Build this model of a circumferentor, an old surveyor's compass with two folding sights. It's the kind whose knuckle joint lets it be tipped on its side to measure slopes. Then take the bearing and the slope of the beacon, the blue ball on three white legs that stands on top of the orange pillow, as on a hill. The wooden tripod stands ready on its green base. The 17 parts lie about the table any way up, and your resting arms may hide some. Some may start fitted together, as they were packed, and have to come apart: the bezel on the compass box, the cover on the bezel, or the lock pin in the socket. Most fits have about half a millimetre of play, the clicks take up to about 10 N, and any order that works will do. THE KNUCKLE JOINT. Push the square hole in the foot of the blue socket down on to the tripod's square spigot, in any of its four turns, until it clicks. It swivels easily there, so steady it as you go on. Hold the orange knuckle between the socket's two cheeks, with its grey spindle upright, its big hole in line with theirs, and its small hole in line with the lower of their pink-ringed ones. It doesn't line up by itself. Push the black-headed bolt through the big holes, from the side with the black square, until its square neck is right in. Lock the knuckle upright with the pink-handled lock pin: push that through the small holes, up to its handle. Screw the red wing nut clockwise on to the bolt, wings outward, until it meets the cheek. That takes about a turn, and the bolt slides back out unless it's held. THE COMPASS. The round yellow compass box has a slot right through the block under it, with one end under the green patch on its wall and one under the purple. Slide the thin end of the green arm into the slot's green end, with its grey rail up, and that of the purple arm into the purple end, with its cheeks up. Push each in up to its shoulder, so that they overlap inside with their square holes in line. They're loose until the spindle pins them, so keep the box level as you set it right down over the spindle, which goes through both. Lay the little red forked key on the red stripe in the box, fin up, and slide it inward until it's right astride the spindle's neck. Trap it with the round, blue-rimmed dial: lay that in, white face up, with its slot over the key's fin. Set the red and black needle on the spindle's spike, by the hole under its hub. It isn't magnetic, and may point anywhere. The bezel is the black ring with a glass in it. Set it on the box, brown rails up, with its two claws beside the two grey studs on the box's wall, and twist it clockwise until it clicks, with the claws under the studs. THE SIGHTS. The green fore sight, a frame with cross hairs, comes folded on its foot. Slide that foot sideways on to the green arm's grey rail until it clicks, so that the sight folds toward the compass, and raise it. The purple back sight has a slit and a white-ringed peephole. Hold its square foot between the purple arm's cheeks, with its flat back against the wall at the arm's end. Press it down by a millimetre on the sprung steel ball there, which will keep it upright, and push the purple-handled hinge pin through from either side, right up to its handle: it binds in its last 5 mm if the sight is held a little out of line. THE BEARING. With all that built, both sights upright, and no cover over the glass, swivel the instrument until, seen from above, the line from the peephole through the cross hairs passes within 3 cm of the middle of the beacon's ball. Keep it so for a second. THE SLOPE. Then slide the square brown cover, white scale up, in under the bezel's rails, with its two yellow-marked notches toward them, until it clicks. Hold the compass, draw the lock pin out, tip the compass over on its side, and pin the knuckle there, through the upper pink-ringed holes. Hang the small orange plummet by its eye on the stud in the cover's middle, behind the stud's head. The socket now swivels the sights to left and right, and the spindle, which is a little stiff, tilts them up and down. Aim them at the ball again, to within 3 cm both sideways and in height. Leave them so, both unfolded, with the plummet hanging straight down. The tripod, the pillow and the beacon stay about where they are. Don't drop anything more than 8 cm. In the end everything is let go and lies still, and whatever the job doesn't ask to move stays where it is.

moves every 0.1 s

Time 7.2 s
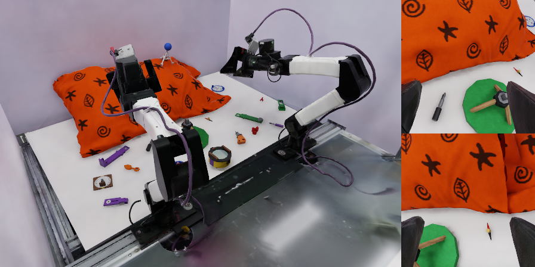C536 R531622535425523562565543563086 L453605468486513598595473517087

R511500493499500490460 L498505485489494499460
R521500487497501481460 L497510470479487497460
R534491478496501473460 L498507449469481496460
R544478474496502470481 L500499434464478497481
R551477467495501466485 L501500420458476499485
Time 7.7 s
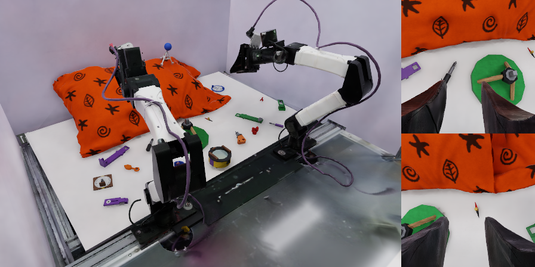C536 R539616530431539561572533561033 L454604457474537589589475537033

R558484463492502462494 L500509410451475499494
R561491459489501458500 L500517421454480499500
R564493456488500457500 L500519433460484499500
R554497462489499463500 L500517452472489499500
R545498468491499469500 L500510468483493500500
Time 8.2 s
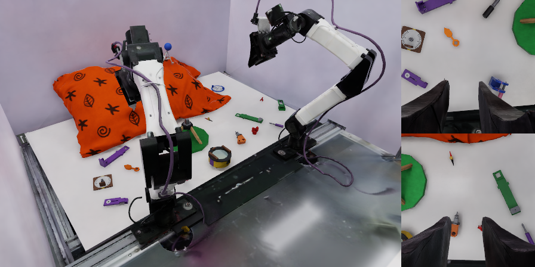C536 R554605517448566555579510561030 L456607437462571560582495558030

R533502479494500478500 L498502481492495501500
R524502488497501486500 L497498490497496501500
R516503496499502492500 L498495495499497501500
R511501499500502495500 L498493497
R507498501501501497500 L498493499
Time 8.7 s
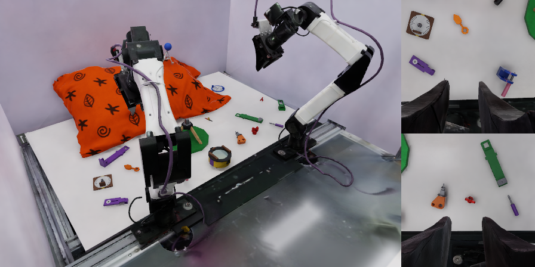C536 R559607512458575551579502562030 L456607433460574555580498561030

R506497501502501498500 L499496500
R504496502
R503496502
R501497501
R500498500
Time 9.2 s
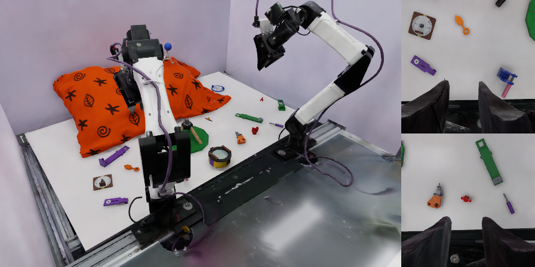C536 R561606513460575552580501560030 L455607433459573554579498561030

hold
hold
hold
hold
R483509491500497501524 L490507503503503502500
R467518483499495502524 L480514506506506503500
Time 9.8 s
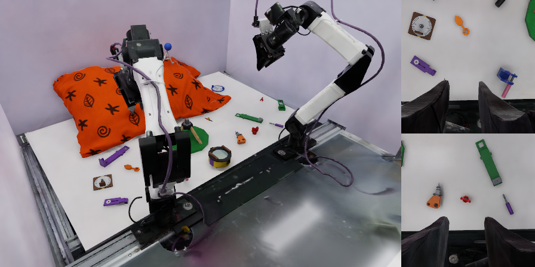C536 R559606511458575551577499564043 L454607433459573555579498562030

R450529466498487501518 L466526502506506505500
R442536457497484501500 L458531499505506506500
R437537452498481501500 L453534498504505507500
R436536450498481501500 L449537497504505508500
R437535450498481501500 L456534496502503505500
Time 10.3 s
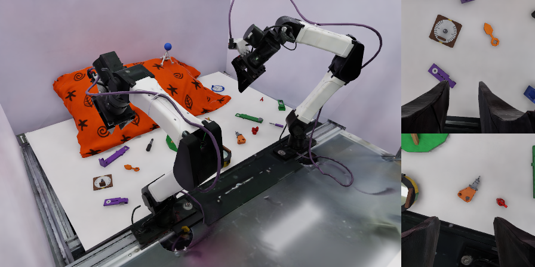C536 R539620491449579534552497585053 L437623426453573550573499569030

R437535450497481501500 L463529495501502503500
R439535449497480501500 L478513502502504503500
R440536447497479501500 L488507507502505503500
R441537444496476499500 L495504507502506502500
R442538442496474498500 L498503506502505502500
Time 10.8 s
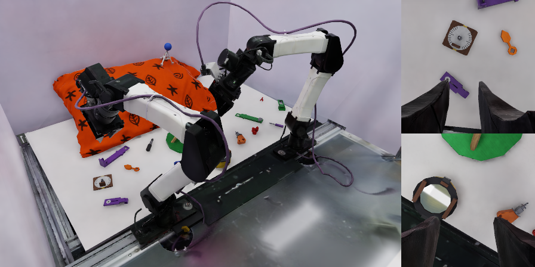C536 R519634472447582519527495596053 L430627424451572550572501569030

R443537442496473498500 L499504505502504501500
R442532441496472499500 L500505504502504501500
R439525439495472501500 L500504503501503500500
R439523439494472501500 L500502501
R437525441494474502500
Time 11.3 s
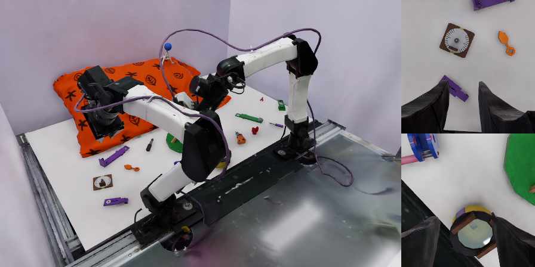C536 R499649451450587501495495600053 L430628426453571552575500567030

R436527442494476502500
R454532457495482501500
R471536472496488500500
R490525486497493499500
R495512492497496500500
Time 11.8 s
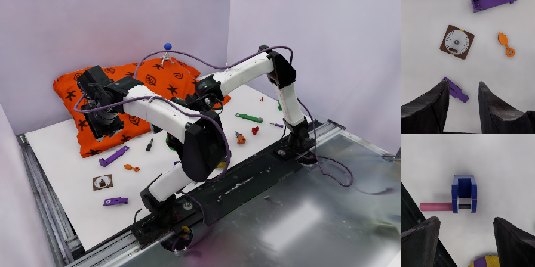C536 R485660440452587492478497597053 L430628426453570553575500566030

R498507494497497500500
R499505495497498500500
R500505495497498500500
R500506495497498500500
R501506496
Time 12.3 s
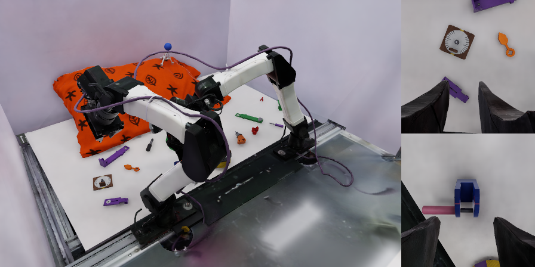C536 R484660439451586490476498597053 L430628426453570553575500566030

R502506498
R502504499
R501502500
hold
hold
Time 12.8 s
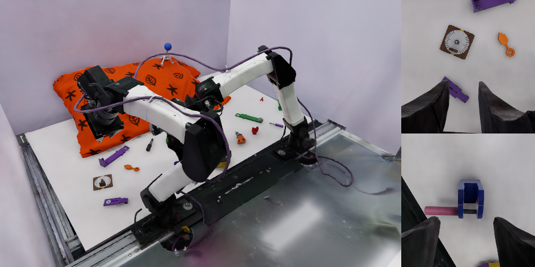C536 R485662438451587488475499597053 L430628426453570553575500566030

hold
R499509504500502499500
R498515506
R498520507
R497521507500503499500
R496516506
R494511507499503501500
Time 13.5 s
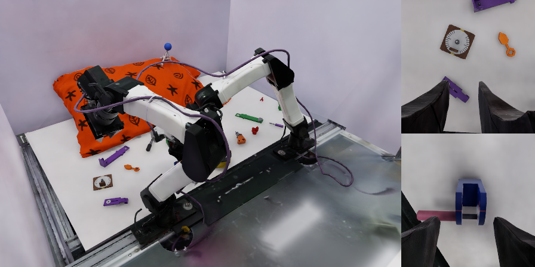C536 R486669439453588489476499597053 L430628426453571553575500566030

R494509507499503501500
R493507504
R493506500499501501500
R493505497
R494502497
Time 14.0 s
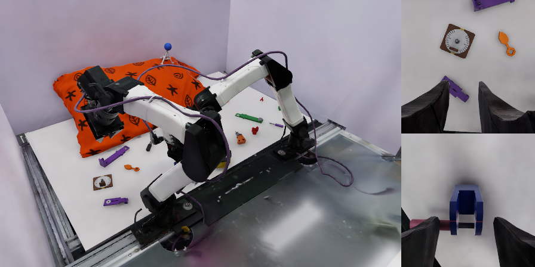C536 R484672439453587489476499597053 L430628426453571553575500567030

R495500498
R494497500
R494496500
R495496501
R495496500
R495496500
R495496499
R496496499
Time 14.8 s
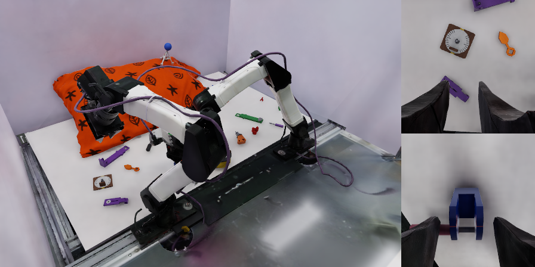C536 R483672439452587489476499597053 L430628426453571553575500567030

R498497499
R499498500
hold
R500499500500500501460
R501499500500500501460
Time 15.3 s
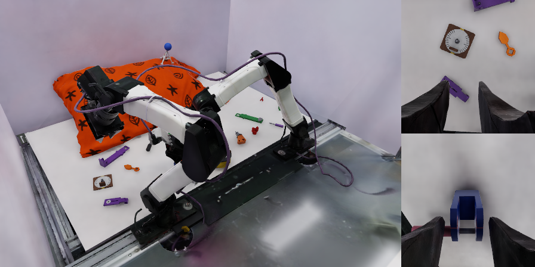C536 R483672439452587489476500597036 L430628426453571553575500567030

R501499500500500501460
R501500501500500500473
R501500501500500500473
R501500500500500500473
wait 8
R503484506501502500490 L518501511500510500540
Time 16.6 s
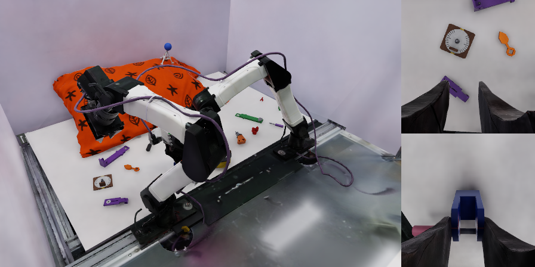C536 R483672439452587488477500597028 L430628426453571553575500567035

R505467511502504499490 L536502522499520499540
R507454525502508500490 L549502532499528499530
R507442538502511501490 L554501535500532500500
R507437558502516502490 L541500529500525500500
R509440572502520501490 L530499524501519500500
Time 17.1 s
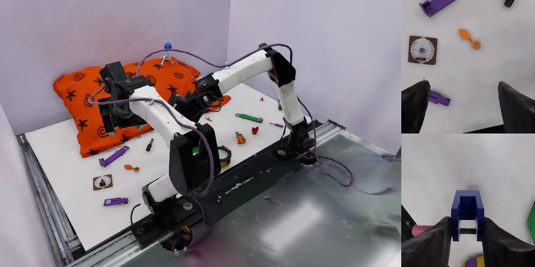C536 R485659449451587493486500599028 L445628436471571564591500541070

R513447579502522500490 L517498515501511500500
R516453580502523498490 L508498509501506500500
R517455577502522498490 L503498506501504500500
R515453574502522499490 L502498505501503500500
R508453571502521502490 L502498505501503500500
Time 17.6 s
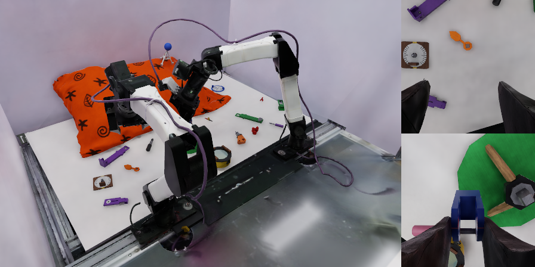C536 R487645479451587507515501599028 L448628438475571565593500536070

R503453569503520505490 L502498505501503500500
R504479547502513502490 L502498505
R507506526501507498490 L501497504
R509515508500503495490 L501497504
R506513499500500496490 L499496503
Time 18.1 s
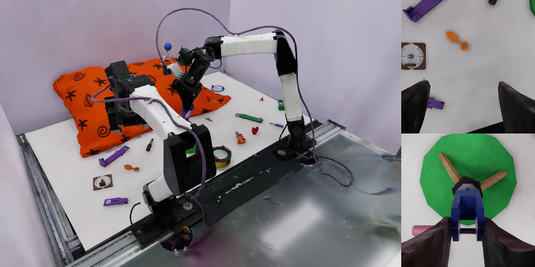C536 R488641494453587514530501595028 L449629439477572566594499534070

L499496502
L498496502
L498497501
L499497501
L499497500
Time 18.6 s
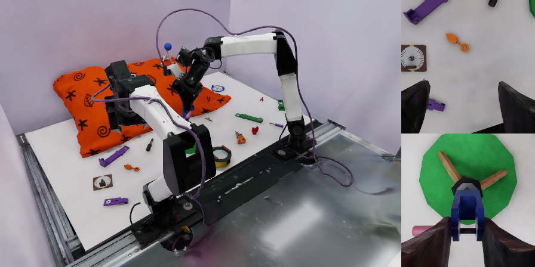C536 R488642494453587514530501595028 L448629439477571566594500533070

L499497500
L499498500
L499498500
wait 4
R499498501
R499498501
R499498501
hold
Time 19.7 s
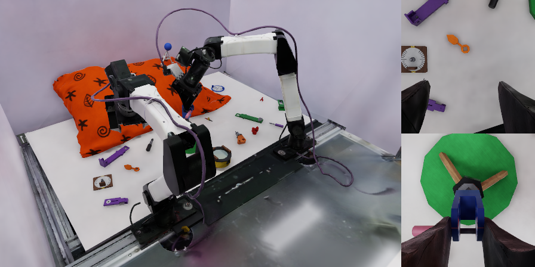C536 R488641494453587514530501595028 L448628440477571567594500533070

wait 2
R501502500
R501502500
R501502500
R501502500
R501502500
R501502500 L510502514512498502500
R501502500 L520503529523497505500
R501502500 L538510540533500505500
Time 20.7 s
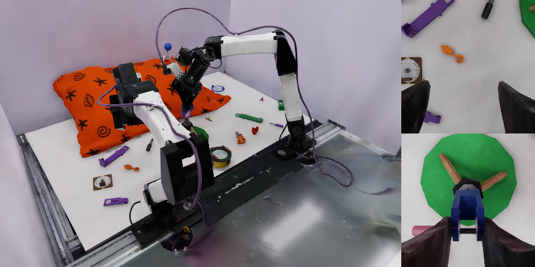C536 R488641494452587514530501595028 L454629444477563575596500529070

R501502500 L546514544537502504500
L544512546539502503500
L541510547540501503500
L535504543538499501500
L530498538536498500500
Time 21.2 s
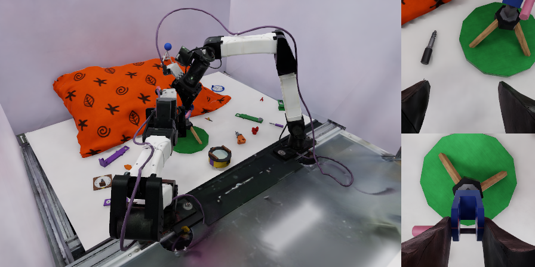C536 R488641494453587514530501595028 L477641458491531595600499510070

L522489532533496498500
L518487527531496497500
L514489522527497497500
L513489517524498497500
L511486514523499498500
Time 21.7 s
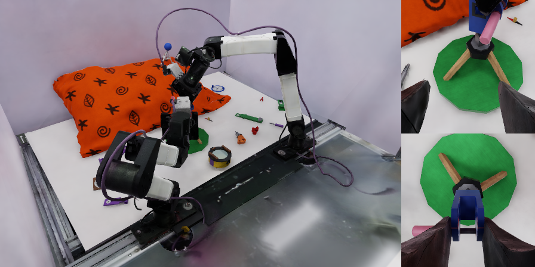C536 R488641494453587514530501595028 L486646469494509599600499506070

L513484512522500498500
L510492508517500499500
L507498504512500500500
L501494499510499500500
L497492496508498499500
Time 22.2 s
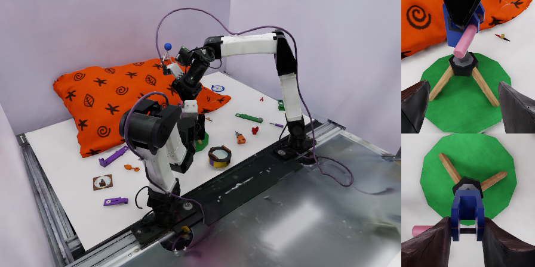C536 R488641494453587514530501595028 L492647474497497600600500503070

L495493493506498499500
L495498493503498499500
L495505492
L495508492
L495508494
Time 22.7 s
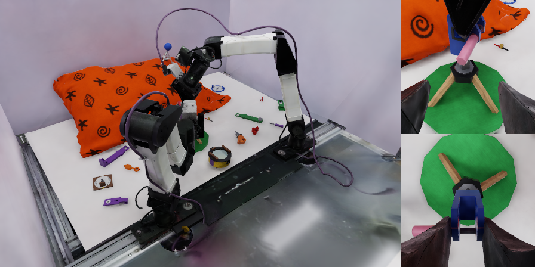C536 R488641494453587514530501595028 L491645473496492600600499503070

L497505497
L498501499
hold
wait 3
R501502499500505499490
R501504497501510498490
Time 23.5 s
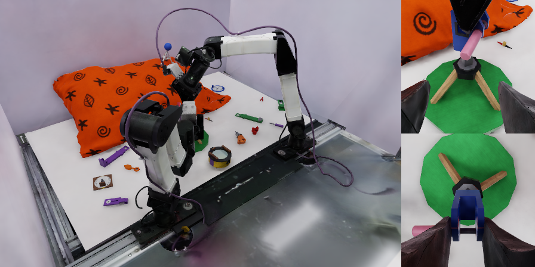C536 R488641494453587515531500595028 L490645472495492600600499504070

R502506496501514498490
R502506495501517498490
R501501497500522500490
R501498501500526500490
R501496503501529501490
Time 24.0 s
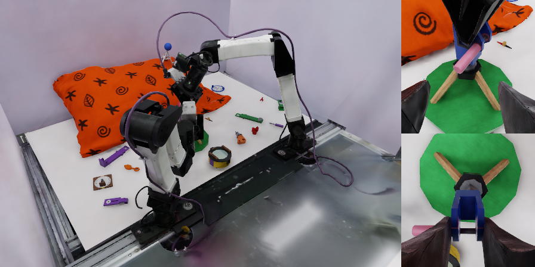C536 R489644492459588523546499589028 L490645472495493600600499505070

R502497503501530501490
R504497503501530500490
R505497504501531500490
R506498504501531499490
R507498504502531499490
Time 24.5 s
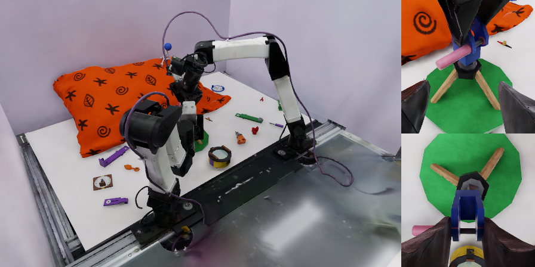C536 R488644492469588536574499567028 L490645472495493600600499505070

R504495506502529501490
R502493508501528502490
R502493508501520502490
R503493507502514501490
R504494506502508501490
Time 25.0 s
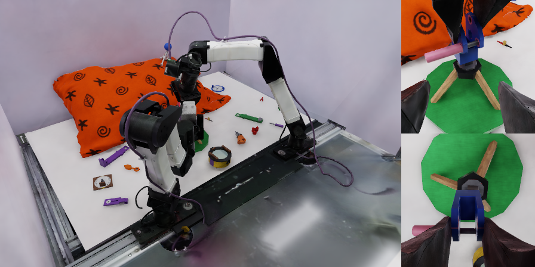C536 R488644493477588541588500548028 L490645472495493600600499505070

R503493506502505501490
R501494506502504501490
R501494505502503501490
R501494505502503501490
R500495504
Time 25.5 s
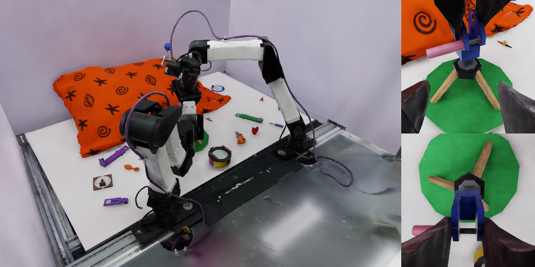C536 R489643493479588543589500545028 L490645472495493600600499505070

R500496503
R500498502
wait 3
R500501502500499500490
R500501505500498500490
R500502508501497501490
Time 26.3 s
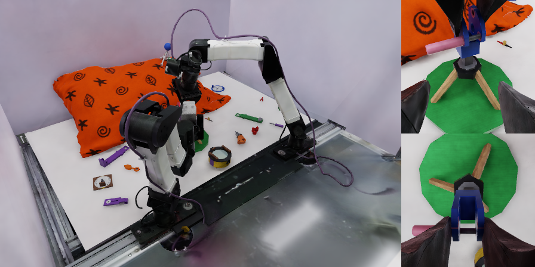C536 R489642494478587544590500544028 L490645472495493600600499505070

R500502507
R500502504
R499498500500498501490
R499496498
R500496498
R500496499
R500496500
R500497500
R500497500
R500497499
R500497499
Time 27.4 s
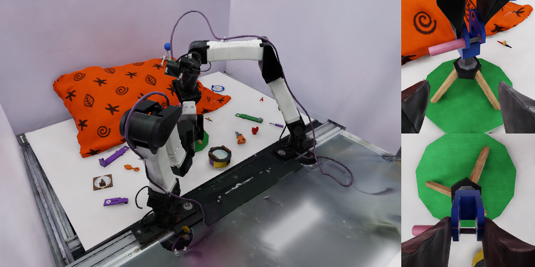C536 R489644495479587544589499545028 L490645472495493600600499505070

R500497499
R500497500
R500497500
R500497499
R500498499
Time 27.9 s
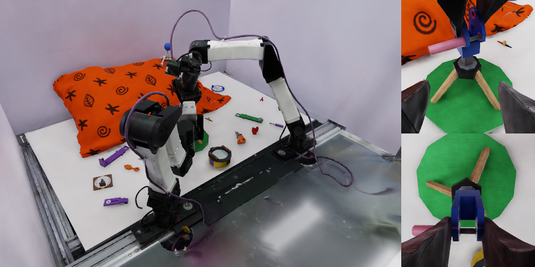C536 R489644495478587544589499546028 L490645472495493600600499505070

hold
hold
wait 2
R500501497500499500490
R500500495
R500500495
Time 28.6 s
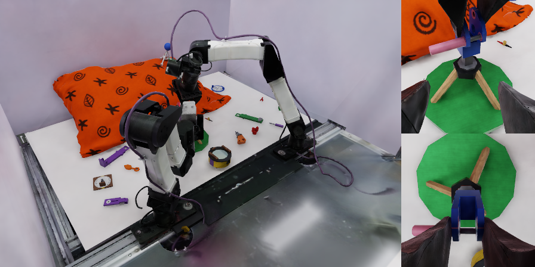C536 R489644495478587544589499546028 L490645472495493600600499505070

R499499497
R499499497
R499499497
R499498497
R499498497
R499499497
R499499497
R499499498
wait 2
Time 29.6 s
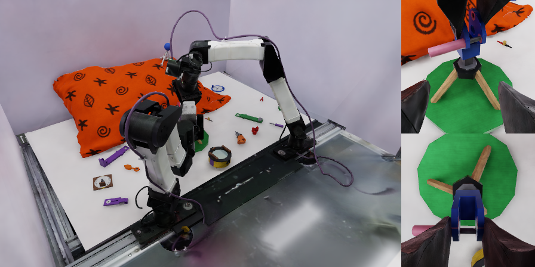C536 R489644494477587544589499547028 L490645472495493600600499505070

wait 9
R501502503
R500504505499501501490
R500504506
R501507505
R501509501499500500490
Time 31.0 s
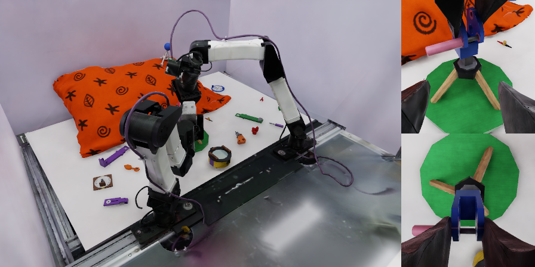C536 R488644494477587544589500547028 L490645472495493600600499505070

R502509501
R501506501
R500504501
R501504501
R501504501
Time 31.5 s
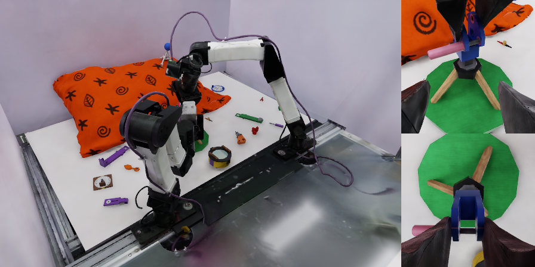C536 R489645494477587544589500547028 L490645472495493600600499505070

R501503501
hold
hold
hold
hold
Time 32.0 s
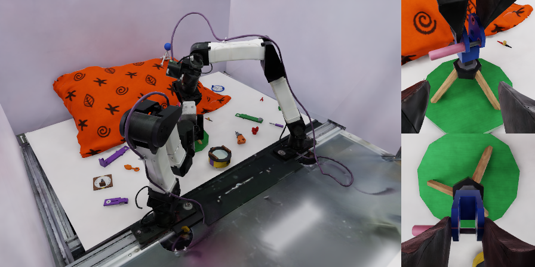C536 R489645494477587544589500546028 L490645472495493600600499505070

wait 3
R502506499500500498490
R503512498499500496490
R507521496498499494490
R509527495497499491490
R510528494497499491490
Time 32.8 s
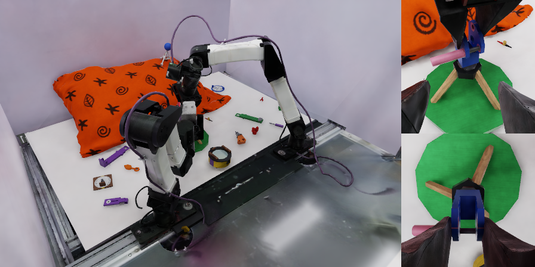C536 R489648495477587543589500546028 L490645472495493600600499505070

R512526494497499490490
R514529493497499488490
R515529493496499488490
R516529493496499487490
R518532493496499486490
R519534492496499485490
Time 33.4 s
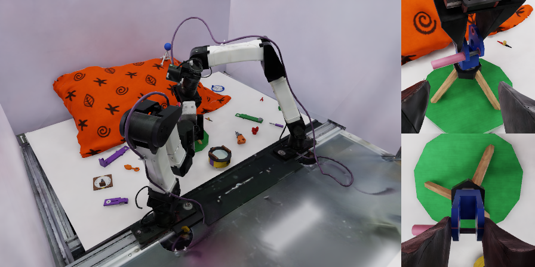C536 R489649495477588543589501546028 L490645472495493600600499505070

R520537491496499484490
R521539491495499483490
R521539492495499483490
R521539492496499483490
R521539492496499483490
R521539492496499483490
R521539493496499483490
R521539492496499483490
R521539492496499483490
R521539492496499483490
R521539493496499483490
R521539493496499483490
R521539493496499483490 L501498500499507514460
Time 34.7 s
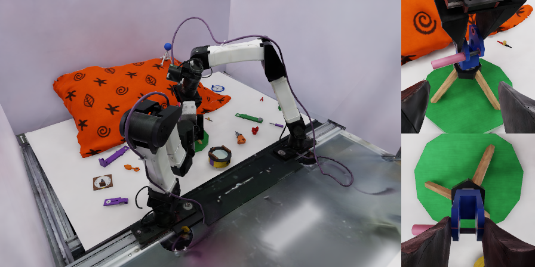C536 R489649495477587543589501546028 L490645472496493600600499504065

R521539493496499483490 L501495500498514527460
R521539493496499483490 L500495495497520538468
R521539493496499483490 L500500491496522543500
R521539492496499483490 L504509488493524545500
R521539492496499483490 L506519487490524546500
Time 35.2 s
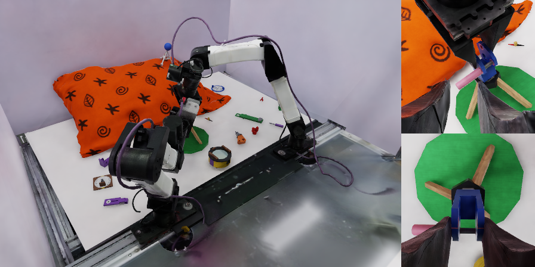C536 R489649495477587543589501546028 L487637470515490598592537490028

R521539492496499483490 L506523486489524546500
R521539493496499483490 L506520486490525545500
R521539493496499482490 L504514487490525545500
R521539493496499482490 L502509487492525546500
R521539492496499483490 L503503495494522545500
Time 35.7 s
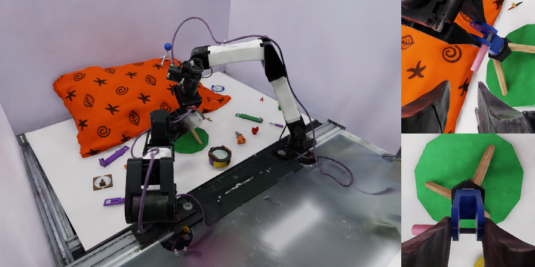C536 R489649495477587543589501546028 L484637465536509593557577470028

R521539492496499483490 L503501502497519544500
R521539493496499482490 L510508510496516532500
R521539493496499482490 L513513515496512521500
R521539493496499482490 L514517516495508511500
R521539492496499483490 L515512517497506506500
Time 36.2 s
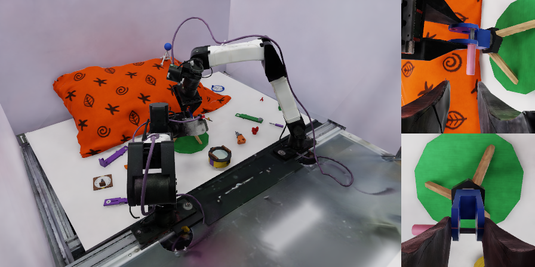C536 R489649494477587543589501546028 L487643468545528585525587458028

R521539493496499482490 L510502520501503503500
R521539493496499482490 L507496522504501502500
R521538493496499482490 L503497523504500501500
R521539492496499482490 L500498524503499501500
R521539492496499482490 L497500522502499501500
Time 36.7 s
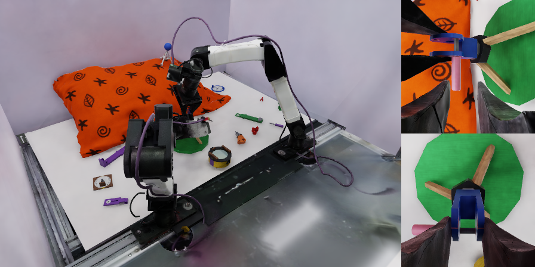C536 R489649494477587543589501546028 L489649473546532583523586454028

R521539493496499482490 L496500519501499501500
R521539493496499482490 L497495514
R521539493496499482490 L498491511
R521538492496499483490 L499489509503500500500
R521539493496499482490 L499490509
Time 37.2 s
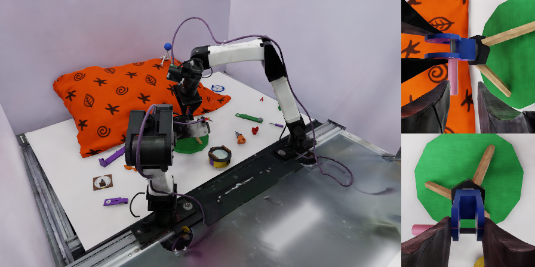C536 R489649494477587543589501546028 L489650476546532583523586454028

R521539493496499482490 L499491508
R521539493496499482490 L499492508
R521539493496499482490 L499493506
R521539492496499482490 L500496503
R521539492496499482490 L500500501
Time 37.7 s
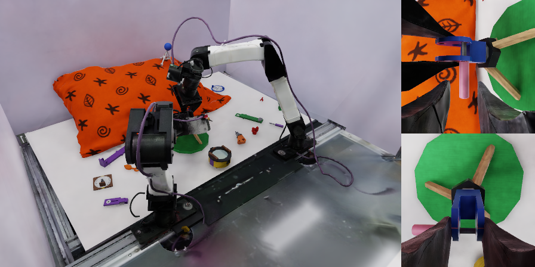C536 R489649494477587543589501546028 L488648478546530583522587456028

R521539492496499482490
R521539493496499482490
R521539493496499482490
R521539493496499482490
R521539493496499482490
R521539493496499482490 L497499506501502500500
R521538493496499482490 L496499511502503500500
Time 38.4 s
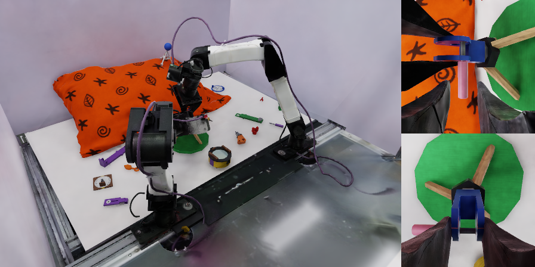C536 R489649494477587543589501546028 L488649478546531583523587455028

R521539492496499482490 L495498515503504500500
R521538492496499483490 L499497511504505501500
R521539492496499482490 L502498507503504501500
R521539493496499482490 L503500505502503501500
R521538493496499482490 L502504505
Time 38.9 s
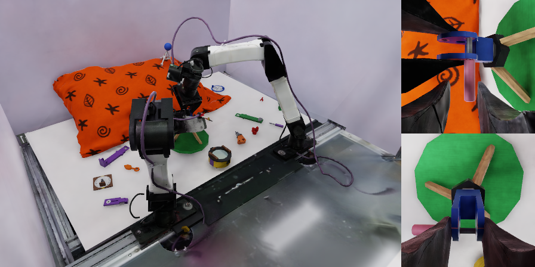C536 R489649494477587543589501546028 L486649482548530583522587456028

R521539493496499482490 L502506505499501500500
R521539493496499483490 L501506505
R521539493496499482490 L501504504
R521539493496499482490 L501502503
R521538492496499482490
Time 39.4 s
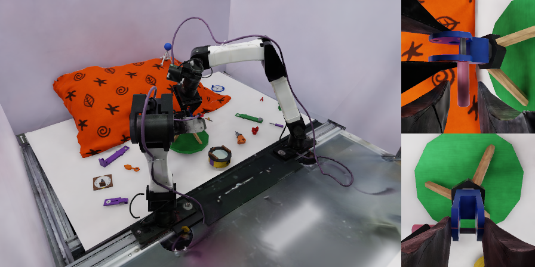C536 R489649494477587543589501546028 L486652484548531582522587455028

R521539492496499482490
R521539493496499482490
R521539493496499482490
R521539493496499482490
R521538492496499483490
R521538493496499482490
R521539493496499482490
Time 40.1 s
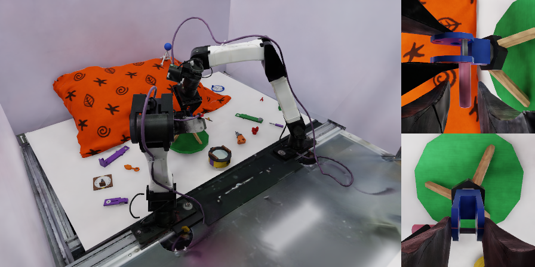C536 R489649494477587543589501546028 L486651484548530582522587455028

R521539493496499482490 L501500499499500500472
R521539492496499482490 L501500499499500500472
R521539492496499482490 L500500499499500500481
R521538493496499482490 L500500500500500500489
R521538493496499482490 L500500500500500500489
R521538493496499482490 L500500500499500500489
R521539492496499482490
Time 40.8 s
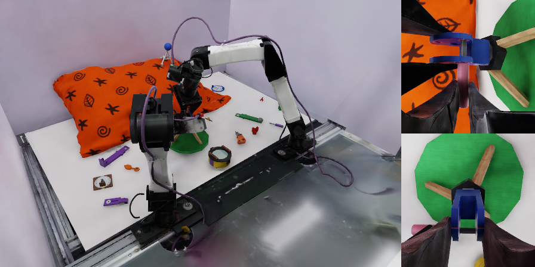C536 R489649495477587543589501546028 L486651484548531582522587455011

R521539493496499482490
R521539493496499482490
R521538493496499482490
R521539492496499482490
R521539492496499482490
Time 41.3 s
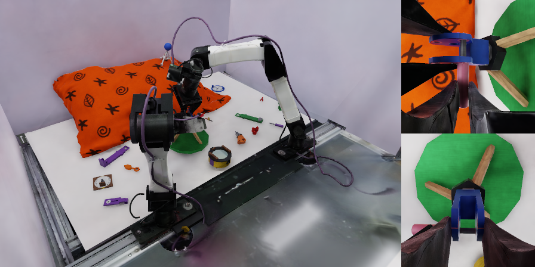C536 R489649495477587543589501546028 L486652484548531582522586454011

R521539493496499482490
R521538493496499482490
R521538493496499482490 L500501497
R521539493496499482490 L499502494499501500490
R521539493496499482490 L498504491
R521539492496499482490 L498505489498502500490
R521539492496499482490 L500505490
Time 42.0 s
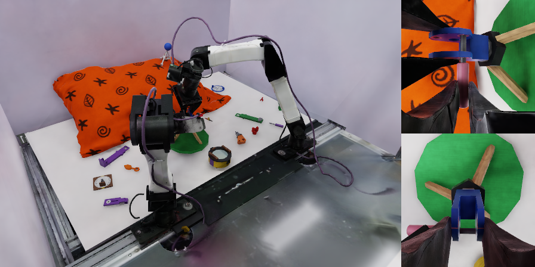C536 R489649495477587543589501546028 L485651483548532582521586454011

R521539492496499482490 L499505490
R521539493496499482490 L498505490
R521539493496499482490 L498505490
R521538493496499482490 L498505490
R521538493496499482490 L497505489
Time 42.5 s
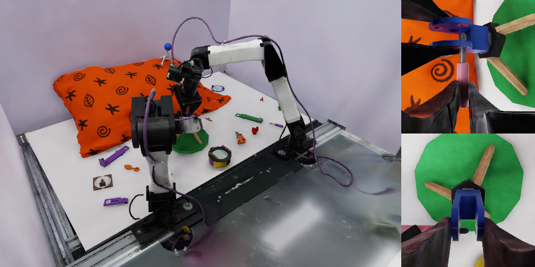C536 R489649495477587543589501546028 L483651482548533582521586453011

R521539492496499482490 L498505490
R521539493496499482490 L497505489
R521539492496499482490 L497505489
R521539493496499482490 L497505489
R521539492496499482490 L497505489
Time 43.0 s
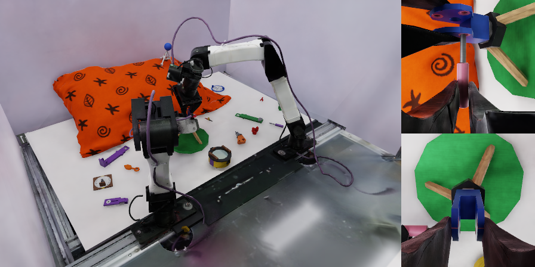C536 R489649495477587543589501546028 L479651481548533582521586453011

R521539493496499482490 L497505489
R521539493496499482490 L498507489
R521538493496499482490 L497509491499501499490
R521539493496499482490 L497509492
R521539493496499482490 L496508494499500499490
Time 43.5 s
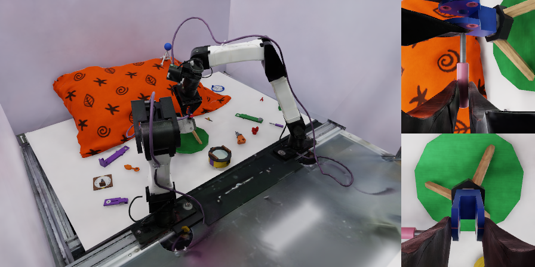C536 R489649495477587543589501546028 L477649480548531582521587455011

R521539492496499482490 L496508494
R521538492496499482490 L498508495
R521539492496499482490 L500508495
R521539493496499482490 L502508495
R521539493496499482490 L502508495
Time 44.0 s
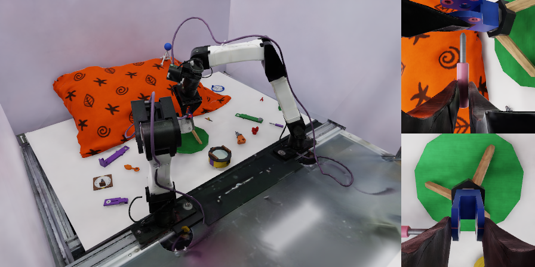C536 R489649495477587543589501546028 L476649480548530583521587456011

R521539493496499482490 L502508495
R521539493496499482490 L502509495
R521539493496499482490 L501508495
R521539493496499482490 L501508495
R521538492496499482490 L501507496
R521539492496499482490 L501504498
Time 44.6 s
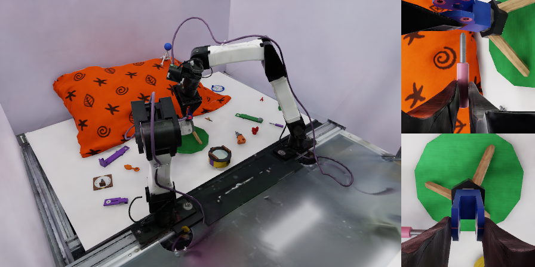C536 R489649495477587543589501546028 L476651479548531582522586455011

R521539492496499482490
R521539493496499482490
R521539493496499482490
R516525493497499487490
R511511494499499492490
R505498495500500497490
R500486495501500502490
R505488495501500500521
R510490495501500497521
R511479493501500497520
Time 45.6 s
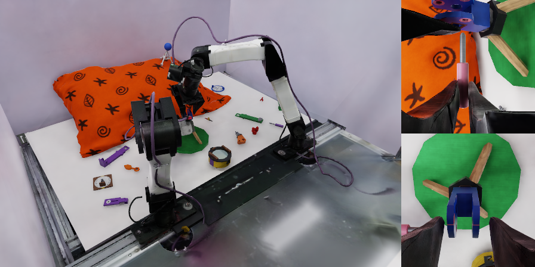C536 R490649494478588543589500546046 L476651479548531582522586455011

R511470491
R503469491500499500500
R499475493499499500500
R501488495
R502496496499500497500
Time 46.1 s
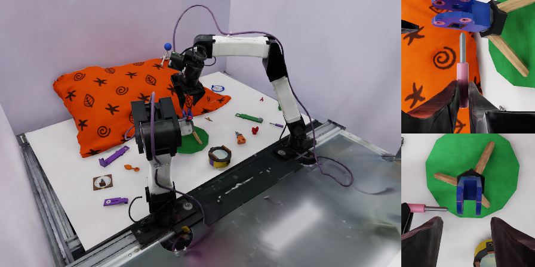C536 R489638493474587542588504547047 L476651479548531582522586455011

R503504497500500495500
R503507497500500495500
R502506497500500496500
R501506497500500496500
R500506498500500496500
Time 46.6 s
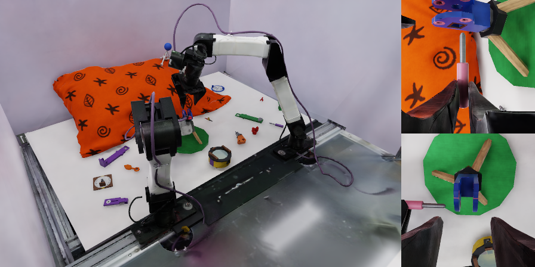C536 R490637493475588541588503547047 L476651479548531582522586455011

R500507498500500497500
R500506498
R501503498
R501502499
hold
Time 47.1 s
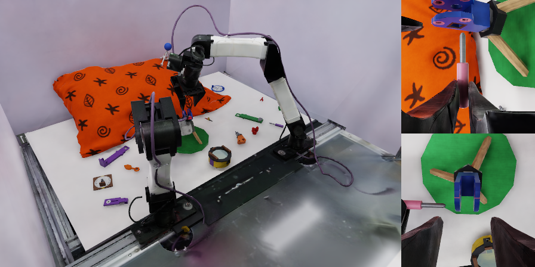C536 R490639492477588541588501547047 L476651479548531582522586455011

hold
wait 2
R530500504489497491490 L503502495493498493490
R560499506477495482490 L507504490485497486490
R574492512467494481492 L513510478475496479490
R578479519462495486500 L517512469470495475490
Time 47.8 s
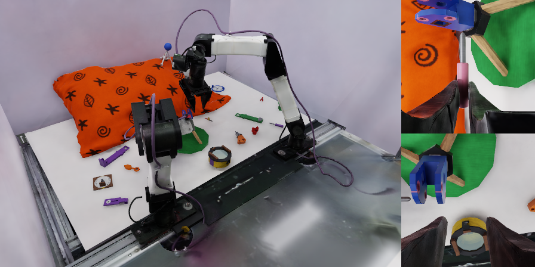C536 R500643494489595528588496548038 L477654476549535580529579447011

R573492517463495490500 L521513461465495471490
R570513510465493490500 L524518455460495468490
R566539505468491488500 L525521454458495467490
R558551505470491489500 L524520455458495467490
R549557508474494493500 L521526461463495471490
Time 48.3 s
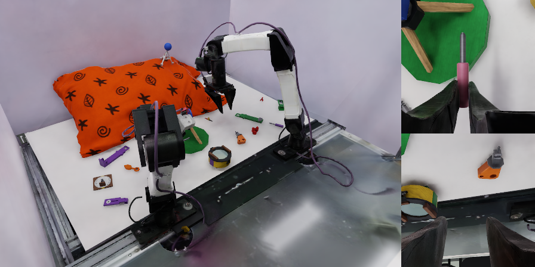C536 R528651503510599488589496546038 L484662463558549566553539425011

R541559511477497496500 L516531467467495474490
R528555507484498497500 L514537471474497481490
R517550500489497497500 L513538471480499486490
R504531497494496501500 L511525477488500491490
R497514497497496504500 L508510487494500494490
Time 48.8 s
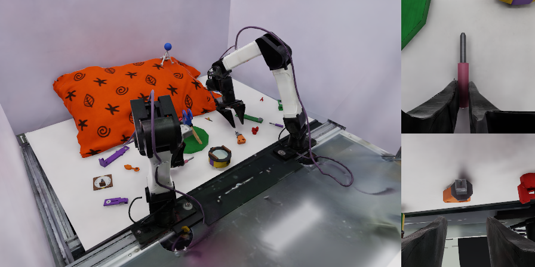C536 R542671505521593469589495545038 L489676451565556551561501421011

R495504499498497505500 L504498498499500496490
R497500498498498503500 L503495500500500496490
R499499497497498502500 L503495499500500496490
R500498496497498502500 L504496498500500496490
R500498497497498501500 L503496498500500496490
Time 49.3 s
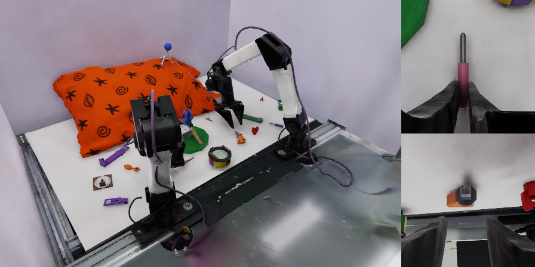C536 R541672505518593469589498546038 L489676451566555551561500421011

R500499497 L503497499
R501499498 L501498499
hold
hold
hold
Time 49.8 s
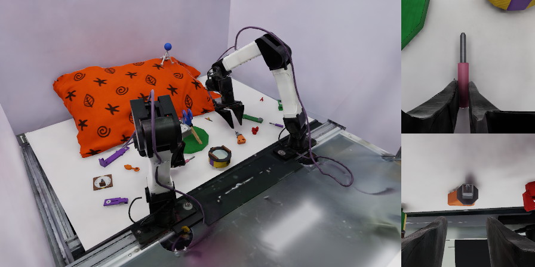C536 R541672505518593468588500548038 L489675451568553552561499421011

hold
L500503501499500503490
L499505503499500506490
L498507505499500508490
L497507506499499508490
L496509507498499509490
L495511506497498509490
L495509506497498508490
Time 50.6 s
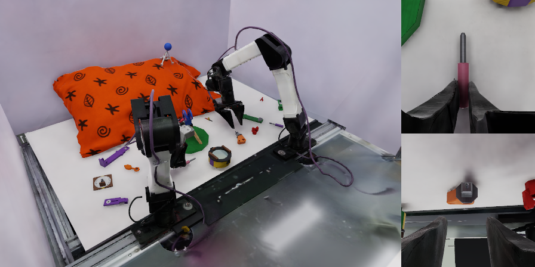C536 R541672505518593467588500548038 L490677451565557550561500420011

L496509504497498506490
L497509502496499505490
L499510500496500504490
L499509500496500504490
L498507501497499503490
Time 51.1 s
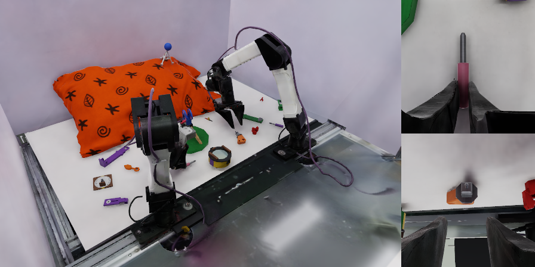C536 R541672504518593467588499548038 L490679450564560548561499420011

L497505502498499503490
L497505502498499503490
L497505502498499504490
L497505502498499503490
L497504503499500503490
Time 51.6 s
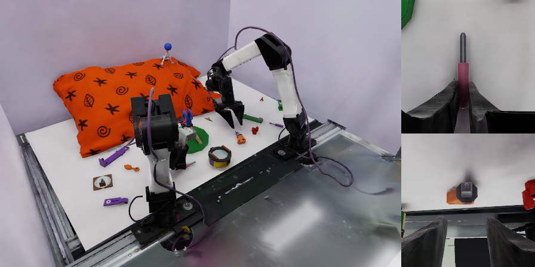C536 R541672504518593467588499548038 L490680450563561547561498421011

L497502503
L498499504
L498499504
L498499503
L498499503
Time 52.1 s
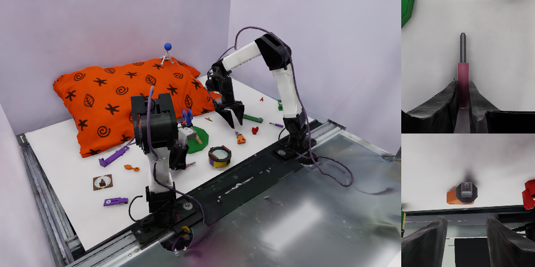C536 R541672504518593467588499548038 L490680450563562547561498421011

L498499502
L499499501
hold
L501499497499500500519
L502499493497500499519
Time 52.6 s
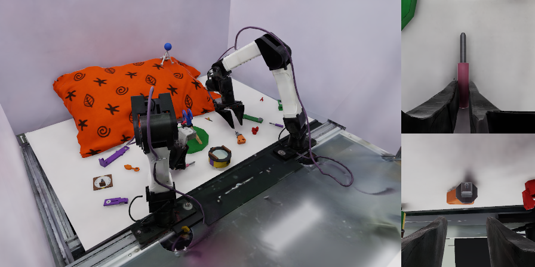C536 R541672504518593467588499548038 L489680451562563547561499421019

L502492493497500499518
L503485493
L503477496
L503474497
L502475499501501499500
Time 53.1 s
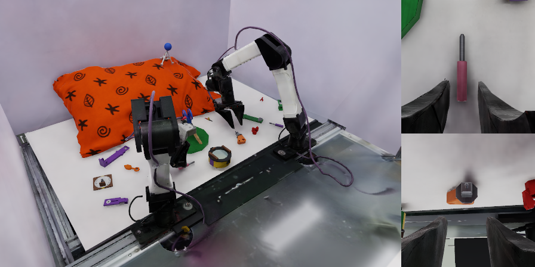C536 R541672504518593467588499548038 L489675451561564547562499421029

L502477501501501499500
L502484500
L502490498
L503495496
L503496496
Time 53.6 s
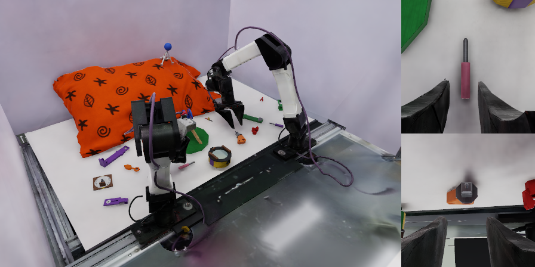C536 R541672504518593467588499548038 L489671451561564547561499421029

L503495497
L503495498
L503495498
L502496499
L502498499
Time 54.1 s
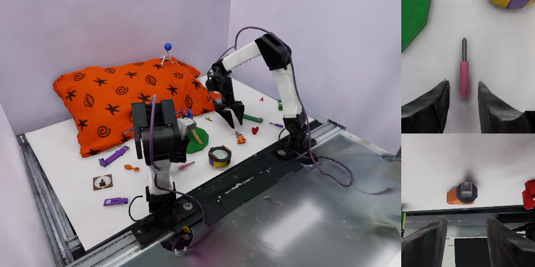C536 R541672504518593467588499548038 L489670451561564547561500421029

L502499500
L502499500
L502499501
L502499501
hold
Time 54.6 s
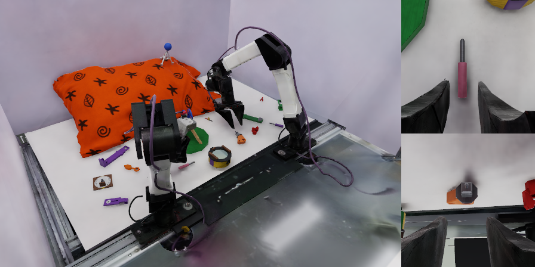C536 R541672504518593467588499548038 L490670450562563547561499421029

hold
hold
R498508496
R497515493500500502500
R497520491
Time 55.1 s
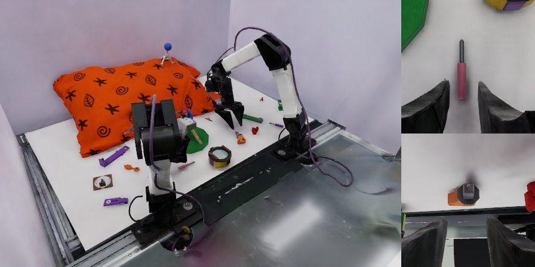C536 R541672504519593467588499548038 L490670450562563547561499421029

R498520492
R498518495
R498516496
R499515496
R500514496
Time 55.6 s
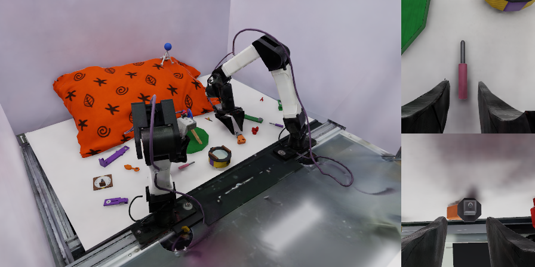C536 R542678502519593468587499549038 L490670451562563547561499421029

R500513497
R502513498499501501500
R503512499
R502509499
R501506500
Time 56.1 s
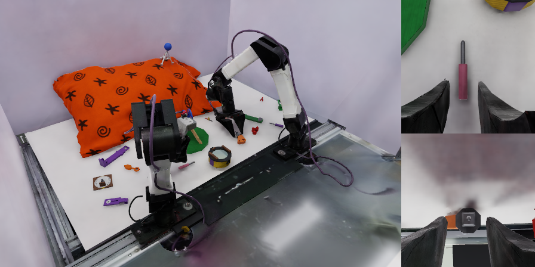C536 R543681501519593467587499549038 L490670451562563547561499421029

R501504500
R501504500
R501504500
R500503500
hold
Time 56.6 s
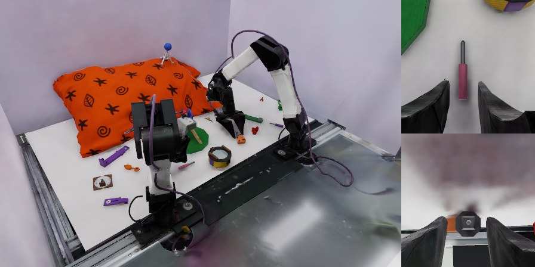C536 R543682501519593467587499549038 L490670451562563547561499421029

hold
hold
R501500501499501500461
R502500501500501499461
R502500501500501499474
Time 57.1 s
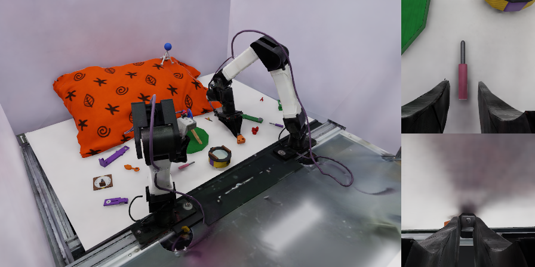C536 R542682501518593467588500548011 L490670451562563547561499421029

R502500501500500499489
R501500501500500499489
R501500501500500499489
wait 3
R492483501501495505490 L480501508504487497512
R483466502503490511490 L461502517507475494512
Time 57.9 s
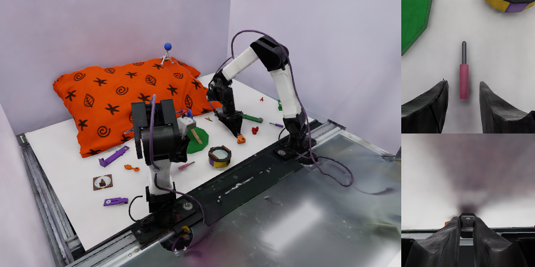C536 R542682501518593466588501548011 L488670452560562550564500423036

R469450500507482523490 L441498526512463492510
R456436499511475534490 L432496528516459491500
R450432492513470541490 L434490531519460491500
R447435489514467544490 L435485533521461492500
R446443489513466544490 L442484532520465492500
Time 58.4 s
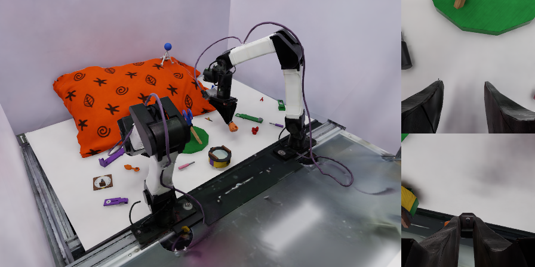C536 R530663500491598480567521571011 L464669462533546582593501463042

R443446490514466545490 L444483530520466494500
R440445491514466547490 L454487528518473497500
R437440491515465550490 L462492525517478500500
R437436490515465552490 L476499522512486501500
R437434489516464552490 L487504519508492502500
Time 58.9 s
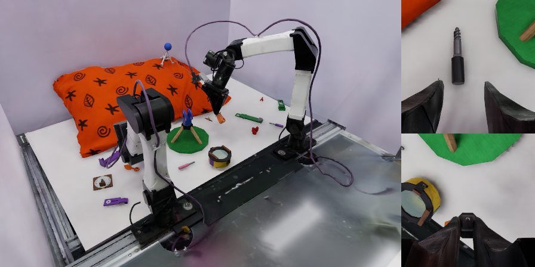C536 R515648497455587482524531592011 L452670472513533594599497487042

R438435488516464552490 L493501512506495502500
R440437486516464551490 L494496508505496503500
R442439487516465551490 L492491505505496504500
R445439488516465550490 L492491503504496504500
R449443490515469547490 L493494502503496503500
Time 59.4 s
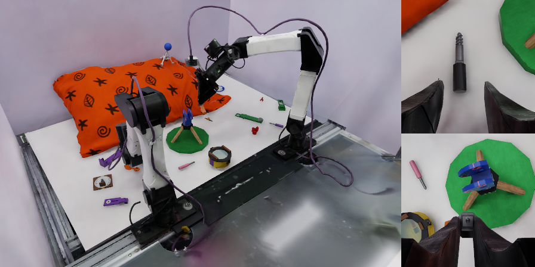C536 R498635494428563471477519596011 L452671474512530594599498488042

R452446492515473545490 L493494501503497503500
R464468494511480534490 L494495501502497503500
R476489494507486523490 L496497499501498502500
R484495495504490515490 L498499498
R488491497503493512490
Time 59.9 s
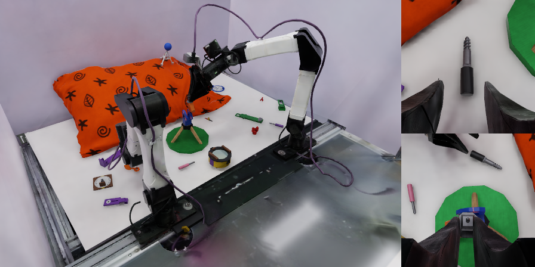C536 R490631492421547461458505591011 L450670475509529595600500491042

R490485498503495511490
R492485498503496510490 L501500498
R492485498503496510490 L501500498
R492486498503496510490 L501501498
R493486498502497509490 L501502498
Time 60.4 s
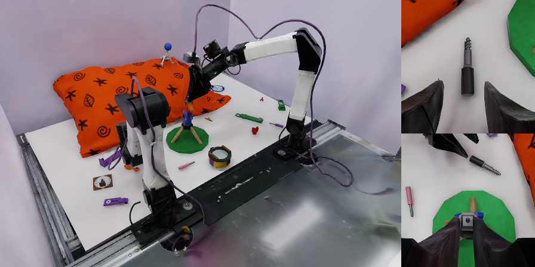C536 R489631492420544459456502590011 L450670475508529595600500491042

R494487499502498507490 L501501499
R496489499502499505490 L501502499
R498492500501499503490
R499494500
R500495499
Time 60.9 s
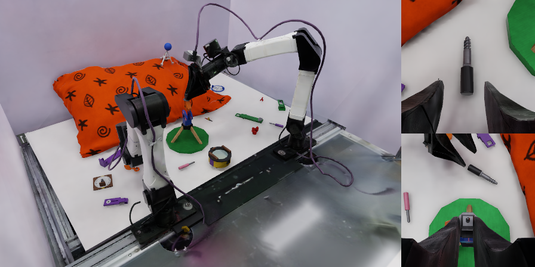C536 R488629492419540458454499589011 L450670474508529595600500491042

R501496500
R501496500
R501496500
R500496500
R500497500
R500497500
R500498500
R500498500
hold
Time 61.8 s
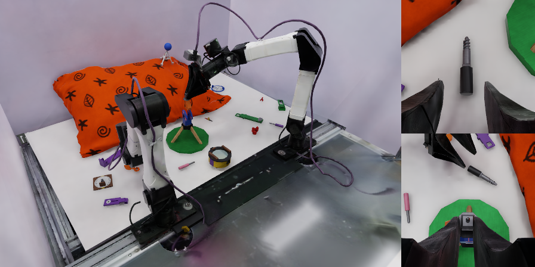C536 R488628492418540458454499589011 L450670474509529595600501491042

hold
hold
hold
hold
hold
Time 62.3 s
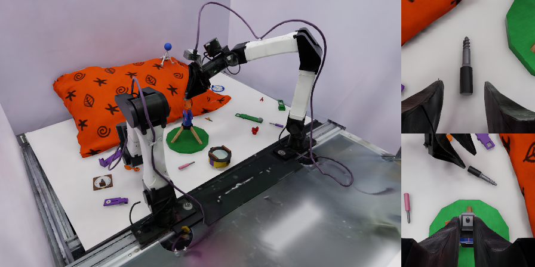C536 R488628492419540458454499589011 L450670474509529595600501490042

hold
hold
L498501510502500501500
L496502519505499503500
L495501519505499503500
L494500520505498503500
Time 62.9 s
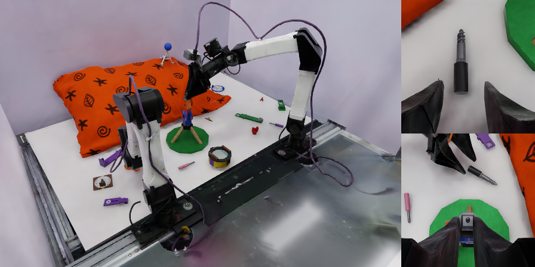C536 R488628492419540458454499589011 L452675475511531595599499489042

L491495520506498504500
L491495519506497503500
L493499513503498501500
L494498510503498501500
L495497508502498501500
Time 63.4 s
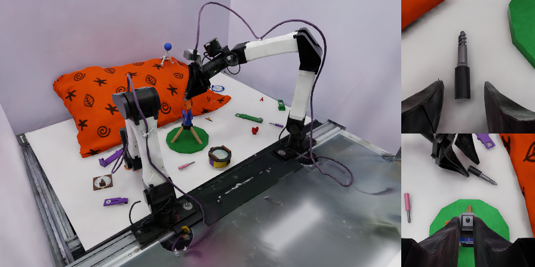C536 R488628492419540458454499589011 L451677477510530595599501489042

L495500507
L496501506501498500500
L497502506
L497502505500498500500
L497500505
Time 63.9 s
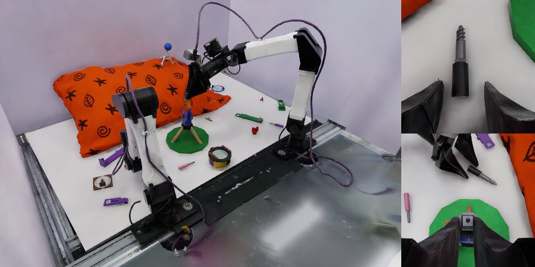C536 R488628492419540458454499589011 L452680477510531595599500489042

L496498505
L496498505
L496498505
L496498505
L496498506
L496497505
L497496505
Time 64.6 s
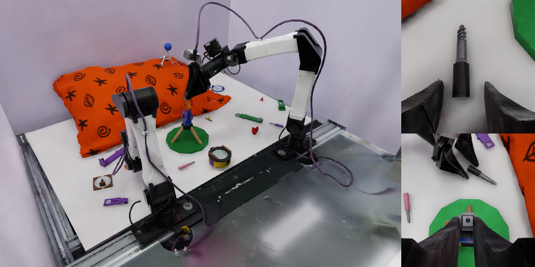C536 R488628492419540458454499589011 L451680478509531595599501490042

L497497504
L498497503
L499498502
hold
hold
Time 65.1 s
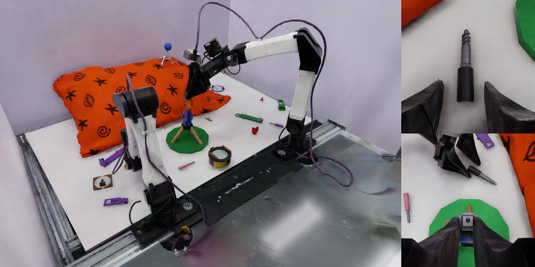C536 R488628492419540458454499589011 L450679478508530595600501491042

L501500500500500499460
L501500500500500500460
L501500500500500500470
L500500500500500500485
L500500500500500500485
L500500500500500500485
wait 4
L499496498499501500490
L498493497498502500490
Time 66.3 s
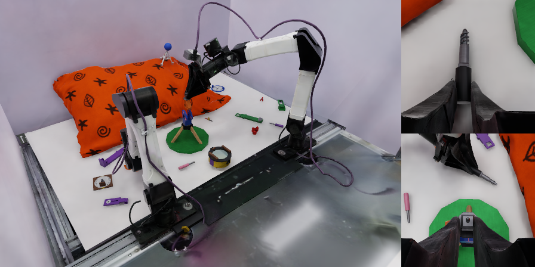C536 R488628492419540458454499589011 L451679478509531595600500491016

L502482496499506501490
L508470495500511503490
L520455491505524506490
L532448487507536507490
L541452483507544507490
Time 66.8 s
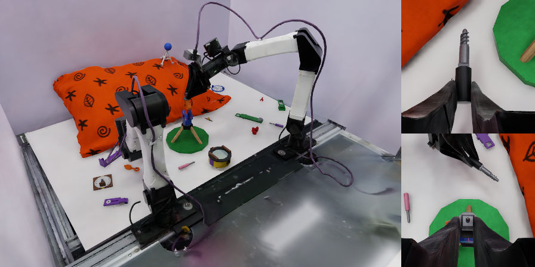C536 R488628492419540458454499589011 L453666479520526594597506477016

L547459480505547506490
L545474479503541504490
L541484478500535502490
L532488483500526500490
L526484490501520500490
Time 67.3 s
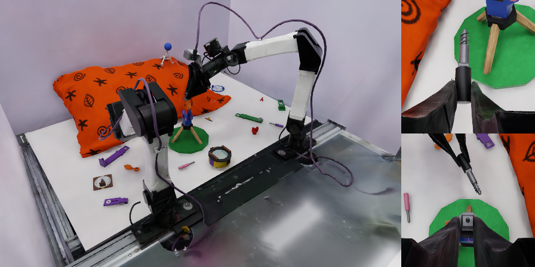C536 R488628492419540458454499589011 L464652477557523579577519439016

L529490496500515499490
L534498499498513498490
L530502497497510497490
L518502495497506497490
L507502495497502497490
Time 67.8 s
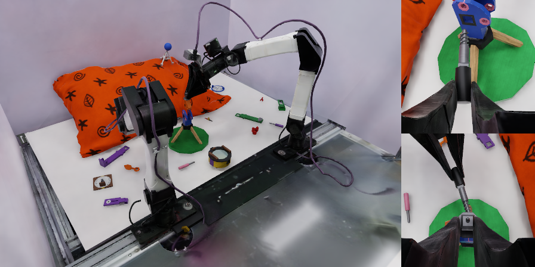C536 R488628492419540458454499589011 L472651479566523571568520430016

L504502495497501497490
L503502494497501497490
L502502494498501497490
L503502495498501497490
L503502495498502498490
L503502495498501498490
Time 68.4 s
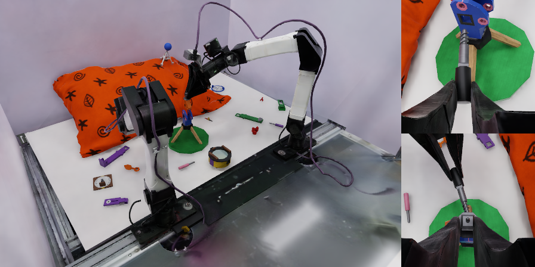C536 R488628492419540458454499589012 L473651478567523571569518429016

L502501496
L501500498
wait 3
R500503501
R499506502501500501490
R499508502
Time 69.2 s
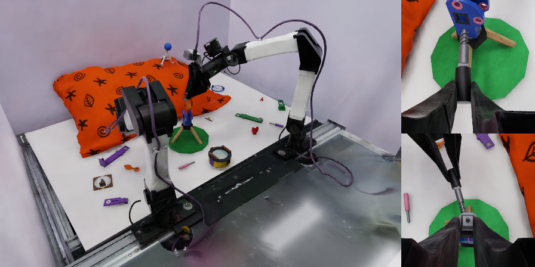C536 R488628492418540458454498589012 L473651477567523570568516429016

R499510502
R500513501
R501513501
R501511501
R501510501
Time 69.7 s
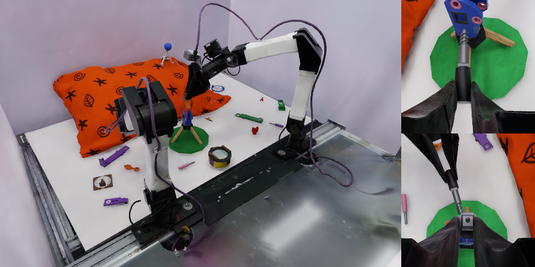C536 R488628492418539459454497589012 L473651477567523570568516429016

R501510501
R501509501
R500506501
R499503501
R499503501
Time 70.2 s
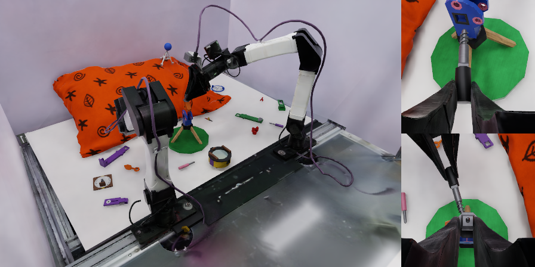C536 R488630492418539459454497589012 L473651477567523570568517429016

R500503500
R500503500
R500503500
R500503500
hold
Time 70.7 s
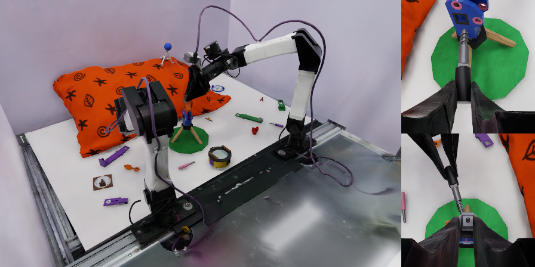C536 R488631492418540459454497589012 L473651477567523570568517429016

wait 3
R500502500
R500505501
R499507501
R499508501
R499507501
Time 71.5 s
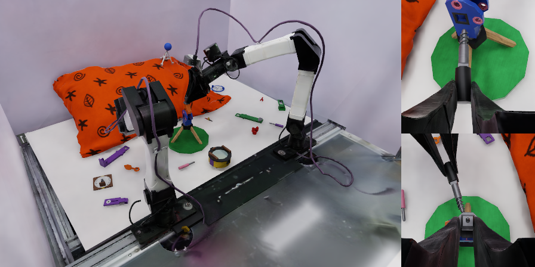C536 R488633492418540459454498589012 L473651477567523570568517429016

R499506500500500500490
R499502500
hold
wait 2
R499500500500499501490
R500501500
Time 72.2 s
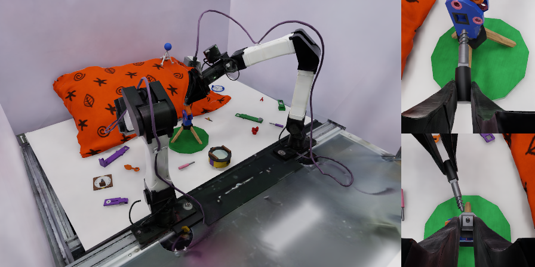C536 R488634492418540459454498589012 L473651477567523570568517429016

R501504499499497501490
R502506498499495500490
R502505497499495500490
R502504497499494500490
R503502496499492500490
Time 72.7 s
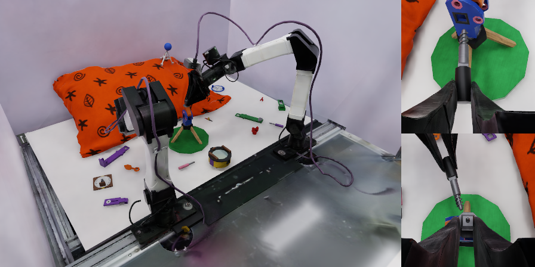C536 R488636493419540456451498587012 L473651477567523570568517429016

R503502496499491500490
R503502497499491500490
R502500497499491499490
R502497497499491499490
R503497497499491499490
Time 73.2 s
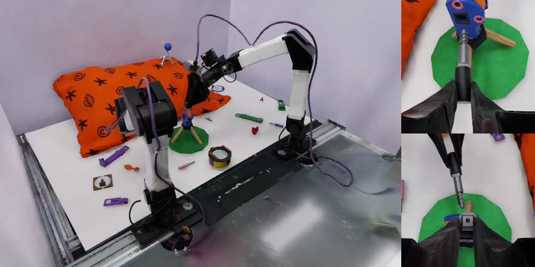C536 R488639493423540450444497583012 L473651477567523570568517429016

R503497497498492499490
R504497496498492499490
R503497496498492499490
R504497496498492499490
R504498496498492499490
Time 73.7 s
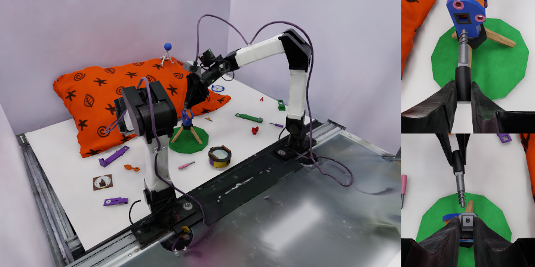C536 R488639493427539444438496579012 L473651477567523570568517429016

R504498496498493499490
R504497496498493498490
R504497496498493498490
R504497496498493498490
R503496496498494499490
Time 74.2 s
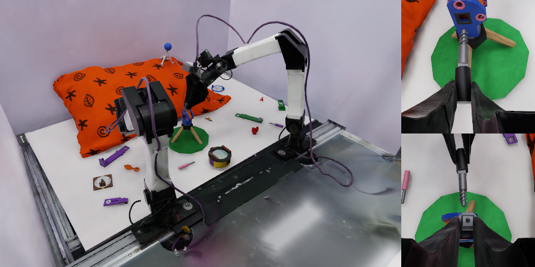C536 R488640493430540441434496575012 L473651477567523570568517429016

R503496497498494499490
R502497497498495499490
R502499497497496499490
R503499497497497499490
R503497496497497499490
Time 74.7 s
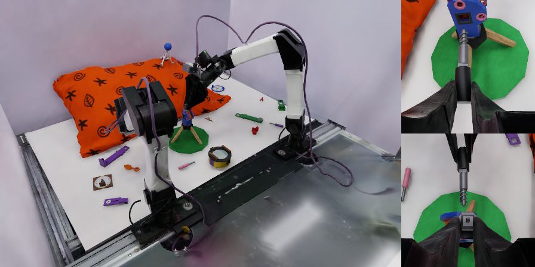C536 R487641493432540438432496573012 L473651477567523570568517429016

R503497496497497498490
R503497496498498498490
R503497496498498498490
R503497497497498498490
R503498497497498498490
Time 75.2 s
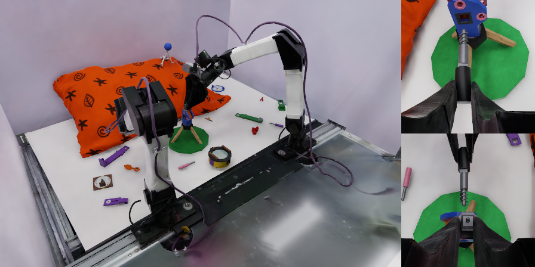C536 R487641493433540438431496572012 L473651477567523570568517429016

R503498497497499498490
R503498497
R502498497
R501498498
R501498499
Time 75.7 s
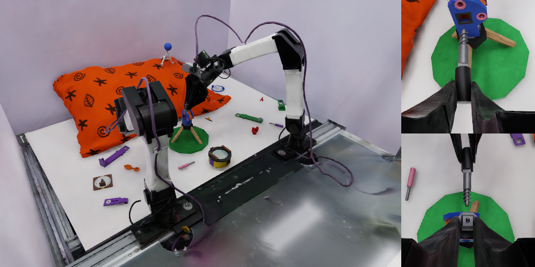C536 R488641492434540436430498571012 L473651477567523570568517429016

R501498499
R501498499
R500498499
R500498499
R500498499
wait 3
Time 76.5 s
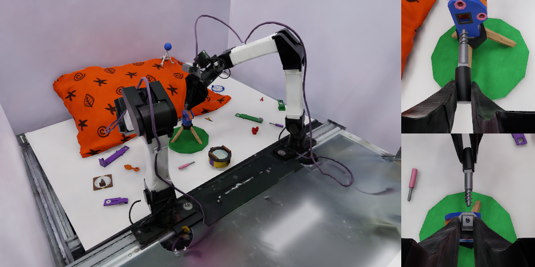C536 R488641492434539436430499572012 L473651477567523570568517429016

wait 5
R500497501 L501501503499500501490
R500497502 L502502506498500502490
R500496502 L502502506497500502490
R500496502 L503499507
R500496502 L505495508500502501490
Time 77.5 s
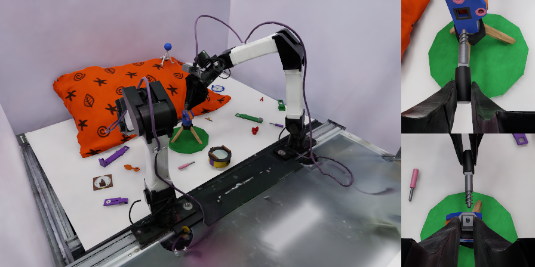C536 R488641492434539436430500572012 L474653477566526570569515429016

R499496502 L506491509502503501490
R499496502 L504490509502503501490
R499497502 L502490508502502501490
R499497502 L501491508
R499497502 L501493507
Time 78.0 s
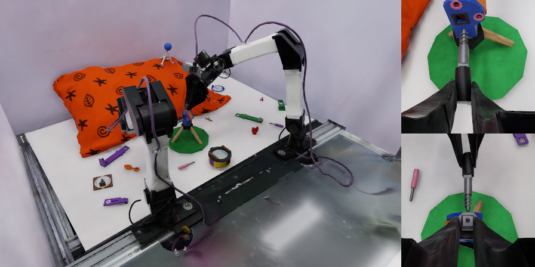C536 R488641492434539436430500572012 L475652478567526569568516428016

R499497502 L501493506
R499498502 L501493506
L501494506
L500497504
hold
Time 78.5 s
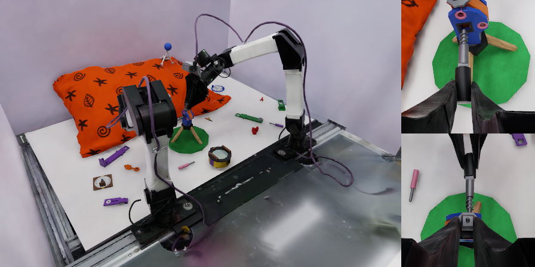C536 R488640492434539436430500572012 L475650479568525569567518428016

L500502500
L500503500
hold
hold
hold
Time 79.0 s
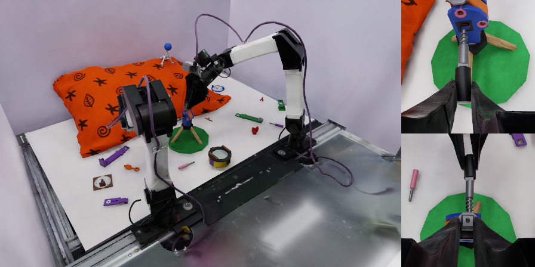C536 R488640492434539436430499571012 L475651479568526569567517428016

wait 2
R500501501 L500499502
R499502501 L500498505501499500490
R499502501 L501498505
L502498506
L503498504501500500490
L504500502
L503500501
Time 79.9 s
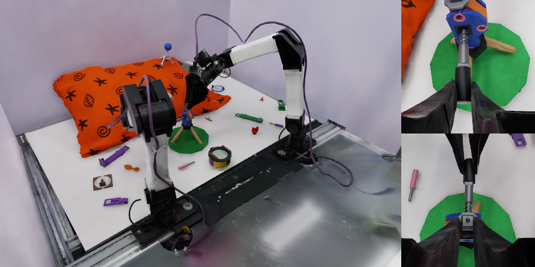C536 R488640492434539436430499571012 L476650480568526569567517427016

hold
hold
hold
R500502500
R501502499
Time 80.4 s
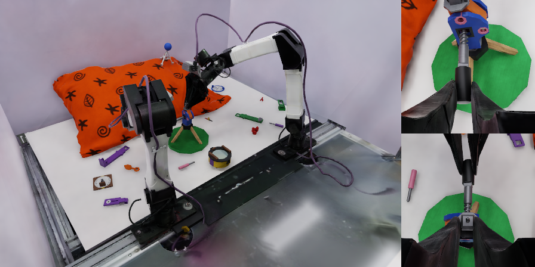C536 R488640493434539436430498572012 L476650481568525569567518428016

R501502499 L501502499
R501502499 L501502498
R501502499 L501503498
R501502499 L501503498
R501502499 L501503498
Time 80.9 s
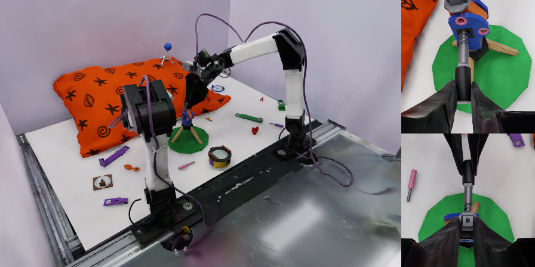C536 R488640493434539436430498572012 L476650481568525569567518428016

R501502499 L500502498
R501502500
R501502500
R501502500
R501502499
R501502500
R501502500
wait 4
R501502499
R501503499
R501503499
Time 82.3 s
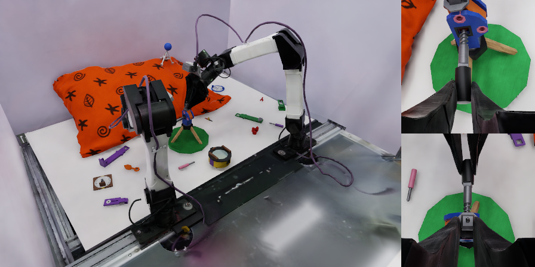C536 R488640492434539436430498572012 L477651481568525569567517428016

R501501499
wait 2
L502498503
L503497506500499501490
L502497506
L503497507
L503497508
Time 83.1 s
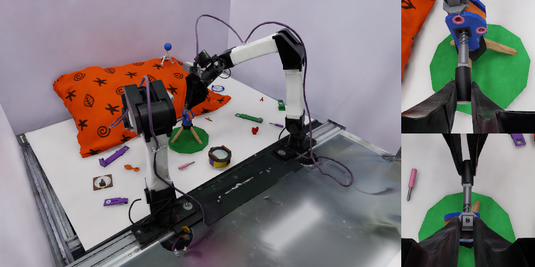C536 R488641492434539436430498572011 L477651481568526569567517428016

L505497509
L500500500500500500490
hold
L500500499
hold
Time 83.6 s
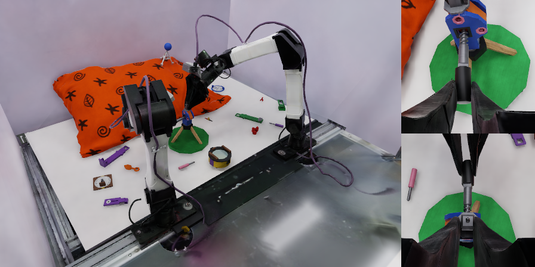C536 R488641492434539436430498572011 L477651481567526569567517428016

L499499500494500495490
L498498501488500491490
L498498501483500487490
L500498503480500484490
L501498504479500482490
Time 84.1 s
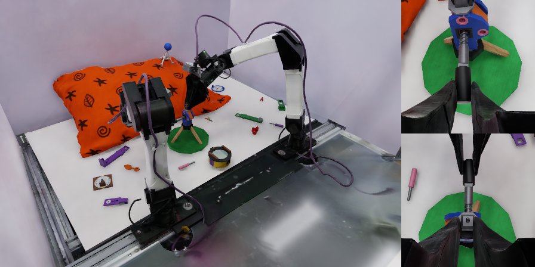C536 R488641492434539436430499572011 L477650481570528566568503427016

L502499504478500481490
L502499504478500481490
L501500504479500481490
L500500503479499481490
L500501503479499481490
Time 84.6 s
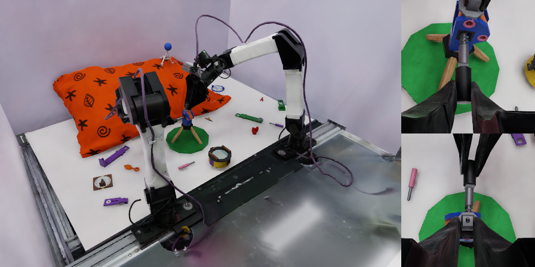C536 R488641492434539436430499572011 L477650482575527560566473430016

L500501501484499486490
L500500500488499490490
L500500500492499494490
L501500501494499495490
L500500500500500500490
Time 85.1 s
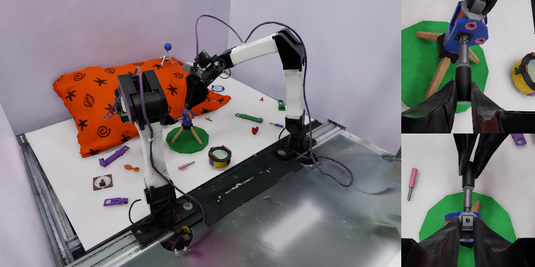C536 R488641492434539436430499572011 L477650483577526558563462433016

hold
hold
hold
hold
hold
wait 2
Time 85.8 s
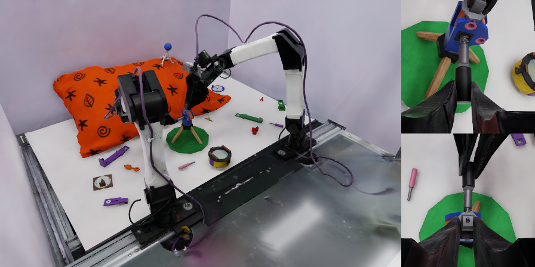C536 R488641492434539436430499572011 L477650483577526558563463432016

L502500500505500505490
L505500500511500510490
L506500500517500514490
L506499502519499517490
L507499504520499518490
L508500505520499518490
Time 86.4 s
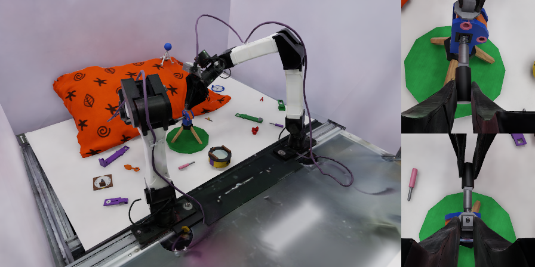C536 R488641492434539436430499572011 L478650482572527564568487428016

L507500504521499518490
L506500503521499518490
L505500503521500518490
L505500503520500519490
L506500504520500519490
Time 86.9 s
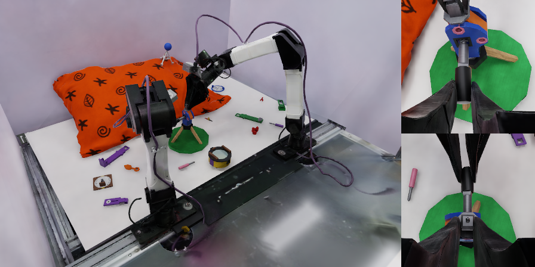C536 R488641492434539436430499572011 L480650483566526571568521429016

L506500504520500519490
L506500504521500519490
L505500503520500519490
L505500503521499519490
L504500503520499519490
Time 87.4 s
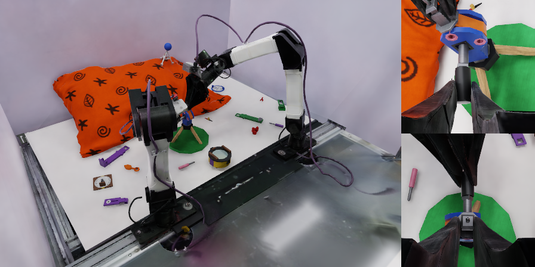C536 R488641492434539436430499572011 L481651483560523576558553438016

L504500503515499513490
L503500503509500508490
L503500503504500503490
L504500504
L500500500500500500490
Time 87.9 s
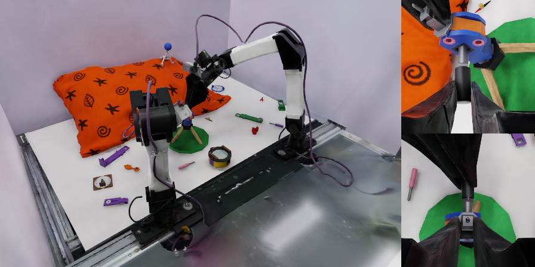C536 R488641492434539436430499572011 L482651484558521578553563443016

hold
hold
hold
L502500500
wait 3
L500500501494500495490
L500499503489499490490
L502499505484500486490
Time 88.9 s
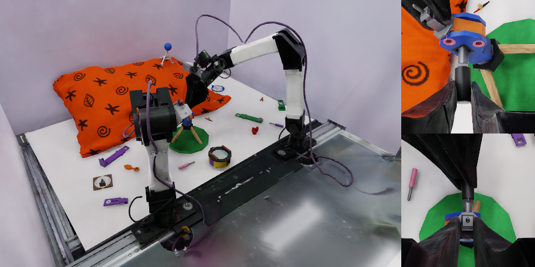C536 R488641492434539436430499572011 L482651484559522578555560441016

L504499506481500483490
L505499507480500482490
L505499508480500481490
L505499508480500481490
L505499508480500481490
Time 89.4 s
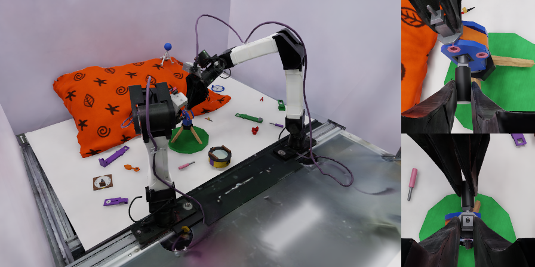C536 R488641492434539436430499572012 L483650486563526573563537432016

L504499507480500481490
L504500507480500481490
L504500507480500481490
L504500506480500481490
L503500504484500486490
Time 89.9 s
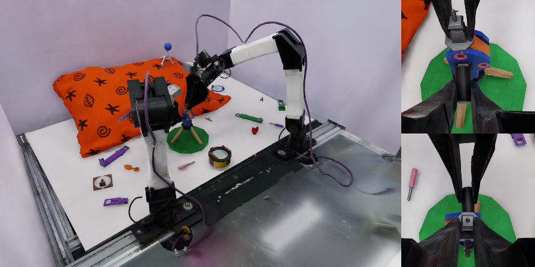C536 R488641492434539436430499572012 L484650488569527567569505427016

L502500504490499491490
L501500503494499496490
L502500504497499498490
L500500500500500500490
hold
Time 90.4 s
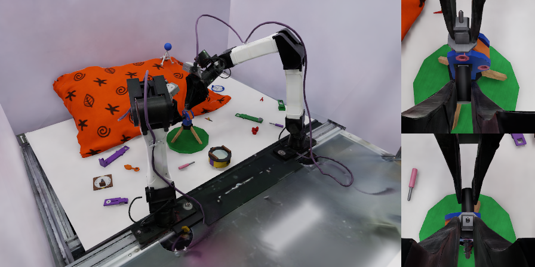C536 R488641492434539436430499572012 L485650488570527566569499428016

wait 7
L501500501
L501500502
L502500502
L502500503
L503500503
L503500503
L503500503
L503500504
L503500504
L500500500
L500500500
hold
hold
hold
hold
hold
hold
R503497499500499501527
R506493498500498501527
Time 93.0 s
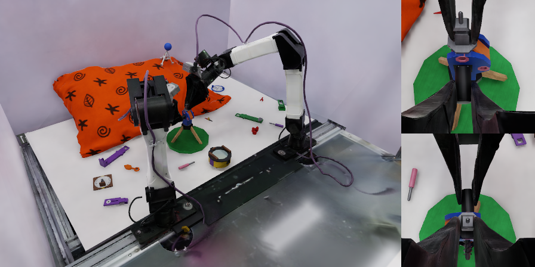C536 R489641492434539436430499572024 L485650489570527566569499428016

R511491503500498501525
R514489507
R512488508
R511486507500498503500
R510486503500497503500
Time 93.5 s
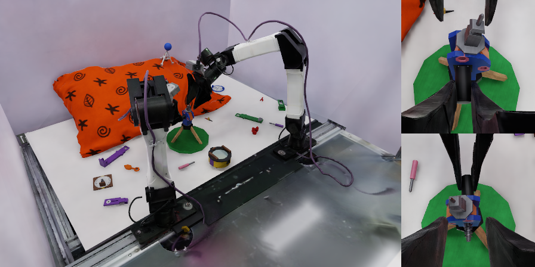C536 R492640496434541438432500573037 L485650489570527566569499428016

R510486501499497503500
R508486501499497504500
R506488501499497504500
R504490502499497504500
R503491504499497504500
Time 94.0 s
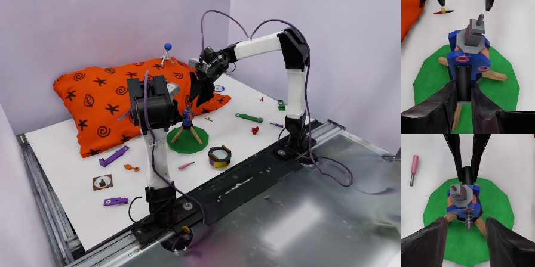C536 R495639498433542439432500573037 L485650489570527566569499428016

R502491504499497504500
R502492501498497503500
R501494498498497503500
R501495496498497503500
R500495496498497503500
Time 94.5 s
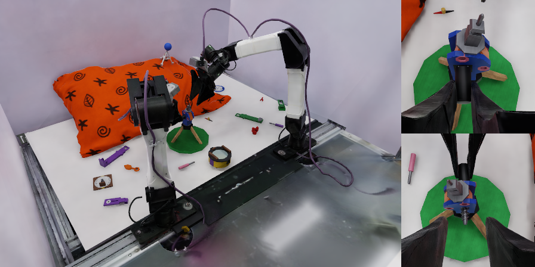C536 R495638500433542439432498574037 L485650489570527566569499428016

R500495496498497503500
R500495496498497503500
R500496496498497503500
R500497497498498502500
R500498499
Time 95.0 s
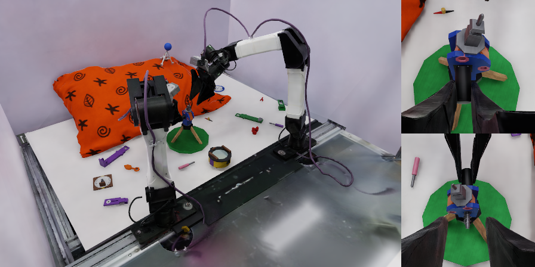C536 R495637499433539437431498572037 L485650489570527566569499428016

hold
hold
hold
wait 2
R525517499505505484494 L497501498500502500490
R551534497510509468494 L495501497499504499490
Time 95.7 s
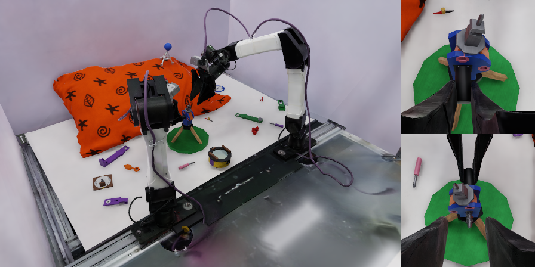C536 R497638499434542437431501573034 L485650489570527566569499427016

R577541500517514456495 L494501497499506499490
R595542503522517450500 L496501497499506499490
R603543508526519447500 L497501497499506500490
R605544511528520446500 L497501498499505500490
R604544514529520445500 L498500498499505500490
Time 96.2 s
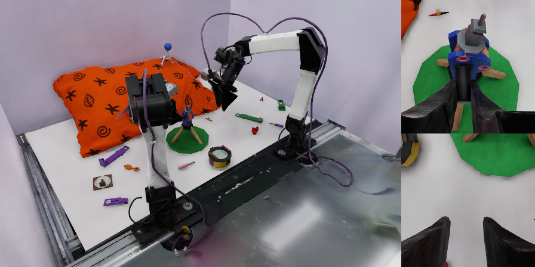C536 R525648500455582464449510585032 L484650489574526561564499423016

R604543518530522445500 L498500498499505500490
R596542521531520450500 L498500497499504500490
R590541523532518454500 L498500498499504500490
R571539519524513465500 L498500498499504500490
R554537516517510474500 L498500498499504500490
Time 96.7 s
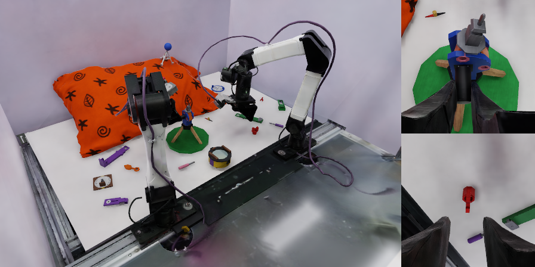C536 R553663504499600494468506595032 L484650489577527558560499420016

R533524513511507485500 L498500498499504500490
R518515511509505491500 L499500498499504500490
R509508509507503494500 L499500498499504500490
R509506507506503495500 L500500498499504500490
R510506505505502494500 L500501498499504500490
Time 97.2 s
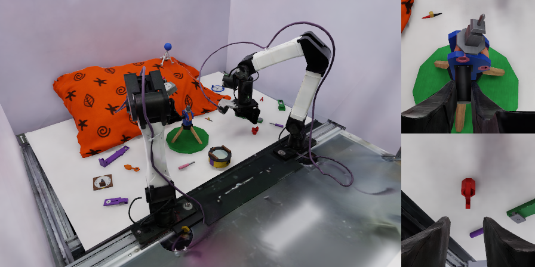C536 R557666505504600498470503595032 L484650489579527555557499418016

R510506505504502494500 L500501498499504500490
R510506504504502494500 L499500499499503500490
R507504503503502496500 L498500500500503500490
R504502502 L498500500
hold
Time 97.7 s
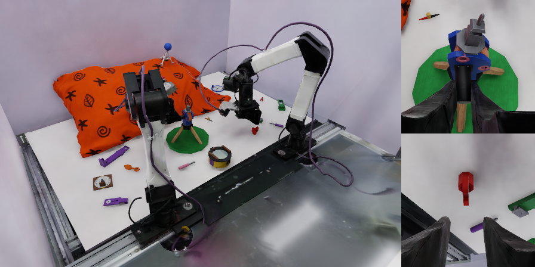C536 R560668507509600502473500596032 L484650490581527552554499416016

hold
L498499500
L498499500
hold
hold
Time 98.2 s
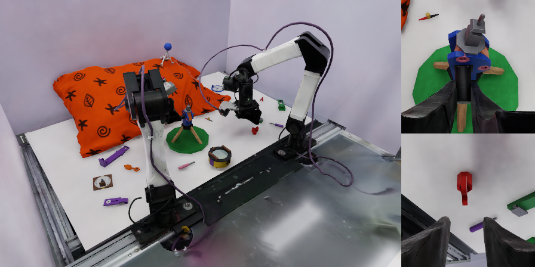C536 R560668507509600503473500596032 L484650490581527552554499416016

hold
hold
R498509501499498501500
R497516502500497502500
R496521503500496502500
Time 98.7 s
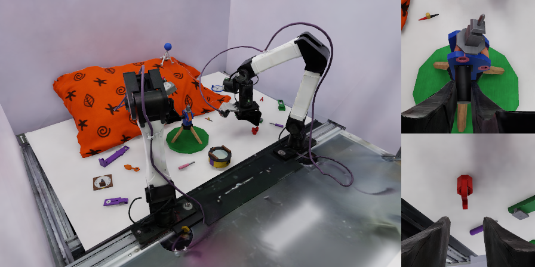C536 R560670507509600503473500596032 L484650490581527551554500416016

R495518503500495502500
R495515504500496502500
R496513503500496502500
R498512502500497501500
R500511502
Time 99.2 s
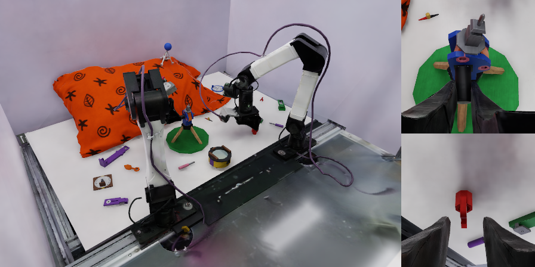C536 R560676507508600503471499596032 L484650490581527551554500416016

R501509501
R503508499499499500500
R504507498
R502504499
R500502500
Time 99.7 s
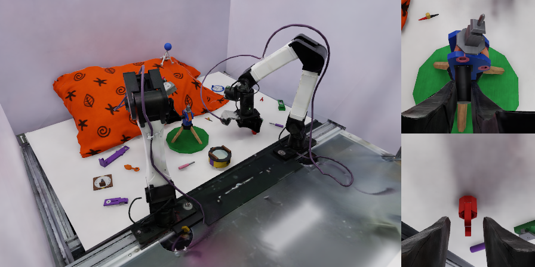C536 R561678506509600503471500596032 L484650490581527551554500416016

hold
hold
R499500500499499500467
R500500500499499499467
R500500500499499499478
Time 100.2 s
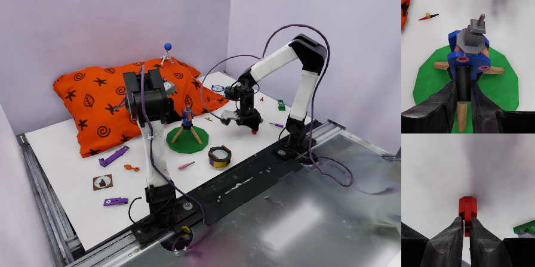C536 R561678507509600503471500596005 L484650490581527551554500416016

R500500500499499499495
R500500500499499500495
R499500500500500500495
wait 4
R497493498498498502495
R494486496496495504495
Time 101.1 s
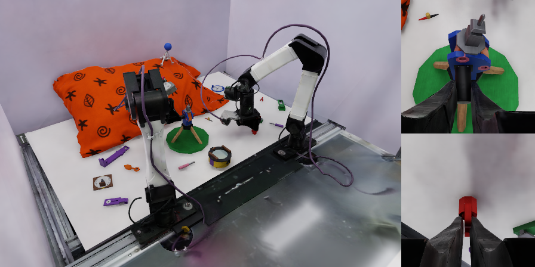C536 R561678506509600502469500595005 L484650490581527551554499416016

R477473497498488516495
R461461497500483528495
R450457499503477539495
R445460499505473544495
R443467499506469546495
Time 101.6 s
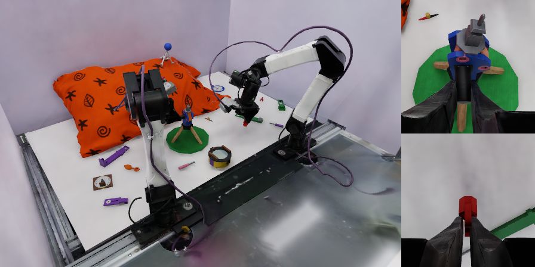C536 R550666506474597503453485587005 L484650490581527551554499416016

R444474498506468546495
R443475497507467547495
R439470497508466550495
R437466496509465552495
R436462495508466554495
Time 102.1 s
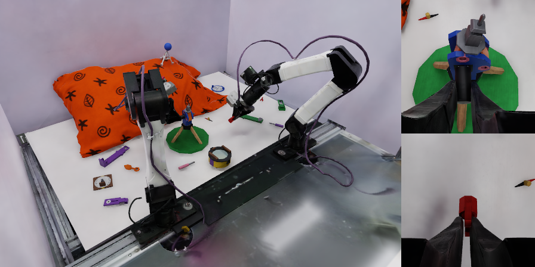C536 R535663506432573491442455568005 L484650490581527551554499416016

R437460494508466554495
R440458492507466554495
R446459492508469549495
R453458493509472545495
R462457494510477539495
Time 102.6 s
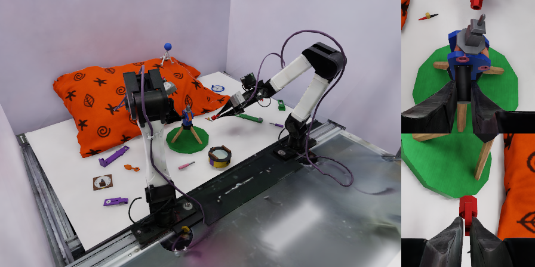C536 R520661506413539470451432554005 L484650490581527551554499416016

R469459496510481535495
R477464494509485528495
R482470492507487523495
R486474492505490519495
R488477492503491516495
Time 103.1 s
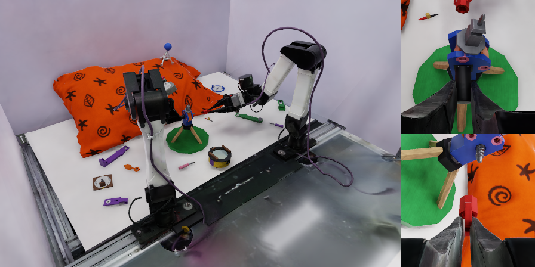C536 R511654506410516459466416542005 L484650490581527551554499416016

R488483493502493513495
R487486493501495511495
R484488488501495508495
R481488482501494507495
R484485485501495506495
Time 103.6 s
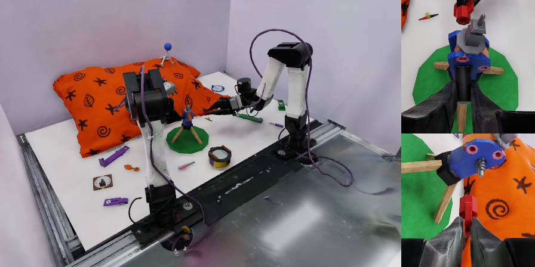C536 R507655503412510453469414541006 L484650490581527551554499416016

R488484493501497505495
R492485500501500505495
R493486501501500504495
R494487501501500504495
R494489500501500503495
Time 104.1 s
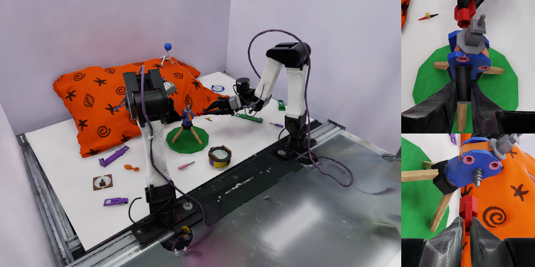C536 R505654502413508452470413540006 L484650490581527551554499416016

R495490500501500503495
R497493499
R498495499
R499497500
R500498500
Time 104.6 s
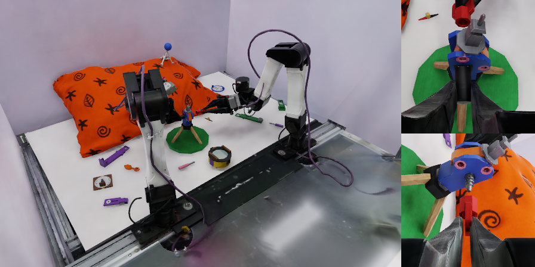C536 R504652502413507451472413539006 L484650490581527551554499416016

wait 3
R498499498
R496499496
R495498496
R497498497
R498498500
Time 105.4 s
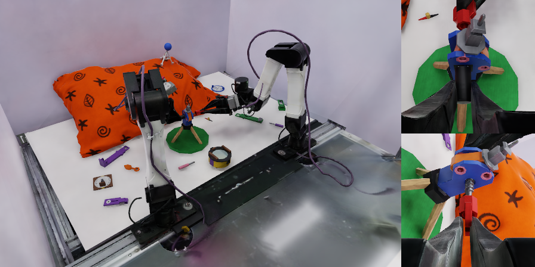C536 R503652501413507451472412539006 L484650490581527551554499416016

hold
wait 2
R497499499
R494498499500501501495
R493499497
R493501497
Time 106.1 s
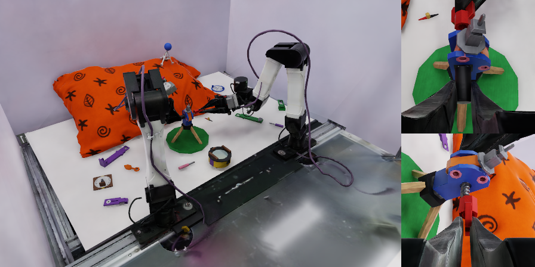C536 R502651500413506452472412539006 L484650489581527552554499416016

R494502498
R493502497
R492502496
R492502495500499500495
R494502497
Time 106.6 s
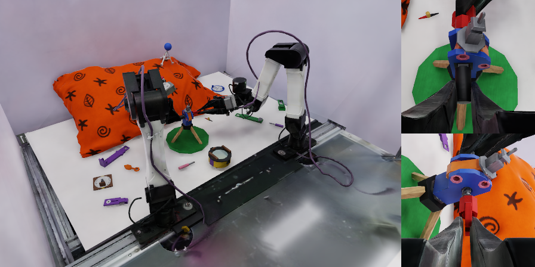C536 R500651499412506453472413540006 L483650489581527552554498416016

R500500500500500500495
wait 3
L501500502
R502501500 L502500502
R502501501 L502500502
R503502501 L503500503
R503502501 L503500503
R503502501 L503500503
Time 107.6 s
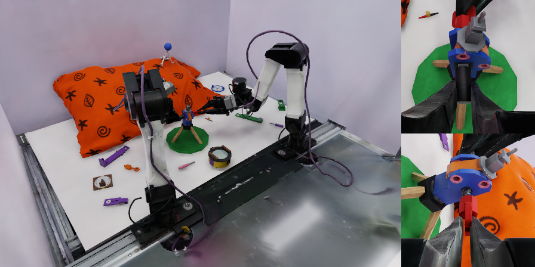C536 R500651499412506453472413540006 L483650489581527552554498416016

R503501501 L503500503
R503502501 L503500503
R503502501 L502500503
R502502501 L502500502
R502502500 L501500502
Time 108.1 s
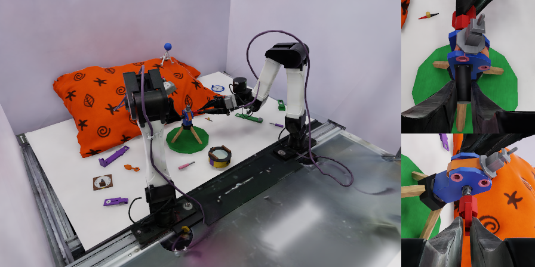C536 R501651499412506453472413540006 L484650490581527552554498416016

hold
hold
hold
hold
L500500500
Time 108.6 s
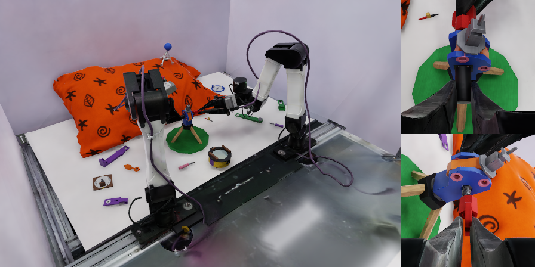C536 R501651500412506453473413540006 L484650490581527552554498416016

hold
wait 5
R500501500496500497495
R500502500492499495495
R499502500488499493495
R499502500485499492495
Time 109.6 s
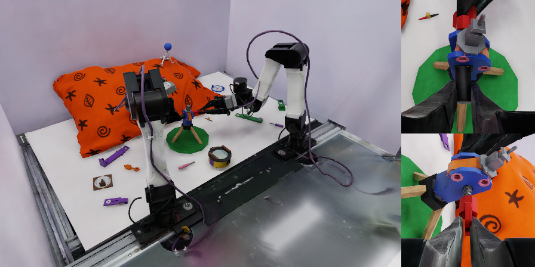C536 R501651499412506453471414543006 L484650490581527552554498416016

R499501500481498489495
R498499501477498486495
R498499501474498483495
R498498500472498482495
R499498501471499481495
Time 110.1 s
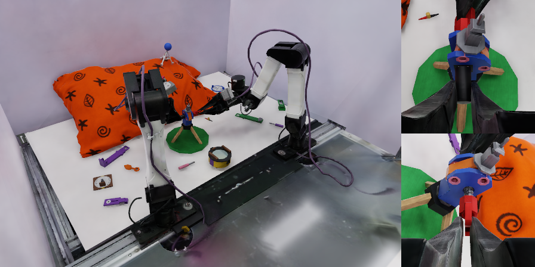C536 R500651499413507451461430560006 L484650490581527552554498416016

R499498501470499480495
R500499500470498480495
R501499500470498480495
R502499500476499484495
R503499500483499488495
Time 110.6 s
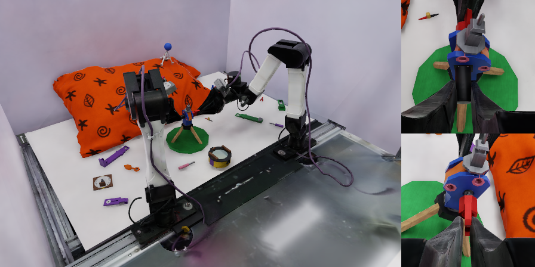C536 R499651499415508448451456575006 L484650490581527552554498416016

R503499500489499492495
R503499500492499494495
R503499500493499495495
R503499500494499495495
R503500500495499496495
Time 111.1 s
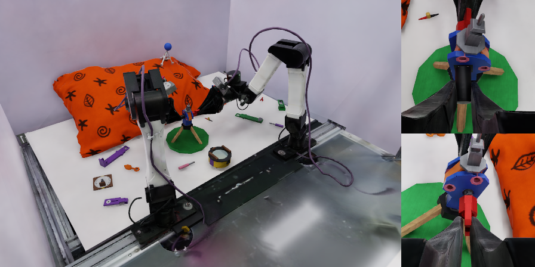C536 R499651499415508448449462577006 L484650490581527552554498416016

R502500499496499497495
hold
hold
hold
hold
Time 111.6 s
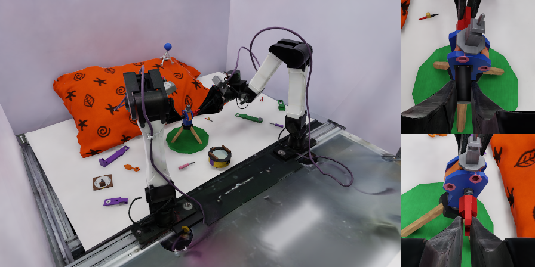C536 R500651500415509448448466579006 L484650490581527552554498416016

hold
R499500500490499494495
R498500500480499488495
R498500500471499483495
R497501500467499480495
R497501500465499479495
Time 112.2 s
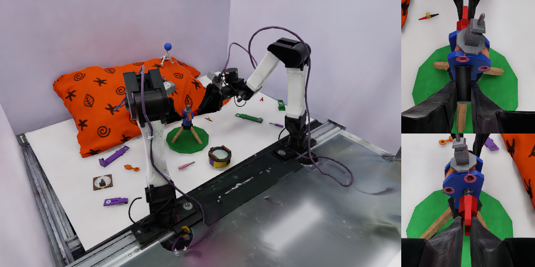C536 R499650500417509446445495583005 L484650490581527552554498416016

R497501500465499478495
R498501500465499478495
R498501500465499478495
R498502500464499478495
R498502500464498478495
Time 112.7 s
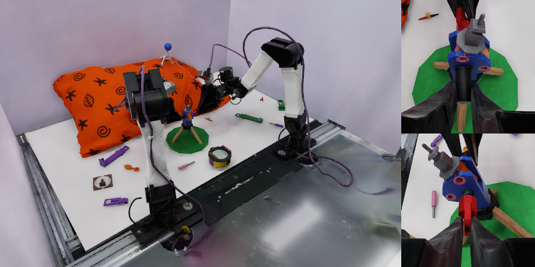C536 R498650501419507442451545575005 L484650490581527552554498416016

R498502500465498478495
R498502500465499478495
R498502500466499478495
R498503500466499479495
R498503500466499479495
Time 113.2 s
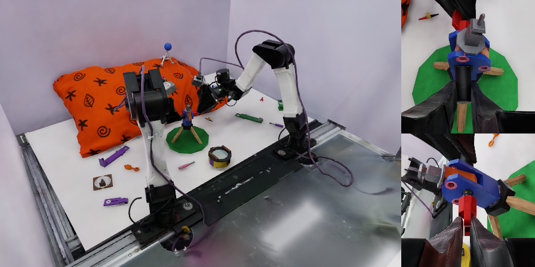C536 R498651501421504439469583546005 L484650490581527552554498416016

R499503500466499479495
R499502500466500479495
R499503500466500479495
R499502500477500486495
R499501500487500493495
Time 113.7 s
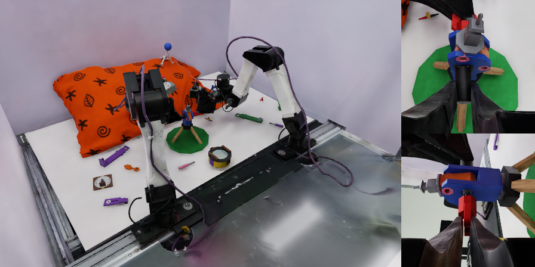C536 R498652502422500438494599508006 L484650490581527552554498416016

R499500500495501498495
hold
R499501500502501503495
R499501500503501504495
R499501500503500504495
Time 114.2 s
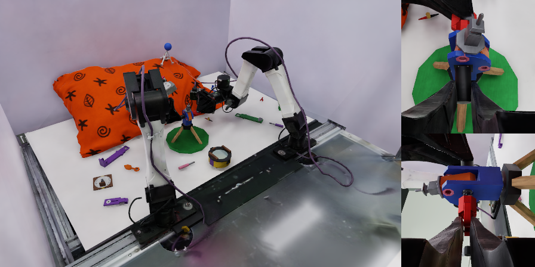C536 R498652502422500438497600504006 L484650490581527552554498416016

R499501500503501504495
R499501500502501503495
hold
hold
hold
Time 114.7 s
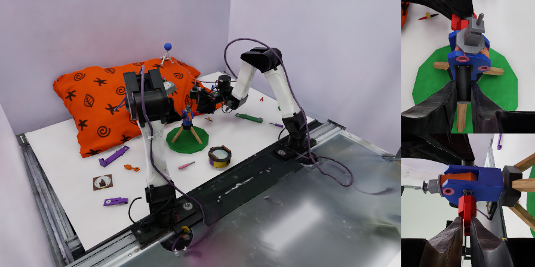C536 R498652502422499438493600507006 L484650490581527552554498416016

hold
hold
R500502495498501497540
R500503491497501495540
R500505491498501495540
R499505495499501496512
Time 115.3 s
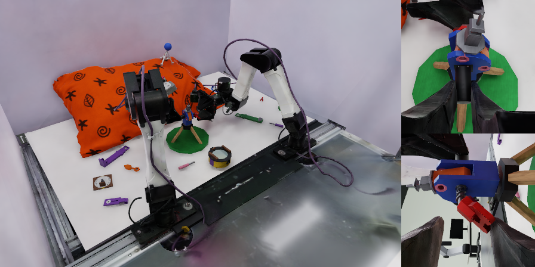C536 R499654499423500436497600504047 L484650490581527552554498416016

R496501499517502510508
R495498499533502522500
R495495500548502532500
R497493500557502537500
R498495502562503540500
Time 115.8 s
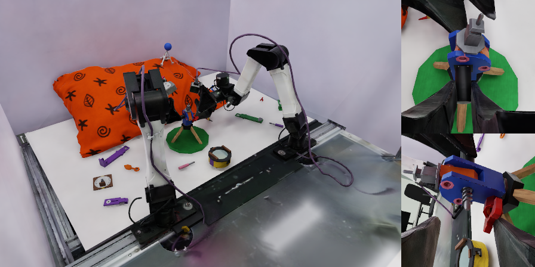C536 R498652498422503437470586541053 L484650490581527552554498416016

R498499504564503540500
R498501504565504541500
R498500505566504541500
R498497506566504542500
R497493508566504542500
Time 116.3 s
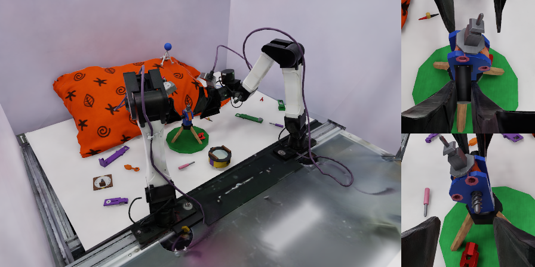C536 R499651497418507443445518581053 L484650490581527552554498416016

R496492508566504542500
R496490508566504543500
R497488507566504543500
R497486507565504544500
R498490505562503541481
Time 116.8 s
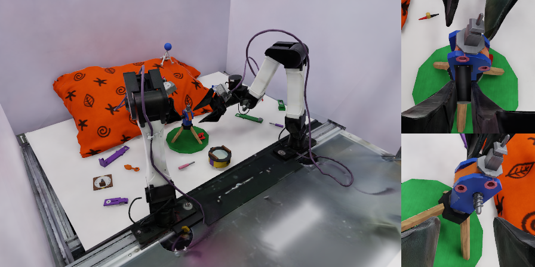C536 R499652497414506449456439566051 L484650490581527552554498416016

R498495503558502539481
R498499503542503527485
R498496504528503518500
R498489505516503512500
R498489505510503508500
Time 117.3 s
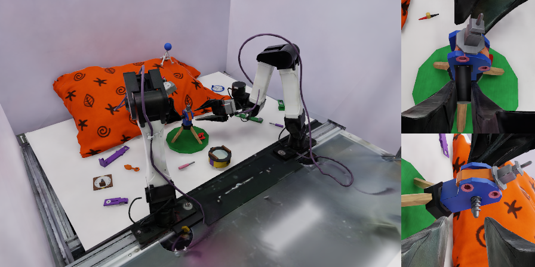C536 R499653497413503450476410536034 L484650490581527552554498416016

R499494504506502504500
R499497504504502502500
R500499503
R500499502
hold
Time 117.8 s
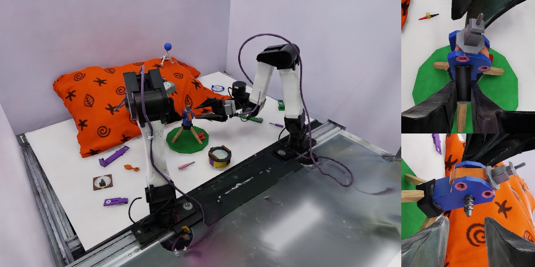C536 R499652498412503452480407531034 L484650490581527552554498416016

hold
hold
hold
R501502500
R500502500
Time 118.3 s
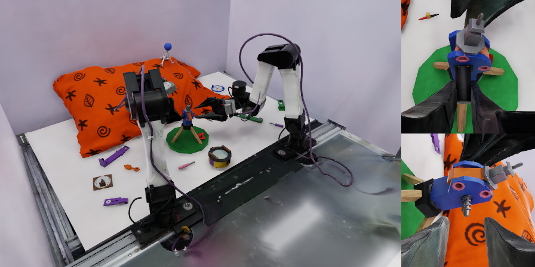C536 R499651498412503452480407531034 L484650490581527552554498416016

hold
hold
hold
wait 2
R509502512491504494500
R518504524483507488500
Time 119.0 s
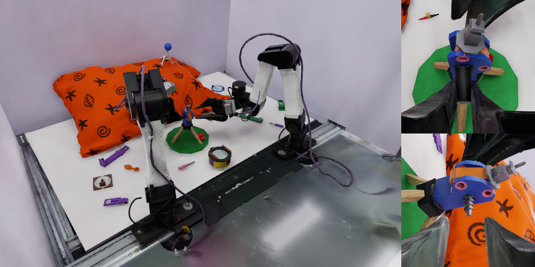C536 R499652498412504453478409534034 L484650490581527552554498416016

R519510518474508479521
R515517506467507474521
R509525489462504469516
R507534483458504466500
R506535484457506464500
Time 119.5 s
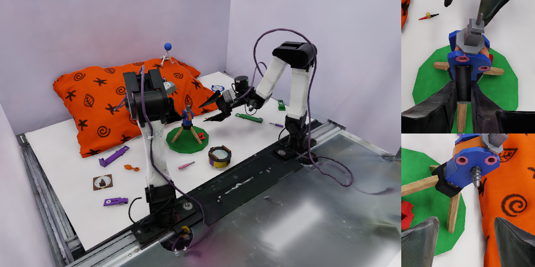C536 R504654502410512459463430561055 L484650490581527552554498416016

R504530486458507464500
R501524489460507466500
R501522489461507467500
R502522487468505473500
R503523484474502477500
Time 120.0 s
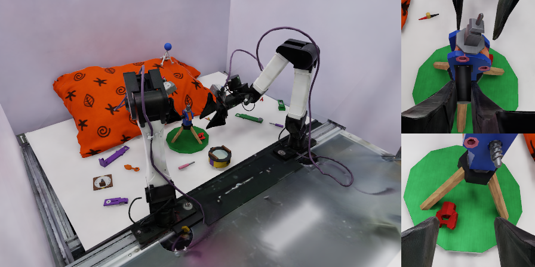C536 R506663498414528457452483586055 L484650490581527552554498416016

R502519486483500485500
R499514491489500490500
R497506496494500496500
R495501498497499498500
R495500499
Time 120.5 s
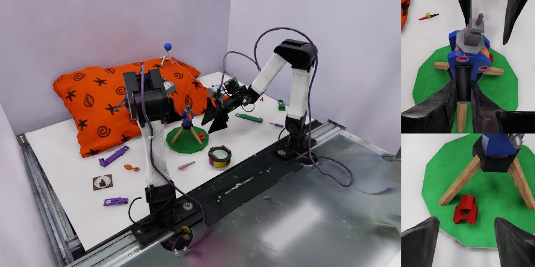C536 R507667495417532455452497587055 L484650490581527552554498416016

R495500499
R495500499
R497500499
hold
hold
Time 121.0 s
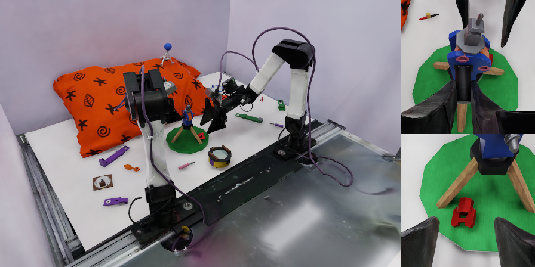C536 R506667495417533454451498587055 L484650490581527552554498416016

hold
hold
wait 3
R500505499500505500488
R499510499501509499488
R499512500501510499490
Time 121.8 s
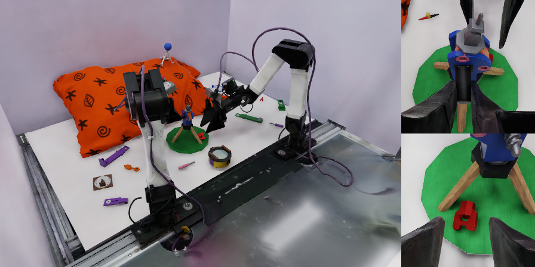C536 R505667494417533455452499588044 L484650490581527552554498416016

R499515501502512498500
R498513504502513498500
R498510505503512499500
R497509503502510499500
R496508503502509499500
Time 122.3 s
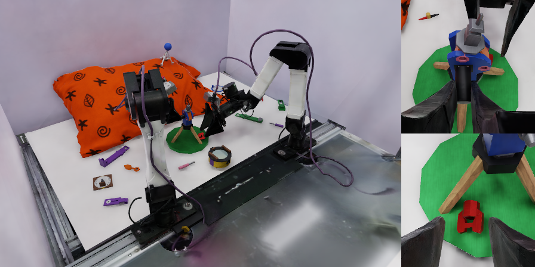C536 R504671493415535461459500591043 L484650490581527552554498416016

R496508501502508499500
R498507501502506499500
R500505503503506500500
R501504505502505500500
R502504505502505500500
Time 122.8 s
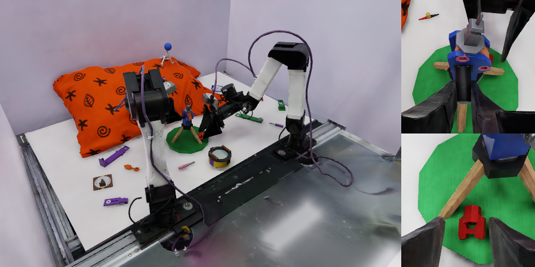C536 R503672491414536464462501593043 L484650490581527552554498416016

R502504505502504500500
R502504504502504501500
R502503503502503501500
R501502502
hold
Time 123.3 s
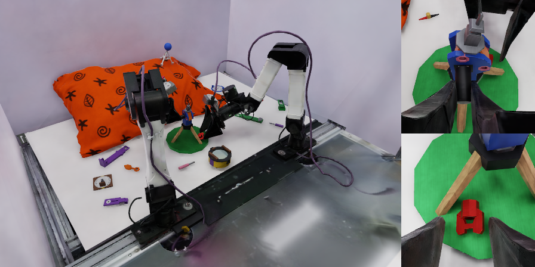C536 R504673492413537468465500594043 L484650490581527552554498416016

R499499501
hold
hold
hold
R498501499
R495501500500500501500
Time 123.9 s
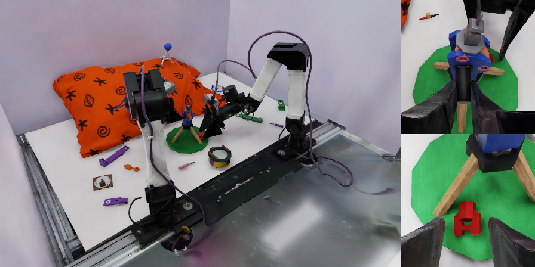C536 R503673493412536468466499594043 L484650490581527552554498416016

R495501500
R494501501
R493501501
R494502501
R496504500500500500500
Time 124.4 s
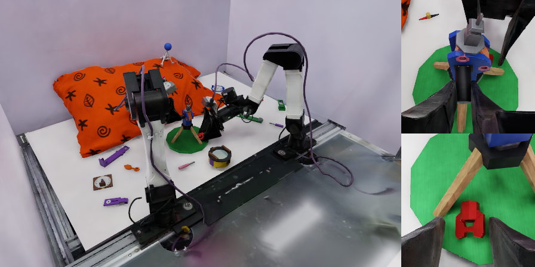C536 R502676492413537468465500594043 L484650490581527552554498416016

R497503501
R497500501
R497499501
R498499501
R498499501
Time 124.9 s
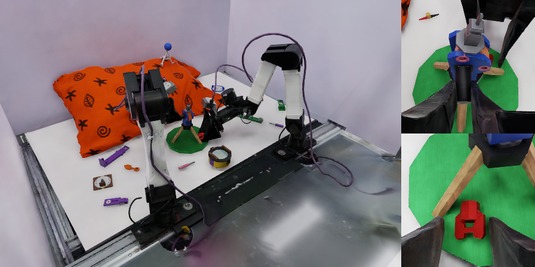C536 R502676492413537468465499594043 L484650490581527552554498416016

R498499501
R498499501
hold
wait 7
R500499500500500500460
R500499500500500500460
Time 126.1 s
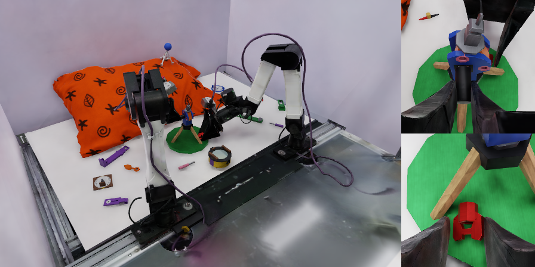C536 R502676492413537468466499594030 L484650490581527552554498416016

R500500500500500499469
R500500500500500499472
R500500500500500500472
R501500499500500500472
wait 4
R507496504500500498490
R513493507500500497490
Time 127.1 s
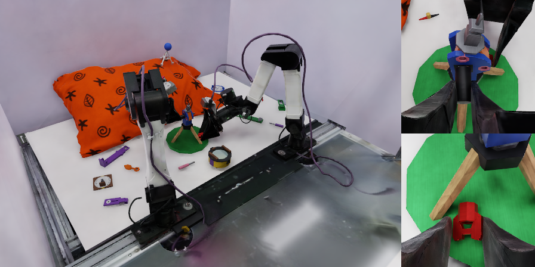C536 R502676492413538468466500594028 L484650490581527552554498416016

R516487508501500496490
R517482508503500497490
R519485506504498496490
R519490505505497494490
R522496506506497490490
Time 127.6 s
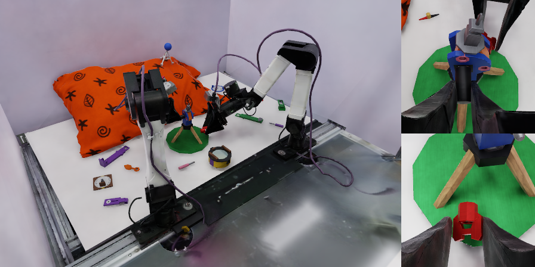C536 R507670494414542471467498594028 L484650490581527552554498416016

R523498507508496488490
R525498509510496484490
R528500511512496481490
R534504511514496475490
R540508510515495471490
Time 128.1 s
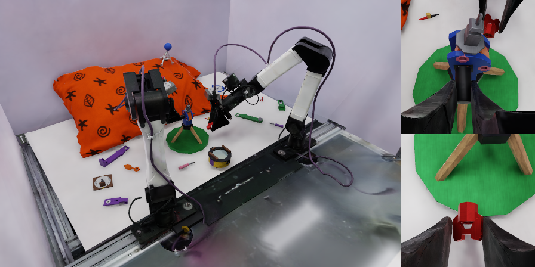C536 R513667497424559474462493592028 L484650490581527552554498416016

R548510510516494465490
R555511510517493461490
R561510509519492456490
R566509509520492453490
R570509511521492450490
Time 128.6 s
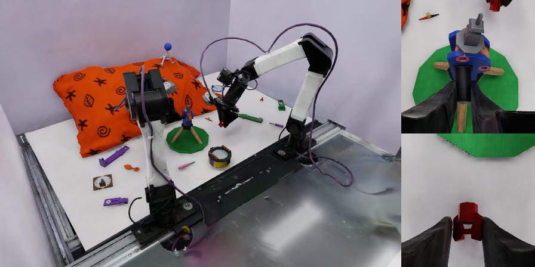C536 R526667501455588487453490588028 L484650490581527552554498416016

R572510514522493449490
R571507516523493449490
R568503519524493450490
R557505519523492455490
R548508519522492460490
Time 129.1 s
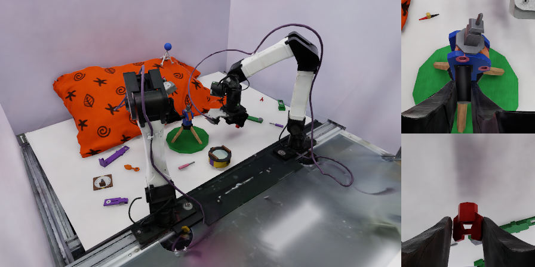C536 R544671505506599510441495581028 L484650490581527552554499416016

R540515514516494468490
R533519510511496476490
R526513506506499484490
R522507504504500488490
R515502503502500492490
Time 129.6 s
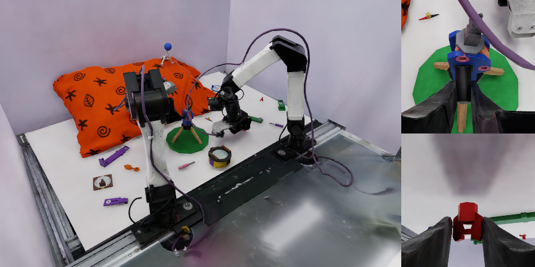C536 R551676507525595521437499578028 L484650490581527552554499416016

R512500502502500494490
R512501501501500494490
R512501501501500494490
R512501501501500494490
R511501500500500495490
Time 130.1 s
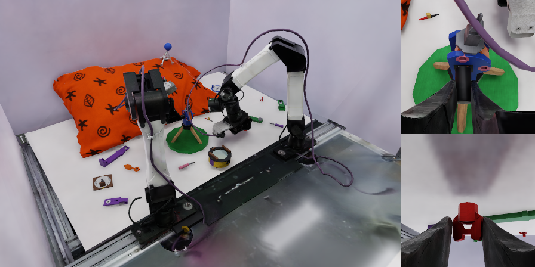C536 R552677508527594523437499578028 L484650490581527552554499416016

R509499500500500496490
R506498499
R504498500
R502499500
hold
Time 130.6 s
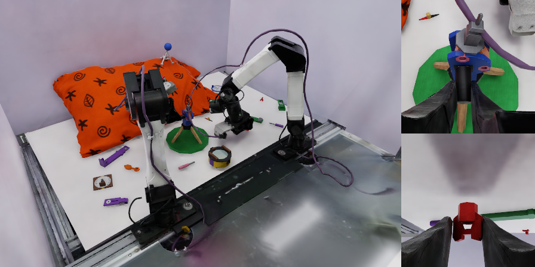C536 R554677508529593523437501578028 L484650490581527552554499416016

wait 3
R499503501
R498506501499501502490
R497509502499501503490
R496510502498501503490
R493512502498500504490
R492512502498500504490
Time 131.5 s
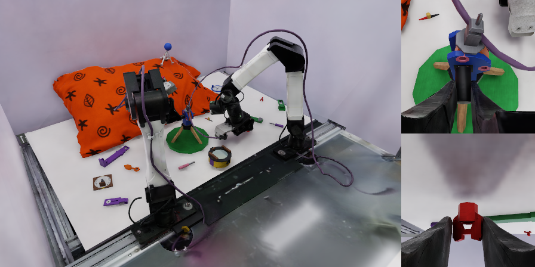C536 R555678508530593522438502578028 L484650490581527552554499416016

R494511500499500503490
R496508499
R496506499
R496505499
R495504500499499503490
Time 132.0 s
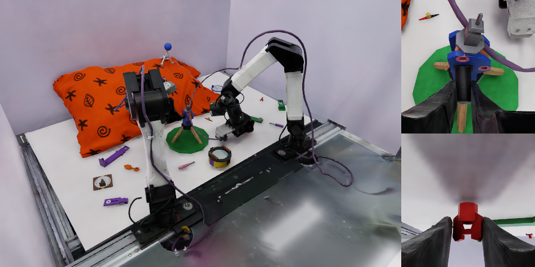C536 R555680508531592522438502578028 L484650490581527552554499416016

R494504500499499503490
R494504500499499503490
R494504500499500503490
R495503500
R496502499
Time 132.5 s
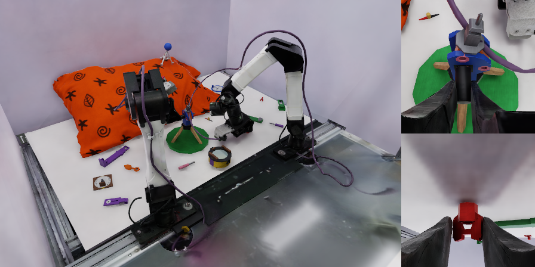C536 R554680508529593523438501578028 L484650490581527552554499416016

R497502499
R498501499
R499501499
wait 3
R499502499500499500490
R497504498500498501490
R498504499
R500505500500500500490
R500505500
R500500500
hold
R500499500
R500498499
R500497499
R499497499
R499497499
R497492501500502502524
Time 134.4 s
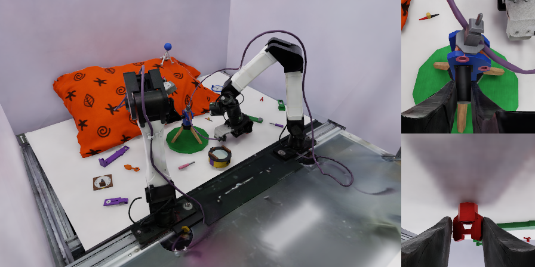C536 R554681508529593522437501578028 L484650490581527552554499416016

R494488502500504503524
R499487501500504501523
R504486499500504499500
R504479498500507501500
R501471499501510504500
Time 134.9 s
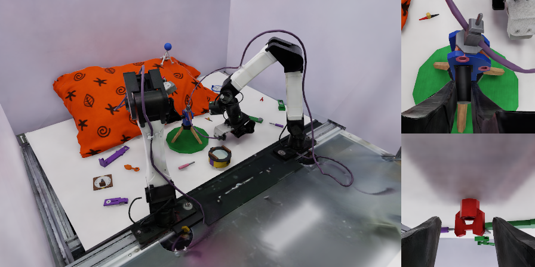C536 R554679507530593520439503579051 L484650490581527552554499416016

R498472500501517507500
R497476501501522509500
R500484500500526508500
R502488499500528507500
R501489498500529507500
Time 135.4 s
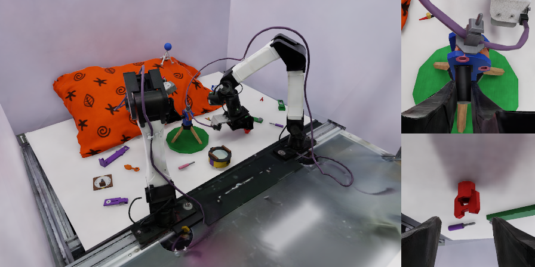C536 R553674508526596513459499591051 L484650490581527552554499416016

R499489499500529508500
R499490499500529508500
R499491499500529508500
R498491498500528508500
R497491498500528509500
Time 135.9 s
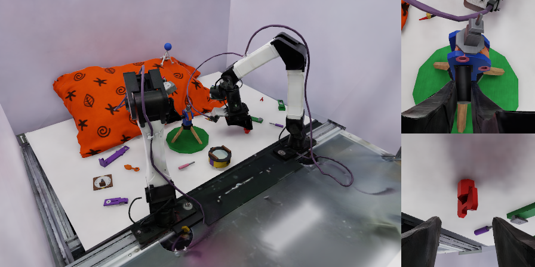C536 R554674509523597504489499599051 L484650490581527552554499416016

R495490499500528509481
R494489499501529510481
R493489500501529510485
R492490501501529510500
R493490502502527510500
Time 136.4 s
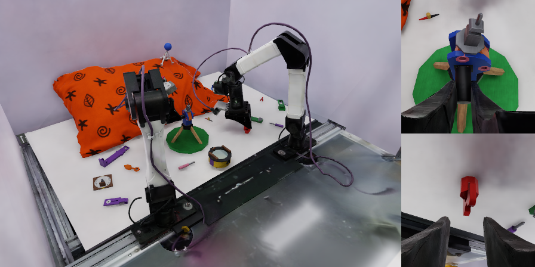C536 R554674508517598496519501598032 L484650490581527552554499416016

R494491504502525510500
R494491503503518508500
R494492502503512507500
R495494500502507505500
R495495500502505504500
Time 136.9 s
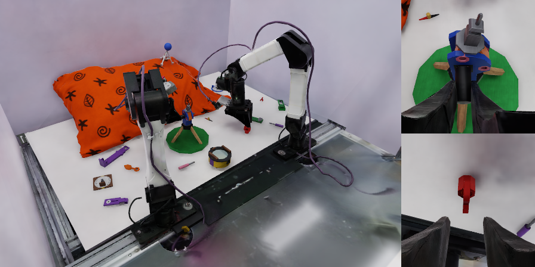C536 R554672509512599494534502594032 L484650490581527552554499416016

R496496500502504504500
R496495501502504504500
R497496501502503503500
R498498500501502502500
hold
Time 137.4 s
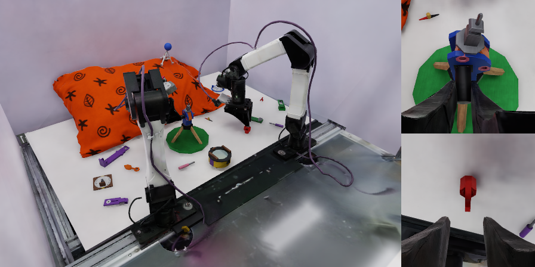C536 R553671509508600495537501593032 L484650490581527552554499416016

hold
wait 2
R501506501500500499500
R501511501
R500514502500501499500
R500514502
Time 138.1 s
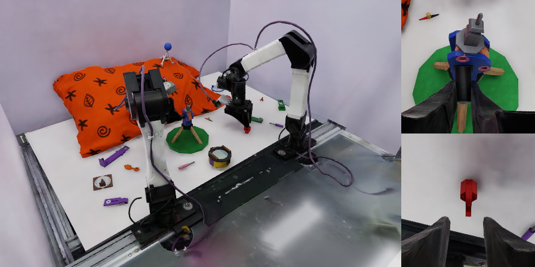C536 R553673509507600496538501593032 L484650490581527552554499416016

R499513503
R499514502
R500514502
R500512501500501498500
R501511501
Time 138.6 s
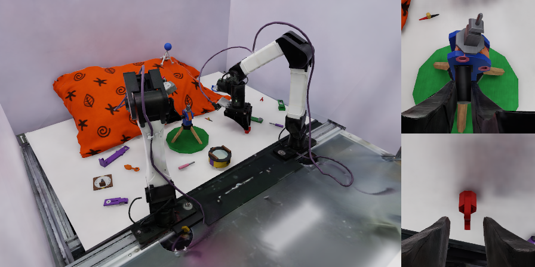C536 R552676509507600496539501592032 L484650490581527552554499416016

R501510500
R501509500
R502507500
R501505500
R501504500
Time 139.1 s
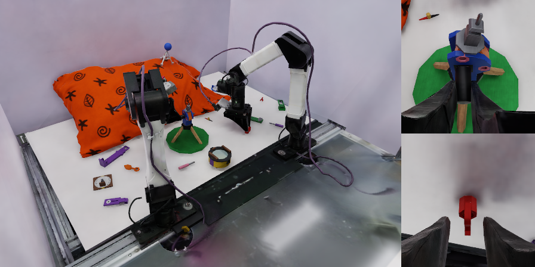C536 R552678509507600496539501592032 L484650490581527552554499416016

R502504500
R502504500
R502504500
R501503500
hold
hold
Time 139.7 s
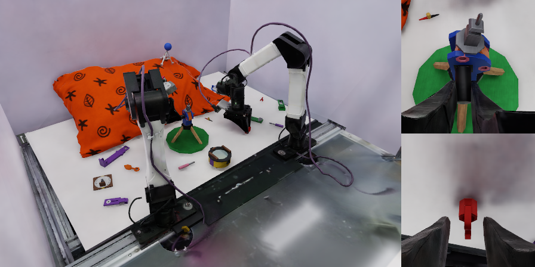C536 R553679509508600495539501592032 L484650490581527552554499416016

R500500501500499500467
R501500501500499500467
R501500500500499500478
R500500500500499500495
R500500500500499500495
R500500500500499500495
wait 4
R496491499498496504495
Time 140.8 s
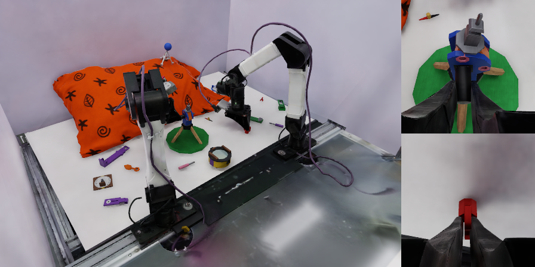C536 R553679509508600495539501592005 L484650490581527552554499416016

R492482497496493507495
R479470497498487519495
R465458497501481531495
R454454499504477542495
R450458499506473547495
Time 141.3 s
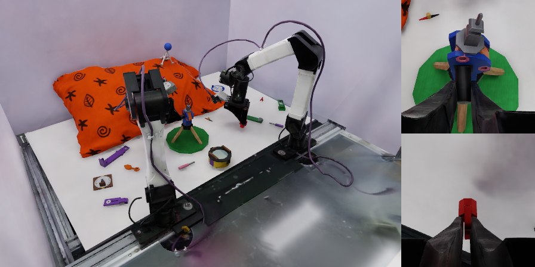C536 R546669509484599496522508597005 L484650490581527552554499416016

R450469498506471548495
R450474497506469548495
R447472497507468550495
R442467498508468553495
R441462497508468555495
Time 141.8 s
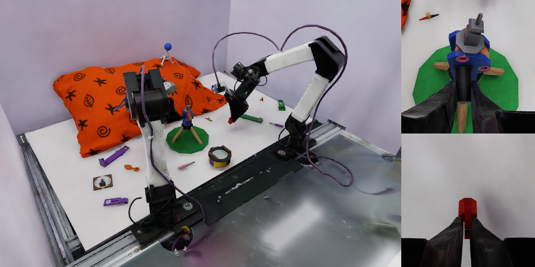C536 R535665507445583489491507599005 L484650490581527552554499416016

R441459496508468556495
R443457494507467556495
R445454492507467556495
R450457493507470551495
R457460494508473546495
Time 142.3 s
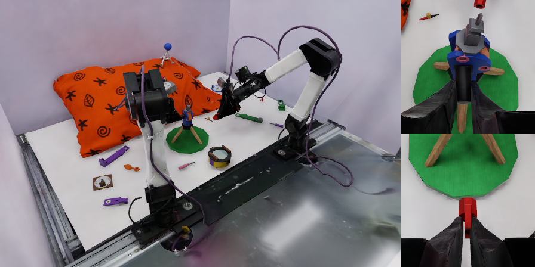C536 R519659506415541468461490591005 L484650490581527552554499416016

R465462496509478539495
R471463498509482534495
R478466496507485527495
R483471495505487522495
R487475494504490517495
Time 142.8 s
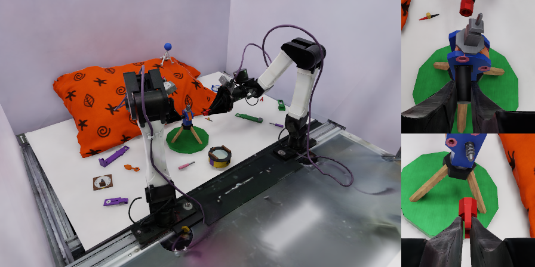C536 R510654506412517456453472583005 L484650490581527552554499416016

R489479494503491515495
R489484493502493512495
R488488494501494510495
R485490488500494507495
R483490482500493505495
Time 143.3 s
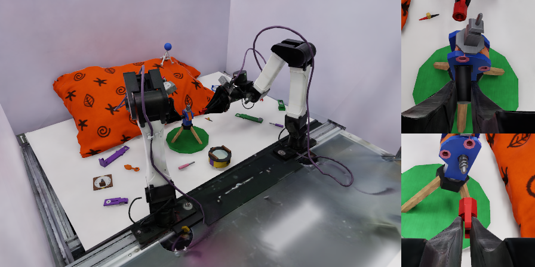C536 R506654506412510453453467582005 L484650490581527552554499416016

R487488484500494505495
R490487492501497504495
R493487500501499504495
R494488501501499504495
R494488501501499504495
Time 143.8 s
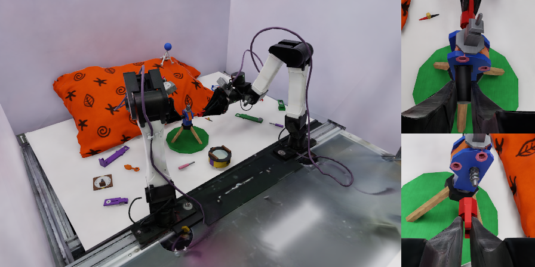C536 R505653502414508449449467580005 L484650490581527552554499416016

R494488501501499504495
R494489500501499503495
R495491500
R497495499
R499498499
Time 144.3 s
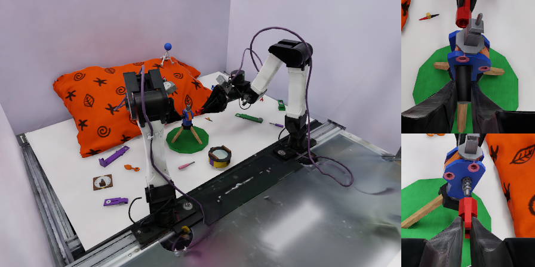C536 R503651502414506449450465579005 L484650490581527552554499416016

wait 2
R499500498
R497501497499499500495
R497500497
R498501499
hold
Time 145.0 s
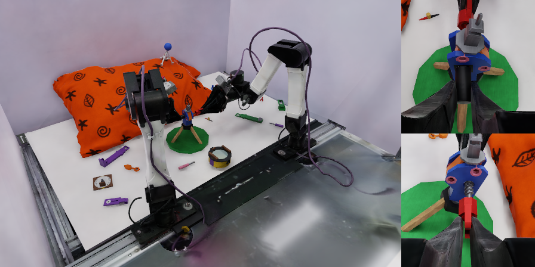C536 R502650501415506448449466579005 L484650490581527552554499416016

hold
hold
hold
hold
hold
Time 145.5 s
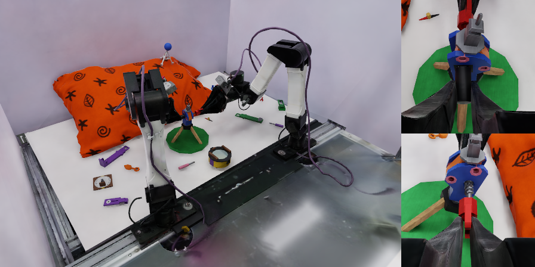C536 R502651501415506448449466579005 L484650490581527552554499416016

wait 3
R498500499505501503495
R497500498509501506495
R496500497513501508495
R497502497515501509495
R499504498516501510495
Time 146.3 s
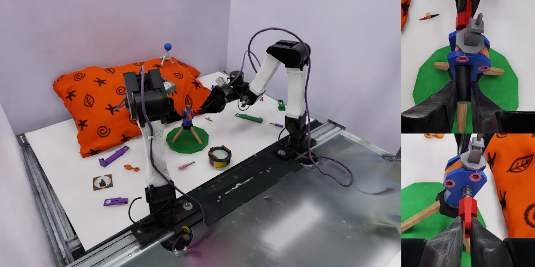C536 R501650500415505448451457576005 L484650490581527552554499416016

R500503497517501511495
R500503497518501511495
R500503497518502511495
R500503497518502511495
R500503497518502511495
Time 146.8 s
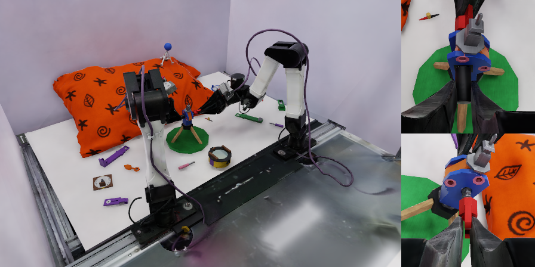C536 R500651500414504449458439567005 L484650490581527552554499416016

R500502497514501509495
R501501498510501506495
R502501499507501504495
R502500499505501503495
R502500500504501502495
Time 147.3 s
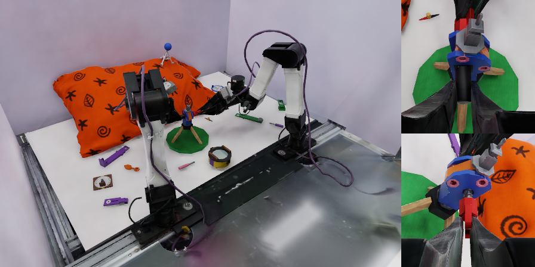C536 R500651499414504449461432561005 L484650490581527552554499416016

R502500499503501502495
R502500500503501502495
R502500500
hold
hold
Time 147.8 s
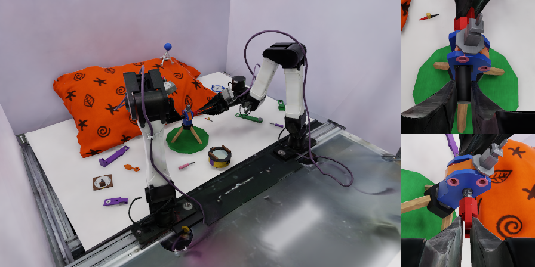C536 R500651499413504450463429559006 L484650490581527552554499416016

hold
hold
R500501499503500500495
R498501498507501502495
R497501497509501504495
R496501497510501505495
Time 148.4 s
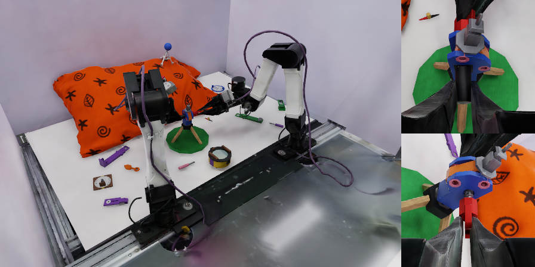C536 R499651499413504451465424555006 L484650490581527552554499416016

R496501497511501506495
R495501497512501507495
R495501497512500507495
R494501496512500508495
R494501496512500508495
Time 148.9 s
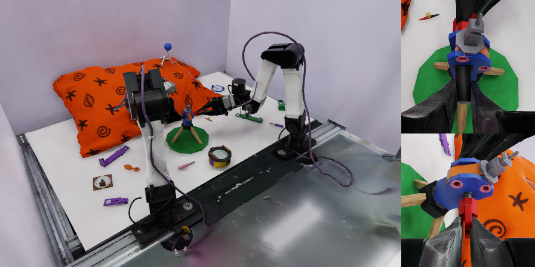C536 R499652498412504452472415545006 L484650490581527552554499416016

R494501496512500508495
R494501497512500508495
R495501497512500508495
R495501497510500506495
R495501497506500503495
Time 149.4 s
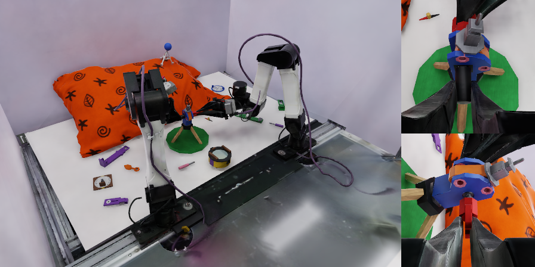C536 R499652498412502453480408534006 L484650490581527552554499416016

R495500498503500501495
R496501498
R500500500
hold
hold
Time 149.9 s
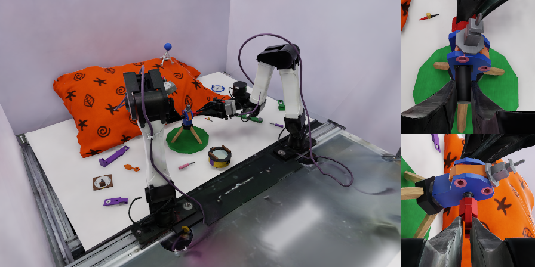C536 R499652498412502453481407532006 L484650490581527552554499416016

hold
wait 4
R500500501493500495495
R498500501486499491495
R497499500480499487495
R495499500475499485495
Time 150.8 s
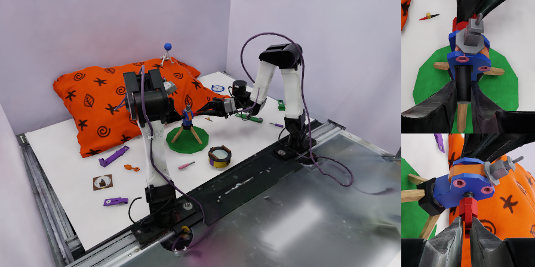C536 R499652498412504453475412540006 L484650490581527552554499416016

R494498499473499484495
R493498499473499483495
R494498500472498483495
R494498501472498483495
R495499501472498483495
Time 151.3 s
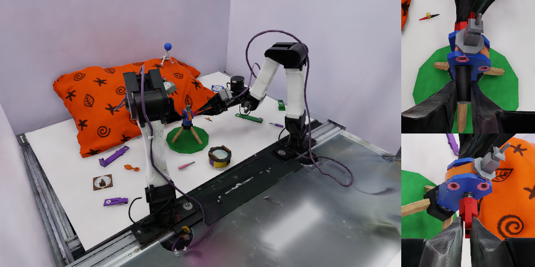C536 R499651498413506452461432562006 L484650490581527552554499416016

R496498501472498483495
R497498501472498483495
R497499501472499482495
R497499501472499482495
R497499501473499482495
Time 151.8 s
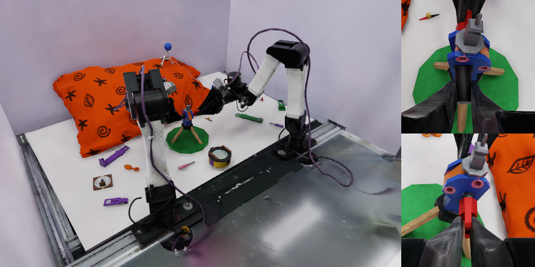C536 R498651499414507449451460577006 L484650490581527552554499416016

R497499501472499483495
R498499502473499483495
R497499502473499483495
R497499502473498483495
R496499501473498483495
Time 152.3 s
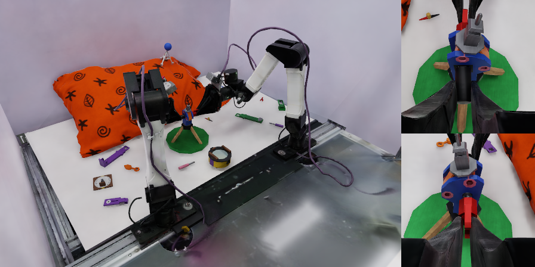C536 R498650499415508447447493584006 L484650490581527552554499416016

R496499501473498484495
R496499501473498484495
R496499501473498484495
R496500501473498484495
R497500502473499484495
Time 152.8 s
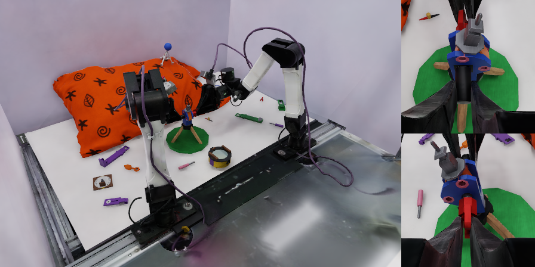C536 R497650500417507444448528581006 L484650490581527552554499416016

R497500502473499484495
R497500502474499484495
R497500501474498484495
R497500501474498485495
R497500501474498485495
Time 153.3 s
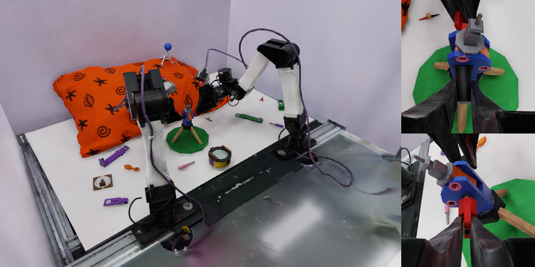C536 R497651500418506442456559568006 L484650490581527552554499416016

R497500502474498485495
R497500502474498485495
R497500502474498485495
R497500501475499485495
R497500501475499485495
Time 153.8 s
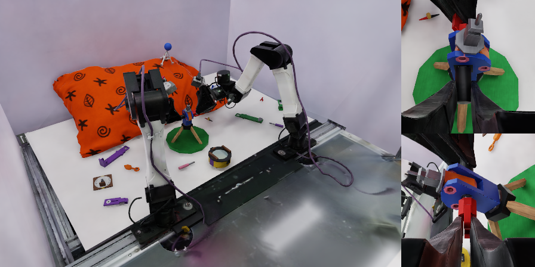C536 R497651501420503441469583547006 L484650490581527552554499416016

R497500501475499484495
R497501502475498485495
R497501502475498485495
R497501502475498485495
R498500501475499485495
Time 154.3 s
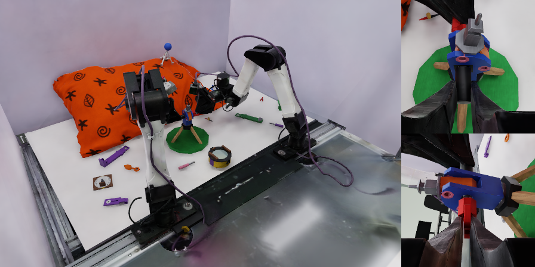C536 R496652501420500439485597521006 L484650490581527552554499416016

R498501501475499485495
R498500501481499489495
R498500501488499493495
R498499501494499497495
R498499501497499499495
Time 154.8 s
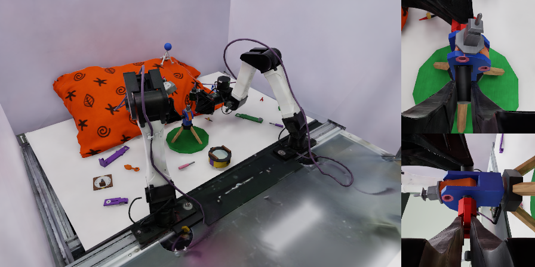C536 R496652501420499440496600503006 L484650490581527552554499416016

R500500500500500500495
R500500500500500500495
hold
hold
hold
hold
hold
hold
R501500500
R501500501
R502500501
R503500502
R503500502
R503500501
R502500501
R502500501
R502500501
R502500501
R502500500
R502500500
hold
hold
R502500499
R502500499
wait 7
R502500499
R502500500
R503500500
R503500500
R502500500
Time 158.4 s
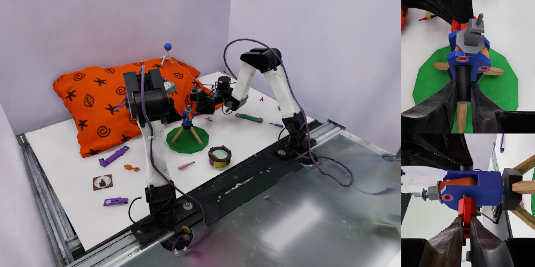C536 R497652501420499440497600502006 L484650490581527552554499416016

R502500500
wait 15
R500500499
R499500499
hold
hold
hold
hold
R500501496500500499540
R501502494500500499540
R500504495500501498540
R493505501500504498512
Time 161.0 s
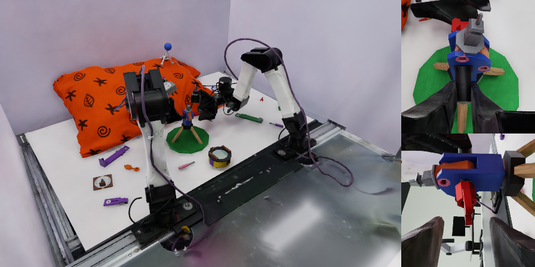C536 R500653498424499435497600503048 L484650490581527552554499416016

R488503504517505510508
R485502504533505522500
R485500505547506532500
R485499507554507536500
R485502507558508538500
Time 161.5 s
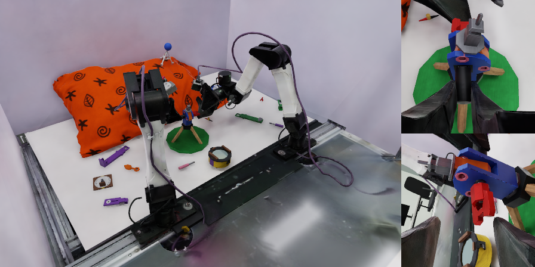C536 R501650498425502434466585541053 L484650490581527552554499416016

R485506508560509538500
R484508508561510539500
R484508510562511539500
R482503512564512541500
R481497513565512543500
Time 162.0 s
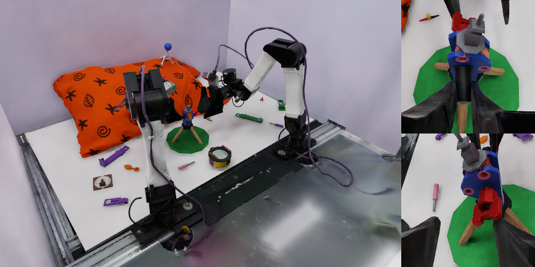C536 R502651496421507440441519579053 L484650490581527552554499416016

R481494513565511543500
R482489513566510545500
R483485511567509546500
R483481509567508547500
R484483506564506545480
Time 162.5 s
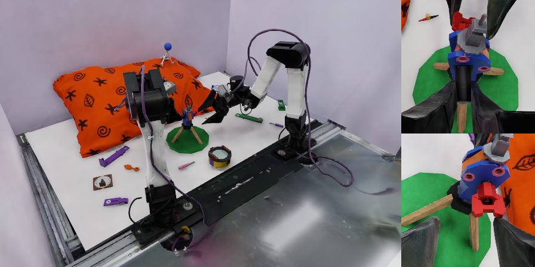C536 R502655498414509450454443568051 L484650490581527552554499416016

R485486503561504543480
R486487501545502533485
R488487498530502523500
R488484502517503515500
R488487503510504510500
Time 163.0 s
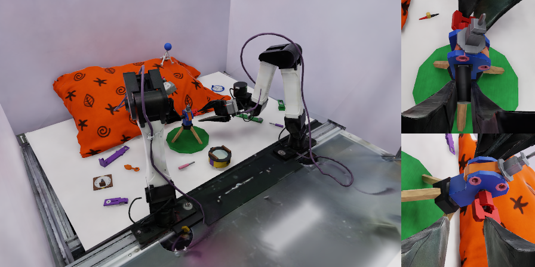C536 R501655497413506451473411538033 L484650490581527552554499416016

R488488504507504508500
R488488504506504508500
R488488504505504507500
R489487504505504506500
R490488504504504506500
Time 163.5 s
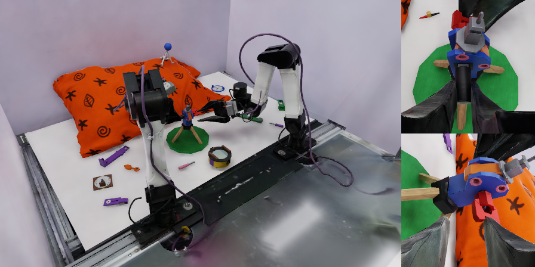C536 R501655497413505451475410535033 L483650490581527552555498416016

R490488504503503505500 L502500501
R490488504503503505500 L502500501
R496492504502502503500 L502500501
R500496505501502502500 L502499501
R502498505500501501500 L502499501
R505498506 L502500501
R507498508 L502500501
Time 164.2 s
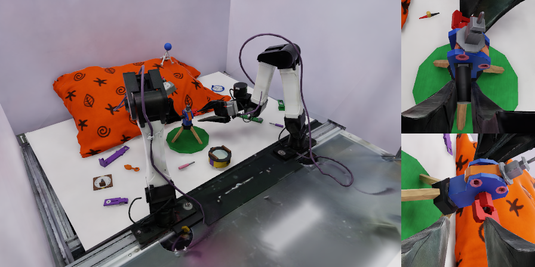C536 R501655497413505450475409534033 L483650489581527552555498416016

R505495510501503502506
R502494512501504502506
R499495512500506501509
R496496512499507501505
R496498512498507499500
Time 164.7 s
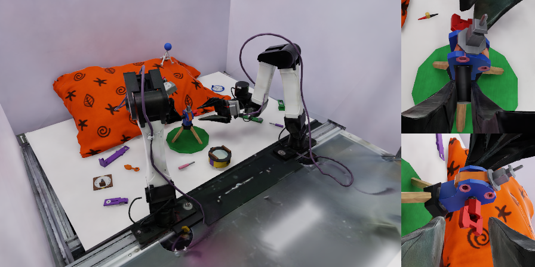C536 R502651496415502448480406529042 L484650490581527552554499416016

R497500513497507498500
R498503514497507497500
R497503513496507497500
R497503513496507497500
R497503513496507497500
R498504513496507497500
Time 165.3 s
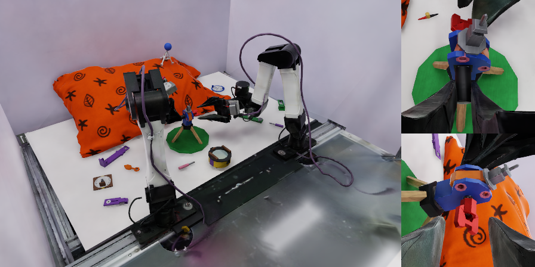C536 R502651497414501449482406529042 L484650490581527552554499416016

R498503510496505497500
R499503507497503497500
R499503504497502497500
R499502502
hold
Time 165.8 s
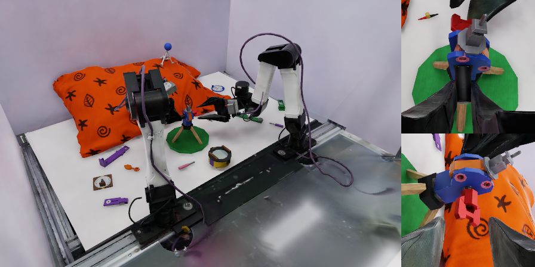C536 R501652499412502453480407532042 L484650490581527552554499416016

hold
hold
hold
hold
R497500497503499501500
R495501495504499501500
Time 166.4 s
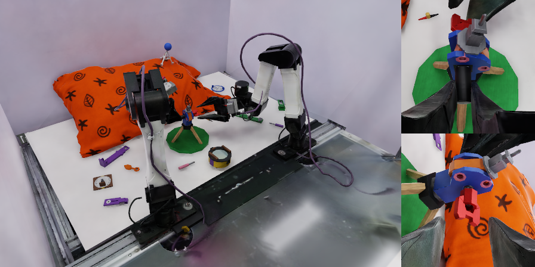C536 R501652499412503453480408533042 L484650490581527552554499416016

R493501495505499501500
R491502494506499502500
R491503493507499502500
R493503494506499502500
R496503496506500502500
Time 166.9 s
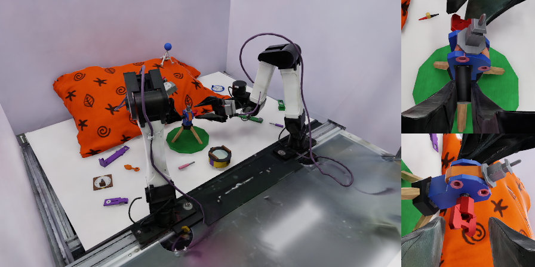C536 R498651498412503453482406529043 L484650490581527552554499416016

R498503498506501502500
R499503498505501502500
R499503497504501501500
R500503497503500501500
R500504496
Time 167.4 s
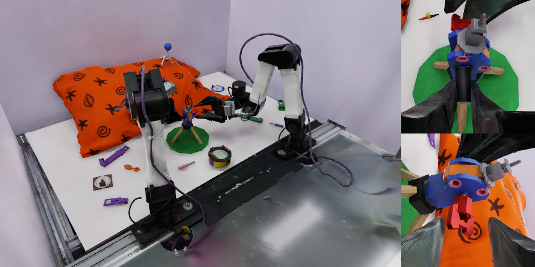C536 R498651498411503454483405526043 L484650490581527552554499416016

R500504496
R500504496
R501504497
R501504499
R501504500
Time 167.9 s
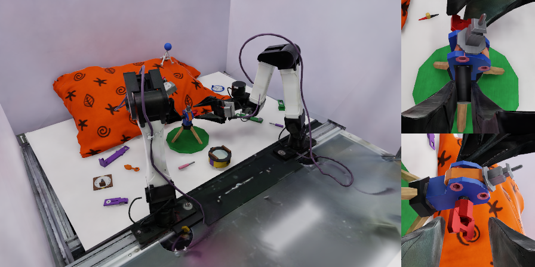C536 R498651498411503454484404524043 L484650490581527552554499416016

R502503499
R502502499
hold
hold
hold
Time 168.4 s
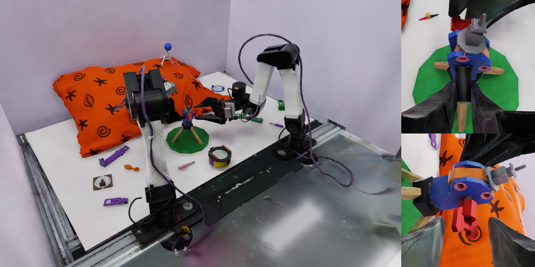C536 R498652497411503454484404524043 L484650490581527552554499416016

R500500501500500500460
R500500503500501500460
R500500502500501500468
R500499503500501500495
R500499503500501500495
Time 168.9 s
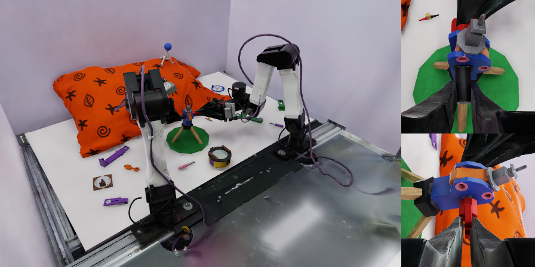C536 R498652497411503454484404524006 L484650490581527552554499416016

R500499503500501500495
R500499503
R500499503
R500499503
R500499502
hold
R500499501
R500499502
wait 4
R500499500490499493495
R500498500479498485495
R500498500469498479495
R499498501463498476495
R498499502461498476495
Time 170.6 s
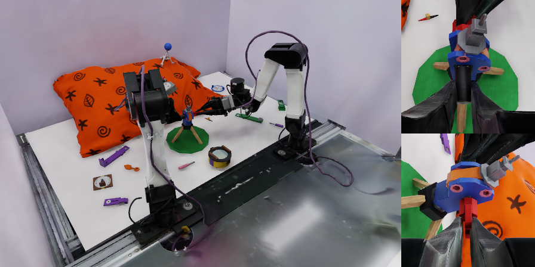C536 R498651497412507452469416545005 L484650490581527552554499416016

R499499502460498476495
R499499501459498475495
R499498501458499475495
R499499501458499474495
R499499501458499474495
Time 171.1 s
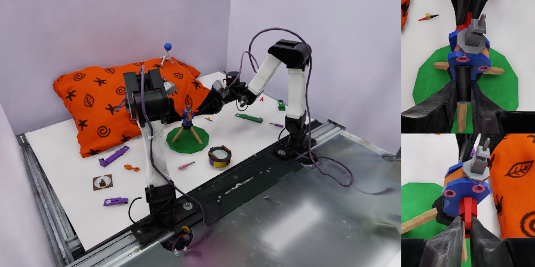C536 R498650498415509448450455574005 L484650490581527552554499416016

R499499501458499474495
R499499501458499474495
R499500502459498475495
R499500502459498475495
R499500502459498475495
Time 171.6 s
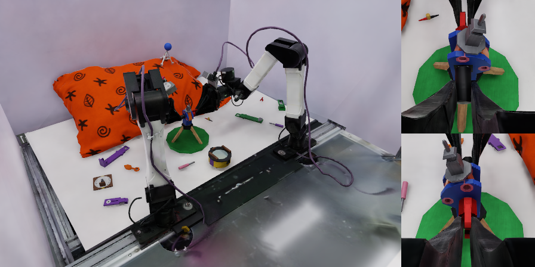C536 R497650499417509444445508583005 L484650490581527552554499416016

R499501501459498475495
R499501501459498475495
R499501501459498475495
R499500502459498475495
R500500501459498475495
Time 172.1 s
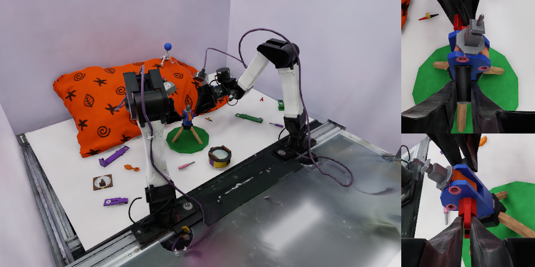C536 R496651499419506441455559567005 L484650490581527552554499416016

R500501501460498476495
R500501501460498476495
R500501501460498476495
R500501501460498476495
R500501501461498476495
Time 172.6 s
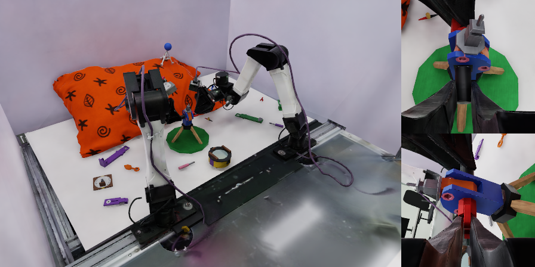C536 R495651500420502440478593531005 L484650490581527552554499416016

R500501500461498476495
R501501500471498483495
R501500500482498490495
R502499500491497495495
R501499500496497498495
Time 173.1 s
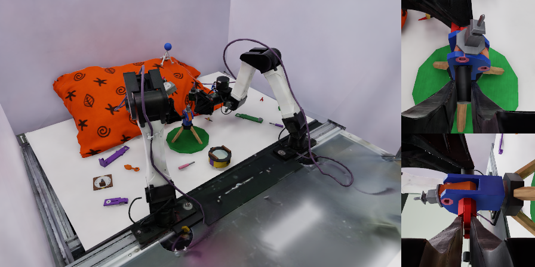C536 R495652500420499440496600504005 L484650490581527552554499416016

R501500500498497500495
hold
hold
hold
hold
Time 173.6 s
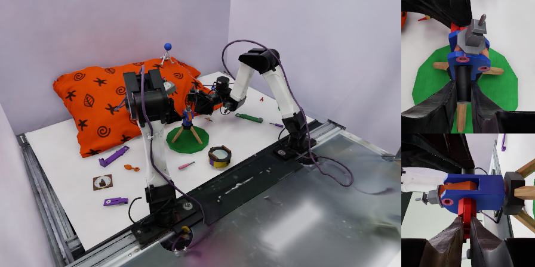C536 R495652500421498438496600501005 L484650490581527552554499416016

hold
hold
hold
R501503499502502499540
R502506497503503498540
R502506497509502502540
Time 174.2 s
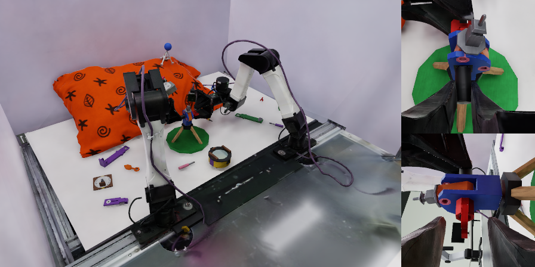C536 R495653500421499438496600503043 L484650490581527552554499416016

R503503495515500505514
R503499498522500510510
R504497500527501514505
R504499499535501519500
R504502498541501522500
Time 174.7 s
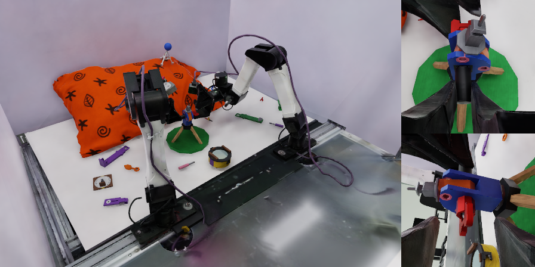C536 R496652501421503438480593530054 L484650490581527552554499416016

R504502498552502529500
R504502498561502534500
R503503499559502533500
R502504500554502530500
R501506498548501526500
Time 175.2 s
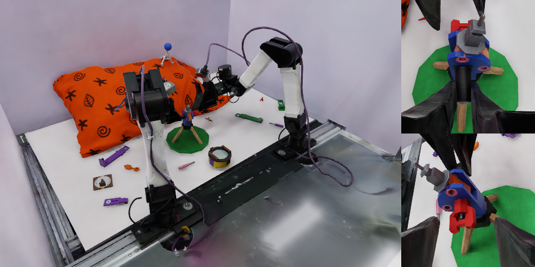C536 R496648503417507444454548574054 L484650490581527552554499416016

R502506495545501524500
R502503493554501530500
R503499492563501536500
R502497492569500540500
R500494493572500543500
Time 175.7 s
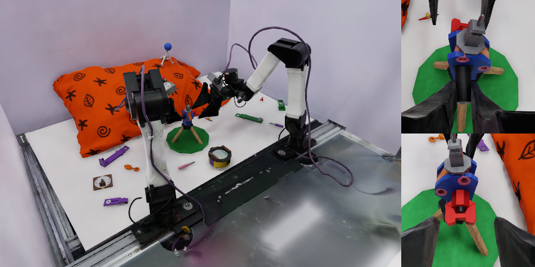C536 R498650500414509450449472582054 L484650490581527552554499416016

R498493495567501541500
R499493495562501538500
R498493496553501533500
R498498496544501527500
R499505494533501519500
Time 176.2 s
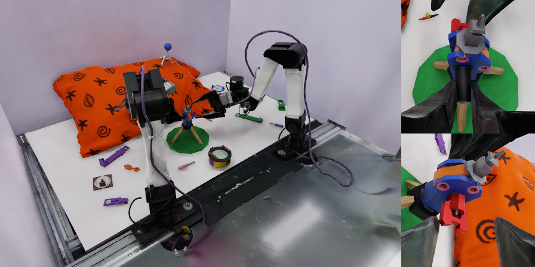C536 R497649499412504453473414543054 L484650490581527552554499416016

R500509492525501513500
R501507492516501508500
R502506494510501504500
R503504495505501501500
R503506495
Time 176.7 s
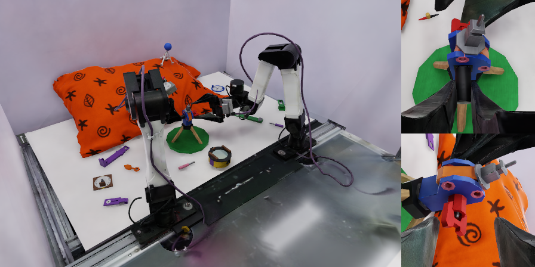C536 R496650499411503454482406528054 L484650490581527552554499416016

R503507494
R503507494
R503507495
R502504497
R501502499
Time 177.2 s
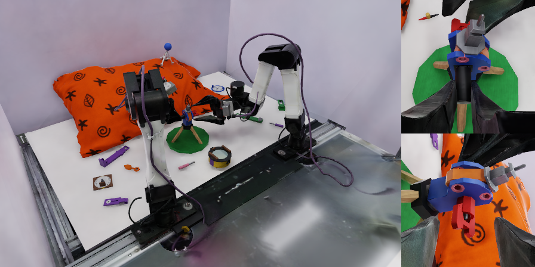C536 R497651498411504454481406527054 L484650490581527552554499416016

hold
hold
hold
R500500499499500500460
R500499499500500500460
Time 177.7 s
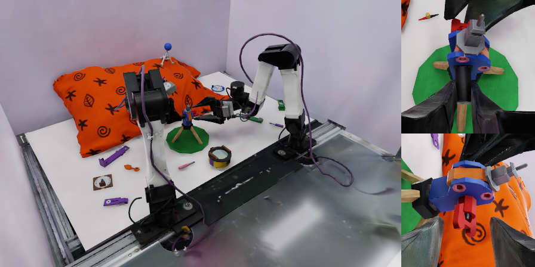C536 R497652497411505455481406527031 L484650490581527552554499416016

R500499500500500500460
R500498500500500501482
R500498501500500501488
R500499501499500500493
R500499501499500500494
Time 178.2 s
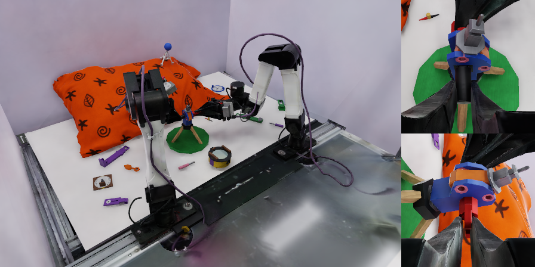C536 R497652497411505455481406527006 L484650490581527552554499416016

R500499501499500500494
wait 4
R500499501496500497494
R500499501493500495494
R500499501489500492494
R500500500500500500494
R500500500500500500494
hold
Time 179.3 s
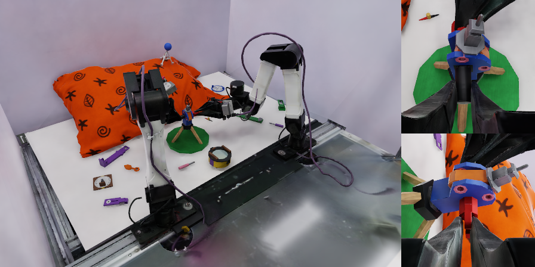C536 R497652497411506455478407530006 L484650490581527552554499416016

hold
R504502497501498501524 L501497498499500500519
R508504494502497500524 L503494497498500500519
R515504497501497500522 L502486497498500500518
R519504501501497499500 L502480498
R520500505502497500500 L501477500
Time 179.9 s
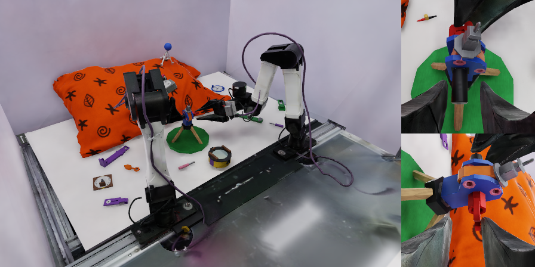C536 R500653498411507454477408531029 L484647489581527551554498416034

R514496502503497502500 L501483500
R511497501503497502500 L501488500
R508500501502498501500 L500492501
R508500504 L500492502
R508498505503500501500 L499490503
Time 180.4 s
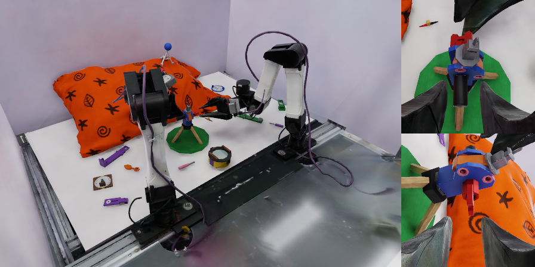C536 R503652500411506454478408531029 L484643489581527551554497416034

R508498505 L499490503501500501500
R508497504502500501500 L499490502
R506500503 L499492502
R505503500 L500493502
R503503498 L500495502
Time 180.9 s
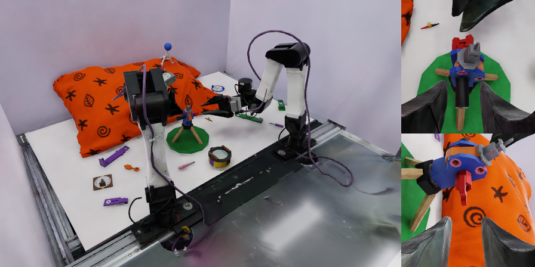C536 R505650502410505456480407531029 L484641489581528551554497416034

R503503498 L499495502
R503503498 L499495502
R503502498 L500495502
R502502499 L500496502
R501502499 L500498501
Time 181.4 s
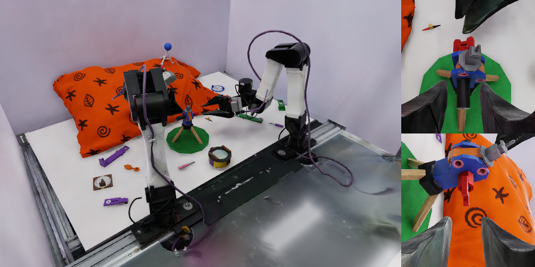C536 R506651502411505455480407531029 L484640490581527551554498416034

hold
hold
hold
hold
hold
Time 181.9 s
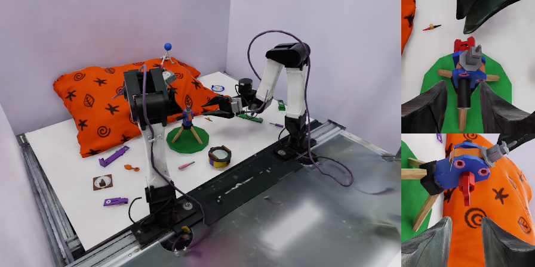C536 R506651502411505455479407530029 L484640490581528552554499416034

hold
hold
hold
L496515483498498504500
L493529466495497508500
L494541445493496510500
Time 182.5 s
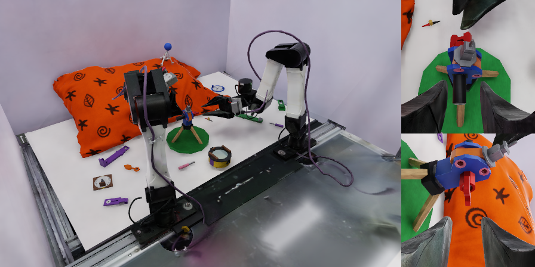C536 R506651502411505454479407530029 L484641488580530552554501416034

L496549432490496511500
L496554424490496512500
L497555420490496513500
L498557422491495512500
L500558426491494510500
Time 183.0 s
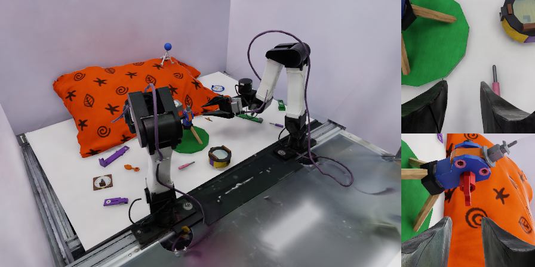C536 R506651502411505454479407530029 L484657459571546553559503419034

L505551451493497505500
L511544474494500501500
L509530491496502499500
L505521497497501499500
L502514496497500499500
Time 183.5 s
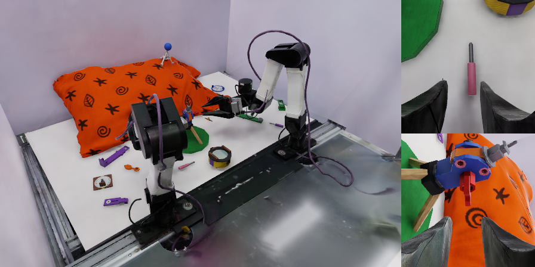C536 R506651502411505454479407530029 L486666451568550553559505419034

L502513495496499498500
L503514493495499498500
L504514492495499497500
L504513492495499497500
L503508494496500498500
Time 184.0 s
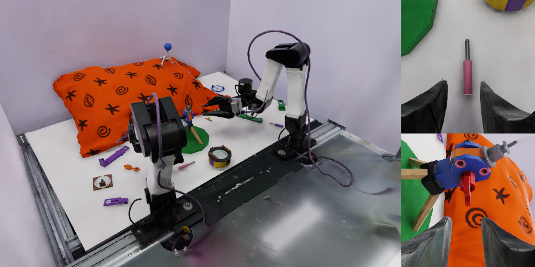C536 R506651502411505454479407530029 L487669450569551552560502420034

L501503498
hold
hold
hold
hold
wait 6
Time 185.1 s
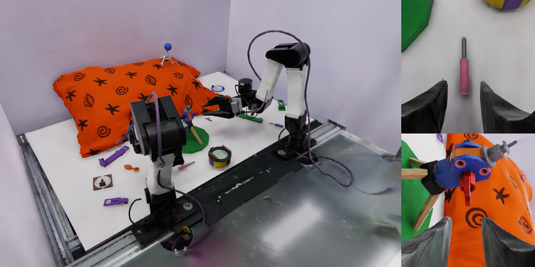C536 R506651502411505454479407530029 L487670449569551551560500420034

hold
L500498501
L500498501
L500498502
L500498502
L499498502
L502506503499499501500
L505513504
L505515504498498501500
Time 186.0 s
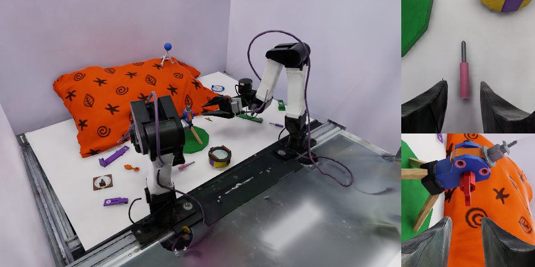C536 R506651502411505455479407530029 L488671450570551550558501419034

L503519502497497501500
L502520500497496501500
L501517499497496501500
L502517498497497501500
L501516498498497501500
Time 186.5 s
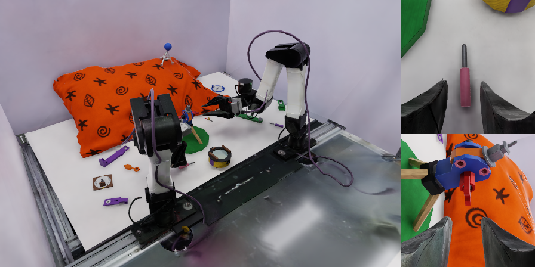C536 R506651502411505455479407530029 L489674452569552550559500419034

L501516497498497501500
L501517497497497500500
L501515498498497500500
L500514500499497501500
L499512500500498501500
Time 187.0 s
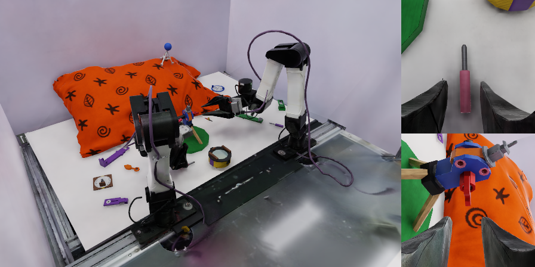C536 R506651502411505455479407530029 L490677452569552550559500419034

L498509499
L498508498
L499507497
L499507496
L499507496
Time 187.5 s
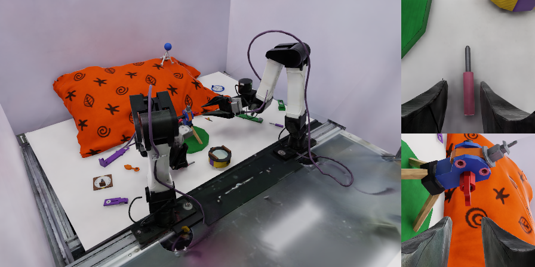C536 R506651502411505455479407530029 L490677453569552551559502419034

L499508495
L499507495
L499505496
L499503499
hold
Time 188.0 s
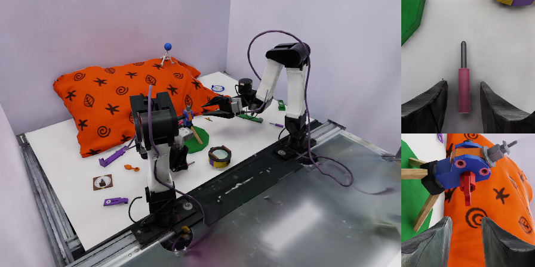C536 R506651502411505455479407530029 L490679452568553551560501420034

hold
L500500500500499500466
L500500499500500500466
L500500499500500500477
L500499500500500500490
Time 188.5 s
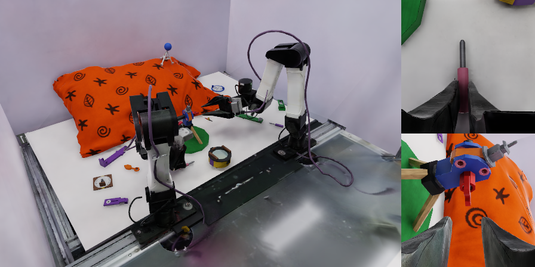C536 R506651502411505455479407530029 L490680452567553551560500420010

L500499500500500500490
L500499500500500500490
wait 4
L500500500500500500514
L500501500500500500507
L501502499500500500506
L501504499
L500503499
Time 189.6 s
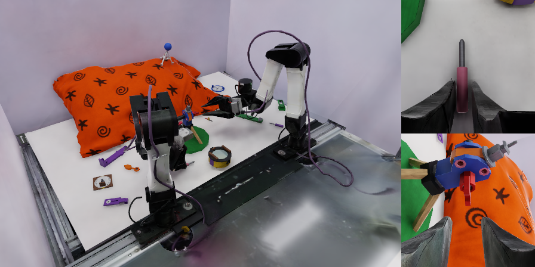C536 R506651502411505455479407530029 L490680452567553551561500420017

L500501501
hold
hold
hold
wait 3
L499500501501500500483
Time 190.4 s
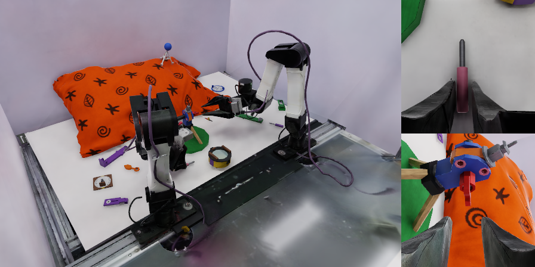C536 R506651502411505455479407530029 L490680452567553552561500421017

L498500501500500500483
L499500500500500500490
L499500500500500500490
L500500500500500500490
hold
R497494494489497494500 L499492501
R494489487478494487500 L497484501500501501490
R493480486467493482500 L496474504503502502490
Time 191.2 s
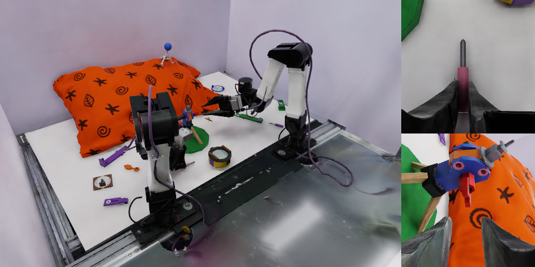C536 R505649501412505454475411537029 L490679452567553551561500420010

R492473486461493479500 L495465508507504505490
R493474486456493476500 L484450526517505510490
R495477485453493473500 L475440539525506515490
R492476486453494473500 L467435551530505518490
R489475487453495474500 L464435555532505520490
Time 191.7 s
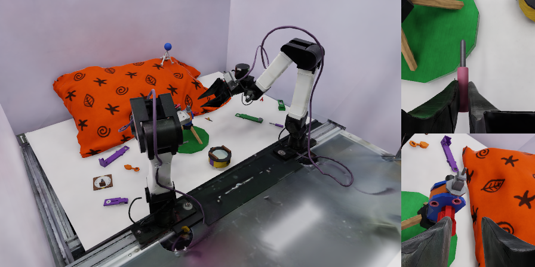C536 R502637499415501448457443570029 L483661464563549560555526421010

R484489484463495478500 L471445550527504518490
R481505482473496482500 L477453547523503515490
R485512485483497487500 L494477534514503510490
R490513492489498491500 L508494523507503506490
R493504500494501495500 L510499513504503503490
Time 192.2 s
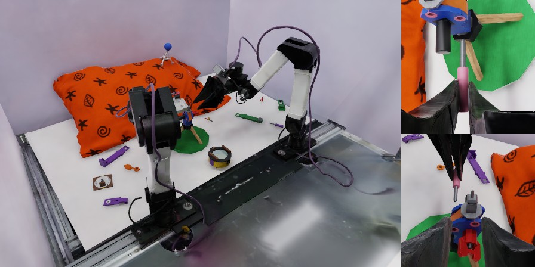C536 R499637493418501443446471579029 L478651477560545566547547426010

R494500502497501498500 L507498509503502502490
R494499502 L499496506
R494499502 L498495505
R494499502 L498496504
R496499501 L498496504
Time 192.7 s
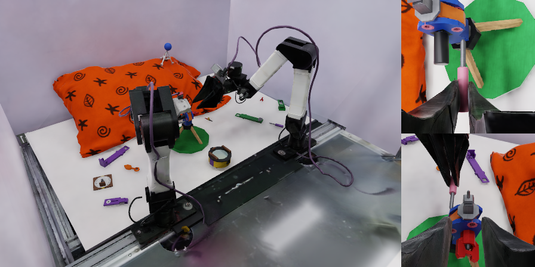C536 R497637494417500444446473580029 L480651478560545566546549425010

R498500500 L498496503
L499497502
L500497502
L500497501
L500498501
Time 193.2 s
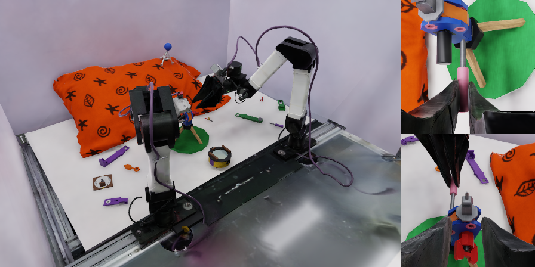C536 R497637494417500444446473580029 L480651479560545567546549426010

L499498501
L500498501
L500498501
L500498501
L500498501
L500498501
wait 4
R493499497500500501500
R487499495500501502500
R484498494501501503500
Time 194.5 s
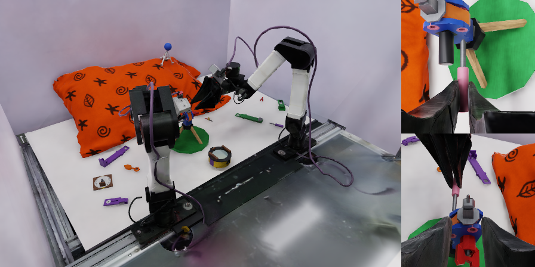C536 R495638493418501443445474579029 L480651479560544567546549426010

R485496496501502504500
R489493500501503505500
R492494501501503504500
R494498500501502503500
R495500499501501502500
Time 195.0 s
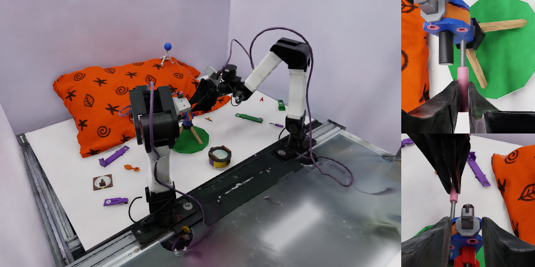C536 R492639491417501444446474580029 L480651479560544567546549426010

R495501498500500501500
R495502498
R496499499
R497497500
R499497501
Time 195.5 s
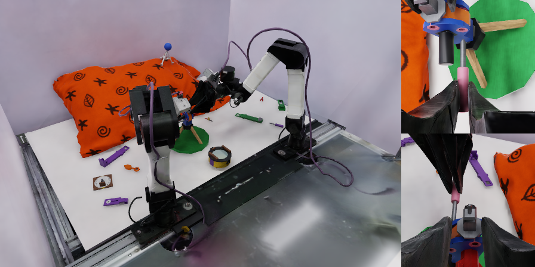C536 R491641490417501444445475580029 L480651479560544567546549426010

R499497501
R499497501
R499497501
R499497501
R500497500
R500497500
hold
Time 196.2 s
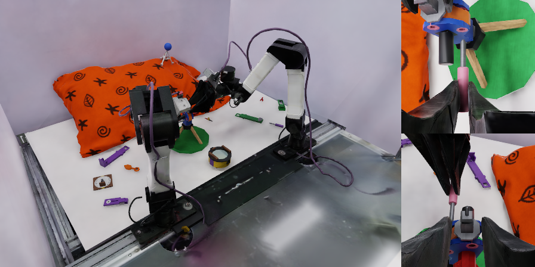C536 R490640491417500444446474580029 L480651479560544567546549426010

hold
R501500499500500499471
R501500499500500499471
R501500500500500499480
R501500500500500499489
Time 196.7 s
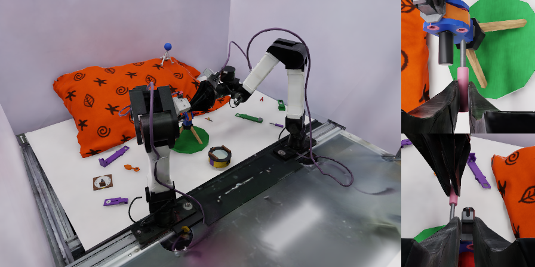C536 R490640490417500444446474580011 L480651479560544567546549426010

R501500500500500499489
R501500500500500499489
hold
hold
hold
hold
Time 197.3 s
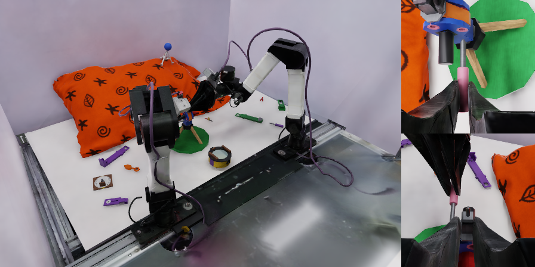C536 R490640490417500444446474580011 L480651479560544567546549426010

R501501503496500497490
R501502505492500494490
R502502507487499491490
R502503508484499488490
R500502507484499490490
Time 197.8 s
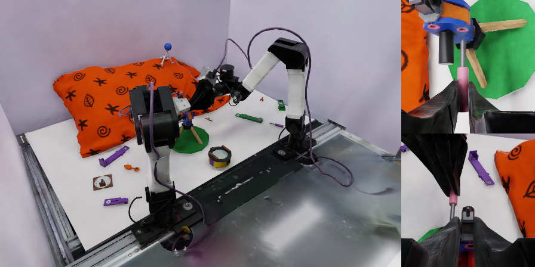C536 R490640491416501445446484583011 L480651479560544567546549426010

R498501506486499492490
R496500505488499494490
R497500504491499496490
R498500503494498497490
R499501503496498499490
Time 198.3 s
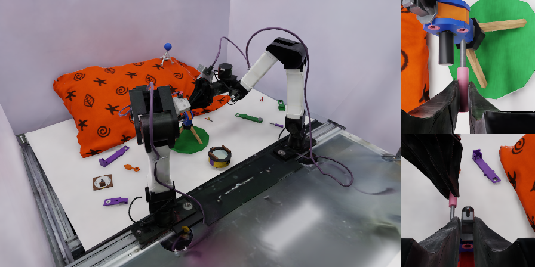C536 R489639493416501446446497584011 L480651479560544567546549426010

R499501502497498500490
R499501502
hold
hold
hold
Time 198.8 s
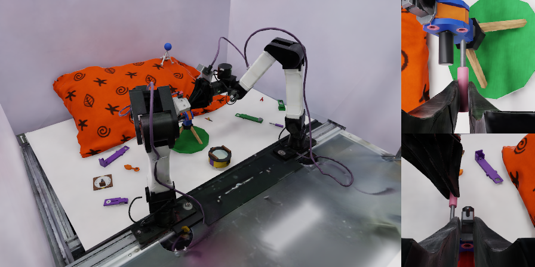C536 R489640493417500445445499583011 L480651479560544567546549426010

hold
hold
hold
hold
L502499501501501499490
L505498503501502497490
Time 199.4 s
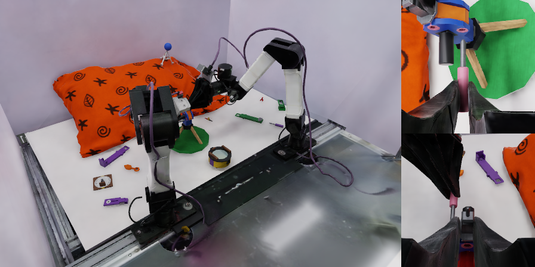C536 R489639493417499444444499583011 L480651479560544567546550426010

L505498503501502497490
L505499502500502497490
L505501501500502498490
L505501500500502498490
L505502500500502498490
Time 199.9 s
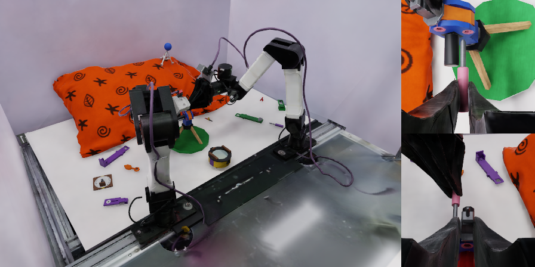C536 R489639493417499444444499583011 L479649480559543568547551428010

L505502500499502498490
L505503499499502498490
L504503499499502498490
L503503499
L501502499
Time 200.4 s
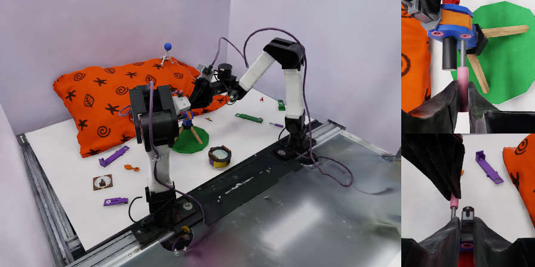C536 R489639493417499444444499583011 L480650480561542567546550427011

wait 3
L500502499
L499502499
L499502499
L500502499
L500502499
L500502499
L500502499
L499502499
L500502499
L500502499
L500502499
L500502499
hold
hold
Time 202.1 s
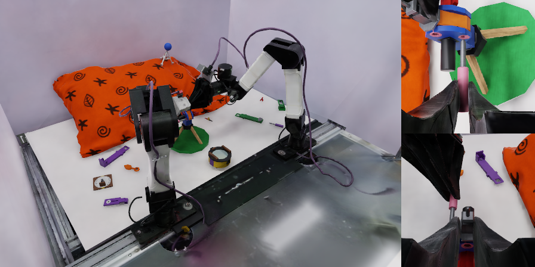C536 R489639493417499444444499583011 L481650480562542567546549426011

hold
hold
L500501500
L501502501499500501490
L501502501
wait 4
L501500503
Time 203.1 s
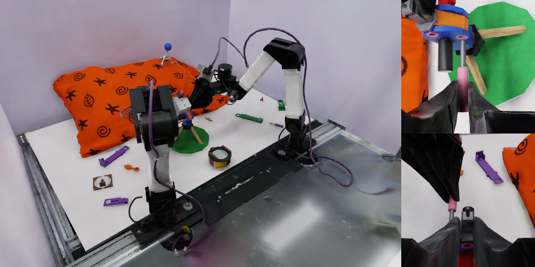C536 R489639493417499444444499583011 L481651480561543566546549426011

L504499504
L504498504
L502496504
L501495504
L501495504
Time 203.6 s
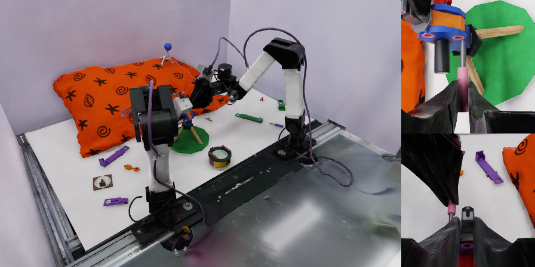C536 R489639493417499444444499583011 L482652480561544566546548425011

L501494504
L501494503
L501494503
L501494503
L501494503
L501494503
L501494503
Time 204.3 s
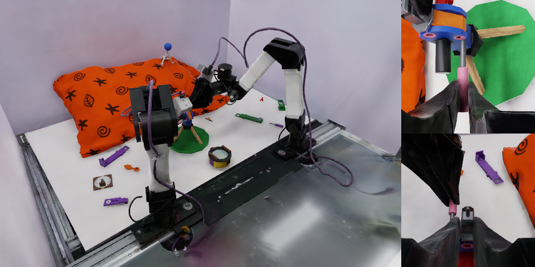C536 R489639493417499444444499583011 L482652480560544566547548426011

L501495502
L502496502
L500500500500500500490
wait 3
L497500499
L495500497
L494500497
L495500497
L496501497
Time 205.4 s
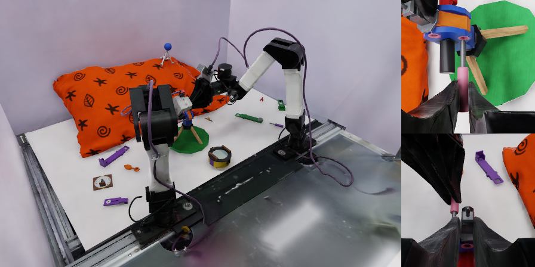C536 R489639493417499444444499583011 L481651481560544567547548426011

L497502496
L497502496
L497502496
L497503496
L497504496
L498505496
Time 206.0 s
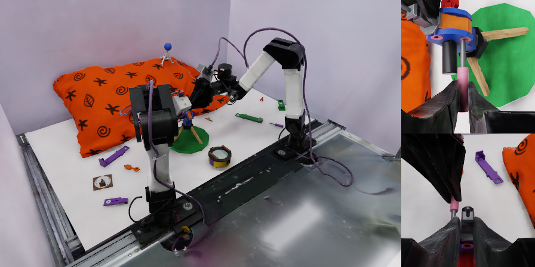C536 R489639493417499444444499583011 L481650481562542566546550426011

L498506497497498500490
L498505497497498500490
L498505498498498500490
L498504498
L498503499
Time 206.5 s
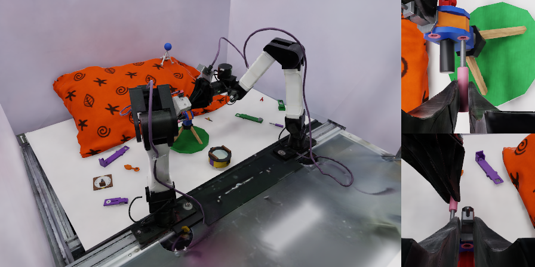C536 R489639493417499444444499583011 L481650480562543566546549426011

L498503499
L498503499
L498503499
L499503498
L500503498
L500502498
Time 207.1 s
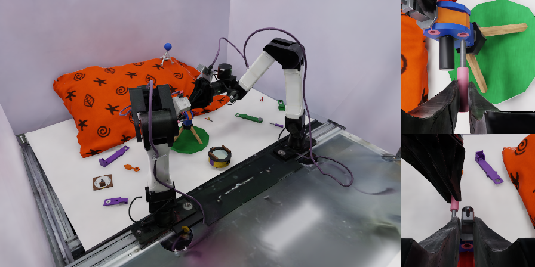C536 R489639493417499444444499583011 L481651480561544566547548426011

hold
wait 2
L503496500
L506494500503501499490
L505494500503501499490
L505496501
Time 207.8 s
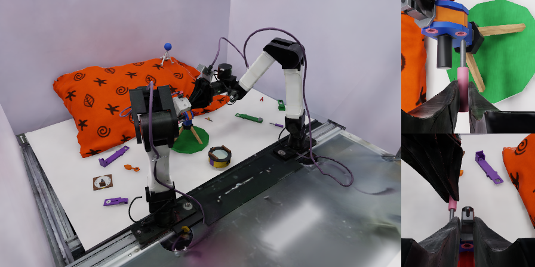C536 R489639493417499444444499583011 L481651479560543567548548426011

L504496502
L504496502
L504497502
L504497501
L504497501
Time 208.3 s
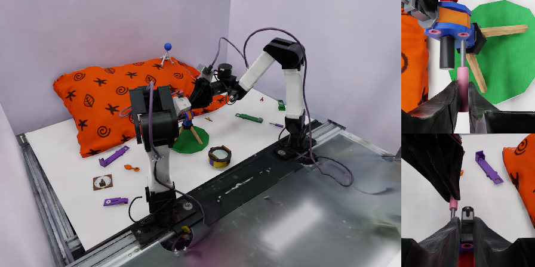C536 R489639493417499444444499583011 L481650480560543568548549427011

L503498501
L503498500
L503499500
L503499500
L502499500
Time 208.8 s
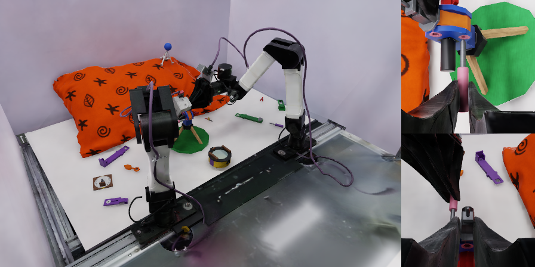C536 R489639493417499444444499583011 L481650480560542568547549427011

hold
hold
hold
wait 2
L502500501
L504500503
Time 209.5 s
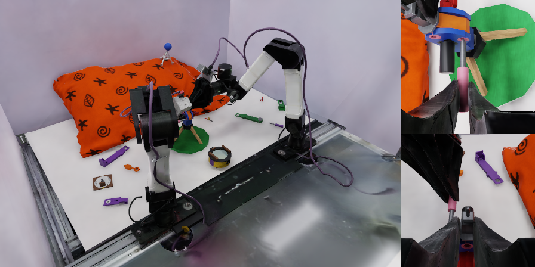C536 R489639493417499444444499583011 L482650480561542567547549427011

L504500503
L502501502
L502501502
L501500502
L501500502
L501500502
L501500502
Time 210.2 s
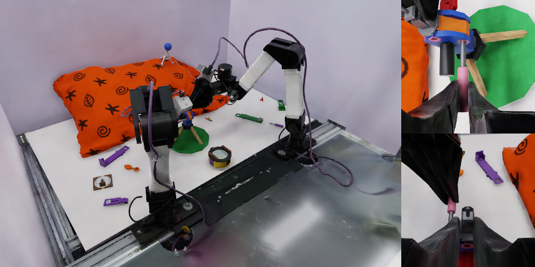C536 R489639493417499444444499583011 L482650480561542567547549427011

hold
hold
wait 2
L502501502
L504501504
L506501505
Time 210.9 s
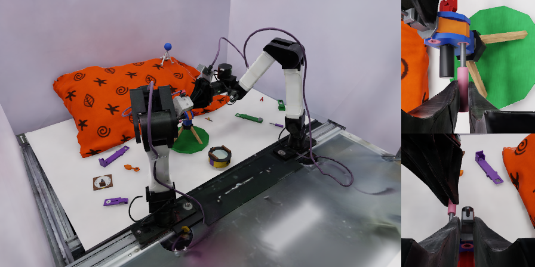C536 R489639493417499444444499583011 L483650481561542567547549427011

L507500504
L504500502
L502500501
hold
hold
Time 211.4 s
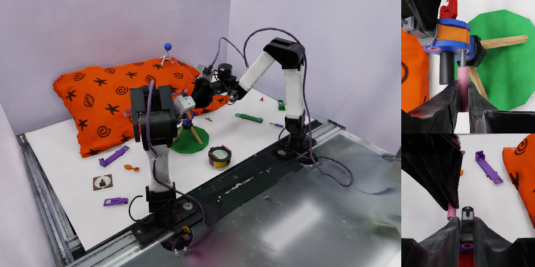C536 R489639493417499444444499583011 L484650482561542568547549427011

hold
L502499502
L503498505
L504497506501500499490
L505498505
L506499504500500499490
L505499503
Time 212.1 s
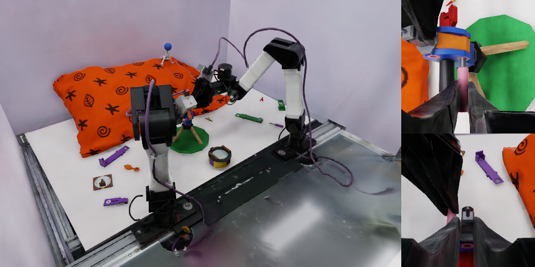C536 R489639493417499444444499583011 L486650483561541567547549427011

L503499502
hold
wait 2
L501498501501501498490
L502498502502502497490
L504498502501501499490
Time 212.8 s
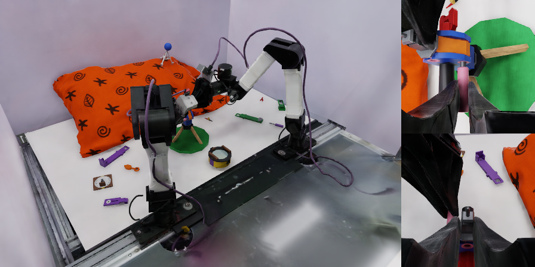C536 R489639493417499444444499583011 L487650484562541567548549427011

L506497502500499500490
L504497502500501501490
L502497502500503501490
L502497501500502500490
L504497501
L504497501
L504497501
L503497501
L503497501
L503497501
L503497501
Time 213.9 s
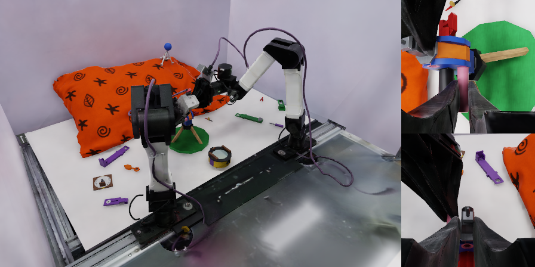C536 R489639493417499444444499583011 L488650484562541567547549427011

L503497501
L503497501
L503497501
L503498501
L503498501
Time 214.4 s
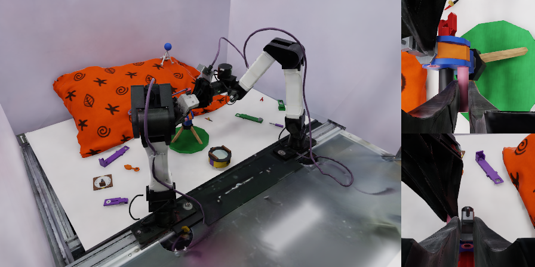C536 R489639493417499444444499583011 L488650485562542567547548426011

L503498501
R506503496499499498525 L500496499502501500516
R511506492498497496525 L498495496501501500516
R517504497498497496523 L498489492501500500515
R522500500499497497500 L491486489
R524494503500497499500 L488484487500496502500
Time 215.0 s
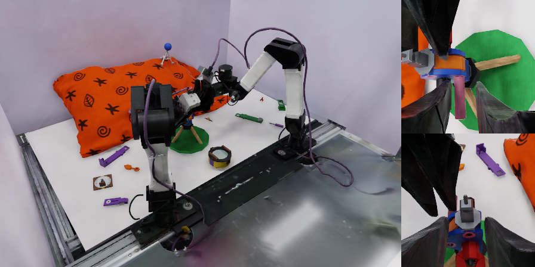C536 R490642494416502445445503584035 L491648483565540564545548424025

R520491501500496501500 L487487489500495502500
R518487503502496503500 L489487490500495502500
R517485506502497503500 L490488489499495502500
R516486504502497503500 L490491490499495502500
R513488499502496503500 L488493494499495502500
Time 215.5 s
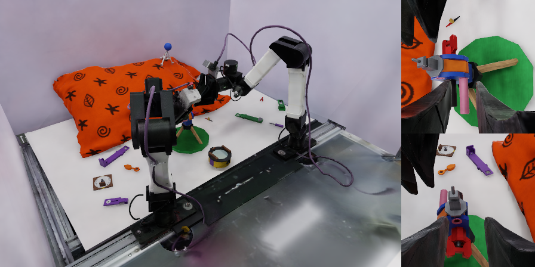C536 R494638501414500449449500586035 L492641480566538565544550425025

R510493492501495502500 L487499496499494502500
R509497490500494501500 L487504497498494502500
R508497490500494500500 L487504497498494502500
R508497490500494500500 L486504497498494502500
R507497491500495501500 L488504498498495502500
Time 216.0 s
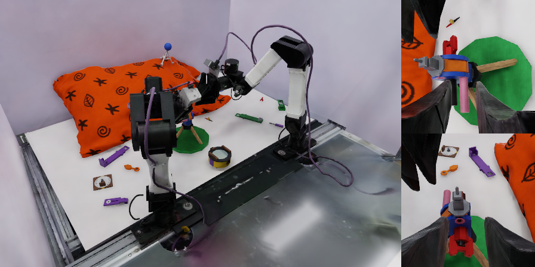C536 R495637500415500447447499585035 L492641480566538564544549425025

R506497494500497500500 L489504499499495502500
R504498497 L491505500499496502500
R501498499 L495504500
L498504499
R499502501 L500504498
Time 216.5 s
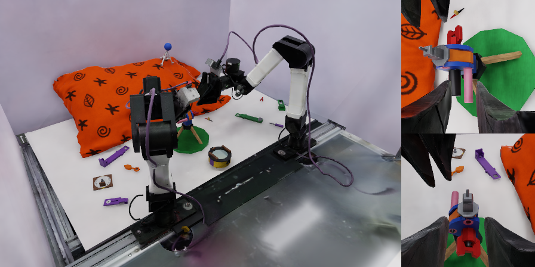C536 R497636498417500444444498583035 L489641480562540567547550427025

R499502501 L500503498
R499502501 L501503498
R499502501 L501503498
R499502501 L501502499
R499502501
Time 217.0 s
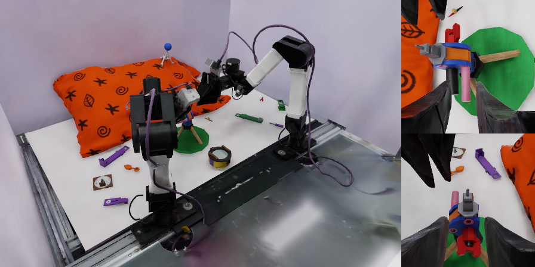C536 R497636498417500444444499583035 L489641479562541567547549427025

hold
hold
hold
R503509493498510493540 L485507491497501497526
R507517484495520485540 L470513481494501494526
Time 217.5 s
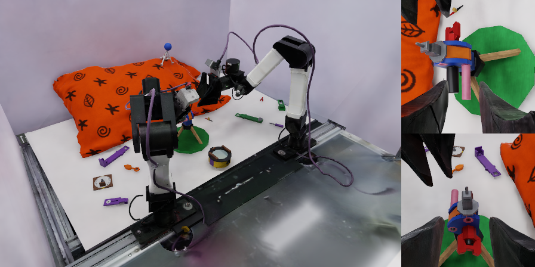C536 R497638498415502447447503585058 L486642479561541568548549427041

R514520477495528480540 L448519474490496491520
R517517473497531479513 L439523470488494489500
R517517481499533480509 L437525469487494487500
R518523488498534478500 L436521470488494487500
R519527491497535477500 L437515471490494488500
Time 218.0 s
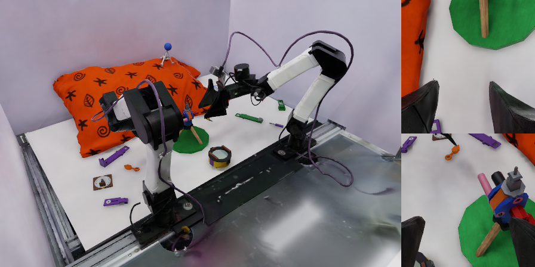C536 R504640483406519473475513596085 L456651468553545572565532432051

R520527492497536477500 L439514470490495488500
R525525489498541476500 L441514469490495486500
R529524487499545476500 L442515469489495485500
R530519487500548476500 L442514470490493484500
R527508492502551479500 L442513471490492483500
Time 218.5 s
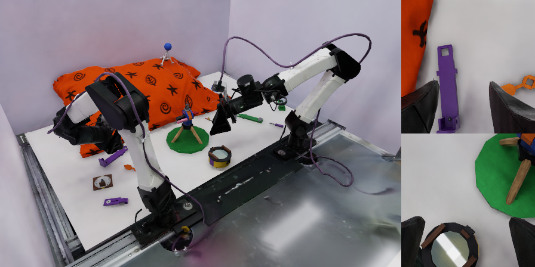C536 R513648469412547506515515598085 L426659457548548574578516439051

R522502497502548483500 L441517477491492486500
R522504498502544484500 L441522482492492490500
R523507499501539485500 L471525492493496491500
R523507495500535486500 L497525499494500491500
R518506488499532489500 L512516502495502492500
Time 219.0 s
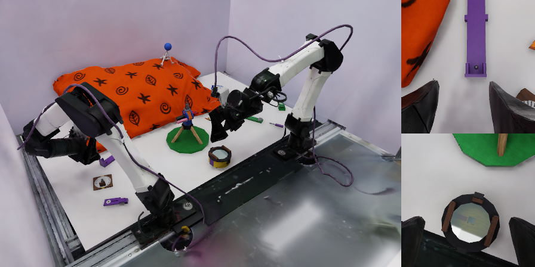C536 R518650461434565538555507583085 L408667451544549575584507446051

R514507484498531490500 L513510503497502493500
R511517493501525492500 L511508502497501494500
R509525504503521493500 L510508501497501494500
R509520512505514495500 L509508501497501494500
R505509511505508498500 L509507501497501494500
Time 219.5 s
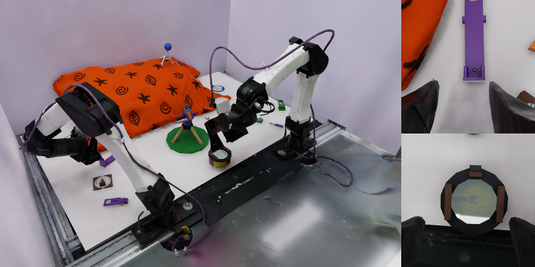C536 R521658457453573550574501567085 L409668452545549574583506445051

R501501508504505501500 L509506501497500494500
R499497506504503502500 L507504500498500495500
R499497506504502501500 L505501499498500496500
R499497507504501501500 L503500498499500497500
R499497506504501501500 L502500499
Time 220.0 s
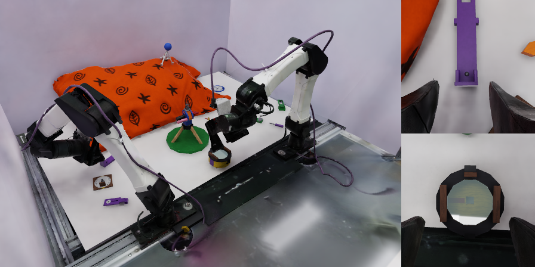C536 R522658457455573552576501566085 L411669452548549573583500445051

R498498504503501501500
R499498502 L498498500
L498498500
R498498499 L498498501
R498498499 L497498501
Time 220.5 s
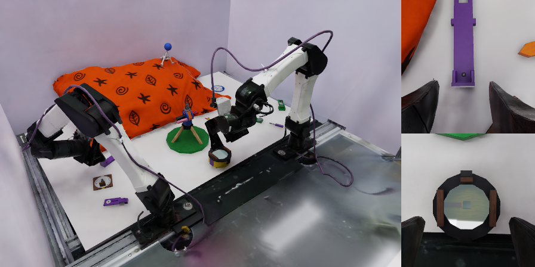C536 R522658459455571554576499565085 L411669452549548572583499445051

R499499499 L497498501
L497498501
L497498501
L497498501
L498498501
L498498501
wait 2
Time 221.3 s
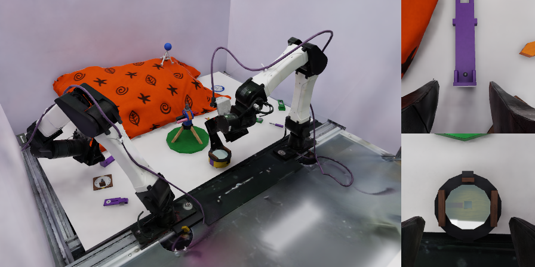C536 R521658459454571554576500565085 L411669452549549573583500445051

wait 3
R498509503 L503508503
R496516505 L505515505
R496522507 L506520506499499501500
R497524508 L510523506
R497519505 L508518505
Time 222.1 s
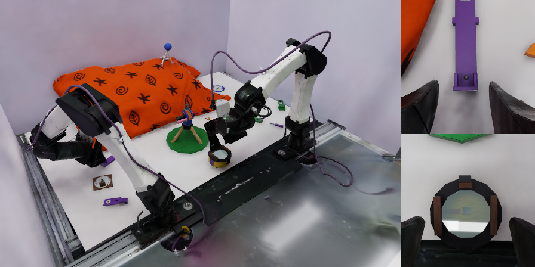C536 R521662461455571554577500564085 L412673454548549572583501444051

R498517503 L505515504
R498515502 L504513502
R500517503500498498500 L507515501
R501517504500498497500 L509516501498500497500
R501516504500498497500 L509515502498500497500
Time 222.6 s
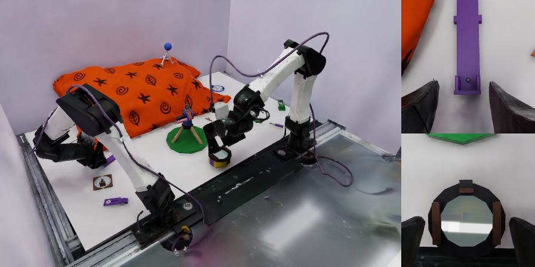C536 R520665462454570554577501564085 L412675455547550573583503445051

R501514501 L506514501499499497500
R500513499500499498500 L504515500
R501512498 L504514499499499497500
R502510499 L505512498499499497500
R502508499 L505510498499499497500
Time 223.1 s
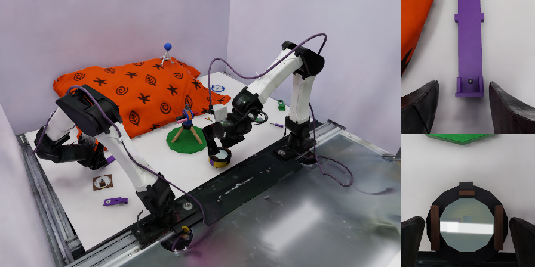C536 R519667462454570554577500564085 L411677455547550573583503444051

R502507499 L505508498499499497500
R503507499 L506508498499499497500
R503507500 L506508498499499497500
R503507500 L506507498499499497500
R502506500 L504505499
R501503499 L501503500
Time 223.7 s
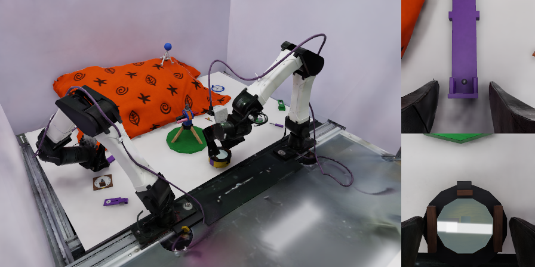C536 R520668462455571555577500564085 L413679455547550573583501445051

hold
hold
hold
hold
hold
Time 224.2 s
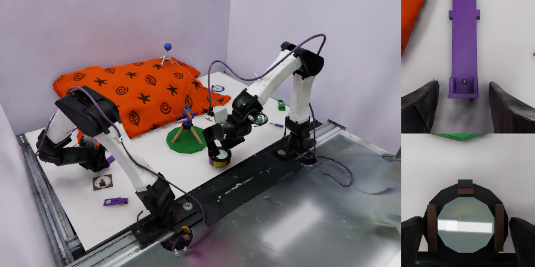C536 R520669462455571554576499564085 L412679455547550573584501445051

hold
hold
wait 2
R501499499500499500460 L501499501500500500460
R501499498500499500460 L501499500500500500460
R501499498500499500460 L500499500500500500460
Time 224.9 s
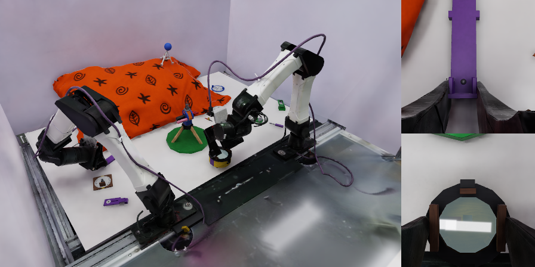C536 R520669462455571554576499565073 L413679455547550573584501445026

R501499500500500500460 L500499500500500500475
R500499500500500500460 L500499500500500500475
R500499500500500500460 L500499500500500500475
R507492507502500497490 L502486502501500500490
R513486514503501494490 L505474504502500500490
R515474526502504496490 L527468507502505501490
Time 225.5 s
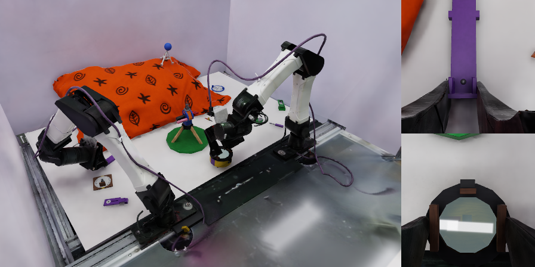C536 R521668463457572554576497565073 L413679455548549573584500445026

R514463536500507498490 L549462510503509502490
R515462553500512502490 L573465513503513502490
R519467564500515502490 L584473513502515501490
R517478558501514502490 L584482513502515501490
R513487547501512501490 L581487513503515501490
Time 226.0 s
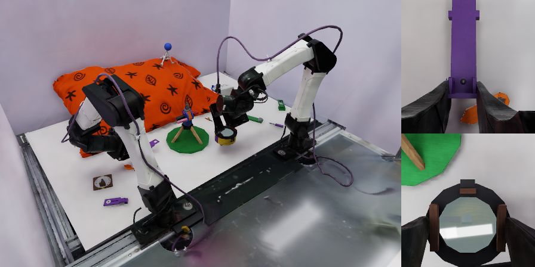C536 R527657483465572560587500550073 L444671458562549562571498430026

R506493525501506501490 L579488513504515502490
R501496510 L578487514505515502490
R499497502 L578486516505515502490
R497496500 L578486517505514502490
R497495500 L569487519504511501490
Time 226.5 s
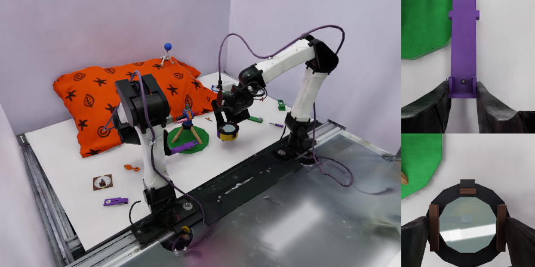C536 R528657488469572562588498547073 L479669460576549543551497414026

R497495501 L559488520504507501490
R497495501 L538490521504503501490
R497496501 L523493519504500502490
R497497500 L507494517504497503490
R497498500 L499495514504497504490
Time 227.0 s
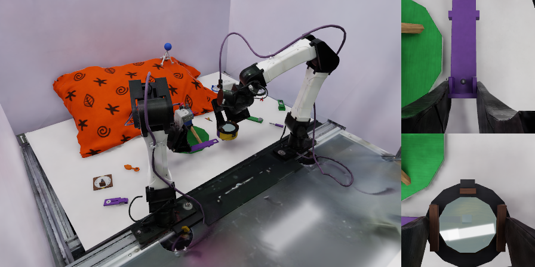C536 R528656488468572562588499547073 L494667463580547536544494410026

R498499500 L495495511505497504490
R498499500 L495495510505498505490
R498499500 L495495510506498505490
L495496509506498505490
L495496508505499504490
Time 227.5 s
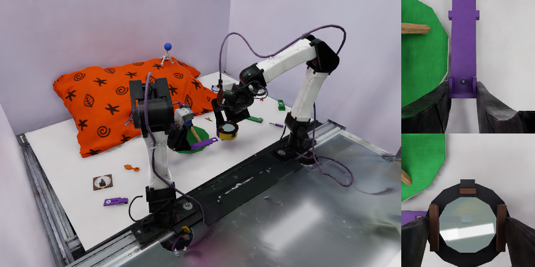C536 R528656488467572562588500547073 L494667464579548539546497411026

L497497505504499503490
L498499503
L499499502
hold
hold
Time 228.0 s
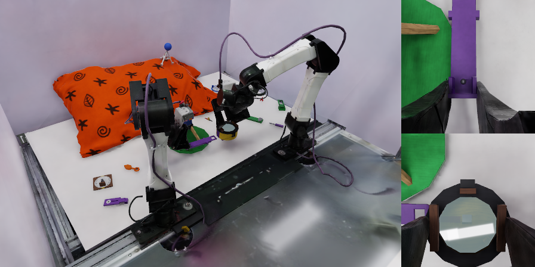C536 R528656488467572562588500547073 L493666466577549541547501412026

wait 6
L503499501499500501490
L505498503
L504497504
L504496505500499502490
L503496507501499503490
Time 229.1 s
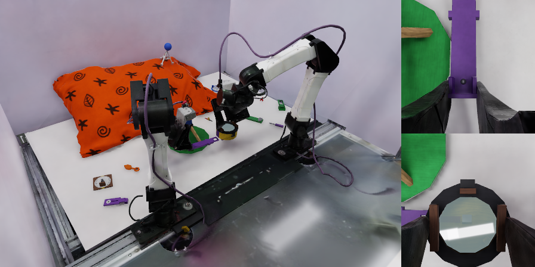C536 R528656488467571562588500547073 L495667465577550539546499411026

L505495506
L506496505501500502490
L503497505
L500498504
L498499505
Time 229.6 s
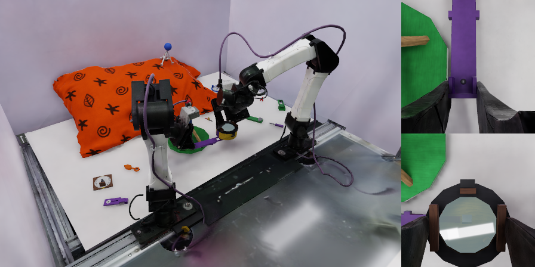C536 R528656488467571562588500547073 L498666465577551538545499411026

L497498505
L497498505
L498498504
L498498504
L498498504
L499498503
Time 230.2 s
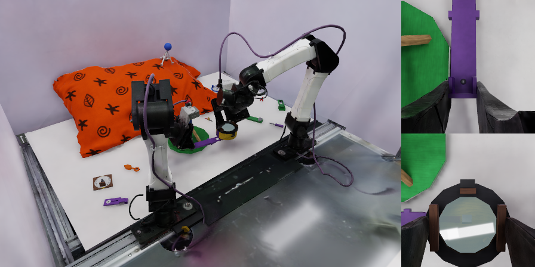C536 R528656488467571562588500547073 L497666466577551539545499411026

L499498503
L499498502
L499498502
L499498502
L500498502
L500498502
L500498502
L500498502
L500499501
hold
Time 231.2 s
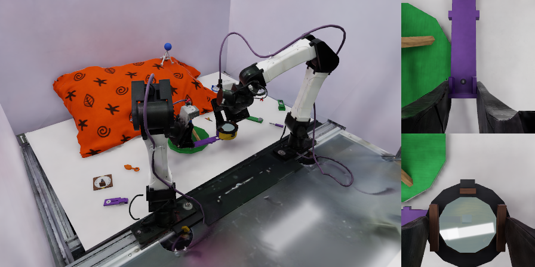C536 R528656488467571562588500547073 L497666467576551539546500411026

hold
hold
L500500500
L499500501
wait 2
L500502499
L501503499
L501503499
L501503499
L500503499
L500503499
L500502499
L500502499
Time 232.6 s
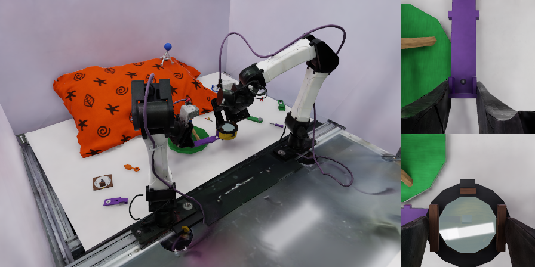C536 R528656488467571562588500547073 L497665467576551539546500411026

hold
hold
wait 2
L500498500
L500497500
L501496501
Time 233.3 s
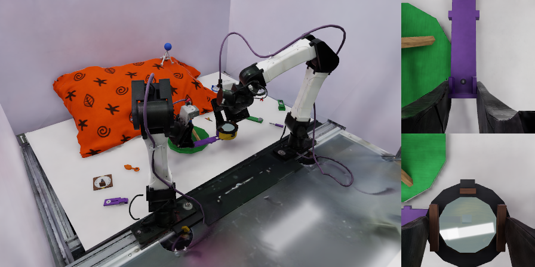C536 R528656488467571562588500547073 L497666467576551539545500411026

L502497501
L504497502
L505498502
L506498504
L508498505
L508498507
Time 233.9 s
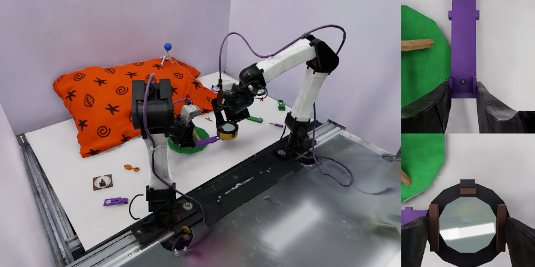C536 R528656488468571562588499547073 L498665467577552538545499411026

L509498507
R498499500 L509498508
R497499499 L510498509
R495499499 L508498508
R494499498498500503490 L506497507
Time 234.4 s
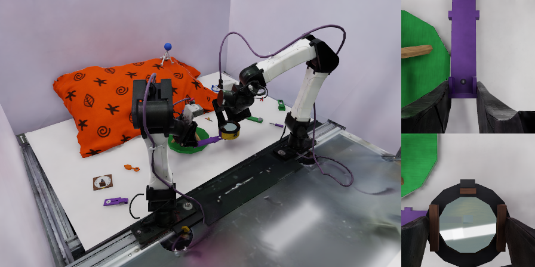C536 R530656489470571563588496547073 L500666468576552538545498411026

R493499498498500503490 L500500500500500500490
R493499497498500504490
R493499497498500503490
R493499497498500503490
R494499497498500503490 L501499501
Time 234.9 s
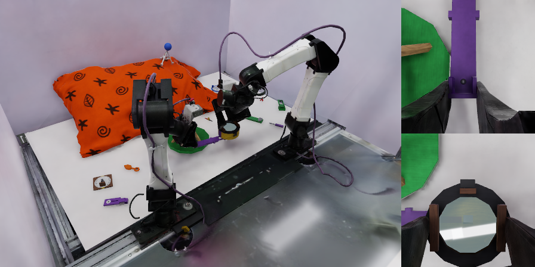C536 R529656489469571563588496547073 L500666468576553538546498411026

R495499497498500503490 L502499501
R495499497498500503490 L500499501
R495499498498500503490 L499499500
R495499498 L498499499
R496499497 L497499498
R497499497 L499499498
R499500498 L500498499
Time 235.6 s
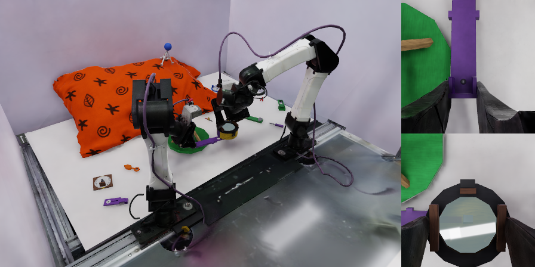C536 R528656488468571563588498547073 L498666467575553538546498411026

L502498500
L502497500
L502497500
L502497501
L502497501
L502497501
L499498499
L497500497500502498490
L497500496500502498490
L497500497501502497490
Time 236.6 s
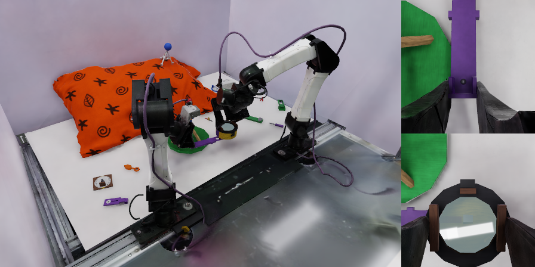C536 R527655488467571562588501547073 L497666467576553538546499411026

R503502500 L497500498501502496490
R503502500 L496500499502502497490
R504502500 L495500501503501497490
R505502501501500497490 L498499501502501498490
R506503501501500496490
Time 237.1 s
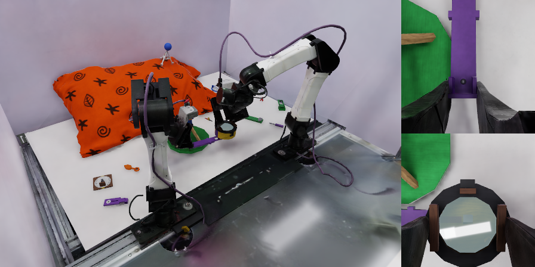C536 R526655488466571562588503547073 L496666467577551538544500410026

R506502501501500496490
R506502501501500496490
R506502501501500496490
R505502501501499496490
R505502501502499496490
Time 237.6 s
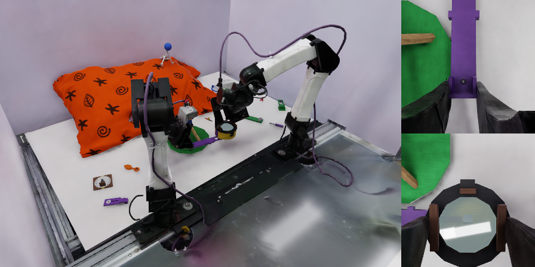C536 R527655488466571561589503546073 L496666467578550538544499410026

R505502501502499496490
R505502502502499497490
R504501503502500497490
R503501503 L498501501
R502501503 L498501500
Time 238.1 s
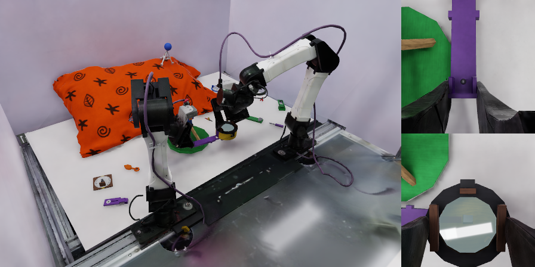C536 R527655487466571561588501547073 L497666467579548538543500410026

R502500503 L497502499
R502500503 L498502499
R502500503 L498502499
R503500503 L498502499
R503500503 L498502499
R503499502 L498502499
R502499502 L498502499
R501499502 L498502499
R501499502 L498502499
R501499502 L498502499
R501499502 L499502499
hold
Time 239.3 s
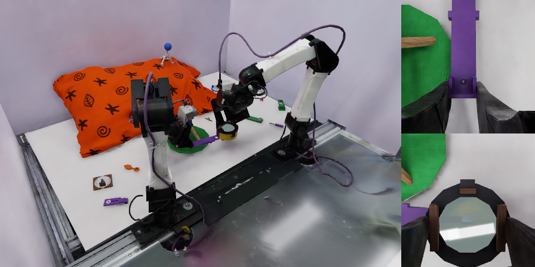C536 R528656487468572562588499547073 L496666467579549538544500410026

hold
R499499501
hold
hold
L503501498500499501490
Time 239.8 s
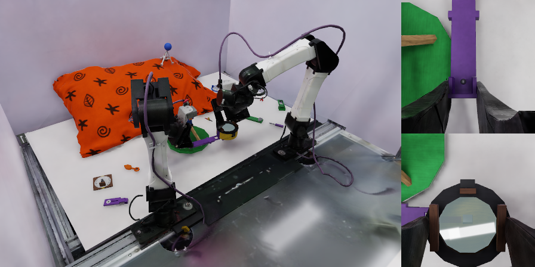C536 R528656488468571562588499547073 L496666467578549538544500410026

L506501497
L507501497499499502490
L507500497499499500490
L506499497
L504500497
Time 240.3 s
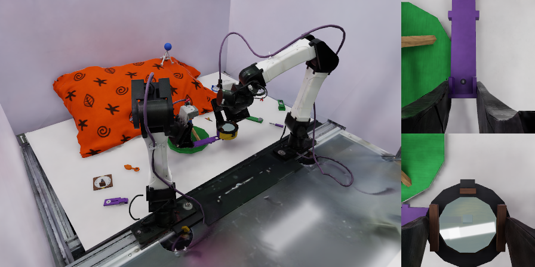C536 R528656488468571562588499547073 L496666467577551539545500411026

L503500497
L503500498
L503500498
L503500498
L503500497
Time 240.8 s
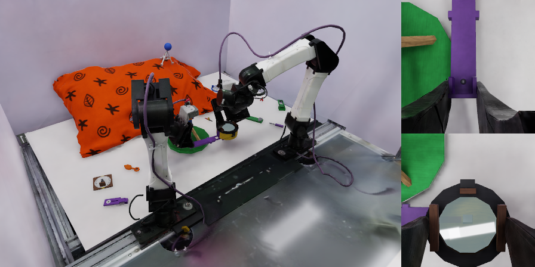C536 R528656488468571562588499547073 L497666467577551539546499411026

L502500497
hold
hold
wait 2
R500501500
R500502499
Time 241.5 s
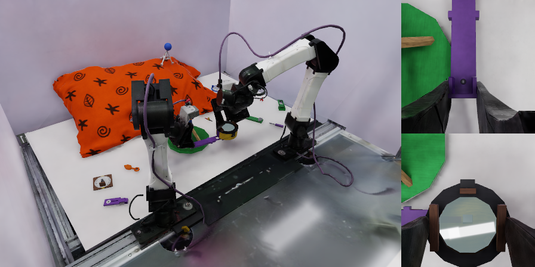C536 R528656488468571562588499547073 L497666467577551539546500411026

R501503499
R501504499
R502504499
R502504499
R502504500
R503504500
R502504500
R503504500
R502504500
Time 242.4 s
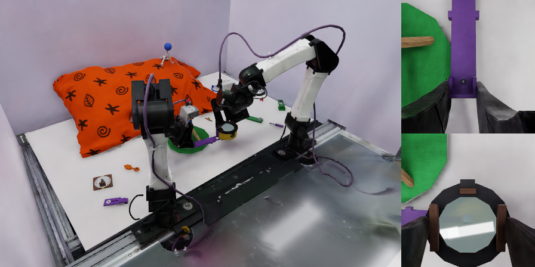C536 R527656488467571562588500547073 L497666467577551539546499411026

R502503500
R502502500
R502501500
R501501500
hold
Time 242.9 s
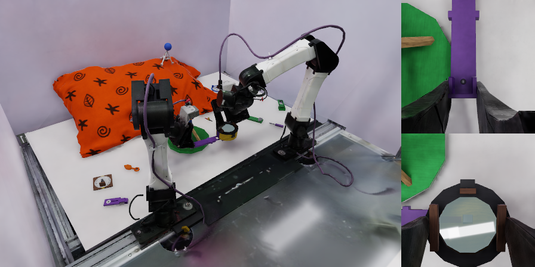C536 R528656488467571562588499547073 L497666467577551539546499411026

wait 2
L502501502
L503501503
L503501504
L503501505501500500490
L502500505
L502500505
L502500505
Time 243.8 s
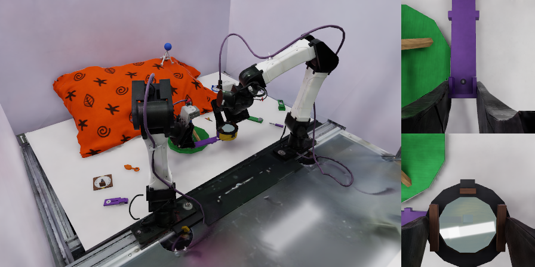C536 R528656488467571562588499547073 L498666467577551539545499411026

L502500504
L502499504
L501499504
L501499504
L500499503
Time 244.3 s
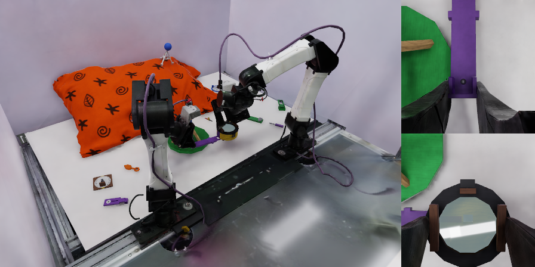C536 R528656488468571563588498547073 L498666467577551539546500411026

L500500503
R499500498 L500500502
R499500498
R499500498
R499500498
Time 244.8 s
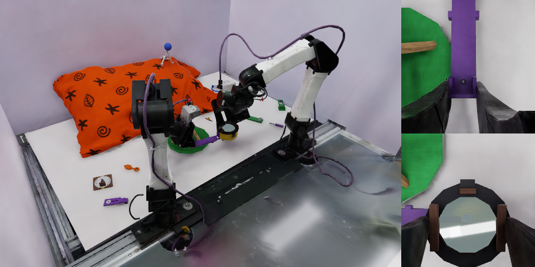C536 R528656488468571563589498546073 L498666468577550540546501411026

R499500498
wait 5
L502501500
L505501502
L507501503
L508501504
L507501505501500500490
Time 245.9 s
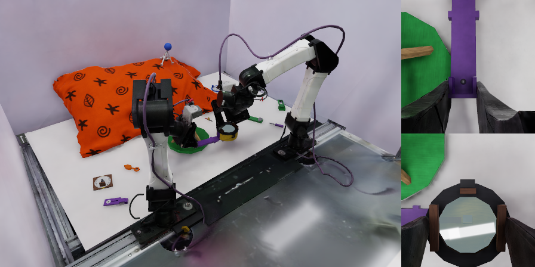C536 R528657487468572562588499547073 L500666468577550539545500411026

L506500506
L507500506
L507499506502500500490
L505499505
L503499504
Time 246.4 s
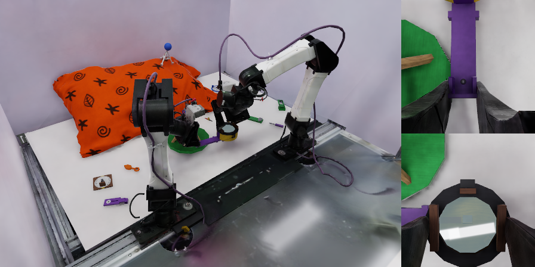C536 R528657487468572562588499547073 L502666469578550538544500410026

L501499503
L501499503
L501499503
L500499503
L500499503
L500499502
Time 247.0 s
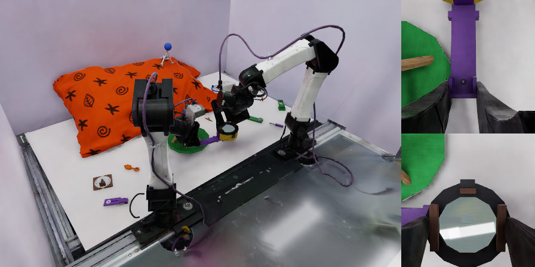C536 R528657487468571562588499547073 L503666470578550539545500410026

hold
hold
hold
hold
L502500501
L504501503500499500490
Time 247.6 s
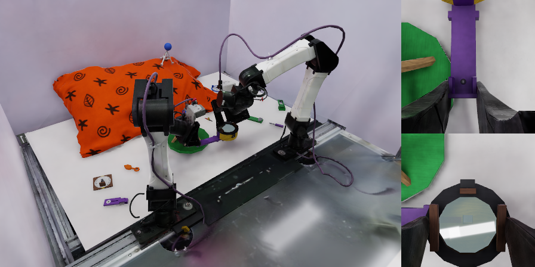C536 R528656488468571563588499547073 L503666470578549539545501410026

L506501503
L507501504
L507501504
L507501503499499499490
L507501503
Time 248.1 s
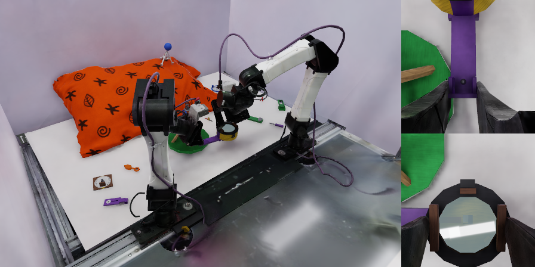C536 R528656488468571563588499547073 L506666472578549540545502411026

L507501502
L505501501
L503501500
L502501500
hold
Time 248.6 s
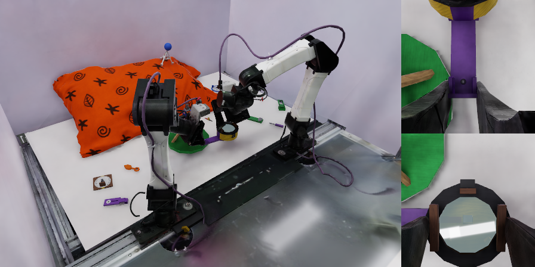C536 R528656488468571563588499547073 L507666472577549540546501411026

hold
hold
hold
hold
L499493501501502499516
L497486502503503499516
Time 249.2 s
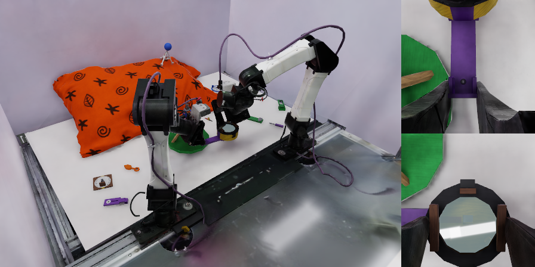C536 R528657488468571563588499547073 L507666472578549540545501411033

L491483499503503499516
L485482497
L484484496
L484483494
L486484493
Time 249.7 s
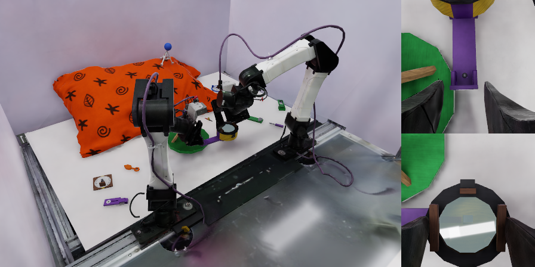C536 R528656488468571563588499547073 L505664471579547539544501410041

L487484493
L488485495
L490489495500500501500
L491492495499499501500
L490494494498498501500
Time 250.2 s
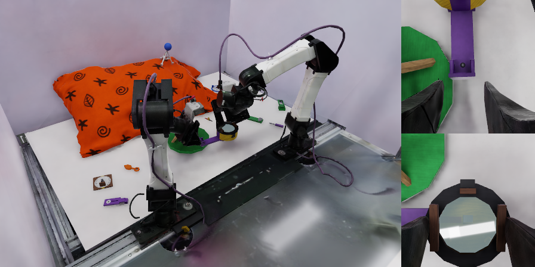C536 R528656488468571563588499547073 L502663469579548538543501410041

L489495494498498501500
L490495495
L492495496
L494494496
L494493497
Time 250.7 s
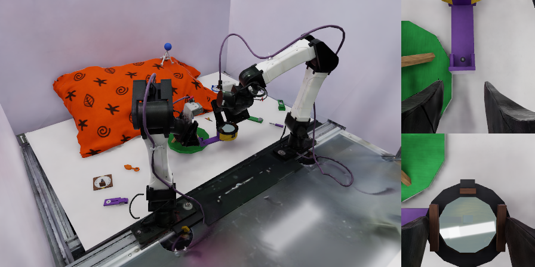C536 R528656488468571562588499547073 L501663469579548539544500410041

L494493497
L494493497
L495493498
L497494500
L499496500
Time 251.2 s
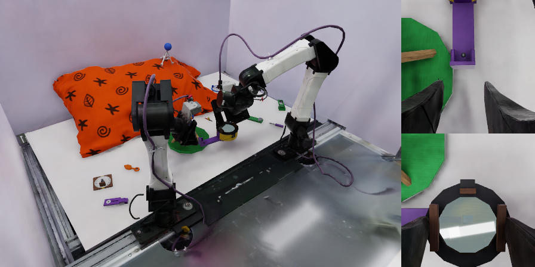C536 R528656488468571562588499547073 L500662468578549539545500411041

hold
hold
hold
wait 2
R500508494499500501490
R500515489499501502490
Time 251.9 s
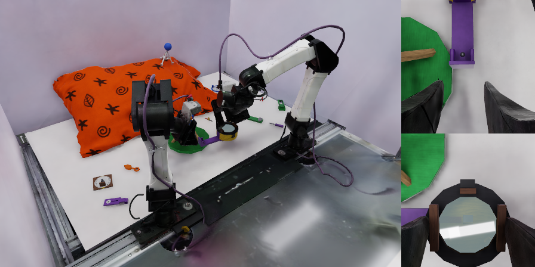C536 R528656487467571562588500547073 L500662468578549539545500411041

R500519486499501503490
R502523486
R505525490
R506523494501500499490
R506520495
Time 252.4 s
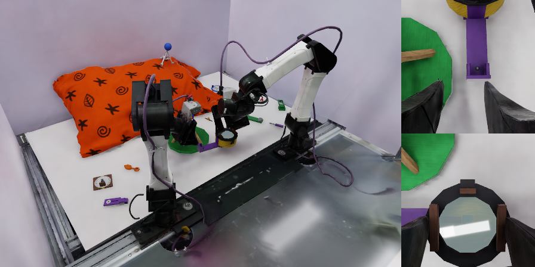C536 R527661482465571560588504547073 L500662468578549539545499411041

R506517497
R506516500502500497490
R507517503502500496490
R509519505502500495490
R510517505502500495490
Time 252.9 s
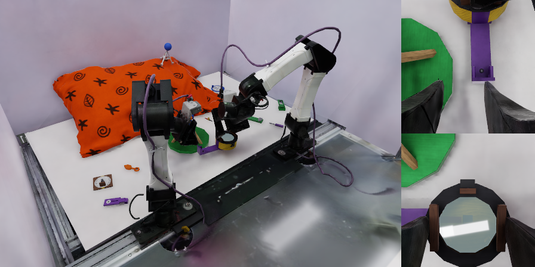C536 R527663481464572560588504547073 L500662468578549539545500411041

R509515505502500496490
R508513503502500496490
R508512503502500496490
R508512504502500496490
R508512504502500496490
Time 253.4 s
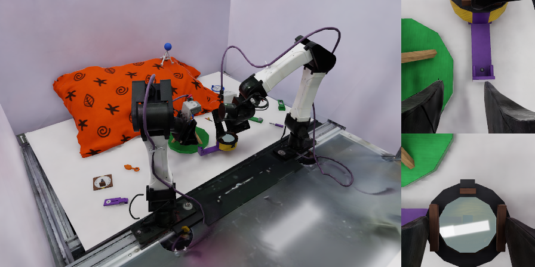C536 R528665482465572560588503547073 L500662468578549539545500411041

R507510504502500496490
R504506502502500497490
R501501501
hold
hold
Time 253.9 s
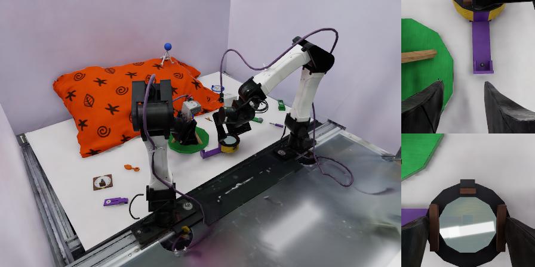C536 R530667482467572561588500547073 L500662468578549539545500411041

R500498501
hold
R500498501
R500498501
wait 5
R499499501
R499499500
hold
R499502501
R498505502499501501490
R498507502
R500507501
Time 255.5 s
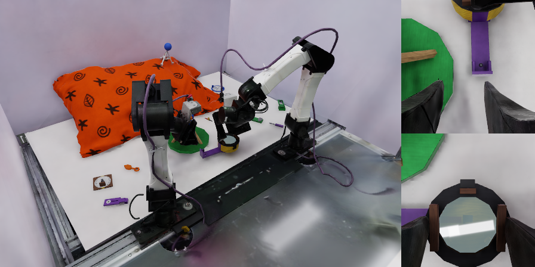C536 R529667482467572562588500547073 L500662468578549539545500411041

R501507500
R502507500
R502507500
R502507501
R502507501
R502507501
R502506500
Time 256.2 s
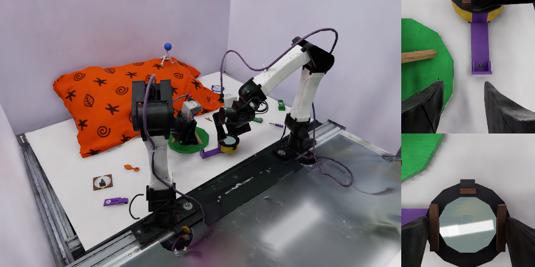C536 R530668482467572562588500547073 L500662468578549539545500411041

R500504500
R500502500
hold
hold
hold
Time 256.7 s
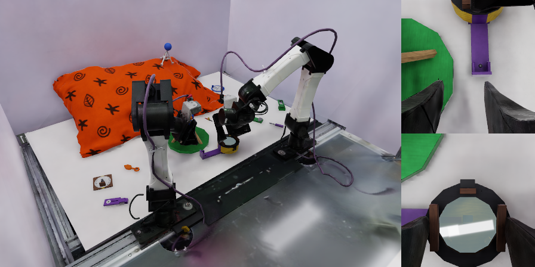C536 R529669482467572562588500547073 L500662468578549539545500411041

R500494497500499500514
R500488495500499501513
R502481493500498501513
R502475492
R503469491
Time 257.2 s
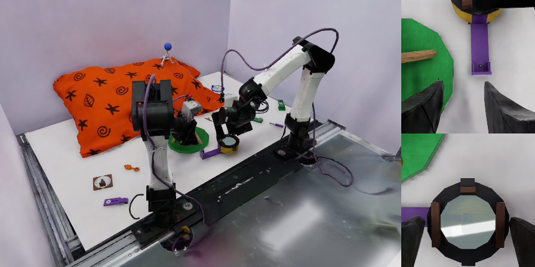C536 R530667482467572561588501547085 L500662468578549539545500411041

R504468491
R506476495501500499500
R507483497501500497500
R506488499501500497500
R505491498
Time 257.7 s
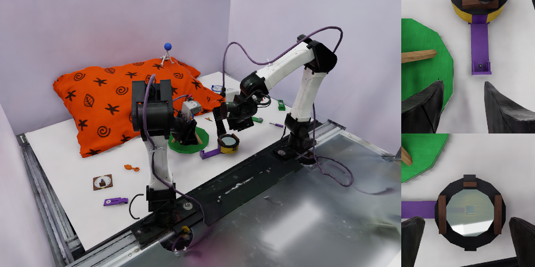C536 R530661480467571562589502546085 L500662468578549539545500411041

R503492498
R502492497
R501492497
R501493497
R501495498
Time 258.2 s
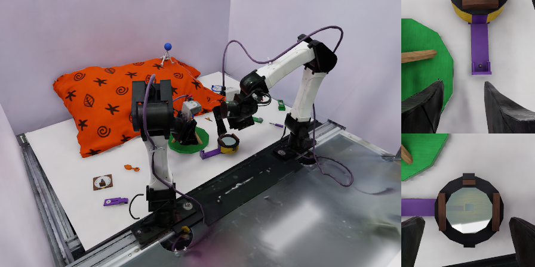C536 R530659480467572562588500547085 L500662468578549539545500411041

R501498499
hold
hold
hold
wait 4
R509504512500493502466 L502502503500494502540
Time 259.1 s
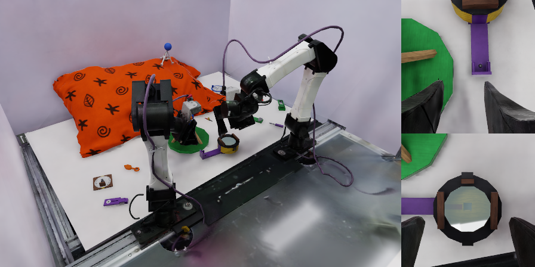C536 R531659480467572562588500547085 L500662468578549539545500411041

R520508524500487503466 L504504506500488503540
R534512537502481503474 L509501507501481502534
R539512541503478503500 L512494512502477502506
R535512538505476501500 L517488516503468500500
R533513535507474500500 L519484520503459498500
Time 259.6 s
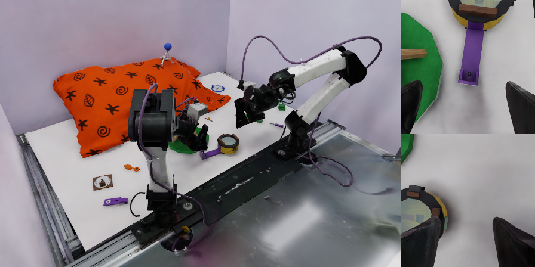C536 R546659495452566558580507559052 L506663466569551551561498421085

R528512532508474498500 L522487518501451498500
R525513529509473498500 L520488519499444498500
R517511521508474497500 L516486522501438499500
R511511514507473497500 L511485523502434500500
R503509507506473498500 L509478528506431501500
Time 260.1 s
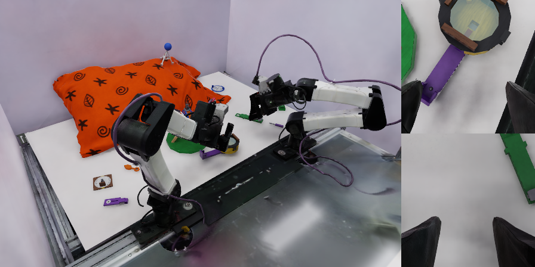C536 R560660510444559558573503568052 L521663464537557573590496457085

R500507505505474500500 L512471532509429501500
R498506505505476501500 L513469529510431502500
R497504505504477502500 L511472523510433502500
R496503505505477503500 L508478519509442502500
R496502506505477504500 L503486515508452502500
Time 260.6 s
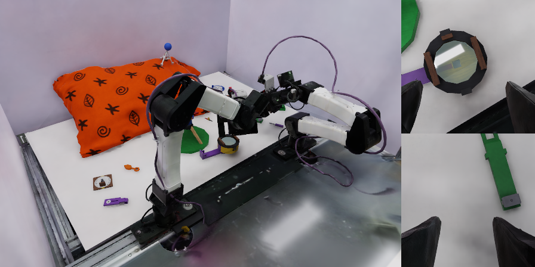C536 R566660516439557556567499574052 L536655474486556582598495520085

R497503508505477504500 L490502512506464505500
R498503510505476505500 L482515512504474508500
R503500519508475506500 L479514508504483509500
R506495527513474508500 L484505506505490508500
R509497535514477508500 L488492508507493506500
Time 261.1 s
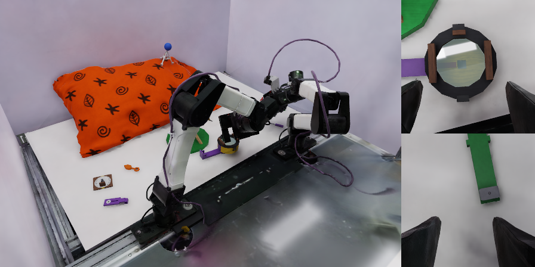C536 R575666523435560547561504579052 L535662475467558574591498542085

R510498541515479508500 L491487509508495506500
R497502530515481507500 L492487509508495506500
R488506519514483507500 L492487509508495506500
R484500510514487506500 L493488509507496506500
R484496505512490507500 L494492507506497505500
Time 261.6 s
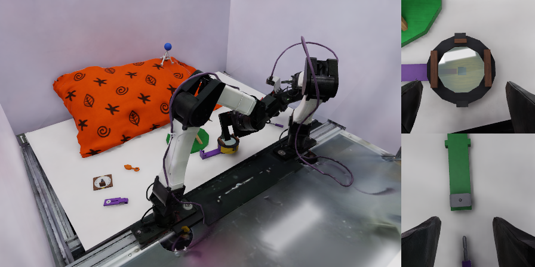C536 R577670531429557542551501586052 L534659477464554576590497544085

R486498500507492507500 L494497504504498505500
R487498498505493508500 L495499502502499503500
R487499496504493508500 L497500501
R488499495503493508500
R489499495503494507500
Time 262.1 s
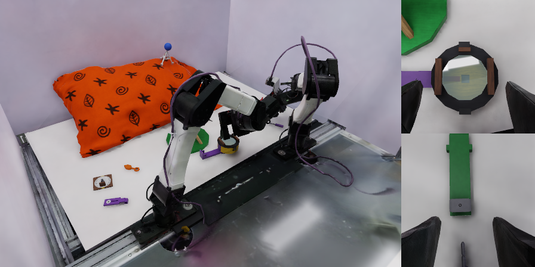C536 R576670531427554541548499588052 L533658478461550577589499546085

R491496497503495506500
R494495499502497505500
R496495500501498503500
R498497500
hold
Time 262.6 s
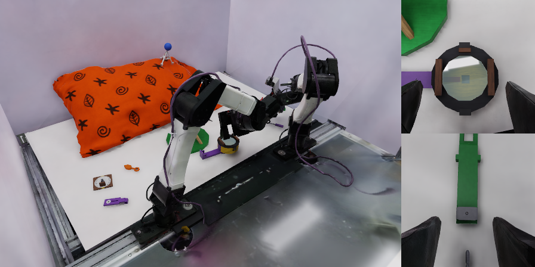C536 R574669531422549539545499589052 L532658478461550577589499546085

hold
L500502499
L500502498
L500501498
hold
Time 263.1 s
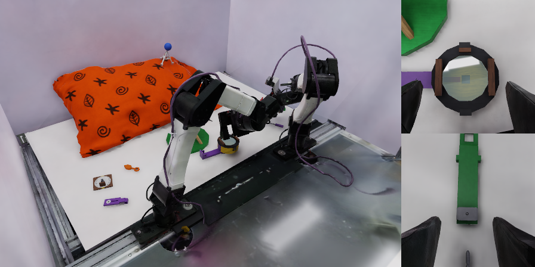C536 R574669531422549539545499589052 L532659478461550577589499546085

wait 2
R499509499499501499500 L497512503
R497516498498502499500 L494521507499500500500
R496519498497502499500 L493523508
R496522498497502499500 L496522510
R497519501 L500522509
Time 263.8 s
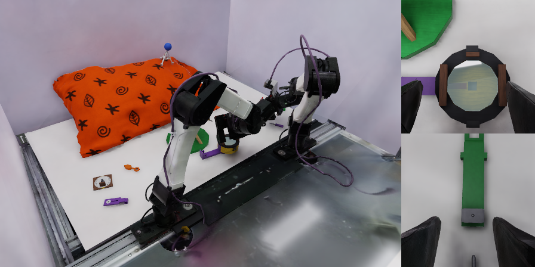C536 R572673530422550538545502590052 L529664479460551576589500547085

R499514502 L502518506
R499514501 L505514506
R499514501 L507509505
R499514500 L507507505
R499513500 L506507503
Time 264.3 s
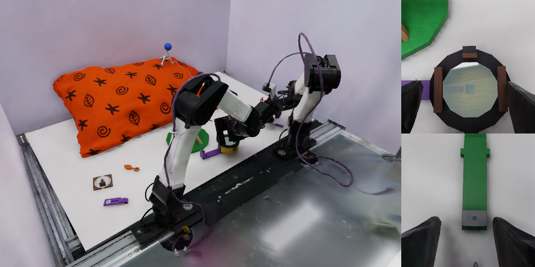C536 R571677530422550538545502589052 L529667480461550577589499546085

R499510502 L505506503
R499511502 L505506503
R498512501 L505506502
R499509503501501499500 L505506502
R499505506502500499500 L504506502
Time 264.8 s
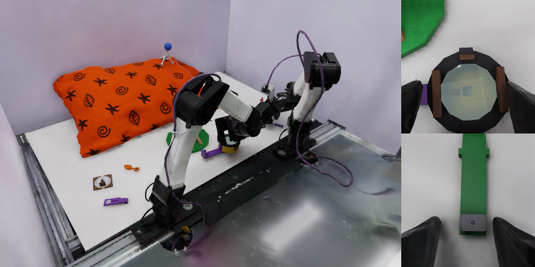C536 R570679531422550538545502589052 L530667481461550577589498546085

R500503505 L502505500
R500502504 L500505498
R500501503 L498504496
R500501503 L498504496
R500501502 L497504496
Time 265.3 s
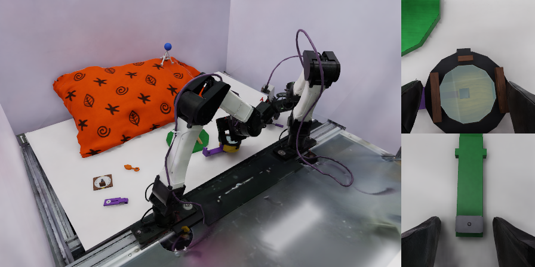C536 R570679532422550538545501589052 L531667482461550577589497546085

L498504496
L498503497
L498503497
R501502499 L498503497
R501502498 L498503497
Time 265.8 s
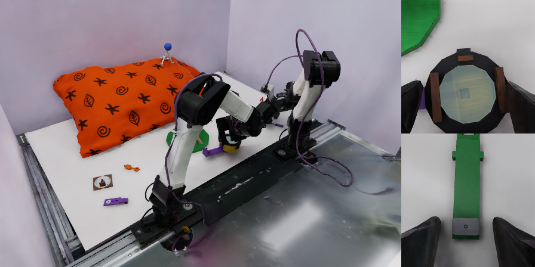C536 R570679533422549539545499590052 L531667482461550577589497546085

R501502498 L498503497
R500502498 L498503498
R500502498 L498503498
R500501498 L498503498
L498503498
L498503497
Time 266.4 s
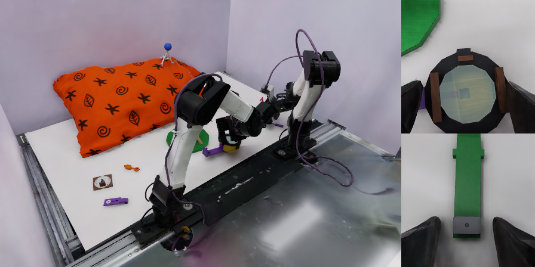C536 R570680532423550539545500589052 L531667482461550577589497546085

R500500499500500501460 L498503497499500501460
R501500500500501501460 L498503497499500501460
R501500500500501500460 L498504497499500501460
R501500500500501500475 L501499501501500499460
R501500500500500500475 L502493503503500498460
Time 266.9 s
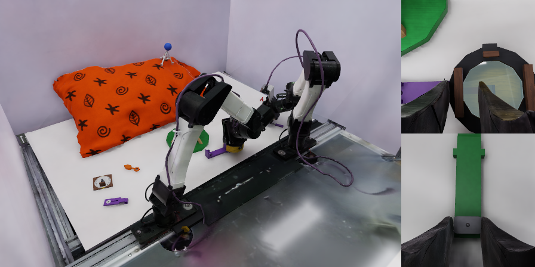C536 R570680532423550539545500589025 L530670480459552575589503546022

R501500500500501500475 L503493504503500497470
L504493504504500497486
L504493504504500497486
L504493503504500497486
L503494504503500497490
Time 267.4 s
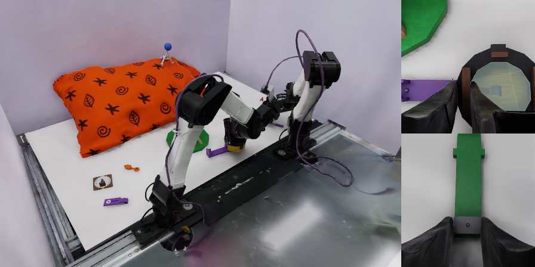C536 R570680532423550539545500589025 L530670480459551576589504545015

L503494504503499497490
L502494504503499497490
L503494503503499497490
L502494502503499498490
L501494502502499498490
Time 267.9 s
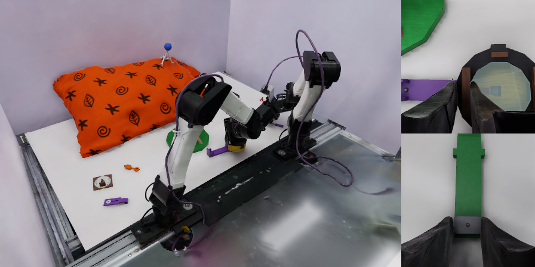C536 R570680532423550539545500589025 L530670481460551576589502545015

L501494502
L500494502
L500494501
L501496499499500501516
L502498496498501503516
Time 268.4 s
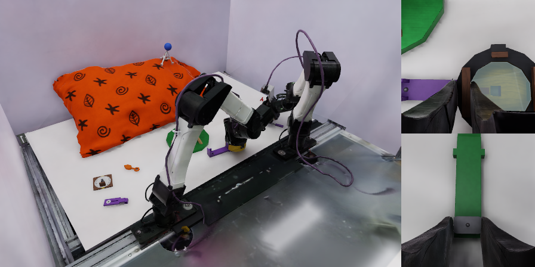C536 R570680532423550539545500589025 L530670481460551576589501546021

L502491497498501503515
L500484498498501503500
L501479499
L501477499
L506483501499500502540
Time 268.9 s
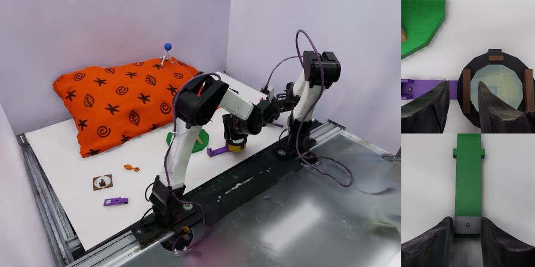C536 R570680532423550539545500589025 L531664481461551576589500546034

L509491502499500502540
L508497502498500502540
L507503501498501503519
L506508501497501505515
L507509502497501505506
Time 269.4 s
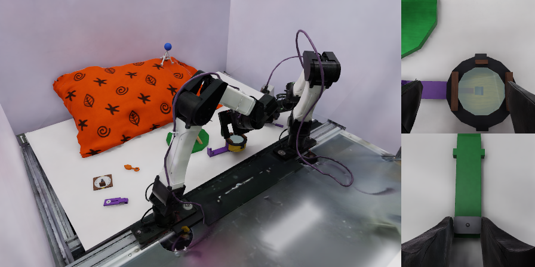C536 R570680532423550539545500589025 L534660482462550578589495546085

L508509502497501505500
L507512502497500505500
L505515502496500506500
L505516504497500506500
L503516502497500506500
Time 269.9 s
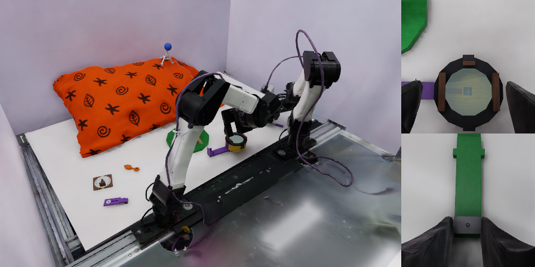C536 R570680532423550539546500589025 L537659484463550578589494546085

L501515501497500506500
L500513500497500506500
L500512500497501505500
L500512500497501506500
L500513500497501506500
L500511500497500505500
L499507499498500504500
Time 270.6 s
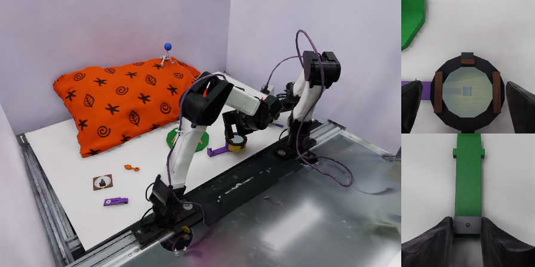C536 R570680532423550539546500589025 L537663485462551577589497546085

L498501499499500503500
L498498499
L499497500
L499498500
hold
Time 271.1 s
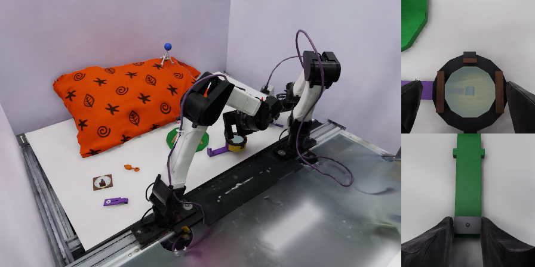C536 R570680532423550539546500589025 L537663484460551577589500546085

hold
hold
L487501497500501498470
L474504494500501497470
L461505486500501497477
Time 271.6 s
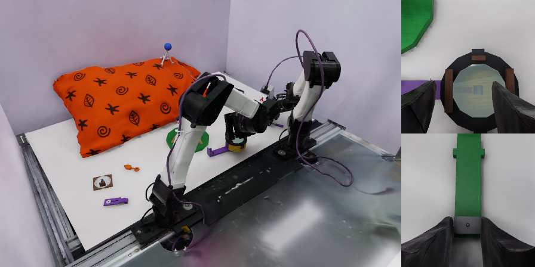C536 R570680532423550539546500589025 L533666482460551576589503545056

L456500482501501495500
L460497483504501492500
L464499482504501491500
L472513485503501492500
L478524489501501494500
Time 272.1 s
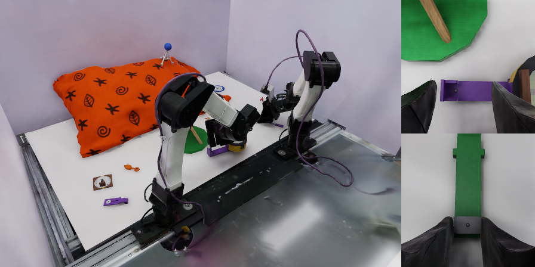C536 R570680532423550539546500589025 L516667473459549577589502546056

L491528494500501496500
L500528497500501497500
L506519501500501496500
L504517500499501497500
L501512498
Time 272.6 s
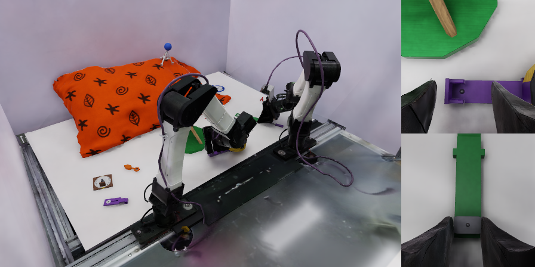C536 R570680532423550539546500589025 L515672473459549577589501546056

L500509498499500497500
L499509497
L499509497
L499509497
L500508497
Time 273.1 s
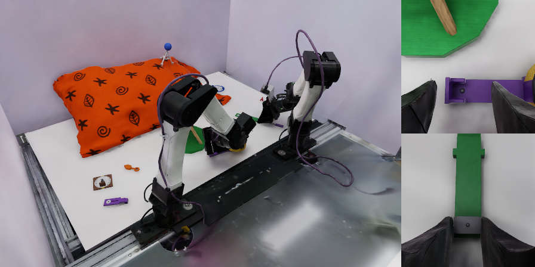C536 R570680532423550539546500589025 L515674472460549577589501546056

L501505498
L502503499
hold
hold
hold
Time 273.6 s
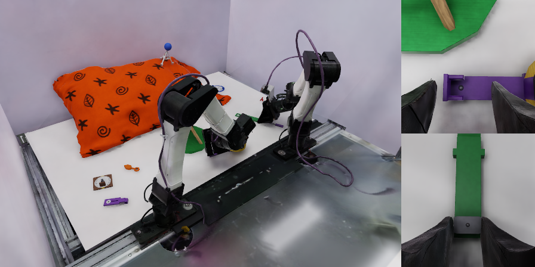C536 R570680532423550539546500589025 L515675472461551577589499546056

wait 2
L503499501
L506499501
L509498502
L511496503501501500500
L513493505
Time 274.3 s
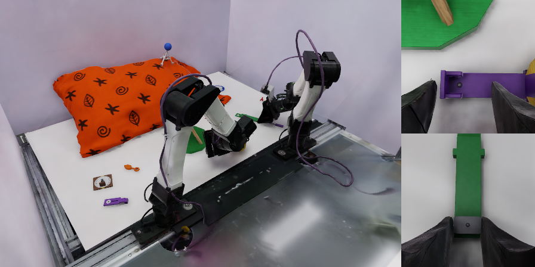C536 R570680532423550539546500589025 L516676472461551576589500545056

L513491506
L510492507
L507492508
L504493506
L504493506
L504492506
L504492506
L504492506
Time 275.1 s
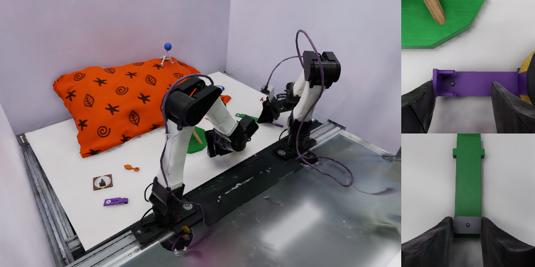C536 R570680532423550539546500589025 L518677472462551577589500545056

L505492506
L504492505
L502494503
L499497501
L498499500
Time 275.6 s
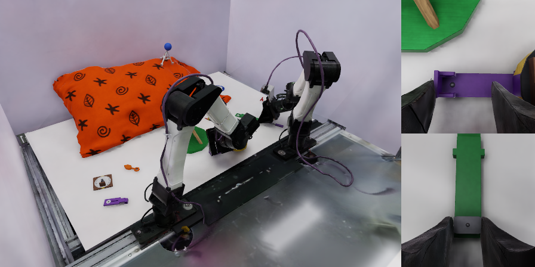C536 R570680532423550539546500589025 L519675474462551577589498545056

L498498500
hold
hold
hold
L494488497499499503506
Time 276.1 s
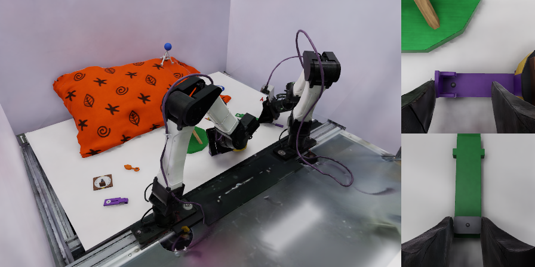C536 R570680532423550539546500589025 L519675474462551577590499545056

L489477495498499505506
L498464498499499503505
L507454502
L526460511502500499525
L536474516502499499525
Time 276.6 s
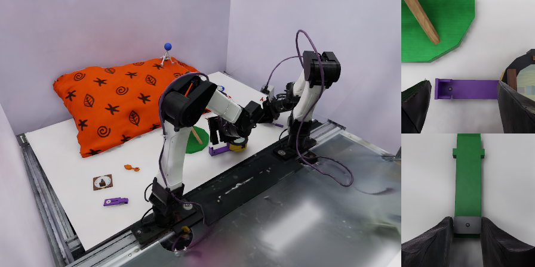C536 R570680532423550539546500589025 L523662477461550578589500545076

L546492518501500499518
L548509520
L536519515
L526519512
L511514504
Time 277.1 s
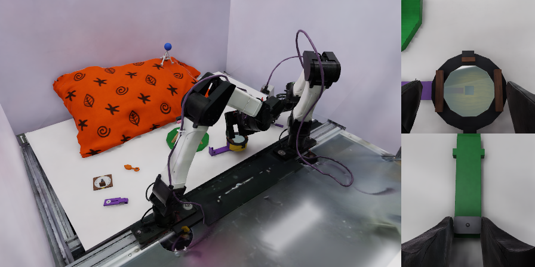C536 R570680532423550539546500589025 L539664485462550578590501544086

L504508501
L501504498
L501502499
L501502499
L502502499
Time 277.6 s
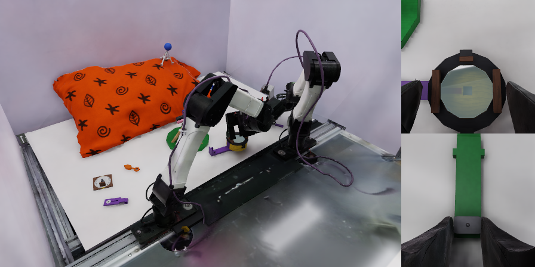C536 R570680532423550539546500589025 L539665485461550577590501544086

L502502499
L501502499
L500502499
hold
hold
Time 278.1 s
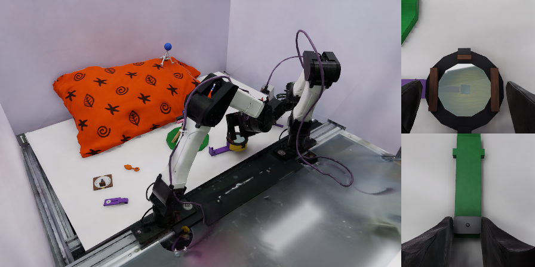C536 R570680532423550539546500589025 L540665485461550577589500545086

hold
L498505500
L497509500
L496511500
L495514500499501500500
L493515499
L496512499
L500506500500501499500
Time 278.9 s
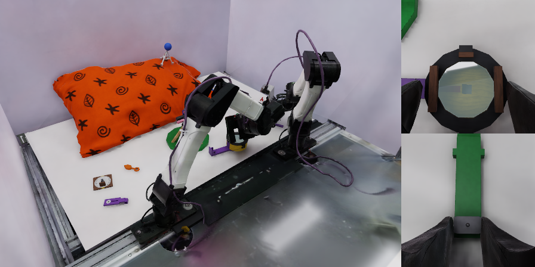C536 R570680532423550539546500589025 L540667485461550578589500545086

L501503501
L500503501
L499504501
L499504500
L499504500
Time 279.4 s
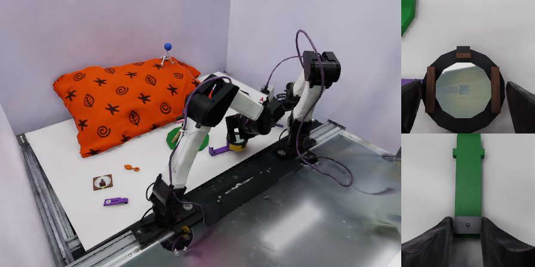C536 R570680532423550539546500589025 L540667485462549578589498545086

L499504499
L499504499
L499503499
L499502499
hold
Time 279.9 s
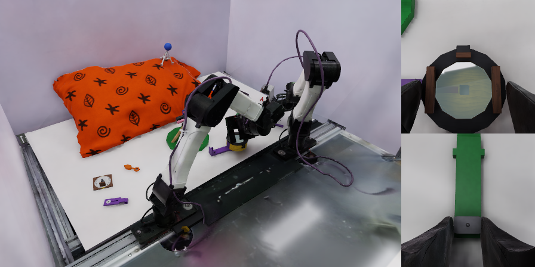C536 R570680532423550539546500589025 L540668485462549578590499544086

hold
hold
hold
hold
L501500500499500499460
L500499500499500500460
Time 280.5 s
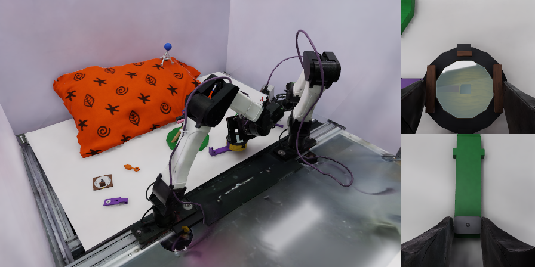C536 R570680532423550539546500589025 L540669485462550578590499544075

L500499500500500500460
L500499500500500500460
L500499500500500500460
L500499500500500500460
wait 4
R498497501500499500490 L496488497498501502490
R497493502 L493477495496503504490
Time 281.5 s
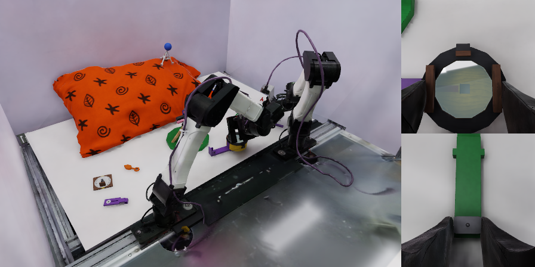C536 R570680532423550539546500589025 L540668485462550578590500544074

R497491501499498500490 L487458495496505504490
R498489499498499500490 L483440498497507502490
R498484499 L477426501500508500490
R498481498497500501490 L473420503503509499490
R494473492496499500490 L469424502502510500490
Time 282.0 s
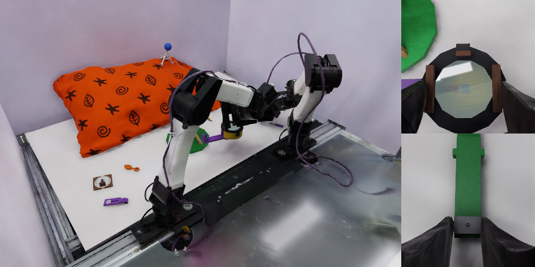C536 R570676531423550539546501589025 L533650484468553578593502537074

R490467485494499500490 L467434499501511502490
R479458469495496500490 L467440498499512503490
R472453456494494500490 L468442497499512503490
R464449447495491501490 L472440498500513502490
R463447446494491502490 L476435501502513500490
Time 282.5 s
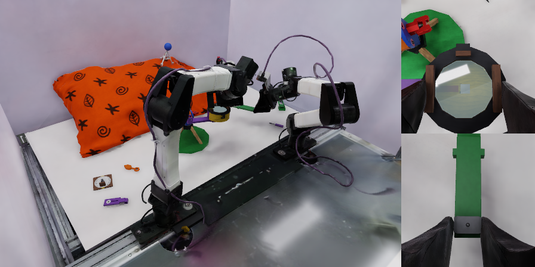C536 R560657520418547533534493594025 L519631484475556579596506526074

R465451449492493502490 L477427507506515497490
R469455454491495501490 L475421512510515494490
R472457461492498501490 L463437511510518495490
R473457466494500501490 L454454509509520498490
R471453469497500501490 L451472507508523499490
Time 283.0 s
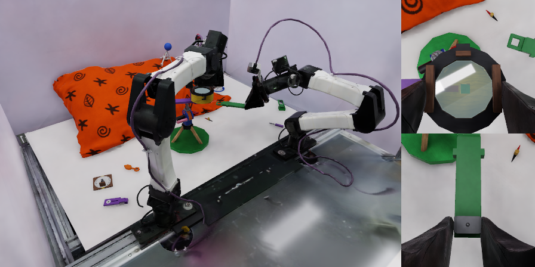C536 R546641499413547512514499599025 L501614486487555582599502514074

R467449470499499502490 L452485507507524499490
R460445469500497503490 L462489510507521499490
R454443467501495505490 L470486513509517498490
R456458480501498504490 L490481513511514498490
R459471493501502504490 L503477512512511498490
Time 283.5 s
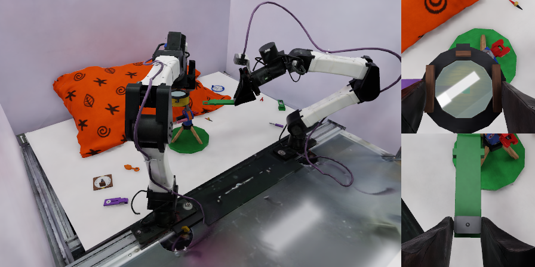C536 R533627482413550497496500600025 L483618485498559580600501502074

R471480506501506505490 L511475510513509498490
R481481508501506506490 L511474510513507498490
R488476505501504509490 L508474510513505498490
R490472503501503510490 L507475509512504499490
R490473502501502510490 L505476509512502499490
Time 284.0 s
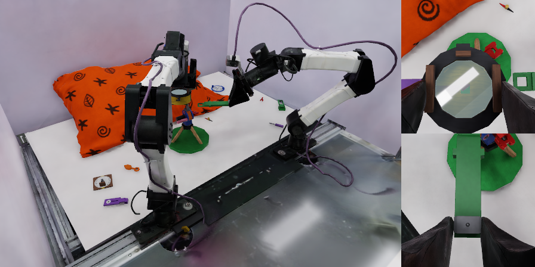C536 R528629484416554500500500600025 L484615486504556583600500496074

R490474502501502510490 L503481508509501499490
R491478502501501508490 L502488508507500499490
R494486501501501506490 L501495506503500500490
R497494500 L501499504
L500501502
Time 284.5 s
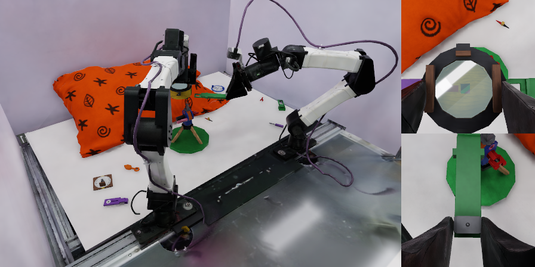C536 R525622484411546502502499600025 L485611488504550587600500495074

R501502500 L500502501
R501504501 L500502501
R501504500 L500502501
R501504500 L500502501
R501504500 L500502501
R501504500 L500502501
R501504500
R501504500
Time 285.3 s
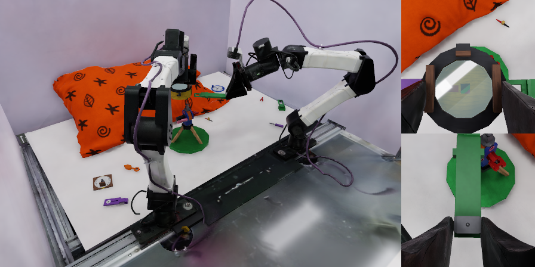C536 R525622484411546502502499600025 L485612488504550586600500495074

R501504500
R501504500 L500498499
R501504500 L500498499
R501504500 L500498499
R501503500 L500498499
R501503500 L500498499
L500498500
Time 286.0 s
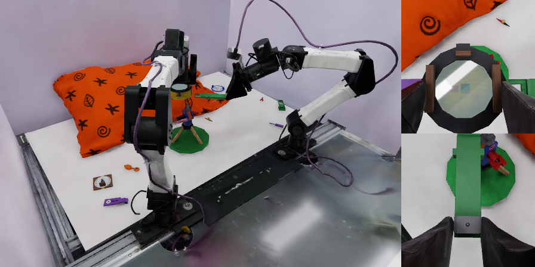C536 R525623484411546502502499600025 L485612488504551586600500495074

hold
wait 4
L504499498501499499490
L507499496501498499490
L510500495501497499490
L508500495501496499490
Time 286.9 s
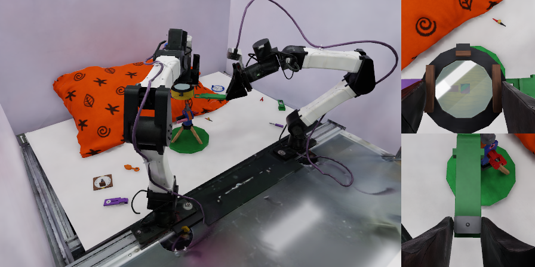C536 R526623484412547502502499600026 L487612488505551586600500494074

L505500496501495499490
L503500496501495499490
L503500497501497499490
L503499498
L501500498
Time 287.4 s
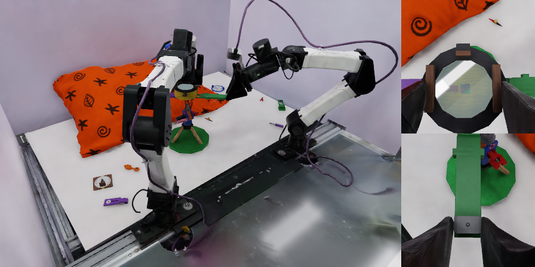C536 R526623484412547502502499600026 L490612488505550586600501494074

L499500498
L498500498
L498499498
L498500498
L498500498
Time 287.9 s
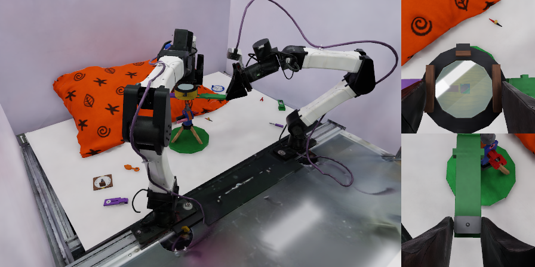C536 R526623484412547502502499600026 L490612488504550586600500495074

L499500498
hold
hold
L500503500
L500503501
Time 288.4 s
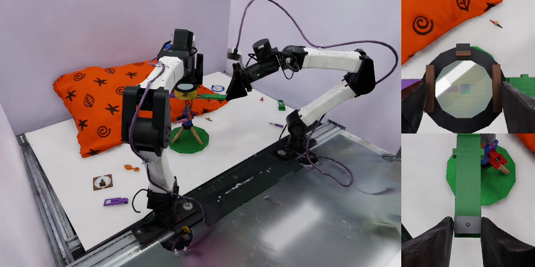C536 R526623484412547502502499600026 L490611487503550587600500497074

L500502501
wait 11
L502501502
L504501503
L505501503
L506501502499499500490
L506501502
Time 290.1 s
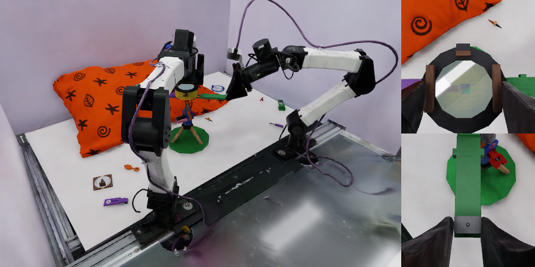C536 R526623484412547502502499600026 L491611487503549587600500496074

L506501503
L506500502500499499490
L506499501
L505498501
L503498501
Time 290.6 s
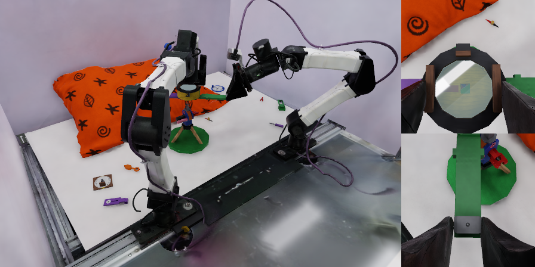C536 R526623484412547502502499600026 L493612487504550587600500496074

L501498501
L501498501
L501499501
hold
hold
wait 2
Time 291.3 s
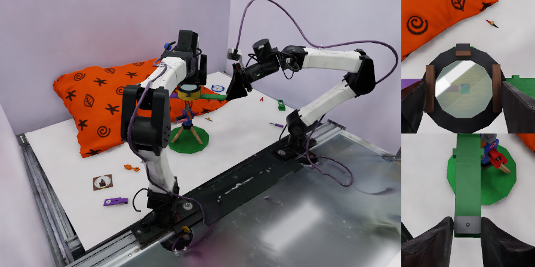C536 R526623484412547502502499600026 L493612487503549587600499497074

L500498501
L500498501
L500498501
L500497501
L500496500
L500496500
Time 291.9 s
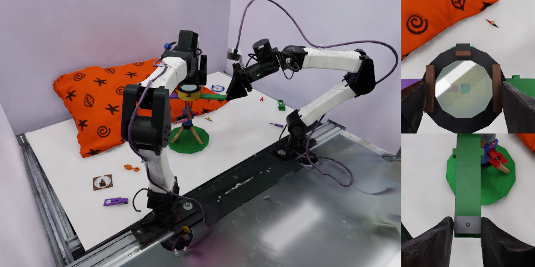C536 R526623484412547502502499600026 L493612487503550587600499497074

L500497500
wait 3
L502499500
L504498501
L506498501
L508499501501501500490
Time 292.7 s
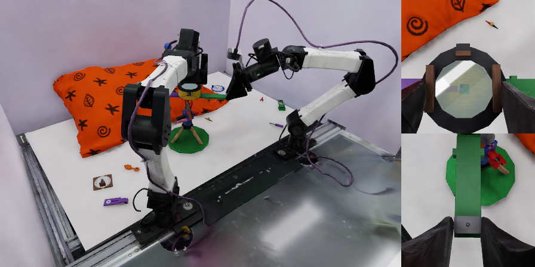C536 R526623484412547502502499600026 L494611488503550587600500497074

L508501500
L508502499500501500490
L506502500
L504502500
L502502501
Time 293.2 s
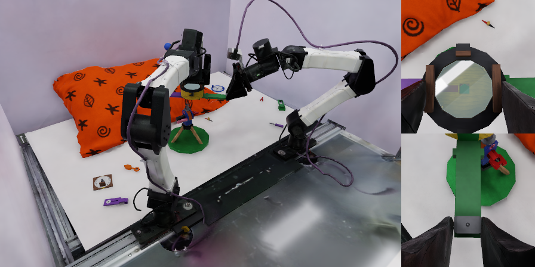C536 R526623484411546502502499600026 L496611487504550587600500496074

L501502501
L501502501
L501502501
L501502501
L500502501
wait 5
L500502499500499501490
L500503498499499503490
L502502498499499503490
L502502498499499504490
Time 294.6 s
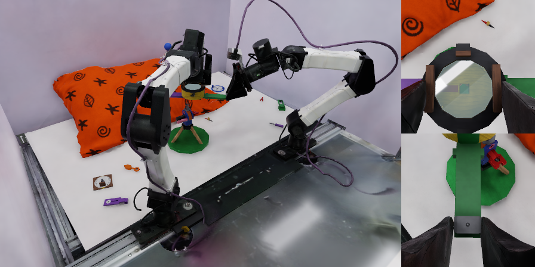C536 R526623484412547502502499600026 L497611487503550587600501496074

L502501498499499503490
L501500498500498503490
L503499498500499503490
R499498500 L505499498
L506499498
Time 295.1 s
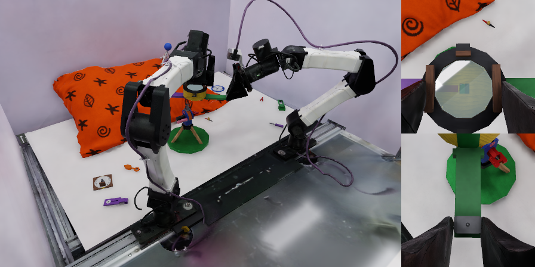C536 R526623484412547502502499600026 L499612487501549587600504497074

R499498500 L506499498
R499498500 L509498499
R499498500 L511497500
R499497500 L512497500
R498497500 L500500500500500500490
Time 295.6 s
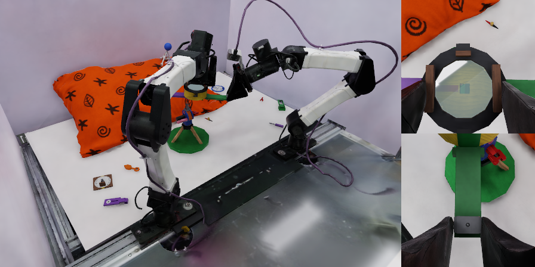C536 R526624484413548503503499600026 L500612488497549587600506500074

R498496500 L500500500500500500490
R498496500
R498496500
R498496499 L499501500500502498490
R498496499 L497501501500503497490
R498496499 L497502501500504497490
R498497500 L498502500500505496490
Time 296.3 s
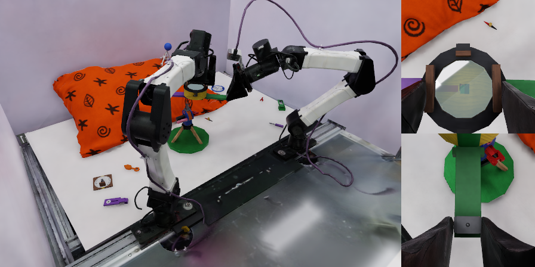C536 R526624485412548503503499600026 L499612488499549587600504498074

R498497499 L499502499500504498490
R499497498 L500502498500504499490
R499497497 L500502497500503500490
R499497497 L500502497
R499497498 L499502497
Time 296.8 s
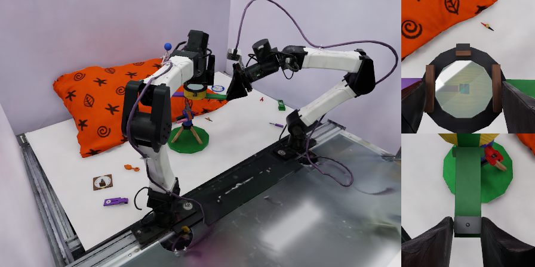C536 R526624485412548504504498600026 L499612489502549587600503497074

R499497498 L499502497
R499497498 L499502497
R499498498 L499502498
R499498498 L499502498
R499498498 L499502498
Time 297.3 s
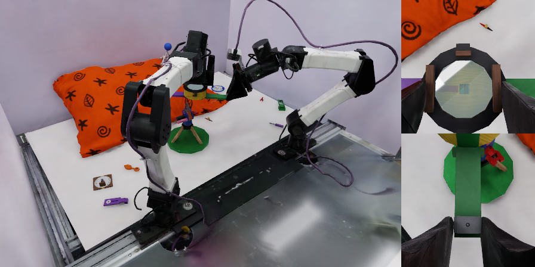C536 R526624485412548503503499600026 L499612488503548588600503495074

R499498498 L499502498
R499498499 L499502498
R499498499 L499502498
R499498499 L499502499
R499499499 L499503499
R499499499 L499503499
L499502499
L500502499
L500502499
L500502499
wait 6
R499500501
R498500501
R496500501
R495500501
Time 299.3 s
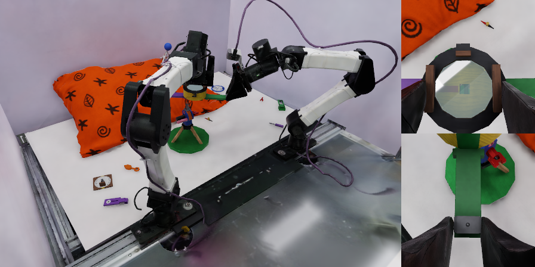C536 R525624484412548502502499600026 L499612488502549587600503496074

R494500501
R494500501
R494499501
R494499501 L501499501
R494498502 L502498501
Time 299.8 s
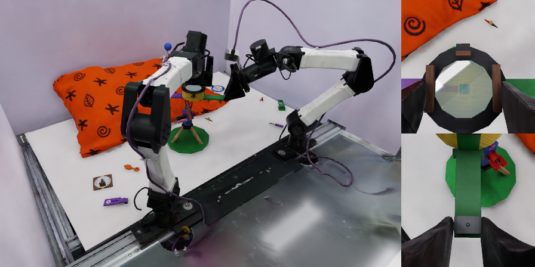C536 R524624484412547502502499600026 L497613488500550587600504497074

R495498502 L503498501
R496498501 L504498501
R500500500 L505498501
L505498501
L505498501
L505498501
R501501500500500501490 L505498501
R503501500 L505498501
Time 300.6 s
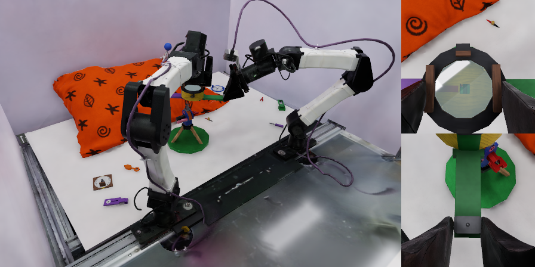C536 R523624484412547502502499600026 L497613488500550587600504498074

R504502500 L505498501
R505503500500500502490 L504498501
R503503500 L502499501
R502504500 L497499501
R501505500 L496499501
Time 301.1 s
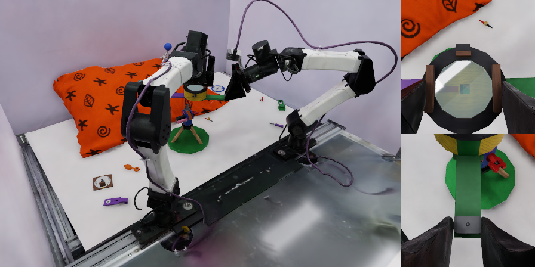C536 R524624484411545502502499600026 L499612488504549587600503494074

R501505501 L496499501
R501505500 L496499501
R501505500 L496499501
R501505500 L496500501
R501504500 L497500501
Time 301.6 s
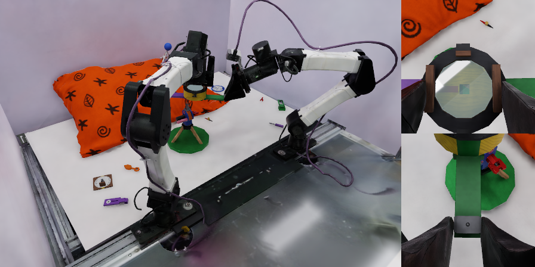C536 R524624484410544503502499600026 L499612488503549587600503495074

R502504500 L497500501
R502504500 L497500501
R502504500 L497500501
R502504500 L497500501
R502504500 L498500501
R502504500
R502504500
R502504500
R502504500
R502504500
R502504500
R502503500
R502503500
R501503500
R502503500
R501502500
R501503500
R500502500
R499502500
R497502500
R496502500
R496501500
R497499500
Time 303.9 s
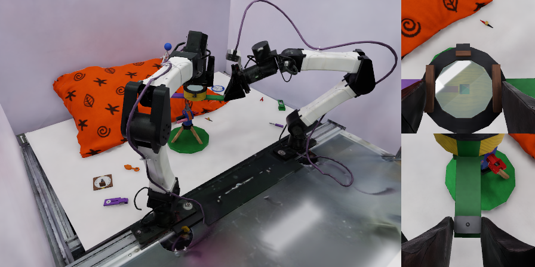C536 R524624484410544502502499600026 L499613488503550587600503495074

R497499500
R498498500
R498498500
R498498500
R498498500
R499498500
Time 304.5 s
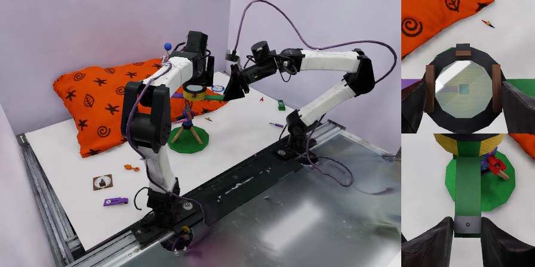C536 R523624484410544502502499600026 L498613488502549587600503496074

hold
hold
L502499500
L502499500
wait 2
R501499500
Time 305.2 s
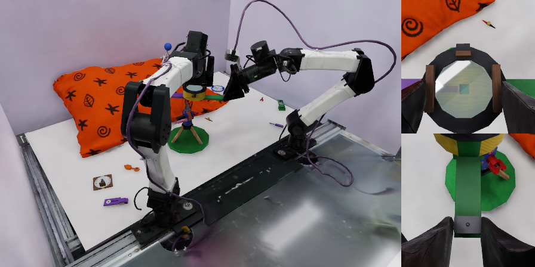C536 R523624484411545502502499600026 L498613488502549587600503496074

R501500500499500502490
R500500501499499502490
R500502501499498502490
R499503500499500501490
R498503498500502501490
R498503499500501501490
R498502500500500500490
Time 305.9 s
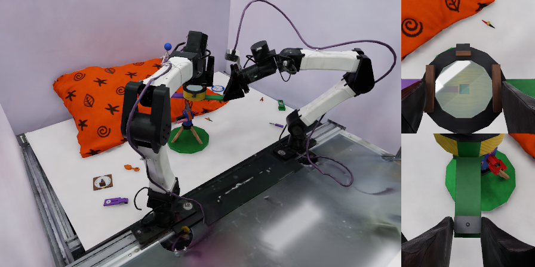C536 R523624484411545502502499600026 L498613488502549587600503496074

R498502500
R498502500
hold
hold
hold
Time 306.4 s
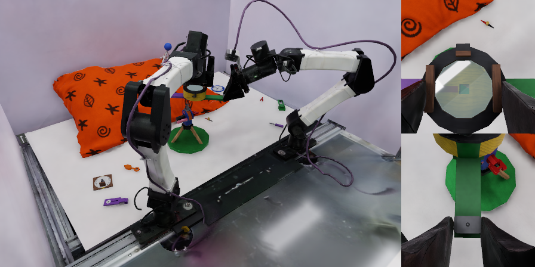C536 R523624485411545502502499600026 L499613488502549587600503495074

hold
R499501500
R499501501
R498501501500501502490
R498501500
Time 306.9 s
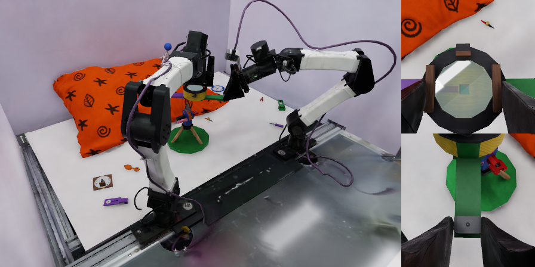C536 R523624485410544502502500600026 L499612488502549587600503496074

R497501501500500501490
R497501502500499499490
R498501502
R499499501500500500490
hold
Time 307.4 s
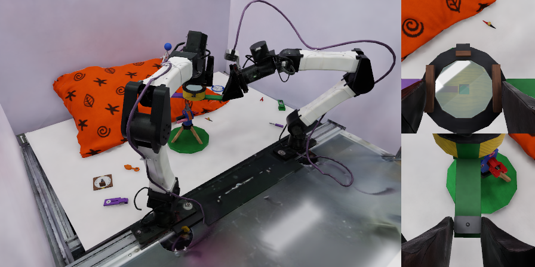C536 R522624485410544501501501600026 L498612488501549587600503496074

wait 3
R501495501501500501490
R502491501
R505495500500499500517
R507500499500499497517
R513495499500499497516
R520489503501501497500 L498503498
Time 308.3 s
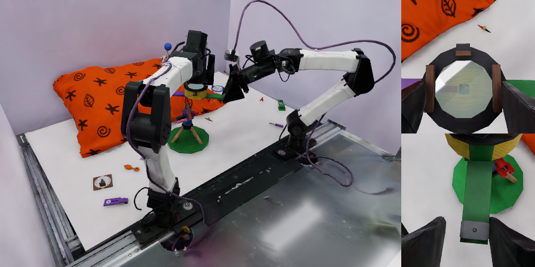C536 R523624483410544497497502600041 L500611489505547588600502494074

R523482506502503498500 L496504496497499501490
R524478506502504500500 L494504497497498501490
R518485507502504499500 L493504497498497502490
R514496508501505497500 L495504497498498502490
R510504510501505495500 L496504497498498502490
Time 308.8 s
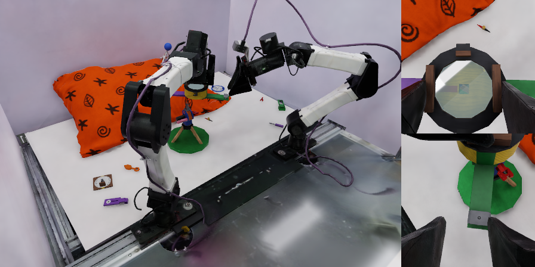C536 R527616481408540495495502600041 L500611489504548588600502494074

R508506510502506495500 L496504497498498501490
R507505510502506496500 L497503497
R506504510502506496500 L499501498
R506503511502506497500
R504501509502505498500
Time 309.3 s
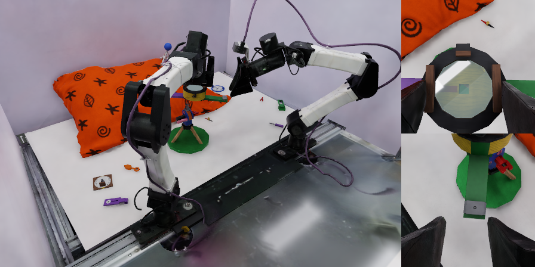C536 R529617482410543497497502600041 L499613488502550587600503496074

R502501507502503499500
R501500504
R500499502
hold
R499498499
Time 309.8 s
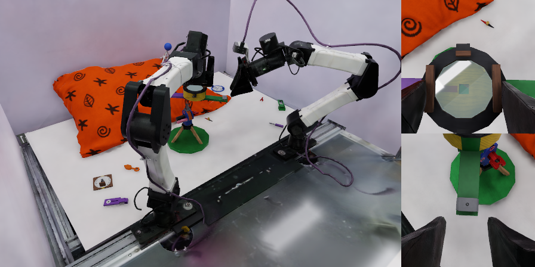C536 R529618484410544500500501600041 L499613488502550587600503496074

R499498499
R499498499
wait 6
R497515505497507504500 L490493500499498500490
R495532510495514508500 L480488500497495500490
R496558515494520509500 L470479502499489499490
R498574519493523509500 L463474506501484497490
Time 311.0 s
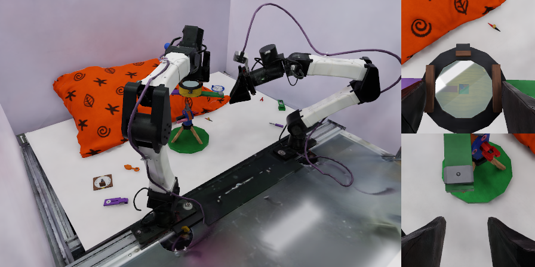C536 R530629486409542508510503600041 L493607488498548588600502502074

R496574518493522511500 L473489507500480497490
R494571517494521513500 L483506508498477498490
R490555512495515514500 L492521509496475499490
R487538507497509516500 L496529510495473499490
R478504506500503521500 L496528509497472500490
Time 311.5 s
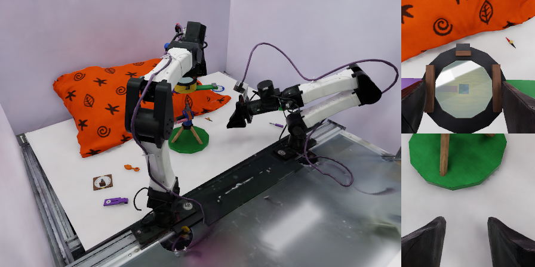C536 R530657490409537521526507596041 L489607491477548585596499527074

R472482504503498523500 L493523508499470500490
R470464503505494525500 L495519511501471500490
R470456501506492524500 L498518514502473499490
R476461500507491521500 L498524510500480500490
R479466497507490517500 L497531503497487502490
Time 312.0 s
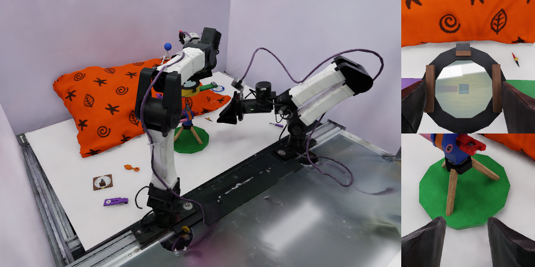C536 R520650492403517518520508598041 L491613496458547577586494551074

R481468497507490515500 L494526497496492503490
R482467496507491514500 L494522496496495504490
R483467496507491514500 L495520497495496504490
R484468496507491513500 L496517498496497504490
R485473498506492511500 L496515498496497504490
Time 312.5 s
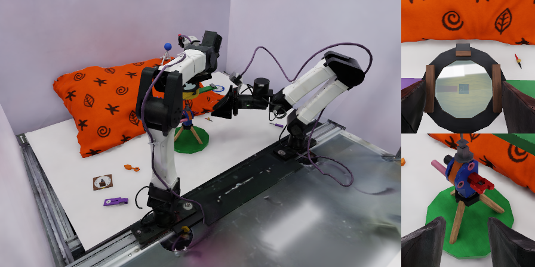C536 R514642492401504510510504599041 L490615495455547576584494554074

R486476498505493510500 L496515498496497504490
R488480498504494508500 L497515498496498504490
R490485499504495507500 L498514499496499504490
R494489499503497505500 L499510499497499502490
R497492499502498504500 L499503499
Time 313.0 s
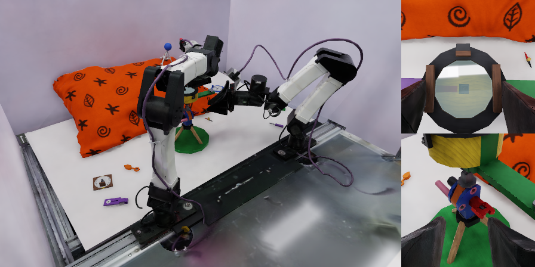C536 R510637493400497506506501600041 L489619495452548573583498556074

R499494498501498503500
R500495498 L499497499
R500497498 L500497499
R500498499 L500498499
L500498499
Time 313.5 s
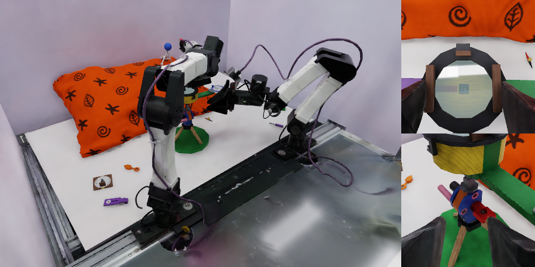C536 R510636492400495504504500600041 L489620495451548573583499556074

L500497499
L500497499
R500502500 L500497500
R500502500 L500496500
R501502500 L501496501
R501502500 L501496501
R501502500 L501496501
R501502500 L500496501
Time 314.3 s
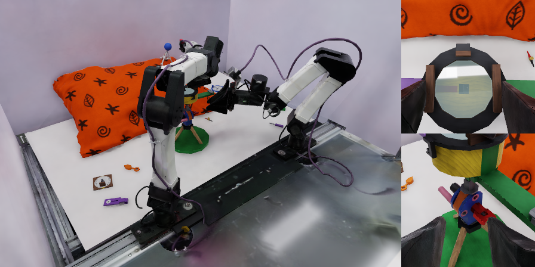C536 R509636492400494504504500600041 L489620495451549572583499556074

R501502500 L501497501
R501502500 L500498500
R501502500
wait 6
R500502500
R500503500
R500503500
R500503500 L501502501501501501490
R500503500 L501504501501502501490
R500503500 L501507501501503502490
R500502500 L501511499500503502490
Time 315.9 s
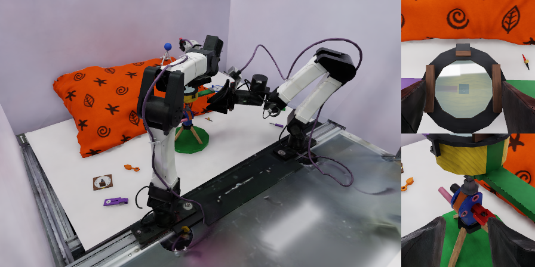C536 R509635492400493504504500600041 L489619495452547574583497556074

R500502500 L501514499499503503490
R500502500 L502513500499502502490
L502511500
L501509500
L500509499
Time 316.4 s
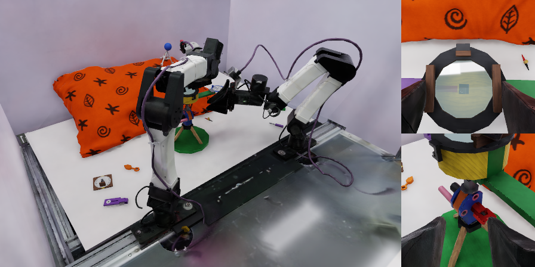C536 R509636492400494504504500600041 L490620496452546575583497555074

L500510498
L500510498497501502490
L500510497497501502490
L500508498497501501490
L500506498
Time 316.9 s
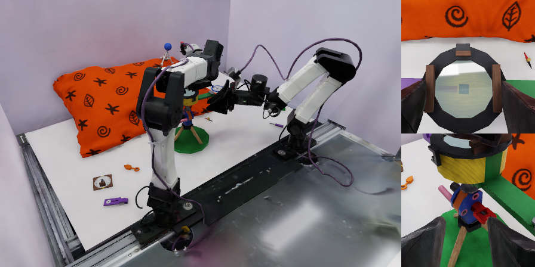C536 R509636492400494504504500600041 L490622495452547574584498555074

L500503499
L500502500
L500502500
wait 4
L500502499
L500503499
L499504499
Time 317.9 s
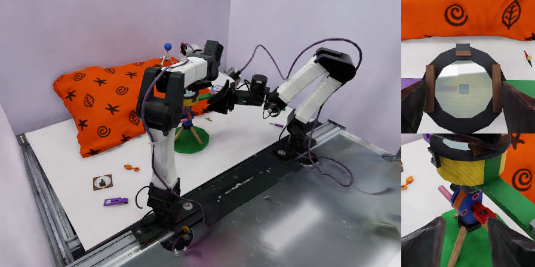C536 R509636492400494504504500600041 L490623495453547574584499554074

L499504499
L499503499
hold
hold
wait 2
L499499501
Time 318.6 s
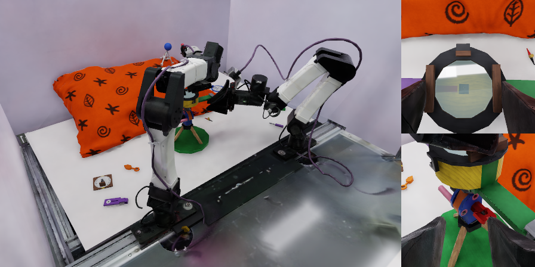C536 R509636492400494504504500600041 L490624495453548574584500554074

L499500501
L499500501
L499501501
L499502501
L499503500
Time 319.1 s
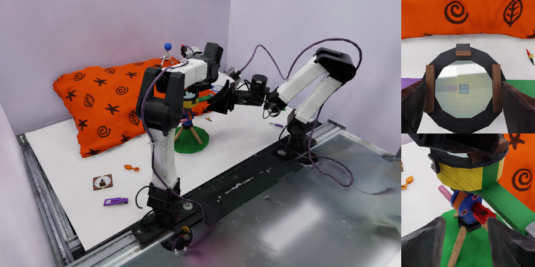C536 R509636492400494504504500600041 L490624495453548574584499554074

L499504500
L499505501
L500501501
hold
hold
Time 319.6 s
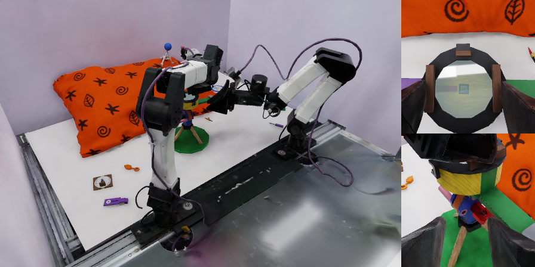C536 R509636492400494504504500600041 L490626495453548574584500554074

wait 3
L499501501
L499502501
L499504501
L499505501
L499505501
L499506500
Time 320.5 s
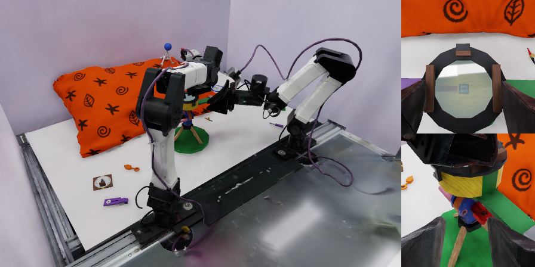C536 R509636492400494504504500600041 L490627495453547575584499554074

L499507500
L500508500
L500509500
L500510500
L500509500
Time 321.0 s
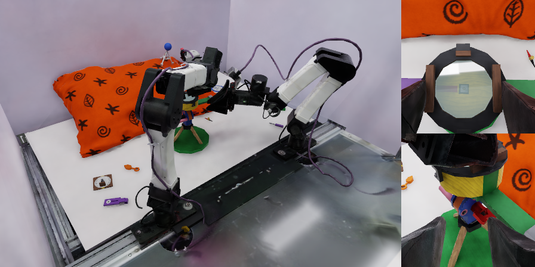C536 R509636492400494504504500600041 L489627495453546575584498554074

L500509500
L500509500
L500509500
L500509500
L500509500
L500500500500500500490
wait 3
L502503500497501502490
L503506499495501503490
L503506499495501503490
L502507500493501503490
L499508502491500502490
L499509501493500501490
L499507500497501499490
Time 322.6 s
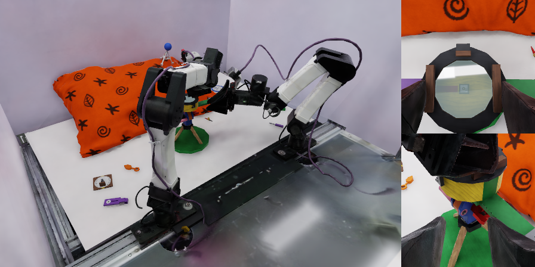C536 R509636492400494504504500600041 L489629496453548574584501554074

L501504499498501500490
L503505499
L503505499497501501490
L503505499497501501490
L503505499
L503505499
L503505499
L502505499
L501505499
L500505499
L501505499
L500505499
L500504499
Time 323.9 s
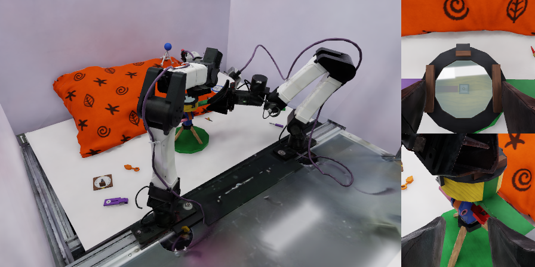C536 R509636492400494504504500600041 L489629496453548574584501554074

L500504499
L500504499
L500504498
L500504498
L500503499
L500502499
hold
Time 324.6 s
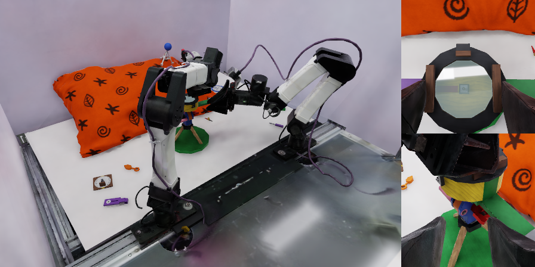C536 R509636492400494504504500600041 L489629496453549573584501554074

hold
L500502499
hold
L500502499
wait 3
R503502498501496495500
R506503497502491491500
R508497500503488489500
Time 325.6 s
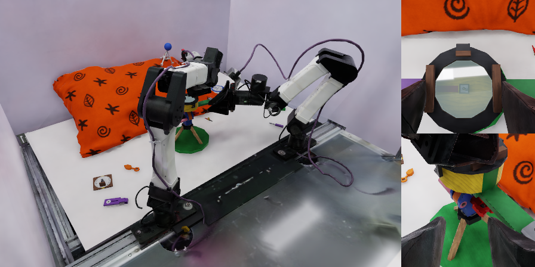C536 R511638493400499502502500600041 L489629496452549573584502554074

R507487503505486489500
R506481504506483489500
R507482504506481488500
R510486503505479485500
R512486502504477484500
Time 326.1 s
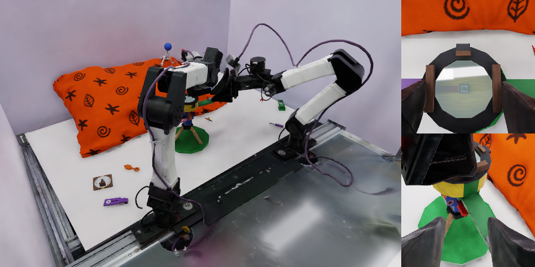C536 R513629500401510489488494599041 L489629496452549573584502554074

R513489503504476483500
R514495504503476483500
R515505503502477482500
R516510502501478482500
R516513500501479484500
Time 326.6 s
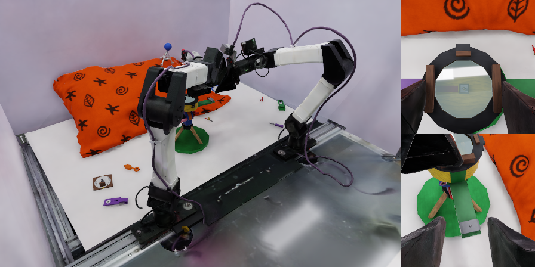C536 R515626508409530471468493594041 L489629496452549573584502554074

R515513500502480486500
R515514498501482488500
R513512497501484489500
R505510499501485491500
R497508501501486493500
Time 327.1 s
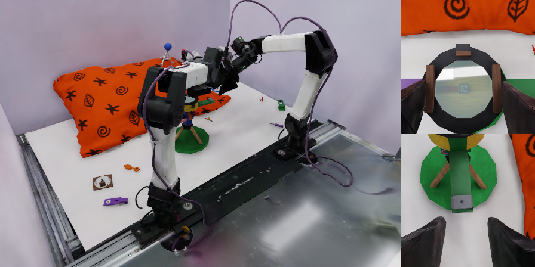C536 R517633513420544459453496588041 L489629496452549573584502554074

R494509495500489496500
R495512487498491497500
R500507485498494499500
R501503485498495499500
R502503488498497499500
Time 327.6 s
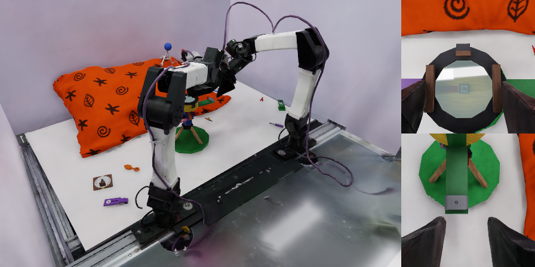C536 R515636513424547455447497585041 L489629496452549573584502554074

R502502490498497499500
R502502490498497499500
R501500490498497499500
R501500491498498499500
R502500493
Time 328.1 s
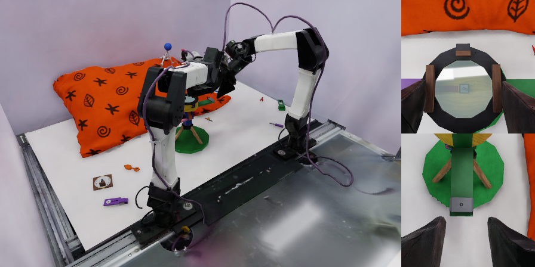C536 R515636511425547453446497584041 L489629496452549573584502554074

R502499496
R502499497
R501499498
hold
R500498499
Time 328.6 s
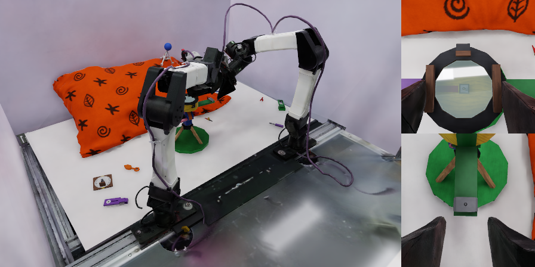C536 R516637511426547452446499584041 L489629496452549573584502554074

R500498500
R500498500
R500498500
R500498500
R500498500
R500498500
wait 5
R496505499500501501500
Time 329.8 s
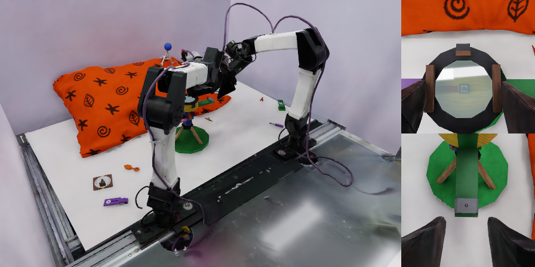C536 R516636510426547452445499584041 L489629496452549573584502554074

R494508497500502501500
R492510497
R489507497
R487505499502502502500
R488505500502502502500
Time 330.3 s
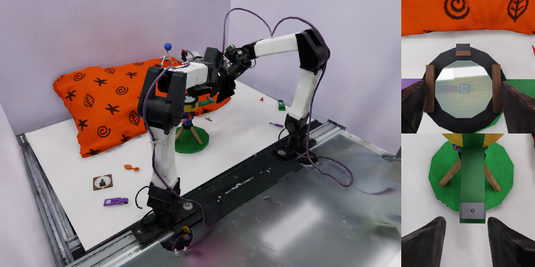C536 R515640508425546451446500584041 L489629496452549573584502554074

R490504501502502501500
R490502502503501501500
R489502501503501501500
R490503501
R492504502
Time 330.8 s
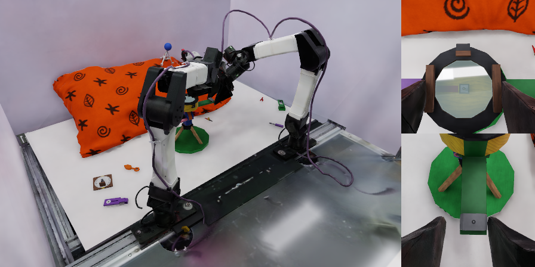C536 R513640506425544451445499583041 L489629496452549573584502554074

R494503504
R496503505502502499500
R496503505502502499500
R496503505502502498500
R496503504502501498500
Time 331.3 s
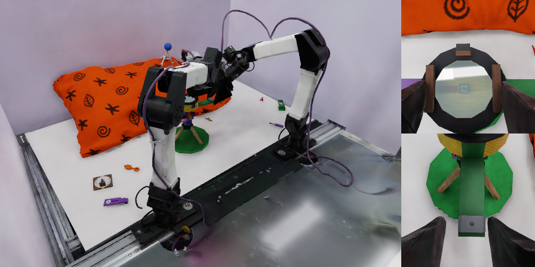C536 R512640506425545452445499584041 L489629496452549573584502554074

R497503504
R497502504
R498501504
R498499503
R498497502
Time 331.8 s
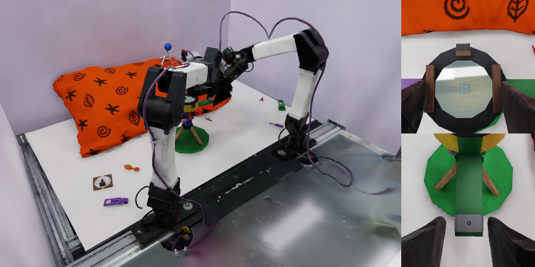C536 R512642507425547453446499584041 L489629496452549573584502554074

R499496501
hold
hold
hold
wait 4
R501501499500500500460
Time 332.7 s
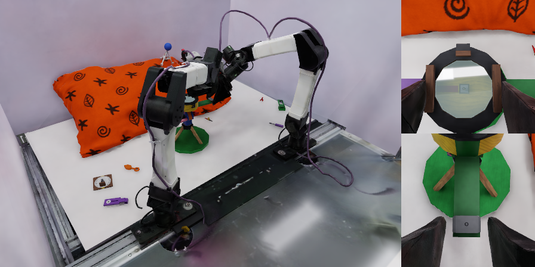C536 R511641507425546453446499584036 L489629496452549573584502554074

R500500499500500501460
R500500500500500501470
R500500500500500501475
R500500500500500501475
R500500500500500501475
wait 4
R501500498500502500490 L499500499
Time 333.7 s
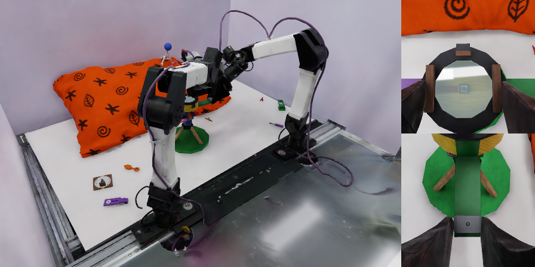C536 R511641507425546453446498584026 L489629496452549573584502554074

R502500496500504500490 L499499499
R504500494500507500490
R504500493501509499490
R504499491501512499490
R504499490500514498490
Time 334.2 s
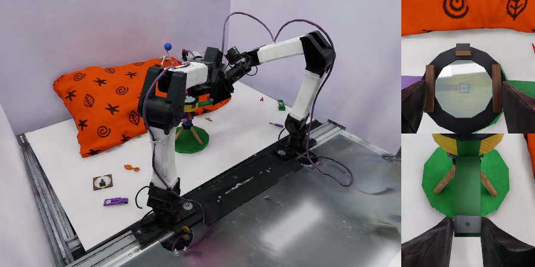C536 R513641506420545459453496588026 L490629496453550573585503553074

R504499489499515498490
R504500489499515498490
R504500489499515498490
R503500489498516498490
R502500492498512498490
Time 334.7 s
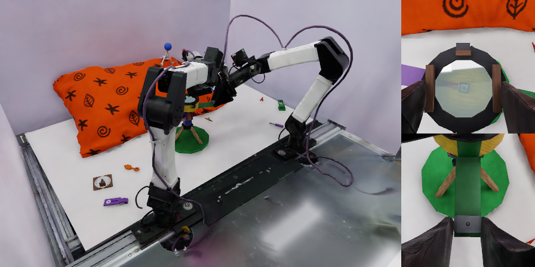C536 R514641502415545472466495594026 L490629496453550573585503552074

R501500493498511498490
R501501493498511498490
R501501493498511498490
R501501492498512498490
R501501492498512498490
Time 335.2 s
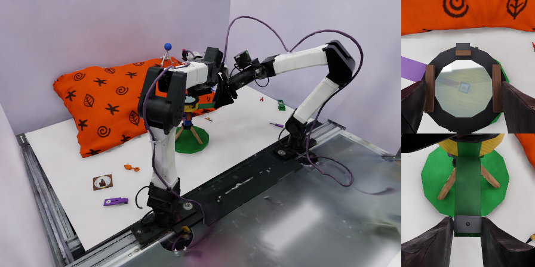C536 R515641499413546481477496597026 L490629495453550573585503552074

R501501492498512499490
R500501495498509499490
R500501497498506499490
R499501499498504499490
R499501500499503499490
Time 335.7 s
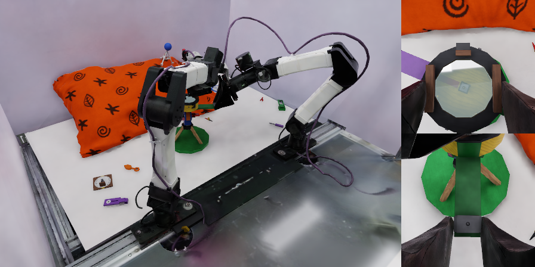C536 R515641497412546488484496599026 L490629495453550573585503553074

R499501500499503499490
R499501500499503499490 L500498500
L499497500
L500496500
L500495500
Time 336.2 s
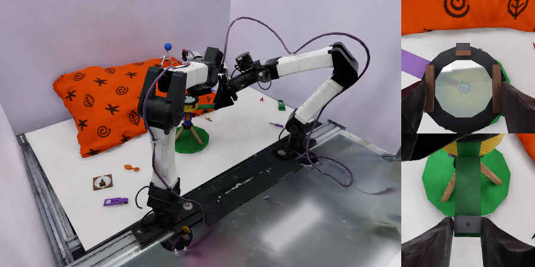C536 R515641497412547489486497599026 L490629495453550573585503553074

L500495500
L500495500
L500495501
L500495501
L500495501
L500495501
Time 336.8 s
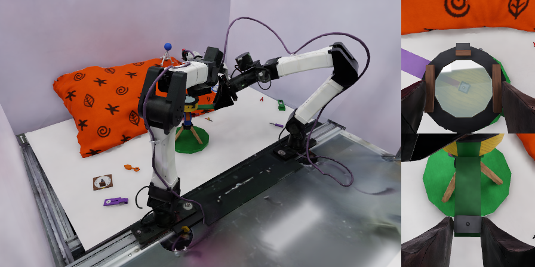C536 R515641497412547489486498599026 L490629495453550572585503553074

L500495501
L500495501
L500495501
L500495501
L500496501
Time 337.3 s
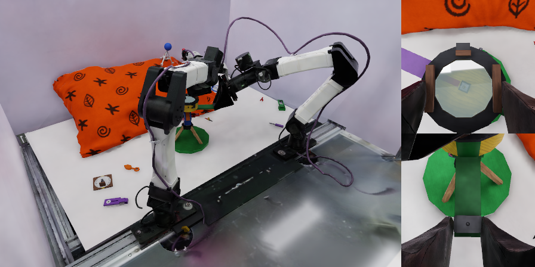C536 R515641497412547489486498599026 L490629495453551572585503553074

L500496501
L500496501
L500496501
L500496501
L500496501
L500496501
L500496501
L500496501
L501496501
L501496501
L501496501
L500496501
L500497501
L500497501
L500496502
L500495502
L500494502
L500492502
L500490502
L500490502
L499492501
L498495499
L497497499
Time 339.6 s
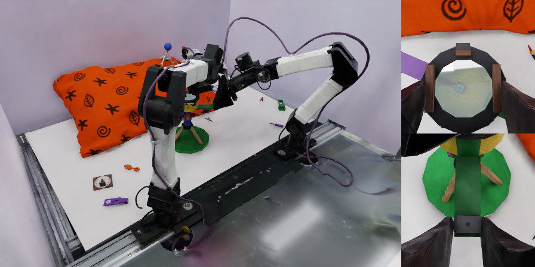C536 R515641497412546489486498599026 L490627496454550573585501553074

L497497498
L498497499
L498498499
L498499499
L498500499
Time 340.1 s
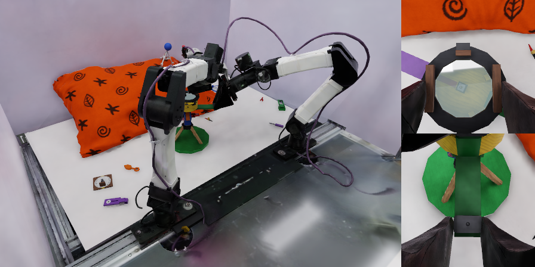C536 R515641497412546489486498599026 L490626496454550573585502553074

L498500500
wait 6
R500495501501499501519 L495496495498500502490
R500491502501499502519 L492492489495500503490
R503494499500498500518 L487483480496501502490
R504497496499497499500 L485474472
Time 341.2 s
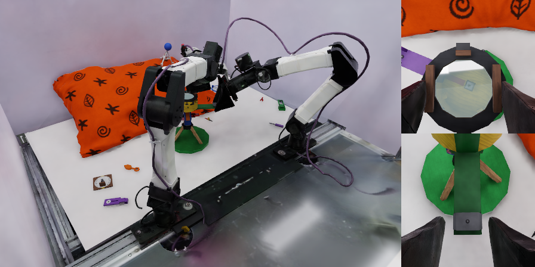C536 R516642497413548489486497599043 L488624493453551572585505552074

R511489497 L478477457
R516479498499498501500 L475485446498502500490
R517471500500499503500 L470497436496502500490
R515465500501500505500 L467508431494502501490
R509474497500498505500 L474508444495502500490
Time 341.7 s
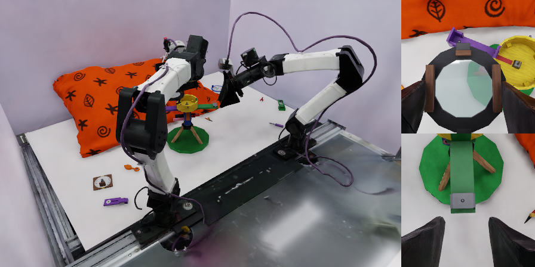C536 R521637499413548492489496599043 L476612472452547574584501554074

R505484495499498503500 L482505457498501499490
R501491494498497502500 L494509478497502499490
R499492494498497502500 L501517492494503500490
R498490494499497503500 L504523499492503500490
R497490495499497503500 L505524502492503500490
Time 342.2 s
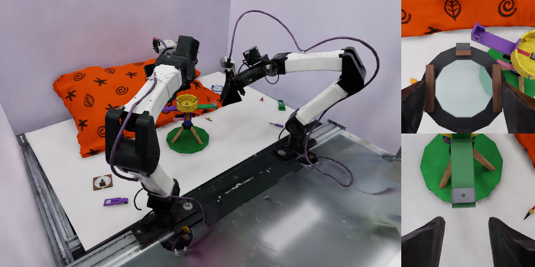C536 R522637499413549492489497599043 L472608463452544575584498555074

R497490495499497503500 L505523502492503500490
R498491497499498503500 L505523503493502500490
R499494498 L505520503494502500490
R500497499 L503513502496501500490
L502504501
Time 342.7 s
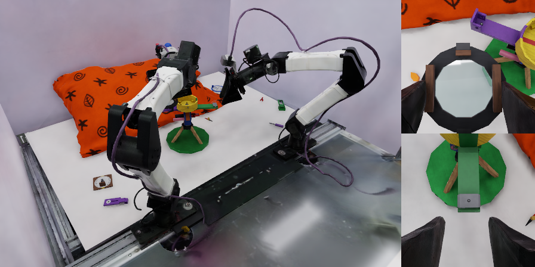C536 R522634497412546489486497599043 L473614464453549573585503553074

hold
L501498500
L500498500
L500498500
L500498500
L500498500
L500498500
L500498500
L500498500
L500498500
L499498500
L499498500
L499498500
L500498500
L499498500
L499498500
R513513519498510497492 L499498500
R526527537496520494492
R541534556495529493494
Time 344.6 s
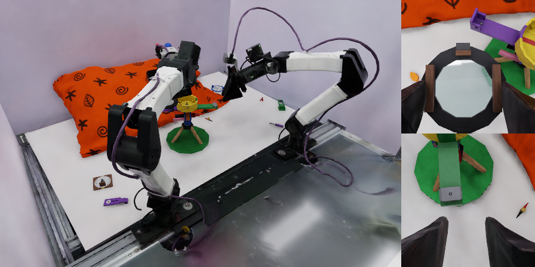C536 R524634503411546496494498600036 L473614464453549573585502553074

R551542562494533492500
R555541564495535493500
R555539564495535494500
R555538564495535494500
R555536566496535495500
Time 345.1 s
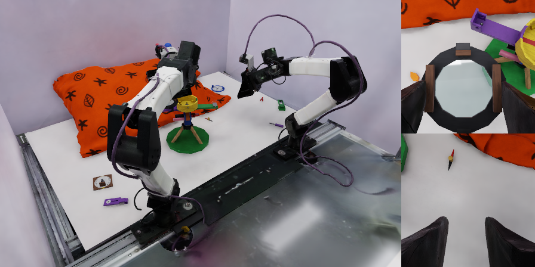C536 R546646532424553537545502589036 L473614464452549573584502553074

R555537566496536494500
R556538565496536494500
R556537564496537494500
R558536565497537495500
R556532564497536495500
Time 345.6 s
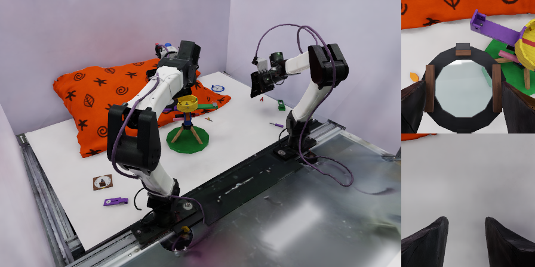C536 R568661557452563561581504559036 L473614464452549573584502553074

R553526566498534495500
R541514560501527496500
R532507553503521497500
R519502532503513498500
R510500517502508498500
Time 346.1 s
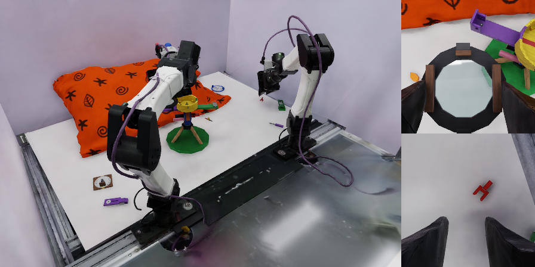C536 R581667575474567570594502533036 L473614464452549573584502553074

R505499507502504499500
R502500503
R502501502
R501502502
R501502501
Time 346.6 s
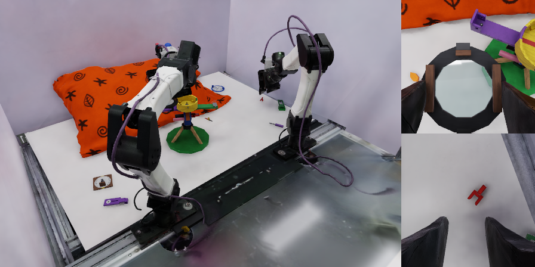C536 R582666577476566571595501531036 L473614464452549573584502553074

R501503500
R501504499
R500504498
R500504497
R500504497
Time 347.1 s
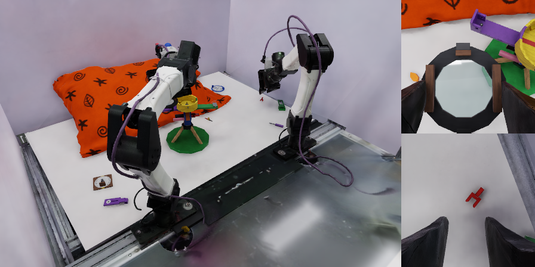C536 R582666577476565572595501531036 L473614464452549573584502553074

R500503497
R500503497
R500503497
R500503497
R500503497
R500502498
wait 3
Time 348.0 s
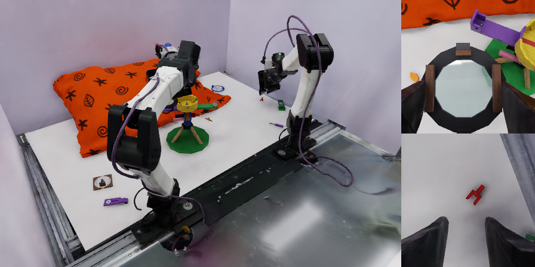C536 R582667577476566572595501531036 L473614464452549573584502553074

R499499506502513500489
R498498513505527501489
R501501515506539501492
R503504515506544501500
R508502518508545502500
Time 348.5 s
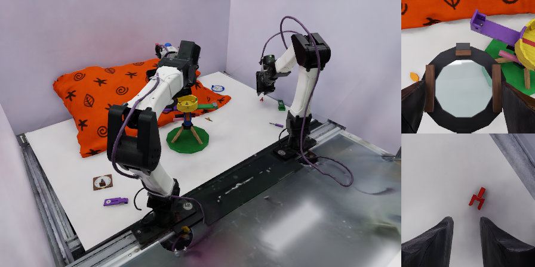C536 R580670578494565575600500508026 L473614464452549573584502553074

R510496524511544502500
R511497525511535500500
R512501524509526499500
R512500516506517499500
R508496511505511499500
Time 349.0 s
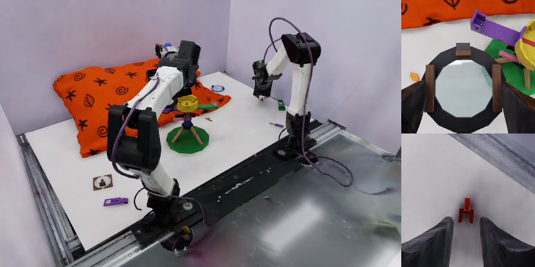C536 R583677582524564573596498471026 L473614464452549573584502553074

R504488511506507500500
R502485512506505500500
R501486511505503500500
R501486511505503500500
R500488509504502500500
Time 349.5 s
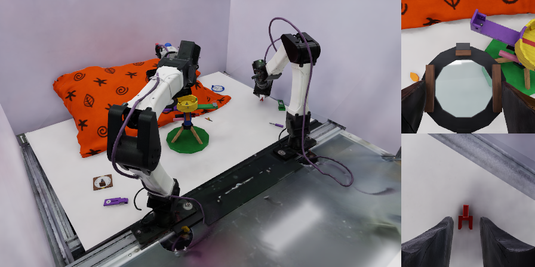C536 R584675584527561575594499467026 L473614464452549573584502553074

R501493505503501500500
R500497502
hold
hold
hold
R503505501500501500494
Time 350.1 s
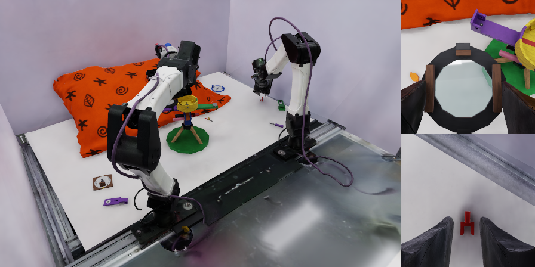C536 R584674585527559576594500466025 L473614464452549573584502553074

R505509503500501500494
R506512504500501500495
R506515503
R507516502498501500500
R506513500
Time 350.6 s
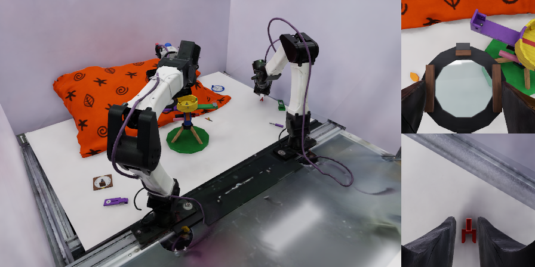C536 R585675587528558576594501465020 L473614464452549573584502553074

R503513499
R499514498
R498516498497499499500
R499515497497499499500
R500512497
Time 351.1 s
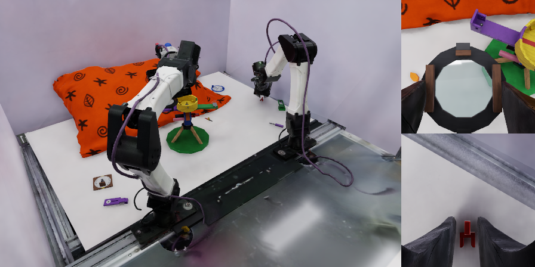C536 R585678587528559576593501464020 L473614464452549573584502553074

R501508498
R501507497
R501508497
R501508497
R502508497
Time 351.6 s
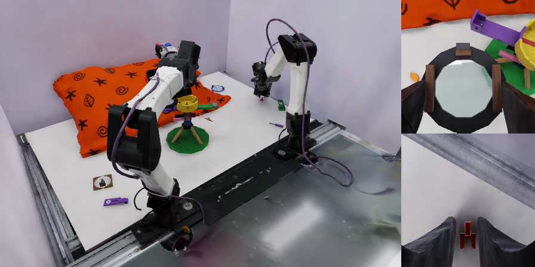C536 R585678588528559576593501464020 L473614464452549573584502553074

R501506497
R501504498
R500502498
R501502498
R500502498
R500502498
R500502498
R501502498
R500501498
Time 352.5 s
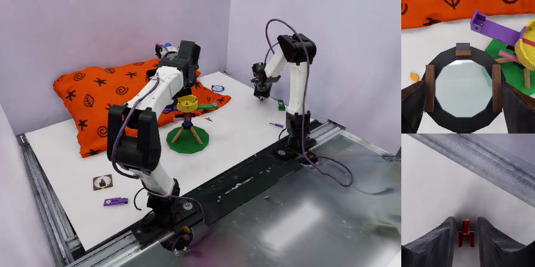C536 R585680587529559575593500464020 L473614464452549573584502553074

R500500499
hold
hold
R498499500500499500492
R496500499500499500492
R496500499500499500481
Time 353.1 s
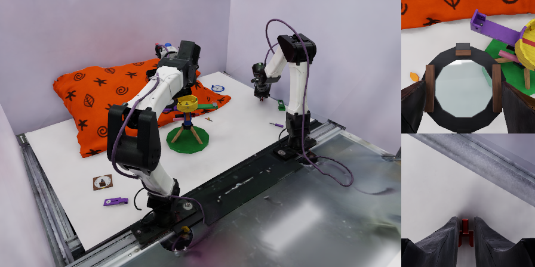C536 R585680587529560575593500464013 L473614464452549573584502553074

R497500499500499500486
R497499500500499500492
R497499500500499500495
R497499500500499500495
R497499500500499500495
R497499500
R497499500
R497499500
R498499500
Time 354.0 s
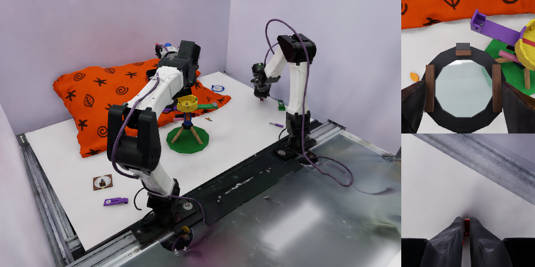C536 R585680587528560575594500465005 L473614464452549573584502553074

hold
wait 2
R500495494496497499495
R500491487492494498495
R489473478492488498495
R477455471494482499495
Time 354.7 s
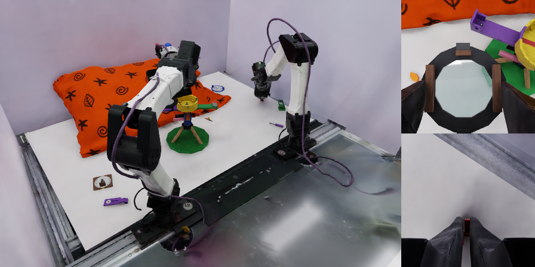C536 R583677583525563574595497470005 L473614464452549573584502553074

R462443463497476500495
R453444454498471500495
R451454446496468499495
R454463442494468497495
R455465442494468496495
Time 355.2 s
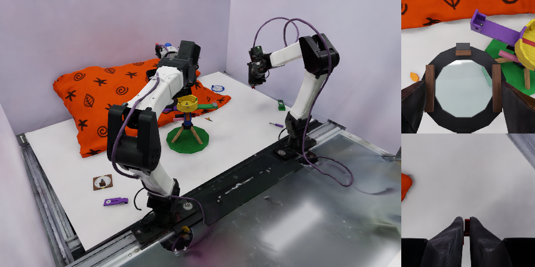C536 R564652569496559580600499506005 L473614464452549573584502553074

R455464443494467496495
R453459445495467497495
R452451448497467498495
R449446451499467500495
R449445451500467500495
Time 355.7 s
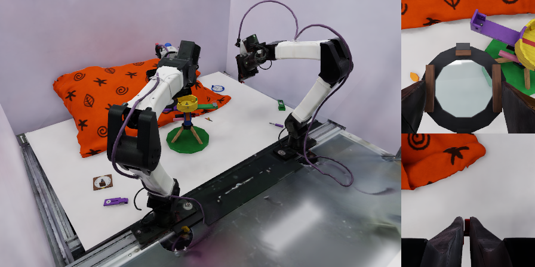C536 R544635549464560571589498546005 L473614464452549573584502553074

R445450450501466501495
R441455448501464502495
R438471444501462501495
R437486441500460500495
R435498439500459499495
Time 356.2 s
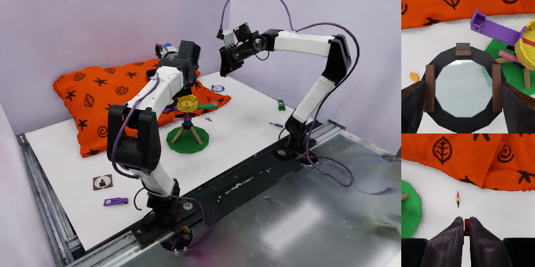C536 R521622529435558549559498581005 L473614464452549573584502553074

R434502438500459499495
R433497439500458501495
R431490440501458503495
R429486442501459506495
R427485442502460507495
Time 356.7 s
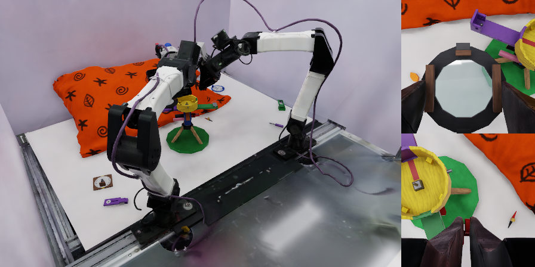C536 R498626505423563511513498599005 L473614464452549573584502553074

R434489450501466508495
R441491459501472508495
R461500474500482506495
R476506485500489505495
R487502492500493505495
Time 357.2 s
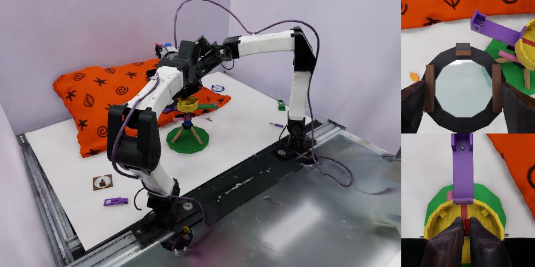C536 R483629493422562491487498599005 L473614464452549573584502553074

R491498495500496505495
R493498496499496503495
R495499496499497503495
R495499496499497502495
R495499496499497502495
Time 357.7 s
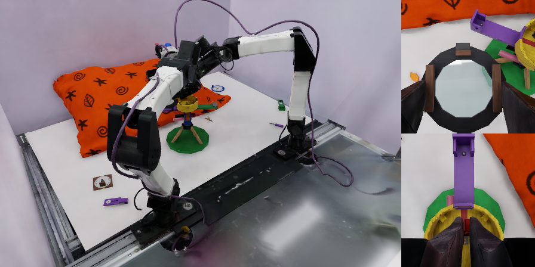C536 R482629493421560490485497599005 L473614464452549573584502553074

R496500497499498502495
R497500498
R498501499
hold
hold
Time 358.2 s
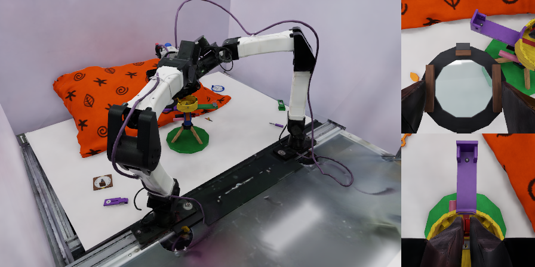C536 R481629492419558488483497599005 L473614464452549573584502553074

R501502500
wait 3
R500504500
R500507499
R499506499
R498506500
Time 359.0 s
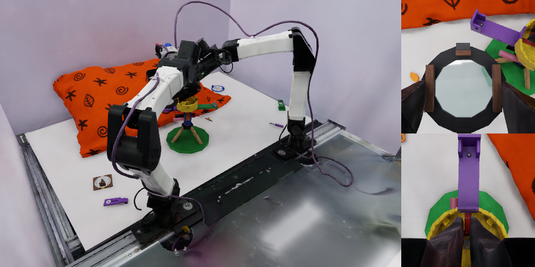C536 R481631492420559488483498599005 L473614464452549573584502553074

R497505500
R497504501
R498505501
R498505501
R498504501
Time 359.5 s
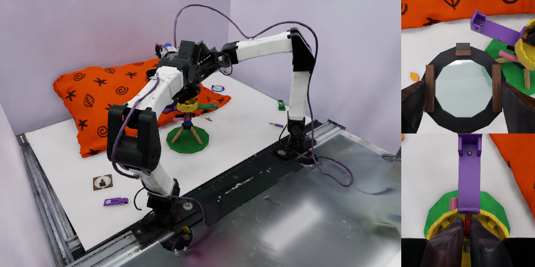C536 R481634492420559487483498598005 L473614464452549573584502553074

R498502501
R498498501
R498497501
R498498501
R499498501
R499498501
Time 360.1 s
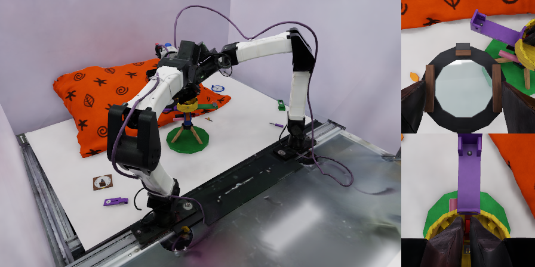C536 R481634492420559487483498598005 L473614464452549573584502553074

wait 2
R499501501
R499502501
R498504501
R499506501
R499508501
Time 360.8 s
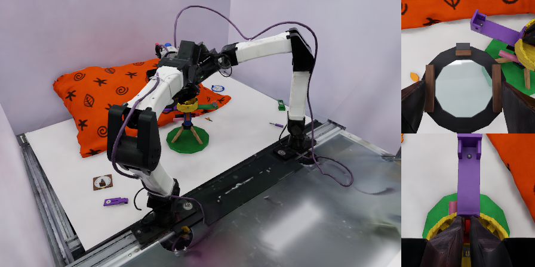C536 R480634492419558487483497598005 L473614464452549573584502553074

R500509501
R500506501
R501504501
R500502501
R501502501
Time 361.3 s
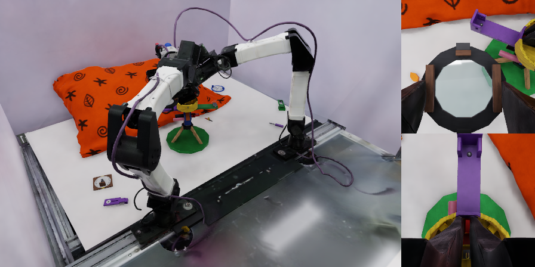C536 R480635492420558487483497598005 L473614464452549573584502553074

R501503501
R501502501
R501502501
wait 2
R500502501
R500503501
R500503501
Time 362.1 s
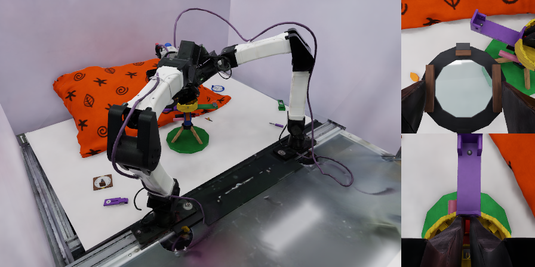C536 R480636492420558487483497598005 L473614464452549573584502553074

R500503501
R500502501
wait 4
R500500501
R500501501
R500502501
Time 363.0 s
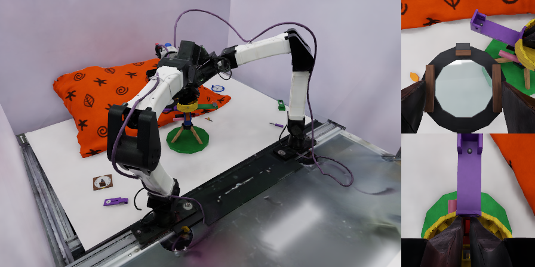C536 R480637492420558488483497598005 L473614464452549573584502553074

R500502501
R500502501
R500502501
R500502501
R501502501
R501502500
R501502500
R500500500
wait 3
R501500500
R503500500
R504500500
R505500500
R506500500
R507500500
R507500500
R507500499
R507500499
R507500500
R507500499
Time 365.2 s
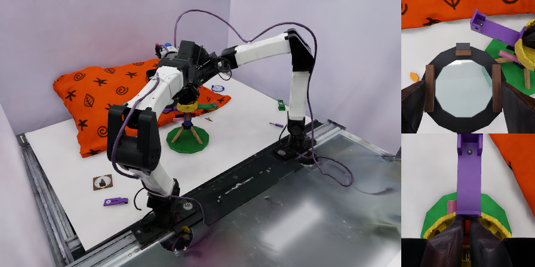C536 R480637492419558488483497598005 L473614464452549573584502553074

R507500500
R506500500
R505500500
R503500500
R503500500
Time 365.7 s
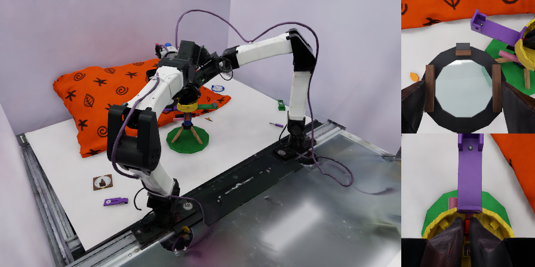C536 R481637492419558488483497598005 L473614464452549573584502553074

hold
hold
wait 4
R502500500
R503500501
R504500501
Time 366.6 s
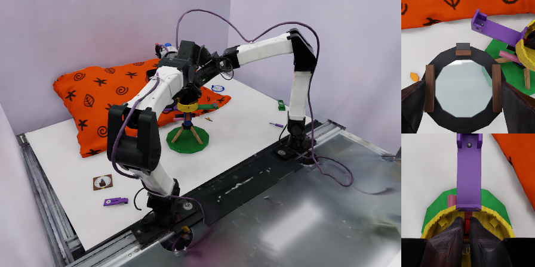C536 R482637492420558488483497599005 L473614464452549573584502553074

R504500501
R503500500
R502500500
R502499499
hold
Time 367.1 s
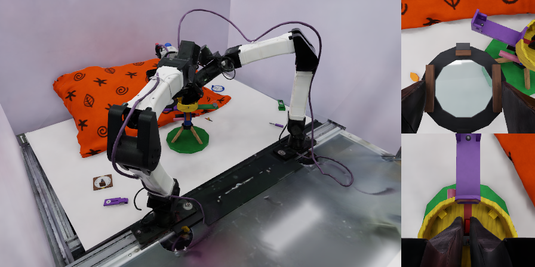C536 R484637492420559488484498599005 L473614464452549573584502553074

hold
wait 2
R499497499
R498495500500501500495
R502498499499501498514
R505502498499501496509
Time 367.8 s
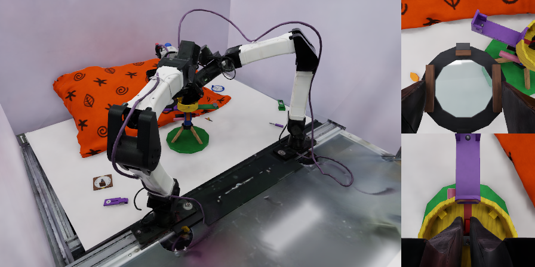C536 R484637492420559488483498599010 L473614464452549573584502553074

R505491498499501496508
R504479499499501497500
R501467500500501499500
R496458501501500503500
R492462502501500505500
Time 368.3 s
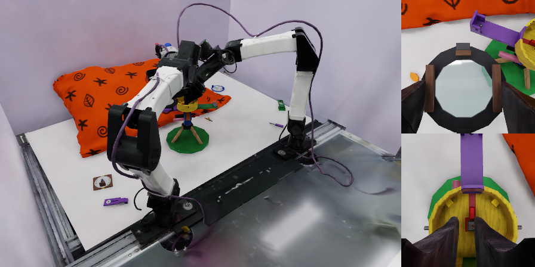C536 R486632492423563487483499599014 L473614464452549573584502553074

R491471502501500506500
R492480502501500505500
R492484501501500505500
R491482501501500506500
R490482501501500506500
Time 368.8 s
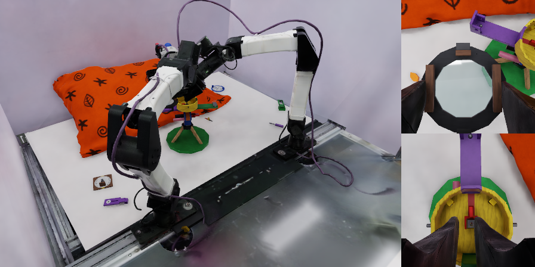C536 R486630492423563487483500599014 L473614464452549573584502553074

R490482501501500506500
R492485501501500505500
R494492500501500503500
R496498500
R497499500
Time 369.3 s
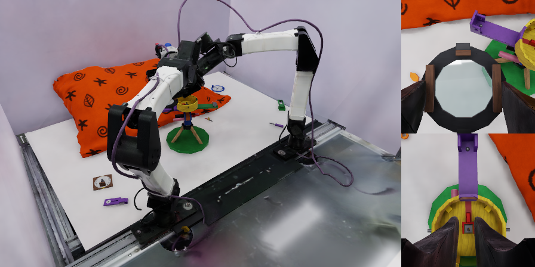C536 R485626492421560488483498599014 L473614464452549573584502553074

R497499501
R498500501
hold
hold
hold
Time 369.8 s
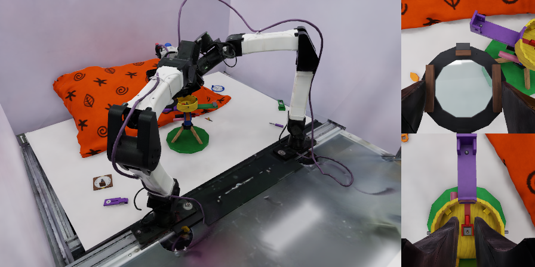C536 R484626492420559488483498599014 L473614464452549573584502553074

hold
R508501517499500498519
R516499533498500497519
R524491554498503497515
R530487564498504497500
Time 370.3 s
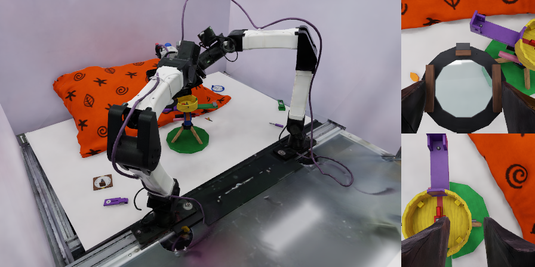C536 R487622505419558493489497599033 L473614464452549573584502553074

R533484563497504497500
R533485560497503497500
R533489559495503497500
R532492559494503496500
R528490562496504498500
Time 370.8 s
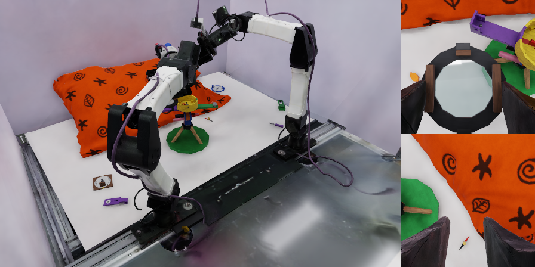C536 R497610537416554505503495600033 L473614464452549573584502553074

R524485566498504501500
R522500565499504502500
R522517564498504502500
R522543557496503500500
R519555555496503500500
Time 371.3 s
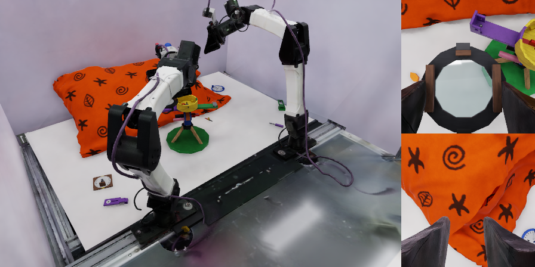C536 R507610566415550517516494599033 L473614464452549573584502553074

R517562552497503501500
R517566550496503501500
R515562549497502501500
R513556547498502502500
R513555546498502502500
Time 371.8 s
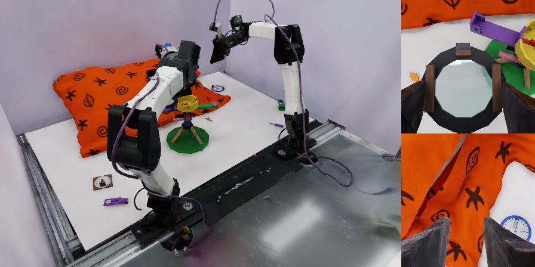C536 R515630587417551523524496597033 L473614464452549573584502553074

R514555545498502502500
R516559548498503502500
R517560552498504502500
R515558556499505503500
R513554557501505504500
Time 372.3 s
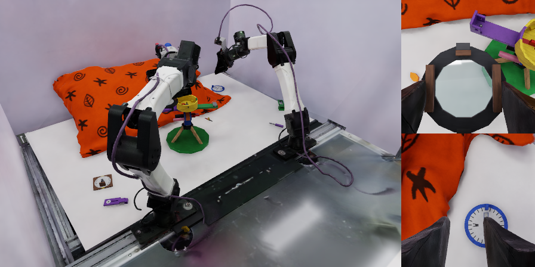C536 R521651606419551528532498595033 L473614464452549573584502553074

R501551538500502503500
R491549518498499502500
R488532502497497502500
R488515497497497502500
R489503495498497502500
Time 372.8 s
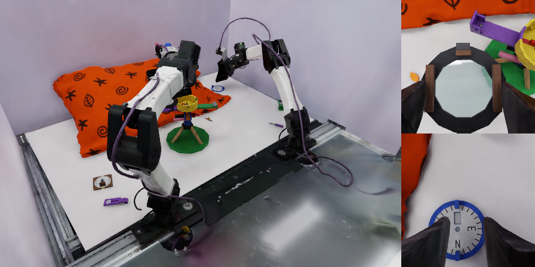C536 R524668618420551532536498593033 L473614464452549573584502553074

R490499495499497502500
R491503492497497502500
R492506490496497502500
R494506491496498501500
R496506492496498501500
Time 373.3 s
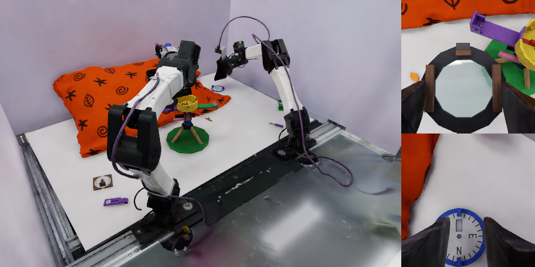C536 R522666617419549531534497594033 L473614464452549573584502553074

R499507495497499500500
R501507496
R502507498
R502506498
R502504498
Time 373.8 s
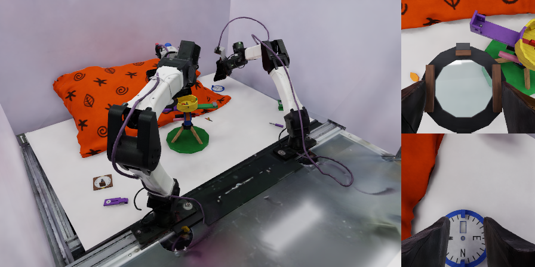C536 R521667616418549530533499594033 L473614464452549573584502553074

R502504498
R502503498
R502503498
R502503498
R502502499
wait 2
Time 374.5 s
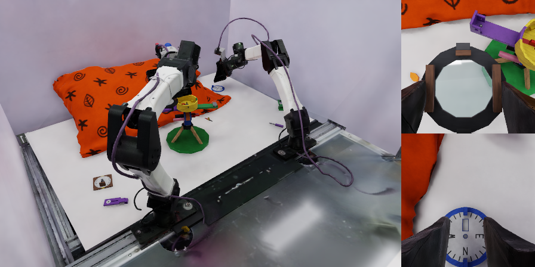C536 R521668616418550529533500594033 L473614464452549573584502553074

hold
hold
R494506500501500500491
R488512500502500500491
R484517499502499500492
R482516500
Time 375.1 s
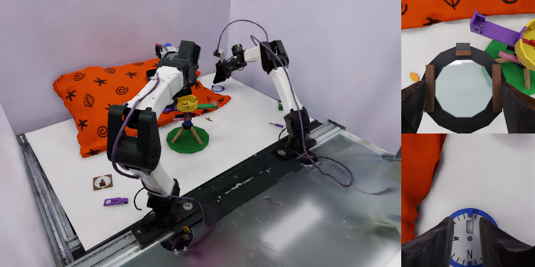C536 R519671614418550527532501595024 L473614464452549573584502553074

R485515502
R490512505503501500500
R494509508504502500500
R495508508504502500500
R495505507504502500500
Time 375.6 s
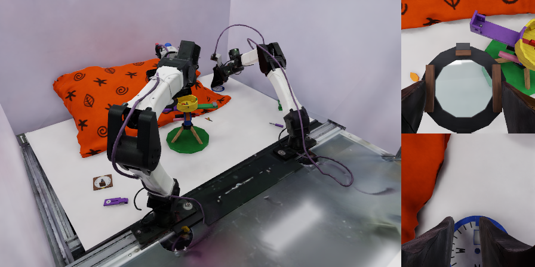C536 R517676614418550527531501595024 L473614464452549573584502553074

R497505507503501500500
R499507508
R500508508
R500503509503501500500
R500497510504501501500
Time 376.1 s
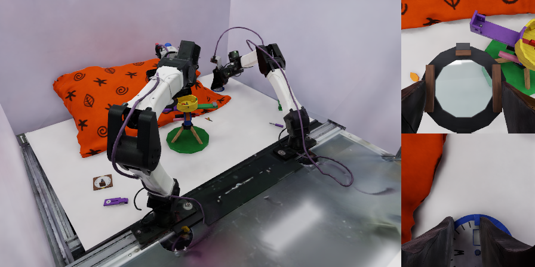C536 R517679614418551526532503595024 L473614464452549573584502553074

R500496510504501501500
R500497509504501501500
R499497509504501501500
R499497509504501501500
R500497509504501501500
R500497507
R500497505
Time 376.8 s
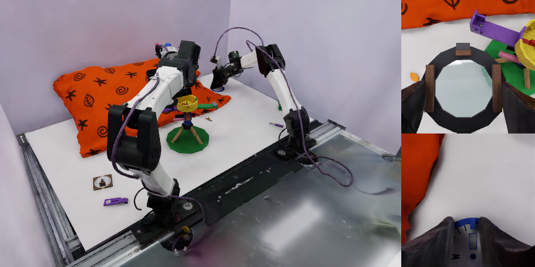C536 R516679615418550527532500595024 L473614464452549573584502553074

R500497503
R500497503
R500497502
R500497502
R500497500
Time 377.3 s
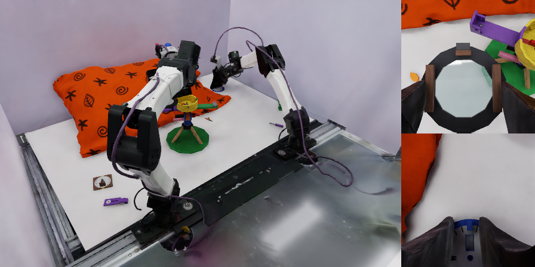C536 R516679616418549528532500595024 L473614464452549573584502553074

R500497500
R500498500
R500498500
R500498500
R500498500
R500498500
R500498500
R500498500
R500498500
R500498500
R499498499
R503498500500499500494
R506498501500499500494
R509498501500498500495
R510498500
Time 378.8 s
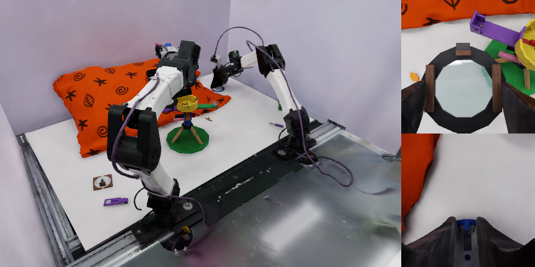C536 R516678616418549529532499595019 L473614464452549573584502553074

R509499499499497500500
R503500498499497500500
R497499496500497500500
R495501495500497500500
R497504494499497500500
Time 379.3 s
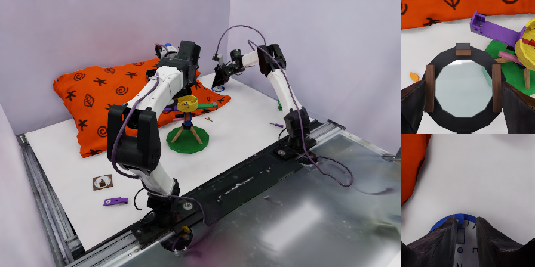C536 R519677618418549530533499594018 L473614464452549573584502553074

R499504495
R499504495
R499504495499497500500
R499504495
R499504495
R499504496
R499504497
R499503498
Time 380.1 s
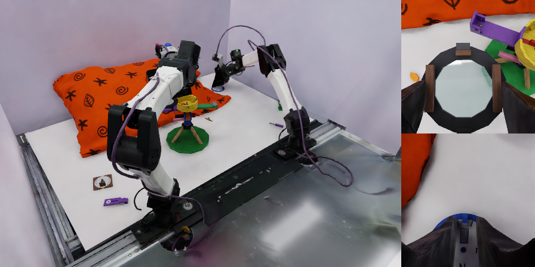C536 R519677617417549528531499595018 L473614464452549573584502553074

R500503499
R500503499
R500503500
R500502500
R500502500
hold
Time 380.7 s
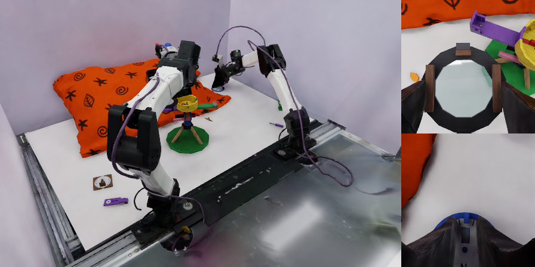C536 R519678617417549527531500595018 L473614464452549573584502553074

hold
hold
hold
R500499500500500500481
R500499500500500500481
R500500500500500500488
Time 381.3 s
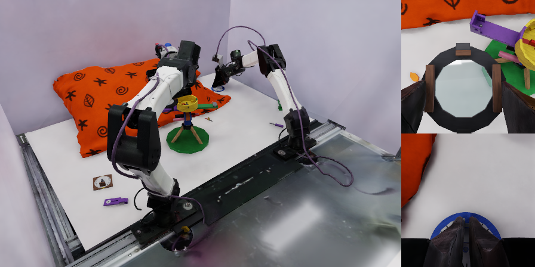C536 R519678617417549527531500595004 L473614464452549573584502553074

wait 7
R502484499
R504470497
R509455492499499499496
R512440488
R518418482
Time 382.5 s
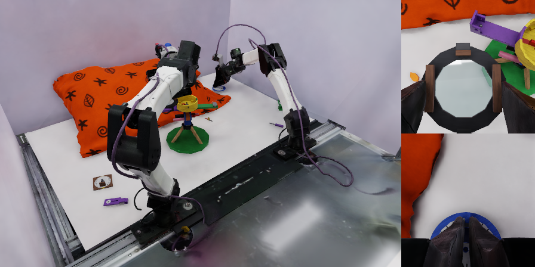C536 R520677614418553524530504595004 L473614464452549573584502553074

R523400478504499502496
R529393476505499502496
R533398472504500502496
R521418457502497501496
R507433444501495500496
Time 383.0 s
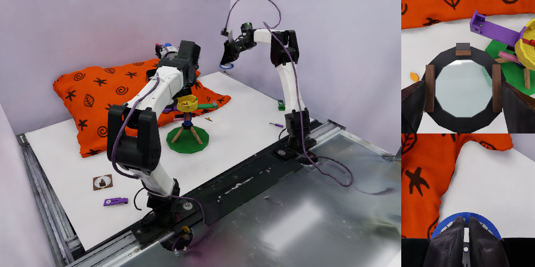C536 R529639608417548528531497595004 L473614464452549573584502553074

R491449427499491500496
R481462414498489499496
R473470408497487499496
R471473408498487499496
R474474412498488499496
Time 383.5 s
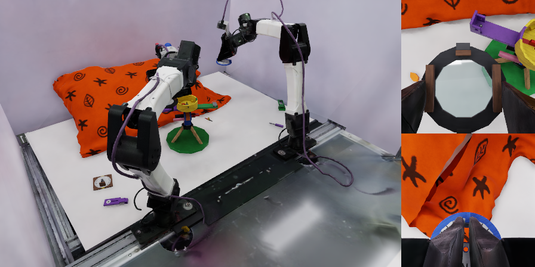C536 R521624578414549516517498599004 L473614464452549573584502553074

R477475415498490499496
R479476417498491499496
R480478418497493498496
R481479419497494497496
R482480420497495497496
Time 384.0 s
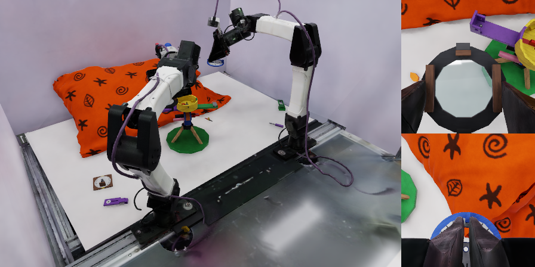C536 R509613546412548501499496600004 L473614464452549573584502553074

R483482421497495496496
R484483423497496496496
R482481426498496497496
R480477429499497499496
R474476431500497501496
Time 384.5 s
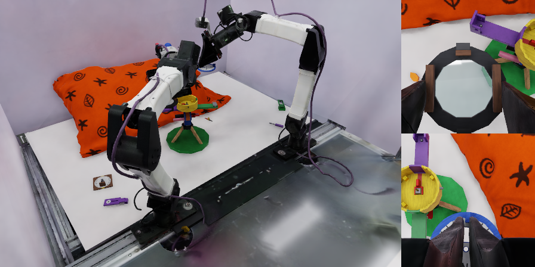C536 R500607517415551488485498599004 L473614464452549573584502553074

R469474433502497505496
R464500448502499505496
R459526464501502505496
R460547482501504504496
R462559490500505502496
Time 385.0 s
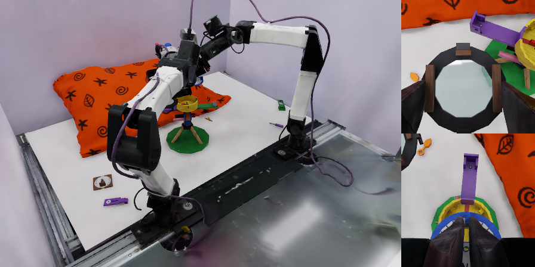C536 R487613493417551479474497597004 L473614464452549573584502553074

R472551496500505501496
R481539500500505502496
R489518503501505504496
R492505504501505505496
R493498504501504505496
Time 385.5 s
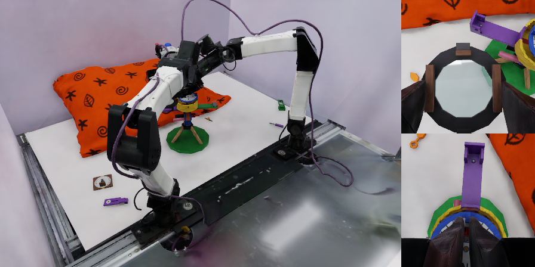C536 R482626492417553480475498597004 L473614464452549573584502553074

R495498503501503504496
R497500502501503502496
R498502502500503502496
R499502501500503501496
hold
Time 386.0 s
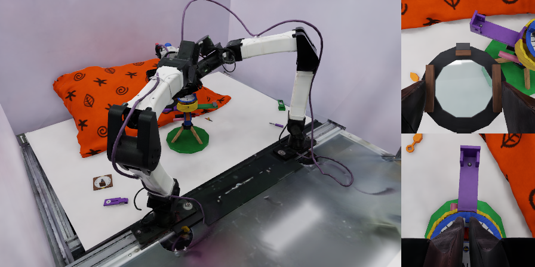C536 R482627492416551482478498597004 L473614464452549573584502553074

R500497500
R499496500
R500496500
R501497500
R501497500
R501497500
R501497499
R501497499
R501498500
R501498500
R501498500
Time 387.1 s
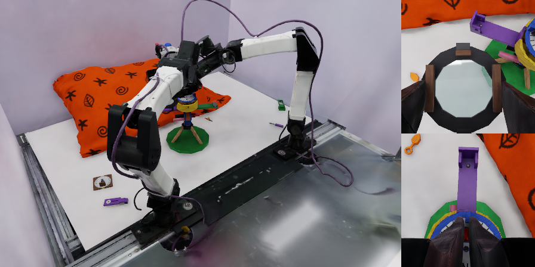C536 R481627492416551483479498598004 L473614464452549573584502553074

hold
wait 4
R500502499
R500504499499498500496
R501507499
R501509499
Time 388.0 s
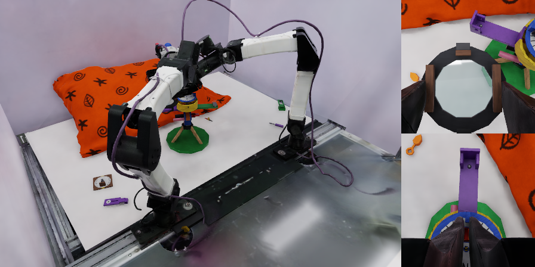C536 R481627492416551482478498598004 L473614464452549573584502553074

R501509499
R500507500
R499503501
R498502501
R499502501
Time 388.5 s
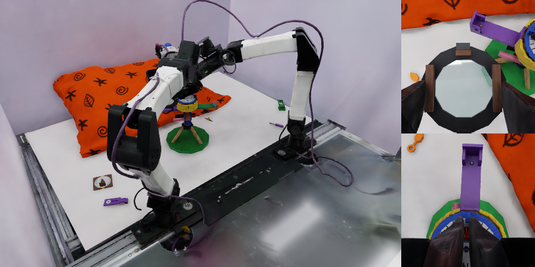C536 R482628491416551481478499597004 L473614464452549573584502553074

R499502501
R499502501
hold
hold
hold
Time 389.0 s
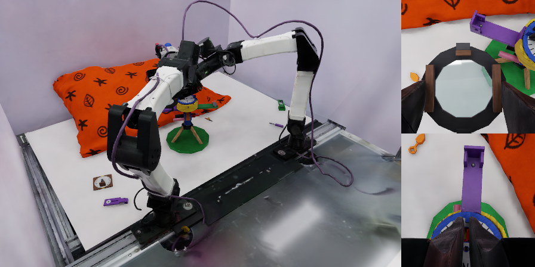C536 R481628491416550480477499597004 L473614464452549573584502553074

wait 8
R500502501
R501503502
R501503502
R501503501
R500502501
R500502501
R500502501
R500502501
hold
hold
hold
hold
hold
R500502501
R499503501
R499503501
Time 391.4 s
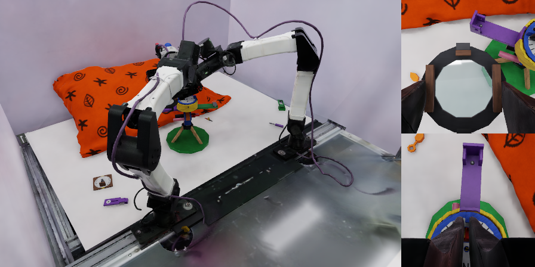C536 R482629492416550480477499597004 L473614464452549573584502553074

R499503501
R499503501
R499504501
R499504501
R499503501
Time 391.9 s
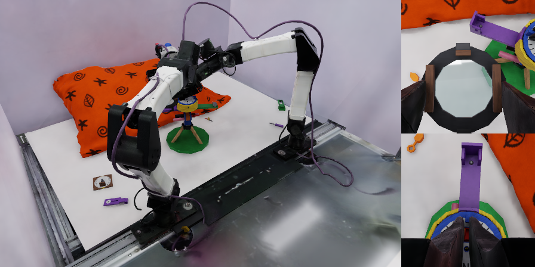C536 R482629492416550480477498597004 L473614464452549573584502553074

R499503501
R499502500
R499502500
R500502500
hold
hold
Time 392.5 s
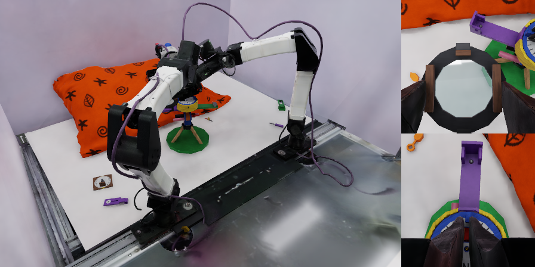C536 R481630492416550480476499597004 L473614464452549573584502553074

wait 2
R500502500
R500503500
R500504500
R499504500
R499504500
R500504500
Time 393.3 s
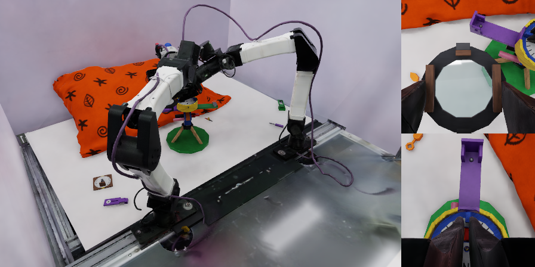C536 R481632492416550480476499597004 L473614464452549573584502553074

R500505500
R500505500
R499504500
R499504500
R500505500
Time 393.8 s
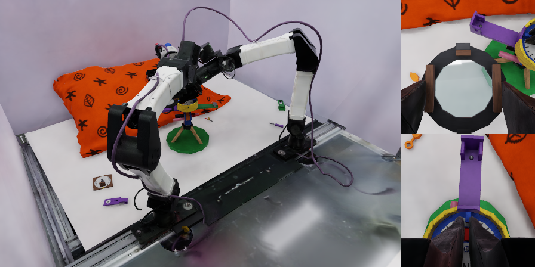C536 R481633492416550480476498597004 L473614464452549573584502553074

R500505500
R500504500
R500503500
R500503500
R501503500
R501503500
R501503500
R500500500500500500496
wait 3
R500494502500500501496
R501488503501499502496
R503491502500499501514
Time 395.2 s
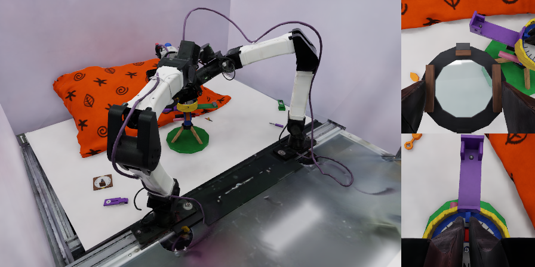C536 R481634492415549480476498597004 L473614464452549573584502553074

R504494501500499499509
R511487501500499499508
R517480501
R520474501
R521467501500500502500
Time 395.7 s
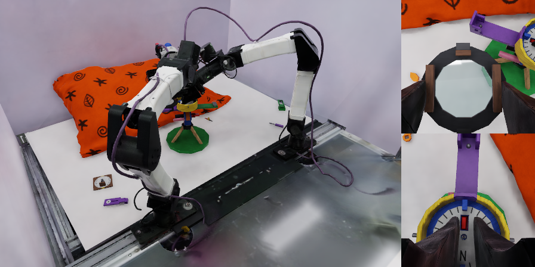C536 R485633494417552480476499597013 L473614464452549573584502553074

R516469499500500503500
R510475497500500503500
R506481497
R504486497
R504486498
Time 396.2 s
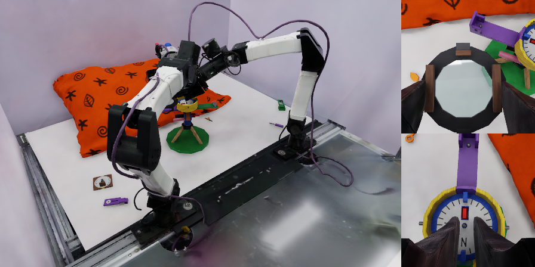C536 R487630494416551481477498597013 L473614464452549573584502553074

R504485498
R503485498
R502485498
R500487499
R499494499
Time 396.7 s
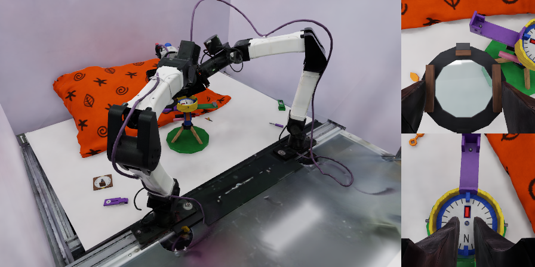C536 R488626493415550481477498597013 L473614464452549573584502553074

hold
R499503500
R499504500
R499503500
R499503500
R499503500
R499503500
R499503500
R499503500
R499503501
R499503500
R499502500
hold
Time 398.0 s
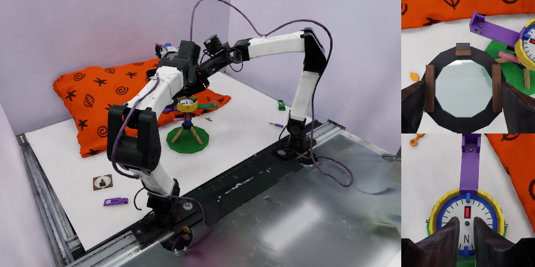C536 R488626493415550480476498597013 L473614464452549573584502553074

hold
hold
hold
R517507518498513493518
R534515536495527485518
R542506557496538486514
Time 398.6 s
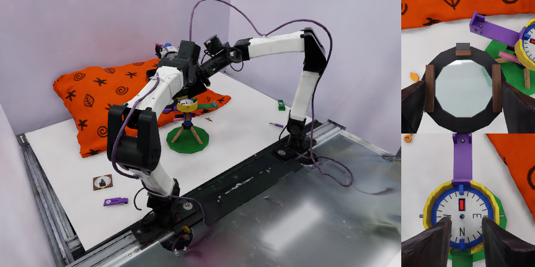C536 R491628498417554488487502599030 L473614464452549573584502553074

R546493570498545490500
R543502566501542494500
R539518558501538495500
R535542548500532494500
R532562542499529493500
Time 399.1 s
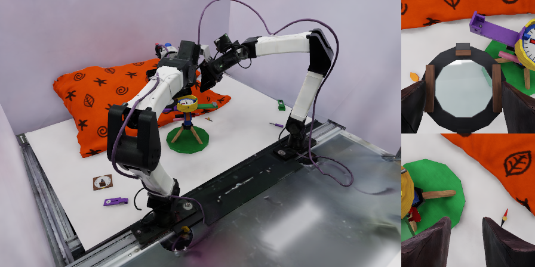C536 R503632517424562520528504596030 L473614464452549573584502553074

R527565540500527494500
R522561540502525496500
R516561540503522497500
R514563538503520497500
R505556529503513498500
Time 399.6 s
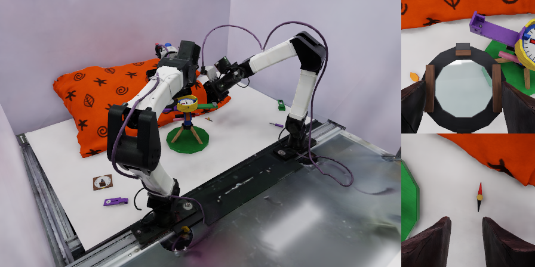C536 R513662530440572536554502584030 L473614464452549573584502553074

R498548520503508499500
R494526514504504501500
R496509510504503502500
R499499508504503502500
R502497506504502502500
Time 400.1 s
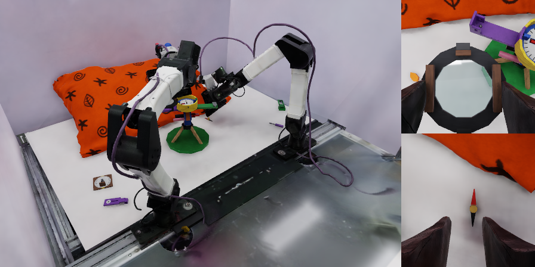C536 R511672533442572538556502583030 L473614464452549573584502553074

R503499505503502501500
R504500505503502500500
R505500504503502499500
R505500503
R504499502
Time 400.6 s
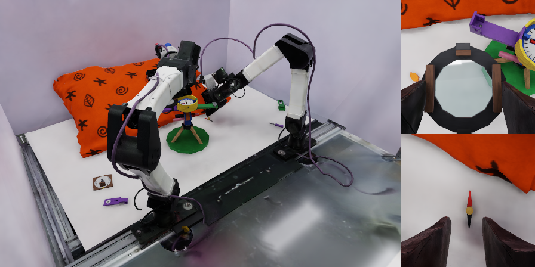C536 R512672534443571541558500581030 L473614464452549573584502553074

R502498501
R500497501
R500497500
R499497500
R499498500
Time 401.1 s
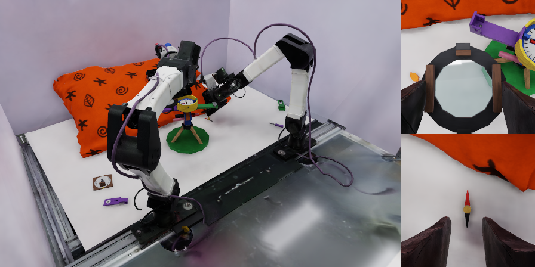C536 R512672534443571541558500581030 L473614464452549573584502553074

hold
hold
hold
R498506502500500501493
R497511504500501501493
R496515505500501501494
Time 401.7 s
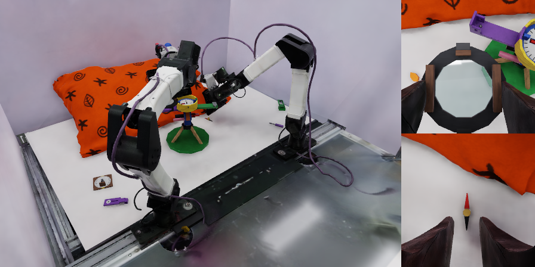C536 R511671535441569543559500581025 L473614464452549573584502553074

R497517503
R498520501
R499519500
R499519501
R500518500
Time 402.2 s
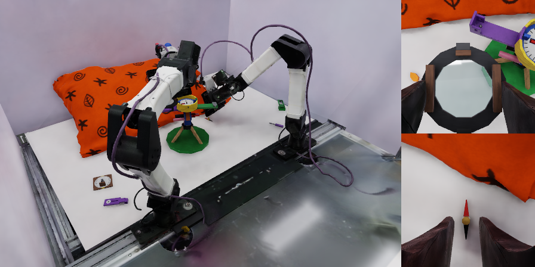C536 R510674536441568543559500581024 L473614464452549573584502553074

R500519499498500498500
R499518499498500497500
R499516499498500497500
R500514499498500497500
R499510499
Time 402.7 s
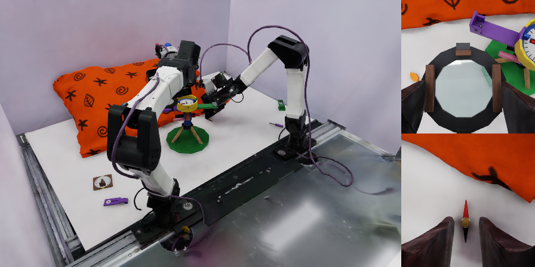C536 R510677536442569542559500581024 L473614464452549573584502553074

R499508499
R499508499
R499508499
R499508499
R499504500
R498500501
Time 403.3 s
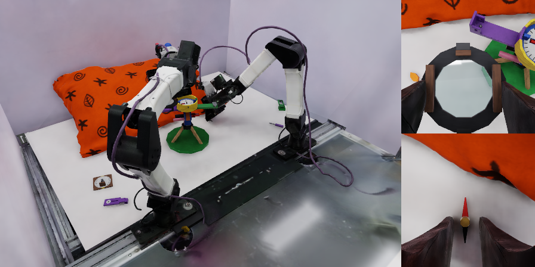C536 R511680536444571542559500581024 L473614464452549573584502553074

R498497502
R497497501
R497497501
R497497501
R498497502
R499498501
hold
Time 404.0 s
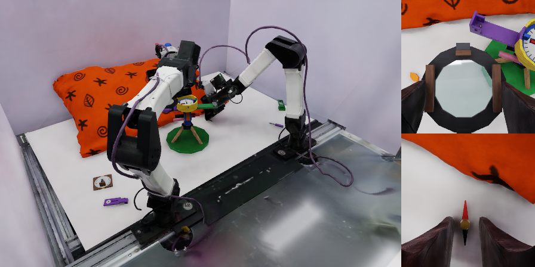C536 R510679536443571542559500581024 L473614464452549573584502553074

hold
hold
R500500500500500500475
R500500500500500500475
R500500500500500500484
R500500500500500500492
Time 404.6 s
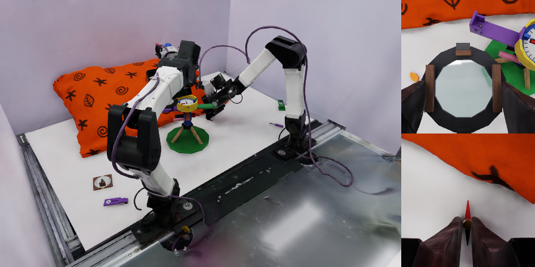C536 R510679536443571542559500581008 L473614464452549573584502553074

R500500500500500500492
R500500500500500500492
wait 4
R498489495499497500492
R495477489499494499492
R494459484499492498492
R495443478499491499492
R494432469499488498492
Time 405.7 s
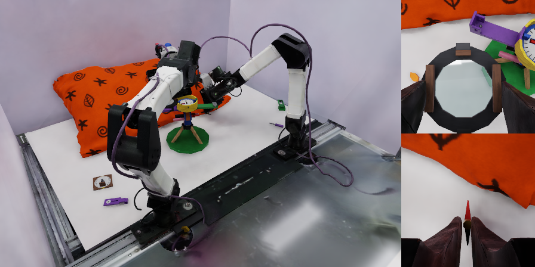C536 R507667535441569542557499582008 L473614464452549573584502553074

R496431462498486497492
R499435456496485494492
R502440453495484492492
R504441453495484491492
R504441453496484491492
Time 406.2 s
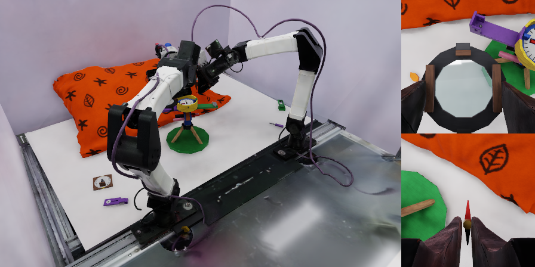C536 R500640526434567534546499589008 L473614464452549573584502553074

R498441450497482493492
R492442446498480495492
R484468438498476495492
R476497431498473492492
R476528436497475490492
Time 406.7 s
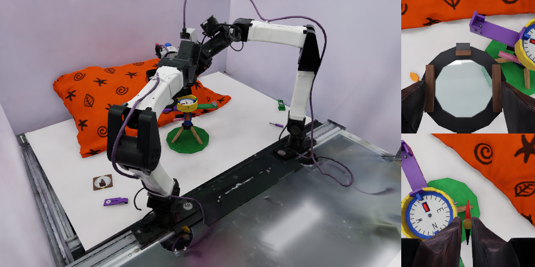C536 R490615505425564518522499598008 L473614464452549573584502553074

R477539444498478489492
R489539465498486491492
R499536481498492493492
R503526490499495496492
R504520494499496497492
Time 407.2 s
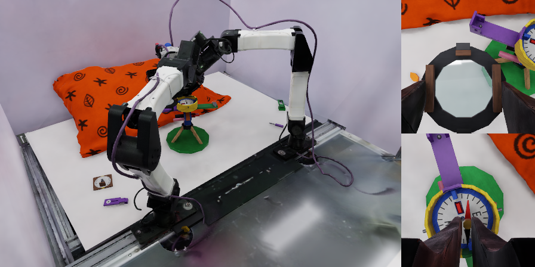C536 R487627495430571508510499600008 L473614464452549573584502553074

R502510494499496498492
R501506494499496499492
R502506494499496499492
R502506494499497499492
R502507494499497499492
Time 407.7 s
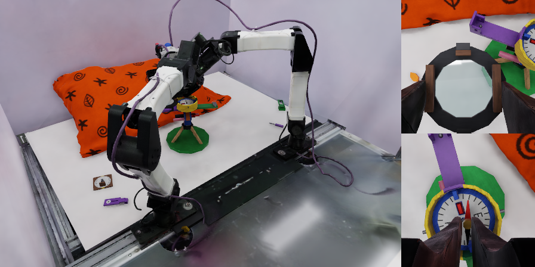C536 R486628495430571506508499600008 L473614464452549573584502553074

R503506495
R502502496
R501499497
R500497498
R500497499
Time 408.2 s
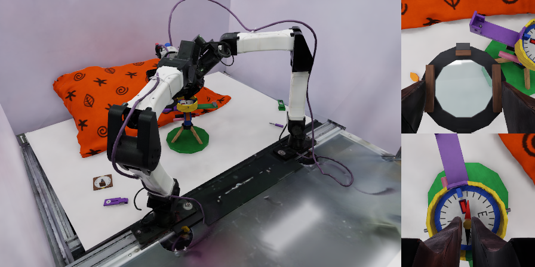C536 R487630494431572505506500600008 L473614464452549573584502553074

R500497500
R500497500
R500497500
R501498500
R501498501
R500498501
R500498501
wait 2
R500500501
R500502501
R500504501
R500507501
R500507501
R500506501
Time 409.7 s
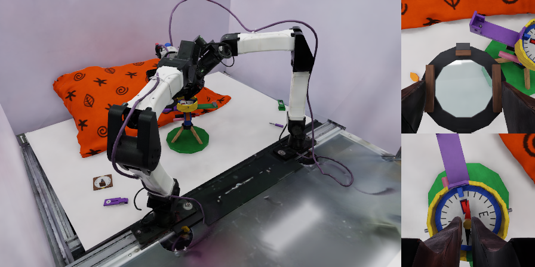C536 R487631493430571505506500600008 L473614464452549573584502553074

R500504501
R500504501
R500504501
R500504501
R500503501
R500503501
R500502501
hold
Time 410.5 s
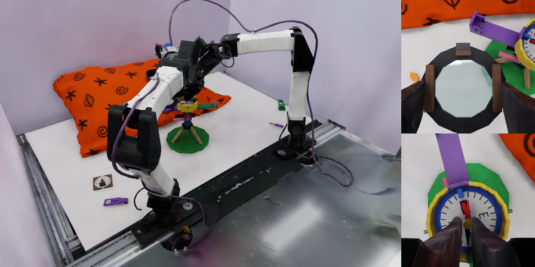C536 R487631494430571505506500600008 L473614464452549573584502553074

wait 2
R500502500
R500503500
R500504500
R500504500
R500504500
R499503500
R499503500
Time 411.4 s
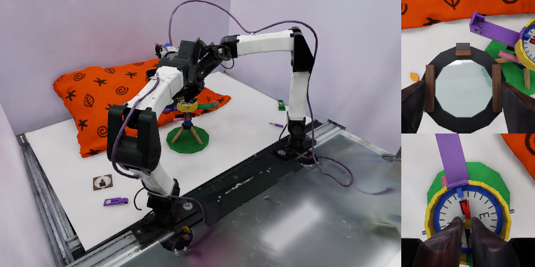C536 R487633494430572504506500600008 L473614464452549573584502553074

R499502500
R499503500
R500504500
R500504500
R500504500
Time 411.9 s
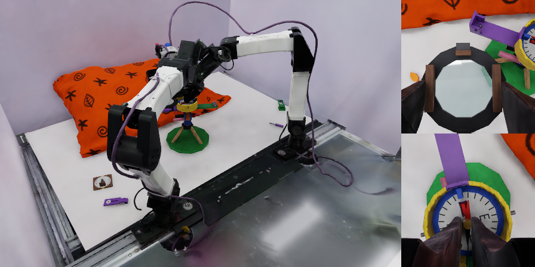C536 R487634494430571505506500600008 L473614464452549573584502553074

R500502500
R501502500
R501503500
R501502500
R501502500
R500500500
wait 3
R501494502500500501492
R501488503500501502492
R504490502500501500514
R506493500500500499514
R511485500500500499513
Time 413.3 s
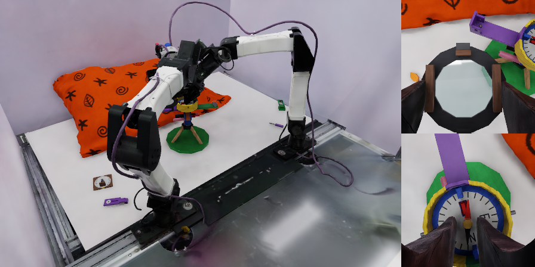C536 R487634493431572504506500600020 L473614464452549573584502553074

R515475501
R514468501
R510463499501500503500
R506470500501500503500
R506481500
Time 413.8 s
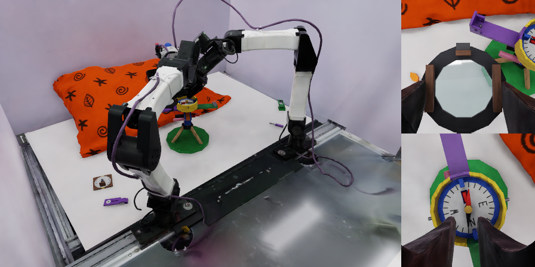C536 R490627493430571505506500600021 L473614464452549573584502553074

R505490500
R504491500
R503490500
R502490501
R501490501
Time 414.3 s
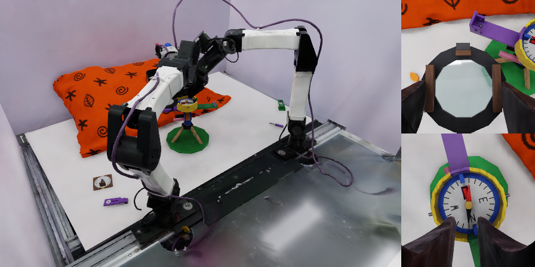C536 R491627493431572504506500600021 L473614464452549573584502553074

R501491500
R501494500
R501497500
hold
hold
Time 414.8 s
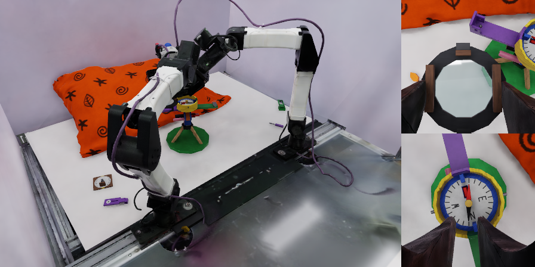C536 R491624493430571505506499600021 L473614464452549573584502553074

R499502500
R499502501
R499502501
R499502501
R499502501
R499502501
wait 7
R510502501501493507518 L502492505504499498490
R520503501502486513518 L505484510508498497490
R546508504502481518514 L516488528508498497490
R563502505502479523500 L526491545507499496490
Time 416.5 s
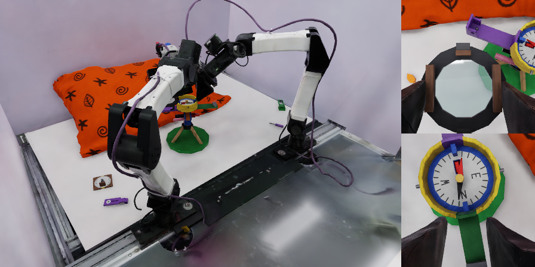C536 R502630496426568499499500600038 L475613467453548574584500554074

R567500509502480527500 L536498565505499496490
R564503511503482528500 L540503574504498496490
R534511500501484520500 L539502574506498496490
R507519487499484510500 L537501569507498496490
R489514481498485505500 L520510542504498498490
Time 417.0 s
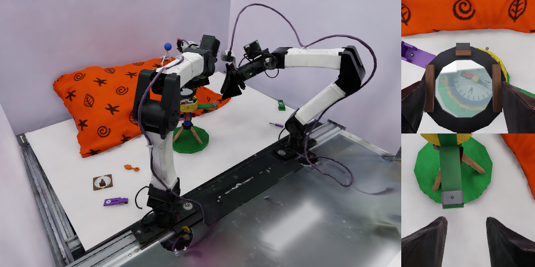C536 R522632502413548492489496599038 L489619493455551573585500553074

R488511484498489502500 L505519519500498500490
R495508489498493501500 L497515503
R498502490499495502500 L496509499
R498502490499495502500 L498503499
R499503490499496501500
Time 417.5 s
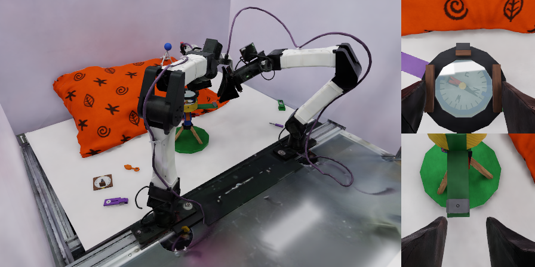C536 R520634501413548487484497599038 L490623495455552573585501553074

R500503491499496501500
R501503494
R501501497
hold
L498499500
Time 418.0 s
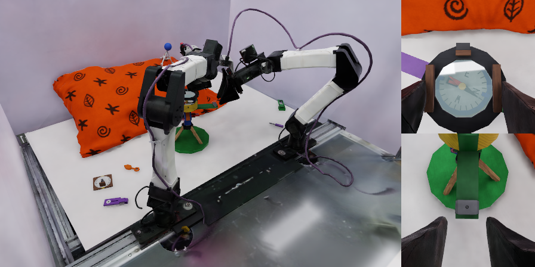C536 R520635499413547484481498598038 L490624495454551573585500553074

L499498500
L499498500
L499498499
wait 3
R496506500
R492510499500502499500
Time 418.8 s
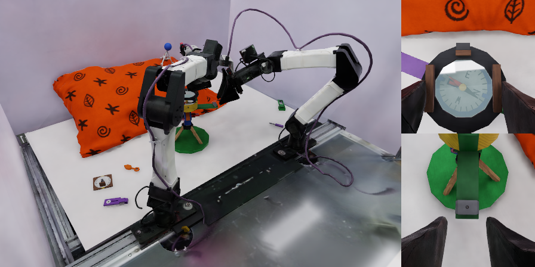C536 R519635498413546484481498598038 L490624495454551573584500554074

R490513499
R489513501499503499500
R490511504499504500500
R491509504499505500500
R491508503499504500500
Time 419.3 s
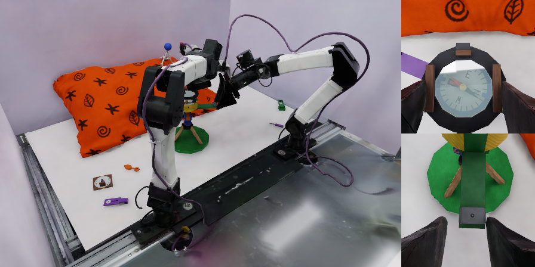C536 R517640497413547483479497598038 L489623495454551573584500554074

R492507503499504500500
R492506504499503500500
R493505504500502500500
R494503503
R495503503
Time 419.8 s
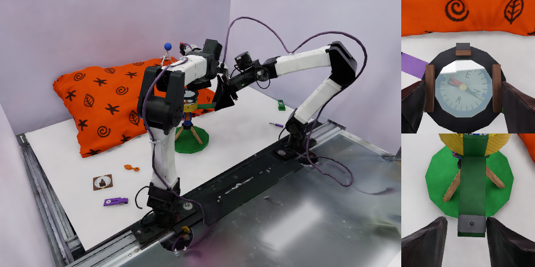C536 R515641497413546483479497598038 L489623495454551573584500554074

R497502503
R498503503
R498503503499503499500
R498503503499503499500
R499503503499503499500
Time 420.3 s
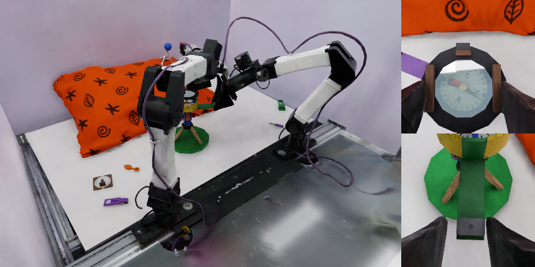C536 R514641497412545484480496598038 L489623495454551573584500554074

R499503502
R500501501
hold
hold
R500500501500500500461
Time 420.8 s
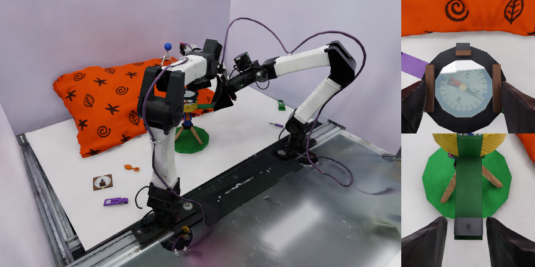C536 R514642497413546485482497598033 L489623495454551573584500554074

R501500502500500500461
R501500502500500500473
R500500502500500500475
R500500502500500500475
R500500502500500500475
R501500501
R500499501
hold
L500503500
L500506500
L501508501
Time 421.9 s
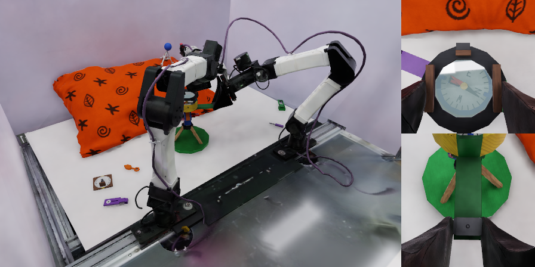C536 R514642497412546485482497598026 L489625495454552572584501554074

L501507502
L502502504
L502500504503500499490
L502499503
L502499502
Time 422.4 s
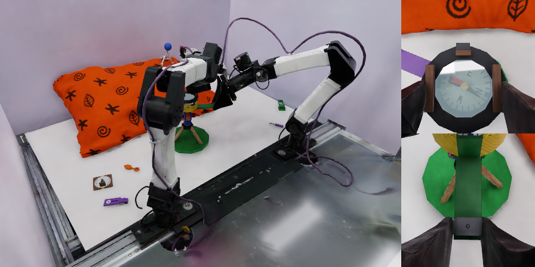C536 R514642497412546485482497598026 L489626495453551572584501554074

L502499502
L502499502
L502499502
L502499501
L501499501
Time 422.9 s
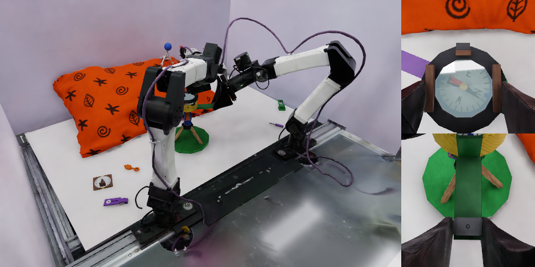C536 R514642497413546485482497598026 L489626495453551572584500554074

hold
hold
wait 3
L499499500
L498499499
L498500499
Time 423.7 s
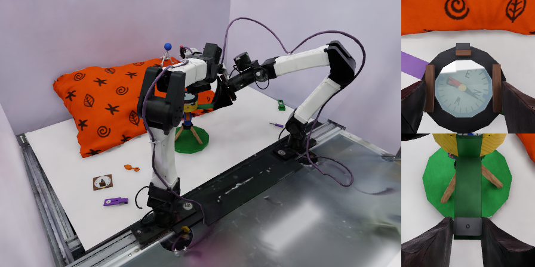C536 R514642497413546485482497598026 L489626495454550573584500554074

hold
L499501499
L499501500
L499502500
hold
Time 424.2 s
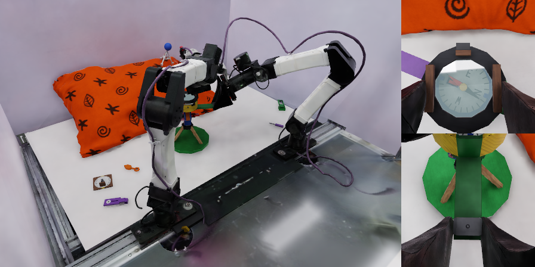C536 R514642497413546485482497598026 L489627495454550573584500554074

hold
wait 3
L499502500
L499503500
L499504500
L499504500
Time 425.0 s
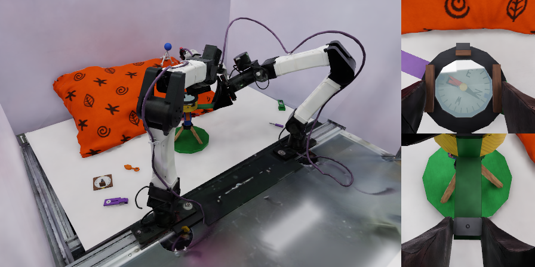C536 R514642497413546485481497598026 L489628495454550573584500554074

L499504500
L499503500
L499503501
L499504501
L499504501
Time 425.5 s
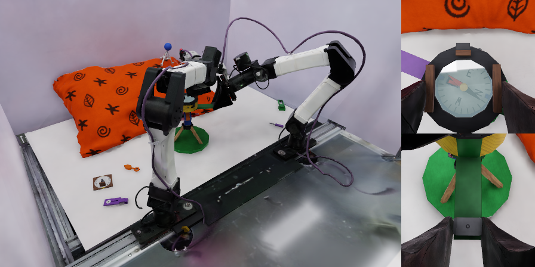C536 R514642497413546485481497598026 L489629495453550573584499554074

L499504500
L500503500
L500502500
hold
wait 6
L500502500499504500490
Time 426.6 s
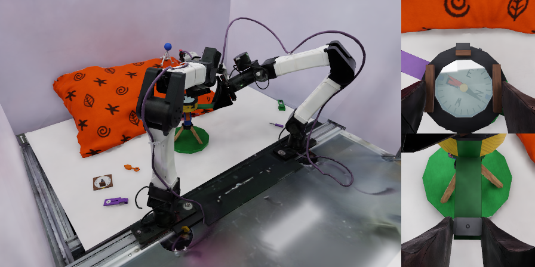C536 R514642497413546485481497598026 L489629495454550573584499554074

L500502500499509500490
L500502500499513501490
L500502501499515501490
L501502501498516502490
L501502501498516503490
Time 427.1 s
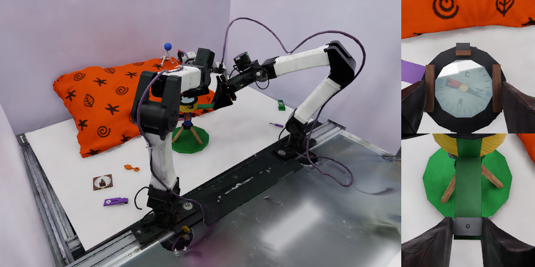C536 R514642497413546485481497598026 L489629495465550579591497541074

L501502501498516503490
L501502501499516503490
L501502501499516503490
L501502501499517503490
L502502500498517503490
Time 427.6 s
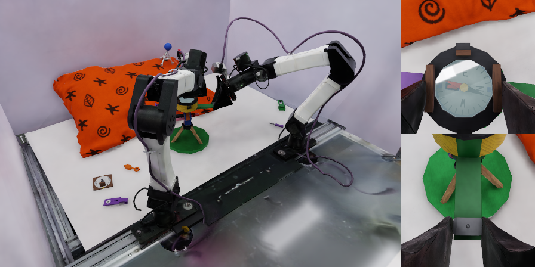C536 R514641497413546485481497598026 L489629495480550584597498524074

L502502500498517503490
L502501500499513502490
L501502500499508502490
L501502500499505502490
L500500500500500500490
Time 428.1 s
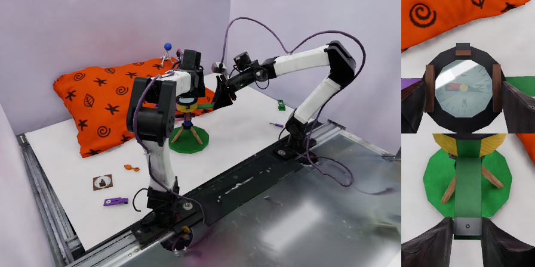C536 R514641497413546485481498598026 L489629495488550586599498515074

hold
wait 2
R500494499501499501490 L503498500500499500514
R500487498502497503490 L506495501500497499513
R500487498502498503519 L505498498498497500512
R499488499501498502519 L502501496497497500500
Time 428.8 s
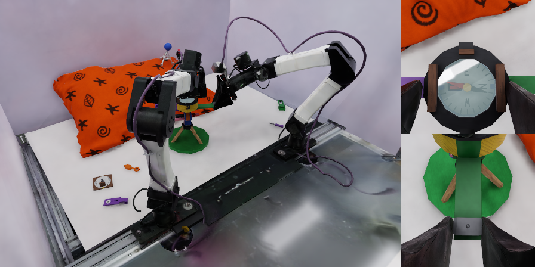C536 R514641497413547484481497598026 L489630495487551585599498516086

R501493496500497501518 L503490497497498500500
R503500495499497498500 L503479499
R505505495499497497500 L503478499
R511497498499498497500 L502472503502499499500
R517488500 L501471504503500499500
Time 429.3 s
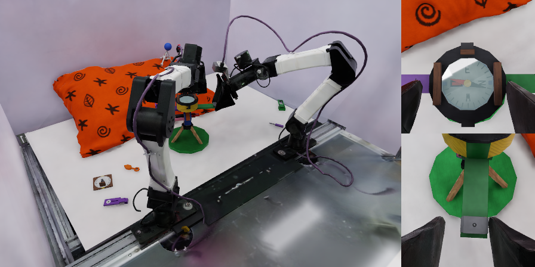C536 R516640496414547482479499598043 L489625494486552584599499517086

R517485503500500500500 L502476504
R513486503501501501500 L503479504
R510492502 L504486503
R508497503500501499500 L503491502
R507496505 L503490502
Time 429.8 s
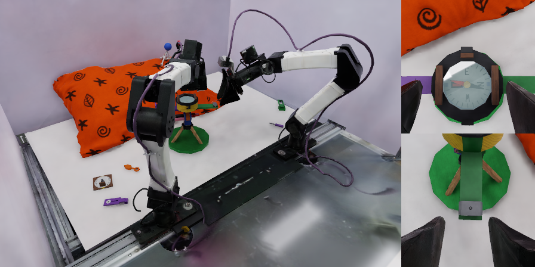C536 R520635498413546484481498598043 L489622494486551585599499517086

R505496503 L504490503
R503496502 L504490503
R501498500 L503494503
L502500501
R500498500 L501503501
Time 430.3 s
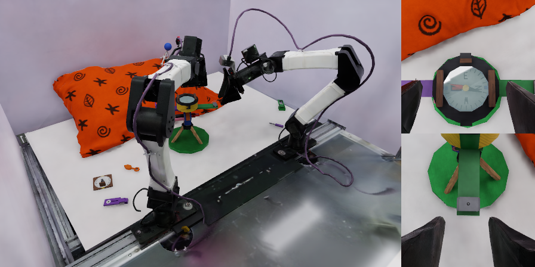C536 R521635498413546484481498598043 L489618495487549586599498517086

R500498500 L501504500
R500498501 L500504501
L500503501
L501503501
L501503501
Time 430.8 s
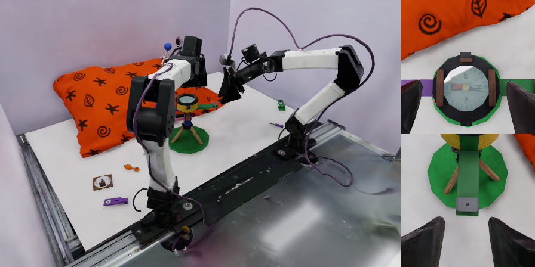C536 R521634499413546484481497598043 L489619495487550586599498517086

L501503501
L500503501
hold
hold
hold
R521514513497515496508
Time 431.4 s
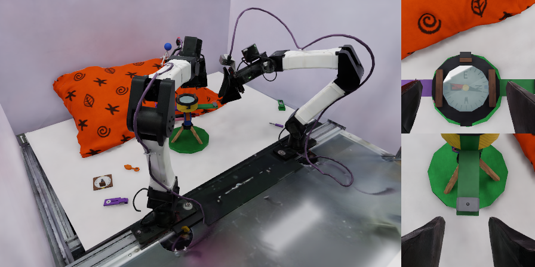C536 R521634499413546484481497598044 L489619495487550586599498516086

R542527526494529493508
R562534538494541493506
R573538542493546494500
R573535546493548495500
R572535548493548496500
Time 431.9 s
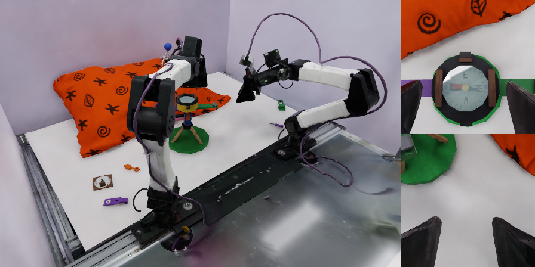C536 R543639514415546525528498596051 L489619495487550586599498516086

R572534549494549497500
R573535550494549498500
R576533550495550499500
R577529551496550499500
R577528549496550500500
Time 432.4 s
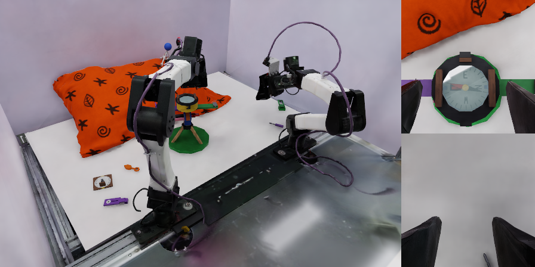C536 R571648534446549569579501561051 L489619495487550586599498516086

R576526549498550500500
R576525550499549500500
R577523551501549500500
R567523552503542500500
R557523551506535499500
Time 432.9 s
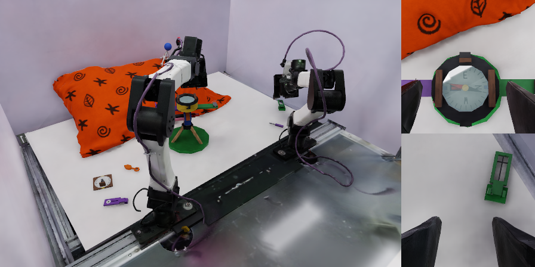C536 R597660551489557582599502512051 L490619495487550586599498516086

R536526538506523499500
R521525526505514499500
R512511515507509499500
R509500510508507499500
R507496506507506499500
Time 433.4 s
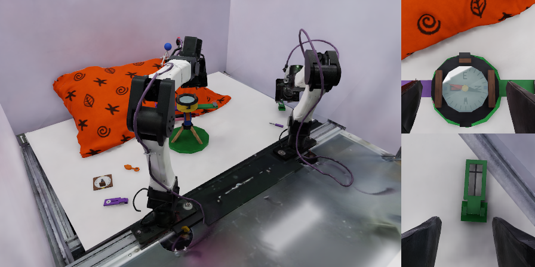C536 R602668559499557582600501501051 L490619495487550586599498516086

R506499502505505500500
R505501499503505500500
R505503498502505500500
R505503498501505500500
R504500500501503500500
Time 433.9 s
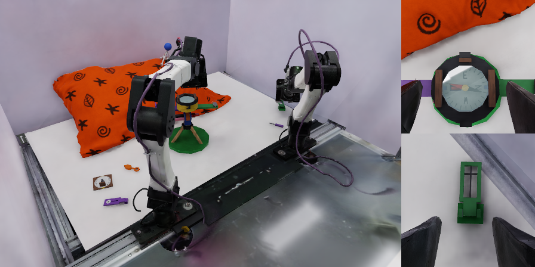C536 R604669559502555583600501497051 L490619495487550586599498516086

R502498501
hold
hold
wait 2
R497504503502499499493
R495508507503499499493
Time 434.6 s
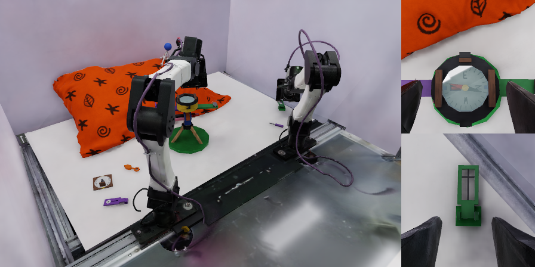C536 R604668559503553584600501496047 L490619495487550586599498516086

R495514507502499499494
R496515507
R496512506
R497505506
R497504506
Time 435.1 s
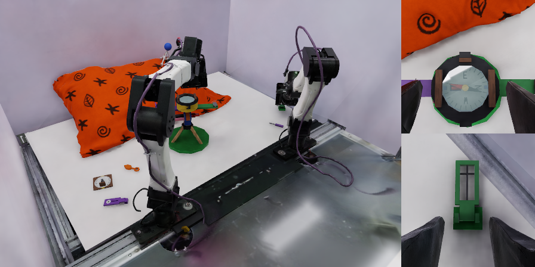C536 R604674560504553584600501495044 L490619495487550586599498516086

R497505506
R498508505499499500500
R499510503
R500508502498500500500
R500504503
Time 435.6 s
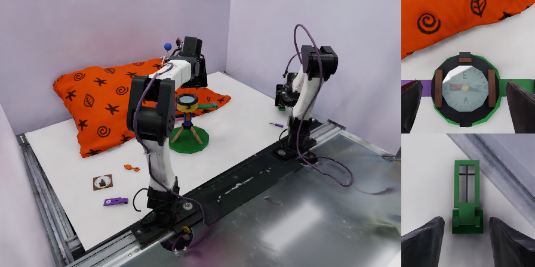C536 R604676561504554584600501495044 L490619495487550586599498516086

R500502503
R500501503
R500501502
R499501502
hold
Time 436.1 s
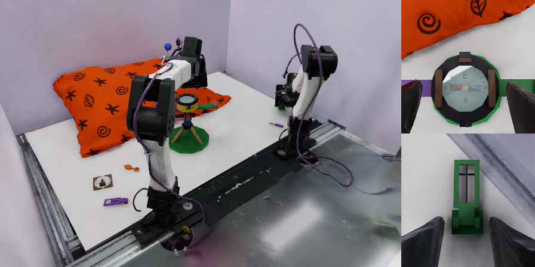C536 R604677561504554584600500495044 L490619495487550586599498516086

R500500502
R499498502
R499498502
R499497502
R499497502
R499497503
R499497502
R499497502
R499498502
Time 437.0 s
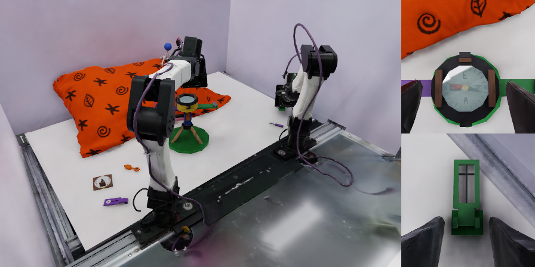C536 R604677561504555584600500495044 L490619495487550586599498516086

hold
hold
hold
hold
hold
R500500499500500500460
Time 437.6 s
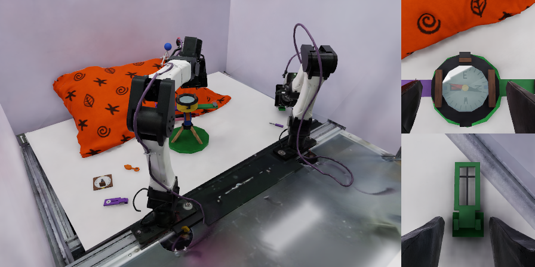C536 R604677562504554584600500495039 L490619495487550586599498516086

R500500499500500500460
R500500499500500500467
R500500499500500500475
R500500499500500500475
R500500499500500500475
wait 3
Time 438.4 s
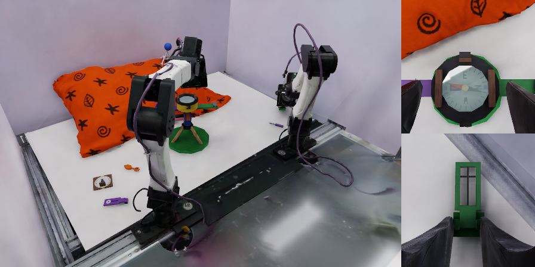C536 R604676562504554584600500495025 L490619495487550586599498516086

hold
R500502499
R500502499
R500502499
R500502499
R500502499
hold
hold
R500502499
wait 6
R498494501499498500490 L504492498506504512460
R496486503499496500490 L507485495513509525460
R495481501499495500490 L514481491517515536460
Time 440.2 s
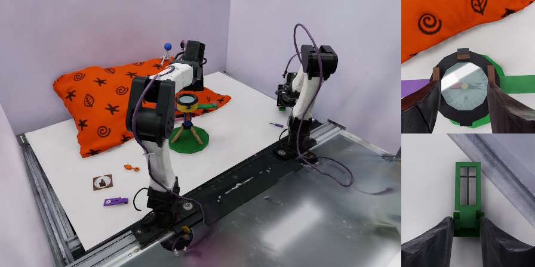C536 R604676561504555583600500495025 L492622493487547587599508511046

R495476501499495500490 L517472489521519542476
R488475498499491500490 L516463492524520544480
R480477493498486499490 L515462493525520545490
R462475481498476499490 L514469494525519545500
R446472472499468499490 L514474493524518544500
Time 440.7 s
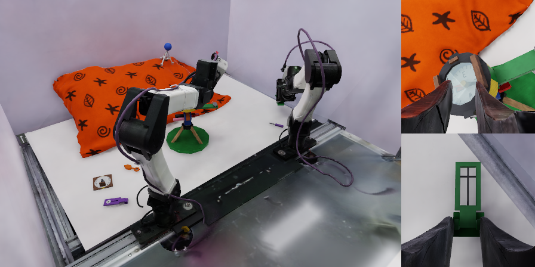C536 R600668560497554584600501503025 L500620489496527596586550490024

R432470463499460499490 L513483494523516540500
R426472457499457499490 L512487495522514535500
R424475455498455499490 L512492496521513530500
R424475454499454498490 L514495496520513526500
R425474455500454498490 L516498497519514524500
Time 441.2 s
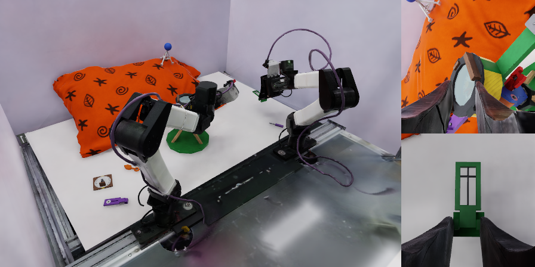C536 R571655546453550573584500554025 L503626485507510599551585487024

R425472455501454499490 L518502498517514524500
R426472455501454499490 L520507498516514524500
R427471455501454499490 L521508497516514524500
R428471455502454499490 L521509496517515524500
R429473454501453499490 L519509496518515525500
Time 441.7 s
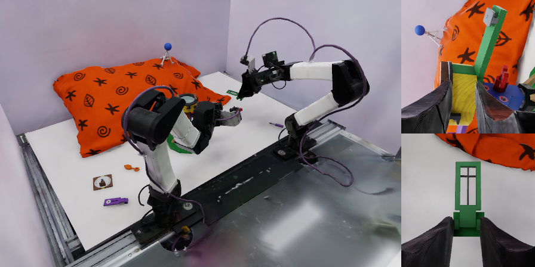C536 R545646532423549542547498588025 L507635484519506598525596489024

R431473454501454499490 L519512497516515524500
R432471455502455500490 L518515499515515523500
R436469459502460501490 L513507511513511516500
R441471463502465501490 L507500523511506511500
R462480463501474501490 L503488521510503505500
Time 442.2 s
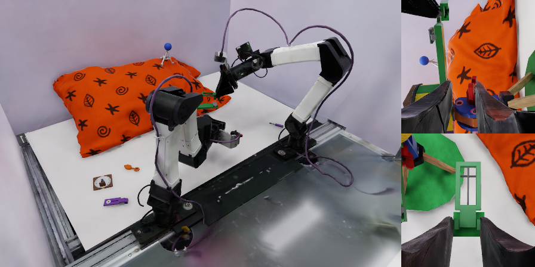C536 R516638517414550498496497600025 L511650485532509594496600492024

R481487461501481501490 L506479517511503501500
R497493469500488501490 L507477510510503499500
R503493480500492501490 L505482507507502499500
R505494489500495501490 L504486507506501499500
R505497491500496500490 L503486507505501499500
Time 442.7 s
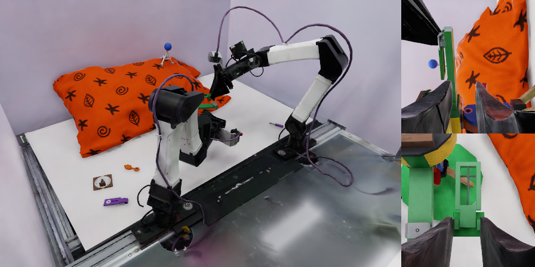C536 R512636510414550490486496599025 L512647487534505594495600497024

R505498492499496500490 L502488506505501499500
R505498492499496500490 L501493504
R504498492499496500490 L501498501
R503499494500497500490
R502500497
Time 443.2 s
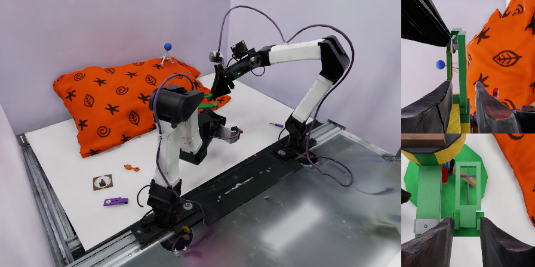C536 R513635508414549487483496598025 L512644488535500594496600502024

hold
hold
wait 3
L501500506
L502499511
L503498515
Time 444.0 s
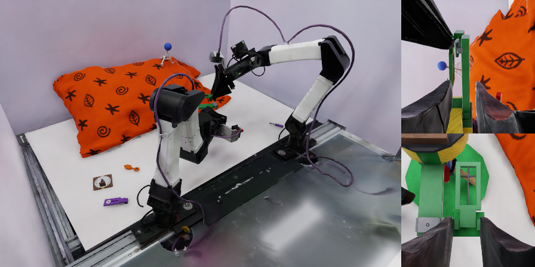C536 R513635508414549486482496598025 L513643490535498594496600503024

L502501514498500501500
L500505512496500501500
L500508510495500502500
L499509508495500502500
L497510508496499501500
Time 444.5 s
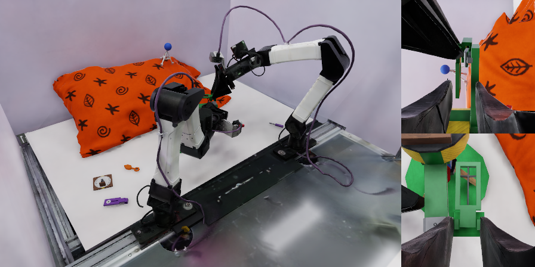C536 R513635508414549486482496598025 L514641494536497593497600504024

L495511508496499501500
L495511507497499501500
L495508505497499501500
L497505502
L498503501
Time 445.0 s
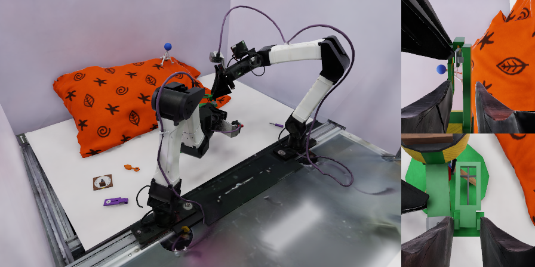C536 R513635508414549486482496598025 L513643496535499594496600503024

L498503501
L498503501
L498503501
L498501501
hold
hold
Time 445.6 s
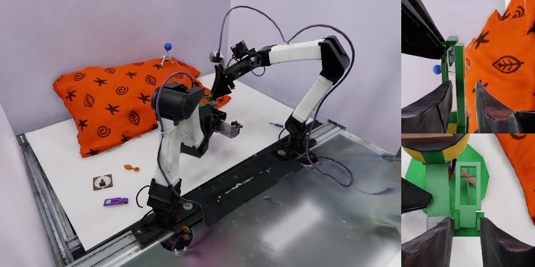C536 R513635508414550486482496598025 L513644496535502594495600500024

L500497500
L500497500
L500496500
L500496499
L500497499
L500497499
L500497500
L500497500
L500497500
L500498500
hold
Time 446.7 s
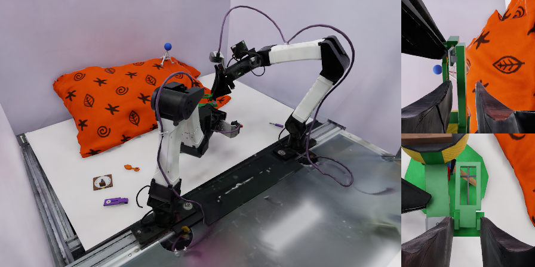C536 R513635508414549487482496598025 L513644496535502594495600500024

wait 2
R501500502499499499490 L502499500500498499500
R502500505498498498490 L505499501500497499500
R502500506498498498490 L506499501
R501498503498497499490 L504500501499497500500
R500493500498495500490 L501504501498496500500
R498490498498494500490 L499505502497495501500
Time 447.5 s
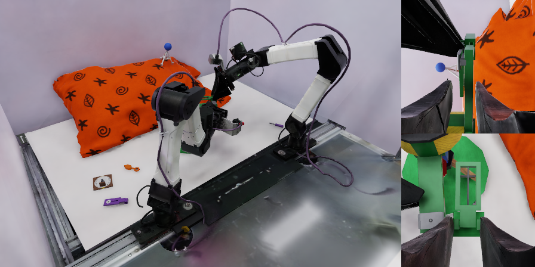C536 R513638509416552485482498598025 L513642497532499595497600502024

R498490498497494500490 L500506502497495501500
R498491498497494500490 L500507502496496501500
R500492498497494500490 L500507502496496501500
R498492496497493500490 L499507502496496501500
R497492495498493500490 L498506502497497501500
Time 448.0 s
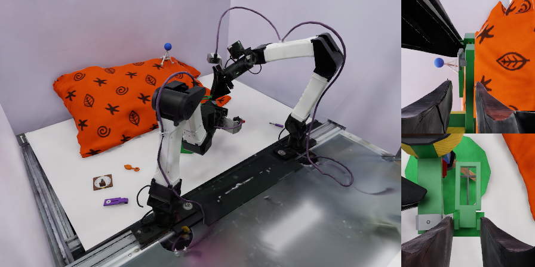C536 R513638510417553481478501598025 L513642498528500596497600501024

R497492495498494500490 L499506501497498501500
R499491495498495500490 L499506500
R500491495498496501490 L500506500
R500490495499497501490 L500505500
R500491495499497501490 L501505500
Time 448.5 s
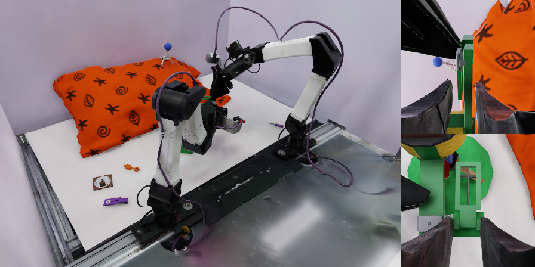C536 R512637510418553479476502597025 L513642498528501596497600500024

R500492496499497501490 L500505500
R500494498 L500504500
R500497498 L500503500
hold
hold
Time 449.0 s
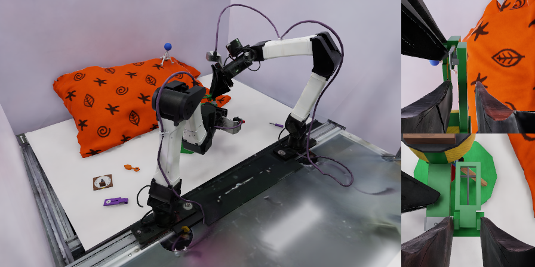C536 R512635508418552476473502596025 L512643498526503596496600498024

hold
hold
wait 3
L500499500501500500476
L500499500501500500476
L500499500501500500484
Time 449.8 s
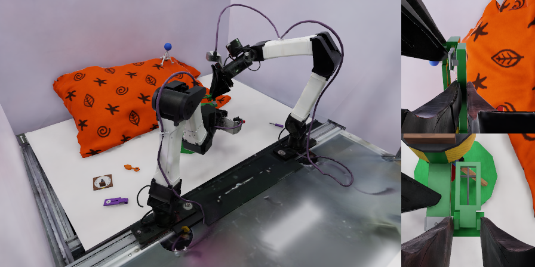C536 R512635508418552476473502596025 L512643498527503596496600498008

L500499500501500500493
L500499500501500500493
L500499500501500500493
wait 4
R500500500
R501500499
R501500498
R502500497
R502500498
R502500499
R502500499
R502500499
R502500499
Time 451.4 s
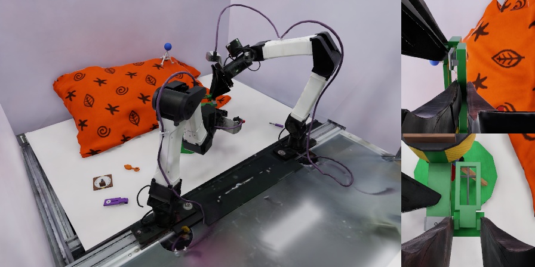C536 R512635508418552476473502596025 L512643498527502596497600498008

R502500499
R502500499
R502501499
R502503499
R501505499
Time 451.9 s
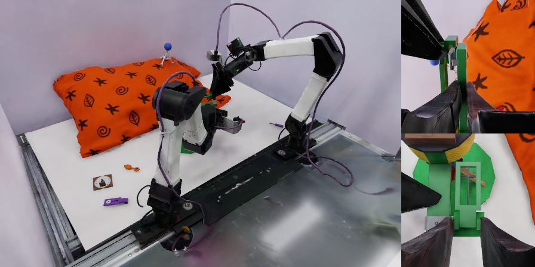C536 R512635508417552477474501597025 L512643498527502596497600498008

R501504499
R500502499
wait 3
R499501498
R499501497
R499501496
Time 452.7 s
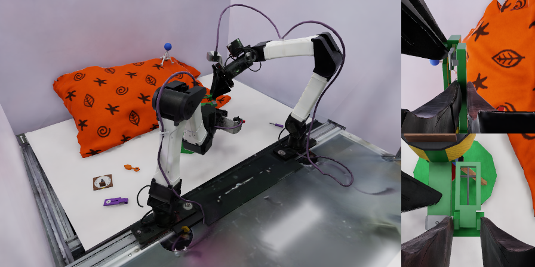C536 R513635508418552477474502597025 L512643498527502596497600498008

R499500496
R500499498
hold
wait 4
R500498499
R500497499
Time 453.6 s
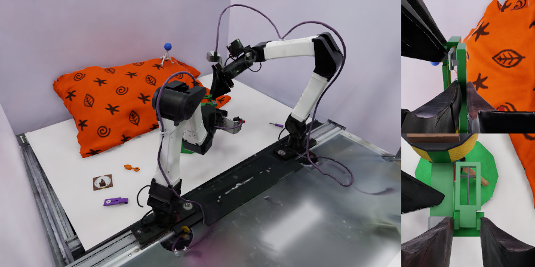C536 R512635507418552477474502597025 L512643498527502596497600498008

R500498499
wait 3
R500499499
R501499498
R501498497
R501499497
R501500496
R502500495
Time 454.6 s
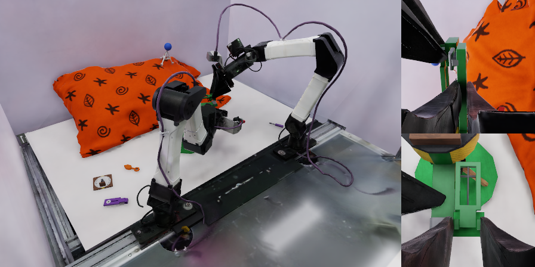C536 R512635507418552478475501597025 L512643498527502596497600499008

R502500494
R502501493
R502501494
R501502494
R501503494497499499490
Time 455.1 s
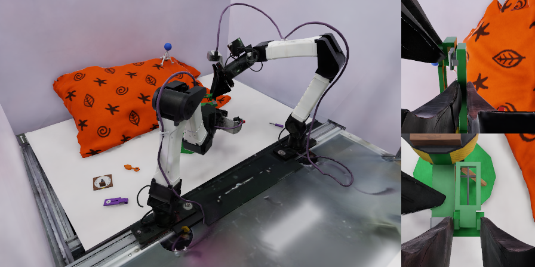C536 R513634507417552479475499597025 L513643498527502596497600499008

R501503494497499499490
R501503494497499499490
R501503494
R500500500500500500490
hold
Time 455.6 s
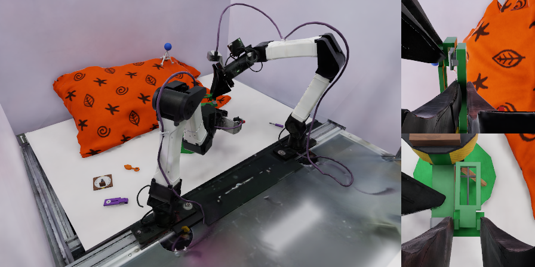C536 R513634507417552480476500597025 L512643498527502596497600498008

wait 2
R500501500
R500502500
R500502500
R500503500
R500502500
R501503499
R501503499
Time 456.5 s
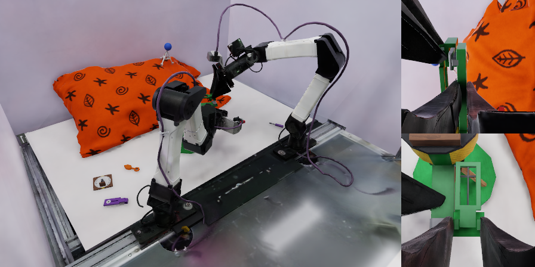C536 R512634507417552480476499597025 L513643498527502596497600498008

R501503499
R501503499
R501503499
R501503500
R501502500
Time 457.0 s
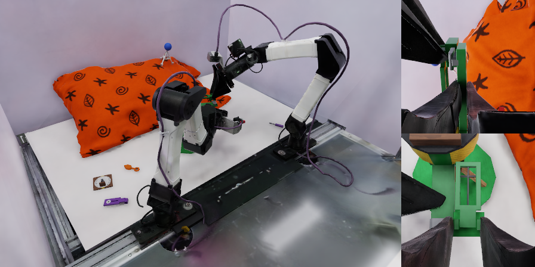C536 R512635507417551480476499597025 L513643498527502596497600498008

hold
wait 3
R501500499499499500490 L499500500
R503500496498497500490 L497500501500499500493
R503500496498497500490 L497500501
R503500494498497500490
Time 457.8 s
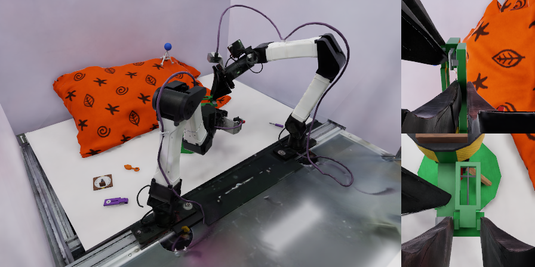C536 R513635505418552478475501597025 L512643498527502596497600498008

R502500495
R502500497
R502500498499500500490
R502500497
R502500496501500500490
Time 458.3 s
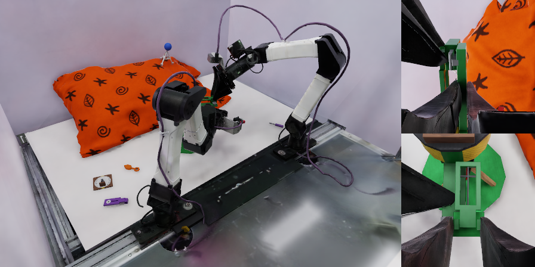C536 R513635504418552476473503596025 L512643498527503596497600498008

R501500496
R501500497
R501500498
hold
hold
R502501496499500500490
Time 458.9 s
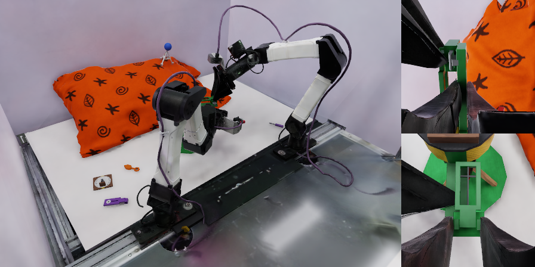C536 R514635503418552476473502596025 L513643498527502596497600498008

R503501494 L498499501
R503502492498499500490 L498499501
R503502492 L498499501
R502502492499500499490 L498499501
R503502494497500499490 L498499501
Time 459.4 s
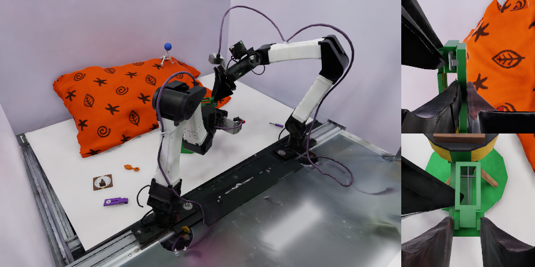C536 R514635502418551476472501596025 L513643498527503596497600498008

R503502495495500498490 L498499501
R502502496496500498490 L498499501
R502502494497500499490 L498499501
R502502494497500499490 L498499501
R502502494497500499490 L498499501
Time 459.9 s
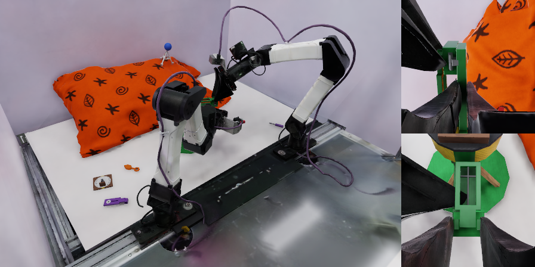C536 R514635501417551476473500596025 L513643498527503596497600498008

R502502495497500498490 L498499501
R502502495497500498490 L498499501
R502502495497500498490 L498500500
R502502496497499499490
R502502496497499499490
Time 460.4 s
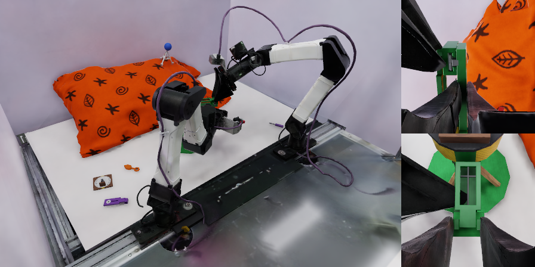C536 R514635501417551477473501596025 L513643498527503596497600498008

R502502496497499499490
R502502496497499499490
R502502496
R502501496
R502501496
R501501496
R501501497
R501501495498498499490 L497499501500498500493
R502501493497498499490 L496499501
R503502490496497499490 L494499502500497500493
R503502488495497498490 L493498502500496500493
R504502487495497498490 L492498502500496500493
R504503486495496498490 L492498503500496499493
R504502486495496498490 L492498503500496500493
R504503486495497498490 L492498503500496500493
R504503486495497498490 L492498503500496500493
R504503486495496498490 L492498503500496499493
R504502486495496498490 L492498503500496499493
R504503487495497498490 L492498503500496499493
R504502487495496498490 L492498503500496499493
R504503487495496498490 L492498503500496499493
R505503484494496498490 L491498503500495499493
R506503481493495497490 L490497503500495499493
R507504479492495497490 L488497503501494499493
R507504477491494496490 L488497503501494499493
R508505476491494496490 L487497504501493499493
R508505475490494496490 L486497504501493499493
R508505476490494496490 L486497504501493499493
R508505476490494496490 L486497504501493499493
R508505476490494496490 L487497504501493499493
R508505476490494496490 L487497504501493499493
R508505476490494496490 L486497504501493499493
R508505476490494496490 L487497504501493499493
R508505476490494496490 L487497504501493499493
R508505476490494496490 L487497504501493499493
R505502486495497498490 L490497503500495499493
R502501494498499499490 L492498502500496500493
R500499500500500500490 L494498502500497500493
R499499500501500500490 L495498501500497500493
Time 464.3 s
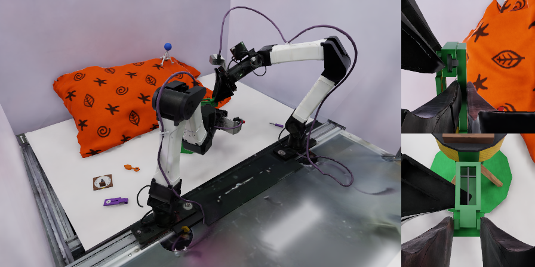C536 R515635500417551477474502596025 L513643498527503596496600498008

R498498505503502501490 L496498501
R498497508504503501490 L498499500500498500493
R497496511505504501490 L499498500
R497496513506504502490 L499499500500499500493
R496495516507505502490 L501499499
R496494519508506502490 L502499499
R495493522509507503490 L503499499500500500493
R495493522509507503490 L503499499
R495493522509507503490 L503499499
R495493522509507503490 L503499499
R495493522509507503490 L503499499
R495493521509506503490 L503499499
R495493520509506503490 L502499499
R495493518509505503490 L502499499
R495493517508505503490 L502499499
R495494517508505502490 L502499499
R495494515507504502490
R496494512506503502490
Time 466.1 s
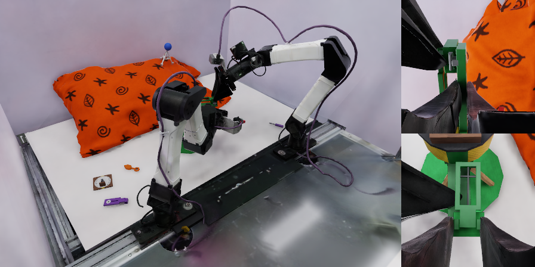C536 R514635502416551481477499597025 L512643498526503596496600498008

R497494508504501502490
R497495508504501502490
R497495507504501502490
R499498503500498501490 L499500499
R500501498497496500490 L498500500
R501502493496495499490 L496500500
R502503486495494499490 L496500500500499500493
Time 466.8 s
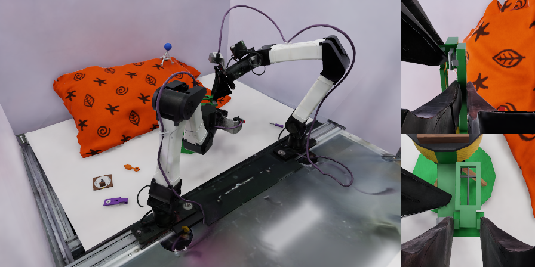C536 R513635505416551483478496597025 L513643498526503596497600498008

R504504478492493498490 L495500501
R505505474489492497490 L494500501500498500493
R506505470488491497490 L492499502
R507506468488491497490 L491499502500497500493
R508507466488491496490 L490499502500496500493
R510507465487491496490 L489499503500496500493
R511508463486490495490 L488499503500495499493
R512508461485490495490 L487499504501495499493
R512508461485490495490 L487498504501495499493
R512508461485490495490 L487498503501495499493
R512508462485490495490 L487498503501495499493
R512508462485490495490 L487499504501495499493
R512508464485491495490 L488499503500495499493
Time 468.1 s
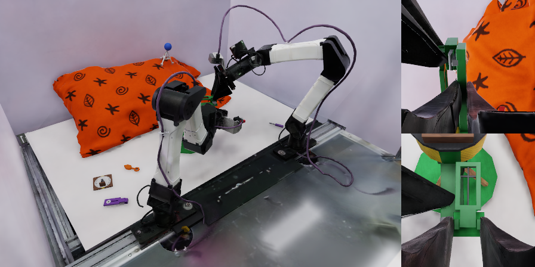C536 R513635504416551483477496597025 L512643498526502597497600498008

R511509467485491495490 L488499503500495500493
R511508467485491496490 L488499503500495500493
R511508467486491496490 L488499503500495500493
R511508467486491496490 L488499503500495500493
R511508468486490496490 L488499503500495500493
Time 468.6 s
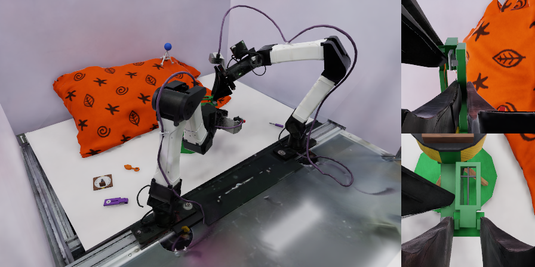C536 R514635504416551484478496597025 L513643498526503596497600498008

R510508468485490495490 L488499503500495500493
R510508468485490495490 L488499503500495500493
R508506476487491496490 L490500503500496500493
R505504482489492496490 L491500503500497500493
R504503487490493496490 L492500502
R502502491491494497490 L493500502
R502502492491494497490 L494500502
R501501493491494498490 L497501501500499500493
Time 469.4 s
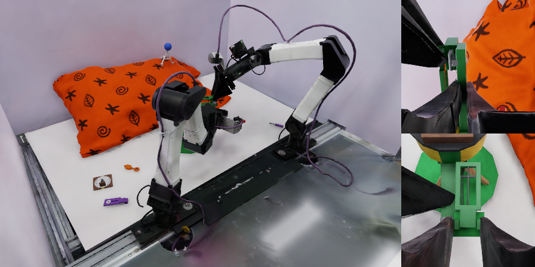C536 R514635504417552483478497598025 L513643498526503596497600498008

R500501494491494498490 L500501500500500500493
R500501494492494499490
R501501491492494499490 L500501500
R501501488493494499490 L501501499
R501501487495494499490
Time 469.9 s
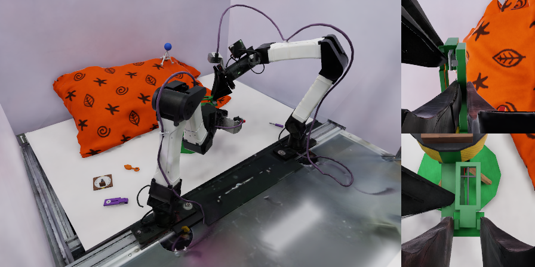C536 R513635504417553481477500597025 L512643498526502597497600498008

R502501487496494500490
R503501488496495500490
R503501487496495500490
R503501487496495500490
R503501487496495499490
R503502487495495499490
R503502488495495499490
R503502488495495499490
R503502488495495499490
R503502488495495499490
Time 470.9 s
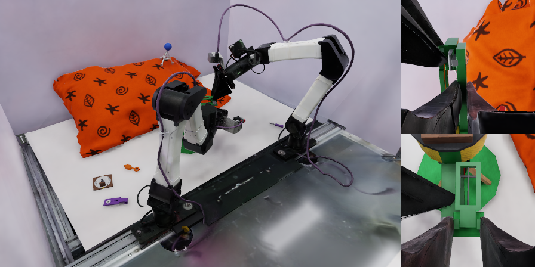C536 R513635504417553481477499597025 L513643498526502597497600498008

R503502488495495500490
R503502489496495500490
R502501494497497500490
R501502495498498500490
R501501496
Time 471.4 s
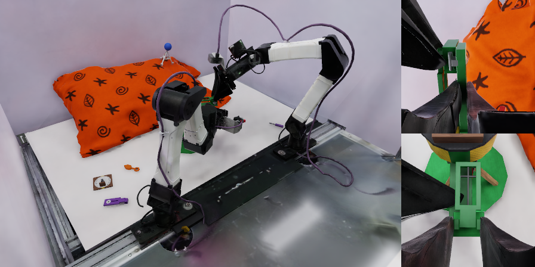C536 R514635502418552478474501597025 L513643498526502597497600498008

R501501496
R501501497
R501501497
R501501497
R500501498
R500501498
R500500498
R501501495498499499490 L498500501
R501501492497499499490 L497500502
R501501492497499499490 L497501502
R502501491496499499490 L497500502
R502501490495499498490 L496500502
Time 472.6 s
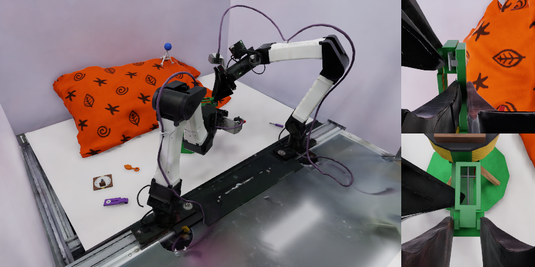C536 R514635501418552477474502596025 L513643498526502596497600498008

R502501488496499498490 L495500503
R502501487497499499490 L494500503500499500493
R503502486496499498490 L494500503
R503502485494499498490 L494500503
R502501486495499497490 L494500503
R502502486495499497490 L493500503
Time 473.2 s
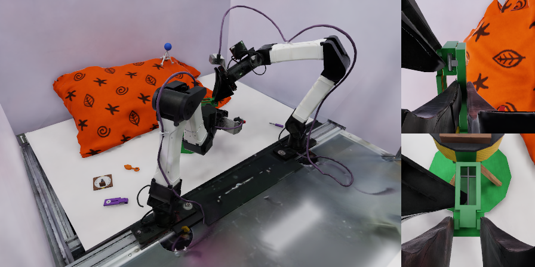C536 R515635500418552476473501596025 L513643498527502596496600499008

R503502487495499497490 L493499503
R502501488495499497490 L494500503
R502501488495499498490 L494500504
R502501488495499498490 L493500504
R502501488495499498490 L494500504
R502501488495499497490 L493500504
R502501488495499497490 L493500504
R502501488495499497490 L493500504
R502501486494499497490 L492499504500497500493
R503502484494500497490 L492499504500497499493
R503502483493500497490 L491499505500496499493
R504503481492500496490 L490499505500496499493
R504503480492499496490 L489499505500496499493
R504503480491499496490 L489499505500496499493
R504503481492499496490 L489499505500495499493
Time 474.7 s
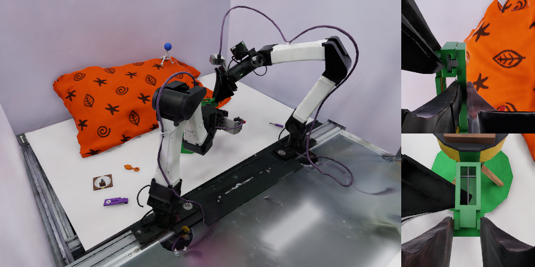C536 R515635499417551477474502597025 L513643498527502596497600499008

R504503481492498496490 L489499505500496499493
R504503481492498496490 L489499505500496499493
R504503481492498496490 L489499505500496499493
R504503481492498496490 L489499505500496499493
R504503481492498496490 L489499505500496499493
R504503481492498496490 L489499505500496499493
R504503481492498496490 L489499505500495499493
R503503485494498497490 L491499504500496500493
R503502488495499497490 L493499504500497500493
R502502490496499498490 L493500504
R502501493497499498490 L496500503500499500493
R501501496498500499490 L498500502
R501500498499500499490 L500500501500500500493
R501500500500501500490 L501500501500501500493
R502501500499500499523
R501501500499500499523
R501501500499500499522
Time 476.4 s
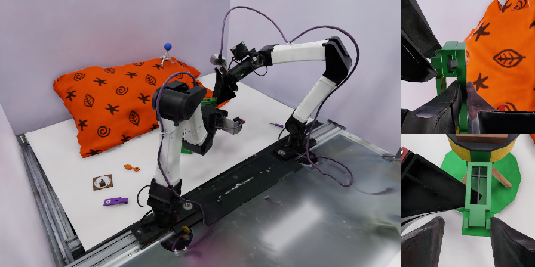C536 R516635497418550473471505596044 L513643498527502596496600499008

R499501507503503499500 L502500501
R498502509503504499500 L502500501
R498502509503504499500 L502500501
R498502509503504499500
R498502509503504499500
R498502509503504499500
R498501508503504499500
R498501508503503500500
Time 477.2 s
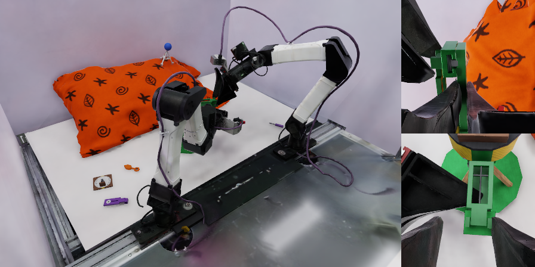C536 R516635497418551473472505596047 L513643498527503596496600498008

R498500507503503500500 L502499500
R498500506503502500500 L503499500
R498499505503502500500 L503499500
R498499504 L502499500
R498498502 L502499500
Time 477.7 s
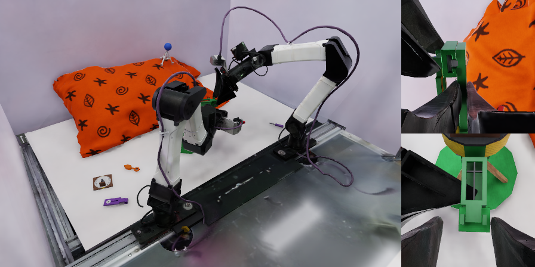C536 R516636499418552476475504597047 L512643498527503596496600498008

R498498501 L502499500
R498498500 L502499500
R498498500
R498497500
R498497501
R498497501
R498498501
R498497501
R498497501
R498497501
R499497500
R499498500
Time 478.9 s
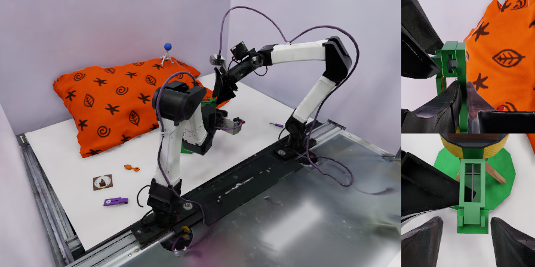C536 R515635499418552477475503597047 L512643498527503596496600498008

hold
hold
R489486501501502502500
R478473502502504502500
R466476497504503502500
R463487494504504500500
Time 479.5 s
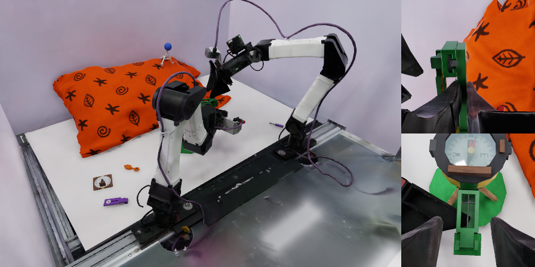C536 R508627498416549478473498596047 L512643498527502596496600499008

R474504495502504497500
R478509497501505496500
R481504500502505498500
R484499500502504500500
R490501502501503500489
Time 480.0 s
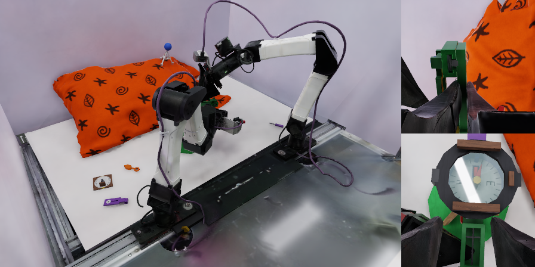C536 R500629494418552479472496596046 L513643498527502596496600499008

R496505505500504500489
R499508505499504500491
R500510505499504500500
R503514505499503498500
R506519505499504497500
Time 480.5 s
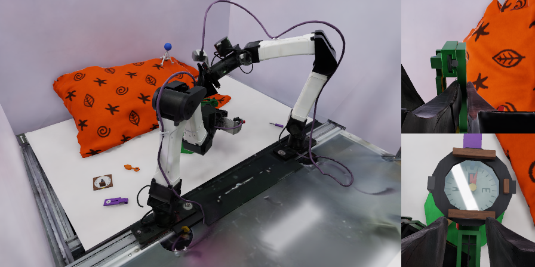C536 R498629495416550480473494596037 L512643498527502596497600499008

R509521505499504496500
R510523506499504495500
R512524506499504494500
R512523505499503494500
R510519504499503495500
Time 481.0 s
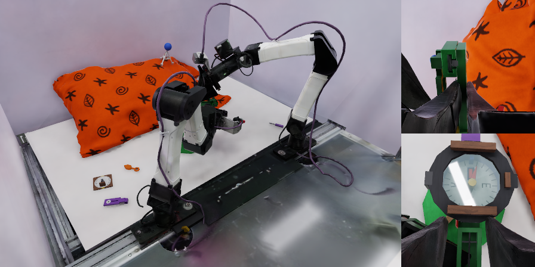C536 R498631495416551481474494596037 L512643498526502597497600498008

R509517503499502495500
R509516503499502496500
R509515503499502496500
R509516503498502496500
R508513502499502496500
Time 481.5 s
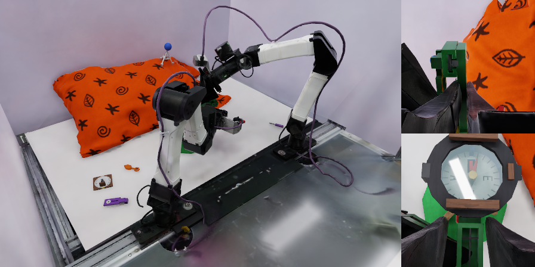C536 R500634495417553481474495597037 L512643498526502596497600499008

R505506501
R502500501
R502499501
R502499501
R502499500
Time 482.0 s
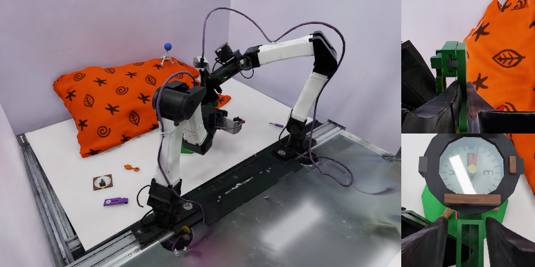C536 R500635496418554482475495597037 L512643498527502596497600499008

hold
hold
hold
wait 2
R500501502
R500501503
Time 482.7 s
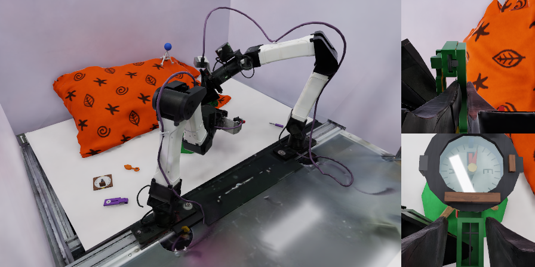C536 R501635496418554482476495597037 L513643498527502596497600499008

R500501503499500500495
R500501501499499500495
R500501499499499500495
R499501498499499500495
R499501498499498500495
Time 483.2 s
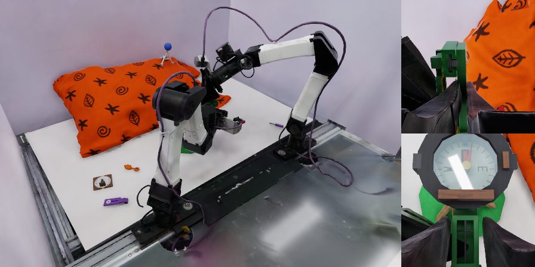C536 R501635497417554483477495597030 L513643498527502596497600499008

R499501498499498500495
R499501498499498500495
R499501498500499500495
R499501499500499500495
R499502499500499500495
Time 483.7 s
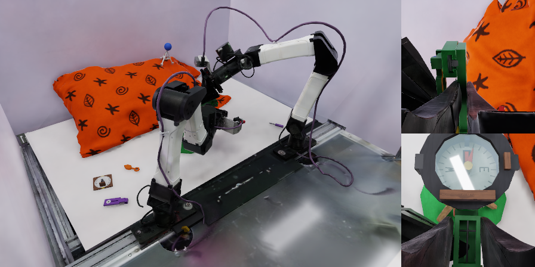C536 R501635497417554482476496597026 L513643498527502596496600499008

R499502499500499500495
R499502499500500500508
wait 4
R500498500
R501495500499500501500
R502492500499500502500
R502489499499500503500
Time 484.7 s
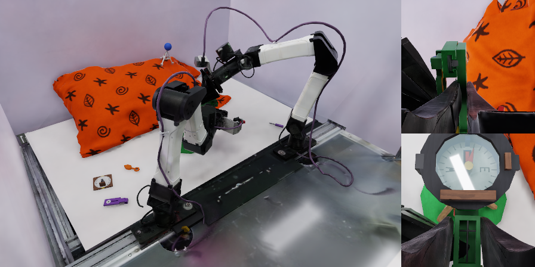C536 R501635497417553482476496597025 L513643498527503596496600498008

R502486498498500504500
R503486498498500504500
R503483498498500505500
R504480498499500505500
R504478498499501506500
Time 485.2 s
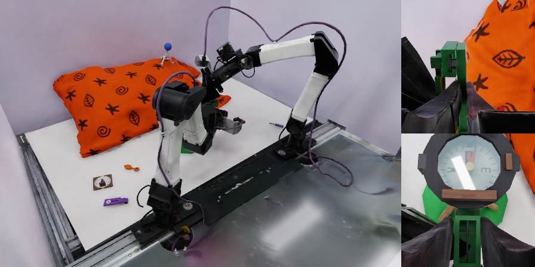C536 R501634497417552480475496597026 L513643498527502596496600499008

R505477499499501506500
R506476499498501507500
R507477499498501507500
R507478500498501506500
R508480500499500506500
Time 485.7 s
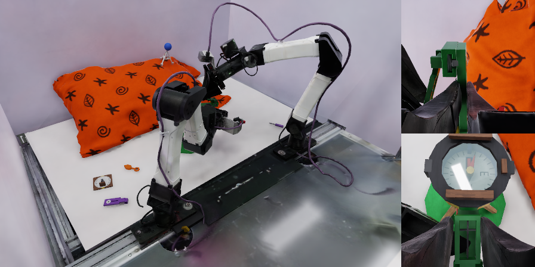C536 R503630497414548480475496597026 L513643498527502596496600499008

R508481500499500505500
R509481500499500505500
R510482500499501505500
R510483500499501505500
R511484500499501505500
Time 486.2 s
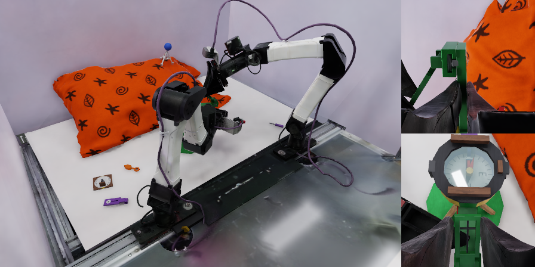C536 R505626497413544479475496597026 L513643498527502596496600499008

R511485500499500505500
R511486500499500505500
R511488500499500504500
R511489500499500504500
R511490500499500504500
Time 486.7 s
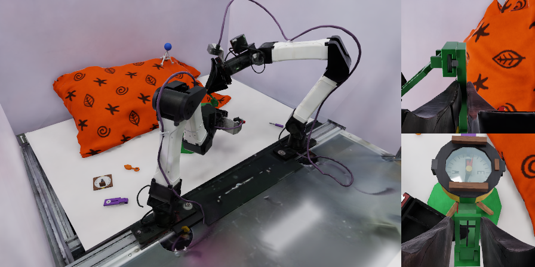C536 R508624498411540479475495597026 L513643498527502596496600499008

R511491500499500504500
R512492500499500504500
R511492500499500503500
R511494501
R511496502499501502500
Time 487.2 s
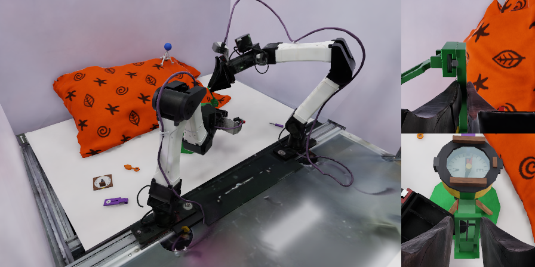C536 R511622499409536478475495597026 L513643498527502596496600499008

R512497503
R511498502
R508498502
R506499501
R505499501
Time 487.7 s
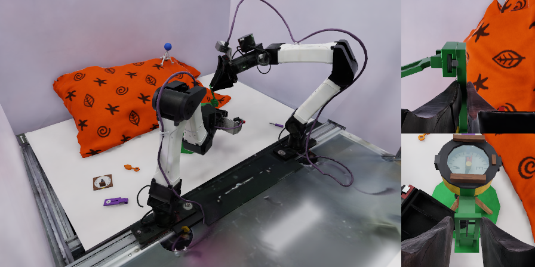C536 R512621499409534478475495597026 L513643498527502596496600499008

R505499501
R505500501
R504500501
R503500501
hold
hold
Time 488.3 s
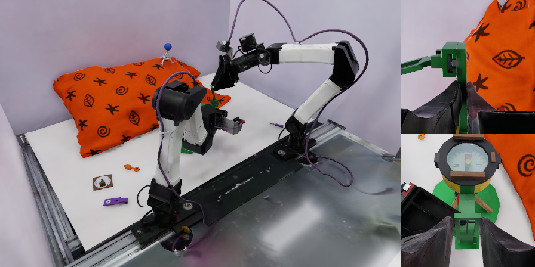C536 R514621499408534479476496597026 L513643498527502596496600499008

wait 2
R501499500499501502500
R502498499497501503500
R503498500497501504500
R502498500497500504500
R500498500497499505500
R500498499497499505500
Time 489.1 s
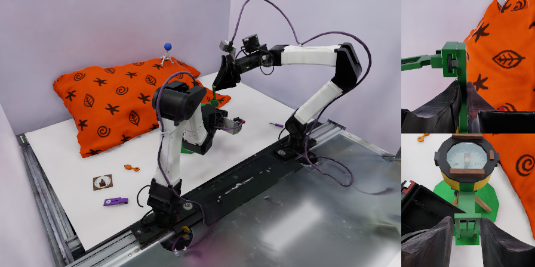C536 R515621500407531479477496597026 L513643498527502596496600498008

R500498500497499505500
R500498500497499505500
R500498500497499505500
R500498500498499505500
R500498500498499505500
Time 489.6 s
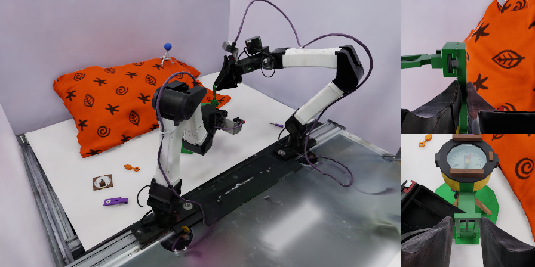C536 R516621500406527479477496597026 L513643498527503596496600498008

R500498500498499504500
R500498500498499504500
R500498500498499504500
R500498500498499505500
R500497500498499505500
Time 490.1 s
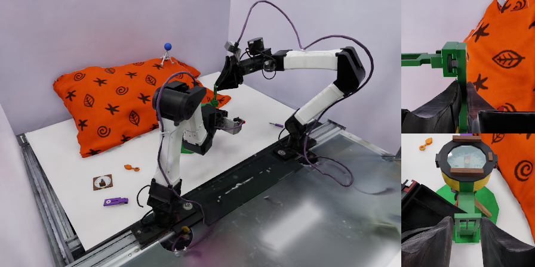C536 R517621500405524479477496597026 L513643498527503596496600498008

R500498500498499505500
R500497500498499505500
R500497500499499505500
R500498500499499504500
R500498500499499504500
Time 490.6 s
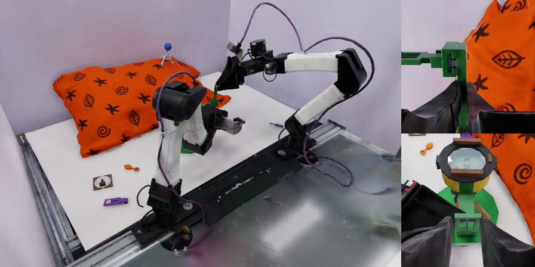C536 R518621500404520478477495597026 L513643498527503596496600498008

R501498501498499504500
R501498501498499504500
R501498501498500504500
R500500500500500500500
hold
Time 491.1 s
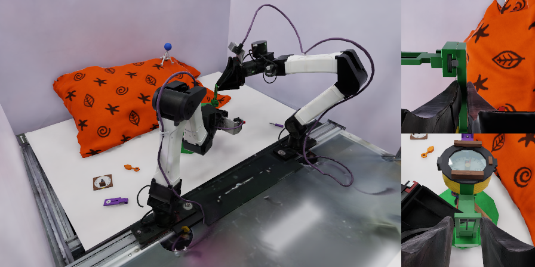C536 R518621500404517477476495597026 L513643498527503596496600498008

hold
hold
R500495500501500500500
R499489499502499501500
R501493496501497500524
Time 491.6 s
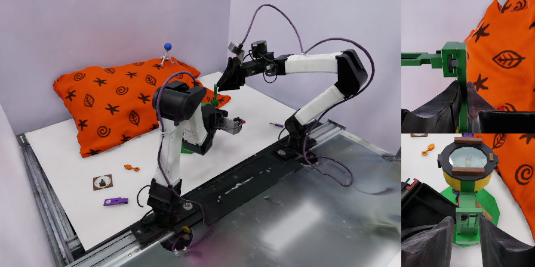C536 R519622500404518477476496597025 L513643498527502596496600499008

R502495493500496500525
R507489496501496501520
R511484498502496503500
R514479500503497504500
R512478500503497505500
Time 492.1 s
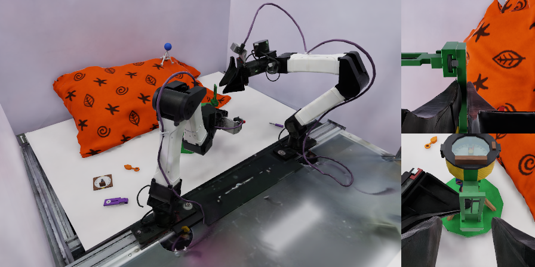C536 R523622500405522477477498597049 L513643498527502596497600499008

R509480499503497505500
R506483500502497505500
R505485502502498504500
R505484503502498505500
R505483503503498505500
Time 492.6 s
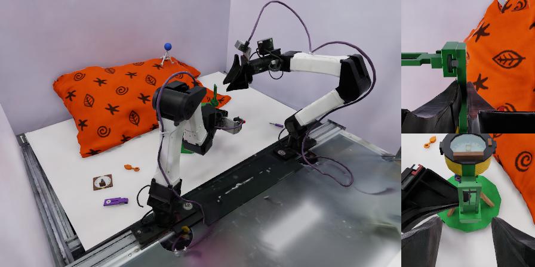C536 R526621502405521479478499598049 L513643498527502596497600499008

R504483502503498505500
R501483499504497505500
R499484498504497505500
R498485498504497505500
R498486498503497505500
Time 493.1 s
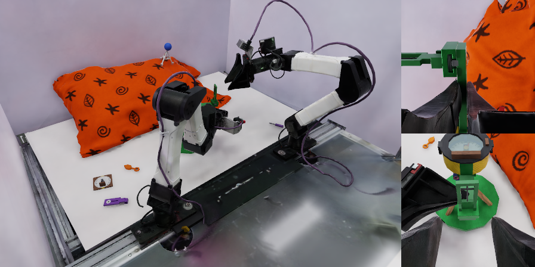C536 R528620502404521479479499598049 L513643498527502596497600499008

R498486498503497505500
R498487499503497504500
R498488500503498504500
R498492501503499503500
R498497502
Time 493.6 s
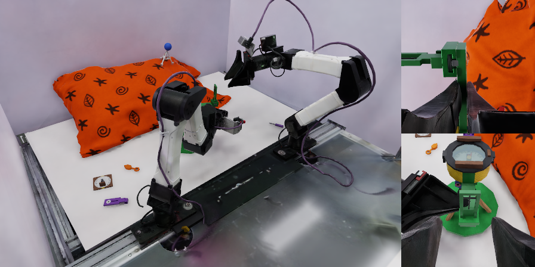C536 R527616502404517477476496597049 L513643498527502596497600499008

hold
hold
R500502501
R500503501
R500503501
R500503501
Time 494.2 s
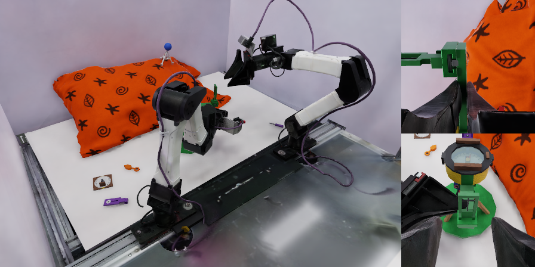C536 R527616502404517477476495597049 L513643498527502596496600499008

R500503500
R500502500
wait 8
L498495499501499499493
L496491499503497499493
L495490499504497499519
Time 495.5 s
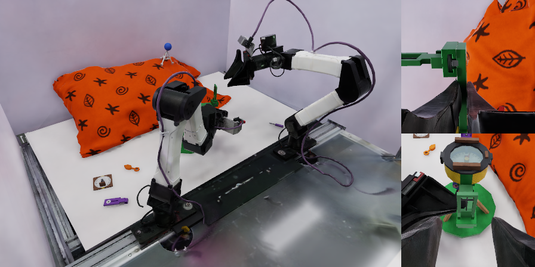C536 R527616502404517478476495597049 L513643498527502596496600499008

L494490499504496498519
L495490491504496498517
L496497484501497497500
L497501480499498497500
L498505479497499498500
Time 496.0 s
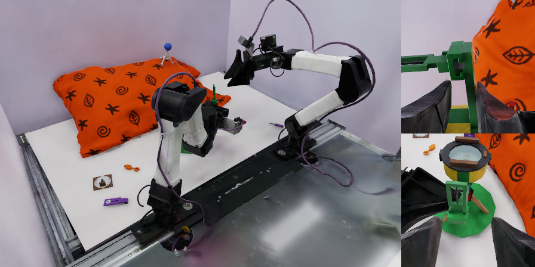C536 R527616502404517478476495597049 L513640495525498597495600504026

L499507483496499498500
L500508486496500498500
L501510487496501498500
L502511488496501499500
L502511487495502499500
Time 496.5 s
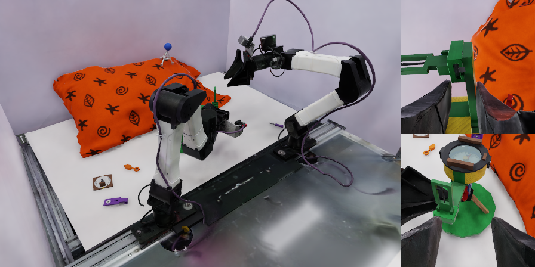C536 R527616502404517478476495597049 L513640491526499597495600503026

L502511488495501499500
L500509490496501498500
L500511493496500498500
L500511495495500498500
L500510495496500498500
L499510495496500498500
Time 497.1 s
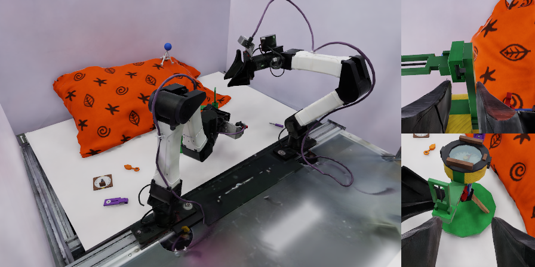C536 R527616502404517478476495597049 L514640489527499596494600503026

L499510495496500498500
L499509496496500498500
L499507498497500498500
L499505499497500498500
L499506500
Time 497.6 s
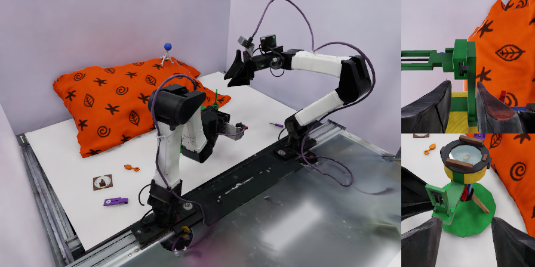C536 R527616502404517478476495597049 L514642488527500596497600501026

L499505500
L499505500
L499505501
L499504500
L499502501
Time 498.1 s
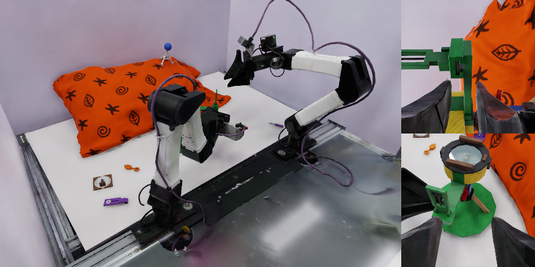C536 R527616502404517478476495597049 L514643488527502596497600499026

hold
hold
hold
hold
R519519501498503494495 L500498499502504501500
R538538501496507488495 L500497499502509501500
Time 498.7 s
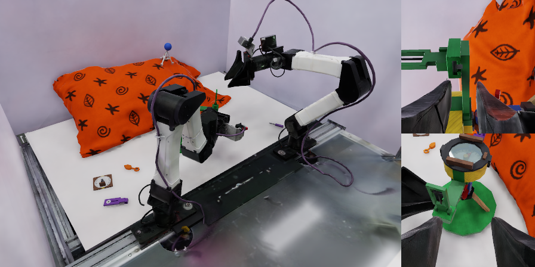C536 R529618503404519480479496598047 L514644488528503596496600498026

R557550505495513484495 L499497498502511501500
R566552505494515482495 L499493497503511501500
R569552504494515480495 L503491496504512500500
R570554501492514479495 L505491496504512500500
R569553497492512479500 L504493496504512501500
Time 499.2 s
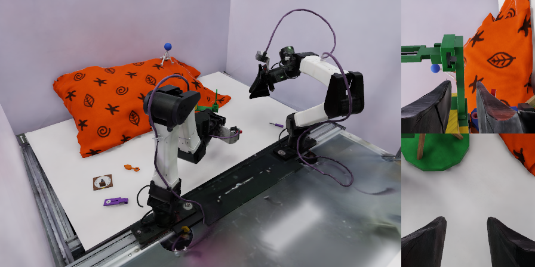C536 R555637512409541508509501600040 L512645487539504592496600497026

R567548496494510481500 L504492496504511501500
R564541499498508482500 L504492496505511501500
R561538503501507483500 L504491497505511500500
R556535505502507484500 L503492498505511500500
R552535506501507484500 L503493498504511501500
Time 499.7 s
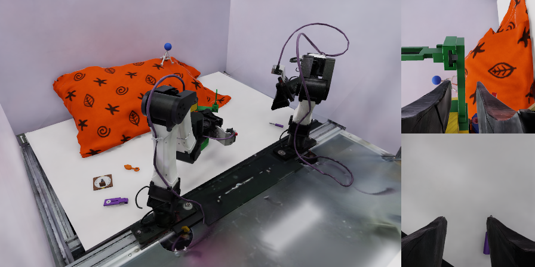C536 R581653517424560526533500594039 L512644486549503587496600498026

R548534507499509486500 L503494498504511501500
R547533510498511488500 L504495498503511501500
R537535512499509490500 L504496498503511501500
R526537513500506492500 L504496498503511501500
R510533508501501495500 L504496499503511501500
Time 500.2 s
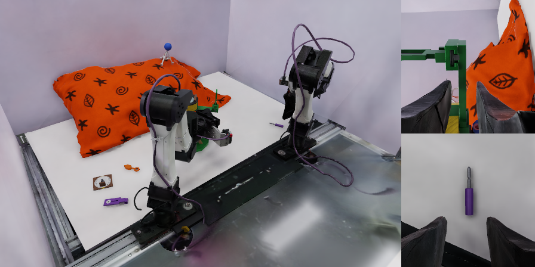C536 R595667520436570532545500589039 L513644486558503581496600499026

R501526505501500497500 L504496500503511501500
R498514504 L504496500503511501500
R497507504 L504497501503511501500
R499501503 L504497502503511501500
R498500501 L504497503504511501500
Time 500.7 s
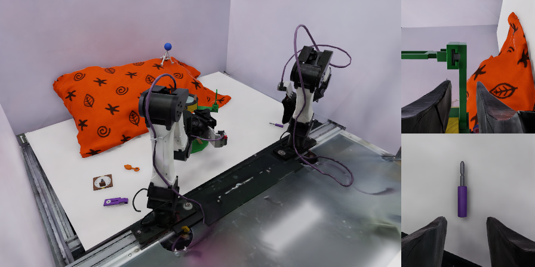C536 R595672521438571533544496590039 L512644485566503575497600499026

R497500499498500502500 L502497506504510501500
R497500499498500503500 L500497509504508501500
R497500499498500503500 L500496508504505501500
R497499499 L502496507503504501500
R498498500 L503497505503503501500
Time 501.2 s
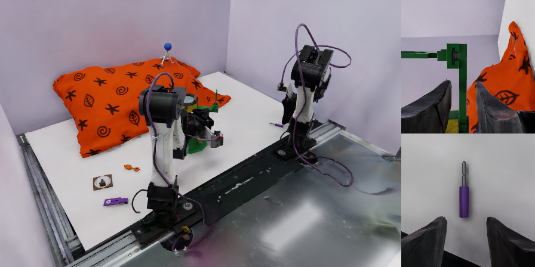C536 R595672521437571532544498590039 L512644485571502570497600500026

R498498500 L502497506503502501500
R498498500 L500497507
R498498500 L500497507
R498498500 L499498506
R498498500 L499499504
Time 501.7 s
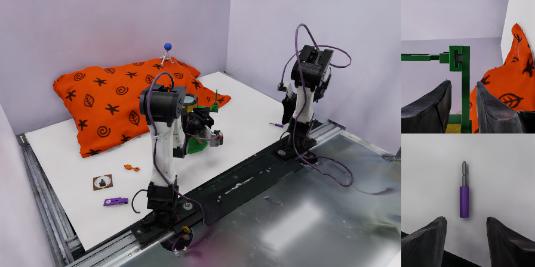C536 R595672521437571532544499590039 L512643487572501569496600502026

R498498501
R499498501
R500498501
hold
hold
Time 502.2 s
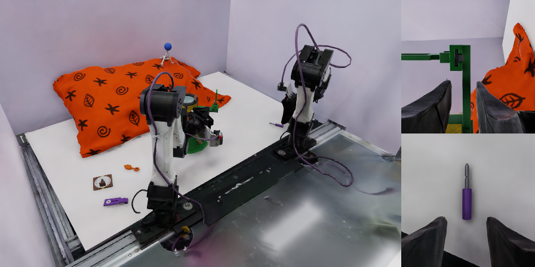C536 R594672521436570532544500590039 L512643487572501569496600503026

R501499502
R502499502
R502499502
R502499502
hold
hold
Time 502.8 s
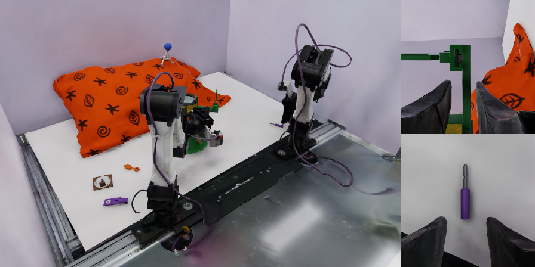C536 R594672521436570532544499590039 L512643487572501569496600503026

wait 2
R498507501500500498495 L500502504
R497513502500499498495 L500503507498500500500
R496516503500499497495 L500503509
R496518500 L500503509
R496518498 L501506508497500501500
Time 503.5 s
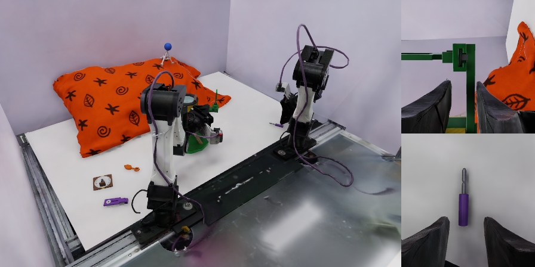C536 R593674522436570531542498591034 L512642490572500569496600504026

R498516498 L501508507496500501500
R498516498 L502507507496500501500
R498516498 L502505508497500500500
R499514498 L502506507497500500500
R499513498 L502507504497501501500
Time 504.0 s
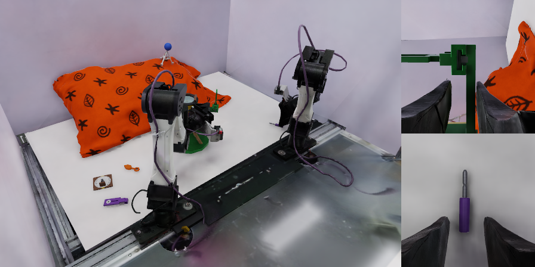C536 R592677522437571532543498590034 L513642493572500569496600504026

R500512498498501499500 L501507501496501501500
R500511497 L501507500497501501500
R499510496 L501506499
R499508496 L500504499
R499507496 L500504499
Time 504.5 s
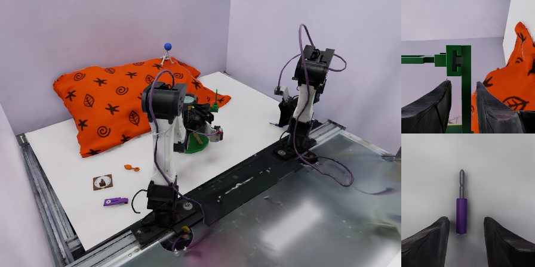C536 R592678523437571532543498590034 L513643493572501569496600502026

R499507495 L500503499
R499506496
R501504498
R502502499
R502501500
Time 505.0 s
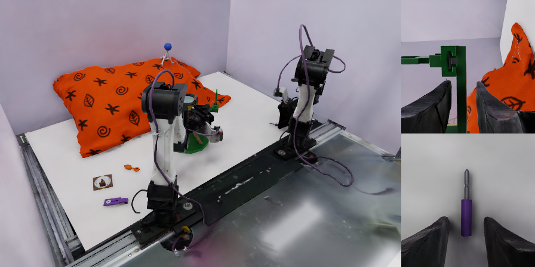C536 R592680522437571531544499590034 L513644493573503569495600501026

R502501499
hold
hold
hold
hold
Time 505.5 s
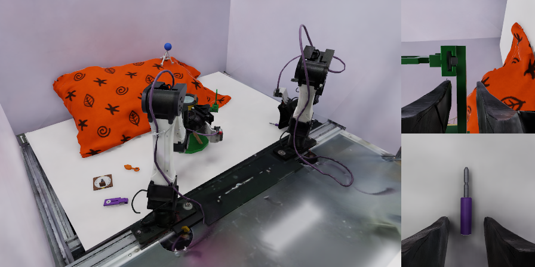C536 R592680522438572531544499590034 L513644493573503569495600501026

R500500500500501501466 L501499499500500499474
R501500500500501501466 L503499499500500499474
R501500500500501501477 L502499499500500499483
R500500500500500500491 L502499499500500499493
R499500500500500501491 L502499499500500499493
R499500500500500501491 L503499499500500499493
L503499499
L502499499
hold
R497488500 L497499504500494499493
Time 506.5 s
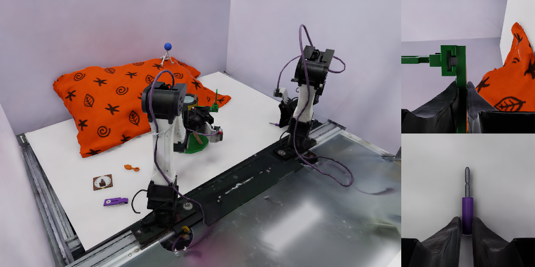C536 R592680522437572531544499590010 L513644493572503569495600501008

R495476500499499500491 L493499510499489499493
R493469501 L492500512499486499493
R493465504499501500491 L492500512499486499493
R490467503 L491500513499485499493
R488471500497502501491 L491500513499484499493
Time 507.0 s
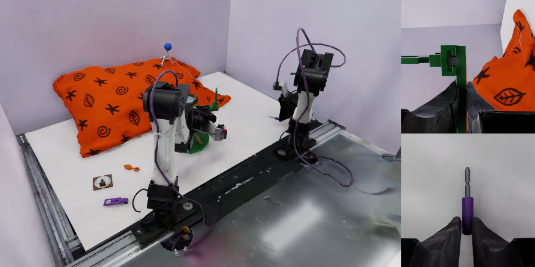C536 R590671523438572532543497590010 L513643495564502576496600501008

R487470500497502501491 L490501514499483499493
R488470502498502501491 L490501515499482500493
R489473503 L489502516499481500493
R491478505499502501491 L489502518499479500493
R494485504 L488502519499478500493
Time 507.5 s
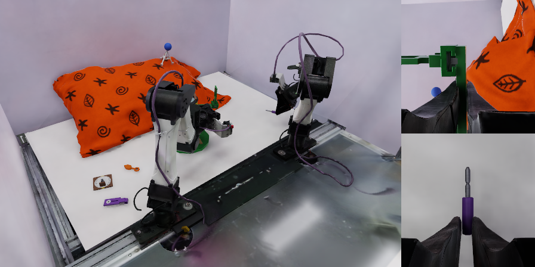C536 R586664523437571531543499590010 L512643498551502586496600499008

R497489503 L486503519499476500493
R499491503 L485503519499475500493
R500491504 L484503519499474500493
R500491504 L483504519499473500493
R500491504 L481504519499471501493
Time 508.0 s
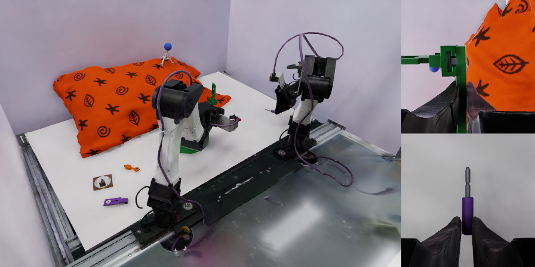C536 R585663523436571531544500590010 L510643504528502596496600498008

R501492504 L480504519499470501493
R501496502 L479504517499469501493
L477504516499469501493
L476504514498469501493
L475504513498468501493
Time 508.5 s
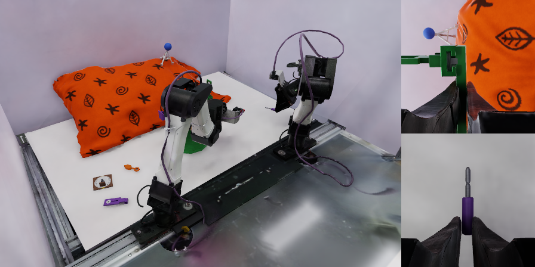C536 R585661524437571532544499590010 L506644510497502600497600498008

L475504512498468501493
L474503510498468501493
L474503508498468501493
L473503506498469501493
L472503505498469502493
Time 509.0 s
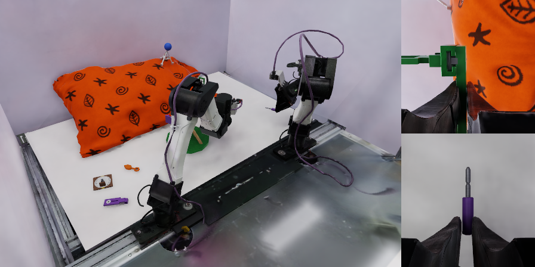C536 R586661524437571532544499590010 L500643514464502593498600497008

L473503503498471502493
L476503502498473502493
L477503501498475502493
L478503500498476502493
L479503500498477502493
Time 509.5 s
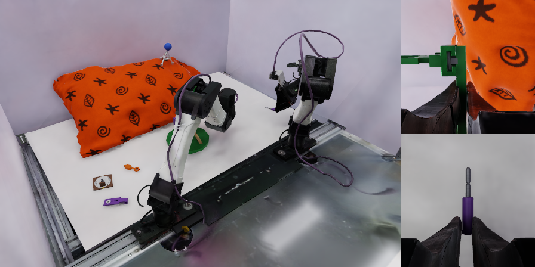C536 R586661524437571532544499590010 L495643516443501582499600497008

L480503499497478501493
L481503499497480501493
L483503498497482501493
L484503498497483502493
L485503498496484502493
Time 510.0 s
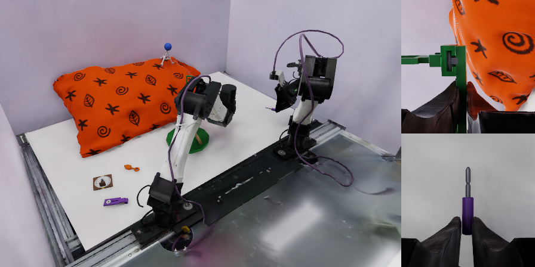C536 R586661524437571532544499590010 L490643516427501568500600498008

L485503498496484502493
L486504498496485502493
L487503499496487502493
L489503500497489502493
L491503500497492502493
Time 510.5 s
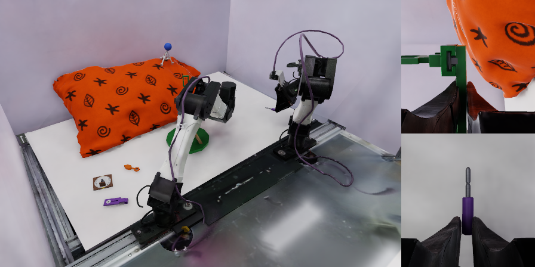C536 R586661524437571532544499590010 L487643516419501558501600499008

L492503501497494502493
L494503501496495502493
L494503501496496502493
L494503501496496502493
L495503501496497502493
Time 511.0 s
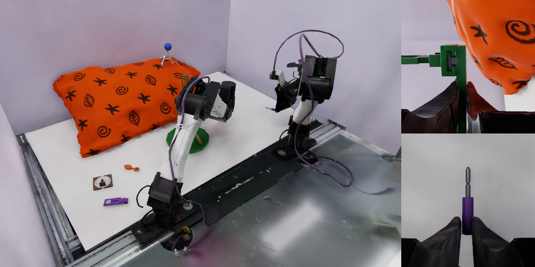C536 R586661524437571532544499590010 L486643516417501556501600498008

L495503501497497502493
L496502501497498502493
L497501501
L498501501
hold
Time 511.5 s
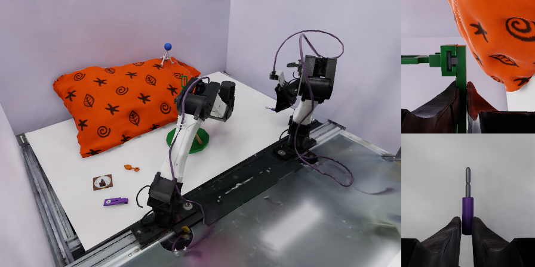C536 R586661524437571532544499590010 L486643516416501554500600497008

hold
hold
hold
hold
hold
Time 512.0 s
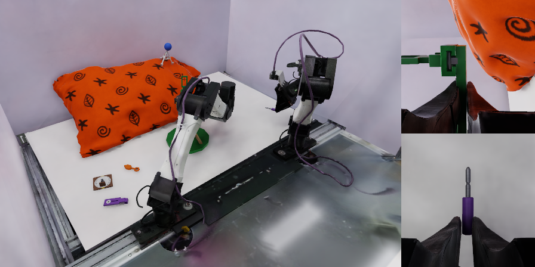C536 R586661524437571532544499590010 L486644516416501554499600496008

L499500500
L500500500
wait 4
L501500500500500500521
L501500500500500500521
L501500500500500500519
L504500499
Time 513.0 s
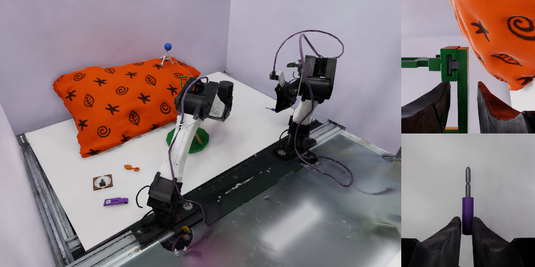C536 R585661524437571532544499590010 L483643516415501553498600495028

L508500499
L508500499
L506500499
L505500499
L504500499
L502500500
hold
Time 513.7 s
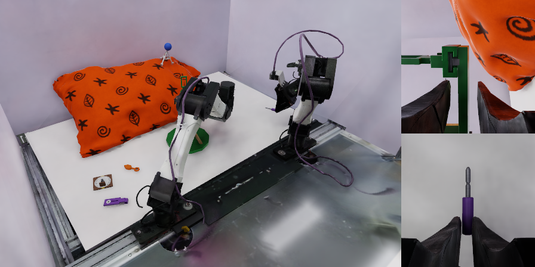C536 R585661524437571532544499590010 L485643516416501554498600495028

hold
hold
L508500501500505500500
L516500501499510501500
L523500502499513501500
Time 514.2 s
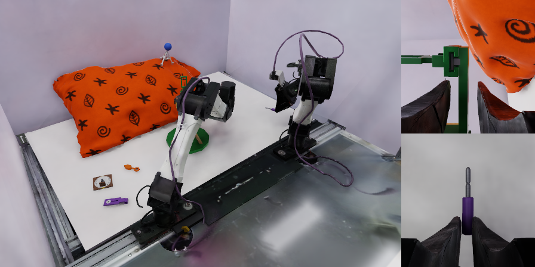C536 R585661524437571532544499590010 L487644517417501556499600496028

L527500500498514501500
L528498503498514501500
L526496505497515501500
L525479505498518501500
L524462504498521501500
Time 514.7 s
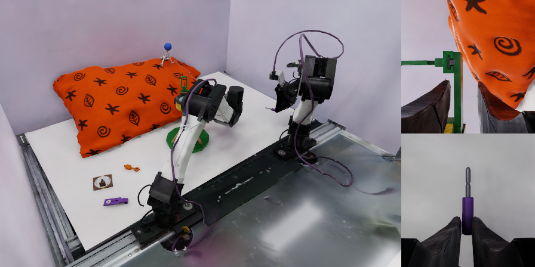C536 R585661524437571532544499590010 L498646518429503570497600493028

L523436501500525499500
L522413499503529496500
L511403495504530492500
L501407491503530489500
L477428487500524485500
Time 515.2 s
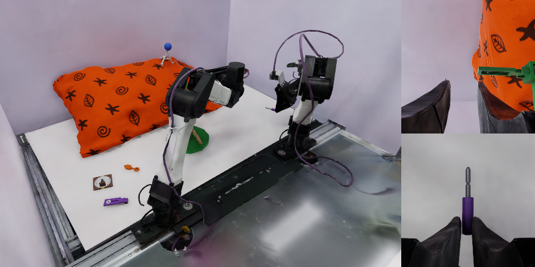C536 R585661524437571532544499590010 L503614517455503589506600500028

L457449485497519481500
L435477480492511477500
L426496474489506473500
L429524468485501471500
L434543465482497470500
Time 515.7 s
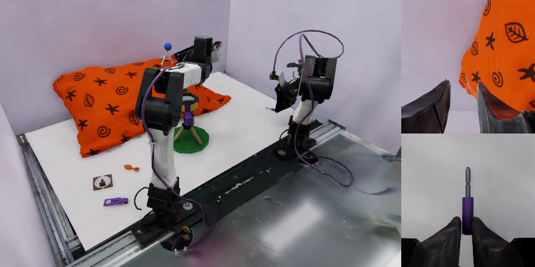C536 R585661524437571532544499590010 L477600509463516592535594497028

L440561463480493471524
L443570461478490471524
L447570455480486471518
L449564450483483471500
L452557444486480471500
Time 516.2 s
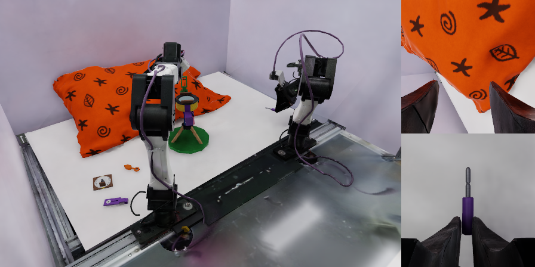C536 R585661524437571532544499590010 L453622495458549576565575488052

L455553440488478472500
L458550436489475472500
L462549432490473471500
L468547428491470471500
L472545424492467470500
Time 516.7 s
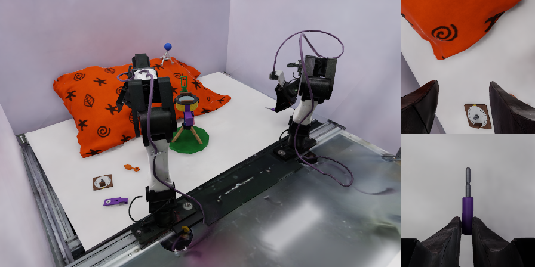C536 R585661524437571532544499590010 L434639472455572553587549508052

L479542421493464470500
L484539419494461469500
L492534420496459469500
L498530422497457470500
L505525427499456471500
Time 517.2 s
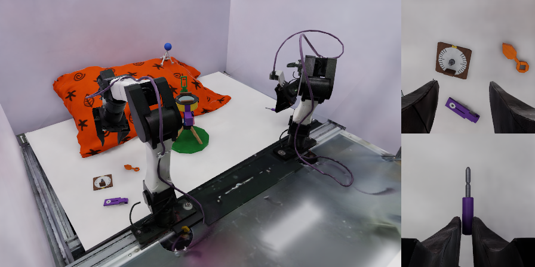C536 R585661524437571532544499590010 L424650444462589526583520552052

L509521431499456471500
L513521436499456471500
L516521439498456471500
L520523445497456470500
L523525448496456469500
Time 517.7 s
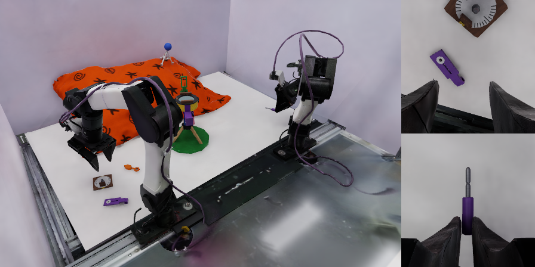C536 R585661524437571532544499590010 L423656422479597509542501591052

L521526454497457470500
L518524458498458472500
L518532467499466475500
L520540475498473478500
L527541486499486482500
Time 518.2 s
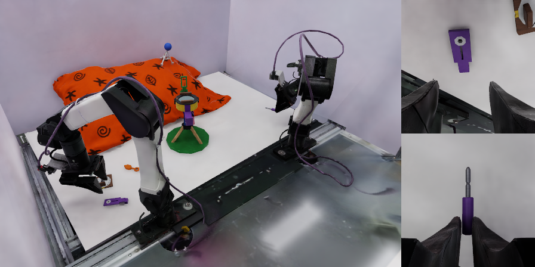C536 R585661524437571532544499590010 L426667408505600502496498600052

L528538493499494487500
L520524498500498493500
L513513499501499496500
L508506499501500497500
L509504498501500496500
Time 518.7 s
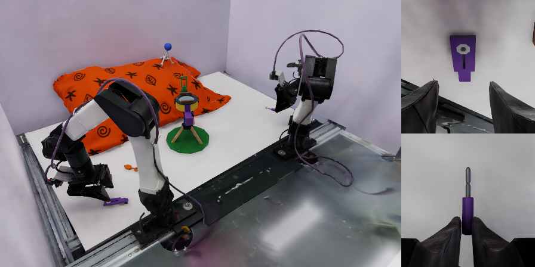C536 R585661524437571532544499590010 L429673407510600502492499600052

L511504498500500496500
L512504498500500495500
L511504497500500496500
L508502498500500497500
L505501498
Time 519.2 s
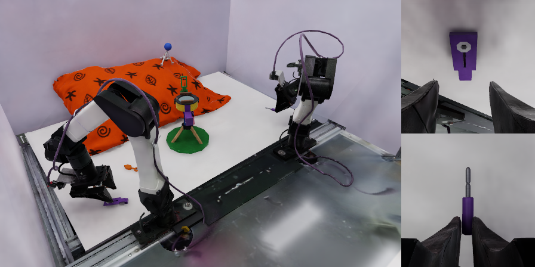C536 R585661524437571532544499590010 L431674407512599502492499600052

L502500499
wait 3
L500506500500501500494
L499511501500501501494
L498515503500501501495
L496515504
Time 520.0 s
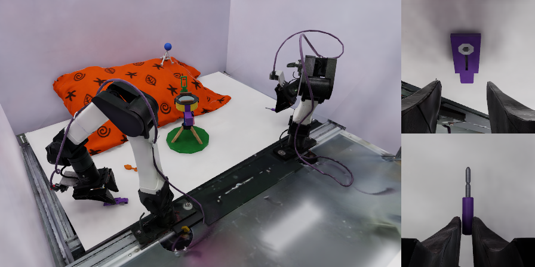C536 R585661524437571532544499590010 L433677407515599502492499600046

L494513504
L495511503501501503500
L496511503
L497509503
L497508502
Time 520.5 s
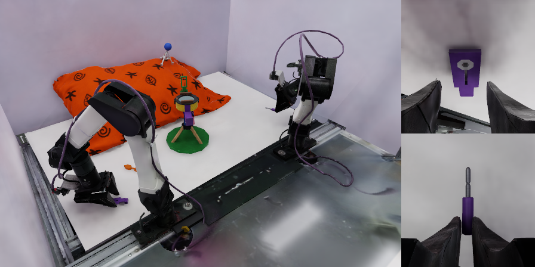C536 R585661524437571532544499590010 L433681407514599502492499600046

L498507502500501501500
L498506502
L497504502
L497503502
L497502502
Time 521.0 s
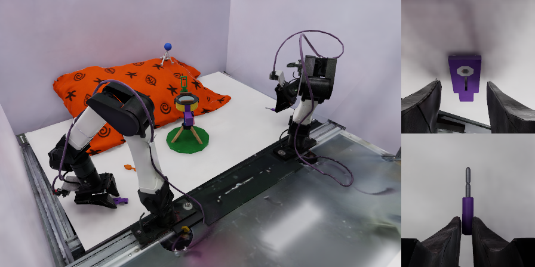C536 R585661524437571532544499590010 L433682407514599502492499600046

L497501502
L498501502
L498501501
L498501501
hold
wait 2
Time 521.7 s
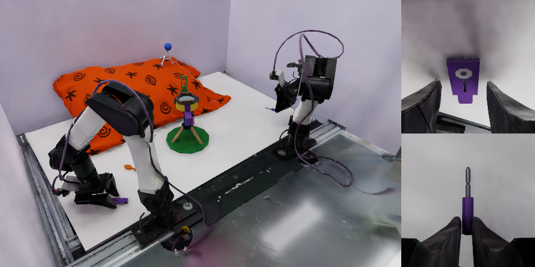C536 R585661524437571532544499590010 L432683407513599502492499600046

hold
hold
L500499500500500500460
L499499499500499500460
L499499499500499500465
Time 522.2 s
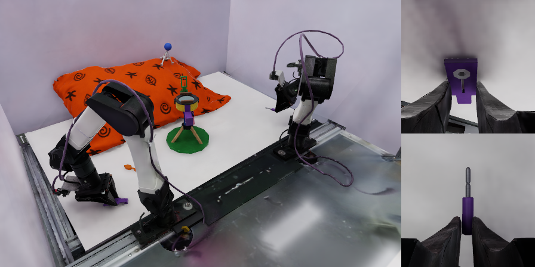C536 R585661524437571532544499590010 L432683407513599502492499600025

L499500499500499500475
L499500500501499500475
L499500500501499500475
R488494489494499501491 L506489501501500498490
R477489478488498502491 L514479503502502496490
R463484469485495502491 L519463512507505502490
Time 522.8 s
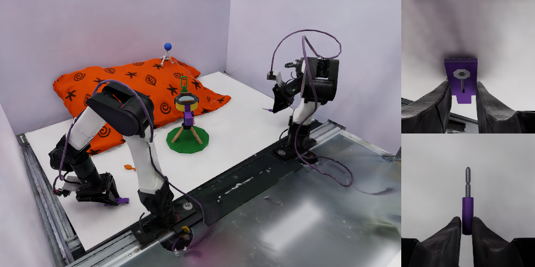C536 R580660520435571525539504592010 L434681407516599502493499600025

R459480467483494502491 L520449520512509511490
R457477467483495503491 L525444529517513521490
R456477468482496503491 L535448532520515524490
R455477468481497503491 L544455532520516525490
R453476469481497503491 L545458533521516525490
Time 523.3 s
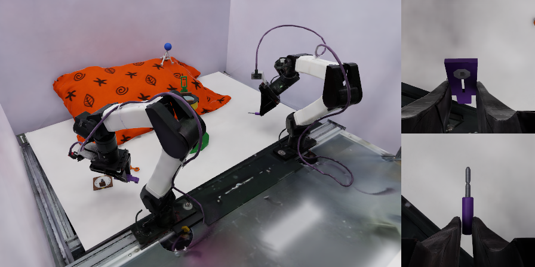C536 R562654504430571496520524595010 L444662418487596523518479596025

R451474472482497504491 L541457537523516526490
R449473474483497505491 L538457538525515526490
R446473475483497505491 L534461536523513523490
R443470474483496506490 L527463534522510522490
R440468473482495508490 L518463534521507522490
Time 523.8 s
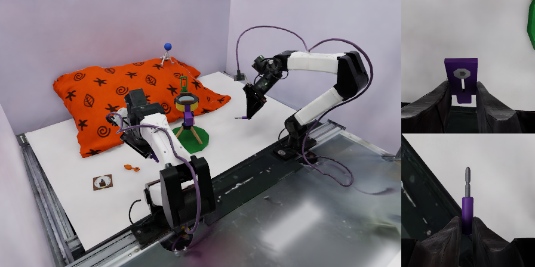C536 R546648488433567469507547588010 L463647431473578556556465575025

R439466471482495509490 L513461536523506522490
R438467470482494509490 L511456538524506524490
R438466469482494510490 L512451540526507526490
R437468473485494510490 L519444543529509527490
R437471475487494509490 L524437547533509527490
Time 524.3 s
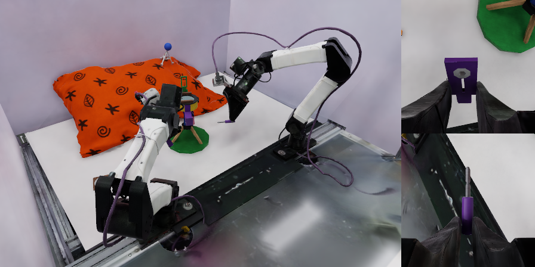C536 R528644474438558447497566575010 L475636443472556578582472549025

R443475483491495508490 L526435547535510525490
R448479489494497508490 L527437546534510524490
R463481497497500508490 L525442541531509522490
R475483500499501508490 L524443537529509520490
R483483502500501507490 L524445534529509518490
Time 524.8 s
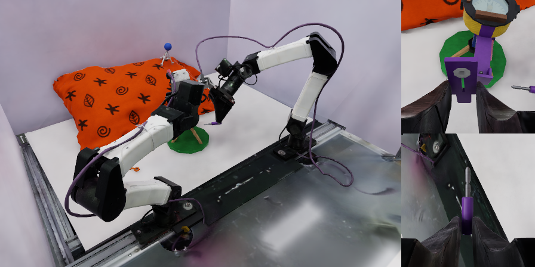C536 R517642469440554440494571570010 L488623456480526594596486524026

R486484503501501507490 L523448532528509516490
R487484503501500507490 L516465525525506511490
R487485503501500507490 L512479519521504506490
R489487503501500506490 L507498510514502503490
R492492502501500504490 L504509506509502501490
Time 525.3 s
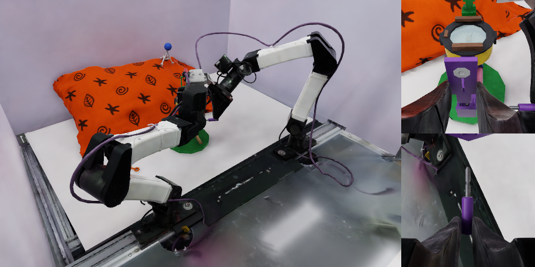C536 R514638470437551441490570571010 L494621465486506599599502514026

R497498501 L503502503508501499490
L502494502507501497490
L502486502508500496490
L502485502507501496490
L502487501506501496490
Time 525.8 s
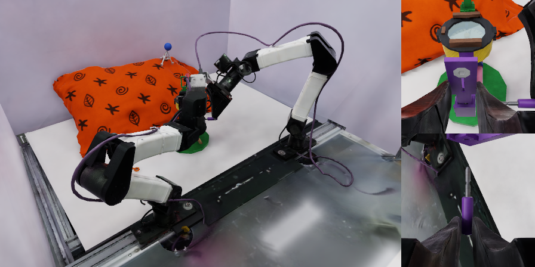C536 R513638470436550441490570571010 L494623466486504599599503514026

L501489501505500497490
L501491501505500497490
L500493500504500498490
L500496500
hold
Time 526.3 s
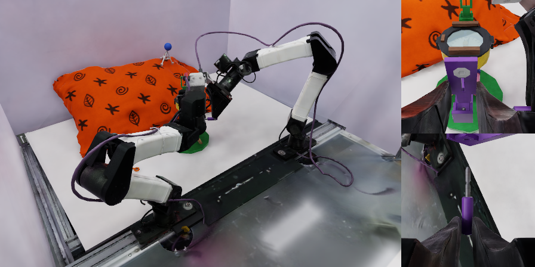C536 R513638470436550441490570571010 L494621466486500599599500514026

hold
hold
hold
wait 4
R498500499499500500490 L499504500498500500490
R495500499498500499490 L498507500
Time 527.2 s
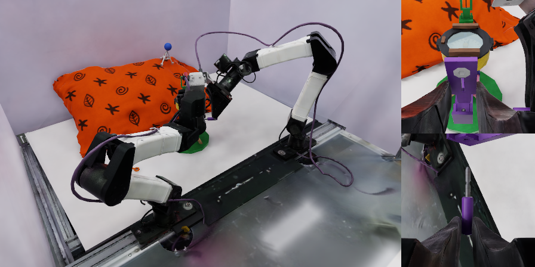C536 R513638470436550441490570571010 L494620466486499599599499514026

R492500499 L498509500497500500490
R490498499 L498512500496501500490
R489495499 L498512500497501499490
R489494499 L498513500
R490494500 L499511500
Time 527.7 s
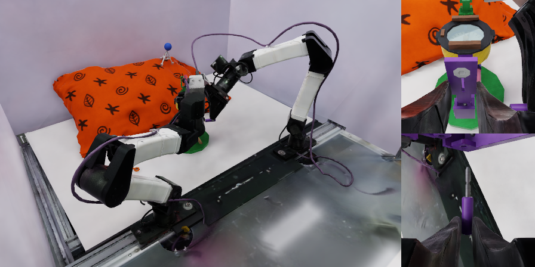C536 R511639469438551440491572569010 L494624465488502599599501512026

R492495501 L500506501
R494495502
R495495502
R495495502
R495496502
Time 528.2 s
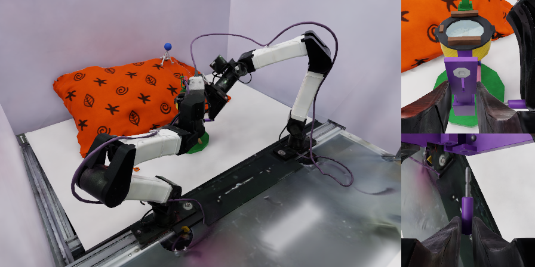C536 R510639469438550440491572569010 L494625465488502599599501512026

R496497501
R498498501
hold
hold
hold
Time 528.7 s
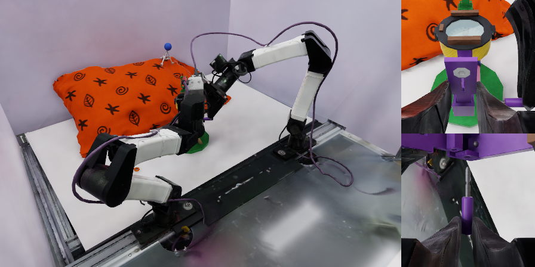C536 R509638470437549440490571569010 L494625466488503599599499512026

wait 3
L499498501
L498499502
L498501502
L500502501
L501504500
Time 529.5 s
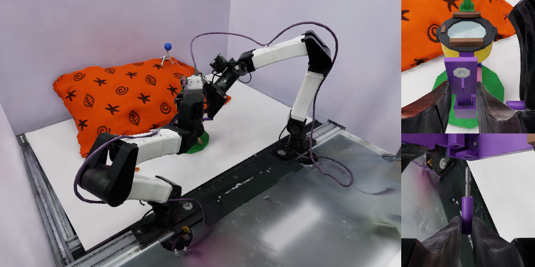C536 R509638470437549440490571569010 L493625466487502599599499513026

L501506499
L501507499
L501507499
L501506499
L501505499
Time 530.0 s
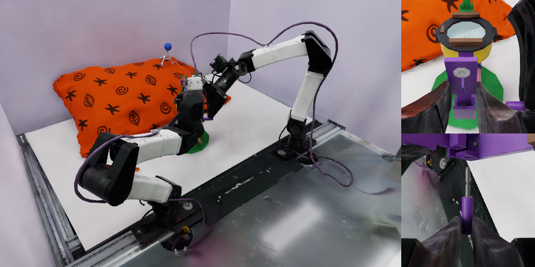C536 R509638470437549440490571569010 L493625466487501599599498513026

L500505499
L500505499
L501505499
L501503499
hold
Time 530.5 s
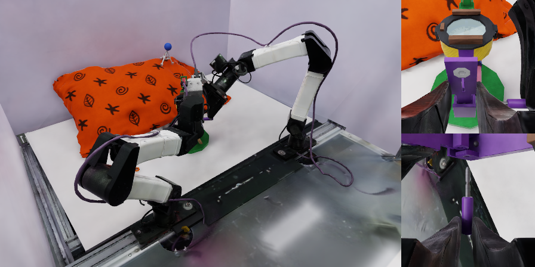C536 R509638470437549440490571569010 L493626466487502599599499513026

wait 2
L500502499
L500504499
L500505499
L500504499
L501503499
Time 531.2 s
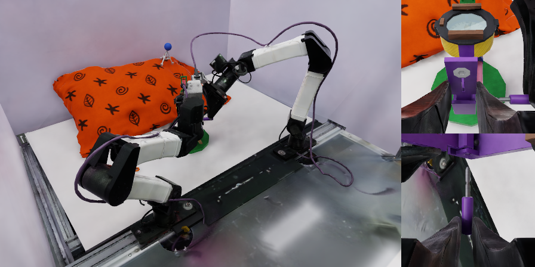C536 R509638470437549440490571569010 L493628466487503599599499513026

L501503499
hold
hold
L502498500
L502499500
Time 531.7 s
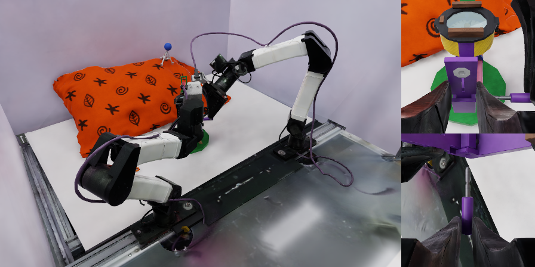C536 R509638470437549440490571569010 L493629466488502599599499512026

hold
hold
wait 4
L499501500
L499502500
L499503499
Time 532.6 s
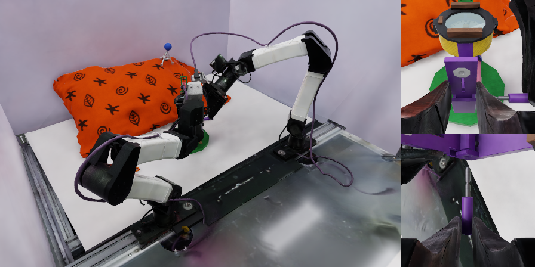C536 R509638470437550440490571569010 L493629466488502599599499512026

L500503499
L500502500
hold
hold
hold
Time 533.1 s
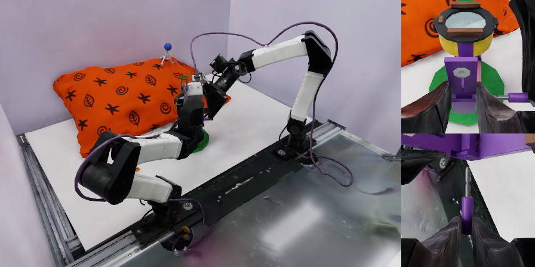C536 R509638470437550440490571569010 L493629466488502599599499512026

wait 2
L500502498500500501490
L500503497502499502490
L500504496503499502490
L500503496504499502490
L500501497503499502490
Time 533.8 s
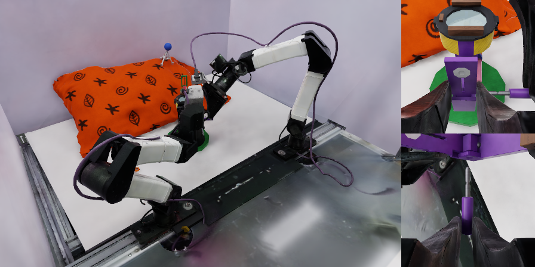C536 R509638470437550440490571569010 L494630465487499599599499513026

hold
hold
hold
hold
hold
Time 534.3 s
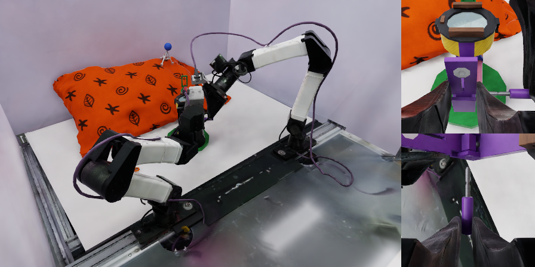C536 R509638470437550440490571569010 L494630464486497599599500514026

hold
hold
R499502499 L500502500
R498503498 L500503500
R497504497 L500503500
R496506496 L500503500
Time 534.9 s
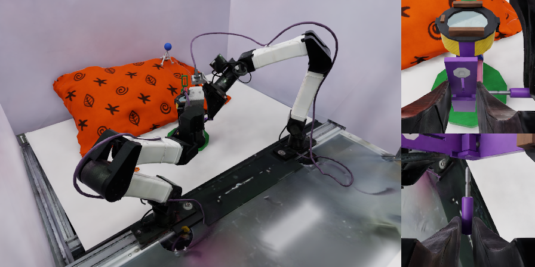C536 R509638470437550440491571569010 L493630464486497599599500514026

R496505496 L500502500
R496505498 L500502500
R497506499 L500502500
R498506499 L500502500
R498506499 L500502500
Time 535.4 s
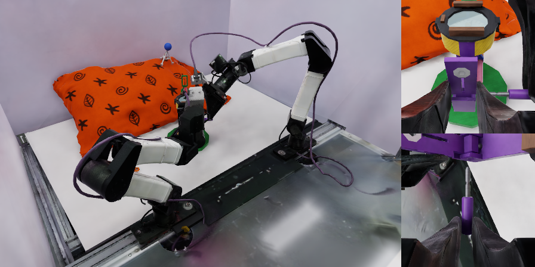C536 R509638469437550440490571570010 L493631464486497599599500514026

R498506499 L500502500
R499506499
R500506499
R501505499
R502504499
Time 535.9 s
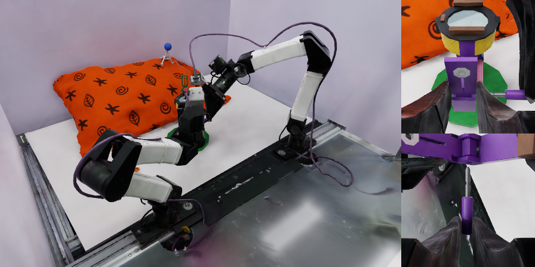C536 R508639469437549440490571570010 L493631464486497599599500514026

R502502499
hold
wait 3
R500500499 L500501499501500500490
R499500499
R498501499 L500502499502501500490
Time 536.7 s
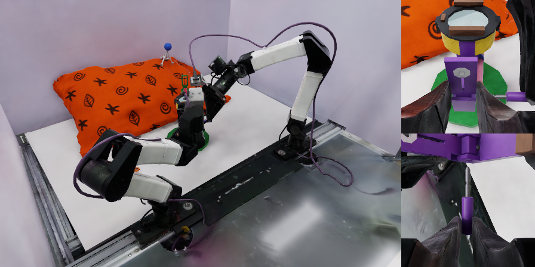C536 R508639469437550440490571569010 L493631464486497599599500514026

R497501499
R497501499
R497501500
R498501500
R498500501
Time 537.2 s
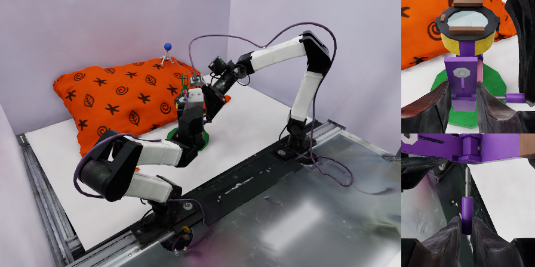C536 R508640468437550440490571569010 L493631464487495599599499513026

R498501501
hold
hold
hold
hold
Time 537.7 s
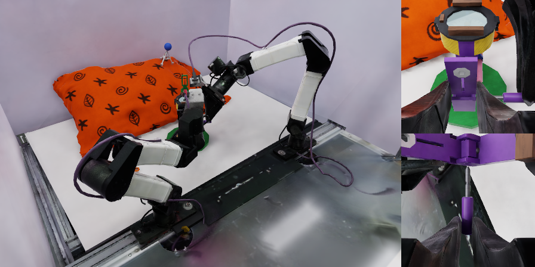C536 R508640468437550440490571569010 L493631464487495599599500513026

hold
R498499500
R497499500
R495499500
R493498500
R492497500
R491495500
R490492500
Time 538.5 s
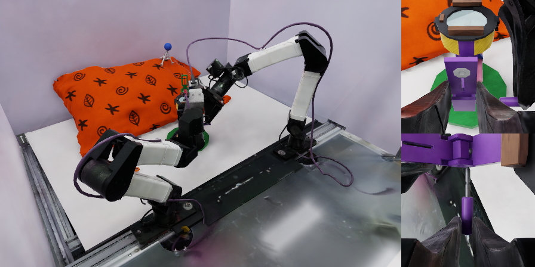C536 R507642468438551440492572569010 L493631464487495599599500513026

R489490500500500503490
R489489501500500504490
R490489501501500504491
R490488501501500504491
R490488501501499505491
R490488501501499505491
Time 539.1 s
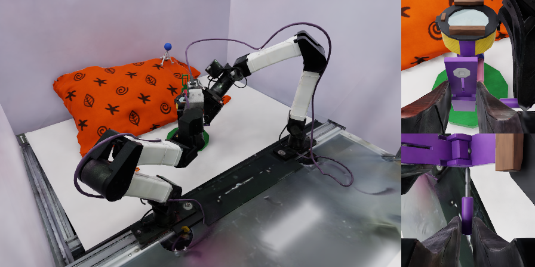C536 R507643468439551440494573568010 L493632464487496599599501513026

R491488501501499505491
R500500500500500500491
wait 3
R502500500
R504500500
R505498501
R506497501500501503490
R506495501500501504490
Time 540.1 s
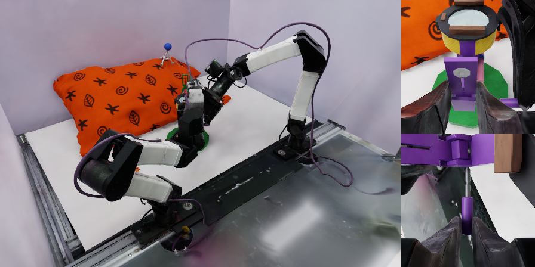C536 R507643468439551440494573568010 L493632464487496599599501513026

R506494501500502505490
R506492501499502505490
R506492502499502504490
R505494502499502503490
R505496501
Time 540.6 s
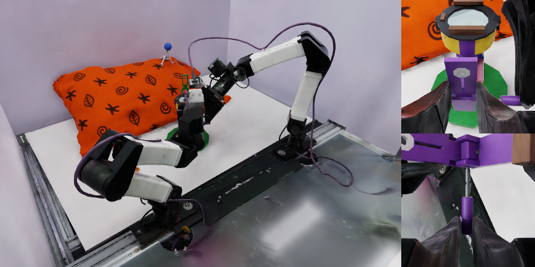C536 R507641467436548440491572568010 L493632464487496599599500513026

R505498501
R505498501
R505498502
R505498501
R505498501
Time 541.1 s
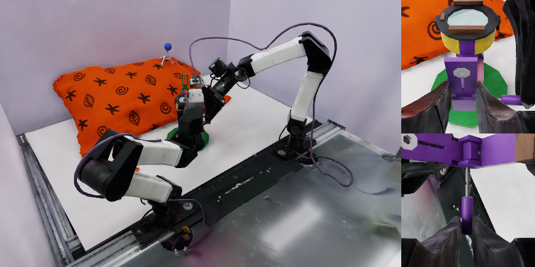C536 R507640467435547441490572568010 L493632464487496599599500513026

R505499500
R504502500
R504503500
R503503499
R503502499
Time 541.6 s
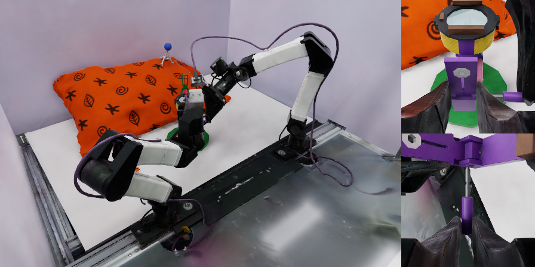C536 R507640468434547441490572569010 L493632464487496599599500513026

R503502498
R503502498
R502502499
R502502499
R501502499
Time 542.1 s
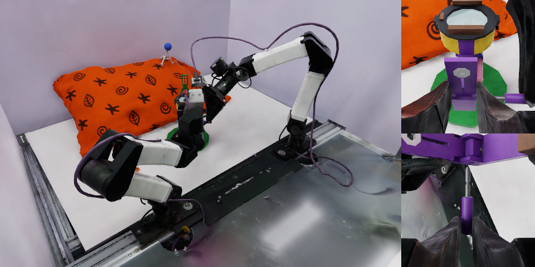C536 R508640468435547440490573568010 L493632464487496599599500513026

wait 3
R497500501
R494499502500500501490 L500498500
R494499502
R495500502
R497501502500500500490
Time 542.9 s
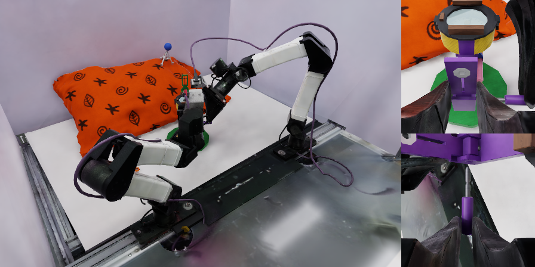C536 R508641468435547440491573568010 L493632464487496599599500513026

R497500502
R497500502
R497500502
R497500502
R497500501
R497498501
R497497501
R497497500
R497496500
R497496500
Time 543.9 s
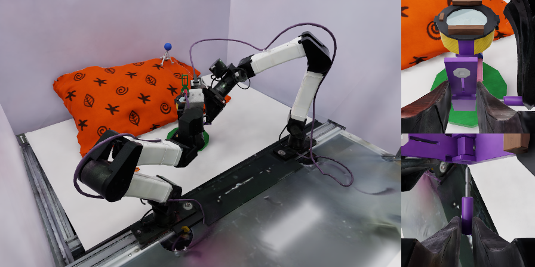C536 R508641468436548440492574567010 L494632464488496599599501512026

R498496501
R498497500
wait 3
R499498500
R498496501
R497496501
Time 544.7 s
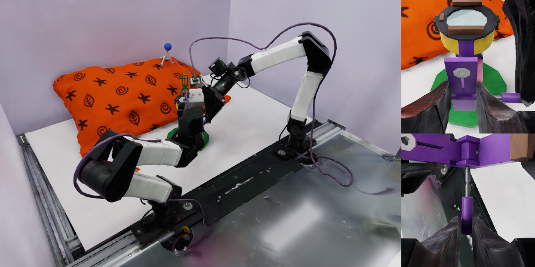C536 R507640468435547440491573568010 L493631464487496599599500513026

R497498500
hold
R499501499
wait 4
R498501500
R496500500
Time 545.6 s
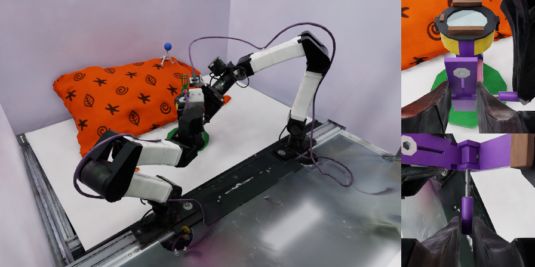C536 R506640468435547440491573568010 L493631464487496599599500513026

R495500500
R495500500
R495500500
R494500500
R494500500
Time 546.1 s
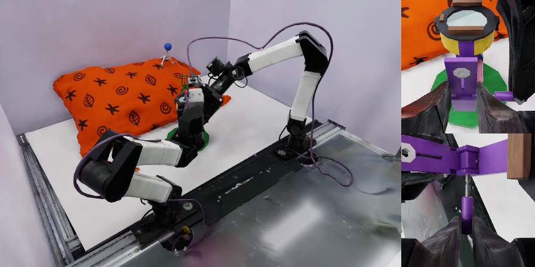C536 R505640468436547440492574567010 L493631464487496599599500513026

R493500500
R494500500
R494501500
R495501500
R496501500
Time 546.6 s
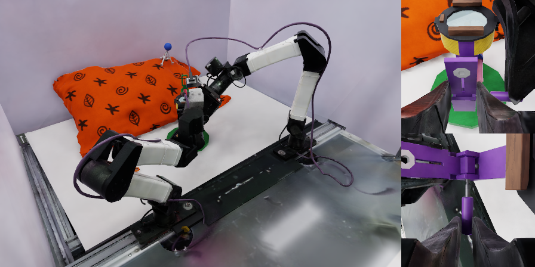C536 R504640468436547440492574566010 L493631464487496599599500513026

R496501500
R496501500
R497501500
R498501500
hold
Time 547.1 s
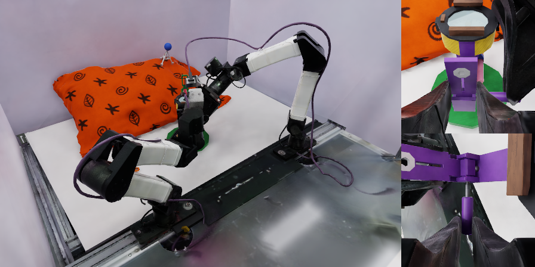C536 R503640468435547440491574567010 L493631464487496599599500513026

hold
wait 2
R499500501 L500501500500502500490
R498500501 L500502500
R497500501 L501502500
R496500501 L502502499
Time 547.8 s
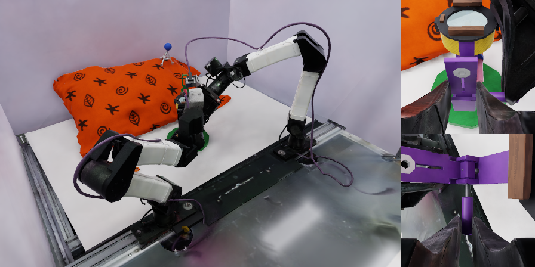C536 R503640468435547440491573568010 L493631464487496599599500513026

R496500500 L501502499
R496500500 L501502499
R495500500 L501502499
R495500500 L501502499
R496501500 L501503499
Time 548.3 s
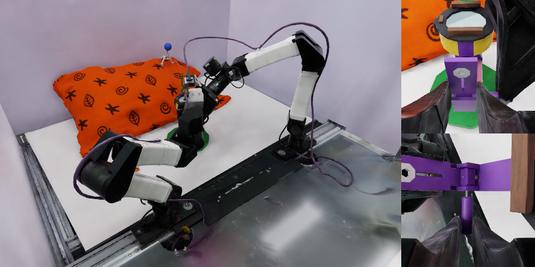C536 R501640468435547441491573568010 L493631464488495599599500512026

R497502500 L501503499
R497502500 L501503499
R498501500 L501502500
R498501501 L501502500
R498500501
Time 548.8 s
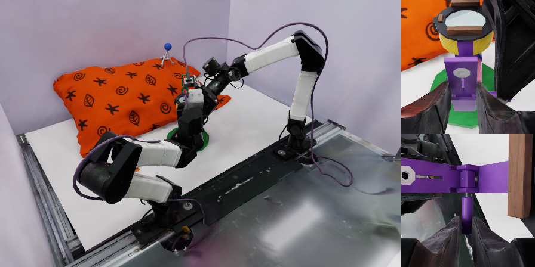C536 R501640468435547441491573568010 L494631464489495599599500511026

hold
hold
hold
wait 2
R499500500
R497500500
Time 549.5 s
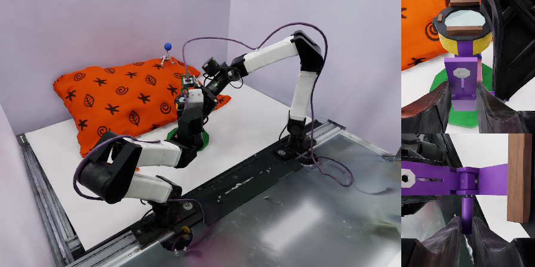C536 R500640468435547440491573568010 L494631464489495599599500511026

R497500500
R496500500
R498500500
R498500500
hold
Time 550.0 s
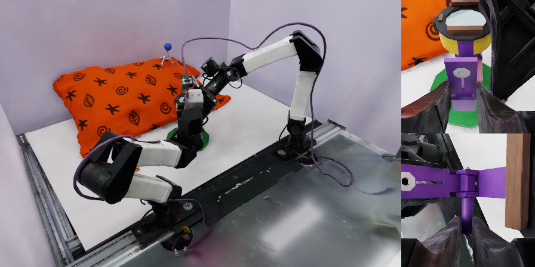C536 R500640467435547440492573567010 L493631464489495599599500511026

hold
hold
R500500500
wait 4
R500500500500500501516
R500500500500500501516
R500500500500500501514
R503502499
R504503500
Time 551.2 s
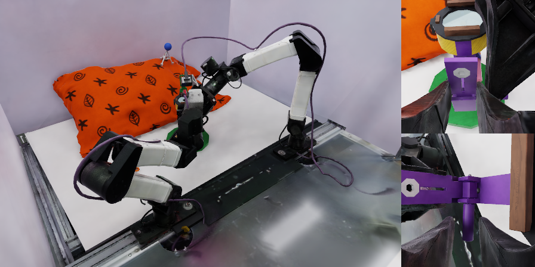C536 R498639468434546441490573568023 L494631464489495599599500511026

R504503500
R504503500
R504503500
R504503500
R504503500
R504503499
R504503499
R504503499
R503503499
R503503499
R502502499
R502502499
R502502499
R502502499
R502502500
R501502500
hold
R501501499
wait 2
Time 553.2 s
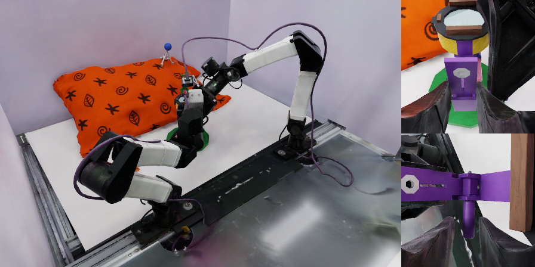C536 R499640467434546441490573568023 L494632464489495599599500511026

R510503502500500498500
R519505504499500497500
R525506503499499497500
R525504502499499498500
R524497502
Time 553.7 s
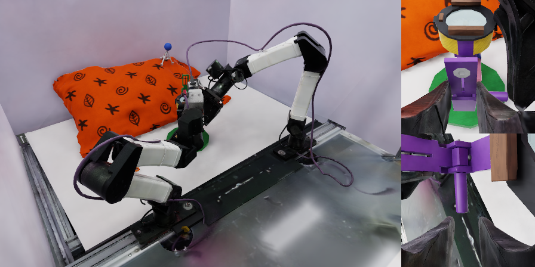C536 R507643467437550440496575566023 L494632464489495599599500511026

R523492501500497502500
R521488502501498503500
R513483501501497506500
R513476501502497510500
R514472503503498512500
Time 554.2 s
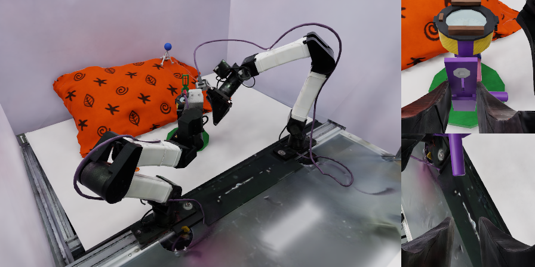C536 R515642468439552441500575566023 L494632464489495599599500511026

R510474504503498511500
R504478502502497511500
R498485499501496509500
R495489499501496508500
R495489499501496508500
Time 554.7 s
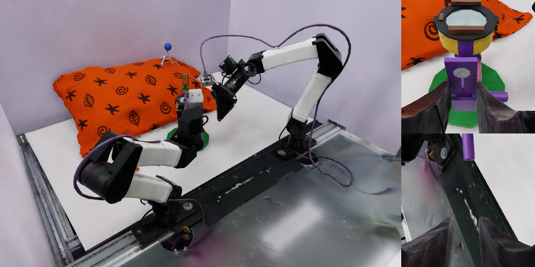C536 R518639469436551442498574567023 L494632464489495599599500511026

R495489499501496508500
R495489500501497507500
R494490501501498506500
R494491502501499505500
R494492502502500505500
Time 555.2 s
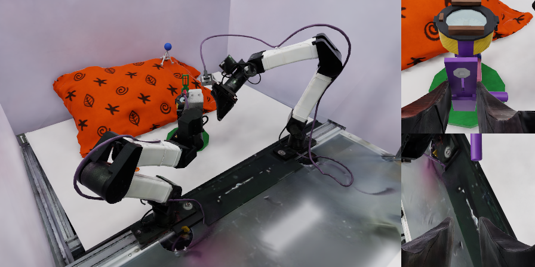C536 R518638469436548440493574567023 L494632464489495599599500511026

R495493502501500504500
R496494501
R497496501
R499497501
hold
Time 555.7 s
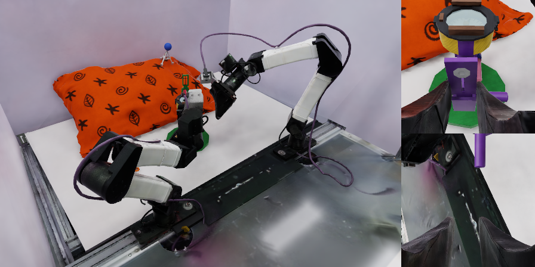C536 R517637469435547440491573567023 L494632464489495599599500511026

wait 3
L501499501500499500490
L503498502499497500490
L505497504498495500490
L508495505497493500490
L509494506497492499490
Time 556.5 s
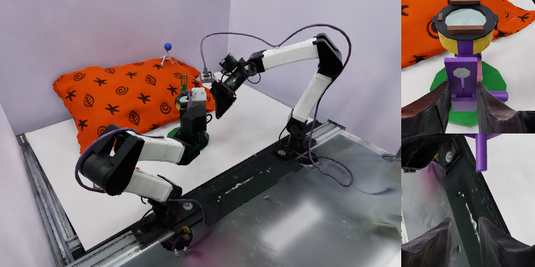C536 R517636469435546440490573567023 L495631465485498599599502515026

L507495506497491499490
L506495505499492498490
L505496504500492497490
L506496503501491497490
L506496504502492496490
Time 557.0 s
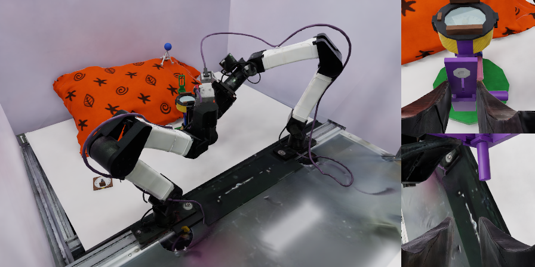C536 R517636469435546440490573567023 L498631466476501597597505524026

L505496504502492496490
L502495503503495495490
L501494503503497495490
L501494502503498495490
L501494503503499496490
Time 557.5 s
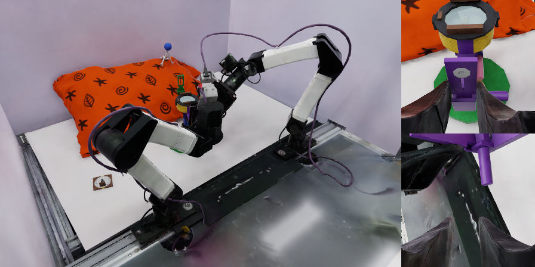C536 R517636469435547440490573567023 L499631466471501596596505528026

L502494503503499496490
L502494503503499497490
L502495502503500497490
L502496501502501498490
L501497501
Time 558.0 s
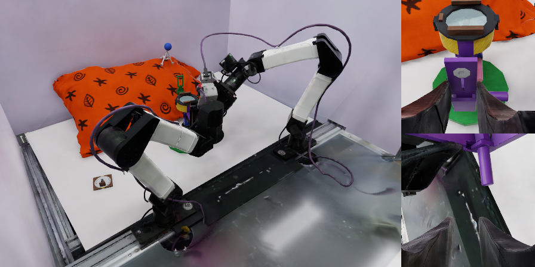C536 R517636469435547440491573567023 L499631466470500595595503530026

L501497501
L501497501
L501497501
L501498500
L500498500
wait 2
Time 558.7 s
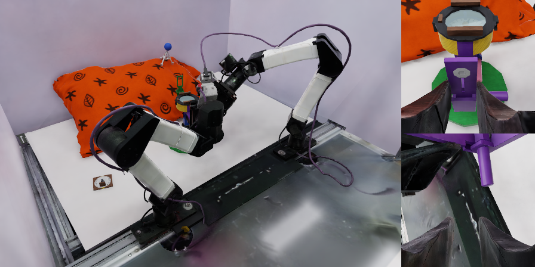C536 R517636469435547440491573567023 L499630467470500596595502530026

hold
hold
hold
hold
hold
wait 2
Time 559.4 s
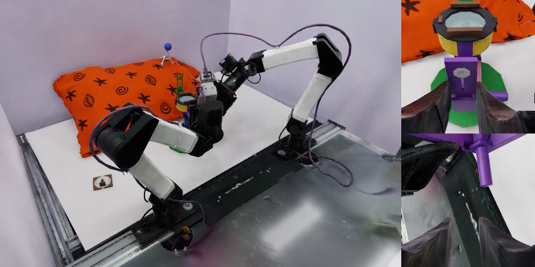C536 R517636469435547440491573567023 L499630467471500596596501529026

hold
hold
hold
hold
hold
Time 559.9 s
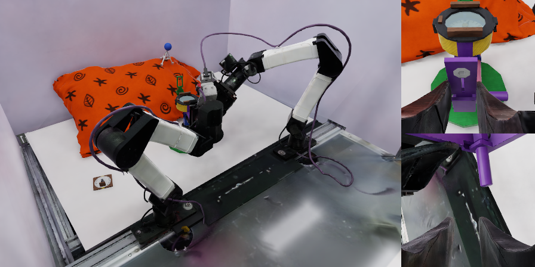C536 R517636469435547440491573567023 L499630467471500596596501529026

hold
hold
hold
hold
hold
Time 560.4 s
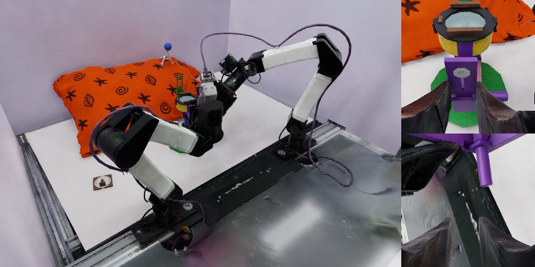C536 R517636469435547440491573567023 L499630467471500596596501529026

hold
hold
L500501500500499500527
L500501500500499500527
L500501500500500500525
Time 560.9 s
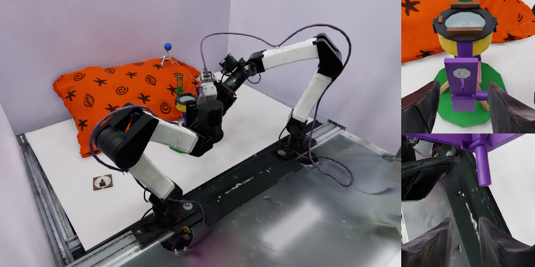C536 R517636469435547440491573567023 L499630467471499596596501529050

hold
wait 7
L501504496498501501500
L502507492497502503500
L502506490497503503500
L502503490498503502500
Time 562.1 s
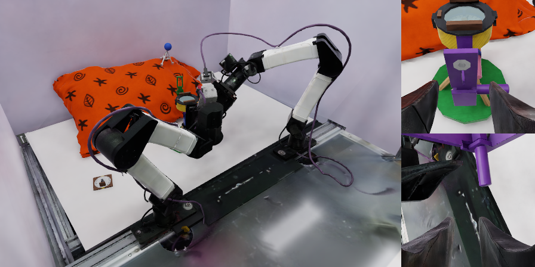C536 R517636469435547440491573567023 L499631466472500596596502528052

L502498491499503501500
L502498491
L500502490497501502500
L498505490496500504500
L497503486496500502500
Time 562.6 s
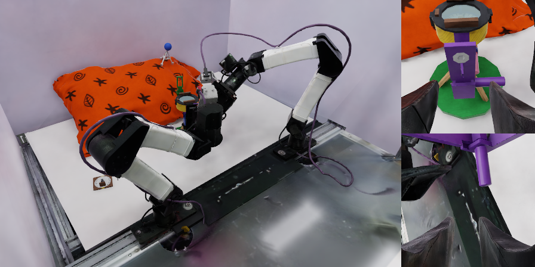C536 R517636469435547440491573567023 L500630463475501597597502525052

L498499482496501501500
L492497481495501499500
L485497483493500499500
L477497486491499500500
L477496487489499501500
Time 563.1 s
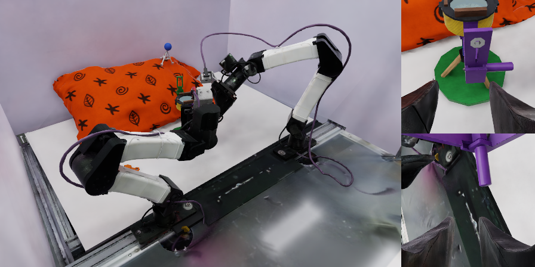C536 R517636469435547440491573567023 L497629456477506597597500523052

R502502499499501496500 L476493488488500500500
R505505499498502493500 L477494487487502500500
R514489489499501494500 L472496484486502501490
R521473479500500496500 L468496481484502502490
R516444481 L462494477482502501492
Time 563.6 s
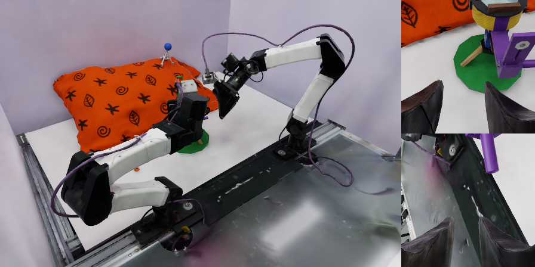C536 R521633467437548439494575566023 L485626452476518595597501525042

R508422486 L458492474481503501500
R502415497502502498514 L460491474482504499500
R503423501502504494514 L467492474483506498500
R493442505505505492511 L477493478484509499500
R481453508508507494500 L484493481485511499500
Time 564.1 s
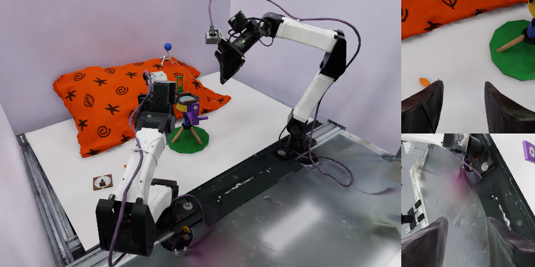C536 R519599466432544442487571569037 L467621444469532590594500533042

R457489511513509493500 L488495484487512498500
R439520514516511491500 L489495486489513498500
R426545514518512490500 L487501487490513498500
R418553516520514491500 L486506487491513498500
R415550514522515497500 L477518486490513499500
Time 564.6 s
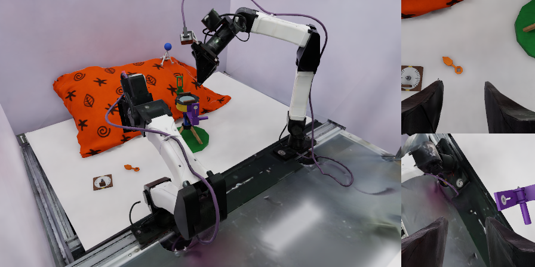C536 R497604468434561456501559581037 L453624436469549581593499536042

R414542511524515502500 L469527485489512499500
R415540506524515506500 L457537482487511501500
R414540504524515507500 L450547480484510501500
R416545499524516508500 L446555478482510501500
R418546496524516509500 L441556476482509502500
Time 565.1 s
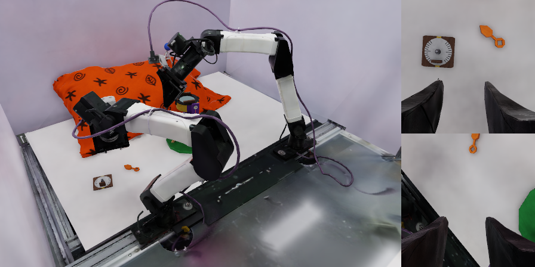C536 R469625465432571480510536593037 L432643426473568568592499538042

R423548490524517510500 L441554479485507501500
R426548486523517512500 L441552482487505502500
R432549482523518513500 L461550492492506501500
R436550478523518514500 L478548498494506501500
R445556474521517514500 L491529501497505503500
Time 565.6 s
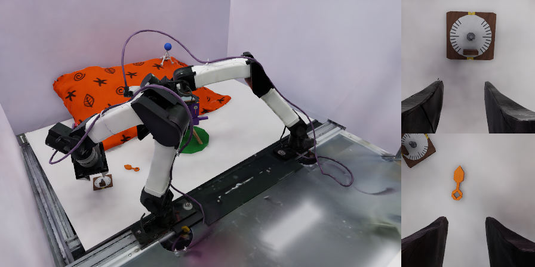C536 R447650455428569505519513597037 L418666421482580558593496535042

R452560470520514514500 L494512502499504504500
R464556484515512510500 L493499502500503505500
R471547499511511508500 L494496502500502503500
R479522511507510508500 L498498501
R484500513504508509500 L499498501
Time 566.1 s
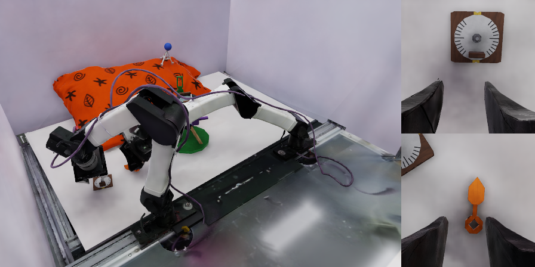C536 R439675446427566519524499597037 L416668421480579558594499535042

R486487511503507509500 L499498501
R488486509502506508500 L499498501
R491488508503506507500 L499498501
R491489508503505506500 L499497501
R492491507502505506500 L499497501
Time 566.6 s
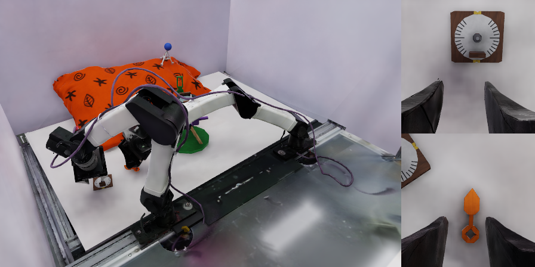C536 R437673448425562522527499596037 L416668421480579558594499534042

R495493505501504504500 L500497501
R498498503501502502500 L500498501
R500502501
R501503500
R501503499
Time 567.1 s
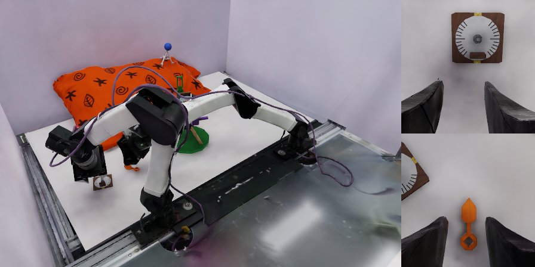C536 R436671449423559525530499595037 L416667421480579558594499533042

R501504499
R501504499
R502504499
R501503499
R501503499
R501503499
R501503499
R501503499
R501502499
R501502499
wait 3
R497505506499500500500
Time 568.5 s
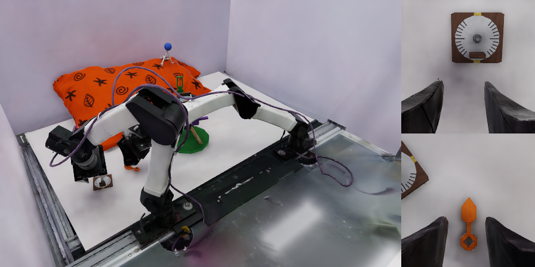C536 R436671449423559524530499595037 L416667421481579558594499533042

R493509511499501500500
R491512515
R491510514
R494510509
R494507503
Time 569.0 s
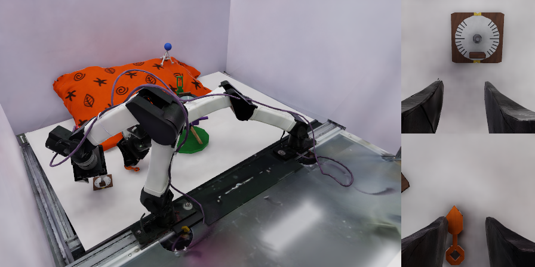C536 R434676454425561526532499595037 L416667421481579558594499533042

R494504499
R494503496500499503500
R495503494500499503500
R496502492500499503500
R497503492
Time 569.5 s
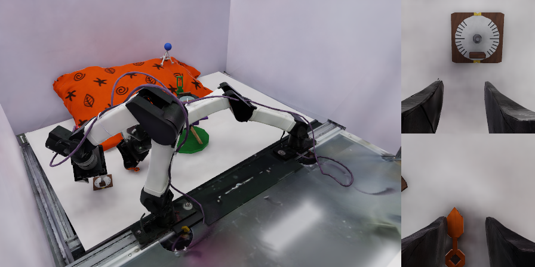C536 R434678453425561525532500595037 L416667421481579558594499533042

R497503495
R498504495
R498503496
R499503496
R499503496
R499503496
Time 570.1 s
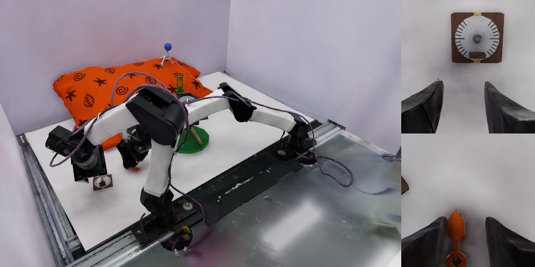C536 R433678453424560525532500595037 L416667421481579558594499533042

R499503496
R500503496
R501503497
R502503499
R502502502
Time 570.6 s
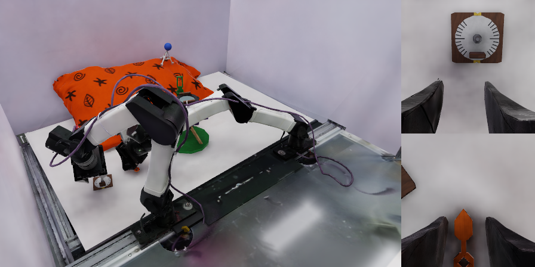C536 R433679451423559524531501595037 L416667421481579558594499533042

R501500503
R501499504
R501499503
R501499503
R501499502
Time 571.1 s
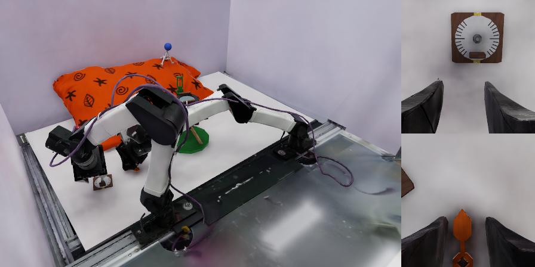C536 R433679452423559525531500595037 L416667421481579558594499533042

R501499502
R501499502
R501499502
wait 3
R502500498501500499494
R503499495501500500494
R503498495500500500495
R502498495
R500495495
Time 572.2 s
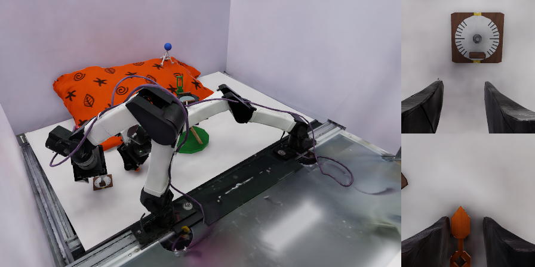C536 R434681452425560526532499595032 L416667421481579558594499533042

R500495495
R500494495
R500495494
R500495495
R500495495
R500495495
R500495495
R499495496
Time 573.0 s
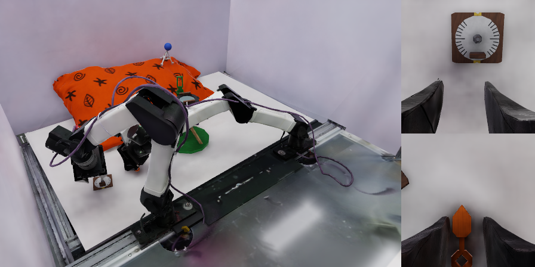C536 R434681452424560527532498595032 L416667421480579558594499533042

R499495497
R499495498
R499496500
R499496500
R499496500
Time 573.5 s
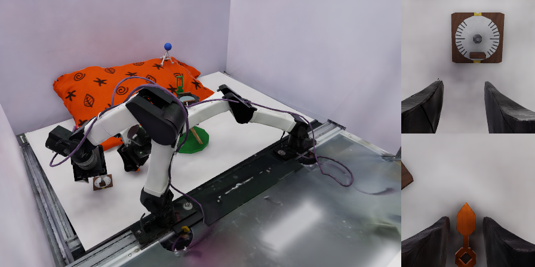C536 R434681451424560526531498595032 L416667421480579558594499533042

R499496501
R499496501
R498496502
R498497502
R499498502
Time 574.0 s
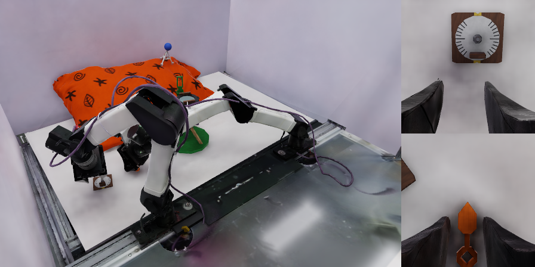C536 R434680450424560525531499595032 L416667421480579558594499533042

R498498502
R498498502
R498498502
R499498501
R499498500500500501468
R499498500500500501468
R499498500500500501478
R499498500500500501484
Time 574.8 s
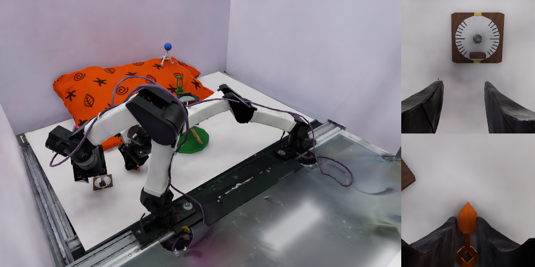C536 R434680450424560525531499595017 L416667421480579558594499533042

R499498500500500501484
R499498500500500500483
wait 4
R509493498500498497490 L500500499
R518486497500496493490 L499500498
R528464492498493492490 L499500498
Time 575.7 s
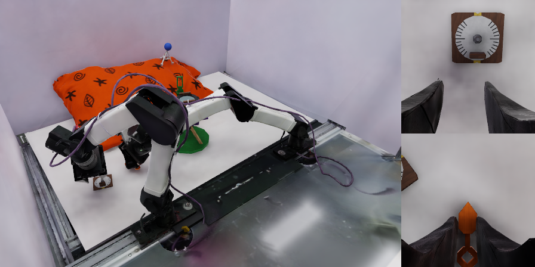C536 R435677450425561524530499595017 L416667421480579558594499533042

R534444488496491493490 L499500498
R538433499493491493490
R540432509491491492490
R544442524488491491490 L498499499501499501500
R547455534487492488490 L495498500501499502500
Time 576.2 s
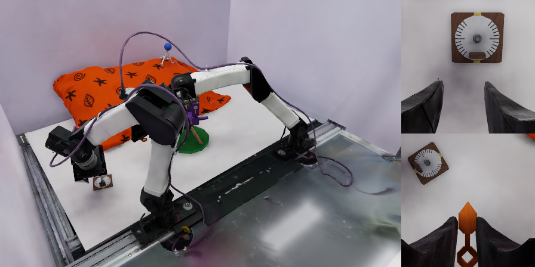C536 R446643451423563509521511597017 L416668421481579558594499533042

R551465539486491487490 L497502504
R552465533485490489490 L500505508
R557465520484487491490 L502509511
R560461511483484494490 L506514511501500500500
R561458505483483497490 L508518510
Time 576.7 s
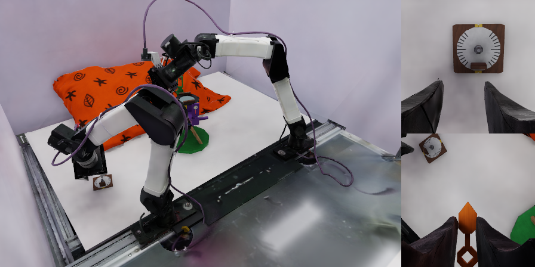C536 R464618466424564493516529594017 L415668424479578559595501532042

R561458502483482500490 L508519509
R560459502484481504490 L507518508
R559459503486481508490 L505517506499499499500
R561464504488479512490 L503516503
R563467504490478517490 L502516501
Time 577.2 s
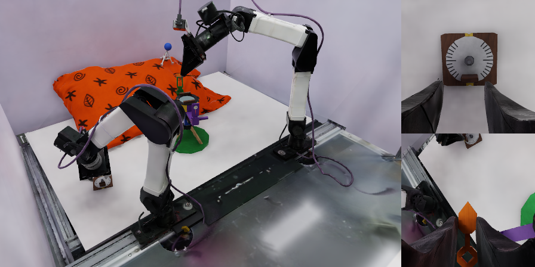C536 R489594472419550471497546589017 L416673427480577560595500531042

R563483506493478520490 L503516501
R560494509495478524490 L503516500
R544518519500481525490 L504517500
R529535530504485525490 L505518499498498498500
R514548543512490528490 L505515498498498498500
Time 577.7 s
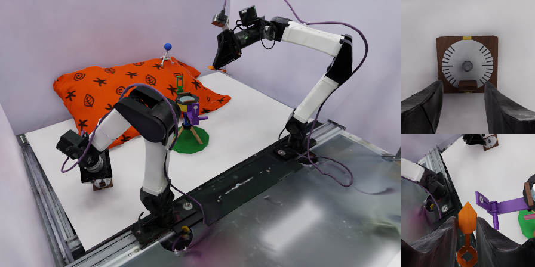C536 R514595482412526460475546585017 L417677428481577560595500531042

R507551553519494531490 L504511498
R507548557528499534490 L504507498
R511540557535503536490 L505506497
R512532546533504530490 L505507497
R512528536529504523490 L505507497
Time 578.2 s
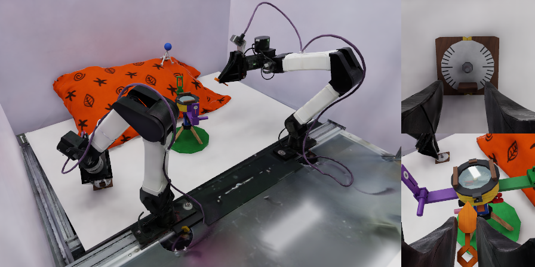C536 R520615504404506474475516595017 L417678428481578560595499532042

R506515520521501515490 L505506497
R502509509514498509490 L503503498
R498506502508497504490
R498509501504497501490
R498514501
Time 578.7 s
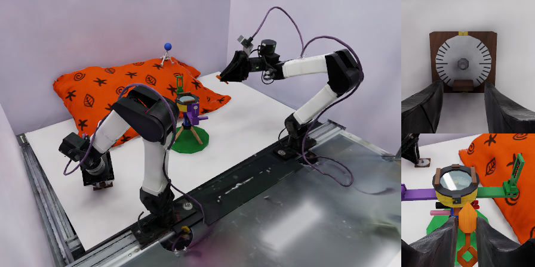C536 R522614507403498475475498597017 L418679427481579558594499533042

R498515502
R498515501
R498514501498499498490
R500509500
R500503500
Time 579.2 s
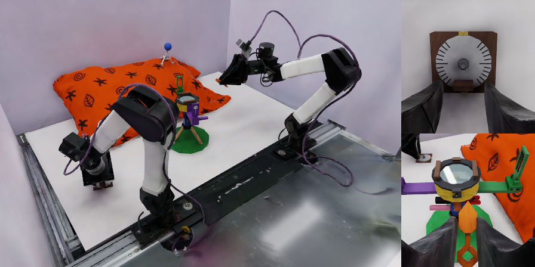C536 R521618507404500473473498596017 L418679427481579558594499533042

hold
hold
hold
hold
L500499501500501501460
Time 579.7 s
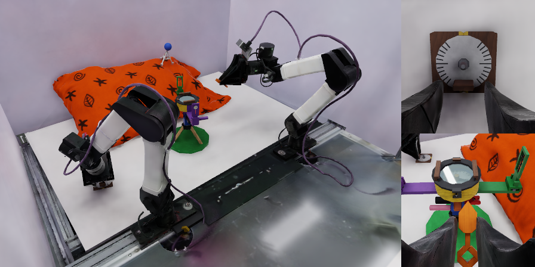C536 R521618507404499473473498596017 L418679427481579558594499533036

L500499501500501501460
L500500501500501501470
L500500500500500500481
L499500500500500500481
L499500500500500500481
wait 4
L502492498499500499490
L504483496499499497490
L510475494498498495490
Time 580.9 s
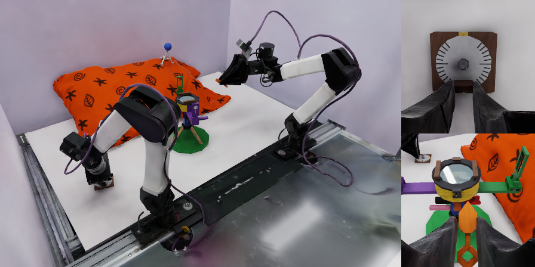C536 R521618507404499473473498596017 L419678427482579558595498532019

L513468494497497495490
L520454491496494493490
L527445486495491491490
L536435493494491492490
L543432500494492493490
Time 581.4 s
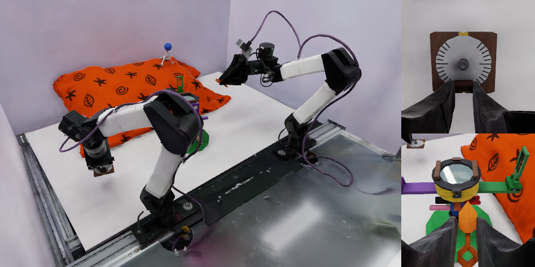C536 R521618507404499473473498596017 L424657426479580556593499537019

L553436508494494493490
L555440510494493493490
L554441510496492495490
L550441509499490497490
L543439512502490498490
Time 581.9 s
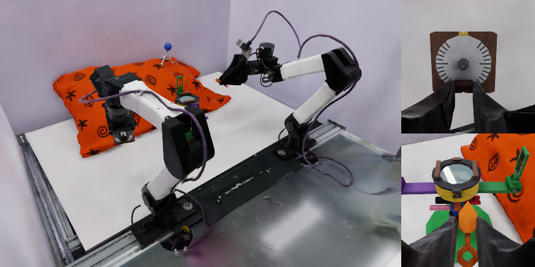C536 R521618507404499473473498596017 L444632436480579557594500533019

L537437516503489499490
L531440529503490498490
L528445539501490498490
L529458551499490497490
L530467557499490497490
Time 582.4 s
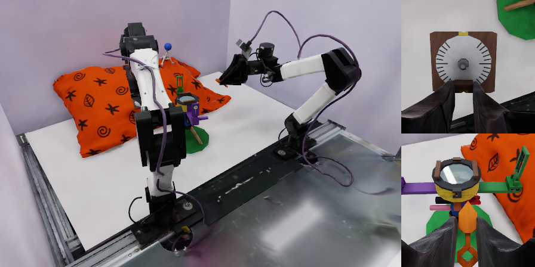C536 R521618507404499473473498596017 L460609453482576562595497531019

L535477559500491498490
L538483560501491499490
L543493558501491500490
L547500558500492500490
L550512554499492501490
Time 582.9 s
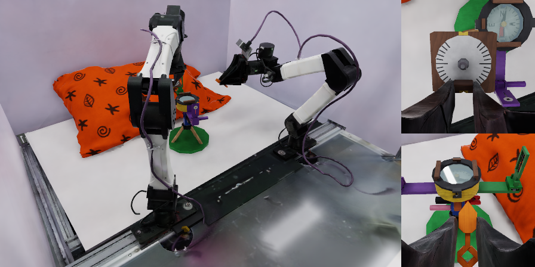C536 R521618507404499473473498596017 L481605477485577562595495529019

L551518552499492501490
L555524549500493502490
L558525549503495502490
L548528539503496502490
L536531532504496502490
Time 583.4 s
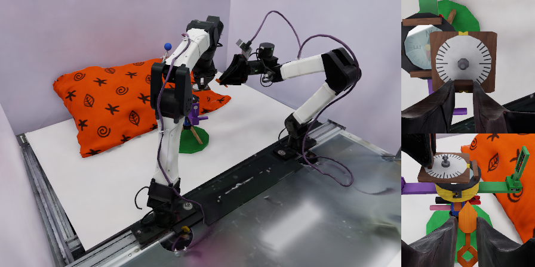C536 R521618507404499473473498596017 L506618493486580558596497527019

L514527519503495502490
L499526510502494503490
L493519506501494504490
L493508505503495503490
L494496507505495502490
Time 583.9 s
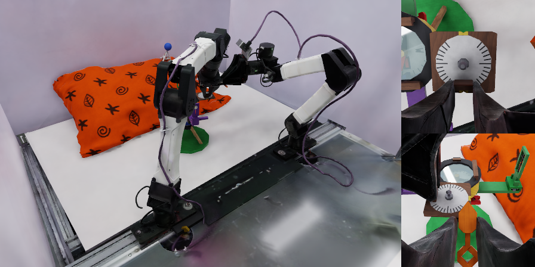C536 R521618507404499473473498596017 L509627494485581557596499528019

L493495506505495502490
L493495504504495502490
L492495504504496502490
L493496503503496502490
L495496501502498501490
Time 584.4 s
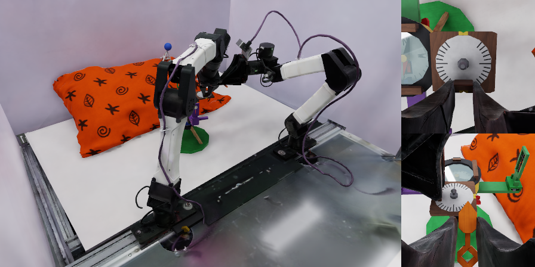C536 R521618507404499473473498596017 L508627496482579558595500531019

L498495500
L499496500
L500496499
L500497499
L500497499
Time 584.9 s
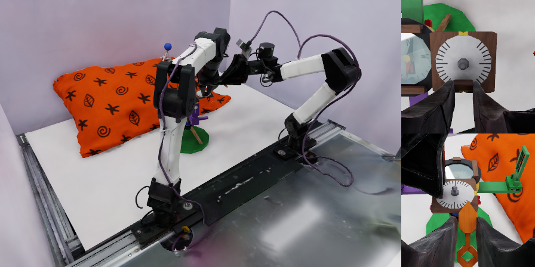C536 R521618507404499473473498596017 L507626496481578559595500531019

hold
hold
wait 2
L499504500
L498506500
L497509500
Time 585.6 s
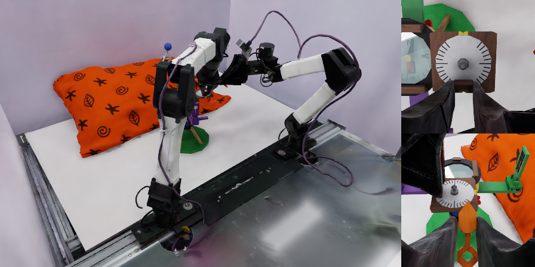C536 R521618507404499473473498596017 L507626496481578559595499531019

L496510500
L496507501
L496505502
L498502502
L498502501
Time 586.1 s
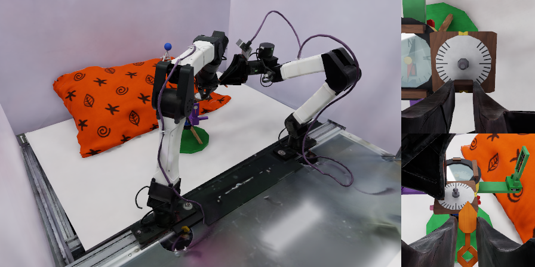C536 R521618507404499473473498596017 L506629496480578559595499532019

L499501500
hold
hold
hold
hold
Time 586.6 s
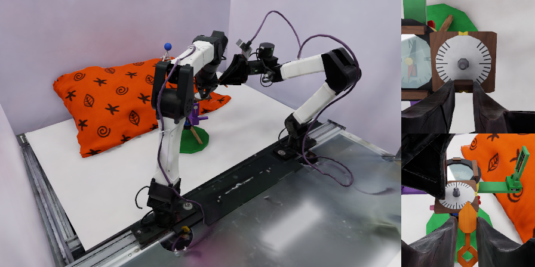C536 R521618507404499473473498596017 L505629496481578559595499532019

hold
hold
hold
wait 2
L499501499
L498501499
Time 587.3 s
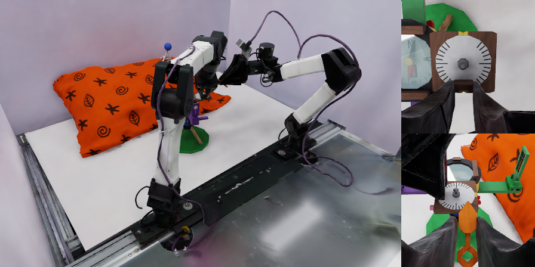C536 R521618507404499473473498596017 L506629496482578559595499531019

L497501499
L496501499
L495501499
L495501498
L496501498
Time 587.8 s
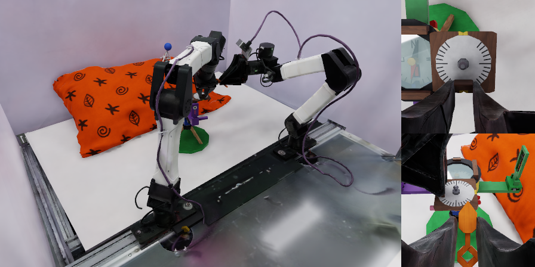C536 R521618507404499473473498596017 L504629495482578559595499531019

L497502499
L499502500
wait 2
L498501500
L496501499
L493500498
L491500498
L490501497
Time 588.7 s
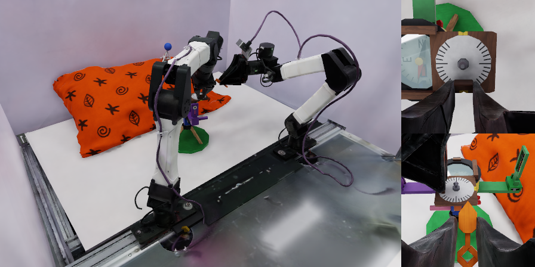C536 R521618507404499473473498596017 L502629495481578559595499531019

L491500497
L492500497
L492500497
L495500498
L497500499
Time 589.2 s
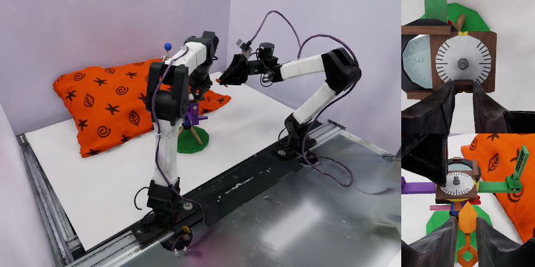C536 R521618507404499473473498596017 L499629494481579559595499532019

hold
hold
hold
L498500499
L496500498
L494500498
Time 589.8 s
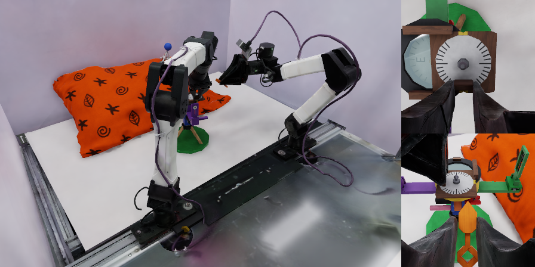C536 R521618507404499473473498596017 L498629493482579559595499531019

L492500497
L492500497
L490500497
L491500497
L490501497
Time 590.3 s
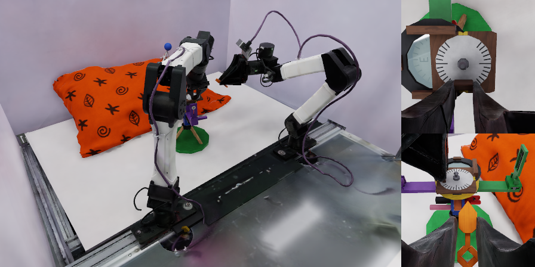C536 R521618507404499473473498596017 L497628493484578560595496531019

L488501496499499503490
L488501496499499503490
L486501495499499503490
L483501495498498504490
L484502495498498504490
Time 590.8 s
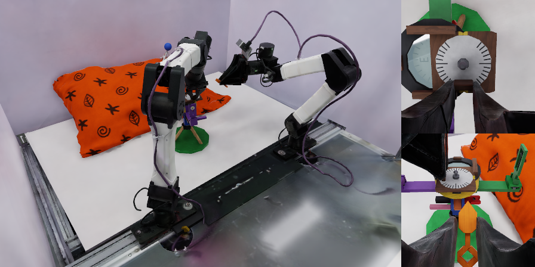C536 R521618507404499473473498596017 L496628492486578561595494530019

L485502496498498505490
L485502496498498506490
L486502496498497506490
L486502496498497506490
L486502496498497506490
L486502496498497505490
L486502496498497505490
L487502496498497505490
L487502496498497505490
L500500500500500500490
hold
L501500500
hold
L502501501499500502490
L504501501499500504490
L504501501499500504490
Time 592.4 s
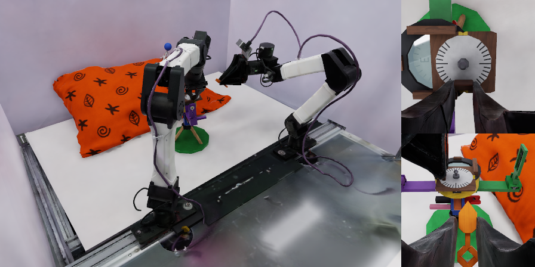C536 R521618507404499473473498596017 L496628492486578561596494529019

L504501501499500504490
L503501501499500503490
L503501502499500503490
L503500502
L502500502
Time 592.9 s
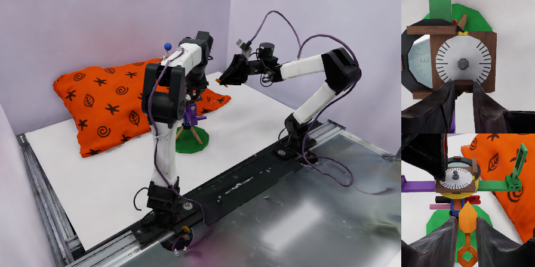C536 R521618507404499473473498596017 L496628492484578560596497529019

L502500501
hold
L501500501500500500521
L501500501500500500521
L501500501500500499520
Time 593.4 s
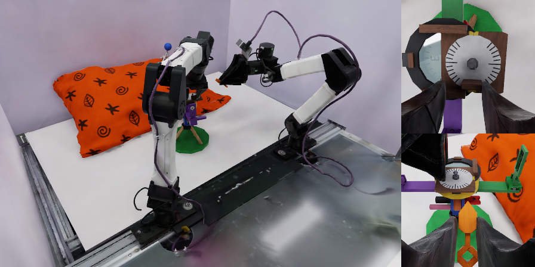C536 R521618507404499473473498596017 L494628492479578559595502530037

L509501504501502495500
L511501504501502494500
L511501504501502494500
L511501504501502494500
L510501504501502494500
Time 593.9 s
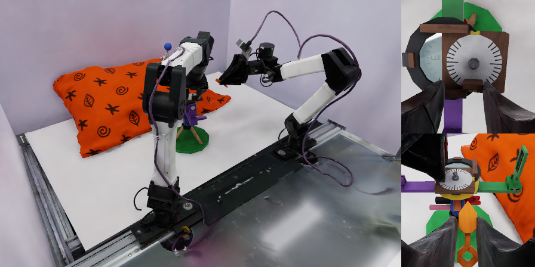C536 R521618507404499473473498596017 L495628492480579559595502530039

L508499504502501495500
L506498504502501497500
L503498503
L501499502
hold
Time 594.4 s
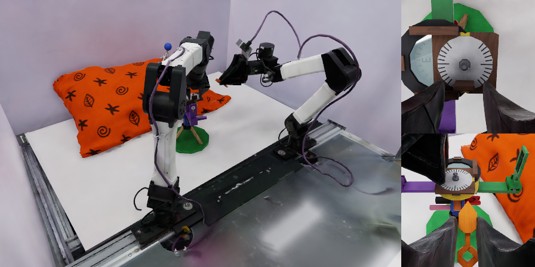C536 R521618507404499473473498596017 L497628493484578560596498528039

hold
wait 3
L498496498498500500500
L497492496497501500500
L497487498497502498500
L497486498497503497500
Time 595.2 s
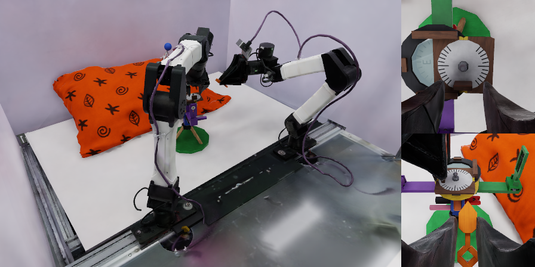C536 R521618507404499473473498596017 L497625494485578561596496529039

L491489501496503495517
L485493504496504494517
L482501504496504494526
L482508503496505494515
L492510499496506496511
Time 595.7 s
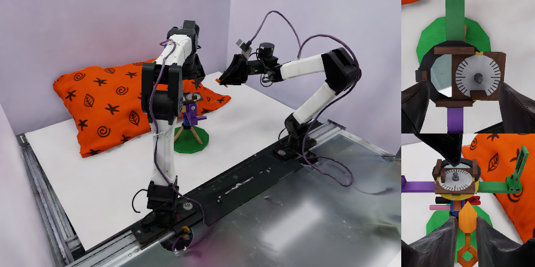C536 R521618507404499473473498596017 L490621497491579561595488530069

L496511500496505497515
L497513500497504498514
L494515500497503499511
L492515501497502499500
L493513500497503500500
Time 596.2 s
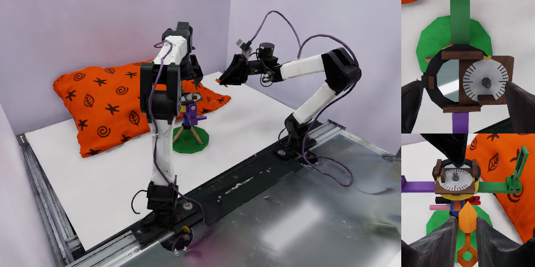C536 R521618507404499473473498596017 L487623497494580560594485529083

L498513499498503500500
L501515497497503501500
L502517495497503501500
L502512496498503501500
L502508497499503501500
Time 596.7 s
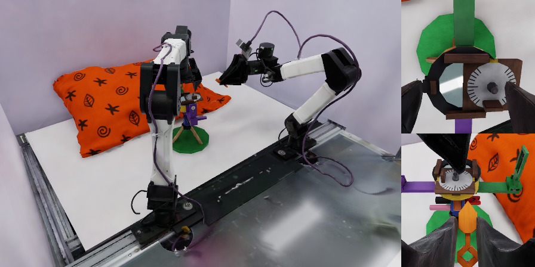C536 R521618507404499473473498596017 L487627497494581559594485530083

L502504497
L502502497
L502503496
L502502495
L502500496
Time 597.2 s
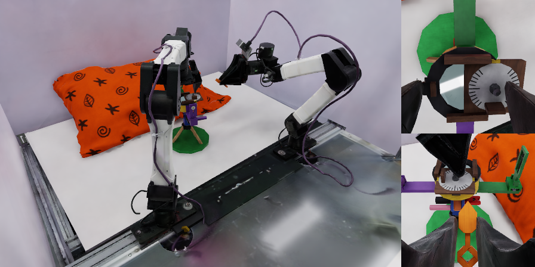C536 R521618507404499473473498596017 L487628497495581558595486529083

L501497497
L501494499
L500494499
L500495499
L500497500
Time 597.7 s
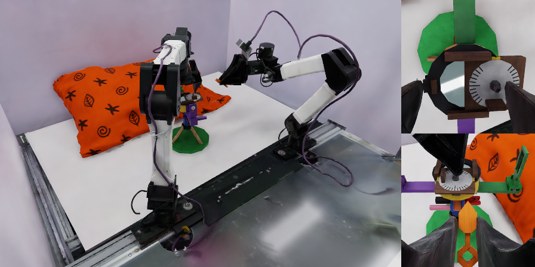C536 R521618507404499473473498596017 L487628496495581558595486527083

hold
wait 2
L501503501
L501505501
L502506500
L502508500
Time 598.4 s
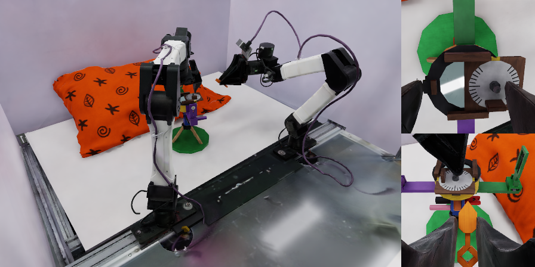C536 R521618507404499473473498596017 L487628497495581559595486527083

L503507500
L503505500
L503503500
L503502500
L502501500
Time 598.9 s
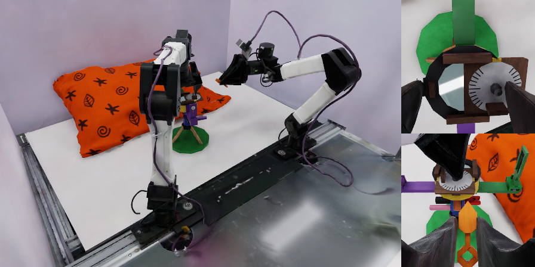C536 R521618507404499473473498596017 L487630497495581558595486527083

L502501499
hold
hold
hold
hold
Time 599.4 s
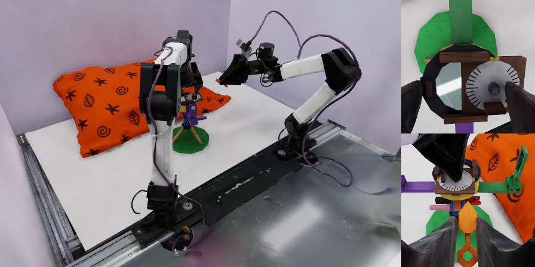C536 R521618507404499473473498596017 L488630496496581558595486527083

hold
hold
L499499500500499500495
L499499500500499500495
L499499500500499499492
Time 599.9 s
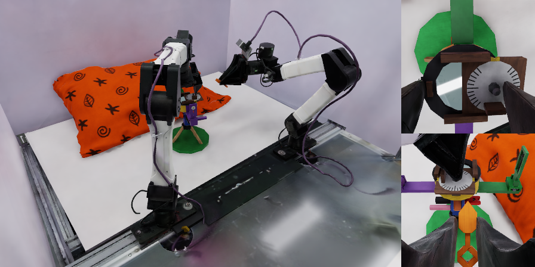C536 R521618507404499473473498596017 L488630496495581558595486528079

hold
L498499500500500499493
L498499499500500499495
L497499499500500499493
L498499499500500498495
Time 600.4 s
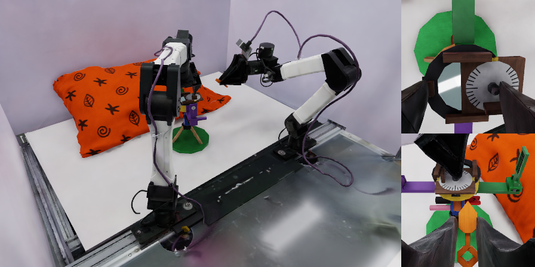C536 R521618507404499473473498596017 L488630496495581559595485528071

L498500499500500498492
L497500499500500498493
L496500499500501497491
L496501499500501497495
L497501499
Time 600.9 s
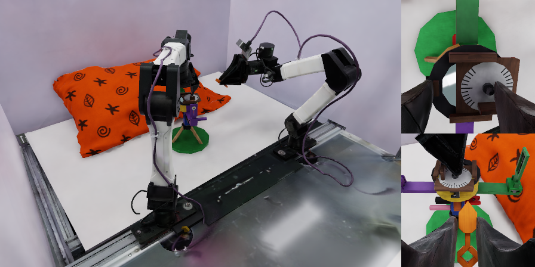C536 R521618507404499473473498596017 L487630496496581559595484528061

hold
hold
hold
hold
hold
hold
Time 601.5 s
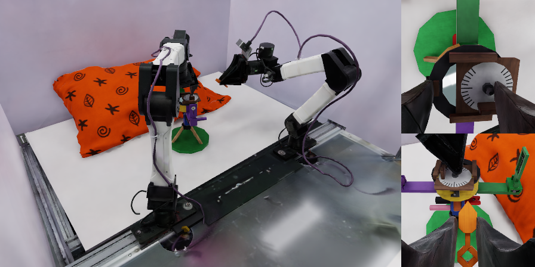C536 R521618507404499473473498596017 L486630496497581559594483528061

hold
hold
hold
L499501500
L498501499
L497501499500500501492
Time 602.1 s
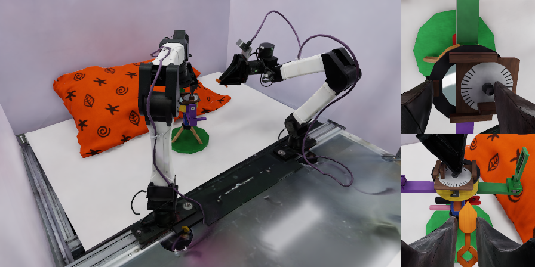C536 R521618507404499473473498596017 L486630496498581559594482528060

L497501499500500501492
L497501499499500500489
L497502499499500500494
L497502498499500500492
L497502498499500500495
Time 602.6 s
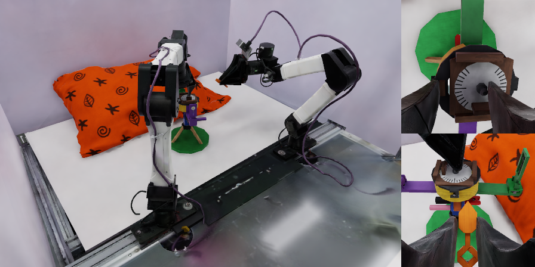C536 R521618507404499473473498596017 L485630496498581559594482528048

L497502498499500501493
L497502498499500501495
L498501499499499500494
L499501499500499500495
L499501499499499500495
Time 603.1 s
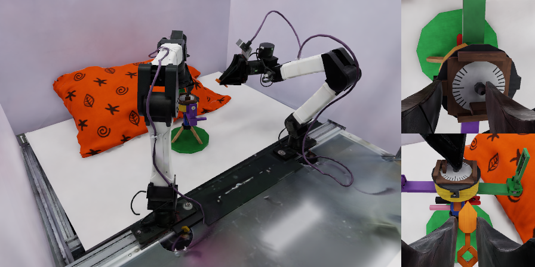C536 R521618507404499473473498596017 L485630496498581559595482527044

L499501499499499500505
hold
hold
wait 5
L499501499499500500515
L499501499500500500515
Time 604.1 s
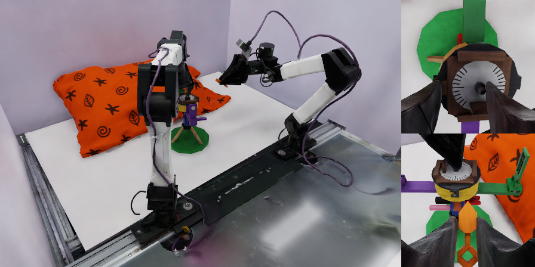C536 R521618507404499473473498596017 L485630495498581558594482528051

L499501500500500501512
L500499502
L501499503
L501499503
L501499503
L501499503
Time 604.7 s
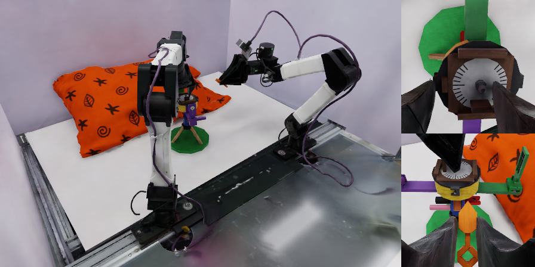C536 R521618507404499473473498596017 L484630495497582558594483528058

L501499503
L501499503
L501499502
hold
hold
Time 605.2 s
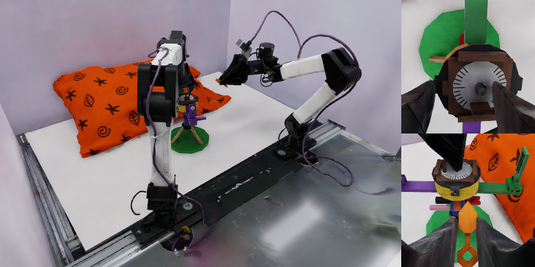C536 R521618507404499473473498596017 L484630495497581559594483528058

hold
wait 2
R497498501 L500494493497499500500
R494496503499501499490 L500488486495498500500
R494500506498503497490 L500468485500498502500
R495505509497506496490 L501448487506497503500
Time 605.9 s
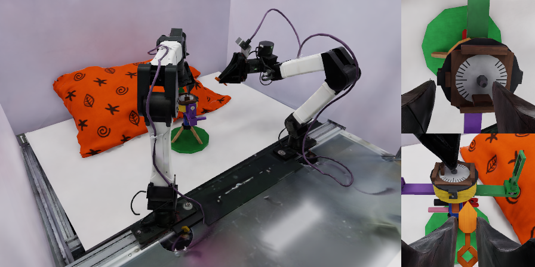C536 R521617508403500474474499597017 L484627494495581558594484529058

R480502509495508491490 L509441479516498507500
R465495508494508487490 L516438467525499511500
R448487504495510481490 L518450457531497514492
R443488502496512476490 L515461458536495515492
R448500494499514469490 L508478466537491513494
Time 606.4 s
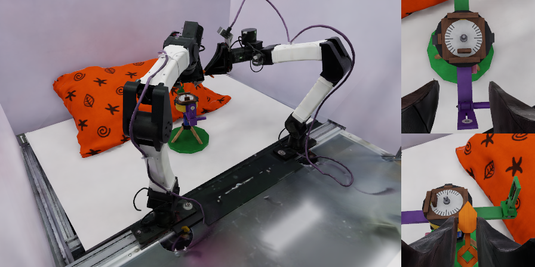C536 R504608507403512478478506597017 L492610478488559580597491521051

R455510488503515465490 L503489473537489511500
R465521479508515461490 L503497477534489508500
R472527474513513459490 L503499479532490506500
R472542474513509464490 L503500485524493505500
R470555477512505469490 L503503490516495505500
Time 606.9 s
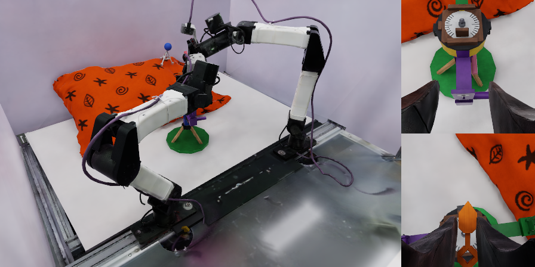C536 R484608494413547487487503599017 L497615466481528594598495521050

R478558490508504478490 L500498497510495503500
R483549499505503486490 L499497501506496502500
R492524505504503495490 L498496502503497501500
R495504505503502501490 L498497502502498501500
R497499503503501502490
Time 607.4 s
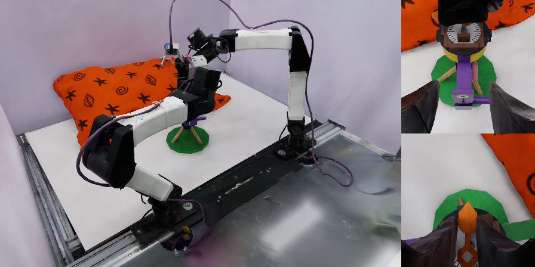C536 R480623492422562491490501599017 L497614465478521595597494524050

R496499501502500502490
R497498501502500502490 L499502500
R497498500502500502490 L500503500
R497499500502500502490 L500503500
R497499500 L501502500
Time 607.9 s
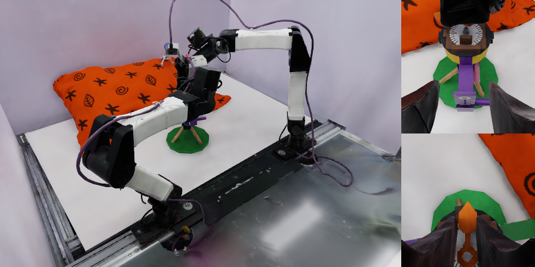C536 R479623493422562493491500600017 L496614465476520595597495525050

R498499499
hold
R500502499
R501502499
hold
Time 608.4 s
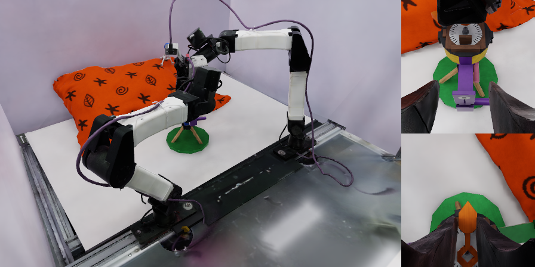C536 R479623492421561493490499600017 L496614465477520595597495525050

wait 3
R501502500
R501504500
R501505500
R500504500
R499502500
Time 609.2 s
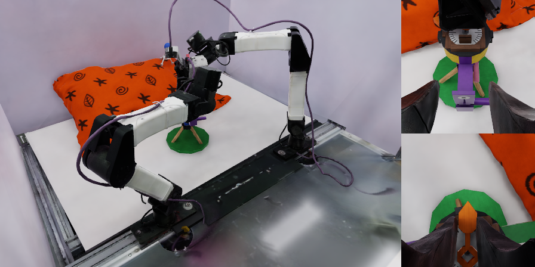C536 R479625492422562493490499600017 L496614466477521595597496525050

R499502500
hold
R499498500
R499495500
R500494500
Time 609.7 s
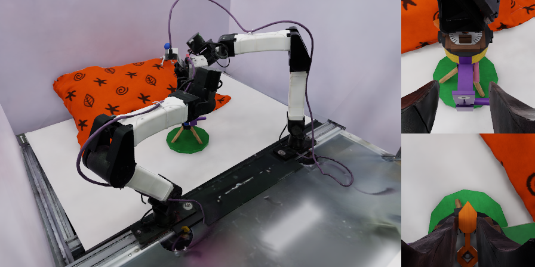C536 R479627492422562493490499600017 L496614466477521595597496525050

R500495500
R500495500
R500495500
R500495500
R500495499
R500496500
R500496500
R500497500
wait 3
R499501500
R499503500
R499504500
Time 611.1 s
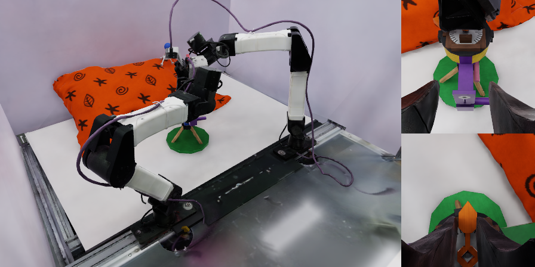C536 R479626492421561493490499600017 L496614465477521595597496525050

R500506500
R500508500
R501510500
R501509500
R501508500
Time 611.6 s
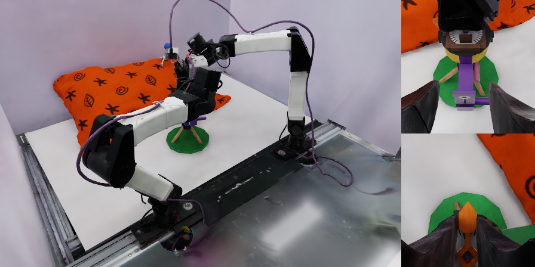C536 R478626492421560493490499600017 L496614465477521595597496525050

R501507500
R502506500
R502506500
R502506500
R501504500
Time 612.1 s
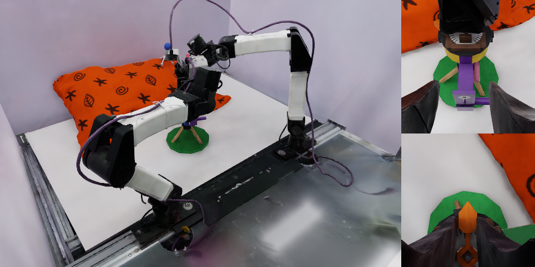C536 R479628492421561493490499600017 L496614465477521595597496525050

hold
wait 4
R500502500
hold
hold
R500500500500500500514
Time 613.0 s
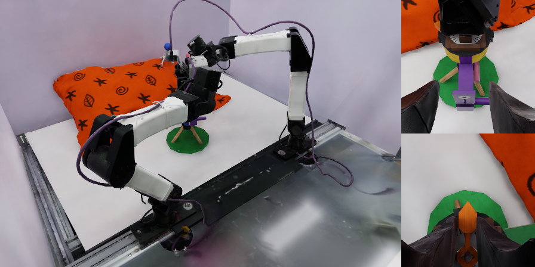C536 R479628492421561493490499600017 L496614465477521595597496525050

R499500500500500500509
R500500500500500500508
hold
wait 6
R508494501499500498500 L498502501499498500500
R515489502497499496500 L496504502498497500500
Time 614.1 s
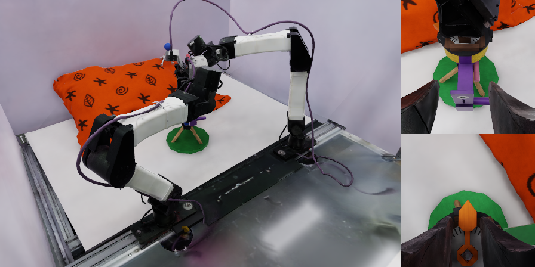C536 R479628492421561493490499600026 L496615466477521595597496525050

R526479503494500498500 L496504502498497500500
R535468503492500501500 L495502501498497499500
R549461506485505507500 L496502501499496497500
R561463509479509511500 L495505502498495496500
R564489505467516508500 L495508503497493495500
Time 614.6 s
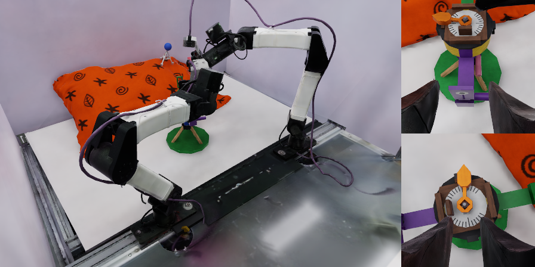C536 R495617496417555492497509600026 L497619466475525593597498526050

R556507502459520506500 L495510504497493495500
R536534493452523502500 L494509504497492495500
R523553487449524497500 L494507504498491495500
R509563482447525496500 L493507504498491495500
R501563481447527497500 L493506504498490495500
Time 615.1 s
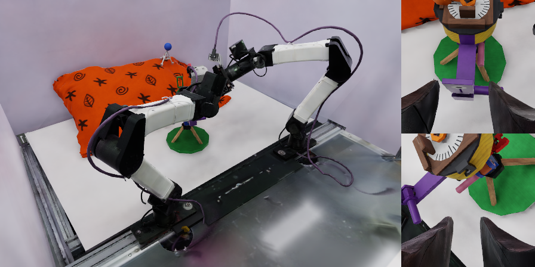C536 R512635494416553491527556578026 L497626466471533590595498531050

R494546483449528505500 L493505504499490495500
R489530486452529511500 L493504504499490495500
R479500492459526519500 L493504504499490495500
R470477496466523524500 L493503504499490496500
R464476500474518522500 L493501504500491496500
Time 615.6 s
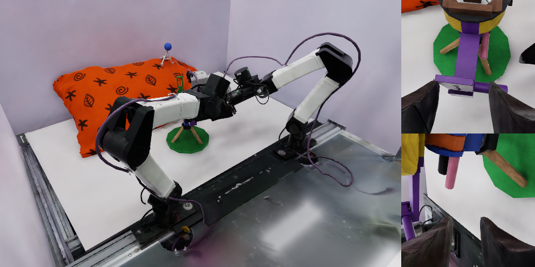C536 R511648488410542493538587531026 L497632467467540586593497537050

R464489499478514516500 L494499504501492497500
R471507498483509508500 L493495503502494498500
R478515498487506503500 L493492503503494498500
R486508500492504502500 L493490503504495499500
R491502502496503502500 L493489503503495499500
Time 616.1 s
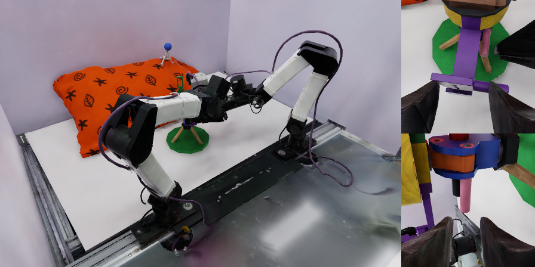C536 R503650487406534494533593513026 L497634467466542584592496539050

R495500502497503501500 L493489503503495499500
R496501502 L493489503503495499500
R497504501 L494490503503496500500
R498504501 L496494502502497500500
R498505501 L497498501
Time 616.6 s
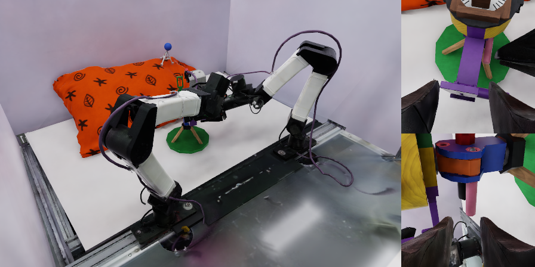C536 R502649487406533496532594511026 L495632468463539584590495543050

R499504501 L499499500
R499503501
hold
hold
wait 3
R497500500 L502500500500501500490
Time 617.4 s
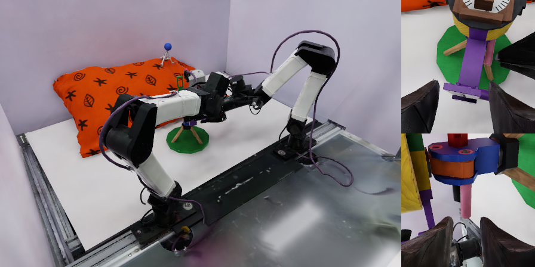C536 R502651487406534496533594510026 L495631468462539584590494544049

R493501500 L502500500500501500490
R491502500 L502500500500501500484
R488500500 L502500500500501500491
R489495501 L501500500500501500493
R487491502502500504500 L501500500500501500493
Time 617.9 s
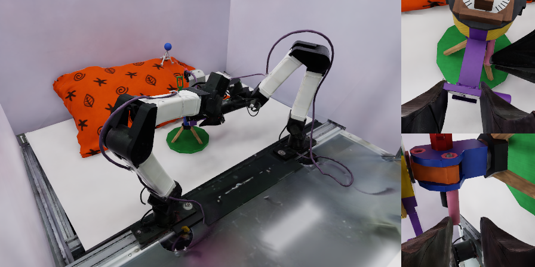C536 R500654487407536495536593509026 L495631468462539584590494544032

R487491502501500504500 L501500500500500500493
R488492502501500503500 L501500500500500500489
R488493502501500503500 L501500500500500500493
R491493503 L500500500500500500490
R492493503 L500500500500500500490
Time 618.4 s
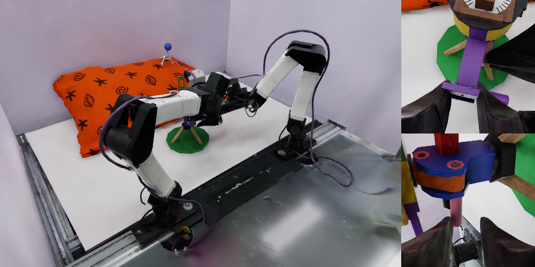C536 R498654486406535494534593510026 L495631468462539584590495544026

R493493504 L500500500500500500490
R494493504
R494493504
R494493504
R494493504
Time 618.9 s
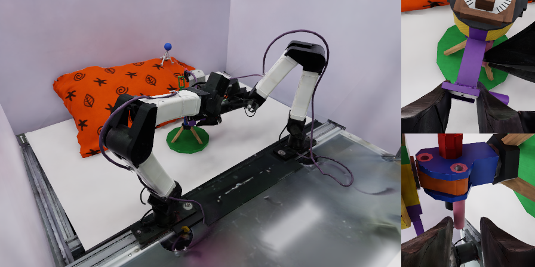C536 R497654486406534494534594510026 L495631468462539584590495544026

R496494503
hold
R502502500
R502502499
R502502499
R502502499
R502502499
R502502499
R502502499
R502501499
R502502499
R502502499
R502501500
R502502500
R502502500
R502501499
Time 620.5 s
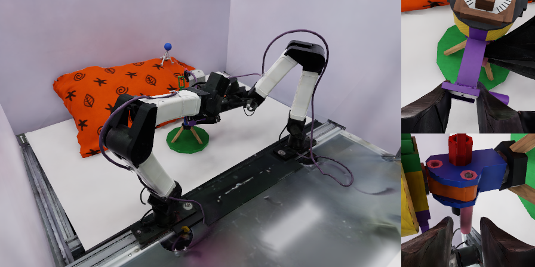C536 R496652487406533496533594511026 L495631468462539584590495544026

hold
hold
hold
R498498500498501500494
R496498499495502500494
R495498499495502500492
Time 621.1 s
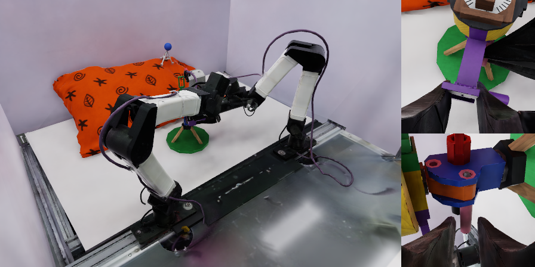C536 R496652487406533496533594508020 L495631468462539584590495544026

R495499499495502500500
R495499499498501500495
R496500499
R496500499
R496500499
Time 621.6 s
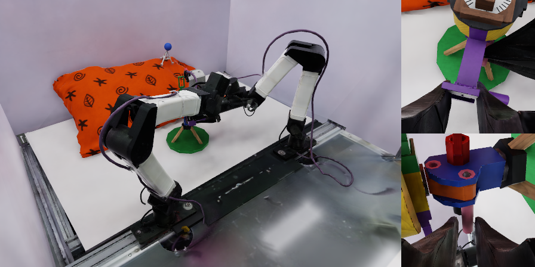C536 R496652487406533496533594505016 L495631468462539584590495544026

R496500499
R496500499
R496500500
R496499501
R497497502
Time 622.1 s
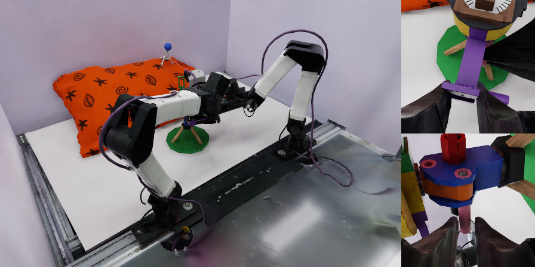C536 R496653486406534496534594505016 L495631468462539584590495544026

R497497502
R498497501
R499497501
hold
hold
hold
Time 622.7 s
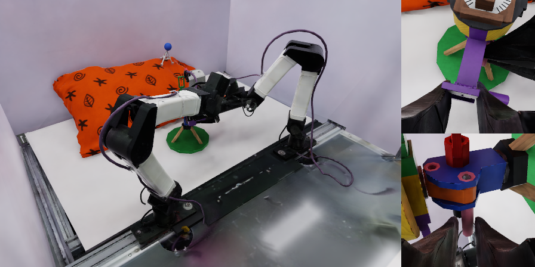C536 R495652487406534496534594505016 L495631468462539584590495544026

R500499500501500500484
R500499500501500500484
R500499500501500500490
R500499500500500500490
R500499500500499500490
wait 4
R502501499
R503502497
R504502495501500500490
R505503493
R506503491
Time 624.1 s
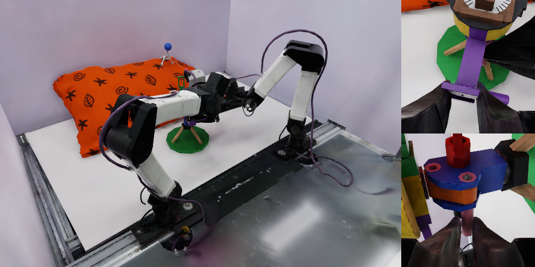C536 R495652487406534497534594505010 L495631468462539584590495544026

R506503488
R507503486
R507503484
R507503482
R507502480
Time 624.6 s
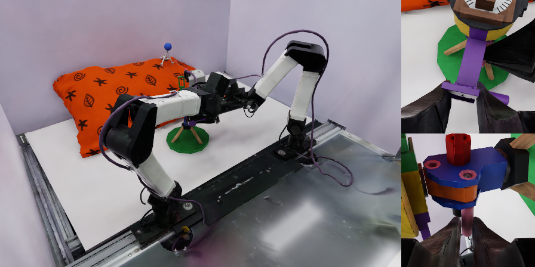C536 R495653486406534501534594507010 L495632468462539584590495544026

R507502480498497500490
R507501478498496500490
R507501476497495500490
R507501475497494501490
R507500475497494501490
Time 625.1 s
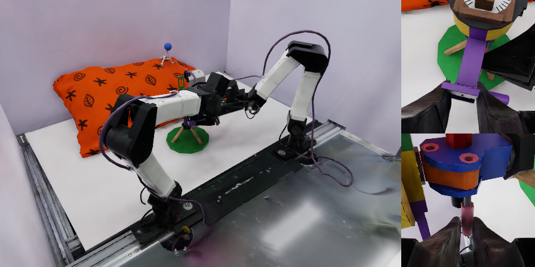C536 R495653482406535500535594508010 L495632468462539583590495544026

R506500481497497501490
R505499483497498501490
R505499485497498501490
R505499489498498501490
R505500493
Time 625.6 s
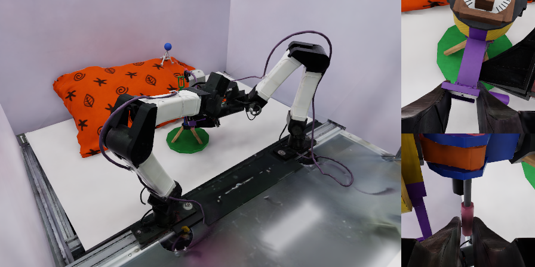C536 R495652478406534498534594508010 L495631468462539584590495544026

R505501496
R505501496
R505501496
R505502496
R504503497
R502502498
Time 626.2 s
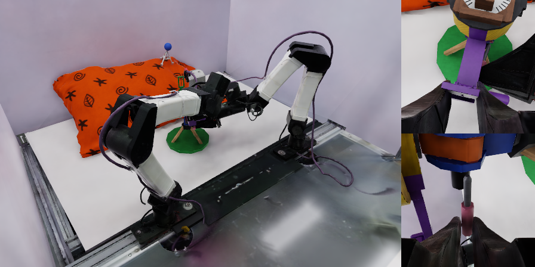C536 R496652477406534497534594507010 L495631468462539584590495544026

hold
hold
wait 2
L499503500500502494490
L498505499500503488490
L499505499500504488490
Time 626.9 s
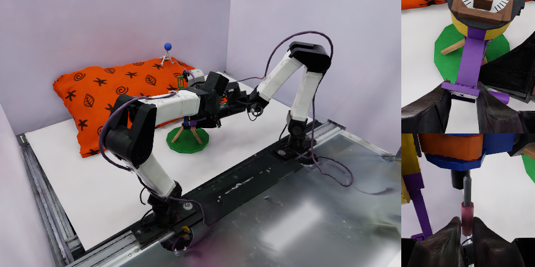C536 R496652477406534497533594506010 L494631468464541584590491543026

L496505498501503487490
L497506498501503487490
L498506498500503489490
L498505498500503488490
L498505498500503488490
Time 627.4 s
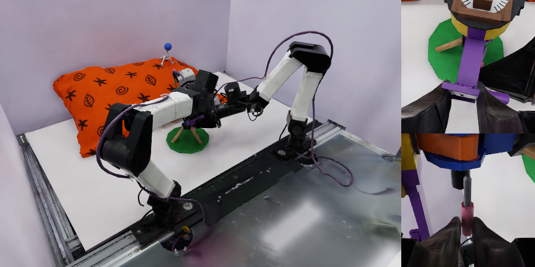C536 R496652477406534497533594506010 L492631468470544585589481542026

L496505498501503486490
L496506498501503486490
L496506498501503486490
L498505498501503486490
L498505498501504487490
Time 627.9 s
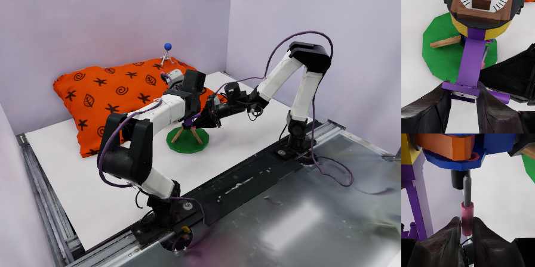C536 R496652477406534497533594506010 L488631468476547585585468542026

L498505498501504487490
L498505498502504487490
L499504499502504487490
L500504499502504488490
L500503499502504488490
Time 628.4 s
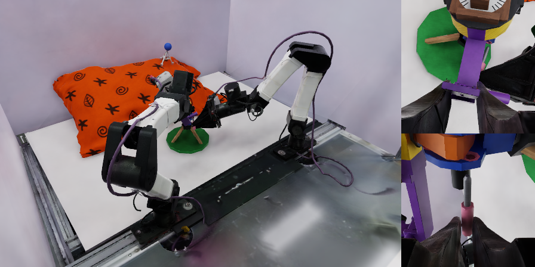C536 R496652477406534497533594506010 L485632467483549585580457541026

L500503499502504488490
L500503499502504488490
L500503499502504488490
L500503499502504488490
L500503499503504488490
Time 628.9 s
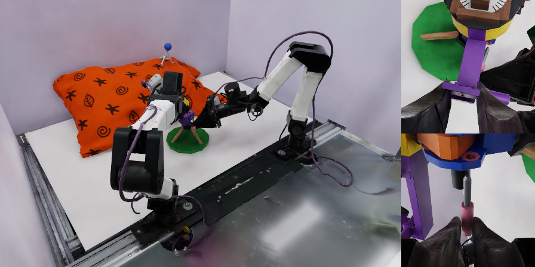C536 R496652477406534497533594506010 L482633467489551585574447541026

L501503499503504488490
L501503499503505489490
L501502500503505489490
L501502500503505489490
L501502500504505488490
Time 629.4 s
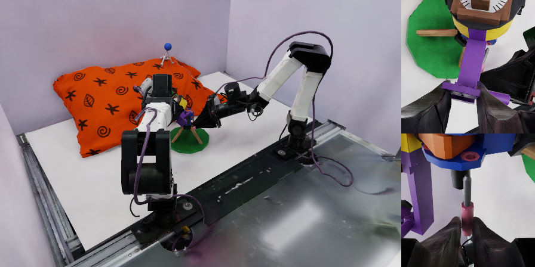C536 R496652477406534497533594506010 L480634467495551586567438541026

L501503500503504490490
L500503499503503492490
L499502499503502494490
L498503500503501495490
L499502500503501497490
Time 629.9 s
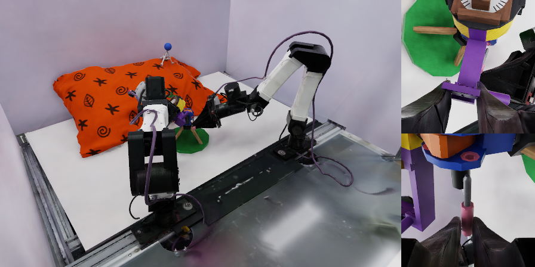C536 R496652477406534497533594506010 L478635467499551586562433541026

L501501500503502498490
L502500500502502499490
hold
L502503500503503495490
L502505501503505491490
L501506501503505488490
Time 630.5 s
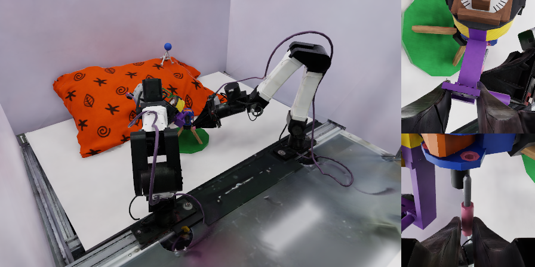C536 R496652477406534497533594506010 L477636467502550586558429540026

L501505501503505488490
L501504501503505488490
L501504501504505488490
L501504501504505488490
L500504501504505488490
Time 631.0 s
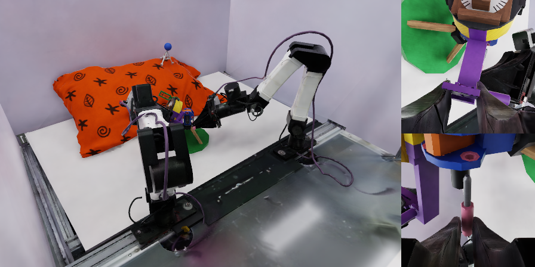C536 R496652477406534497533594506010 L475639467509548587548421538026

L500503501504505488490
L500503502505505487490
R501503500500500499490 L501502502505505488490
R502506501499501497490 L501501501505505490490
R503509501499501496490 L502499501505505491490
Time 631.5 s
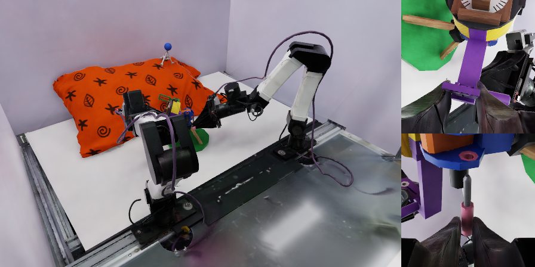C536 R496652477406534497534594506010 L473641467517545588537415537026

R504510501499501496490 L503498501505505493490
R502509502500502492490 L502499502505505492490
R500509502500502488490 L501500502505505491490
R499508502500502487490 L501499501505504492490
R496499503500503488490 L501499501505504493490
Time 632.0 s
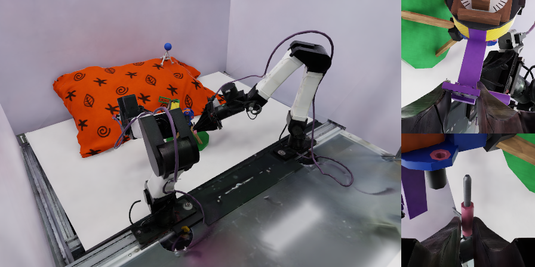C536 R497656476410544496544590505010 L472643467522543588529411536026

R498496504501503487490 L502498501505504494490
R499497504501504485490 L501498501505504494490
R500497504502504483490 L501498501505504493490
R502497504502504485490 L501498501505503494490
R504498504502504486490 L502497501505503495490
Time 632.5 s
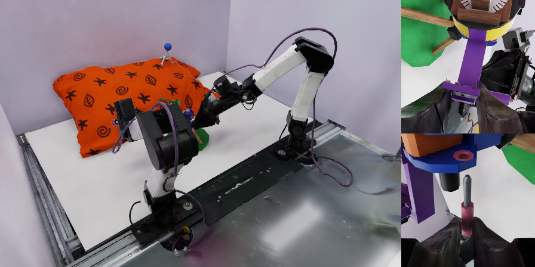C536 R495653476417556496555583505010 L471645467525541588522409535026

R505497504502503488490 L502496501505503497490
R505495504502503490490 L502496501505503497490
R503491504502503492490 L501496501505503497490
R502490504502503492490 L501497501505503497490
R502489504502503492490 L501496501505503497490
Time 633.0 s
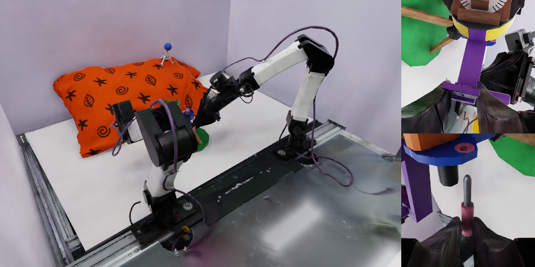C536 R496652476425566497565575505010 L470645467527539588518408535026

R501488504502503493490 L501496501505503498490
R502492505502503494490 L502496501504503498490
R502494504502503491490 L501496501504503498490
R501494504502503488490 L501497501505503497490
R499492504502503486490 L500498500505503496490
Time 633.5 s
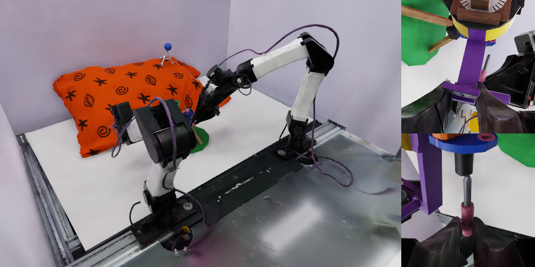C536 R496647475429570498570571505010 L470646467529538588516407534026

R499496504502503484490 L500499500505502495490
R501507504502504481490 L500498500505502495490
R502513503502504479490 L500498501504502495490
R501515503502504479490 L500498501504503495490
R502514504502504482490 L500497501505503496490
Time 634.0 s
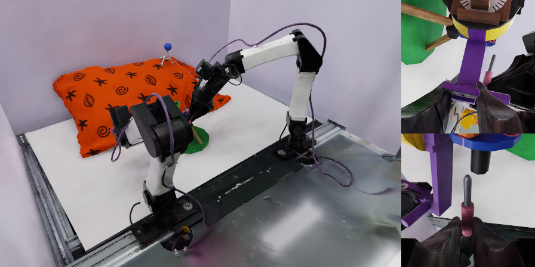C536 R492645475442581499581558505010 L469648468532535588509406534026

R502511505502504486490 L500498500504502497490
R502509505502503489490 L501499500504502498490
R499506505502503492490 L500499499503501498490
R495505505502503493490 L500501499503501497490
R494505505503503494490 L500502499502501497490
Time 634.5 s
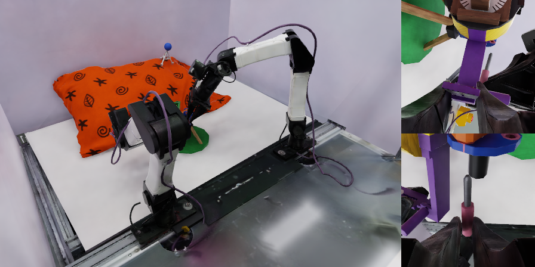C536 R491646474449586499586551504010 L469649468533533588505406534026

R495505504503503495490 L500501499502501498490
R499505505502502495490
R501505505502502496490
R501504506502502496490
R501504506502502497490
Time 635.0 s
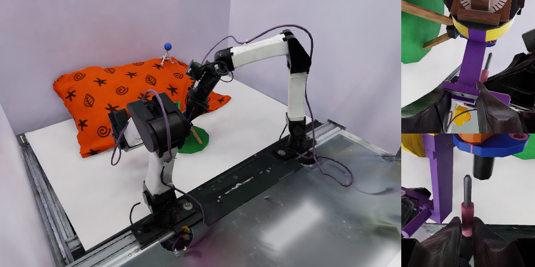C536 R490646474450587499587550504010 L469649468534533588504406533026

R501505506502503497490
R501504505502502498490
R501503505502502498490
R500501503
R499500502
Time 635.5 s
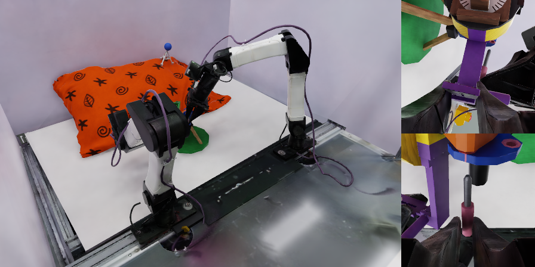C536 R490647475453588502588547504010 L469649467534532589504405532026

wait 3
R500500504500501500490
R500501507
R499501510500502499490
R499501511501503499490
R499501512501503499490
R500500510
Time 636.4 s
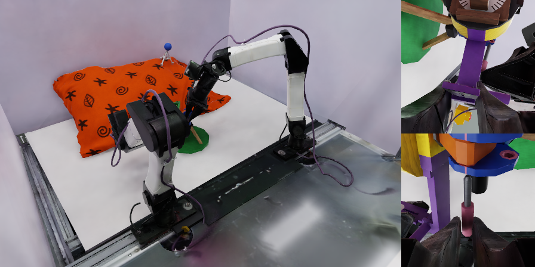C536 R489648478453588504589546502010 L469649467534531588504405532026

R500500504
R499500500500500500490
hold
hold
hold
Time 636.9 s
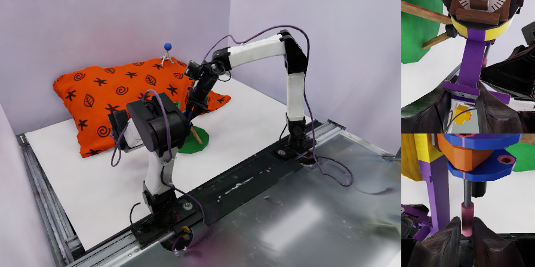C536 R489648478454589504589546502010 L469649467534531588504405532026

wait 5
R499499500
R499497501500500501490
R499497502
R500498502
R500499502
R501500503
R501500503
R501500502
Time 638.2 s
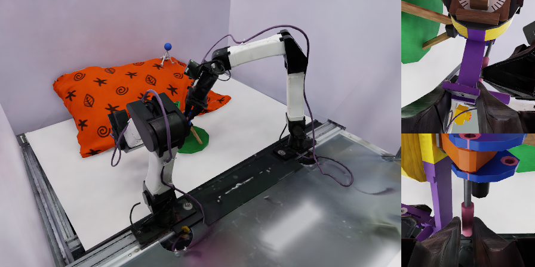C536 R489647479453588505588547502010 L469649467534531588504405532026

R500499501
R500499501
R501500501
R501500502
R501500502
R501500502
R501500502
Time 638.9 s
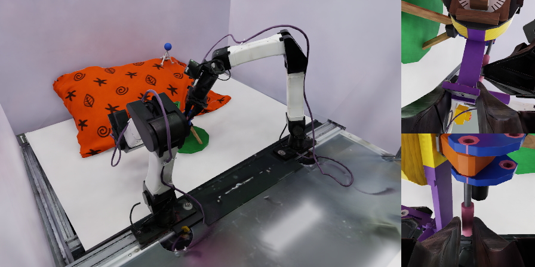C536 R489647480453588505588547501010 L469649467534531588504405532026

R501500503
R501500503
R501500502
R501500502
R500500502
R501500502
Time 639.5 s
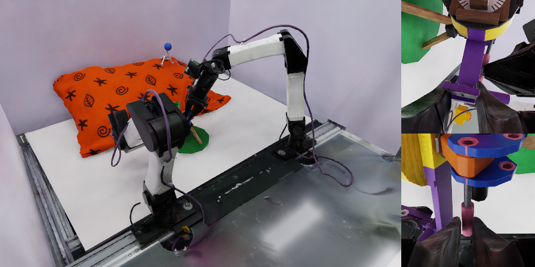C536 R489647480453588504588547501010 L469649467534531588504405532026

R500500502
R500500502
hold
hold
hold
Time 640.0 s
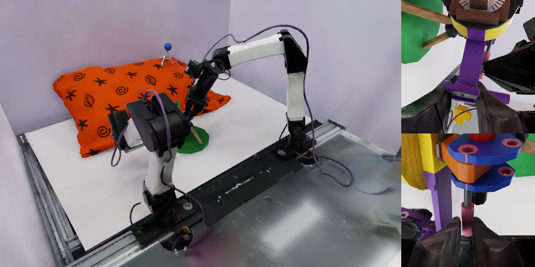C536 R489647481453588504588547502010 L469649467535531588504405532026

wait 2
R500499501
R500499503
R500499505
R500499506
R500499507
R500499508
R500499506
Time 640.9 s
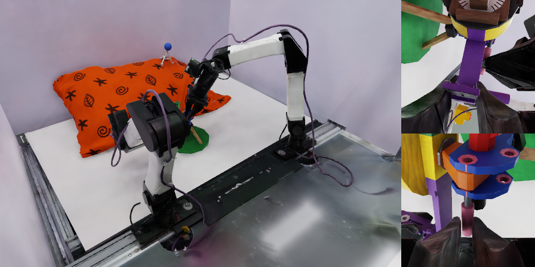C536 R489648483453588505588547502010 L469649467535531588504405532026

R500499506
R500499506
R500499507
R500499507
R500499507
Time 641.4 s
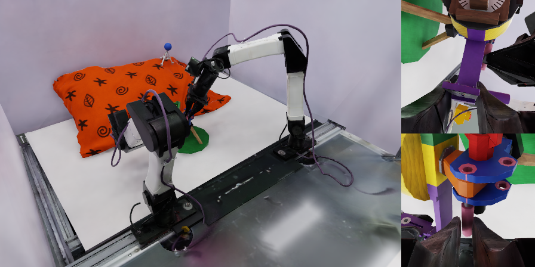C536 R489647484453588505588547502010 L469649467535531588504405532026

R499499506
R499499505
R499499504
R499499504
R499499504
R499499504
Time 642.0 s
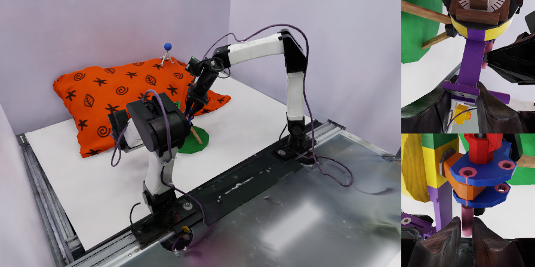C536 R489647485453588504588547502010 L469649467535531588504405532026

R499499503
R500500500
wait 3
R500500501
R500501502
R500501503
R500501504
R500501503
R500500503
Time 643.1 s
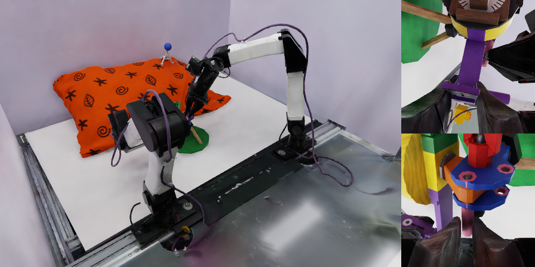C536 R489647486453588504588547502010 L469649467535531588504405532026

R500501502
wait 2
L499502500500500498490
L499503500500500496490
R500501500500499500514 L499505500500500494490
R500501500 L498506500500500492490
R500500500500500500509 L498507500501500491490
L499507499501500491490
R500501496500499500504 L500506499501500493490
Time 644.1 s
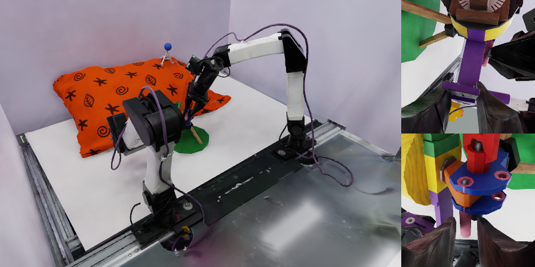C536 R489647487452588505588548501020 L469650468537528588497405531026

R500501497500499500505 L500504499501500496490
R500501498500499500505 L500503499
L500503499
L500503499
L500504499
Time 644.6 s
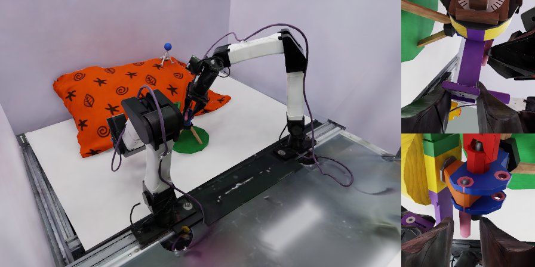C536 R489647488452588505588548502025 L469650468538527589496405531026

L500503499
L500503499
L500502499
hold
hold
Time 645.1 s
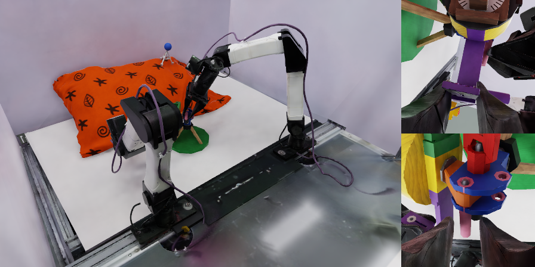C536 R489647488452588505588548502025 L469651468538526589495405530026

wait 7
L500501499499500499509
hold
hold
hold
L502501500
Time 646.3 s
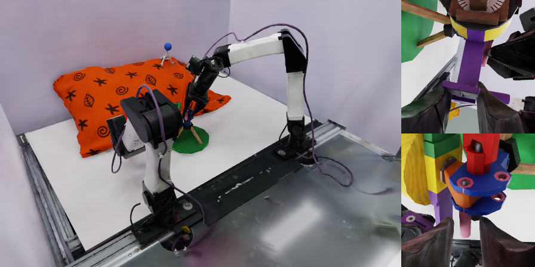C536 R489647487452588504588548502025 L468651467537526589495405530026

L502501500499500499514
hold
hold
L501501500499500500491
L501501500499500500490
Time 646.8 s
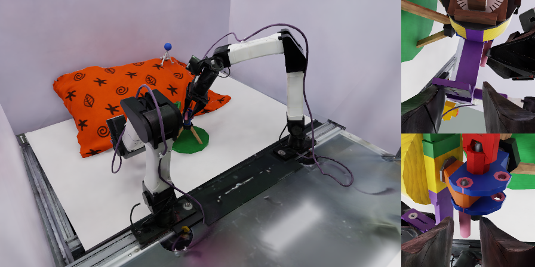C536 R489647487452588504588548502025 L468651467537526589494405530034

L501501500499500500492
hold
hold
hold
L499500500501500501508
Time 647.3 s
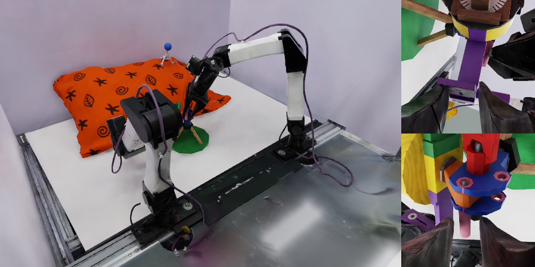C536 R489647487452588504588548502025 L469651467538527589493405532031

L499499500501500501508
L499499500501500501506
hold
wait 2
L500499501501500501510
L500499501501500501510
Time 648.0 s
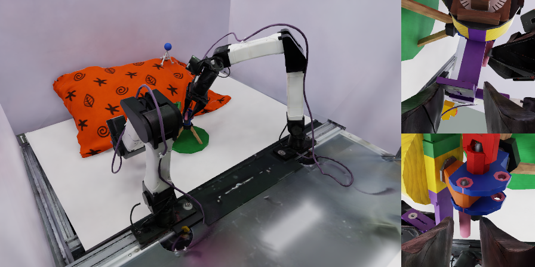C536 R489647487452588504588548502025 L469651467538527589493405532043

L500499500501500501508
hold
hold
hold
L500500500500500500512
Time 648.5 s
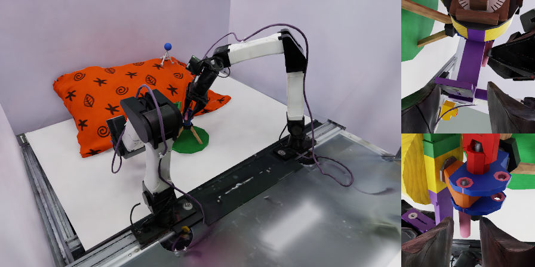C536 R489647487452588504588548502025 L468651467537527589494405531049

L500500500500500500512
L500500500500500500509
hold
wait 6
R502490497499497502500 L498497493500502501500
R504480494498493503500 L495493485501503501500
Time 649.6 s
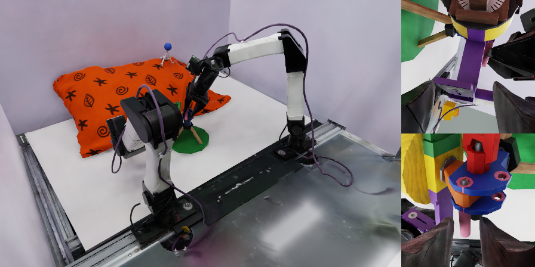C536 R489647487452588504588548502025 L468651467537527589495405531059

R512461497500488513500 L494490479
R518441501502483523500 L495487477499503498500
R527433509507477534500 L497483479498503498500
R528432514512471542500 L497479481498502498500
R526445514520467544534 L497473488498502503500
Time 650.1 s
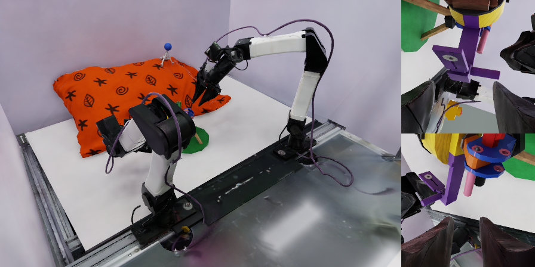C536 R500633491431572495570568520029 L464646460534528590498405530059

R523456512527466543534 L498470493497503506500
R521461511535467542526 L505465508496506520481
R521460512541470542500 L509463520494508532481
R521459513547473541500 L516461526494510542485
R521460514550476539500 L518461525495510548500
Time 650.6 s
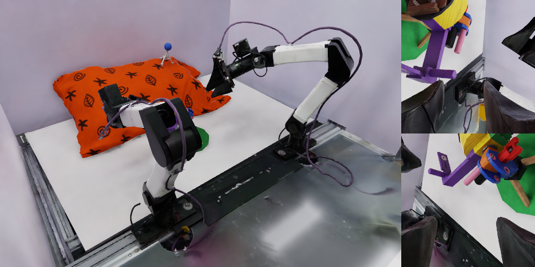C536 R511625497409541491527574562059 L468629467533537587534410526040

R520464513553479536500 L513472516491511549500
R521467512555482533500 L509482509487512550500
R521470511557485531500 L503500505480516548500
R521471511558488529500 L499519502473519547500
R520472512559491526500 L498534498466522542500
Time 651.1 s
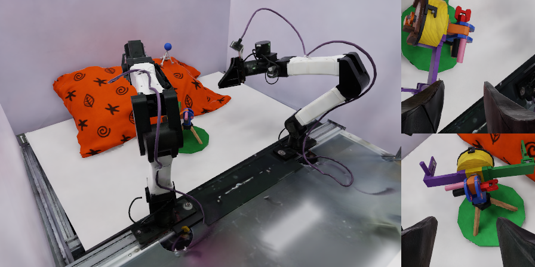C536 R521620503401513492496530595059 L475620475523562575583447519040

R520473512560493524500 L500538493462525539500
R520476512560496521500 L502535488460524531500
R520479512559499518500 L504534484459523525500
R517483510549500514500 L503534483461518518500
R514485508539501511500 L503535482462514514500
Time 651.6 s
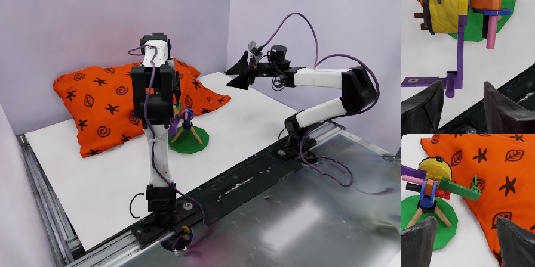C536 R529616508400497494495468594059 L478631478514592537598482505040

R508488504525500507500 L502530485469510509500
R504490501515500505500 L502524489475507507500
R501492499508499503500 L500513489483504504500
R501494500505500502500 L499504489489502503500
R501495500503500501500 L499500489493500502500
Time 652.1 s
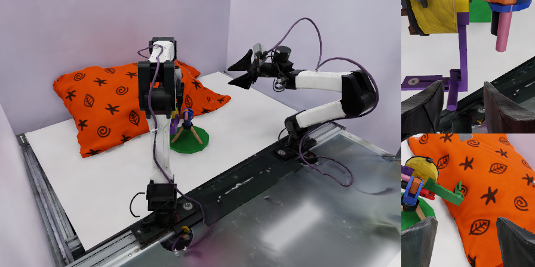C536 R530614509401494492496453588059 L479639477511598515599489500040

R501496500 L500498491494500501500
R501496500 L500498493495500501500
R500497500 L501498493496500501500
R500498500 L501500494496500500500
R500498500 L501502495496500500500
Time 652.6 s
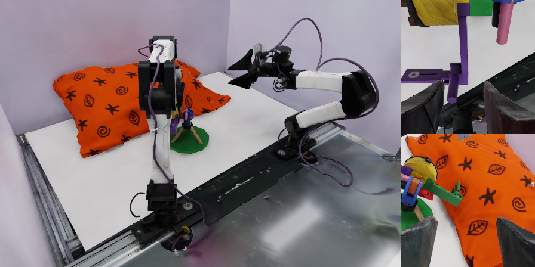C536 R530613509401493492496451587059 L479638476510599513599489500040

R500498500 L501502497
hold
hold
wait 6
L501509505503499500500
L502519509504499500500
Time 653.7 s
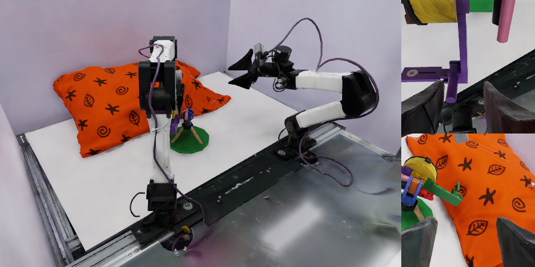C536 R530613509401493492496451587059 L479640475511599511599489500040

L503526509504499500500
L503527506503499500500
L502516505504499500500
L501513504504499500500
L501511503503499500500
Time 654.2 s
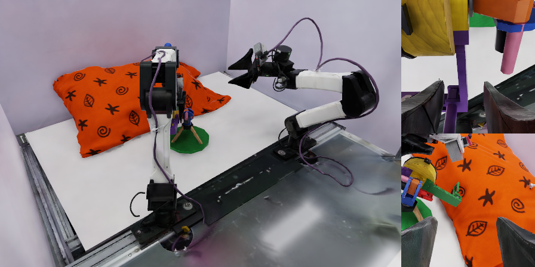C536 R530613509401493492496451587059 L480648477511599511599489500040

L501512500
L501508499
L501508499502499500490
L501507499502499500490
L501508499501499500492
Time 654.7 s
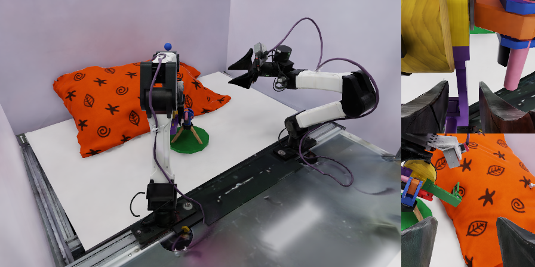C536 R530613509401493492496451587059 L480652477511599512599489500031

L501506498
L500506498500499500493
L499507496499499500493
L499507496499499500495
L499507495
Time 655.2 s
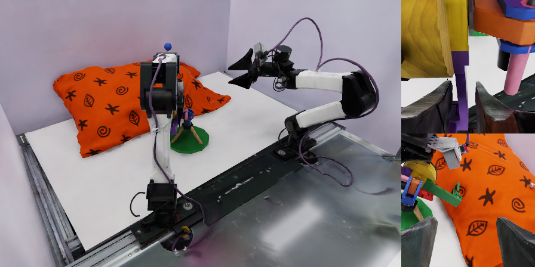C536 R530613509401493492496451587059 L480653478511599512599489500024

L499506496
L499506496
L499505496
L499505496
L499504496
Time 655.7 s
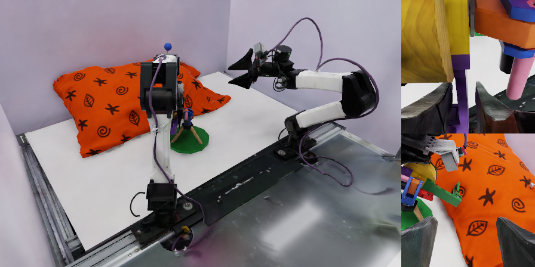C536 R530613509401493492496451587059 L480654477511599511599489500024

L500500499
L500498500
L500497501
L499497500
L499497500
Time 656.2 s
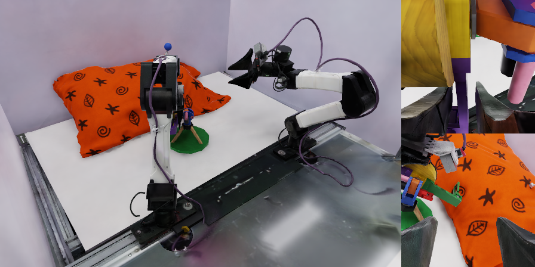C536 R530613509401493492496451587059 L480655477511599511599489500024

L500497499
L500497499
L500498499
hold
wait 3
L500501500500500500493
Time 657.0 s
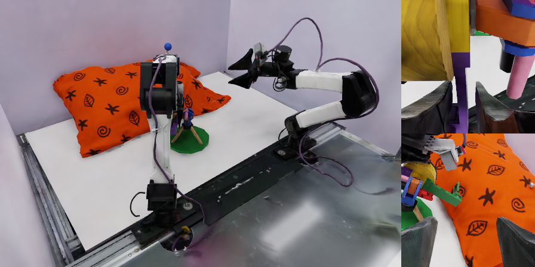C536 R530613509401493492496451587059 L480654477511599512599489500023

L500500500500500500493
L500500500500500500494
hold
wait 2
L500500501500500500495
L500500501500500500495
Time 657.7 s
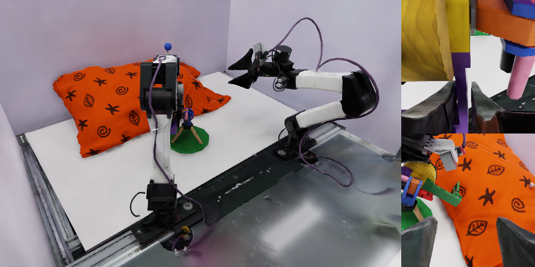C536 R530613509401493492496451587059 L480654476511599511599489500014

hold
hold
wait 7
L500500500500500500494
L500500500500500500494
hold
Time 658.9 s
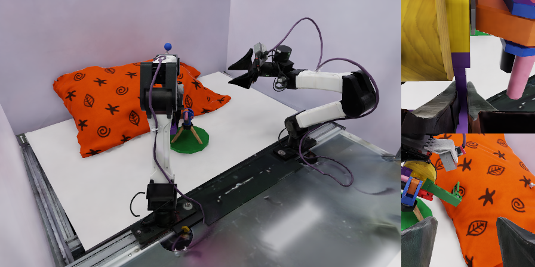C536 R530613509401493492496451587059 L480654476511599511599489500008

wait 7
L500500504504500500500
L501501507509499500500
L501501510512499500500
L501502509515499500500
L500503510515499500500
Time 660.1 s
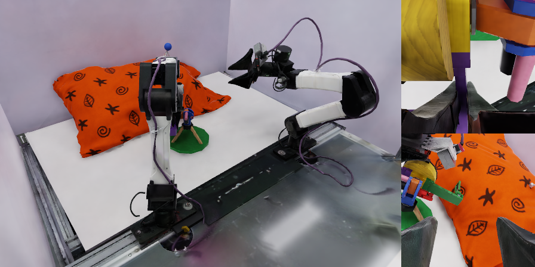C536 R530613509401493492496451587059 L480655477510598518599489500008

L500503510516499500500
L500503510516499500500
L500503510517499500500
L500503510517499500500
L501503511517499500500
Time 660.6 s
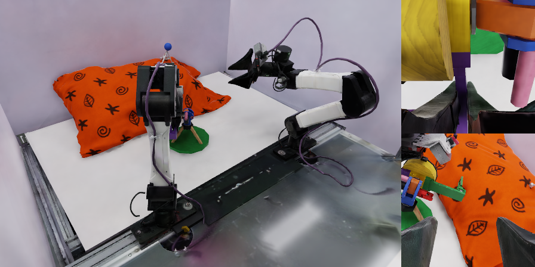C536 R530613509401493492496451587059 L480658477510594532599490499008

L501502511516498500500
L500502511516499500500
L500502511516499500500
L500502511516499500500
L500501511516499500500
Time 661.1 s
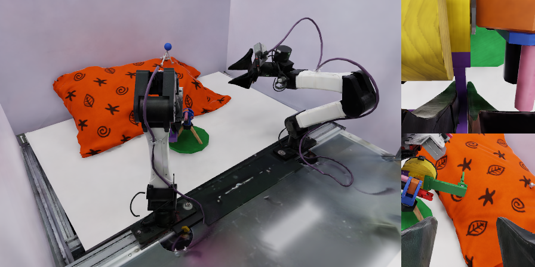C536 R530613509401493492496451587059 L481660478510589544599490499008

L500501511516499500500
L500501511516499500500
L500501511516499500500
L500500511516499500500
L500500512516499500500
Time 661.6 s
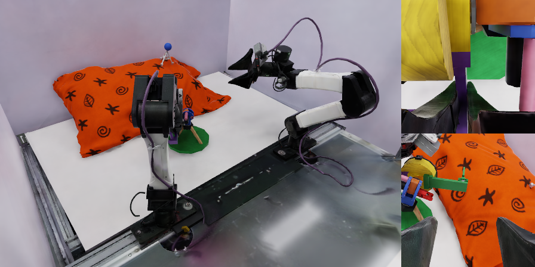C536 R530613509401493492496451587059 L481662479510581557599490498008

L500500511515499500500
L500500511515499500500
L500500512515499500500
L500499512516499500500
L500499512515499500500
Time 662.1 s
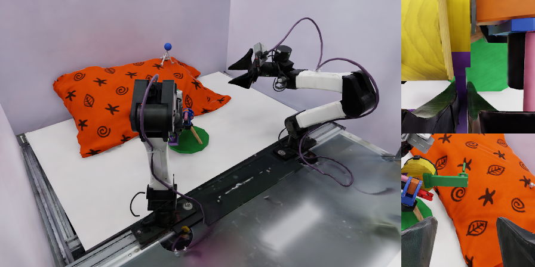C536 R530613509401493492496451587059 L481664480510573567599490497008

L500500509513499500500
L500502506510499500500
L500503503508499501500
L500503502506499501500
L500503501505499501500
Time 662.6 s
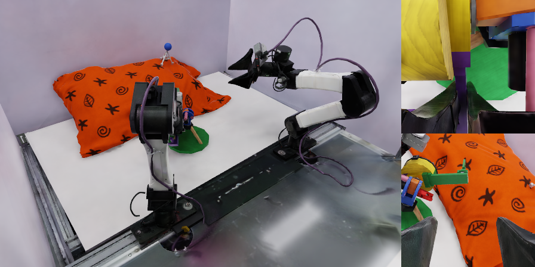C536 R530613509401493492496451587059 L481665481509568573599490496008

L500502501503499500500
L500502501
hold
hold
hold
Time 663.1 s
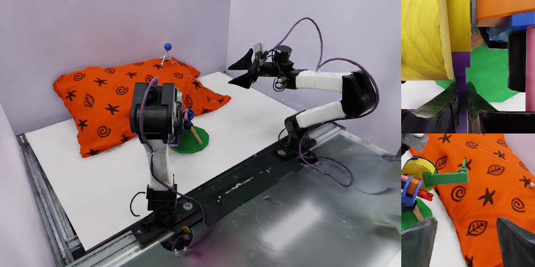C536 R530613509401493492496451587059 L481665482509567574599490497008

hold
hold
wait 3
L497500499497500501500
L495500499495499501500
L495499498494499501500
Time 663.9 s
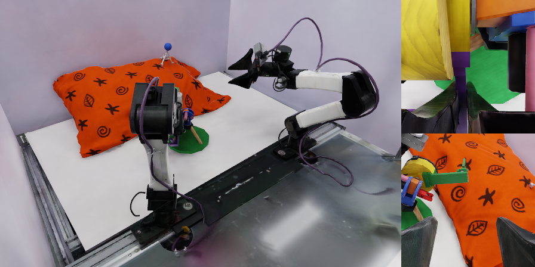C536 R530613509401493492496451587059 L481665482509566574599490497008

L496499498493500501500
L497498497492500501500
L497498498492500501500
L497498498492500501500
L497499498493500501500
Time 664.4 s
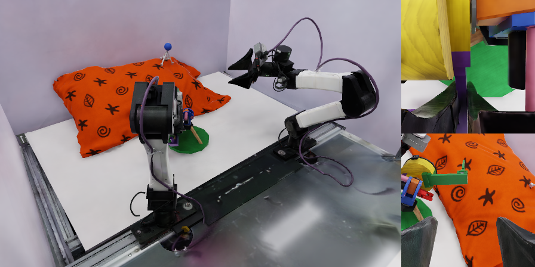C536 R530613509401493492496451587059 L481664481509570570599490497008

L497499498493500501500
L497498498493501501500
L497498498492501501500
L497498498492501501500
L498498498493501501500
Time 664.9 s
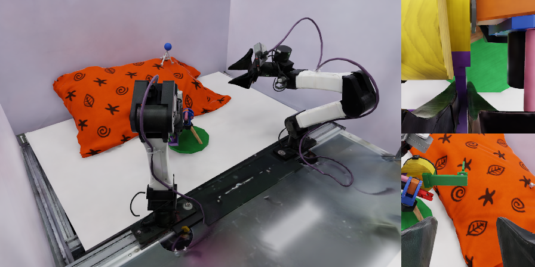C536 R530613509401493492496451587059 L481664480509574567599490498008

L499498499495501501500
L499499499496501501500
L499499499496501501500
L498499500496501501500
L497499500496501501500
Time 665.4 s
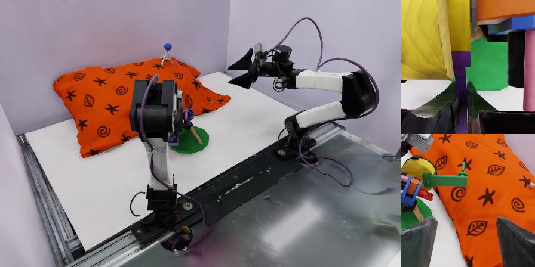C536 R530613509401493492496451587059 L481664480509575566599490498008

L498499500497501501500
hold
hold
hold
hold
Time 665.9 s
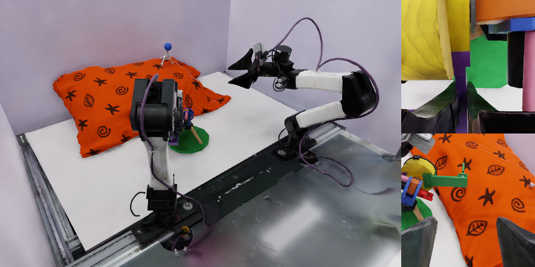C536 R530613509401493492496451587059 L481663480509577564600491498008

hold
hold
L499500500499500500500
L499499500498500500500
hold
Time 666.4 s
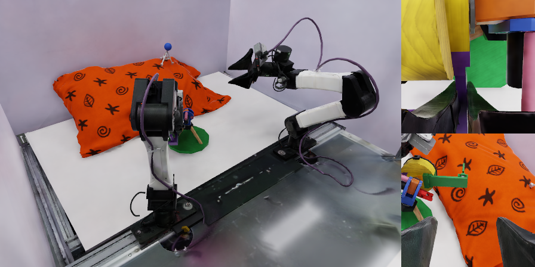C536 R530613509401493492496451587059 L481663480509577563600491497008

hold
hold
hold
hold
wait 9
L500500500500499500510
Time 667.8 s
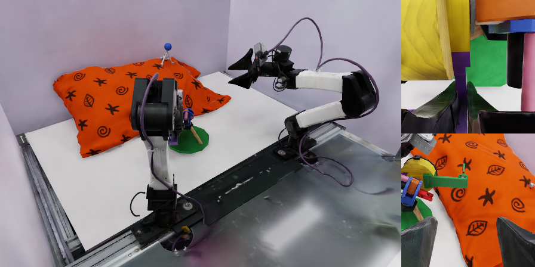C536 R530613509401493492496451587059 L481663480509578562600491497008

L500500500500499500510
L500500500500499500509
hold
L502499502
L502499502
L502499502
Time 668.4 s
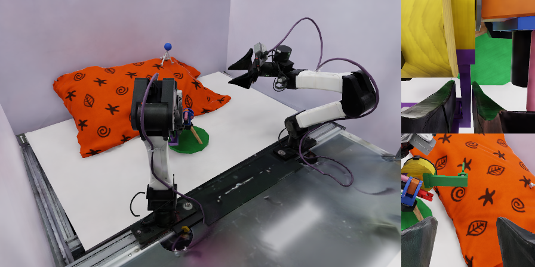C536 R530613509401493492496451587059 L480663479508578562600491498017

L502499502501501499516
L502499502501501500516
L502499502501501500512
L502499502
L501499502
L500499502
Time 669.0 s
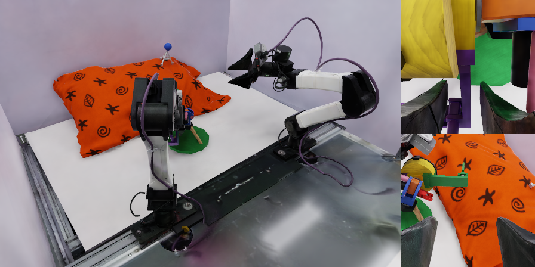C536 R530613509401493492496451587059 L480663479508578562600491498033

hold
hold
hold
hold
hold
L500500500500500500487
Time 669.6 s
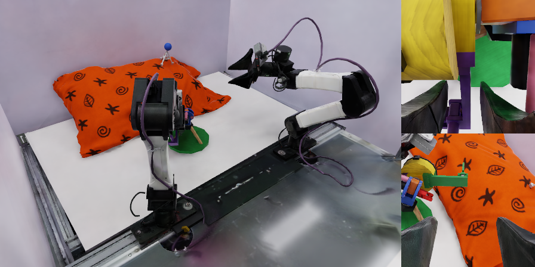C536 R530613509401493492496451587059 L480663480508578562600491498032

L500500500500500500487
L500500499500500500490
hold
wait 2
L500500499500500500492
L500500500500500500492
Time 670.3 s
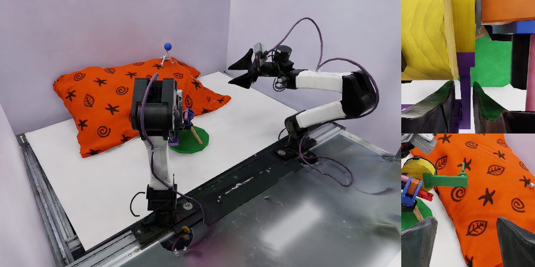C536 R530613509401493492496451587059 L480663480508578562600491498016

L500500500500500500494
hold
hold
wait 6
L500500499500500500493
L500500500500500500493
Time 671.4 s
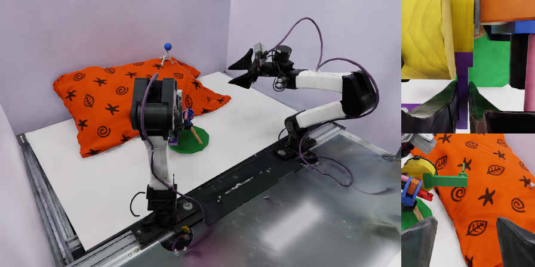C536 R530613509401493492496451587059 L480663480509578562600491498010

L500500499500500500495
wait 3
L499499499498500500500
L499499498496500500500
L500498498495500500500
L499498498494500500500
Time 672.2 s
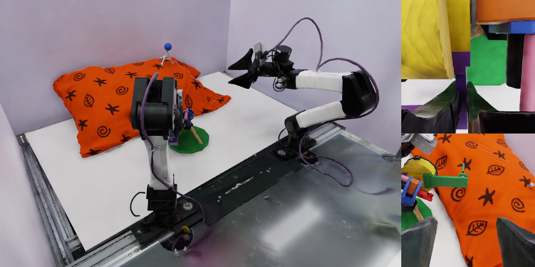C536 R530613509401493492496451587059 L481663480509579561600490498008

L499498498494500501500
L499498498494500501500
L499498499495500501500
L499499499496500501500
hold
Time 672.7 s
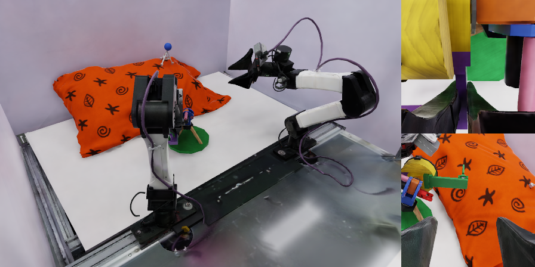C536 R530613509401493492496451587059 L481662479509582557599490498008

hold
hold
hold
hold
hold
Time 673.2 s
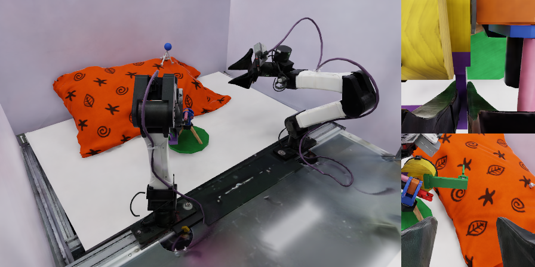C536 R530613509401493492496451587059 L481662479509582556600490498008

hold
hold
hold
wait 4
L500501500500500500504
hold
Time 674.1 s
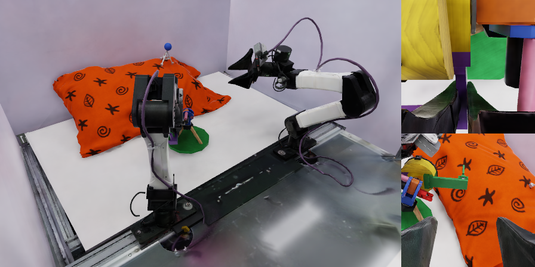C536 R530613509401493492496451587059 L480662479508583556600491498009

hold
hold
L502499500
L502500500
L502499500501501498507
L502499500501501498507
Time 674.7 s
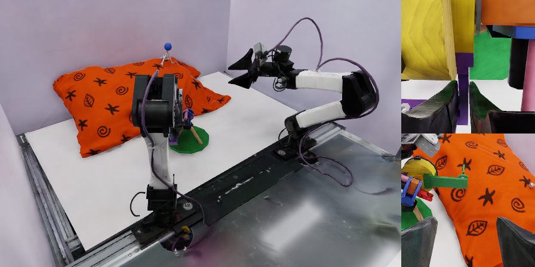C536 R530613509401493492496451587059 L480662479507583556600492499015

L502500500501501499505
hold
hold
hold
L501500499500500499524
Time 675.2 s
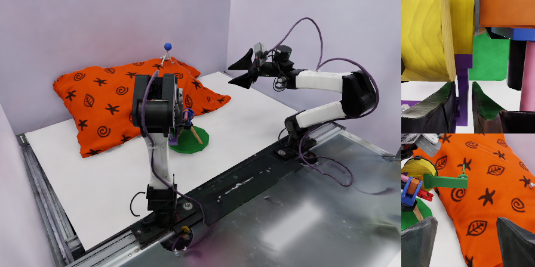C536 R530613509401493492497451587059 L480662479508582556600492498020

L501500499500500499524
L500501498500500499518
hold
hold
hold
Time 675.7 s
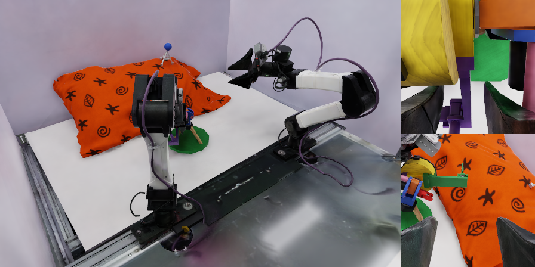C536 R530613509401493492497451587059 L480662480508582556600491498041

hold
hold
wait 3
L500498500
hold
hold
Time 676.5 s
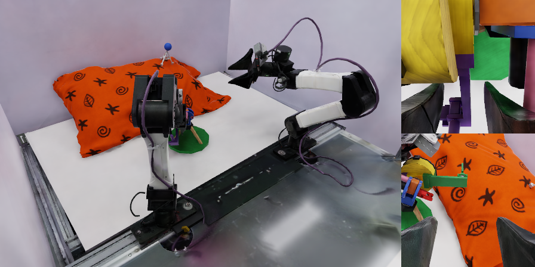C536 R530613509401493492497451587059 L480662479509582556600491498041

hold
hold
L498492498500500501490
L496485496500500501490
L496483493500500501492
L496483491
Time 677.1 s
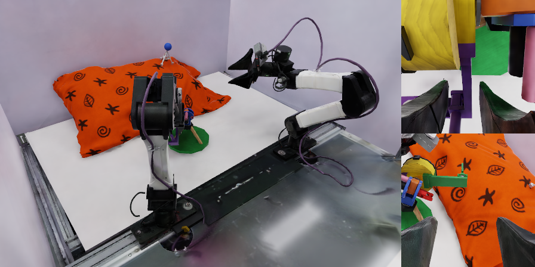C536 R530613509401493492497451587059 L480660477508582557600491499032

L497482491499501500500
L498482490
L498479489
L498475489498501501500
L498473487
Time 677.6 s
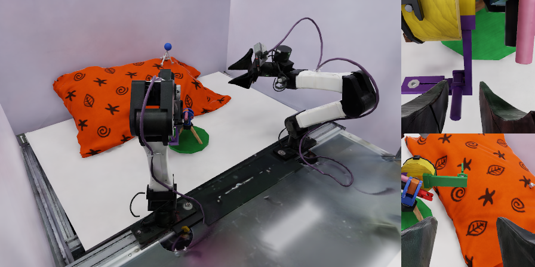C536 R530613509401493492497451587059 L479654473509582556600490498032

L498473485497501501500
L500464485499501498500
L503453488500501496500
L491454492504492488540
L480460493505483482540
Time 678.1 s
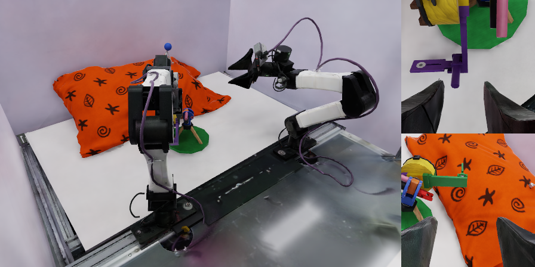C536 R530613509401493492497451587059 L477640470511579560599486500055

L468482490502473473539
L467496489499467466510
L468500490499466461507
L469501490500465459500
L466498494501465458500
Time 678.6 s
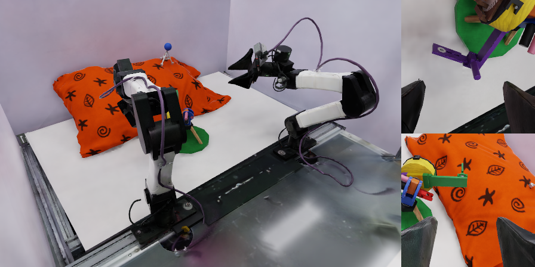C536 R530613509401493492497451587059 L459637464510574567578452541080

L463497496501465457500
L459502497500466455500
L455509497499467453500
L449514495499469454500
L444514493500470456500
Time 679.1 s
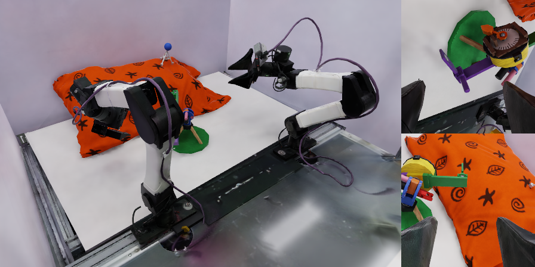C536 R530613509401493492497451587059 L439640459512569572519427566080

L449511494501475464500
L455506495502480472500
L476499500502489482500
L490494504502495489500
L499494505502499492500
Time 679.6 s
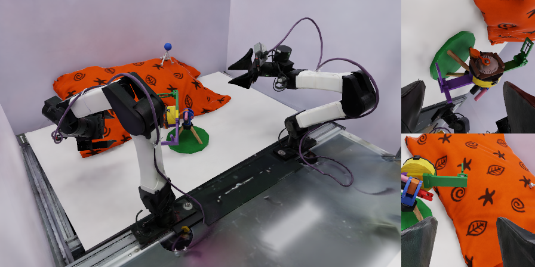C536 R530613509401493492497451587059 L425644456511565575486426566080

L501495505502500494500
L501496504501501494500
L501497504501501495500
L501498504500501495500
L502500502500500496500
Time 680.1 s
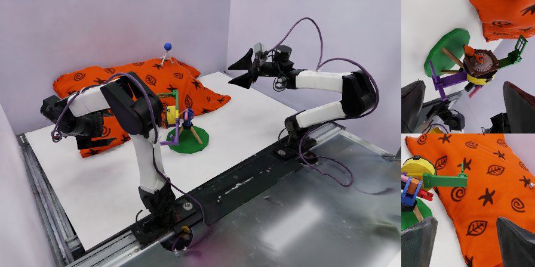C536 R530613509401493492497451587059 L425643457514564576484426565080

L502501501
hold
hold
hold
hold
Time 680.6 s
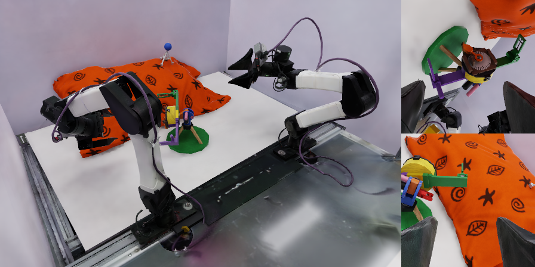C536 R530613509401493492497451587059 L425642457515563576482426565080

R484502491490500499460
R469505482480500497460
R456514466473499494460
R452522460470500490478
R455532459471504486482
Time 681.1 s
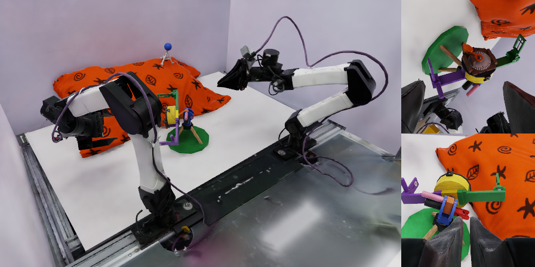C536 R518618495401498484485471595003 L425643457515563576482426565080

R458536460473507484494
R463540462477511483500
R466541463481514483500
R470544466486518484500
R471542468490521485500
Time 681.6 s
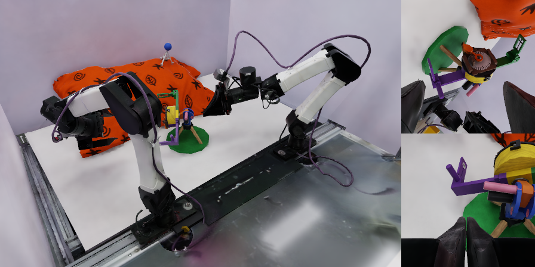C536 R505639474404524486485498599000 L425643457515563576482426565080

R469544469495518488500
R466543468498514491500
R456539486499511496500
R447534502500509500500
R450518517499507504500
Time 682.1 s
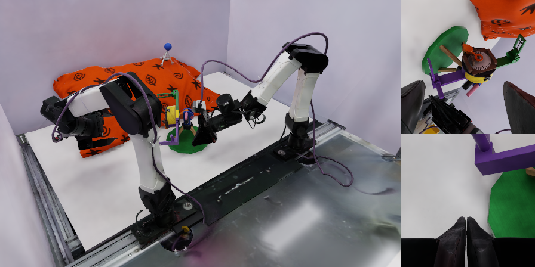C536 R493665464411545497495497600000 L425643457515563576482426565080

R458504522498506507500
R472489516498503510500
R481482505498500510500
R487483497498498508500
R490485496499498507500
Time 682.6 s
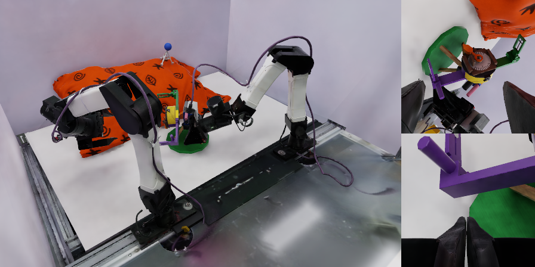C536 R487667471410543502502498600000 L425643458515563576482426565080

R491487496499498506500
R491487496499498506500
R492489497499498505500
R495492497499499503500
R498497498
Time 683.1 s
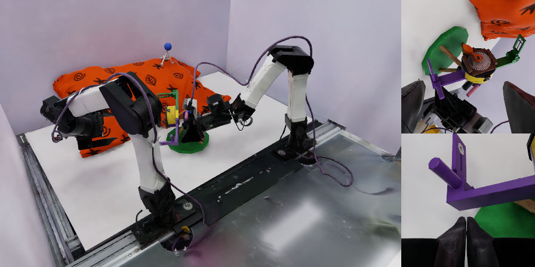C536 R484664470408538500500499600000 L425643458515563576482426565080

hold
R501502501
R501502501
R501502501
hold
R501502500
hold
hold
hold
hold
R501502501
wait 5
R499501500
R497501500
R495501500
R494500499
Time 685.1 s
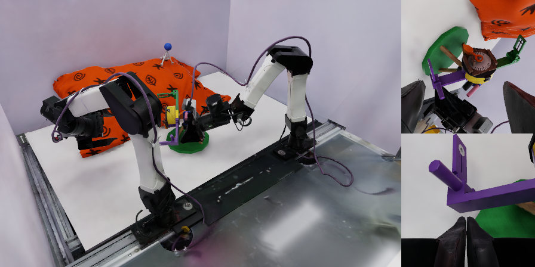C536 R483664470408539500500499600000 L425643458515563576482426565080

R494499500
R495499500
R495499500
R496499500
R496499500
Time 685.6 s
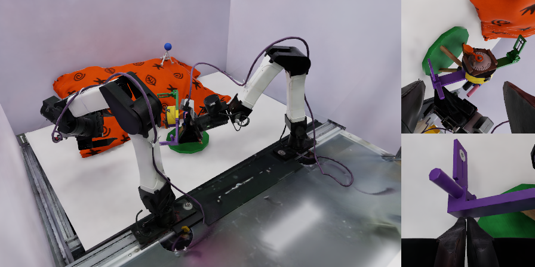C536 R482664469408539500500499600000 L425643457515563576482426565080

R497499500
R497499500
R497500500
R497499500
R497499500
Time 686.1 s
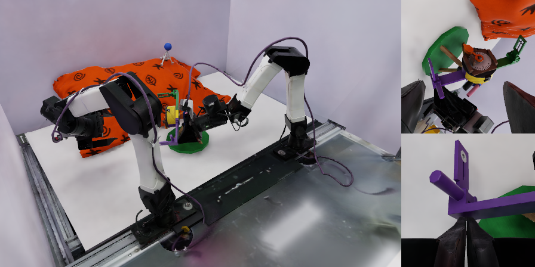C536 R481664469408539500500499600000 L425643457515563576482426565080

R498498501
R498498501
R498498501
R498498501
R498498501
R499498501
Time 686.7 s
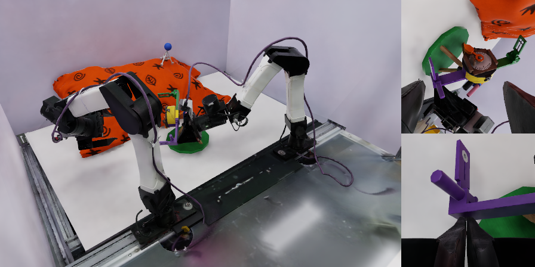C536 R480664469408539500500499600000 L425643457515563576482426565080

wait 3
R499500500
hold
R498499500
R498500500
R498499500
R498500500
hold
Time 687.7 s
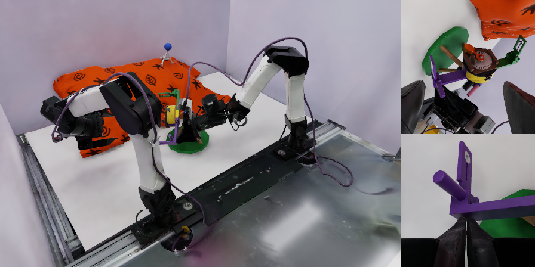C536 R480664469408538500500500600000 L425643457515564576482426565080

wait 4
R504501497
R508501495501499501500
R509501495
R510501497
R513500498
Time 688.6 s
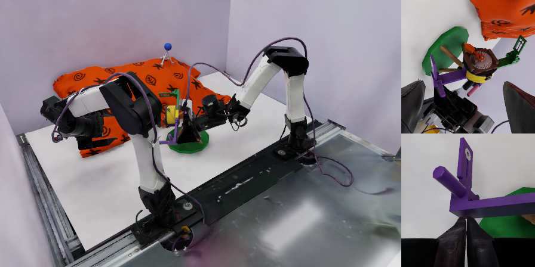C536 R480665469408539500500499600000 L425643457515564576482426565080

R515498498
R521501500501501499500
R524502502501502498500
R532490491501500499500
R540482481501497498500
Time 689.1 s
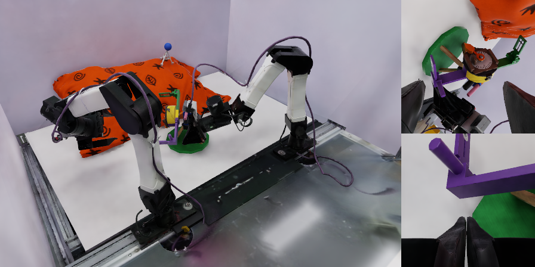C536 R487665469409541500499499600000 L425643457515564576482426565080

R546463484500494503500
R546447495500493508500
R544445516501492512540
R541449527503489513540
R539457536506487514540
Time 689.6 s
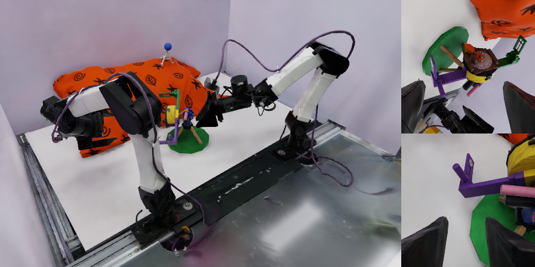C536 R500640473403523494493498600038 L425643457515564576482426565080

R539462535509485514540
R539465531513485514539
R538466528516485515527
R540472529520488513500
R541478530522491511500
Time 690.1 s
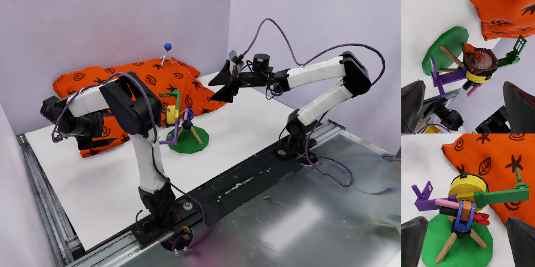C536 R513619493400500491492479597079 L425643457515564576482426565080

R544485531523494508500
R546490531523496506500
R541499528519499502500
R535505524515501500500
R520509508509498499500
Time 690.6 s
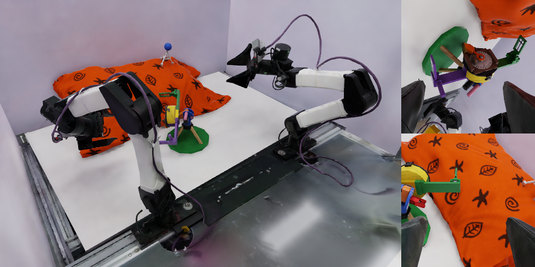C536 R530610511400491498502453588079 L425643457515564576482426565080

R509512498504496498500
R501513492501495498500
R500512492500496498500
R500512495499497498500
R500512496
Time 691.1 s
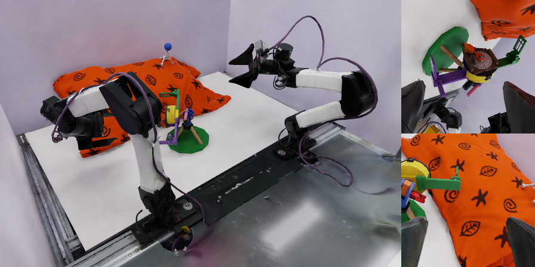C536 R531611510400492494499450587079 L425643457515564576482426565080

R500511497
R500508498
R500503499
hold
hold
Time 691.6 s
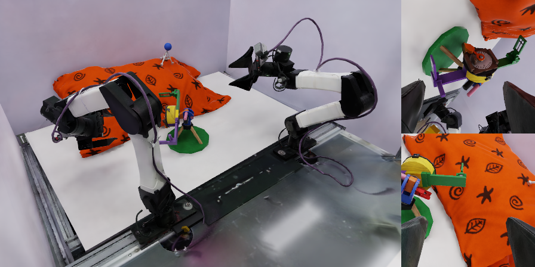C536 R531613510400493493497451587079 L425643457515564576482426565080

hold
hold
hold
hold
hold
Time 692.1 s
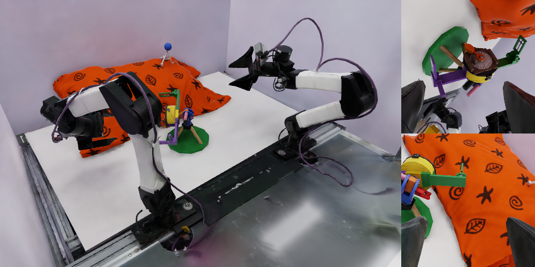C536 R531613510400493493497451587079 L425643457515564576482426565080

hold
hold
hold
hold
hold
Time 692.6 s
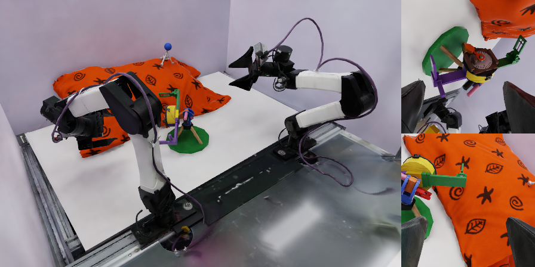C536 R531613510400493493497451587079 L425643457515564576482426565080

done
